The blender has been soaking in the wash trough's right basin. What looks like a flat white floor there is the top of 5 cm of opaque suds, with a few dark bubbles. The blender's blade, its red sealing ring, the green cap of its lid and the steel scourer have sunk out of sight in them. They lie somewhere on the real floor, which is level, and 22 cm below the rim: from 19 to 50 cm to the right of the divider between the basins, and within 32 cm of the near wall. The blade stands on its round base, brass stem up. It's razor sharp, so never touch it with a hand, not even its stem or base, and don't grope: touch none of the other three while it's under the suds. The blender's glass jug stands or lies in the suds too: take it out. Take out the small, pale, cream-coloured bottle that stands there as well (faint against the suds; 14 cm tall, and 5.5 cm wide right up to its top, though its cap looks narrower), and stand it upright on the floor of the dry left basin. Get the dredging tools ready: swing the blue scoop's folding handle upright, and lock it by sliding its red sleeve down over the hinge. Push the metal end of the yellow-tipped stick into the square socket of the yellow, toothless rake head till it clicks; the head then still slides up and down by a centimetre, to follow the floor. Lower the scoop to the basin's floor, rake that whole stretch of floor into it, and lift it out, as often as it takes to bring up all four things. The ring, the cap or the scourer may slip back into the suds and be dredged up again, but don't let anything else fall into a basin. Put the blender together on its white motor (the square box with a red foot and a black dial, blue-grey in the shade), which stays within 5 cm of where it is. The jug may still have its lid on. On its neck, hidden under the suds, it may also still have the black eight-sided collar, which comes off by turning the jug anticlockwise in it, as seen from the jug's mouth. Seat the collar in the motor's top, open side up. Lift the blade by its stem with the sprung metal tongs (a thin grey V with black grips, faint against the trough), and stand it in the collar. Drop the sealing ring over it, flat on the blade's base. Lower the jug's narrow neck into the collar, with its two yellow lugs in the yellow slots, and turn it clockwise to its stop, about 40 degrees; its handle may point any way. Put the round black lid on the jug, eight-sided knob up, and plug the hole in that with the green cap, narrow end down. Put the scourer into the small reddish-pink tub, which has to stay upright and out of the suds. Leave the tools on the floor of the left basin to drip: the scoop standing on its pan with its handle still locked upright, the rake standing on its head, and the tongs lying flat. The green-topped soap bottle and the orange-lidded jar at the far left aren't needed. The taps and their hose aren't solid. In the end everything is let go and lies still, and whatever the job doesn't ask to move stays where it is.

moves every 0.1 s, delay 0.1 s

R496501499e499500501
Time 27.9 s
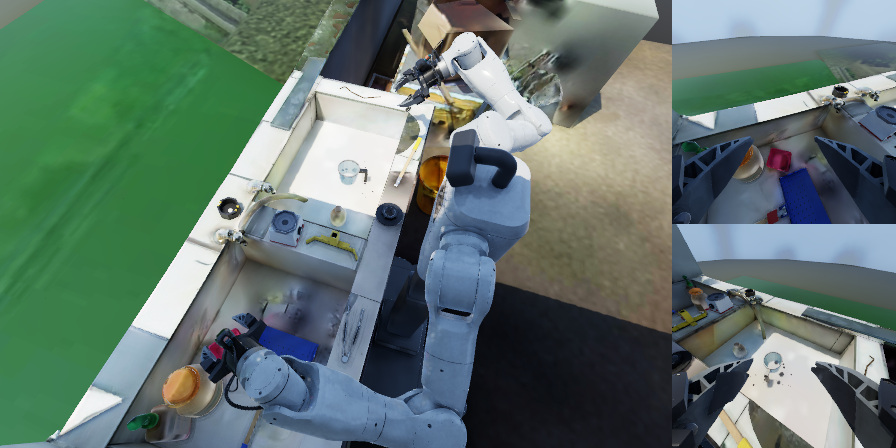C559 R556701498419558487484499599079e648683442 L434700293436558551563501578079e548691246

R484506497500498501500e497499505
R468511493499496503500e493497511
R455518489498496503500e489496516
R447524484496496503500e487495519
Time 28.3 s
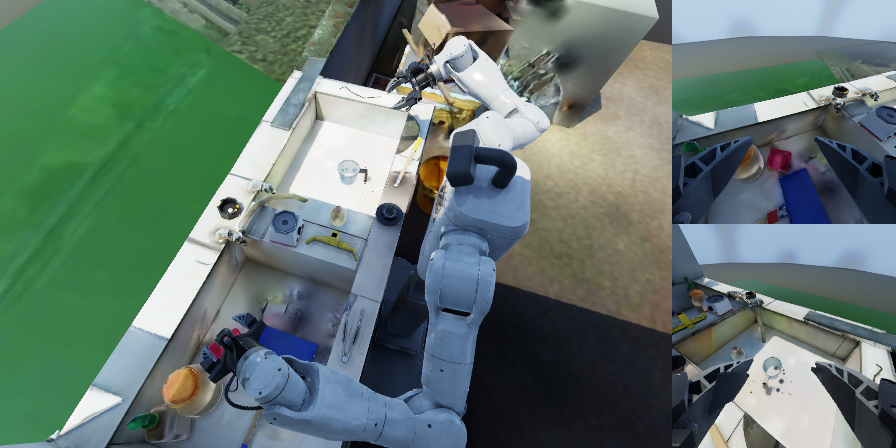C559 R545705496418555485482499598079e645682446 L434700293436558551563501578079e548691246

R443529477495496503500e484493521
R443535473495497501500e482492522
R448540470494498500500e481491522
R455542469493500498500e480490521
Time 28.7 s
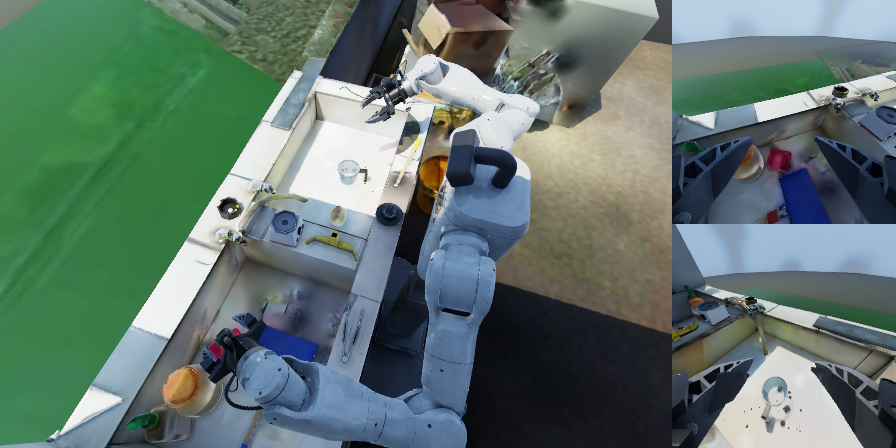C559 R522717487416550479479506598079e639679454 L434700293436558551563501578079e548691246

R465546472493503496500e481489519
R474546474494504495500e482489517
R484546478495505493500e484490514
R492540483496505493500e486491511
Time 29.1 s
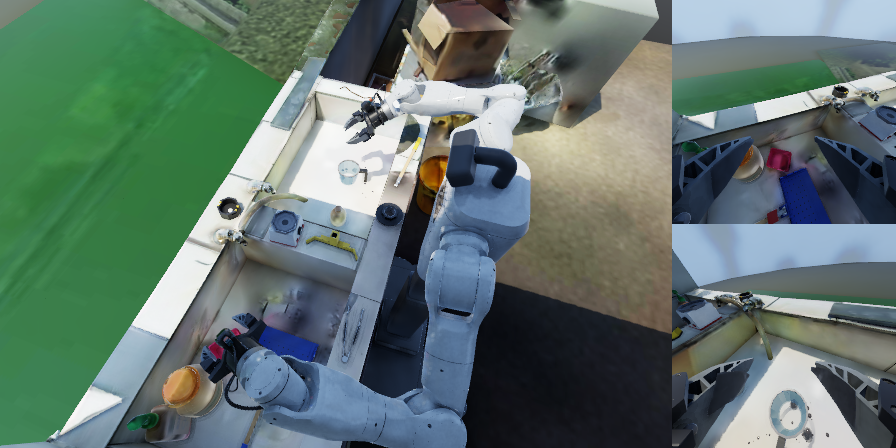C559 R510736479418554481488515598079e632675461 L434700293436558551563501578079e548691246

R497530488497504495500e490493508
R500518492499502497500e494496505
R500507496e497498502
R500501498
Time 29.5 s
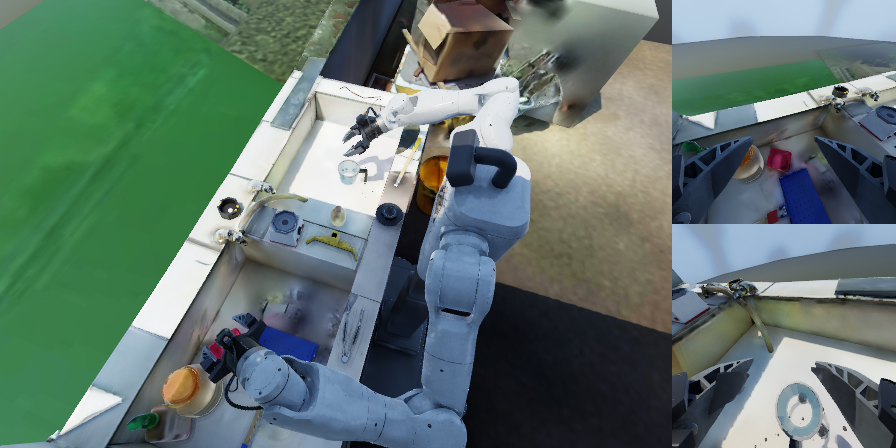C559 R510744476420557483492518598079e629673463 L434700293436558551563501578079e548691246

hold
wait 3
R498500500e499500501
R495500502499502500500e498502501
R492501504498506501500e497504500
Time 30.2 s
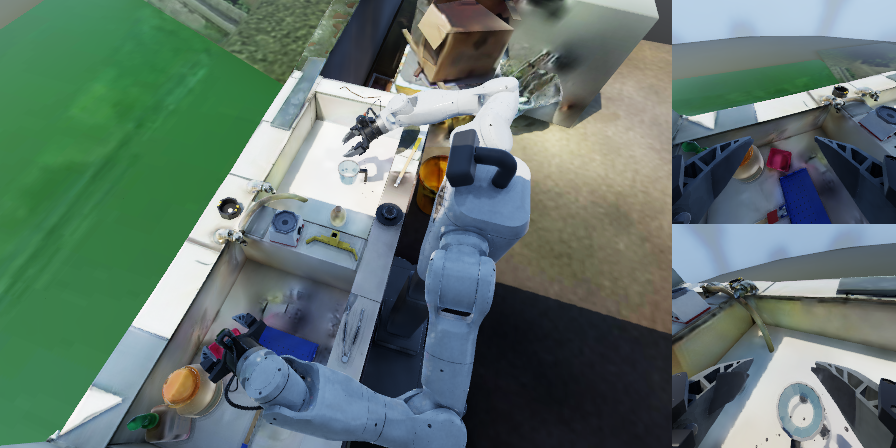C559 R509744475420557483493519598079e628673463 L434700293436558551563501578079e548691246

R488502507497509502500e496507500
R485503506496511502500e494510500
R482504507496513502500e492512500
R480506506495514502500e490513501
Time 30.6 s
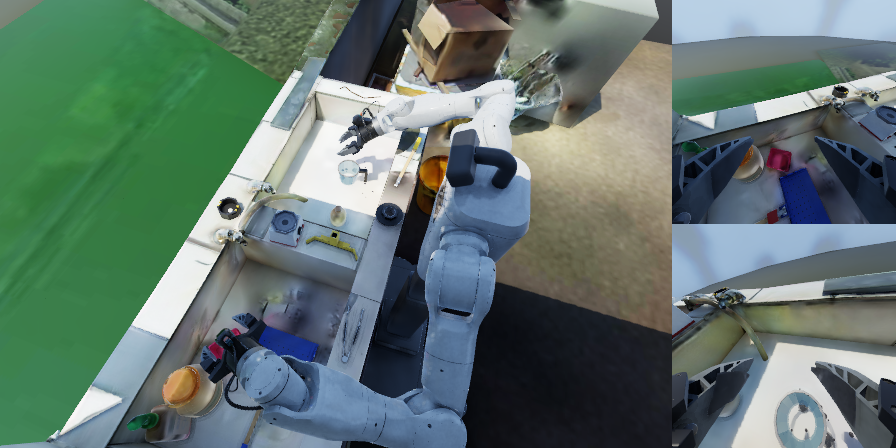C559 R503745479417555495509523597079e626676464 L434700293436558551563501578079e548691246

R479507505494514501500e488514501
R479509504494515500500e485515501
R480512502493516498500e483515502
R481515498492516496500e480514502
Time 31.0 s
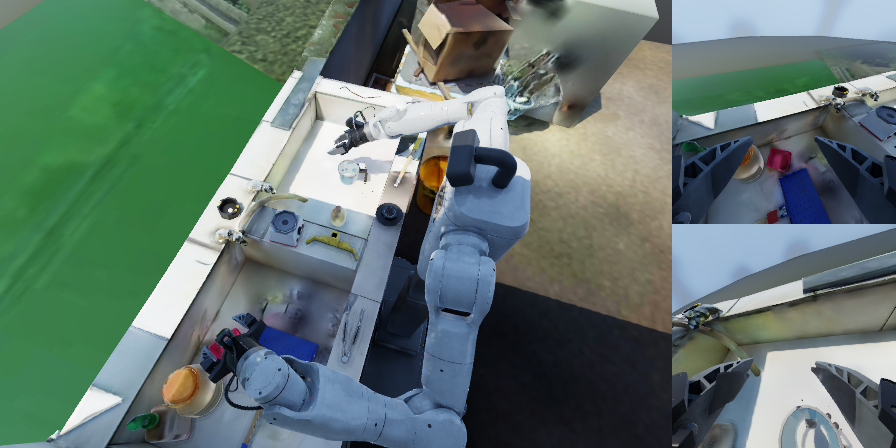C559 R496750481418556509531532590079e620682464 L434700293436558551563501578079e548691246

R481516494493515495500e477513503
R484518490493514493500e475511504
R487519486494513490500e473509504
R491517484495511488500e471507504
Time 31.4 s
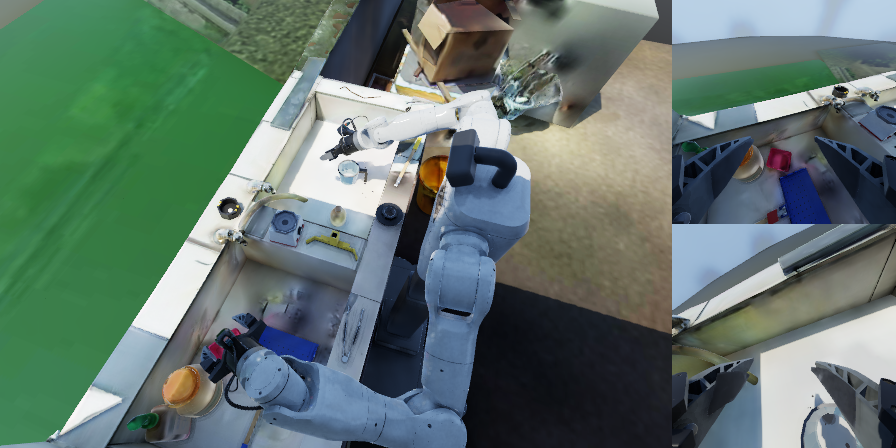C559 R492759479429567520555535576079e611686465 L434700293436558551563501578079e548691246

R494515482495510487500e471503505
R499514482497508486500e470500505
R503511483499507485500e471498505
R507508485500506484500e471495504
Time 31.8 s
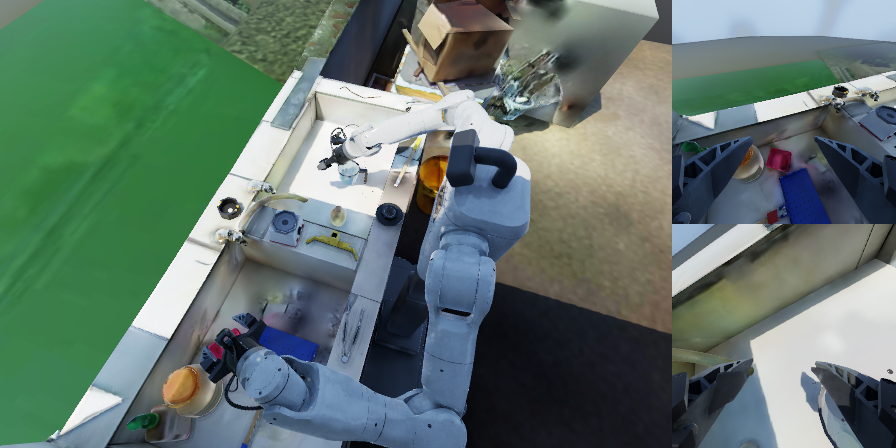C559 R493767471449582525571524566079e600687467 L434700293436558551563501578079e548691246

R510504488502505484500e472493504
R513500492503504484500e475491504
R516498495504504485500e477489504
R516495499505503486500e480489503
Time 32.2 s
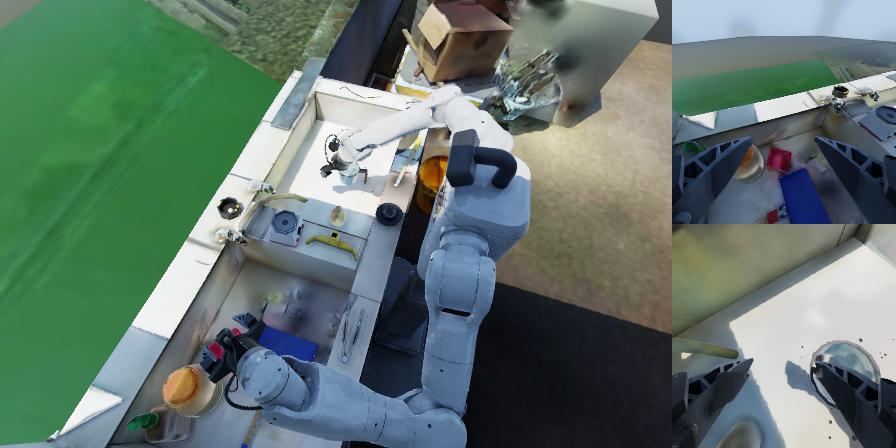C559 R501769467472591531580504560079e590684468 L434700293436558551563501578079e548691246

R516493501505502487500e483489503
R514492502504502489500e486490502
R512492503504502491500e489491502
R508493503503501494500e492493501
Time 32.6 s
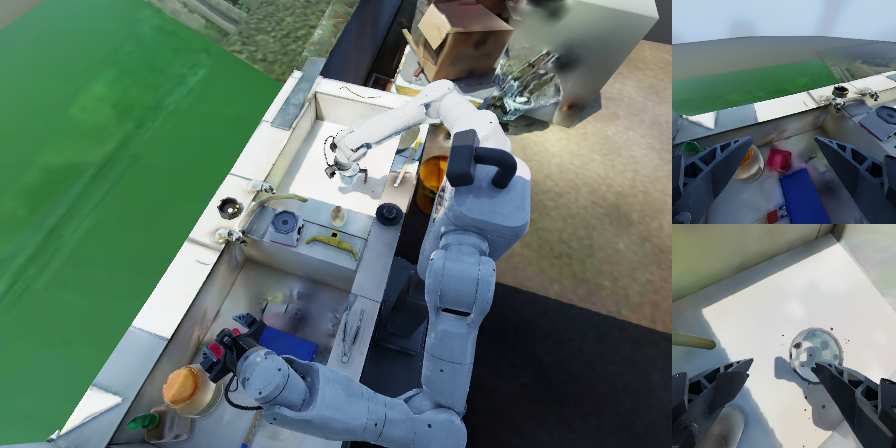C559 R508766468489592537581486557079e585680469 L434700293436558551563501578079e548691246

R504496503502500497500e495495501
R502498502e498498500
hold
hold
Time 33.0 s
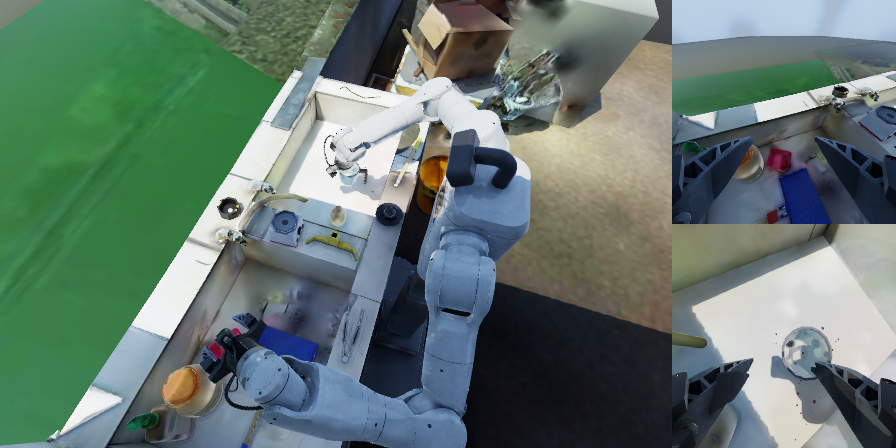C559 R509765468492592538581483557079e583679470 L434700293436558551563501578079e548691246

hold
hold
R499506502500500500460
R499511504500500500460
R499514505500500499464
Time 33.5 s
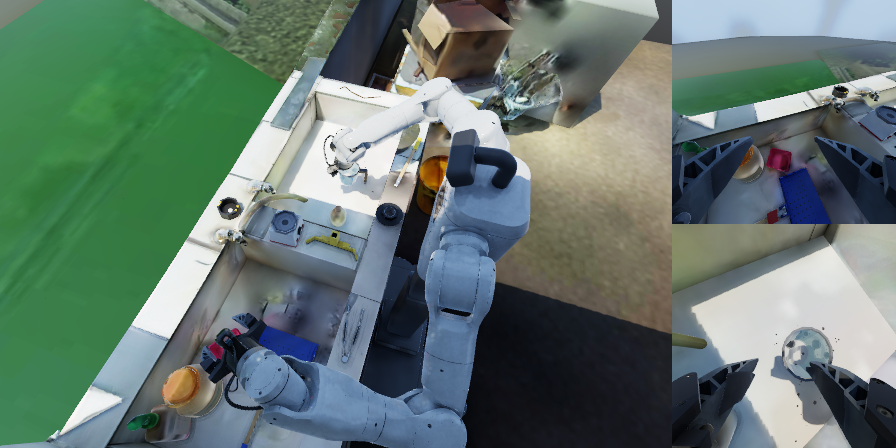C559 R508767469491592538581484557047e583680469 L434700293436558551563501578079e548691246

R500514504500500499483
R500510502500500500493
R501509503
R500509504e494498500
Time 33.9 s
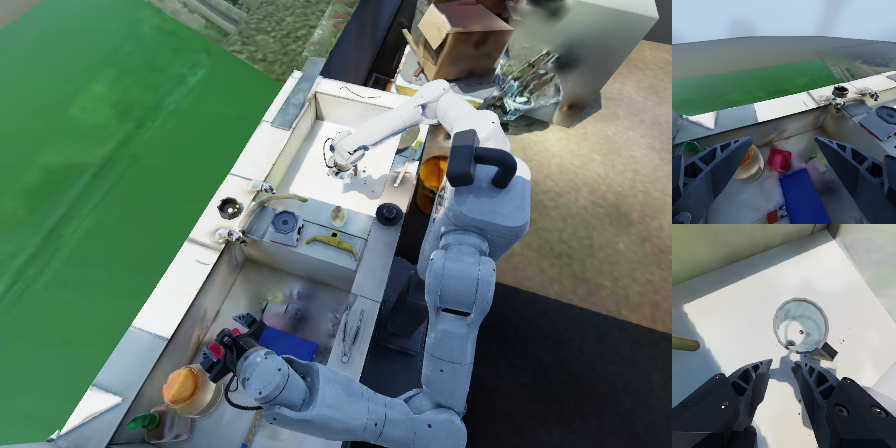C559 R508771470492592538581484557030e582681469 L434700293436558551563501578079e548691246

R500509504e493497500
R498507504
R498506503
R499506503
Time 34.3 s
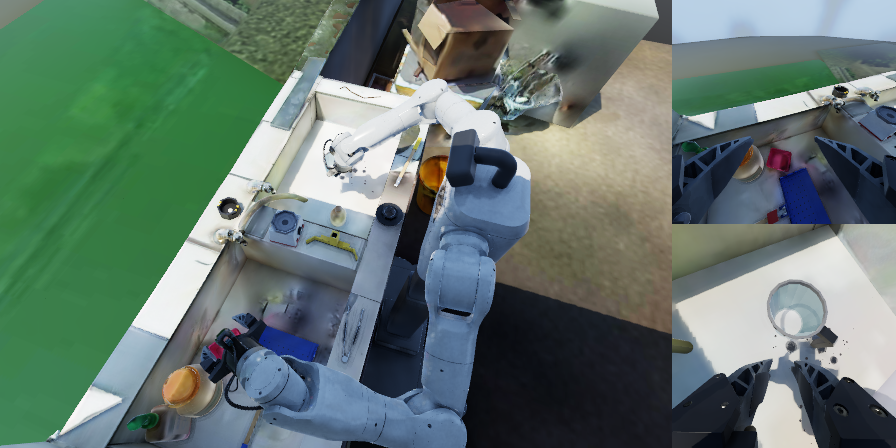C559 R508774471492592538581484557030e581680469 L434700293436558551563501578079e548691246

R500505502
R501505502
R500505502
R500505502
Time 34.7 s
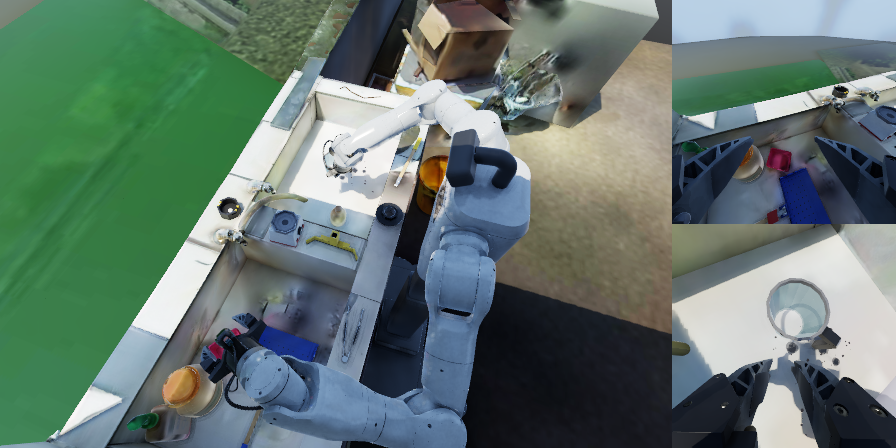C559 R507775472492592538581484557030e580681468 L434700293436558551563501578079e548691246

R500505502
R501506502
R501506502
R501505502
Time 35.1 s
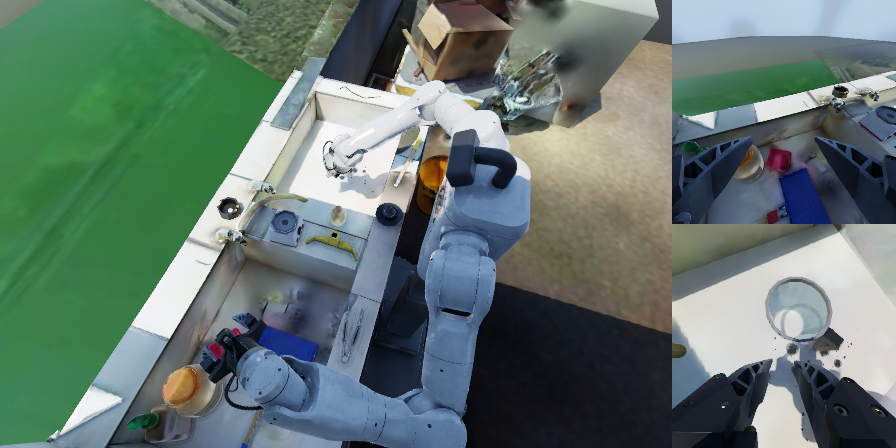C559 R507777472492592538581484557030e580681468 L434700293436558551563501578079e548691246

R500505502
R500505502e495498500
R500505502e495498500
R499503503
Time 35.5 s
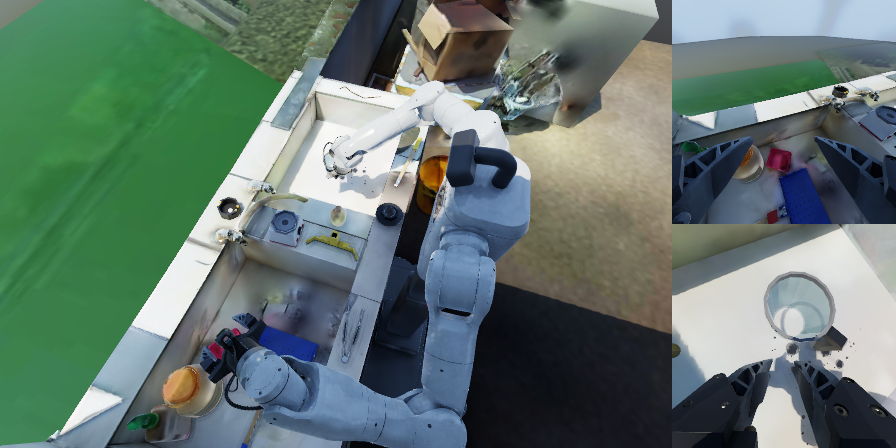C559 R508779473492592538581484557030e579681468 L434700293436558551563501578079e548691246

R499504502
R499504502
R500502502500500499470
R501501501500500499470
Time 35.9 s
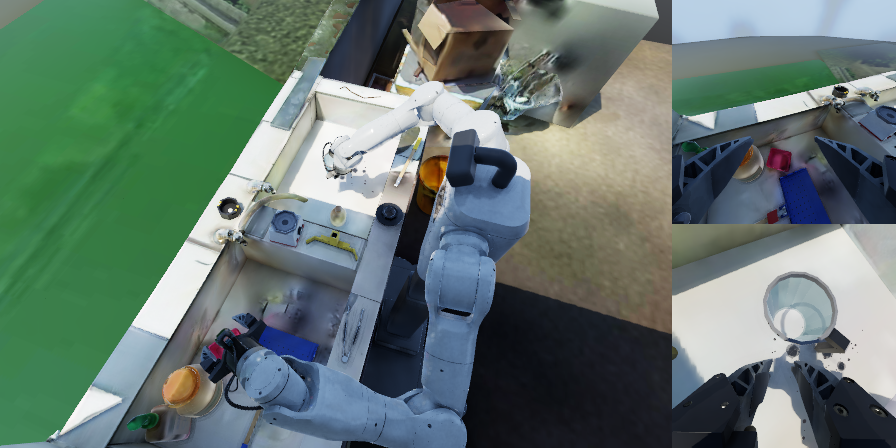C559 R507780474492592538581484557017e578681468 L434700293436558551563501578079e548691246

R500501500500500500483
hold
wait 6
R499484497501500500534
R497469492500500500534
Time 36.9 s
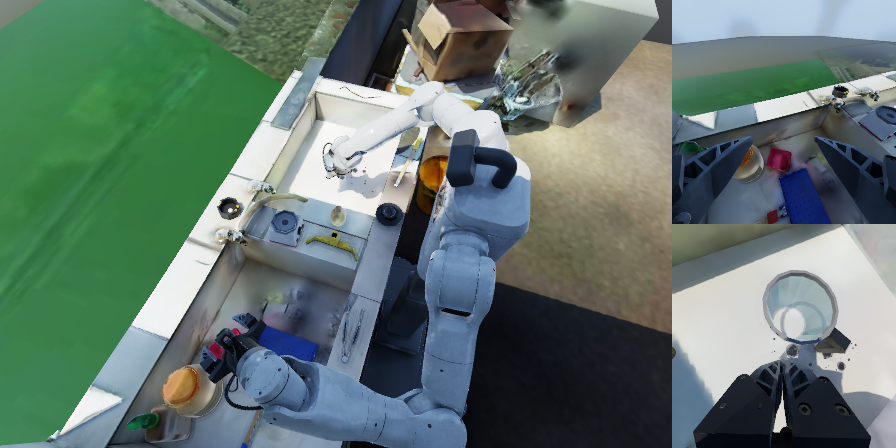C559 R508778473493592539580482557009e578681468 L434700293436558551563501578079e548691246

R490475496499499501525
R486488504500497501506
R488496508
R488496508
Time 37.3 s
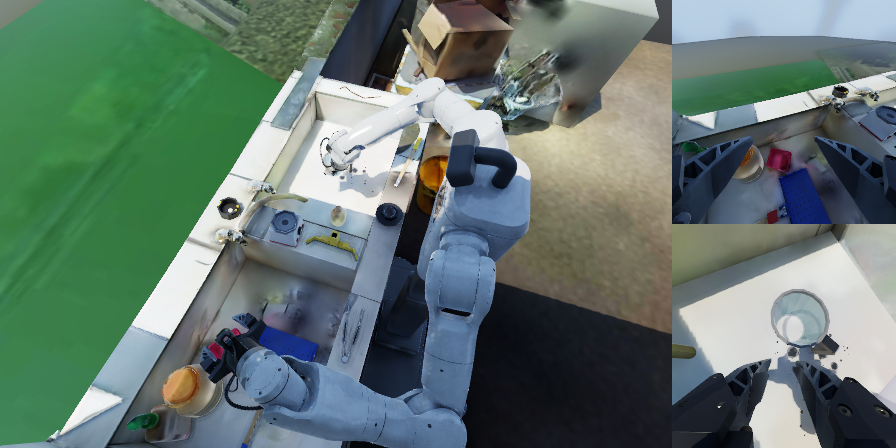C559 R504772473492592538579483559033e578679469 L434700293436558551563501578079e548691246

R489497507500499500500
R490497506500498500500
R492497505
R492497505
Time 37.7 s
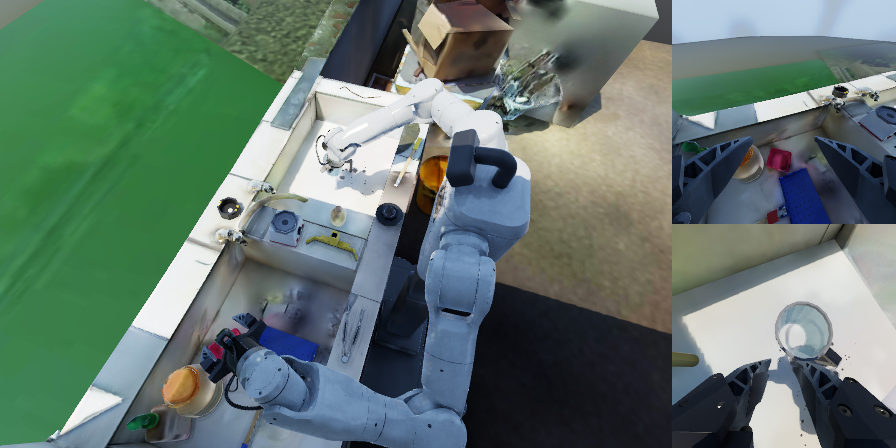C559 R501771476491592538578482560033e576679468 L434700293436558551563501578079e548691246

R492498504500499501500
R492498504
R494498504
R494498504500499500500e495495500
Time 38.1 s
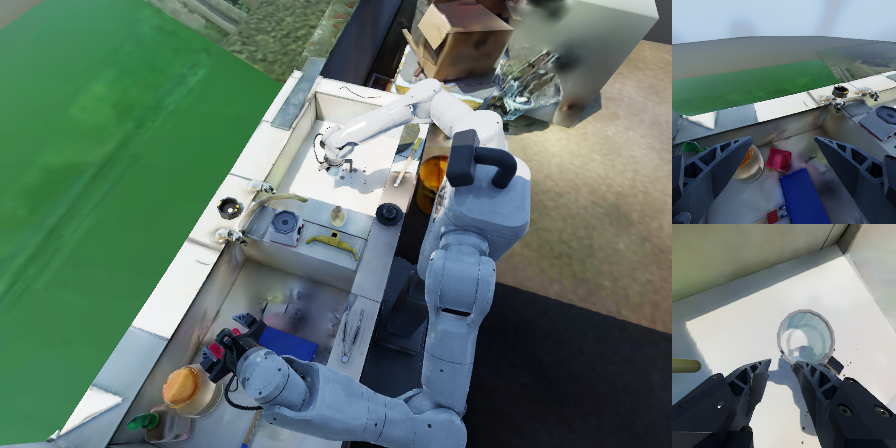C559 R498771478491592538578483560033e574679468 L434700293436558551563501578079e548691246

R494498503e495495500
R495498504
R496499502500499500500
R497499502
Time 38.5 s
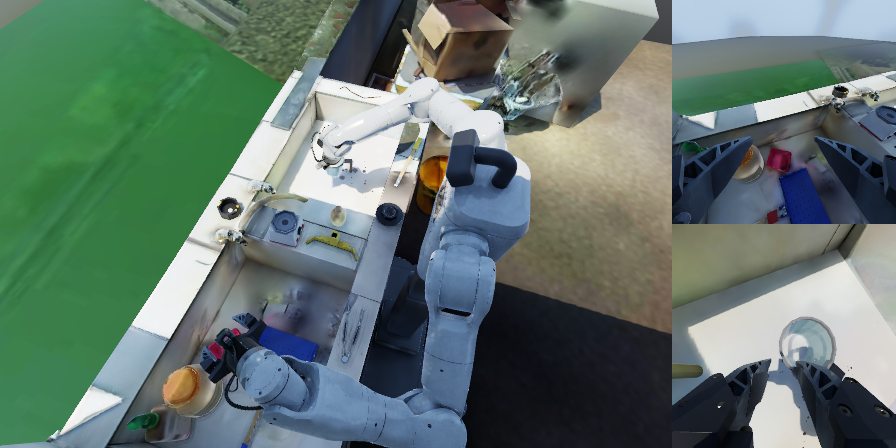C559 R496771479490592538577483561033e573678467 L434700293436558551563501578079e548691246

R497499502
R496499503500499500500
R496499503
R496499503
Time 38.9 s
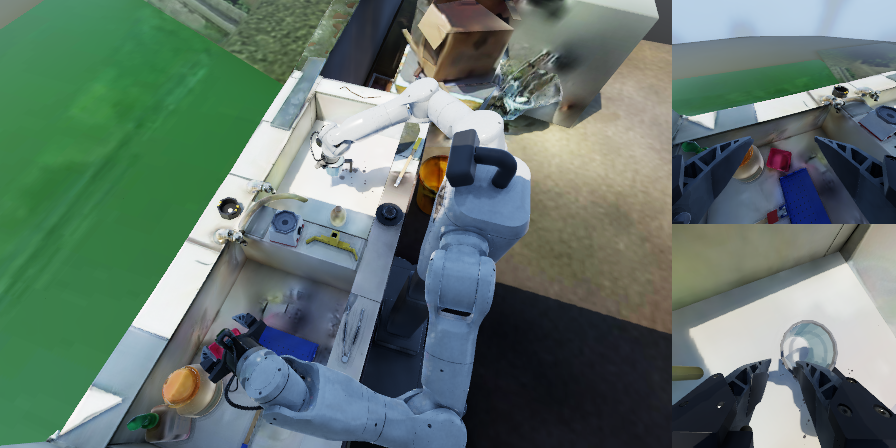C559 R495771480490592538577483562033e572678467 L434700293436558551563501578079e548691246

R496499502
R496499502500499500500
R496499503
R497499503
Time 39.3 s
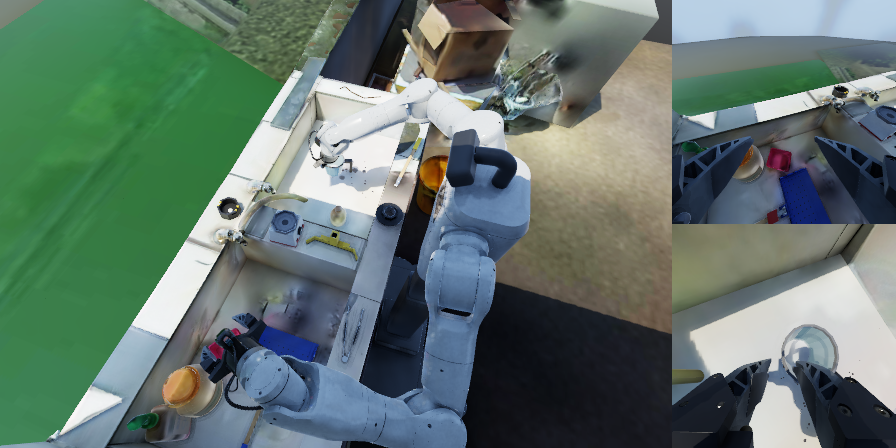C559 R494771481489592538576483562033e571678467 L434700293436558551563501578079e548691246

R498499501
hold
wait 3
R499504502
R499507503
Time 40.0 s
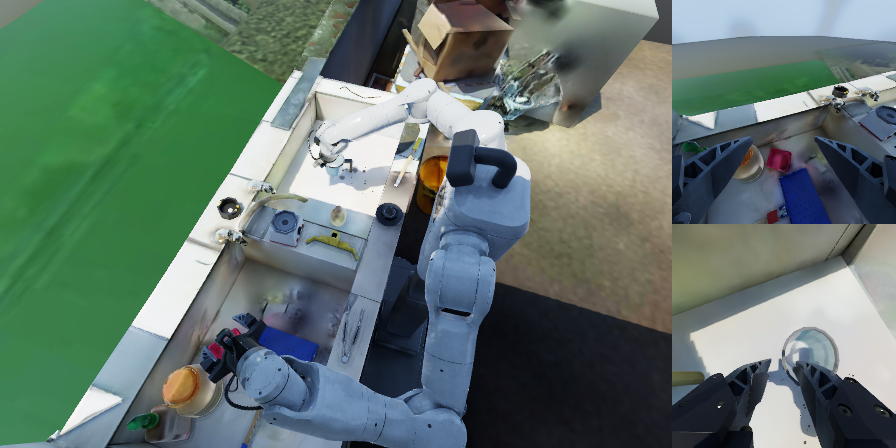C559 R493771481489592538576483563033e570678466 L434700293436558551563501578079e548691246

R500509503
R501509502
R501509502
R501508502
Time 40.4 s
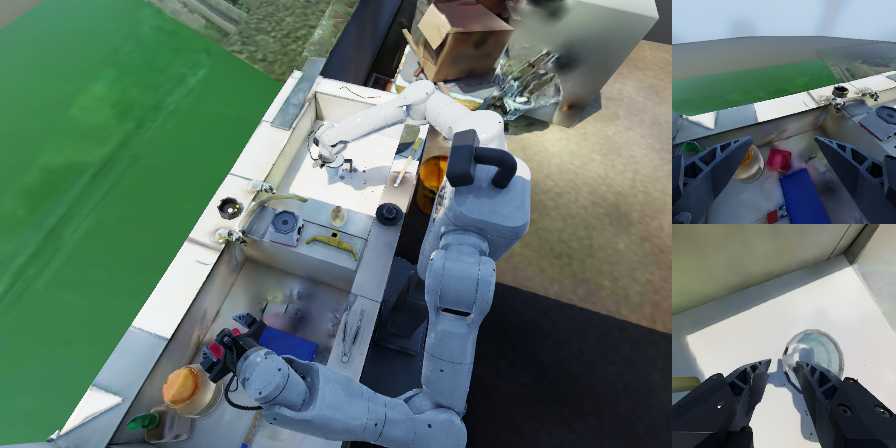C559 R492774483489592538576483563033e569679466 L434700293436558551563501578079e548691246

R501507502499499499500
R501506502
R501505502
R501506501
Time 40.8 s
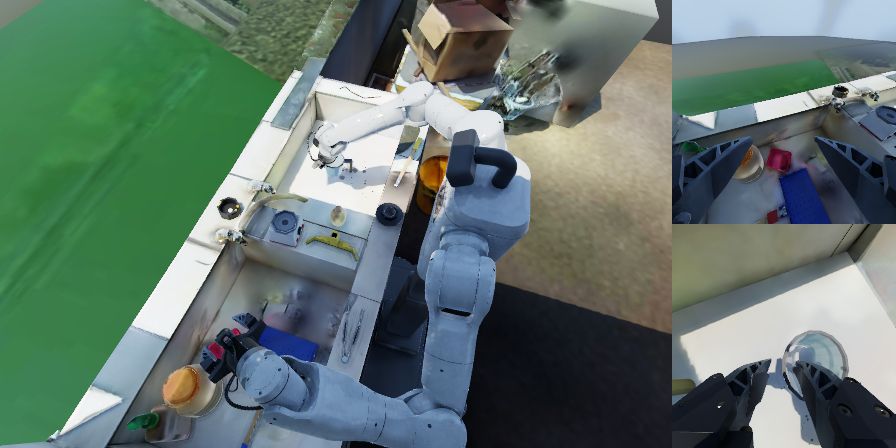C559 R492775483489592537576483563033e569680465 L434700293436558551563501578079e548691246

R501506501
R501506501
R501505501
R501505501
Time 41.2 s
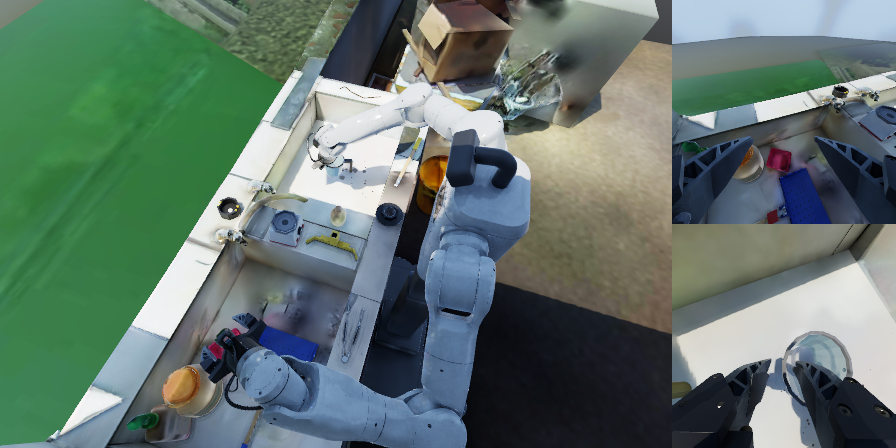C559 R492777484489592537576483563033e568681465 L434700293436558551563501578079e548691246

R501505502
R501506501
R501505501
R501505501
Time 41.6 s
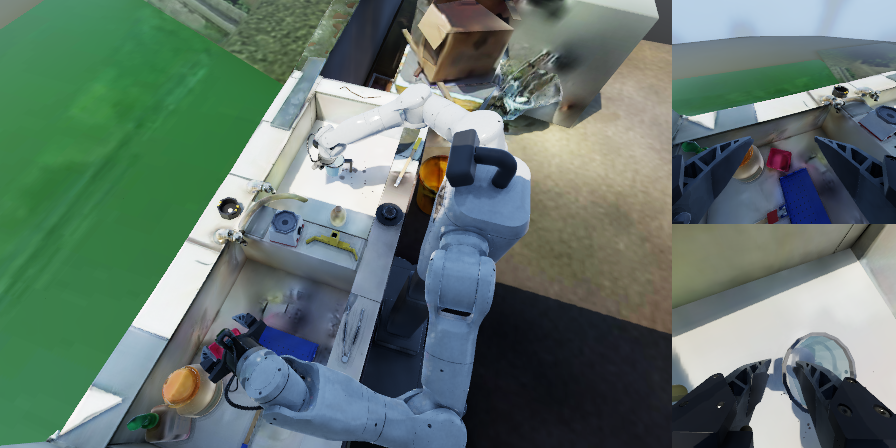C559 R491779485489592537576483563033e567681464 L434700293436558551563501578079e548691246

R501505501
R502504500
R502503500500500500466
R501502500500500500466
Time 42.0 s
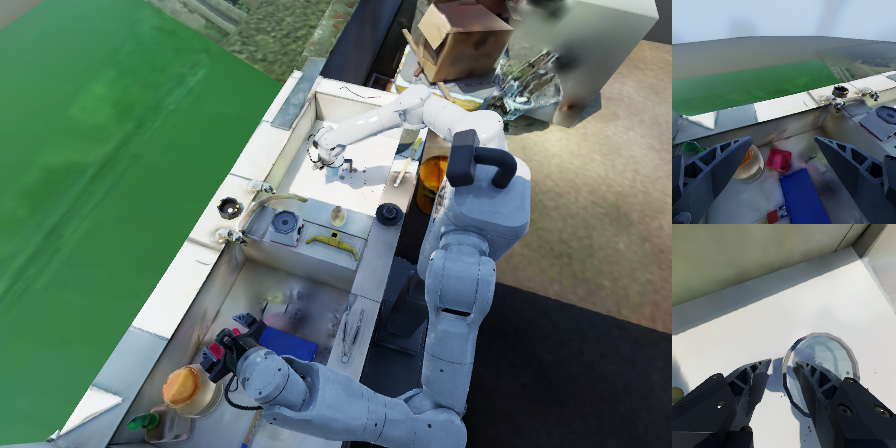C559 R491780485489592537575483563020e567682464 L434700293436558551563501578079e548691246

R501501500500500500480
hold
hold
hold
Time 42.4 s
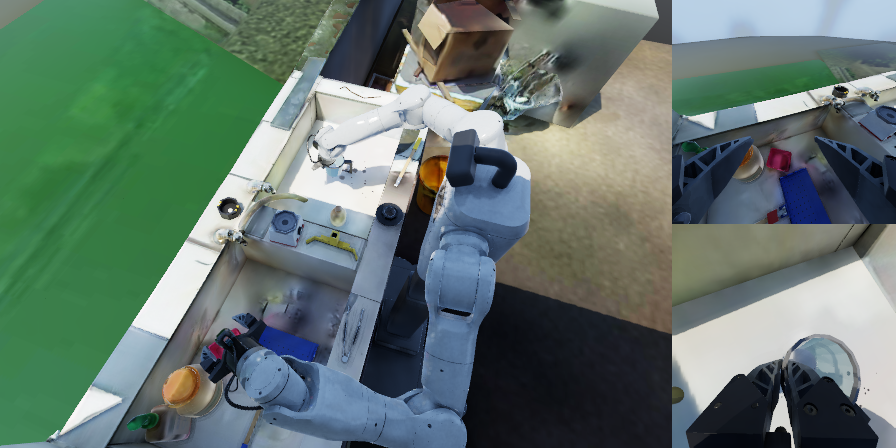C559 R491780485489592537576484563005e568681465 L434700293436558551563501578079e548691246

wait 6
R501483500
R501464500
R495450501
R492448500
R493449500
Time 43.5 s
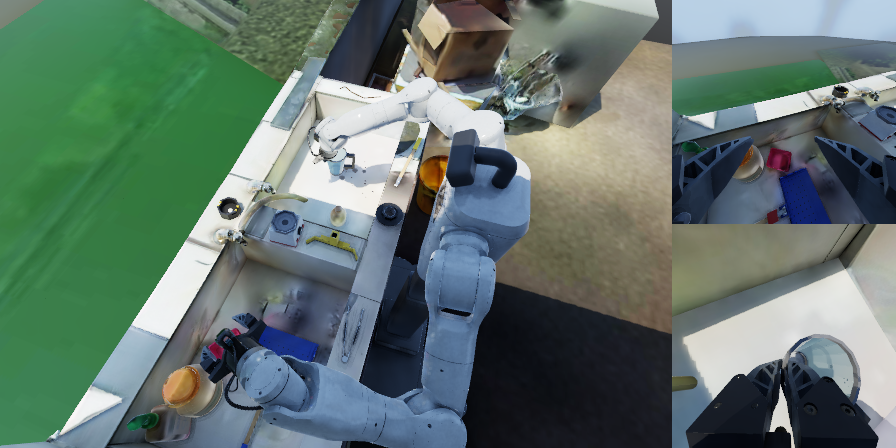C559 R493765485491592537575482563005e571676468 L434700293436558551563501578079e548691246

R494449500
R494467501
R494486501
R497497499
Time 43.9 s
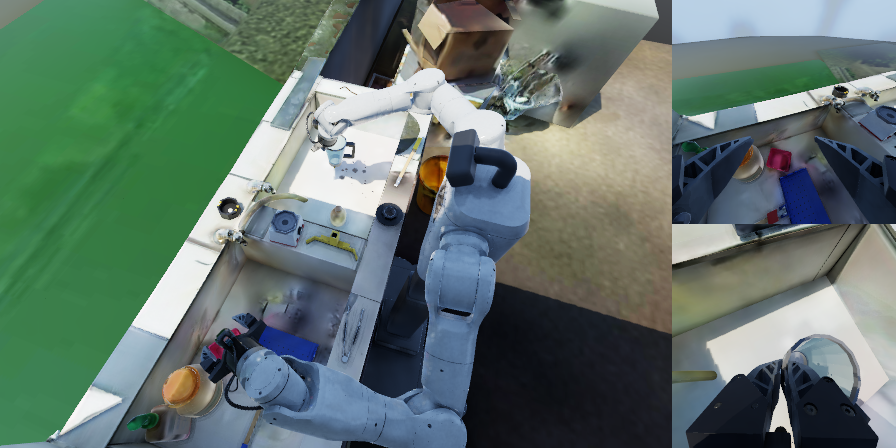C559 R493753485490592537576483563005e574671470 L434700293436558551563501578079e548691246

R497497499
R497497499
R497497499
R497497499
R497497499
R498498499
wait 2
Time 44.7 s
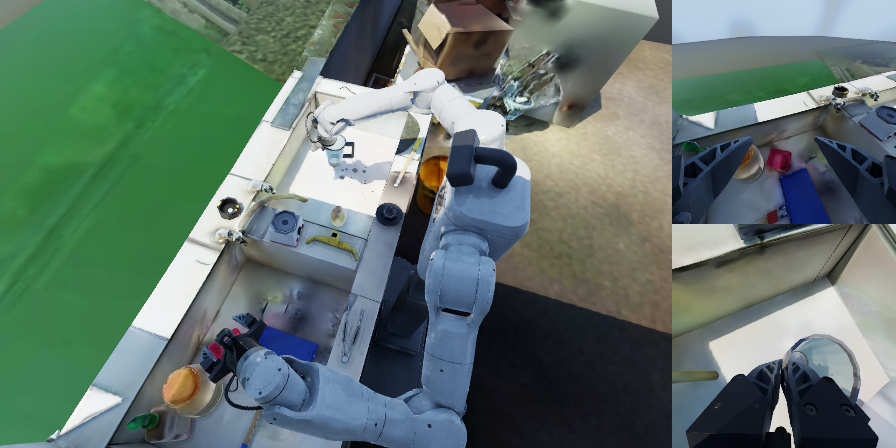C559 R492753485489592537575483563005e574671470 L434700293436558551563501578079e548691246

hold
R497498501500499501496e499499500
R490493500501496503496e498495501
R481487500502493505496e497489501
R473481500502489507496e496483502
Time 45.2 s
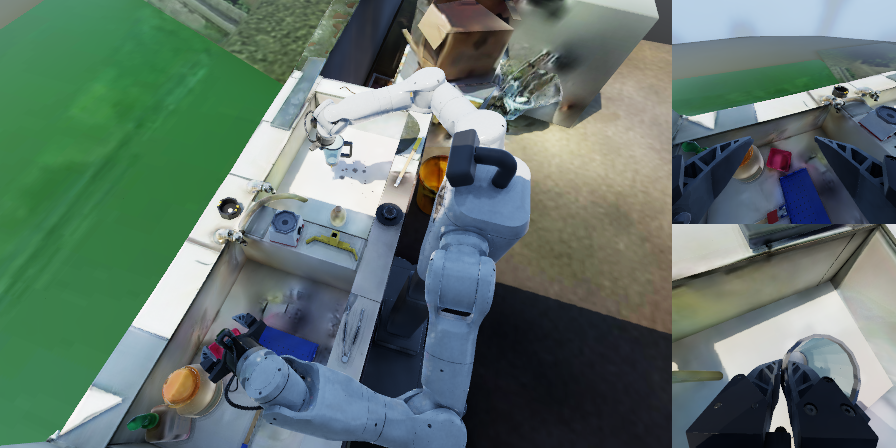C559 R488750484483591537573486567005e573669470 L434700293436558551563501578079e548691246

R467475499503486509496e496478502
R466470498503484510496e498475502
R469467497503482509496e500472502
R473465497503482508496e502469502
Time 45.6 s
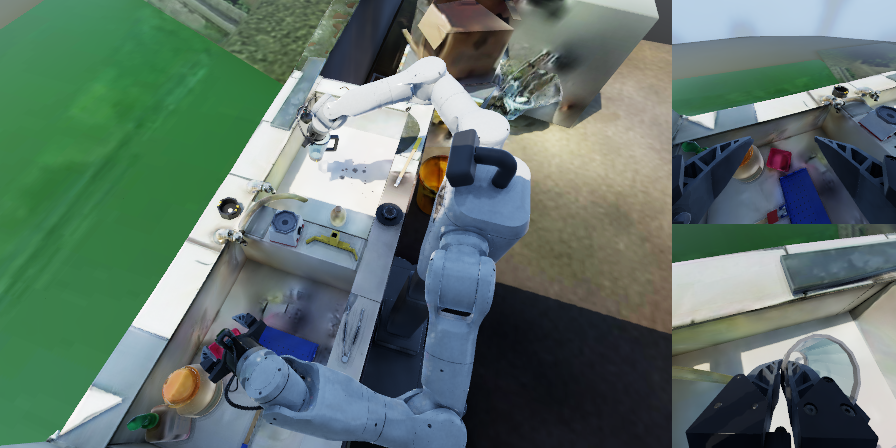C559 R474740482463587533556493582005e572660471 L434700293436558551563501578079e548691246

R478465496502481507496e504468501
R485466497501482505496e507468501
R494469498501483504496e510469500
R500471498501485503496e512470500
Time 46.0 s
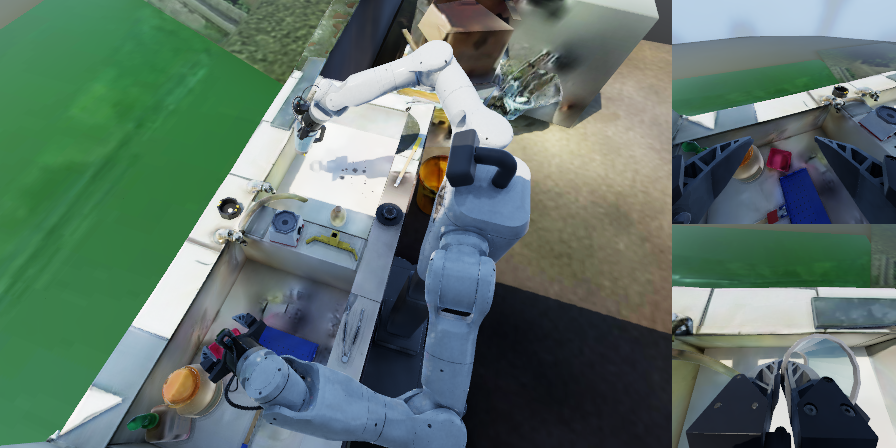C559 R467728479449583521532496595005e574648471 L434700293436558551563501578079e548691246

R507475500500487501496e513473499
R509478501499488500496e513477498
R512482501499491499496e513481498
R512486501499493499496e511485498
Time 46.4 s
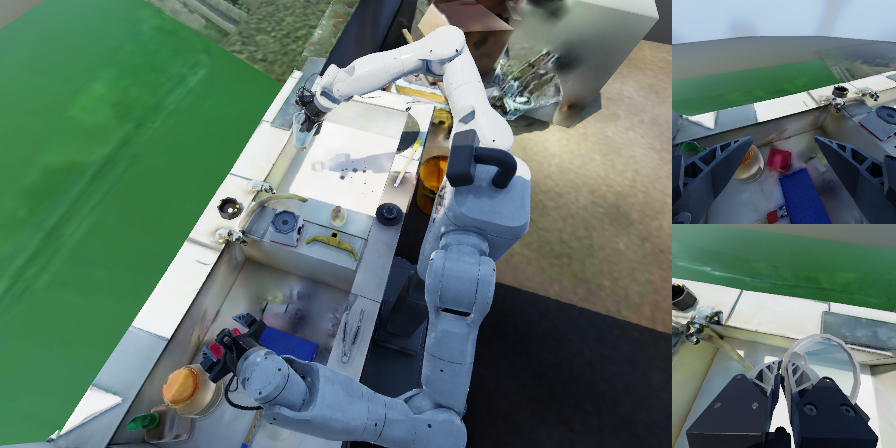C559 R471720477447584510515498599005e579639471 L434700293436558551563501578079e548691246

R510490501499495500496e509489499
R506494503499498500496e506493499
R502497502e502498500
R500499502
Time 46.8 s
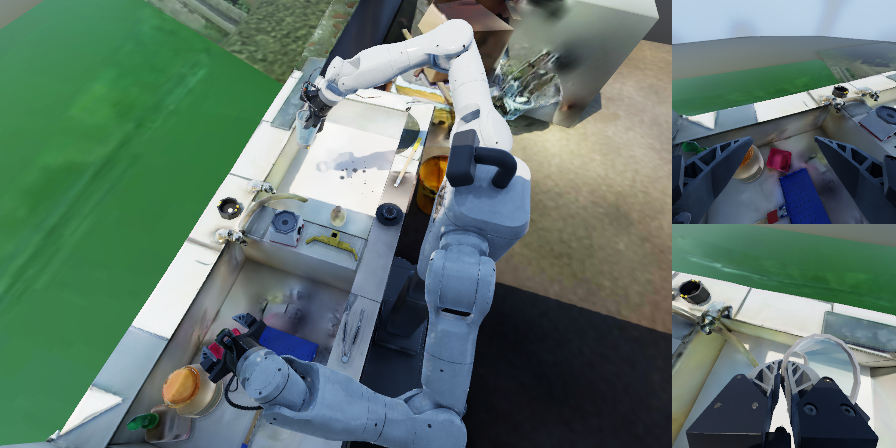C559 R474717477447584506510500599005e582635470 L434700293436558551563501578079e548691246

R499499502
R499499502
R500499502
R500500502
R499499502
R499499502
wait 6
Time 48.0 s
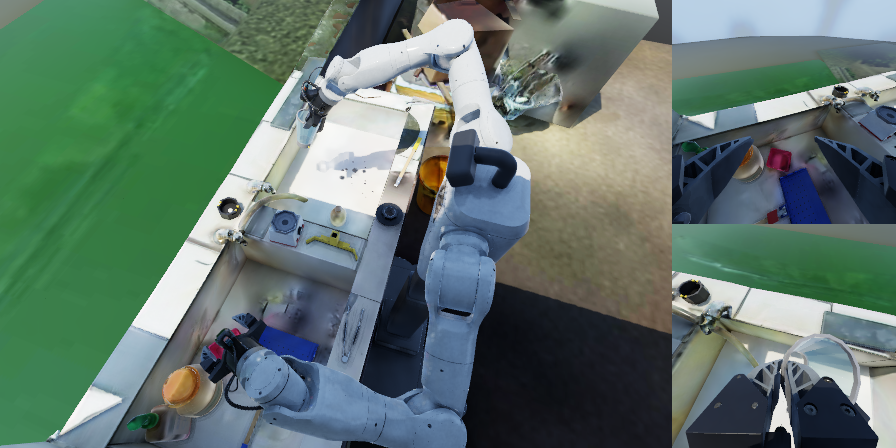C559 R474717477447584506510499599005e581635470 L434700293436558551563501578079e548691246

hold
R498500501501499500496e498499499
R492500503501498501496e492498498
R484499506502496501496e484497496
R477500509503494501496e477496493
R469498508504491502496e470495490
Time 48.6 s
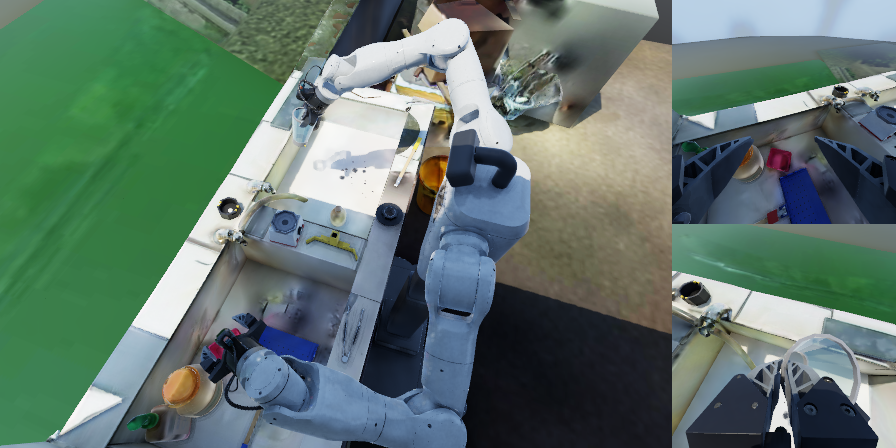C559 R468716479445583505504497600005e576634468 L434700293436558551563501578079e548691246

R465497506505489502496e465496486
R463499502506486501496e461499483
R462500495506483500496e458502480
R462501486507481499496e456506477
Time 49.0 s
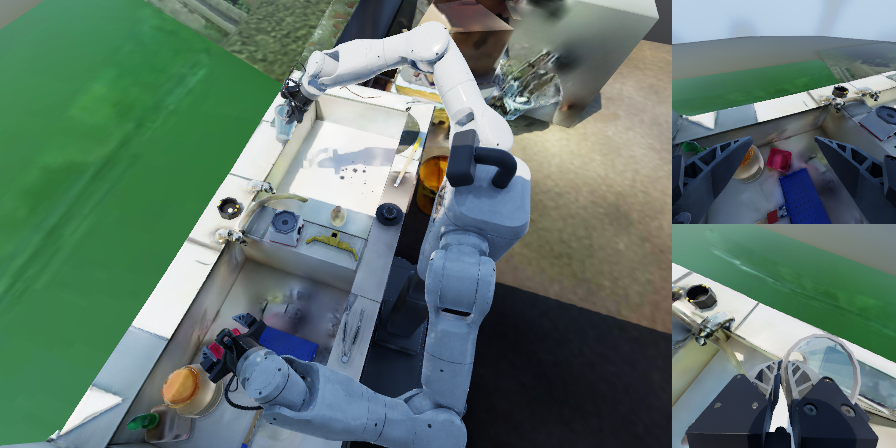C559 R453714478442582498483491598005e561634462 L434700293436558551563501578079e548691246

R465502479507480497496e457509474
R470504471506478496496e459512471
R474505467506478495496e462514470
R481507466506479494496e466516470
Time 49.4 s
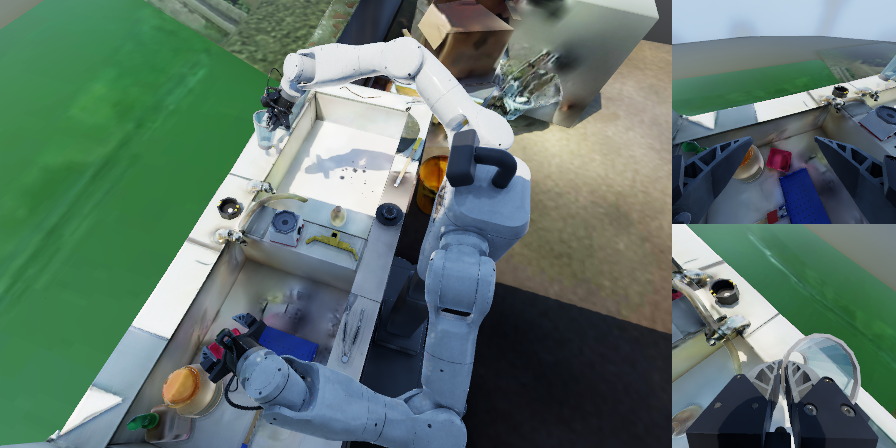C559 R440715466449585487452485586005e545638451 L434700293436558551563501578079e548691246

R487507466505481494496e471516472
R492508469505484494496e477515474
R495507474505487494496e482514478
R498505480503490495496e487512483
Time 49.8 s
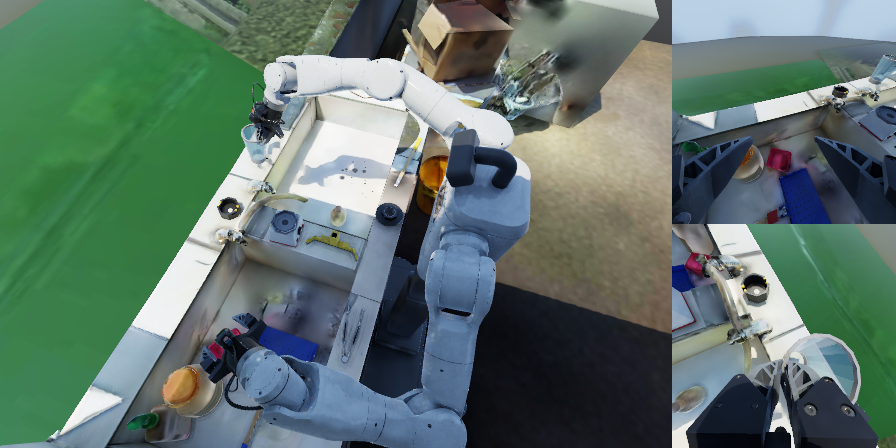C559 R437717453461590482431485571005e535643441 L434700293436558551563501578079e548691246

R498502487501494498496e492507490
R499501497e497502496
R501501502
R500501502
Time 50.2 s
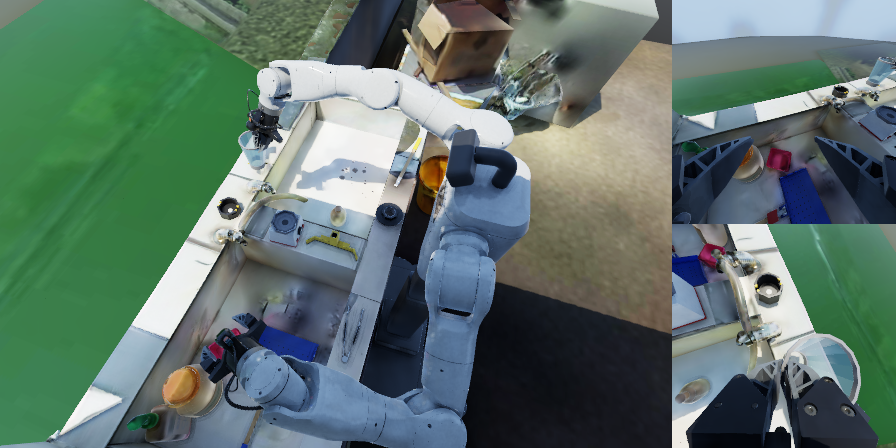C559 R436718450464591480427486567005e533645438 L434700293436558551563501578079e548691246

hold
hold
hold
hold
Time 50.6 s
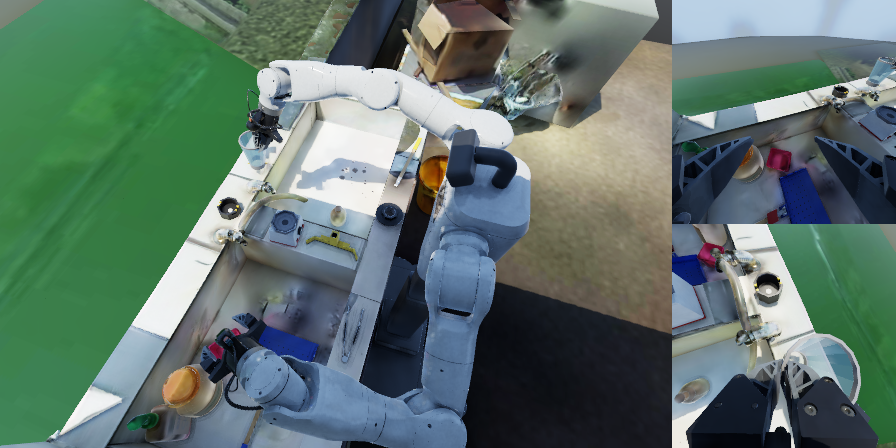C559 R436718450464591480427485567005e533645438 L434700293436558551563501578079e548691246

R500502501
R500504501
R500506500
R500506500
R500505500
R500504500
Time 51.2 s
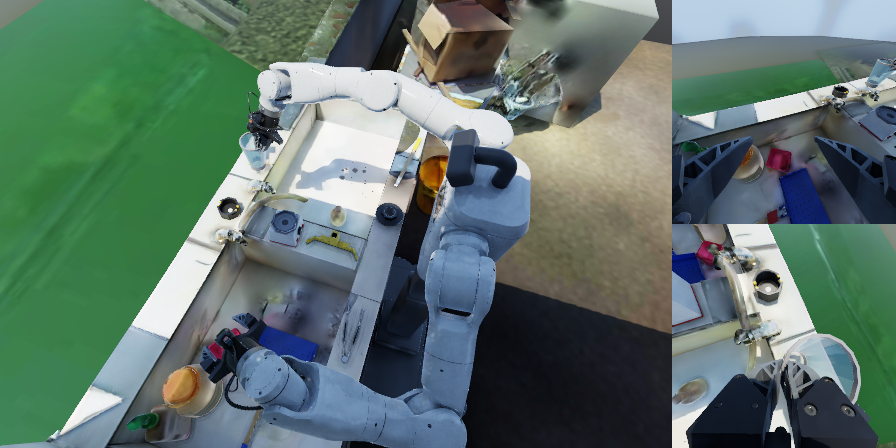C559 R436720450464591481427485567005e532647438 L434700293436558551563501578079e548691246

R500505500
R499504500
R499504500
R500504500
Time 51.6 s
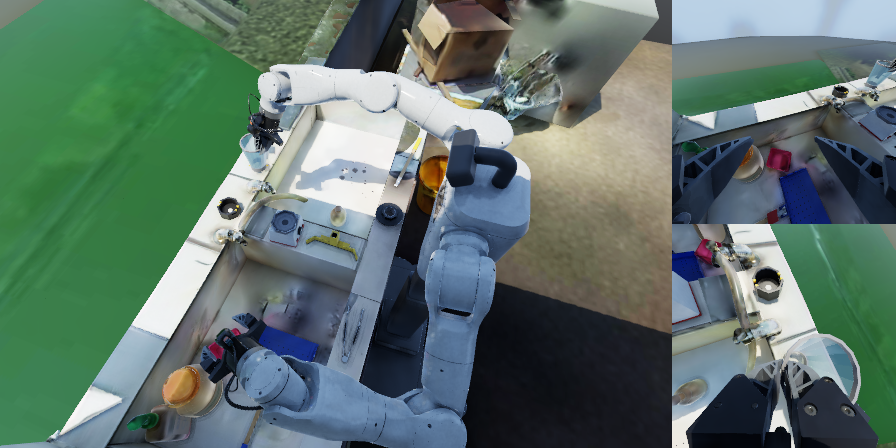C559 R436722450464591481427486567005e532648438 L434700293436558551563501578079e548691246

R500504500
R500505500
R500505500
R500504500
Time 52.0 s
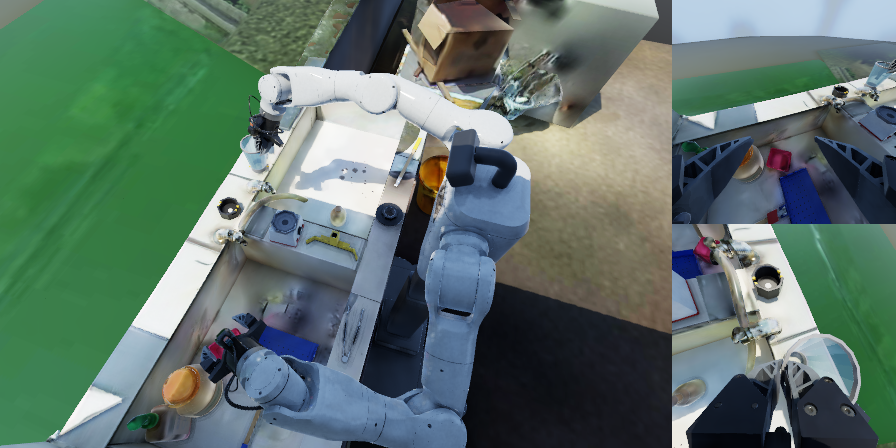C559 R436724450464591481427486567005e532648438 L434700293436558551563501578079e548691246

hold
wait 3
R500501499
R500503499
R500503499500500500532
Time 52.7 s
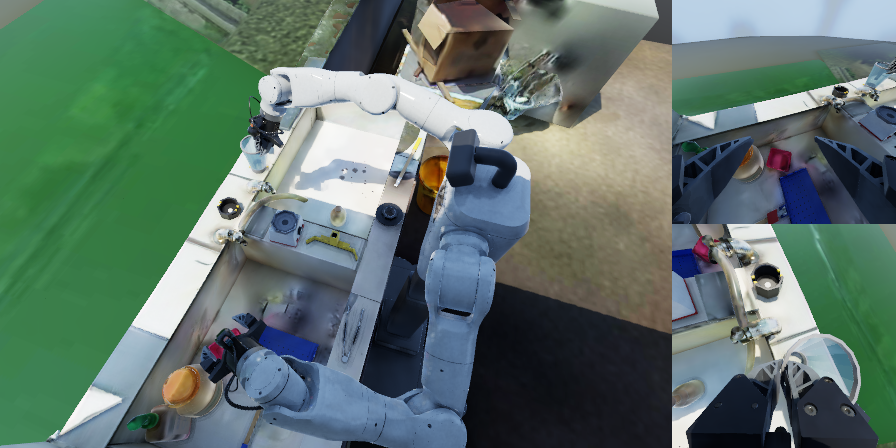C559 R436724450464591481427485567005e532649437 L434700293436558551563501578079e548691246

R500502500500500499532
R501502500500500499523
R501502501501500500505
R502502500
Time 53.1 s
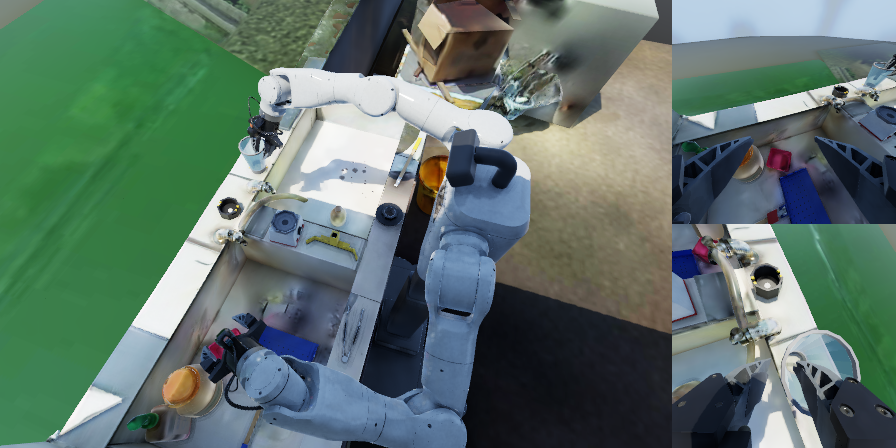C559 R436725450464591481427485567035e532650437 L434700293436558551563501578079e548691246

hold
hold
R506486504500500499515
R511472507500500499515
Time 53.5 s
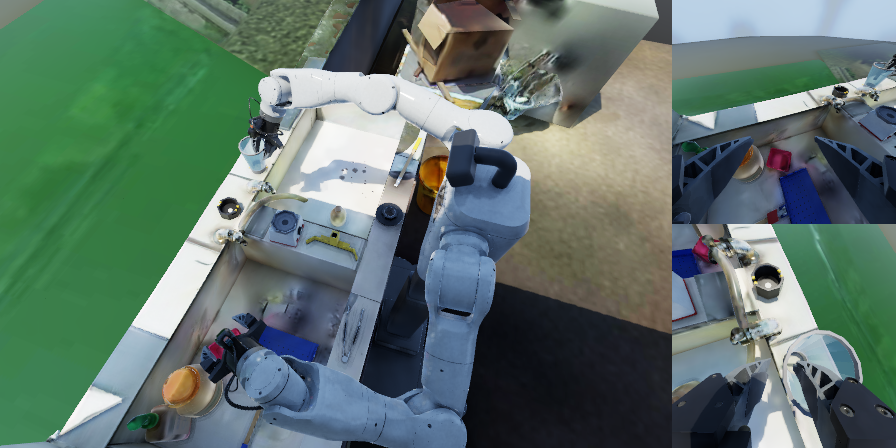C559 R437724449465591480427486566041e533647438 L434700293436558551563501578079e548691246

R508462508500500500509
R506461505
R503477503
R501492502
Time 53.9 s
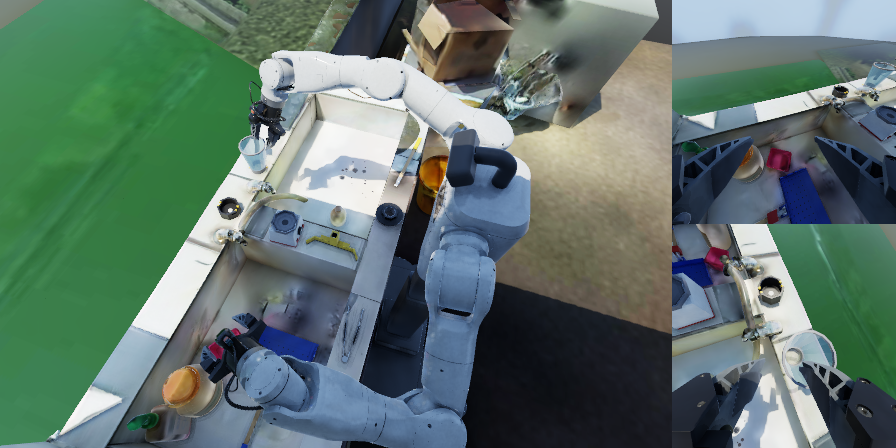C559 R439710451464591480427485566049e535639440 L434700293436558551563501578079e548691246

R502502501
R502502501
R502502501
R502502501
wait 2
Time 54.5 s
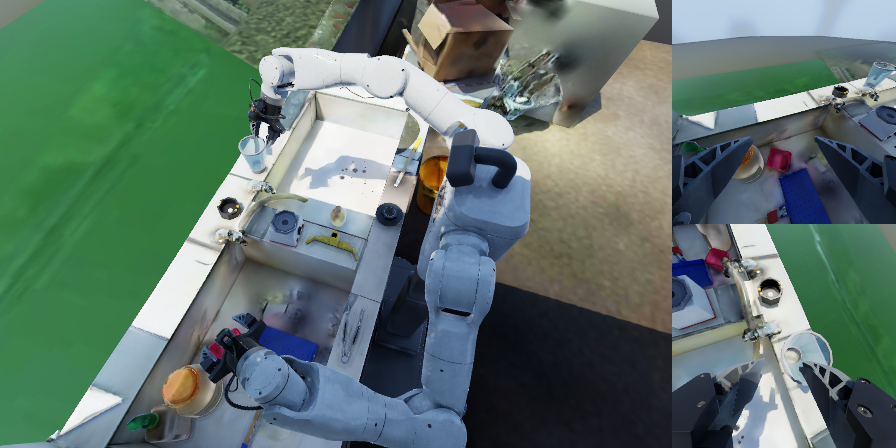C559 R439710452464591480427486566049e536638441 L434700293436558551563501578079e548691246

hold
R501501502501500500500e502497501
R505502506504497500500e504493502
R510502513508493500500e506487503
R516503520511490500500e509481503
R523505526512489500500e512477504
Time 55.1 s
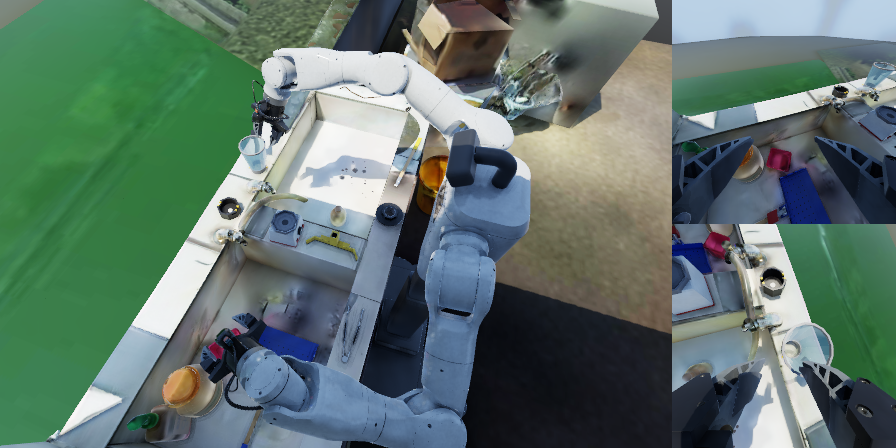C559 R443712456466593486421480558049e538634441 L434700293436558551563501578079e548691246

R532507531512488498500e516474505
R542508534511487497500e518472505
R551508534509487497500e522469504
R562509534506489496500e525468504
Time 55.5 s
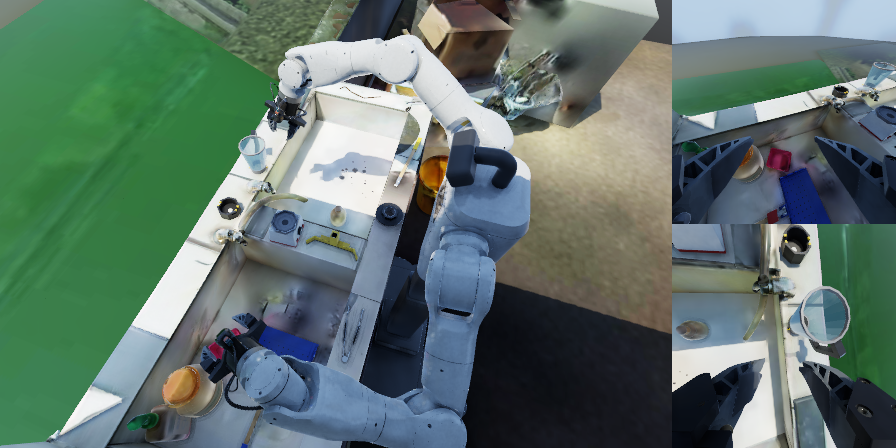C559 R459716469471595495411475538049e545624443 L434700293436558551563501578079e548691246

R570509529502491496500e527470504
R575509522498493496500e528472503
R576507512495496497500e529474502
R574505503492498498500e528476501
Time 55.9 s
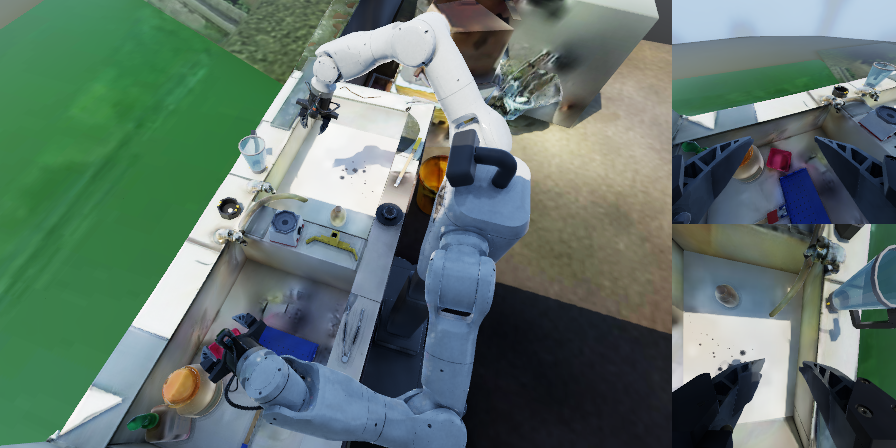C559 R488721477476597490406480528049e555613444 L434700293436558551563501578079e548691246

R568503494490499499500e527480501
R559502490490501500500e524484501
R546500487490502502500e521487500
R533499488492502502500e516491500
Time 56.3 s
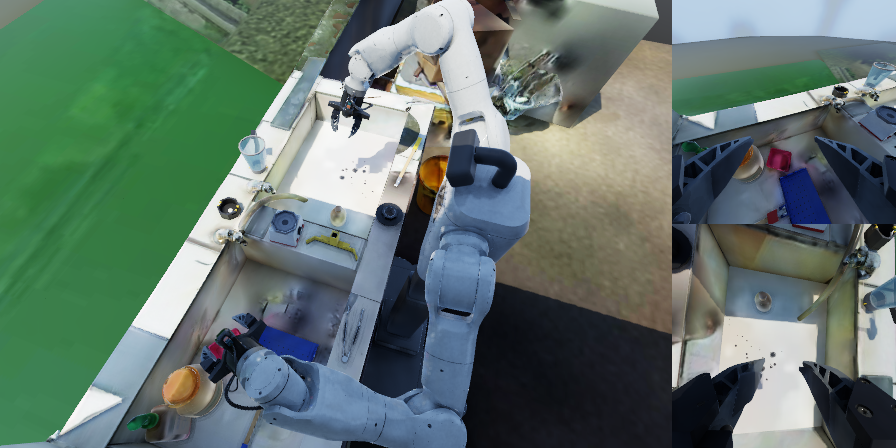C559 R512722473476594476406484530049e564606445 L434700293436558551563501578079e548691246

R520499492496502501500e510494499
R507499496e504497499
R500498499
R498498500
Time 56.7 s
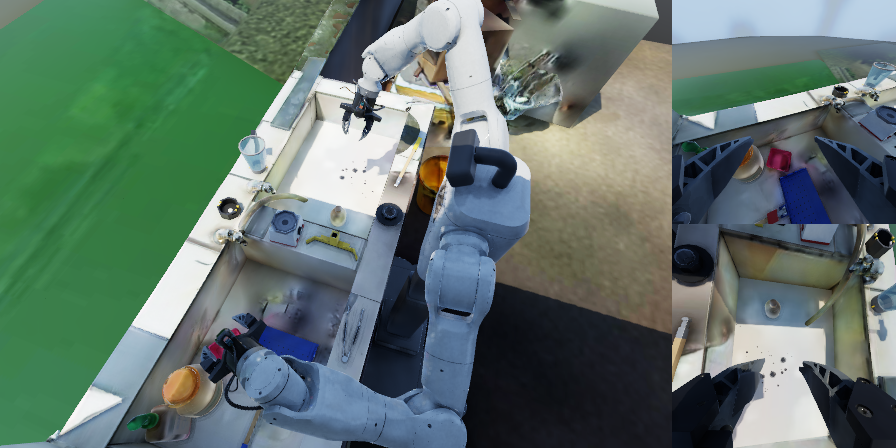C559 R518722471475593473407485532049e568604445 L434700293436558551563501578079e548691246

R499499500
R498499500
R498499500
R498499500
R498499500
R498499500
R499499500
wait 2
R508502502e502500501
R530508508501502497500e507499502
R559517513501504494500e512498504
R581521510500506493500e517497506
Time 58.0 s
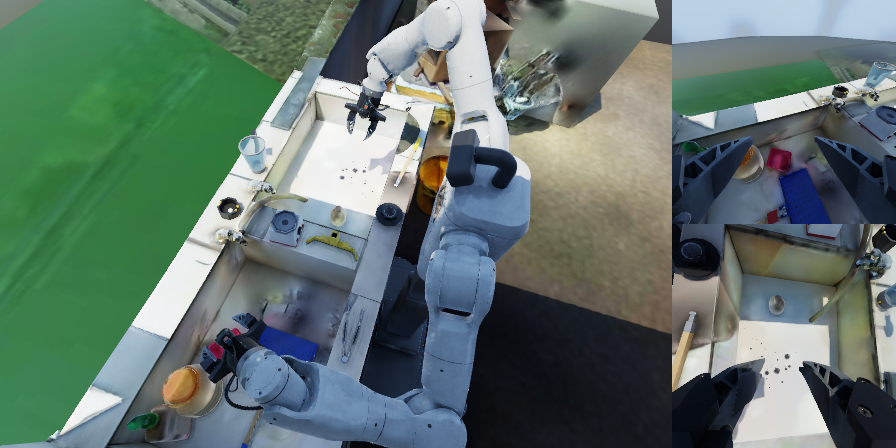C559 R529725475478594475407487533049e570604446 L434700293436558551563501578079e548691246

R593521500498507492500e521496506
R591518487496507493500e522496506
R579514476494507495500e520497505
R561509473494506497500e516498504
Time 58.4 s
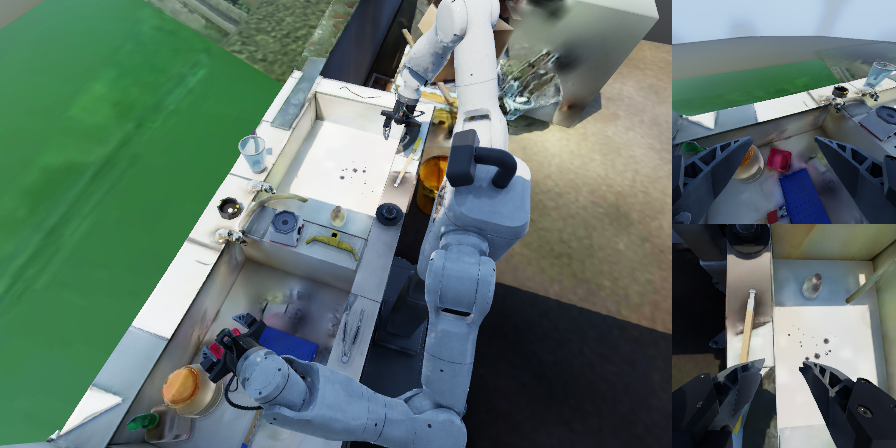C559 R564733471485595473409497541049e577603448 L434700293436558551563501578079e548691246

R537505480495504499500e510499502
R515501490497502500500e505500501
R503500497
hold
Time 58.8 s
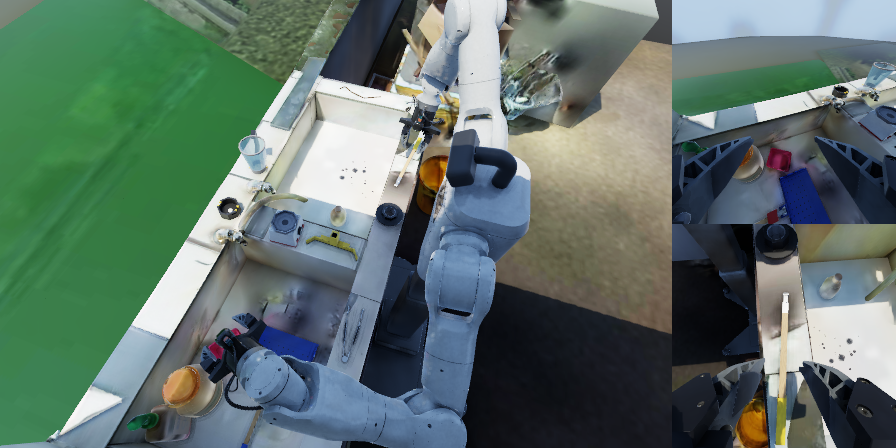C559 R573734466485594469410500544049e580603448 L434700293436558551563501578079e549691246

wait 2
L506502514501503501500
L513505527503507503500
L517507535504509503500
L512506523502506501500e508499498
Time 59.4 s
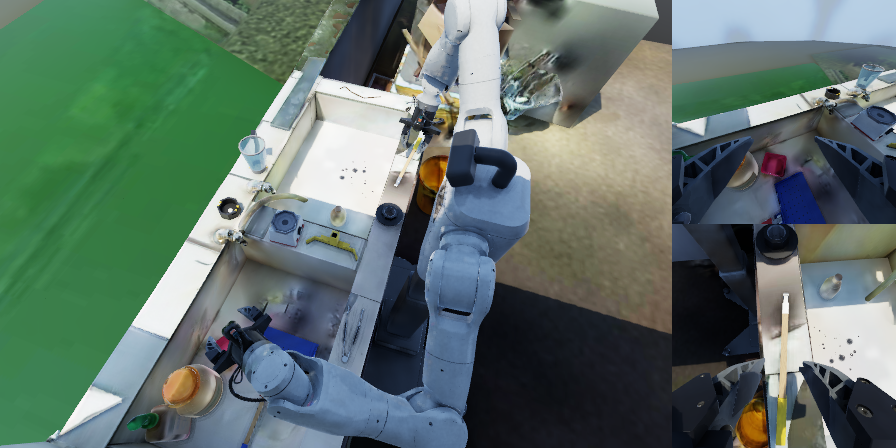C559 R573734466485594469410500544049e580603448 L438701301438554557568500573079e550692247

L509505524501506501500e503492495
L510507529499508502500
L512509537500511502500
L508506525500508501500
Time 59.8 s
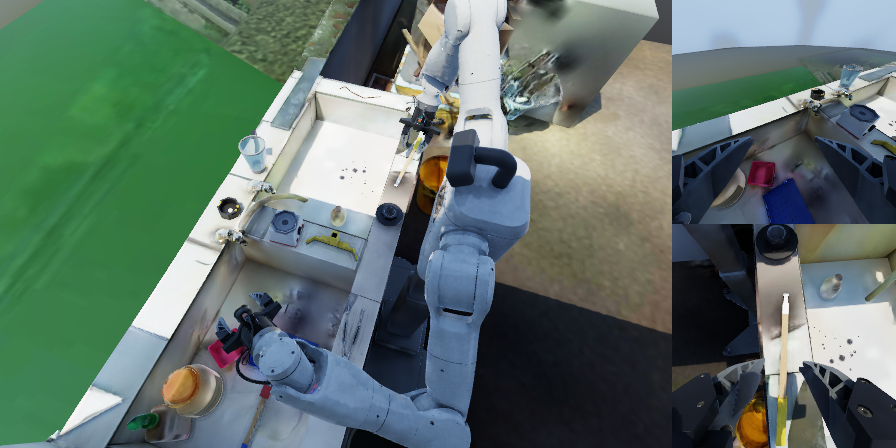C559 R573734466485594469410500544049e580603448 L442704313444552564576502565079e550692246

L509504525499507500500
L510503531498509501500
L512504537498511501500e488484495
L508503525498507501500e491485495
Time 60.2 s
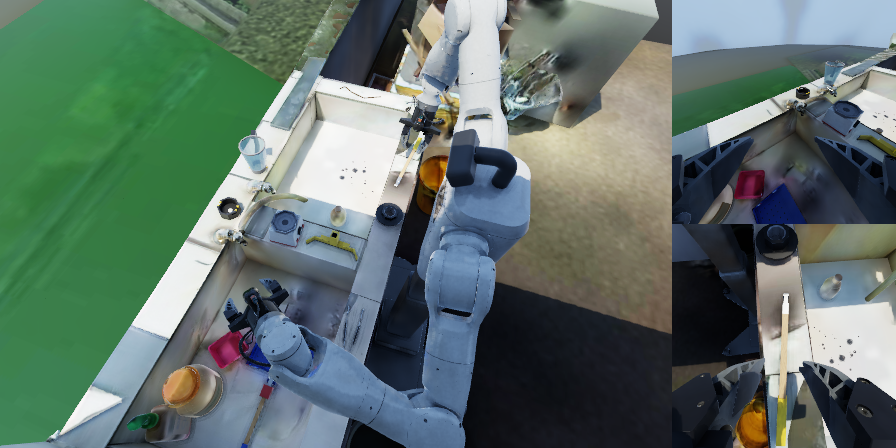C559 R573734466485594469410500544049e580603448 L445705324451553570583503556079e547689246

L511505523497506500500
L515505529497508500500
L517505534496509500500
L511503523497506500500
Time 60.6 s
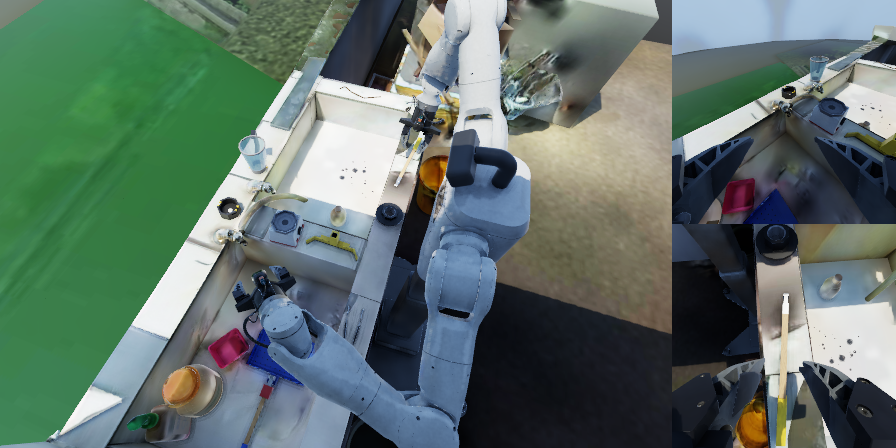C559 R573734466485594469410500544049e580603448 L451707335458556571588506547079e543685245

L513503523497506500500
L517505527496506500500e488491500
L521506532496507499500e485492502
L515505521497505499500
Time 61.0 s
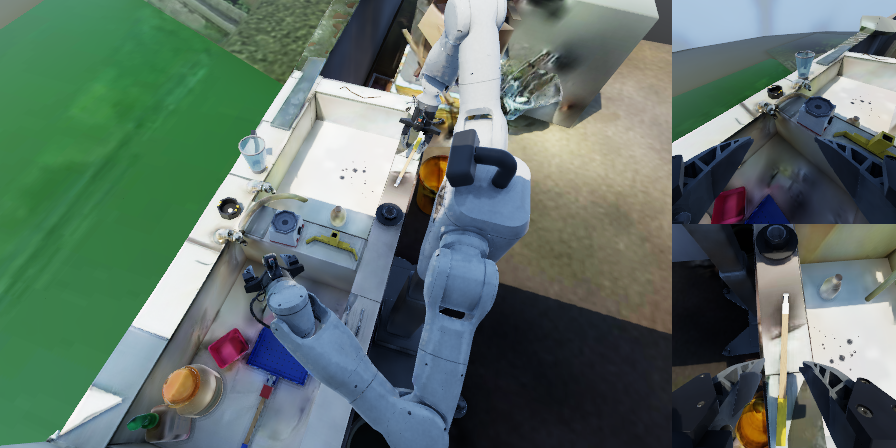C559 R573734466485594469410500544049e580603448 L457709345464560572591507540079e538683246

L515505521497504500500
L519507525496505500500
L524508531496506499500
L515504521498504499500
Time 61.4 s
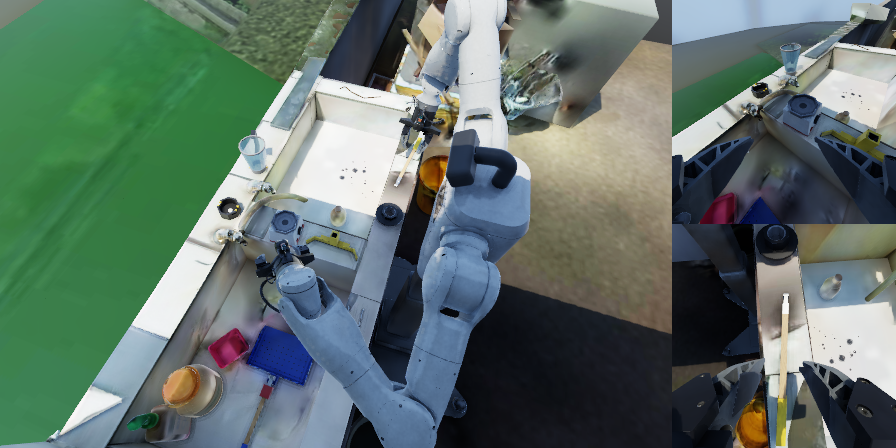C559 R573734466485594469410500544049e580603448 L464713354469564570594508534079e534685248

L515505521498503499500e489500506
L518509524496503499500e486502509
L525511529496505499500
L517506521498504500500
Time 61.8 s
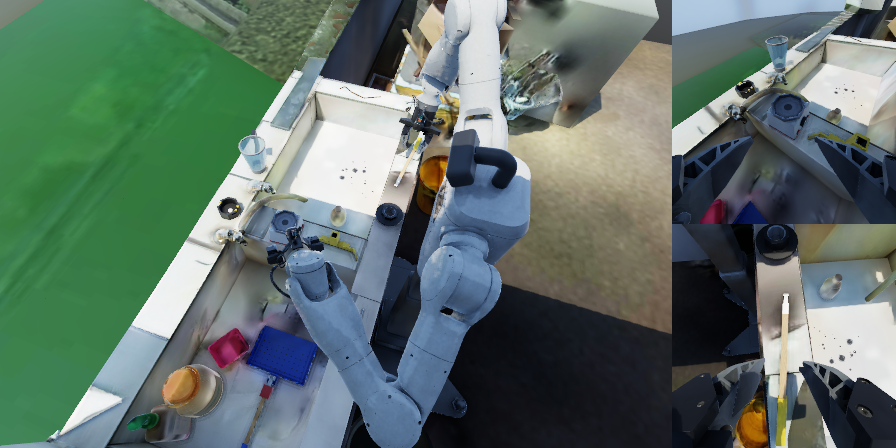C559 R573734466485594469410500544049e580603448 L471716363473568569595508529079e529688252

L516507520498503499500
L518510523496502499500e487508514
L524512528497503499500e481500514
L517508519498503500500
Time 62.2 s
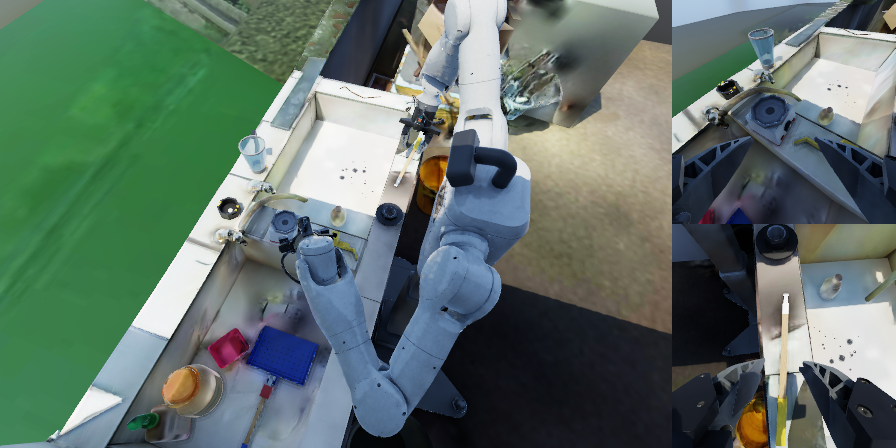C559 R573734466485594469410500544049e580603448 L478720372476571566596507526079e524691258

L517510519497502499500
L518512523496501499500
L524515527496503499500
L516510518498503499500
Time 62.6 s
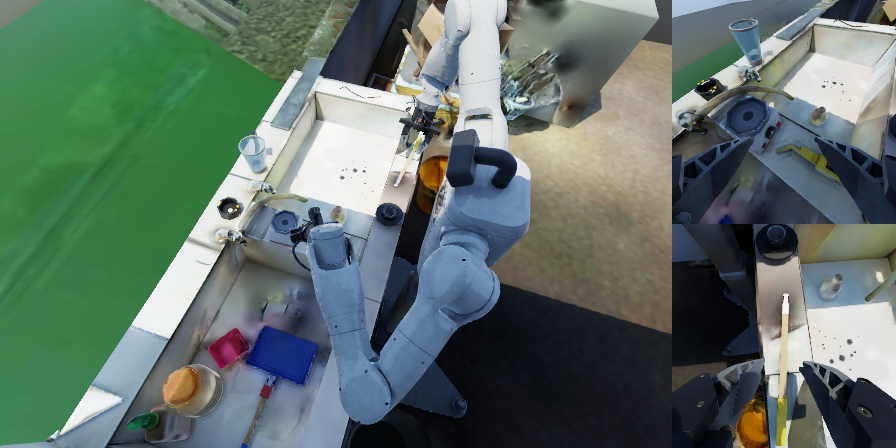C559 R573734466485594469410500544049e580603448 L485725381478574564597507524079e518690263

L516512517498502499500
L516515521497500499500e483500521
L523518526496501498500e481501527
L513512517497501499500
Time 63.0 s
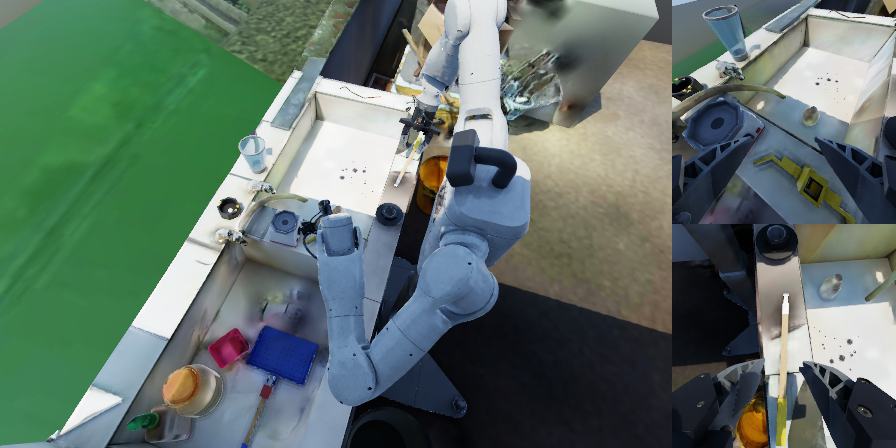C559 R573734466485594469410500544049e580603448 L492731389481577561597506523079e512691271

L513513517498501499500
L514518521497499499500
L522523525496500497500e490510531
L515516516497500498500e489499520
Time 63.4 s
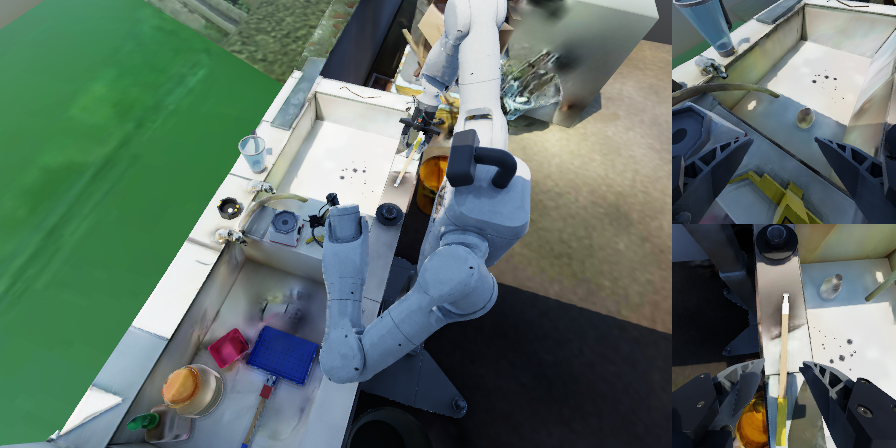C559 R573734466485594469410500544049e580603448 L498737397482580558597504523079e509695280

L510515516498499499500
L511520521497498499500
L518525525497498497500
L513518516498499498500e492497521
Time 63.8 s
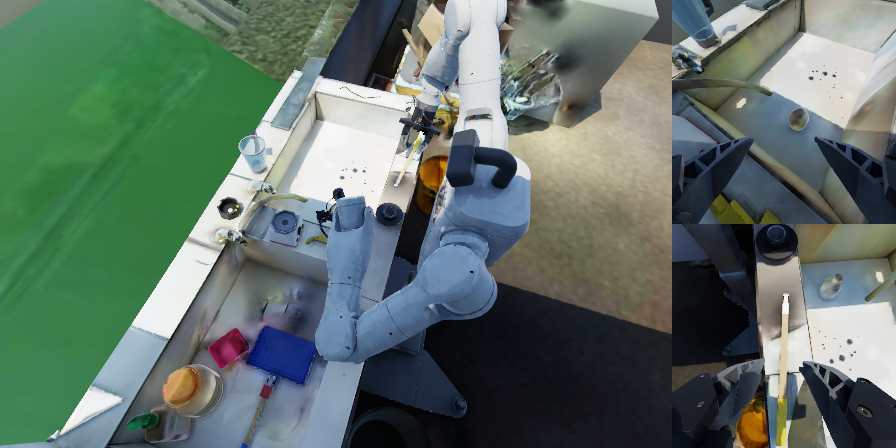C559 R573734466485594469410500544049e580603448 L503744405482582555597504525079e506697290

L510519515498498498500e490493520
L505523518497497500500
L510527521497497498500
L508521514497497498500e496498522
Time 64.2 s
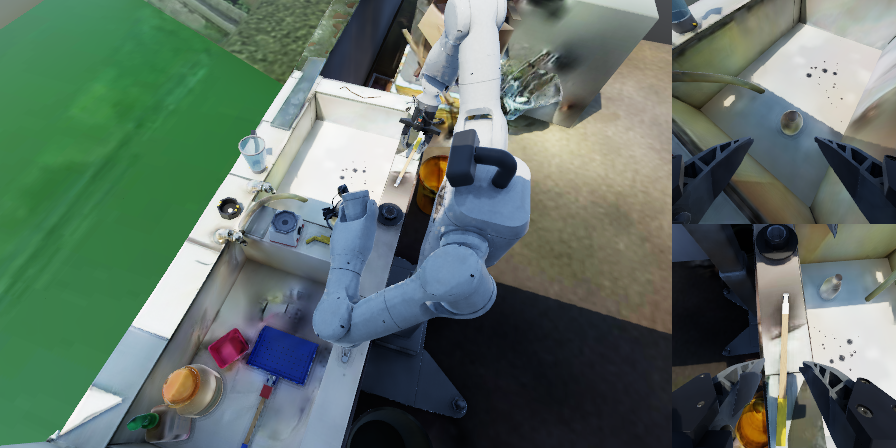C559 R573734466485594469410500544049e580603448 L506752412482584552596502529079e505698300

L504518511498497498500e493493519
L498515510498497500500
L500516509498497499500
L501513508499497499500
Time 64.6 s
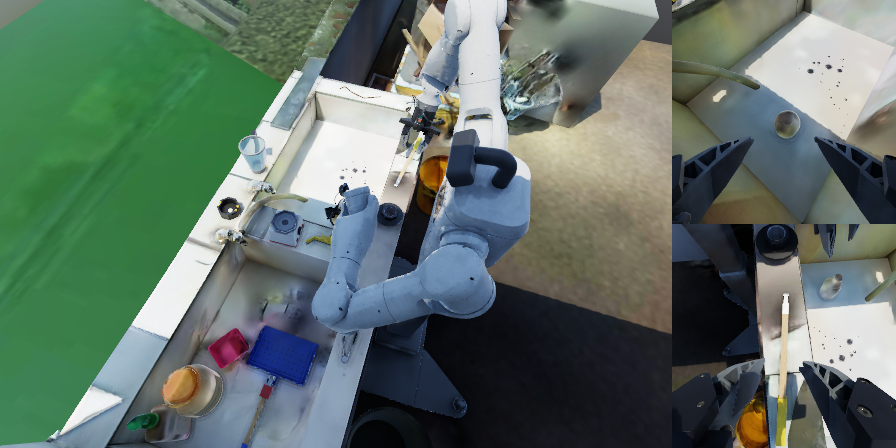C559 R573734466485594469410500544049e580603448 L507759417482585549594501533079e504698307

L501512506e497495511
L501509505499498499500e495492510
L499507504
L499506504
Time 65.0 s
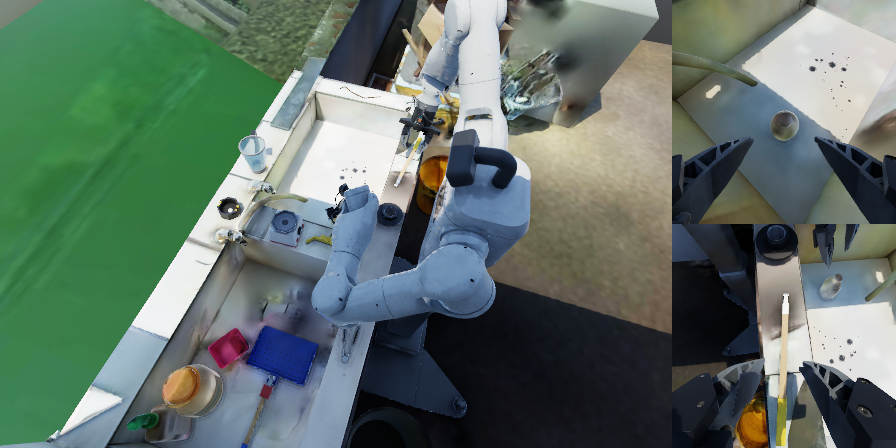C559 R573734466485594469410500544049e580603448 L508763419482586548593500536079e504697311

L499506504499499500500
L500506504499498499500
L501505503
L500503501e497495503
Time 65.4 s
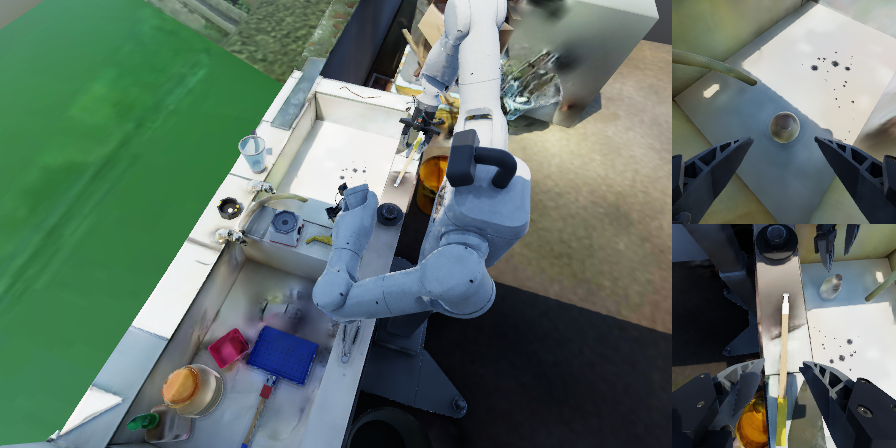C559 R573734466485594469410500544049e580603448 L508765420481587546593500537079e504697313

Le496495502
hold
hold
hold
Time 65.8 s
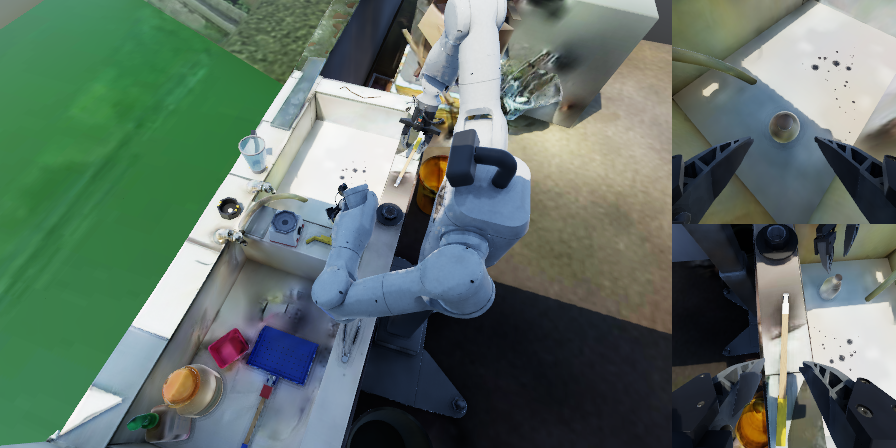C559 R573734466485594469410500544049e580603448 L508765420481587546593500537079e504697314

L498510507
L497518513
L498516509
L498515506
L498515507
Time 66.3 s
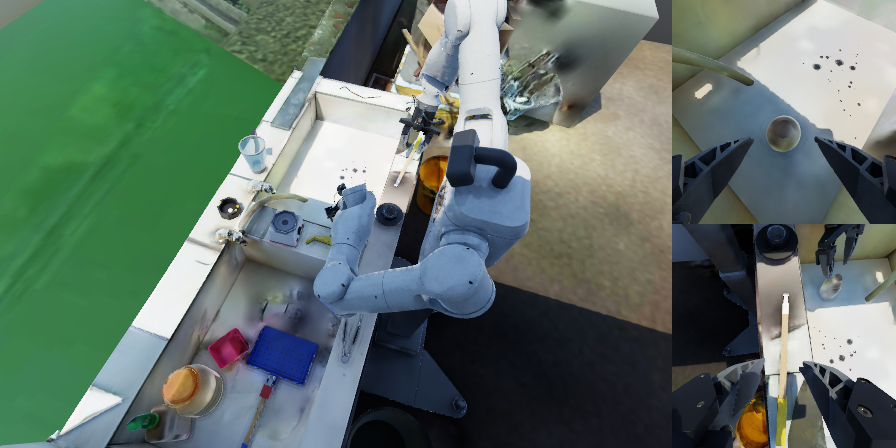C559 R573734466485594469410500544049e580603448 L506770425481586547593500537079e505698318

L498514506
L499511505
L499510504
L500509503
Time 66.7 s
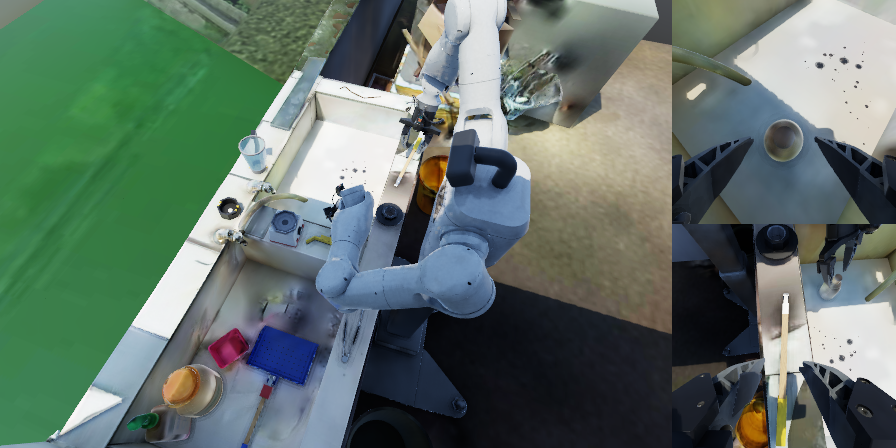C559 R573734466485594469410500544049e580603448 L505775427481586547593500537079e506698321

L499508502
L499508503
L500507502
L501506502
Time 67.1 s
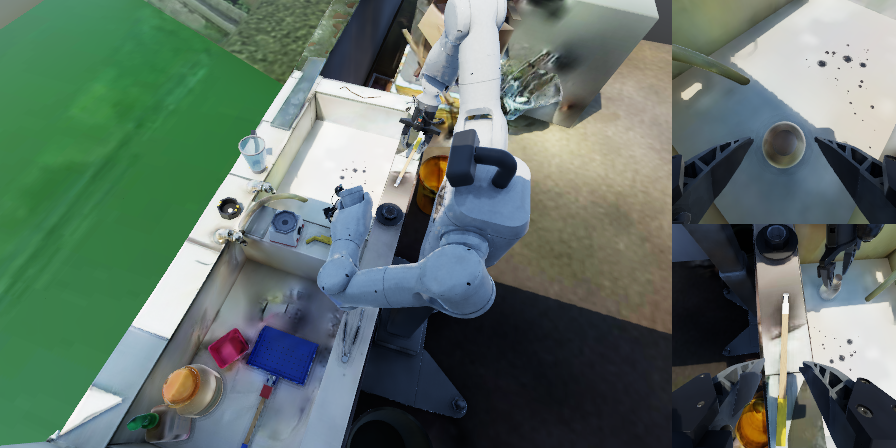C559 R573734466485594469410500544049e580603448 L505777428481587547593500537079e507699322

L500505502
L501504501500500500460
L501502500500500500460
L502501499500500500460
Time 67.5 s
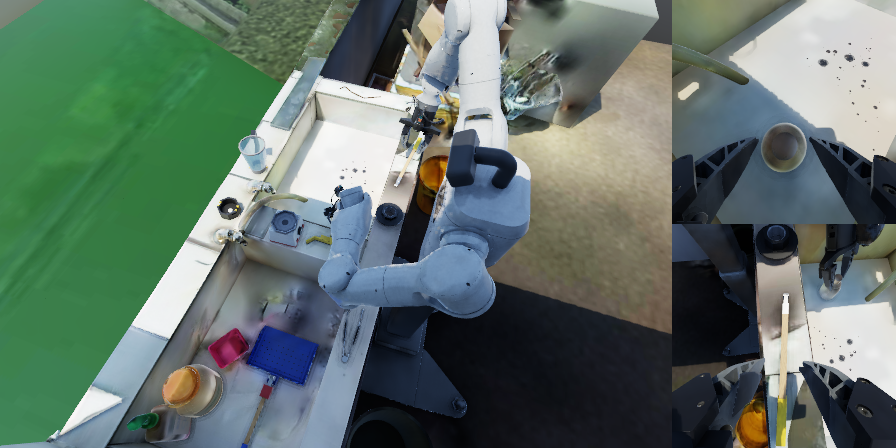C559 R573734466485594469410500544049e580603448 L505778429481586547593500537055e507699323

L501501500500500500460
L501501500500500500460
L501501500500500500460
hold
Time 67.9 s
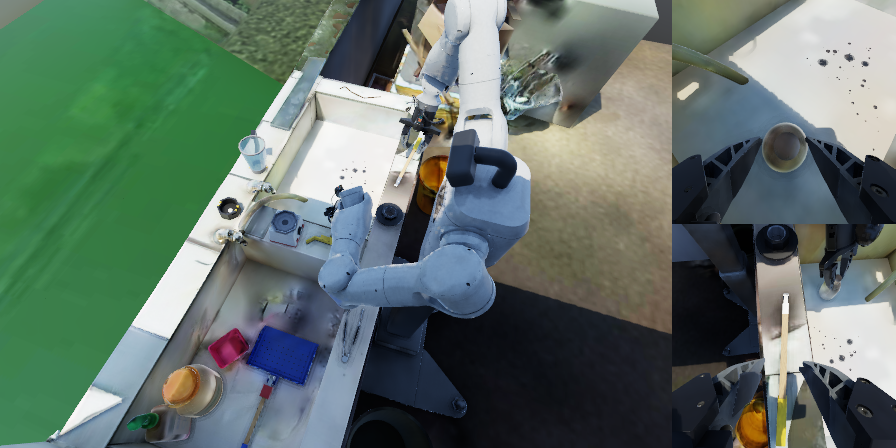C559 R573734466485594469410500544049e580603448 L505778429481586547593500537055e507699323

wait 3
L501481499
L501462499
L497447503503501500490
L496445502504502501490
L494447496508507501490
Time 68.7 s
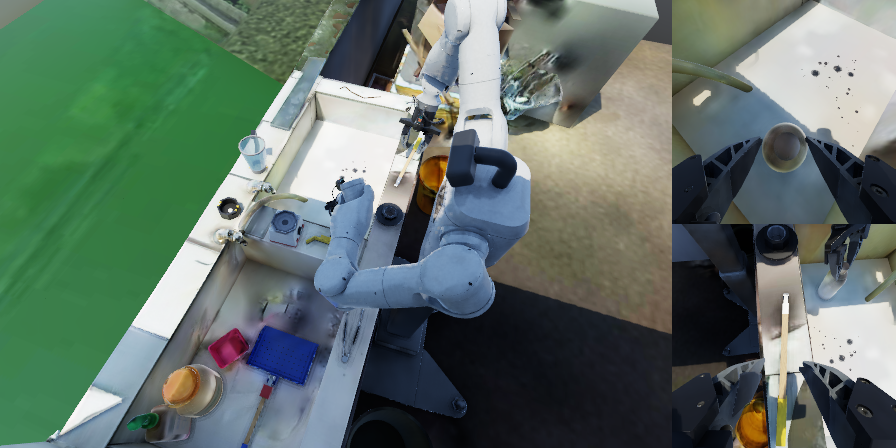C559 R573734466485594469410500544049e580603448 L505763428482586547593499537055e503695318

L495449493513512501490
L488449481513512502490
L488446476512511502490
L484444473510509502490
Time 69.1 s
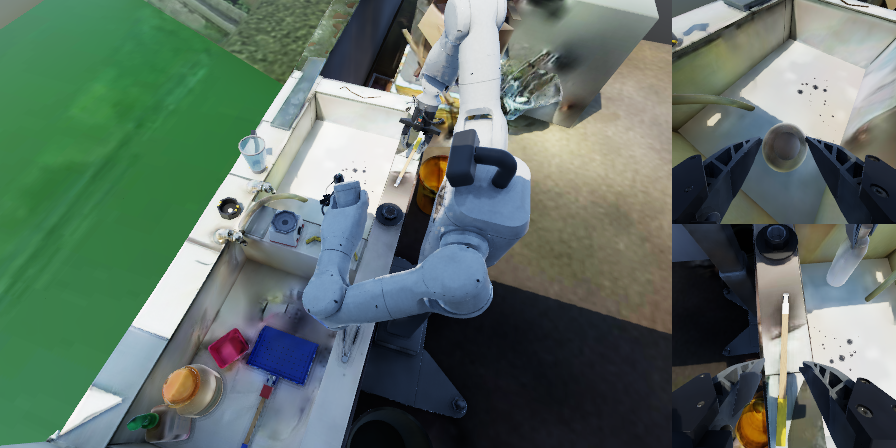C559 R573734466485594469410500544049e580603448 L503743421491577563598495520055e498686302

L484445472508508502490
L482447471507507503490
L481448470506506504490
L478449469504504504490
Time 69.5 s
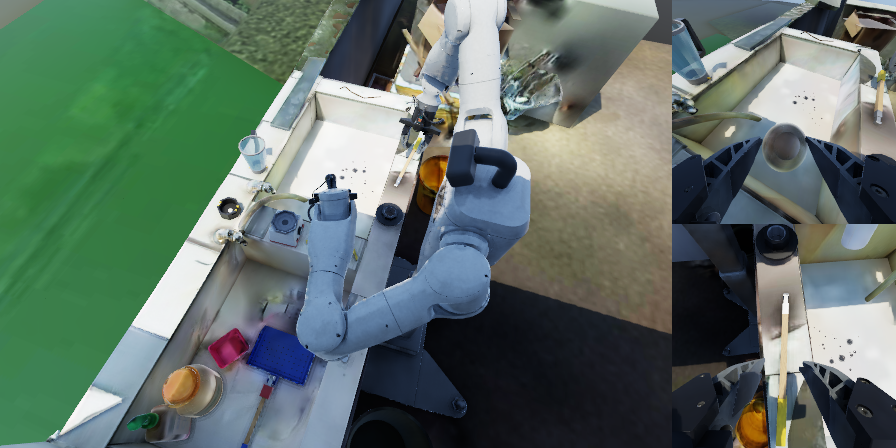C559 R573734466485594469410500544049e580603448 L497724409498570571600495508055e498675284

L476449469503503504490
L474451469503502504490
L472452468502502504490
L470454468501501505490
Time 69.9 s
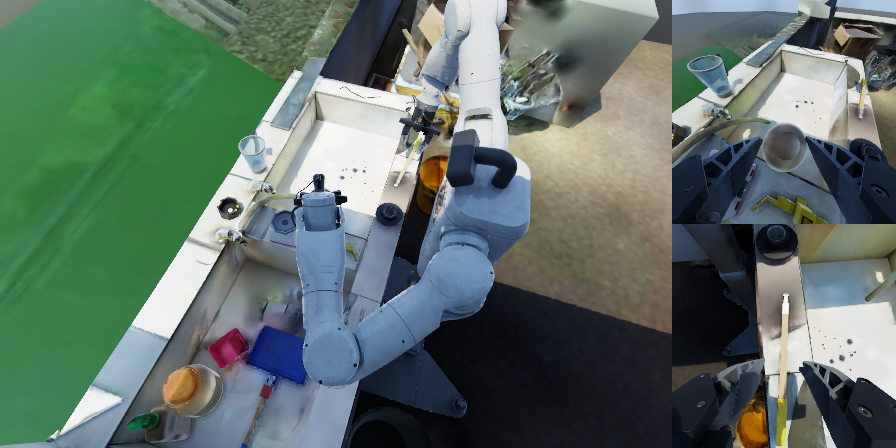C559 R573734466485594469410500544049e580603448 L489706396499568573600498503055e502665271

L466455468501500505490
L463460467500499504490
L458464466498498505490
L461476471497497504490e507481491
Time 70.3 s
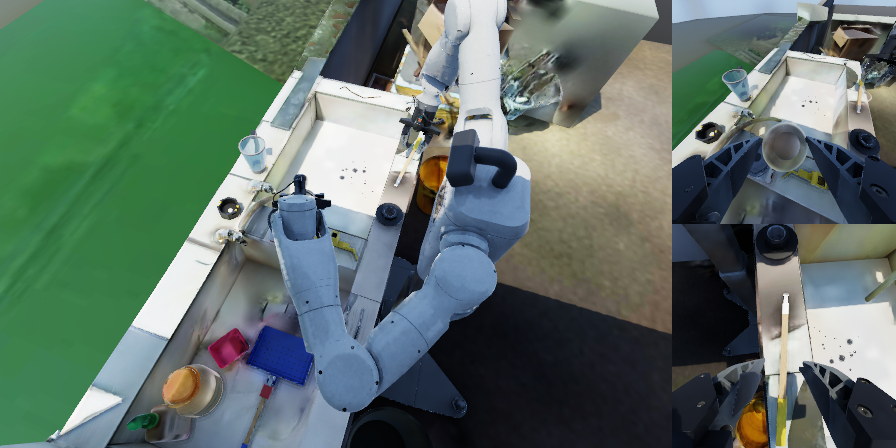C559 R573734466485594469410500544049e580603448 L475691383496569572600503503055e506657263

L464486477498496503490
L467492478497497503490
L478494486498498502490
L479502488498497502490
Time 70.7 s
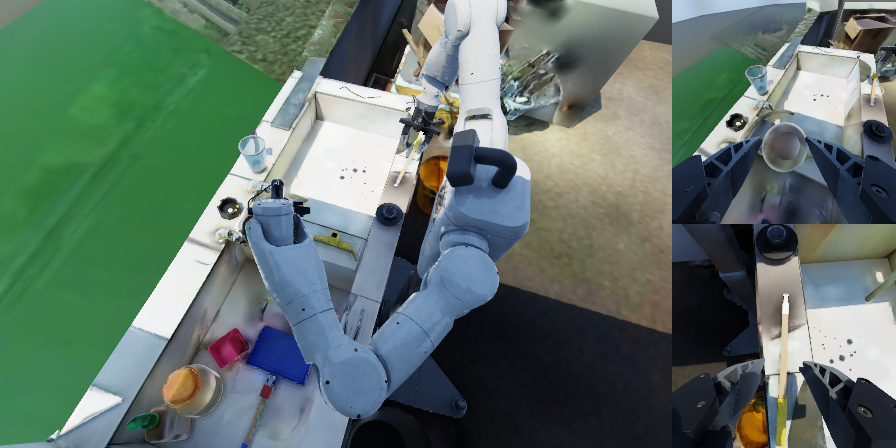C559 R573734466485594469410500544049e580603448 L463688375491571569600506506055e508653261

L475511486497497502490
L470514484496496501490
L480508490498497501490
L484513493498497501490
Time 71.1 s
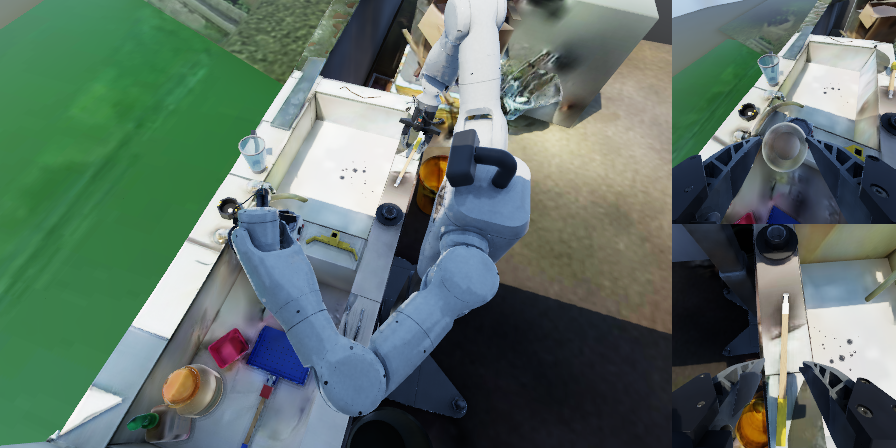C559 R573734466485594469410500544049e580603448 L454693370487574566599508510055e507653262

L481521492497496501490e498498503
L479529490496496500490e496500505
L486517493497497500490
L488519494498497500490
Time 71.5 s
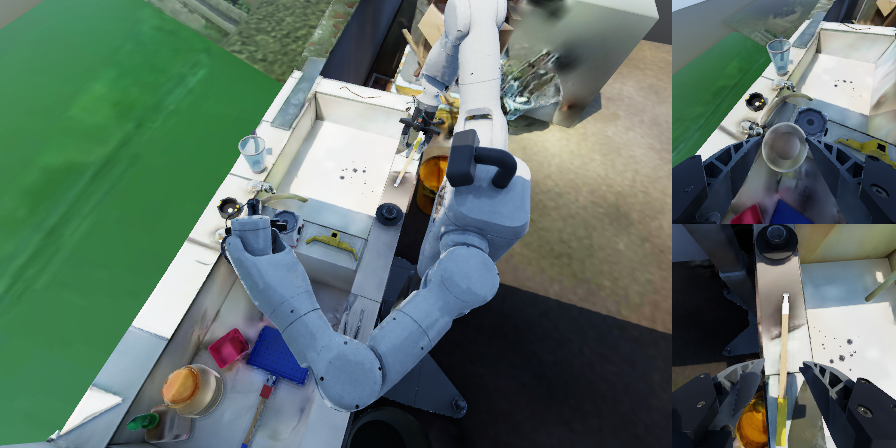C559 R573734466485594469410500544049e580603448 L447702366484577562598509515055e506653263

L486526494498497500490
L485534493497496499490
L490522496498497499490
L492522496498498499490
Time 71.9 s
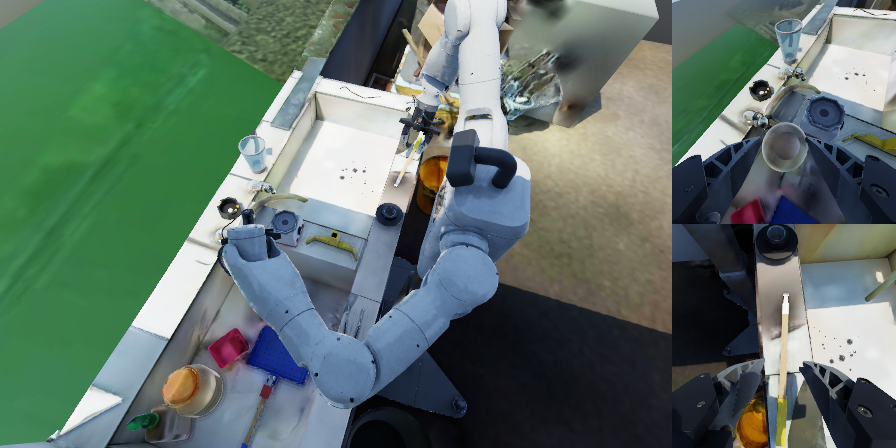C559 R573734466485594469410500544049e580603448 L442713364482579558598509519055e504656265

L489528496498497500490
L489536495498497499490
L493524497
L493523496498497499490
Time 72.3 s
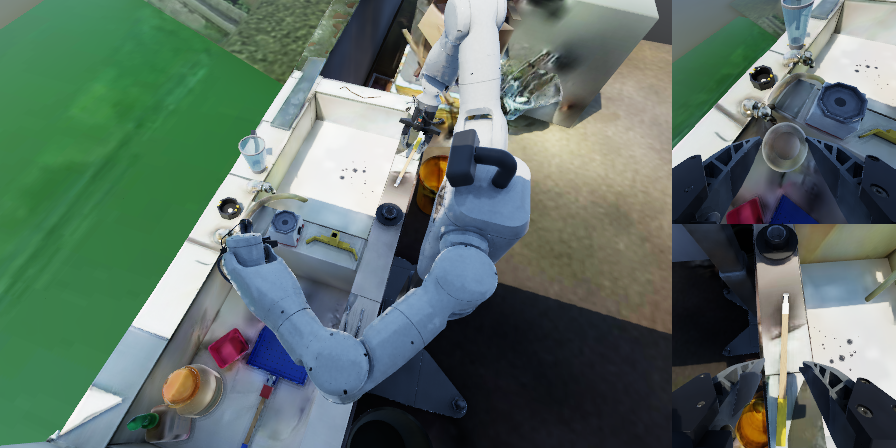C559 R573734466485594469410500544049e580603448 L438724362481581556597508522055e503659268

L491528497498496499490
L492536496498497498490
L494524497
L495524497499497499490
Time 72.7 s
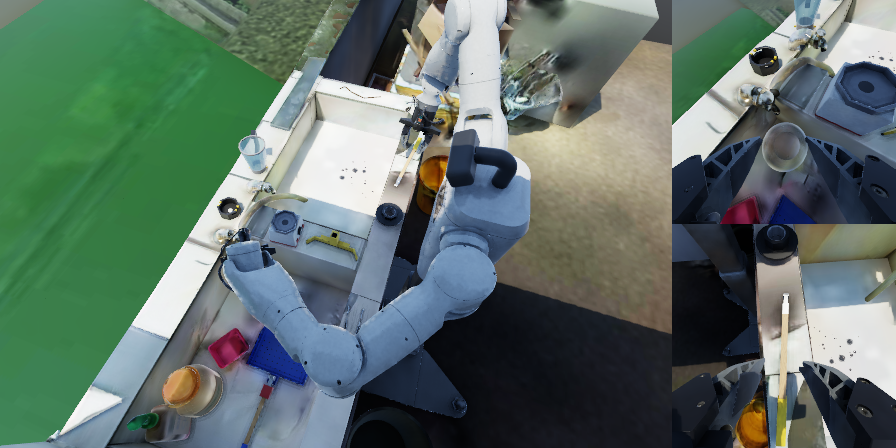C559 R573734466485594469410500544049e580603448 L436736361480583553597507525055e501663271

L494529498499496499490
L495536497498497498490
L496524498e499515507
L496524498499497498490e499517507
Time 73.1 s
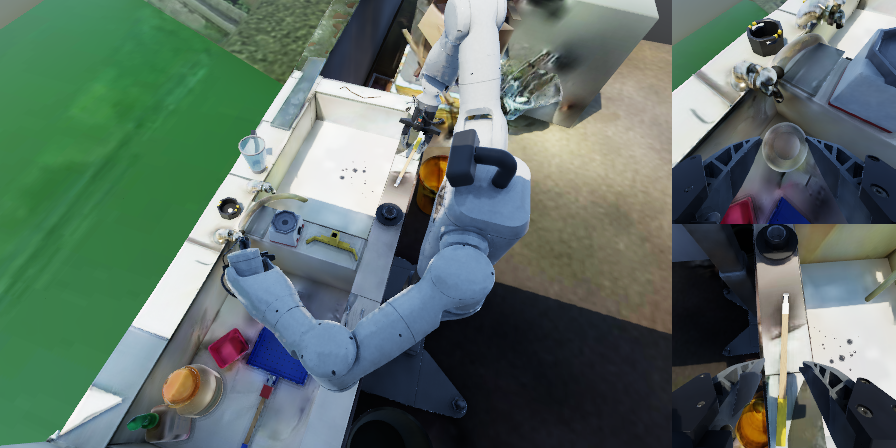C559 R573734466485594469410500544049e580603448 L434748360479584550596507528055e500668274

L496529500500496497490
L496534499499496497490
L496523498499497498490
L497519498500498498490
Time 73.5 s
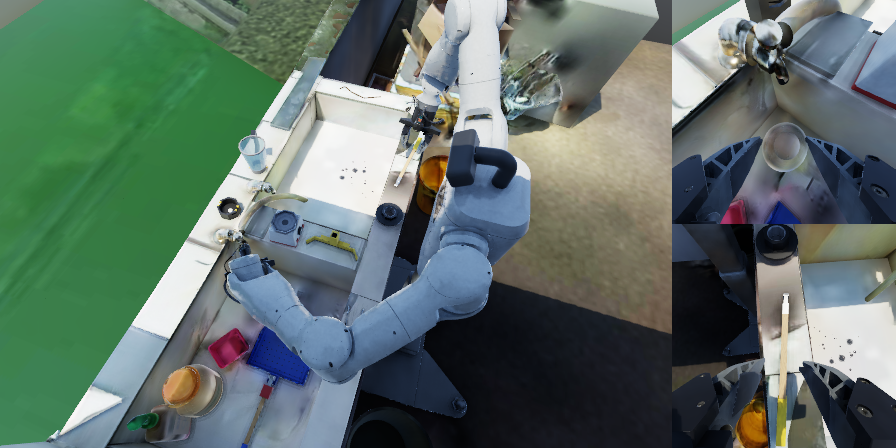C559 R573734466485594469410500544049e580603448 L432759359480585548594503533055e499673278

L497518499500498499490
L500518499499498498490
L499514500
L498510501500498499490
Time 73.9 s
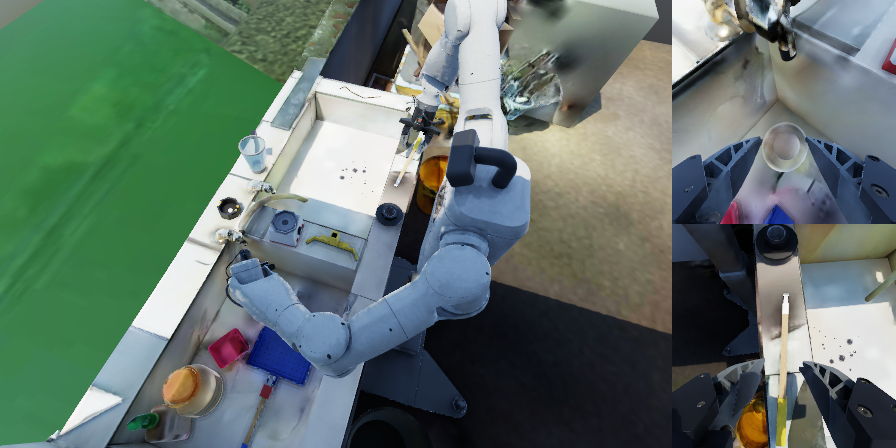C559 R573734466485594469410500544049e580603448 L432766359481586547594502535055e499676281

L499508500
L499506500
L498505500
L499506500500499499490
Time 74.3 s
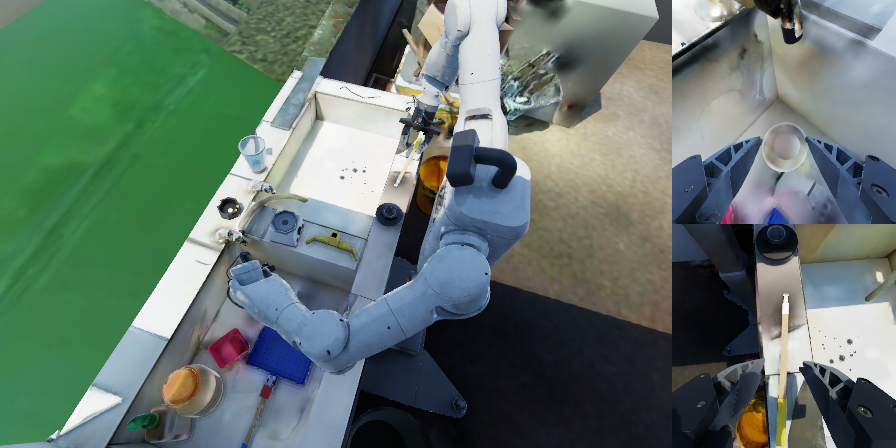C559 R573734466485594469410500544049e580603448 L431770359481586547593501536055e499678283

L499506500
L499504501
Le502505500
Le502504499
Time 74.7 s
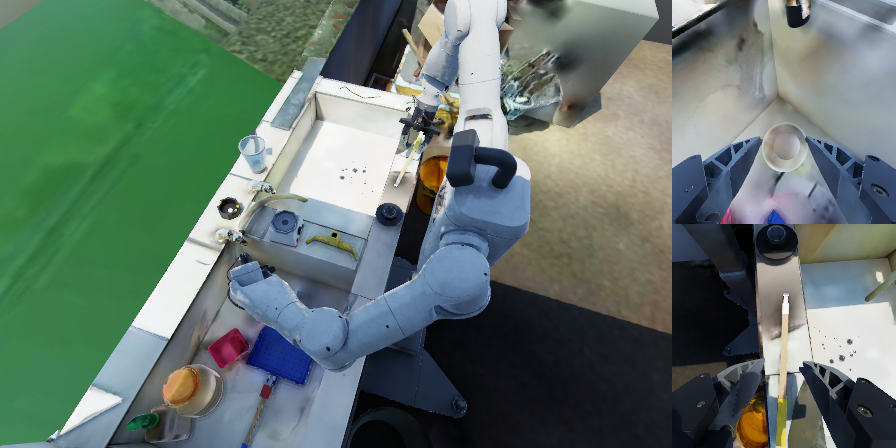C559 R573734466485594469410500544049e580603448 L431772359481587546593501537055e499679284

L499498501
L499498500
L499498500
L499498500
L499497500
L498497500
L499498501
L499498501
L499498501
L499498501
L499498501
L499499501
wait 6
L499505500
L500509500
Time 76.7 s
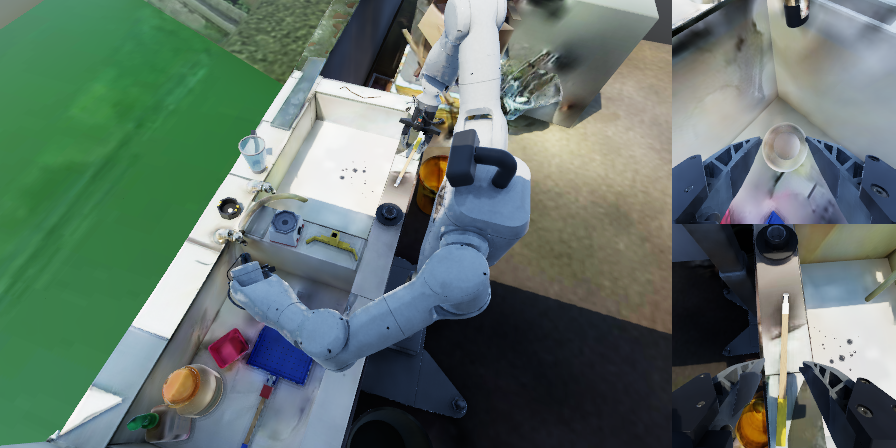C559 R573734466485594469410500544049e580603448 L431772359481586547593501537055e499681284

L502512499
L503512498
L502508498
L502508499
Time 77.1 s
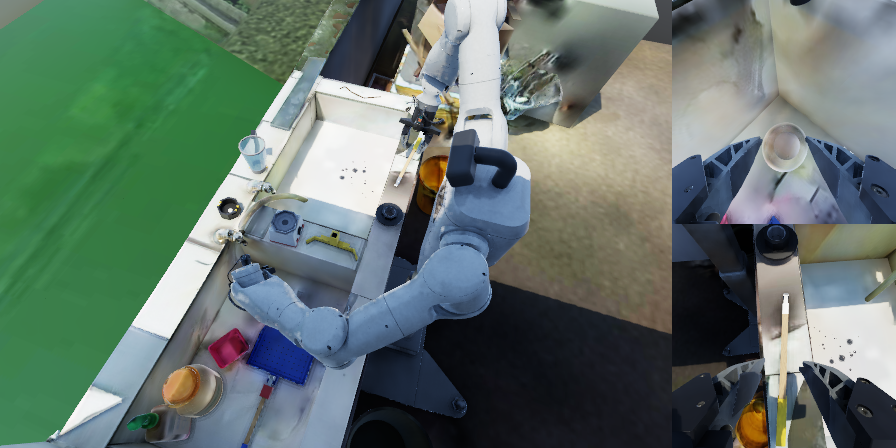C559 R573734466485594469410500544050e580603448 L431775359481586547593501537055e499682286

L502508500
L503510499
L502509499
L502506499
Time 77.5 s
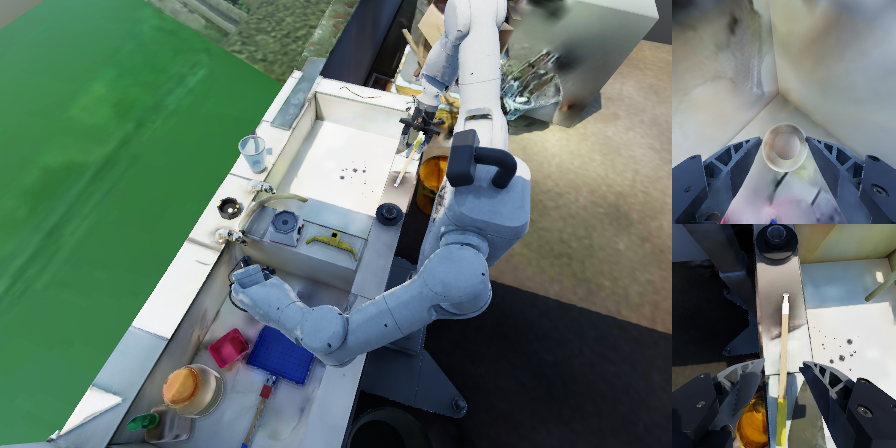C559 R573734466485594469410500544050e580603448 L431777359481586547593501537055e499683287

L503504499
L503503499
L502503499
L502502499
L502502499
L502502499
L502502499
L502502499
L502502499
L502502499
L502502500
L502501500
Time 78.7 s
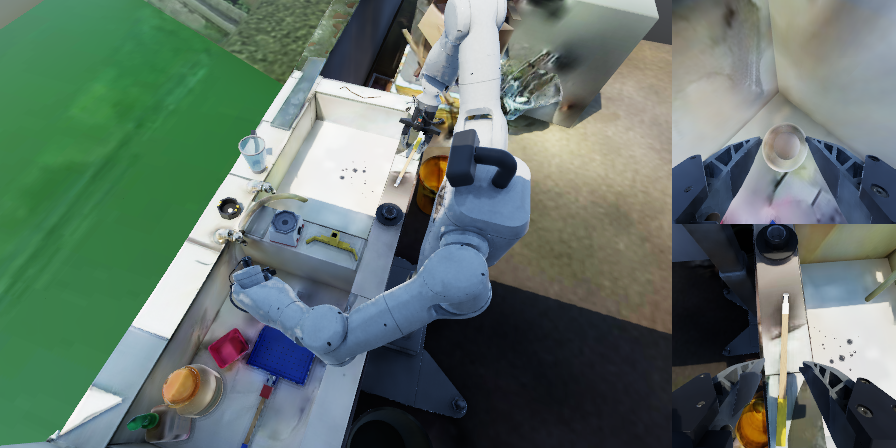C559 R573734466485594469410500544050e580603448 L431778359481586546593500537055e499683287

hold
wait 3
L500502499
L500503499
L500502500501500500521
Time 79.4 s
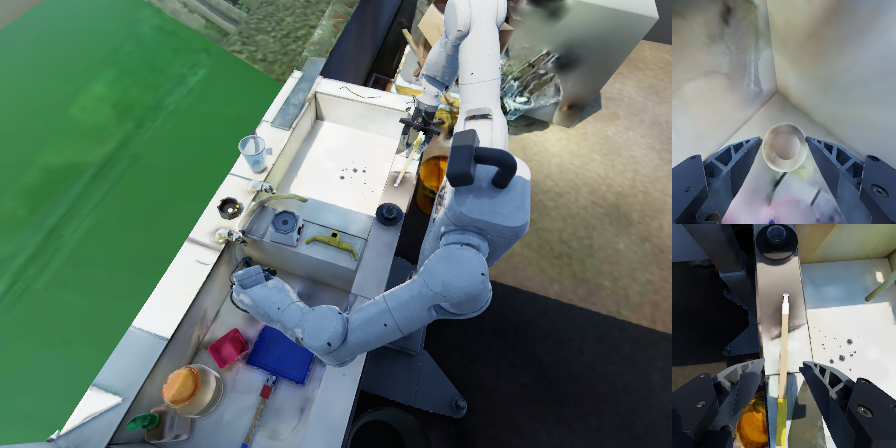C559 R573734466485594469410500544050e580603448 L431778359481586547593500537055e499683287

L500502500500500500521
L501502500500500499518
hold
hold
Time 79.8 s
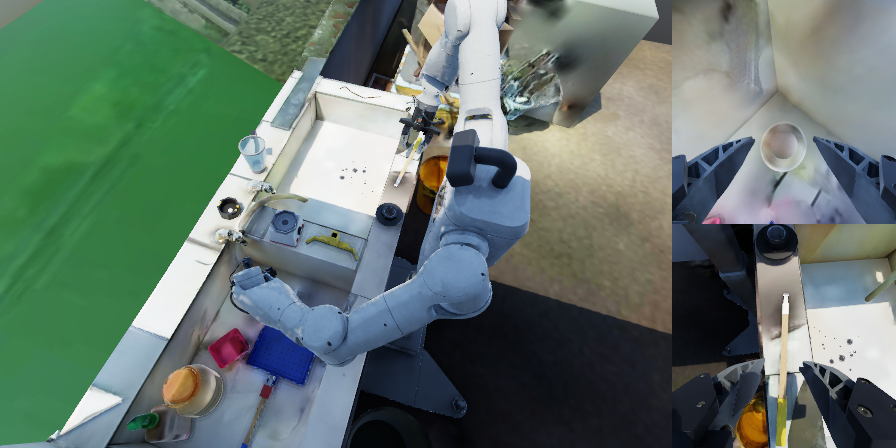C559 R573734466485594469410500544050e580603448 L431779359481586547593500537075e500683286

hold
hold
L504479491
L507458481
L506445487502501502500
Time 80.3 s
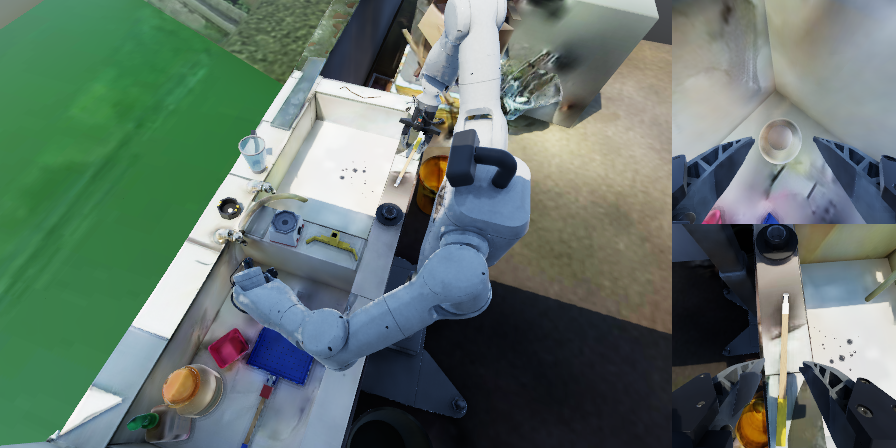C559 R573734466485594469410500544050e580603448 L433772354482587546593499537075e501680281

L510445501504503502500
L522461510507507501500
L529476511510509500500
L529488509509509500500e513503482
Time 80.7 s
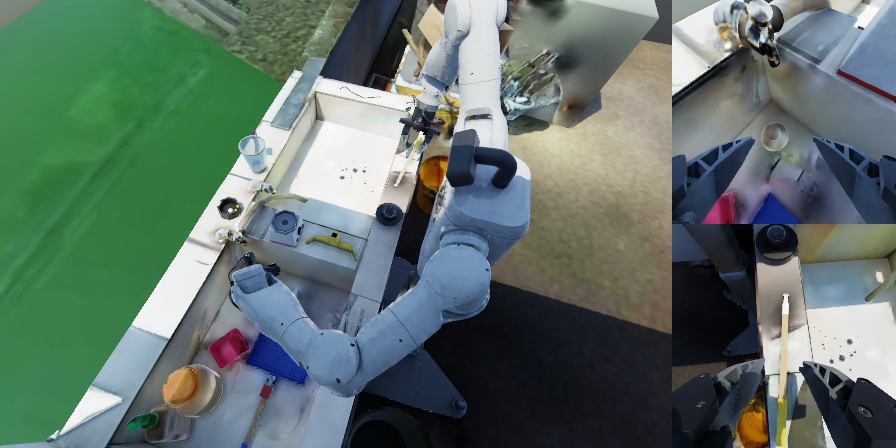C559 R573734466485594469410500544050e580603448 L441756356485582556596497529075e504674270

L530490507509510500500e514505483
L533487508512511500500
L524491504508508500500
L525492503508509499500
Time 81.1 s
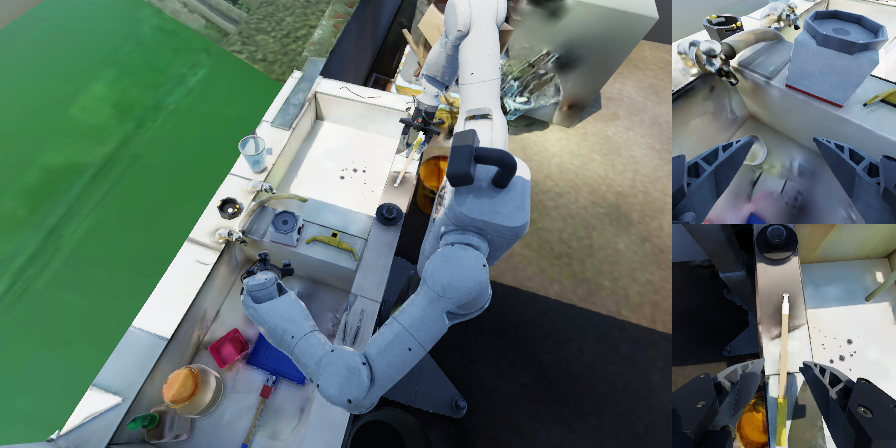C559 R573734466485594469410500544050e580603448 L452752359494574567599494516075e509674263

L531488506511512499500
L523493501507508500500
L524494502507508500500
L531490505509511499500
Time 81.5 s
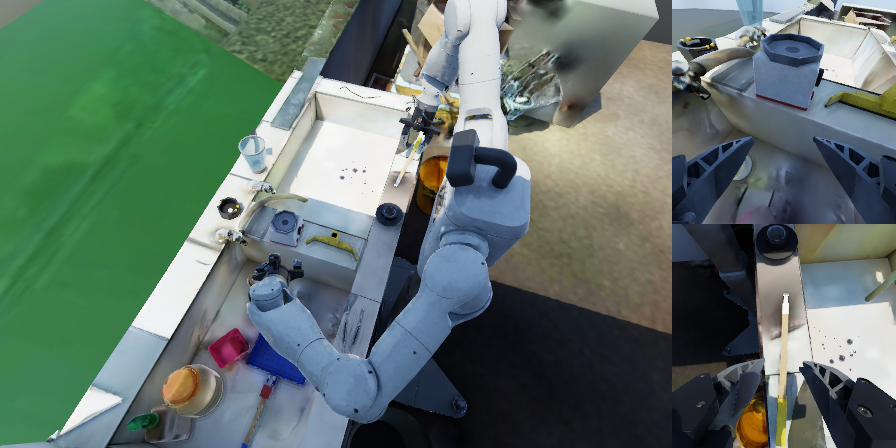C559 R573734466485594469410500544050e580603448 L463748361504564576600493501075e512674260

L526494502507508499500
L525493502507508499477
L532490503509510499477
L529491503508509499486
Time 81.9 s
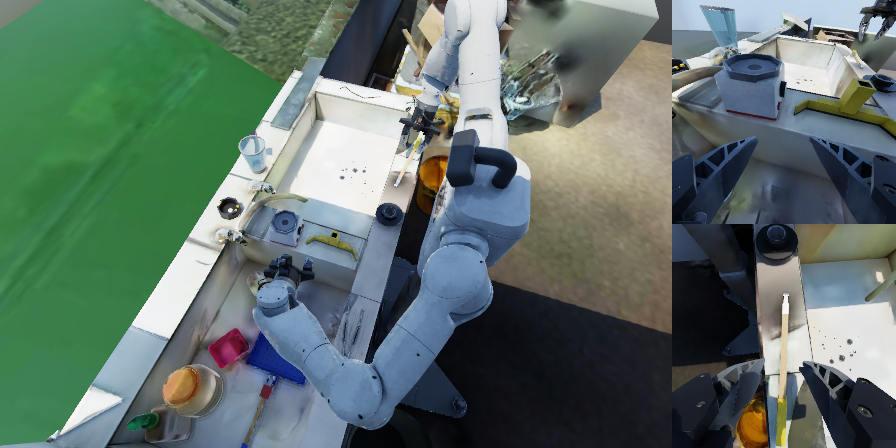C559 R573734466485594469410500544050e580603448 L475744363516554582599493486054e514674257

L529490501507508499500
L529487500508508499500
L528488499508508499500e510503493
L520492499505505500500e508504495
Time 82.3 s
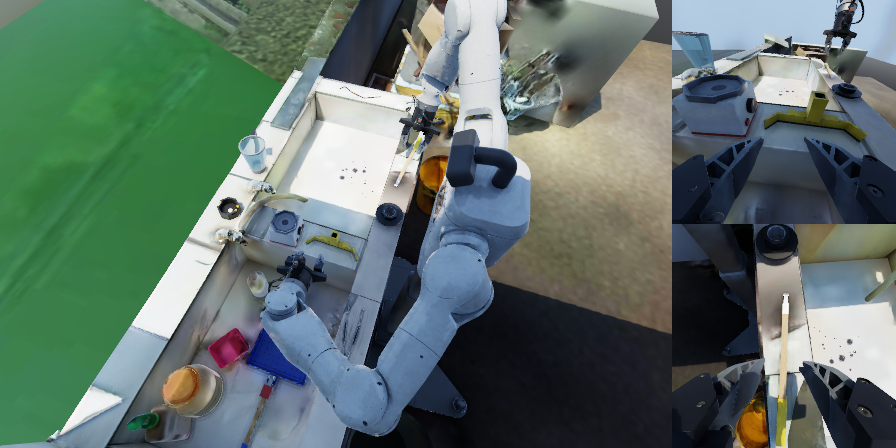C559 R573734466485594469410500544050e580603448 L486739363527545585596493473052e517674255

L515492500505504501500
L513491501506504501500
L512493500505503501500
L510494500504502500500
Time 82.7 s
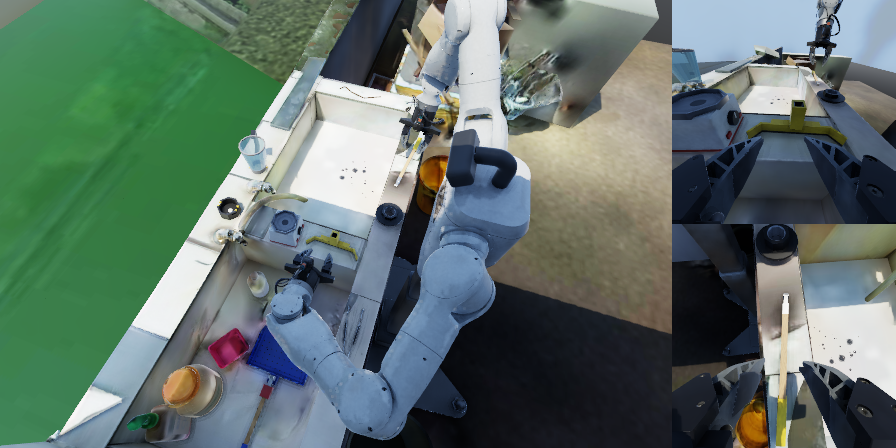C559 R573734466485594469410500544050e580603448 L492736363530539587595497468052e519675253

L508495500503502500500
L507496500503502501500
L506496499503501501500
L506496499502501500500
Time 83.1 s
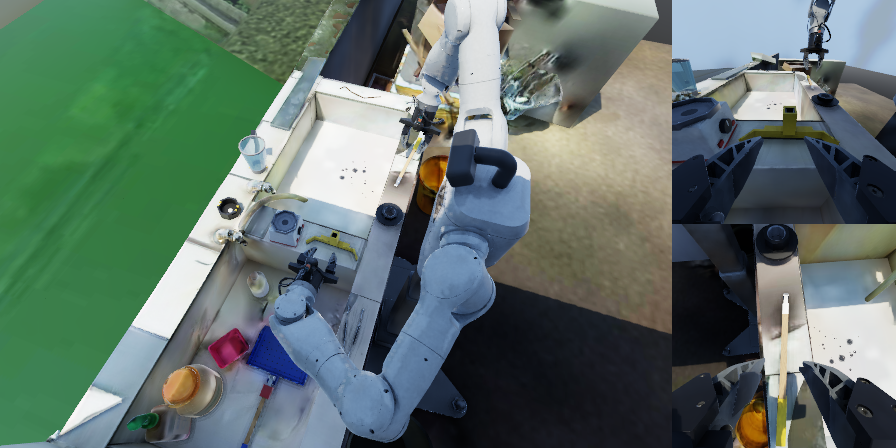C559 R573734466485594469410500544050e580603448 L494735363532536588594499466052e520674253

L506496500502501500500
L505497500
L502499500
hold
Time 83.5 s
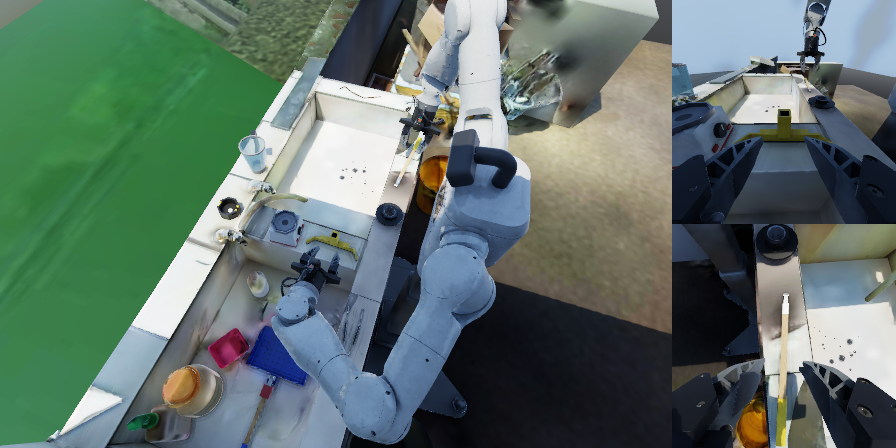C559 R573734466485594469410500544050e580603449 L496734363533534588594499465052e520674252

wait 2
R499506498500500500494 L502501505
R498511496500501500494 L504503511
R498514494 L507504514500499500500
R497514494 L508505513
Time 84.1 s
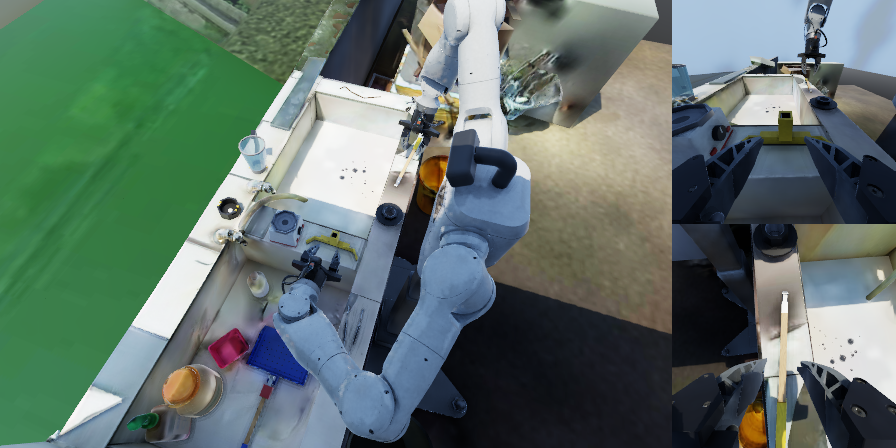C559 R572737465484594470411500545044e580604450 L497734366532534589594500466052e520675253

R498511495e507505507 L507504509
R498509495e508504506 L505503508
R497509495 L504504509
R497509495 L505504509500499500500
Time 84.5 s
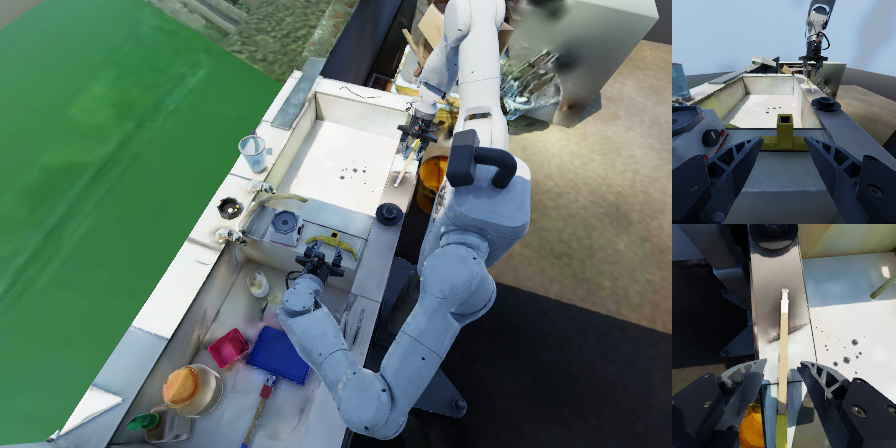C559 R572741464484594469411500545044e582607453 L499736370532534589594500466052e519677254

R498509495 L505504508
R499508496 L505504507
R499507496 L504503507
R499505497 L503502504
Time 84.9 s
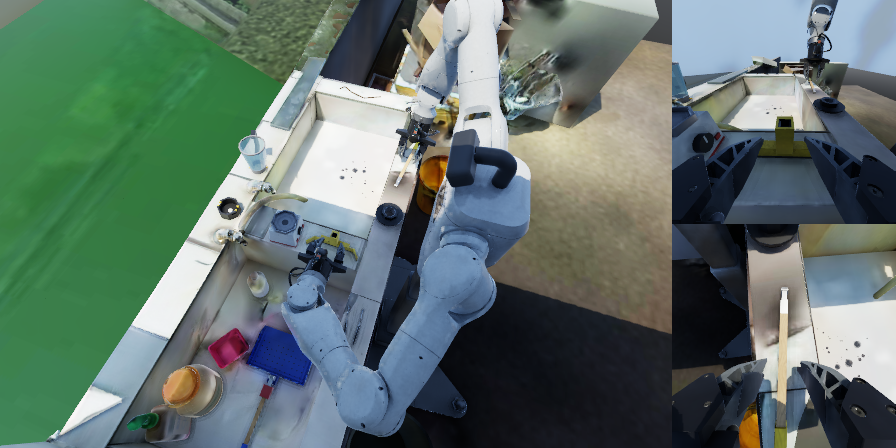C559 R571744463484594469411500545044e582608455 L500737373531534589595500467052e518678255

R499505497 L503502504
R500505498 L503503504
R500505498 L503503505
R499505498 L503503504
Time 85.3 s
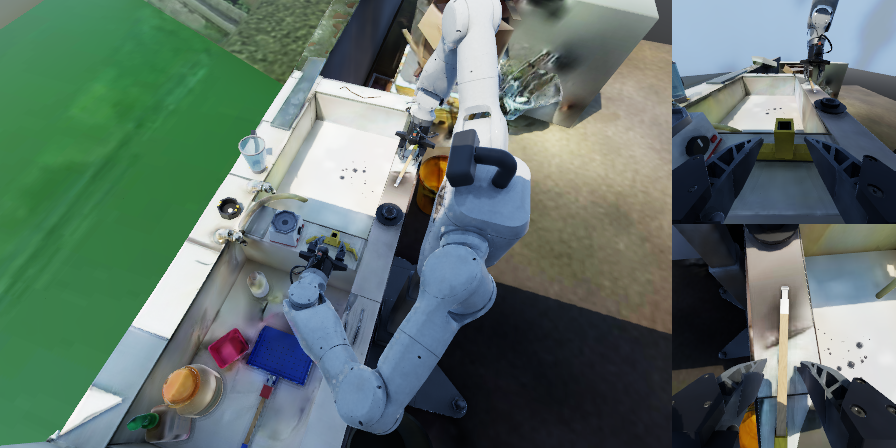C559 R571746462484594469411500545044e582610456 L501737375531534589595500467052e518679256

R499504498 L502502504
R499504499 L502503504
R499504499 L502502504
R499505499 L502503503
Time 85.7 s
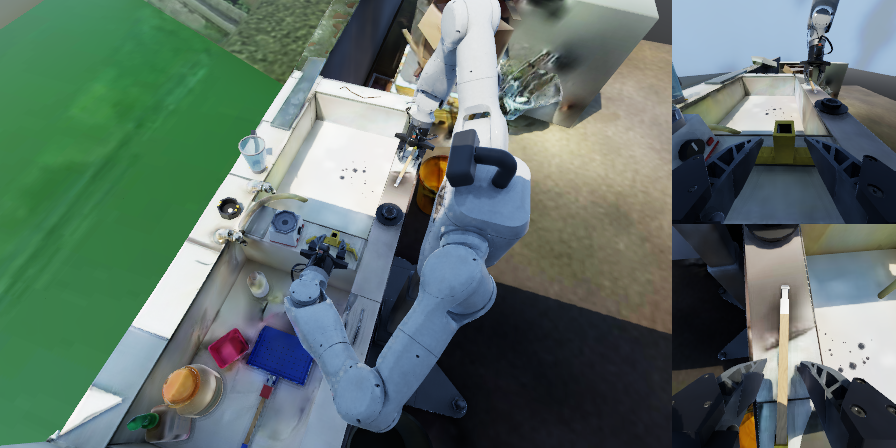C559 R570748461484594469411500545044e582611457 L501738376531534589594500467052e517679257

R499505499 L502503503
R499504499 L502503504
R499504499 L502503503
R499504500 L502503503
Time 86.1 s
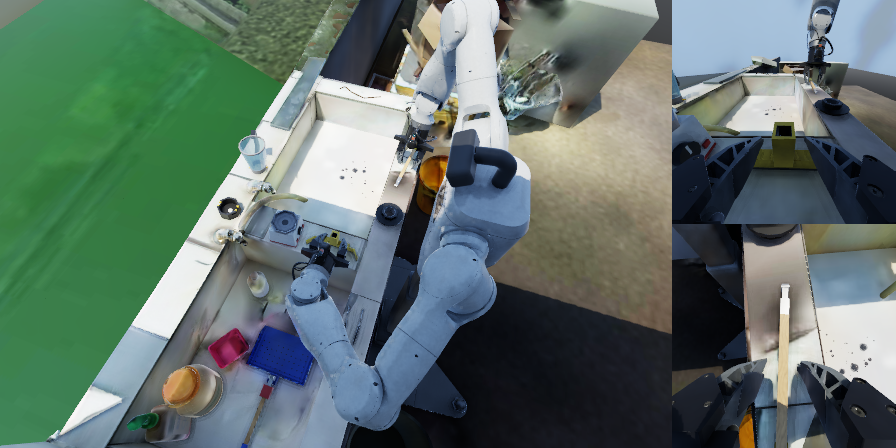C559 R570749461484594469411500545044e582612458 L502738378531534589594500467052e517680258

R499504500 L501503503
R500503500 L501502503
R500502500501500500460 L500502501500500500460
R500501500501500500460 L500502500500500500460
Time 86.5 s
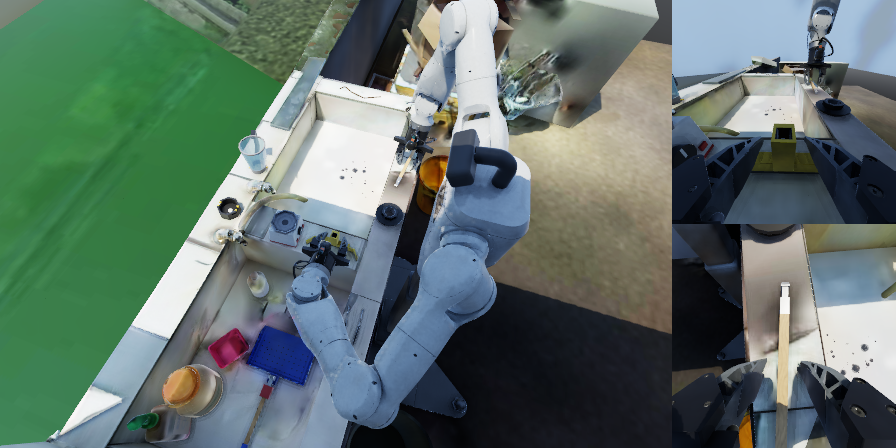C559 R570750460485594469411500545031e582613459 L502739379531533589594500467039e516681258

R499501501500500500469 L500502499500500500461
R499499500500500500488 L501501499500500500476
R499499500500500500489 L501501499499500500477
R500499500500500500488 L500501499499500500477
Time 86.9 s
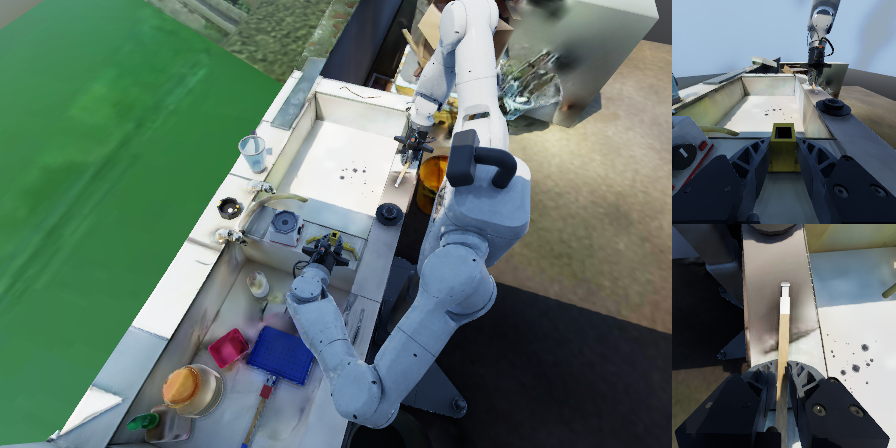C559 R570750460485594469410500544012e582612458 L502739379531533589595500467024e516681258

L500501500
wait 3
R500488500
R500477500
R499472501
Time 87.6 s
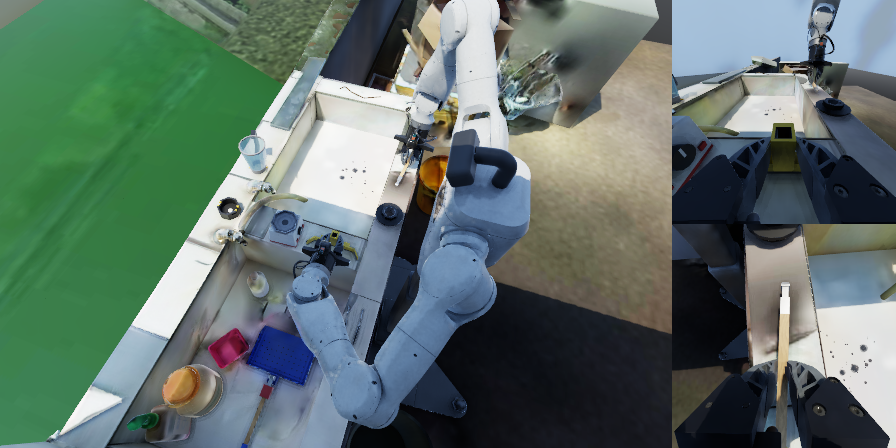C559 R570745460485594469410500544012e582609455 L502739379531534589595500467024e516681258

R499472501
R500484501
R500495501
hold
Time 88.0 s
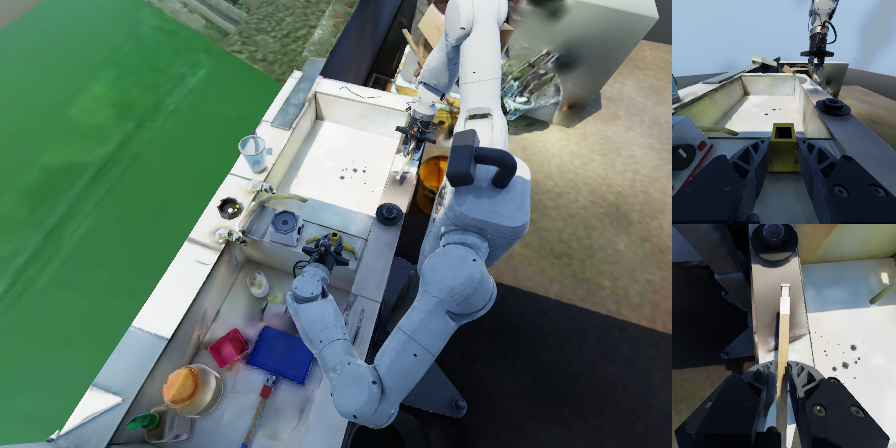C559 R570738461485594469410500544012e581604450 L502739379531534589594500467024e516681258

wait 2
R498500497500499501490e500499499
R491501492500495502490e501499500
R482501486500489504490e503499500
R471501479501482508490e505500501
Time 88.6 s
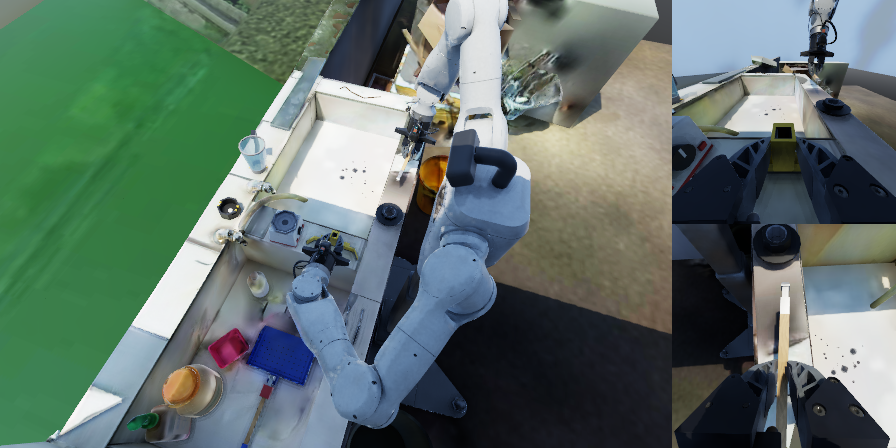C559 R567739458485594468407498537012e582604450 L502739379531534589594500467024e516681258

R462500473501478511490e506500501
R454496466502474514490e507500502
R449492462503470517490e508500501
R445486456503468520490e508500502
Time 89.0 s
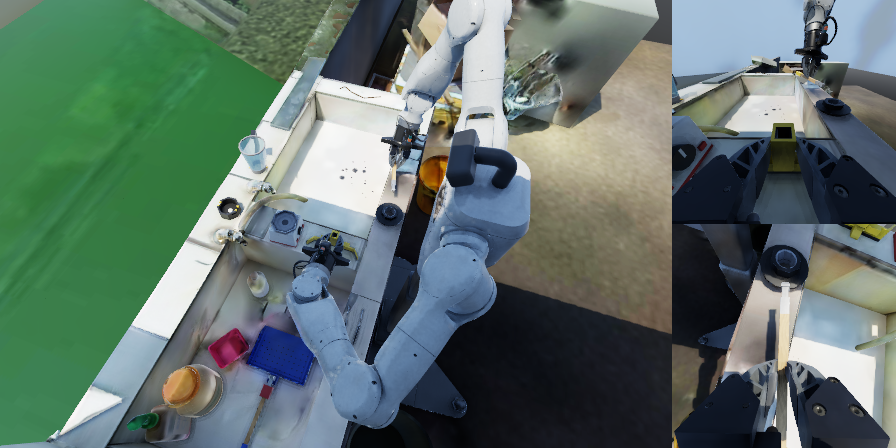C559 R551738446480592465402479500012e584603450 L502739379531534589594500467024e516681258

R443480452503467522490e509500502
R443474447504466525490e509500501
R446468444504466527490e509500501
R454463441503467527490e509500501
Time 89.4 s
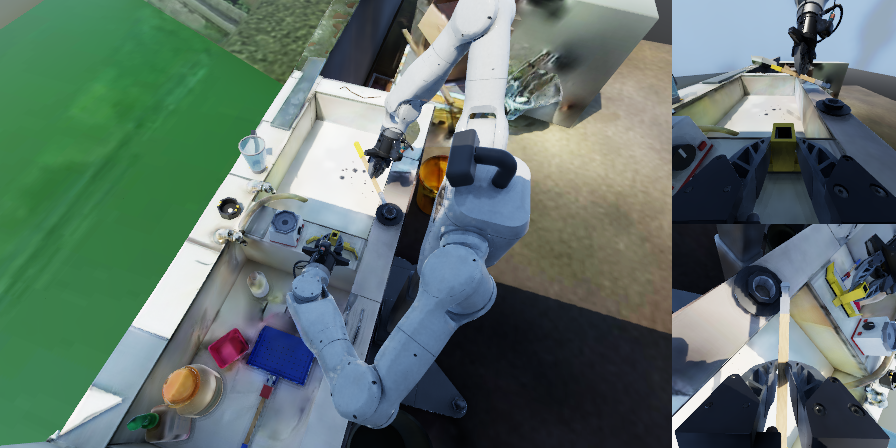C559 R529728426469585458426451454012e588603451 L502739379531534589594500467024e516681258

R462461442503469526490e509500501
R471461444503471524490e509500500
R479463450503474522490e508500500
R486468458502479519490e507500500
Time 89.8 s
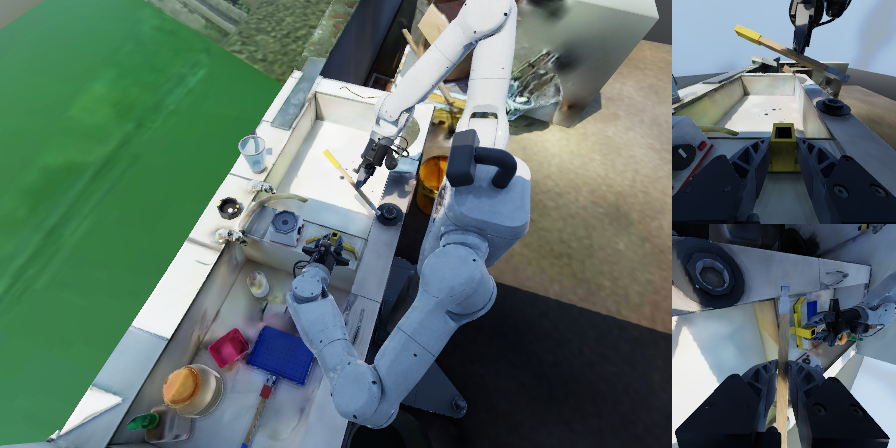C559 R517713404461576447471436429012e591603451 L502739379531534589594500467024e516681258

R492475468501484514490e505500500
R496485480500491508490e503500500
R497493491500497504490e501500500
R499498497
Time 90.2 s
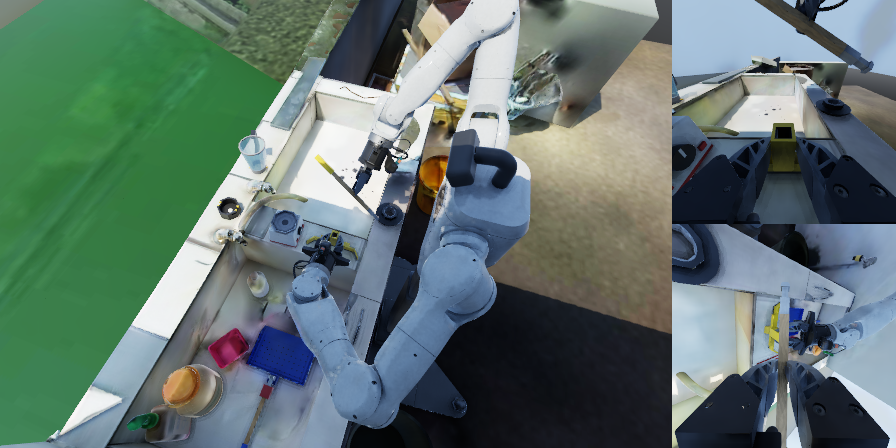C559 R514707396460571442490434426012e592603451 L502739379531534589594500467024e516681258

hold
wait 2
R498499499500499501490e499501501
R497500497501496503490e497503503
R494500495502494506490e493506506
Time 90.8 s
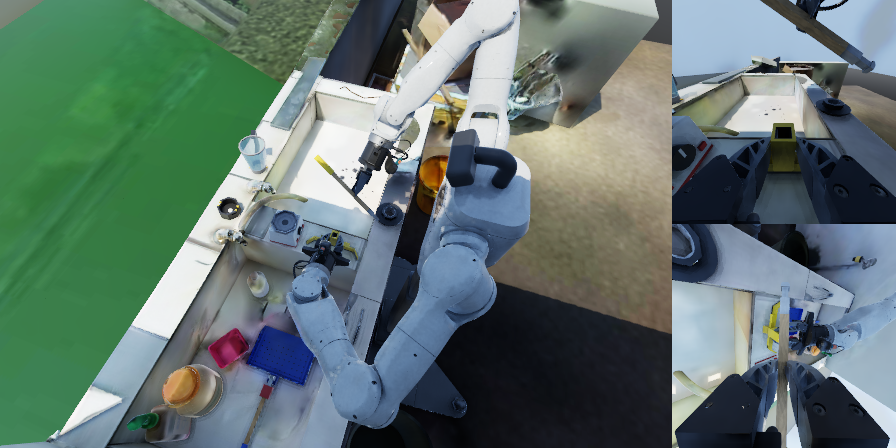C559 R514707395460571442493434425012e591604452 L502739379531534589594500467024e516681258

R490501493502491508490e490508508
R488500490502488510490e487512510
R486500487502487512490e486515512
R486498484501486515490e486517513
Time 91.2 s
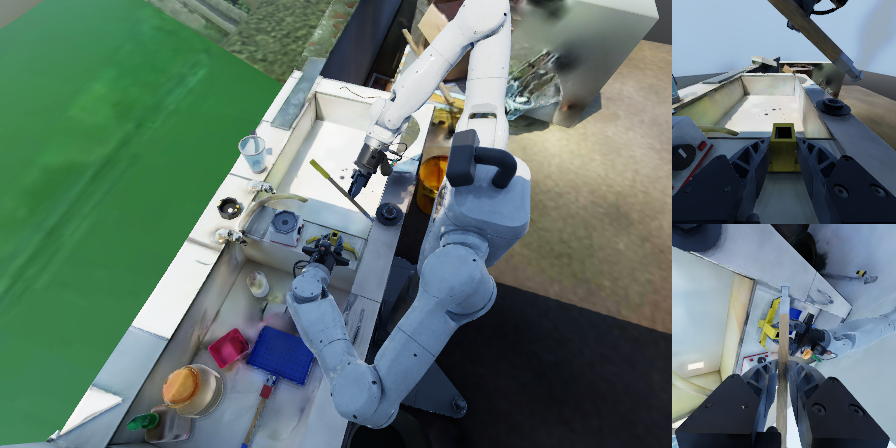C559 R510707391459567438515438423012e588608455 L502739379531534589594500467024e516681258

R486497482500484516490e485520514
R486496482500483517490e485522515
R485494482500484519490e486524515
R487493482499484521490e488525514
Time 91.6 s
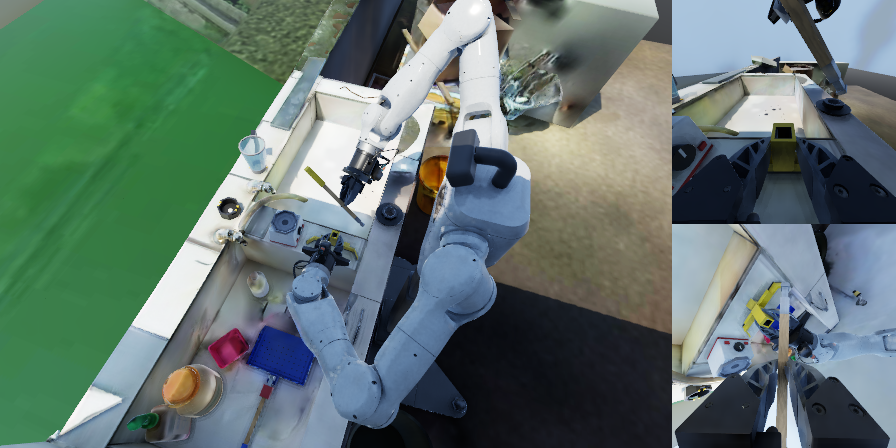C559 R504705384459558429549448430012e582616461 L502739379531534589594500467024e516681258

R489492482499484521490e490526514
R491493485499485520490e492527513
R493492487499486520490e494526512
R495494491499487519490e496525511
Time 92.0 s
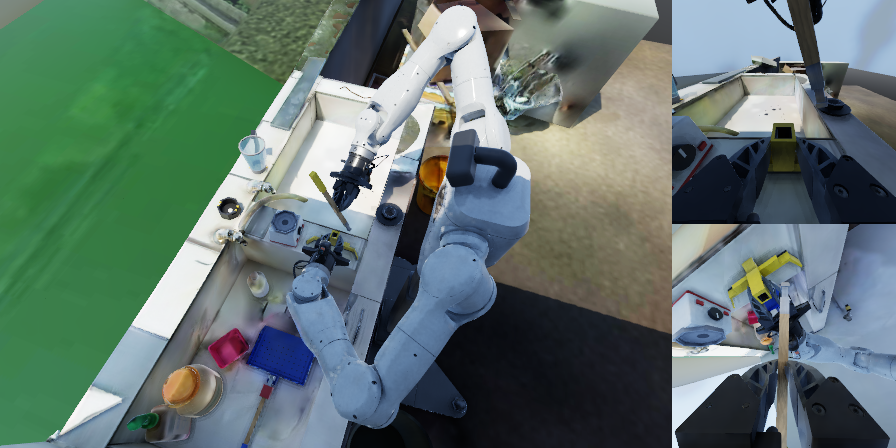C559 R501702377461545420577469445012e579626466 L502739379531534589594500467024e516681258

R497495493499488518490e497524509
R498497496500490516490e499522508
R499499498500491514490e500520507
R500500500500492512490e501517505
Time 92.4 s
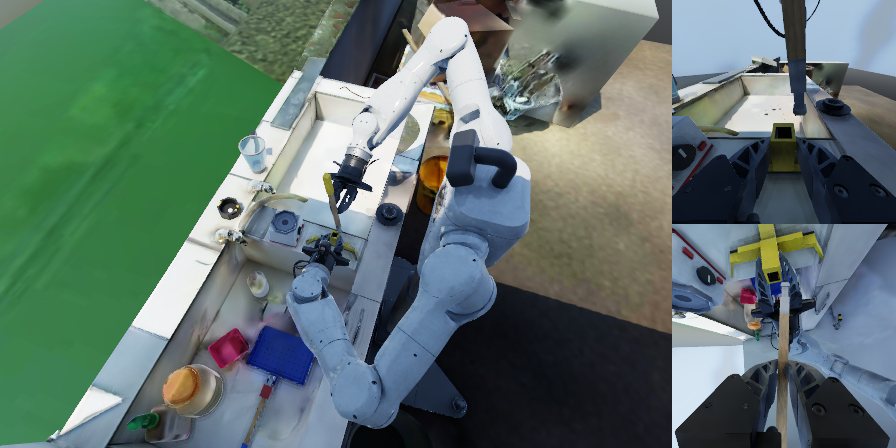C559 R501700375465536414591490459012e579634469 L502739379531534589594500467024e516681258

R500502502501494510490e501513504
R500501502501496507490e502510503
R499501501500498504490e501506502
Re500503501
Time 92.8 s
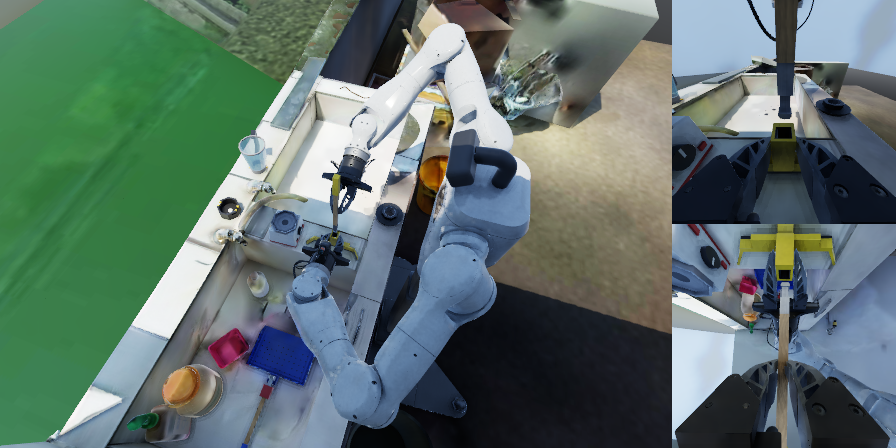C559 R501700375468534412594500466012e579638470 L502739379531534589594500467024e516681258

hold
hold
hold
hold
hold
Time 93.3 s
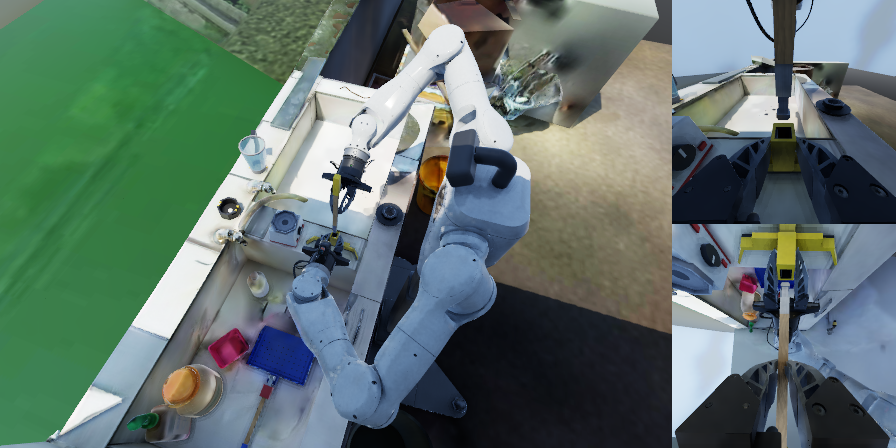C559 R501701375468534412594500466012e579639471 L502739379531534589594500467024e516681258

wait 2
R500505500
R501511499499501500490
R502515498498501499490
R502513499
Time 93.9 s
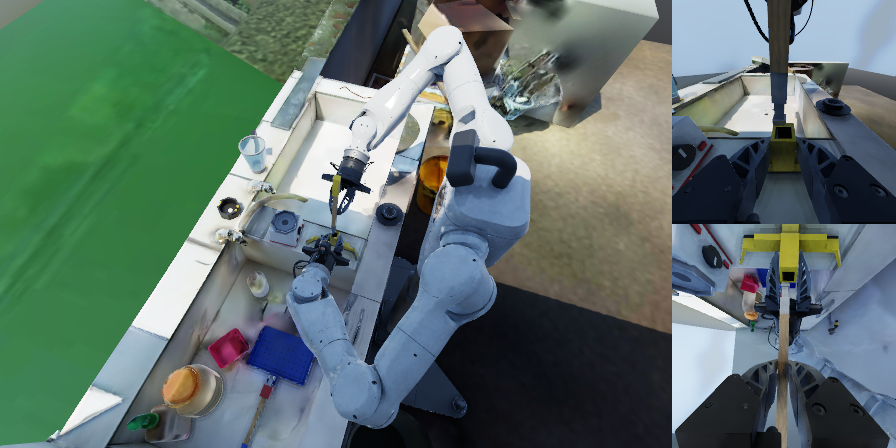C559 R501703375466532411594501465012e577640471 L502739379531534589594500467024e516681258

R501512500
R501511500
R501509500
R501509500
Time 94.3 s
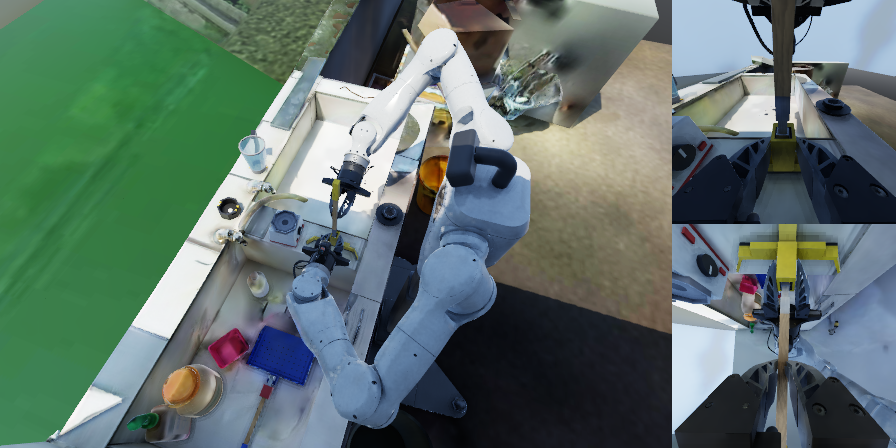C559 R501707375466532411594500465012e575642470 L502739379531534589594500467024e516681258

R501510500
R501509500
R501509500
R501508500
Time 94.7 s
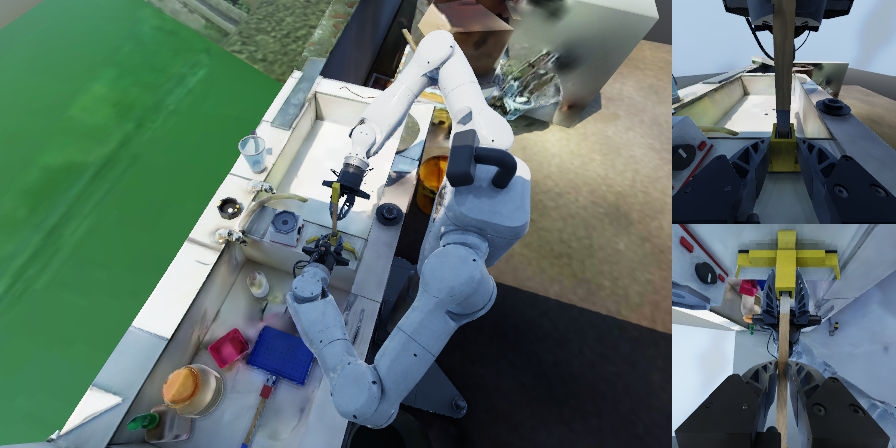C559 R501710375466532411594500465012e574643470 L502739379531534589594500467024e516681258

R501508500
R501507500
R501507500
R501507500
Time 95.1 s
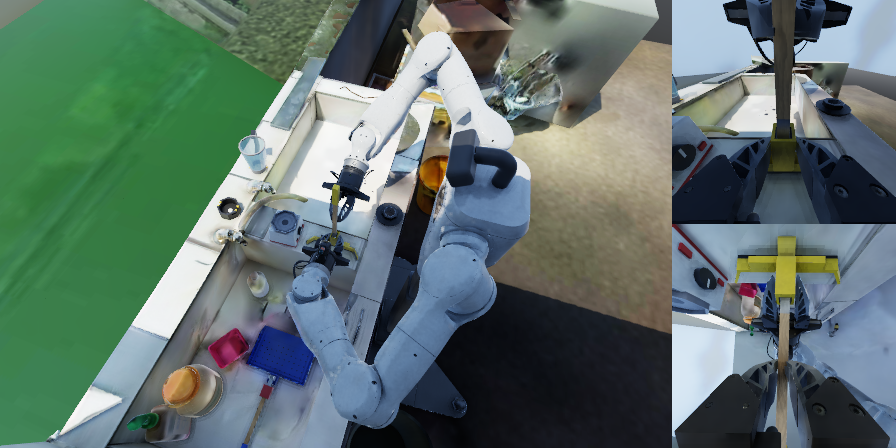C559 R501711375466531411594500465012e573643470 L502739379531534589594500467024e516681258

R501508500
R501507501
R501507501
R501506501
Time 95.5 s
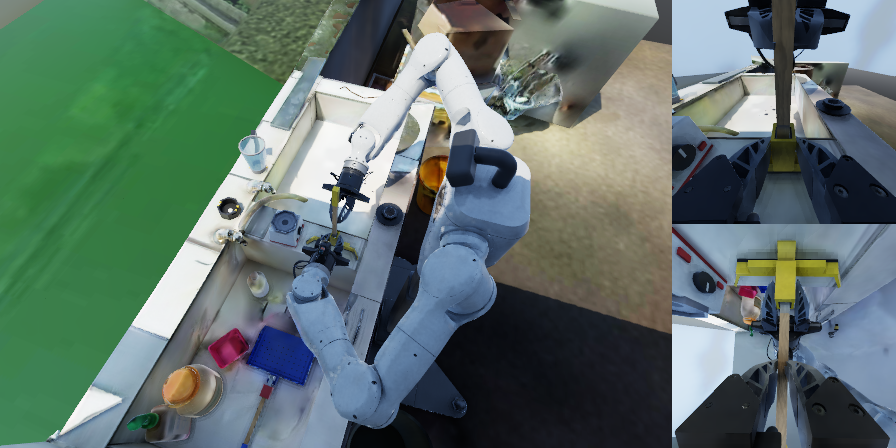C559 R501713375466531411594500465012e572644470 L502739379531534589594500467024e516681258

R501506501
R501507501
R501508500
R501508500
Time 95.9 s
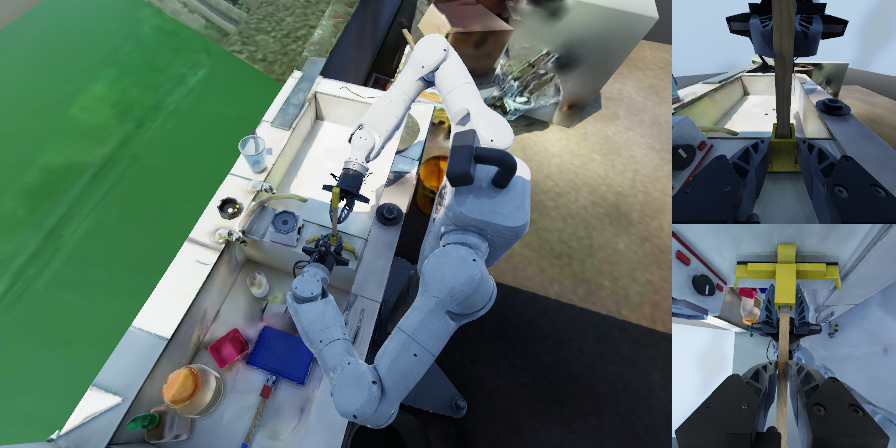C559 R501715375466531411594500465012e571645470 L502739379531534589594500467024e516681258

R501507501
R501506501
R501505501
R501504501
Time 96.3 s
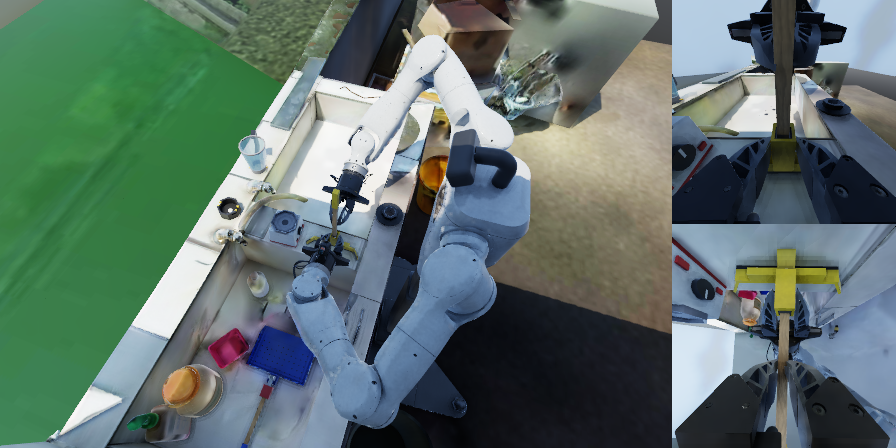C559 R501716375466531411594500465012e570645469 L502739379531534589594500467024e516681258

R501503501
R501503501
R501503501
R501503501
R501503501
R501503501
R501503501500500499532
R501503501500500499533
R501502500500500500525
R501500499500500500507
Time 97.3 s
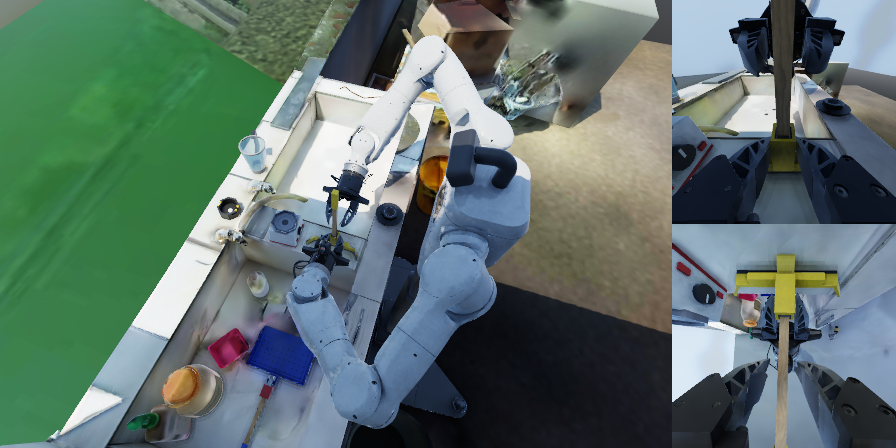C559 R501717375466532411593500464043e570645469 L502739379531534589594500467024e516681258

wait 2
R501499499
R500492498505494498500
R499485497511487497500
R494477498513485500500
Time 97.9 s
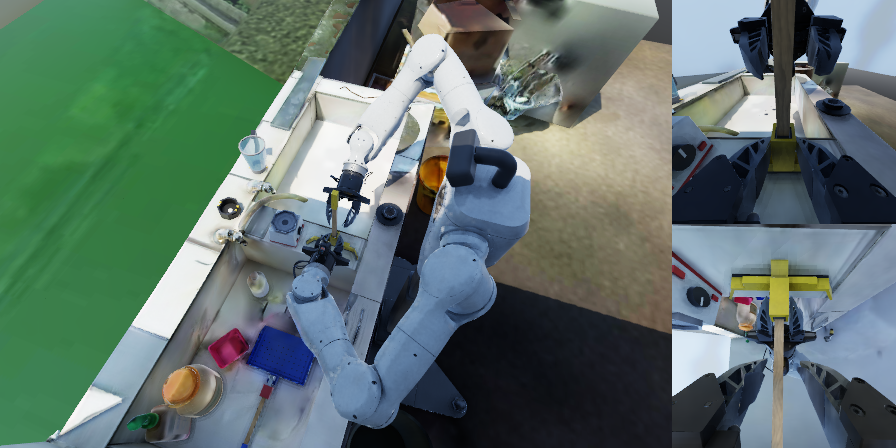C559 R503715375476540411596498473043e568641468 L502739379531534589594500467024e516681258

R494478499513486500500
R496480500513486500500
R496481500514485500500
R496482499514485501500
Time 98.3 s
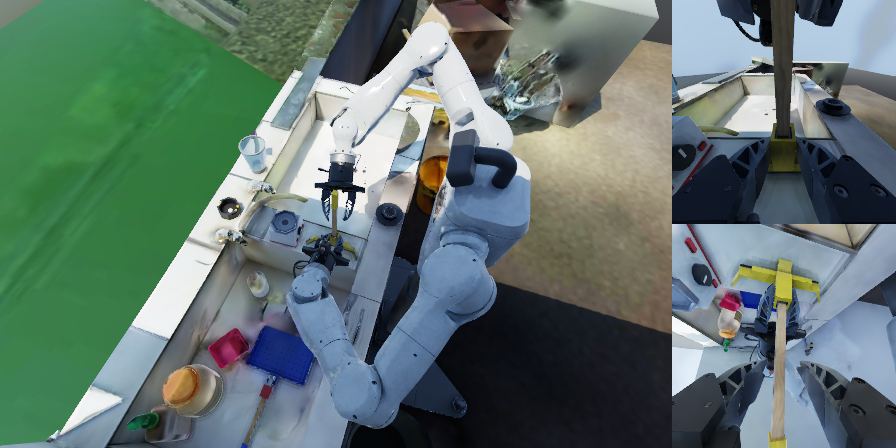C559 R502709375496556418600498494043e563631462 L502739379531534589594500467024e516681258

R496482499513485502500
R497484499513486502500
R496485499514486503500
R497485499514485504500
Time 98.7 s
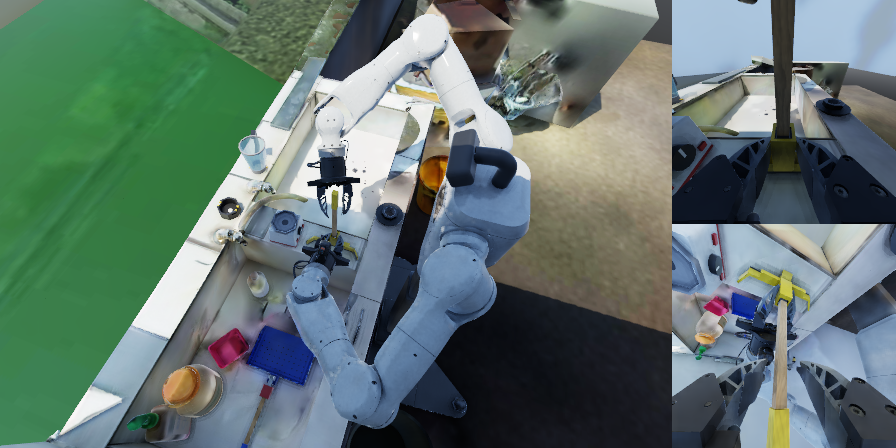C559 R502703375511571431599499515043e557622454 L502739379531534589594500467024e516681258

R497486499513485504500
R497486499513485505500
R497487499513485506500
R498486499512485506500
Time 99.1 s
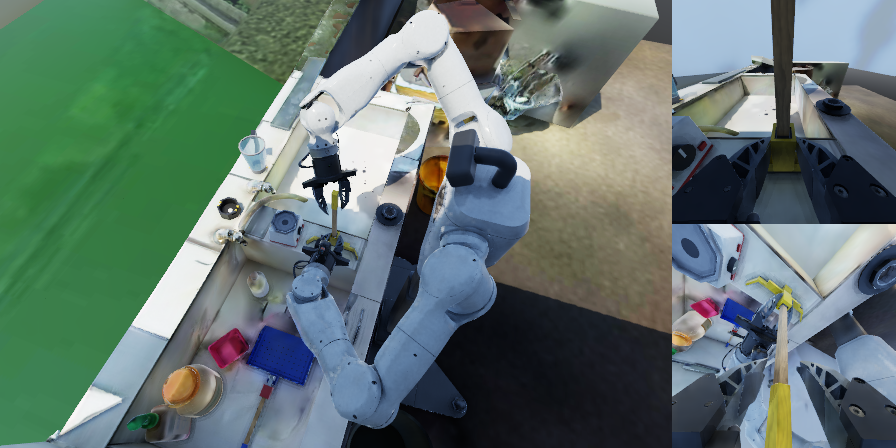C559 R502698375520584449594500535043e553615444 L502739379531534589594500467024e516681258

R498486498512485506500
R498487498512485507500
R498488498511485508500
R499488499511485509500
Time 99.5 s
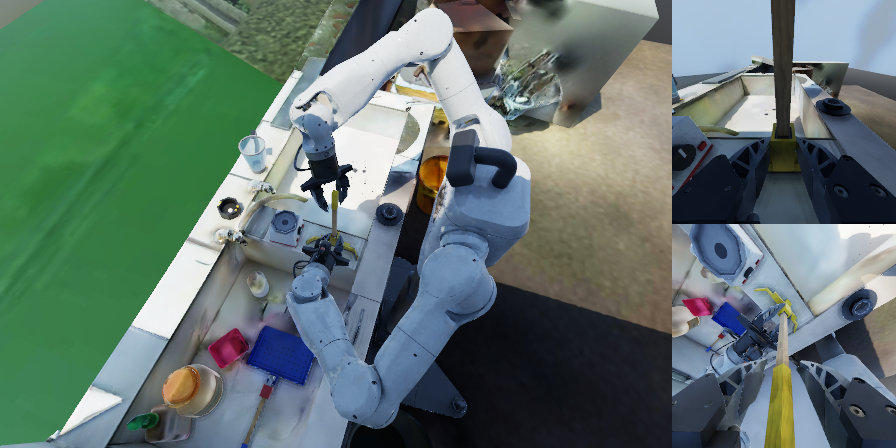C559 R502694375521593468584500554043e552609436 L502739379531534589594500467024e516681258

R499489499511485509500
R500492498510484509500
R501495498510484509500
R501497498509485510500e510483480
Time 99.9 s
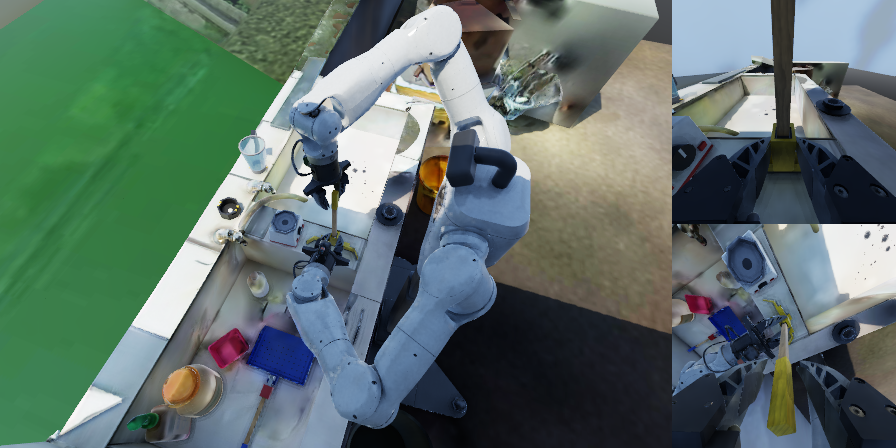C559 R501691376513598487571500571043e553603429 L502739379531534589594500467024e516681258

R501498497509485510500e512483481
R501499501509485511500
R501499499508485511500
R502499499507485511500
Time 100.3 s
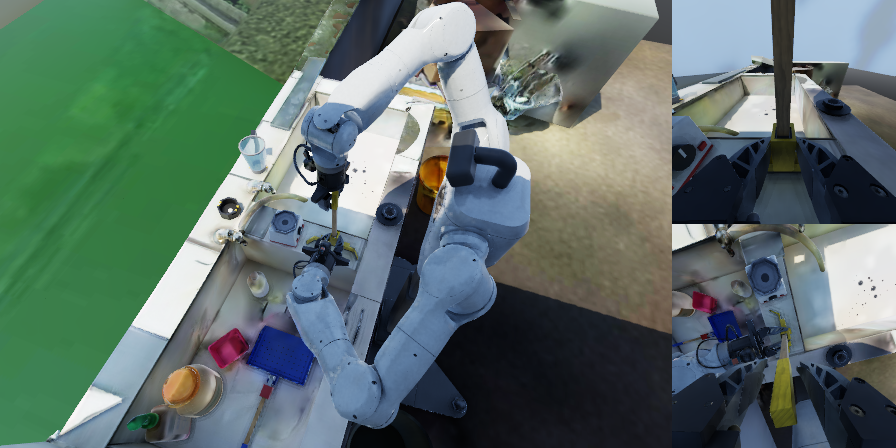C559 R500691376498600500555501584043e557598423 L502739379531534589594500467024e516681258

R502499498507484511500
R502499498506484512500
R502499498506485512500
R503499499503492507460
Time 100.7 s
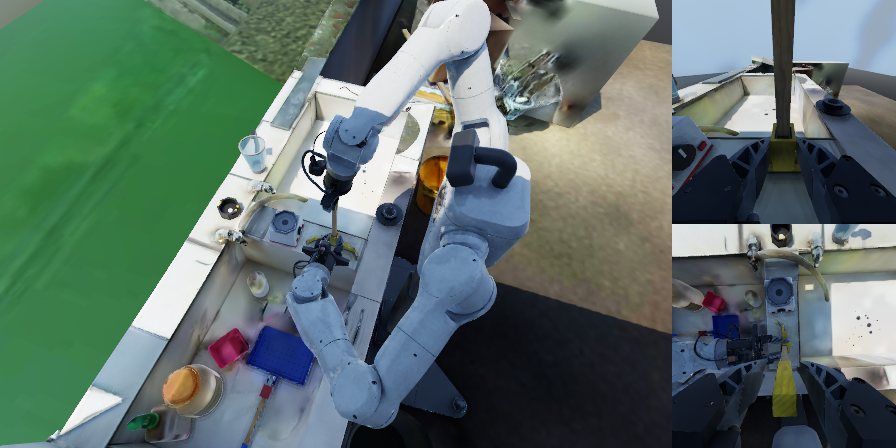C559 R500691376480598507535500594043e562595422 L502739379531534589594500467024e516681258

R503499499501497502460
R500499500500499500470
R500499499500499500485
R500499499500500500484
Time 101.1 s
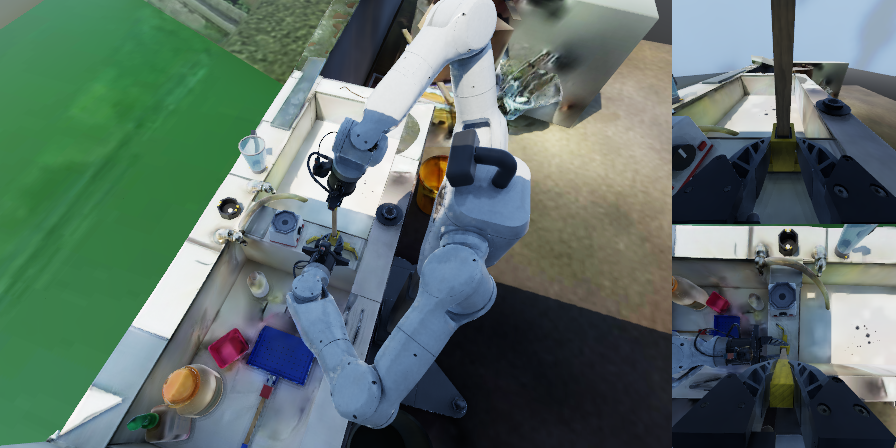C559 R501691376479597507533500594016e564594422 L502739379531534589594500467024e516681258

R500499499500500500484
R500494499
R500489499
R500491499
R500496499
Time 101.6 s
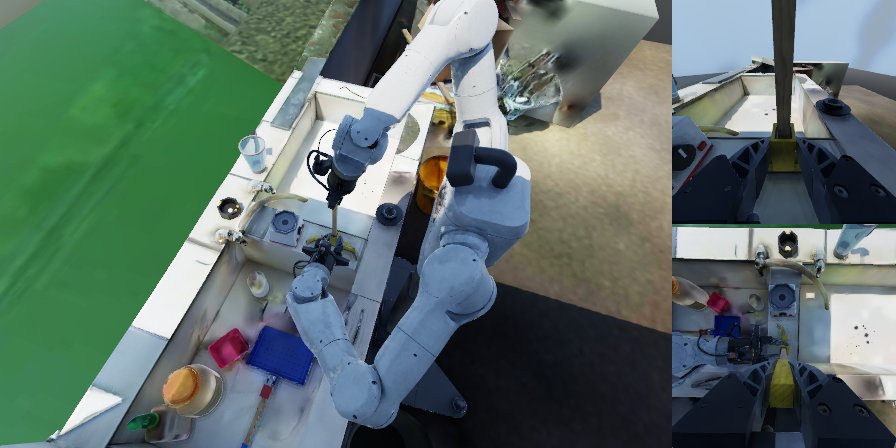C559 R501688376479597507533500594016e565593422 L502739379531534589594500467024e516681258

hold
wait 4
L500501499500500500523
L500501499500500500523
L500499500501500500518
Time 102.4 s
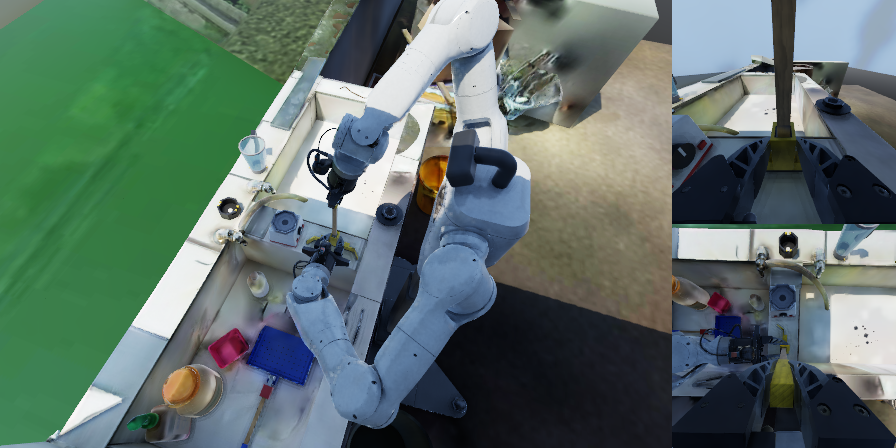C559 R501688376479597507533500594016e565593422 L502740379531535589594500467043e516681258

L500497501
L500497501
L500497501
L500497501
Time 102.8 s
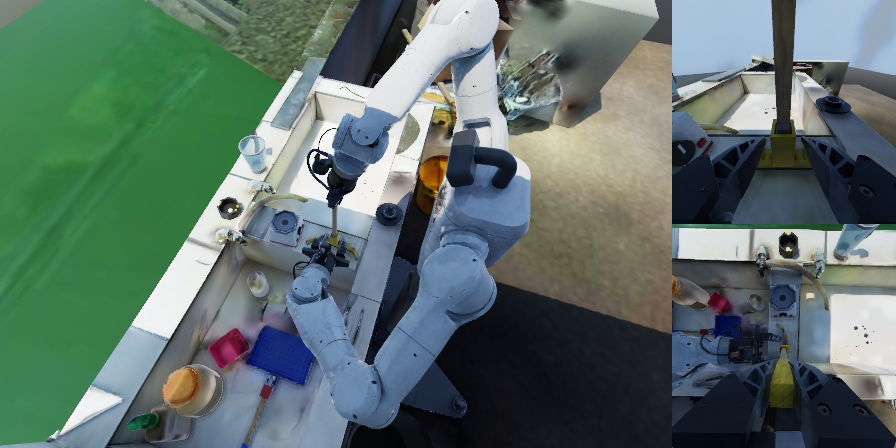C559 R501688376479597507533500594016e565593422 L502740379531534589594500467045e516680258

L497494492
L495492485
L493492484
L496493492
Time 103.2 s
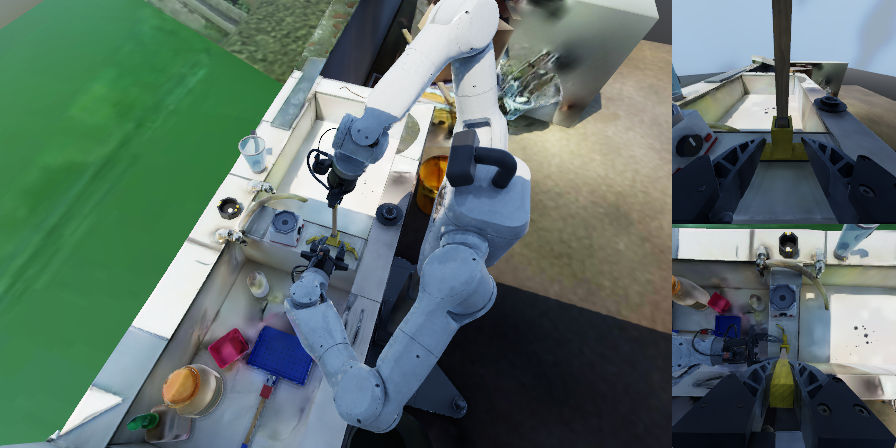C559 R501688376479597507533500594016e565593422 L501738374531534589594499467045e518679256

L496494494
L497494493
L496494492
L496494494
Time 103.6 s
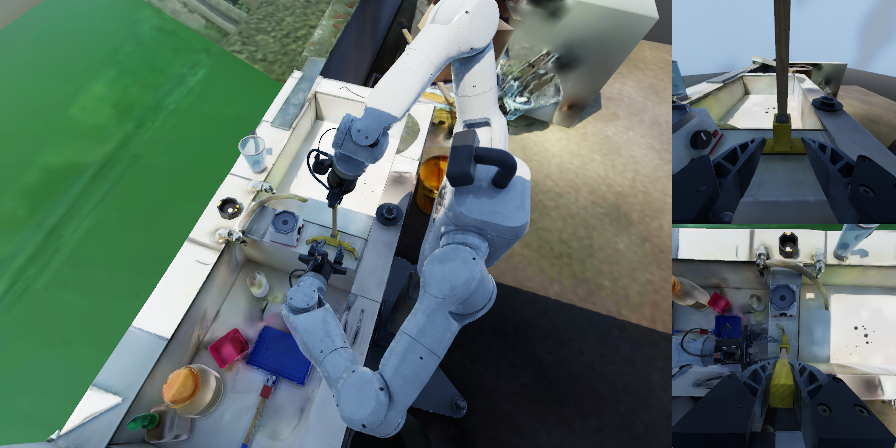C559 R501688376479597507533500594016e565593422 L500737371531534589594500467045e519677254

L497494495
L497494495
L497495494
L497495496
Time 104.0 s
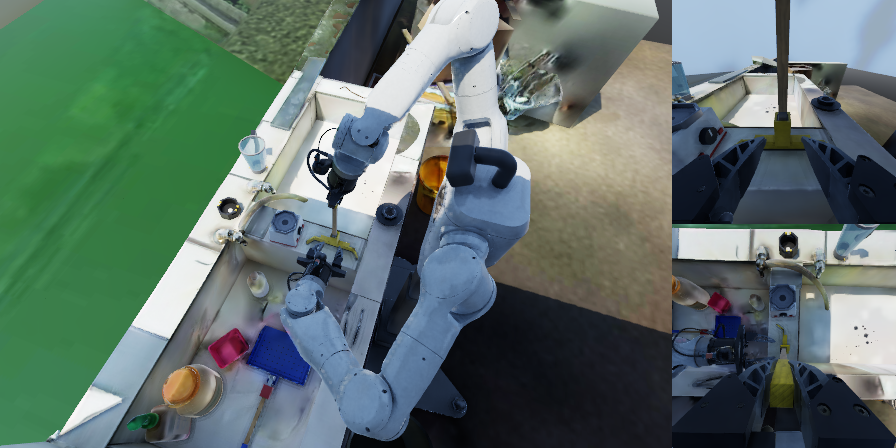C559 R501688375479597507533500594016e565593422 L499736368531534589594500467045e520676253

L498497498
L498497500
L499498501
L499498501
L499498501
L499498501
L499498501
L499498501
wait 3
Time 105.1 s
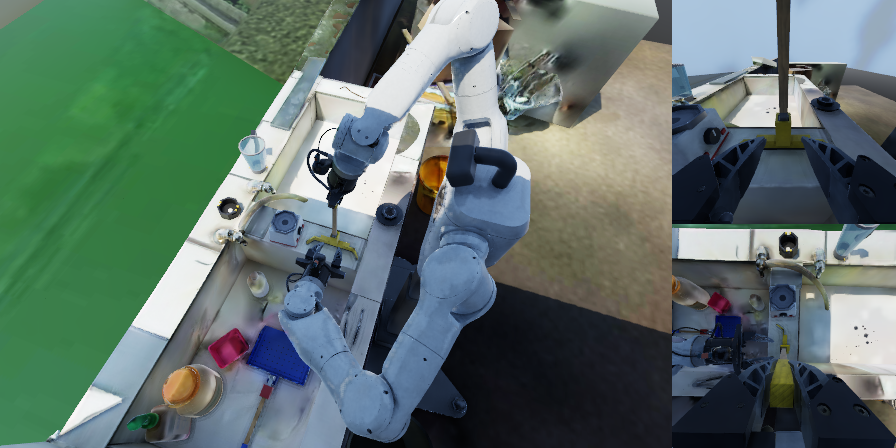C559 R501688375479597507533500594016e565593422 L498735368531534589594500467045e520675253

hold
L500501499499500501500e500499499
L499504497498501503500e500497499
L497509493496502507500e500495499
L495513490495502510500e499493498
L493515487495503513500e499490498
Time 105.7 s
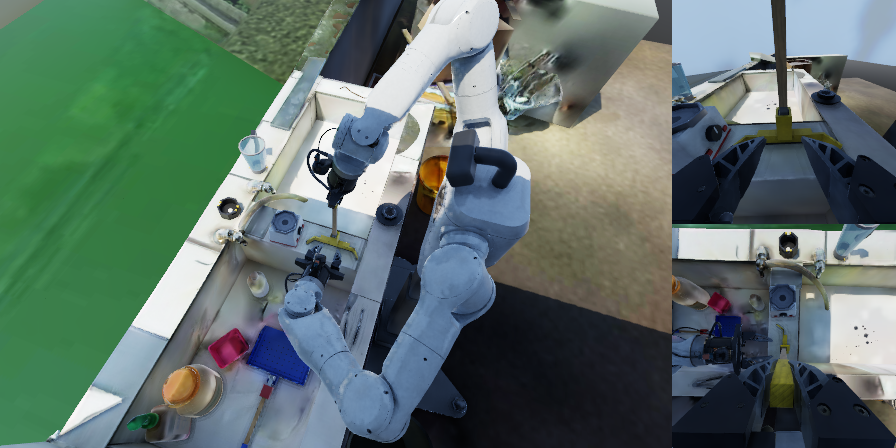C559 R501688375479597507533500594016e565593422 L497738366529540587593507465045e520674253

L491517483493505516500e499489498
L488518479492506518500e499487497
L486517477492507519500e500486497
L484517474492508520500e501485496
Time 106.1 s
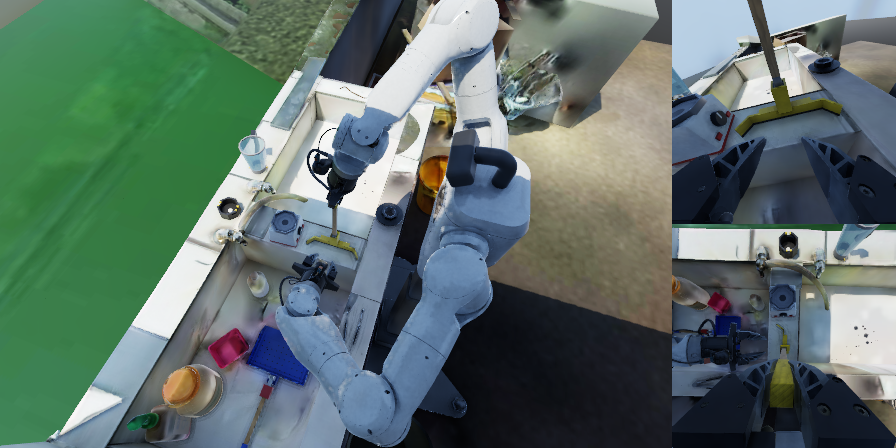C559 R501688375479597507533500594016e565593422 L492745358524556579585527455045e520669251

L482515472492508522500e503485495
L481514469492509522500e504485494
L482512468492510521500e505485494
L482510467492511521500e506486494
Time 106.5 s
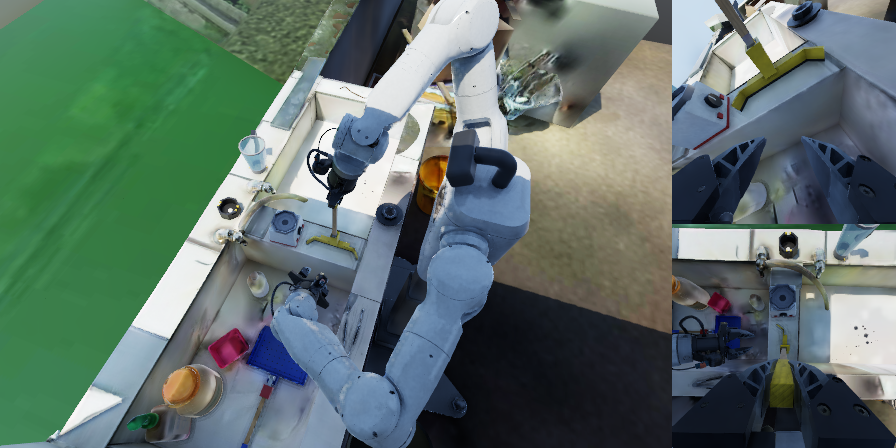C559 R501688375479597507533500594016e565593422 L484751346513571569566546441045e521663250

L483507467492512520500e507486494
L485506468492512519500e508488494
L487505469492512518500e509489494
L490504471493513516500e510491494
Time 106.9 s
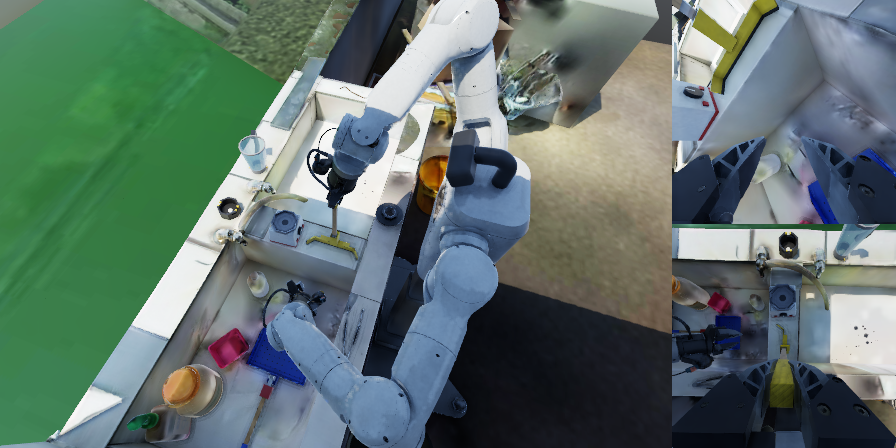C559 R501688375479597507533500594016e565593422 L478754333503581559539553425045e524658247

L492503473493513515500e510493494
L494503474494512513500e510494494
L497503477494512511500e509495495
L498504478494511509500e509497495
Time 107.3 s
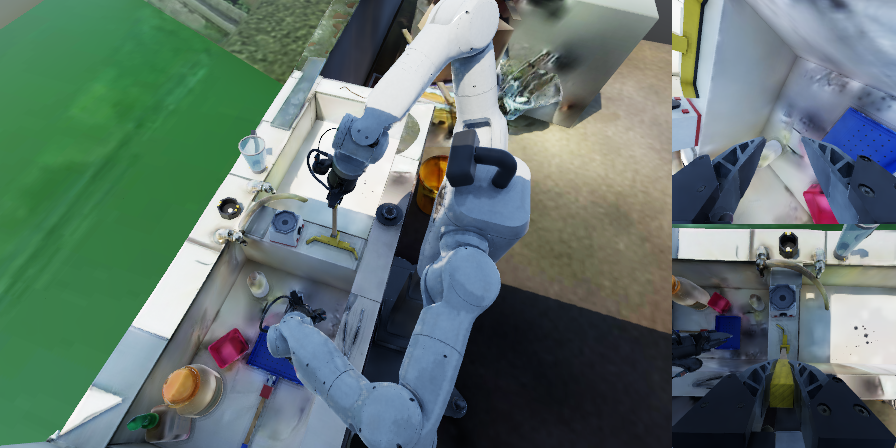C559 R501688375479597507533500594016e565593422 L475756322496586551513551415045e527656245

L500503482495510508500e508498496
L500503484496509507500e507499496
L501503487497507505500e506500497
L502503489497506503500e505500498
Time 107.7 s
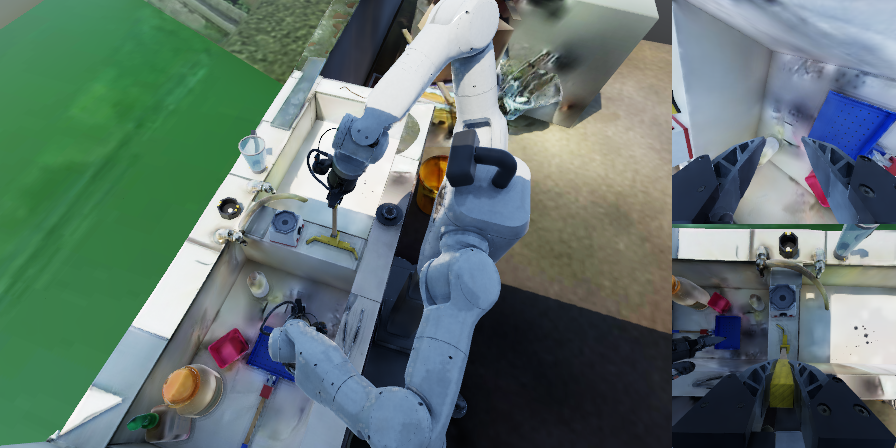C559 R501688375479597507533500594016e565593422 L474757316494589546496546411045e530655244

L502503492497504502500e503500498
L501502495499502502500e502500499
L501502498e502500499
L501501499
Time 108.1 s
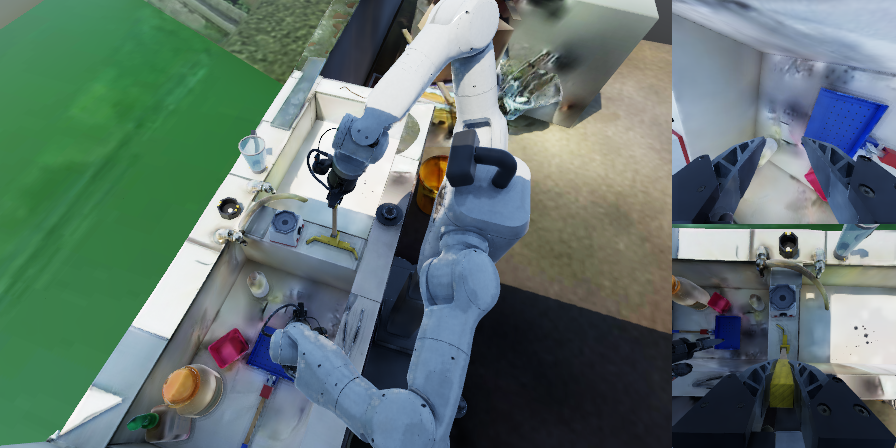C559 R501688375479597507533500594016e565593422 L474757314493589545491544411045e531655243

hold
L502502499
L502502499
L501502499
L501502498
L501501498
L501501498
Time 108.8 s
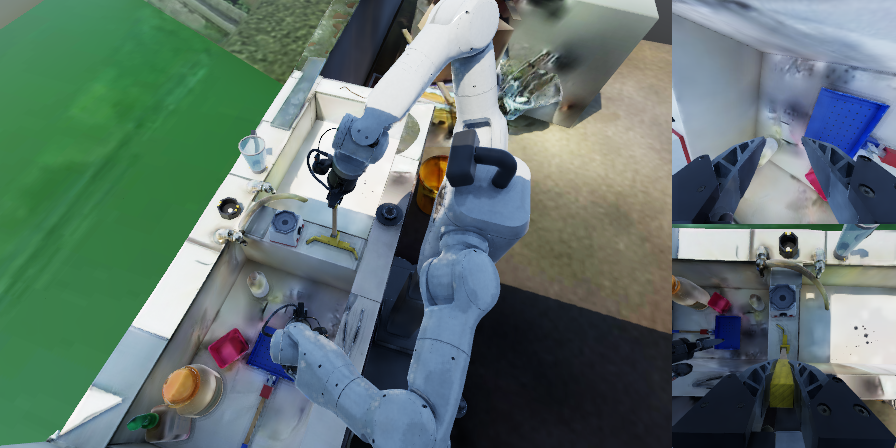C559 R501688375479597507533500594016e565593422 L474757314493589545491544411045e531655243

hold
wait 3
L498503497498501500500e496497502
L493511489495501502500e491495504
L487521476491502505500e486492507
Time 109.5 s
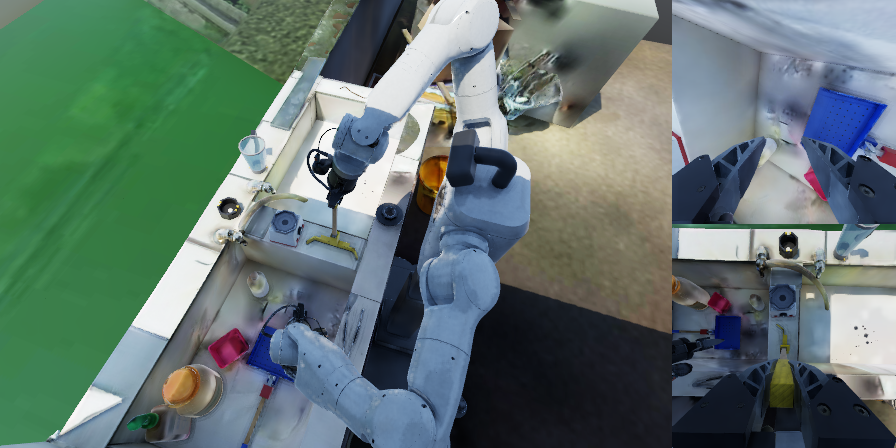C559 R501688375479597507533500594016e565593422 L473758312492590542489541409045e529654244

L482530463487505508500e481490511
L478534453484509510500e476488516
L475534448482513511500e471488520
L472532446481518512500e468490525
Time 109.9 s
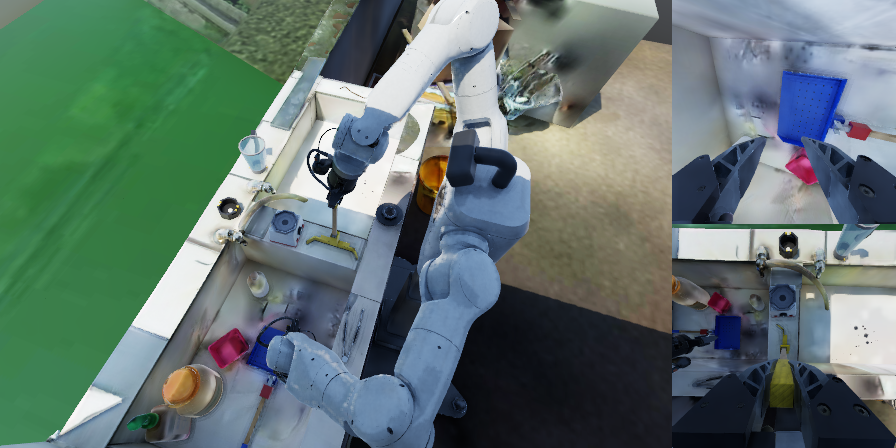C559 R501688375479597507533500594016e565593422 L463770296482595524472519406045e520650250

L471528449480525512500e466492530
L473523454480532510500e466495534
L476519463482537507500e466499538
L480516471483541504500e468503541
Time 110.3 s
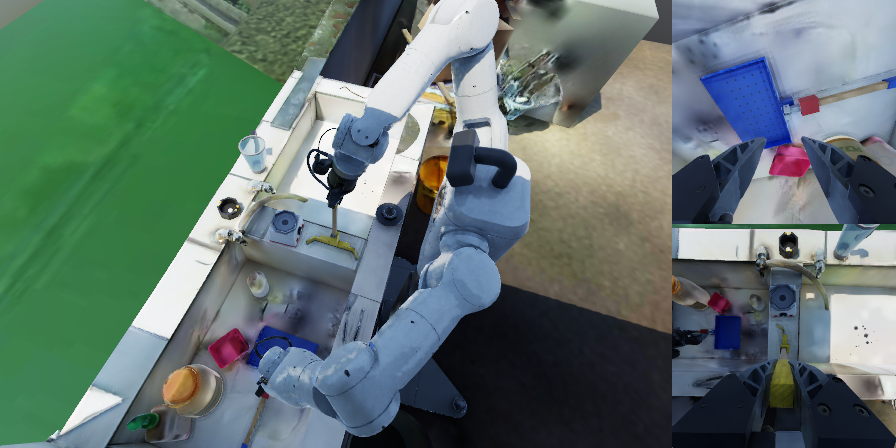C559 R501688375479597507533500594016e565593422 L450779279473596510433489427045e507648263

L487515479483544500500e471506543
L494513485484544495500e475509542
L499511489485543491500e479512541
L502508490486539490500e484513538
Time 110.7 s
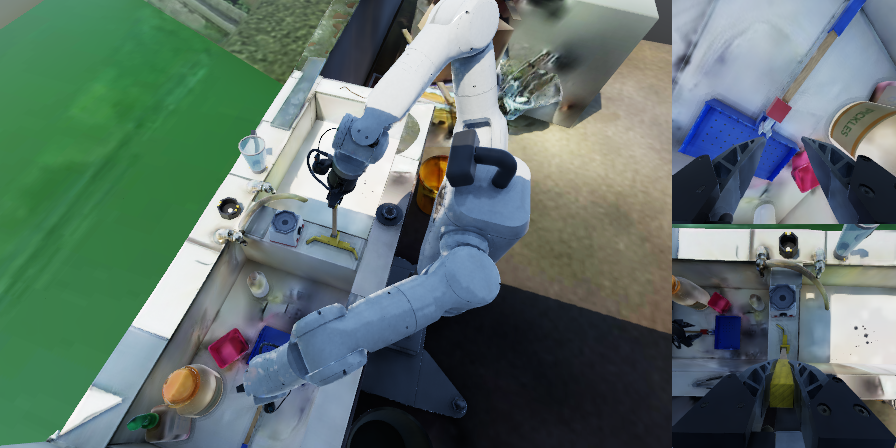C559 R501688375479597507533500594016e565593422 L447783274482598505402483486045e497650279

L504506491487534489500e488512534
L505504491488528490500e491512528
L503502493491521492500e494509521
L503501495494512495500e497506512
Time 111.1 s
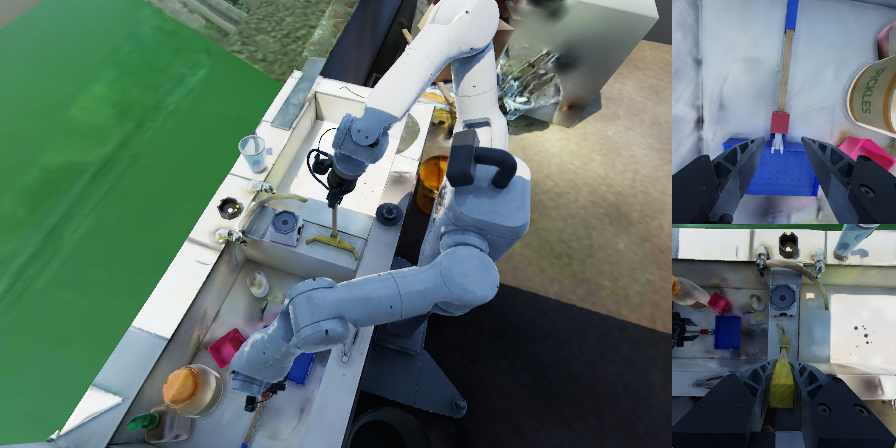C559 R501688375479597507533500594016e565593422 L448785272496600494404497528045e493653291

L501501496497505498500e499503505
L501501498
L501501499
hold
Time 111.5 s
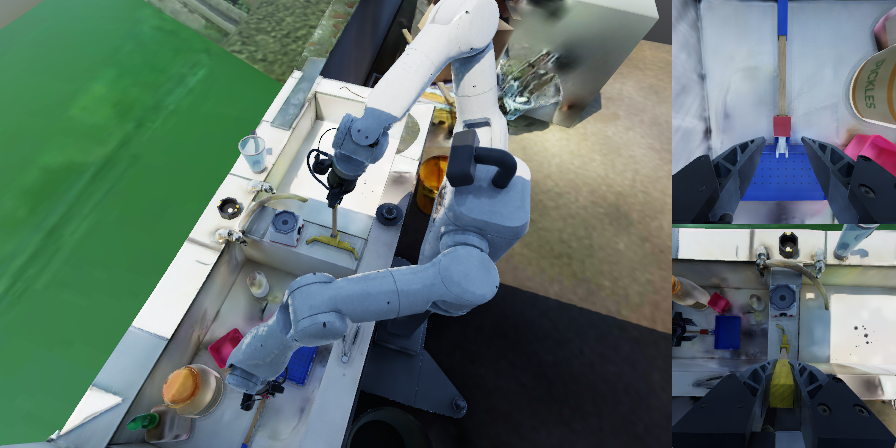C559 R501688375479597507533500594016e565593422 L448784271496600492405499532045e492655293

L502501499
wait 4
L500512499
L500521499
L501517500
L500514499
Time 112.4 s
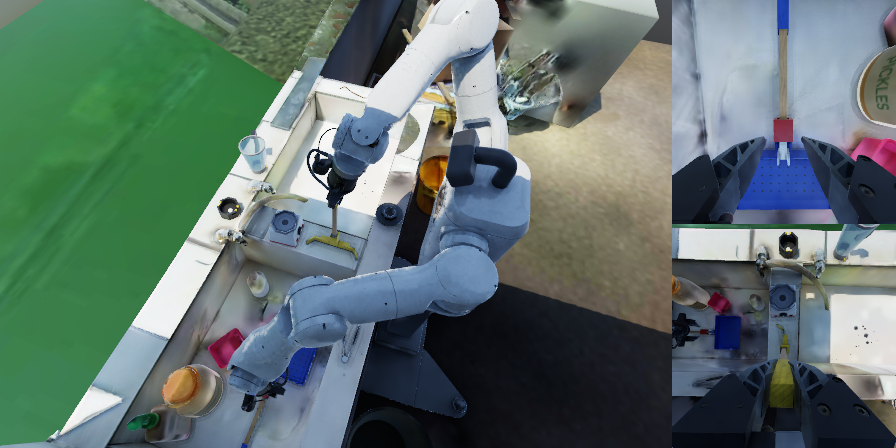C559 R501688375479597507533500594016e565593422 L448790270497600491406500533045e492660293

L498514499
L500514499
L500512499
L500510500
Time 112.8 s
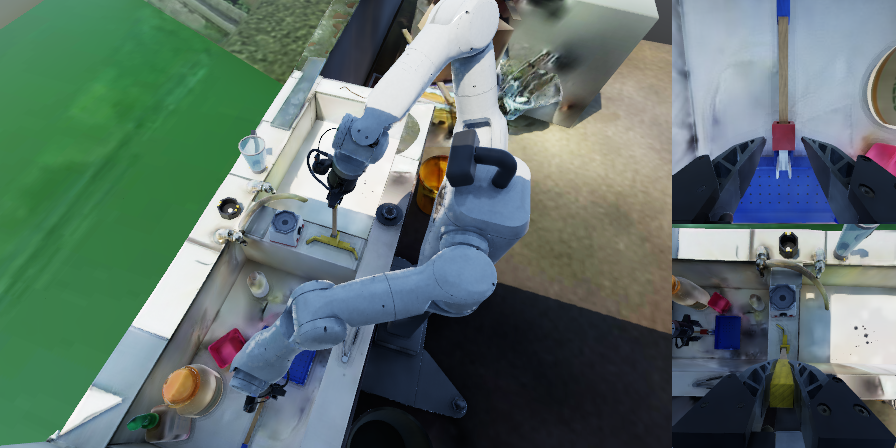C559 R501688375479597507533500594016e565593422 L448795270497600491406500533045e493666293

L500508500
L499507500
L499507500
L500505500
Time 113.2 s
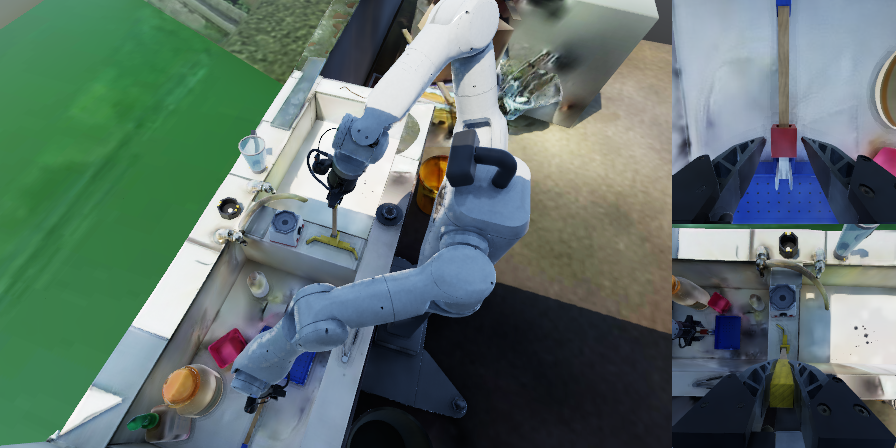C559 R501688375479597507533500594016e565593422 L448798269497600491406500533045e494669293

L500504501
L499504501
L499503501501500500460
L499501501501500500460
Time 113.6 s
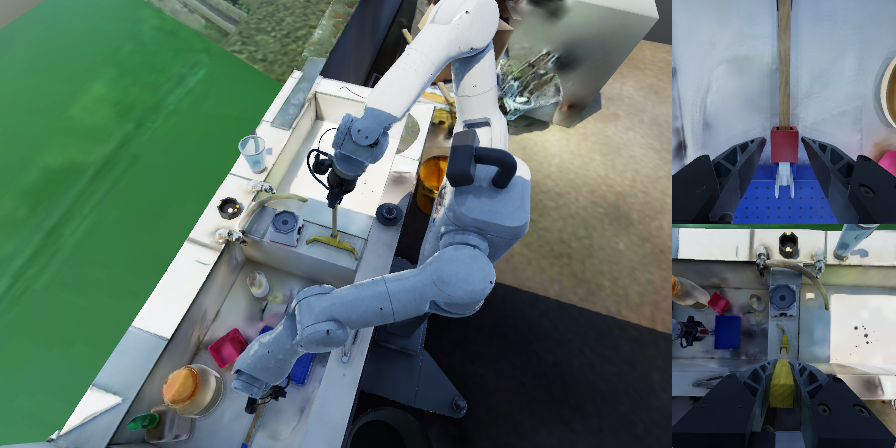C559 R501688375479597507533500594016e565593422 L448800269497600492406500533032e494671293

L499500500500500500468
L499500500500499500471
L499500500500499500471
L500500500500500500471
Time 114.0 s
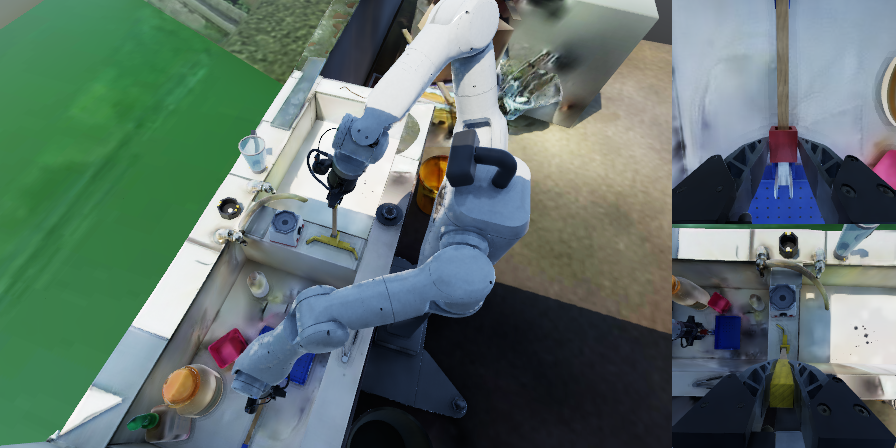C559 R501688375479597507533500594016e565593422 L448800269497600492406500533030e494671293

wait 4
L508499513500498500490
L516498525500495500490
L513498522501497500490
L512498522501497500490
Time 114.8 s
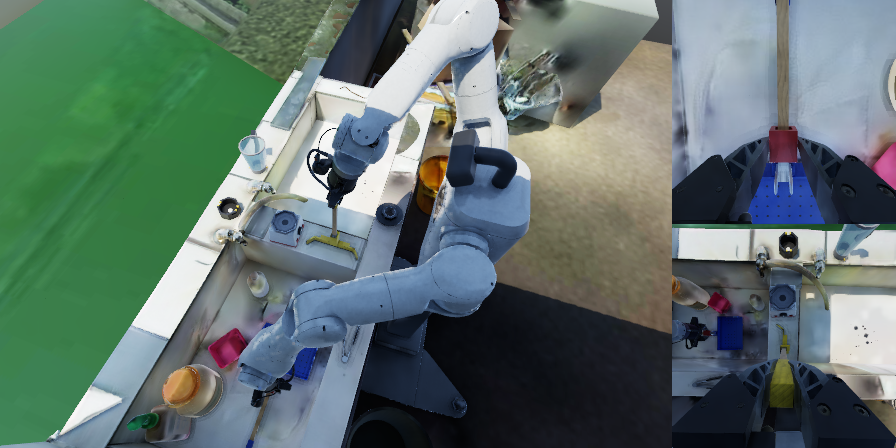C559 R501688375479597507533500594016e565593422 L453800276498600492404500529030e493667295

L514498526500495500490
L511498523501497500490
L511498523501497500490
L514498526500495501490
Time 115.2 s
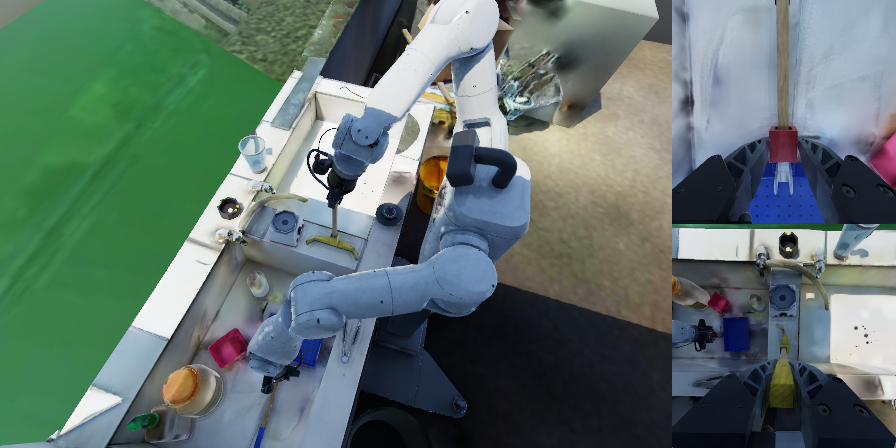C559 R501688375479597507533500594016e565593422 L458800283498600491403501524030e492663298

L510498524501497500490
L511498524501497500490
L513498525500495501490
L512499524
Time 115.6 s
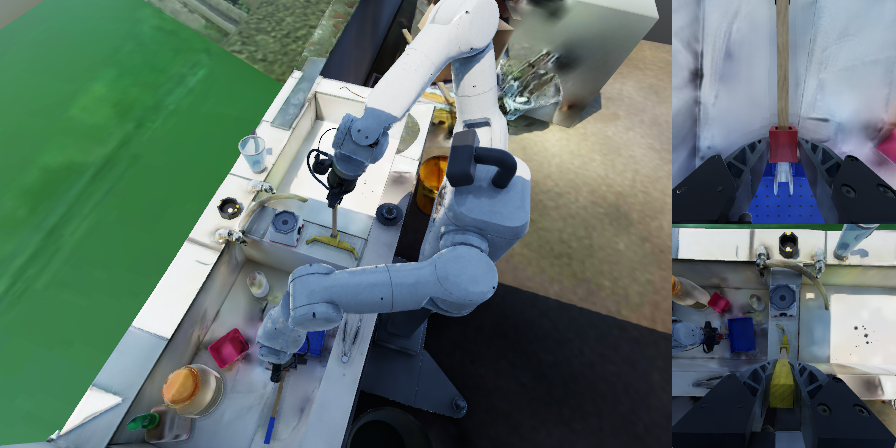C559 R501688375479597507533500594016e565593422 L464800293498600491402500518030e491660301

L509498519500498500490
L508498517500497500490
L508498520501497500490
L505498515
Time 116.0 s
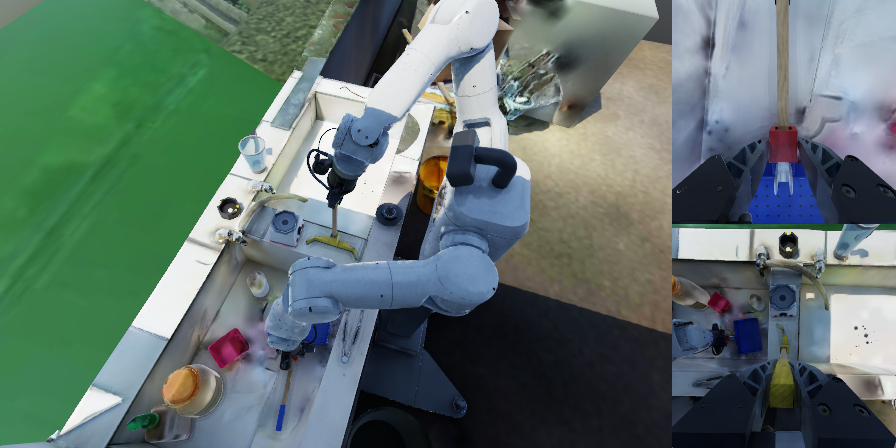C559 R501688375479597507533500594016e565593422 L468800299499600491401501515030e491658304

L502499510
L501499509
L502499508500498501490
L503498509
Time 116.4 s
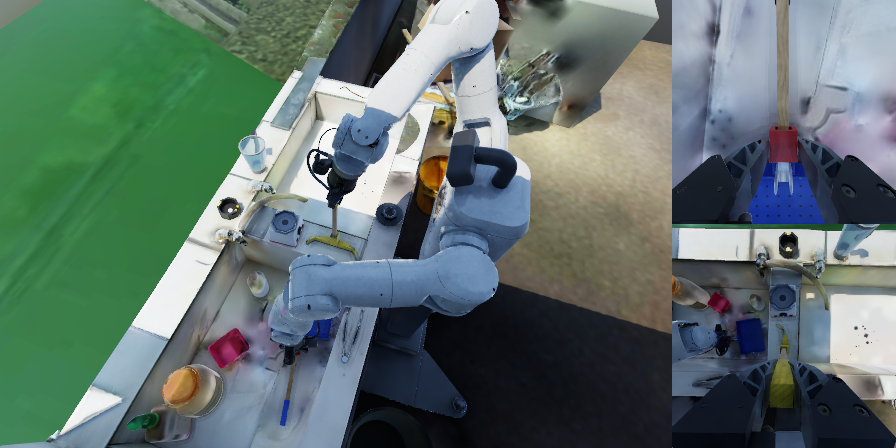C559 R501688375479597507533500594016e565593422 L470800302499600491401500513030e491658305

L502498508
L501498509500499500490
L500498507
L499498504501499501518
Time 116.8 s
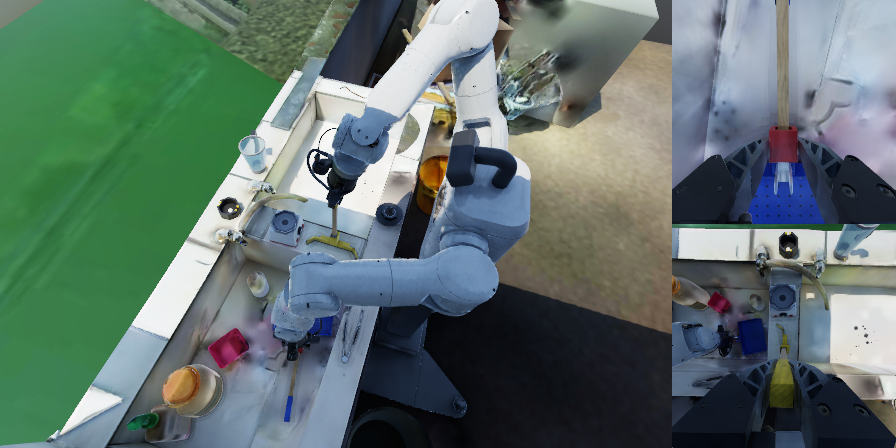C559 R501688375479597507533500594016e565593422 L472800304500600491401501512030e491657305

L498499502500499501518
L498499501500499500515
L498499502
L498499501
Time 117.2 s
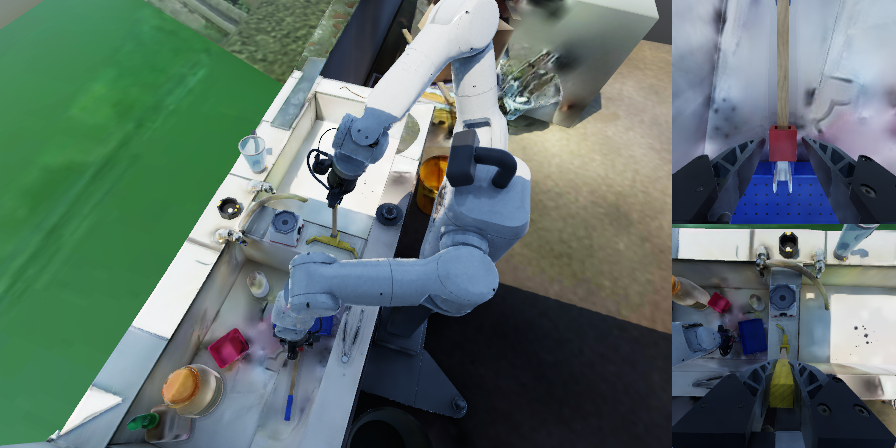C559 R501688375479597507533500594016e565593422 L471799305499600491401500512046e491657305

hold
hold
L499500502508500500500
L500500502515500499500
L499500496517499498500
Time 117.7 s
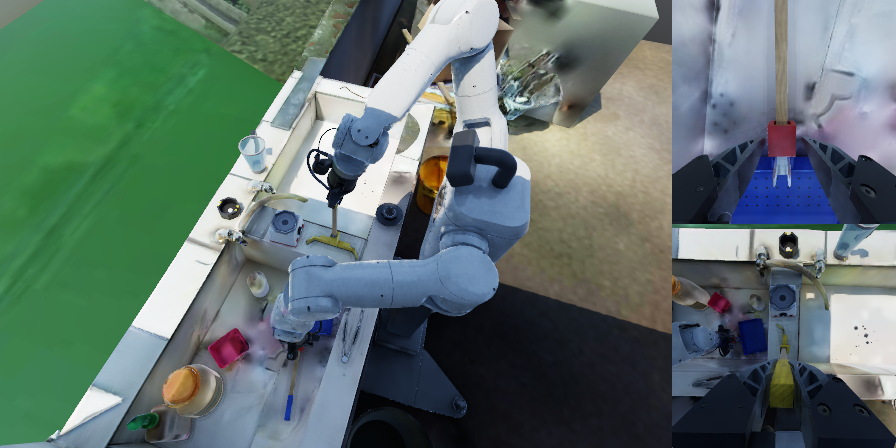C559 R501688375479597507533500594016e565593422 L472799306500600503401500512046e491657301

L499500497517500498500
L500501496516500498500
L501502496516499498500
L500502497517499498500
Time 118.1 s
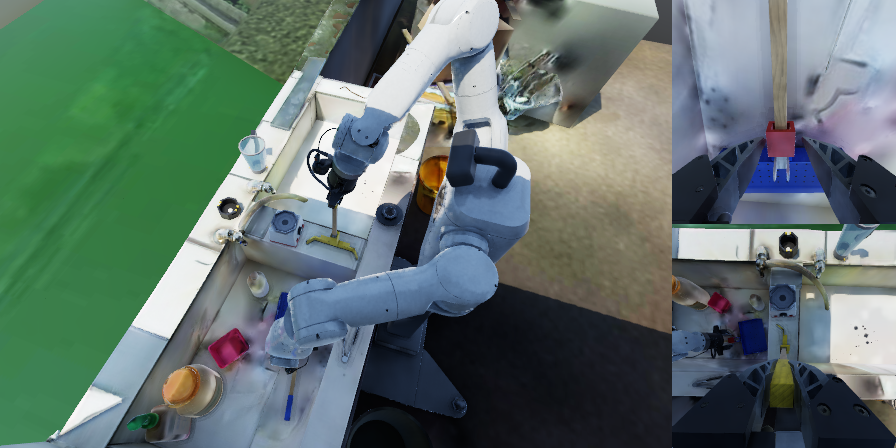C559 R501688375479597507533500594016e565593422 L471799306503596528401500512046e493661290

L501502497517500498500
L500502497517500498500
L500502497517500498500
L500503497516499498500
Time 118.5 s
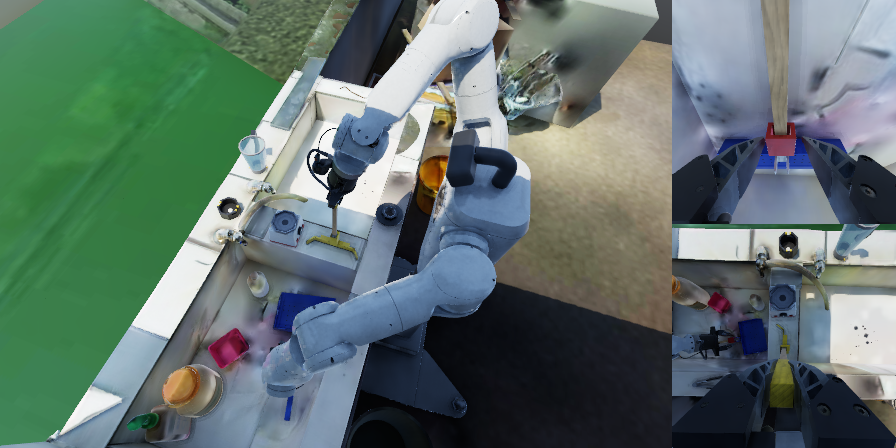C559 R501688375479597507533500594016e565593422 L471798307507585552401500513046e497670282

L501503497516499498500
L501503497509499499500
L500504495
hold
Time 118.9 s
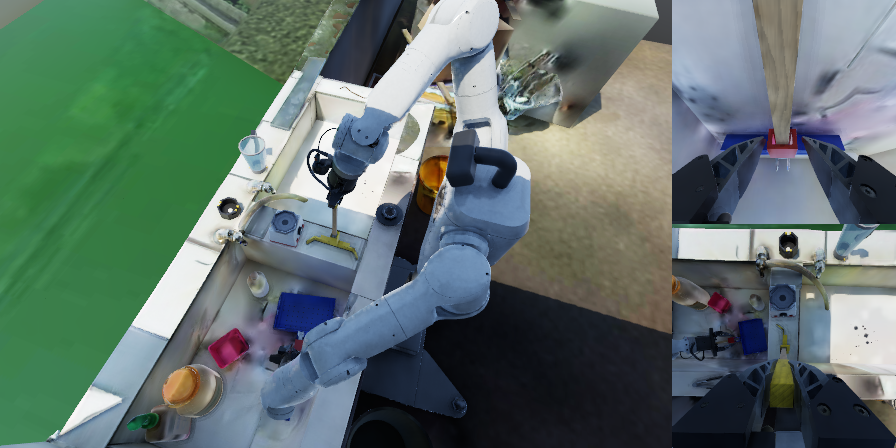C559 R501688375479597507533500594016e565593422 L471799306507577564401500512046e501679278

hold
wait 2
L502501500
L502500500
L502500500501501500460
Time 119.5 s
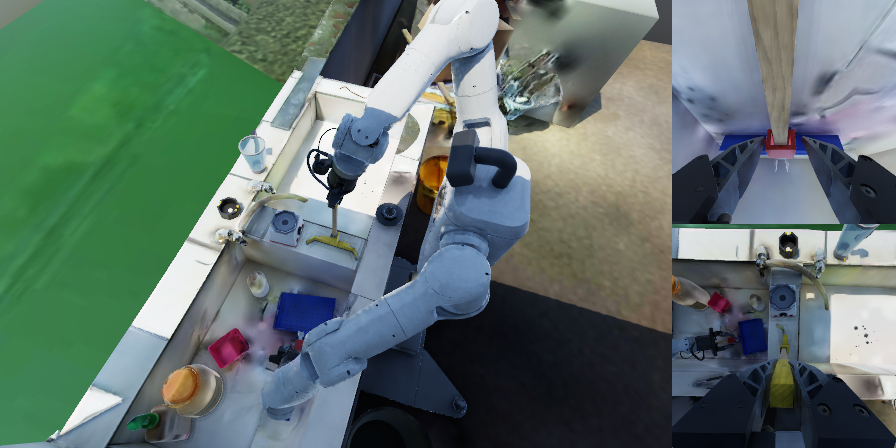C559 R501688375479597507533500594016e565593422 L472799306507577564401500511046e501680278

L501500499500501500460
L500501499500500500467
L500501500500500500471
L500501500500500500471
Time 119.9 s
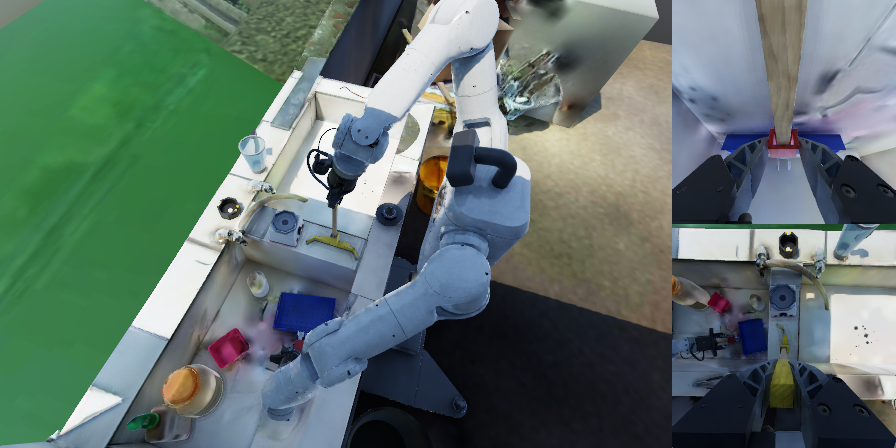C559 R501688375479597507533500594016e565593422 L472799306508576564401500512030e501680278

L500501500499500500471
L500501496
L499501494
L499501492
L500501491e506503490
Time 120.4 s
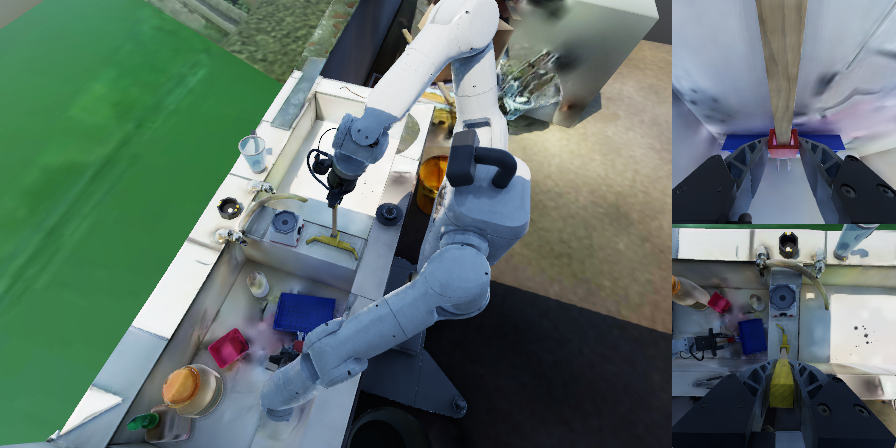C559 R501688375479597507533500594016e565593422 L471799305508576564401500512030e502680277

L500501491e507503489
L499501492
L499501495
L500501497
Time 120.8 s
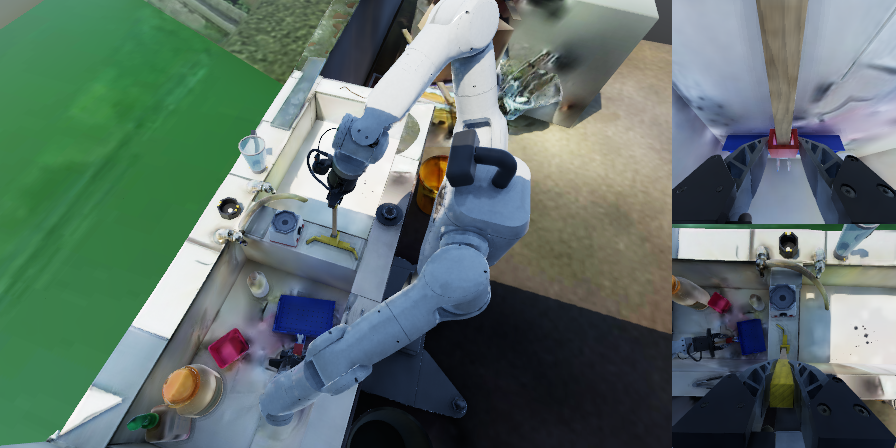C559 R501688375479597507533500594016e565593422 L471799303508576564401500513030e503681275

L500501498
L500501498
L500501498
L500501498
L500501498
hold
L498498494492500501490
L496495490484501502490
L495492488480501502490
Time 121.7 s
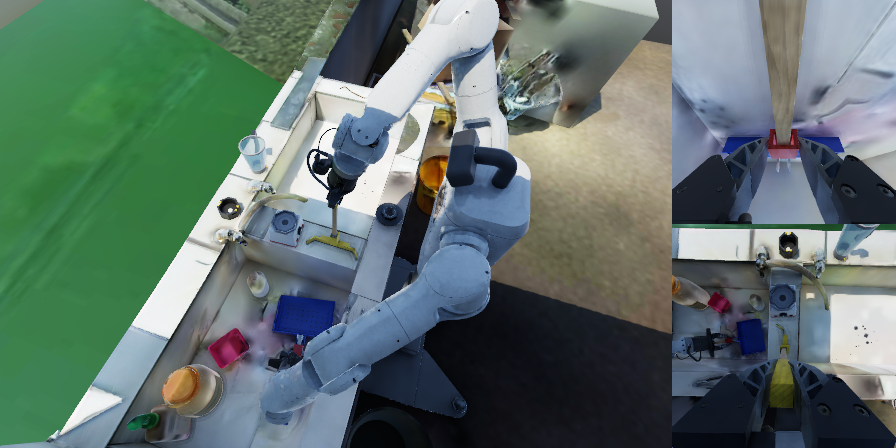C559 R501688375479597507533500594016e565593422 L471799301507583555401500513030e501675276

L495492488480501503490
L495491490481503503490
L494491489481503503490
L493492489481503503490
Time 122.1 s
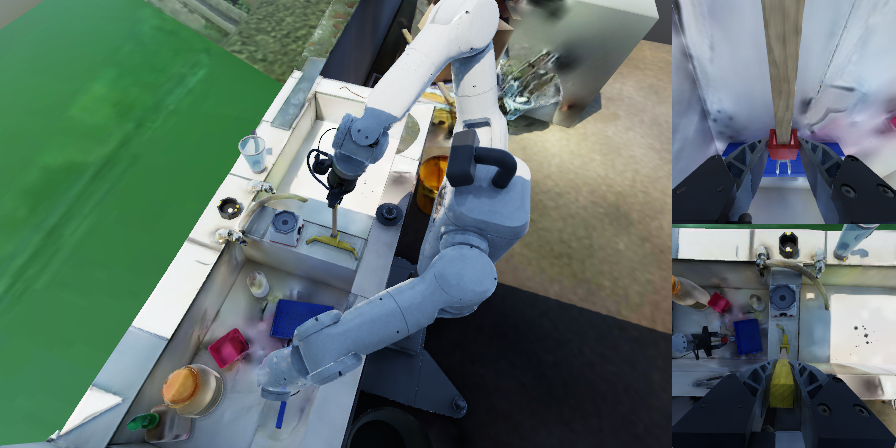C559 R501688375479597507533500594016e565593422 L468796296504596529401500515030e497662280

L493492491482503503490
L493492490482503503490
L493492489481503503490
L493493491481503504490
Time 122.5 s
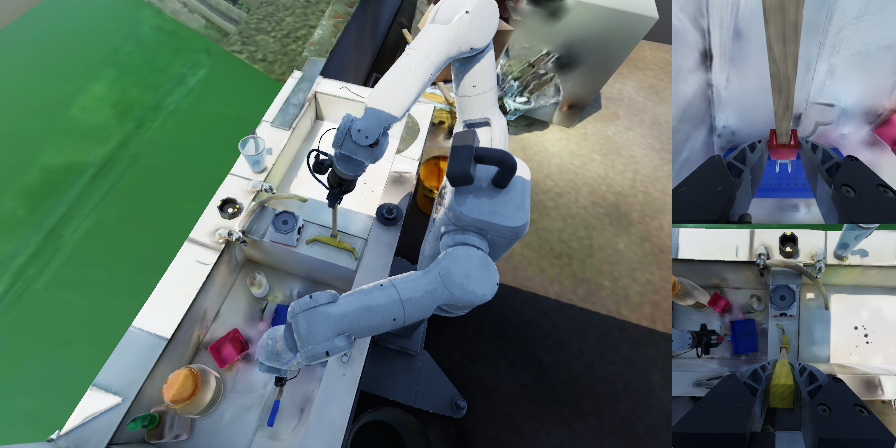C559 R501688375479597507533500594016e565593422 L465794291501600502402500518030e494655288

L493493491482503504490
L494493491482503504490
L493494490481503504490
L493495492482503504490
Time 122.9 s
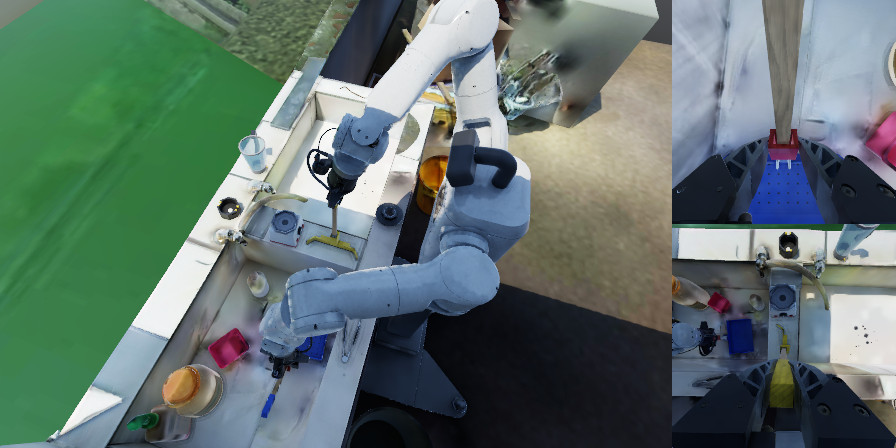C559 R501688375479597507533500594016e565593422 L462791287495597475402500522030e492653298

L493496491482503504490
L493496490481504505490
L493496491481504505490
L494498491482503505490
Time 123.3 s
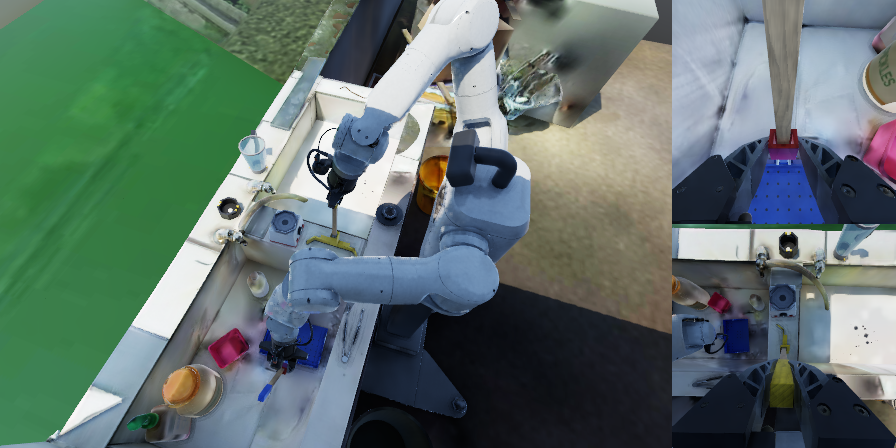C559 R501688375479597507533500594016e565593422 L460789283487586451403500526030e491657310

L493498490482503505490
L493498489481504505490
L493499490481504505490
L494500490482503505490
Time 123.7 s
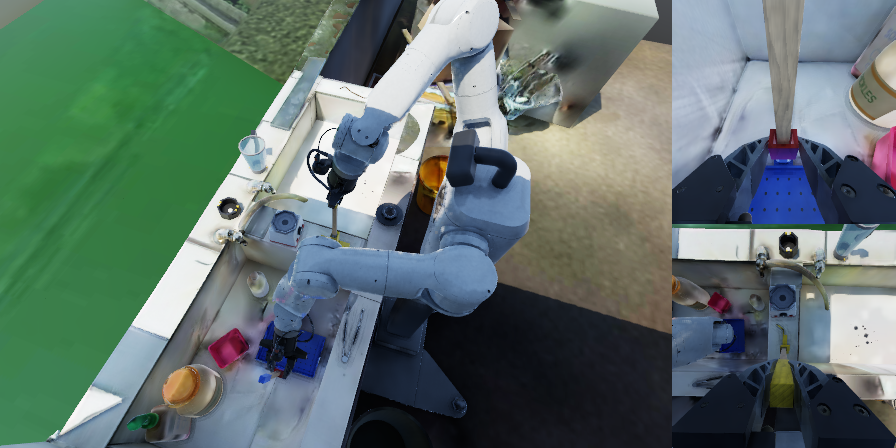C559 R501688375479597507533500594016e565593422 L457788279479569431405500530030e493667320

L494500489482503506490
L496504493489502504490e513528521
L498509498496502501490e510518516
L497504499
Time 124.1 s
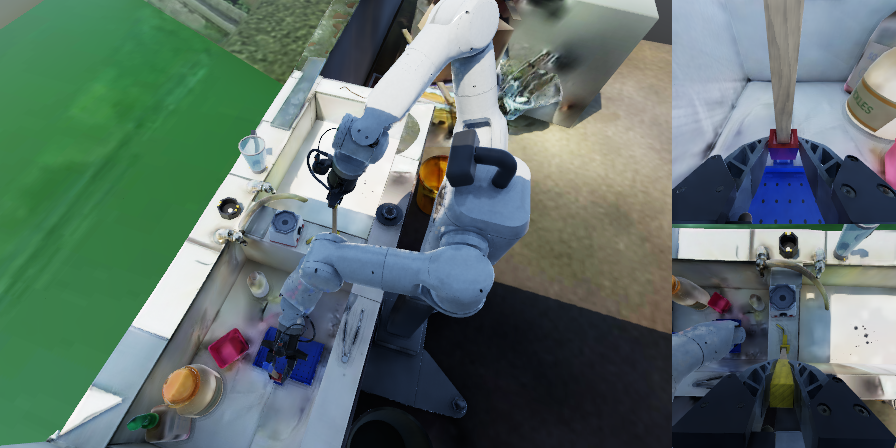C559 R501688375479597507533500594016e565593422 L456790277474556422405500532030e497677327

L499504499
L499506499
L499506499
L499506500e506508509
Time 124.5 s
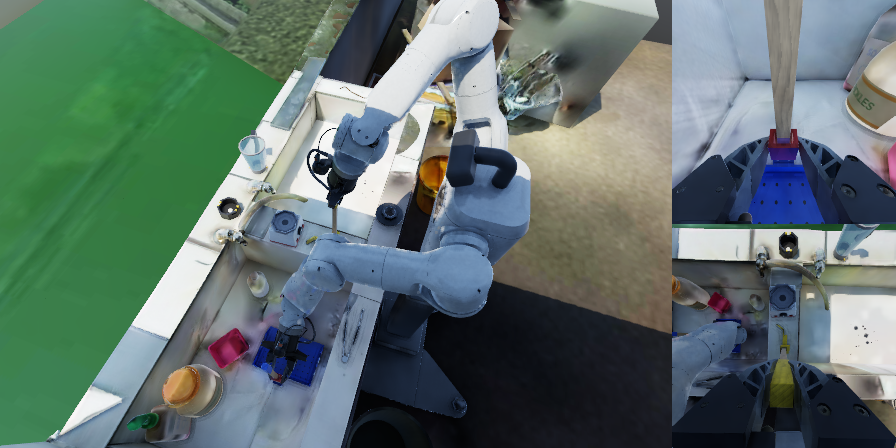C559 R501688375479597507533500594016e565593422 L455792276473556421405500532030e498680329

L499506500e507509510
L499506500
L499504500
L501504501
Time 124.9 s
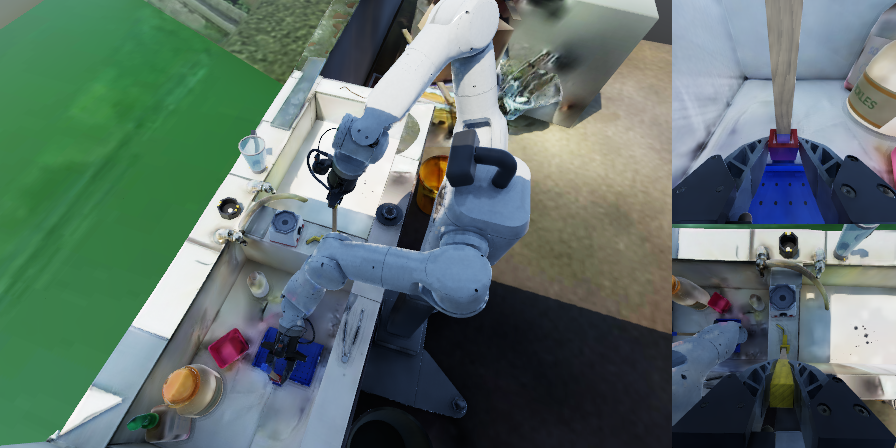C559 R501688375479597507533500594016e565593422 L455793276473555421405500532030e500682330

L501504502
L501504502
L502504502
L502504502
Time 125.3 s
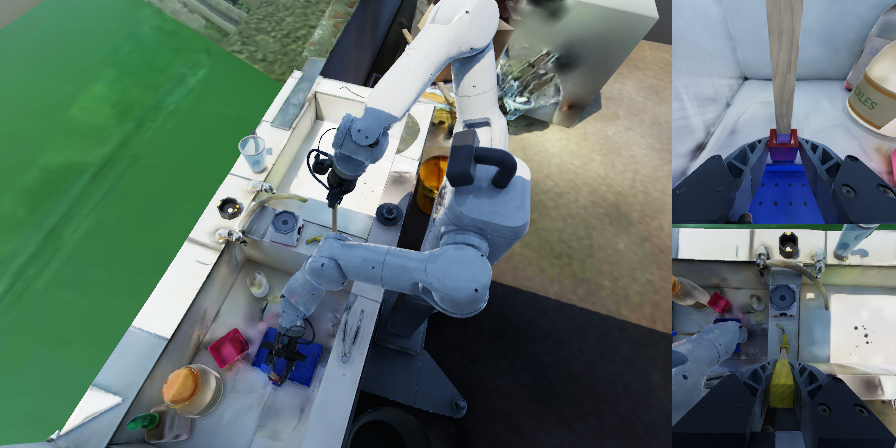C559 R501688375479597507533500594016e565593422 L455793276473555421405500532030e500683330

L502504502
L502504502
L502504502501501499519
L502504502501501499519
L502503501501500499516
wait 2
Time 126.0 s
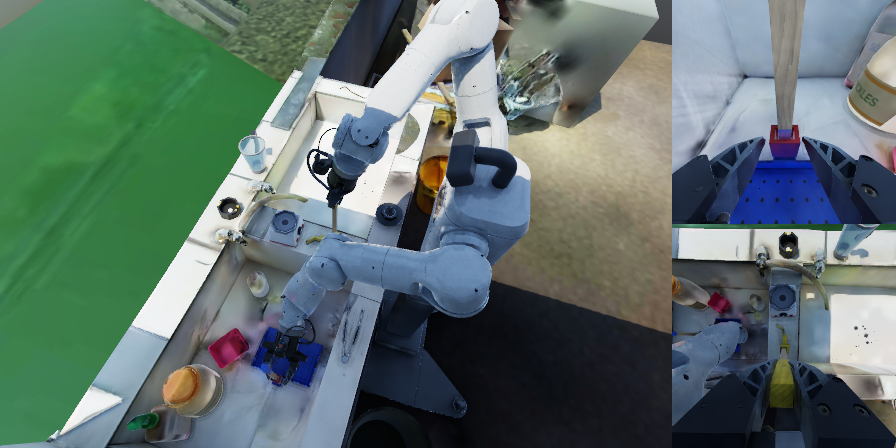C559 R501688375479597507533500594016e565593422 L455794276474556421405500532047e499681331

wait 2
L499476500
L498452499
L495437500
L498437501
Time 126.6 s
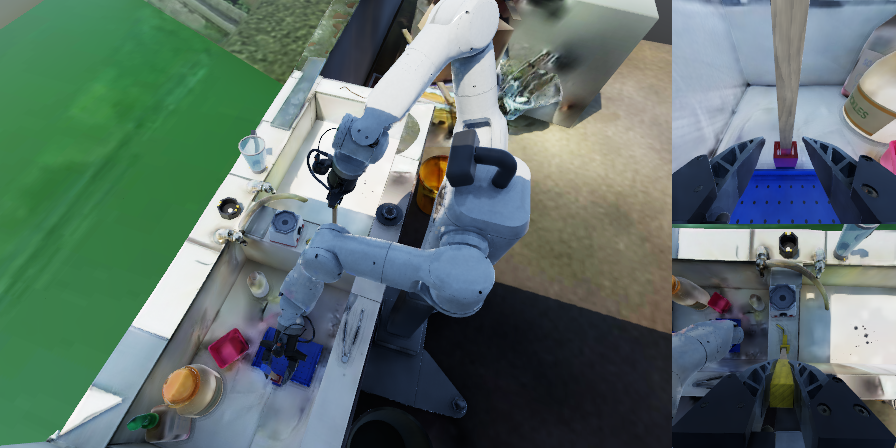C559 R501688375479597507533500594016e565593422 L455779276474556421405500532047e497667333

L500439502504500499500e504435515
L499439502507501498500e509431511
L496439497511501497500
L498446498516500496500
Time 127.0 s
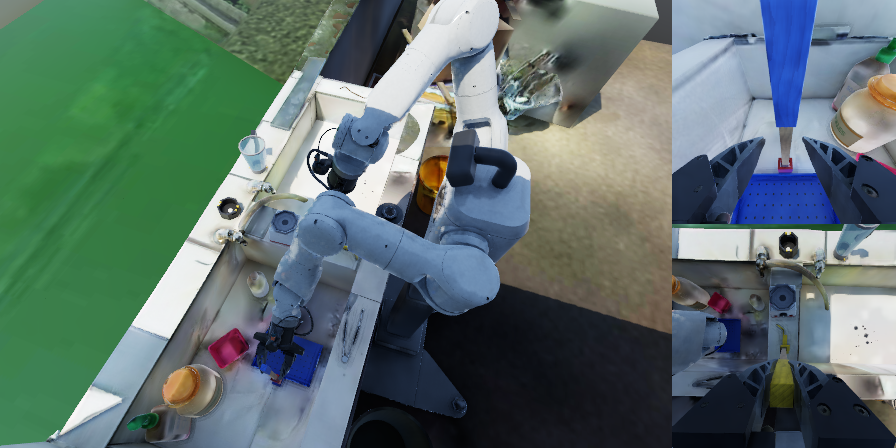C559 R501688375479597507533500594016e565593422 L455757277476566429406501533047e498642334

L499460498518499495500
L499473498518499495500
L500481498518499495500
L500483498518499495500
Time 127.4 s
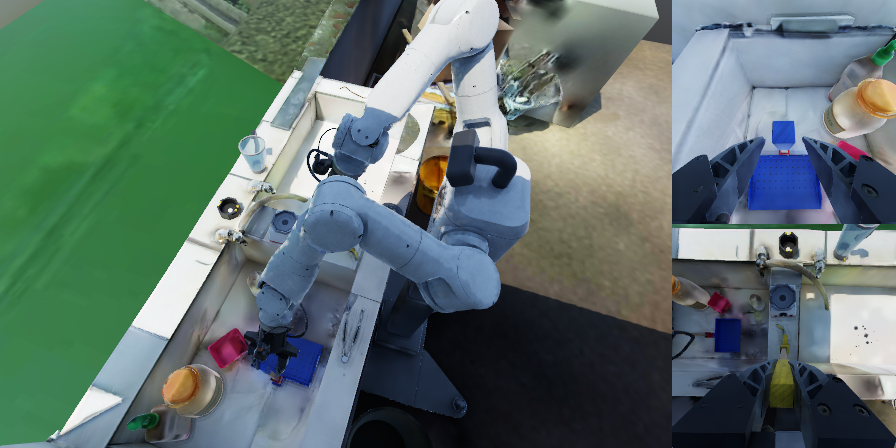C559 R501688375479597507533500594016e565593422 L456746277482584449406501533047e502621323

L499486498518499494500
L498489498518499495500
L497493498518499495500
L498496498518499495500
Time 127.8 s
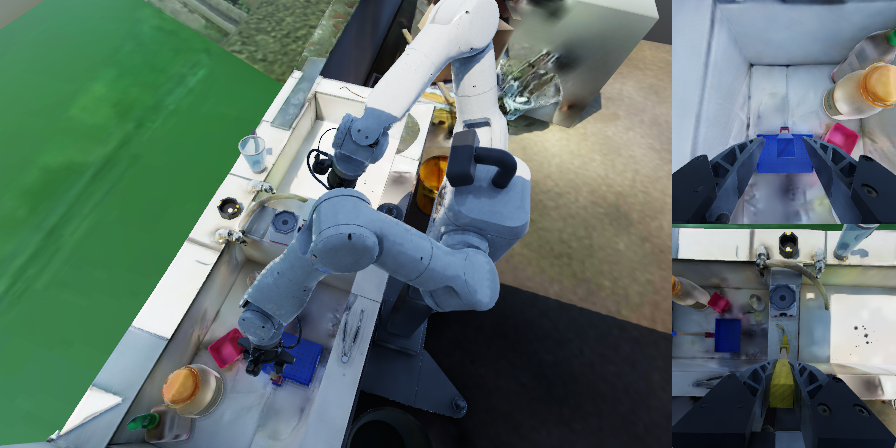C559 R501688375479597507533500594016e565593422 L456743278492596474406501533047e504615309

L497497498518499495500
L498497498518499495500
L497496498518499495500
L497496497518499495500
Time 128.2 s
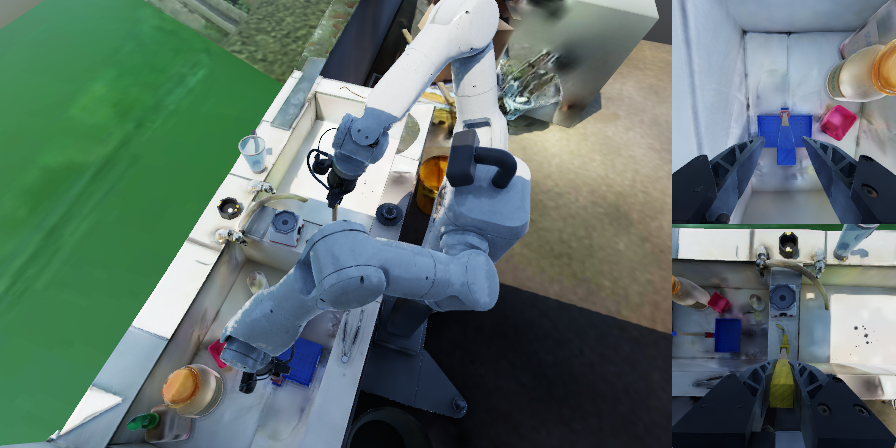C559 R501688375479597507533500594016e565593422 L457742279501600501405501533047e505617294

L496494497518499495500
L498494497518500494500
L497497498510500497500
L496500497
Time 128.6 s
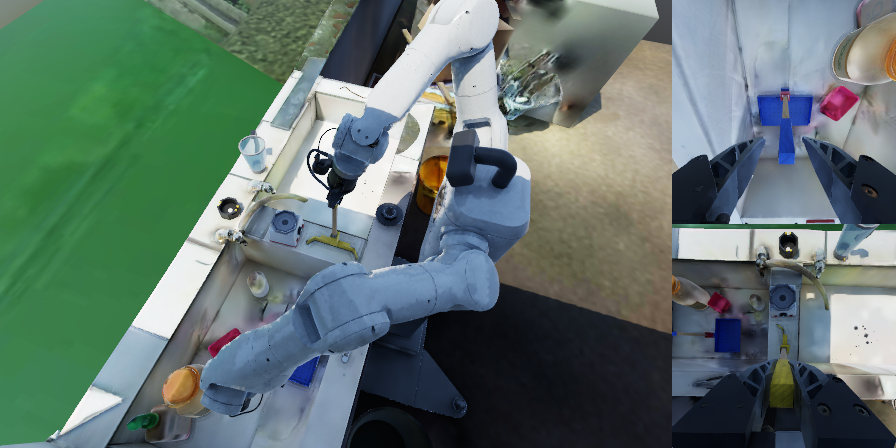C559 R501688375479597507533500594016e565593422 L456740278508597523405500532047e505621283

hold
hold
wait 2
L501503502
L501505503500501500500
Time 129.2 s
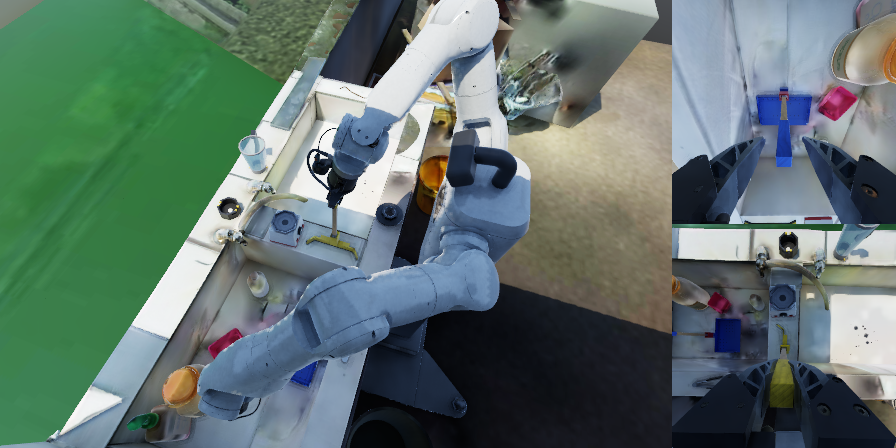C559 R501688375479597507533500594016e565593422 L456740278508597523405500532047e505623282

L502507504
L502506504501502500500
L501504502501501500460
L500502501500500500460
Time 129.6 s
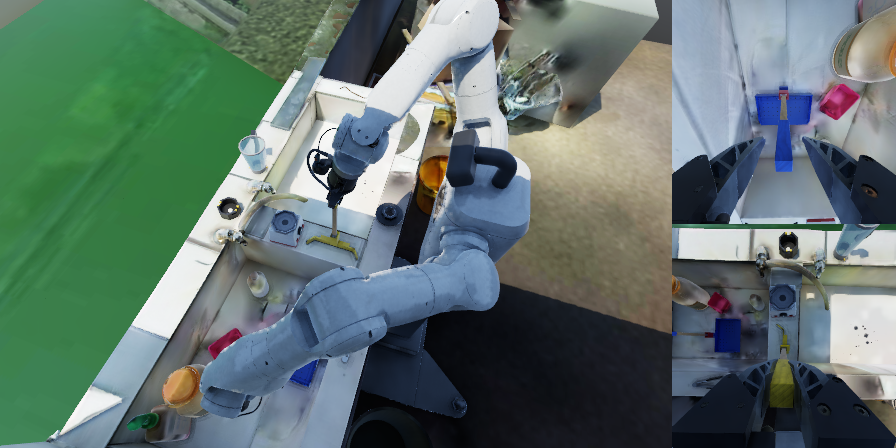C559 R501688375479597507533500594016e565593422 L456742279508597524406500534034e504623282

L500500500500500500466
L500500500500500500485
L500500500500500500484
L500500500500500500484
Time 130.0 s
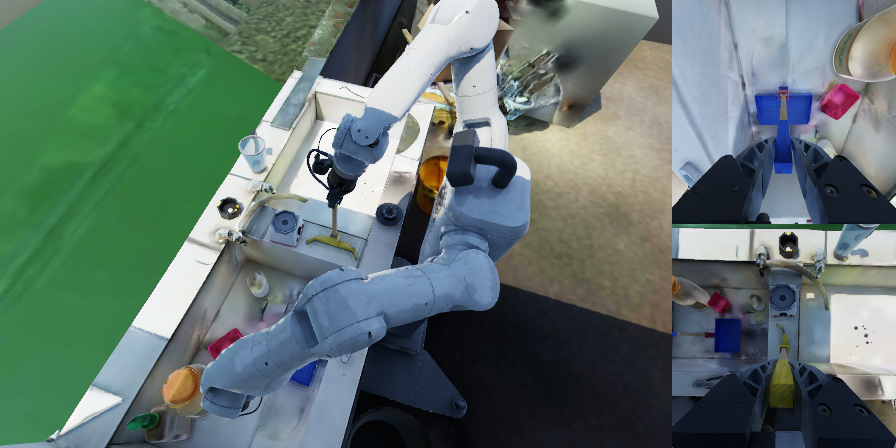C559 R501688375479597507533500594016e565593422 L456742279508597524406500534016e504624282

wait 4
R500502500
R500504500
R500505500
R501506501
R500506501
R500506501
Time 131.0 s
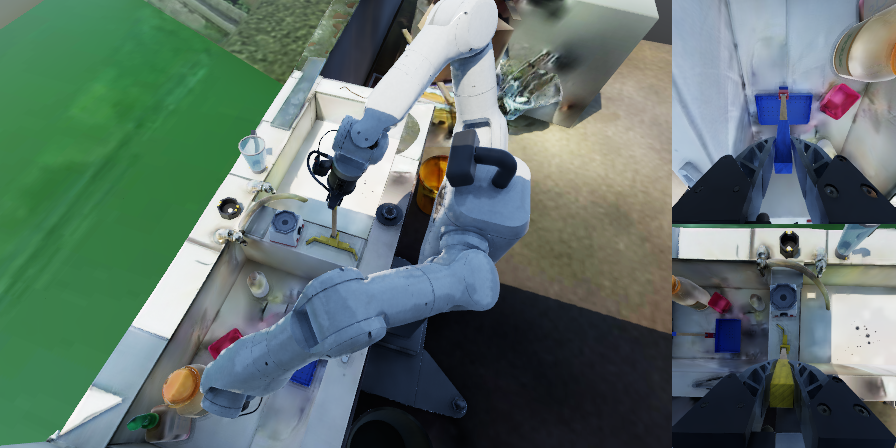C559 R500690375478597507533501594016e564594422 L456742279508597524406500534016e504624282

R501504501500500500540
R501502501500500500540
R500501501501500500540
R500501501501500500527
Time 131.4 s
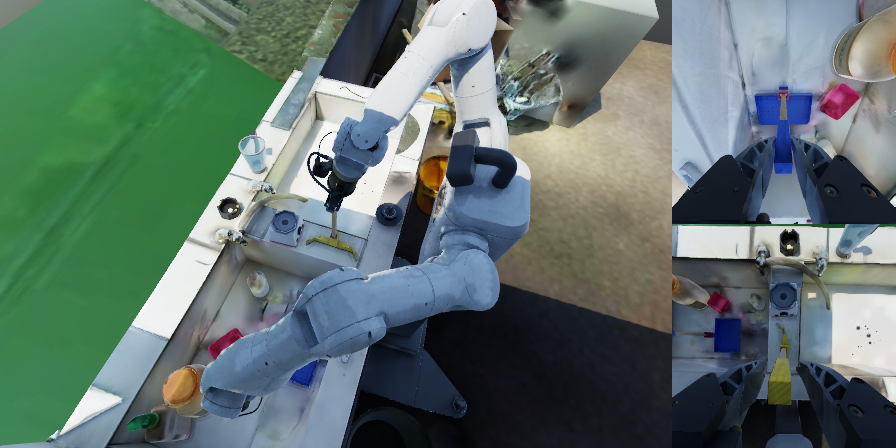C559 R501691375479597507533500595057e564594422 L456742279508597524406500534016e504624282

R500500501500500500513
R500500501500500500505
hold
hold
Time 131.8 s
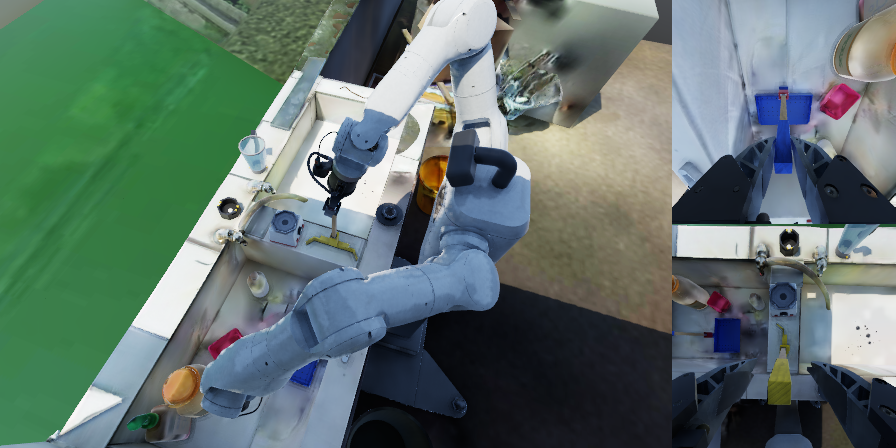C559 R501690375478597507533500595069e564594422 L456742279508597524406500534016e504624282

hold
R500500500497518501500
R500500500493535502500
R499500502492540503500
R499500502491541504500
R500500501491541503500
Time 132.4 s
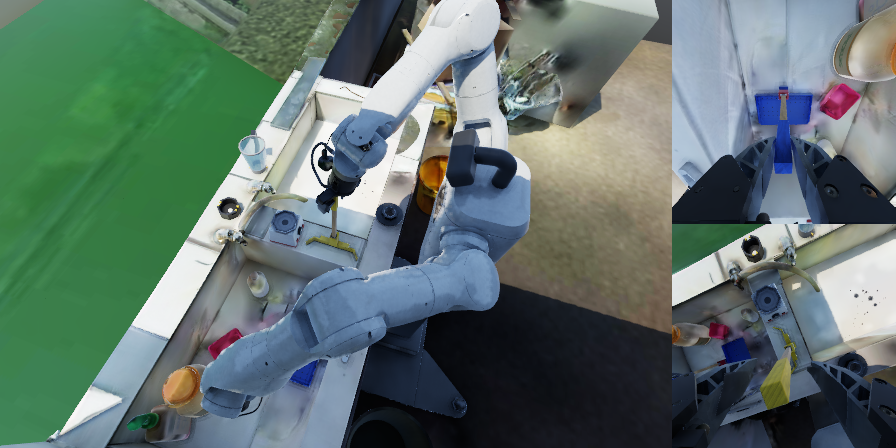C559 R500691375478597507578513561069e565593420 L456742279508597524406500534016e504624282

R501500501492540503500
R500499501492540503500
R501500501491540503500
R500500500491540503500
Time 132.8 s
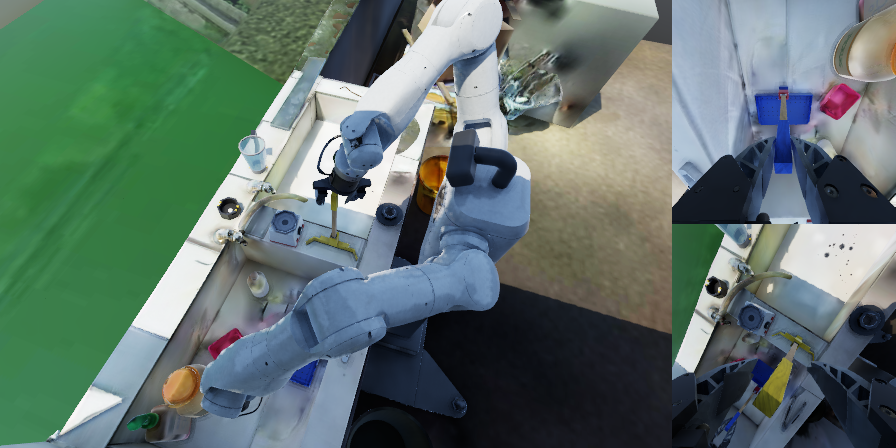C559 R500690376478597507598522503069e566592420 L456742279508597524406500534016e504624282

R502501500491540502500e503497495
R502501499491540502500e511490481
R499499504493542503500
R499499504493543504500
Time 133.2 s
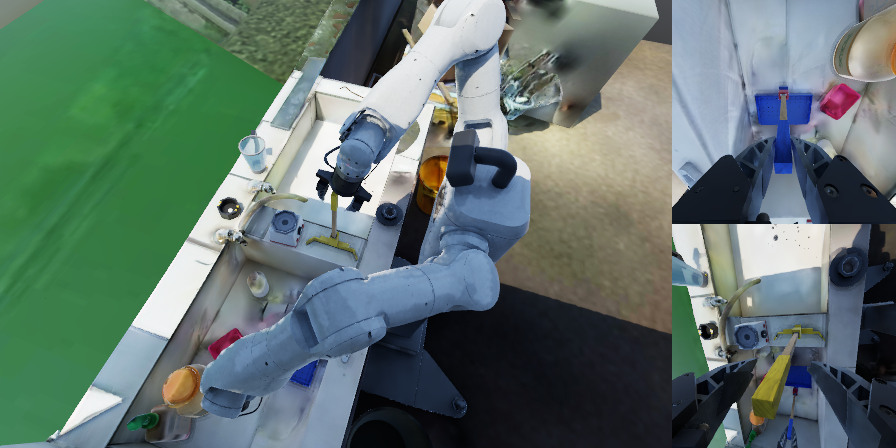C559 R501691374480598505583520448069e569590414 L456742279508597524406500534016e504624282

R499499505493545504500e532484436
R498498506493547504500e534489428
R495497508494548505500e530497432
R495496507493547506500e524503442
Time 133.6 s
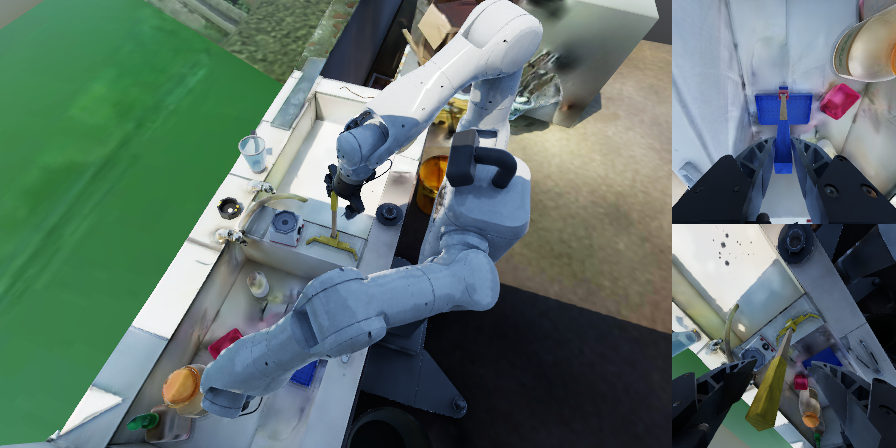C559 R502691374481598506536512408069e578587394 L456742279508597524406500534016e504624282

R496496506493545505500e520507450
R497497506493544504500
R497498505493542504500
R496497505498523504500e505505486
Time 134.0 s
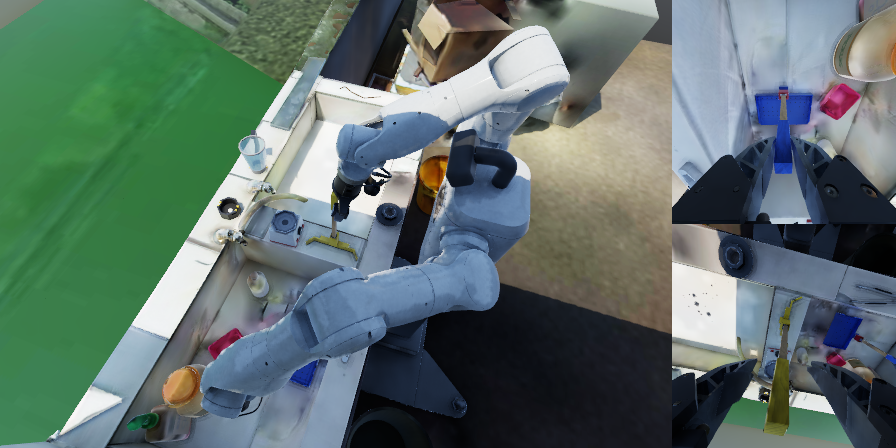C559 R502691374480598505472500404069e584589378 L456742279508597524406500534016e504624282

R497497505501506502500e499497506
R501500497
R501501498
hold
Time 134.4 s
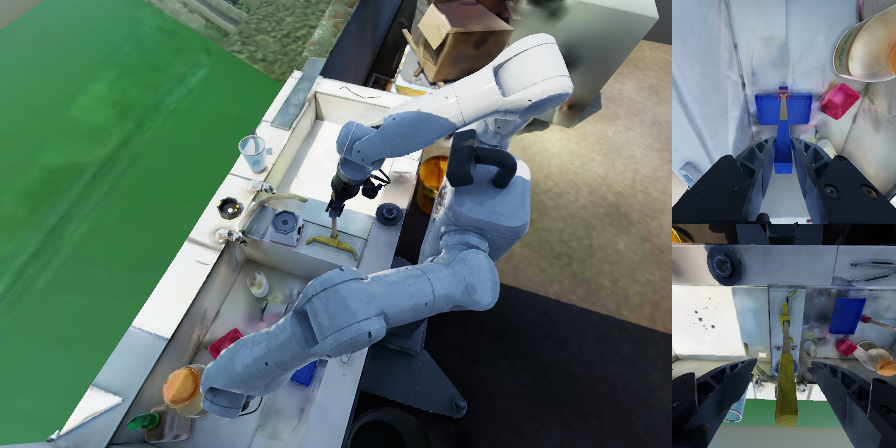C559 R501691376479597508467500406069e585590375 L456742279508597524406500534016e504624282

hold
R498500499
R496500499
R497500500500500500460e494496513
R499500501500500500460e496496513
R500500498499499500460
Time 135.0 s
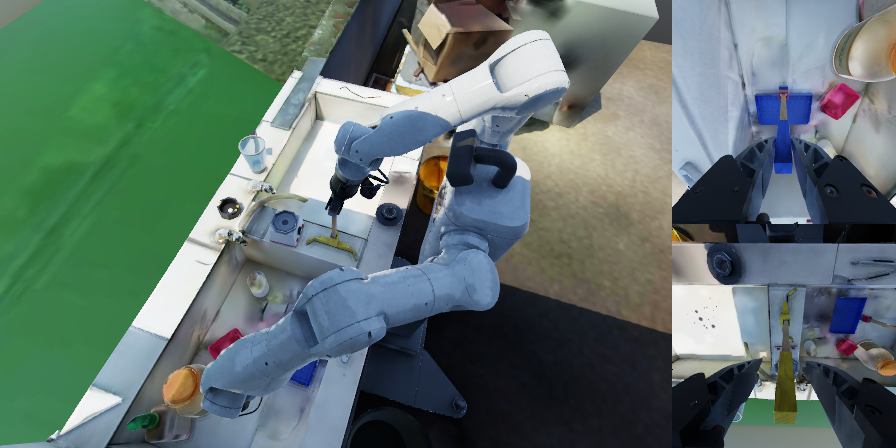C559 R500691376479598507467500406037e584590377 L456742279508597524406500534016e504624282

R500500499500499500462
R500500500500500500475
R500501500500500500484
R500501500500500500484
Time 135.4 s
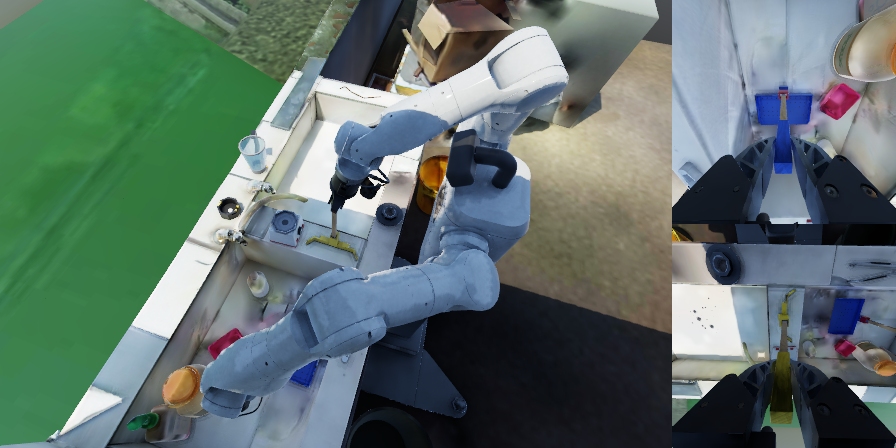C559 R500690375479597507467500405016e584589379 L456742279508597524406500534016e504624282

R500500500500500500484
R500496500
R500492500
R499484500e501492524
R498477500e501490532
R498471496
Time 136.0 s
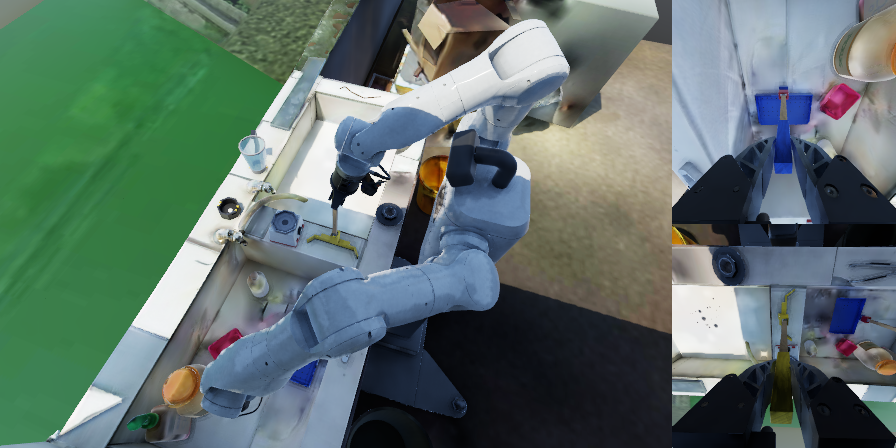C559 R500685376479598508467501406016e584588383 L456742279508597524406500534016e504624282

R499468497
R498478499e504496516
R497491500e499497514
R499500498
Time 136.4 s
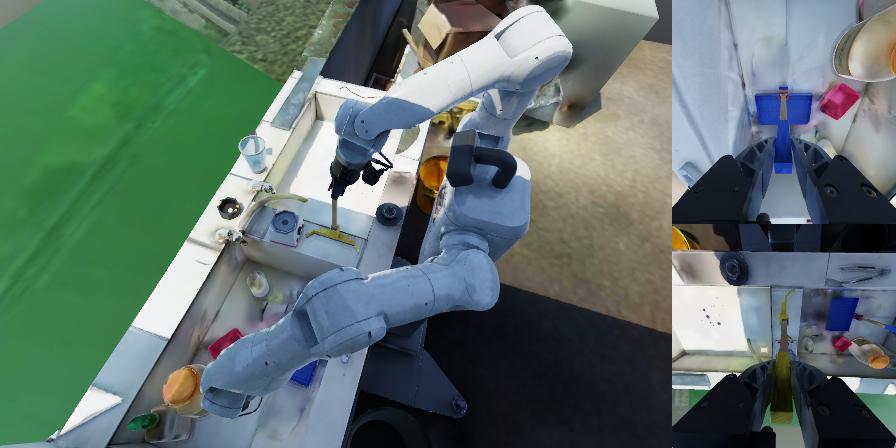C559 R500677376479598507467500406016e586586390 L456742279508597524406500534016e504624282

hold
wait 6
R500485500
R501470500
R499461499
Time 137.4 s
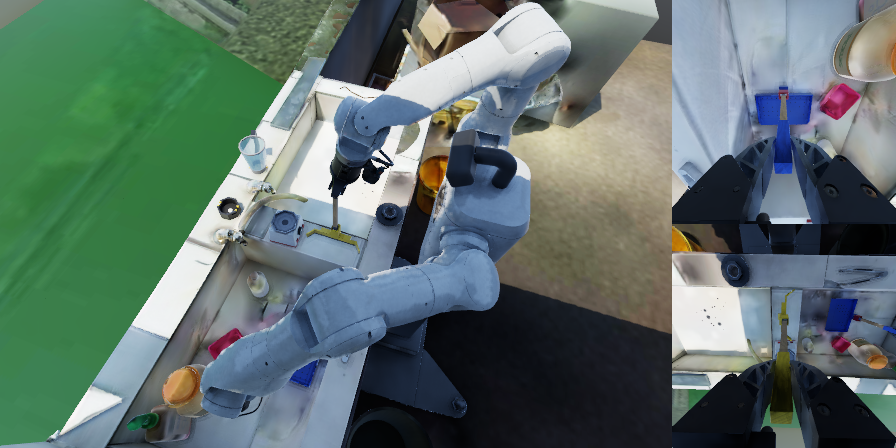C559 R500672375480598507468500405016e586585392 L456742279508597524406500534016e504624282

R498462500e501497523
R498477500e497498522
R500494496
hold
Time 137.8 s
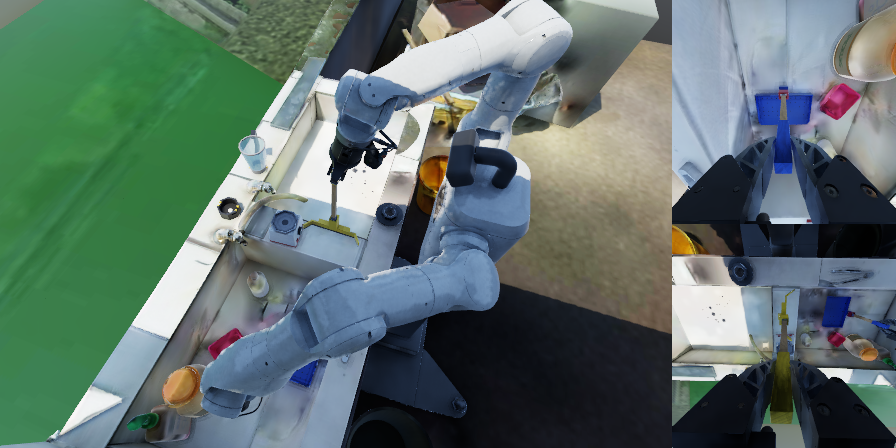C559 R500662375479597507467500405016e587585397 L456742279508597524406500534016e504624282

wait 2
R499501503e499500500
R492502512500502501490e498500502
R483503525499504504490e496500504
R476504538499506506490e495500506
R474506551499508506490e494500508
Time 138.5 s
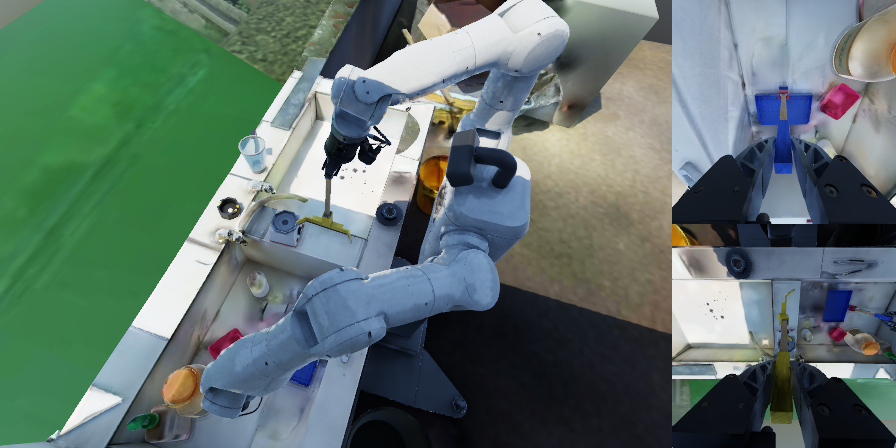C559 R493663383473596507464497407016e586585399 L456742279508597524406500534016e504624282

R474509561500508506490e492501509
R476511570500508506490e491501511
R482514576500508506490e491501512
R490517580501508505490e492501512
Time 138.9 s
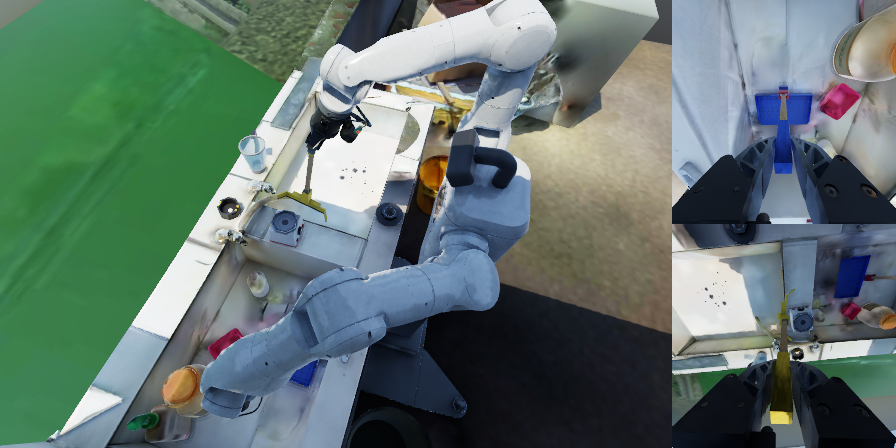C559 R483666410464593510456492410016e583585403 L456742279508597524406500534016e504624282

R500520580501506503490e492502512
R510522578500505501490e491502513
R519524574500505499490e492502513
R527525568500504497490e492503512
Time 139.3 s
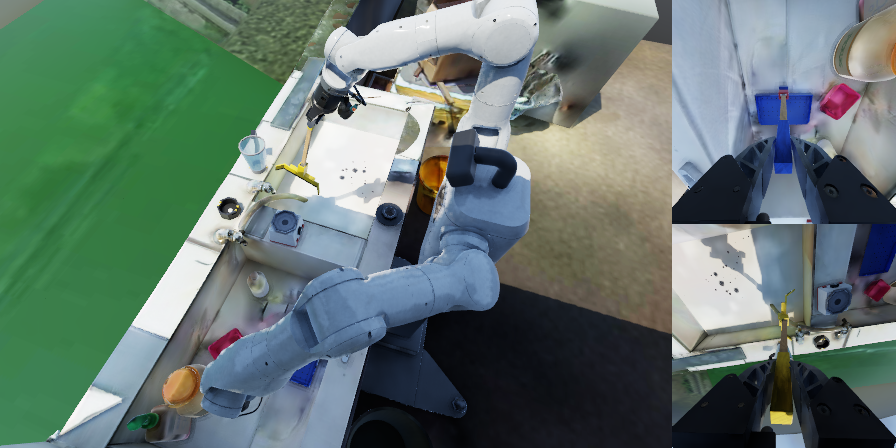C559 R485674440462592513452492413016e580586407 L456742279508597524406500534016e504624282

R532525559499503496490e493503511
R535523549498503496490e494502509
R535521539497502496490e495502508
R532517530498502496490e496502507
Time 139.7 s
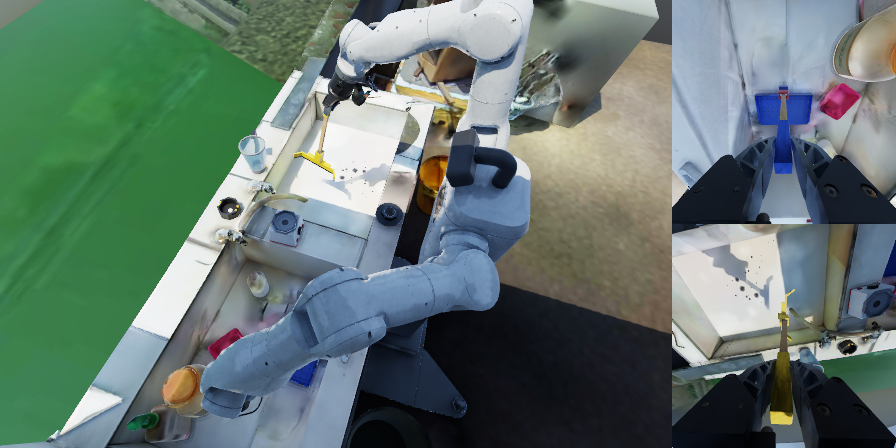C559 R497683460467594511450492414016e578587411 L456742279508597524406500534016e504624282

R526513522498502496490e497501505
R516508512498501498490e498501503
R507504505e499500501
R502501502
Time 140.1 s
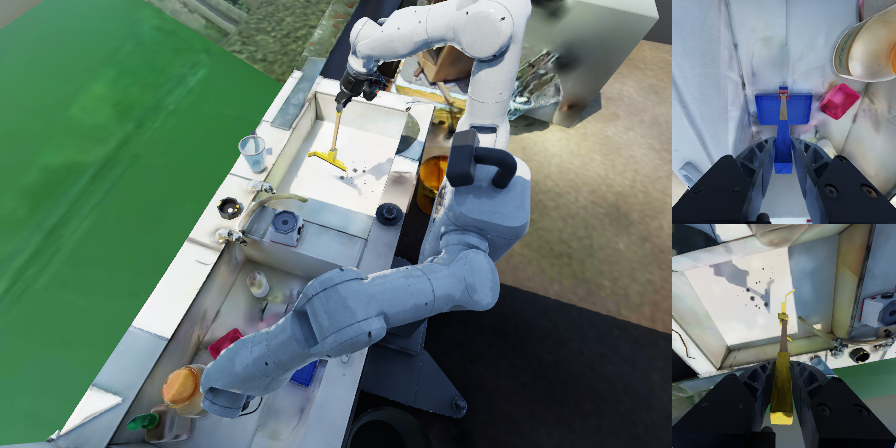C559 R504686465470595509449492415016e577587413 L456742279508597524406500534016e504624282

hold
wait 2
R499502509e497502504
R496509532501500504490e490507520
R497522563502500507490e482515540
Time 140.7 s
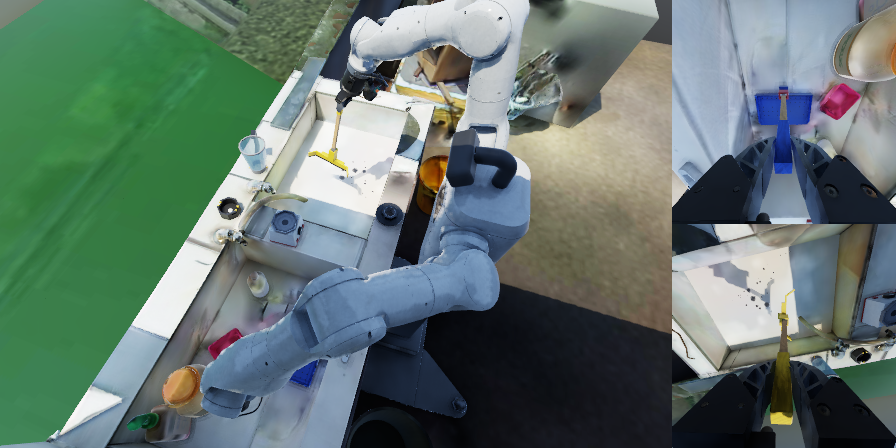C559 R503688471467594510450491414016e574590419 L456742279508597524406500534016e504624282

R513539587503499505490e477526556
R538556600504497501490e476537565
R567569598504494495490e481546566
R593574583502492488490e488551562
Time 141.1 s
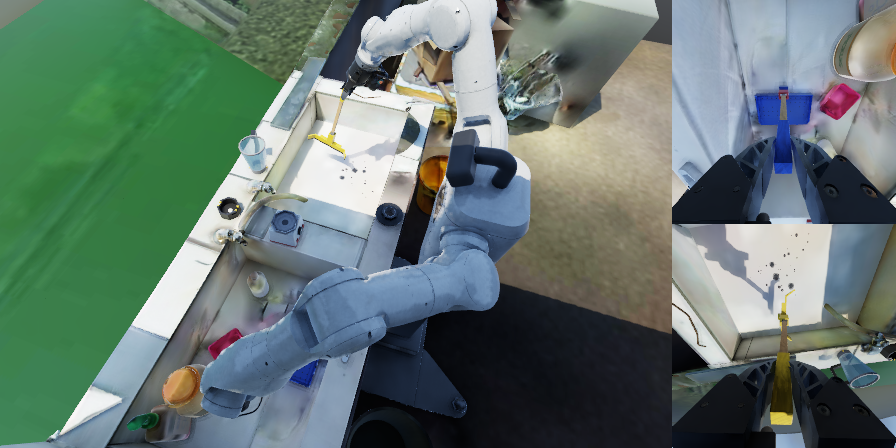C559 R515707507462592512457494410016e568601439 L456742279508597524406500534016e504624282

R605568560500491485490e495550551
R597552539498492485490e500541537
R567531520498495489490e502527522
R528511509500498496490e501511509
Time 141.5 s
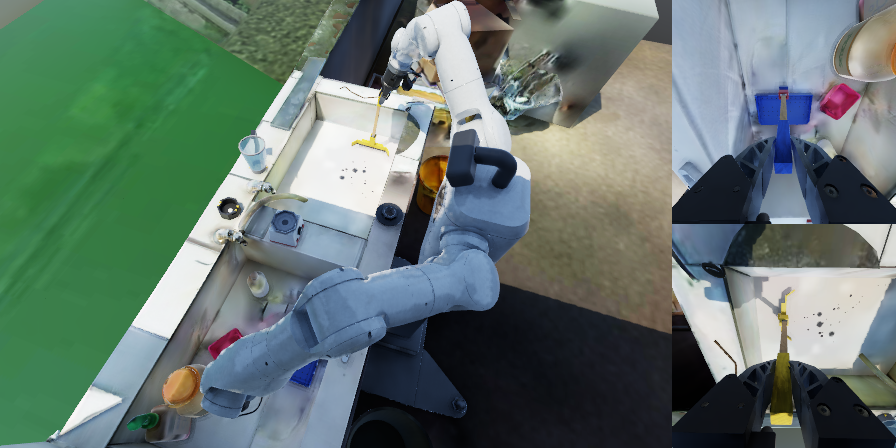C559 R550728524479597507468499405016e566616455 L456742279508597524406500534016e504624282

R505502503
hold
hold
hold
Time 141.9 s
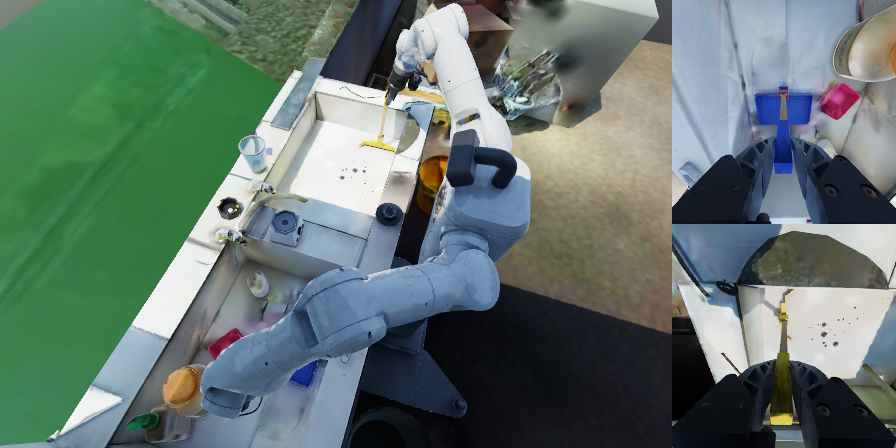C559 R552729525479598507469500405016e566618457 L456742279508597524406500534016e505622282

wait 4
L500483501
L501465502
L501450507
L502445512
L503443513
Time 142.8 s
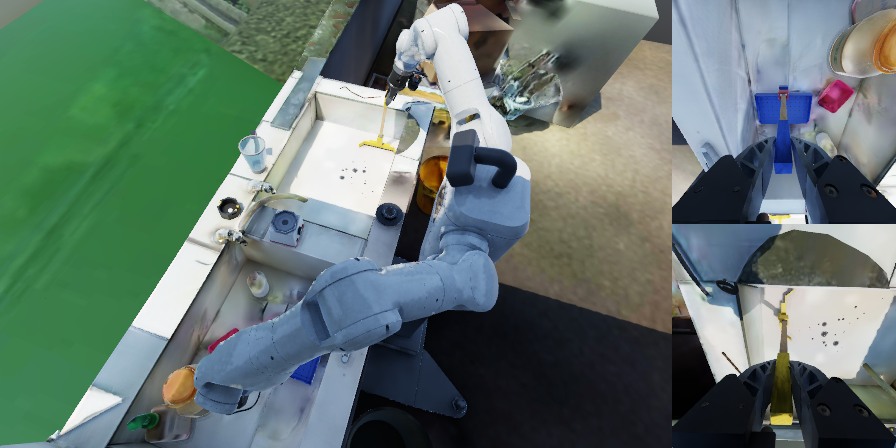C559 R552729525479598507469500405016e566618457 L458726282509597524406501534016e511613284

L503442512500499501490
L504443513
L505444514
L510448521500499501490
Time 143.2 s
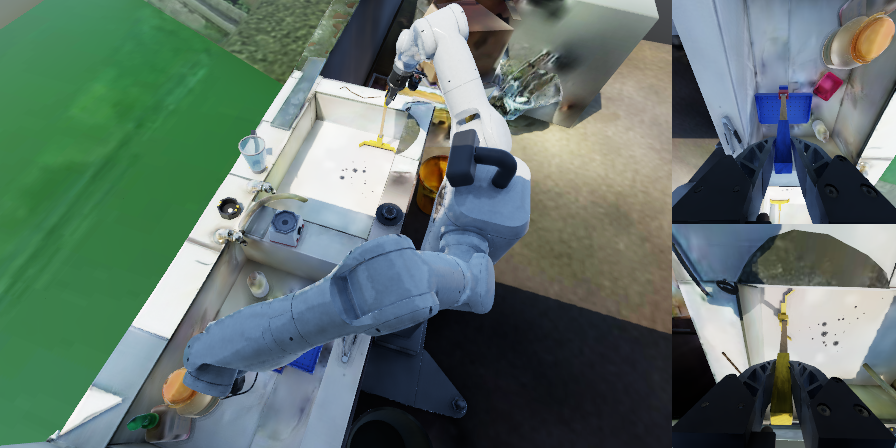C559 R552729525479598507469500405016e566618457 L461703287509597523406501533016e522601287

L514451526
L520457533
L523462537
L522471535
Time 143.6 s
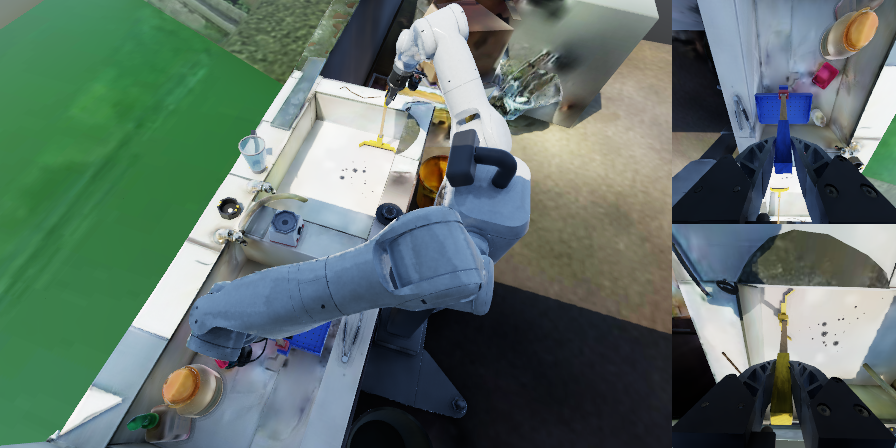C559 R552729525479598507469500405016e566618457 L468686299509597523405501532016e534593292

L519478530
L519481527
L512488518
L512492519
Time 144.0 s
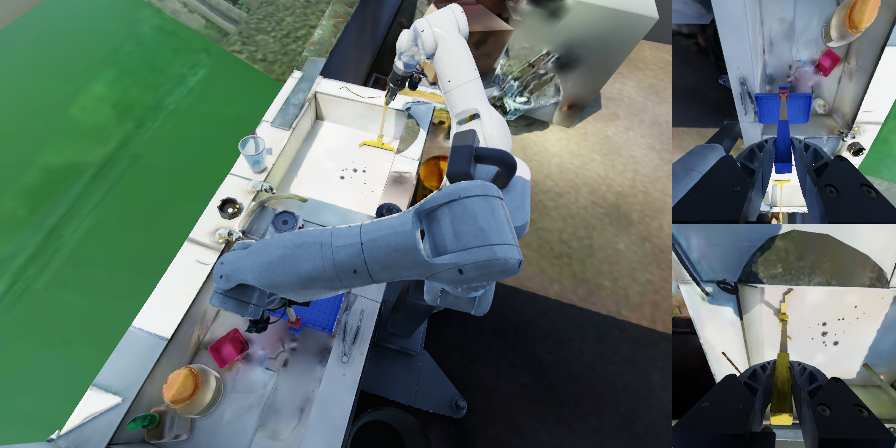C559 R552729525479598507469500405016e566618457 L475679309509597523405501532016e543588297

L516492526
L519490532
L512494520
L512497520
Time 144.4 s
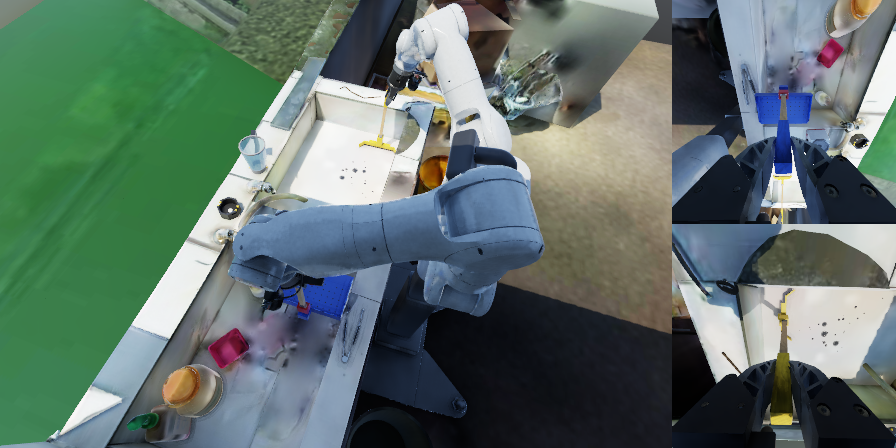C559 R552729525479598507469500405016e566618457 L481676319509597523405501532016e550586301

L516498527
L519497533
L512498520
L511498521
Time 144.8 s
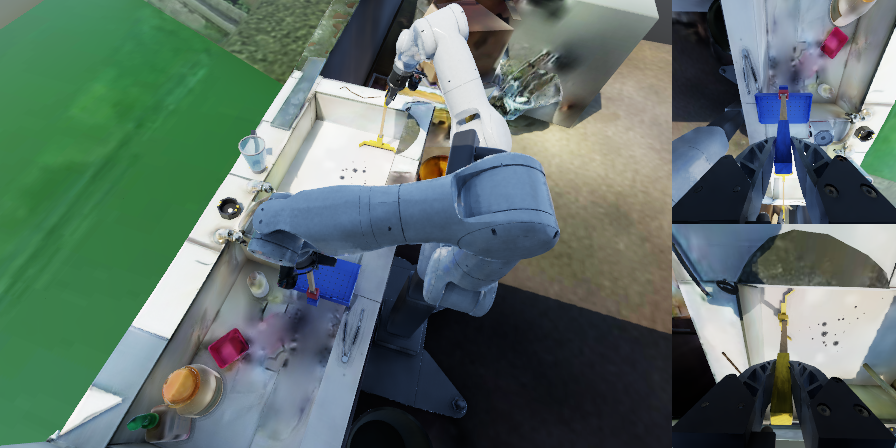C559 R552729525479598507469500405016e566618457 L487676329509597523405501532016e555585305

L513499529
L515499535
L510499521
L508499522
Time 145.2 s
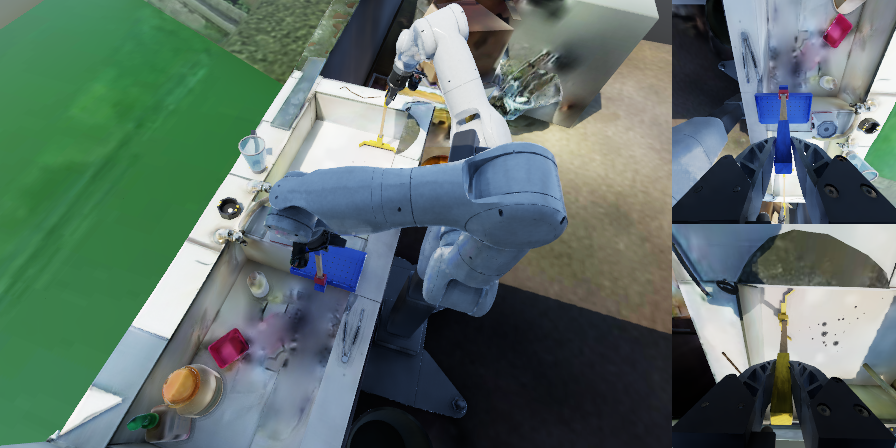C559 R552729525479598507469500405016e566618457 L492676339509597523405501532016e558585309

L510499530
L512499536
L508499522
L508499522
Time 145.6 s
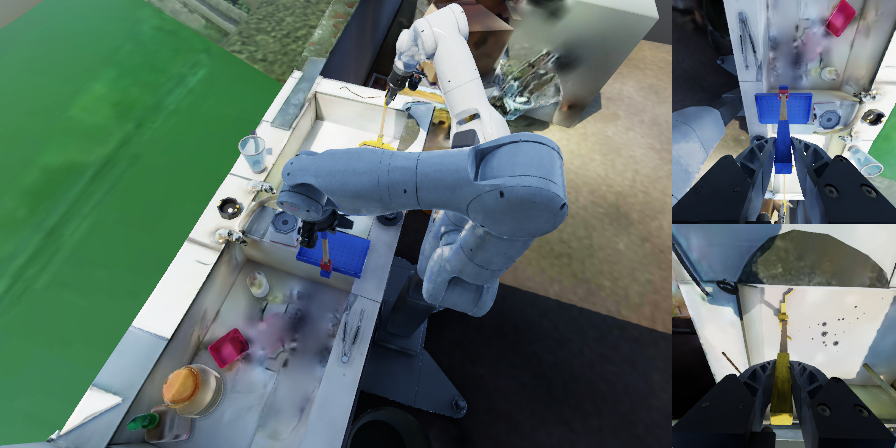C559 R552729525479598507469500405016e566618457 L496676350509597523405501532016e561585313

L509499530
L512499536
L507499523
L507499523
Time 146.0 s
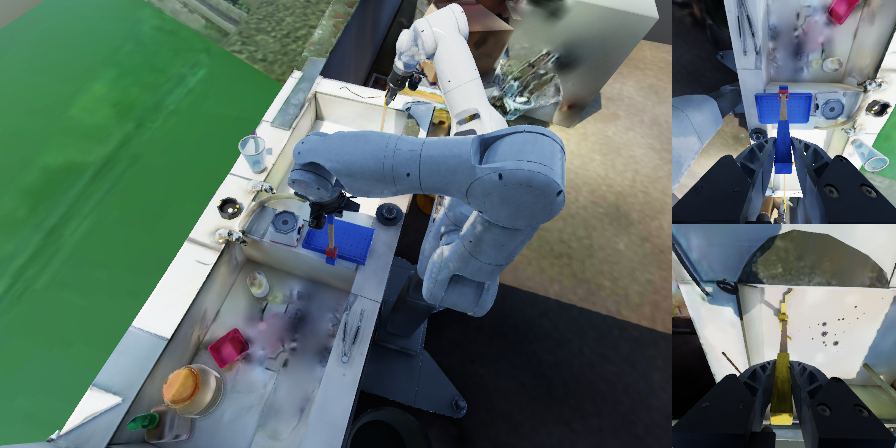C559 R552729525479598507469500405016e566618457 L500676361509597523405501532016e562585317

L508498530e501501505
L511499534e500501505
L508499524
L506500520
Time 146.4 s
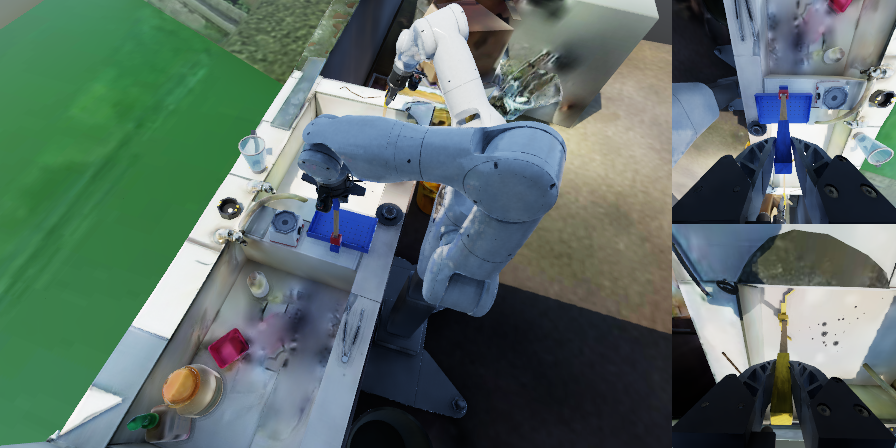C559 R552729525479598507469500405016e566618457 L503675372509597523405501532016e562585320

L505499519
L506499518e497500499
L504499514e495499496
L504499512
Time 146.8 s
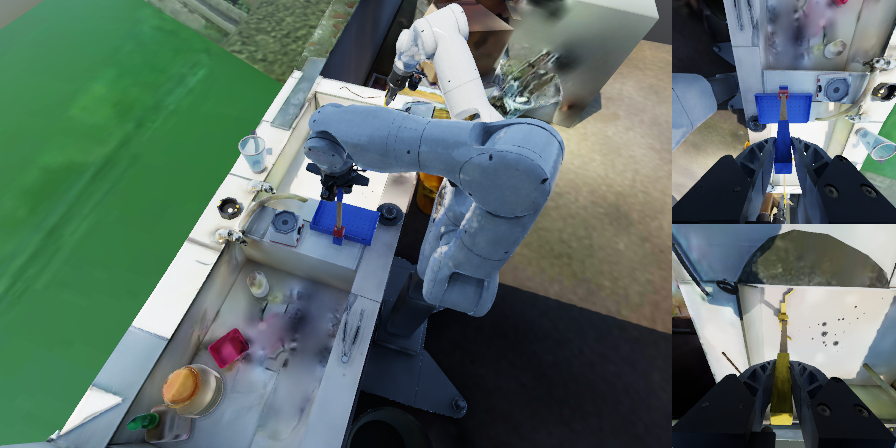C559 R552729525479598507469500405016e566618457 L505675378508597523405501532016e562586321

L503499510
L502499509
L502500509
L502500508e495499496
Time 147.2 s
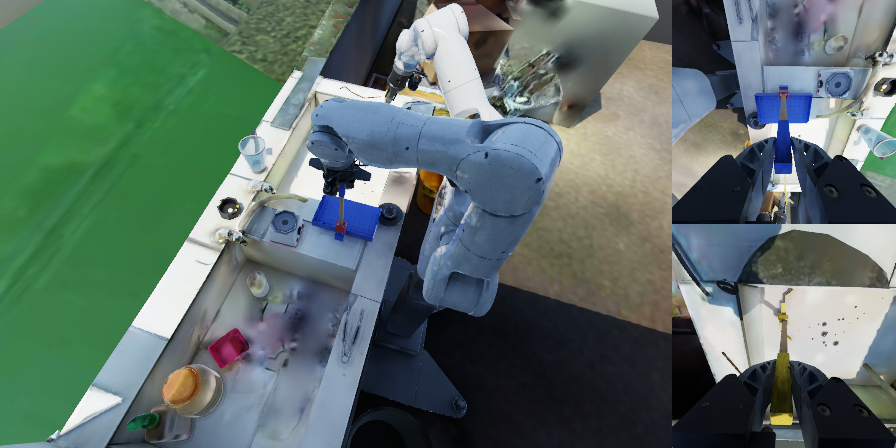C559 R552729525479598507469500405016e566618457 L507675381508597523405501532016e561586321

L502499508e494499494
L502498507
L501499504
hold
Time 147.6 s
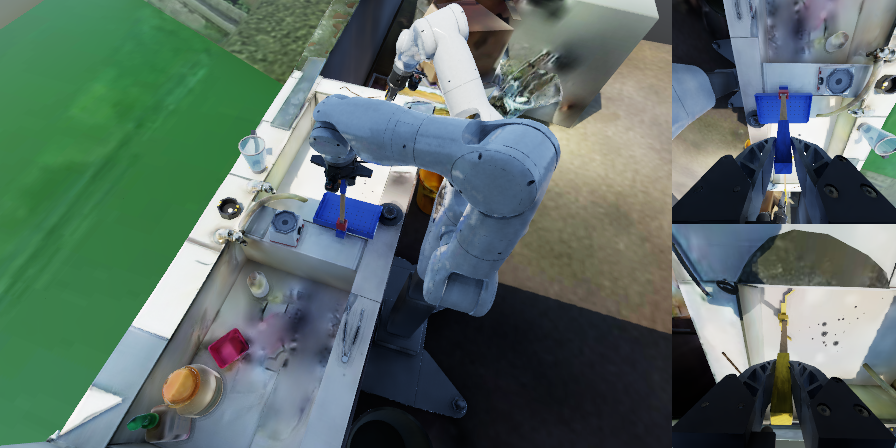C559 R552729525479598507469500405016e566618457 L507675383508597523405501532016e558586321

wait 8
L499500506e492500498
L497501520498503500490e471502497
L493498537498505499490e447508496
L489492550502503498490e434515496
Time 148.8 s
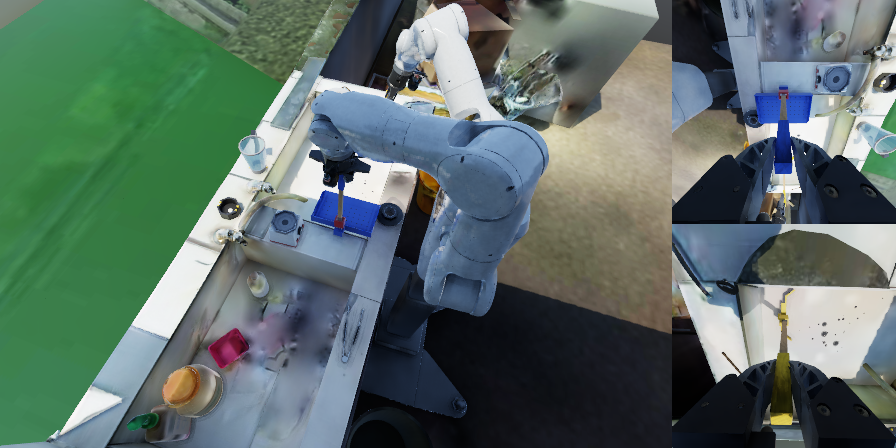C559 R552729525479598507469500405016e566618457 L505675390508598520406501534016e549587320

L485487548506499499490e439519495
L487489533506498499490e459516496
L495494515503500498490e482508499
L500499504
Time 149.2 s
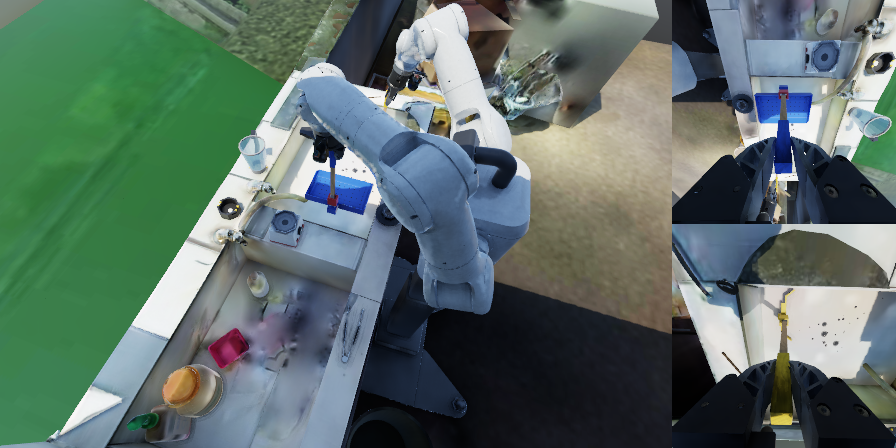C559 R552729525479598507469500405016e566618457 L500671403509596526405500533016e532592318

hold
hold
hold
L502515499
L504530499
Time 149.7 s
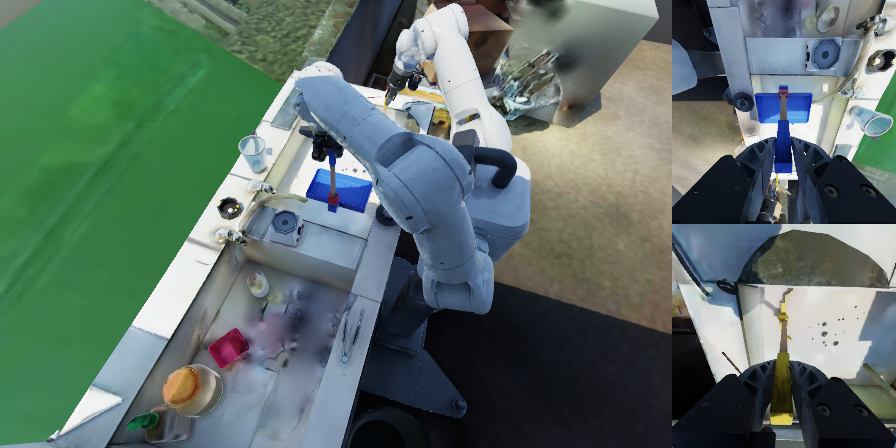C559 R552729525479598507469500405016e566618457 L500673404509596526406500533016e530593319

L506539497
L505525497
L504525497
L503531499
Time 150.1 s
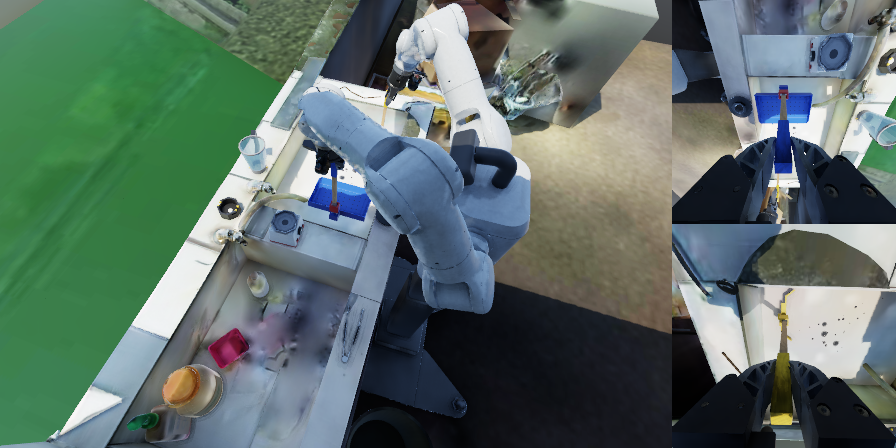C559 R552729525479598507469500405016e566618457 L501685403509596526406500533016e527595319

L505538497
L505525497
L504525496
L503532496
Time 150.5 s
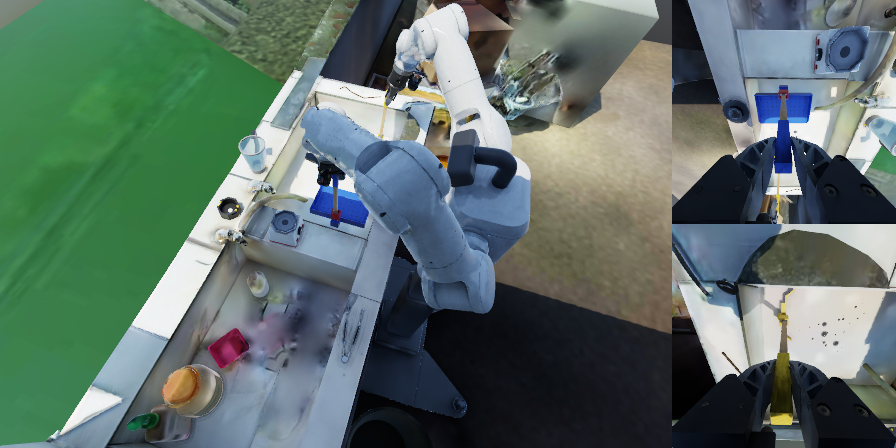C559 R552729525479598507469500405016e566618457 L502696403509596526406500533016e524597321

L505539493
L505538492
L504537490
L503531490500500499490
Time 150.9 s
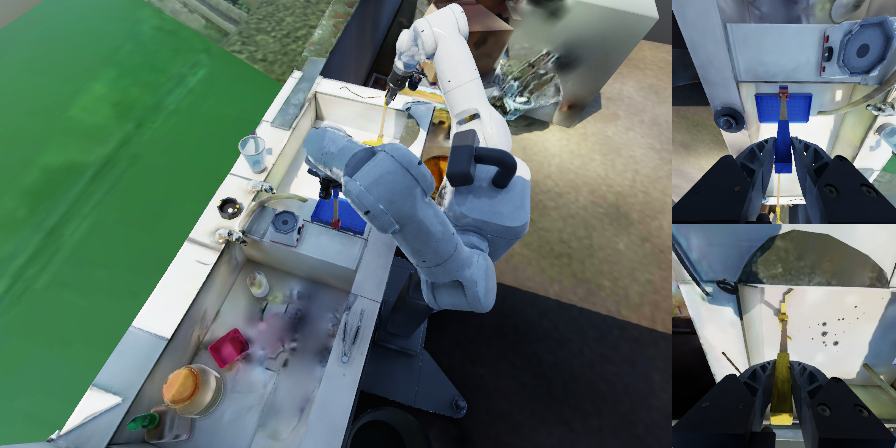C559 R552729525479598507469500405016e566618457 L503711400509596526406500533016e519601323

L503531489
L502533488
L502530488500500499490
L503530490
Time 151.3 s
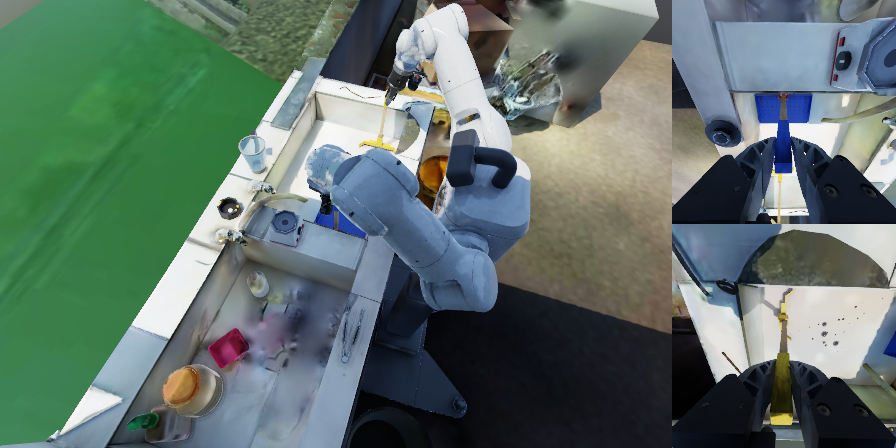C559 R552729525479598507469500405016e566618457 L503723397509596527406500533016e515605324

L501531492
L502522493
L502519497
L501519500
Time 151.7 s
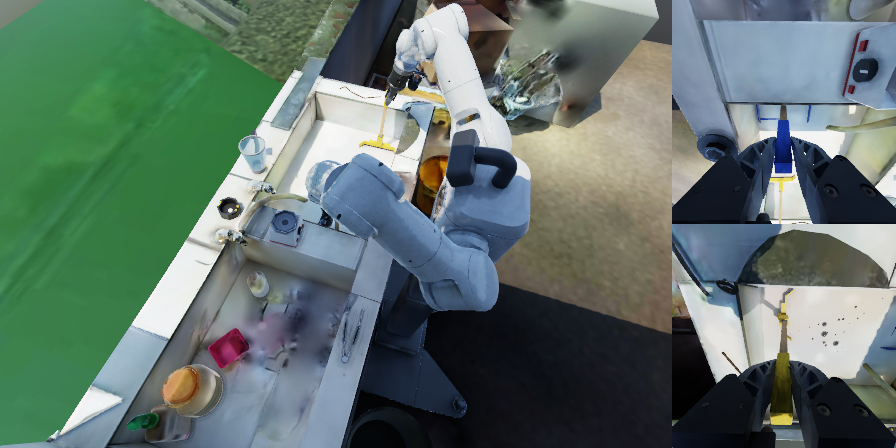C559 R552729525479598507469500405016e566618457 L503732395510596527406500533016e511610326

L501519498
L501515499499500500490
L500513499
L500511499
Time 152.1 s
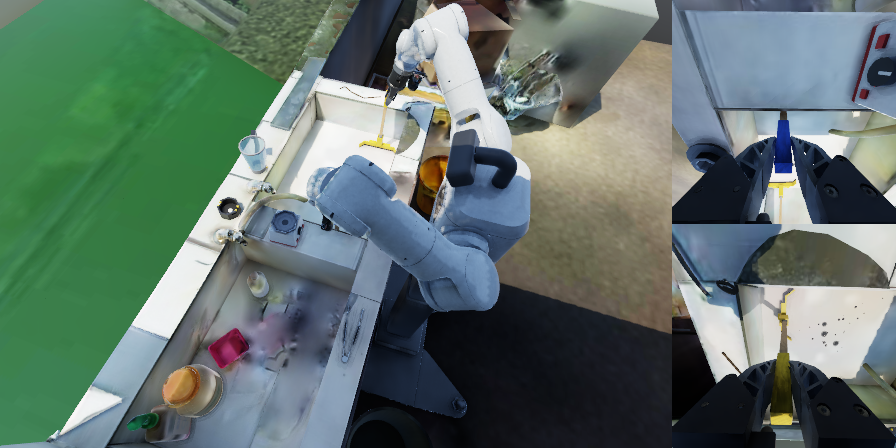C559 R552729525479598507469500405016e566618457 L504738395510596526406500533016e509613328

L500509499
L500507499
L500507499
L500508499
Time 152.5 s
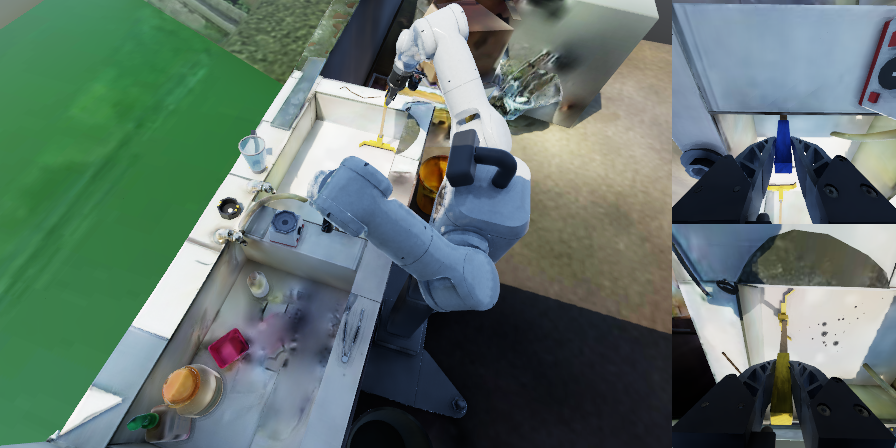C559 R552729525479598507469500405016e566618457 L504741395510596526406501533016e508615330

L500508499
L500505499
L500504499
L500504498
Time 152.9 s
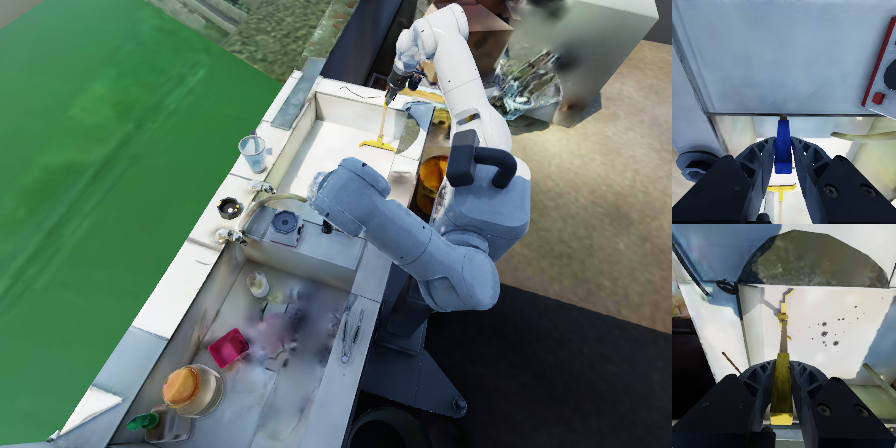C559 R552729525479598507469500405016e566619457 L504742395510596527406501533016e508616330

L500504498
L500504497
L500504497
L500504497
L500504497
R500506500 L500503497
R500512500 L500502497
R500515499 L500502497
R500513500 L500501497
R499513500 L500501497
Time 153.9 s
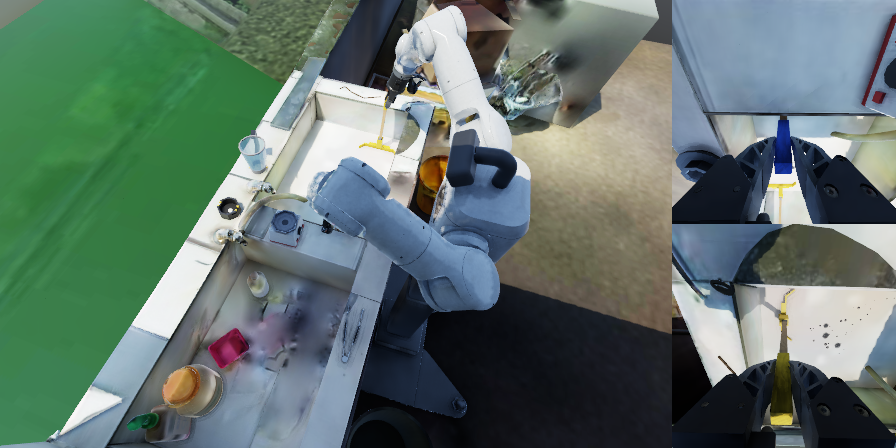C559 R552733525479598507469500405016e566621458 L504742395510596527406501533016e508616330

R499515500 L500501497
R500516499 L500501497
R500514500 L500501497
R500513500 L500501497
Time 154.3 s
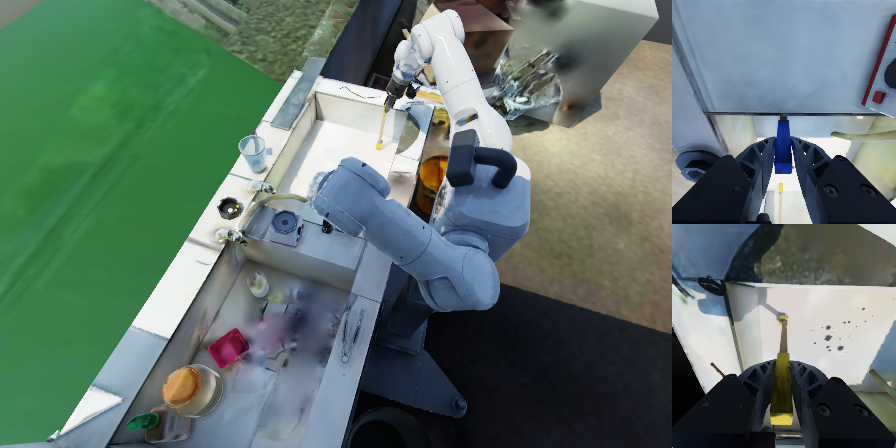C559 R552739525479598507469500405016e566624460 L504742395510596527406500533016e508616330

R499514500 L499501497
R500516500 L499501498
R499514500
R498508494
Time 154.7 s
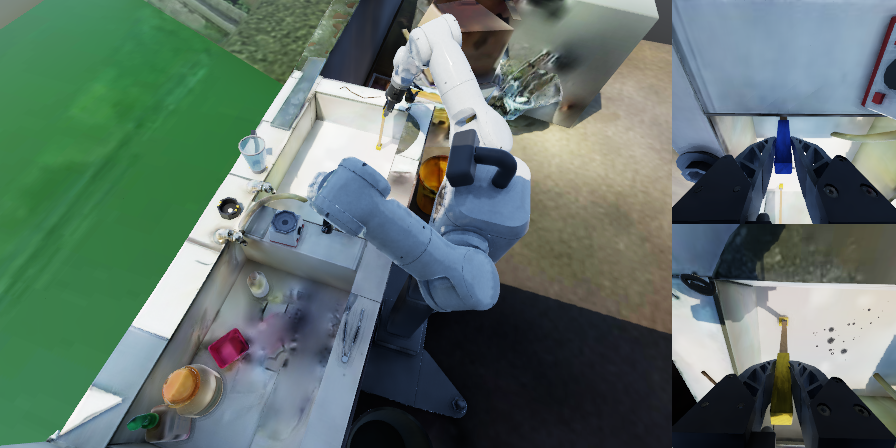C559 R552744525479598507469500405016e565626461 L504742395510596527406500533016e508616330

R496502488
R494500484
R494500484
R495500485
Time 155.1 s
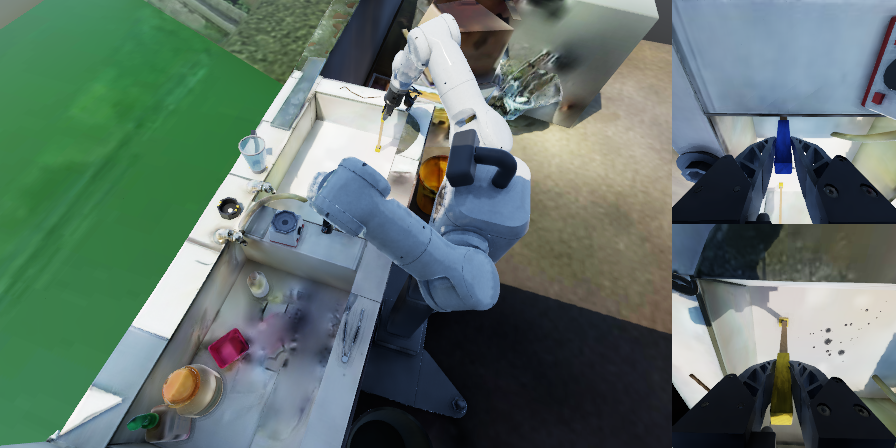C559 R550745520479598507469501405016e564625460 L504742395510596527406500533016e508616330

R495500485
R494500485
R493500484
R493500484
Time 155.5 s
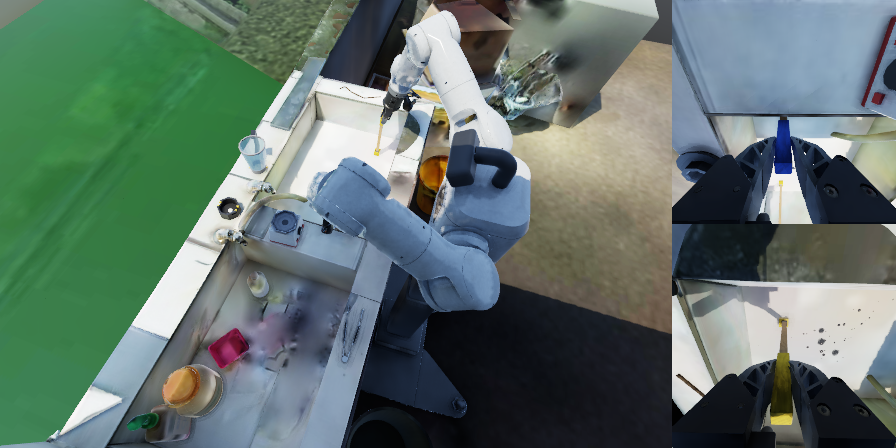C559 R549745515479598507468501405016e562622458 L504742395510596527406500533016e508616330

R494500485
R494500484
R494500484
R494500484
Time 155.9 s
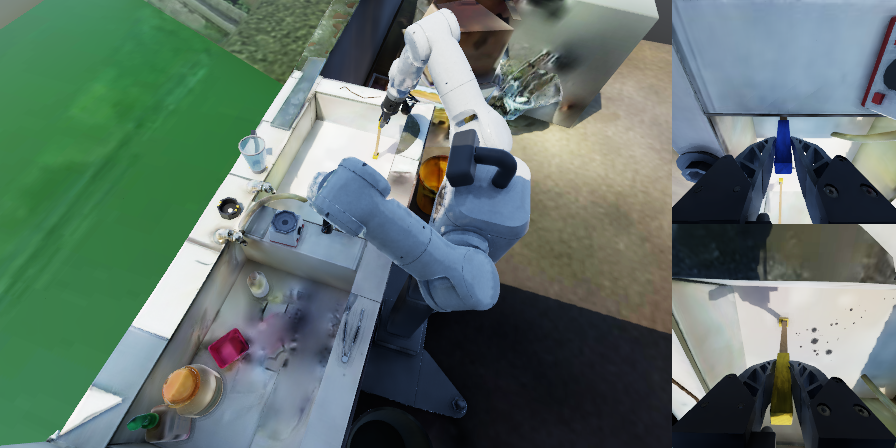C559 R547745509479598507469500405016e561620455 L504742395510596527406500533016e508616330

R494500484
R494500485
R494500484
R494500484
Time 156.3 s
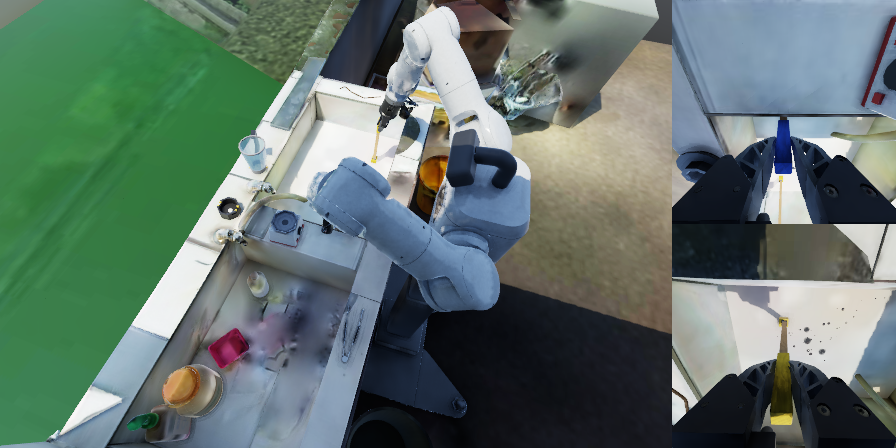C559 R545745504479598507468501405016e560618452 L504742395510596527406500533016e508616330

R494500484
R494500484
R495500485
R494500484
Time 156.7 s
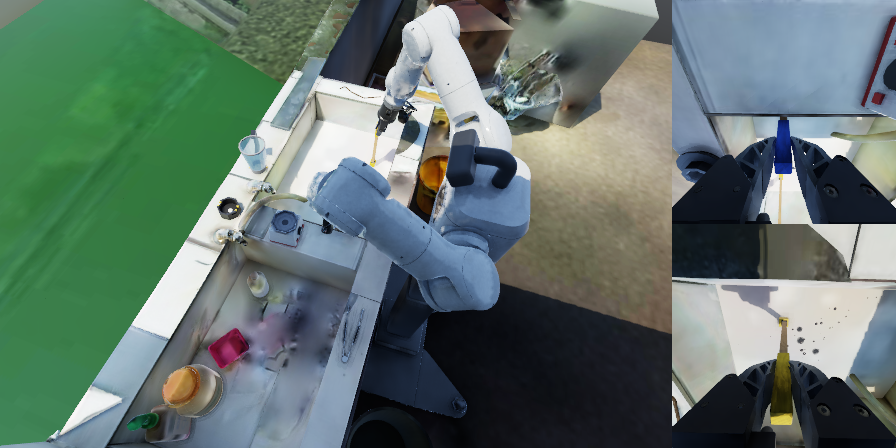C559 R543745498479598507469500405016e558616450 L504742395510596527406500533016e508616330

R494500484
R494500483
R495500484
R495500484
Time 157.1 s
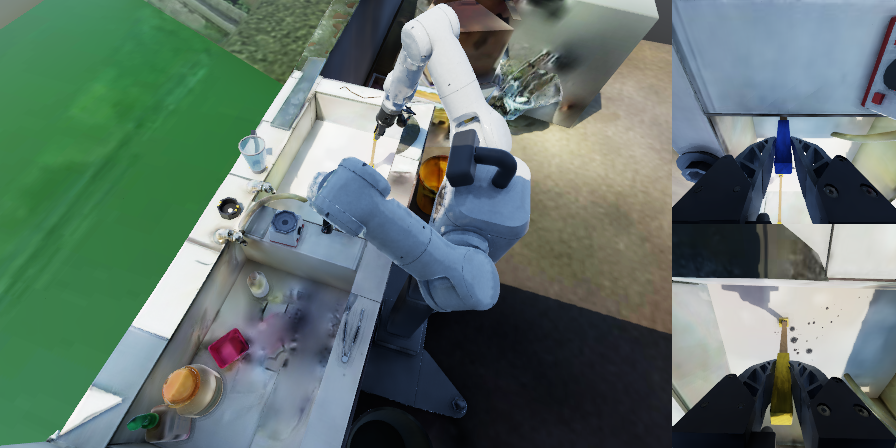C559 R541745493479598508468501405016e557614447 L504742395510596527406500533016e508616330

R494500484
R494500484
R494500483
R494500483
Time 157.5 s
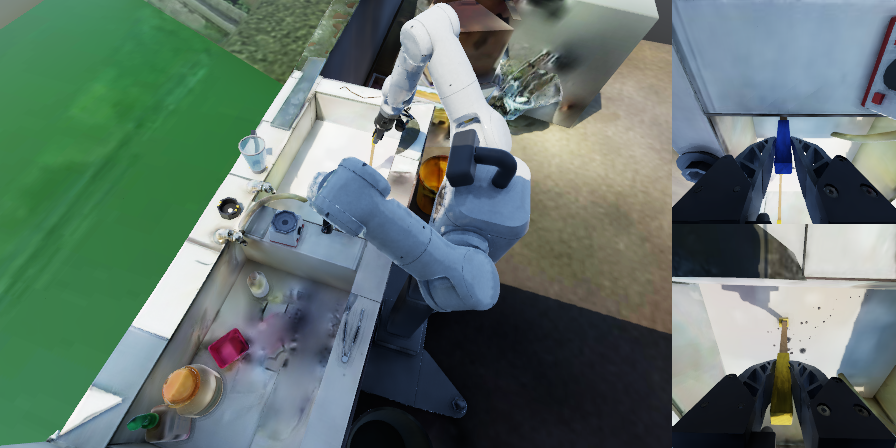C559 R539745487479598508468501405016e556612445 L504742395510596527406500533016e508616330

R494500484
R495500484
R495500484
R494500483
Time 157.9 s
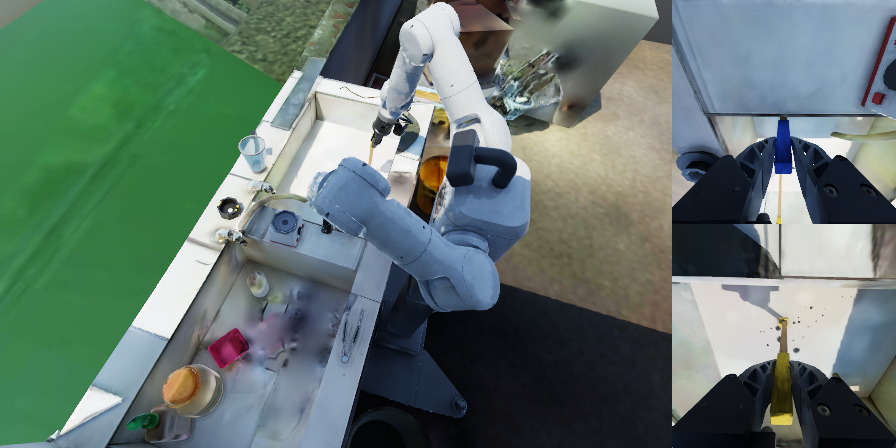C559 R537745482479598508468501405016e555611442 L504742395510596527406500533016e508616330

R494500483
R495500484
R495500484
R495500484
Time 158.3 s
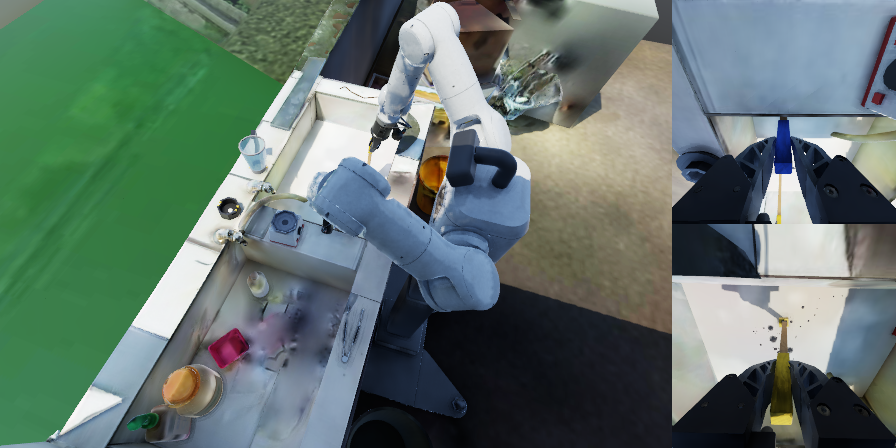C559 R535745477479598508468501405016e554609440 L504742395510596527406500533016e508616330

R494500483
R494500483
R495500484
R495500484
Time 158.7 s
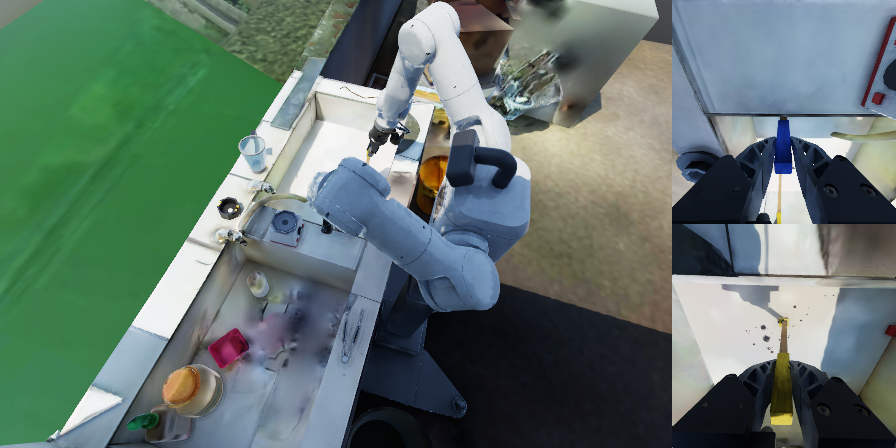C559 R533745471479598507468500405016e554608437 L504742395510596527406500533016e508616330

R495500484
R494500483
R494500484
R494500484
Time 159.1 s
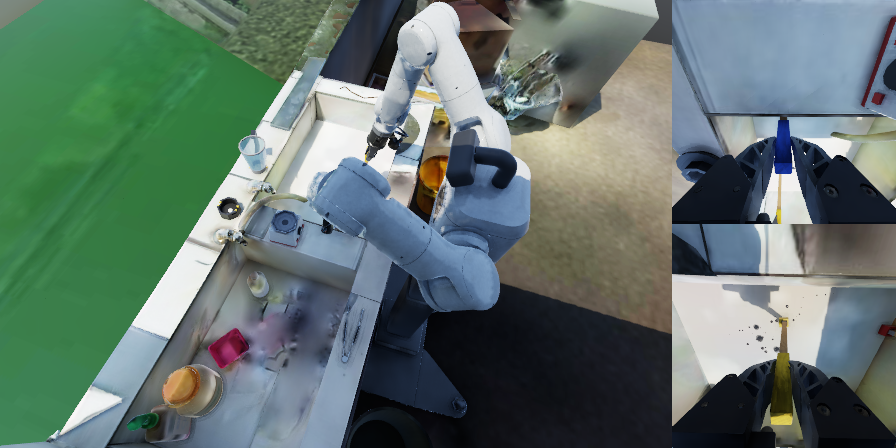C559 R531745465479597508468501405016e553607435 L504742395510596527406500533016e508616330

R494500484
R494501484
R494501483
R493501482
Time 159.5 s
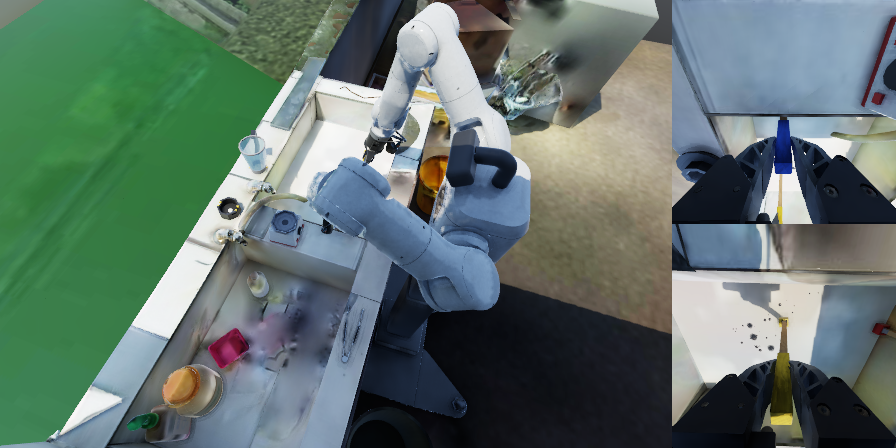C559 R528745461479597508468501405016e552606433 L504742395510596527406500533016e508616330

R493501482
R494500484
R494500484
R493500484
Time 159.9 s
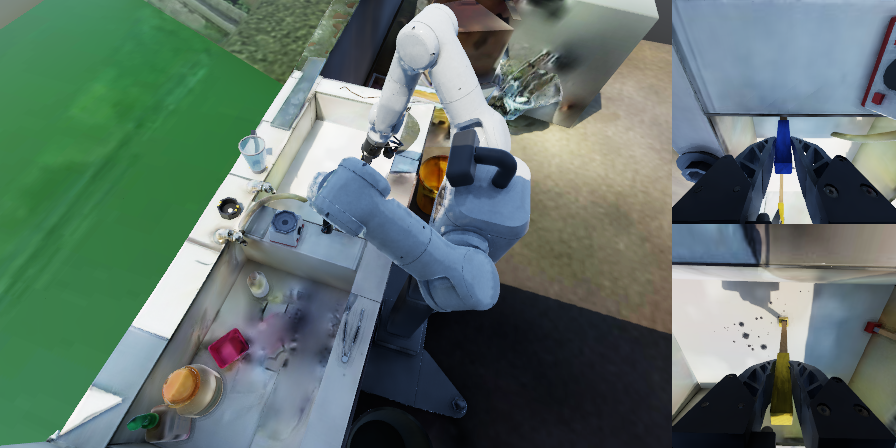C559 R526745455479597508468500405016e551606431 L504742395510596527406500533016e508616330

R493500484
R494500484
R494500485
R494500485
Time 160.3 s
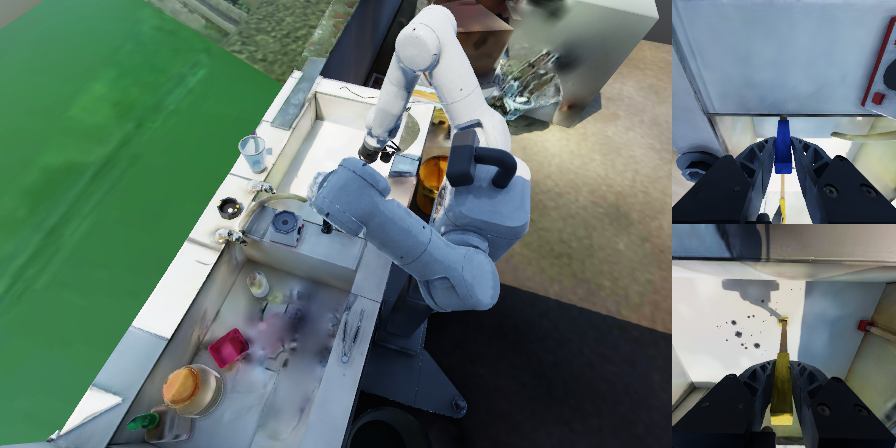C559 R523745450479597508468500405016e550605429 L504742395510596527406500533016e508616330

R494500484
R494500484
R495500486
R495500486
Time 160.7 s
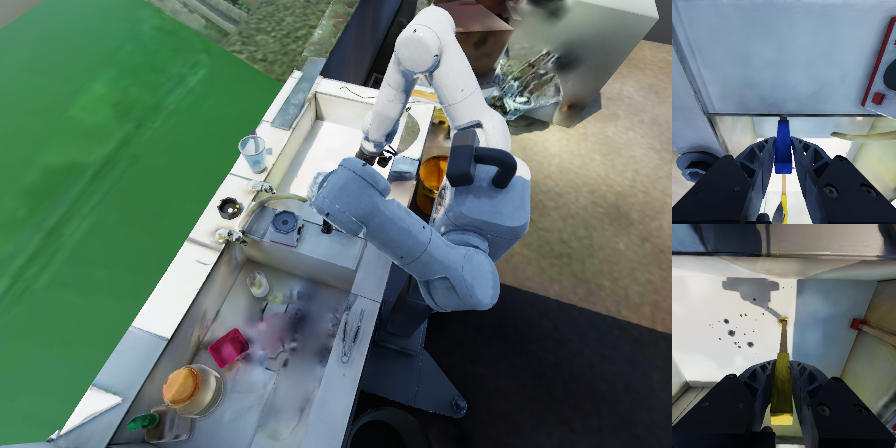C559 R520745445479597507468500405016e549605427 L504742395510596527406500533016e508616330

R496500485
R495500483
R496500484
R496500482
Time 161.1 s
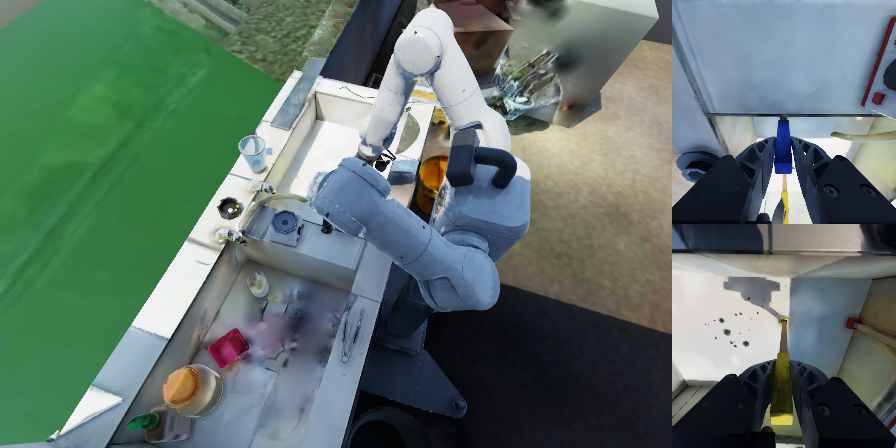C559 R518745440479597507468500405016e549605424 L504742395510596527406500533016e508616330

R497500485
R496499484
R496499485
R497500486
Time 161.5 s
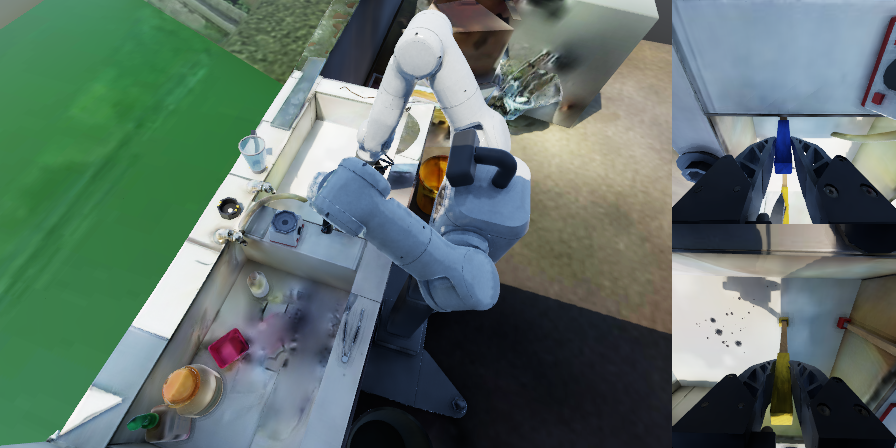C559 R516744435479597508468501405016e548605423 L504742395510596527406500533016e508616330

R497500485
R497500484
R498500487
R499500490
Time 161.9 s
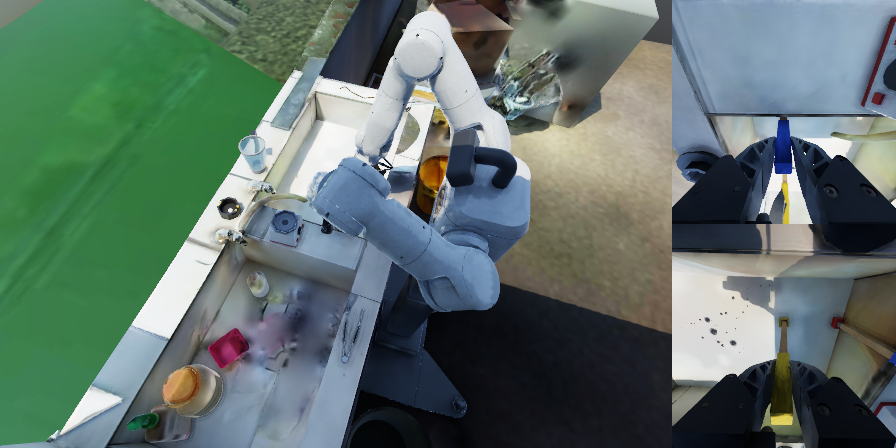C559 R515744431479597508468501405016e548605421 L504742395510596527406500533016e508616330

R498500490
R499500492
R499500493
R499500493
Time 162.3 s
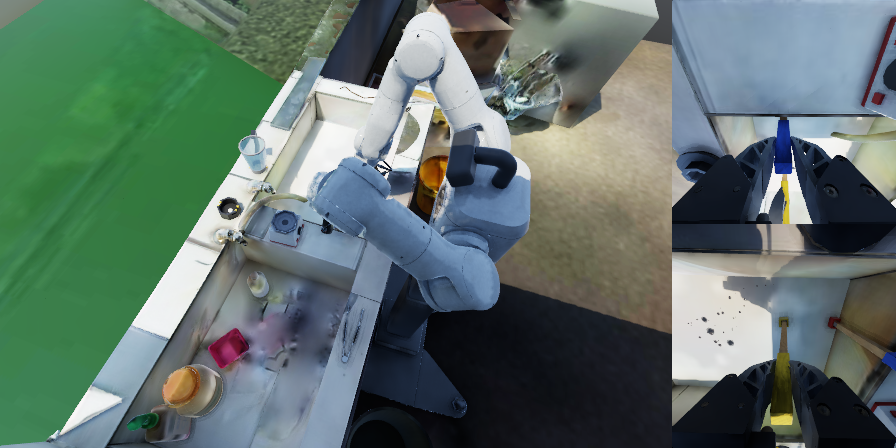C559 R514744429479597508468501405016e547604420 L504742395510596527406500533016e508616330

R499500492
R499500491
R499500491
R499501491
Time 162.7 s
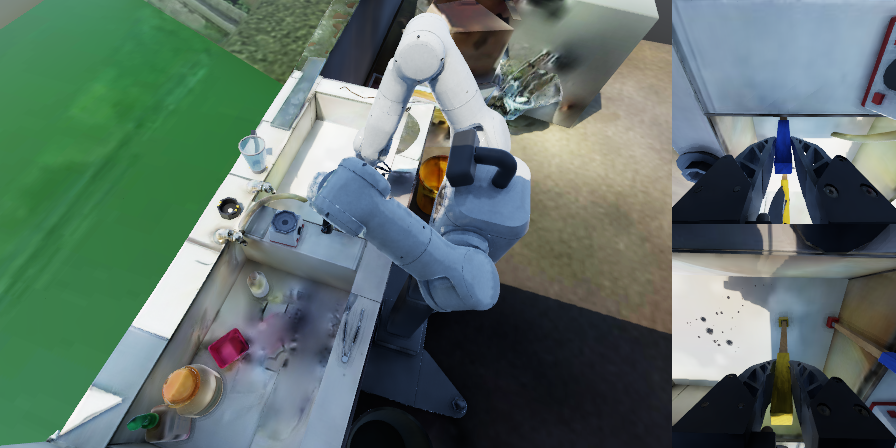C559 R513744427479597508468501405016e547604419 L504742395510596527406500533016e508616330

R500501493
R500500495
R499500495
R499500494
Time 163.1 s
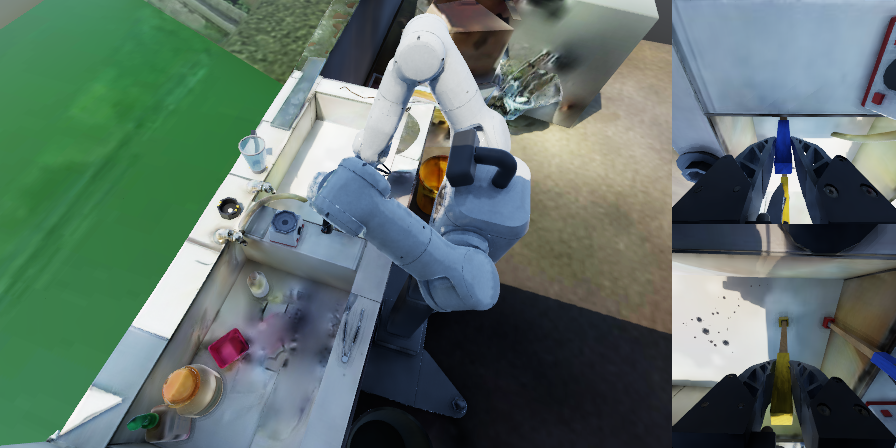C559 R513744425479597507468500405016e547604419 L504742395510596527406500533016e508616330

R499500494
R499500494
R499500496
R500500498
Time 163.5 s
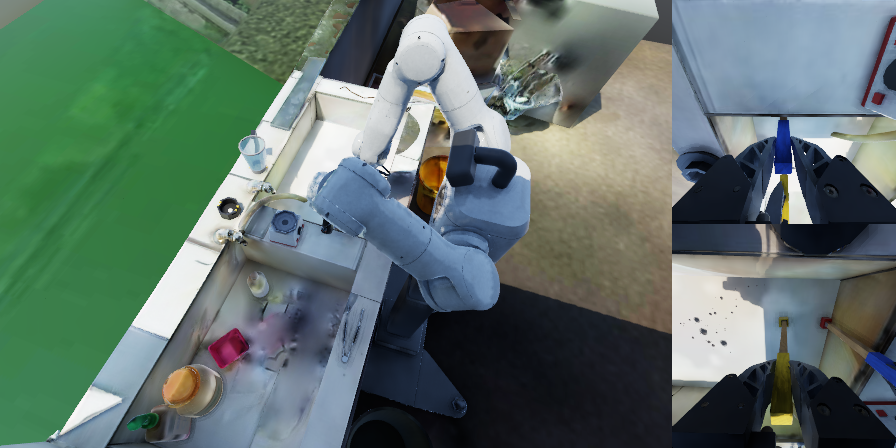C559 R513744424479597507469500405016e547604418 L504742395510596527406500533016e508616330

hold
hold
hold
R502485504
R503469509
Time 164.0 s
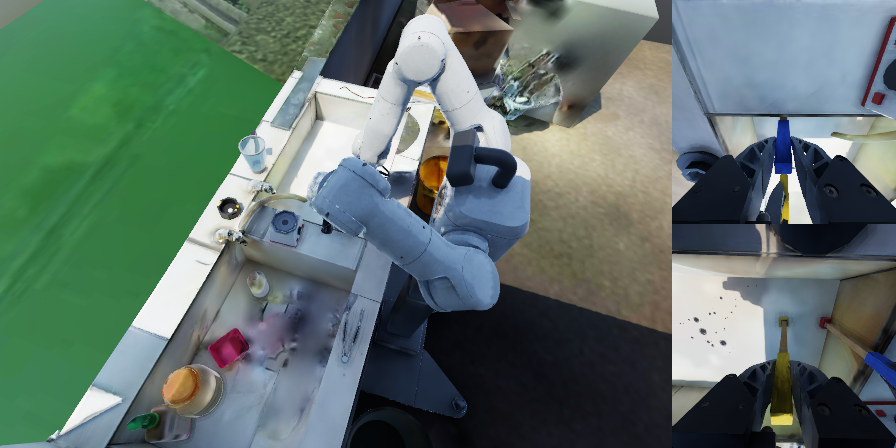C559 R513743424480598507469500405016e550602418 L504742395510596527406500533016e508616330

R501458509
R499455506
R498472503
R497489502
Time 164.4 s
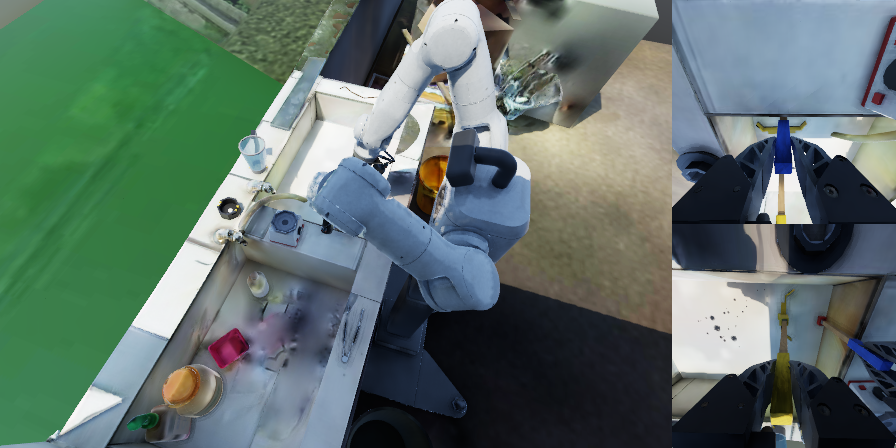C559 R513728426479598507469500405016e560594416 L504742395510596527406500533016e508616330

hold
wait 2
R496500505499500500490e499501504
R485499519497500502490e497504513
R473497541496501505490e495509524
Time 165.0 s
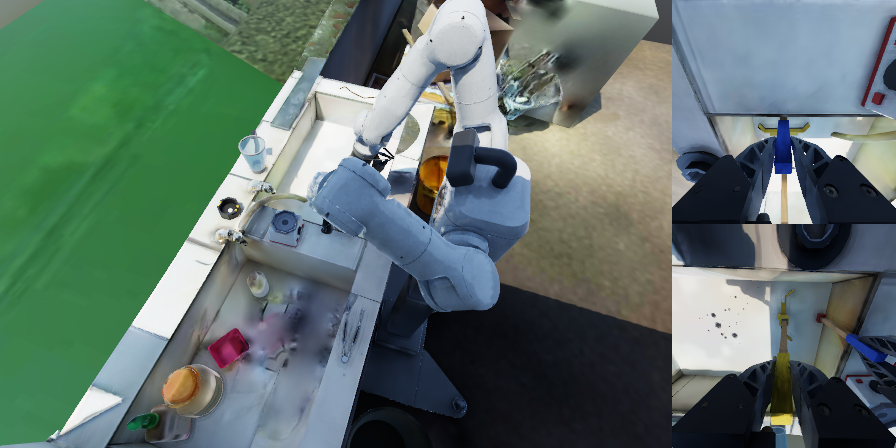C559 R511727428478597504470498405016e561594419 L504742395510596527406500533016e508616330

R473498564497503505490e495513532
R485502583498503503490e495517537
R502506593500503500490e496519538
R519508592501504497490e498519534
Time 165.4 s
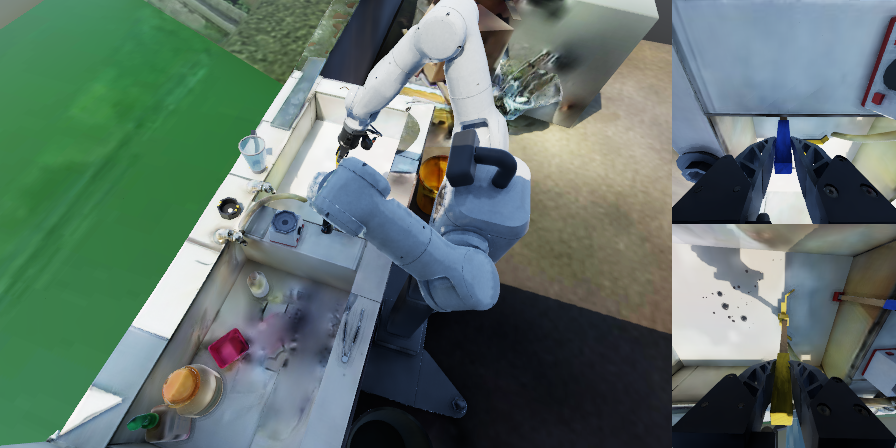C559 R505727458474596501469493405016e560599430 L504742395510596527406500533016e508616330

R527508576502504495490e499516527
R523506550502503496490e500511517
R510503521e499505507
R502501505
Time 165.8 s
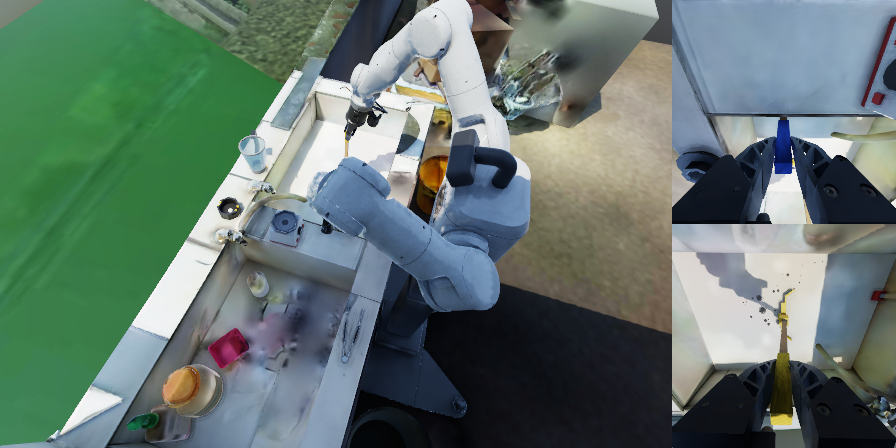C559 R513730478478598504465496406016e560604438 L504742395510596527406500533016e508616330

hold
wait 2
R498500504e499502501
R494500511e497505505
R490501521499500502490e496511510
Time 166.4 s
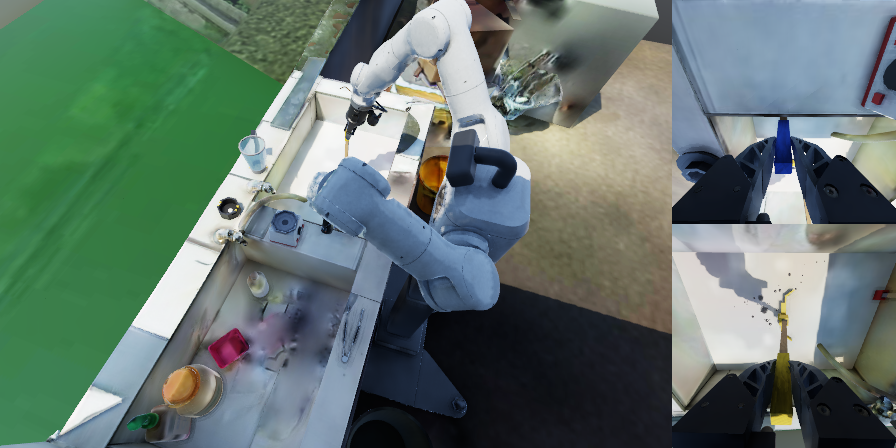C559 R512730480478598504465496406016e559606440 L504742395510596527406500533016e508616330

R487502531499500503490e494516515
R489503541499500502490e493521519
R491503548500499502490e494526522
R495503555e495529523
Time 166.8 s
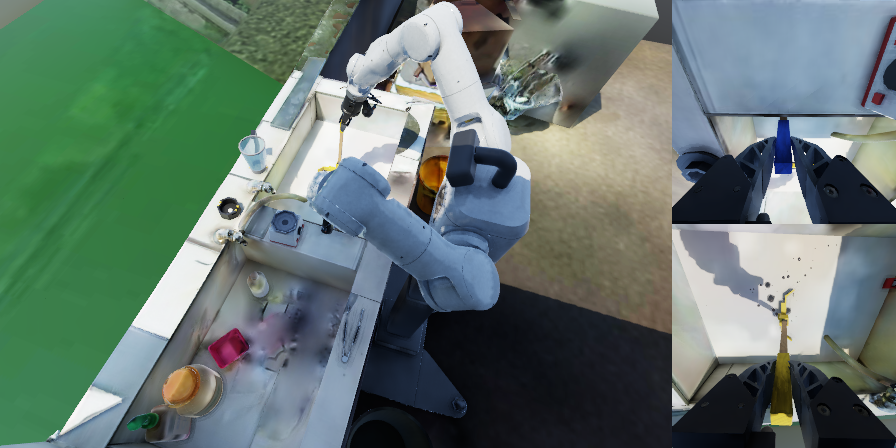C559 R506730494474597501467493406016e557613446 L504742395510596527406500533016e508616330

R501503558e496532524
R507503559502500500490e498533523
R513502557503500499490e501533522
R518500553503500497490e503531520
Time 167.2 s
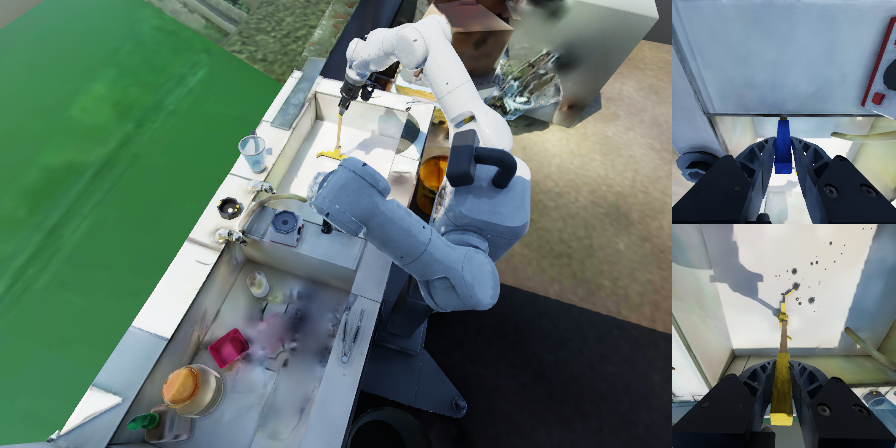C559 R508730517474597502468494405016e556625455 L504742395510596527406500533016e508616330

R520498548503500497490e504530518
R521497542503500497490e505526515
R520498533503500497490e506522512
R516498524503500497490e505516509
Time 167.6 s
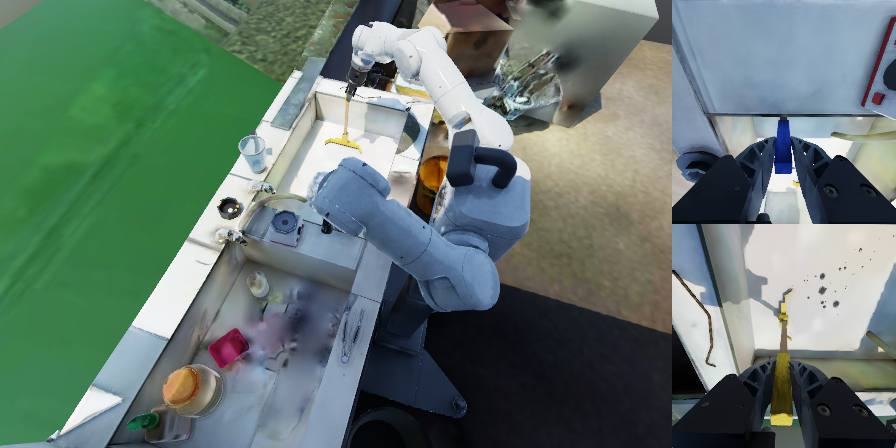C559 R515729533478597506468498405016e558635461 L504742395510596527406500533016e508616330

R510499514e503510505
R504499507e501506503
R502500502
hold
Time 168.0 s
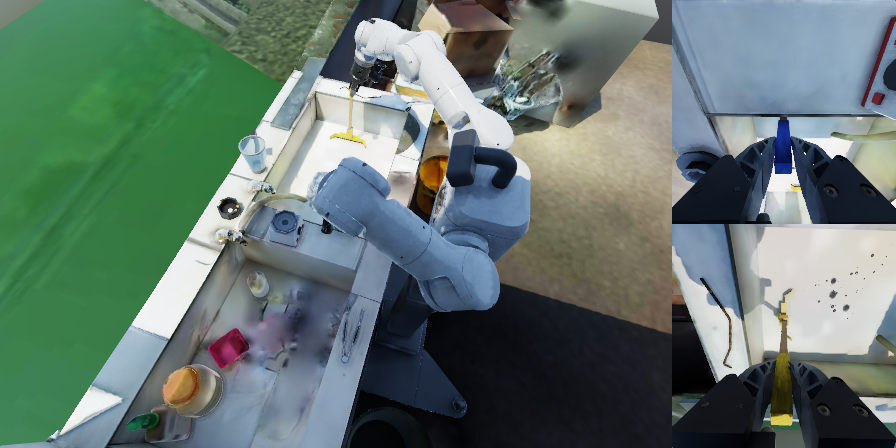C559 R517728536479598507468500405016e559638462 L504742395510596527406500533016e508616330

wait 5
R500506500 L496498501
R500512500 L491495503
R500516500 L488492504
R499514500 L488492505
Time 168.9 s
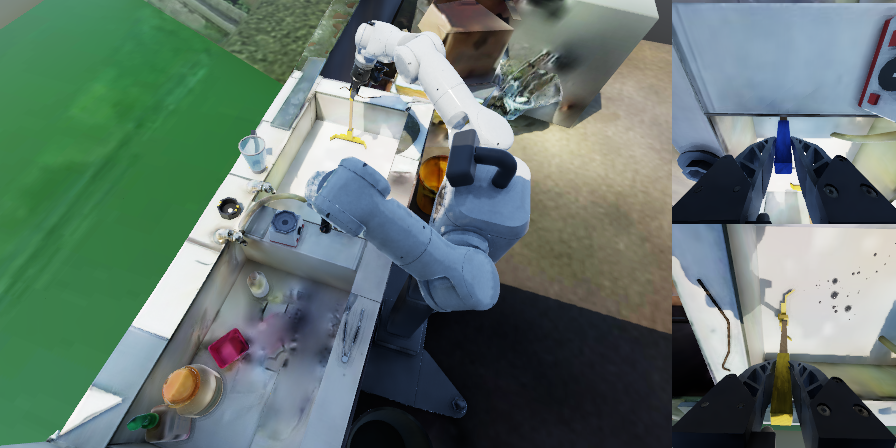C559 R518732536479598507468500405016e558640463 L502741395511596526406502533016e508616330

R499514500 L485494506
R499515500 L483496507
R500516500 L483498508
R500514500 L487499507
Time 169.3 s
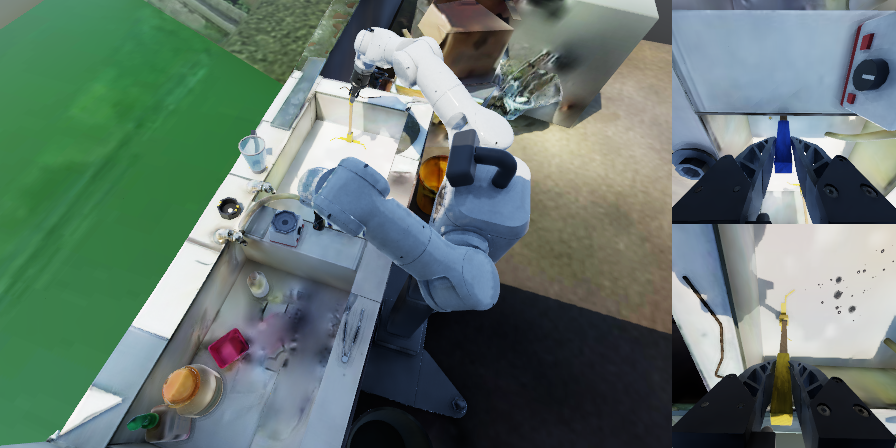C559 R518738536479598507468500405016e558644463 L497740397510596526406501533016e507617331

R500513500 L487499507
R499514500 L486499508
R499516500 L484499508
R500514500 L486498508
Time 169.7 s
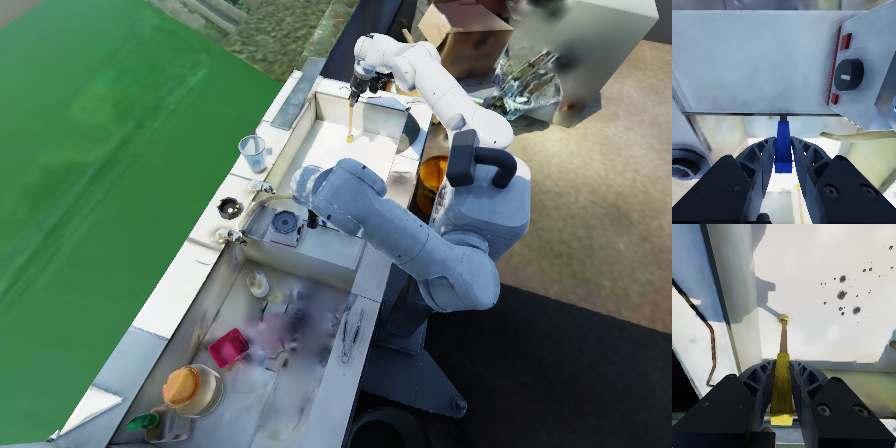C559 R518743536479598507468500405016e558647464 L492740398510596525406501533016e506619332

R498508494 L488498507
R496503488 L489498507
R493500484 L489498508
R494499485 L488498508
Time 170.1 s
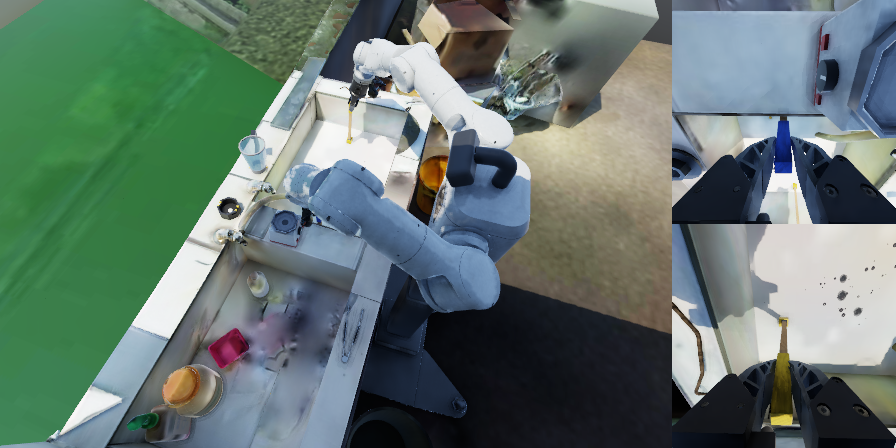C559 R517745533480598507468501405016e557645463 L487740400510596525406501533016e506621333

R494499486 L489498507
R494499485 L489498507
R494500485 L489498508
R495500485 L488498508
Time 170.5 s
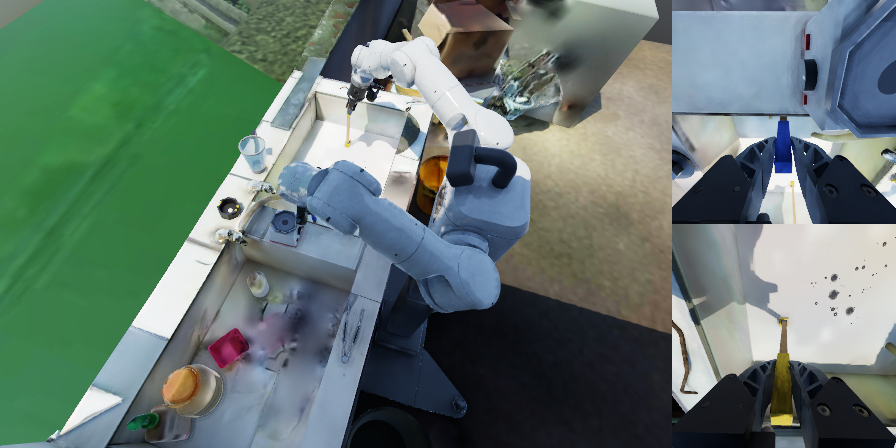C559 R515745528479598507468500405016e555640461 L483740401510596525406501533016e505623334

R495500485 L488498508
R495499485 L489498507
R494499485 L489498507
R494500485 L489498508
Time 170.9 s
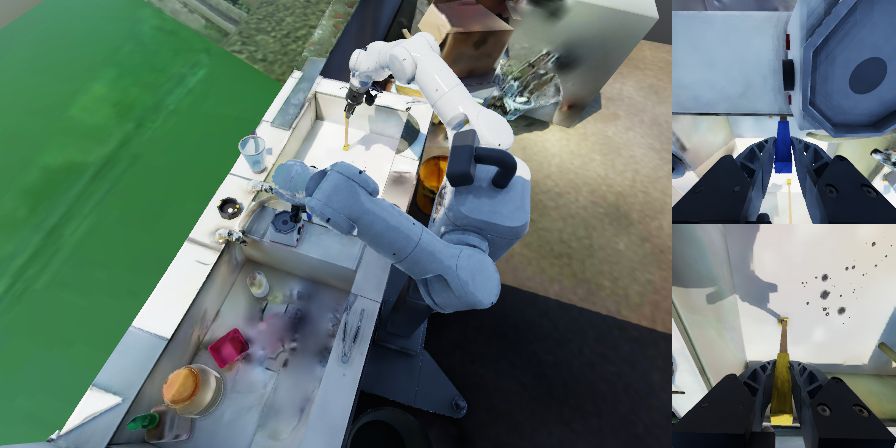C559 R513745522480598507468500405016e554636458 L479740402510596525406501533016e504625335

R494500485 L488498508
R494500484 L488498508
R494500485 L490498508
R493500485 L493500506
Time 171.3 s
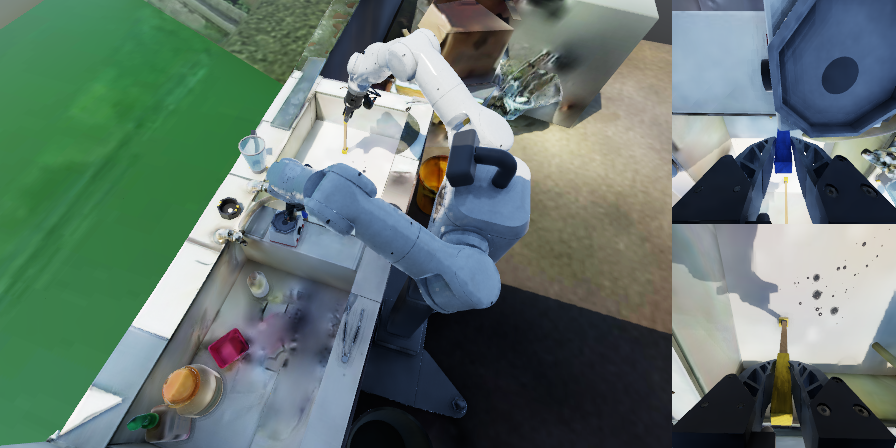C559 R511745517480598508468501405016e552632456 L475740404510596525406501533016e504628336

R493500484 L496502505
R493500483 L498504505
R493500483 L499504505
R493500485 L499503504
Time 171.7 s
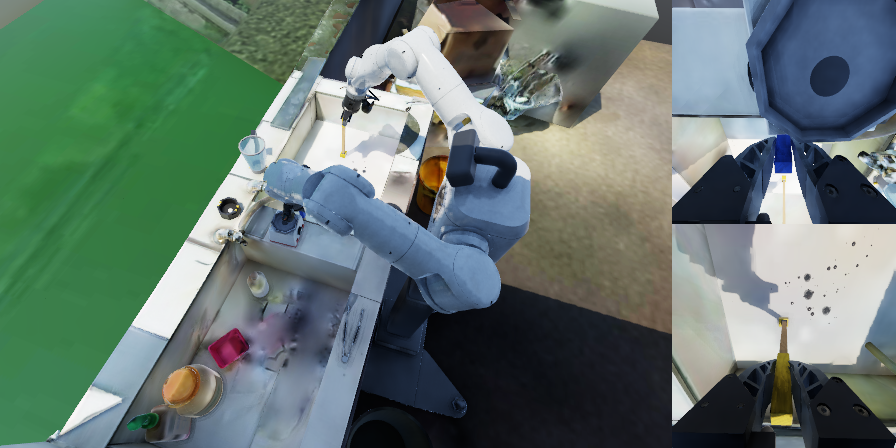C559 R510745511480598508468501405016e551630454 L474742404510596525406501533016e503629337

R493500485 L499502504
R494500484 L500501503
R493500483 L501501503
R493500483 L502501503
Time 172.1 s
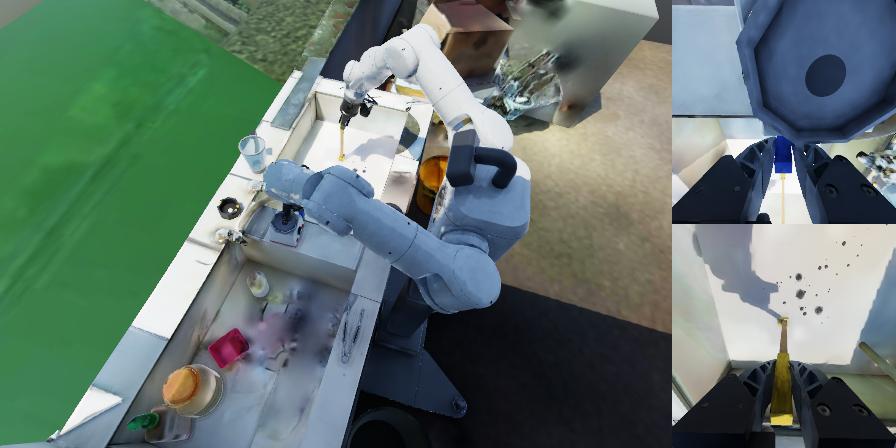C559 R508745506480598508468501405016e550627451 L473742405509596526405501533016e503630337

R493500484 L502501503
R494500484 L501501503
R493500484 L501501503
R493500484 L502501503
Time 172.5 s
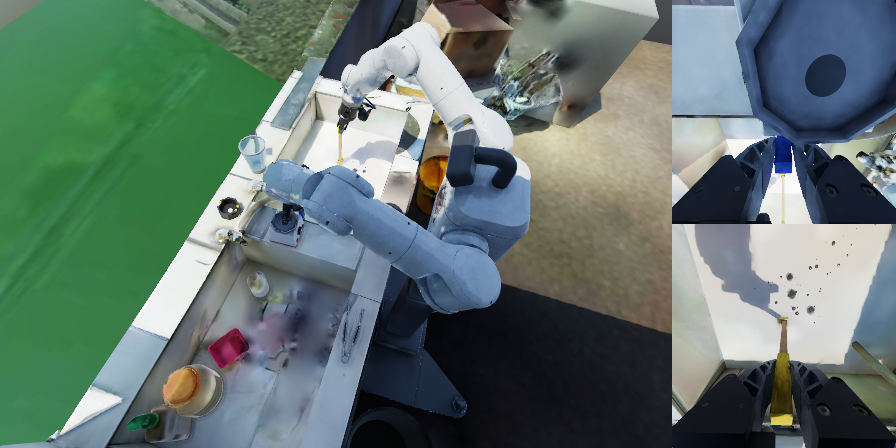C559 R506745501480598508468501405016e549625449 L473742405509596526405501533016e503630337

R493500483 L502501503
R494500484 L502501503
R494500484 L502501503
R494500484 L502501503
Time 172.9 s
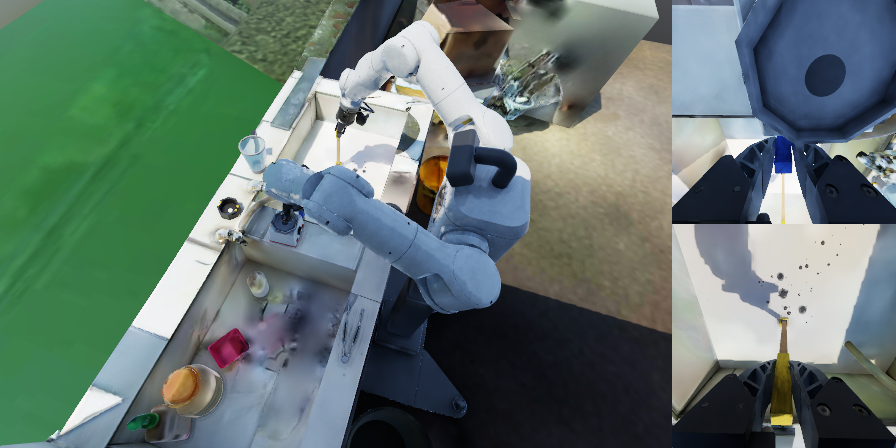C559 R504745495480598508468501405016e548623446 L473742405509596526405501533016e503630337

R493500483 L502501503
R493500483 L502501503
R493500484 L502501503
R494500484 L502501503
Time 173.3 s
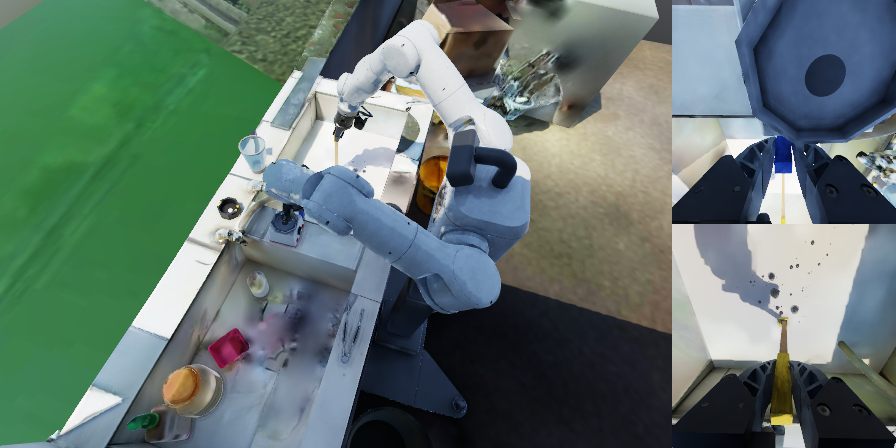C559 R502745489480598508468501405016e547621444 L473742405509596526405501533016e503630337

R494500484 L502501503
R493500484 L502501503
R493500483 L502501503
R494500484 L502501503
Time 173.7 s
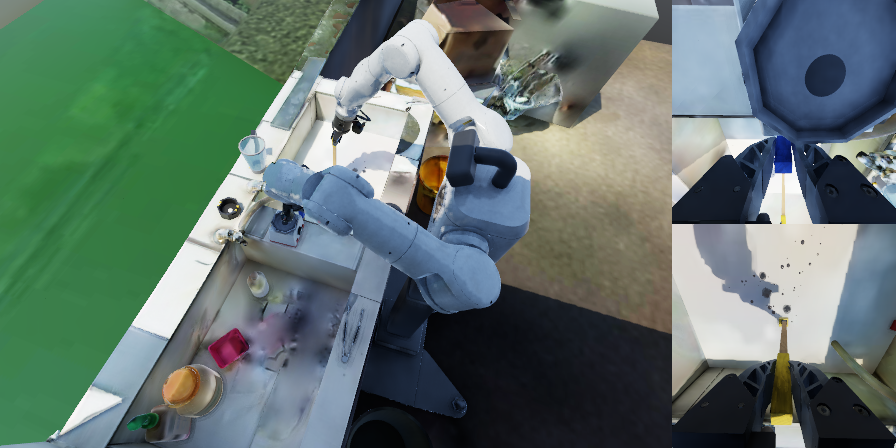C559 R500745484480598508468501405016e546620441 L473742405509596526405501533016e503630337

R494501484 L502501503
R494501484 L502501503
R493500483 L502501503
R493500483 L502501503
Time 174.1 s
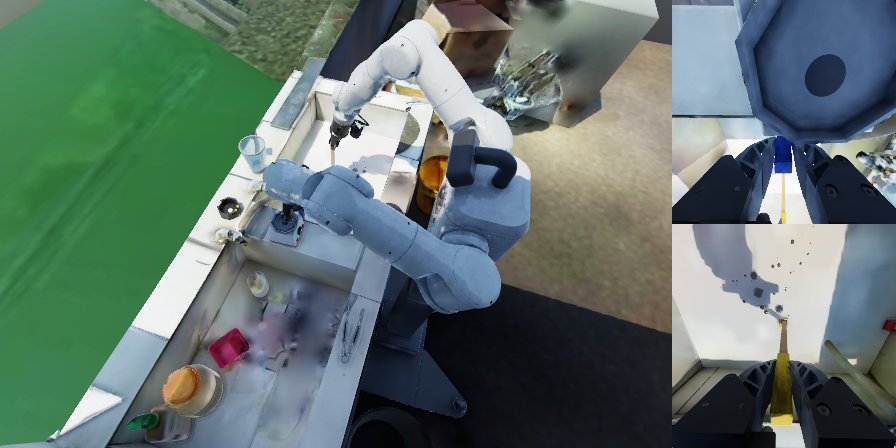C559 R498745479480598508468501405016e545618439 L473742405509596526405501533016e503630337

R494500484 L502501503
R494500484 L502501503
R494500484 L502501503
R494500483 L502501503
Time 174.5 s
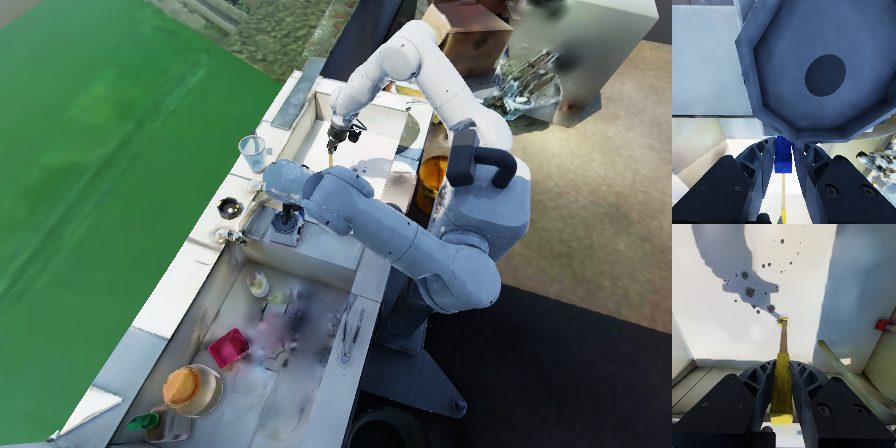C559 R496745473480598508468501405016e544617436 L473742405509596526405501533016e503630337

R494500483 L502501503
R494500484 L502501503
R494500484 L502501503
R494501484 L502501503
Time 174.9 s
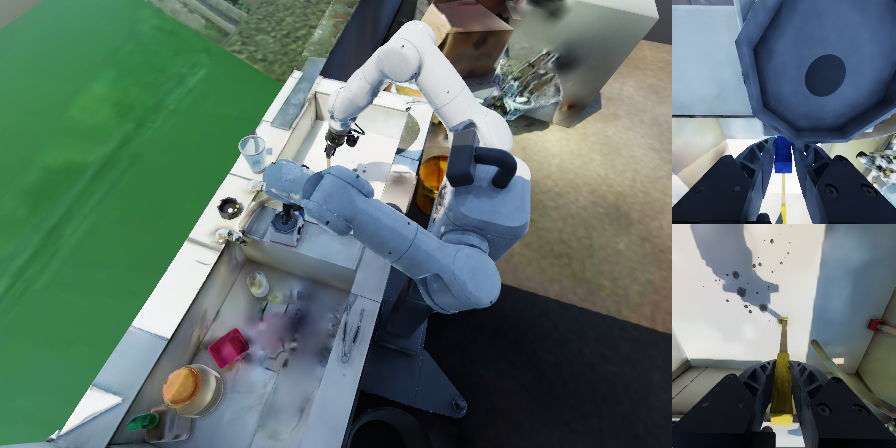C559 R494745468480598508468501405016e543616434 L473742405509596526405501533016e503630337

R494501483 L502501503
R494500483 L502501503
R494500484 L502501503
R494500484 L502501503
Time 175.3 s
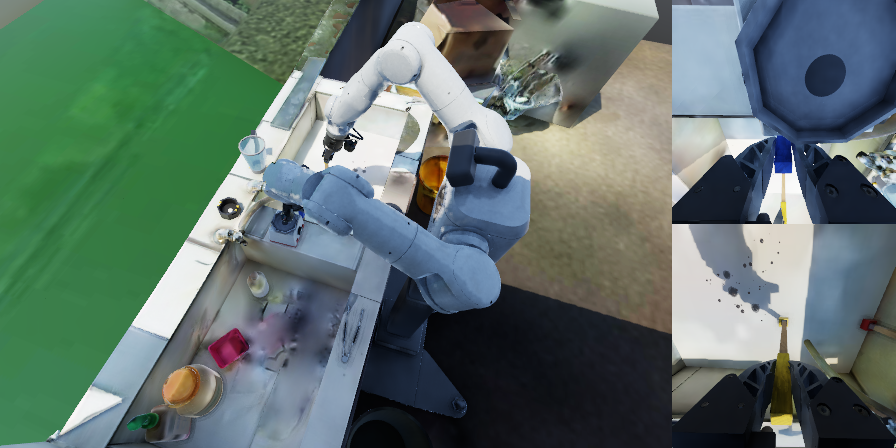C559 R492745462479598508468501405016e542616431 L473742405509596526405501533016e503630337

R494500483 L502501503
R494500483 L502501503
R494500483 L502501503
R495500486 L502501503
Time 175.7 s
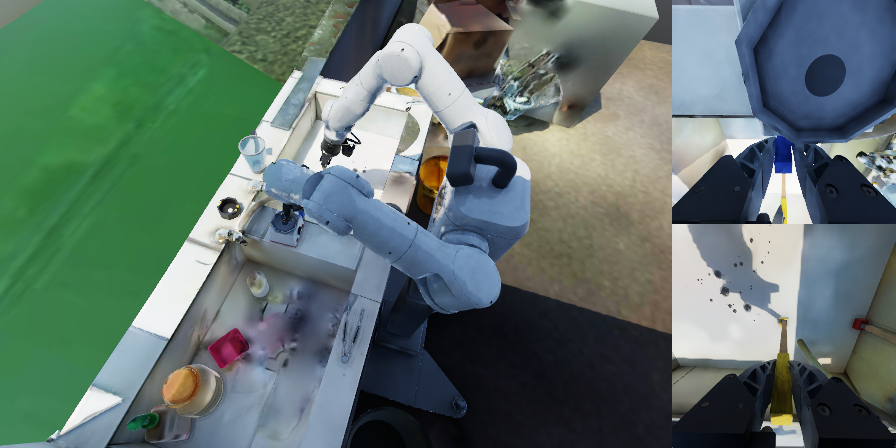C559 R490745457480598508468501405016e541615428 L473742405509596526405501533016e503630337

R495500485 L502501503
R494500485 L502501503
R494500482 L502501503
R495500485 L502501503
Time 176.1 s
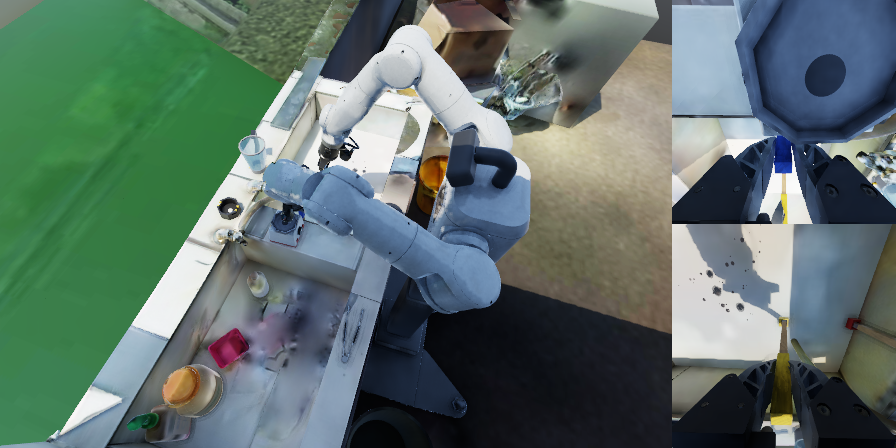C559 R488745452479598508468501405016e540615426 L473742405509596526405501533016e503630337

R495500485 L502501503
R495500485 L502501503
R495500483 L502501503
R495500485 L502501503
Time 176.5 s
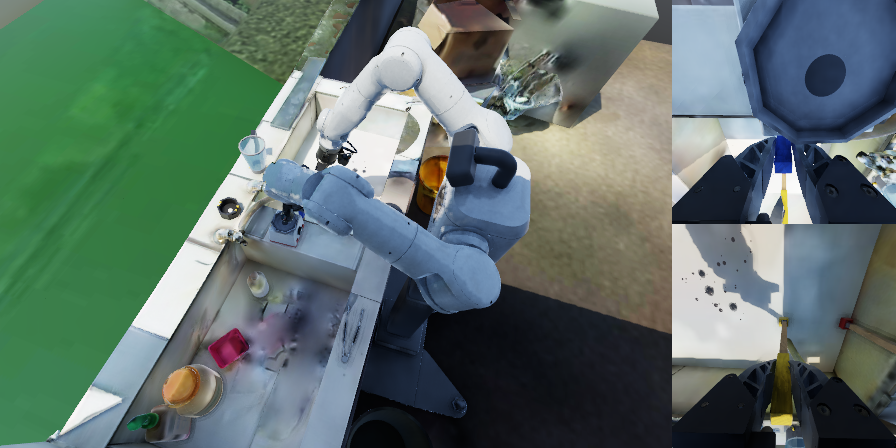C559 R487745447480598508468501405016e539615424 L473742405509596526405501533016e503630337

R495500485 L502501503
R495500485 L502501503
R496500486 L502501503
R497500488 L502501503
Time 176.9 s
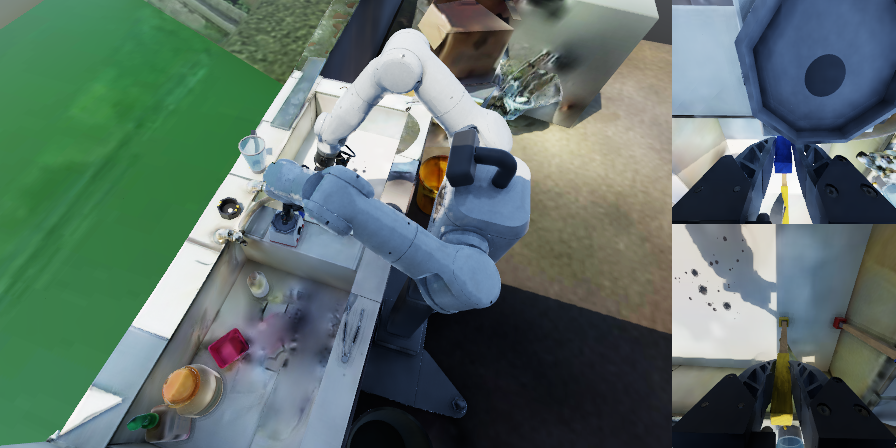C559 R485744443479597508468501405016e539614421 L473742405509596525406501533016e503630337

R497500489 L502501503
R498501490 L502501503
R498501491 L502501503
R498500491 L502501503
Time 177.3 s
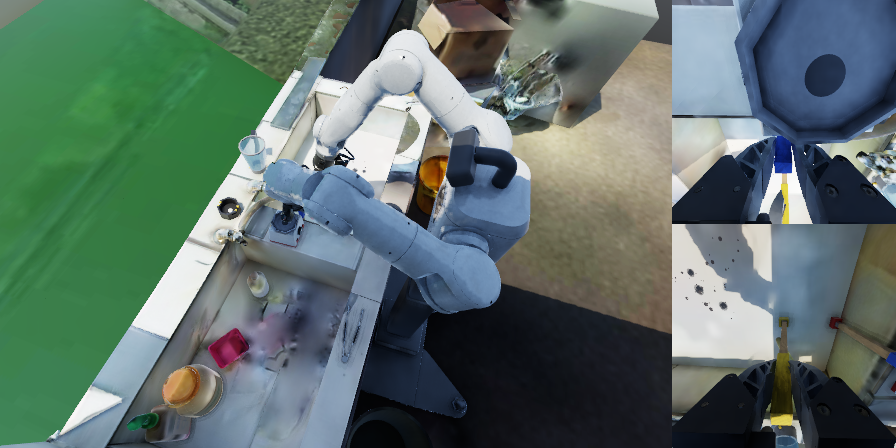C559 R484744440479597508468501405016e538614420 L473742405509596525406501533016e503630337

R498500491 L502501503
R498500492 L502501503
R499501492 L502501503
R499501492 L502501503
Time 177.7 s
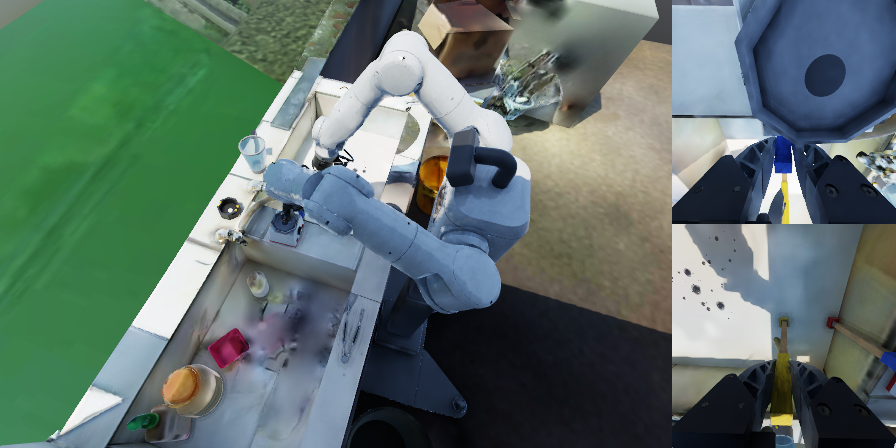C559 R484744438479597508468501405016e538614419 L473742405509596525406501533016e503630337

R499501493 L502501503
R498500493 L502501503
R498500492 L502501503
R498500492 L502501503
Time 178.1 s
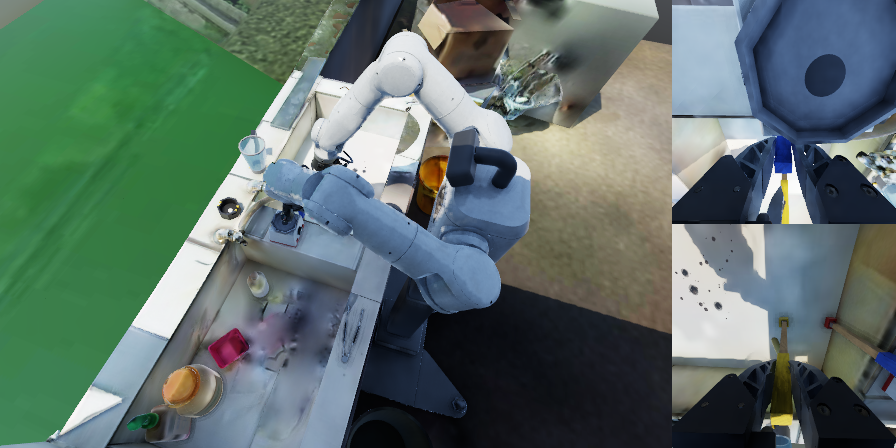C559 R483744436479598508468501405016e538614418 L473742405509596525406501533016e503630337

R498500493 L502501503
R498500493 L502501503
R498500493 L502501503
R498500494 L502501503
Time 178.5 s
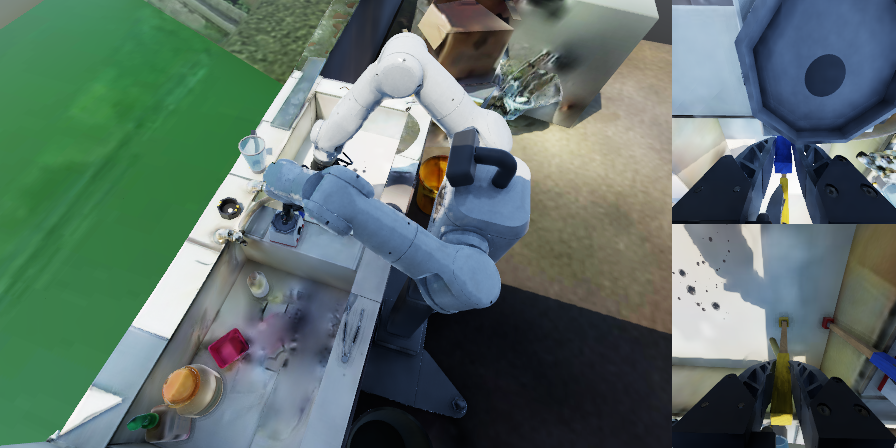C559 R483744435479598508468501405016e538614418 L473742405509596525406501533016e503630337

R499500496 L502501503
R499500497 L502501503
R499500497 L502501503
R499500497 L502501503
R499500497 L502501503
R499500498 L502501503
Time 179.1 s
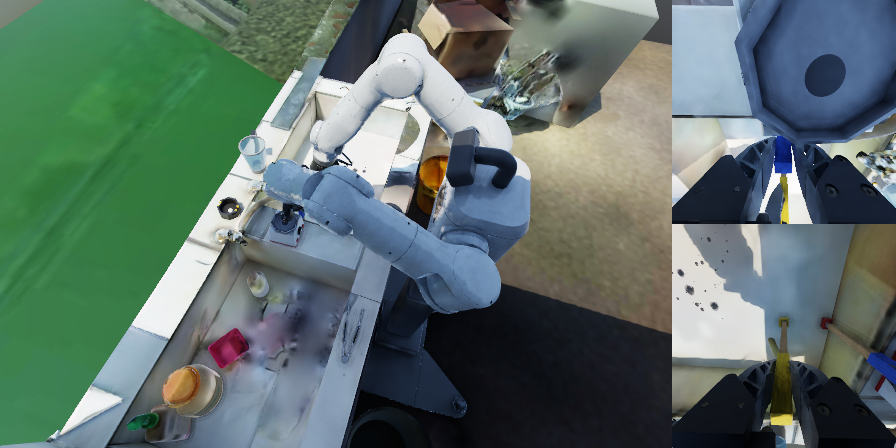C559 R483744434479598507468500405016e538614417 L473742405509596525406501533016e503630337

L502501503
L502501503
L502501503
L502501503
L502501503
R501495502 L502501503
R502490505 L502501503
R502486508 L502501503
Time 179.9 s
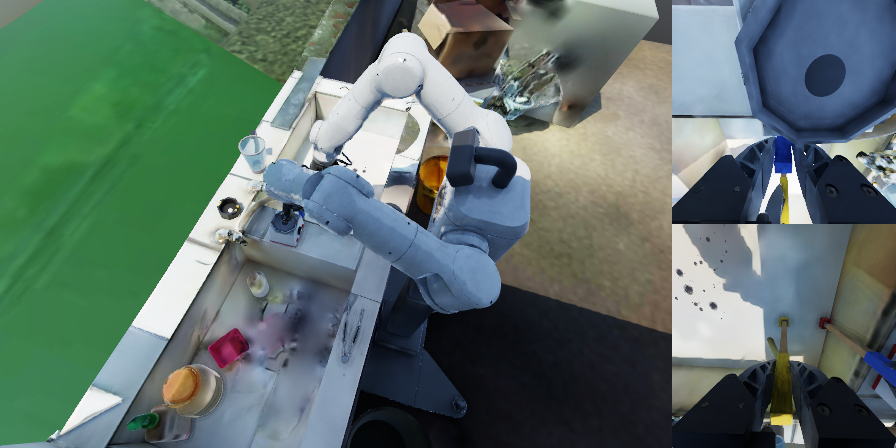C559 R482742434479598507468500405016e539613417 L473742405509596525406501533016e503630337

R503486509 L502501503
R503485509 L502501503
R504485509 L502501503
R503486510 L502501503
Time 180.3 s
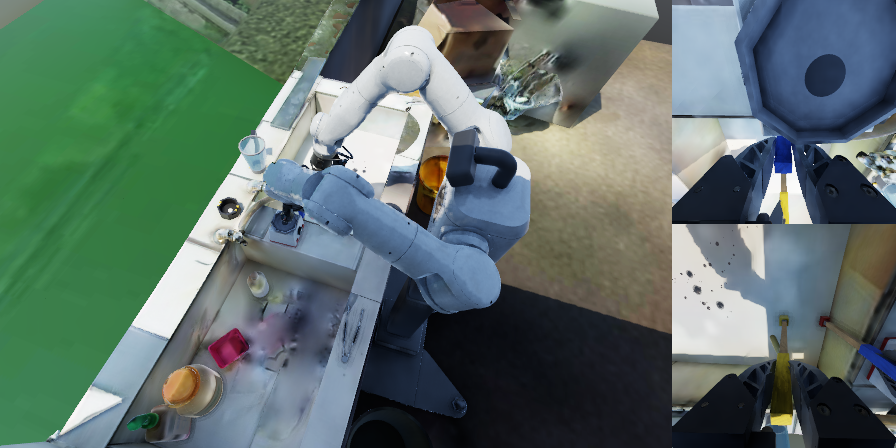C559 R483737436479598507468500405016e541610418 L473742405509596525406501533016e503630337

R503491507 L502501503
R503491506 L502498503
R504488506 L502495503
R503485508 L502492503
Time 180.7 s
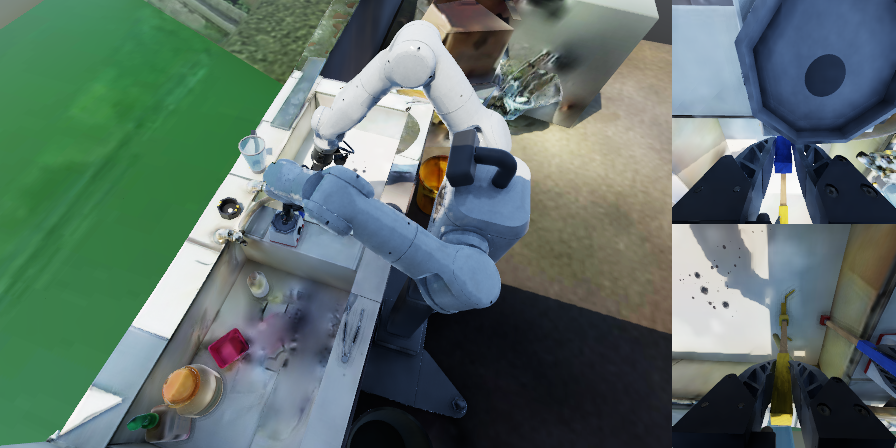C559 R484733438479598507468500405016e544607418 L473742405509596525406501533016e503629337

R503485508 L501490503
R503485507 L500489504502500500490
R503485507 L500489504
R503485507 L500489504503500500490
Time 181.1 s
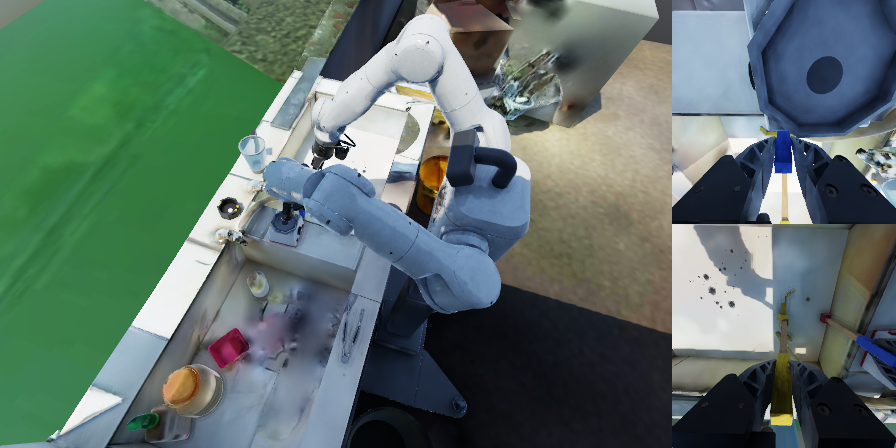C559 R485727440479598507468500405016e548604418 L474740404510596525406501533016e503628336

R503490506 L500491505
R508476511 L504479504504500499490
R514460516 L509467503505500499490
R513448521 L514457502505500499490
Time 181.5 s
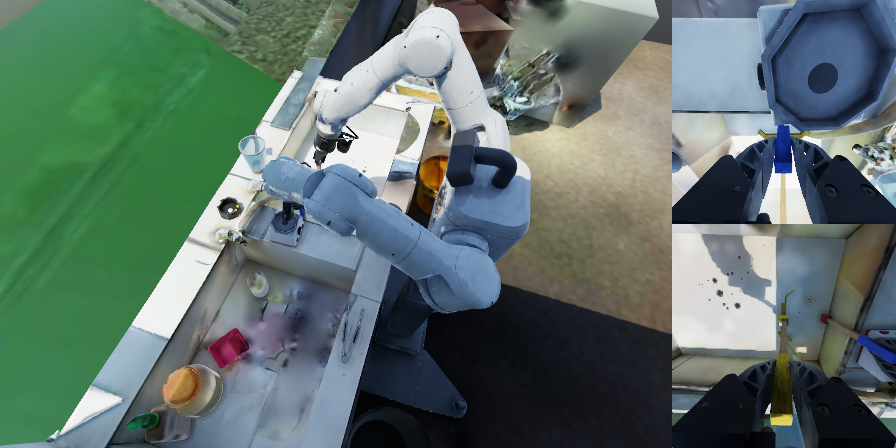C559 R488718443480598506469500405016e554599418 L475734403511595528405501533016e505623333

R514448520 L519456502505501499490
R515449520 L520456501505501499490
R515450519 L520456500505500499490
R515449519 L521455499504500500490
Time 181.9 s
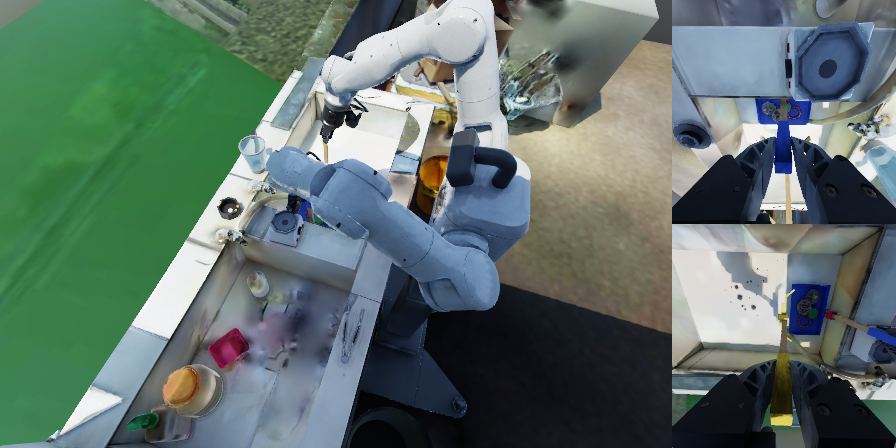C559 R494698449481598506469500405016e568591418 L482718401512594532405501532016e510612325

R514448520 L521455499504501500490
R513448520 L521455500503501500490
R513449520 L520456499
R507469513e513496494 L515466501
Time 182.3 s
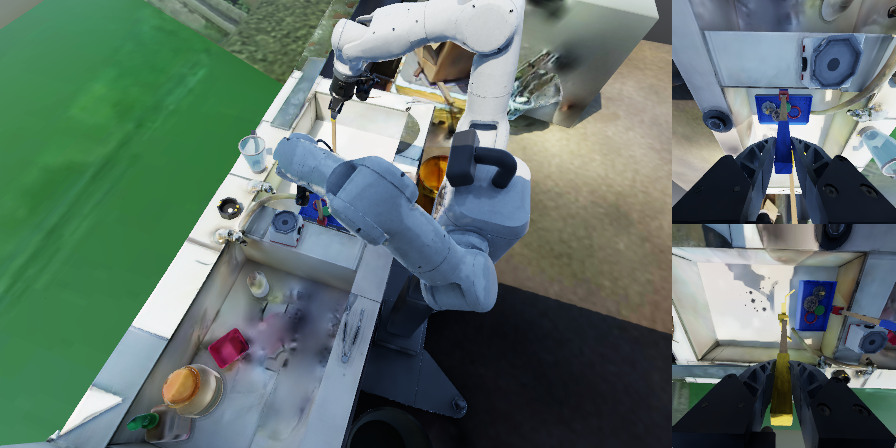C559 R501679456481598506469500405016e578588418 L490703398512594533405501532016e516603318

R501488506e499498488 L510476503
R502499504 L508482503
R502501504 L508481503
R501501503 L508481503
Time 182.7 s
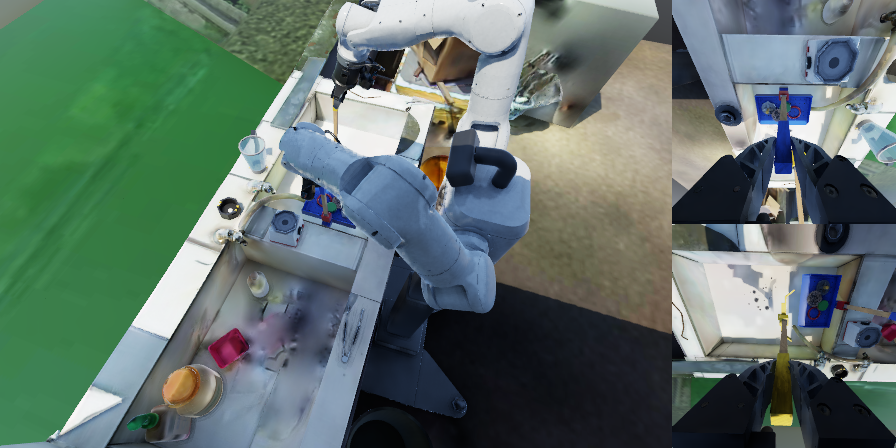C559 R501675457479598507468500405016e580587415 L493696397512594533405501532016e521598315

R501501502e492500489 L508482503
R501501502e491500486 L509482503
R502501505 L509482503
R502501504 L508482503
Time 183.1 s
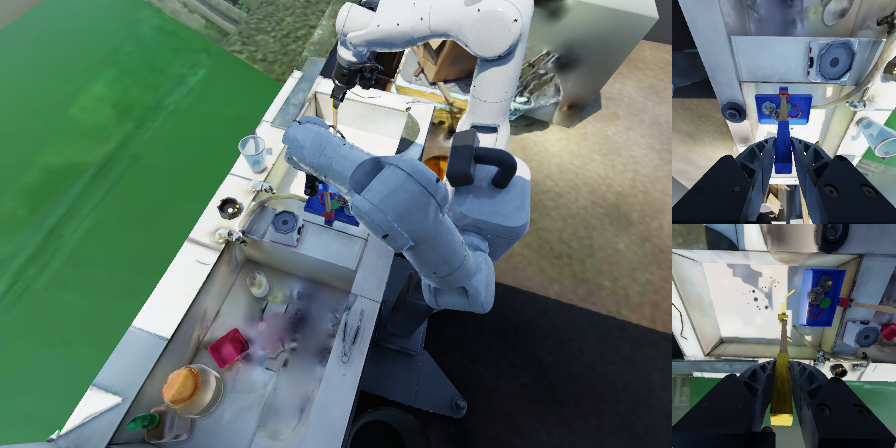C559 R501676457479598506468500405016e578587412 L496691396512594533405501532016e524596313

R501500503 L508482503
R501500502e492501489 L508483503
R501500502e491501486 L507484503
R502500505 L506487503
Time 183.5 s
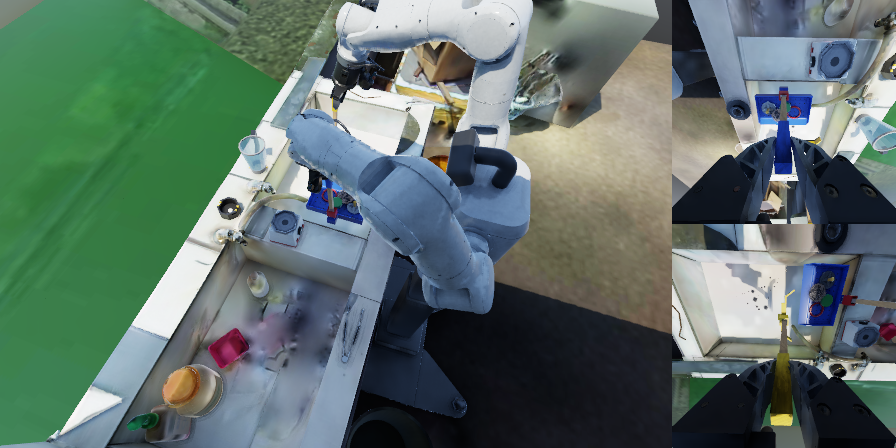C559 R501675457479598506469499405016e577587410 L498686395512594533405501532016e527594311

R502501504 L506487504
R501500503 L507488504
R501500503e492501490 L506488504
R501500503e490502487 L505489503
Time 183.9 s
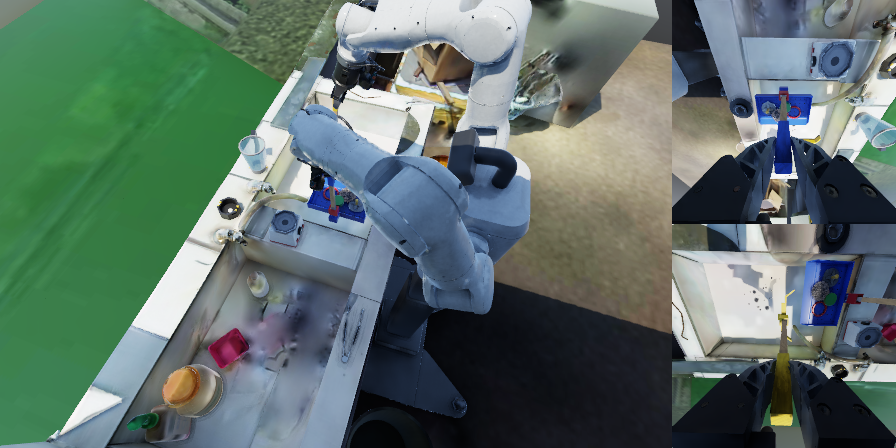C559 R501675457479598506469499405016e575587408 L499683395512594533405501532016e528593310

R502500505 L505489504
R501500504 L505490504
R501500503 L505490504
R501500502e493502491 L505491504501501500490
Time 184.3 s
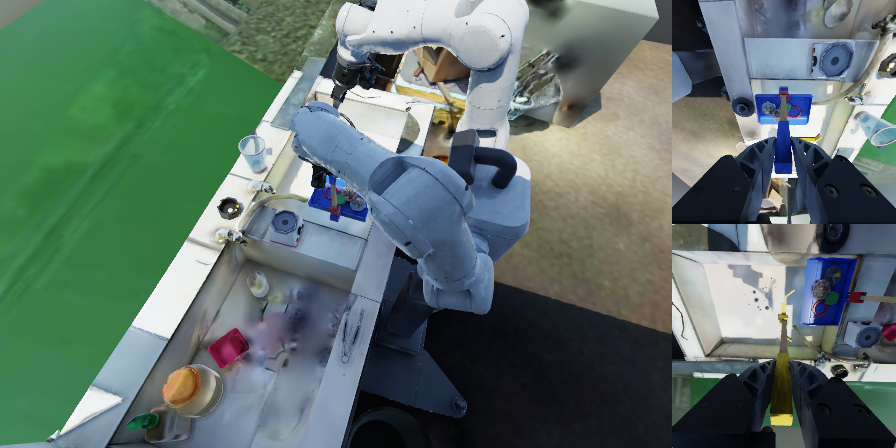C559 R501676457479598506468500405016e573587405 L500681394512594533405501532016e530592309

R501500502e491503489 L505491504
R502501504 L504491504
R502501504 L503491504
R502500503 L503491504
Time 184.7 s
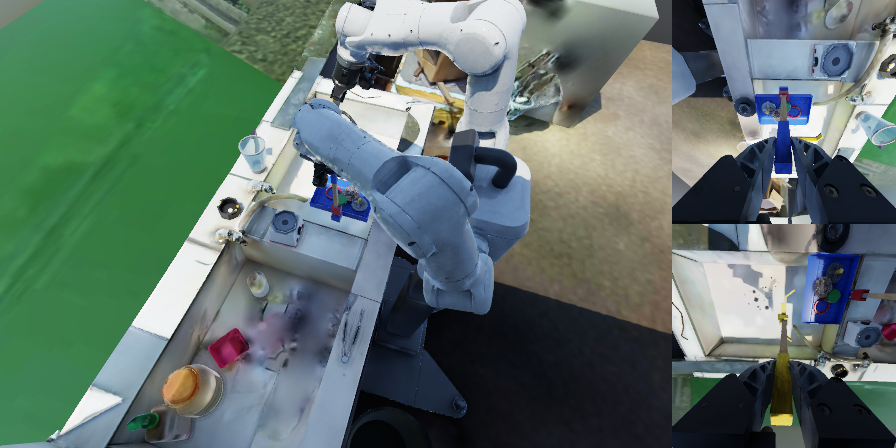C559 R501676457479598507468500405016e571588402 L501680394512594532405501532016e531592308

R501500503e494502494 L504491504
R501500502e493502492 L504491504
R502500504 L504491504
R502500503 L504491504
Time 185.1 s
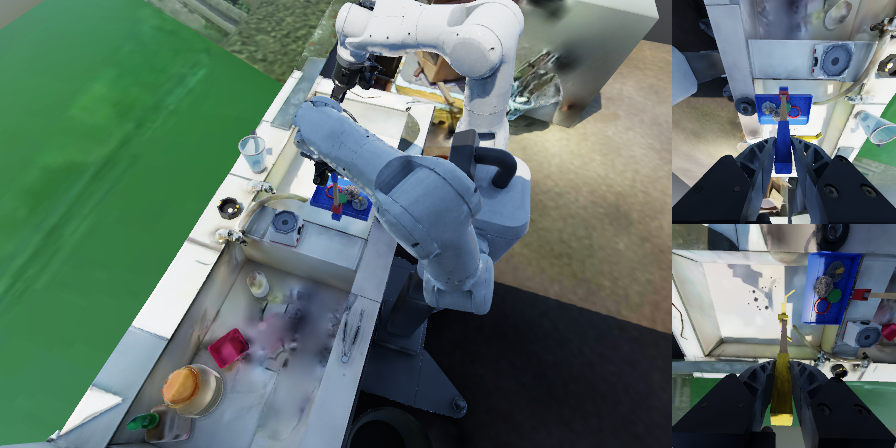C559 R501676457479598506468500405016e570588401 L502678394512594532405501532016e531592308

R501500503 L504491504
R501500503 L503493505
R501500502 L503494505
R501500502 L503494505
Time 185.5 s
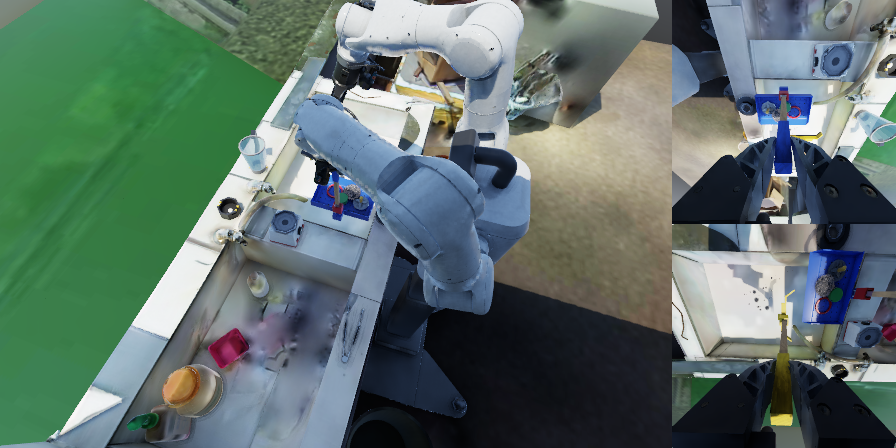C559 R501676457479598507468500405016e570588401 L502677394512594532405501532016e532591308

R501500503 L502495505
R501500503 L502495505
R501500502 L502495504
R501500502 L502495504
R501500502 L502495504
R501500502 L502495504
R501500502 L502495505
R501500502 L502497504
R501500502 L501498503
L501498502
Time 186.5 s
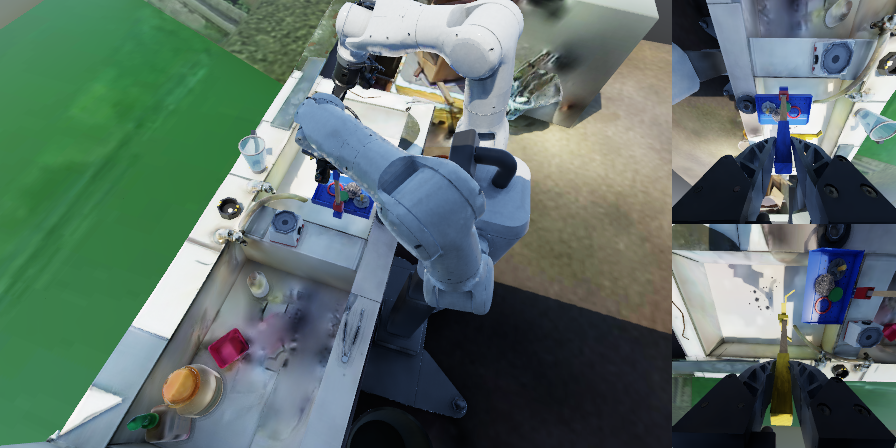C559 R501676458479598507468500405016e570588401 L503676395512593534406501533016e533591306

L501498502
L501498502
L501499502
L501499502
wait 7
L502498485
L504497470499499501490
L503497469
L502498468
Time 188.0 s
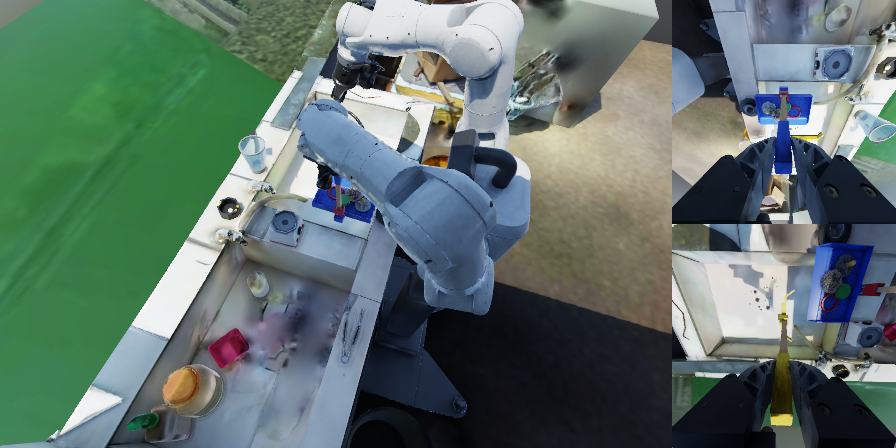C559 R501676458479598507468500405016e570588401 L504675387511594533405500533016e535590300

L500498464
L499498466
L495499467
L491500465
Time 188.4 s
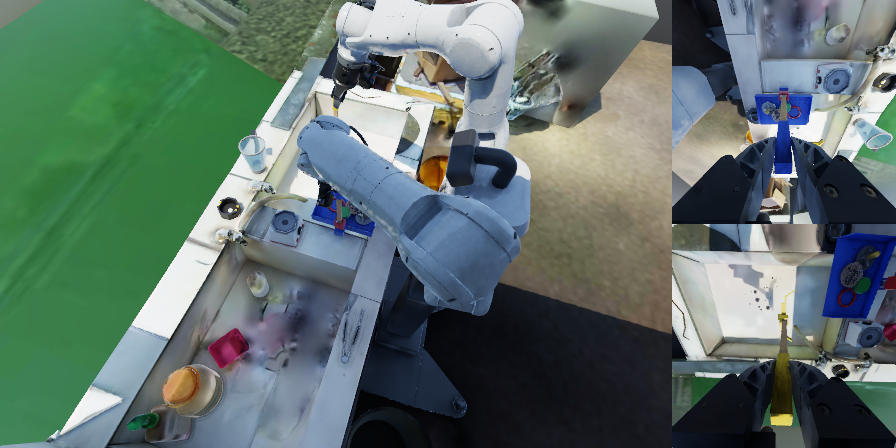C559 R501676458479598507468500405016e570588401 L504674373511594533406500533016e539591289

L489500464
L493500477
L492501476
L490501469
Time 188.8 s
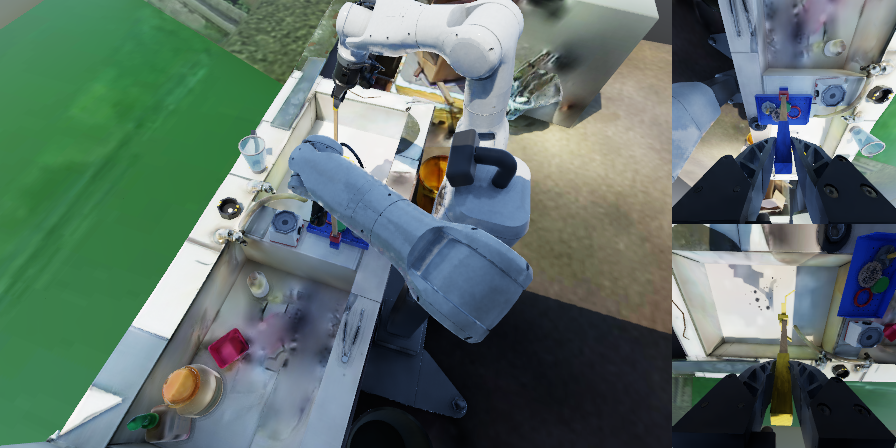C559 R501676458479598507468500405016e570588401 L500674362511594533406500533016e541593281

L488501464
L493500476
L492500476
L490500470
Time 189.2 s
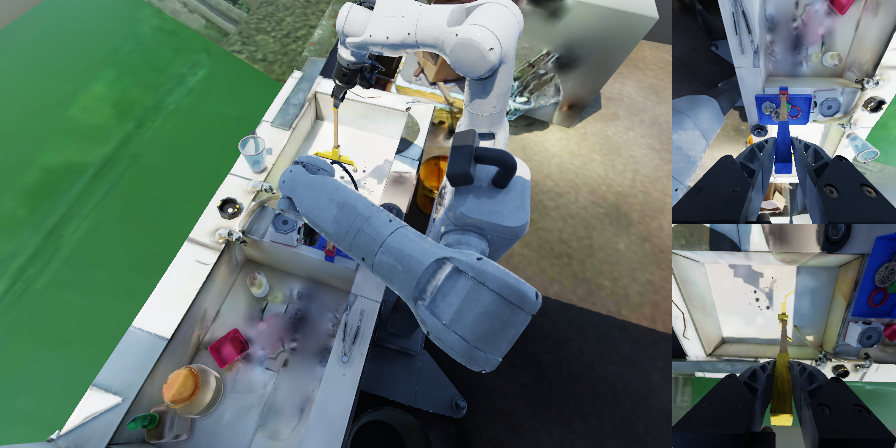C559 R501676458479598507468500405016e570588401 L496674351511594533406500533016e543596274

L487500464
L491500476
L491500476
L490500470
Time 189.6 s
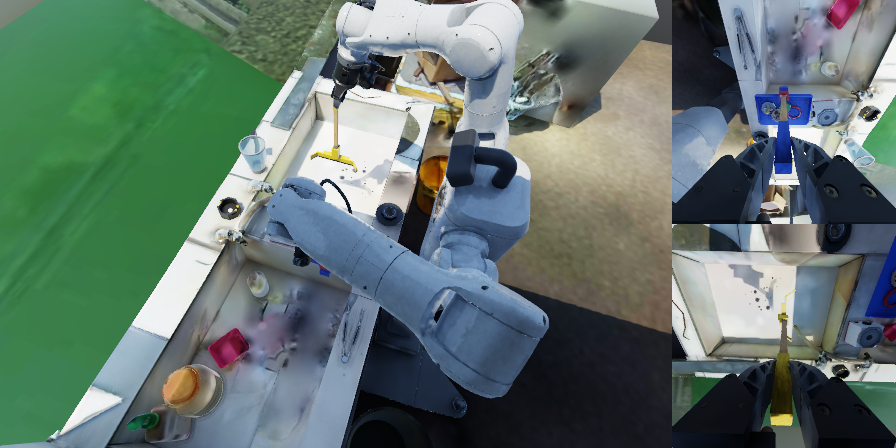C559 R501676458479598507468500405016e570588401 L493674339512594533406500533016e545599268

L486500464
L491500476
L489501477
L485502472499499500490e502500499
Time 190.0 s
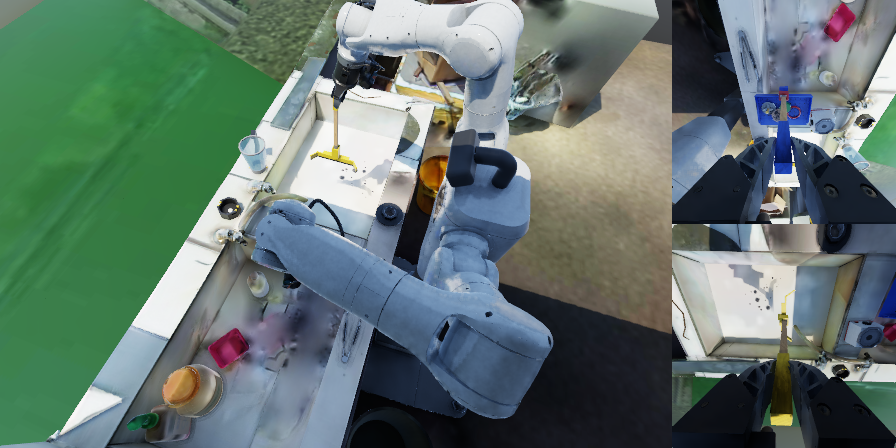C559 R501676458479598507468500405016e570588401 L489674329512594533406500533016e546601264

L481504466e501499500
L488502476
L487504477
L482505473
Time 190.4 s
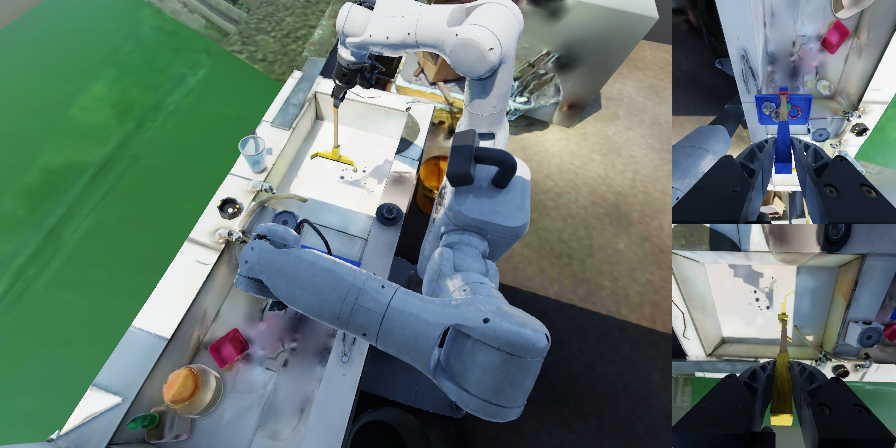C559 R501676458479598507468500405016e570588401 L483675318511594533406499533016e545602264

L478508468498499500490e491500503
L486506479e495496507
L487509479
L483514476
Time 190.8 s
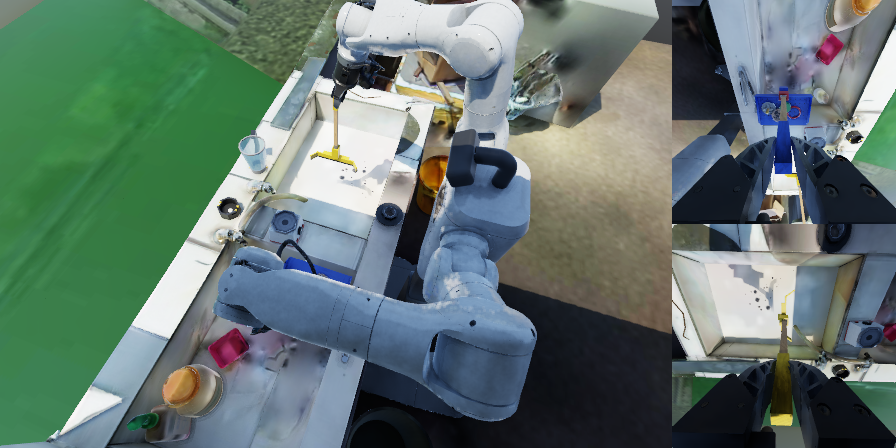C559 R501676458479598507468500405016e570588401 L476678309510594532406499533016e542603264

L480518471
L488512481e490499507
L488515482498499499490e490497509
L484520478
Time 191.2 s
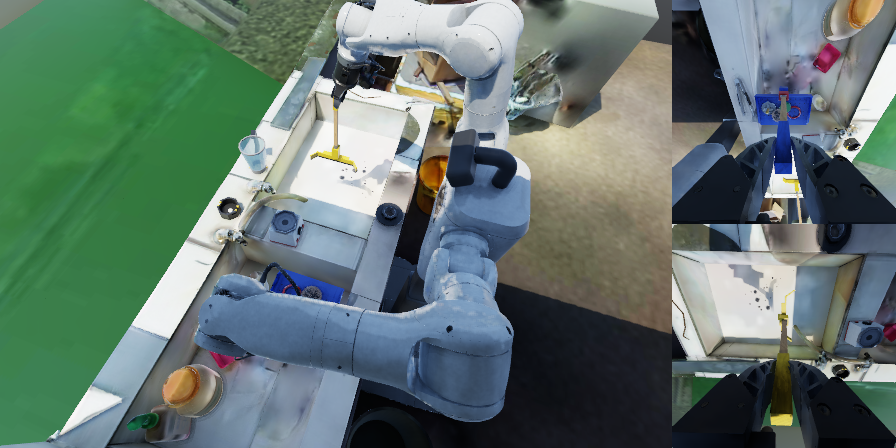C559 R501676458479598507468500405016e570588401 L469683301510594532406499533016e537605264

L482526474
L488517484
L489519484e488503506
L487524482499499500490e485504506
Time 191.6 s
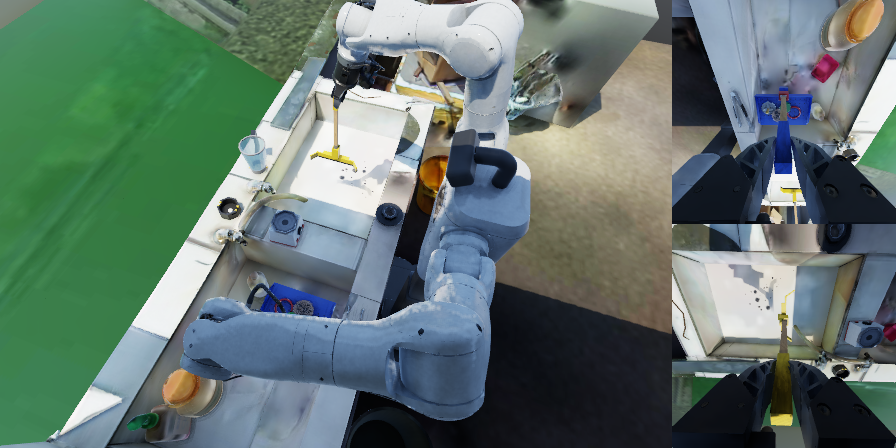C559 R501676458479598507468500405016e570588401 L463691294510594532406499533016e532608264

L486529477497499500490
L491520484
L493522487
L492528486
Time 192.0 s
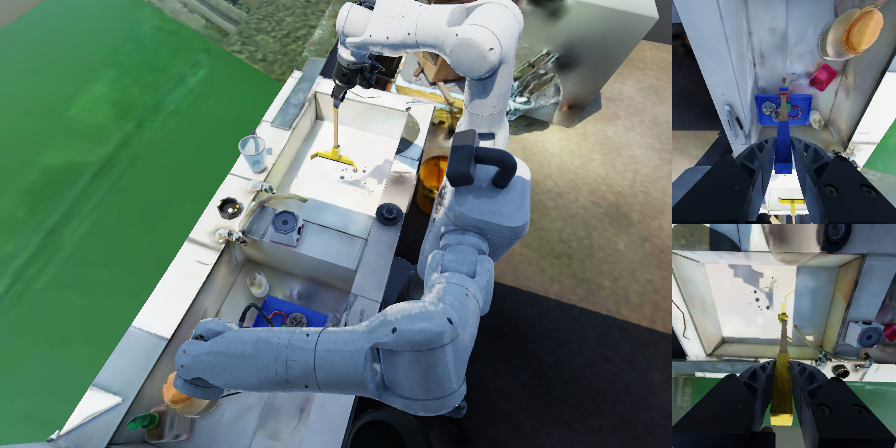C559 R501676458479598507468500405016e570588401 L459700287509595530405499532016e526611265

L493534484
L496523489e488507504
L496524490498499499490e488507505
L495530488
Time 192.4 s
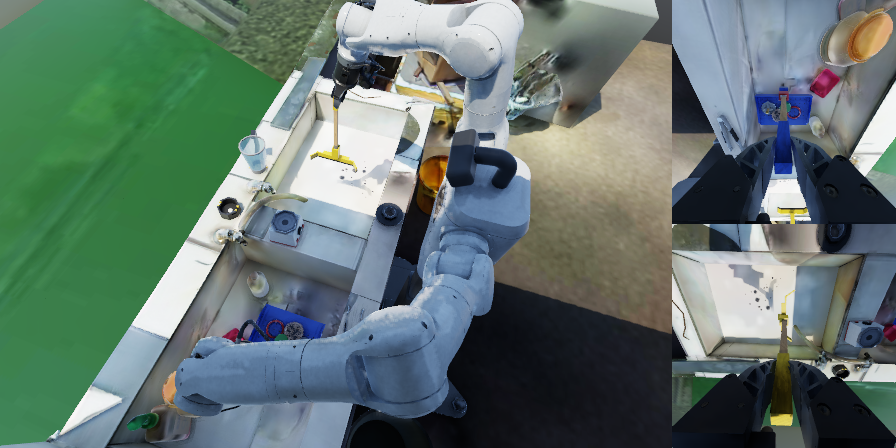C559 R501676458479598507468500405016e570588401 L456710283509595530405499532016e521616265

L496536486
L496535488498500500490
L496535488
L498534489498500500490
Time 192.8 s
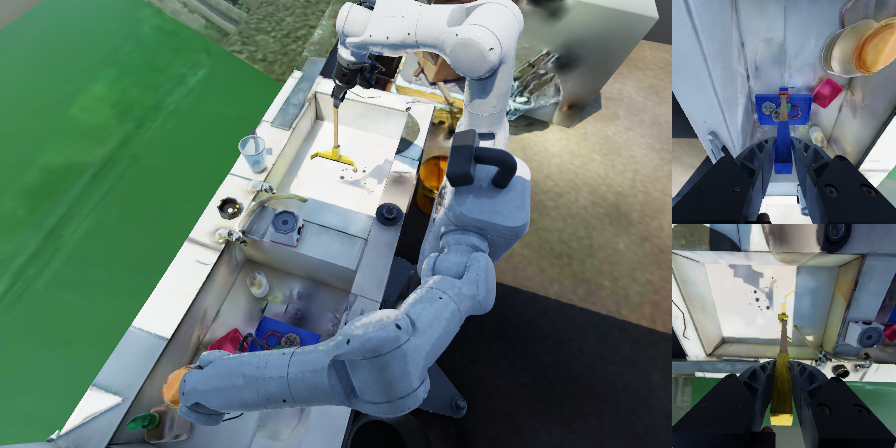C559 R501676458479598507468500405016e570588401 L454724278508596528405499531016e516622265

L498531490
L499522492
L499518494498501500490
L499516494
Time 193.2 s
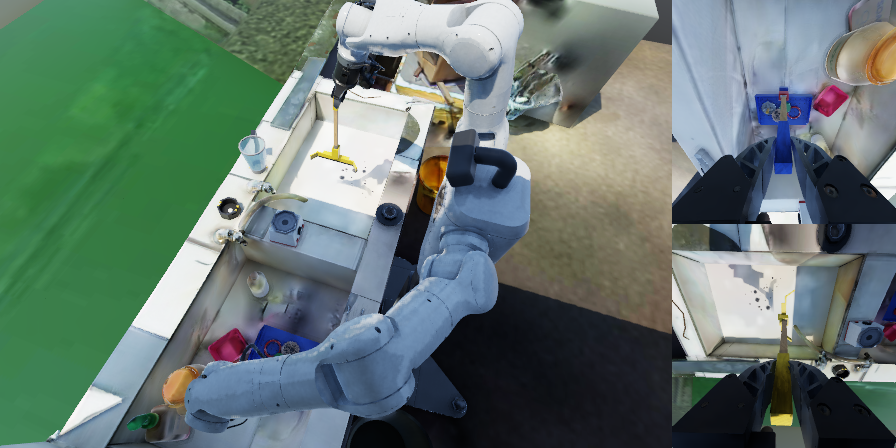C559 R501676458479598507468500405016e570588401 L453734275508596527405499531016e513627265

L499514495
L499512496
L499510497
L500506497
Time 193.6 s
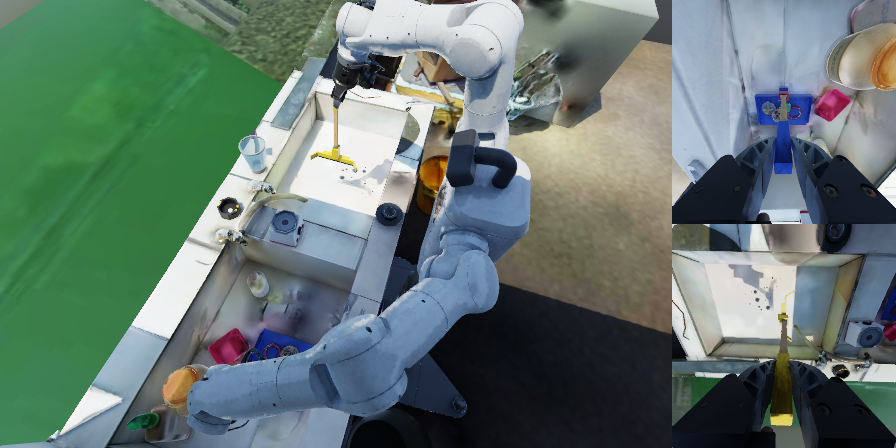C559 R501676458479598507468500405016e570588401 L452738274508596526405499532016e511629266

L501506498
L501507498
L501508499
L501508498
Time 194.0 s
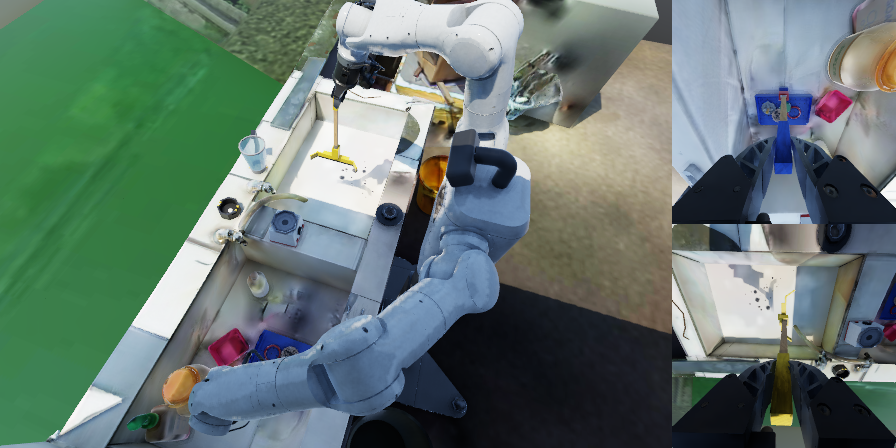C559 R501676458479598507468500405016e570588401 L452741274508596526405499532016e510631266

L500505499
L500503499
L500501499
hold
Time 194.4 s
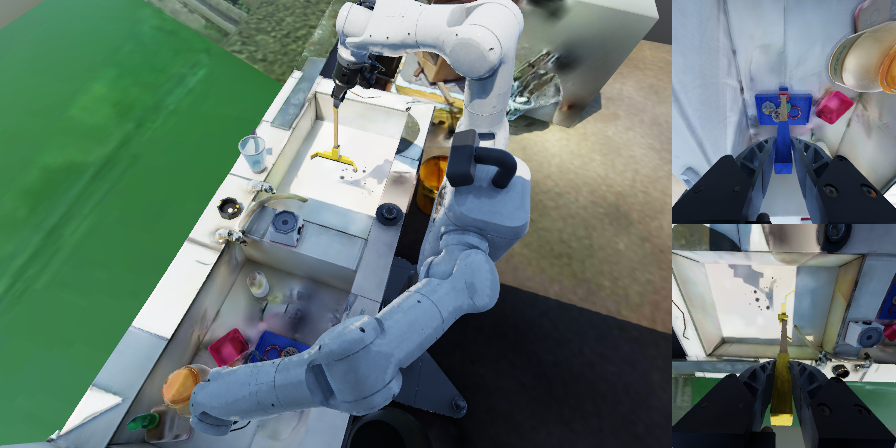C559 R501676458479598507468500405016e570588401 L452742274508596526405499532016e509632266

hold
L501502499
L501503499
L501502499499500500531
L501501499499500499531
L502501498499500499524
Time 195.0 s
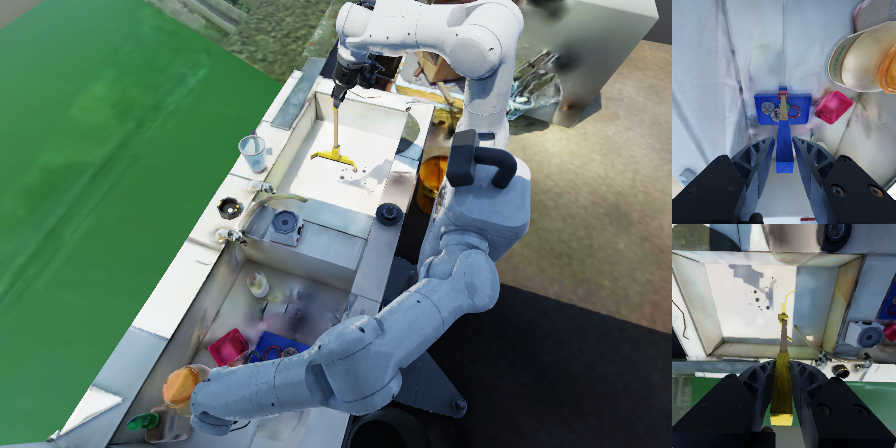C559 R501676458479598507468500405016e570588401 L452742274508596526405499532040e509632266

L501502498499500500506
L501502498
L502502498
L502501498
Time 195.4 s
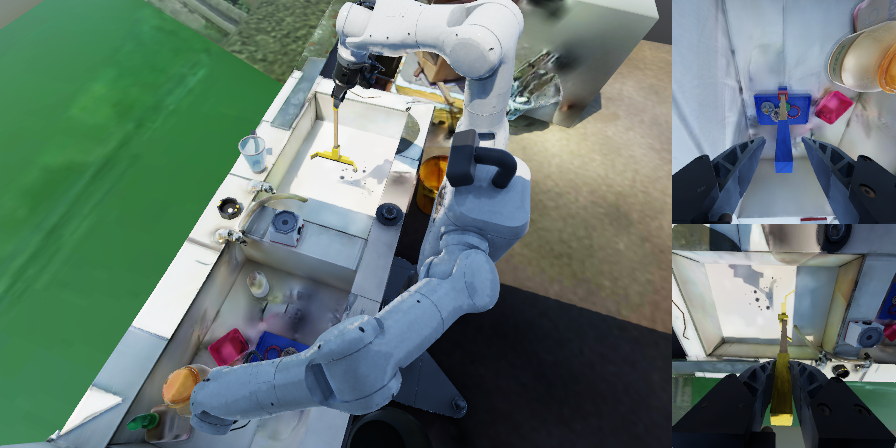C559 R501676458479598507468500405016e570588401 L452742274507596526405499532046e510631266

L500479496499498499500
L497457493500496498500
L492465508504490499500
L492485522505484499500
L497496529506482496500
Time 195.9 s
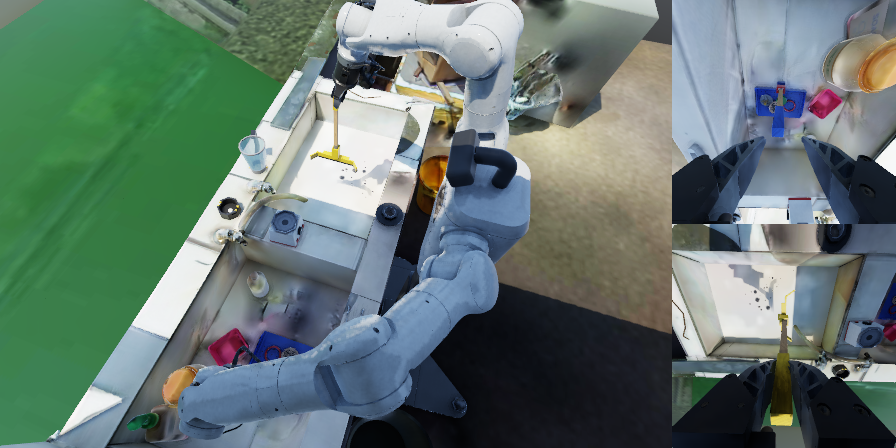C559 R501676458479598507468500405016e570588401 L450730278505595532402500518046e513627265

L497497530507482496500
L497497529507483495500
L497497528506483495500
L497498527506483495500
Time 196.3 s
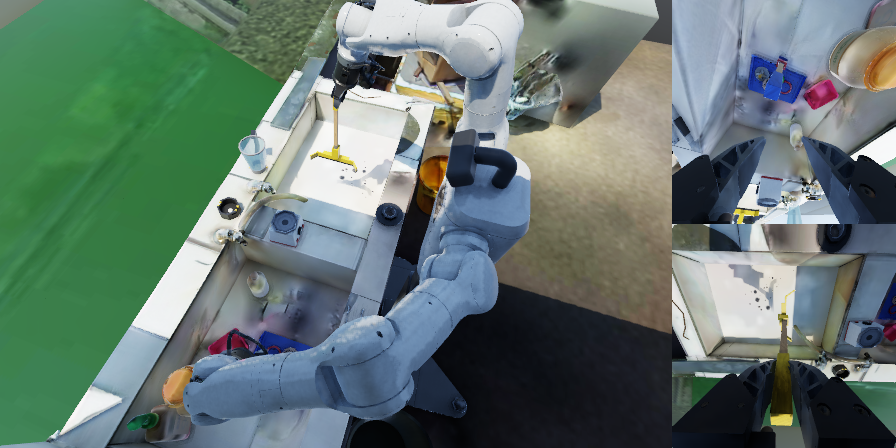C559 R501676458479598507468500405016e570588401 L447728290501591542401505491046e513627264

L497498527506483494500
L497497526506482494500
L497498525506483494500
L497498525506483493500
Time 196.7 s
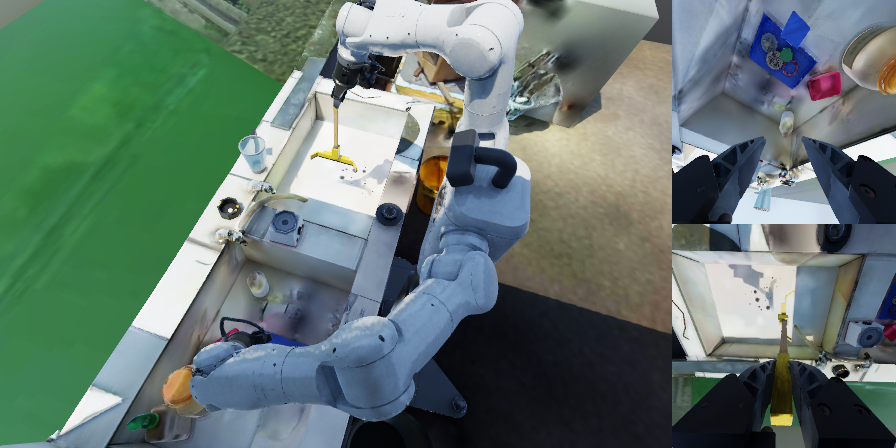C559 R501676458479598507468500405016e570588401 L445727301495586551407515466046e514627264

L496498525505483493500
L498499524505483493500
L498499523506483493500
L497497524506484492500
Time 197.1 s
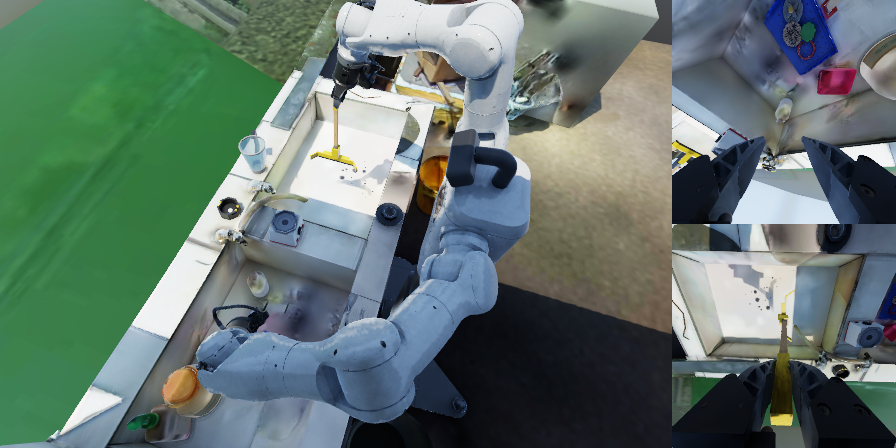C559 R501676458479598507468500405016e570588401 L442725311489582556421527445046e514627263

L497497524506484492500
L498499523505484492500
L499500522506484492500
L498499523506484491500
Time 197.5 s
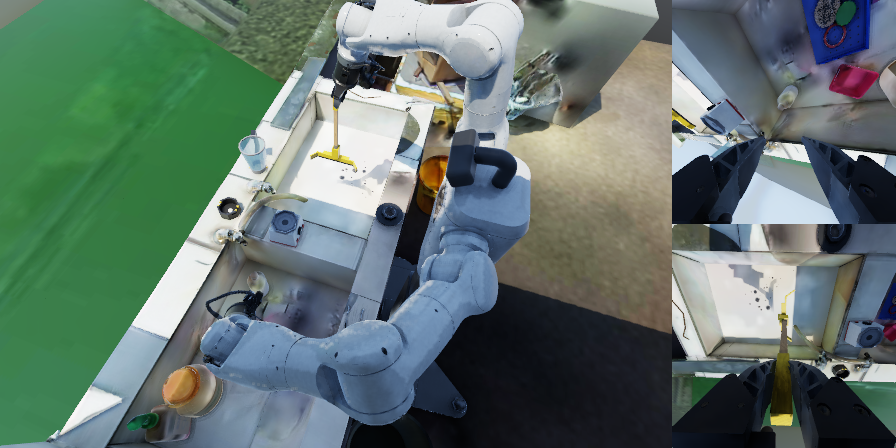C559 R501676458479598507468500405016e570588401 L439722321482578560440540431046e514628263

L499500523506484491500
L499500523505485491500
L500501523506485491500
L499501523506485491500
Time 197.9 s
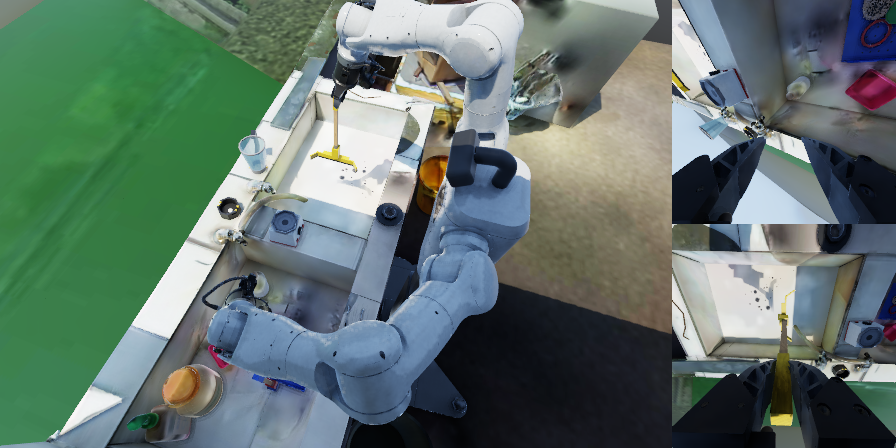C559 R501676458479598507468500405016e570588401 L436721330476574563464553423046e513628263

L499501523506485491500
L501501514503492495500
L502502512502493495500
L500502513503490494500
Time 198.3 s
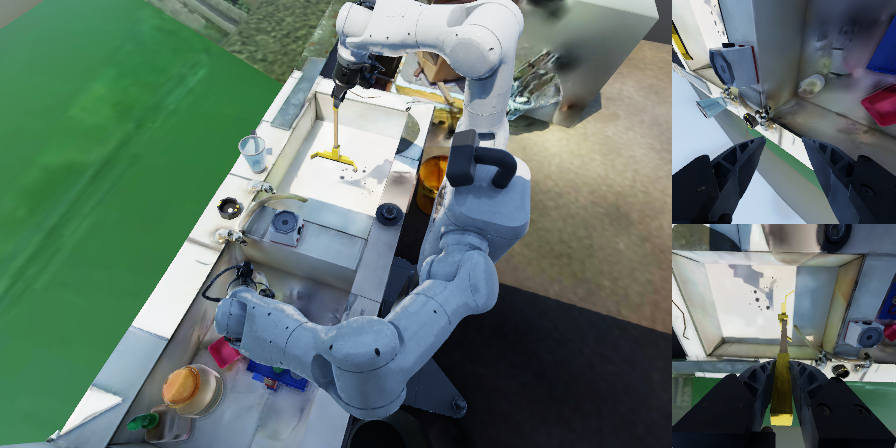C559 R501676458479598507468500405016e570588401 L435720337471572563484561423046e512628265

L501502515503492495500
L503503508502496497500
L503503507502497497500
L502503507502495496500
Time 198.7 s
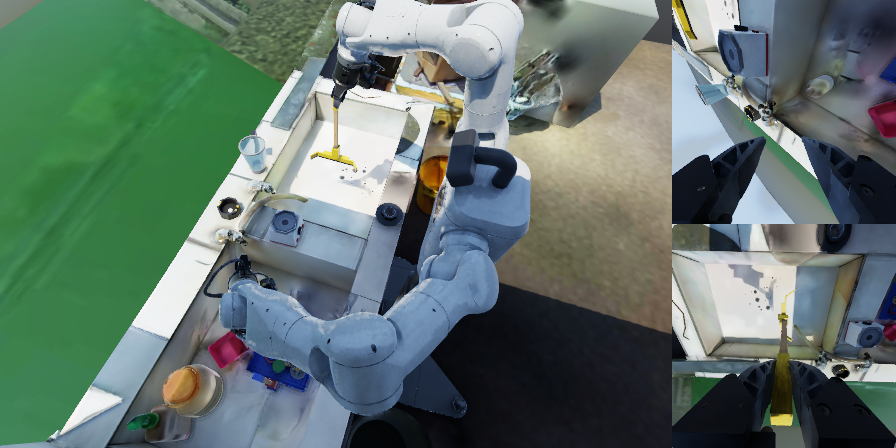C559 R501676458479598507468500405016e570588401 L434719341468570564494565425046e511628266

L502503507501495496500
L502503508501496497500
L502503508502496497500
L502503507502496497500
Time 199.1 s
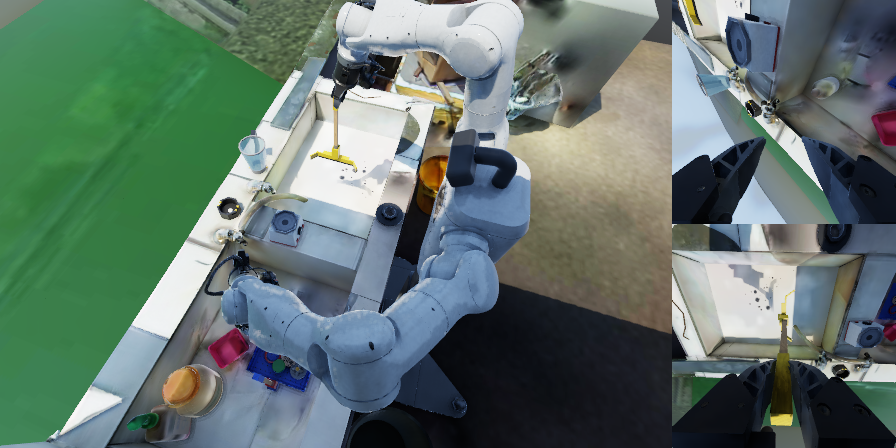C559 R501676458479598507468500405016e570588401 L433719344466570563503568427046e511628267

L502503505501498498500
L503503503
L503504501
L503504500
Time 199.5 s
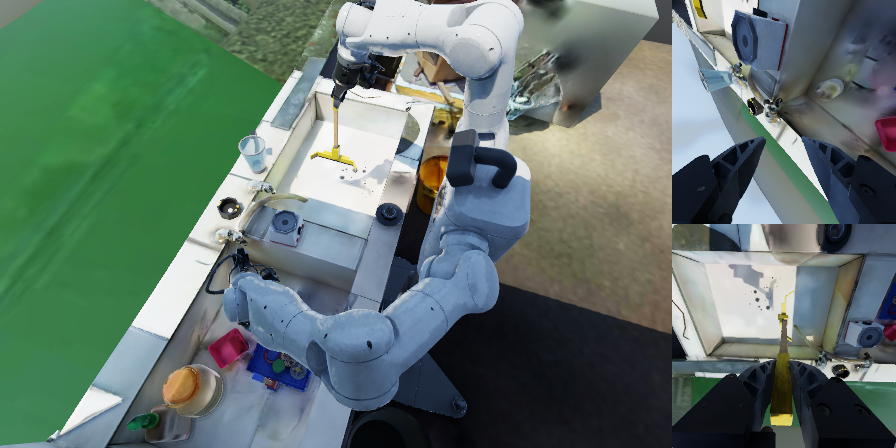C559 R501676458479598507468500405016e570588401 L434719345466569563505569428046e510628267

L503503500
L503503500
L503503500
L503503500
L503503500
L502503500
L501502500
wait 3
L498500509503493496500
L496499518506486493500
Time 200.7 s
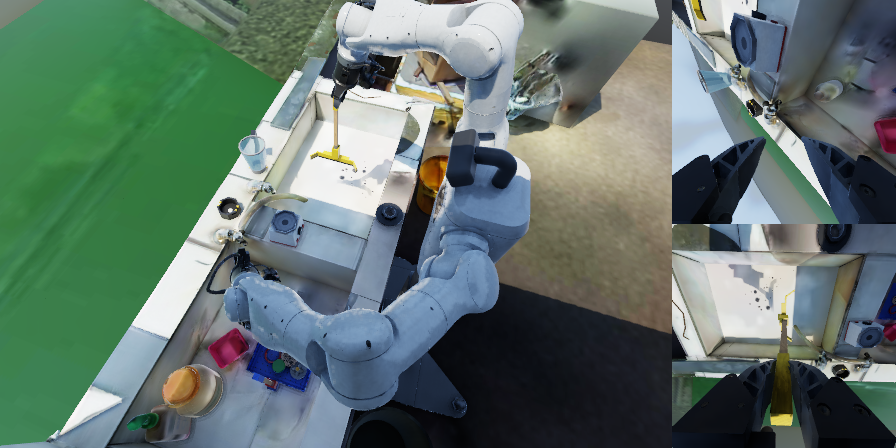C559 R501676458479598507468500405016e570588401 L433720346465569563510570429046e510628268

L498498524507485492500
L499499524507485491500
L498499524508485492500
L498499524508485492500
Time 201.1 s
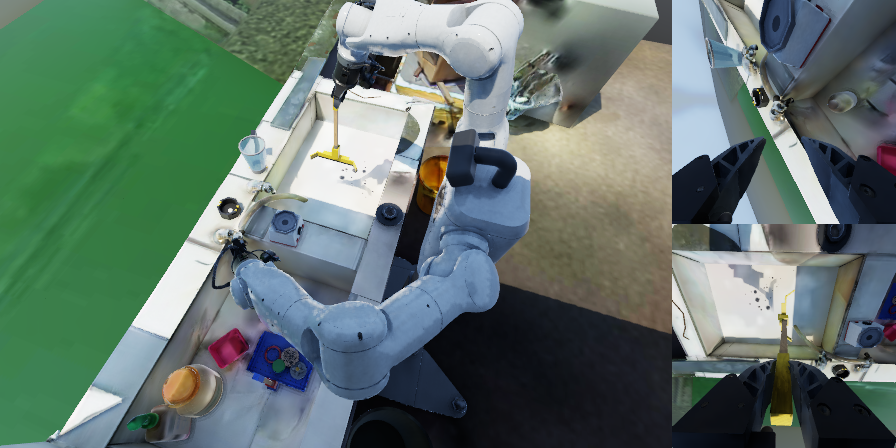C559 R501676458479598507468500405016e570588401 L431719355458567561534574442046e507629271

L499500524508485492500
L499500525508485492500
L499501525509485492533
L499501525509485492533
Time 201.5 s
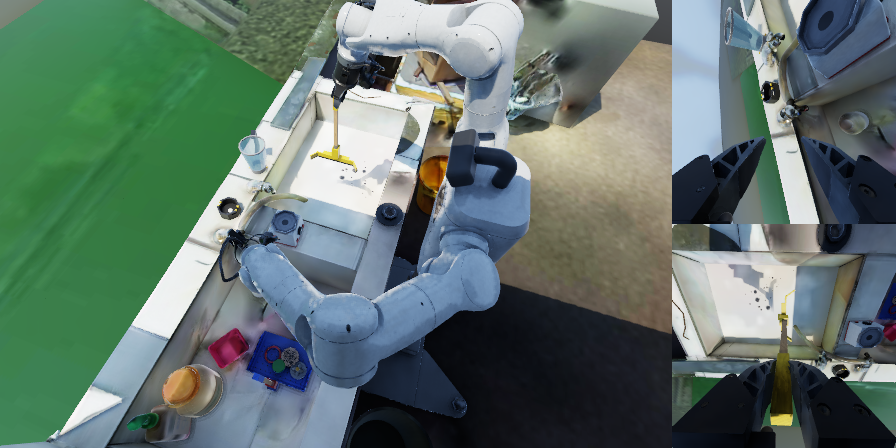C559 R501676458479598507468500405016e570588401 L430719364452565558555574462058e504631275

L500502524509485492520
L500501524509485493500
L500502524509485493500
L500503525509486492500
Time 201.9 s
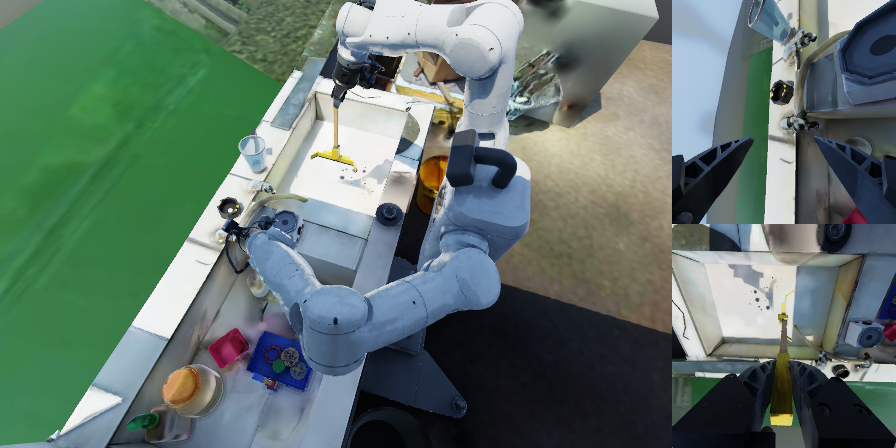C559 R501676458479598507468500405016e570588401 L429720372445564554569571486078e500635280

L499503524509485492500
L498503522510485493500
L499504522510485494500
L498505521510484493500
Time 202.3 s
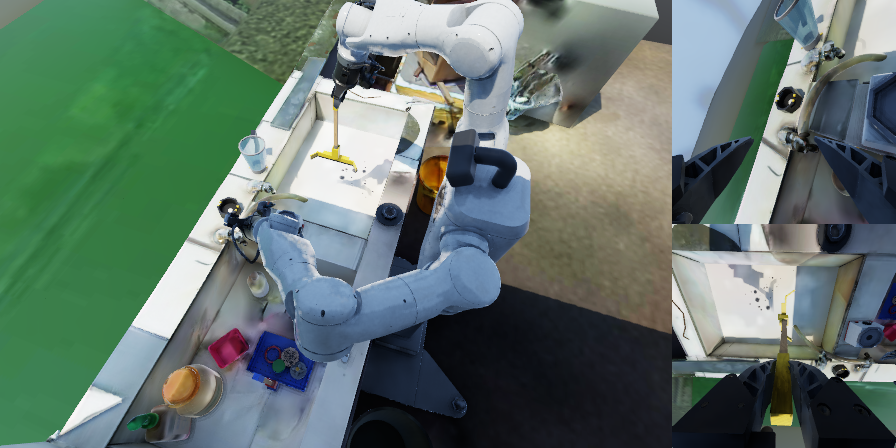C559 R501676458479598507468500405016e570588401 L428722381440563550577563512078e496641286

L499505522510485493500
L498505521510485494500
L498507520510485494500
L499507520510484493500
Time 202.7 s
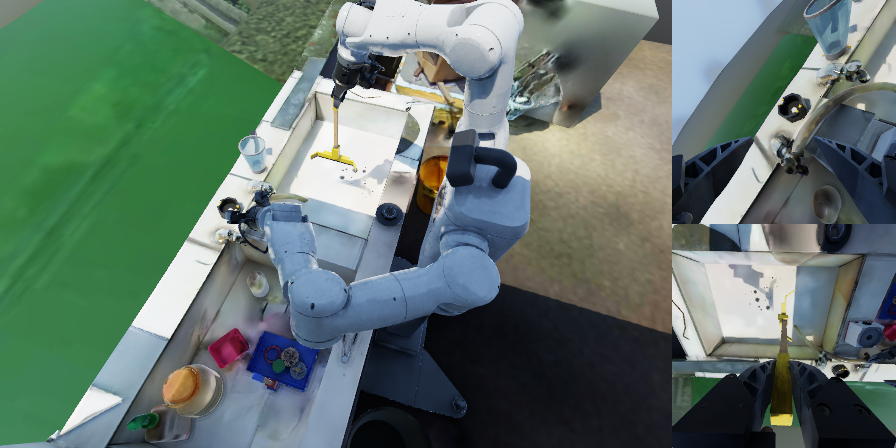C559 R501676458479598507468500405016e570588401 L427724389435562545576552538078e493648293

L498508519510484494500
L497508519511485494500
L497509517511484494500
L495508516511484495500
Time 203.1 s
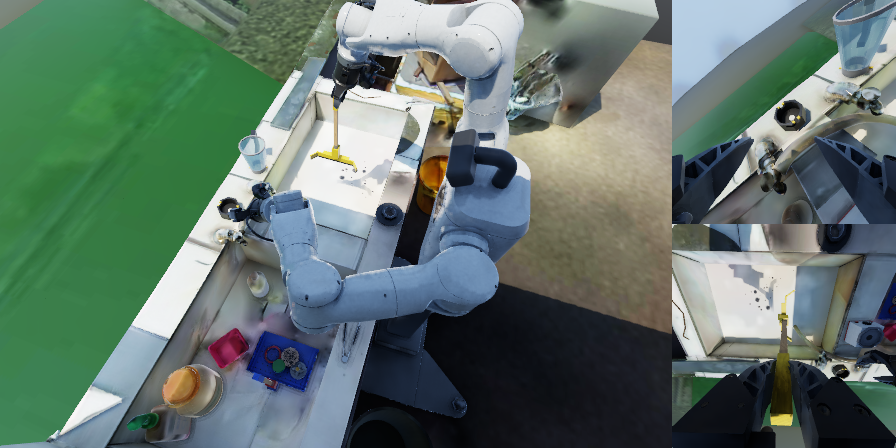C559 R501676458479598507468500405016e570588401 L426727396431561538568538562078e491657301

L496509516511484495500
L494510513511484495500
L494510513511484495500
L493511510511484495500
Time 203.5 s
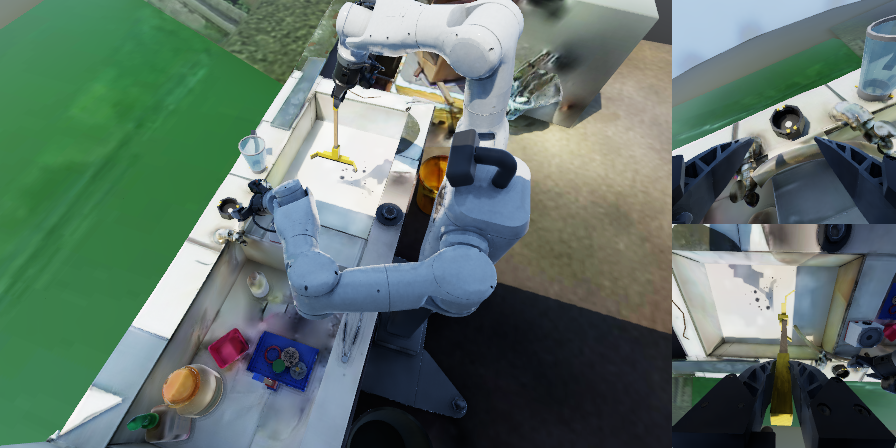C559 R501676458479598507468500405016e570588401 L424731402427561531554523581078e491664309

L492510509510485496500
L492509506508487496500
L494507505507489497500
L496504502504494499500
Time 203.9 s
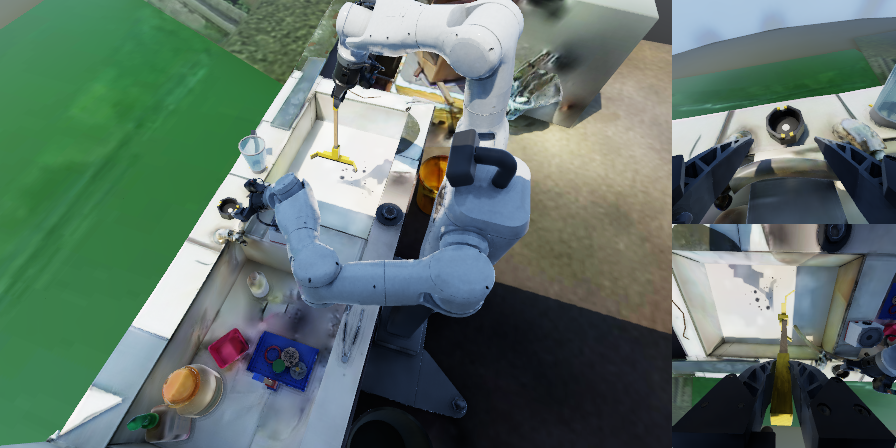C559 R501676458479598507468500405016e570588401 L421734405425561525538510592078e493670316

L497504501503495499500
L495503501504494499500
L495504502505493498500
L494505501505492498500
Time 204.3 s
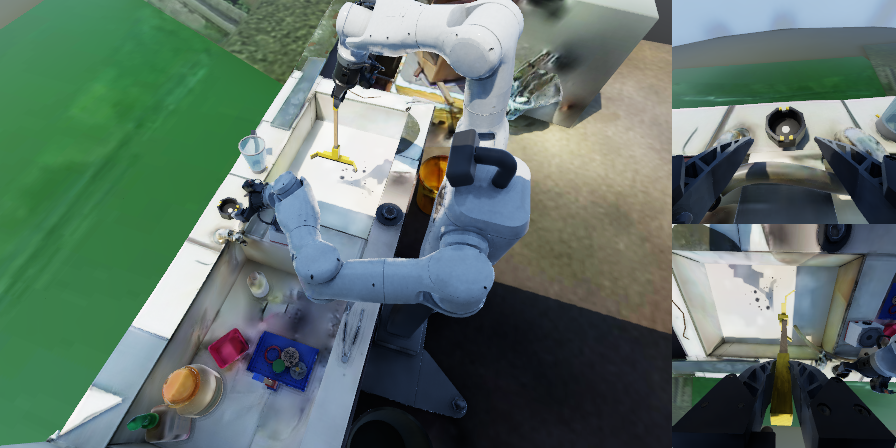C559 R501676458479598507468500405016e570588401 L420736405424561523532504595078e494673319

L494505501505493499500
L497503501503496499500
hold
hold
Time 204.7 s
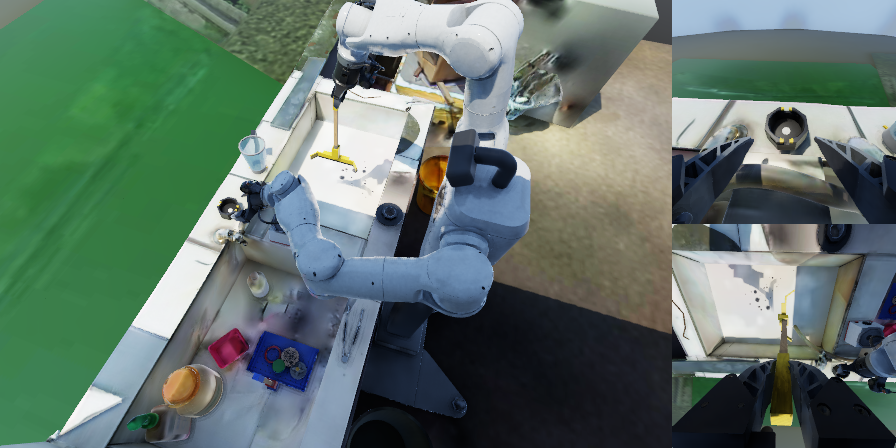C559 R501676458479598507468500405016e570588401 L419737406424561521526500597078e495675322

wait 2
L491506504500501500500
L484511509499503500500
L487510505
L490508501
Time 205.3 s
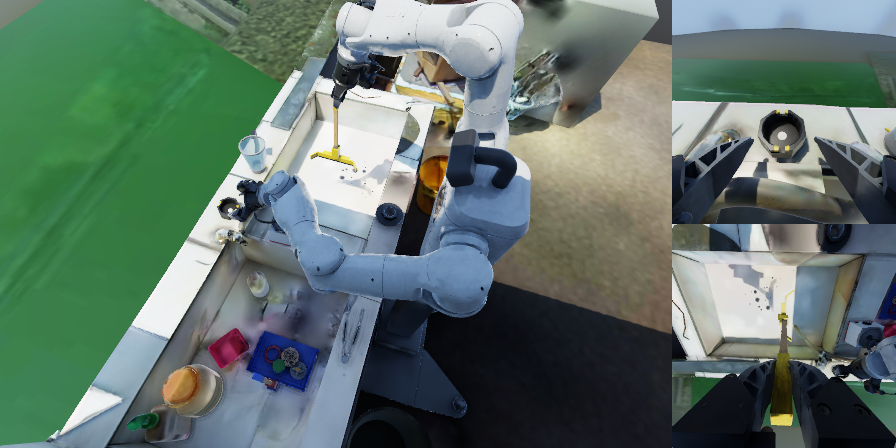C559 R501676458479598507468500405016e570588401 L414740408424561522528500596078e496675326

L491508501
L490509502
L490509501
L493506500
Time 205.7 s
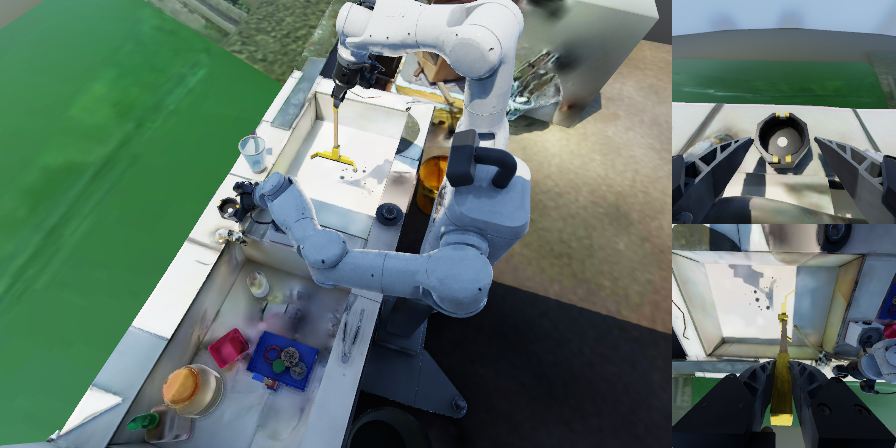C559 R501676458479598507468500405016e570588401 L411743410424561522528500596078e498677330

L495505499
L495505501
L495506501
L495505501
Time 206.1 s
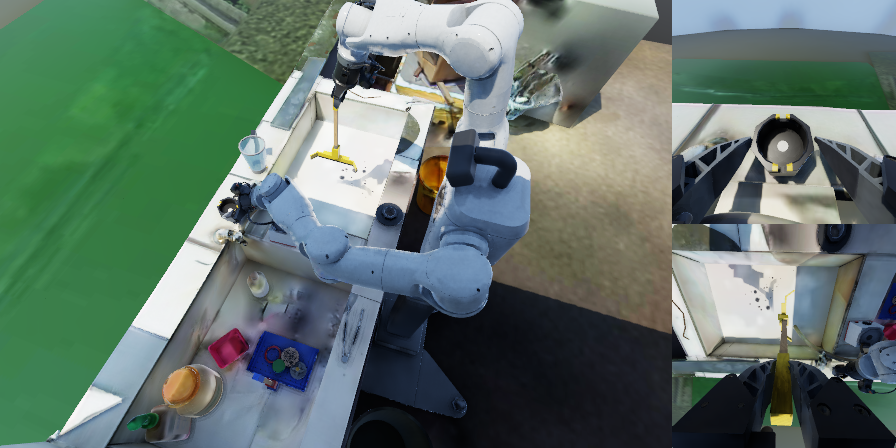C559 R501676458479598507468500405016e570588401 L409745410424561522528500596078e499678333

L495504500
L495504500
L497503500
hold
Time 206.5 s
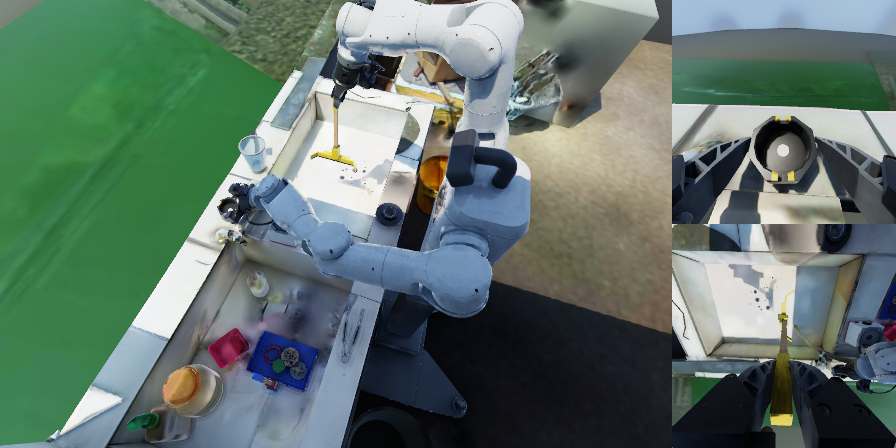C559 R501676458479598507468500405016e570588401 L407746410424561522528500596078e500678336

L500501500500500500460
L500501500500500500460
L500500500500500500460
L500500500500500500460
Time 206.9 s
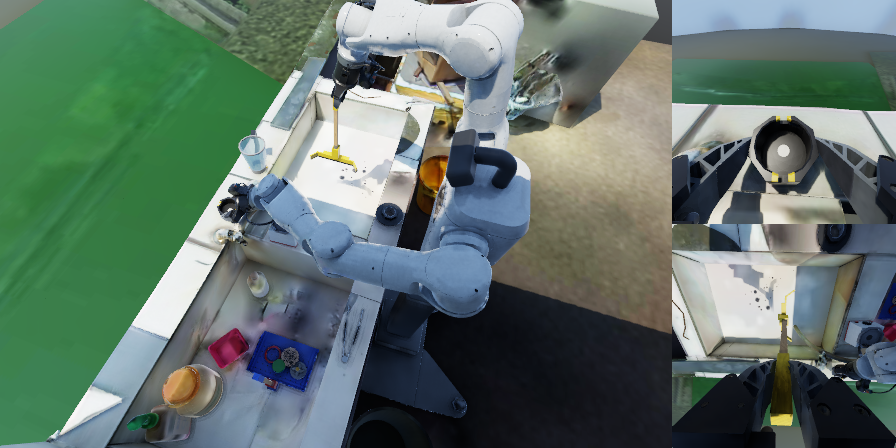C559 R501676458479598507468500405016e570588401 L407746410424561522527500596072e500678336

L500500500500500500460
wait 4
L502483499500503499490
L503465499499505498490
L506459497499510497490
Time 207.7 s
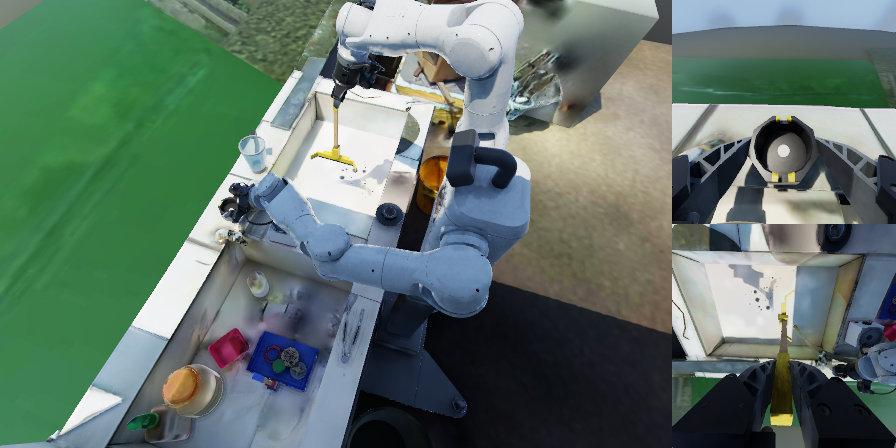C559 R501676458479598507468500405016e570588401 L408741409426563523530501595072e498676330

L514466498500515496490
L523473491499517496490
L530473489499518496490
L533478488499516497490
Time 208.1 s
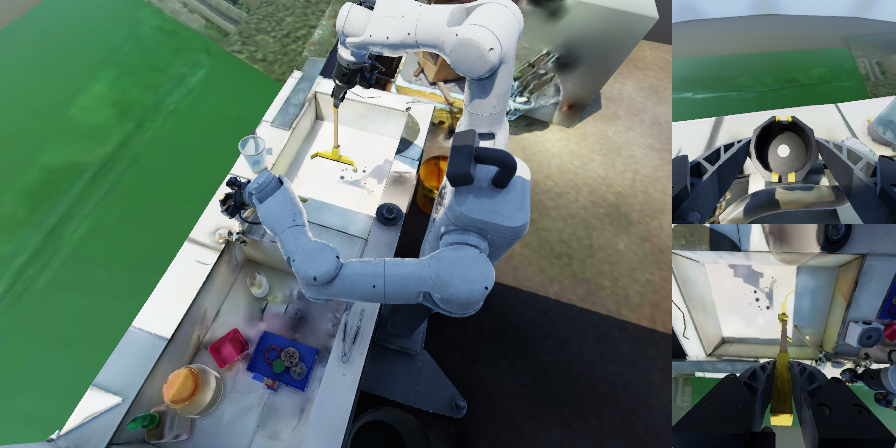C559 R501676458479598507468500405016e570588401 L417730406438569537551500586072e493668313

L532481487500513498490
L530486489500512498490
L529488487499511499490
L531489486499511500490
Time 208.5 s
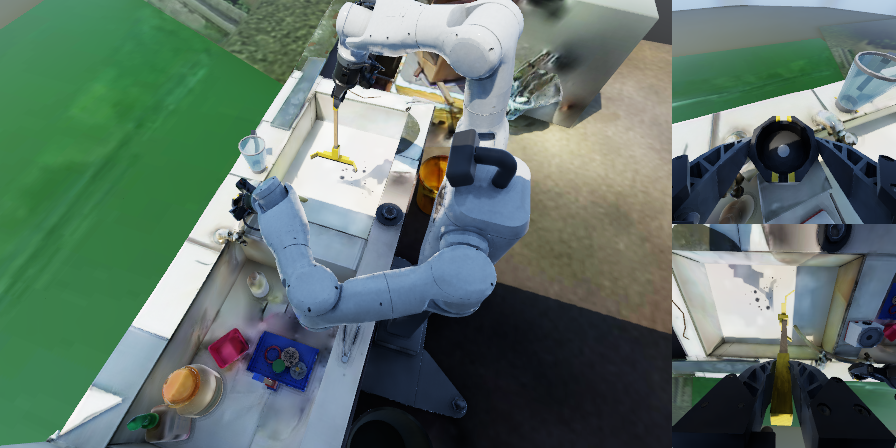C559 R501676458479598507468500405016e570588401 L429725400447571546565499576072e492663298

L532491486499511500490
L531491485499510500490
L532492484499510500490
L531492484500509500490
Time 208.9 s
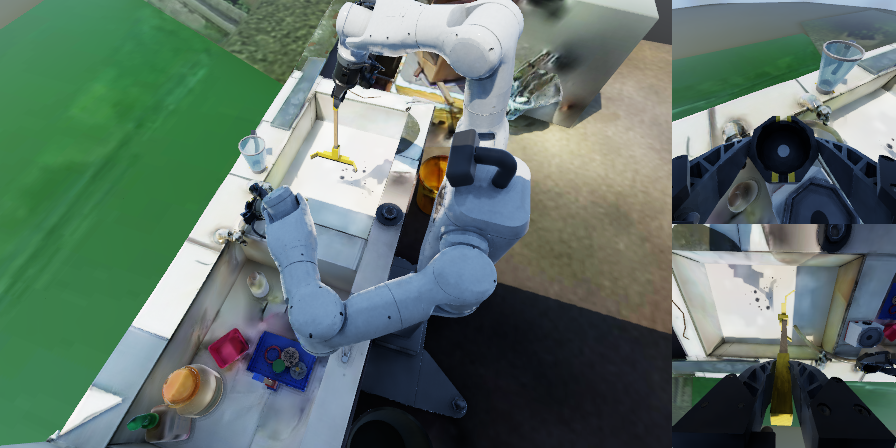C559 R501676458479598507468500405016e570588401 L442722394455572553575500566072e495660286

L531492483500508500490
L531492483499508500490
L528493485499507501490
L518495490500505501490
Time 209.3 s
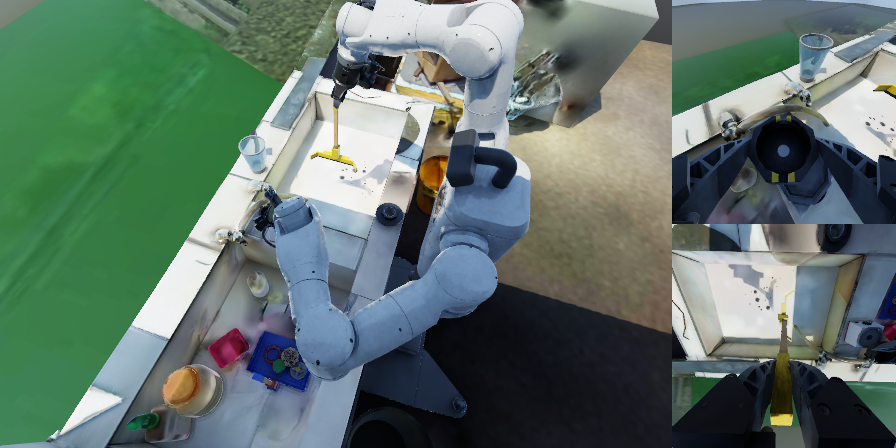C559 R501676458479598507468500405016e570588401 L454719388460572557582500557072e498658276

L515497492500504500490
L514497491500503500490
L514497491500503500490
L512498493500503500490
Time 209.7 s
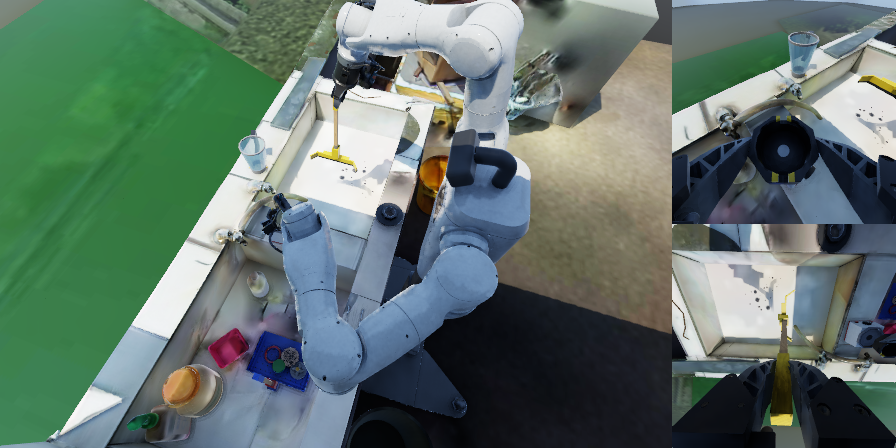C559 R501676458479598507468500405016e570588401 L459718384463572558584500554072e501657270

L509498495
L508499495501502501490
L506499495
L506499496
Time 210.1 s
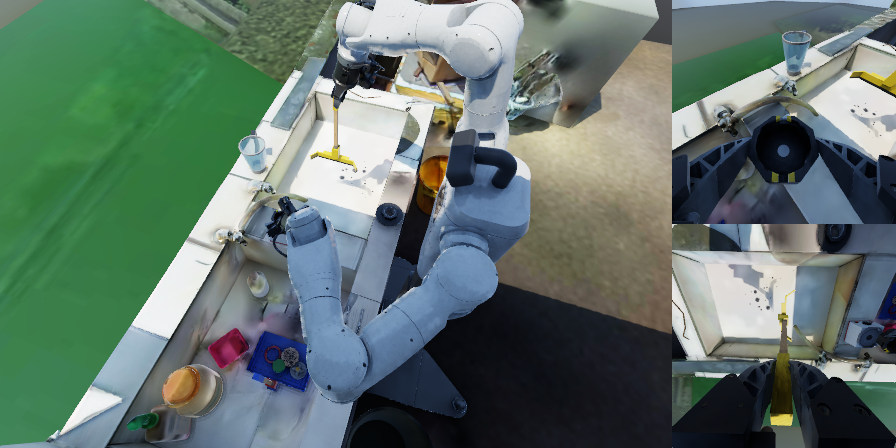C559 R501676458479598507468500405016e570588401 L463718382464572560586500551072e503657267

L507498497500501500490
L506498497
L503499498
hold
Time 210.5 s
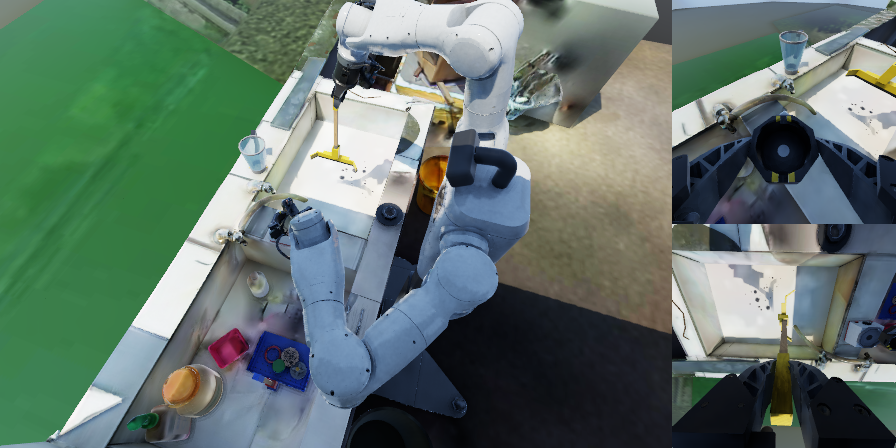C559 R501676458479598507468500405016e570588401 L465718381465572560586500551072e504657266

hold
hold
L494505509496501497490
L489511518492502495490
L490507515494501497490
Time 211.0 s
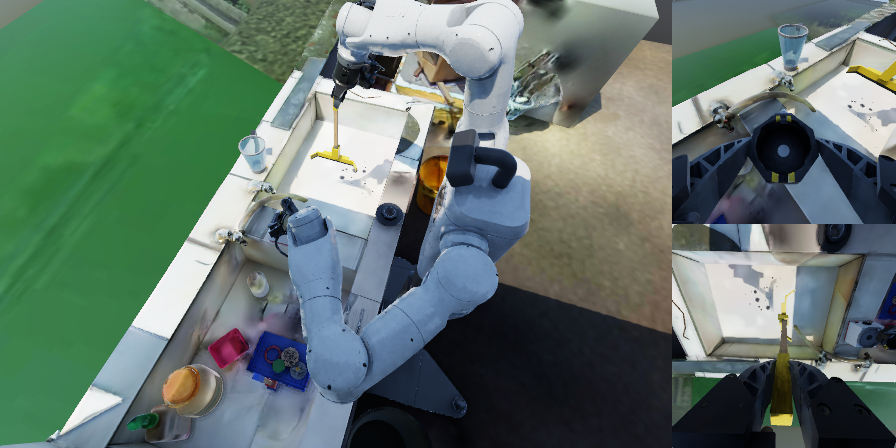C559 R501676458479598507468500405016e570588401 L463721384469577556587500549072e502656270

L492507509497500499490
L492511508497500499490
L496510506497500498490
L498510503
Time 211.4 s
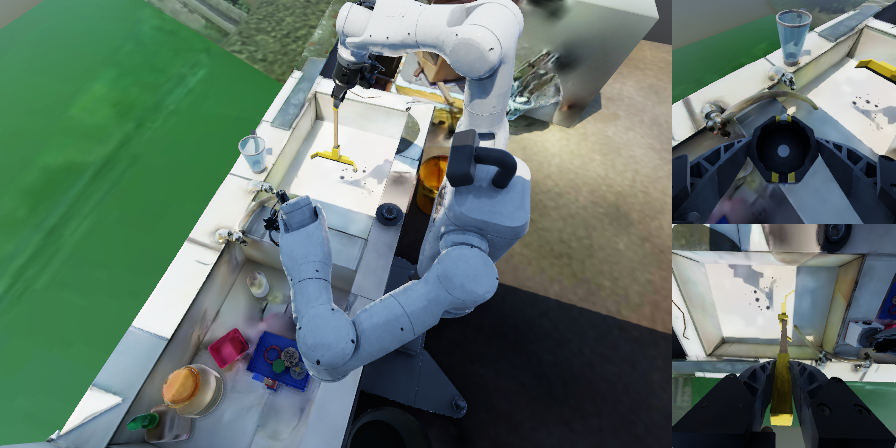C559 R501676458479598507468500405016e570588401 L461723388470579553587500549072e498656277

L498511503
L500509502
L499505504502500501490
L497502507504500502490
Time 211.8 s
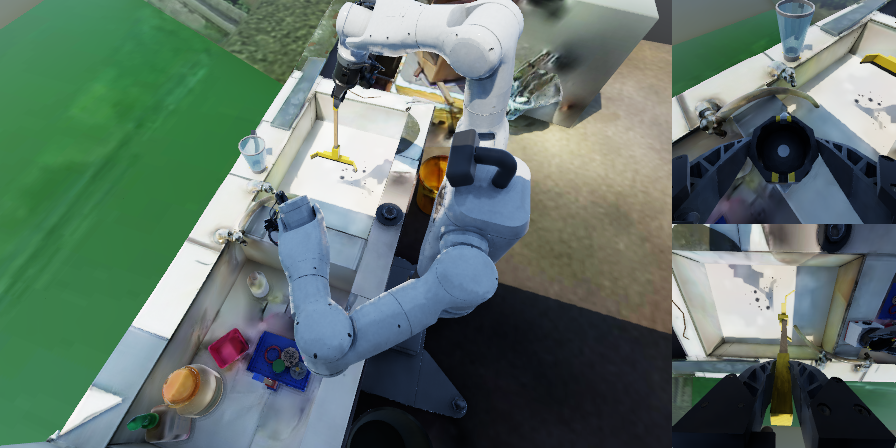C559 R501676458479598507468500405016e570588401 L460726389469579553587500549072e497657279

L499503504
L500503501504500502490
L500503500508500504490
L502506497509500504490
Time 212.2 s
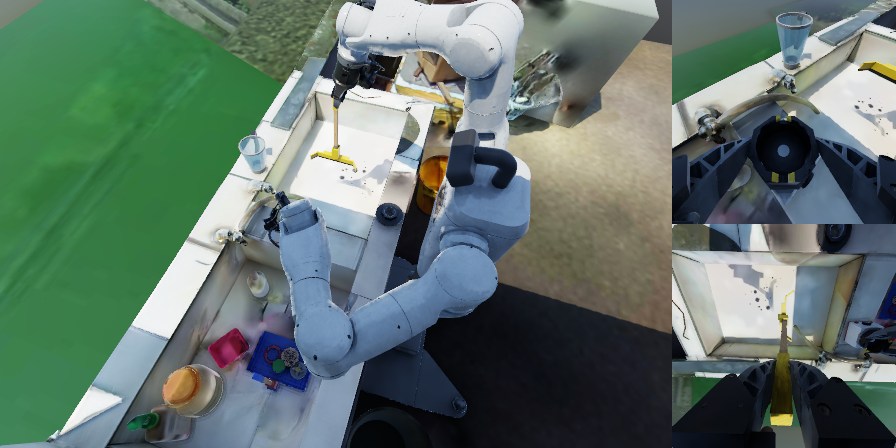C559 R501676458479598507468500405016e570588401 L459726390466573559587500549072e498659277

L503507496508500504490
L503507496507500504490
L504509496507500503490
L503508497504500501490
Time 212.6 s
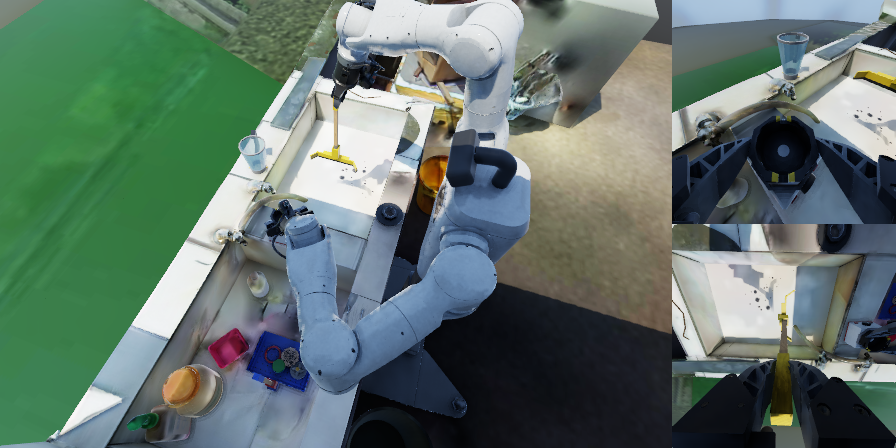C559 R501676458479598507468500405016e570588401 L459727390462563568587501549072e500662272

L502506497
L501502499
L501502499
L501502499
L501502499
L501502500
L501502500
L501502500
L501502500
L501502500
L501502500
L501502500500500500514
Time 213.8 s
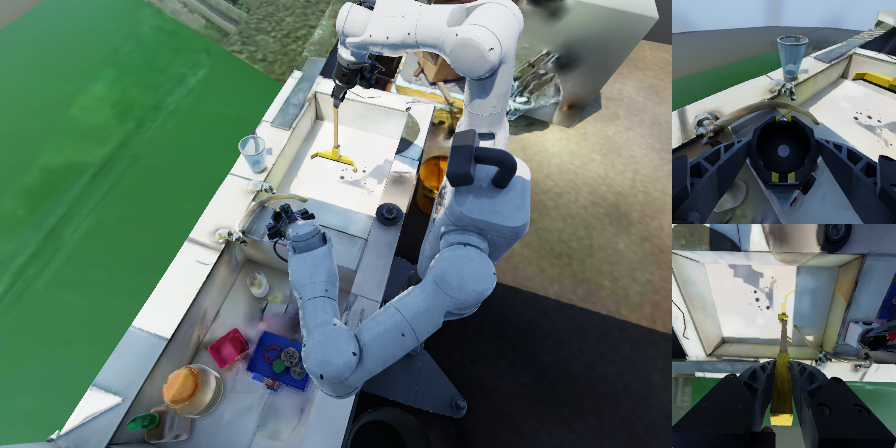C559 R501676458479598507468500405016e570588401 L460728389462562568587500549072e501663271

L501502500500500500507
L501502499499500500506
L499497501
L499496502
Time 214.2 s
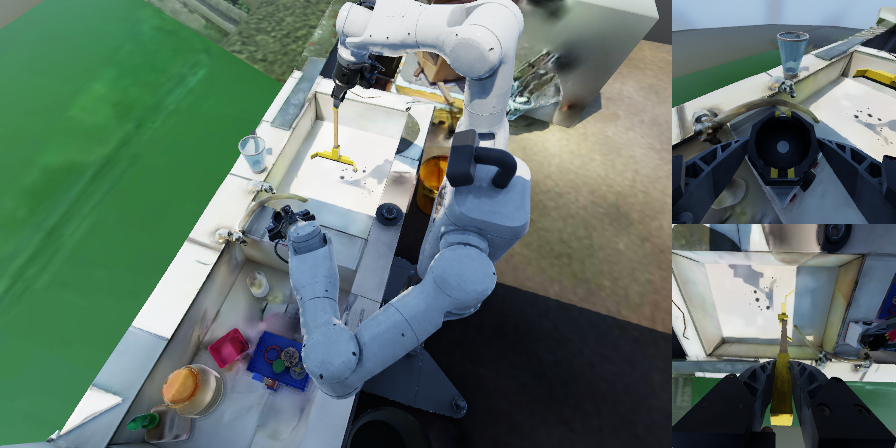C559 R501676458479598507468500405016e570588401 L460730389462563567587500549078e501663270

L499496502
L505485489
L512474478
L507478484
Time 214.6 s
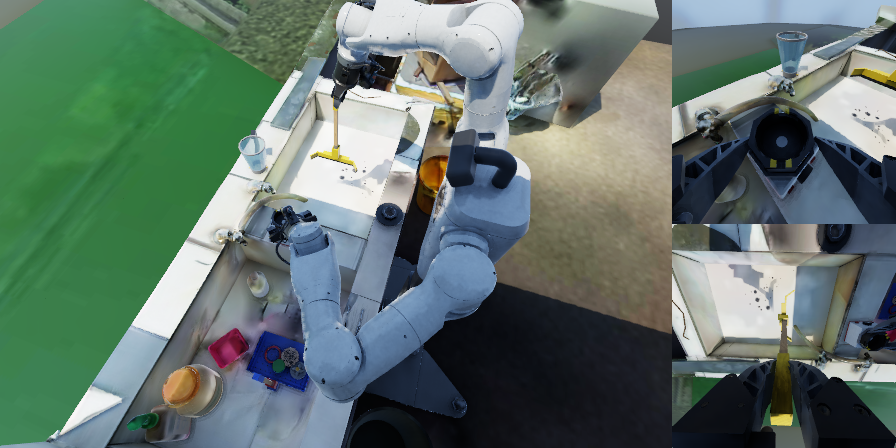C559 R501676458479598507468500405016e570588401 L463726384462564567587500549078e503662268

L502488497
L499495501
L498495501
L498495501
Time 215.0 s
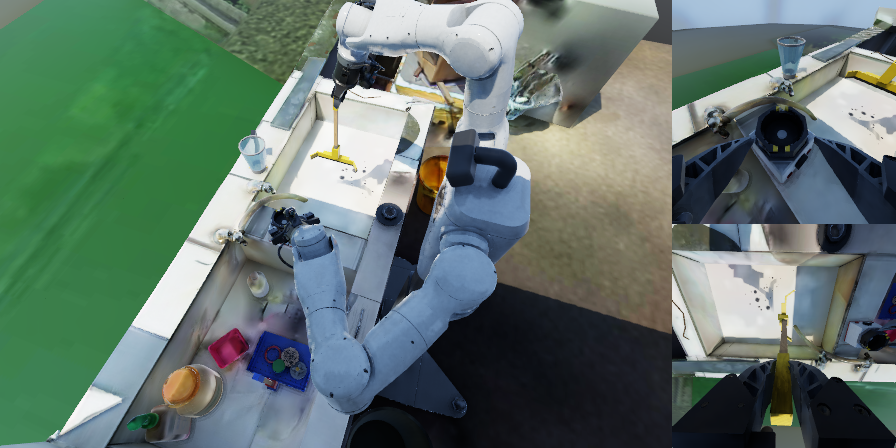C559 R501676458479598507468500405016e570588401 L464725383462563567587500549078e505661264

L498495501
L498495501
L498495501
L498495501
L498497501
L499498500
hold
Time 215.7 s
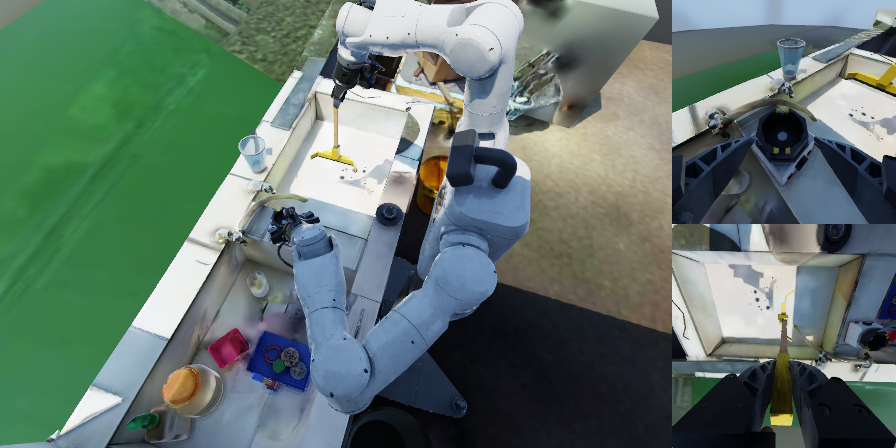C559 R501676458479598507468500405016e570588401 L463724383462563568587500549078e506661263

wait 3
L499499499502500500500e502502498
L499499495504500500500e507505491
L499501487506500499500e515510483
L499502478509500499500e524512475
L500503467509500500500e533511469
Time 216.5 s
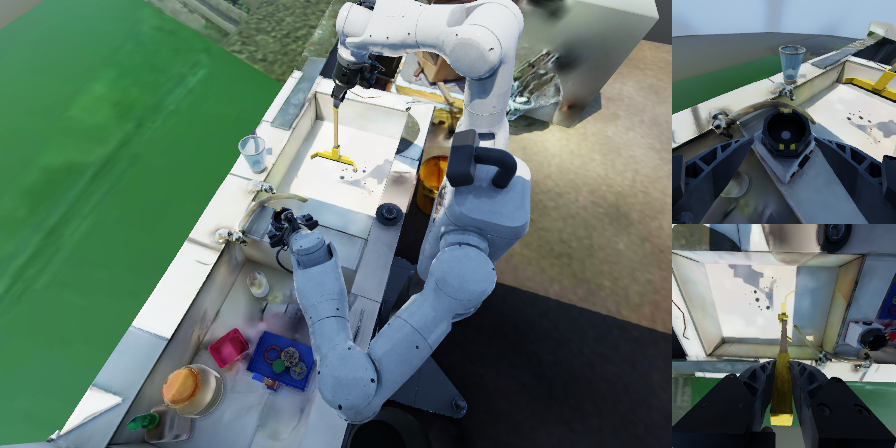C559 R501676458479598507468500405016e570588401 L462722378462556573587496548078e512663257

L503506456507501501500e541507466
L508508447505503503500e547499465
L515511439501505505500e552489467
L525515433495509505500e553479472
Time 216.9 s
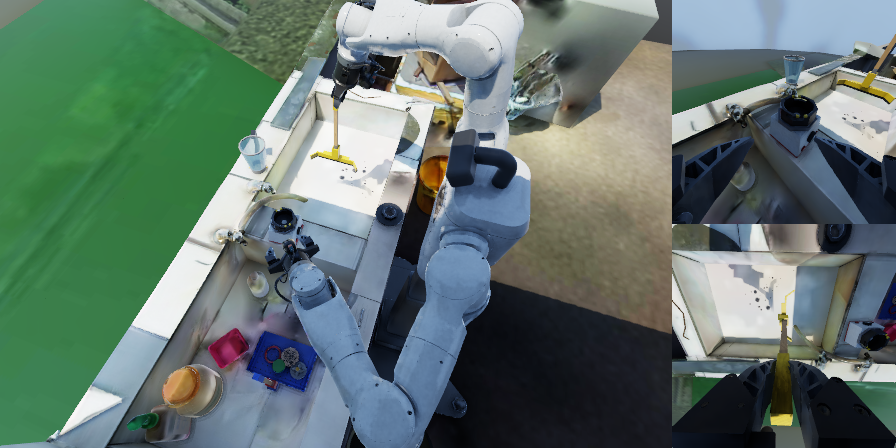C559 R501676458479598507468500405016e570588401 L465724358463548579590498543078e530661245

L536518429490513505500e552468478
L545520428486515504500e547458486
L554522428481518501500e539451494
L560521430478521498500e531448502
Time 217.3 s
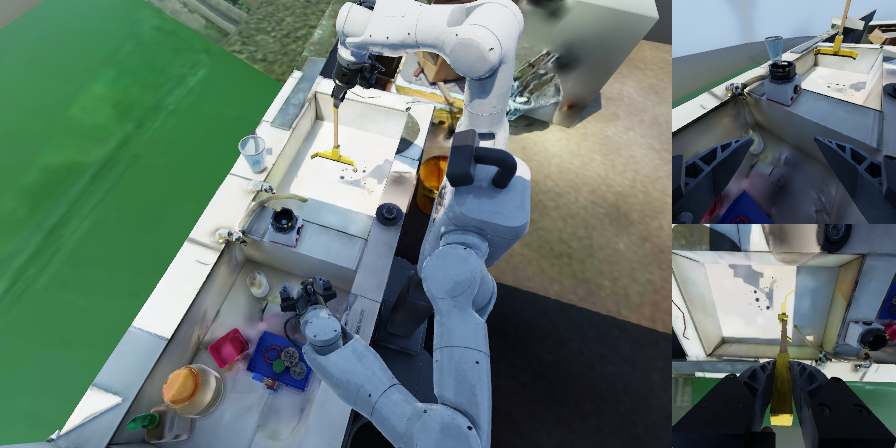C559 R501676458479598507468500405016e570588401 L483731329478562575597510520078e548647238

L559517432477522496500e522450508
L555513438478521494500e514454512
L547508446481518493500e508462513
L537504458486514494500e504471512
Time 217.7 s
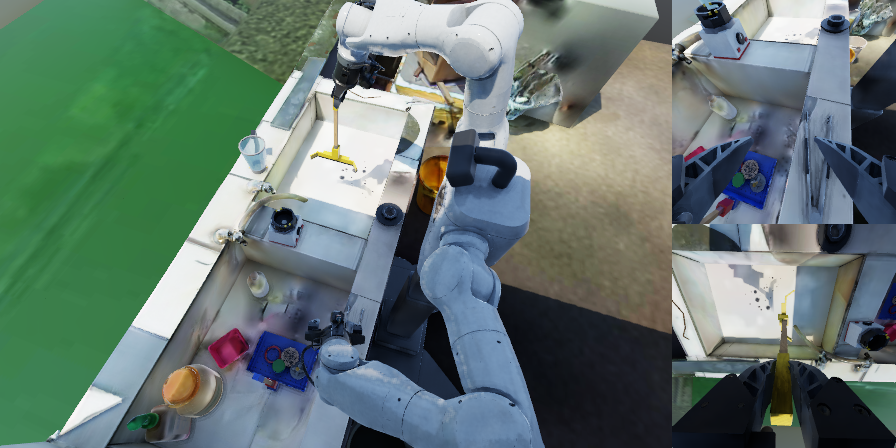C559 R501676458479598507468500405016e570588401 L505736303503583556599505488078e556630241

L522501475491509496500e501483508
L510501490496504498500e499493503
L503501498
hold
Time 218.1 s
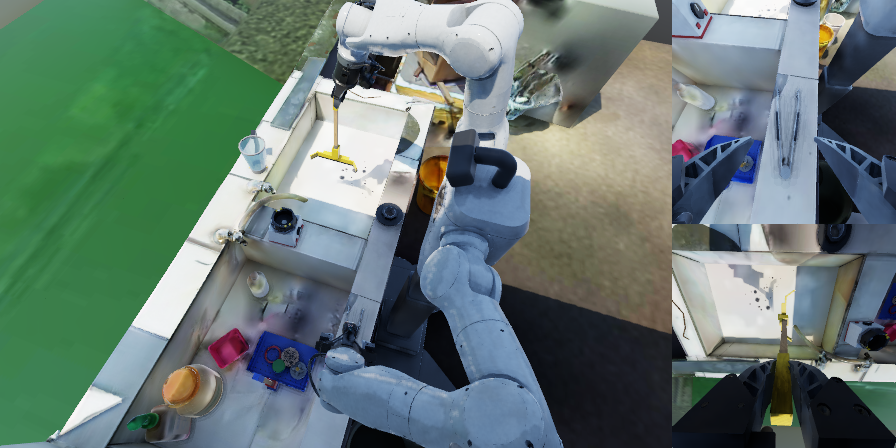C559 R501676458479598507468500405016e570588401 L510737297510587549598500480078e557625243

hold
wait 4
L503509507500501500480
L505516512500502500480
L506512511501502499488
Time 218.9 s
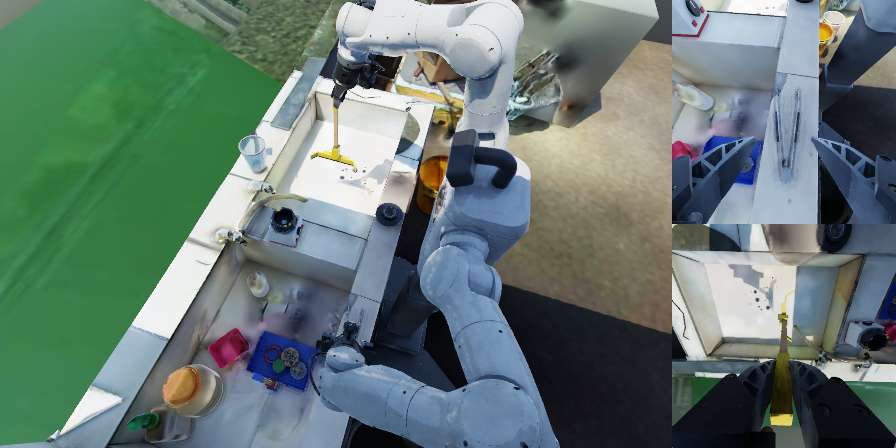C559 R501676458479598507468500405016e570588401 L511740299510587549598501478060e555626243

L505511508
L504513507
L505512507500501499500
L503510506
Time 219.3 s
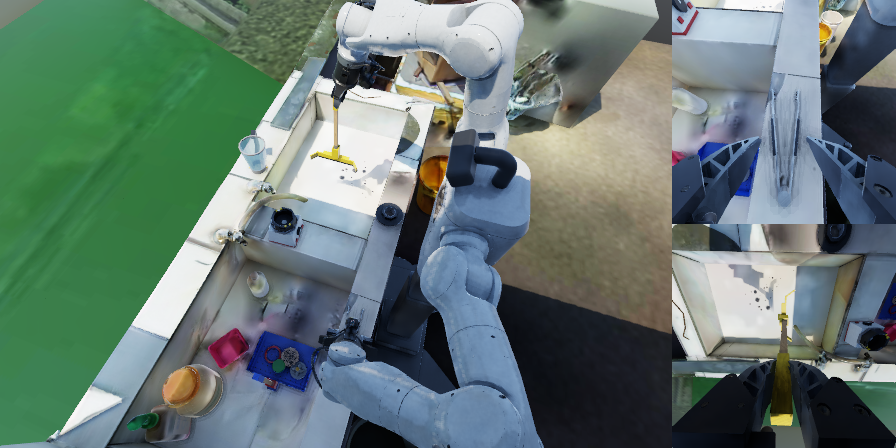C559 R501676458479598507468500405016e570588401 L513744302511586549597501477058e552630241

L501509505
L501508503
L501507502
L501507502
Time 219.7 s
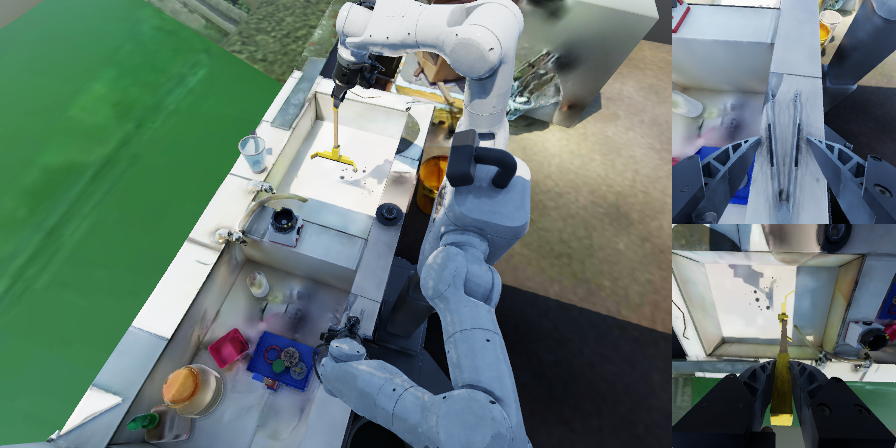C559 R501676458479598507468500405016e570588401 L513747304512586549597501476058e550633241

L501505501
L501504501
L501505501
L501504501499500500473
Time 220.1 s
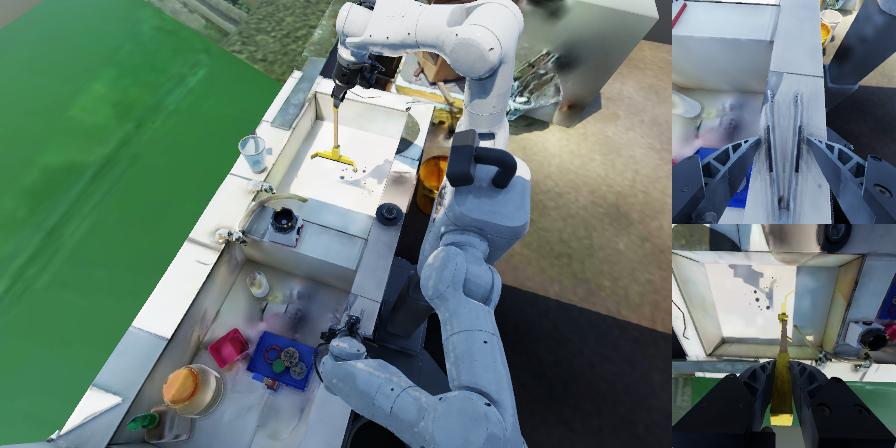C559 R501676458479598507468500405016e570588401 L513749305512586549597501476058e549634240

L501502499499500500473
L500500500500500499484
hold
hold
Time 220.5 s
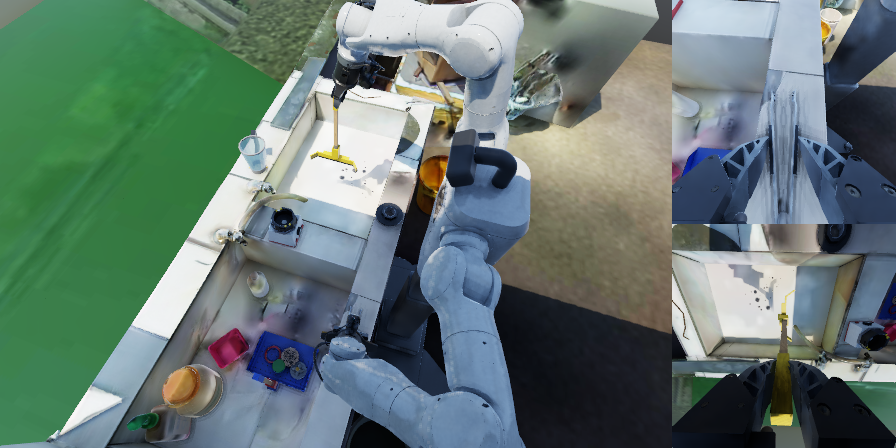C559 R501676458479598507468500405016e570588401 L513749305512587549597500476034e549634240

hold
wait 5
L500483500
L500465500
L498474500
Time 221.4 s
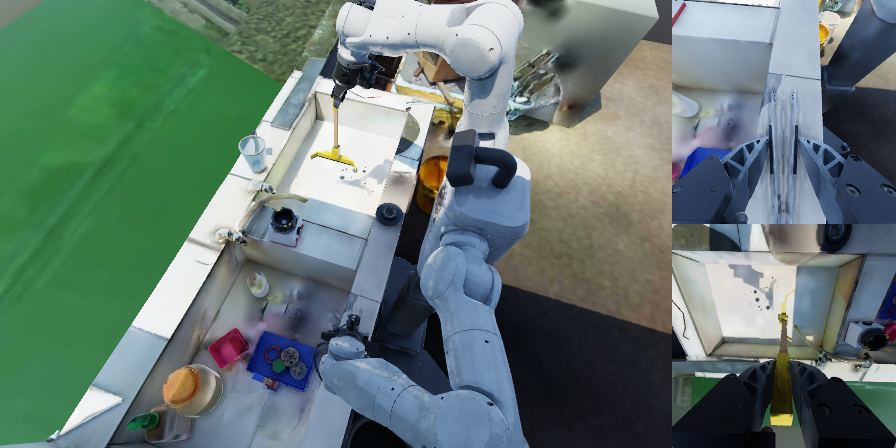C559 R501676458479598507468500405016e570588401 L514743305513586549597498477034e551632241

L498491501
hold
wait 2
L499499501501500502500e502500500
L494500501502501504500e503504498
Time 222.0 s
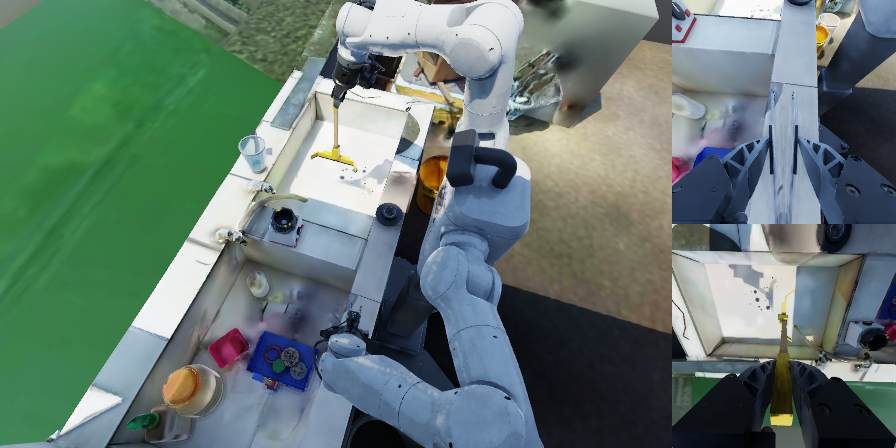C559 R501676458479598507468500405016e570588401 L513740305511586549597501476033e554630241

L487501501503503507500e504510496
L479502502504505510500e504516493
L474501503505507512500e505521492
L470501505506508515500e504525492
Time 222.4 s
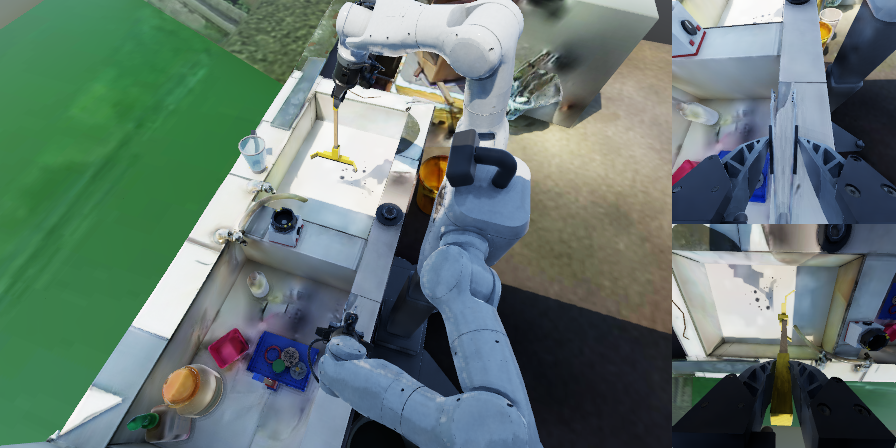C559 R501676458479598507468500405016e570588401 L506741306505585553594514469033e555635239

L468501507506510517500e502527492
L468501509506512517500e499530493
L467500512505515517500e494531495
L467500513504517518500e490530497
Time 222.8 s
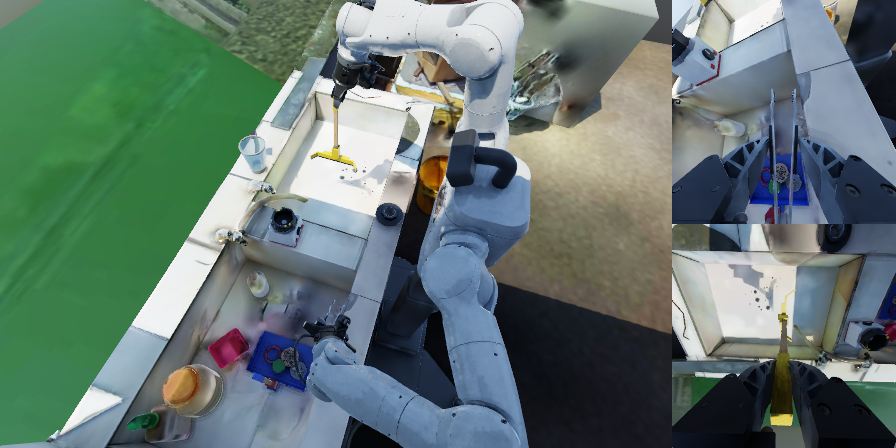C559 R501676458479598507468500405016e570588401 L494742310495580559580539454033e554646237

L468499514503518518500e487528499
L470500513501519518500e484525501
L470499512499520517500e480521503
L472499509496521516500e478516505
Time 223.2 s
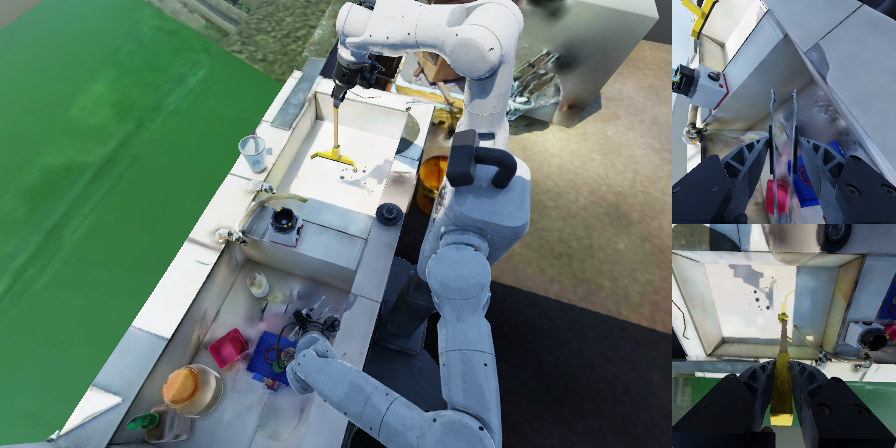C559 R501676458479598507468500405016e570588401 L482742315493578562552556435033e548655237

L473498506494520515500e477511506
L474497502493519514500e478506506
L475497498492518512500e480503506
L477497494492515510500e482500506
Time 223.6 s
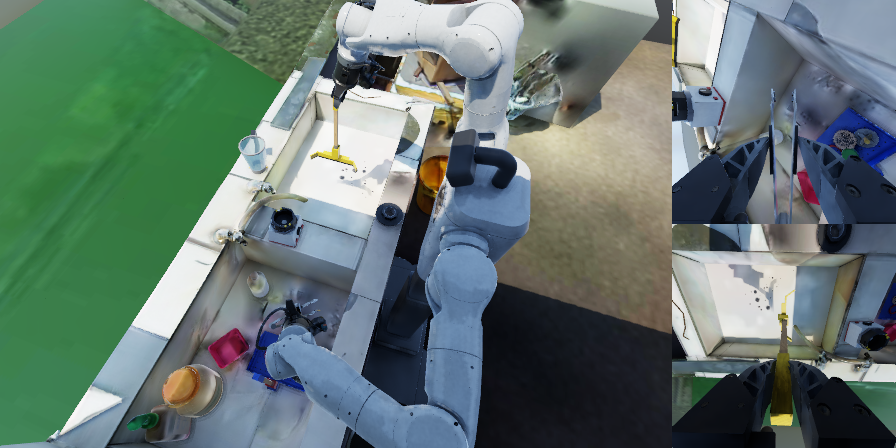C559 R501676458479598507468500405016e570588401 L472741315494583555519555419033e540659239

L480497492492513509500e485498505
L483496492493510507500e488497504
L486496494495507505500e491496504
L491498496497504503500e494496502
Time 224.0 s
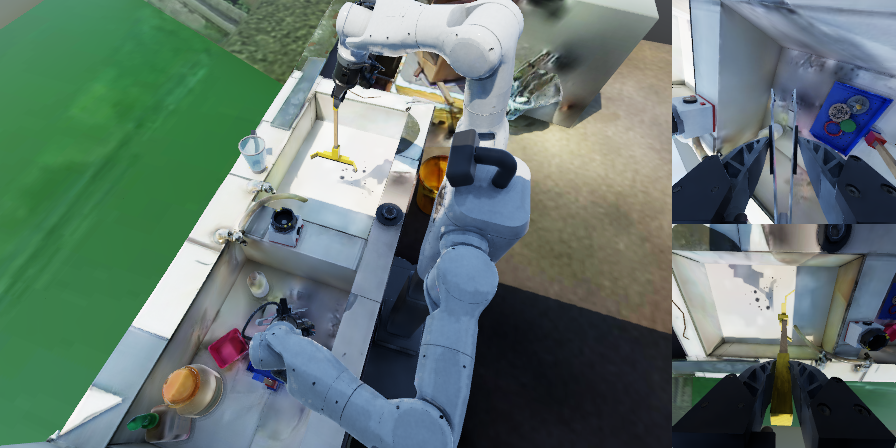C559 R501676458479598507468500405016e570588401 L465740312493588548500548412033e535658241

L496499498e497497501
hold
hold
hold
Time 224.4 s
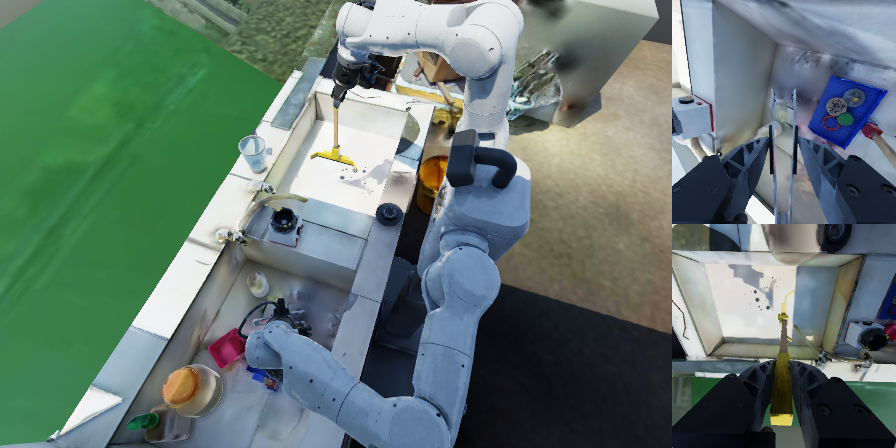C559 R501676458479598507468500405016e570588401 L464740312492588547499547412033e534658242

hold
L501502501499501500500e498500501
L502508503497504500500e492498503
L505518506494509501500e485497507
L507526508491513501500e477496512
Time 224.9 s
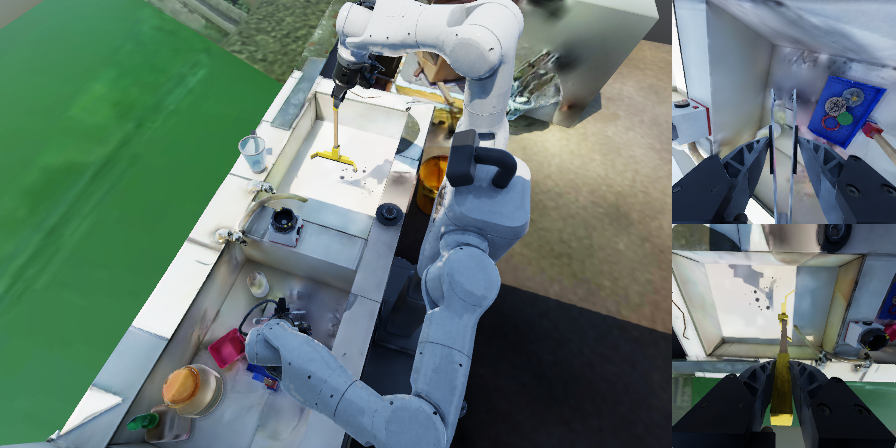C559 R501676458479598507468500405016e570588401 L465743313494590543492543410033e530657244

L510532510489516501500e471495516
L513538509487521501500e466495521
L516542508485525501500e463495527
L519544506484528501500e462495532
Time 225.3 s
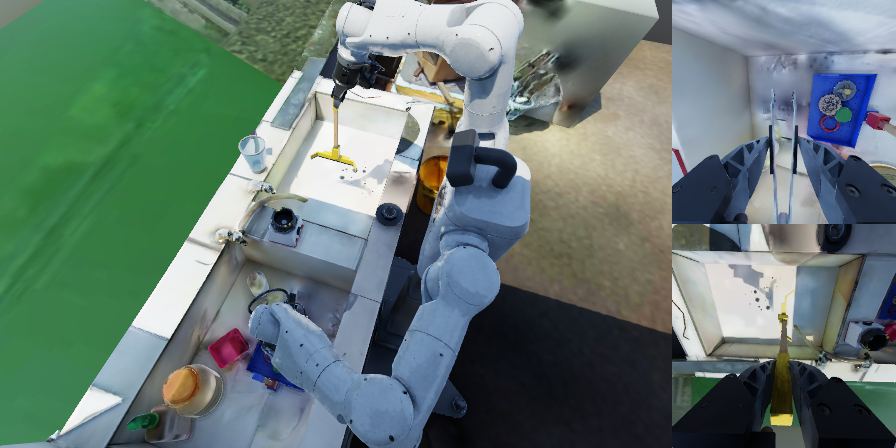C559 R501676458479598507468500405016e570588401 L469757316502596526464525410033e518655252

L521545503484531501500e462496537
L521544498484533500500e463497541
L520541494483535500500e466498545
L518537491483536500500e469500548
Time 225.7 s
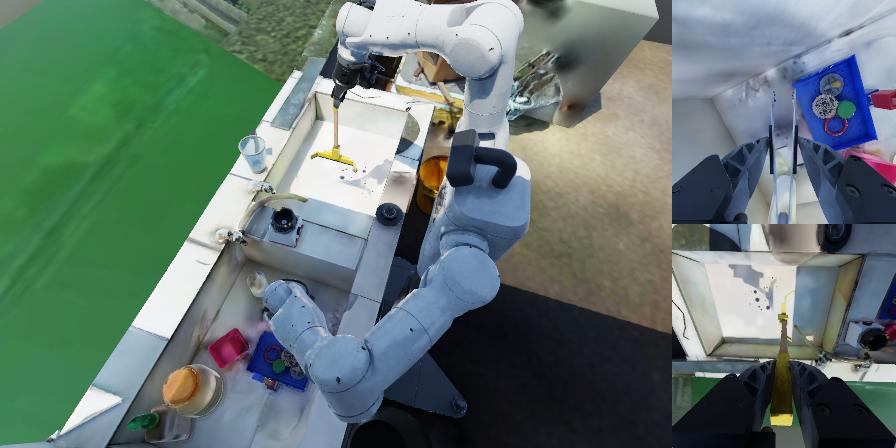C559 R501676458479598507468500405016e570588401 L476774317506600501425505434033e503653268

L516532489484537499500e474501550
L512528486484536498500e479502550
L508523485484535498500e483504549
L504518485485533498500e488504546
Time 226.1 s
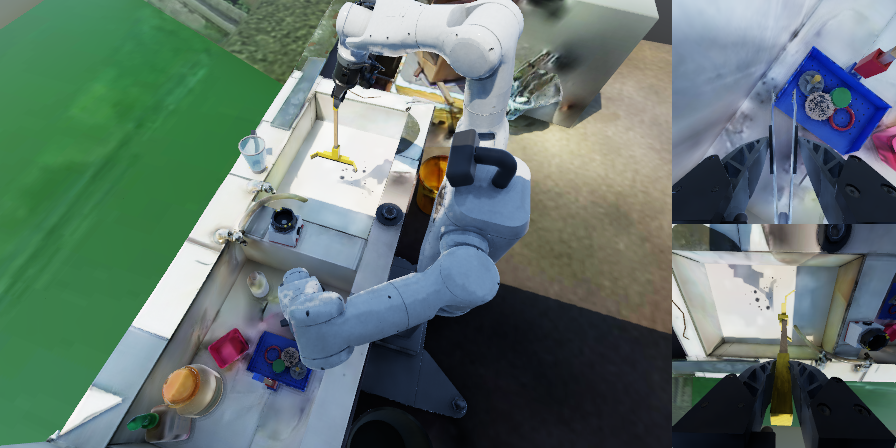C559 R501676458479598507468500405016e570588401 L479785312500597476402496482033e494653288

L501513487487529498500e492504541
L498509489489525498500e495504536
L497507491490520498500e497504530
L497505493493515499500e499504522
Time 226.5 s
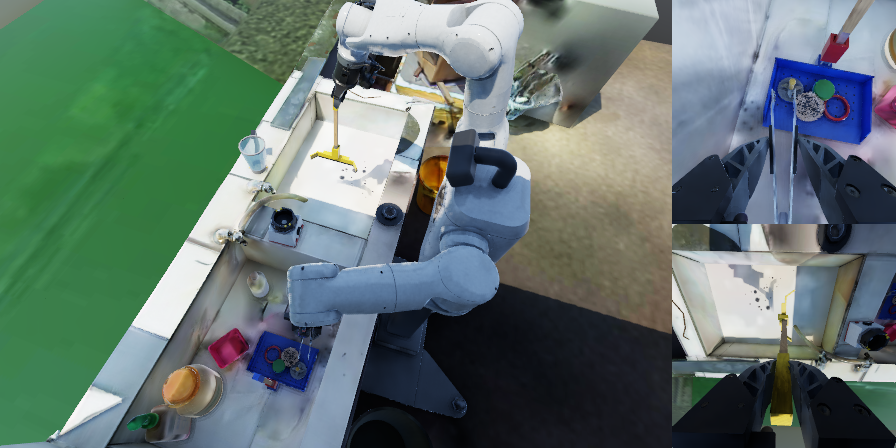C559 R501676458479598507468500405016e570588401 L478788308490592462402498520033e491654302

L499503496496509499500e500502512
L501502498498503499500e500502505
L502501500
L502501499
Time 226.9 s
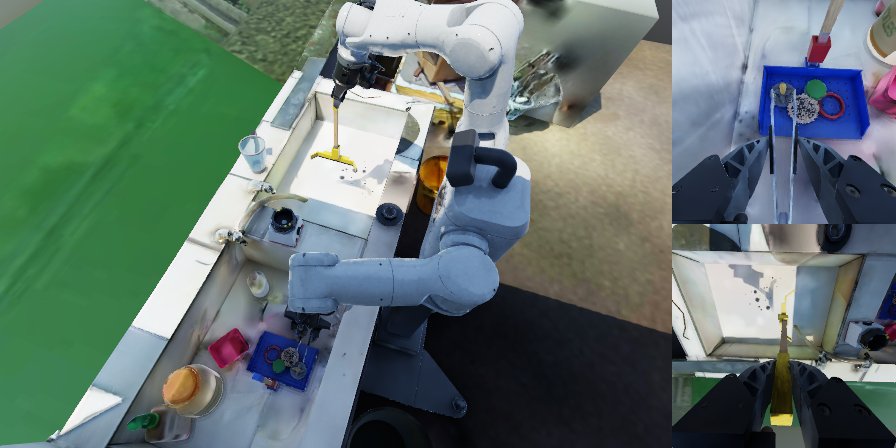C559 R501676458479598507468500405016e570588401 L477789307488591459404499527033e491655306

L502501500
L502501500
L502501500
L502501500
L502501500
L502501500
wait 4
L498506495
L497510490
L496510487
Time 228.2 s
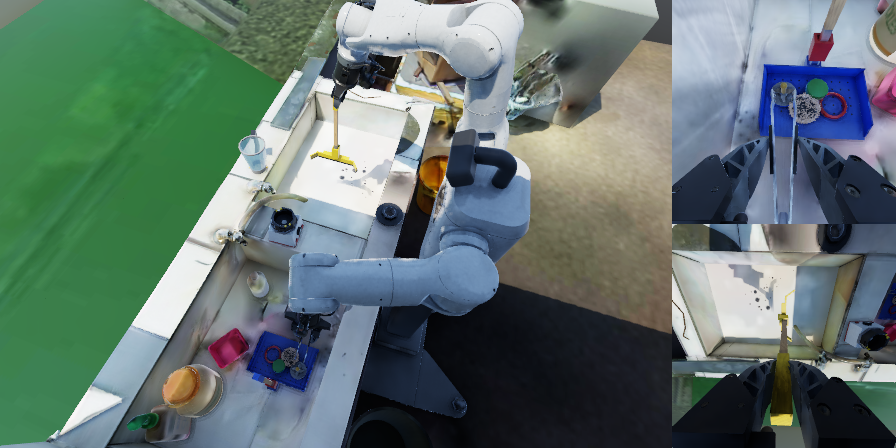C559 R501676458479598507468500405016e570588401 L477791306488591460404500527033e491656307

L496508489e500504506
L497504494e500501509
L496502494
L496503494
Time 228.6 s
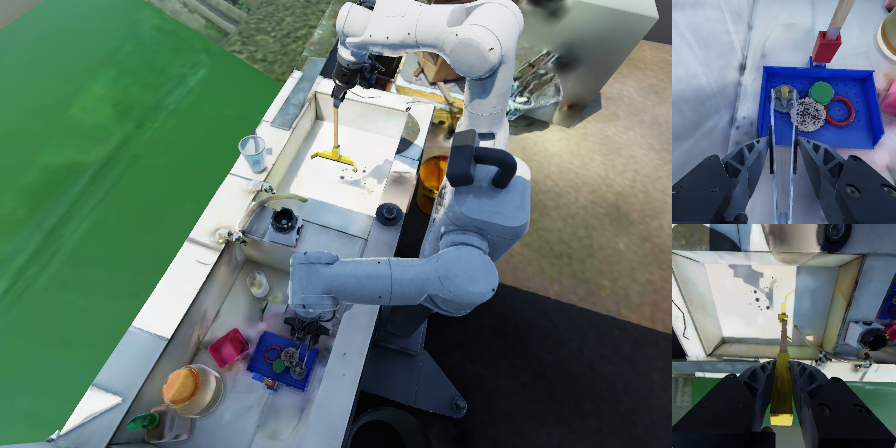C559 R501676458479598507468500405016e570588401 L477793303489591459404500527033e491658308

L496504493
L497504492
L498503493
L498501494
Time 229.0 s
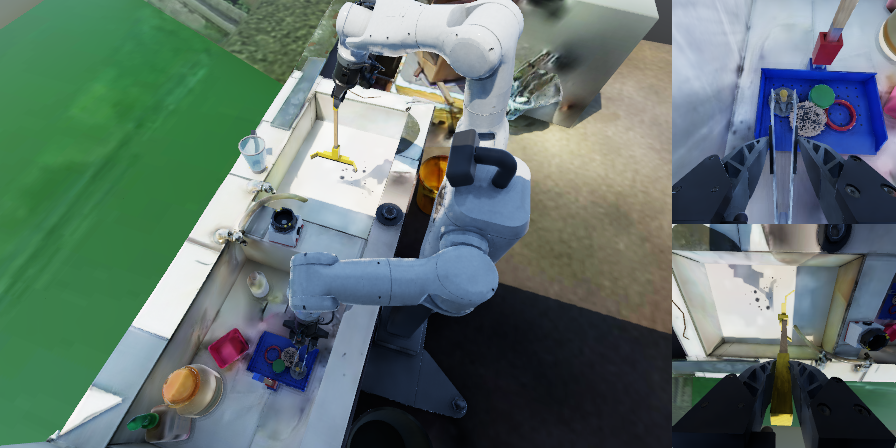C559 R501676458479598507468500405016e570588401 L476795301488591459404500527033e491659308

L498500496
L498500497499500501467e500499505
L498500498500500501467e500499505
L497500499500501501477
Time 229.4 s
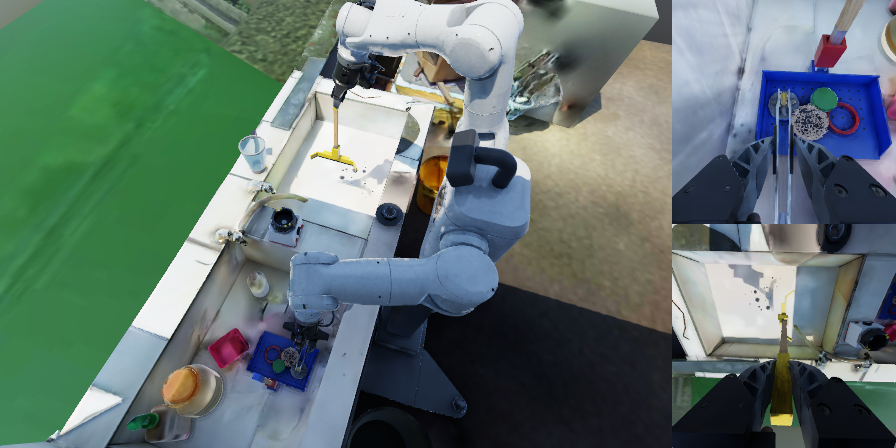C559 R501676458479598507468500405016e570588401 L476795300488591459404500527023e491659308

L497499499500500501477
L498499500500500500477
L498499500
L498499500
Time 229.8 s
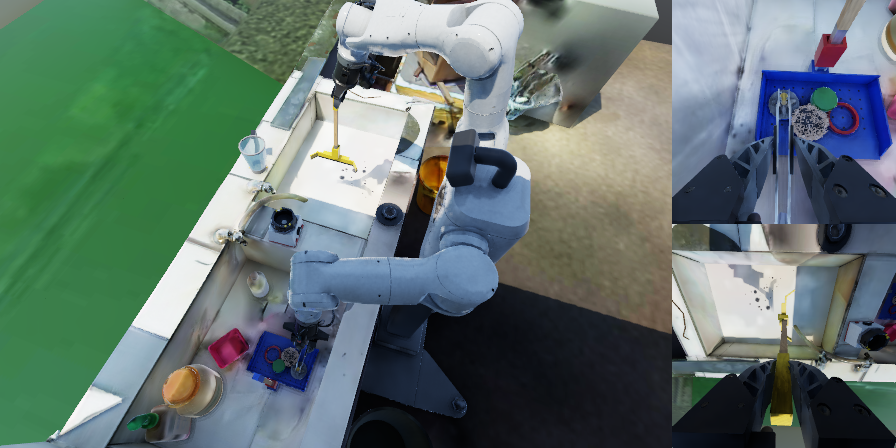C559 R501676458479598507468500405016e570588401 L476795300488591459404500527023e491659308

L497499500
L497499500
L497499500
L497499499
L498499499
L498499500
L498499500
L498499500
L498499500
L498499500
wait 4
L500491500
L500482500
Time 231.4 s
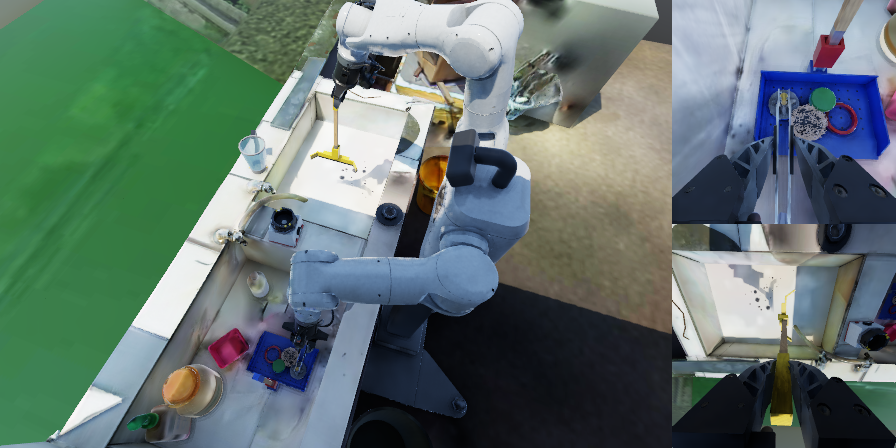C559 R501676458479598507468500405016e570588401 L476794300488591459404500527023e491656308

L500468500499498501490
L501460501499496501490
L505457511500492501490
L508457519500490501490
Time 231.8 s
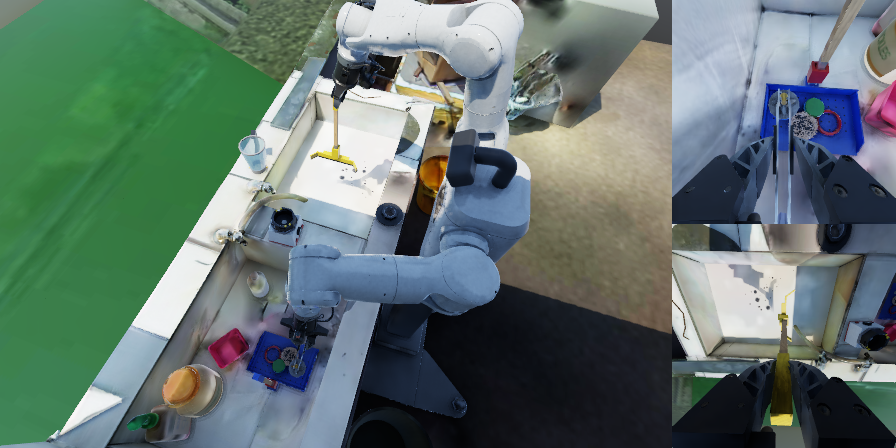C559 R501676458479598507468500405016e570588401 L476779301489590457402498521023e492645308

L510460528500495500490e508464517
L511462531e511463526
L511463531500504499490
L513464531500506498490
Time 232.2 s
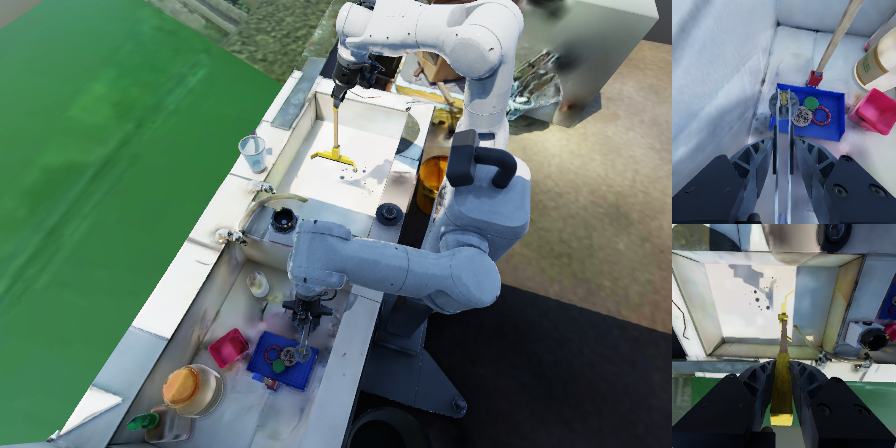C559 R501676458479598507468500405016e570588401 L481764312491590457402499518023e496631314

L513465533501509498490e520465527
L513465534501511498490e524464532
L510464532500513498490
L510465534501515498490
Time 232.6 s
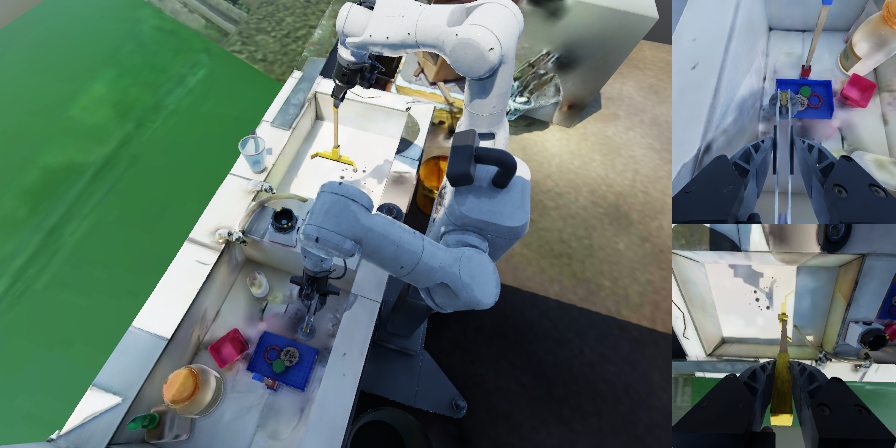C559 R501676458479598507468500405016e570588401 L486750325488590459405502532023e504618323

L509465536502517498490
L509465536502517498490e532470516
L505465536502518498490e532472514
L502465535501520498490
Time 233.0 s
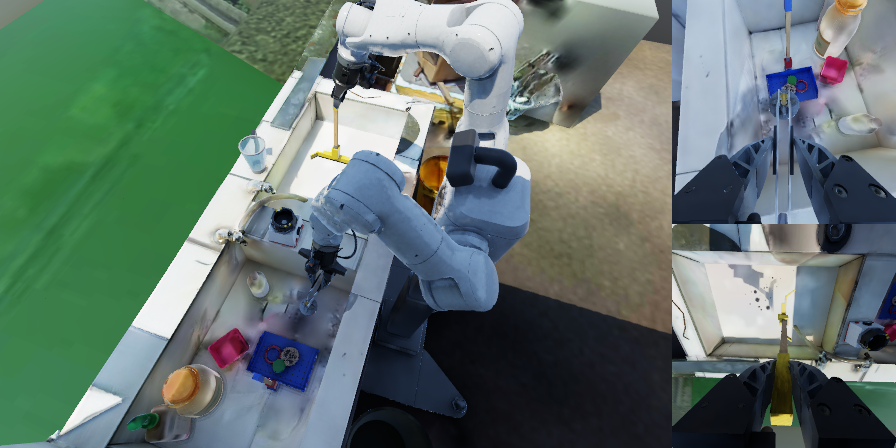C559 R501676458479598507468500405016e570588401 L489736339482592465417505555023e515607327

L500467536502520498490
L499468536502520499490
L496468536502519499490
L494468537502519499490
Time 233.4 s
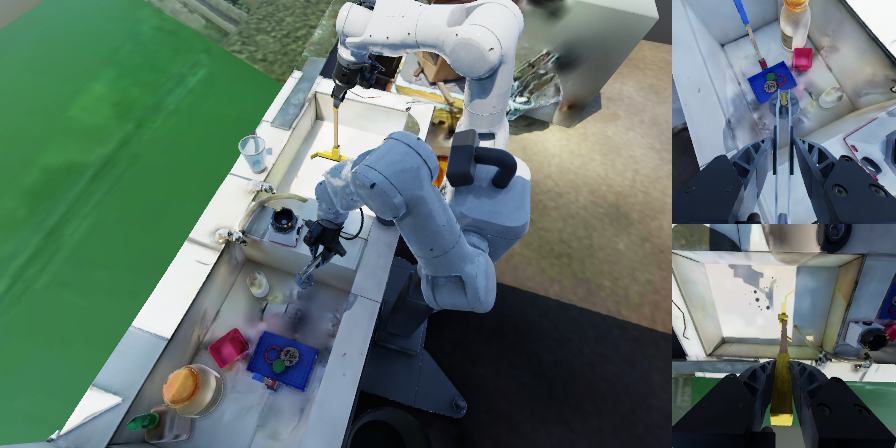C559 R501676458479598507468500405016e570588401 L489723353476593472436506577023e525599329

L490469538503520500490
L489471539503520500490
L489475536502517501490
L488479533502516501490
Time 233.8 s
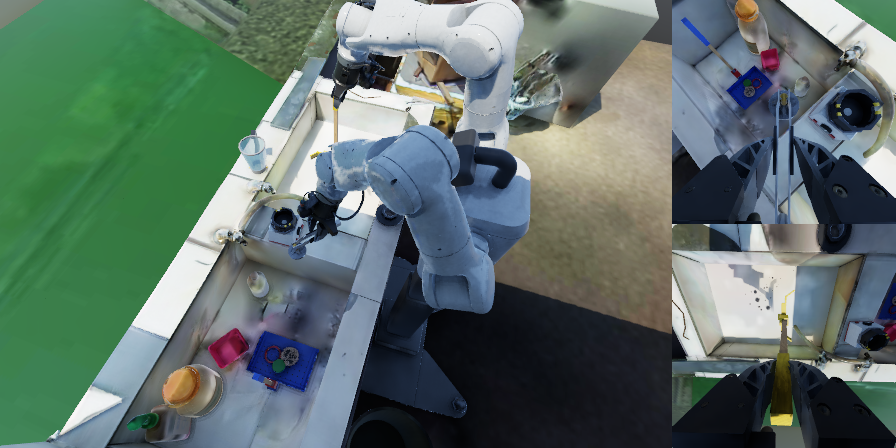C559 R501676458479598507468500405016e570588401 L484712368470594483459504591023e530596328

L491484526501513501490
L490488525501512502490
L490491525501512502490
L490493524502511501490
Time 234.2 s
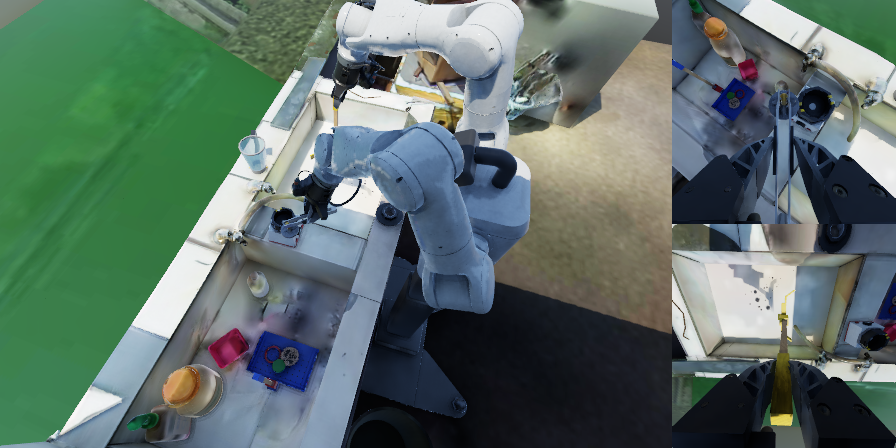C559 R501676458479598507468500405016e570588401 L480707378465593490477502597023e531596330

L495497516501507501490
L496504511500505502490
L497509510500506502490e492506503
L497509508500506502490e491506501
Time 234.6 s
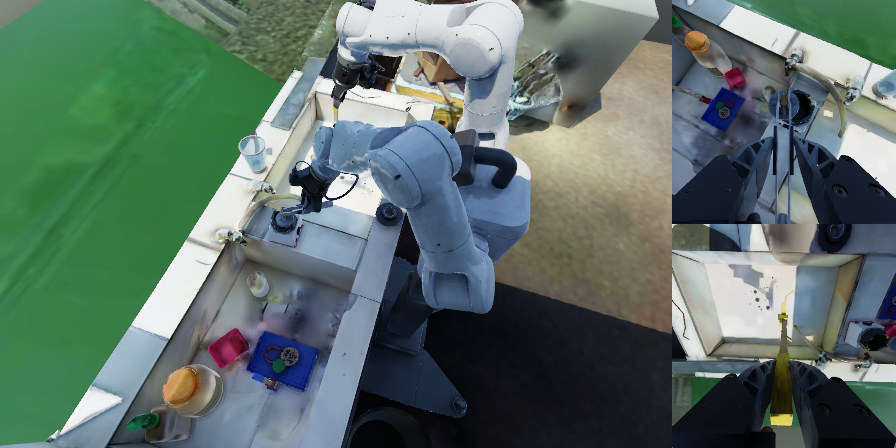C559 R501676458479598507468500405016e570588401 L477707383461592494487501599023e530597332

L499508508501504501490
L500507506501503501490
L499507505500503501490
L499506504500503501490
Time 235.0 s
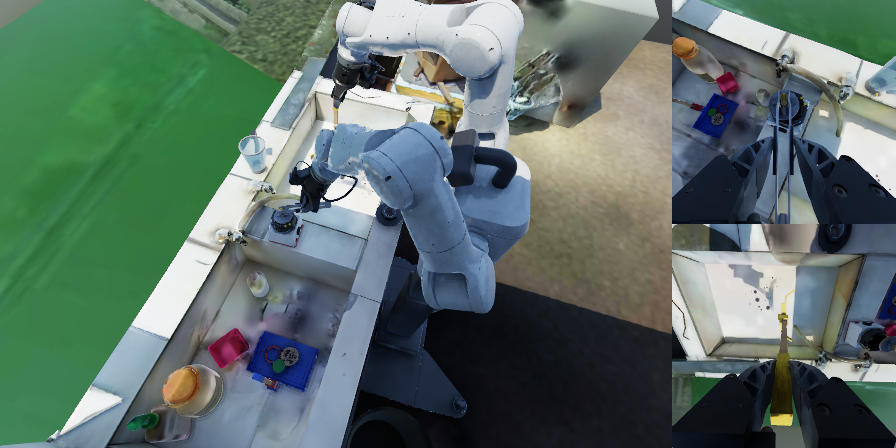C559 R501676458479598507468500405016e570588401 L476709386459591497493500600023e528598333

L498506505500503501490
L499505504500503501490
L500504502e493503498
Le493503497
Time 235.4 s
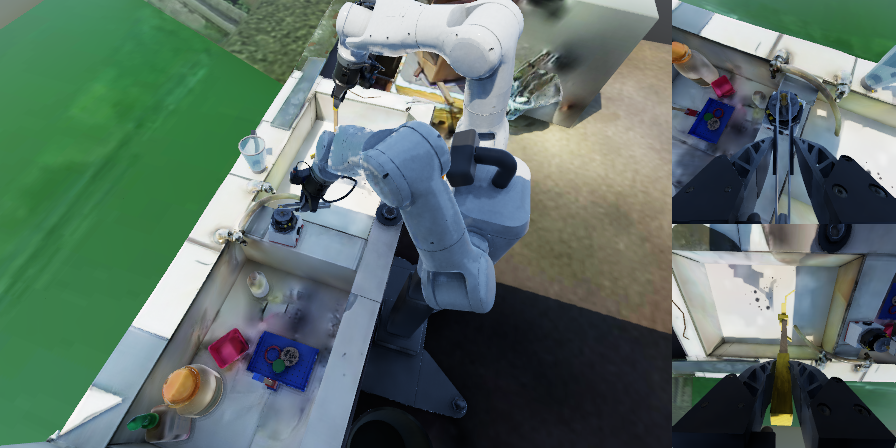C559 R501676458479598507468500405016e570588401 L475711387457590499497499600023e528599334

L502502500
hold
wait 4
L499504500
L498509500
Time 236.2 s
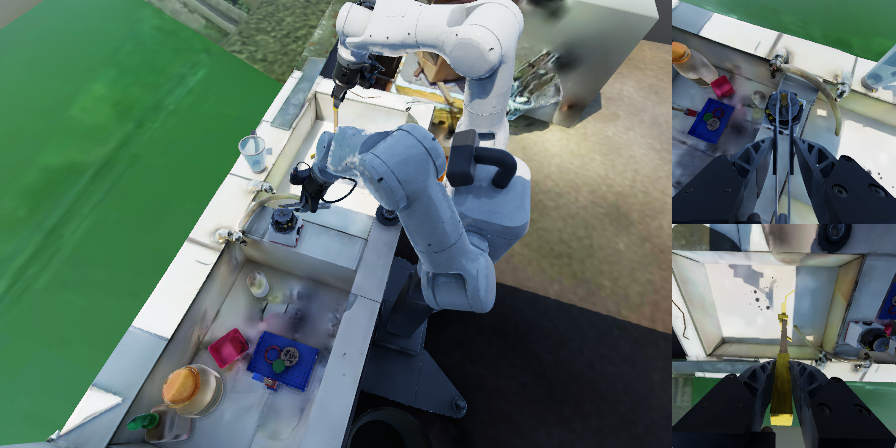C559 R501676458479598507468500405016e570588401 L476712387457591499496499600023e526600333

L499510500
L499508500
L499507501
L499507500e492505499
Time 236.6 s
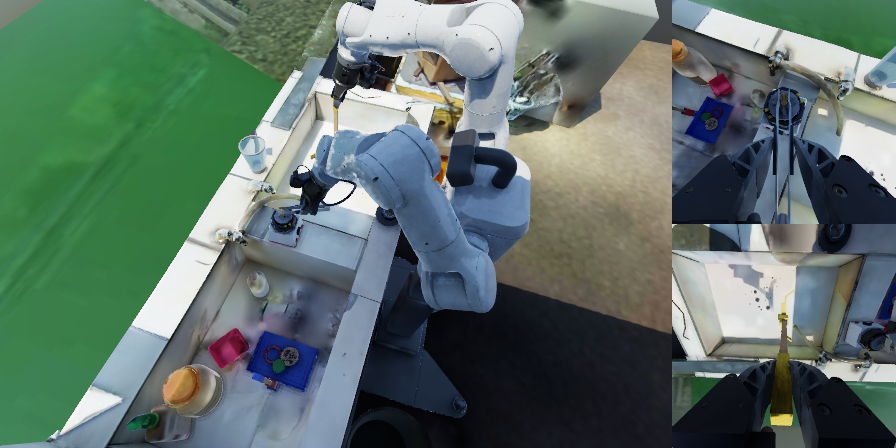C559 R501676458479598507468500405016e570588401 L475715387458591499496499600023e524602334

L499509500e491506499
L501511501
L501508501
L500506500
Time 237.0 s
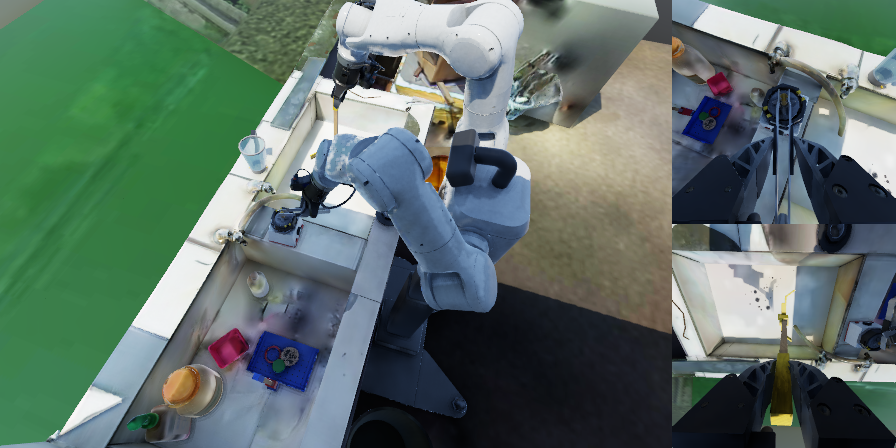C559 R501676458479598507468500405016e570588401 L476718388458591499496499600023e522604335

L499506500
L499508500
L499507500e492505499
L499505500e492505497
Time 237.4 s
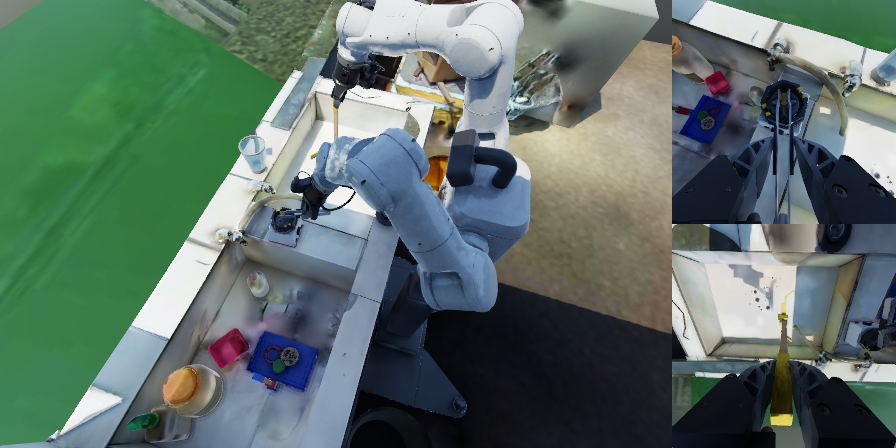C559 R501676458479598507468500405016e570588401 L475721387457590499497500600023e521605335

L501505501
L500503501
hold
hold
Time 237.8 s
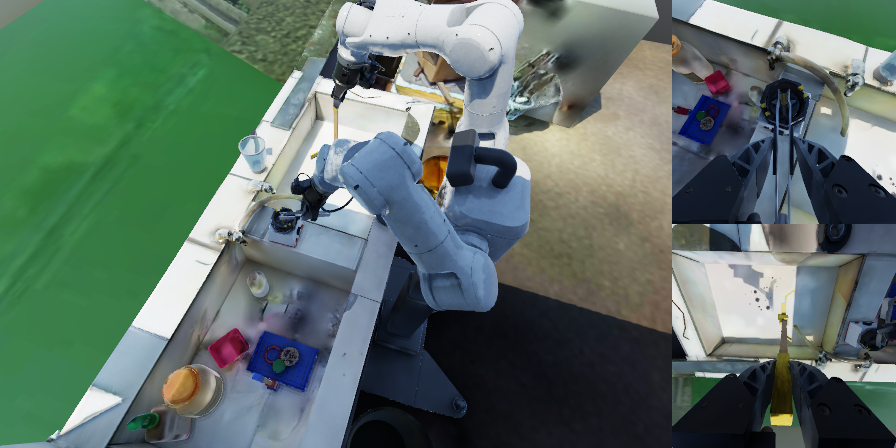C559 R501676458479598507468500405016e570588401 L475722387457590499496499600023e519606335

hold
L500500501500500500514
L500500500500500500508
L500500500500500500506
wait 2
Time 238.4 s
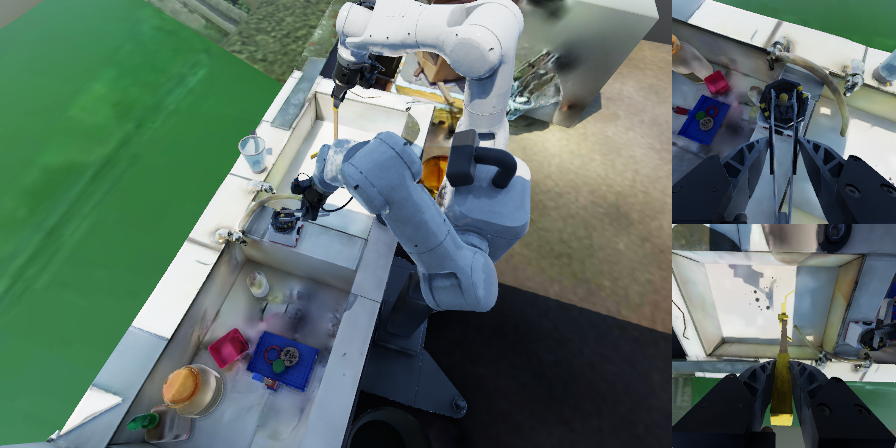C559 R501676458479598507468500405016e570588401 L475722388457590499496499600033e520606335

hold
L504490500
L507479499
L501480486502498501500
L493488472503496501500
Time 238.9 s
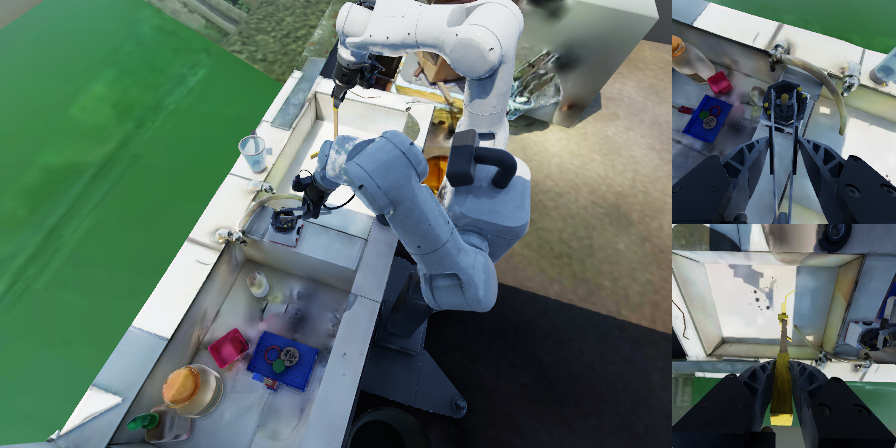C559 R501676458479598507468500405016e570588401 L476717386457590500496498600033e521603331

L490494463502495501500
L493496477501496501500
L493503479
L491510473500498501500
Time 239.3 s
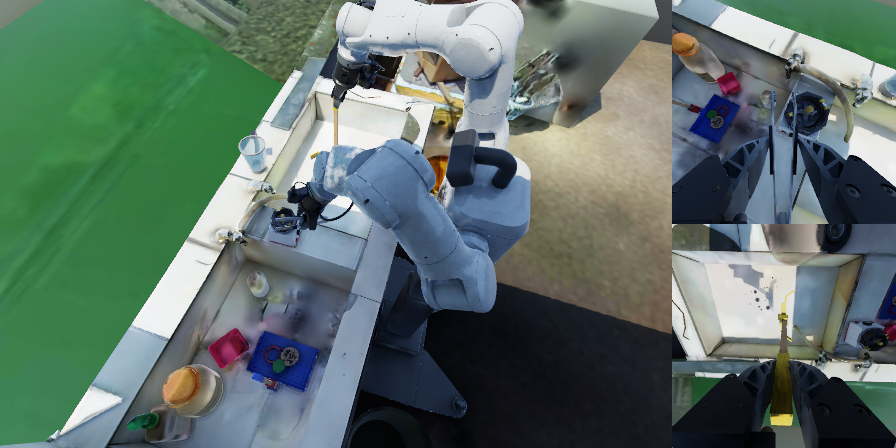C559 R501676458479598507468500405016e570588401 L473716376456590500491496600033e521600324

L489513465500497501500
L493510475
L493515478500498501500
L492522478
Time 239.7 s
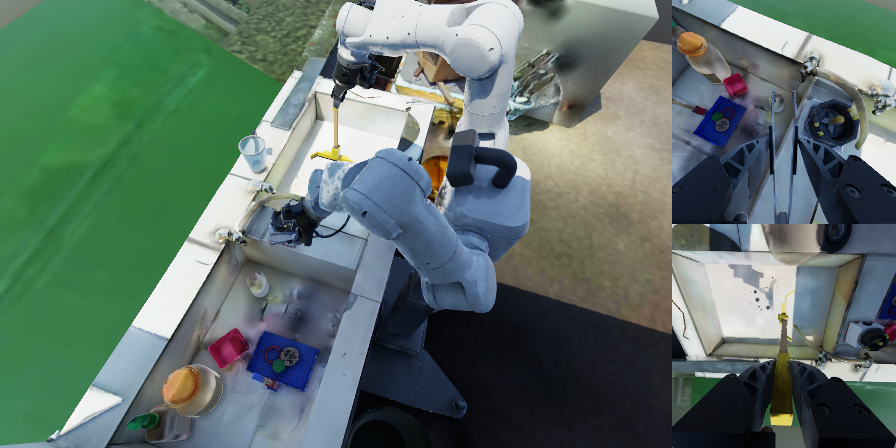C559 R501676458479598507468500405016e570588401 L469721365454589499488495599033e518601320

L492527473499498500500
L494519480
L494521483
L492527483500499501500
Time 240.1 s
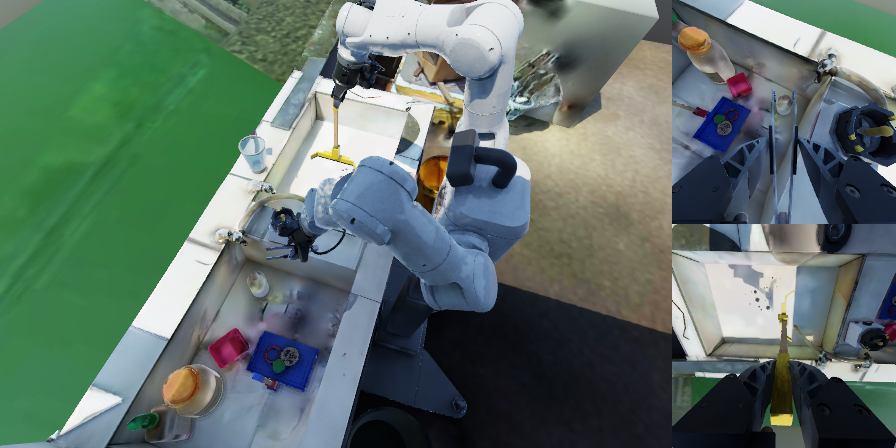C559 R501676458479598507468500405016e570588401 L466729358454589499487495599033e514605319

L492533479
L495523485
L494523487499499500500
L490528488
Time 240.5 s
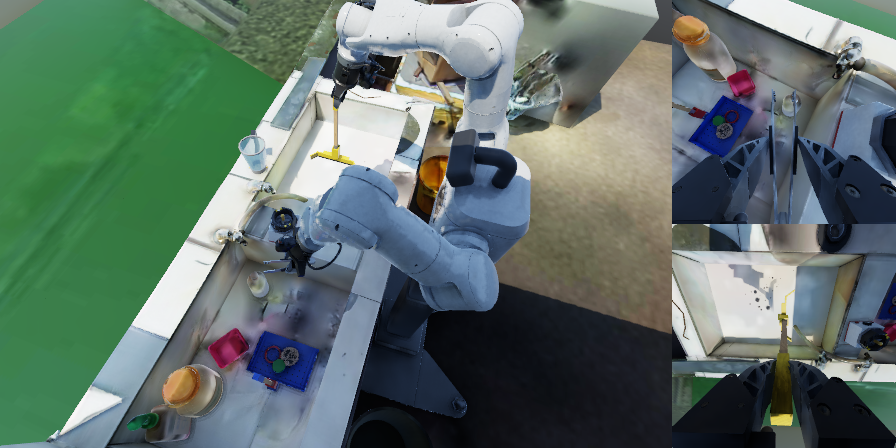C559 R501676458479598507468500405016e570588401 L463740352453588498486495599033e508611320

L491534484499498501500
L494524488
L495525489
L491529489e490522512
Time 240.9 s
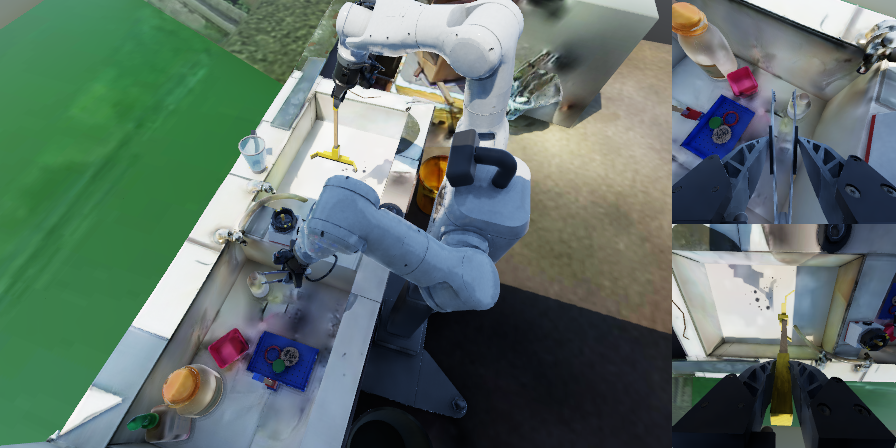C559 R501676458479598507468500405016e570588401 L460750347452588497485495599033e503620323

L491535485e489526513
L494524488498499500500
L494525489
L491529490499499501500
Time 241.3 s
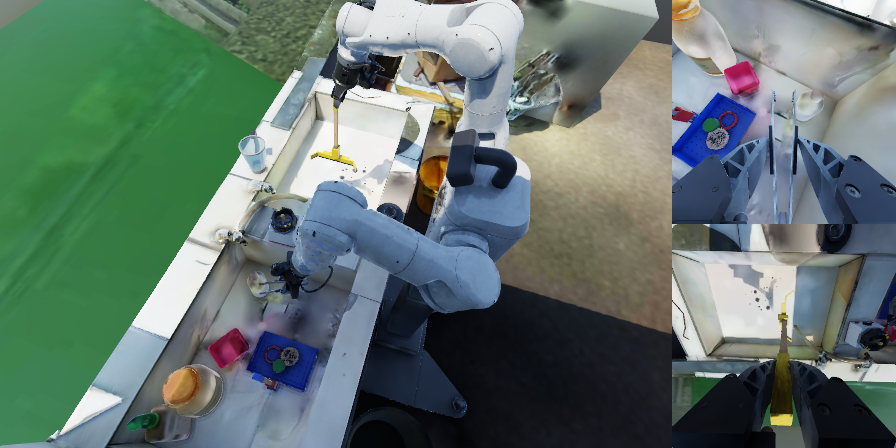C559 R501676458479598507468500405016e570588401 L457762343452588496484496599033e499629325

L491535486
L494525490
L494525490499498501500e495523507
L492530490e496528508
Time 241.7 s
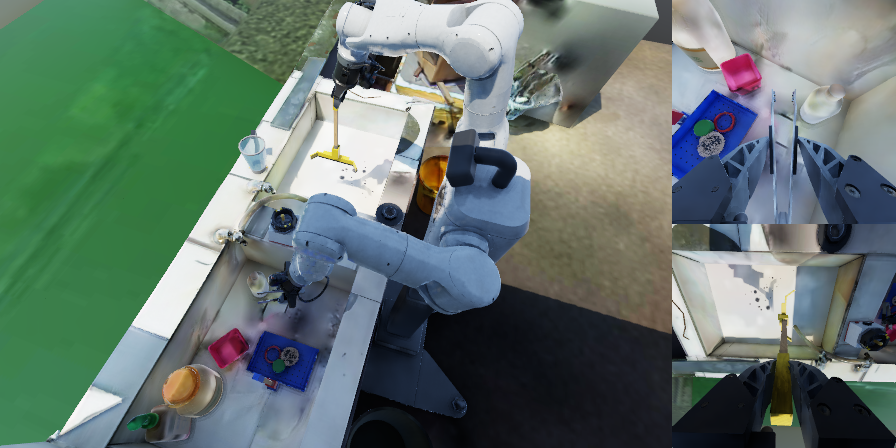C559 R501676458479598507468500405016e570588401 L453773339451587495483496598033e496639326

L493536488
L495525490
L495526492499499500500
L493531492
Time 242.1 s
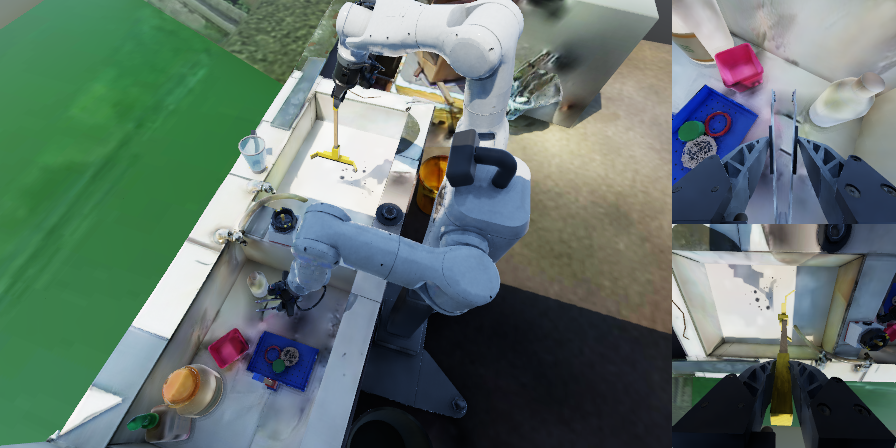C559 R501676458479598507468500405016e570588401 L450784336450587493482497598033e494650328

L496534491499498500500
L497526493
L498521495
L498519496499499500500
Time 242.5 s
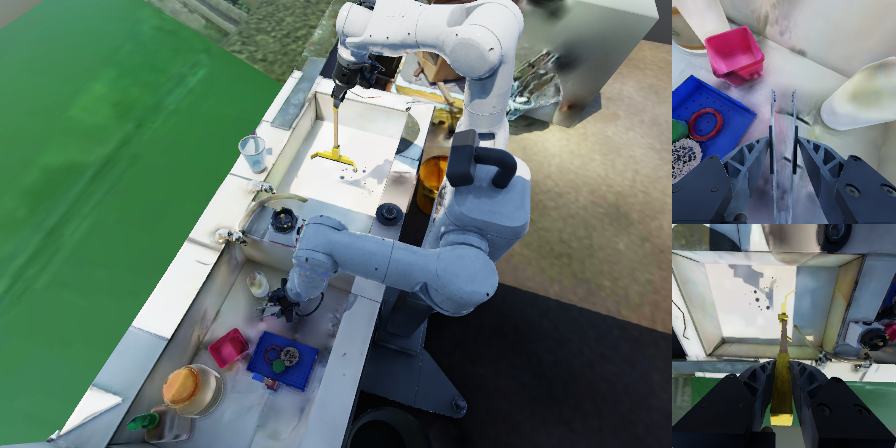C559 R501676458479598507468500405016e570588401 L449795333450586492480498598033e494660328

L499517496e503517505
L500513498
L499510498
L499508499
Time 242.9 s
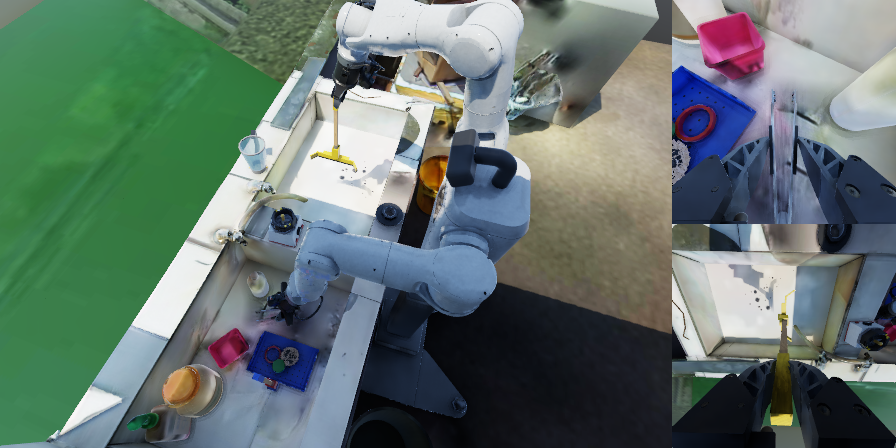C559 R501676458479598507468500405016e570588401 L448801332450586491480499598033e495666329

L500507499
L500507500
L501507500
L501507500499499500500
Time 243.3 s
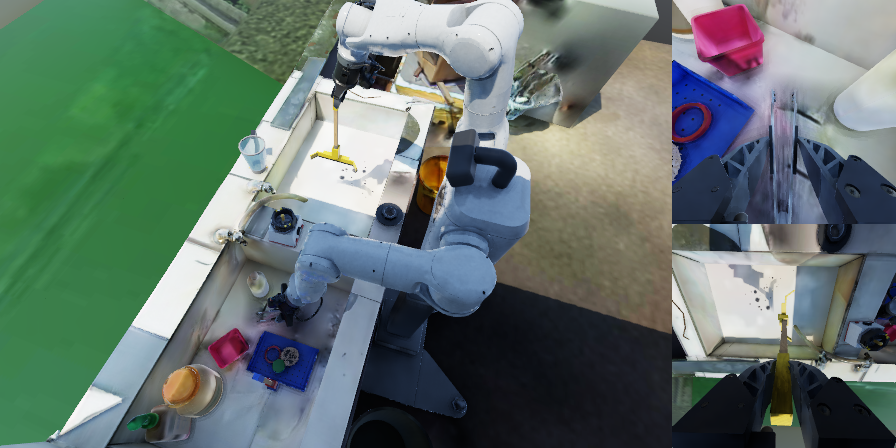C559 R501676458479598507468500405016e570588401 L448803332450586491480498598033e495669329

L501505499
L500503500
hold
hold
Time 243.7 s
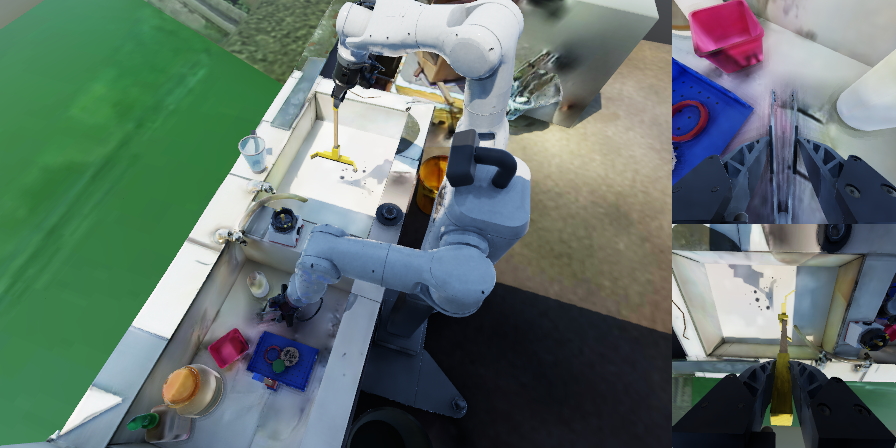C559 R501676458479598507468500405016e570588401 L448804332450586490479499598033e496670329

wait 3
L501502500
L501502500500500500519
L501501500500500500519
L501501500500500500510
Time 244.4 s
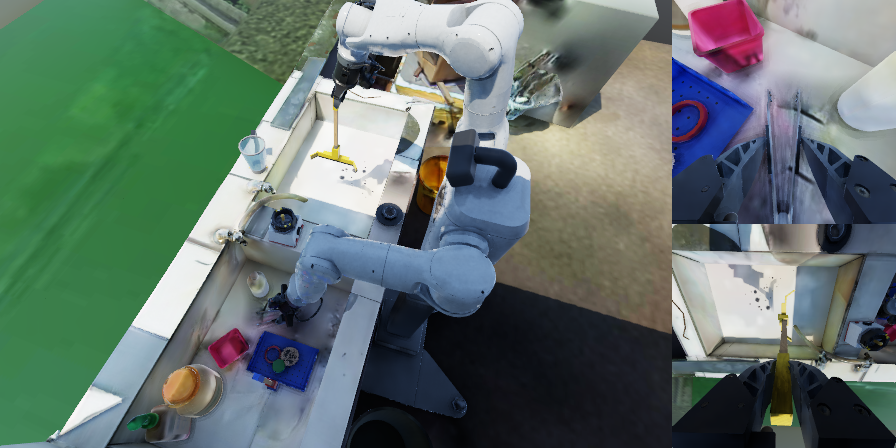C559 R501676458479598507468500405016e570588401 L448805332450586490479499598050e496670329

hold
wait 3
L511480498501500499500
L523462495501499498500
L520467483501496496500
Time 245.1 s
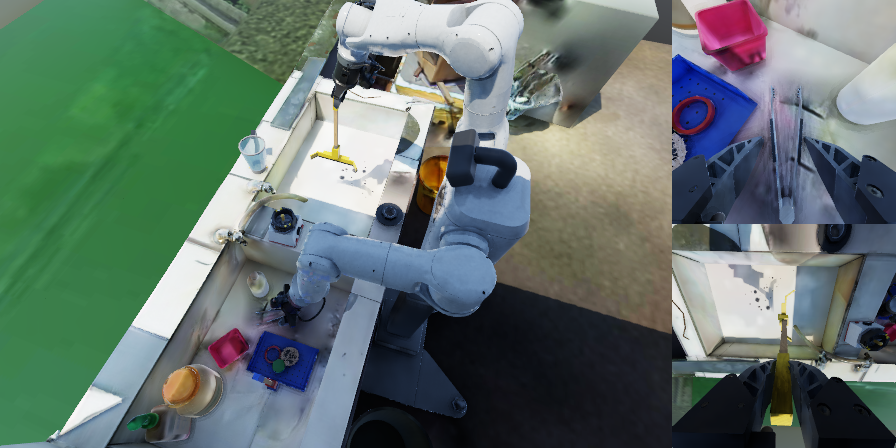C559 R501676458479598507468500405016e570588401 L453798331452587490478499598051e495665328

L515483473502494494500
L513491465502492494500
L508493476501495496500
L509493477501495497520
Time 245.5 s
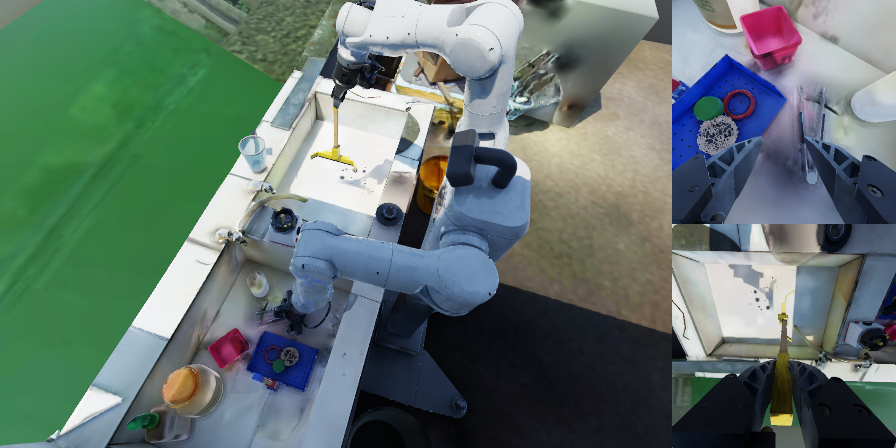C559 R501676458479598507468500405016e570588401 L459794320459591488470499595051e492655321

L512492472501493496520
L514492466501492496512
L509493478501494497500
L508495481500496498500
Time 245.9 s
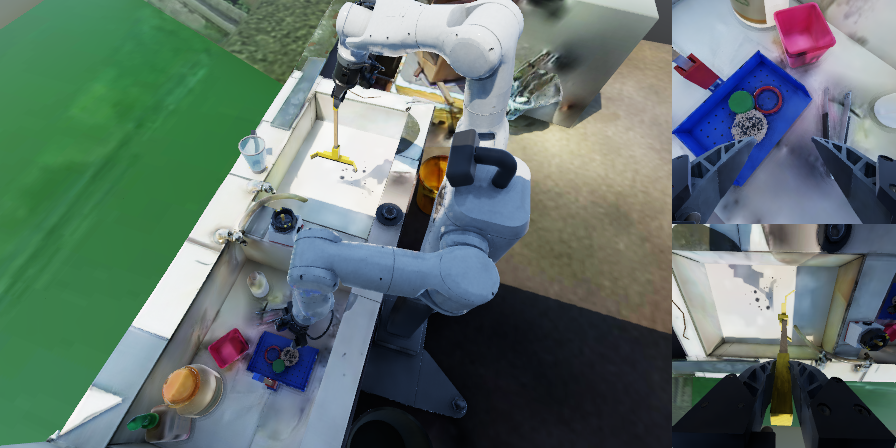C559 R501676458479598507468500405016e570588401 L464791310465593486461499592071e491651315

L506496483501497499500
L506496482501497498500
L504496486500497498500
L502497489
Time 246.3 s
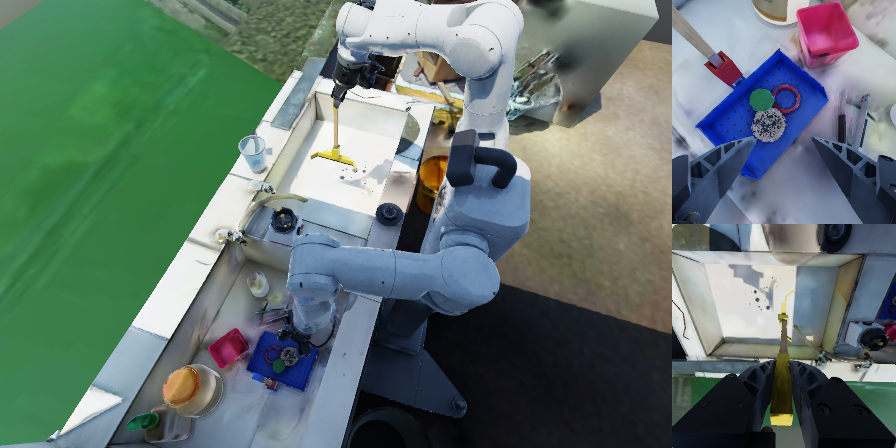C559 R501676458479598507468500405016e570588401 L466790304468593485458500591071e491650311

L503498491500498500500
L503498492
L502497493501499499500
L502497492500498499500
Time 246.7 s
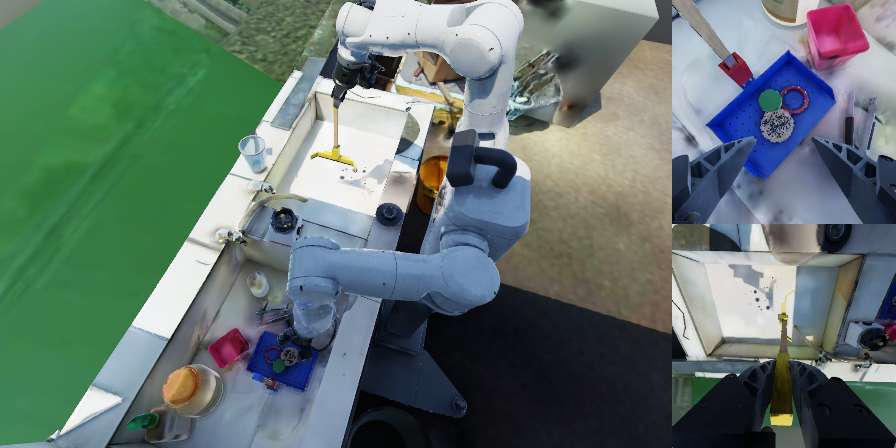C559 R501676458479598507468500405016e570588401 L467790301469594485456500590071e491649309

L502498492
L502499495
L500499497
L499498499
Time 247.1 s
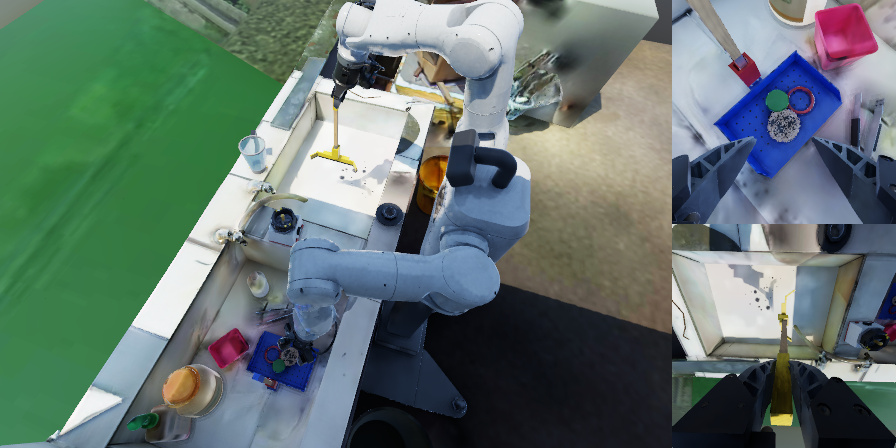C559 R501676458479598507468500405016e570588401 L468789299470594484455500589071e491648308

L499498499
hold
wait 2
L496510498
L493519496
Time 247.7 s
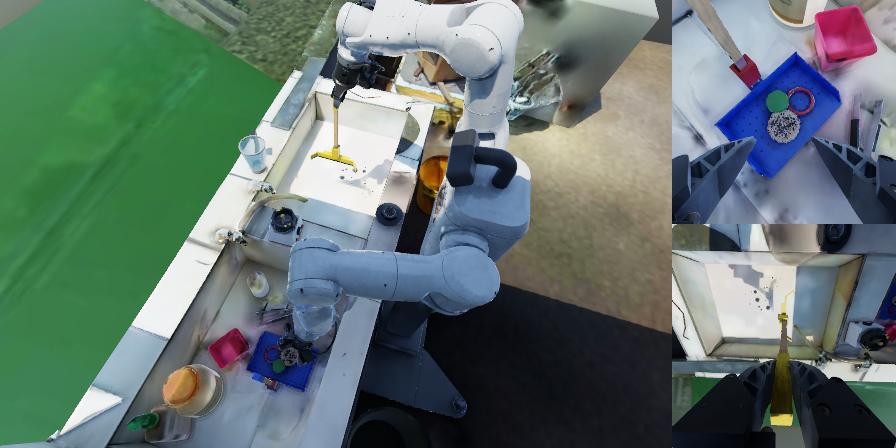C559 R501676458479598507468500405016e570588401 L467790298469594484455500589071e491649308

L497516498
L498514499
L496515499
L497514498
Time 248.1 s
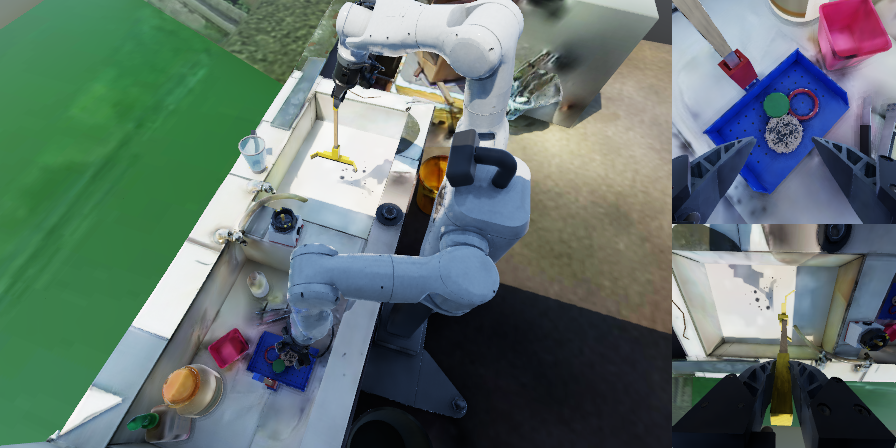C559 R501676458479598507468500405016e570588401 L465796297469594484455500589071e491655308

L498511499
L499510500
L499509500
L499509500
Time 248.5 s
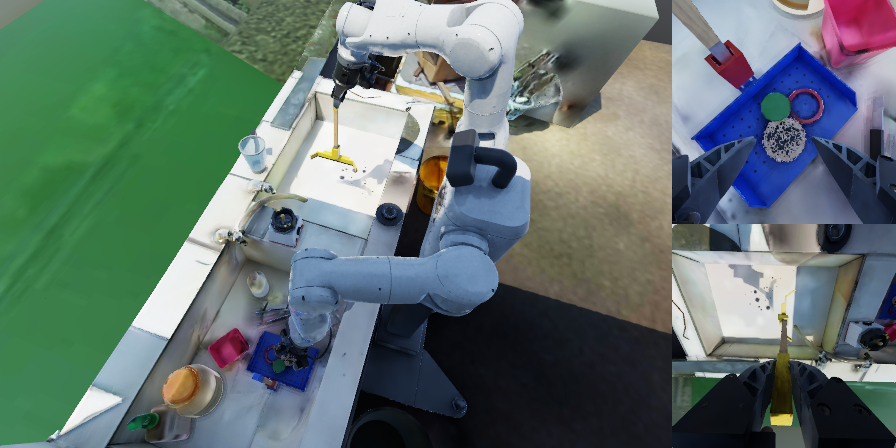C559 R501676458479598507468500405016e570588401 L464800296469594484455500589071e491659308

L499508500
L500506500
L500505500
L500505500
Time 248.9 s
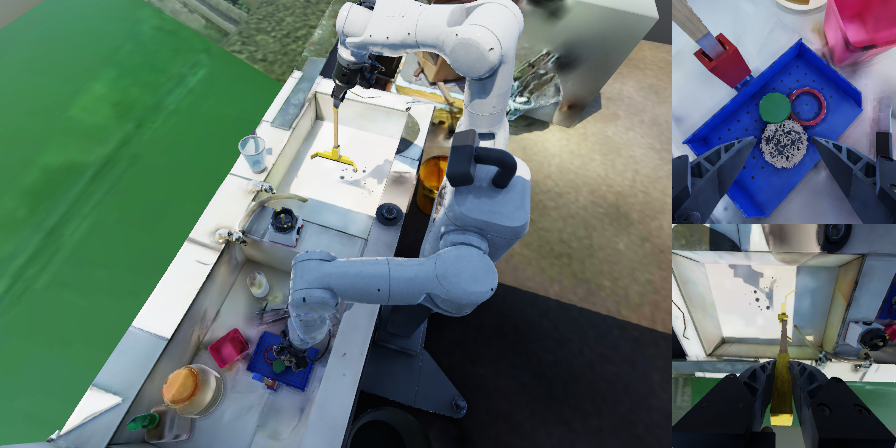C559 R501676458479598507468500405016e570588401 L463802296469594484455500589071e491661308

L501504501501500499460
L501502501501500499460
L501501501500500500460
L501501501500500500460
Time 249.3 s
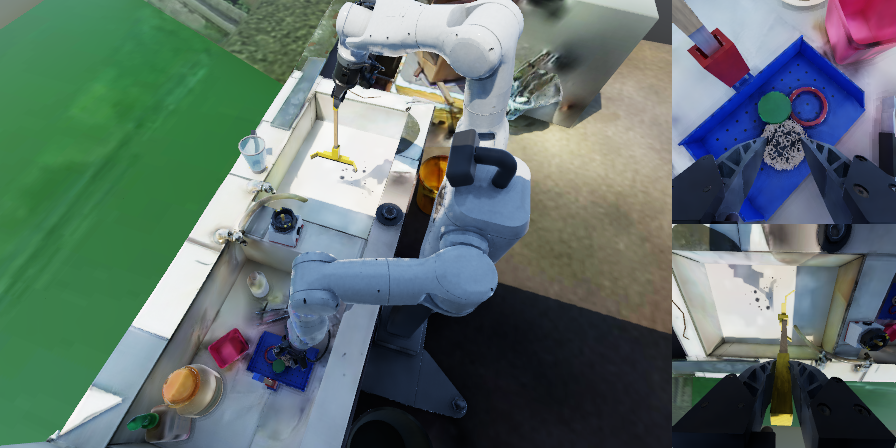C559 R501676458479598507468500405016e570588401 L463802296469594484455500589039e491662308

L501501501500500500462
L502502501500500500462
L502502501500500500462
L502501501
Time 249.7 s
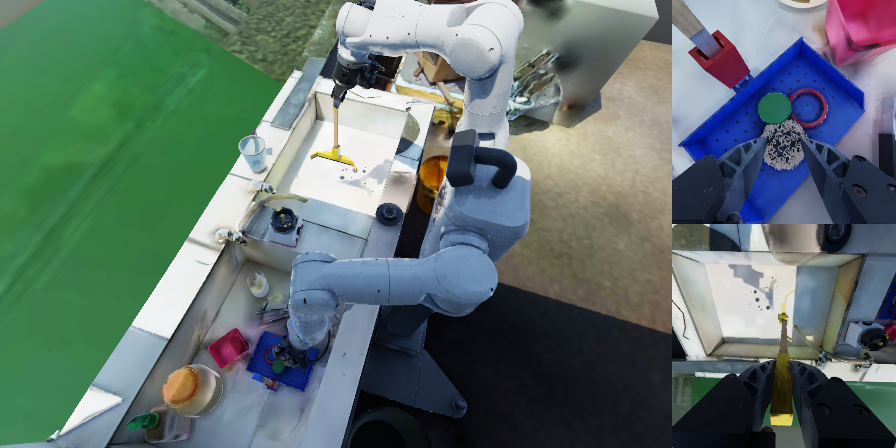C559 R501676458479598507468500405016e570588401 L463802296469594484455500589039e491661308

L501501502
L501501502
L501501502
L501501501
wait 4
L504491504
L507480506
L498468505500502501490
L490461501499504502490
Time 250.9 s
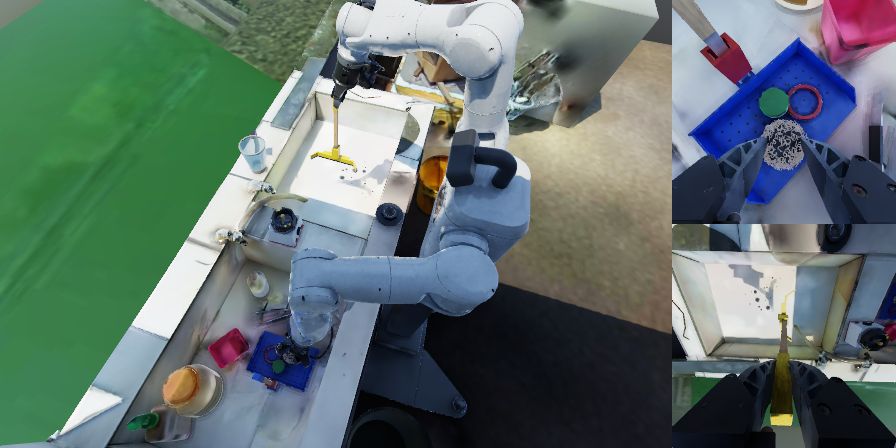C559 R501676458479598507468500405016e570588401 L465796298469594485456500590039e491656309

L476471502498507505490
L466485504498509506490
L465493504498509506490
L465495503498509506490
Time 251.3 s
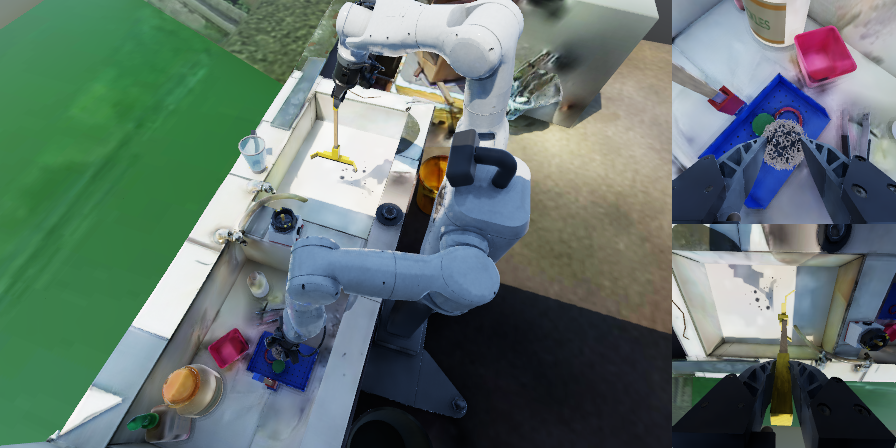C559 R501676458479598507468500405016e570588401 L453788300461591487466499594039e491650311

L465497504499510506490
L467497504499510506490e501509515
L467495503499510507490e501509517
L467495502498510507490
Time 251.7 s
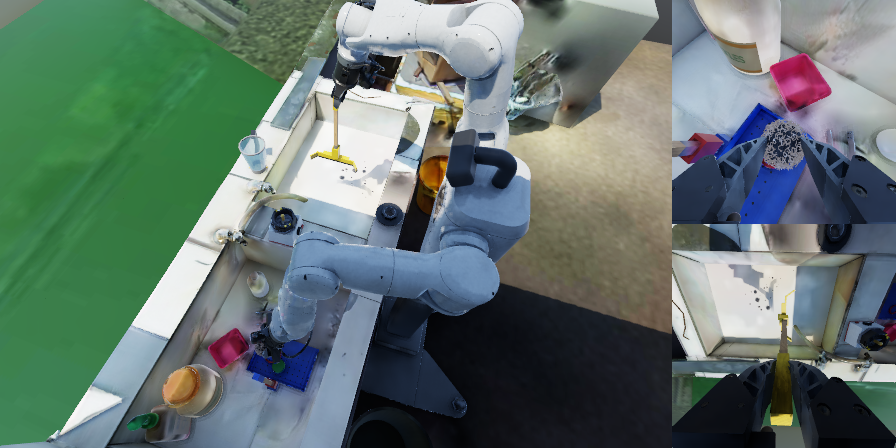C559 R501676458479598507468500405016e570588401 L440787302451587493480497598039e491653315

L470495500498508506490
L481497501499505503490
L484499500499505503490e502509511
L484501500499505503490e502512513
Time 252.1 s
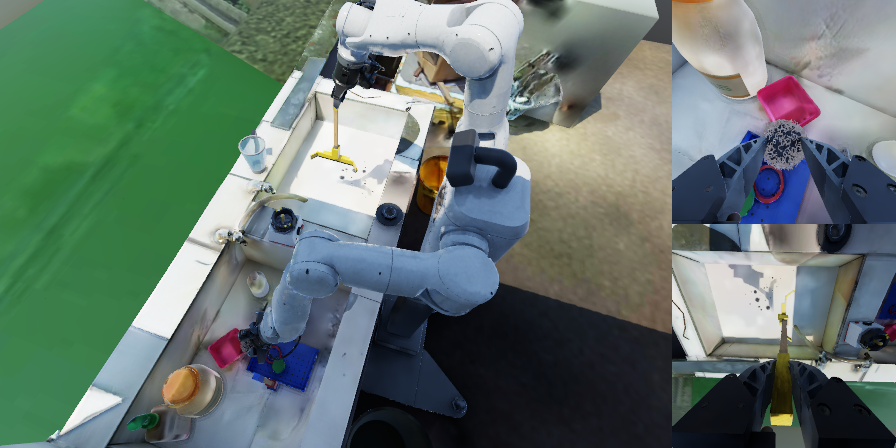C559 R501676458479598507468500405016e570588401 L430785303445583496489497599039e492656317

L486502498498505503490
L488502498498503502490
L490501500499503502490
L492501500499503502490
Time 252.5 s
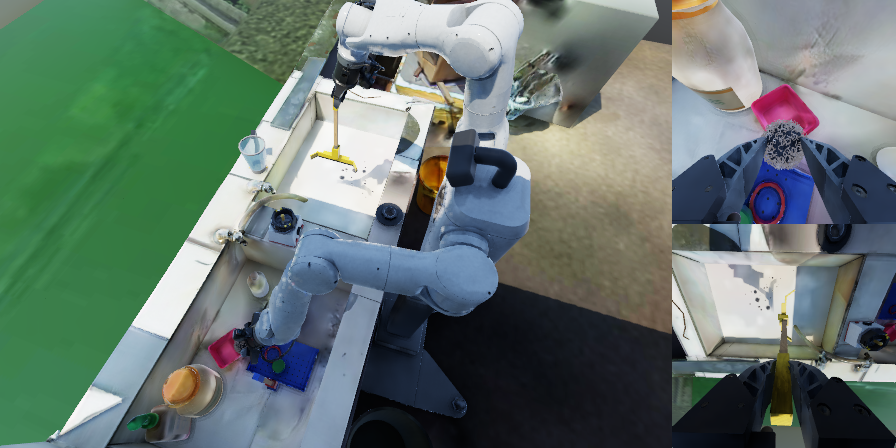C559 R501676458479598507468500405016e570588401 L425786303442582498494499600039e492660320

L493501499e502507506
L493501499499502501490e502507507
L492500500499503501490
L494500498
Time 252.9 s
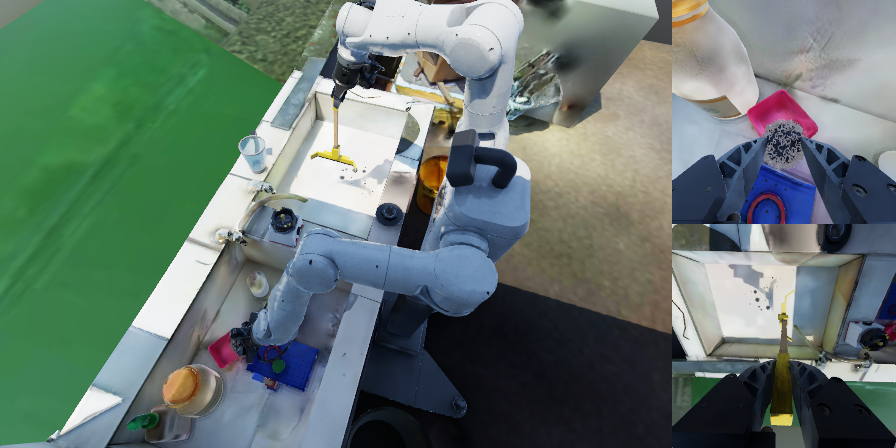C559 R501676458479598507468500405016e570588401 L422786304441580499497500600039e492662321

L497500499
L499500498
L500500498
L500500498
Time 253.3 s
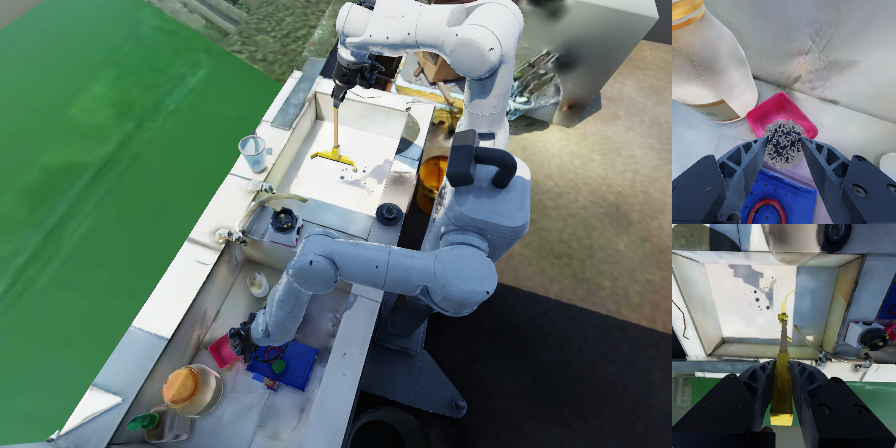C559 R501676458479598507468500405016e570588401 L422786304440580499498500600039e493663321

L500500498
L500500498
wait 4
L490506499500502500490
L480511498500503500490
L484508497
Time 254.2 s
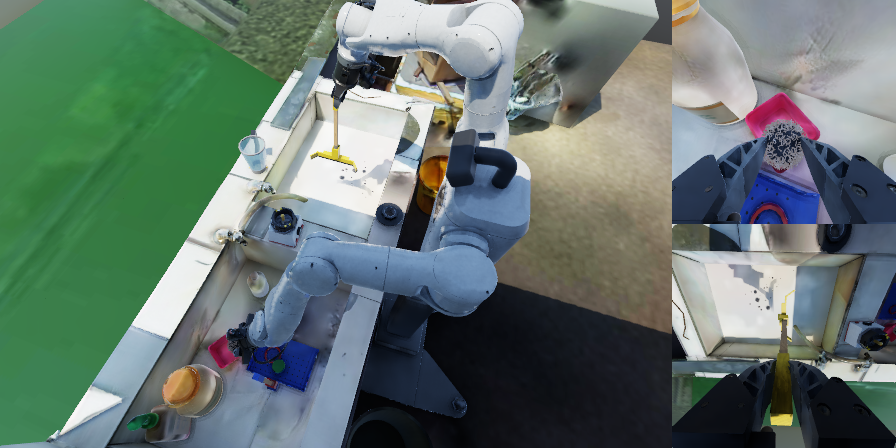C559 R501676458479598507468500405016e570588401 L418789303441581500500500600039e493666320

L488509498500502500490
L488512499
L490509499e504518500
L494509500e504516502
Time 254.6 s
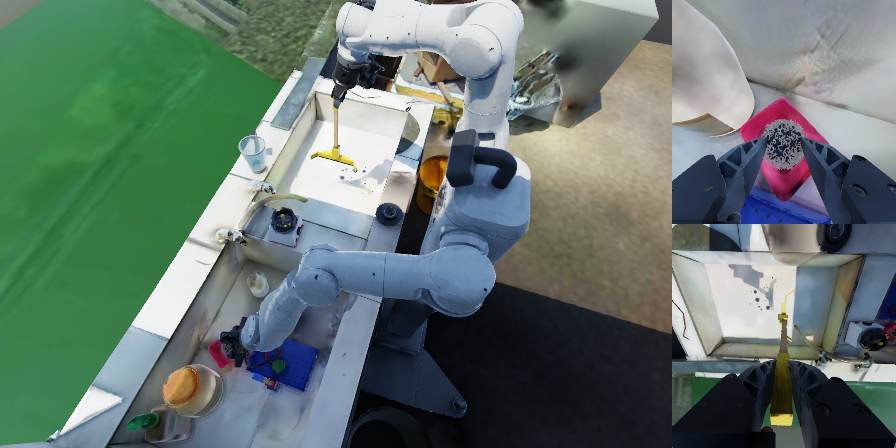C559 R501676458479598507468500405016e570588401 L413792302441581501501499600039e494673317

L496509501
L498510500
L498505499
L499505500
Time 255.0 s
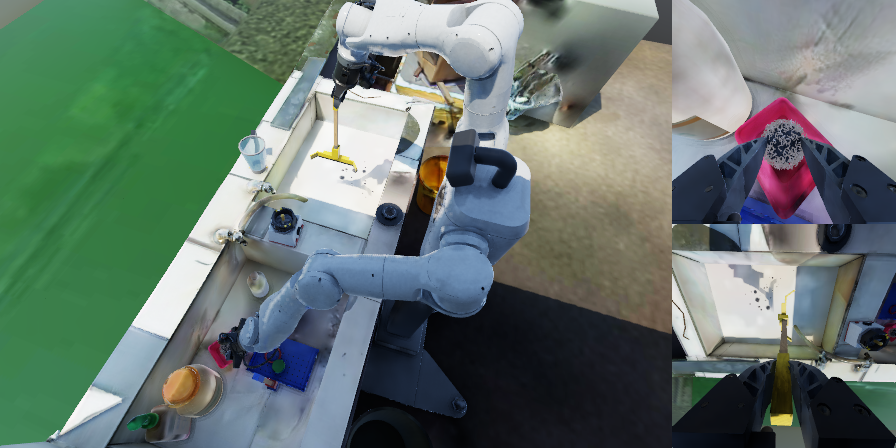C559 R501676458479598507468500405016e570588401 L412795302441581501502500600039e495678317

L498506501
L499508501
L499507501
L499506501
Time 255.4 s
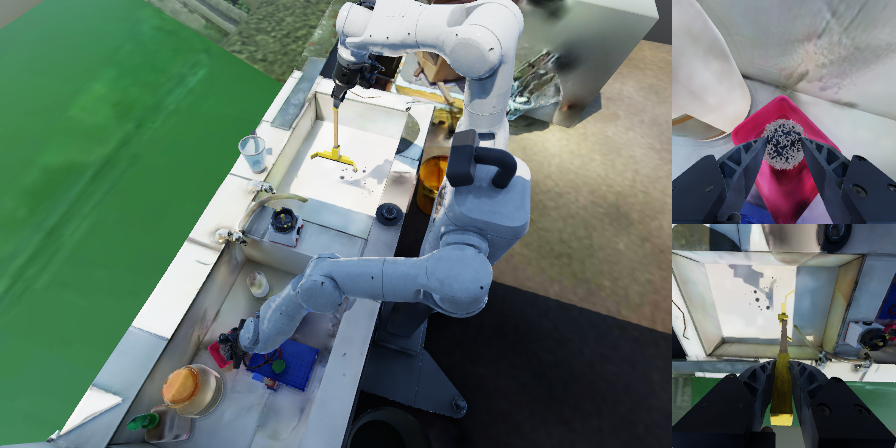C559 R501676458479598507468500405016e570588401 L412798302441581501502500600039e496681316

L500503500
hold
hold
hold
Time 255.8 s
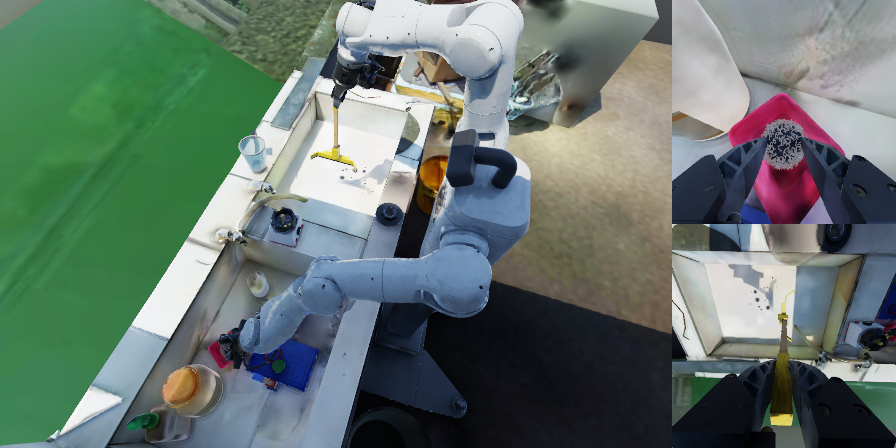C559 R501676458479598507468500405016e570588401 L412799302441581501502500600039e496682316

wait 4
L499499500500500500519
L499499500500500500519
L499500500500500500516
hold
hold
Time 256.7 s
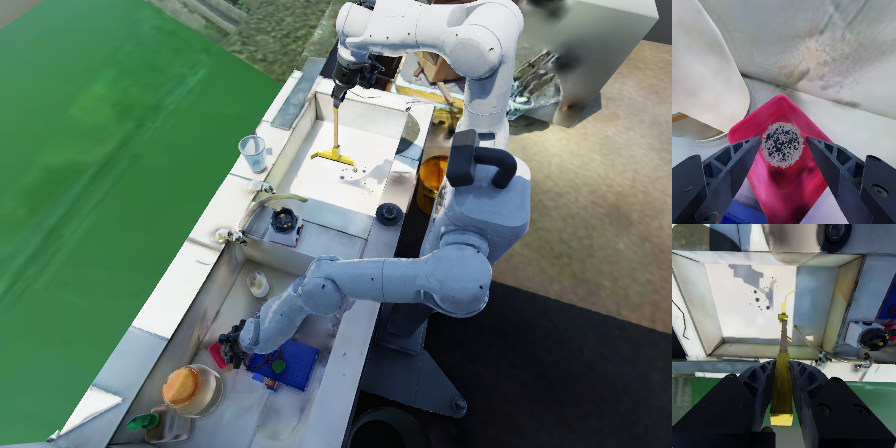C559 R501676458479598507468500405016e570588401 L411798302441581501502499600056e496682315

L502501500
L502501500
L506478500500499500500
L509455501500498500500
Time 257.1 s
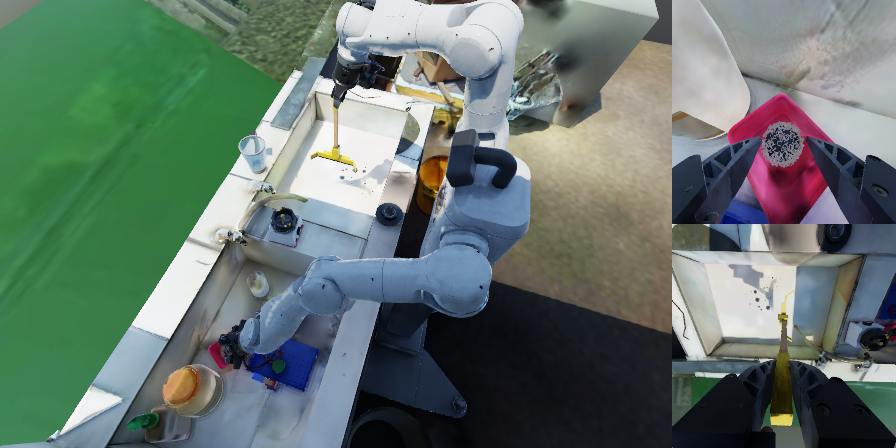C559 R501676458479598507468500405016e570588401 L413797302441581501501499600056e495678317

L510463501502490501500
L514485499504483501500
L521502501505482499500
L517502503506482500500
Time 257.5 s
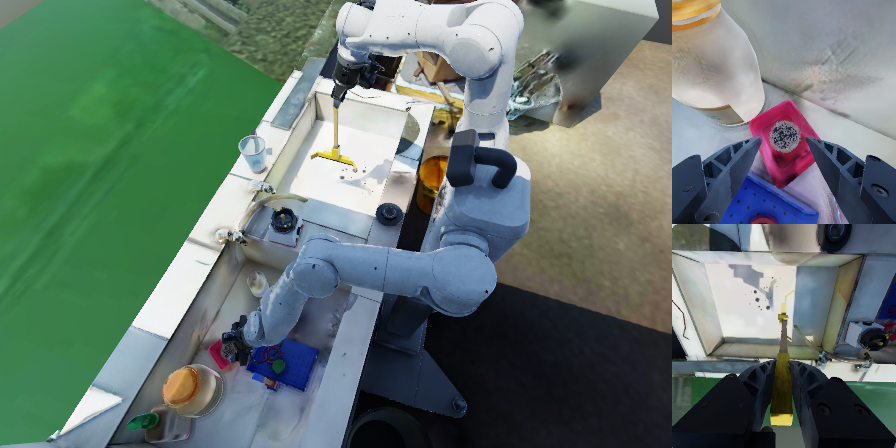C559 R501676458479598507468500405016e570588401 L418787301441580492481495598056e493665321

L516503504506482499500
L517503503506482497500
L516502502505482497500
L516502502505482496500
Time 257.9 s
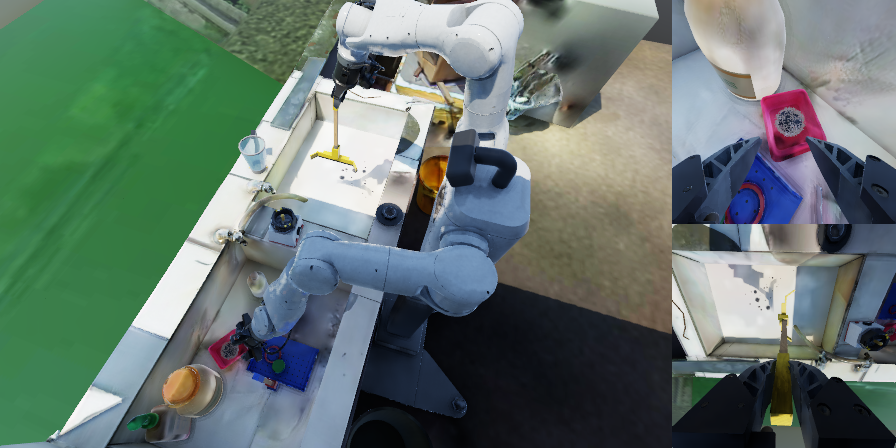C559 R501676458479598507468500405016e570588401 L425789301447583483455489588056e492662320

L516503503506482495500
L516502503506482495500
L517502502506483495500
L517501502506483494500
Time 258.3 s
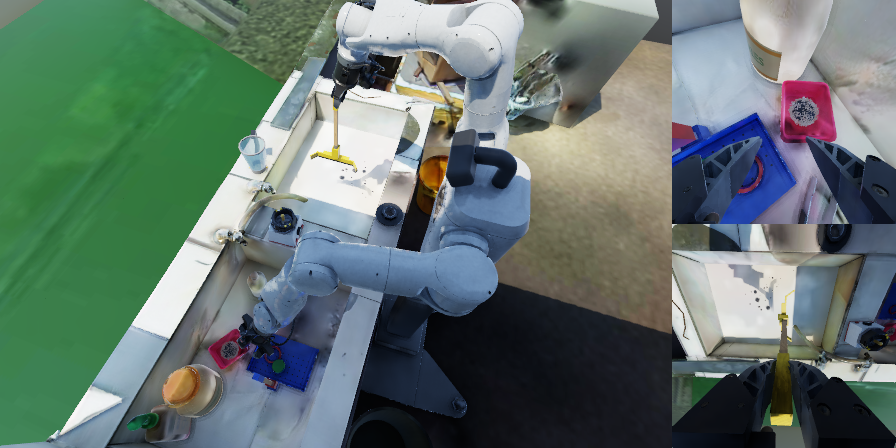C559 R501676458479598507468500405016e570588401 L432790302458588477432486572056e492659318

L518500501506483493514
L517498503506483493514
L517497502505483493508
L516497502505485494500
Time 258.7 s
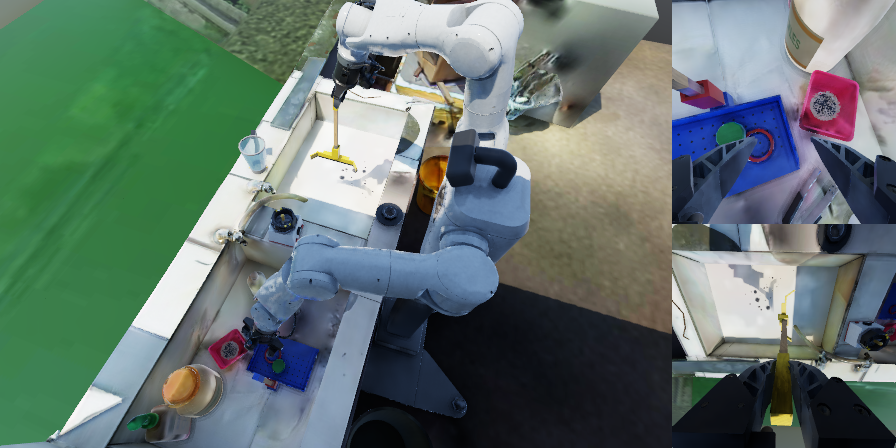C559 R501676458479598507468500405016e570588401 L441790301474593475415490552070e491657314

L509497502504491497500
L508497500503492496500
L510498500503491495500
L506498501503492497500
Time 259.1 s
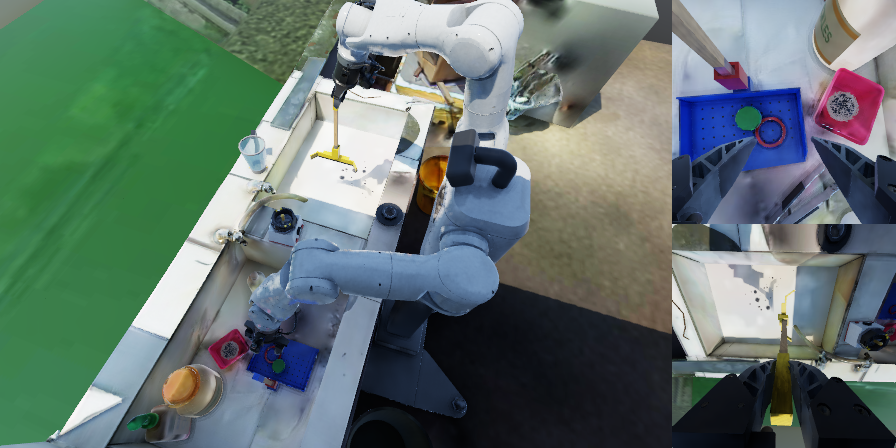C559 R501676458479598507468500405016e570588401 L446789301484596477408494538070e491655311

L505498501503493497500
L503498500502496498500
L502499500503495498500
L505501501504491496500
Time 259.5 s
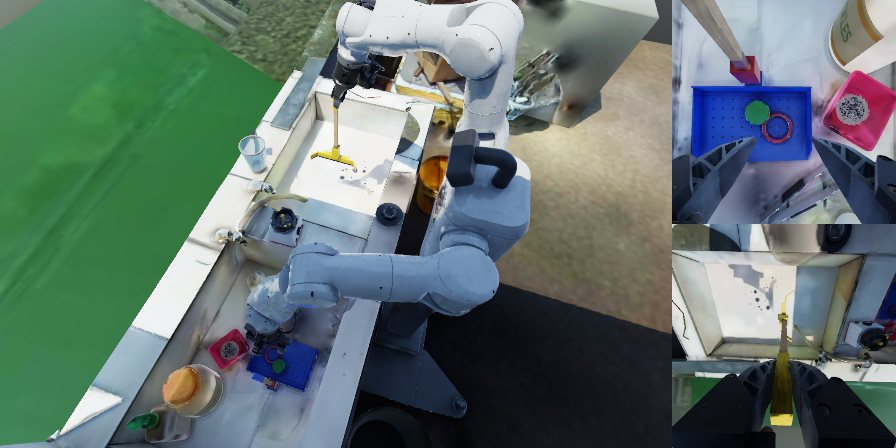C559 R501676458479598507468500405016e570588401 L448789301490597479405496530070e491655309

L505501499505490495500
L503502500503494497500
hold
hold
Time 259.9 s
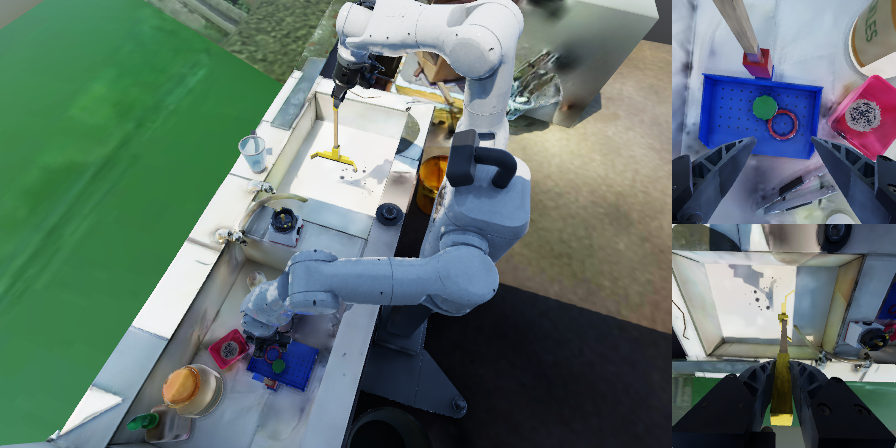C559 R501676458479598507468500405016e570588401 L449789301496598483402499521070e491657306

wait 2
L500511498
L500521495
L502517496
L500514497
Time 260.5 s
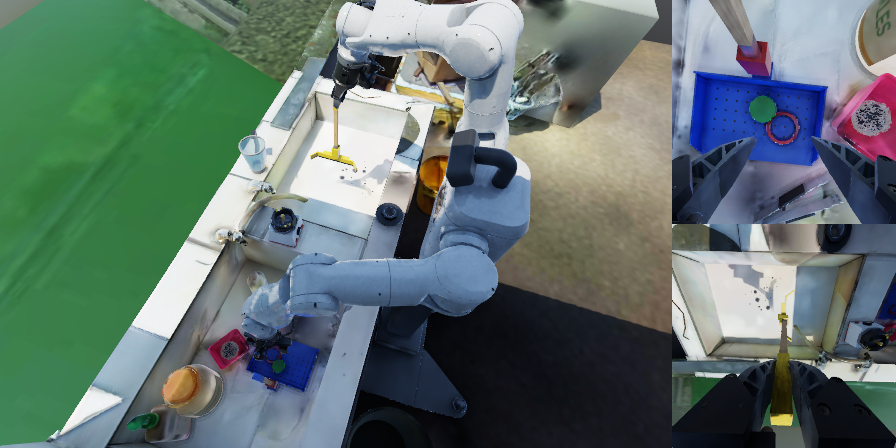C559 R501676458479598507468500405016e570588401 L450795300496598482402500521070e491661307

L498514498
L501515498
L501512499
L500509499
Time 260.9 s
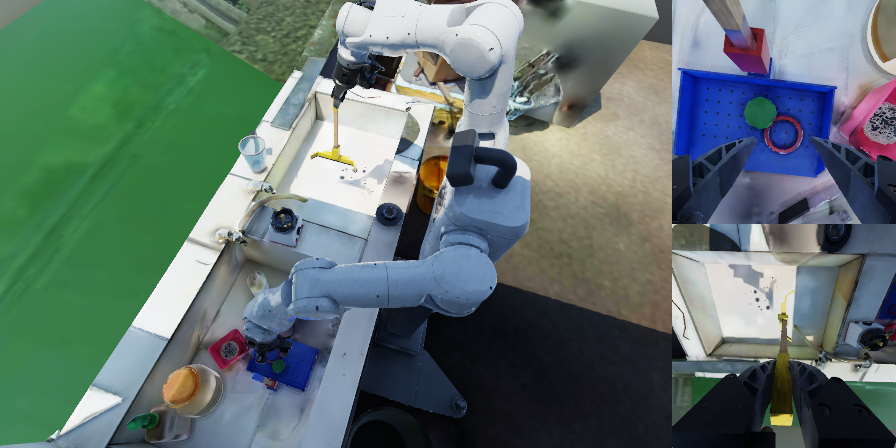C559 R501676458479598507468500405016e570588401 L449800299496598483402500521070e492667307

L500508499
L500508500
L500508500
L500505500
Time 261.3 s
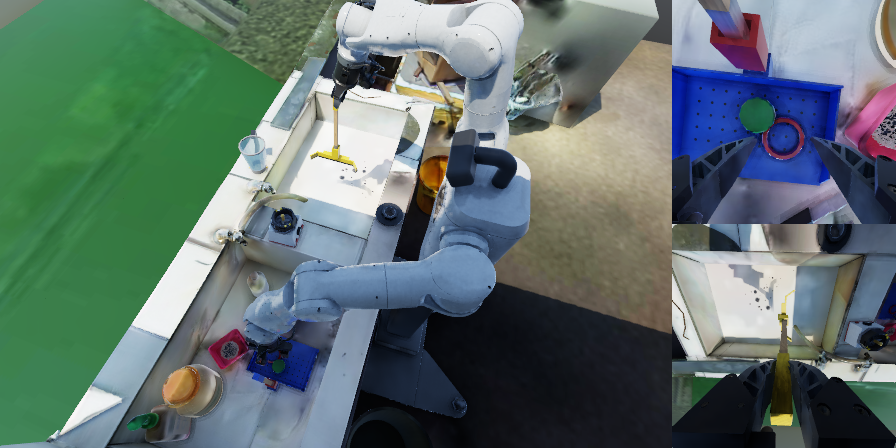C559 R501676458479598507468500405016e570588401 L449803298496598483402500521070e492670307

L500504500
L500505501
L501504501500500499460
L501501501500500499460
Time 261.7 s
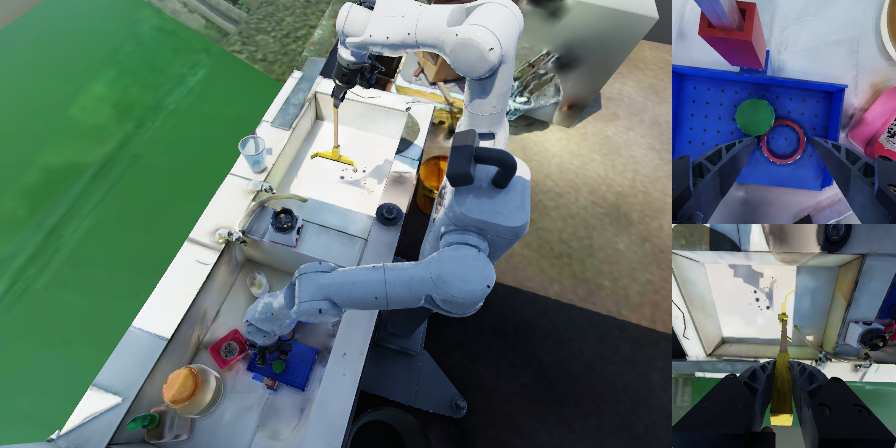C559 R501676458479598507468500405016e570588401 L449804298497598482402500520057e493672307

L499500501501501500460
L499500501501501500460
L499500500500500500460
L499500499500500500460
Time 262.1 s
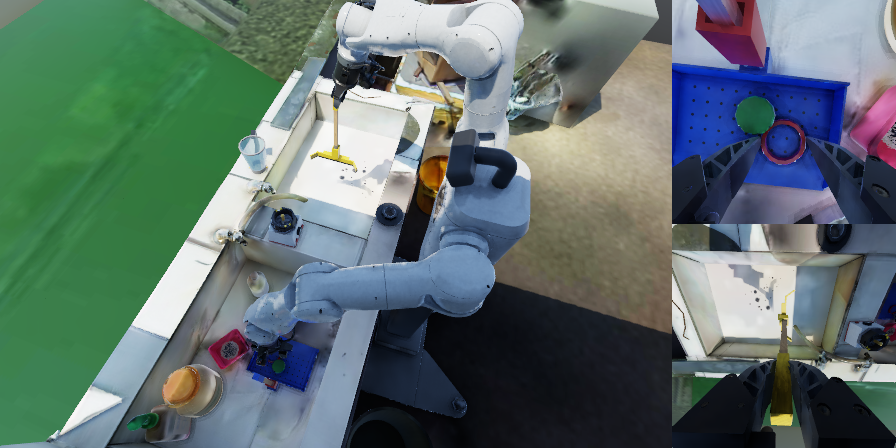C559 R501676458479598507468500405016e570588401 L449804298497598483402500521056e493672307

hold
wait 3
L499495506
L497490511
L496471511
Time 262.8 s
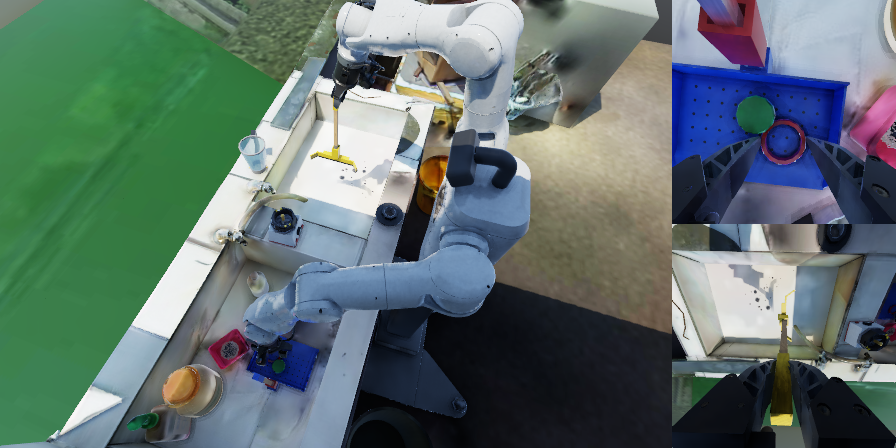C559 R501676458479598507468500405016e570588401 L449803300497598483402501521056e492668307

L498455507501501499490
L499445513501504497490
L502444522502506495490
L504447533503509495490
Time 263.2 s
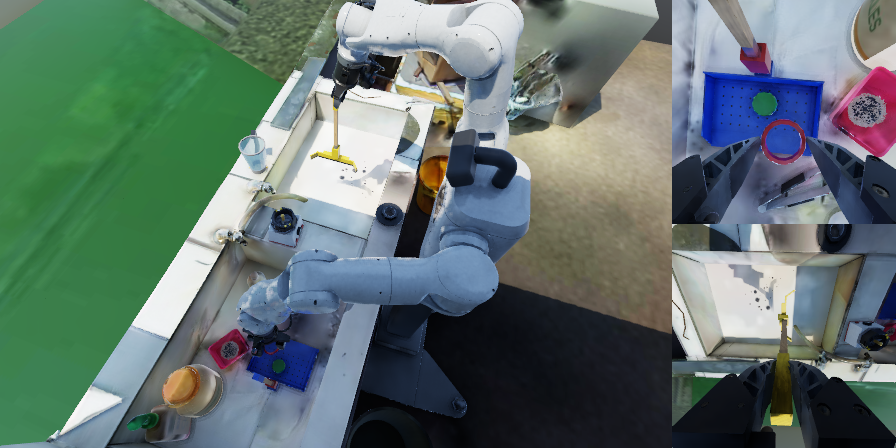C559 R501676458479598507468500405016e570588401 L450784306502599485403506525056e491653308

L504449536503511497490
L505452539502512499490
L505453541502513500490
L505453542502514500490
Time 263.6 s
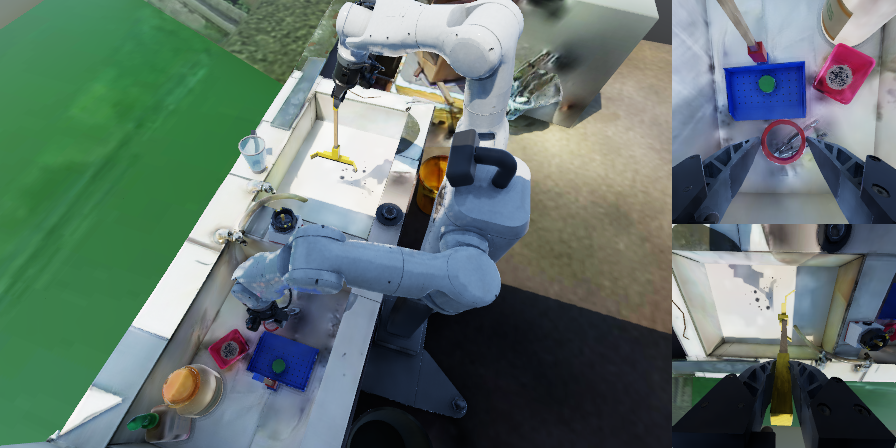C559 R501676458479598507468500405016e570588401 L452765320503599487409508541056e494636313

L505453542503515501490
L504453542503516502490
L505454542502517502490
L504454543501517502490
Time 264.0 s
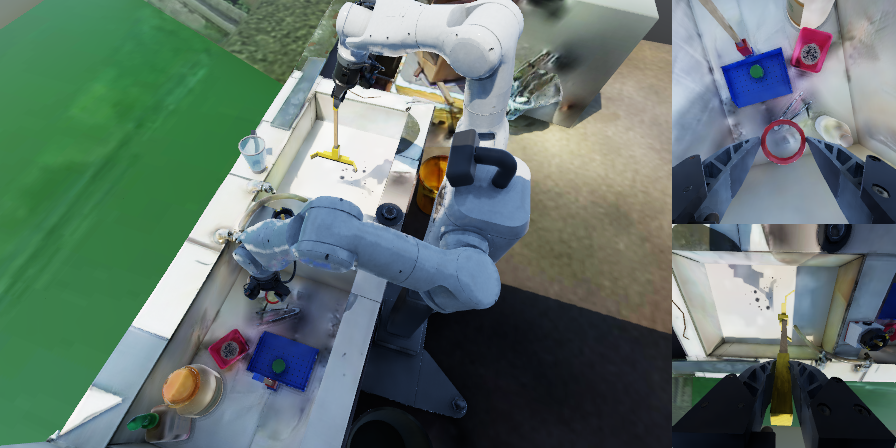C559 R501676458479598507468500405016e570588401 L455747337499599490421505560056e500623318

L504454543501518502490
L503455544502519503490
L504457544502519504490
L505459546501519504490
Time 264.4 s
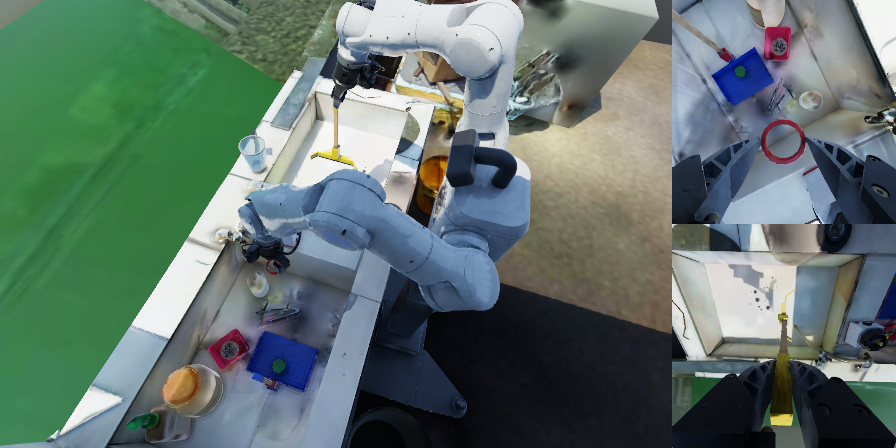C559 R501676458479598507468500405016e570588401 L457730354494600493439502579056e508613324

L505461548501520504490
L503470544501517504490
L502478538500513504490
L503483532500511503490
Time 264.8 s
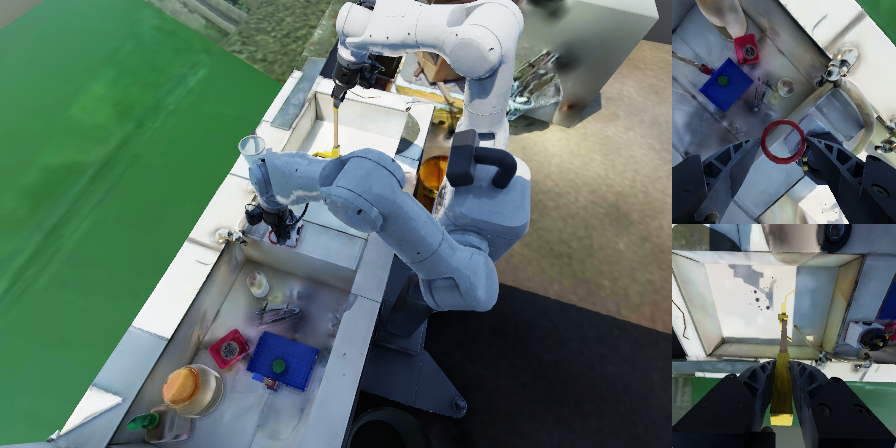C559 R501676458479598507468500405016e570588401 L459718371488599495459500591056e513609329

L502486524500509502490e503499506
L501495520499507502490
L502502520500507501490
L504505517499507501490
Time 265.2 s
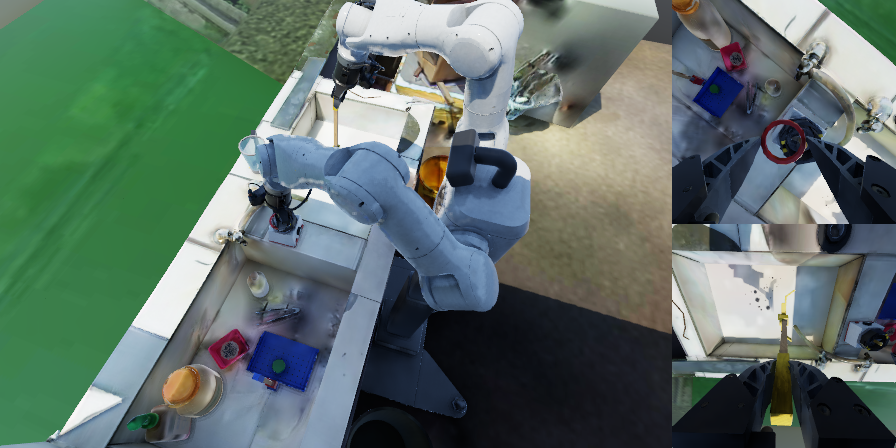C559 R501676458479598507468500405016e570588401 L460716380485599496470499595056e515609333

L502503513499505501490
L502503512500504501490
L501502509
L501502508500503500490
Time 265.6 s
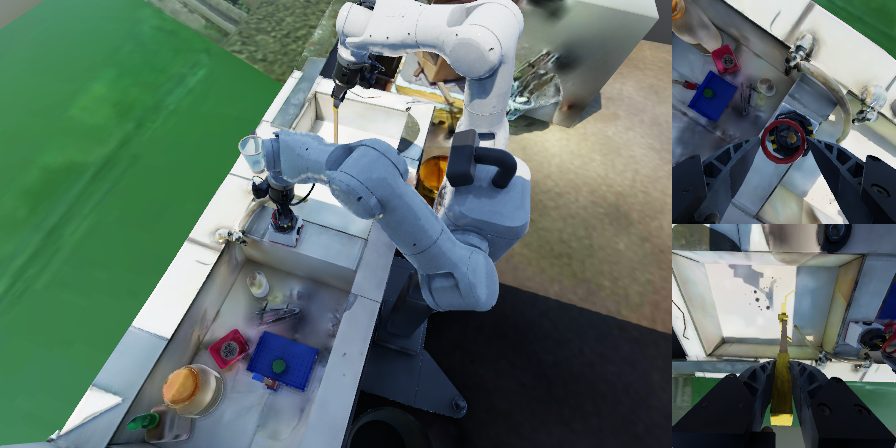C559 R501676458479598507468500405016e570588401 L460717384484599496475500597056e515611336

L501502507499503500490
L501502507499503500490
L501502508e496505500
L501501505e496503498
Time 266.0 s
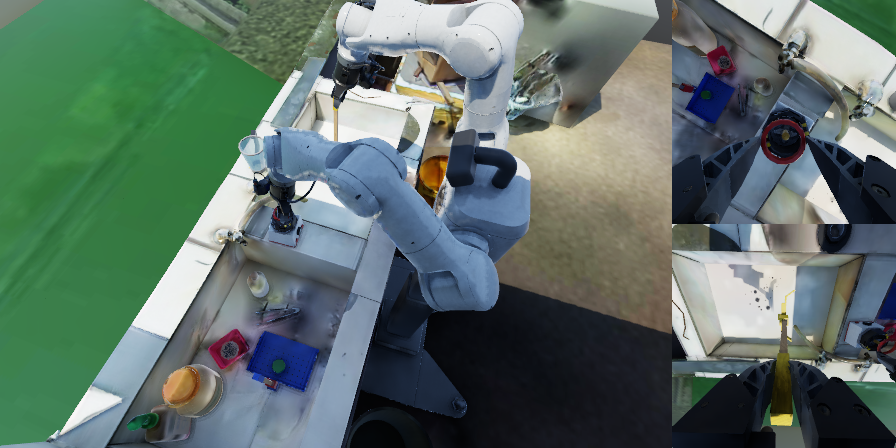C559 R501676458479598507468500405016e570588401 L460717387483599496479501598056e514612337

L501501502
hold
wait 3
L500505500
L499508500
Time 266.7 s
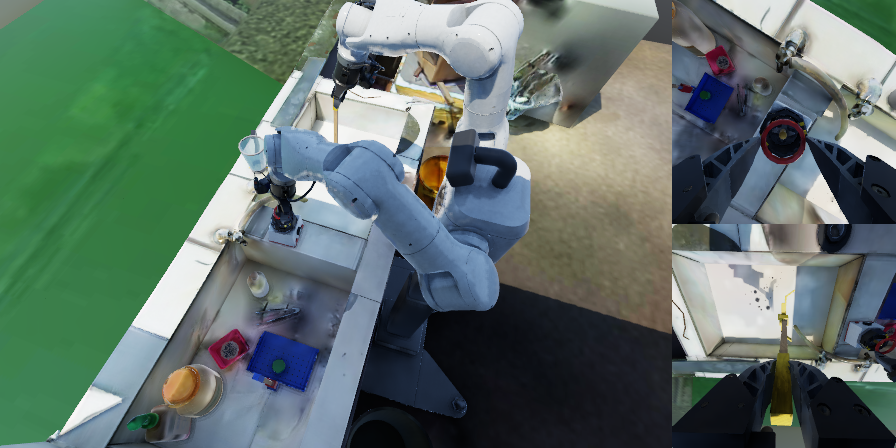C559 R501676458479598507468500405016e570588401 L460718388484599496479500598056e513613337

L500508499
L499507499
L499507500
L499508500
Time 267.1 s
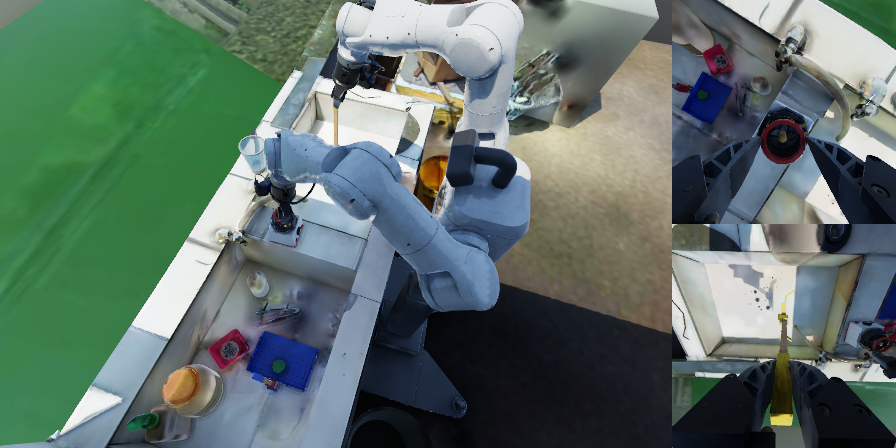C559 R501676458479598507468500405016e570588401 L460721387484599496479500598056e512614337

L499505500
L499504500e495503496
L499505500e495503495
L501504501
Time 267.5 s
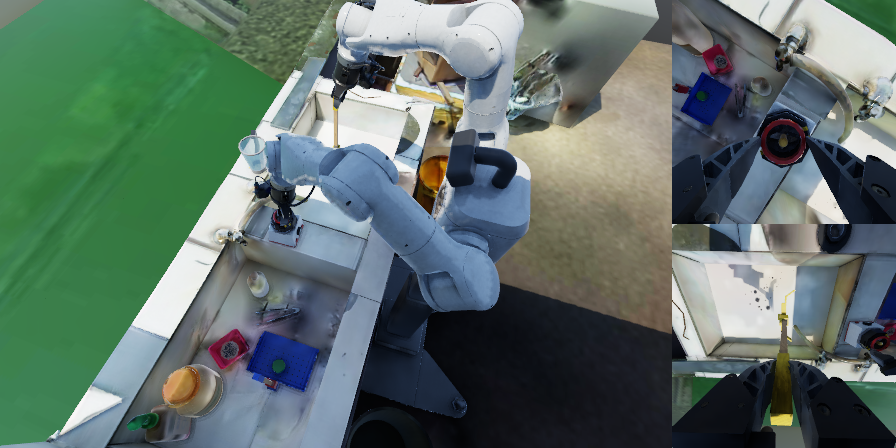C559 R501676458479598507468500405016e570588401 L460723387484599496479501598056e511616337

hold
L500499501500500501514
L500499501500500501511
L500499501500501500509
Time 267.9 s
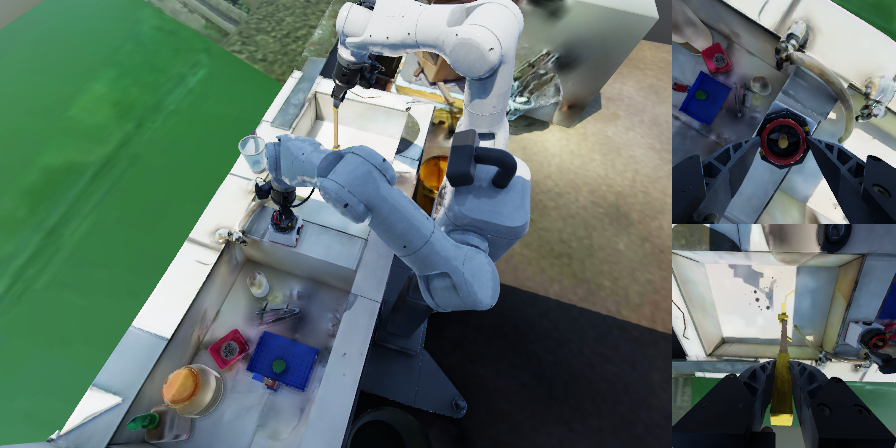C559 R501676458479598507468500405016e570588401 L460724387483599496479501598066e511616337

hold
hold
hold
hold
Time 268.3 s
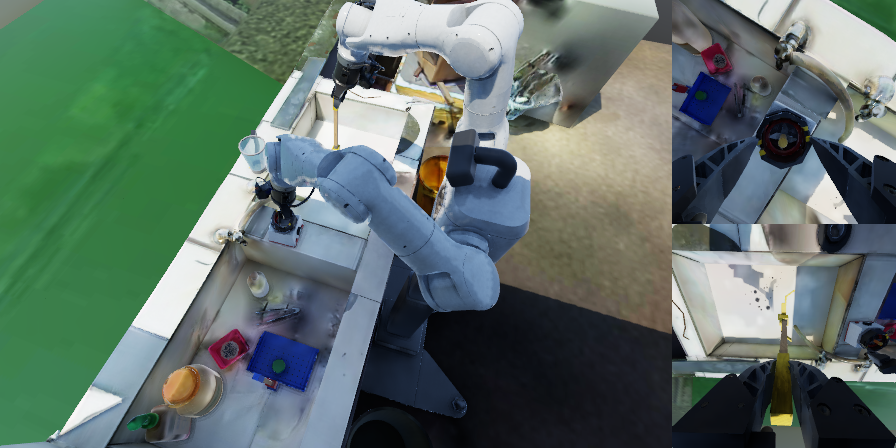C559 R501676458479598507468500405016e570588401 L460723387483599496479500598066e511615336

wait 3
L503481495500501499500
L506462490500502497500
L502474479500501496500
L499497470500501495500
L499510462499501495500
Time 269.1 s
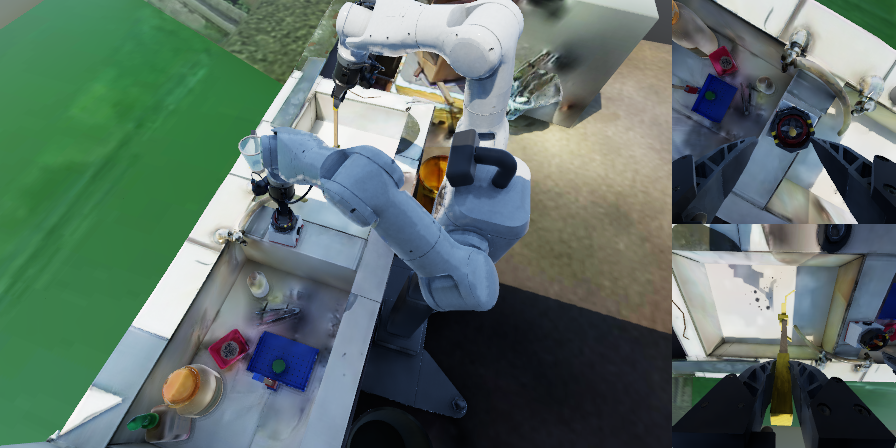C559 R501676458479598507468500405016e570588401 L461715380489599496482502598066e512611330

L499505476
L500507477499499498500
L500510471500499497500
L499513462500499497500
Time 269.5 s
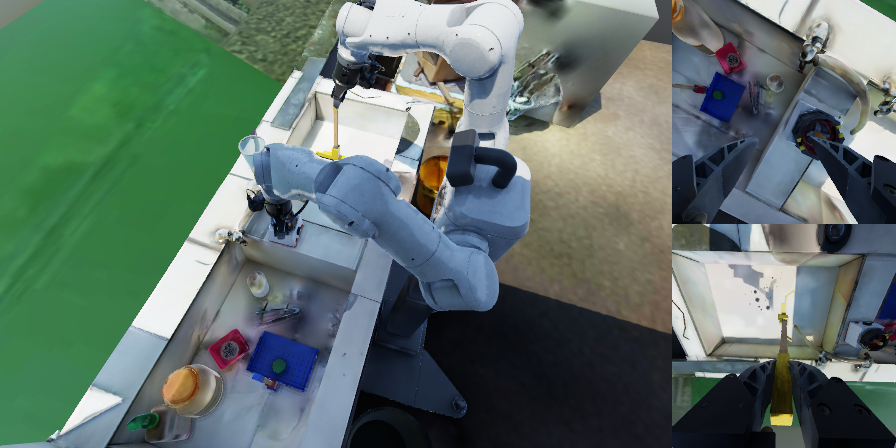C559 R501676458479598507468500405016e570588401 L461719369493600496483503598066e510610324

L500508476
L501509477500499498500
L500512472
L500515463499498498500
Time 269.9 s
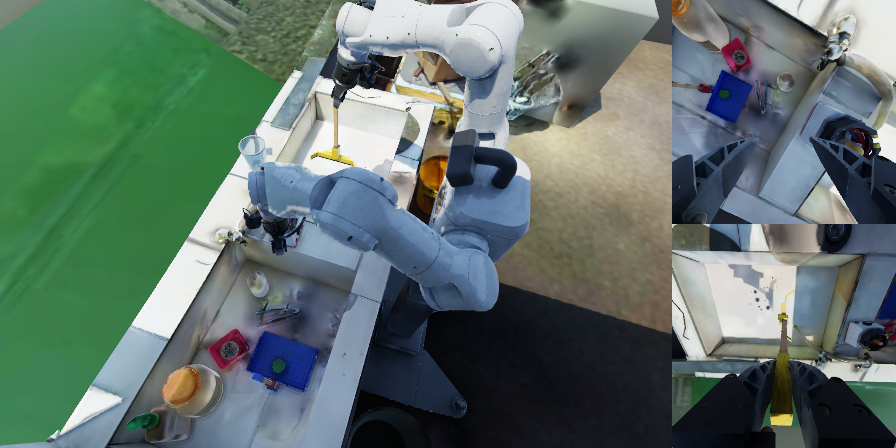C559 R501676458479598507468500405016e570588401 L460723358495600496482503598066e509610318

L502509478
L502510479
L501514473500499499500
L502518464500497498500
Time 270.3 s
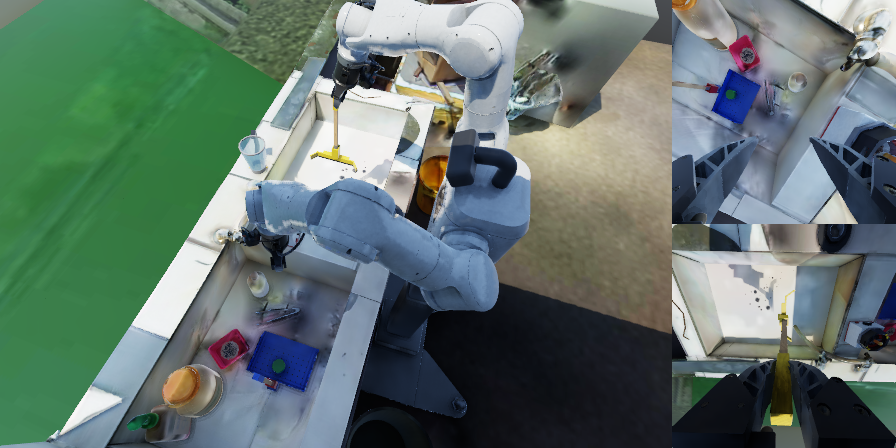C559 R501676458479598507468500405016e570588401 L461727348496600495481504598066e508610313

L502512478
L503514478
L502518474500499500500
L504523466499497500500
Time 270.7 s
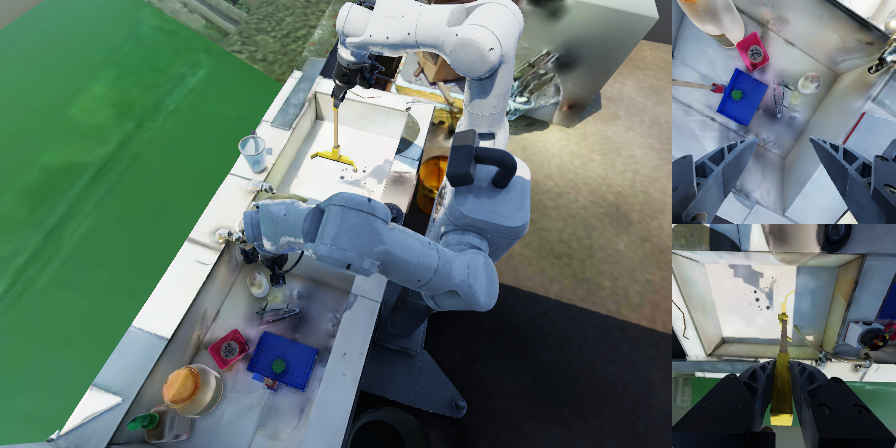C559 R501676458479598507468500405016e570588401 L460733338497600496480503598066e507611307

L504515479
L504515480500498500500
L502520475500498501500
L505526468499497501500
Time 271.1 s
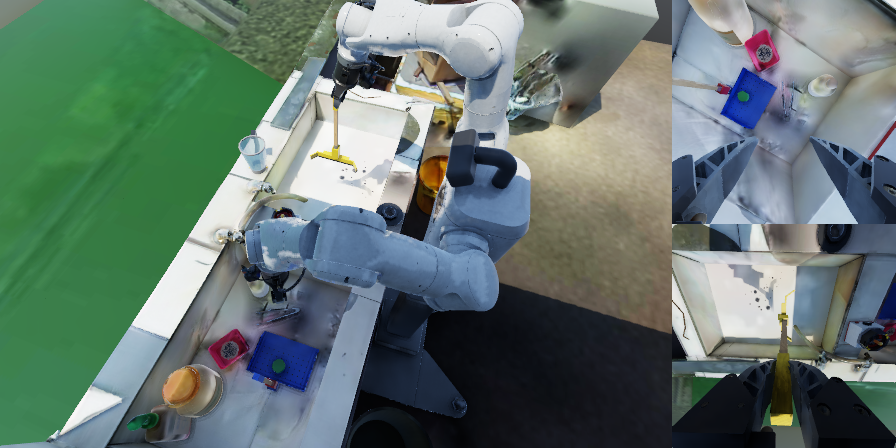C559 R501676458479598507468500405016e570588401 L461740329495600496478503597066e505613303

L505516480
L505517481499498500492
L502522477500497502492
L505528470499497501495e493509503
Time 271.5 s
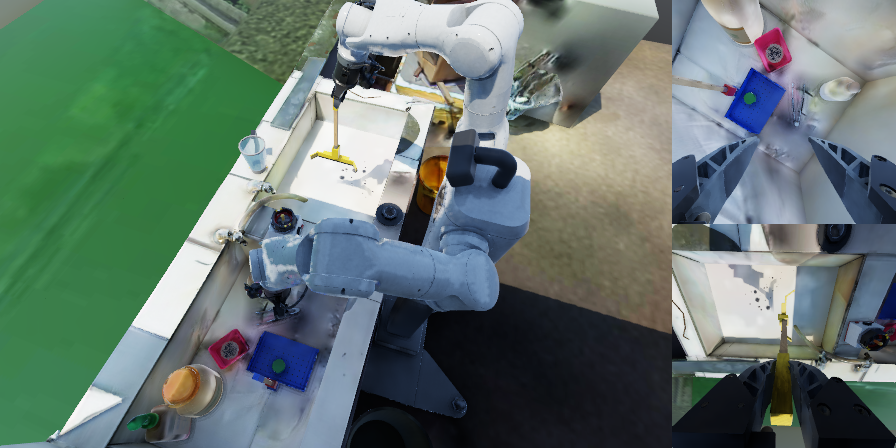C559 R501676458479598507468500405016e570588401 L461747321492600495475503597059e504616301

L505518481e496504510
L503518481498498502500
L502524478499497504500
L506530472499497502500
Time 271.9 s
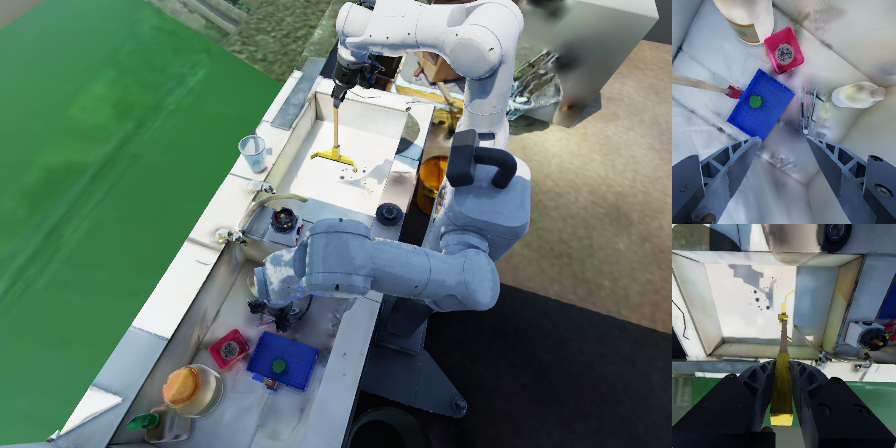C559 R501676458479598507468500405016e570588401 L461755313489599494472503596058e501619302

L505519482e494508513
L503519483499498502500e494509519
L500524477498499505500
L504531471498498504500
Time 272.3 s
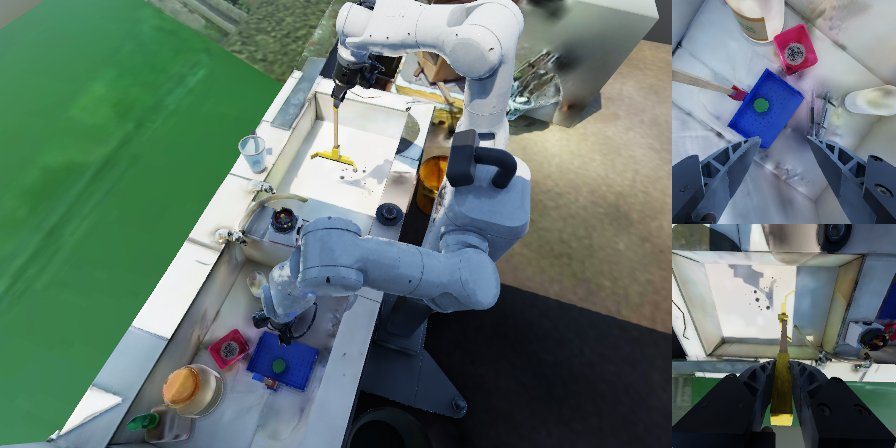C559 R501676458479598507468500405016e570588401 L461764306484598493470502596058e499624305

L505520482e493515511
L502520484498498503500e493516516
L498525481497498506500
L502530477498498505500
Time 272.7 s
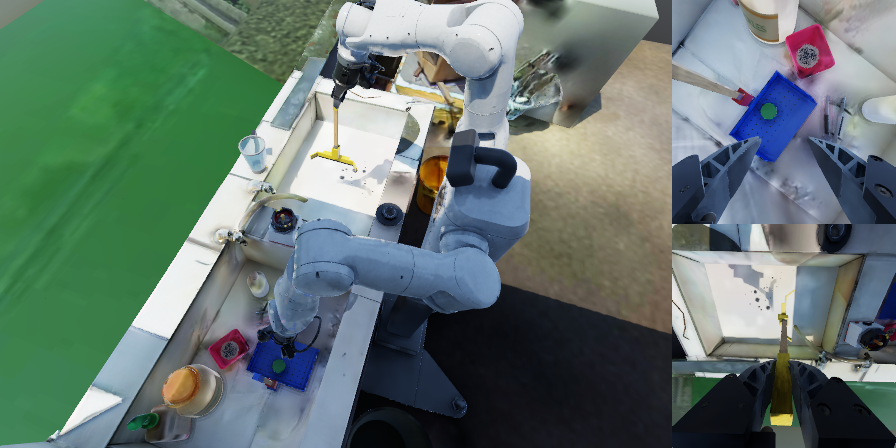C559 R501676458479598507468500405016e570588401 L461773299478597491468501595058e495632308

L502521484499498503500
L500517488498498504500e495518512
L497516491499499505500e496519515
L500516490498500504500
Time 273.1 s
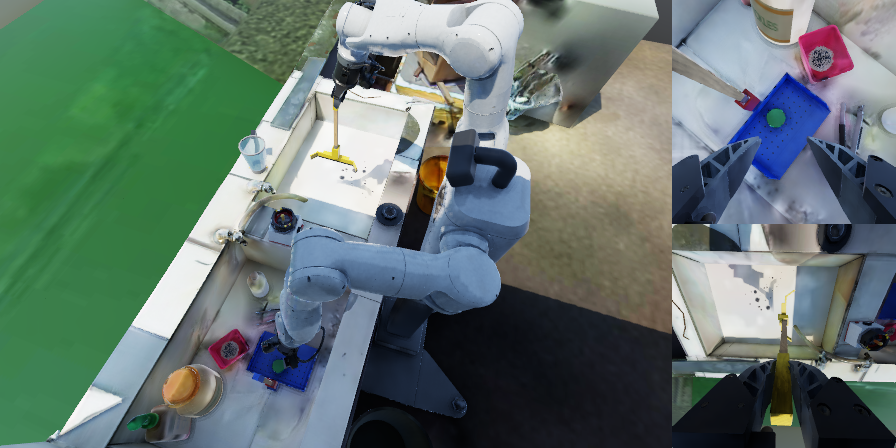C559 R501676458479598507468500405016e570588401 L461781295472596490466500594058e493640309

L500513490498499504500
L500511494499499503500
L500509496
L499508496499499502500
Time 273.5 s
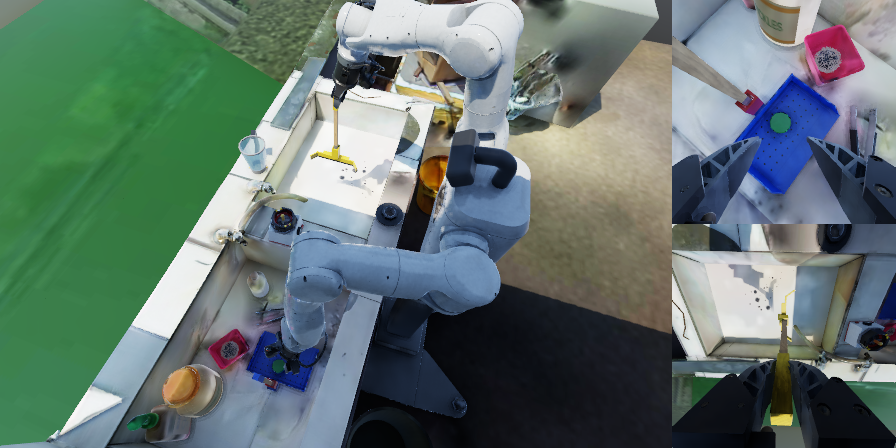C559 R501676458479598507468500405016e570588401 L460785292468594488466500594058e492645310

L499507496499499503500e499509505
L501507496e499509505
L500507495499500502500
L499504496
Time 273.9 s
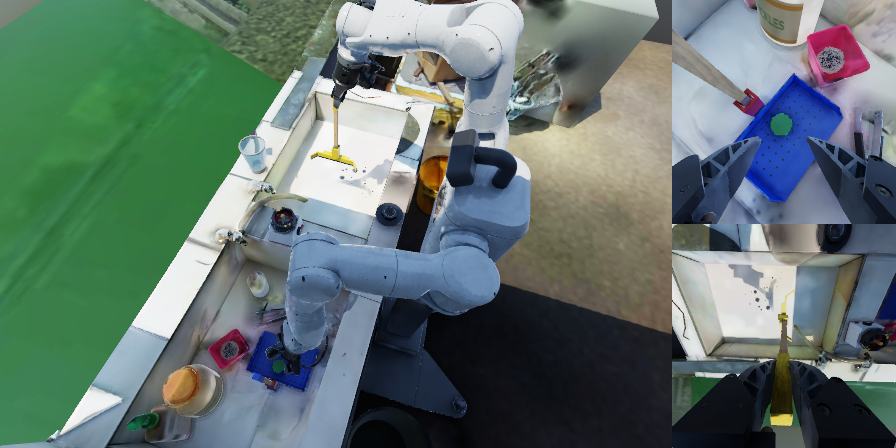C559 R501676458479598507468500405016e570588401 L459787291465593487465500594058e491648311

L501502498
hold
hold
R499500499e501500501
R496501496500499501490e502499502
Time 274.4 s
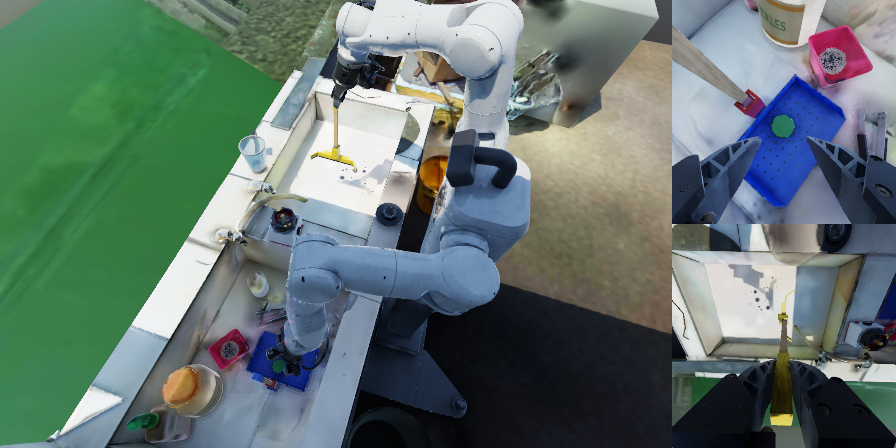C559 R501676458479598507468500405016e570588401 L459788291465593487465500594058e491649311

R492501491e505498504
R488501486500498503490e507497505
R485500481499498504490e510497506
R483499477499498505490e512496507
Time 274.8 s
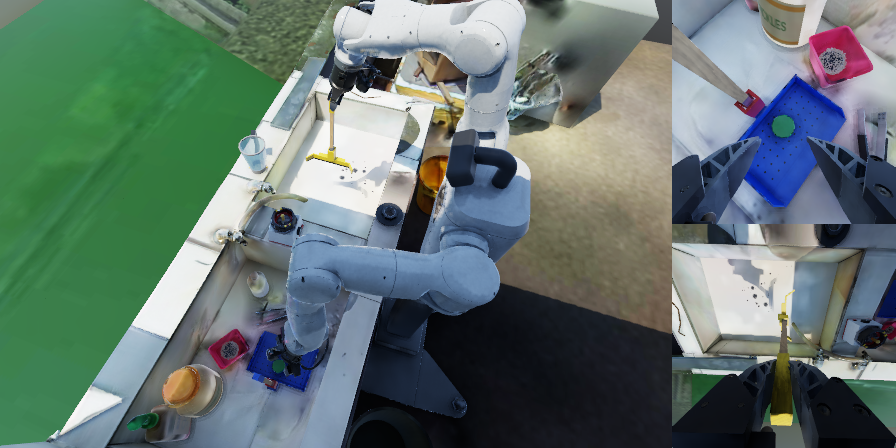C559 R496676454476597507470500405016e573588403 L459788291465593487465500594058e491649311

R482498472499497505490e513496509
R482496467500497505490e515496510
R483493463500497505490e517496510
R485490458499496505490e518497511
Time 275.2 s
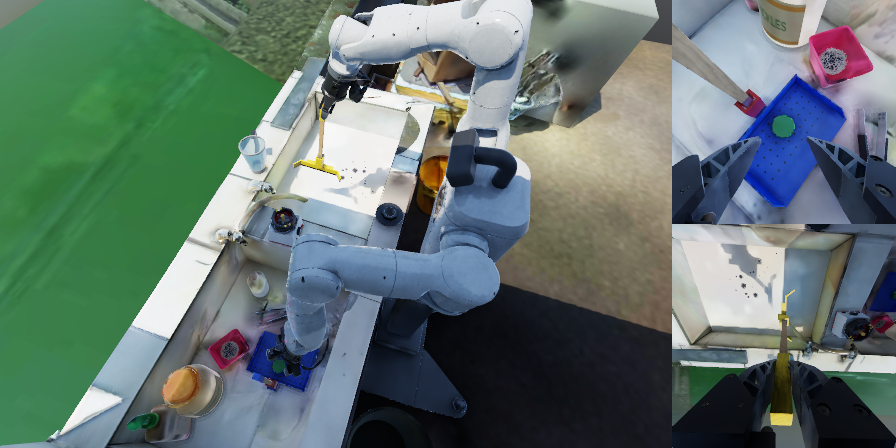C559 R490675442469595507472498404016e578586407 L459788291465593487465500594058e491649311

R488487456499496505490e519497511
R492484455500496504490e519498511
R497481454500496504490e520498511
R502480453500495503490e521499511
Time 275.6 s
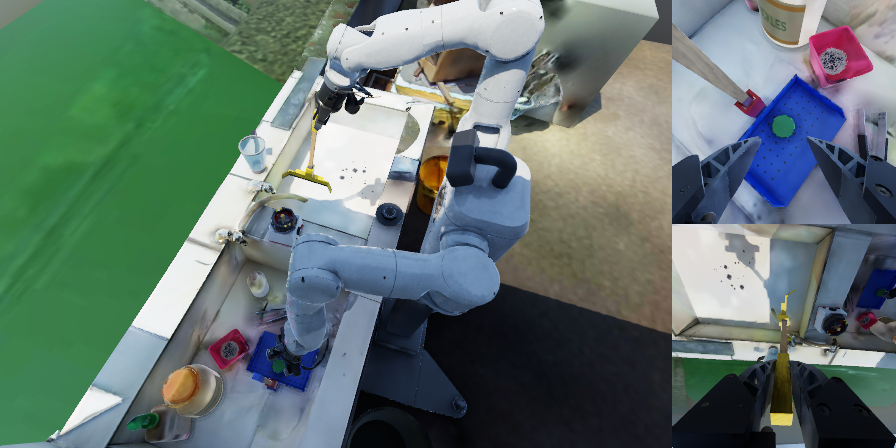C559 R486669425464593506476497403016e585585411 L459788291465593487465500594058e491649311

R507478455501495503490e520500511
R511478457502495502490e520500511
R514478460502495502490e519501510
R516479464502495502490e518502509
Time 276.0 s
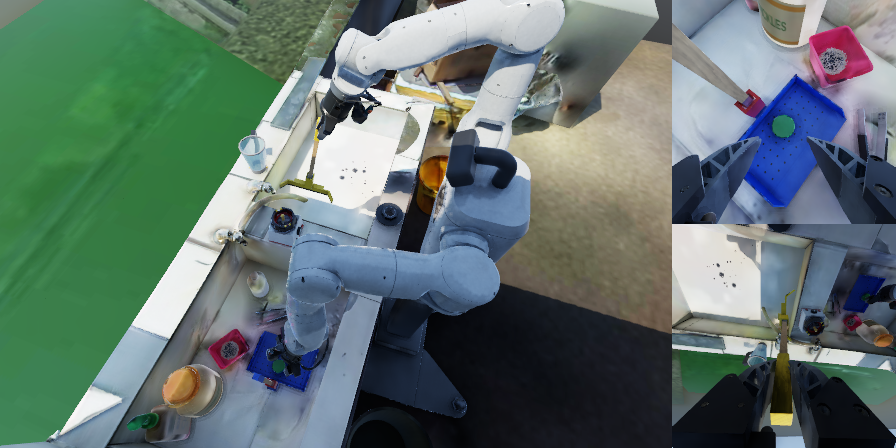C559 R490661409461592507481499402016e593585415 L459788291465593487465500594058e491649311

R518480469503495502490e517502509
R518482473503495501490e515502508
R517484477503496501490e512502507
R515488483503496501490e510502505
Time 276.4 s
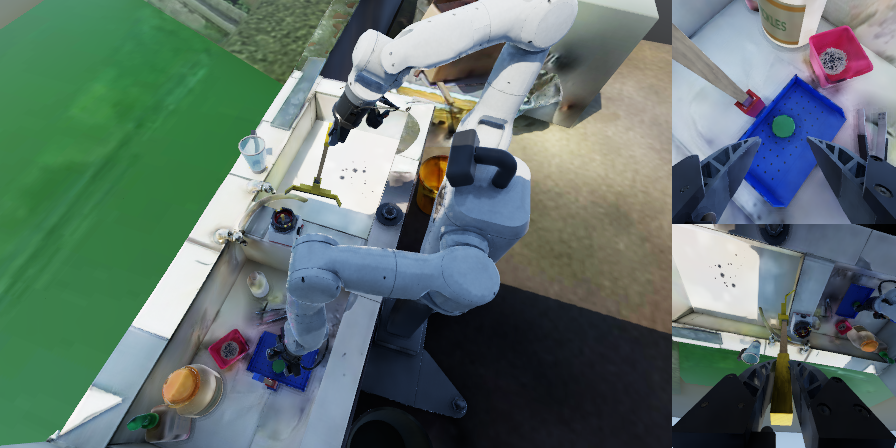C559 R498654399460591509486503401016e599586418 L459788291465593487465500594058e491649311

R511491487502497501490e508502504
R507495493e505501502
R503498496e502500501
hold
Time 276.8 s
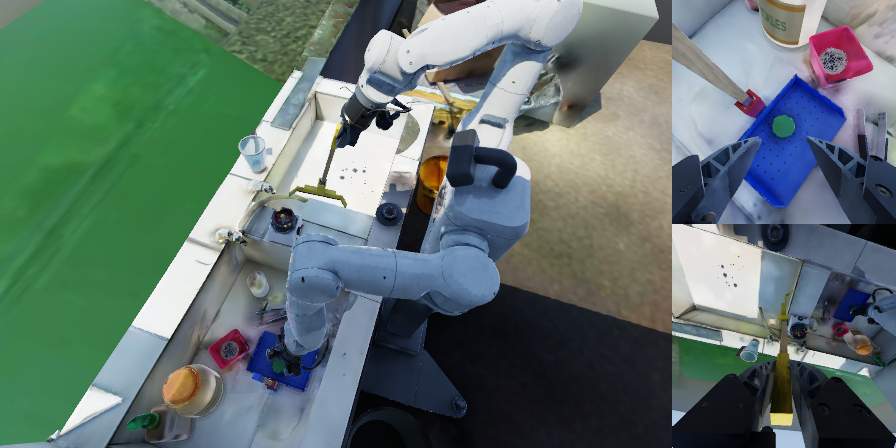C559 R501651396459591509488505401016e601587419 L459788291465593487465500594058e491649311

hold
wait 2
R497500497501499500490e496500501
R490500489501498500490e485499502
R481501478501497500490e469500503
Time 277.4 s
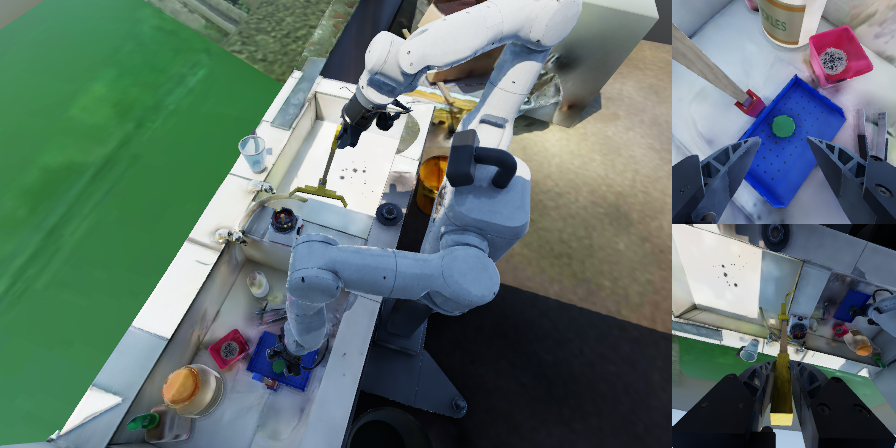C559 R499651394459590510490506401016e597587420 L459788291465593487465500594058e491649311

R474503465500495499490e455502505
R472506453497494498490e444506506
R473508446494494497490e438512506
R477509443491495495490e436519506
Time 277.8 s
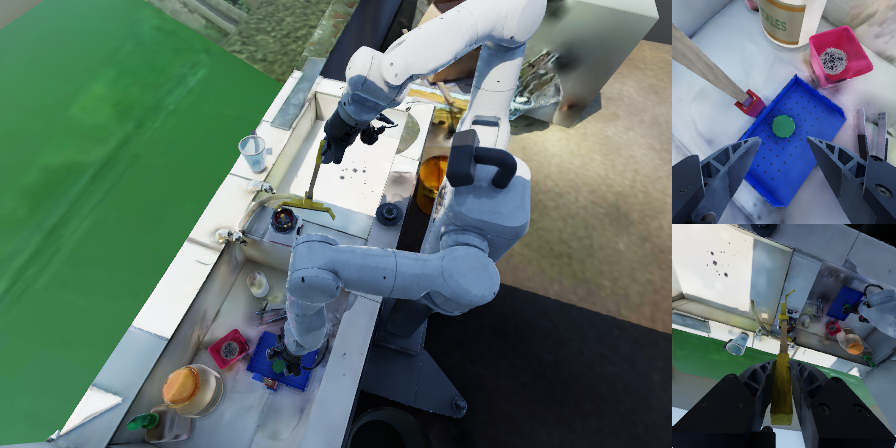C559 R489652378459591506496504400016e579589422 L459788291465593487465500594058e491649311

R481508444488497493490e438524506
R486506450487498492490e444528505
R491505460487499492490e454527505
R495504470489500493490e466524504
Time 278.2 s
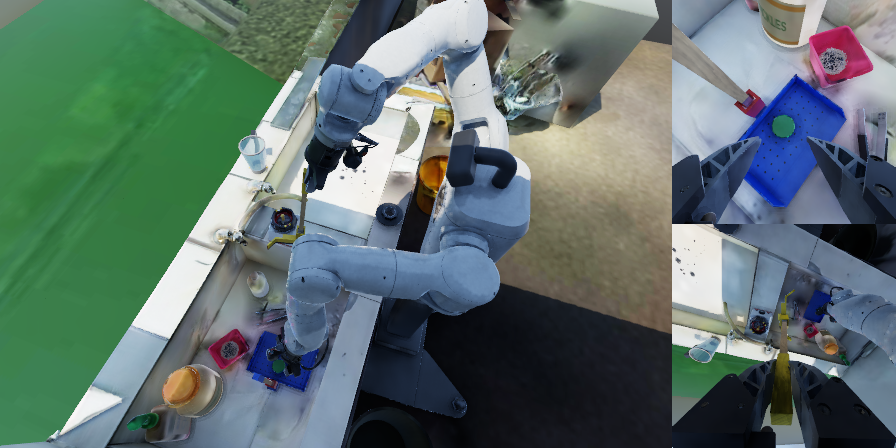C559 R483654359467594490498489401016e559597424 L459788291465593487465500594058e491649311

R497503482493500495490e479516502
R499502491497500498490e491507500
R499500498
hold
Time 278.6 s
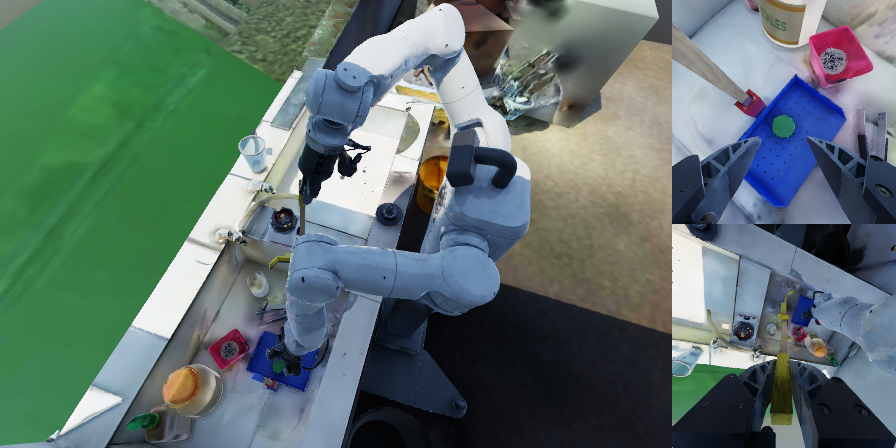C559 R482655355471595485497483401016e551603424 L459788291465593487465500594058e491649311

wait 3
R496510500500501499490e495504499
R488537502502506497490e482514496
R481574504504511494490e467528492
R483607503506513491490e456542487
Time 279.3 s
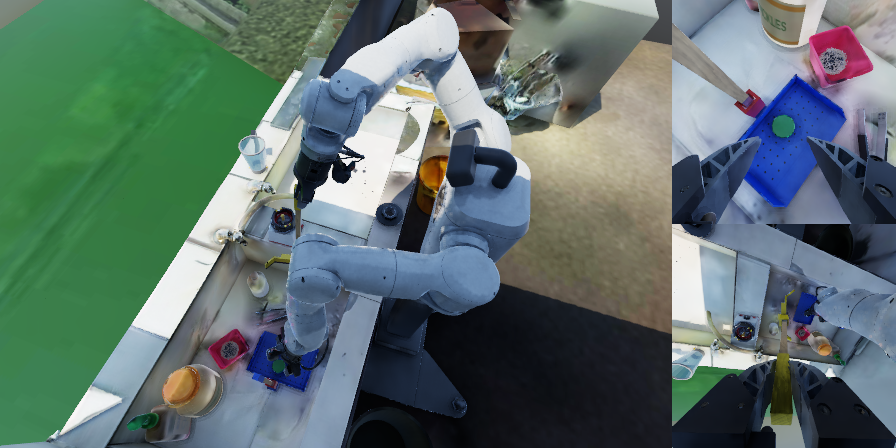C559 R477667356472595490488486402016e545609422 L459788291465593487465500594058e491649311

R491627499508513491490e453554483
R504633493508511492490e455563479
R518626487506507494490e463565479
R527609483505504496490e474561480
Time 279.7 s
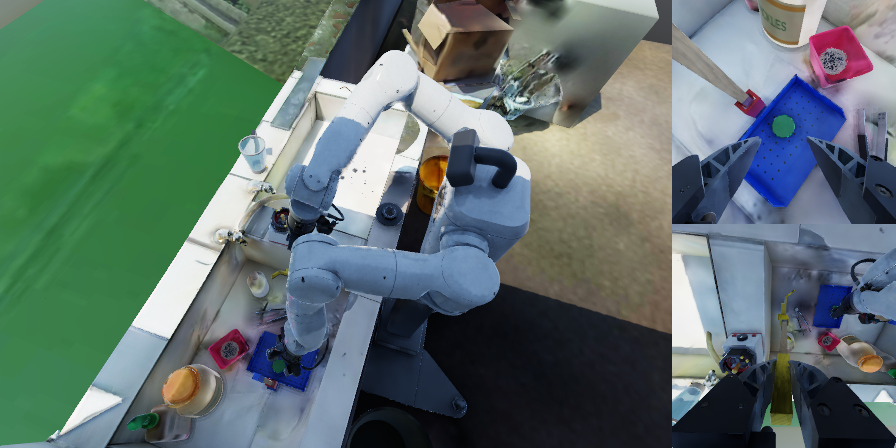C559 R474716354478597504470497405016e530629416 L459788291465593487465500594058e491649311

R528583482503502498490e483550482
R522551486e491532488
R512522494e497513496
R504506499
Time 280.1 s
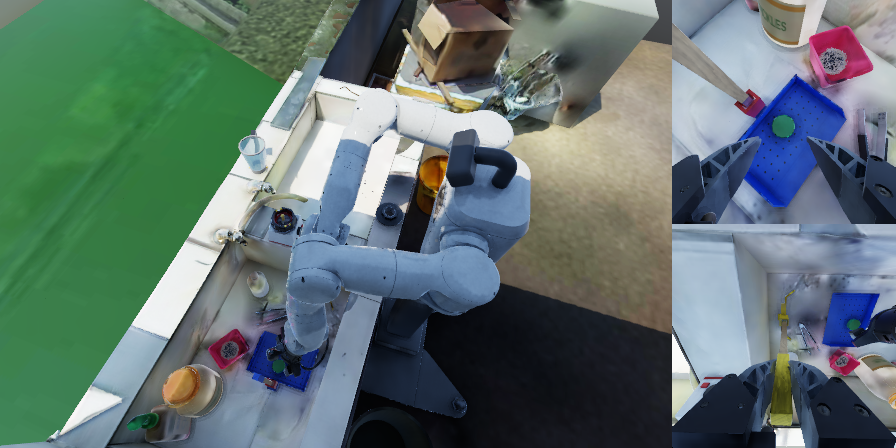C559 R482739349479598507468500405016e524643411 L459788291465593487465500594058e491649311

hold
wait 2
R501504500
R500506500
R500507500
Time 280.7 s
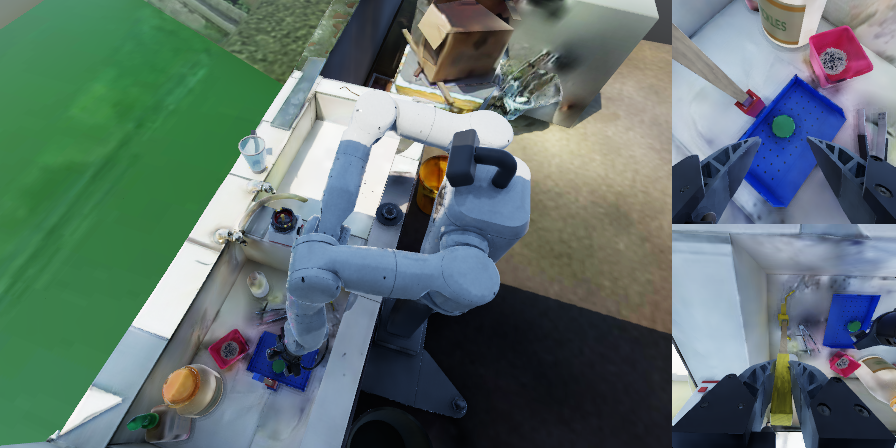C559 R482740349479598507469500405016e524644410 L459788291465593487465500594058e491649311

R499506501
R500505501
R500504500
R500504500
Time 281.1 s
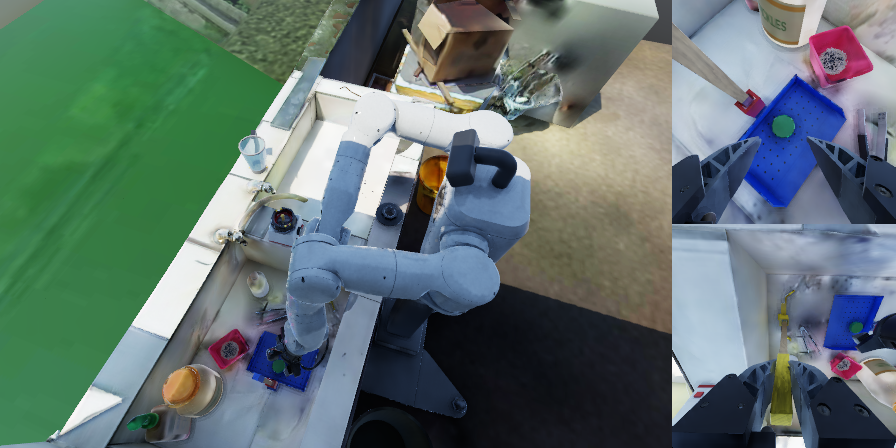C559 R482742349480598507469500405016e524646410 L459788291465593487465500594058e491649311

R499504500
R499504501
R499505501
R499505500
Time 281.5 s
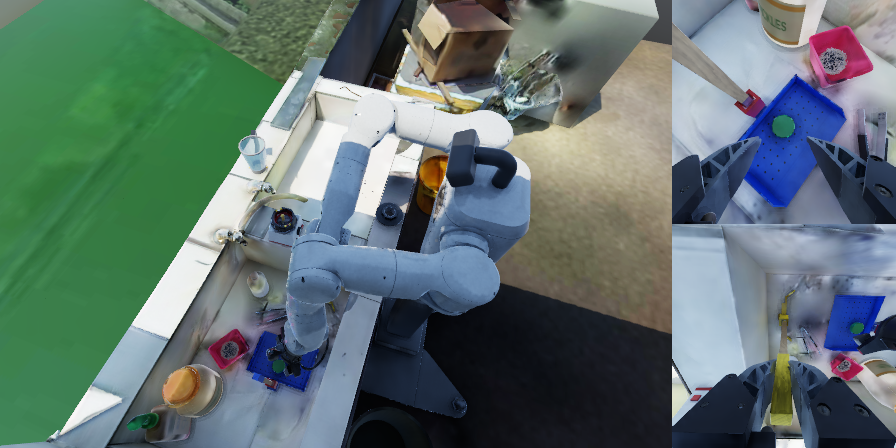C559 R482743349479598507469500405016e523646410 L459788291465593487465500594058e491649311

R500505500
R500505500
R500505501
R499505501
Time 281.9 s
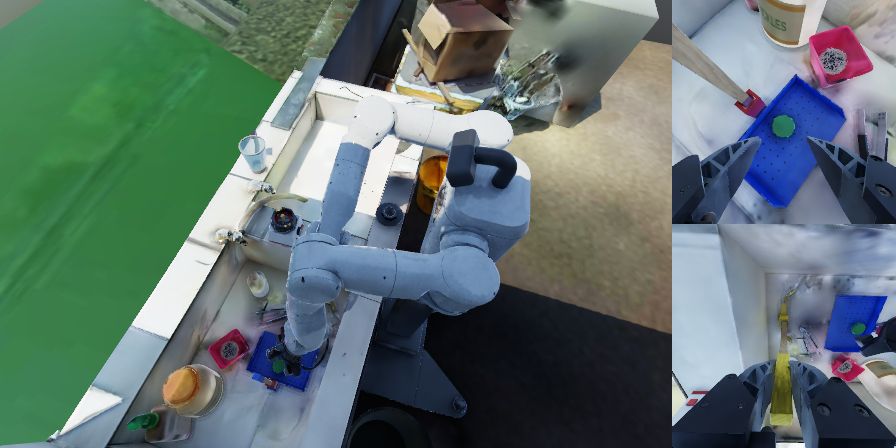C559 R482745349479598507469500405016e523648409 L459788291465593487465500594058e491649311

R499503501e499507502
Re500506502
hold
hold
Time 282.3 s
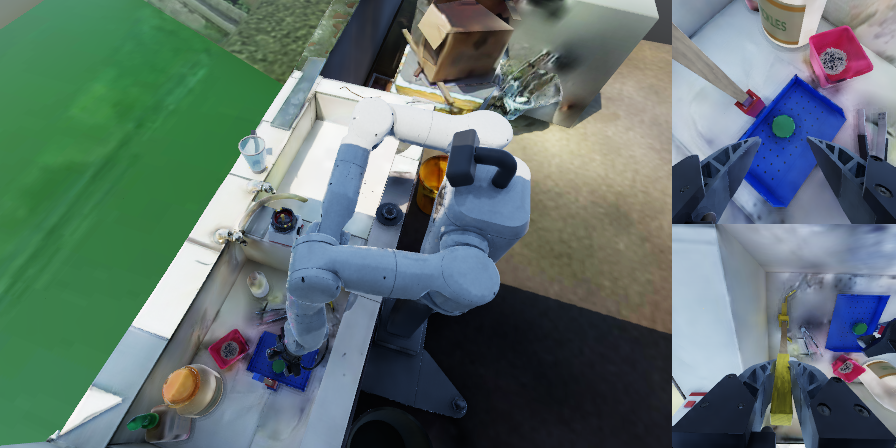C559 R482746349479598507469500405016e523649410 L459788291465593487465500594058e491649311

hold
R501500500500500500530
R501500499500500500530
R500500500500500500524
R500500500500500500506
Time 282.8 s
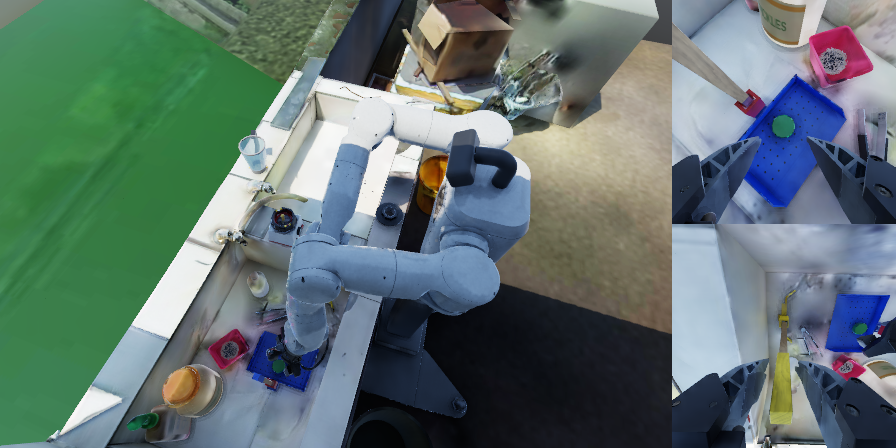C559 R482746349479598507468500405044e523649410 L459788291465593487465500594058e491649311

hold
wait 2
R500478500
R500455500
R501448512500499501534
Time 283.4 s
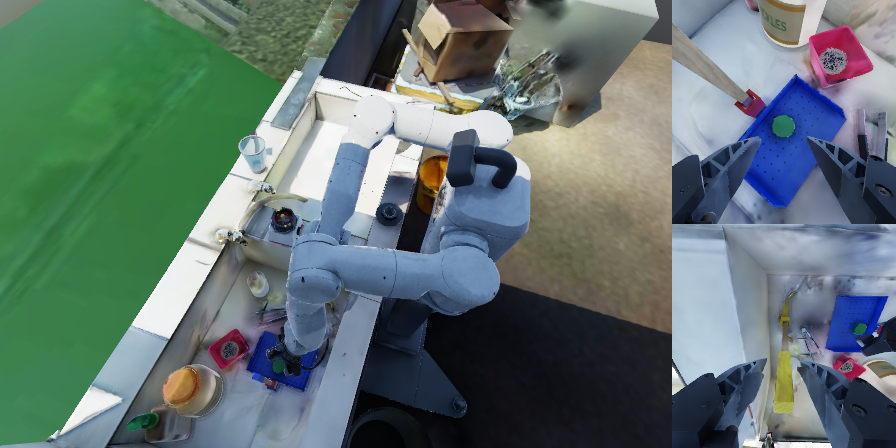C559 R483738349480598507468501405045e524645413 L459788291465593487465500594058e491649311

R506454525500499501534
R510460536500500501521
R511462539
R512464541
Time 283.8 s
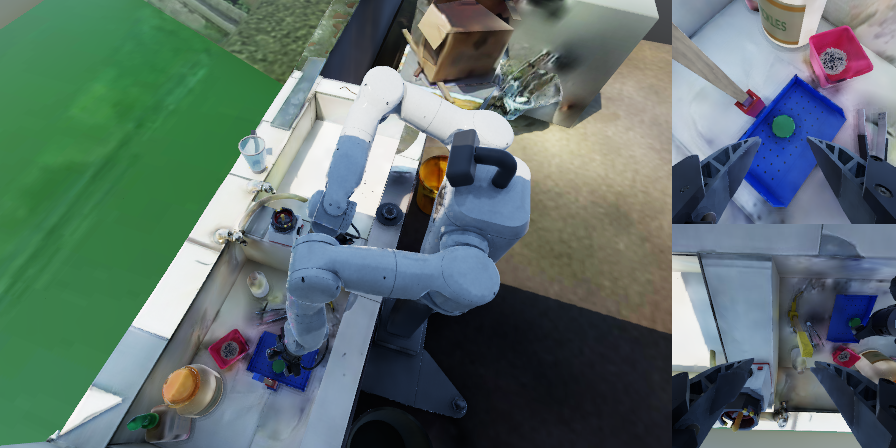C559 R486722362480598507468500405078e530634425 L459788291465593487465500594058e491649311

R512464540e529469535
R512464540e533469533
R510463543
R511464543
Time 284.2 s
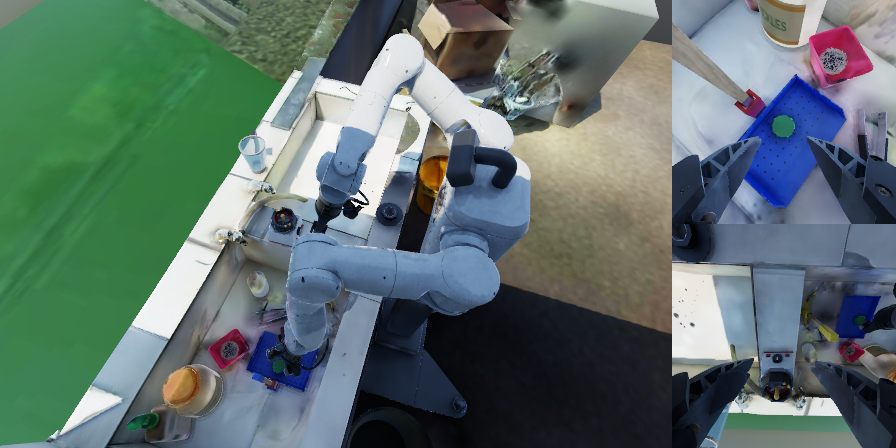C559 R491708378480598507469500405078e542624439 L459788291465593487465500594058e491649311

R512464541
R512464540e542480526
R512464540e545480522
R506477526
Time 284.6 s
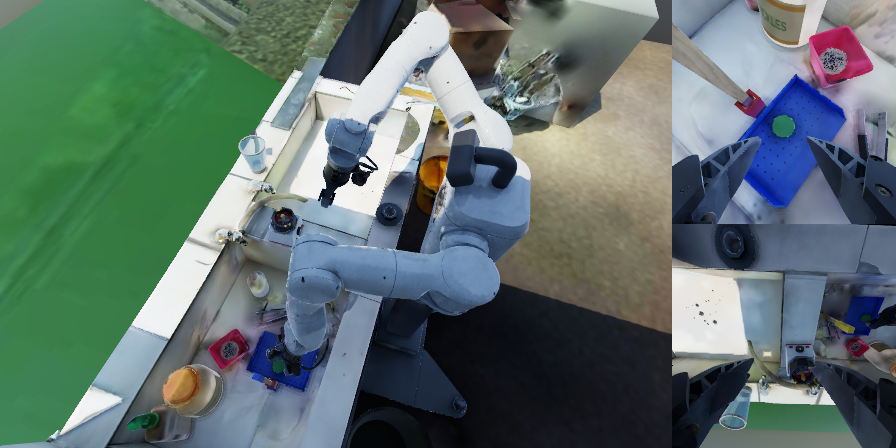C559 R497694394480598507469500405078e555619450 L459788291465593487465500594058e491649311

R501492509
hold
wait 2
R495504503500502500500e498501499
R479514511500508502500e490505497
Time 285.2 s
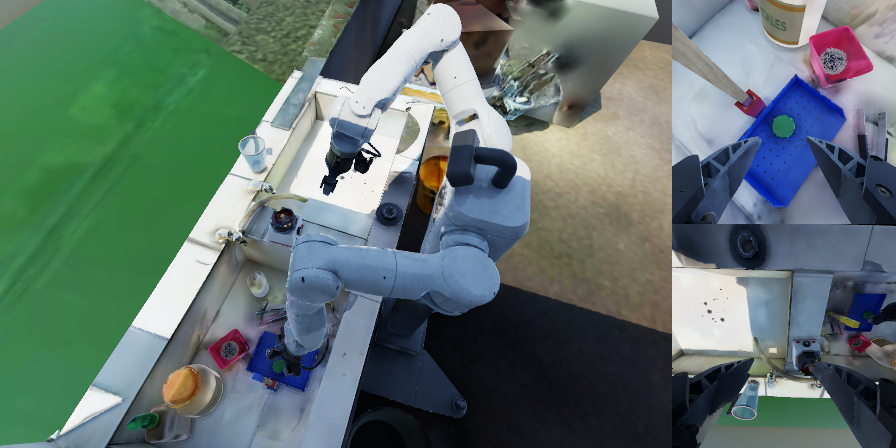C559 R496692397479598507468500405078e558618452 L459788291465593487465500594058e491649311

R456529525502516506500e481512494
R440545540504521509500e472519491
R432557556508523513500e467525489
R431562570512522516500e466530487
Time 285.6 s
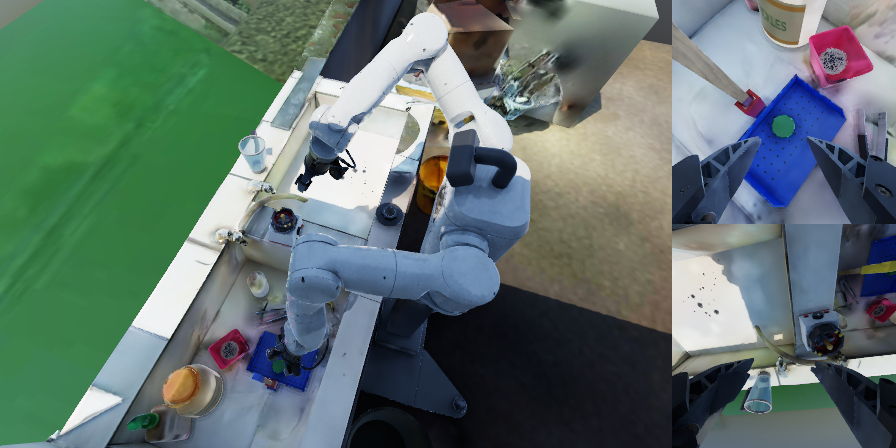C559 R472707412467592520444497417078e550624448 L459788291465593487465500594058e491649311

R435560577516517518500e466534485
R441550577520511520500e469536484
R451539567521505520500e474536485
R460527551519500517500e479533486
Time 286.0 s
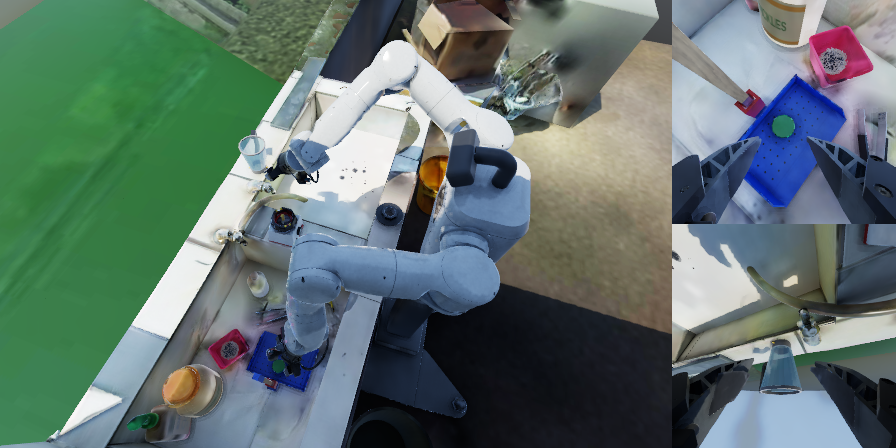C559 R446725441446569548432497427078e539636443 L459788291465593487465500594058e491649311

R471518535515497512500e485526489
R483509519509497508500e492516493
R494504508504499503500e497507497
R498501502
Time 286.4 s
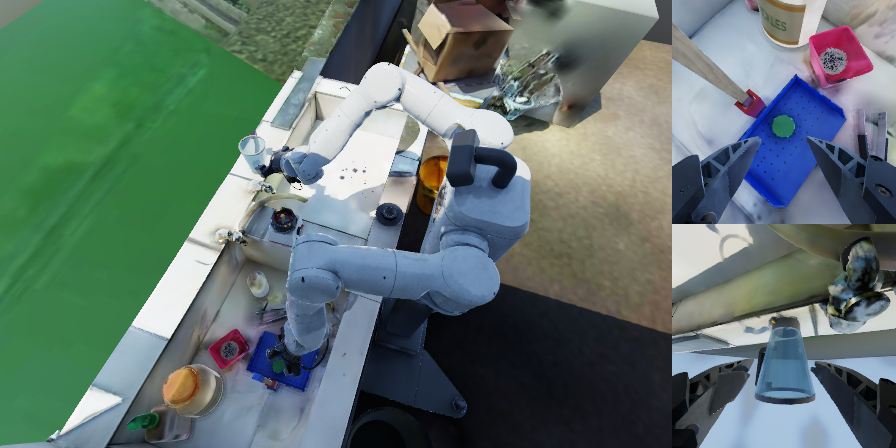C559 R438730451437555555434500425078e534644439 L459788291465593487465500594058e491649311

hold
hold
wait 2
R497503501500498500500
R493507502500496500500
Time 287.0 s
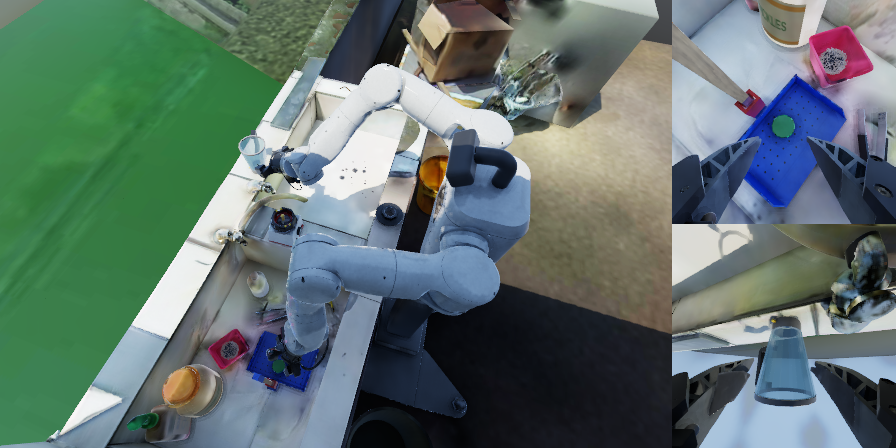C559 R437730450436554554435500424078e534645439 L459788291465593487465500594058e491649311

R492509506
R493509509
R495506506
R495506505
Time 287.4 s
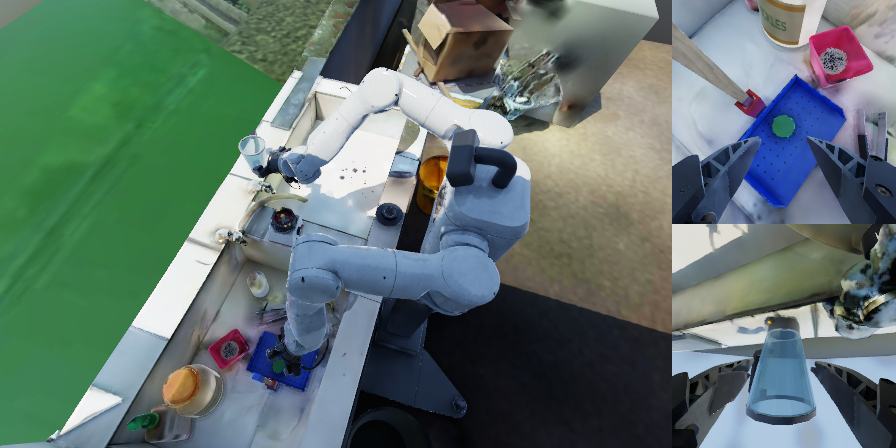C559 R434733453435554553437500422078e533648439 L459788291465593487465500594058e491649311

R494506505
R494506505
R496504503
R497504503
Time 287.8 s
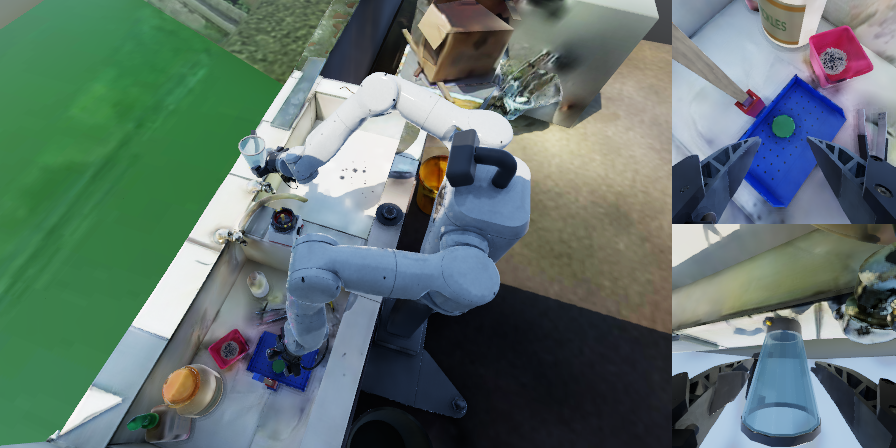C559 R432735455435554553437500422078e532650438 L459788291465593487465500594058e491649311

R496504503
R496504503
R496503503
R497503503
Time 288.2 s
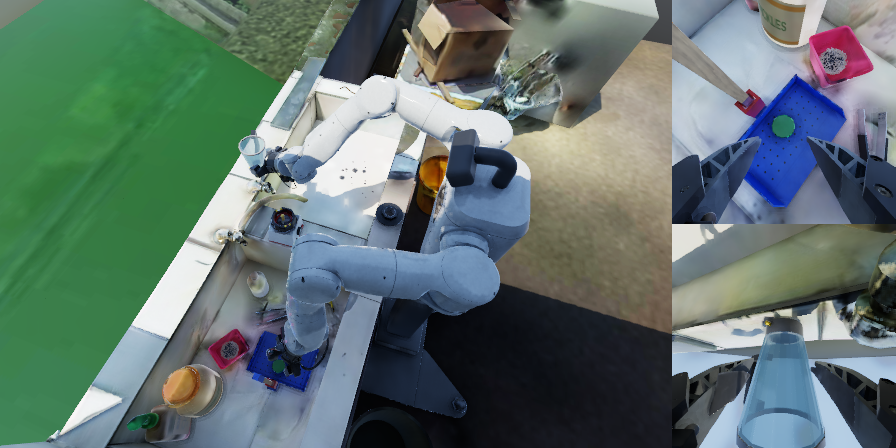C559 R431736456435554553437501422078e532652438 L459788291465593487465500594058e491649311

R498502501
R498502501
R497502501
R497503502
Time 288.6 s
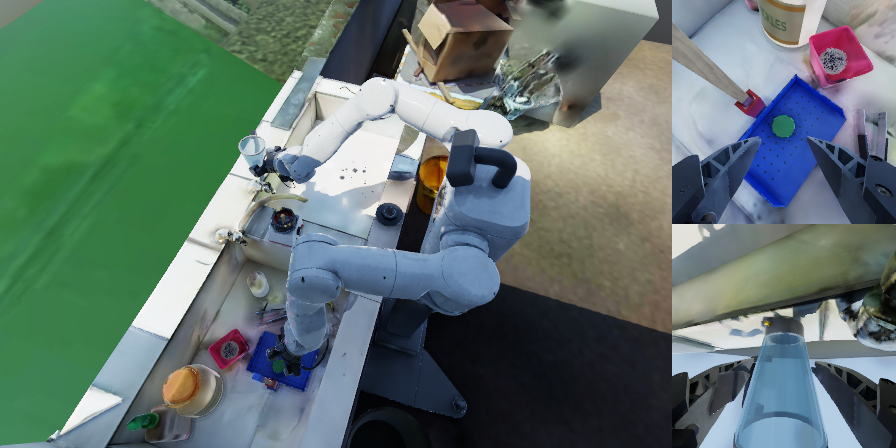C559 R430737457435554553437501422078e531653437 L459788291465593487465500594058e491649311

R497503501
R497503501
R497503502
R497503502
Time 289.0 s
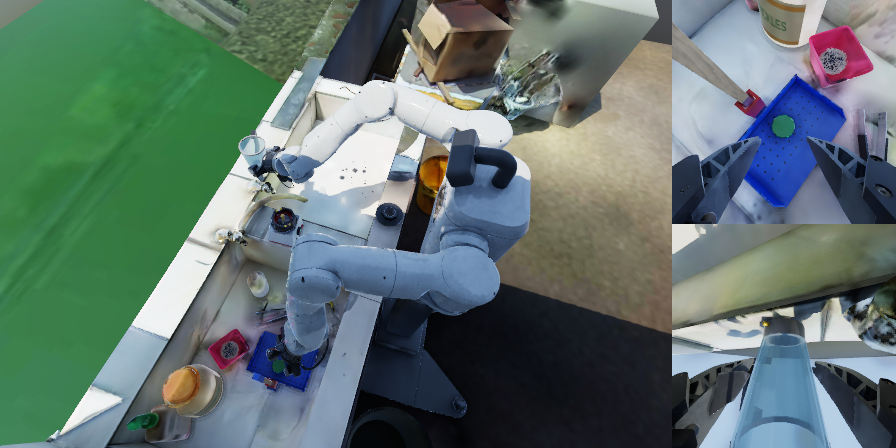C559 R428738458435554553437500422078e531654437 L459788291465593487465500594058e491649311

R498502501
R498502501
R498502501
R498502502
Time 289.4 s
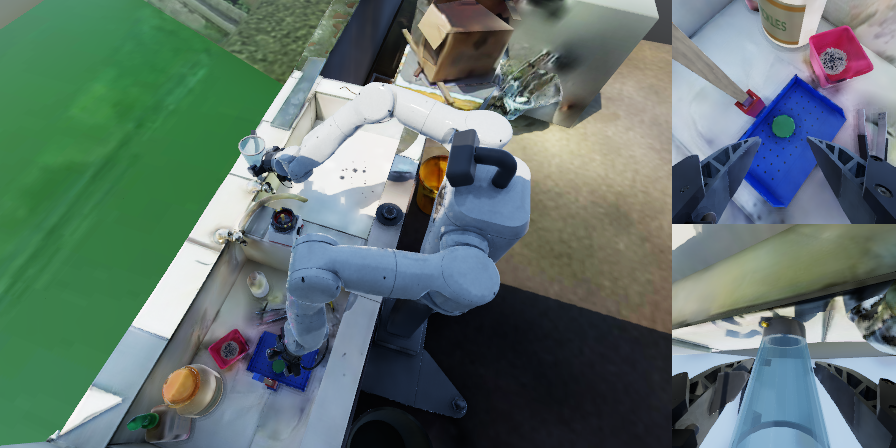C559 R428738458435554553437501422078e531655436 L459788291465593487465500594058e491649311

R498502500
hold
R500501499500500500460
R500500500500500500460
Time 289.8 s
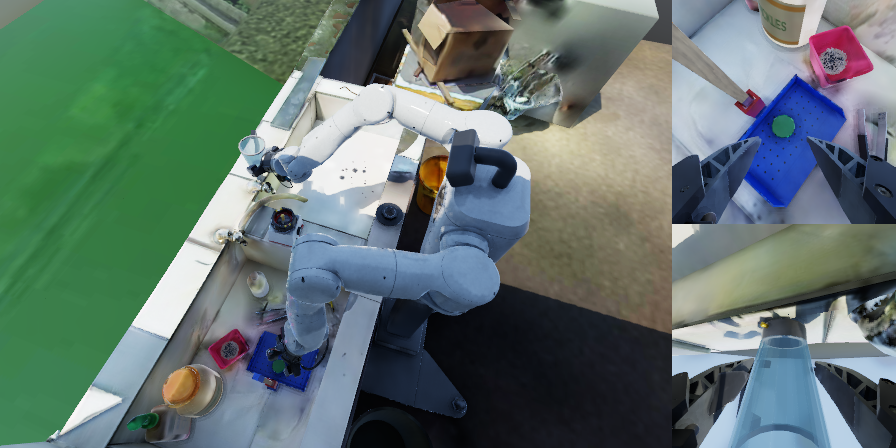C559 R427739459435554553437501422073e531656436 L459788291465593487465500594058e491649311

R500500500500500500460
R500500500499500500460
R500500500499500500460
hold
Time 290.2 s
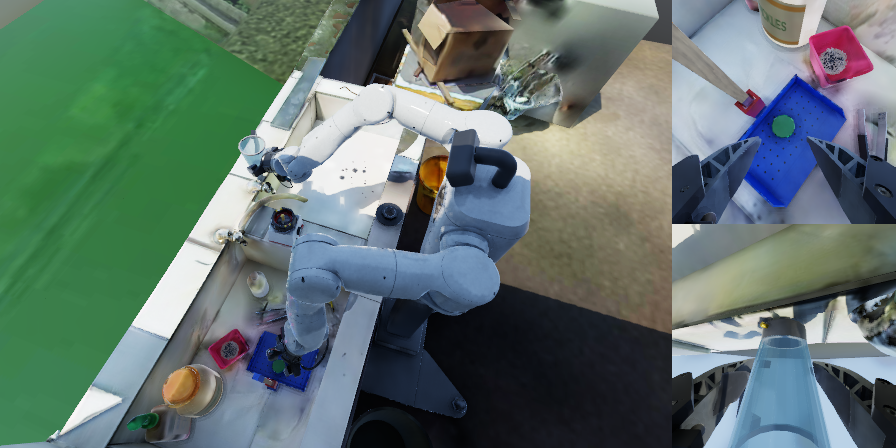C559 R427739459435555553437500422073e531655436 L459788291465593487465500594058e491649311

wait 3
R500487500
R500475500
R497458501
R497449501
R497445501
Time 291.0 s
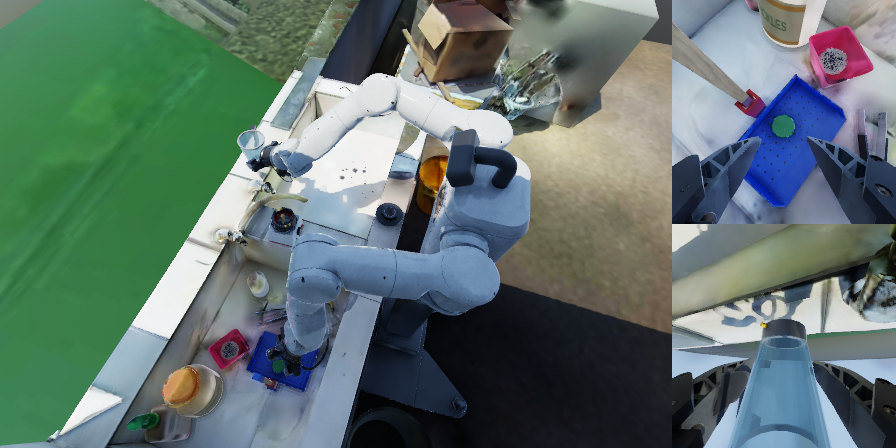C559 R428727458436556552437501422073e533647439 L459788291465593487465500594058e491649311

R497445501
R497445501
R497445500
R497464501
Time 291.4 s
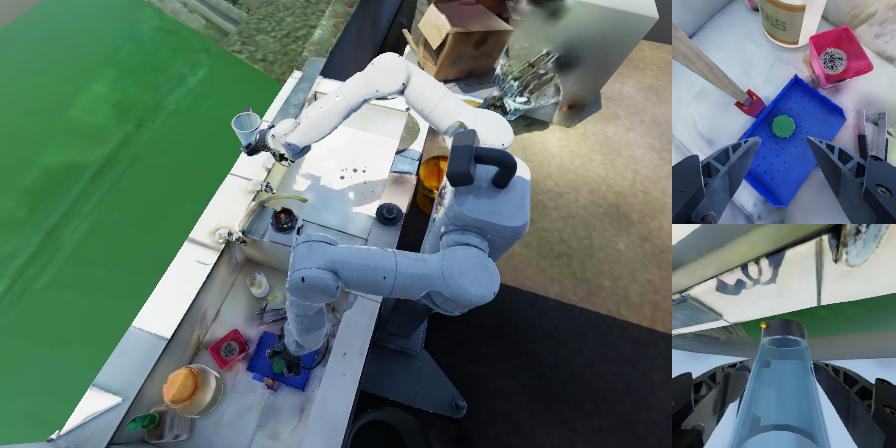C559 R428708458436556552437501422073e536637441 L459788291465593487465500594058e491649311

R497484501
R499498500
hold
R499498501
R499498501
R499498501
R499497501
R499497501
R499497501
R499497501
R499497501
R499497501
R499498501
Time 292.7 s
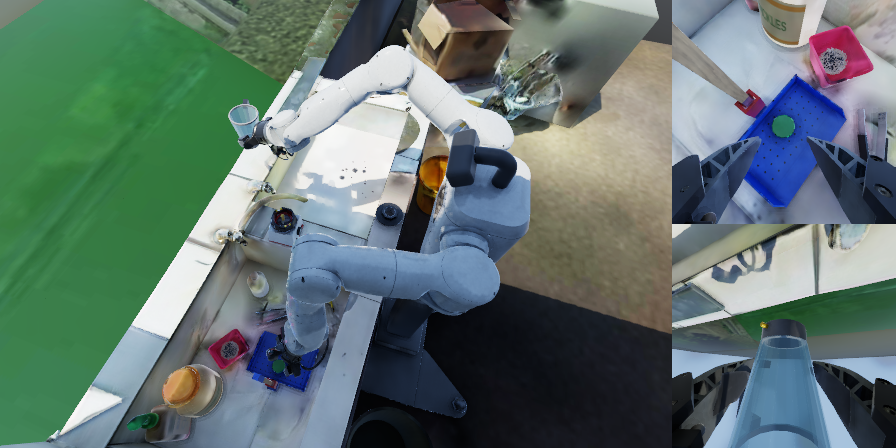C559 R427704458435555553437500422073e538634441 L459788291465593487465500594058e491649311

hold
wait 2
R498499499501499501490e500500500
R494497496501496502490e500500501
R489496491500493503490e501500502
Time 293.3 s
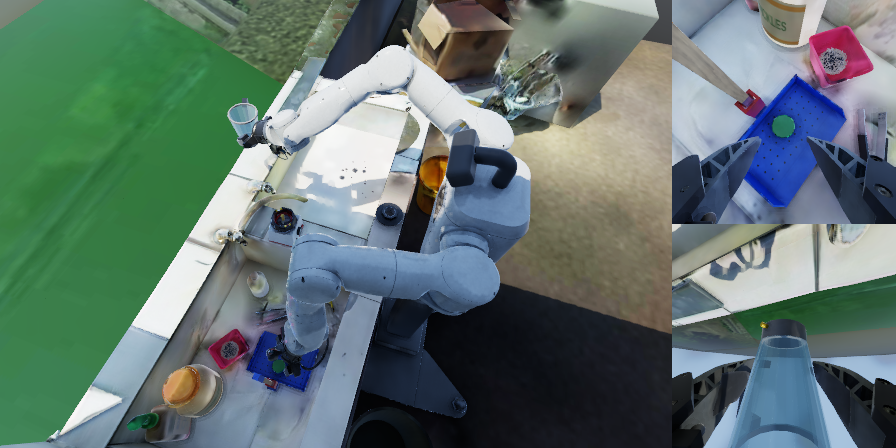C559 R426703458433553552439499421073e538634441 L459788291465593487465500594058e491649311

R485494486500490504490e502501503
R481491481500486506490e502501503
R478489475500483507490e502501504
R479487471501481507490e503501504
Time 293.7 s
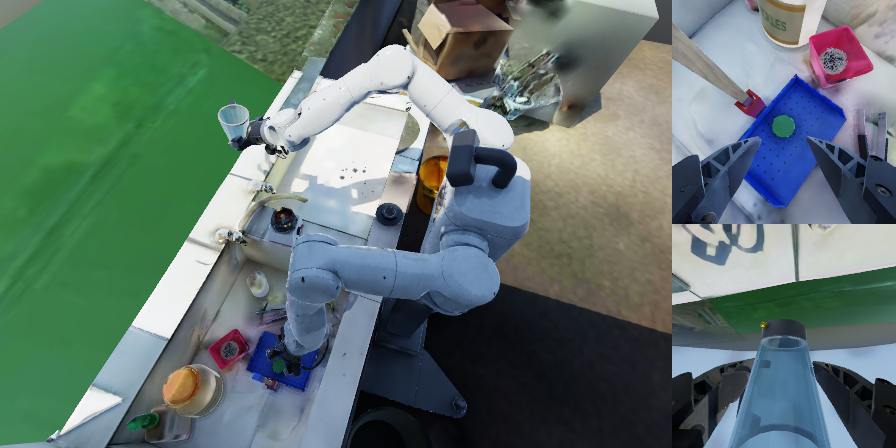C559 R417699450420547537456496410073e539634442 L459788291465593487465500594058e491649311

R480486466500478507490e503502505
R483485460500476507490e503502506
R488486456501475506490e503502506
R494488451502473506490e503502505
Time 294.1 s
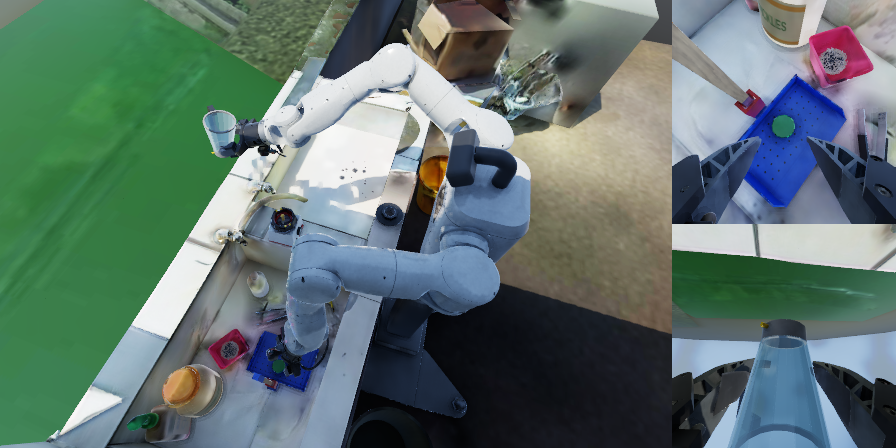C559 R410692432407537506491494401073e540634444 L459788291465593487465500594058e491649311

R501490450502472505490e504503506
R509493450503471503490e504503507
R517497450503471502490e504502506
R524501452503471501490e504502506
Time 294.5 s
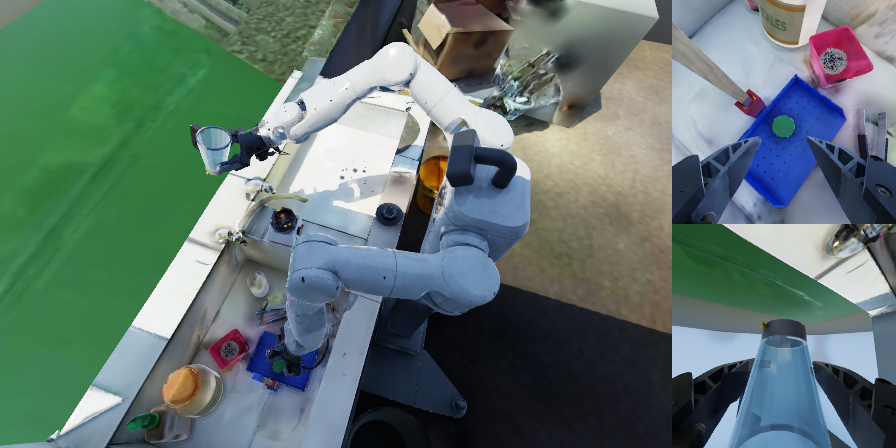C559 R413688410411532468534500406073e541635446 L459788291465593487465500594058e491649311

R532506456504471500490e504503506
R538509462505471498490e504503506
R542511467505472497490e504502506
R543513473505475496490e504503505
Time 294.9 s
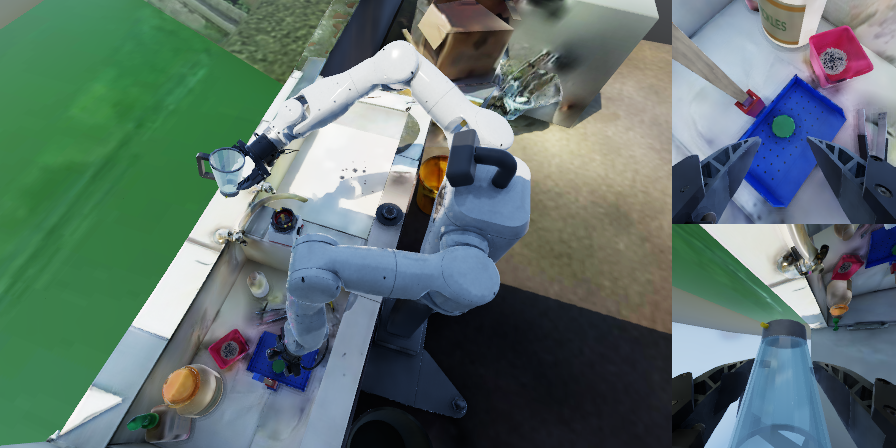C559 R429692393434538436571505430073e543636448 L459788291465593487465500594058e491649311

R545515480505477496490e504503506
R545515485505478495490e504502505
R543515490504480494490e503502504
R538513495504483495490e502502503
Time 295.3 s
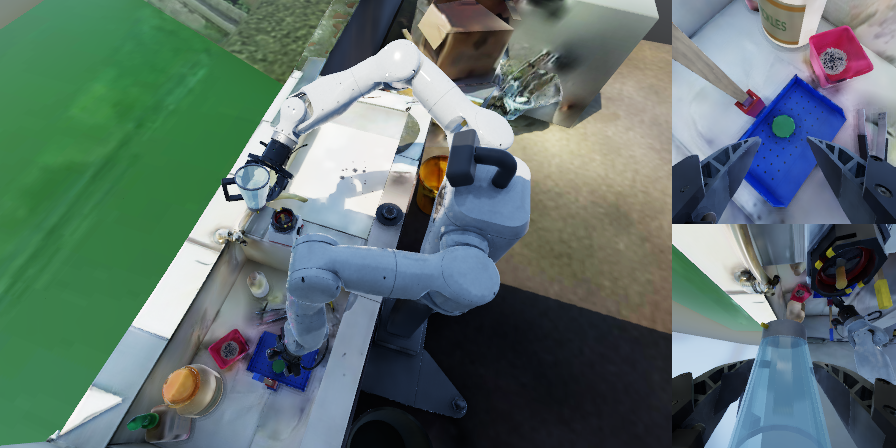C559 R448699386461548421591504458073e544636450 L459788291465593487465500594058e491649311

R533512499504486496490e503502504
R527509500503489496490e502502503
R520506500502492496490e501502502
R512503500501495498490e501501501
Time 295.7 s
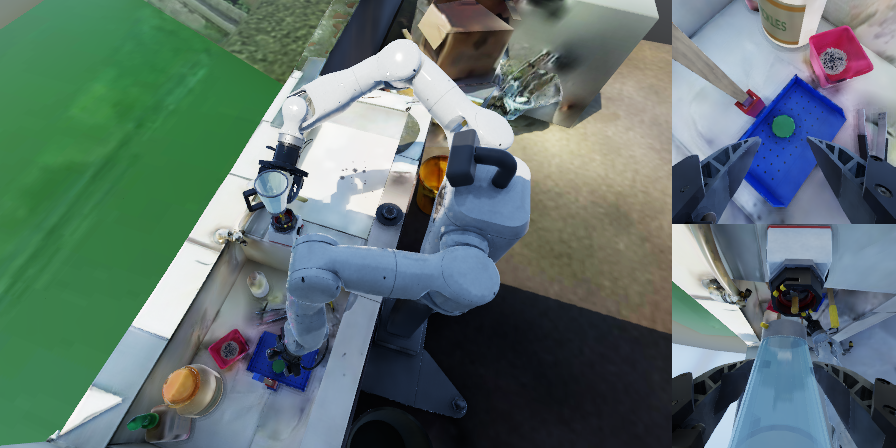C559 R459703386478554419597501474073e545637451 L459788291465593487465500594058e491649311

R504501500e500501501
hold
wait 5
R501503498500501499490
R501506498502501499490
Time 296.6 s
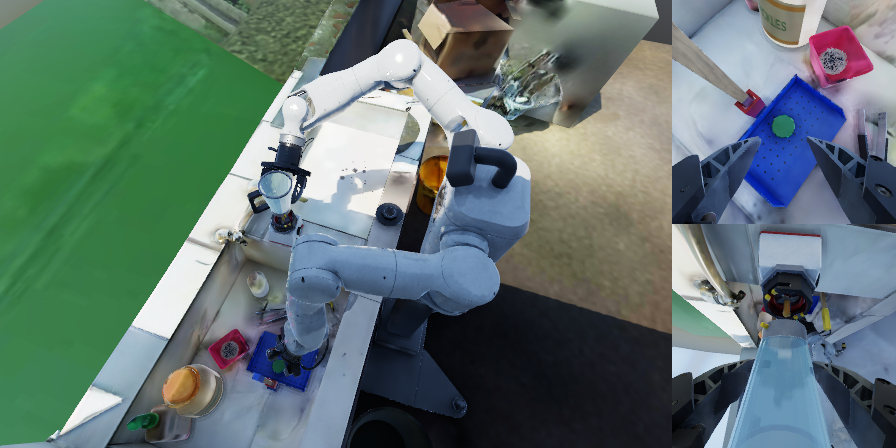C559 R460703386479555419597501475073e545637451 L459788291465593487465500594058e491649311

R502508498
R501508498502500499490
R501506498
R501507499502500499490
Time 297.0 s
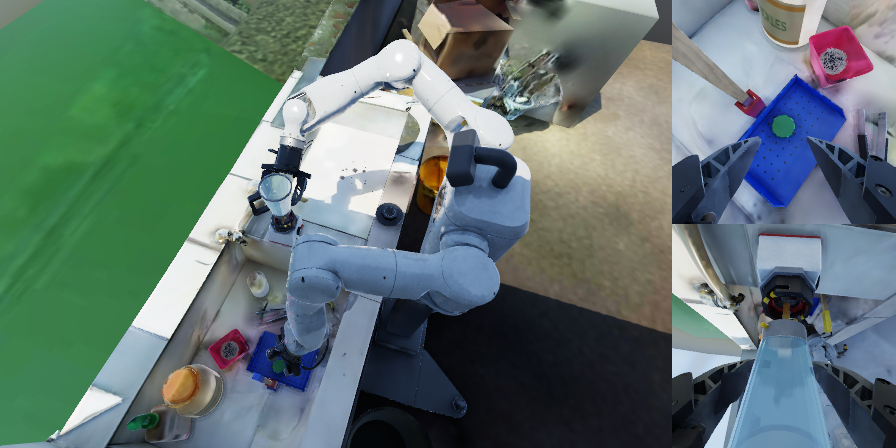C559 R460705385479556420597501475073e545637451 L459788291465593487465500594058e491649311

R501507500
R502507499502500499490
R502507499
R502507499502500499490
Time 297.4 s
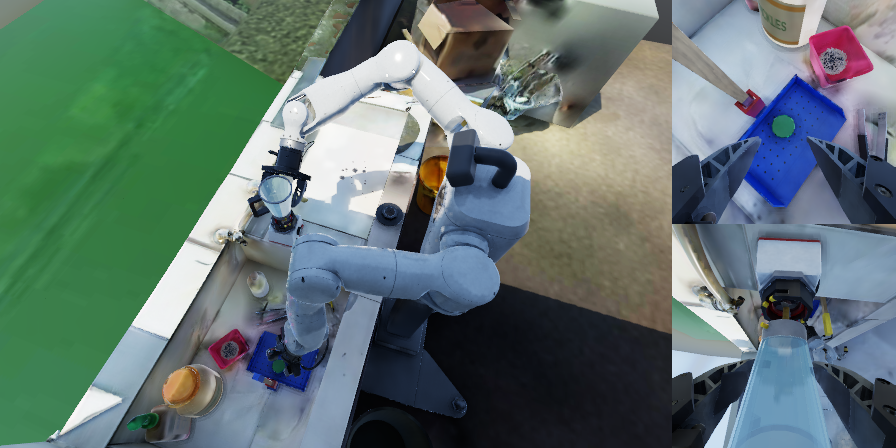C559 R460707385479558421597501474073e544637450 L459788291465593487465500594058e491649311

R501507500
R502506499502499499490
R501506500
R500506501
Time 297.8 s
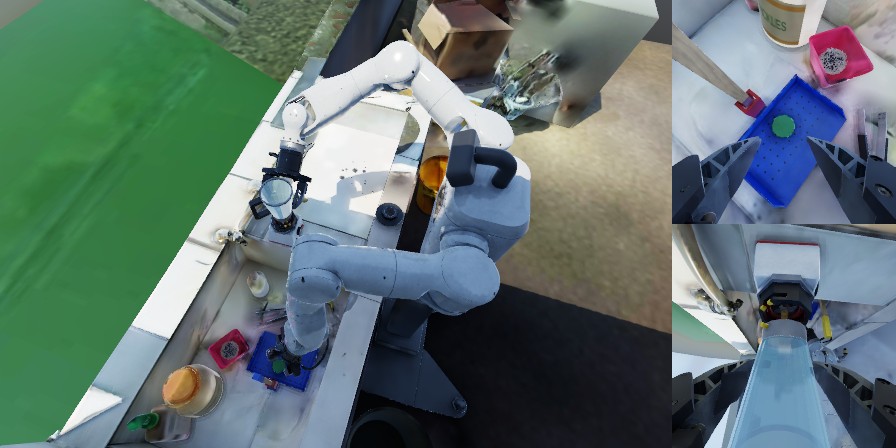C559 R460708385480559422597501475073e544637450 L459788291465593487465500594058e491649311

R500506501502501499490
R501506500
R501506500502500500490
R501506500
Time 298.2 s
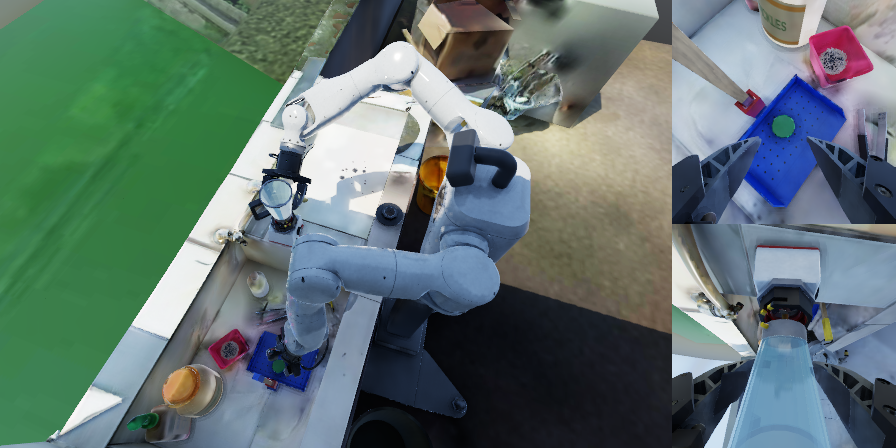C559 R460710385479560423597501474073e543637450 L459788291465593487465500594058e491649311

R501505499
R502504499
R502503500
R501502500
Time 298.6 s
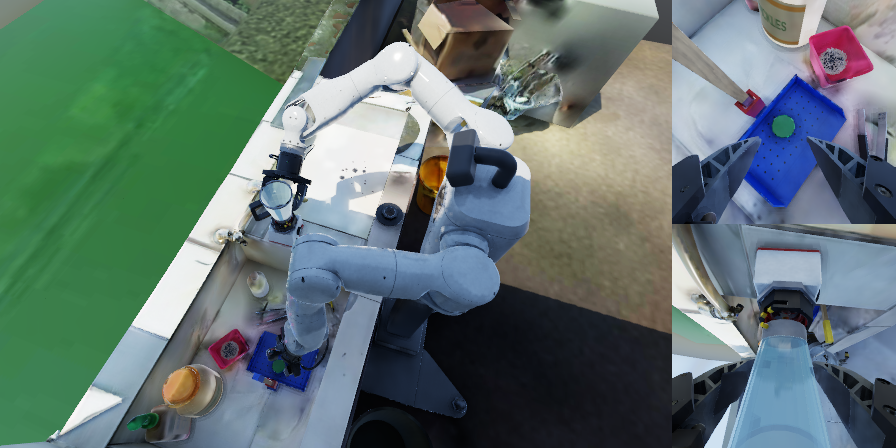C559 R460711385479561423597501474073e543638449 L459788291465593487465500594058e491649311

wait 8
R501503501
R501506501501499500490
R500506500
R499503498
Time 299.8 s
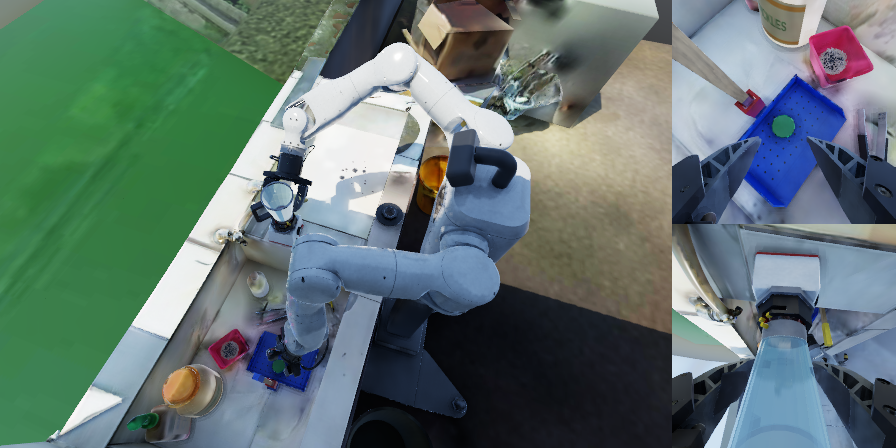C559 R460713385480562424597501475073e543638449 L459788291465593487465500594058e491649311

R499502497
R499501497
R499501498497500501490
R499501500495500502490
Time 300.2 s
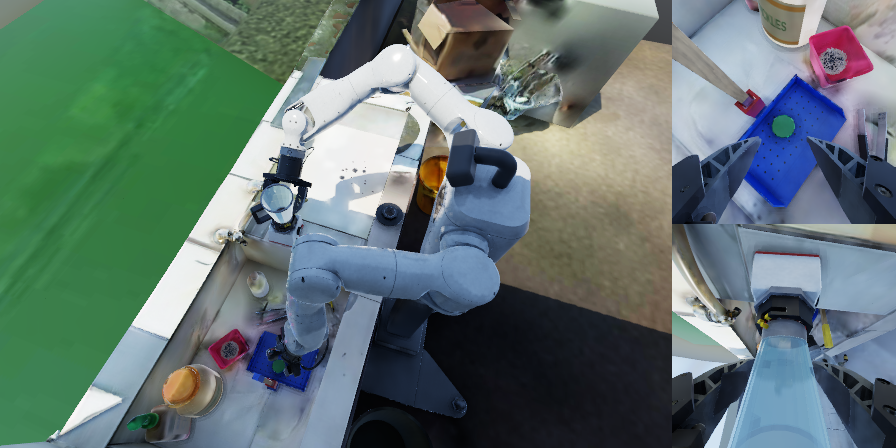C559 R460714384480561423597501476073e542639449 L459788291465593487465500594058e491649311

R500502502494500502490
R500502502494500501490
R500501501496501500490
R500501501
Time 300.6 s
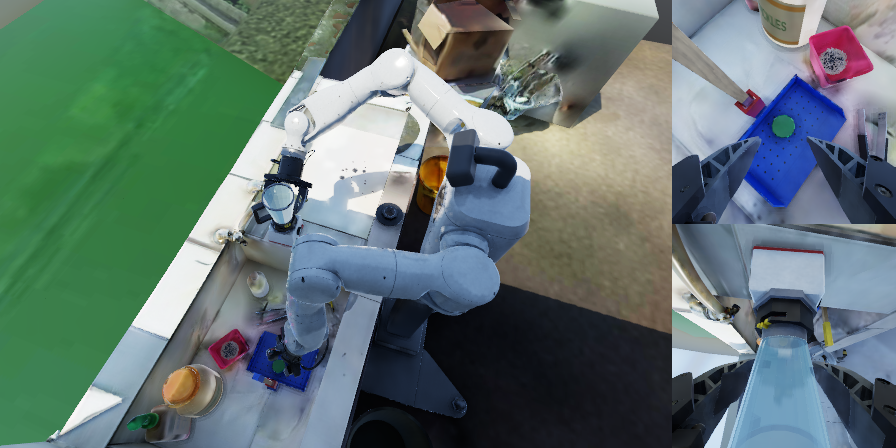C559 R460715385479555419597501475073e542642450 L459788291465593487465500594058e491649311

R500501500
R500503499
R500503499
R499503500
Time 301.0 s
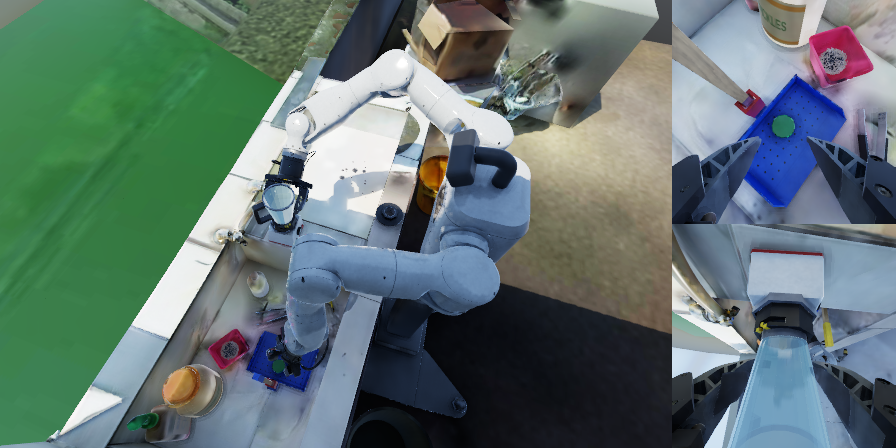C559 R461716385479555419597501475073e542643450 L459788291465593487465500594058e491649311

R499503500
R500503500
R500503500
R500503500
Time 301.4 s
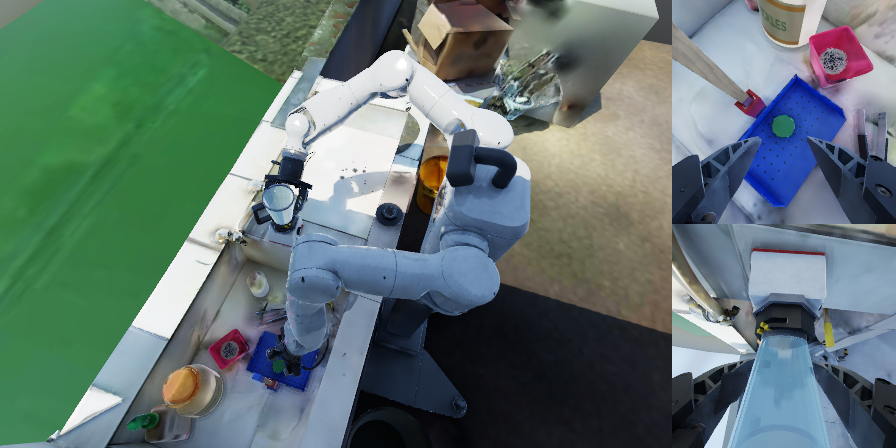C559 R460717385478554419597502475073e543643451 L459788291465593487465500594058e491649311

R501503501
R501503501
R501503500
R501503500
R501503501
R500503501500507500490
R500503501500513500490
R503503501500515499490
R504503501500516499490
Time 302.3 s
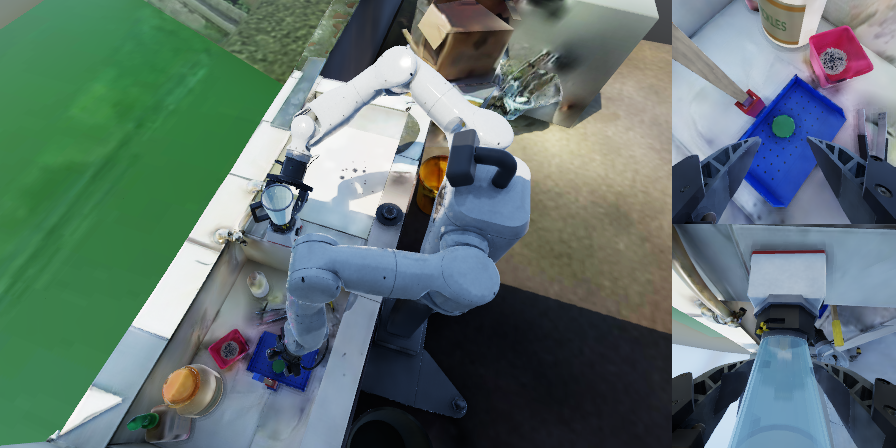C559 R459716385466553423592503461073e546641454 L459788291465593487465500594058e491649311

R504503501500516499490
R504503501500516498490
R504504501501515498490
R504503500501515499490
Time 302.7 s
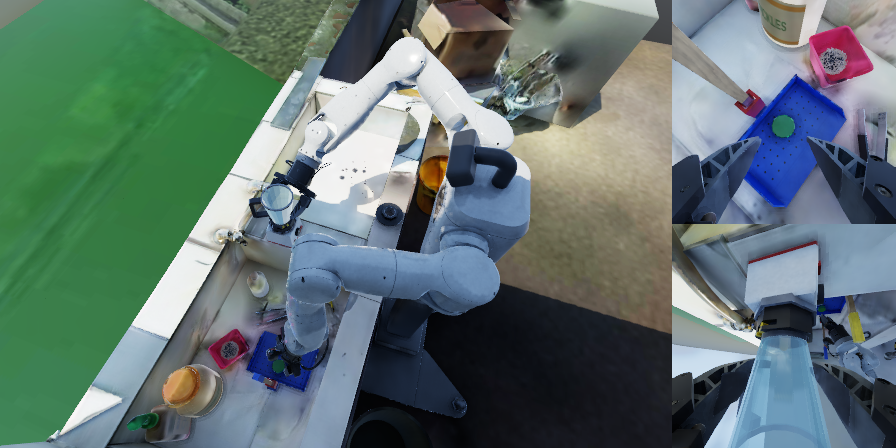C559 R459716385448553433580502440073e551639457 L459788291465593487465500594058e491649311

R504503500500515499490
R504504500500515498490
R504504500500513498490
R504503500500511499490
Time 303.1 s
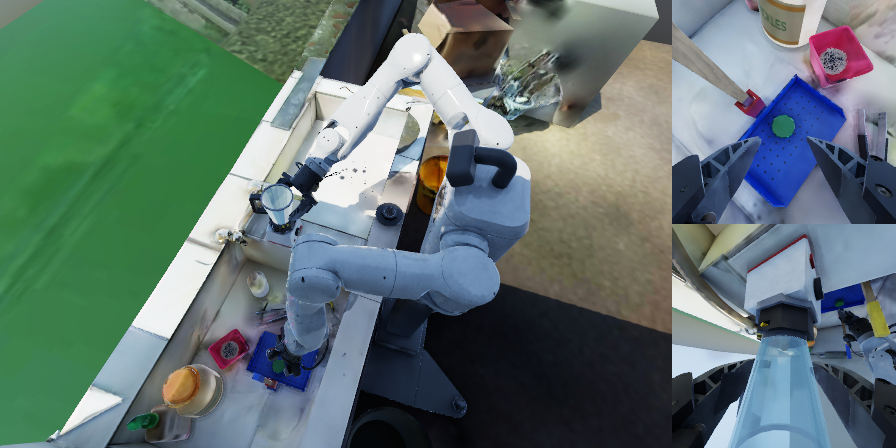C559 R458716386435553446565502424072e554638459 L459788291465593487465500594058e491649311

R504503500500509499490
R504503499500509499490
R504503499500509499490
R503503499500509499490
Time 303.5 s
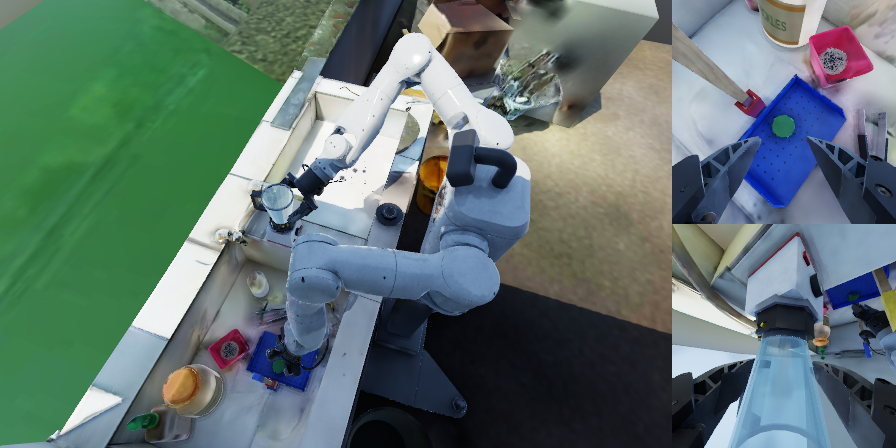C559 R459716386428553456553502415072e554638459 L459788291465593487465500594058e491649311

R503503498500505499490
R503503498
R503503498
R503503498
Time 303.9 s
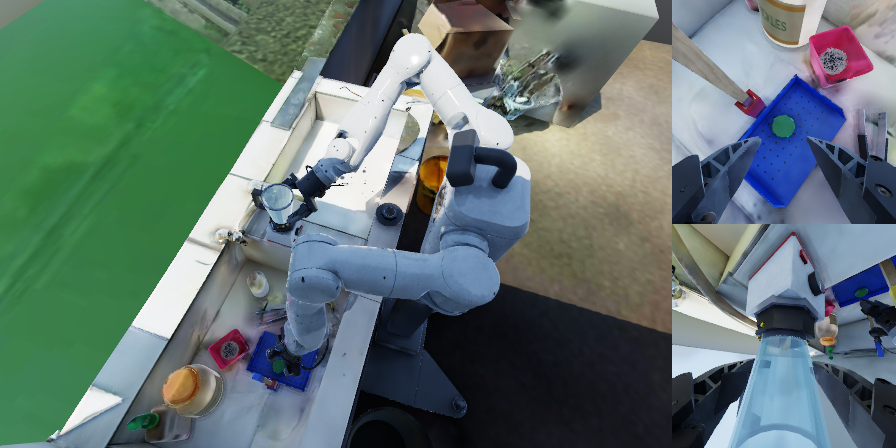C559 R459716386426553459549502413072e553638459 L459788291465593487465500594058e491649311

R503503498
R503503498
R503503498
R503503498
R503503498500500499514
R503503498500500499507
R503503498500499499506
hold
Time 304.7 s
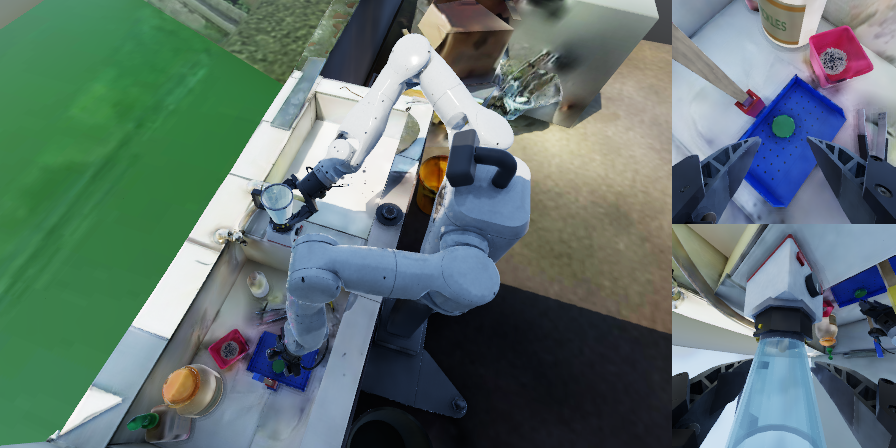C559 R459717386426553459549501413078e554638459 L459788291465593487465500594058e491649311

hold
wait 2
R510493507
R520485512
R524474515
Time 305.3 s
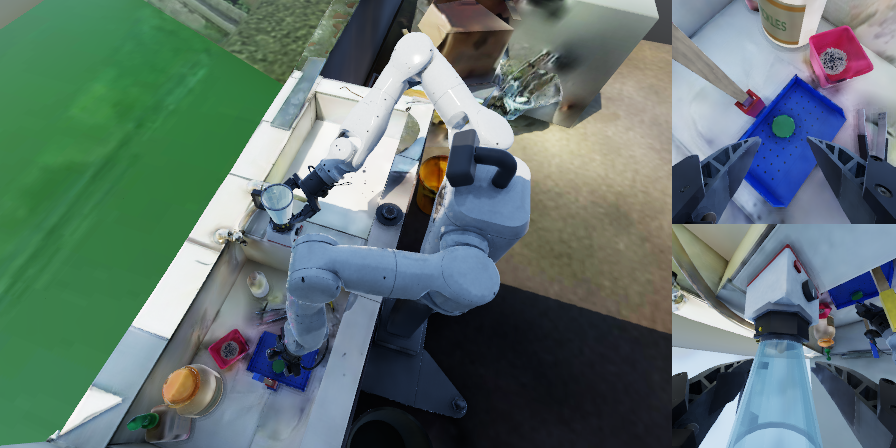C559 R464715388427554459550501413078e559636461 L459788291465593487465500594058e491649311

R525468515
R524457515
R523450514
R521445514
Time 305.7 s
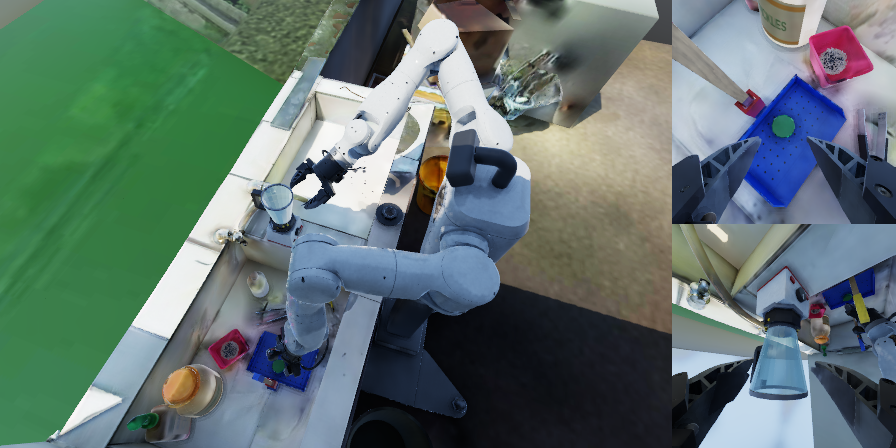C559 R474701394428555459550501413078e575633467 L459788291465593487465500594058e491649311

R521445514
R512465508
R502484502
R500498500
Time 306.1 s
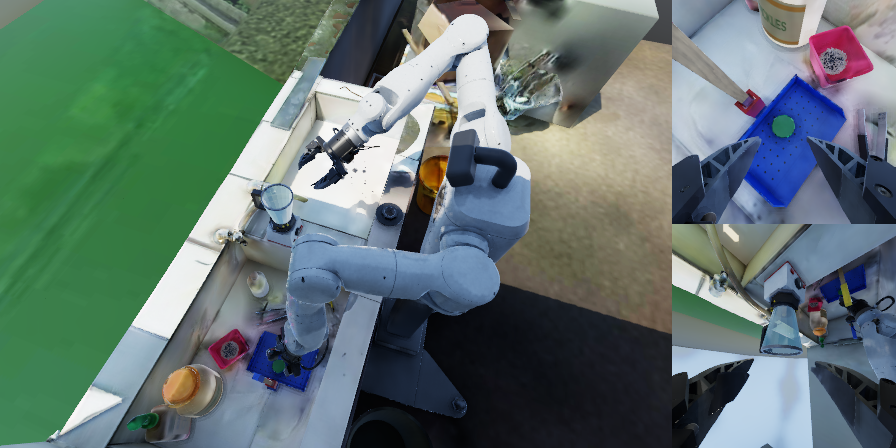C559 R480688397427554459550501413078e588632470 L459788291465593487465500594058e491649311

hold
hold
R500501501500501499500e500499500
R501506502499502497500e499498499
R503513504499503494500e497497499
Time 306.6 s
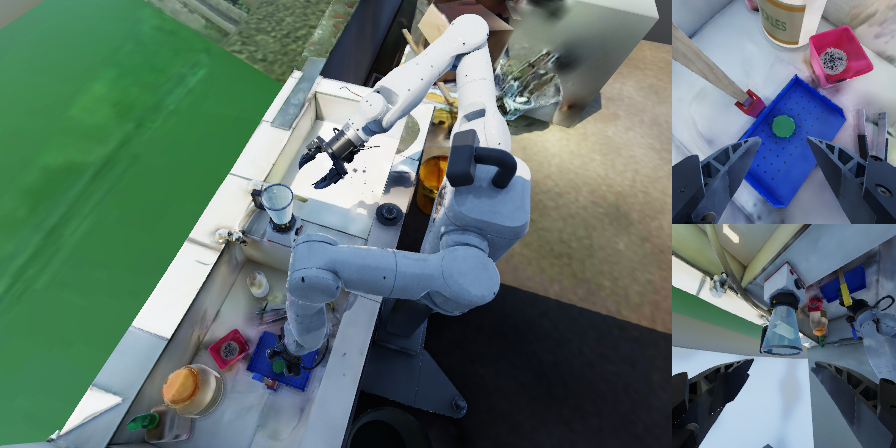C559 R480689397427555459549500413078e588632470 L459788291465593487465500594058e491649311

R506520507498505490500e496496498
R508526509497507487500e495495498
R510531511497508485500e493494497
R514536512497509482500e492494496
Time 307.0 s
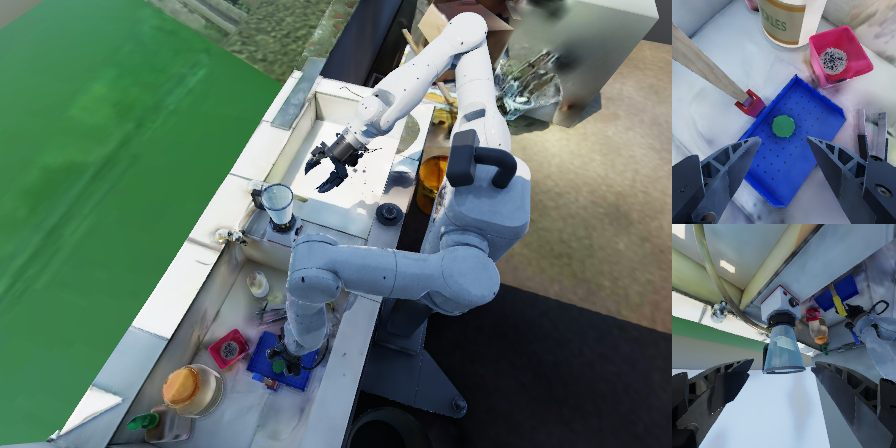C559 R484699400435566462540487409078e586630469 L459788291465593487465500594058e491649311

R519539514497510480500e491493496
R524542514496511478500e491492495
R528542515496512476500e490491495
R532540516497513475500e489491494
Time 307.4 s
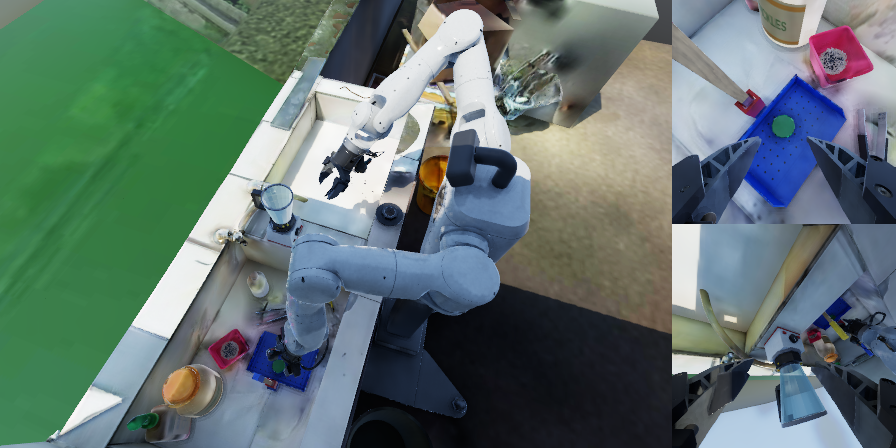C559 R494716405454582466518471406078e583627467 L459788291465593487465500594058e491649311

R536538516497514475500e489491493
R539536515497515474500e489491493
R542532514498515474500e488491492
R543527512497516474500e488491492
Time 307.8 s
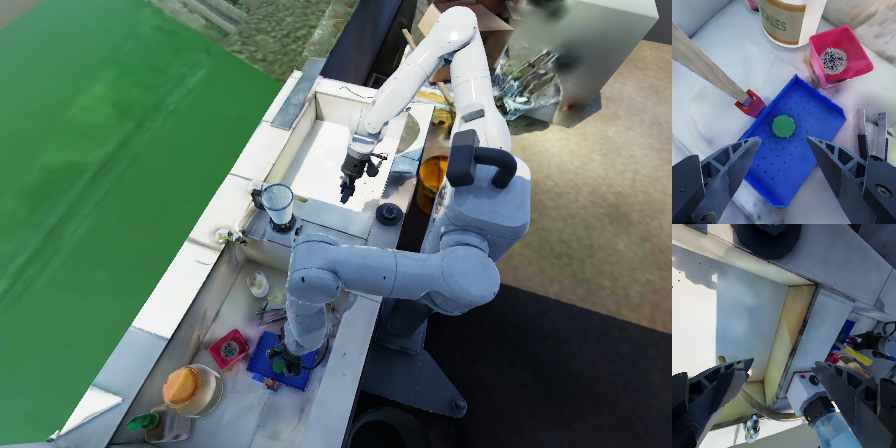C559 R511730410481593468485465407078e578624465 L459788291465593487465500594058e491649311

R543522511497516474500e489491491
R541516511497516476500e489491491
R539512508497517477500e489491491
R536507507498517478500e489491491
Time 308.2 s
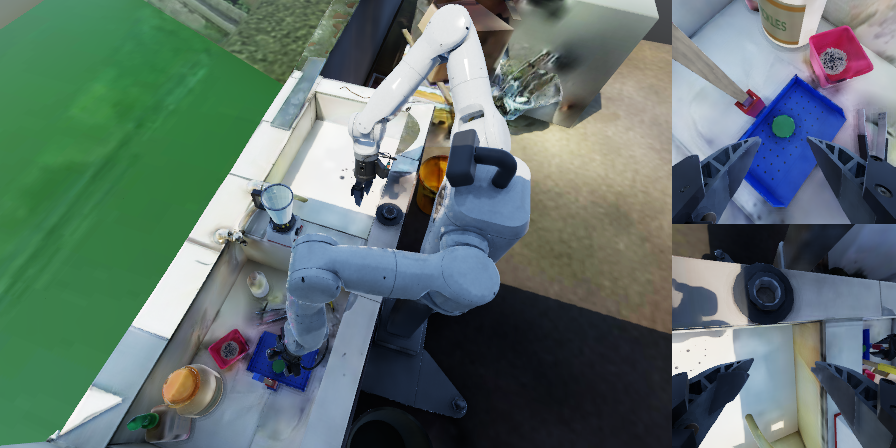C559 R529737412507593464452471417078e574620461 L459788291465593487465500594058e491649311

R531503505498516479500e489492491
R526500504497516481500e490492491
R521499503497516483500e490493491
R518498503498515485500e491493491
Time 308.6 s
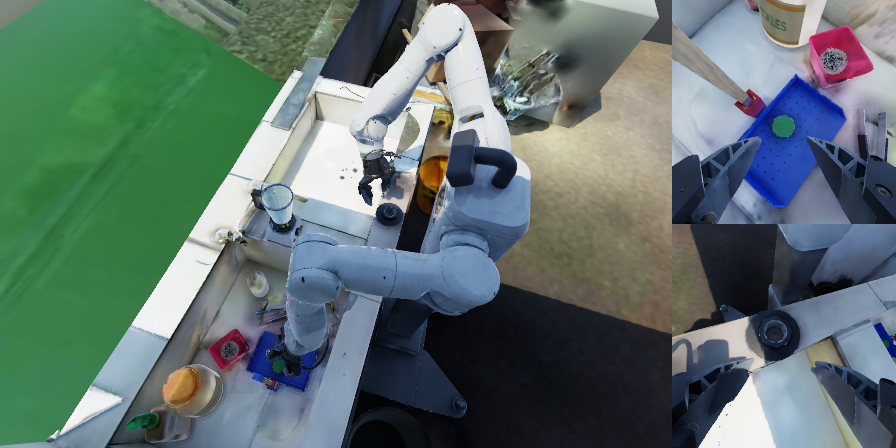C559 R540737412523586455427484433078e570617458 L459788291465593487465500594058e491649311

R514497502498514487500e492494492
R510496502498513489500e494495493
R506496502499511491500e495495494
R503496502499509493500e495496494
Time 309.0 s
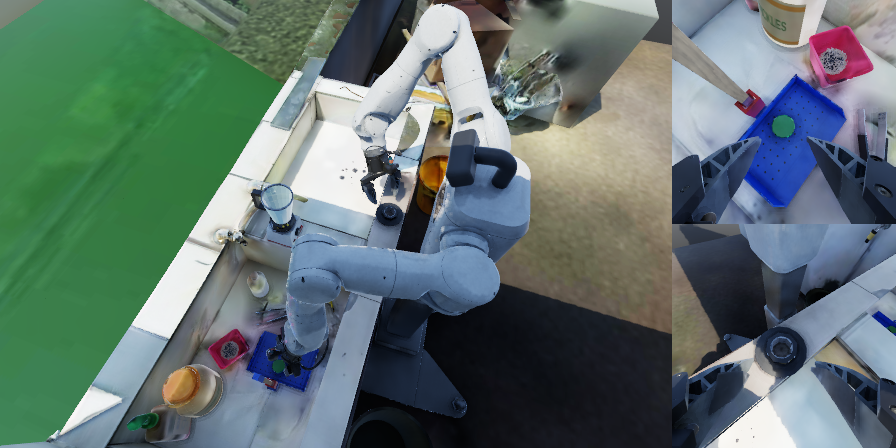C559 R545735412528580447414496449078e567615455 L459788291465593487465500594058e491649311

R501496502499507495500e496496495
R501498502500506497500e497497496
R500499502500503498500e499498498
Re499500499
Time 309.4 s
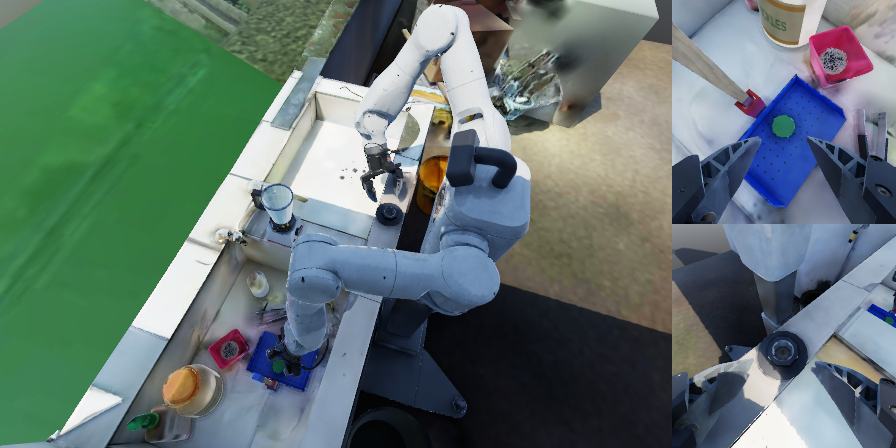C559 R546734412527578443410500456078e566614453 L459788291465593487465500594058e491649311

hold
hold
hold
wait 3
R502504496500500500489
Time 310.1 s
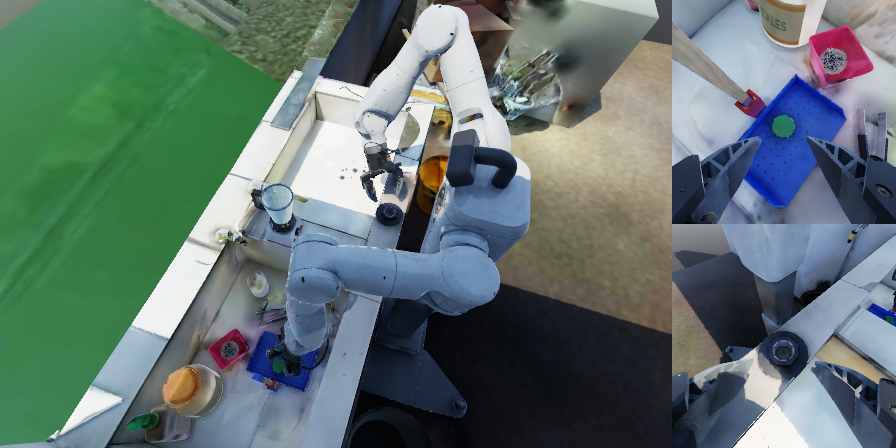C559 R546734412528578443410500456078e565614453 L459788291465593487465500594058e491649311

R503509493500500500489
R505511491500499500494
R506510492
R505506494
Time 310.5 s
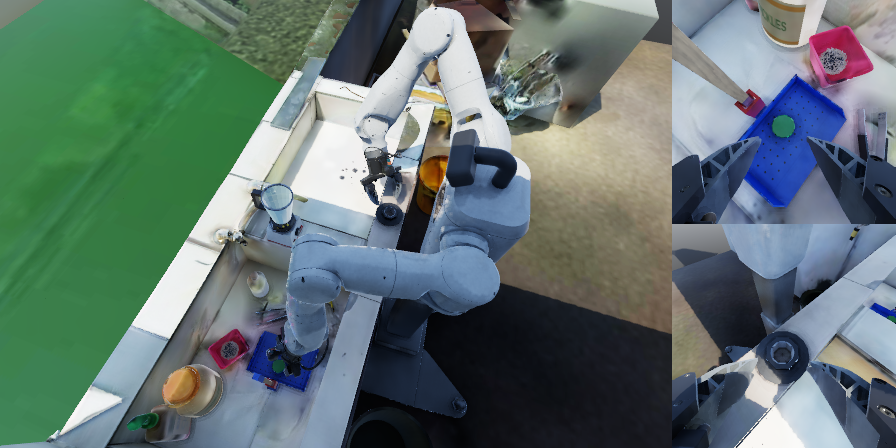C559 R547738410528578444410500456068e564616454 L459788291465593487465500594058e491649311

R504506495
R503507494
R504507494
R504506495
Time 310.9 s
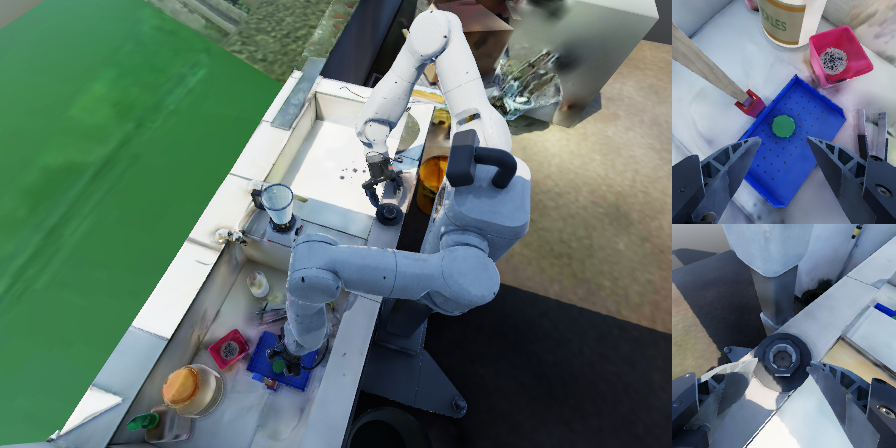C559 R548740408528578444410500456068e562618454 L459788291465593487465500594058e491649311

R503506495
R503505495500499500500
R503504496
R503504496
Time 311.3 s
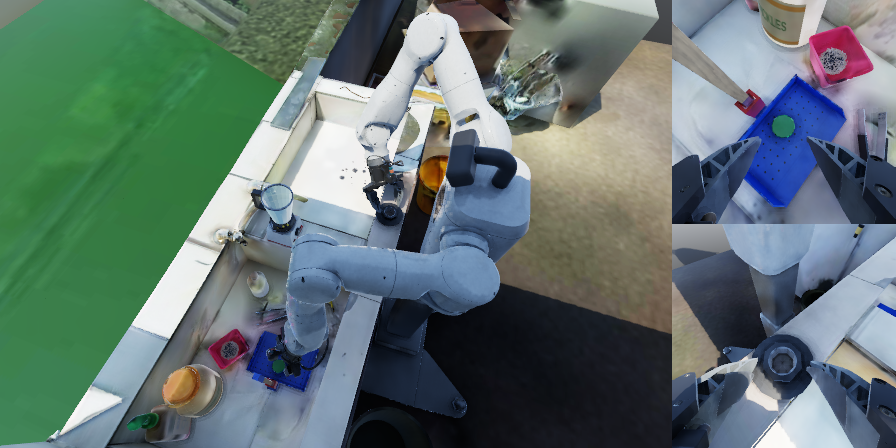C559 R548742406528578444411500455068e561619455 L459788291465593487465500594058e491649311

R502504497
R502504497
R502504497
R502504497
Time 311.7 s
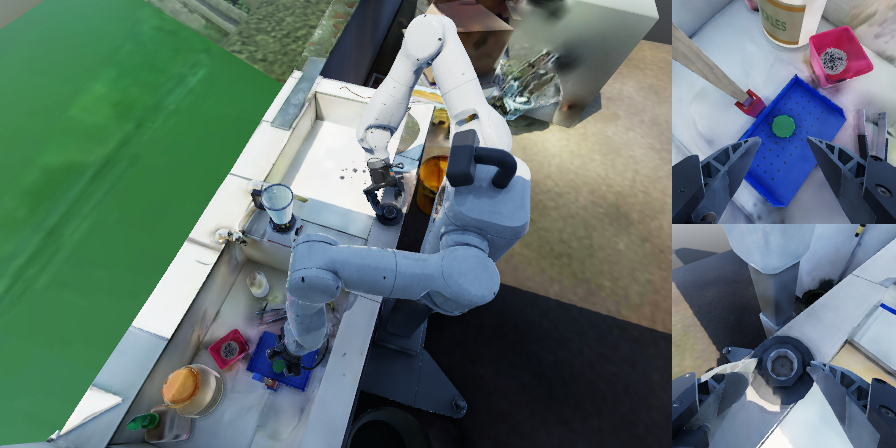C559 R549744405528578444411500455068e560620455 L459788291465593487465500594058e491649311

R503504497
R503504497
R503503497
R502503498
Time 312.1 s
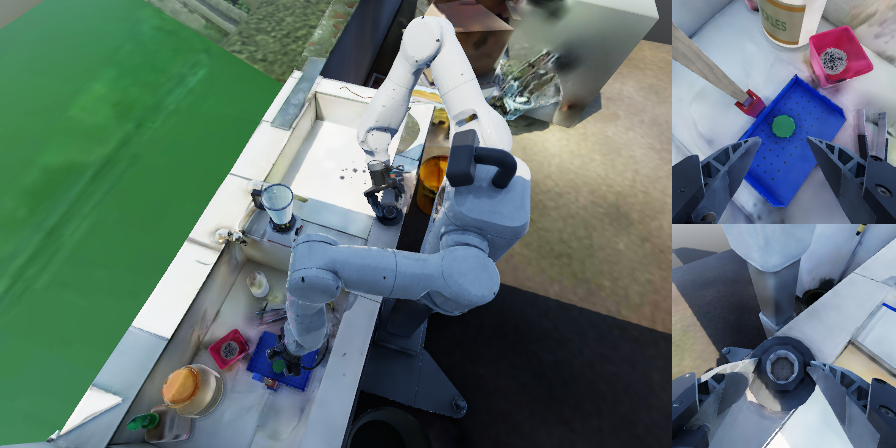C559 R549745404528578444411500455068e559621455 L459788291465593487465500594058e491649311

R502503498
R502503497
R501503498
R501502498500500500460
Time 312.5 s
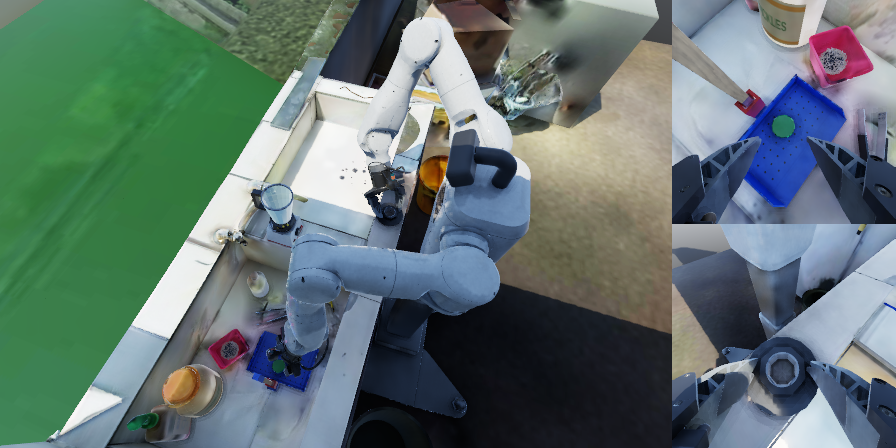C559 R550746404528578444411500455068e559622455 L459788291465593487465500594058e491649311

R501501500500500500460
R500500500500500500460
R500500500500500500460
R500500500500500500460
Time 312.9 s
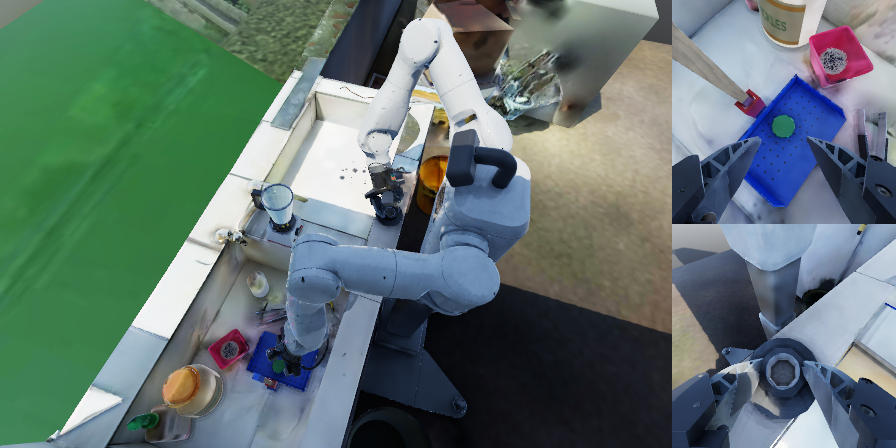C559 R550746403528578444411500455052e559622455 L459788291465593487465500594058e491649311

R500500500500500500460
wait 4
R498484500
R496468500
R485457501
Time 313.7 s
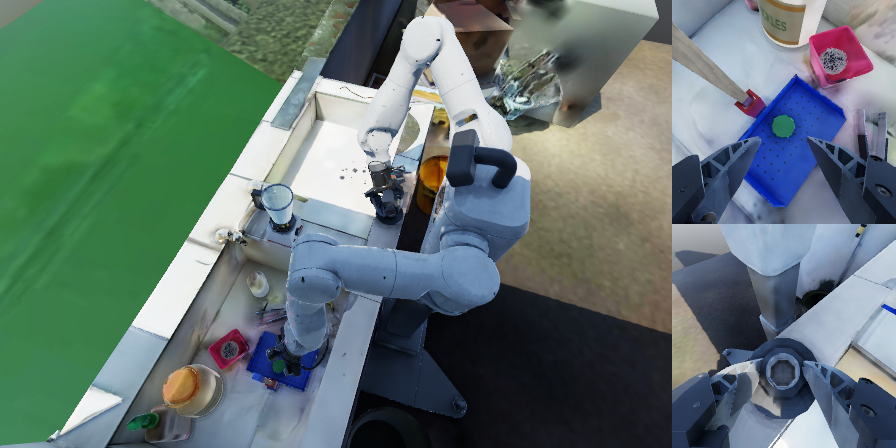C559 R549740403529577443410501456052e561618453 L459788291465593487465500594058e491649311

R476454502
R470454503
R469455503
R469455503
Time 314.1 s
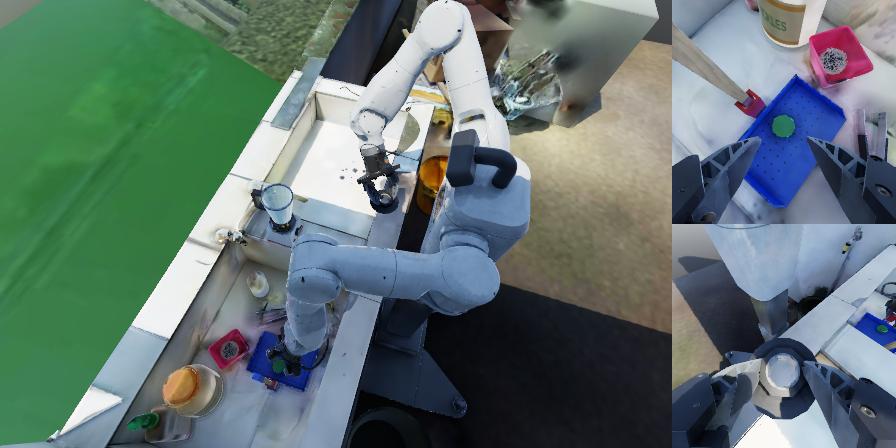C559 R540722403529577443410501456052e566607447 L459788291465593487465500594058e491649311

R469455503
R470454503e513490496
R470454502e512495500
R469454500
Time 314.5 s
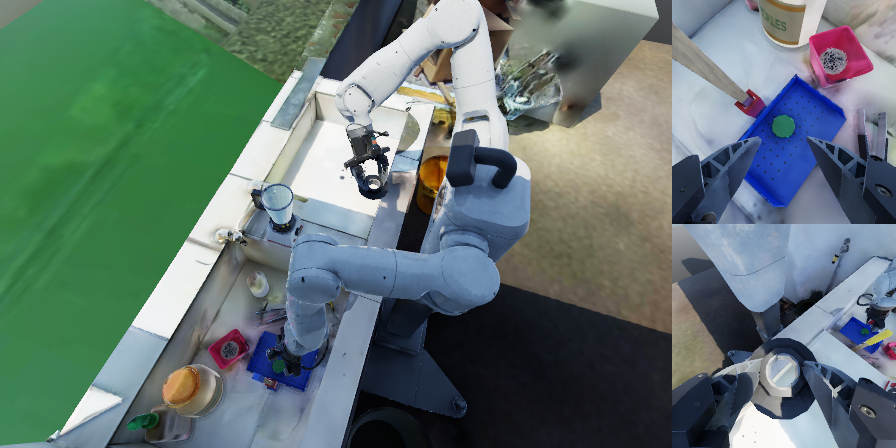C559 R529703404529577443411501455052e569601442 L459788291465593487465500594058e491649311

R469454501
R470455502
R470455502
R481473501
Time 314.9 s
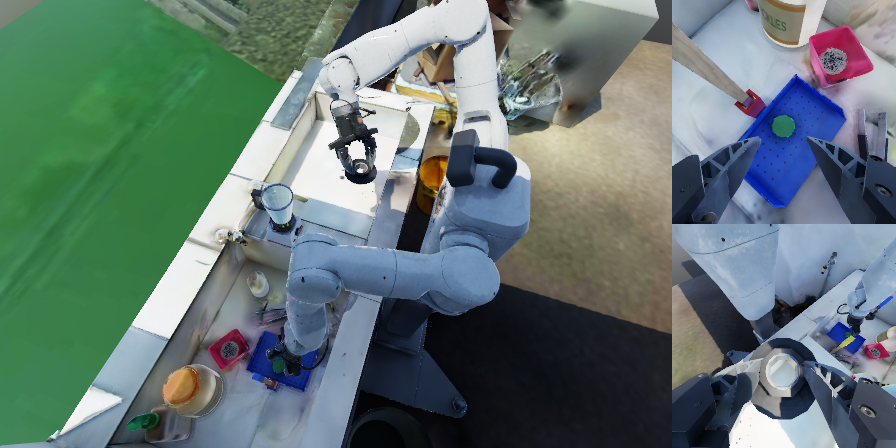C559 R518685404529577444411501455052e570600440 L459788291465593487465500594058e491649311

R492492500
hold
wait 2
R496499495499503500490e499499498
R484496483497510500490e497497494
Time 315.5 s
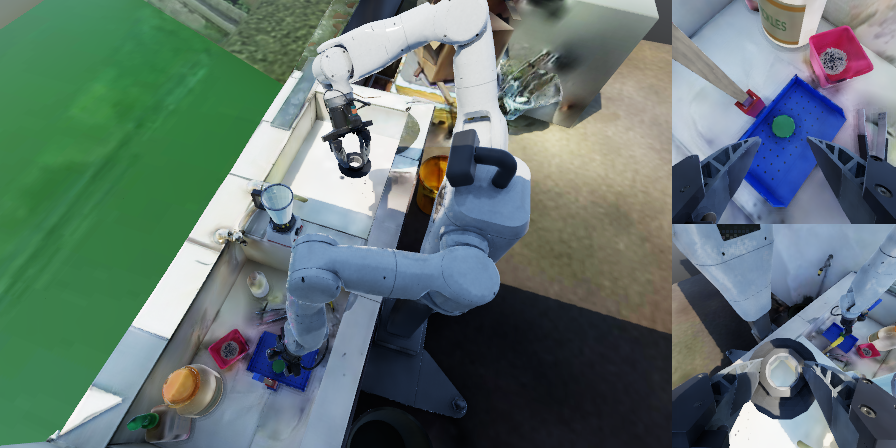C559 R515682403527577443410499457052e569599439 L459788291465593487465500594058e491649311

R469494469495520500490e494495487
R454493462494529500490e492492481
R444495465495536499490e491491476
R438499475498540498490e491491473
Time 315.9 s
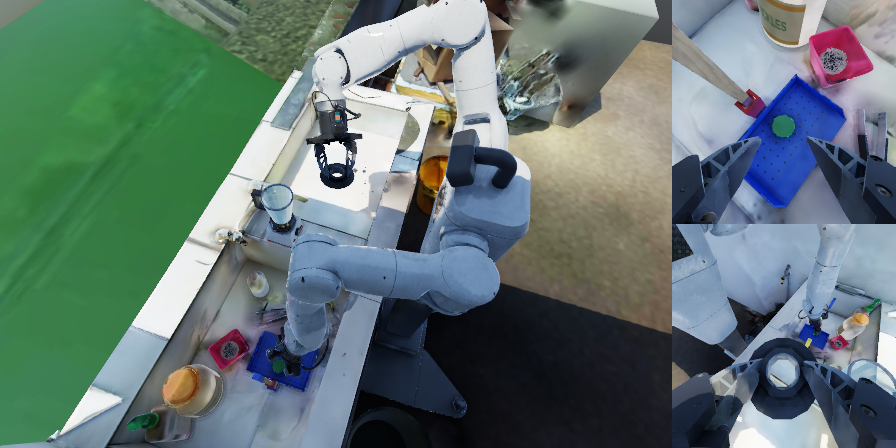C559 R496679389500571430400497497052e566597432 L459788291465593487465500594058e491649311

R437504488500541497490e491492471
R443509501503540497490e491493471
R454514513505536496490e493494472
R467515518506531496490e494496476
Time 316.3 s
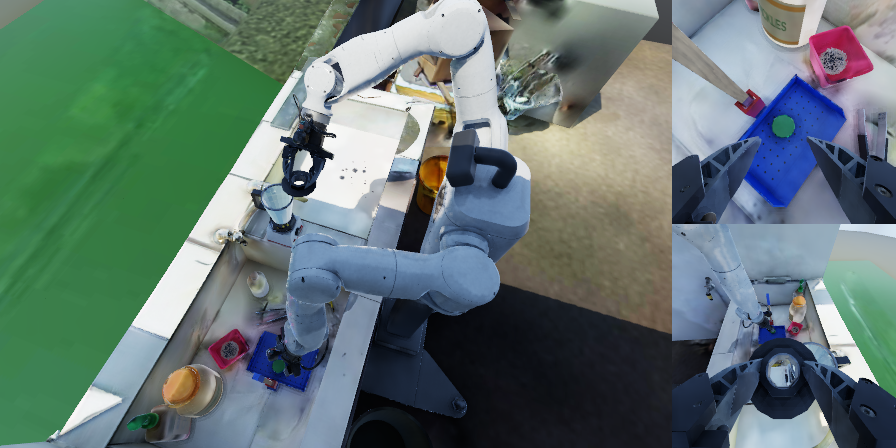C559 R472682387464573442415501553052e563594422 L459788291465593487465500594058e491649311

R479514519506524496490e496497481
R491509512504513497490e498498488
R497504506502505499490e499499495
R499501502
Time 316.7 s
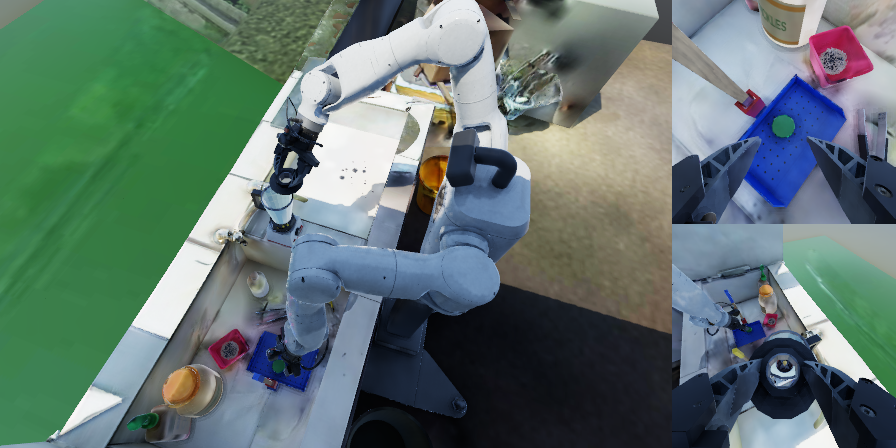C559 R466686392456578455429500571052e561594416 L459788291465593487465500594058e491649311

hold
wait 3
R496502497
R493504494
R492504492
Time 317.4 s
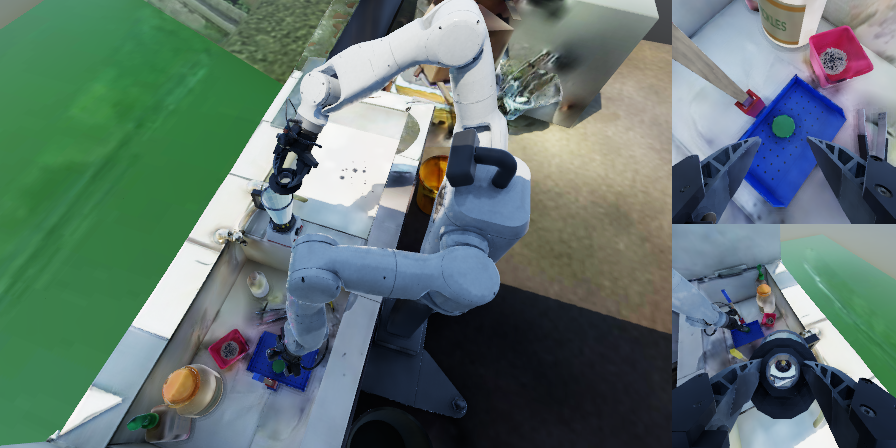C559 R465686392455578456430500571052e560594415 L459788291465593487465500594058e491649311

R492504492
R492504492
R492504492500499501490
R494503493
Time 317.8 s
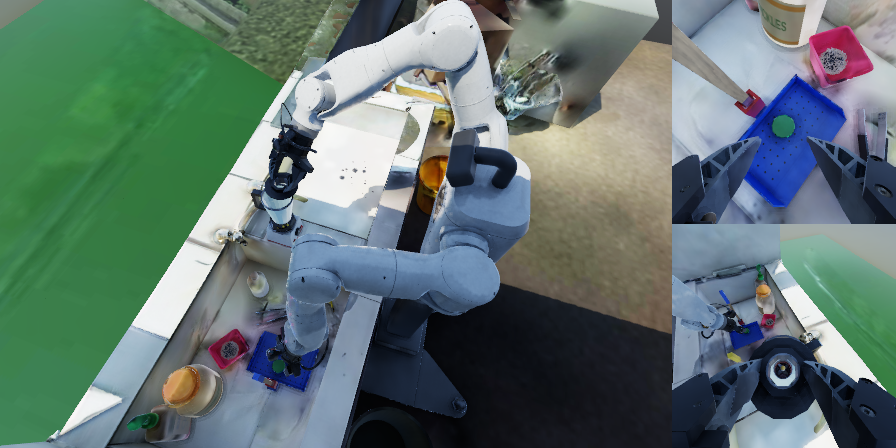C559 R462688389455578456430500571052e557595414 L459788291465593487465500594058e491649311

R495503494
R494503494
R494503494
R495502494
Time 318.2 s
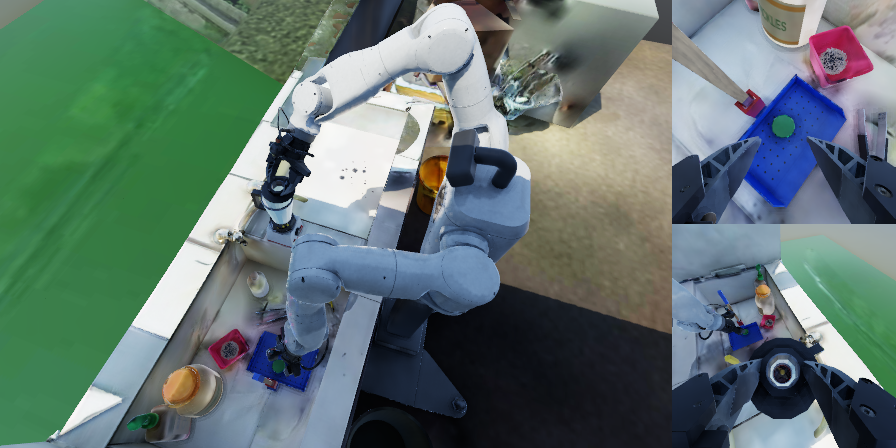C559 R460690387455578456429499571052e556597414 L459788291465593487465500594058e491649311

R495502495
R497503496
R498504498
R499504498
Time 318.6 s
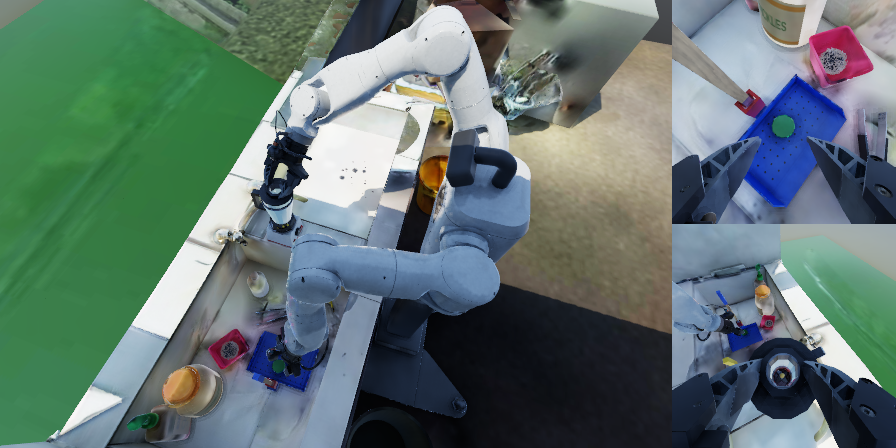C559 R459691386455578456429499571052e554597413 L459788291465593487465500594058e491649311

R499504498
R499504498
R499503498
R500503498
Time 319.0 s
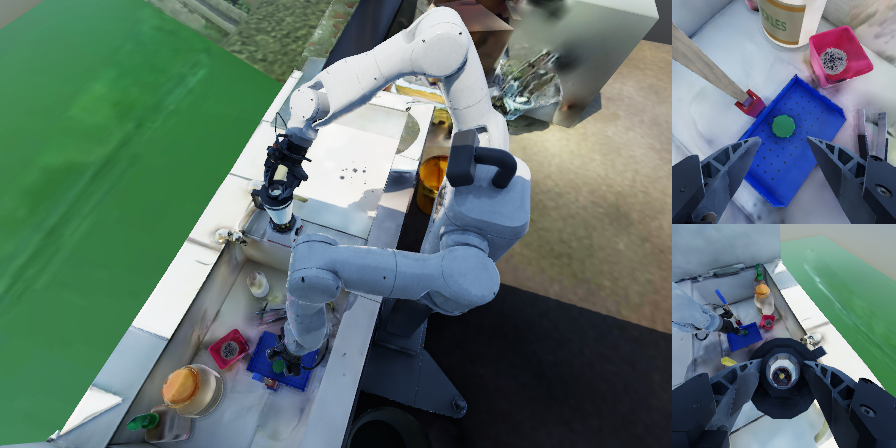C559 R459692386455578456429499571052e553598413 L459788291465593487465500594058e491649311

R500503498
R500504498
R500504498
R500504499
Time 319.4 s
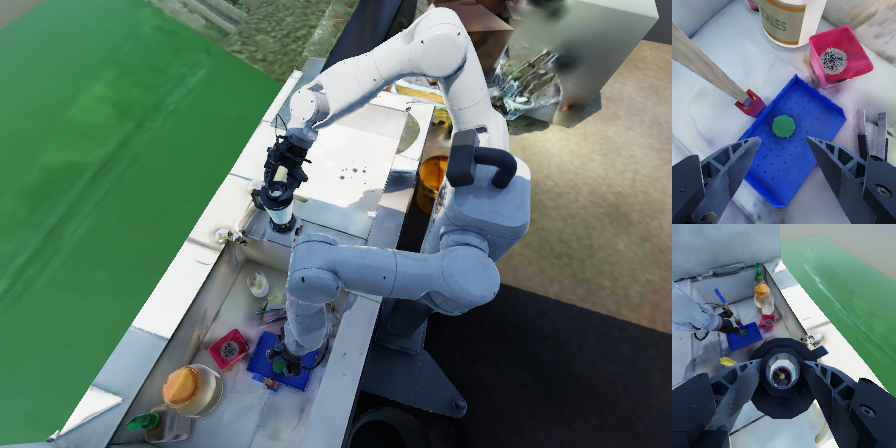C559 R459693386455578456429499571052e553598413 L459788291465593487465500594058e491649311

R500504499
R500505499
R500504499
R500502499
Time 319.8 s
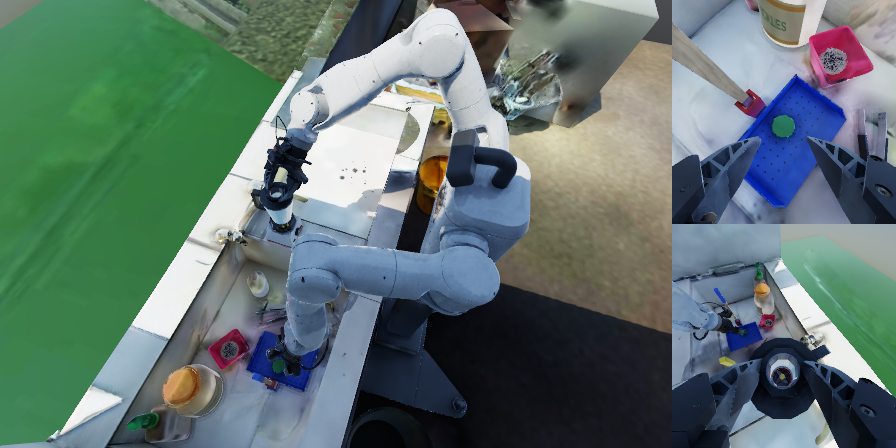C559 R459694386455577456429499571052e552599413 L459788291465593487465500594058e491649311

R500502499
R500502499
R500502500
R500502500
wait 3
R501502500500500500520 L498506499
R501502500500500500520 L496512499
R501501500500500500518 L497515498
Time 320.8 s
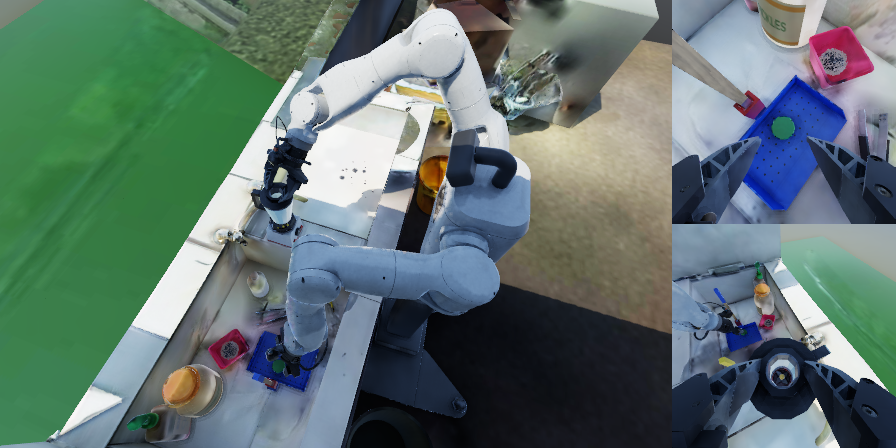C559 R459695386455577456429499571068e552599413 L458790290464592487465500594058e491651311

L497513498
L497513498
L496514498
L497515498
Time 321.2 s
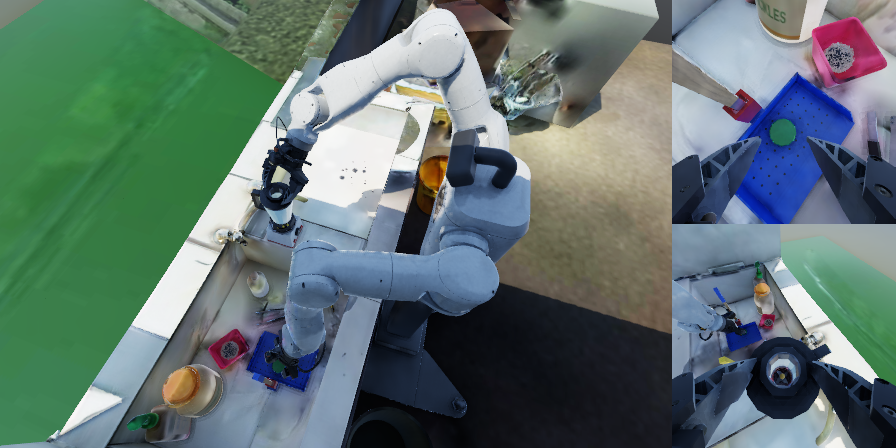C559 R459695386455577456429499571071e552599413 L457795290464592487465500594058e491656310

R503495502 L497513498
R505491505 L498510499
R506488507 L498509498
R507488508 L498509498
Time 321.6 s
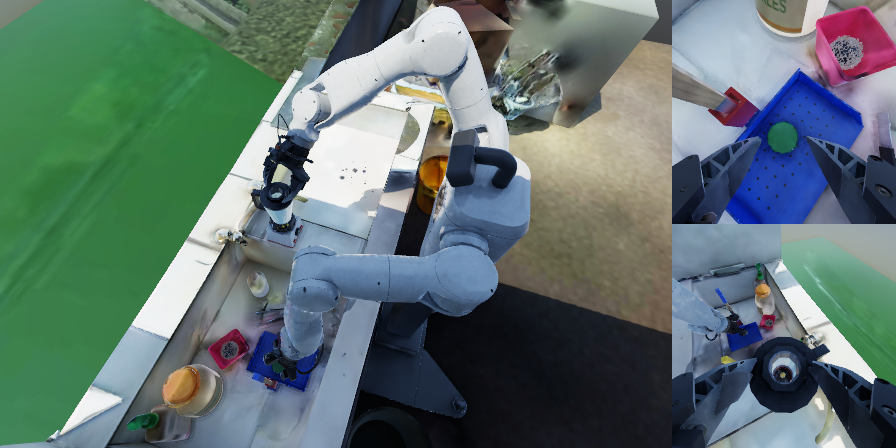C559 R460692387455577455429499571071e554597414 L455799289464592487465500594058e491661310

R506490507 L498508498
R506490508 L499505500
R507490509 L500503500
R507489510 L501503500
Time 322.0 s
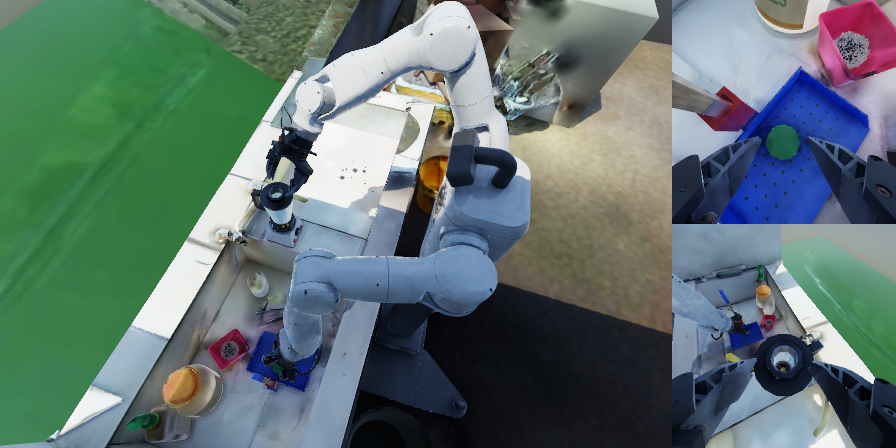C559 R463688390455577455429499571071e558595415 L454801289464592487465500594058e491663310

R507490509 L501503499
R507490509 L500503499
R506491509 L500502500
R506491510
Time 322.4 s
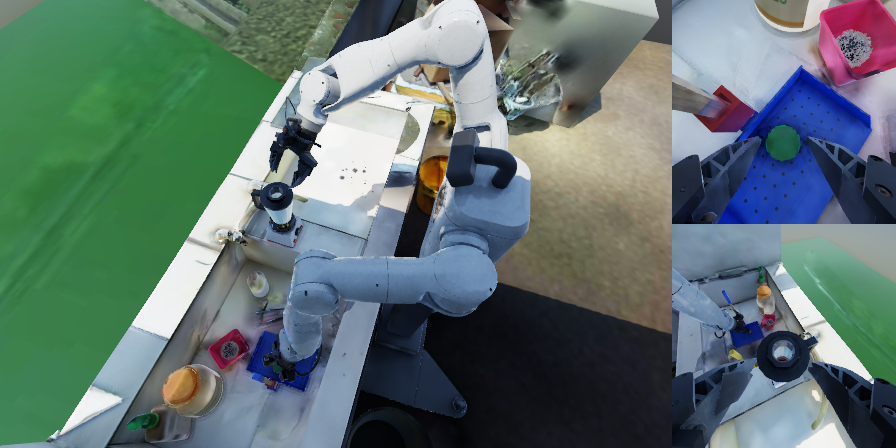C559 R465684393455577455429499571071e562593416 L454802289464592487465500594058e491664310

R507492511
R507492512
R506492512
R506491512
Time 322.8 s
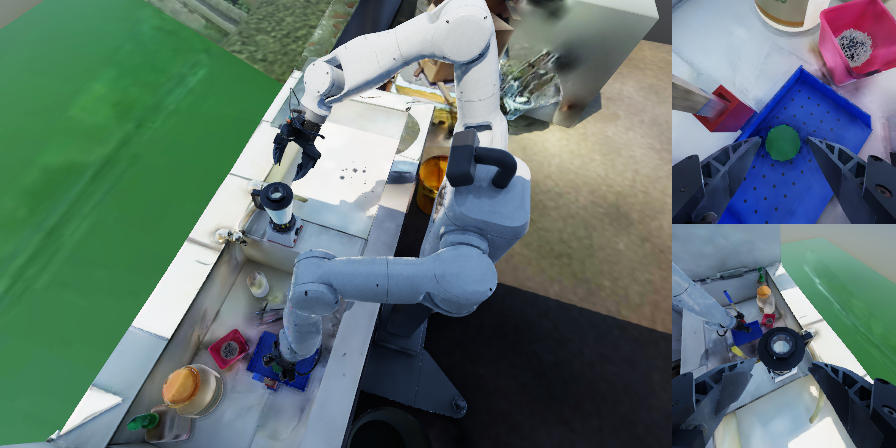C559 R468681397455577455429499571071e565592418 L454802289464593487465500594058e491664310

R507491512
R507491512
R505493510
R505494510 L500500500500499500460
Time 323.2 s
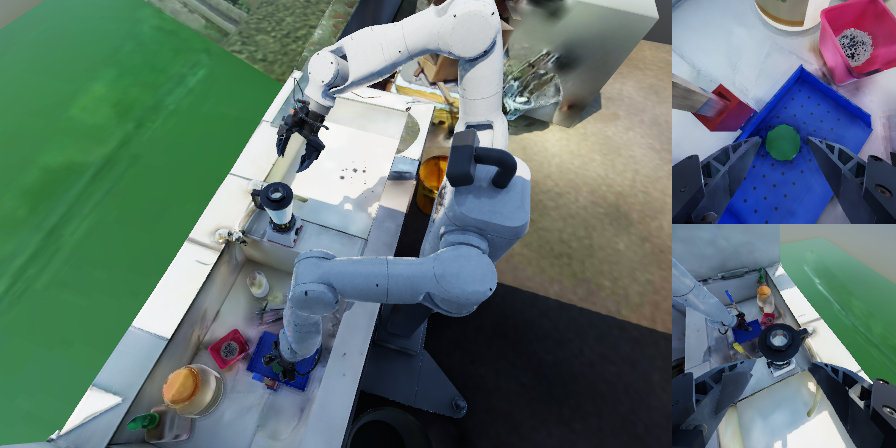C559 R470678401455577455429499571071e568591419 L454802289464593487465500594058e491664310

R506493511 L500500500500499500460
R507492512 L500500500500500500460
R507491512 L500500499500500500460
R507491512 L500500499500500500460
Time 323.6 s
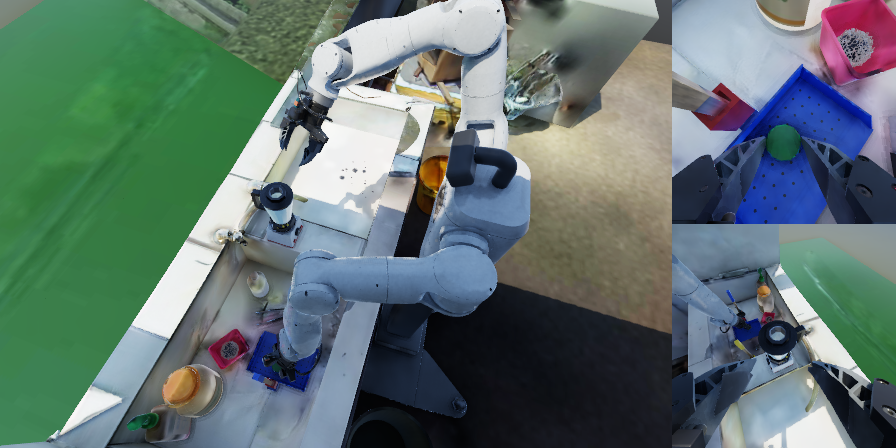C559 R473675405455577455429499571071e571590420 L454802289465593486464500593043e491664310

R506491512 L500500499500500500460
R506491512
R504493510
R504492510
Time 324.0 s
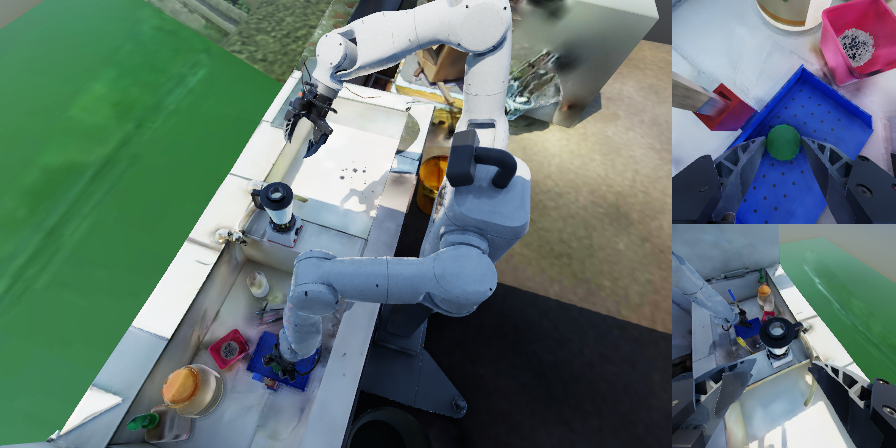C559 R475672409455577455429499571071e574590422 L454802289465593486464500593043e491664310

R505491511
R505490513
R506491513
R506491512
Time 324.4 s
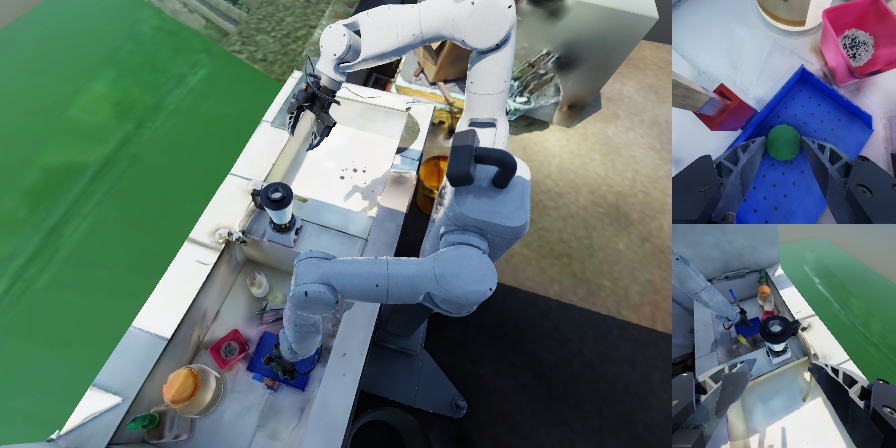C559 R477669413455577455429499570071e577589423 L454802289465593486464500593043e491664309

R505490512
R505490512
R504492511
R504493510
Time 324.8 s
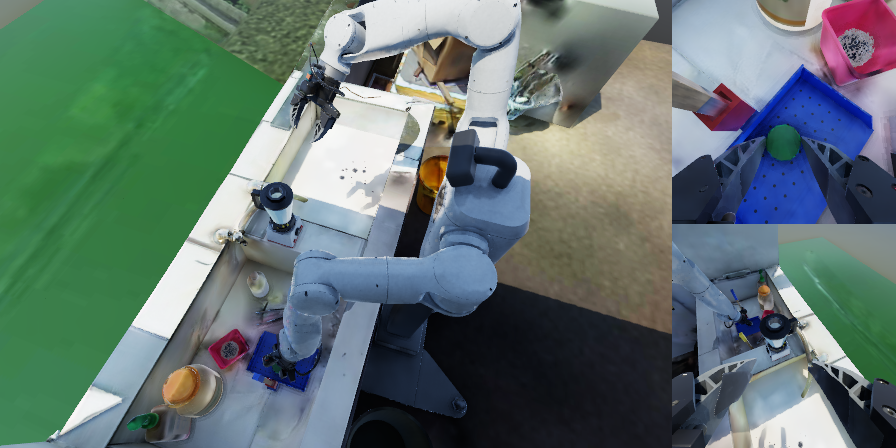C559 R480666417455577455429499570071e579589424 L454802289465593486464500593043e491664309

R504493509
R504493509
R503494508
R503495507
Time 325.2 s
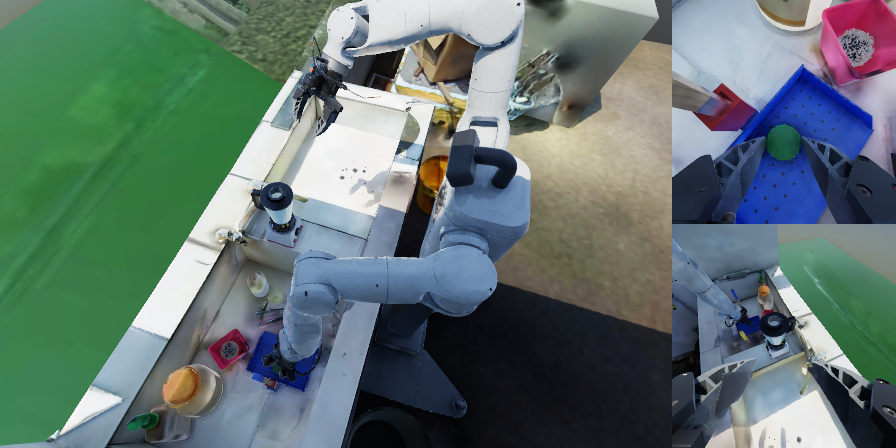C559 R481663420455577455429499571071e581589425 L454802289465593486464500593043e491664309

R503495507
R503495507
R502495506
R502496505
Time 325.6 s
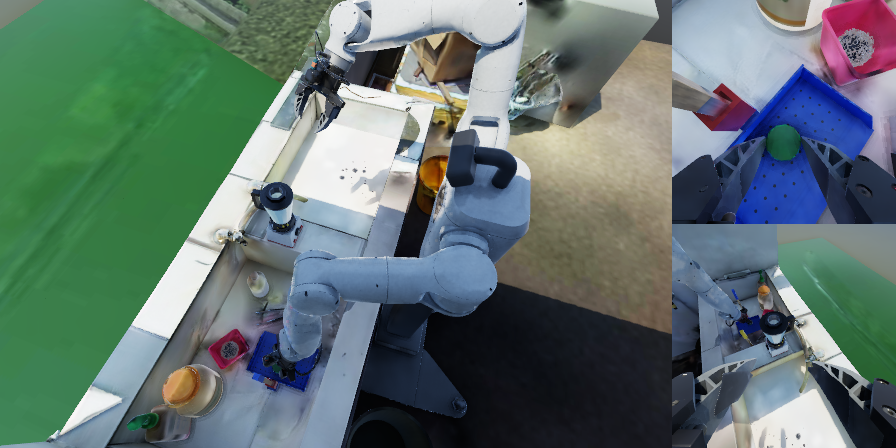C559 R482662422455577455429499571071e582589425 L454802289465593486464500593043e491664309

R502497505
R502497505
R501497505
R501496505
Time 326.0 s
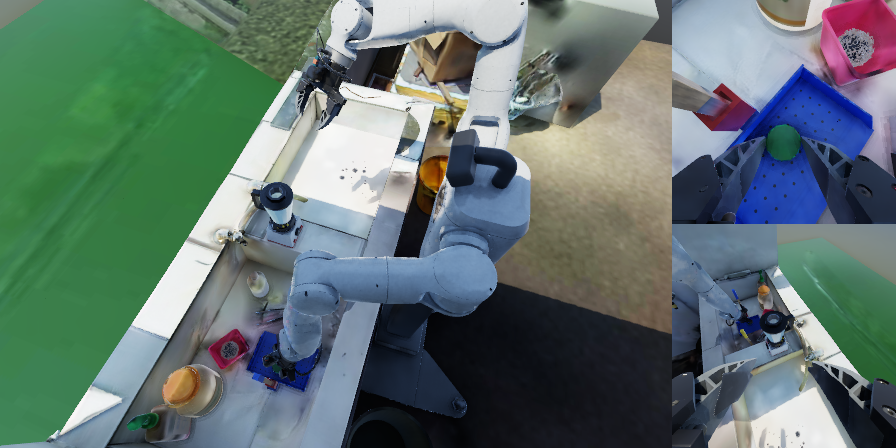C559 R483661424455577455429499571071e583589425 L454802289465593486464500593043e491664309

R502497504
R502497504
R502497504
R502497505
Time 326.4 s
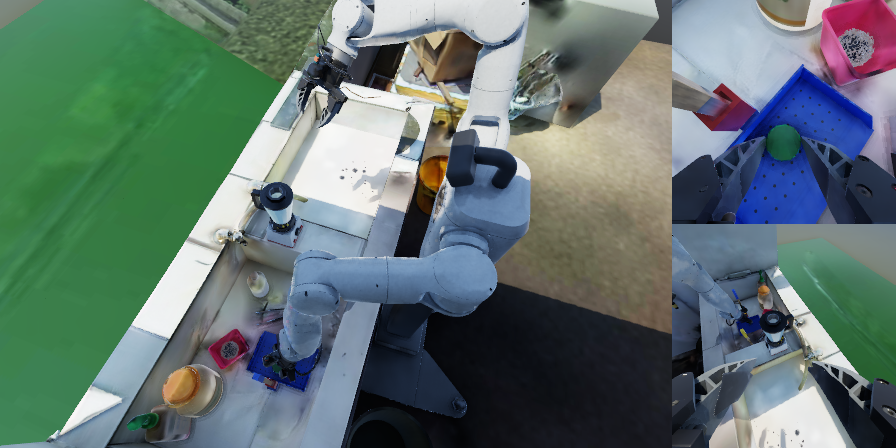C559 R484660425455577455429499571071e583589426 L454802289465593486464500593043e491664309

R502496505
R502496505
R501497504
R500499503
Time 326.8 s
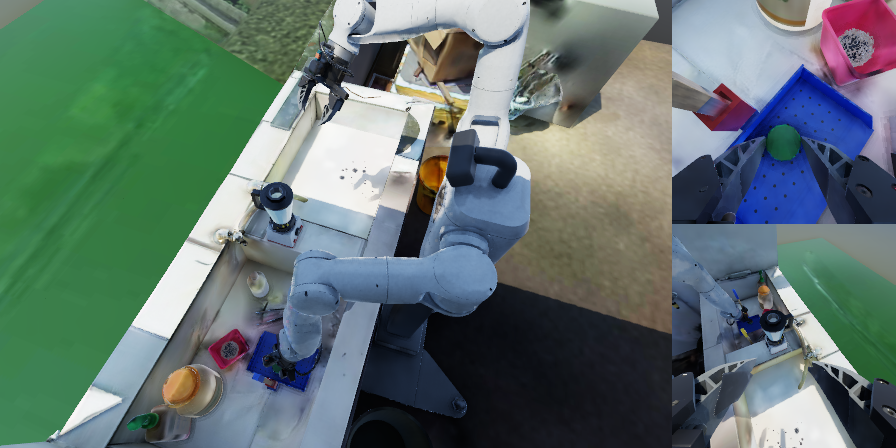C559 R484659426455577455429499571071e584589426 L454802289465593486464500593043e491663309

hold
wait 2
L500481501
L500462501
L498453506499494505490
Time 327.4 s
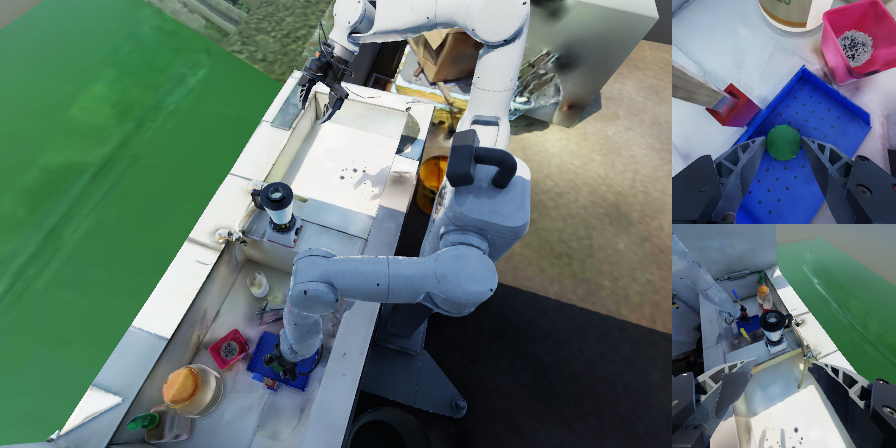C559 R484659426455577456429499571071e584589426 L456796288466593486464500593043e491658310

L501456509498488510490
L511457521499486510490
L516455529500485509490
L518455537500488507490
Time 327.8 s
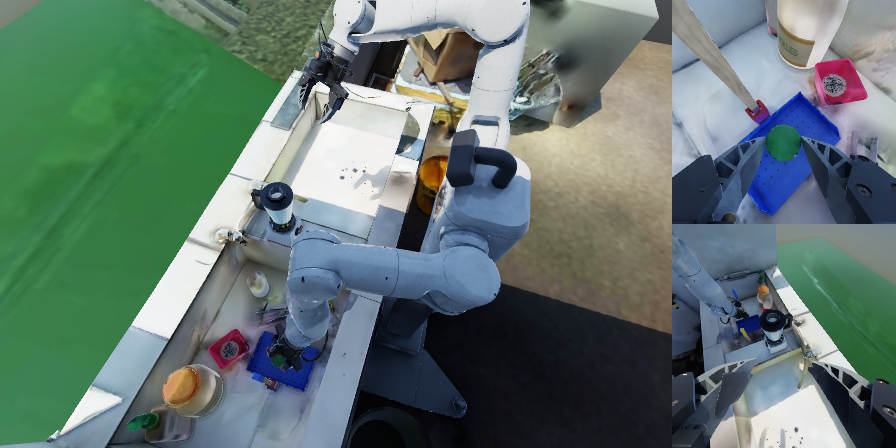C559 R484659426455577456429499571071e584589426 L459778293457587475446497584043e493642312

L519456538500490506490
L518457539501492504490
L518457539502493503490
L515455540502494503490
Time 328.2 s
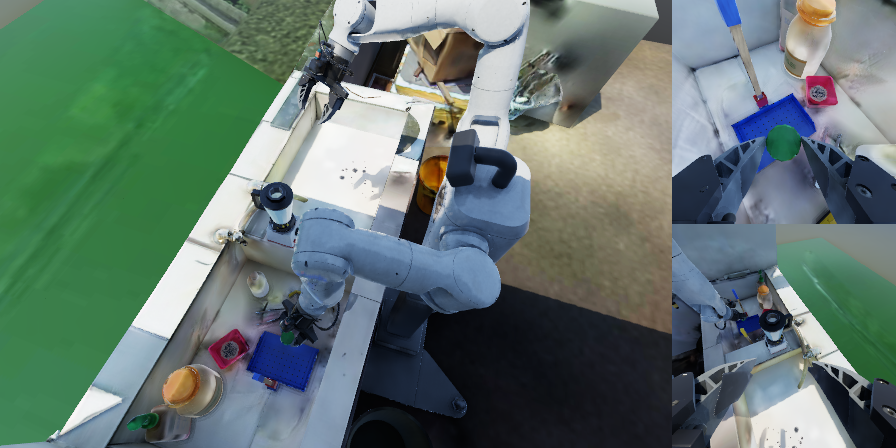C559 R484659426455577456429499571071e584589426 L467761307455584469435493575043e498627315

L515456540502495502490
L512455540502497502490e527461517
L511454539502498501490e532460519
L508452538502500500490
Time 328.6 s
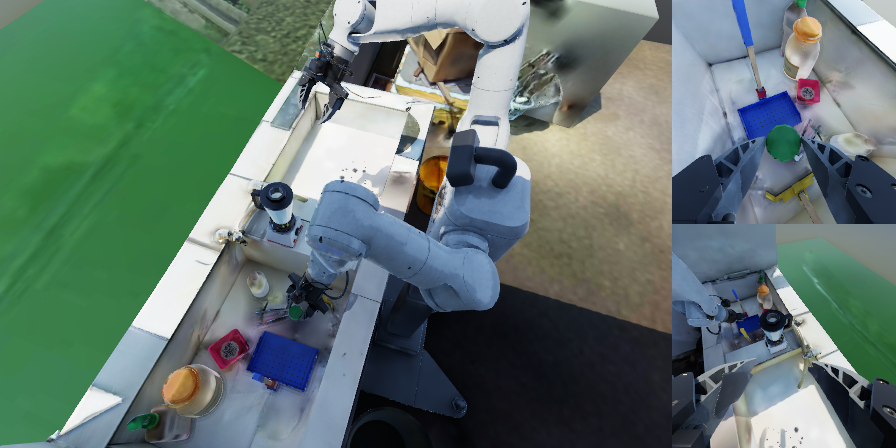C559 R484659426455577456429499571071e584589426 L473744321457584467429491570043e507613319

L506452537503500500490
L503451537504501499490
L501450537504503498490
L495449536504506498490
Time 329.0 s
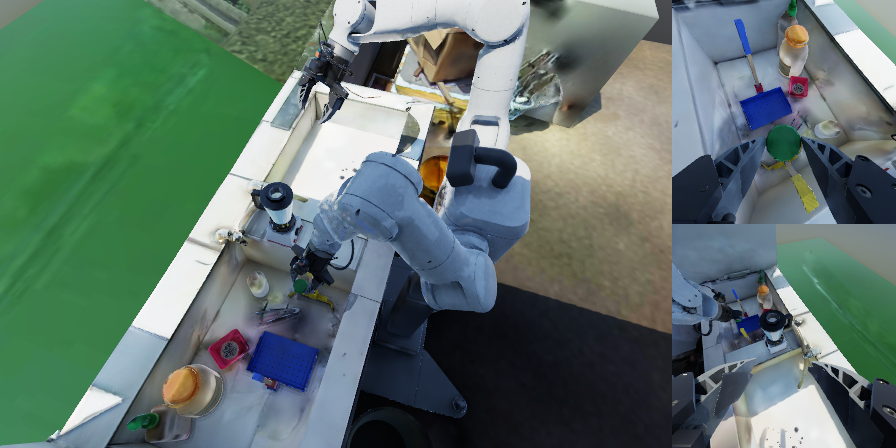C559 R484659426455577456429499571071e584589426 L476725335461587471430492571043e520600319

L493449536504507497490
L492449536504508496490
L491450538504510496490
L492452539504512497490
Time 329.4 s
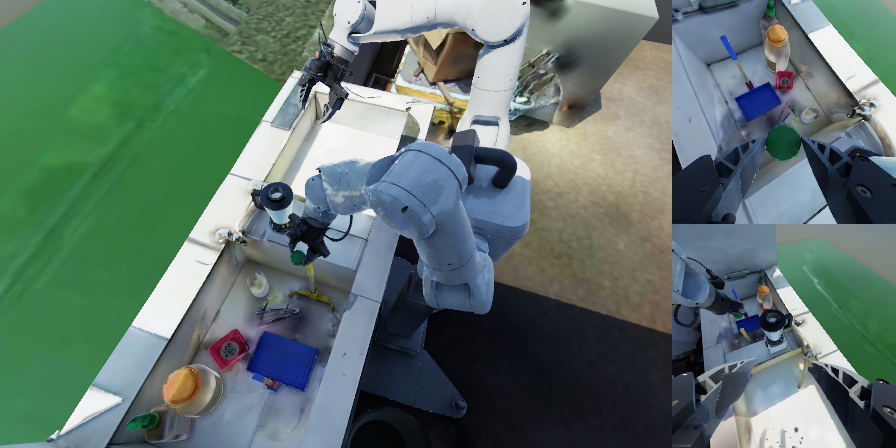C559 R484659426455577456429499571071e584589426 L475706349465591479438494578043e531593316

L494453541504513497490
L496456543503514497490
L496459546502516498490
L497465548501517499490
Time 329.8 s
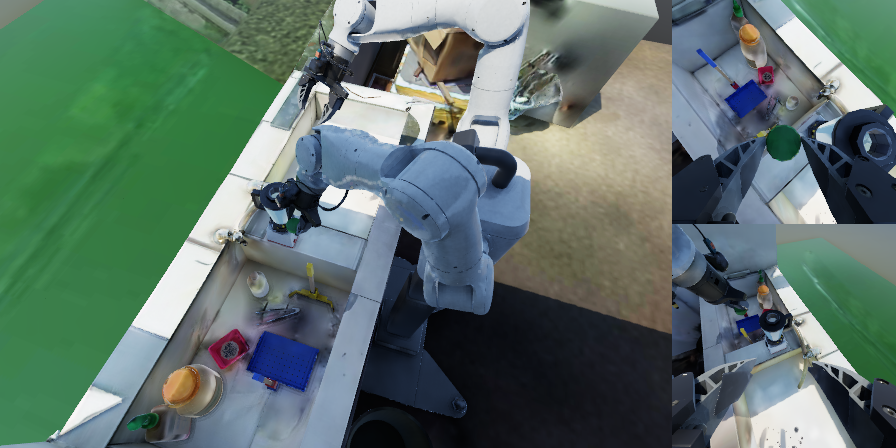C559 R484659426455577456429499571071e584589426 L473689365467594489455494589043e534591316

L498469548500518499490
L497482539499517500490
L495491529498514501490
L496497521498511500490
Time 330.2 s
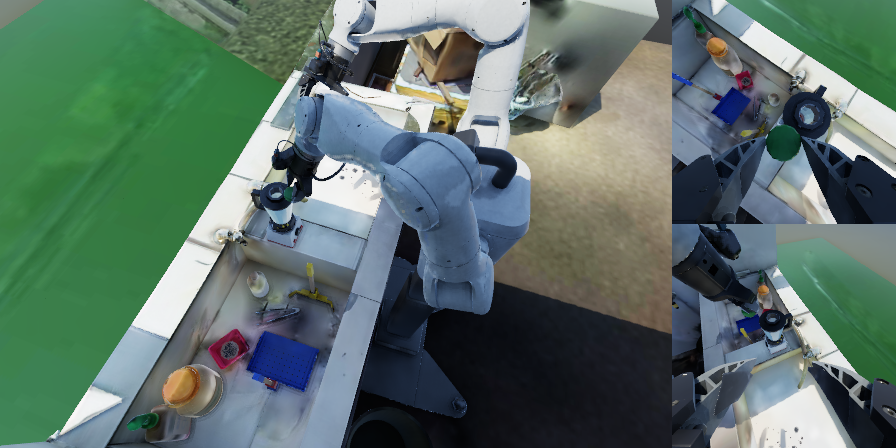C559 R484659426455577456429499571071e584589426 L472681380466594496477496597043e533592320

L498497515499507500490
L496501509499506501490
L494504506498506502490
L495506505499505501490
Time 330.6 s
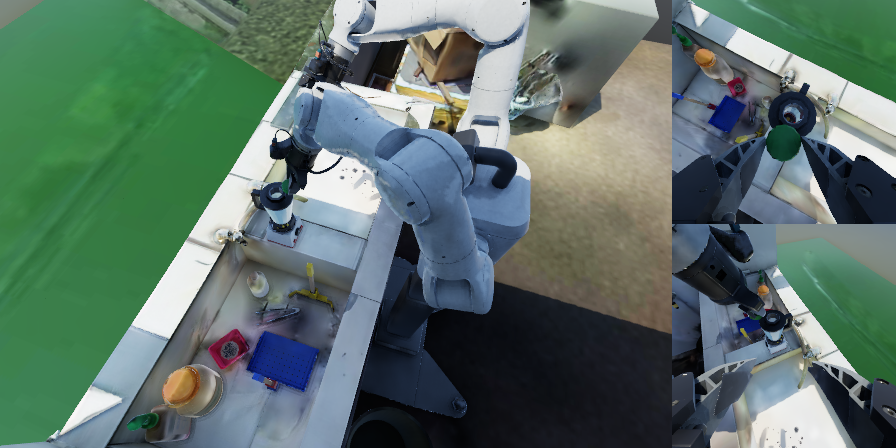C559 R484659426455577456429499571071e584589426 L470681385464593497487498599043e531593323

L495505505499505501490
L495504504499505501490
L496504504499504501490
L496504503499504501490
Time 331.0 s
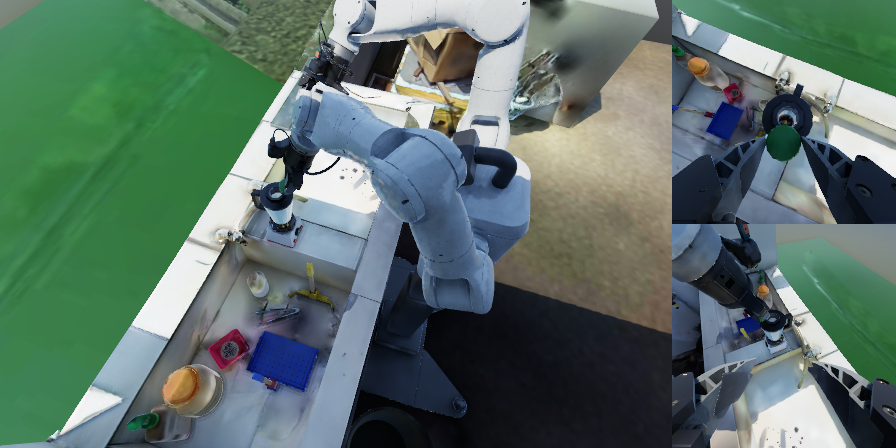C559 R484659426455577456429499571071e584589426 L468683386463593499494499600043e530594324

L497503503499503501490
L498501502
hold
hold
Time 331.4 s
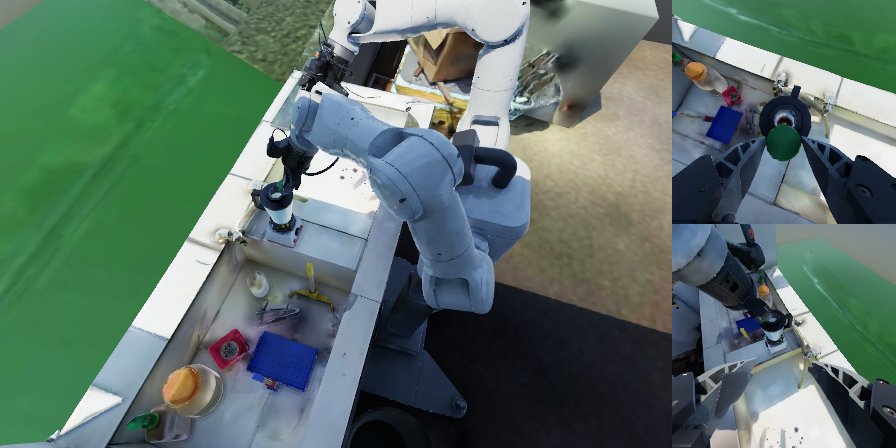C559 R484659426455577456429499571071e584589426 L467684387462592499496500600043e529595325

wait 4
L492502500
L484504501
L488504500
L490504501
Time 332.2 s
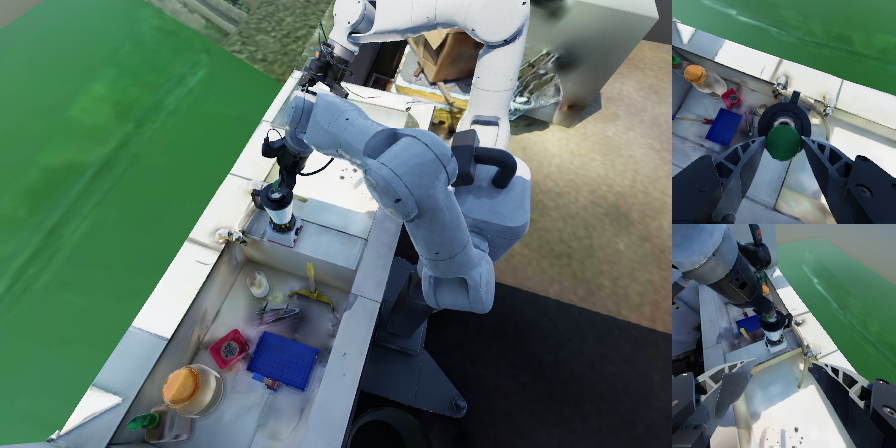C559 R484659426455577456429499571071e584589426 L463685387462592499496500600043e528596326

L489504501500500501490
L490505500
L496506500
L498507500
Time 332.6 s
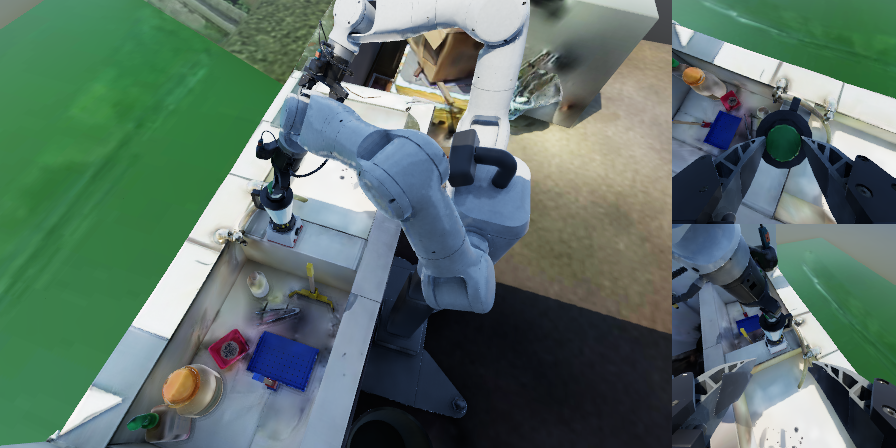C559 R484659426455577456429499571071e584589426 L459687387461592499496500600043e526598327

L500506500
L500507500
L500507500
L500508499
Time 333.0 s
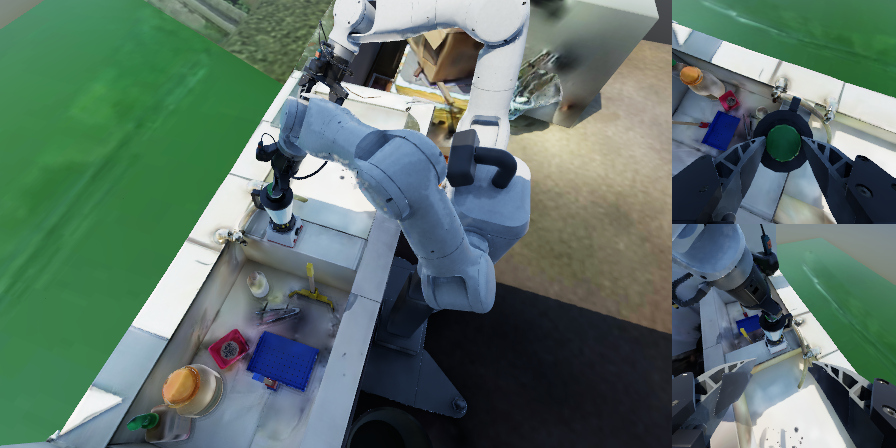C559 R484659426455577456429499571071e584589426 L459689388461592499496500600043e525598328

L501507499
L501505499
L500502500
hold
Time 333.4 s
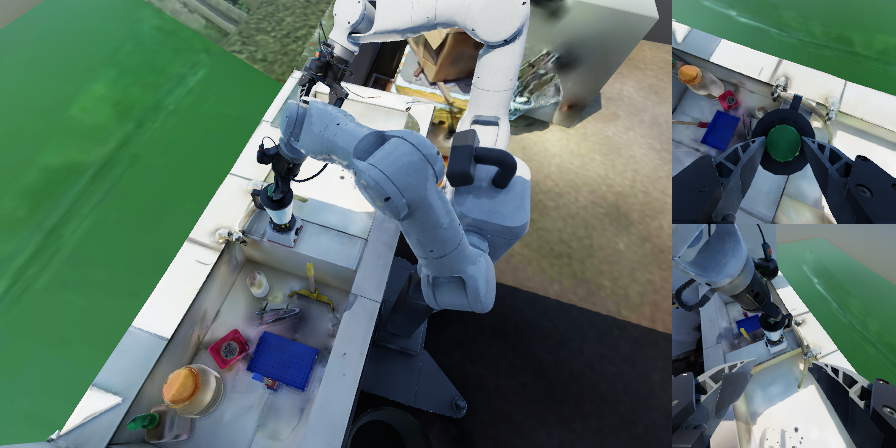C559 R484659426455577456429499571071e584589426 L459691387461592499496500600043e525599328

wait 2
L500501500
L500502500
L500502500500500500518
L501502500500500500518
L501502499500500500515
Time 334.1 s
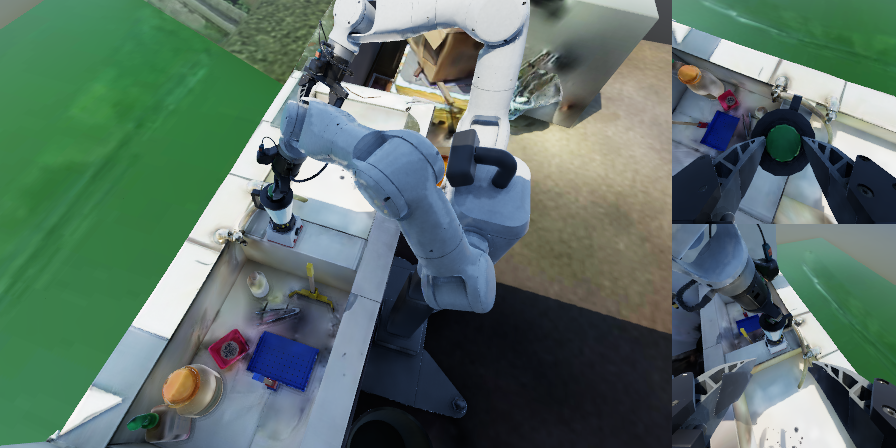C559 R484659426455577456429499571071e584589426 L459691388461592499496500600057e525599328

hold
hold
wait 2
L507480496
L514461493
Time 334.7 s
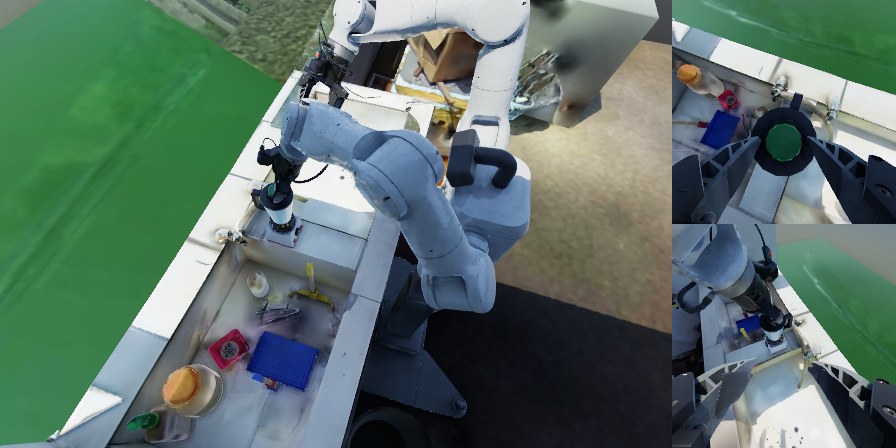C559 R484659426455577456429499571071e584589426 L460690386461592498496501600059e526597326

L512456481
L508464468
L506467459
L506467459
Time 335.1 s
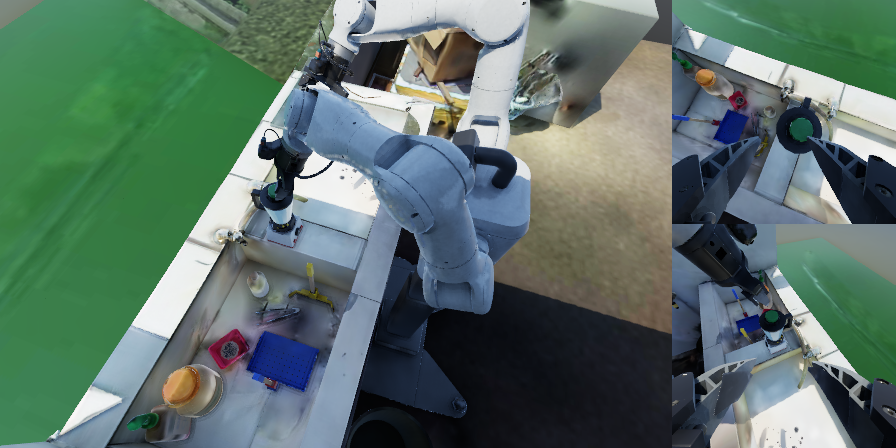C559 R484659426455577456429499571071e584589426 L464674375461592499496500600059e533592316

L503480476
L501493492
hold
hold
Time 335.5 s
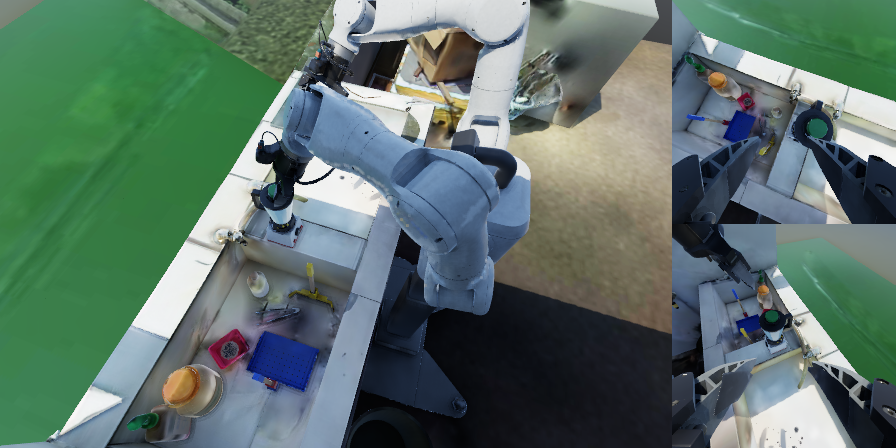C559 R484659426455577456429499571071e584589426 L465669369461592499496500600059e536589309

hold
hold
hold
hold
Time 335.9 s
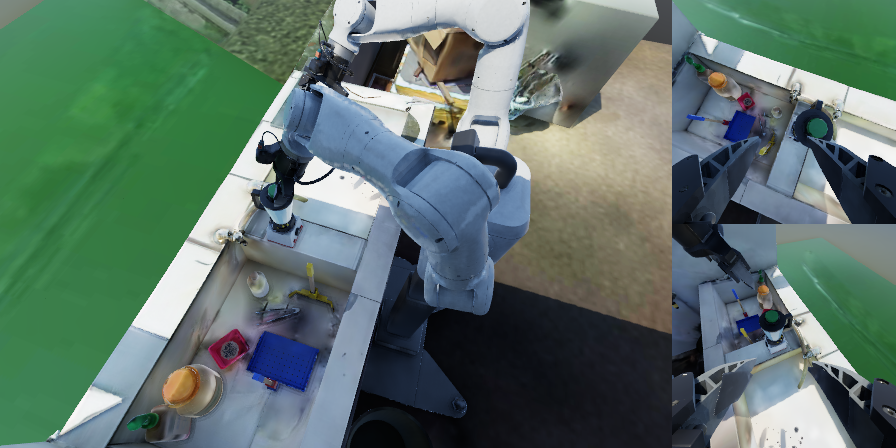C559 R484659426455577456429499571071e584589426 L465669369461592499496500600059e536589309

hold
hold
hold
hold
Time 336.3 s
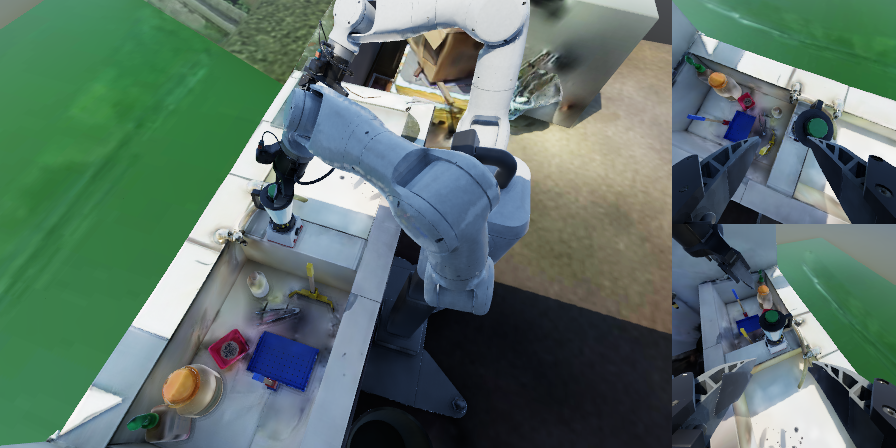C559 R484659426455577456429499571071e584589426 L465669369461592499496500600059e536589309

hold
hold
hold
hold
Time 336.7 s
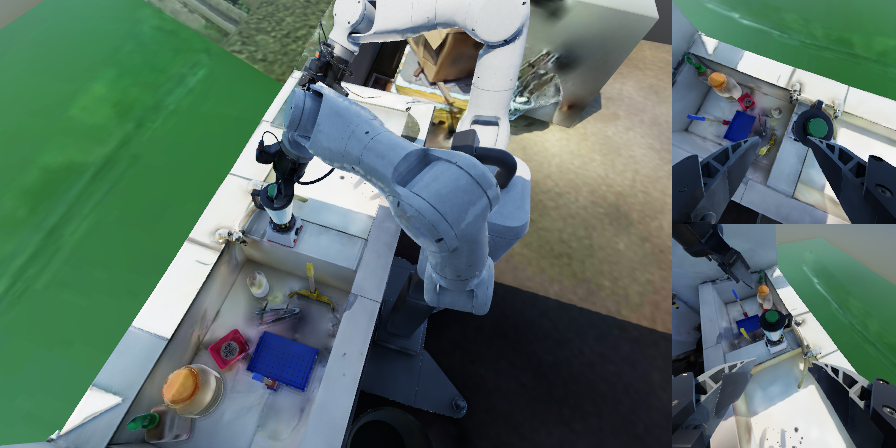C559 R484659426455577456429499571071e584589426 L465669369461592499496500600059e536589309

done
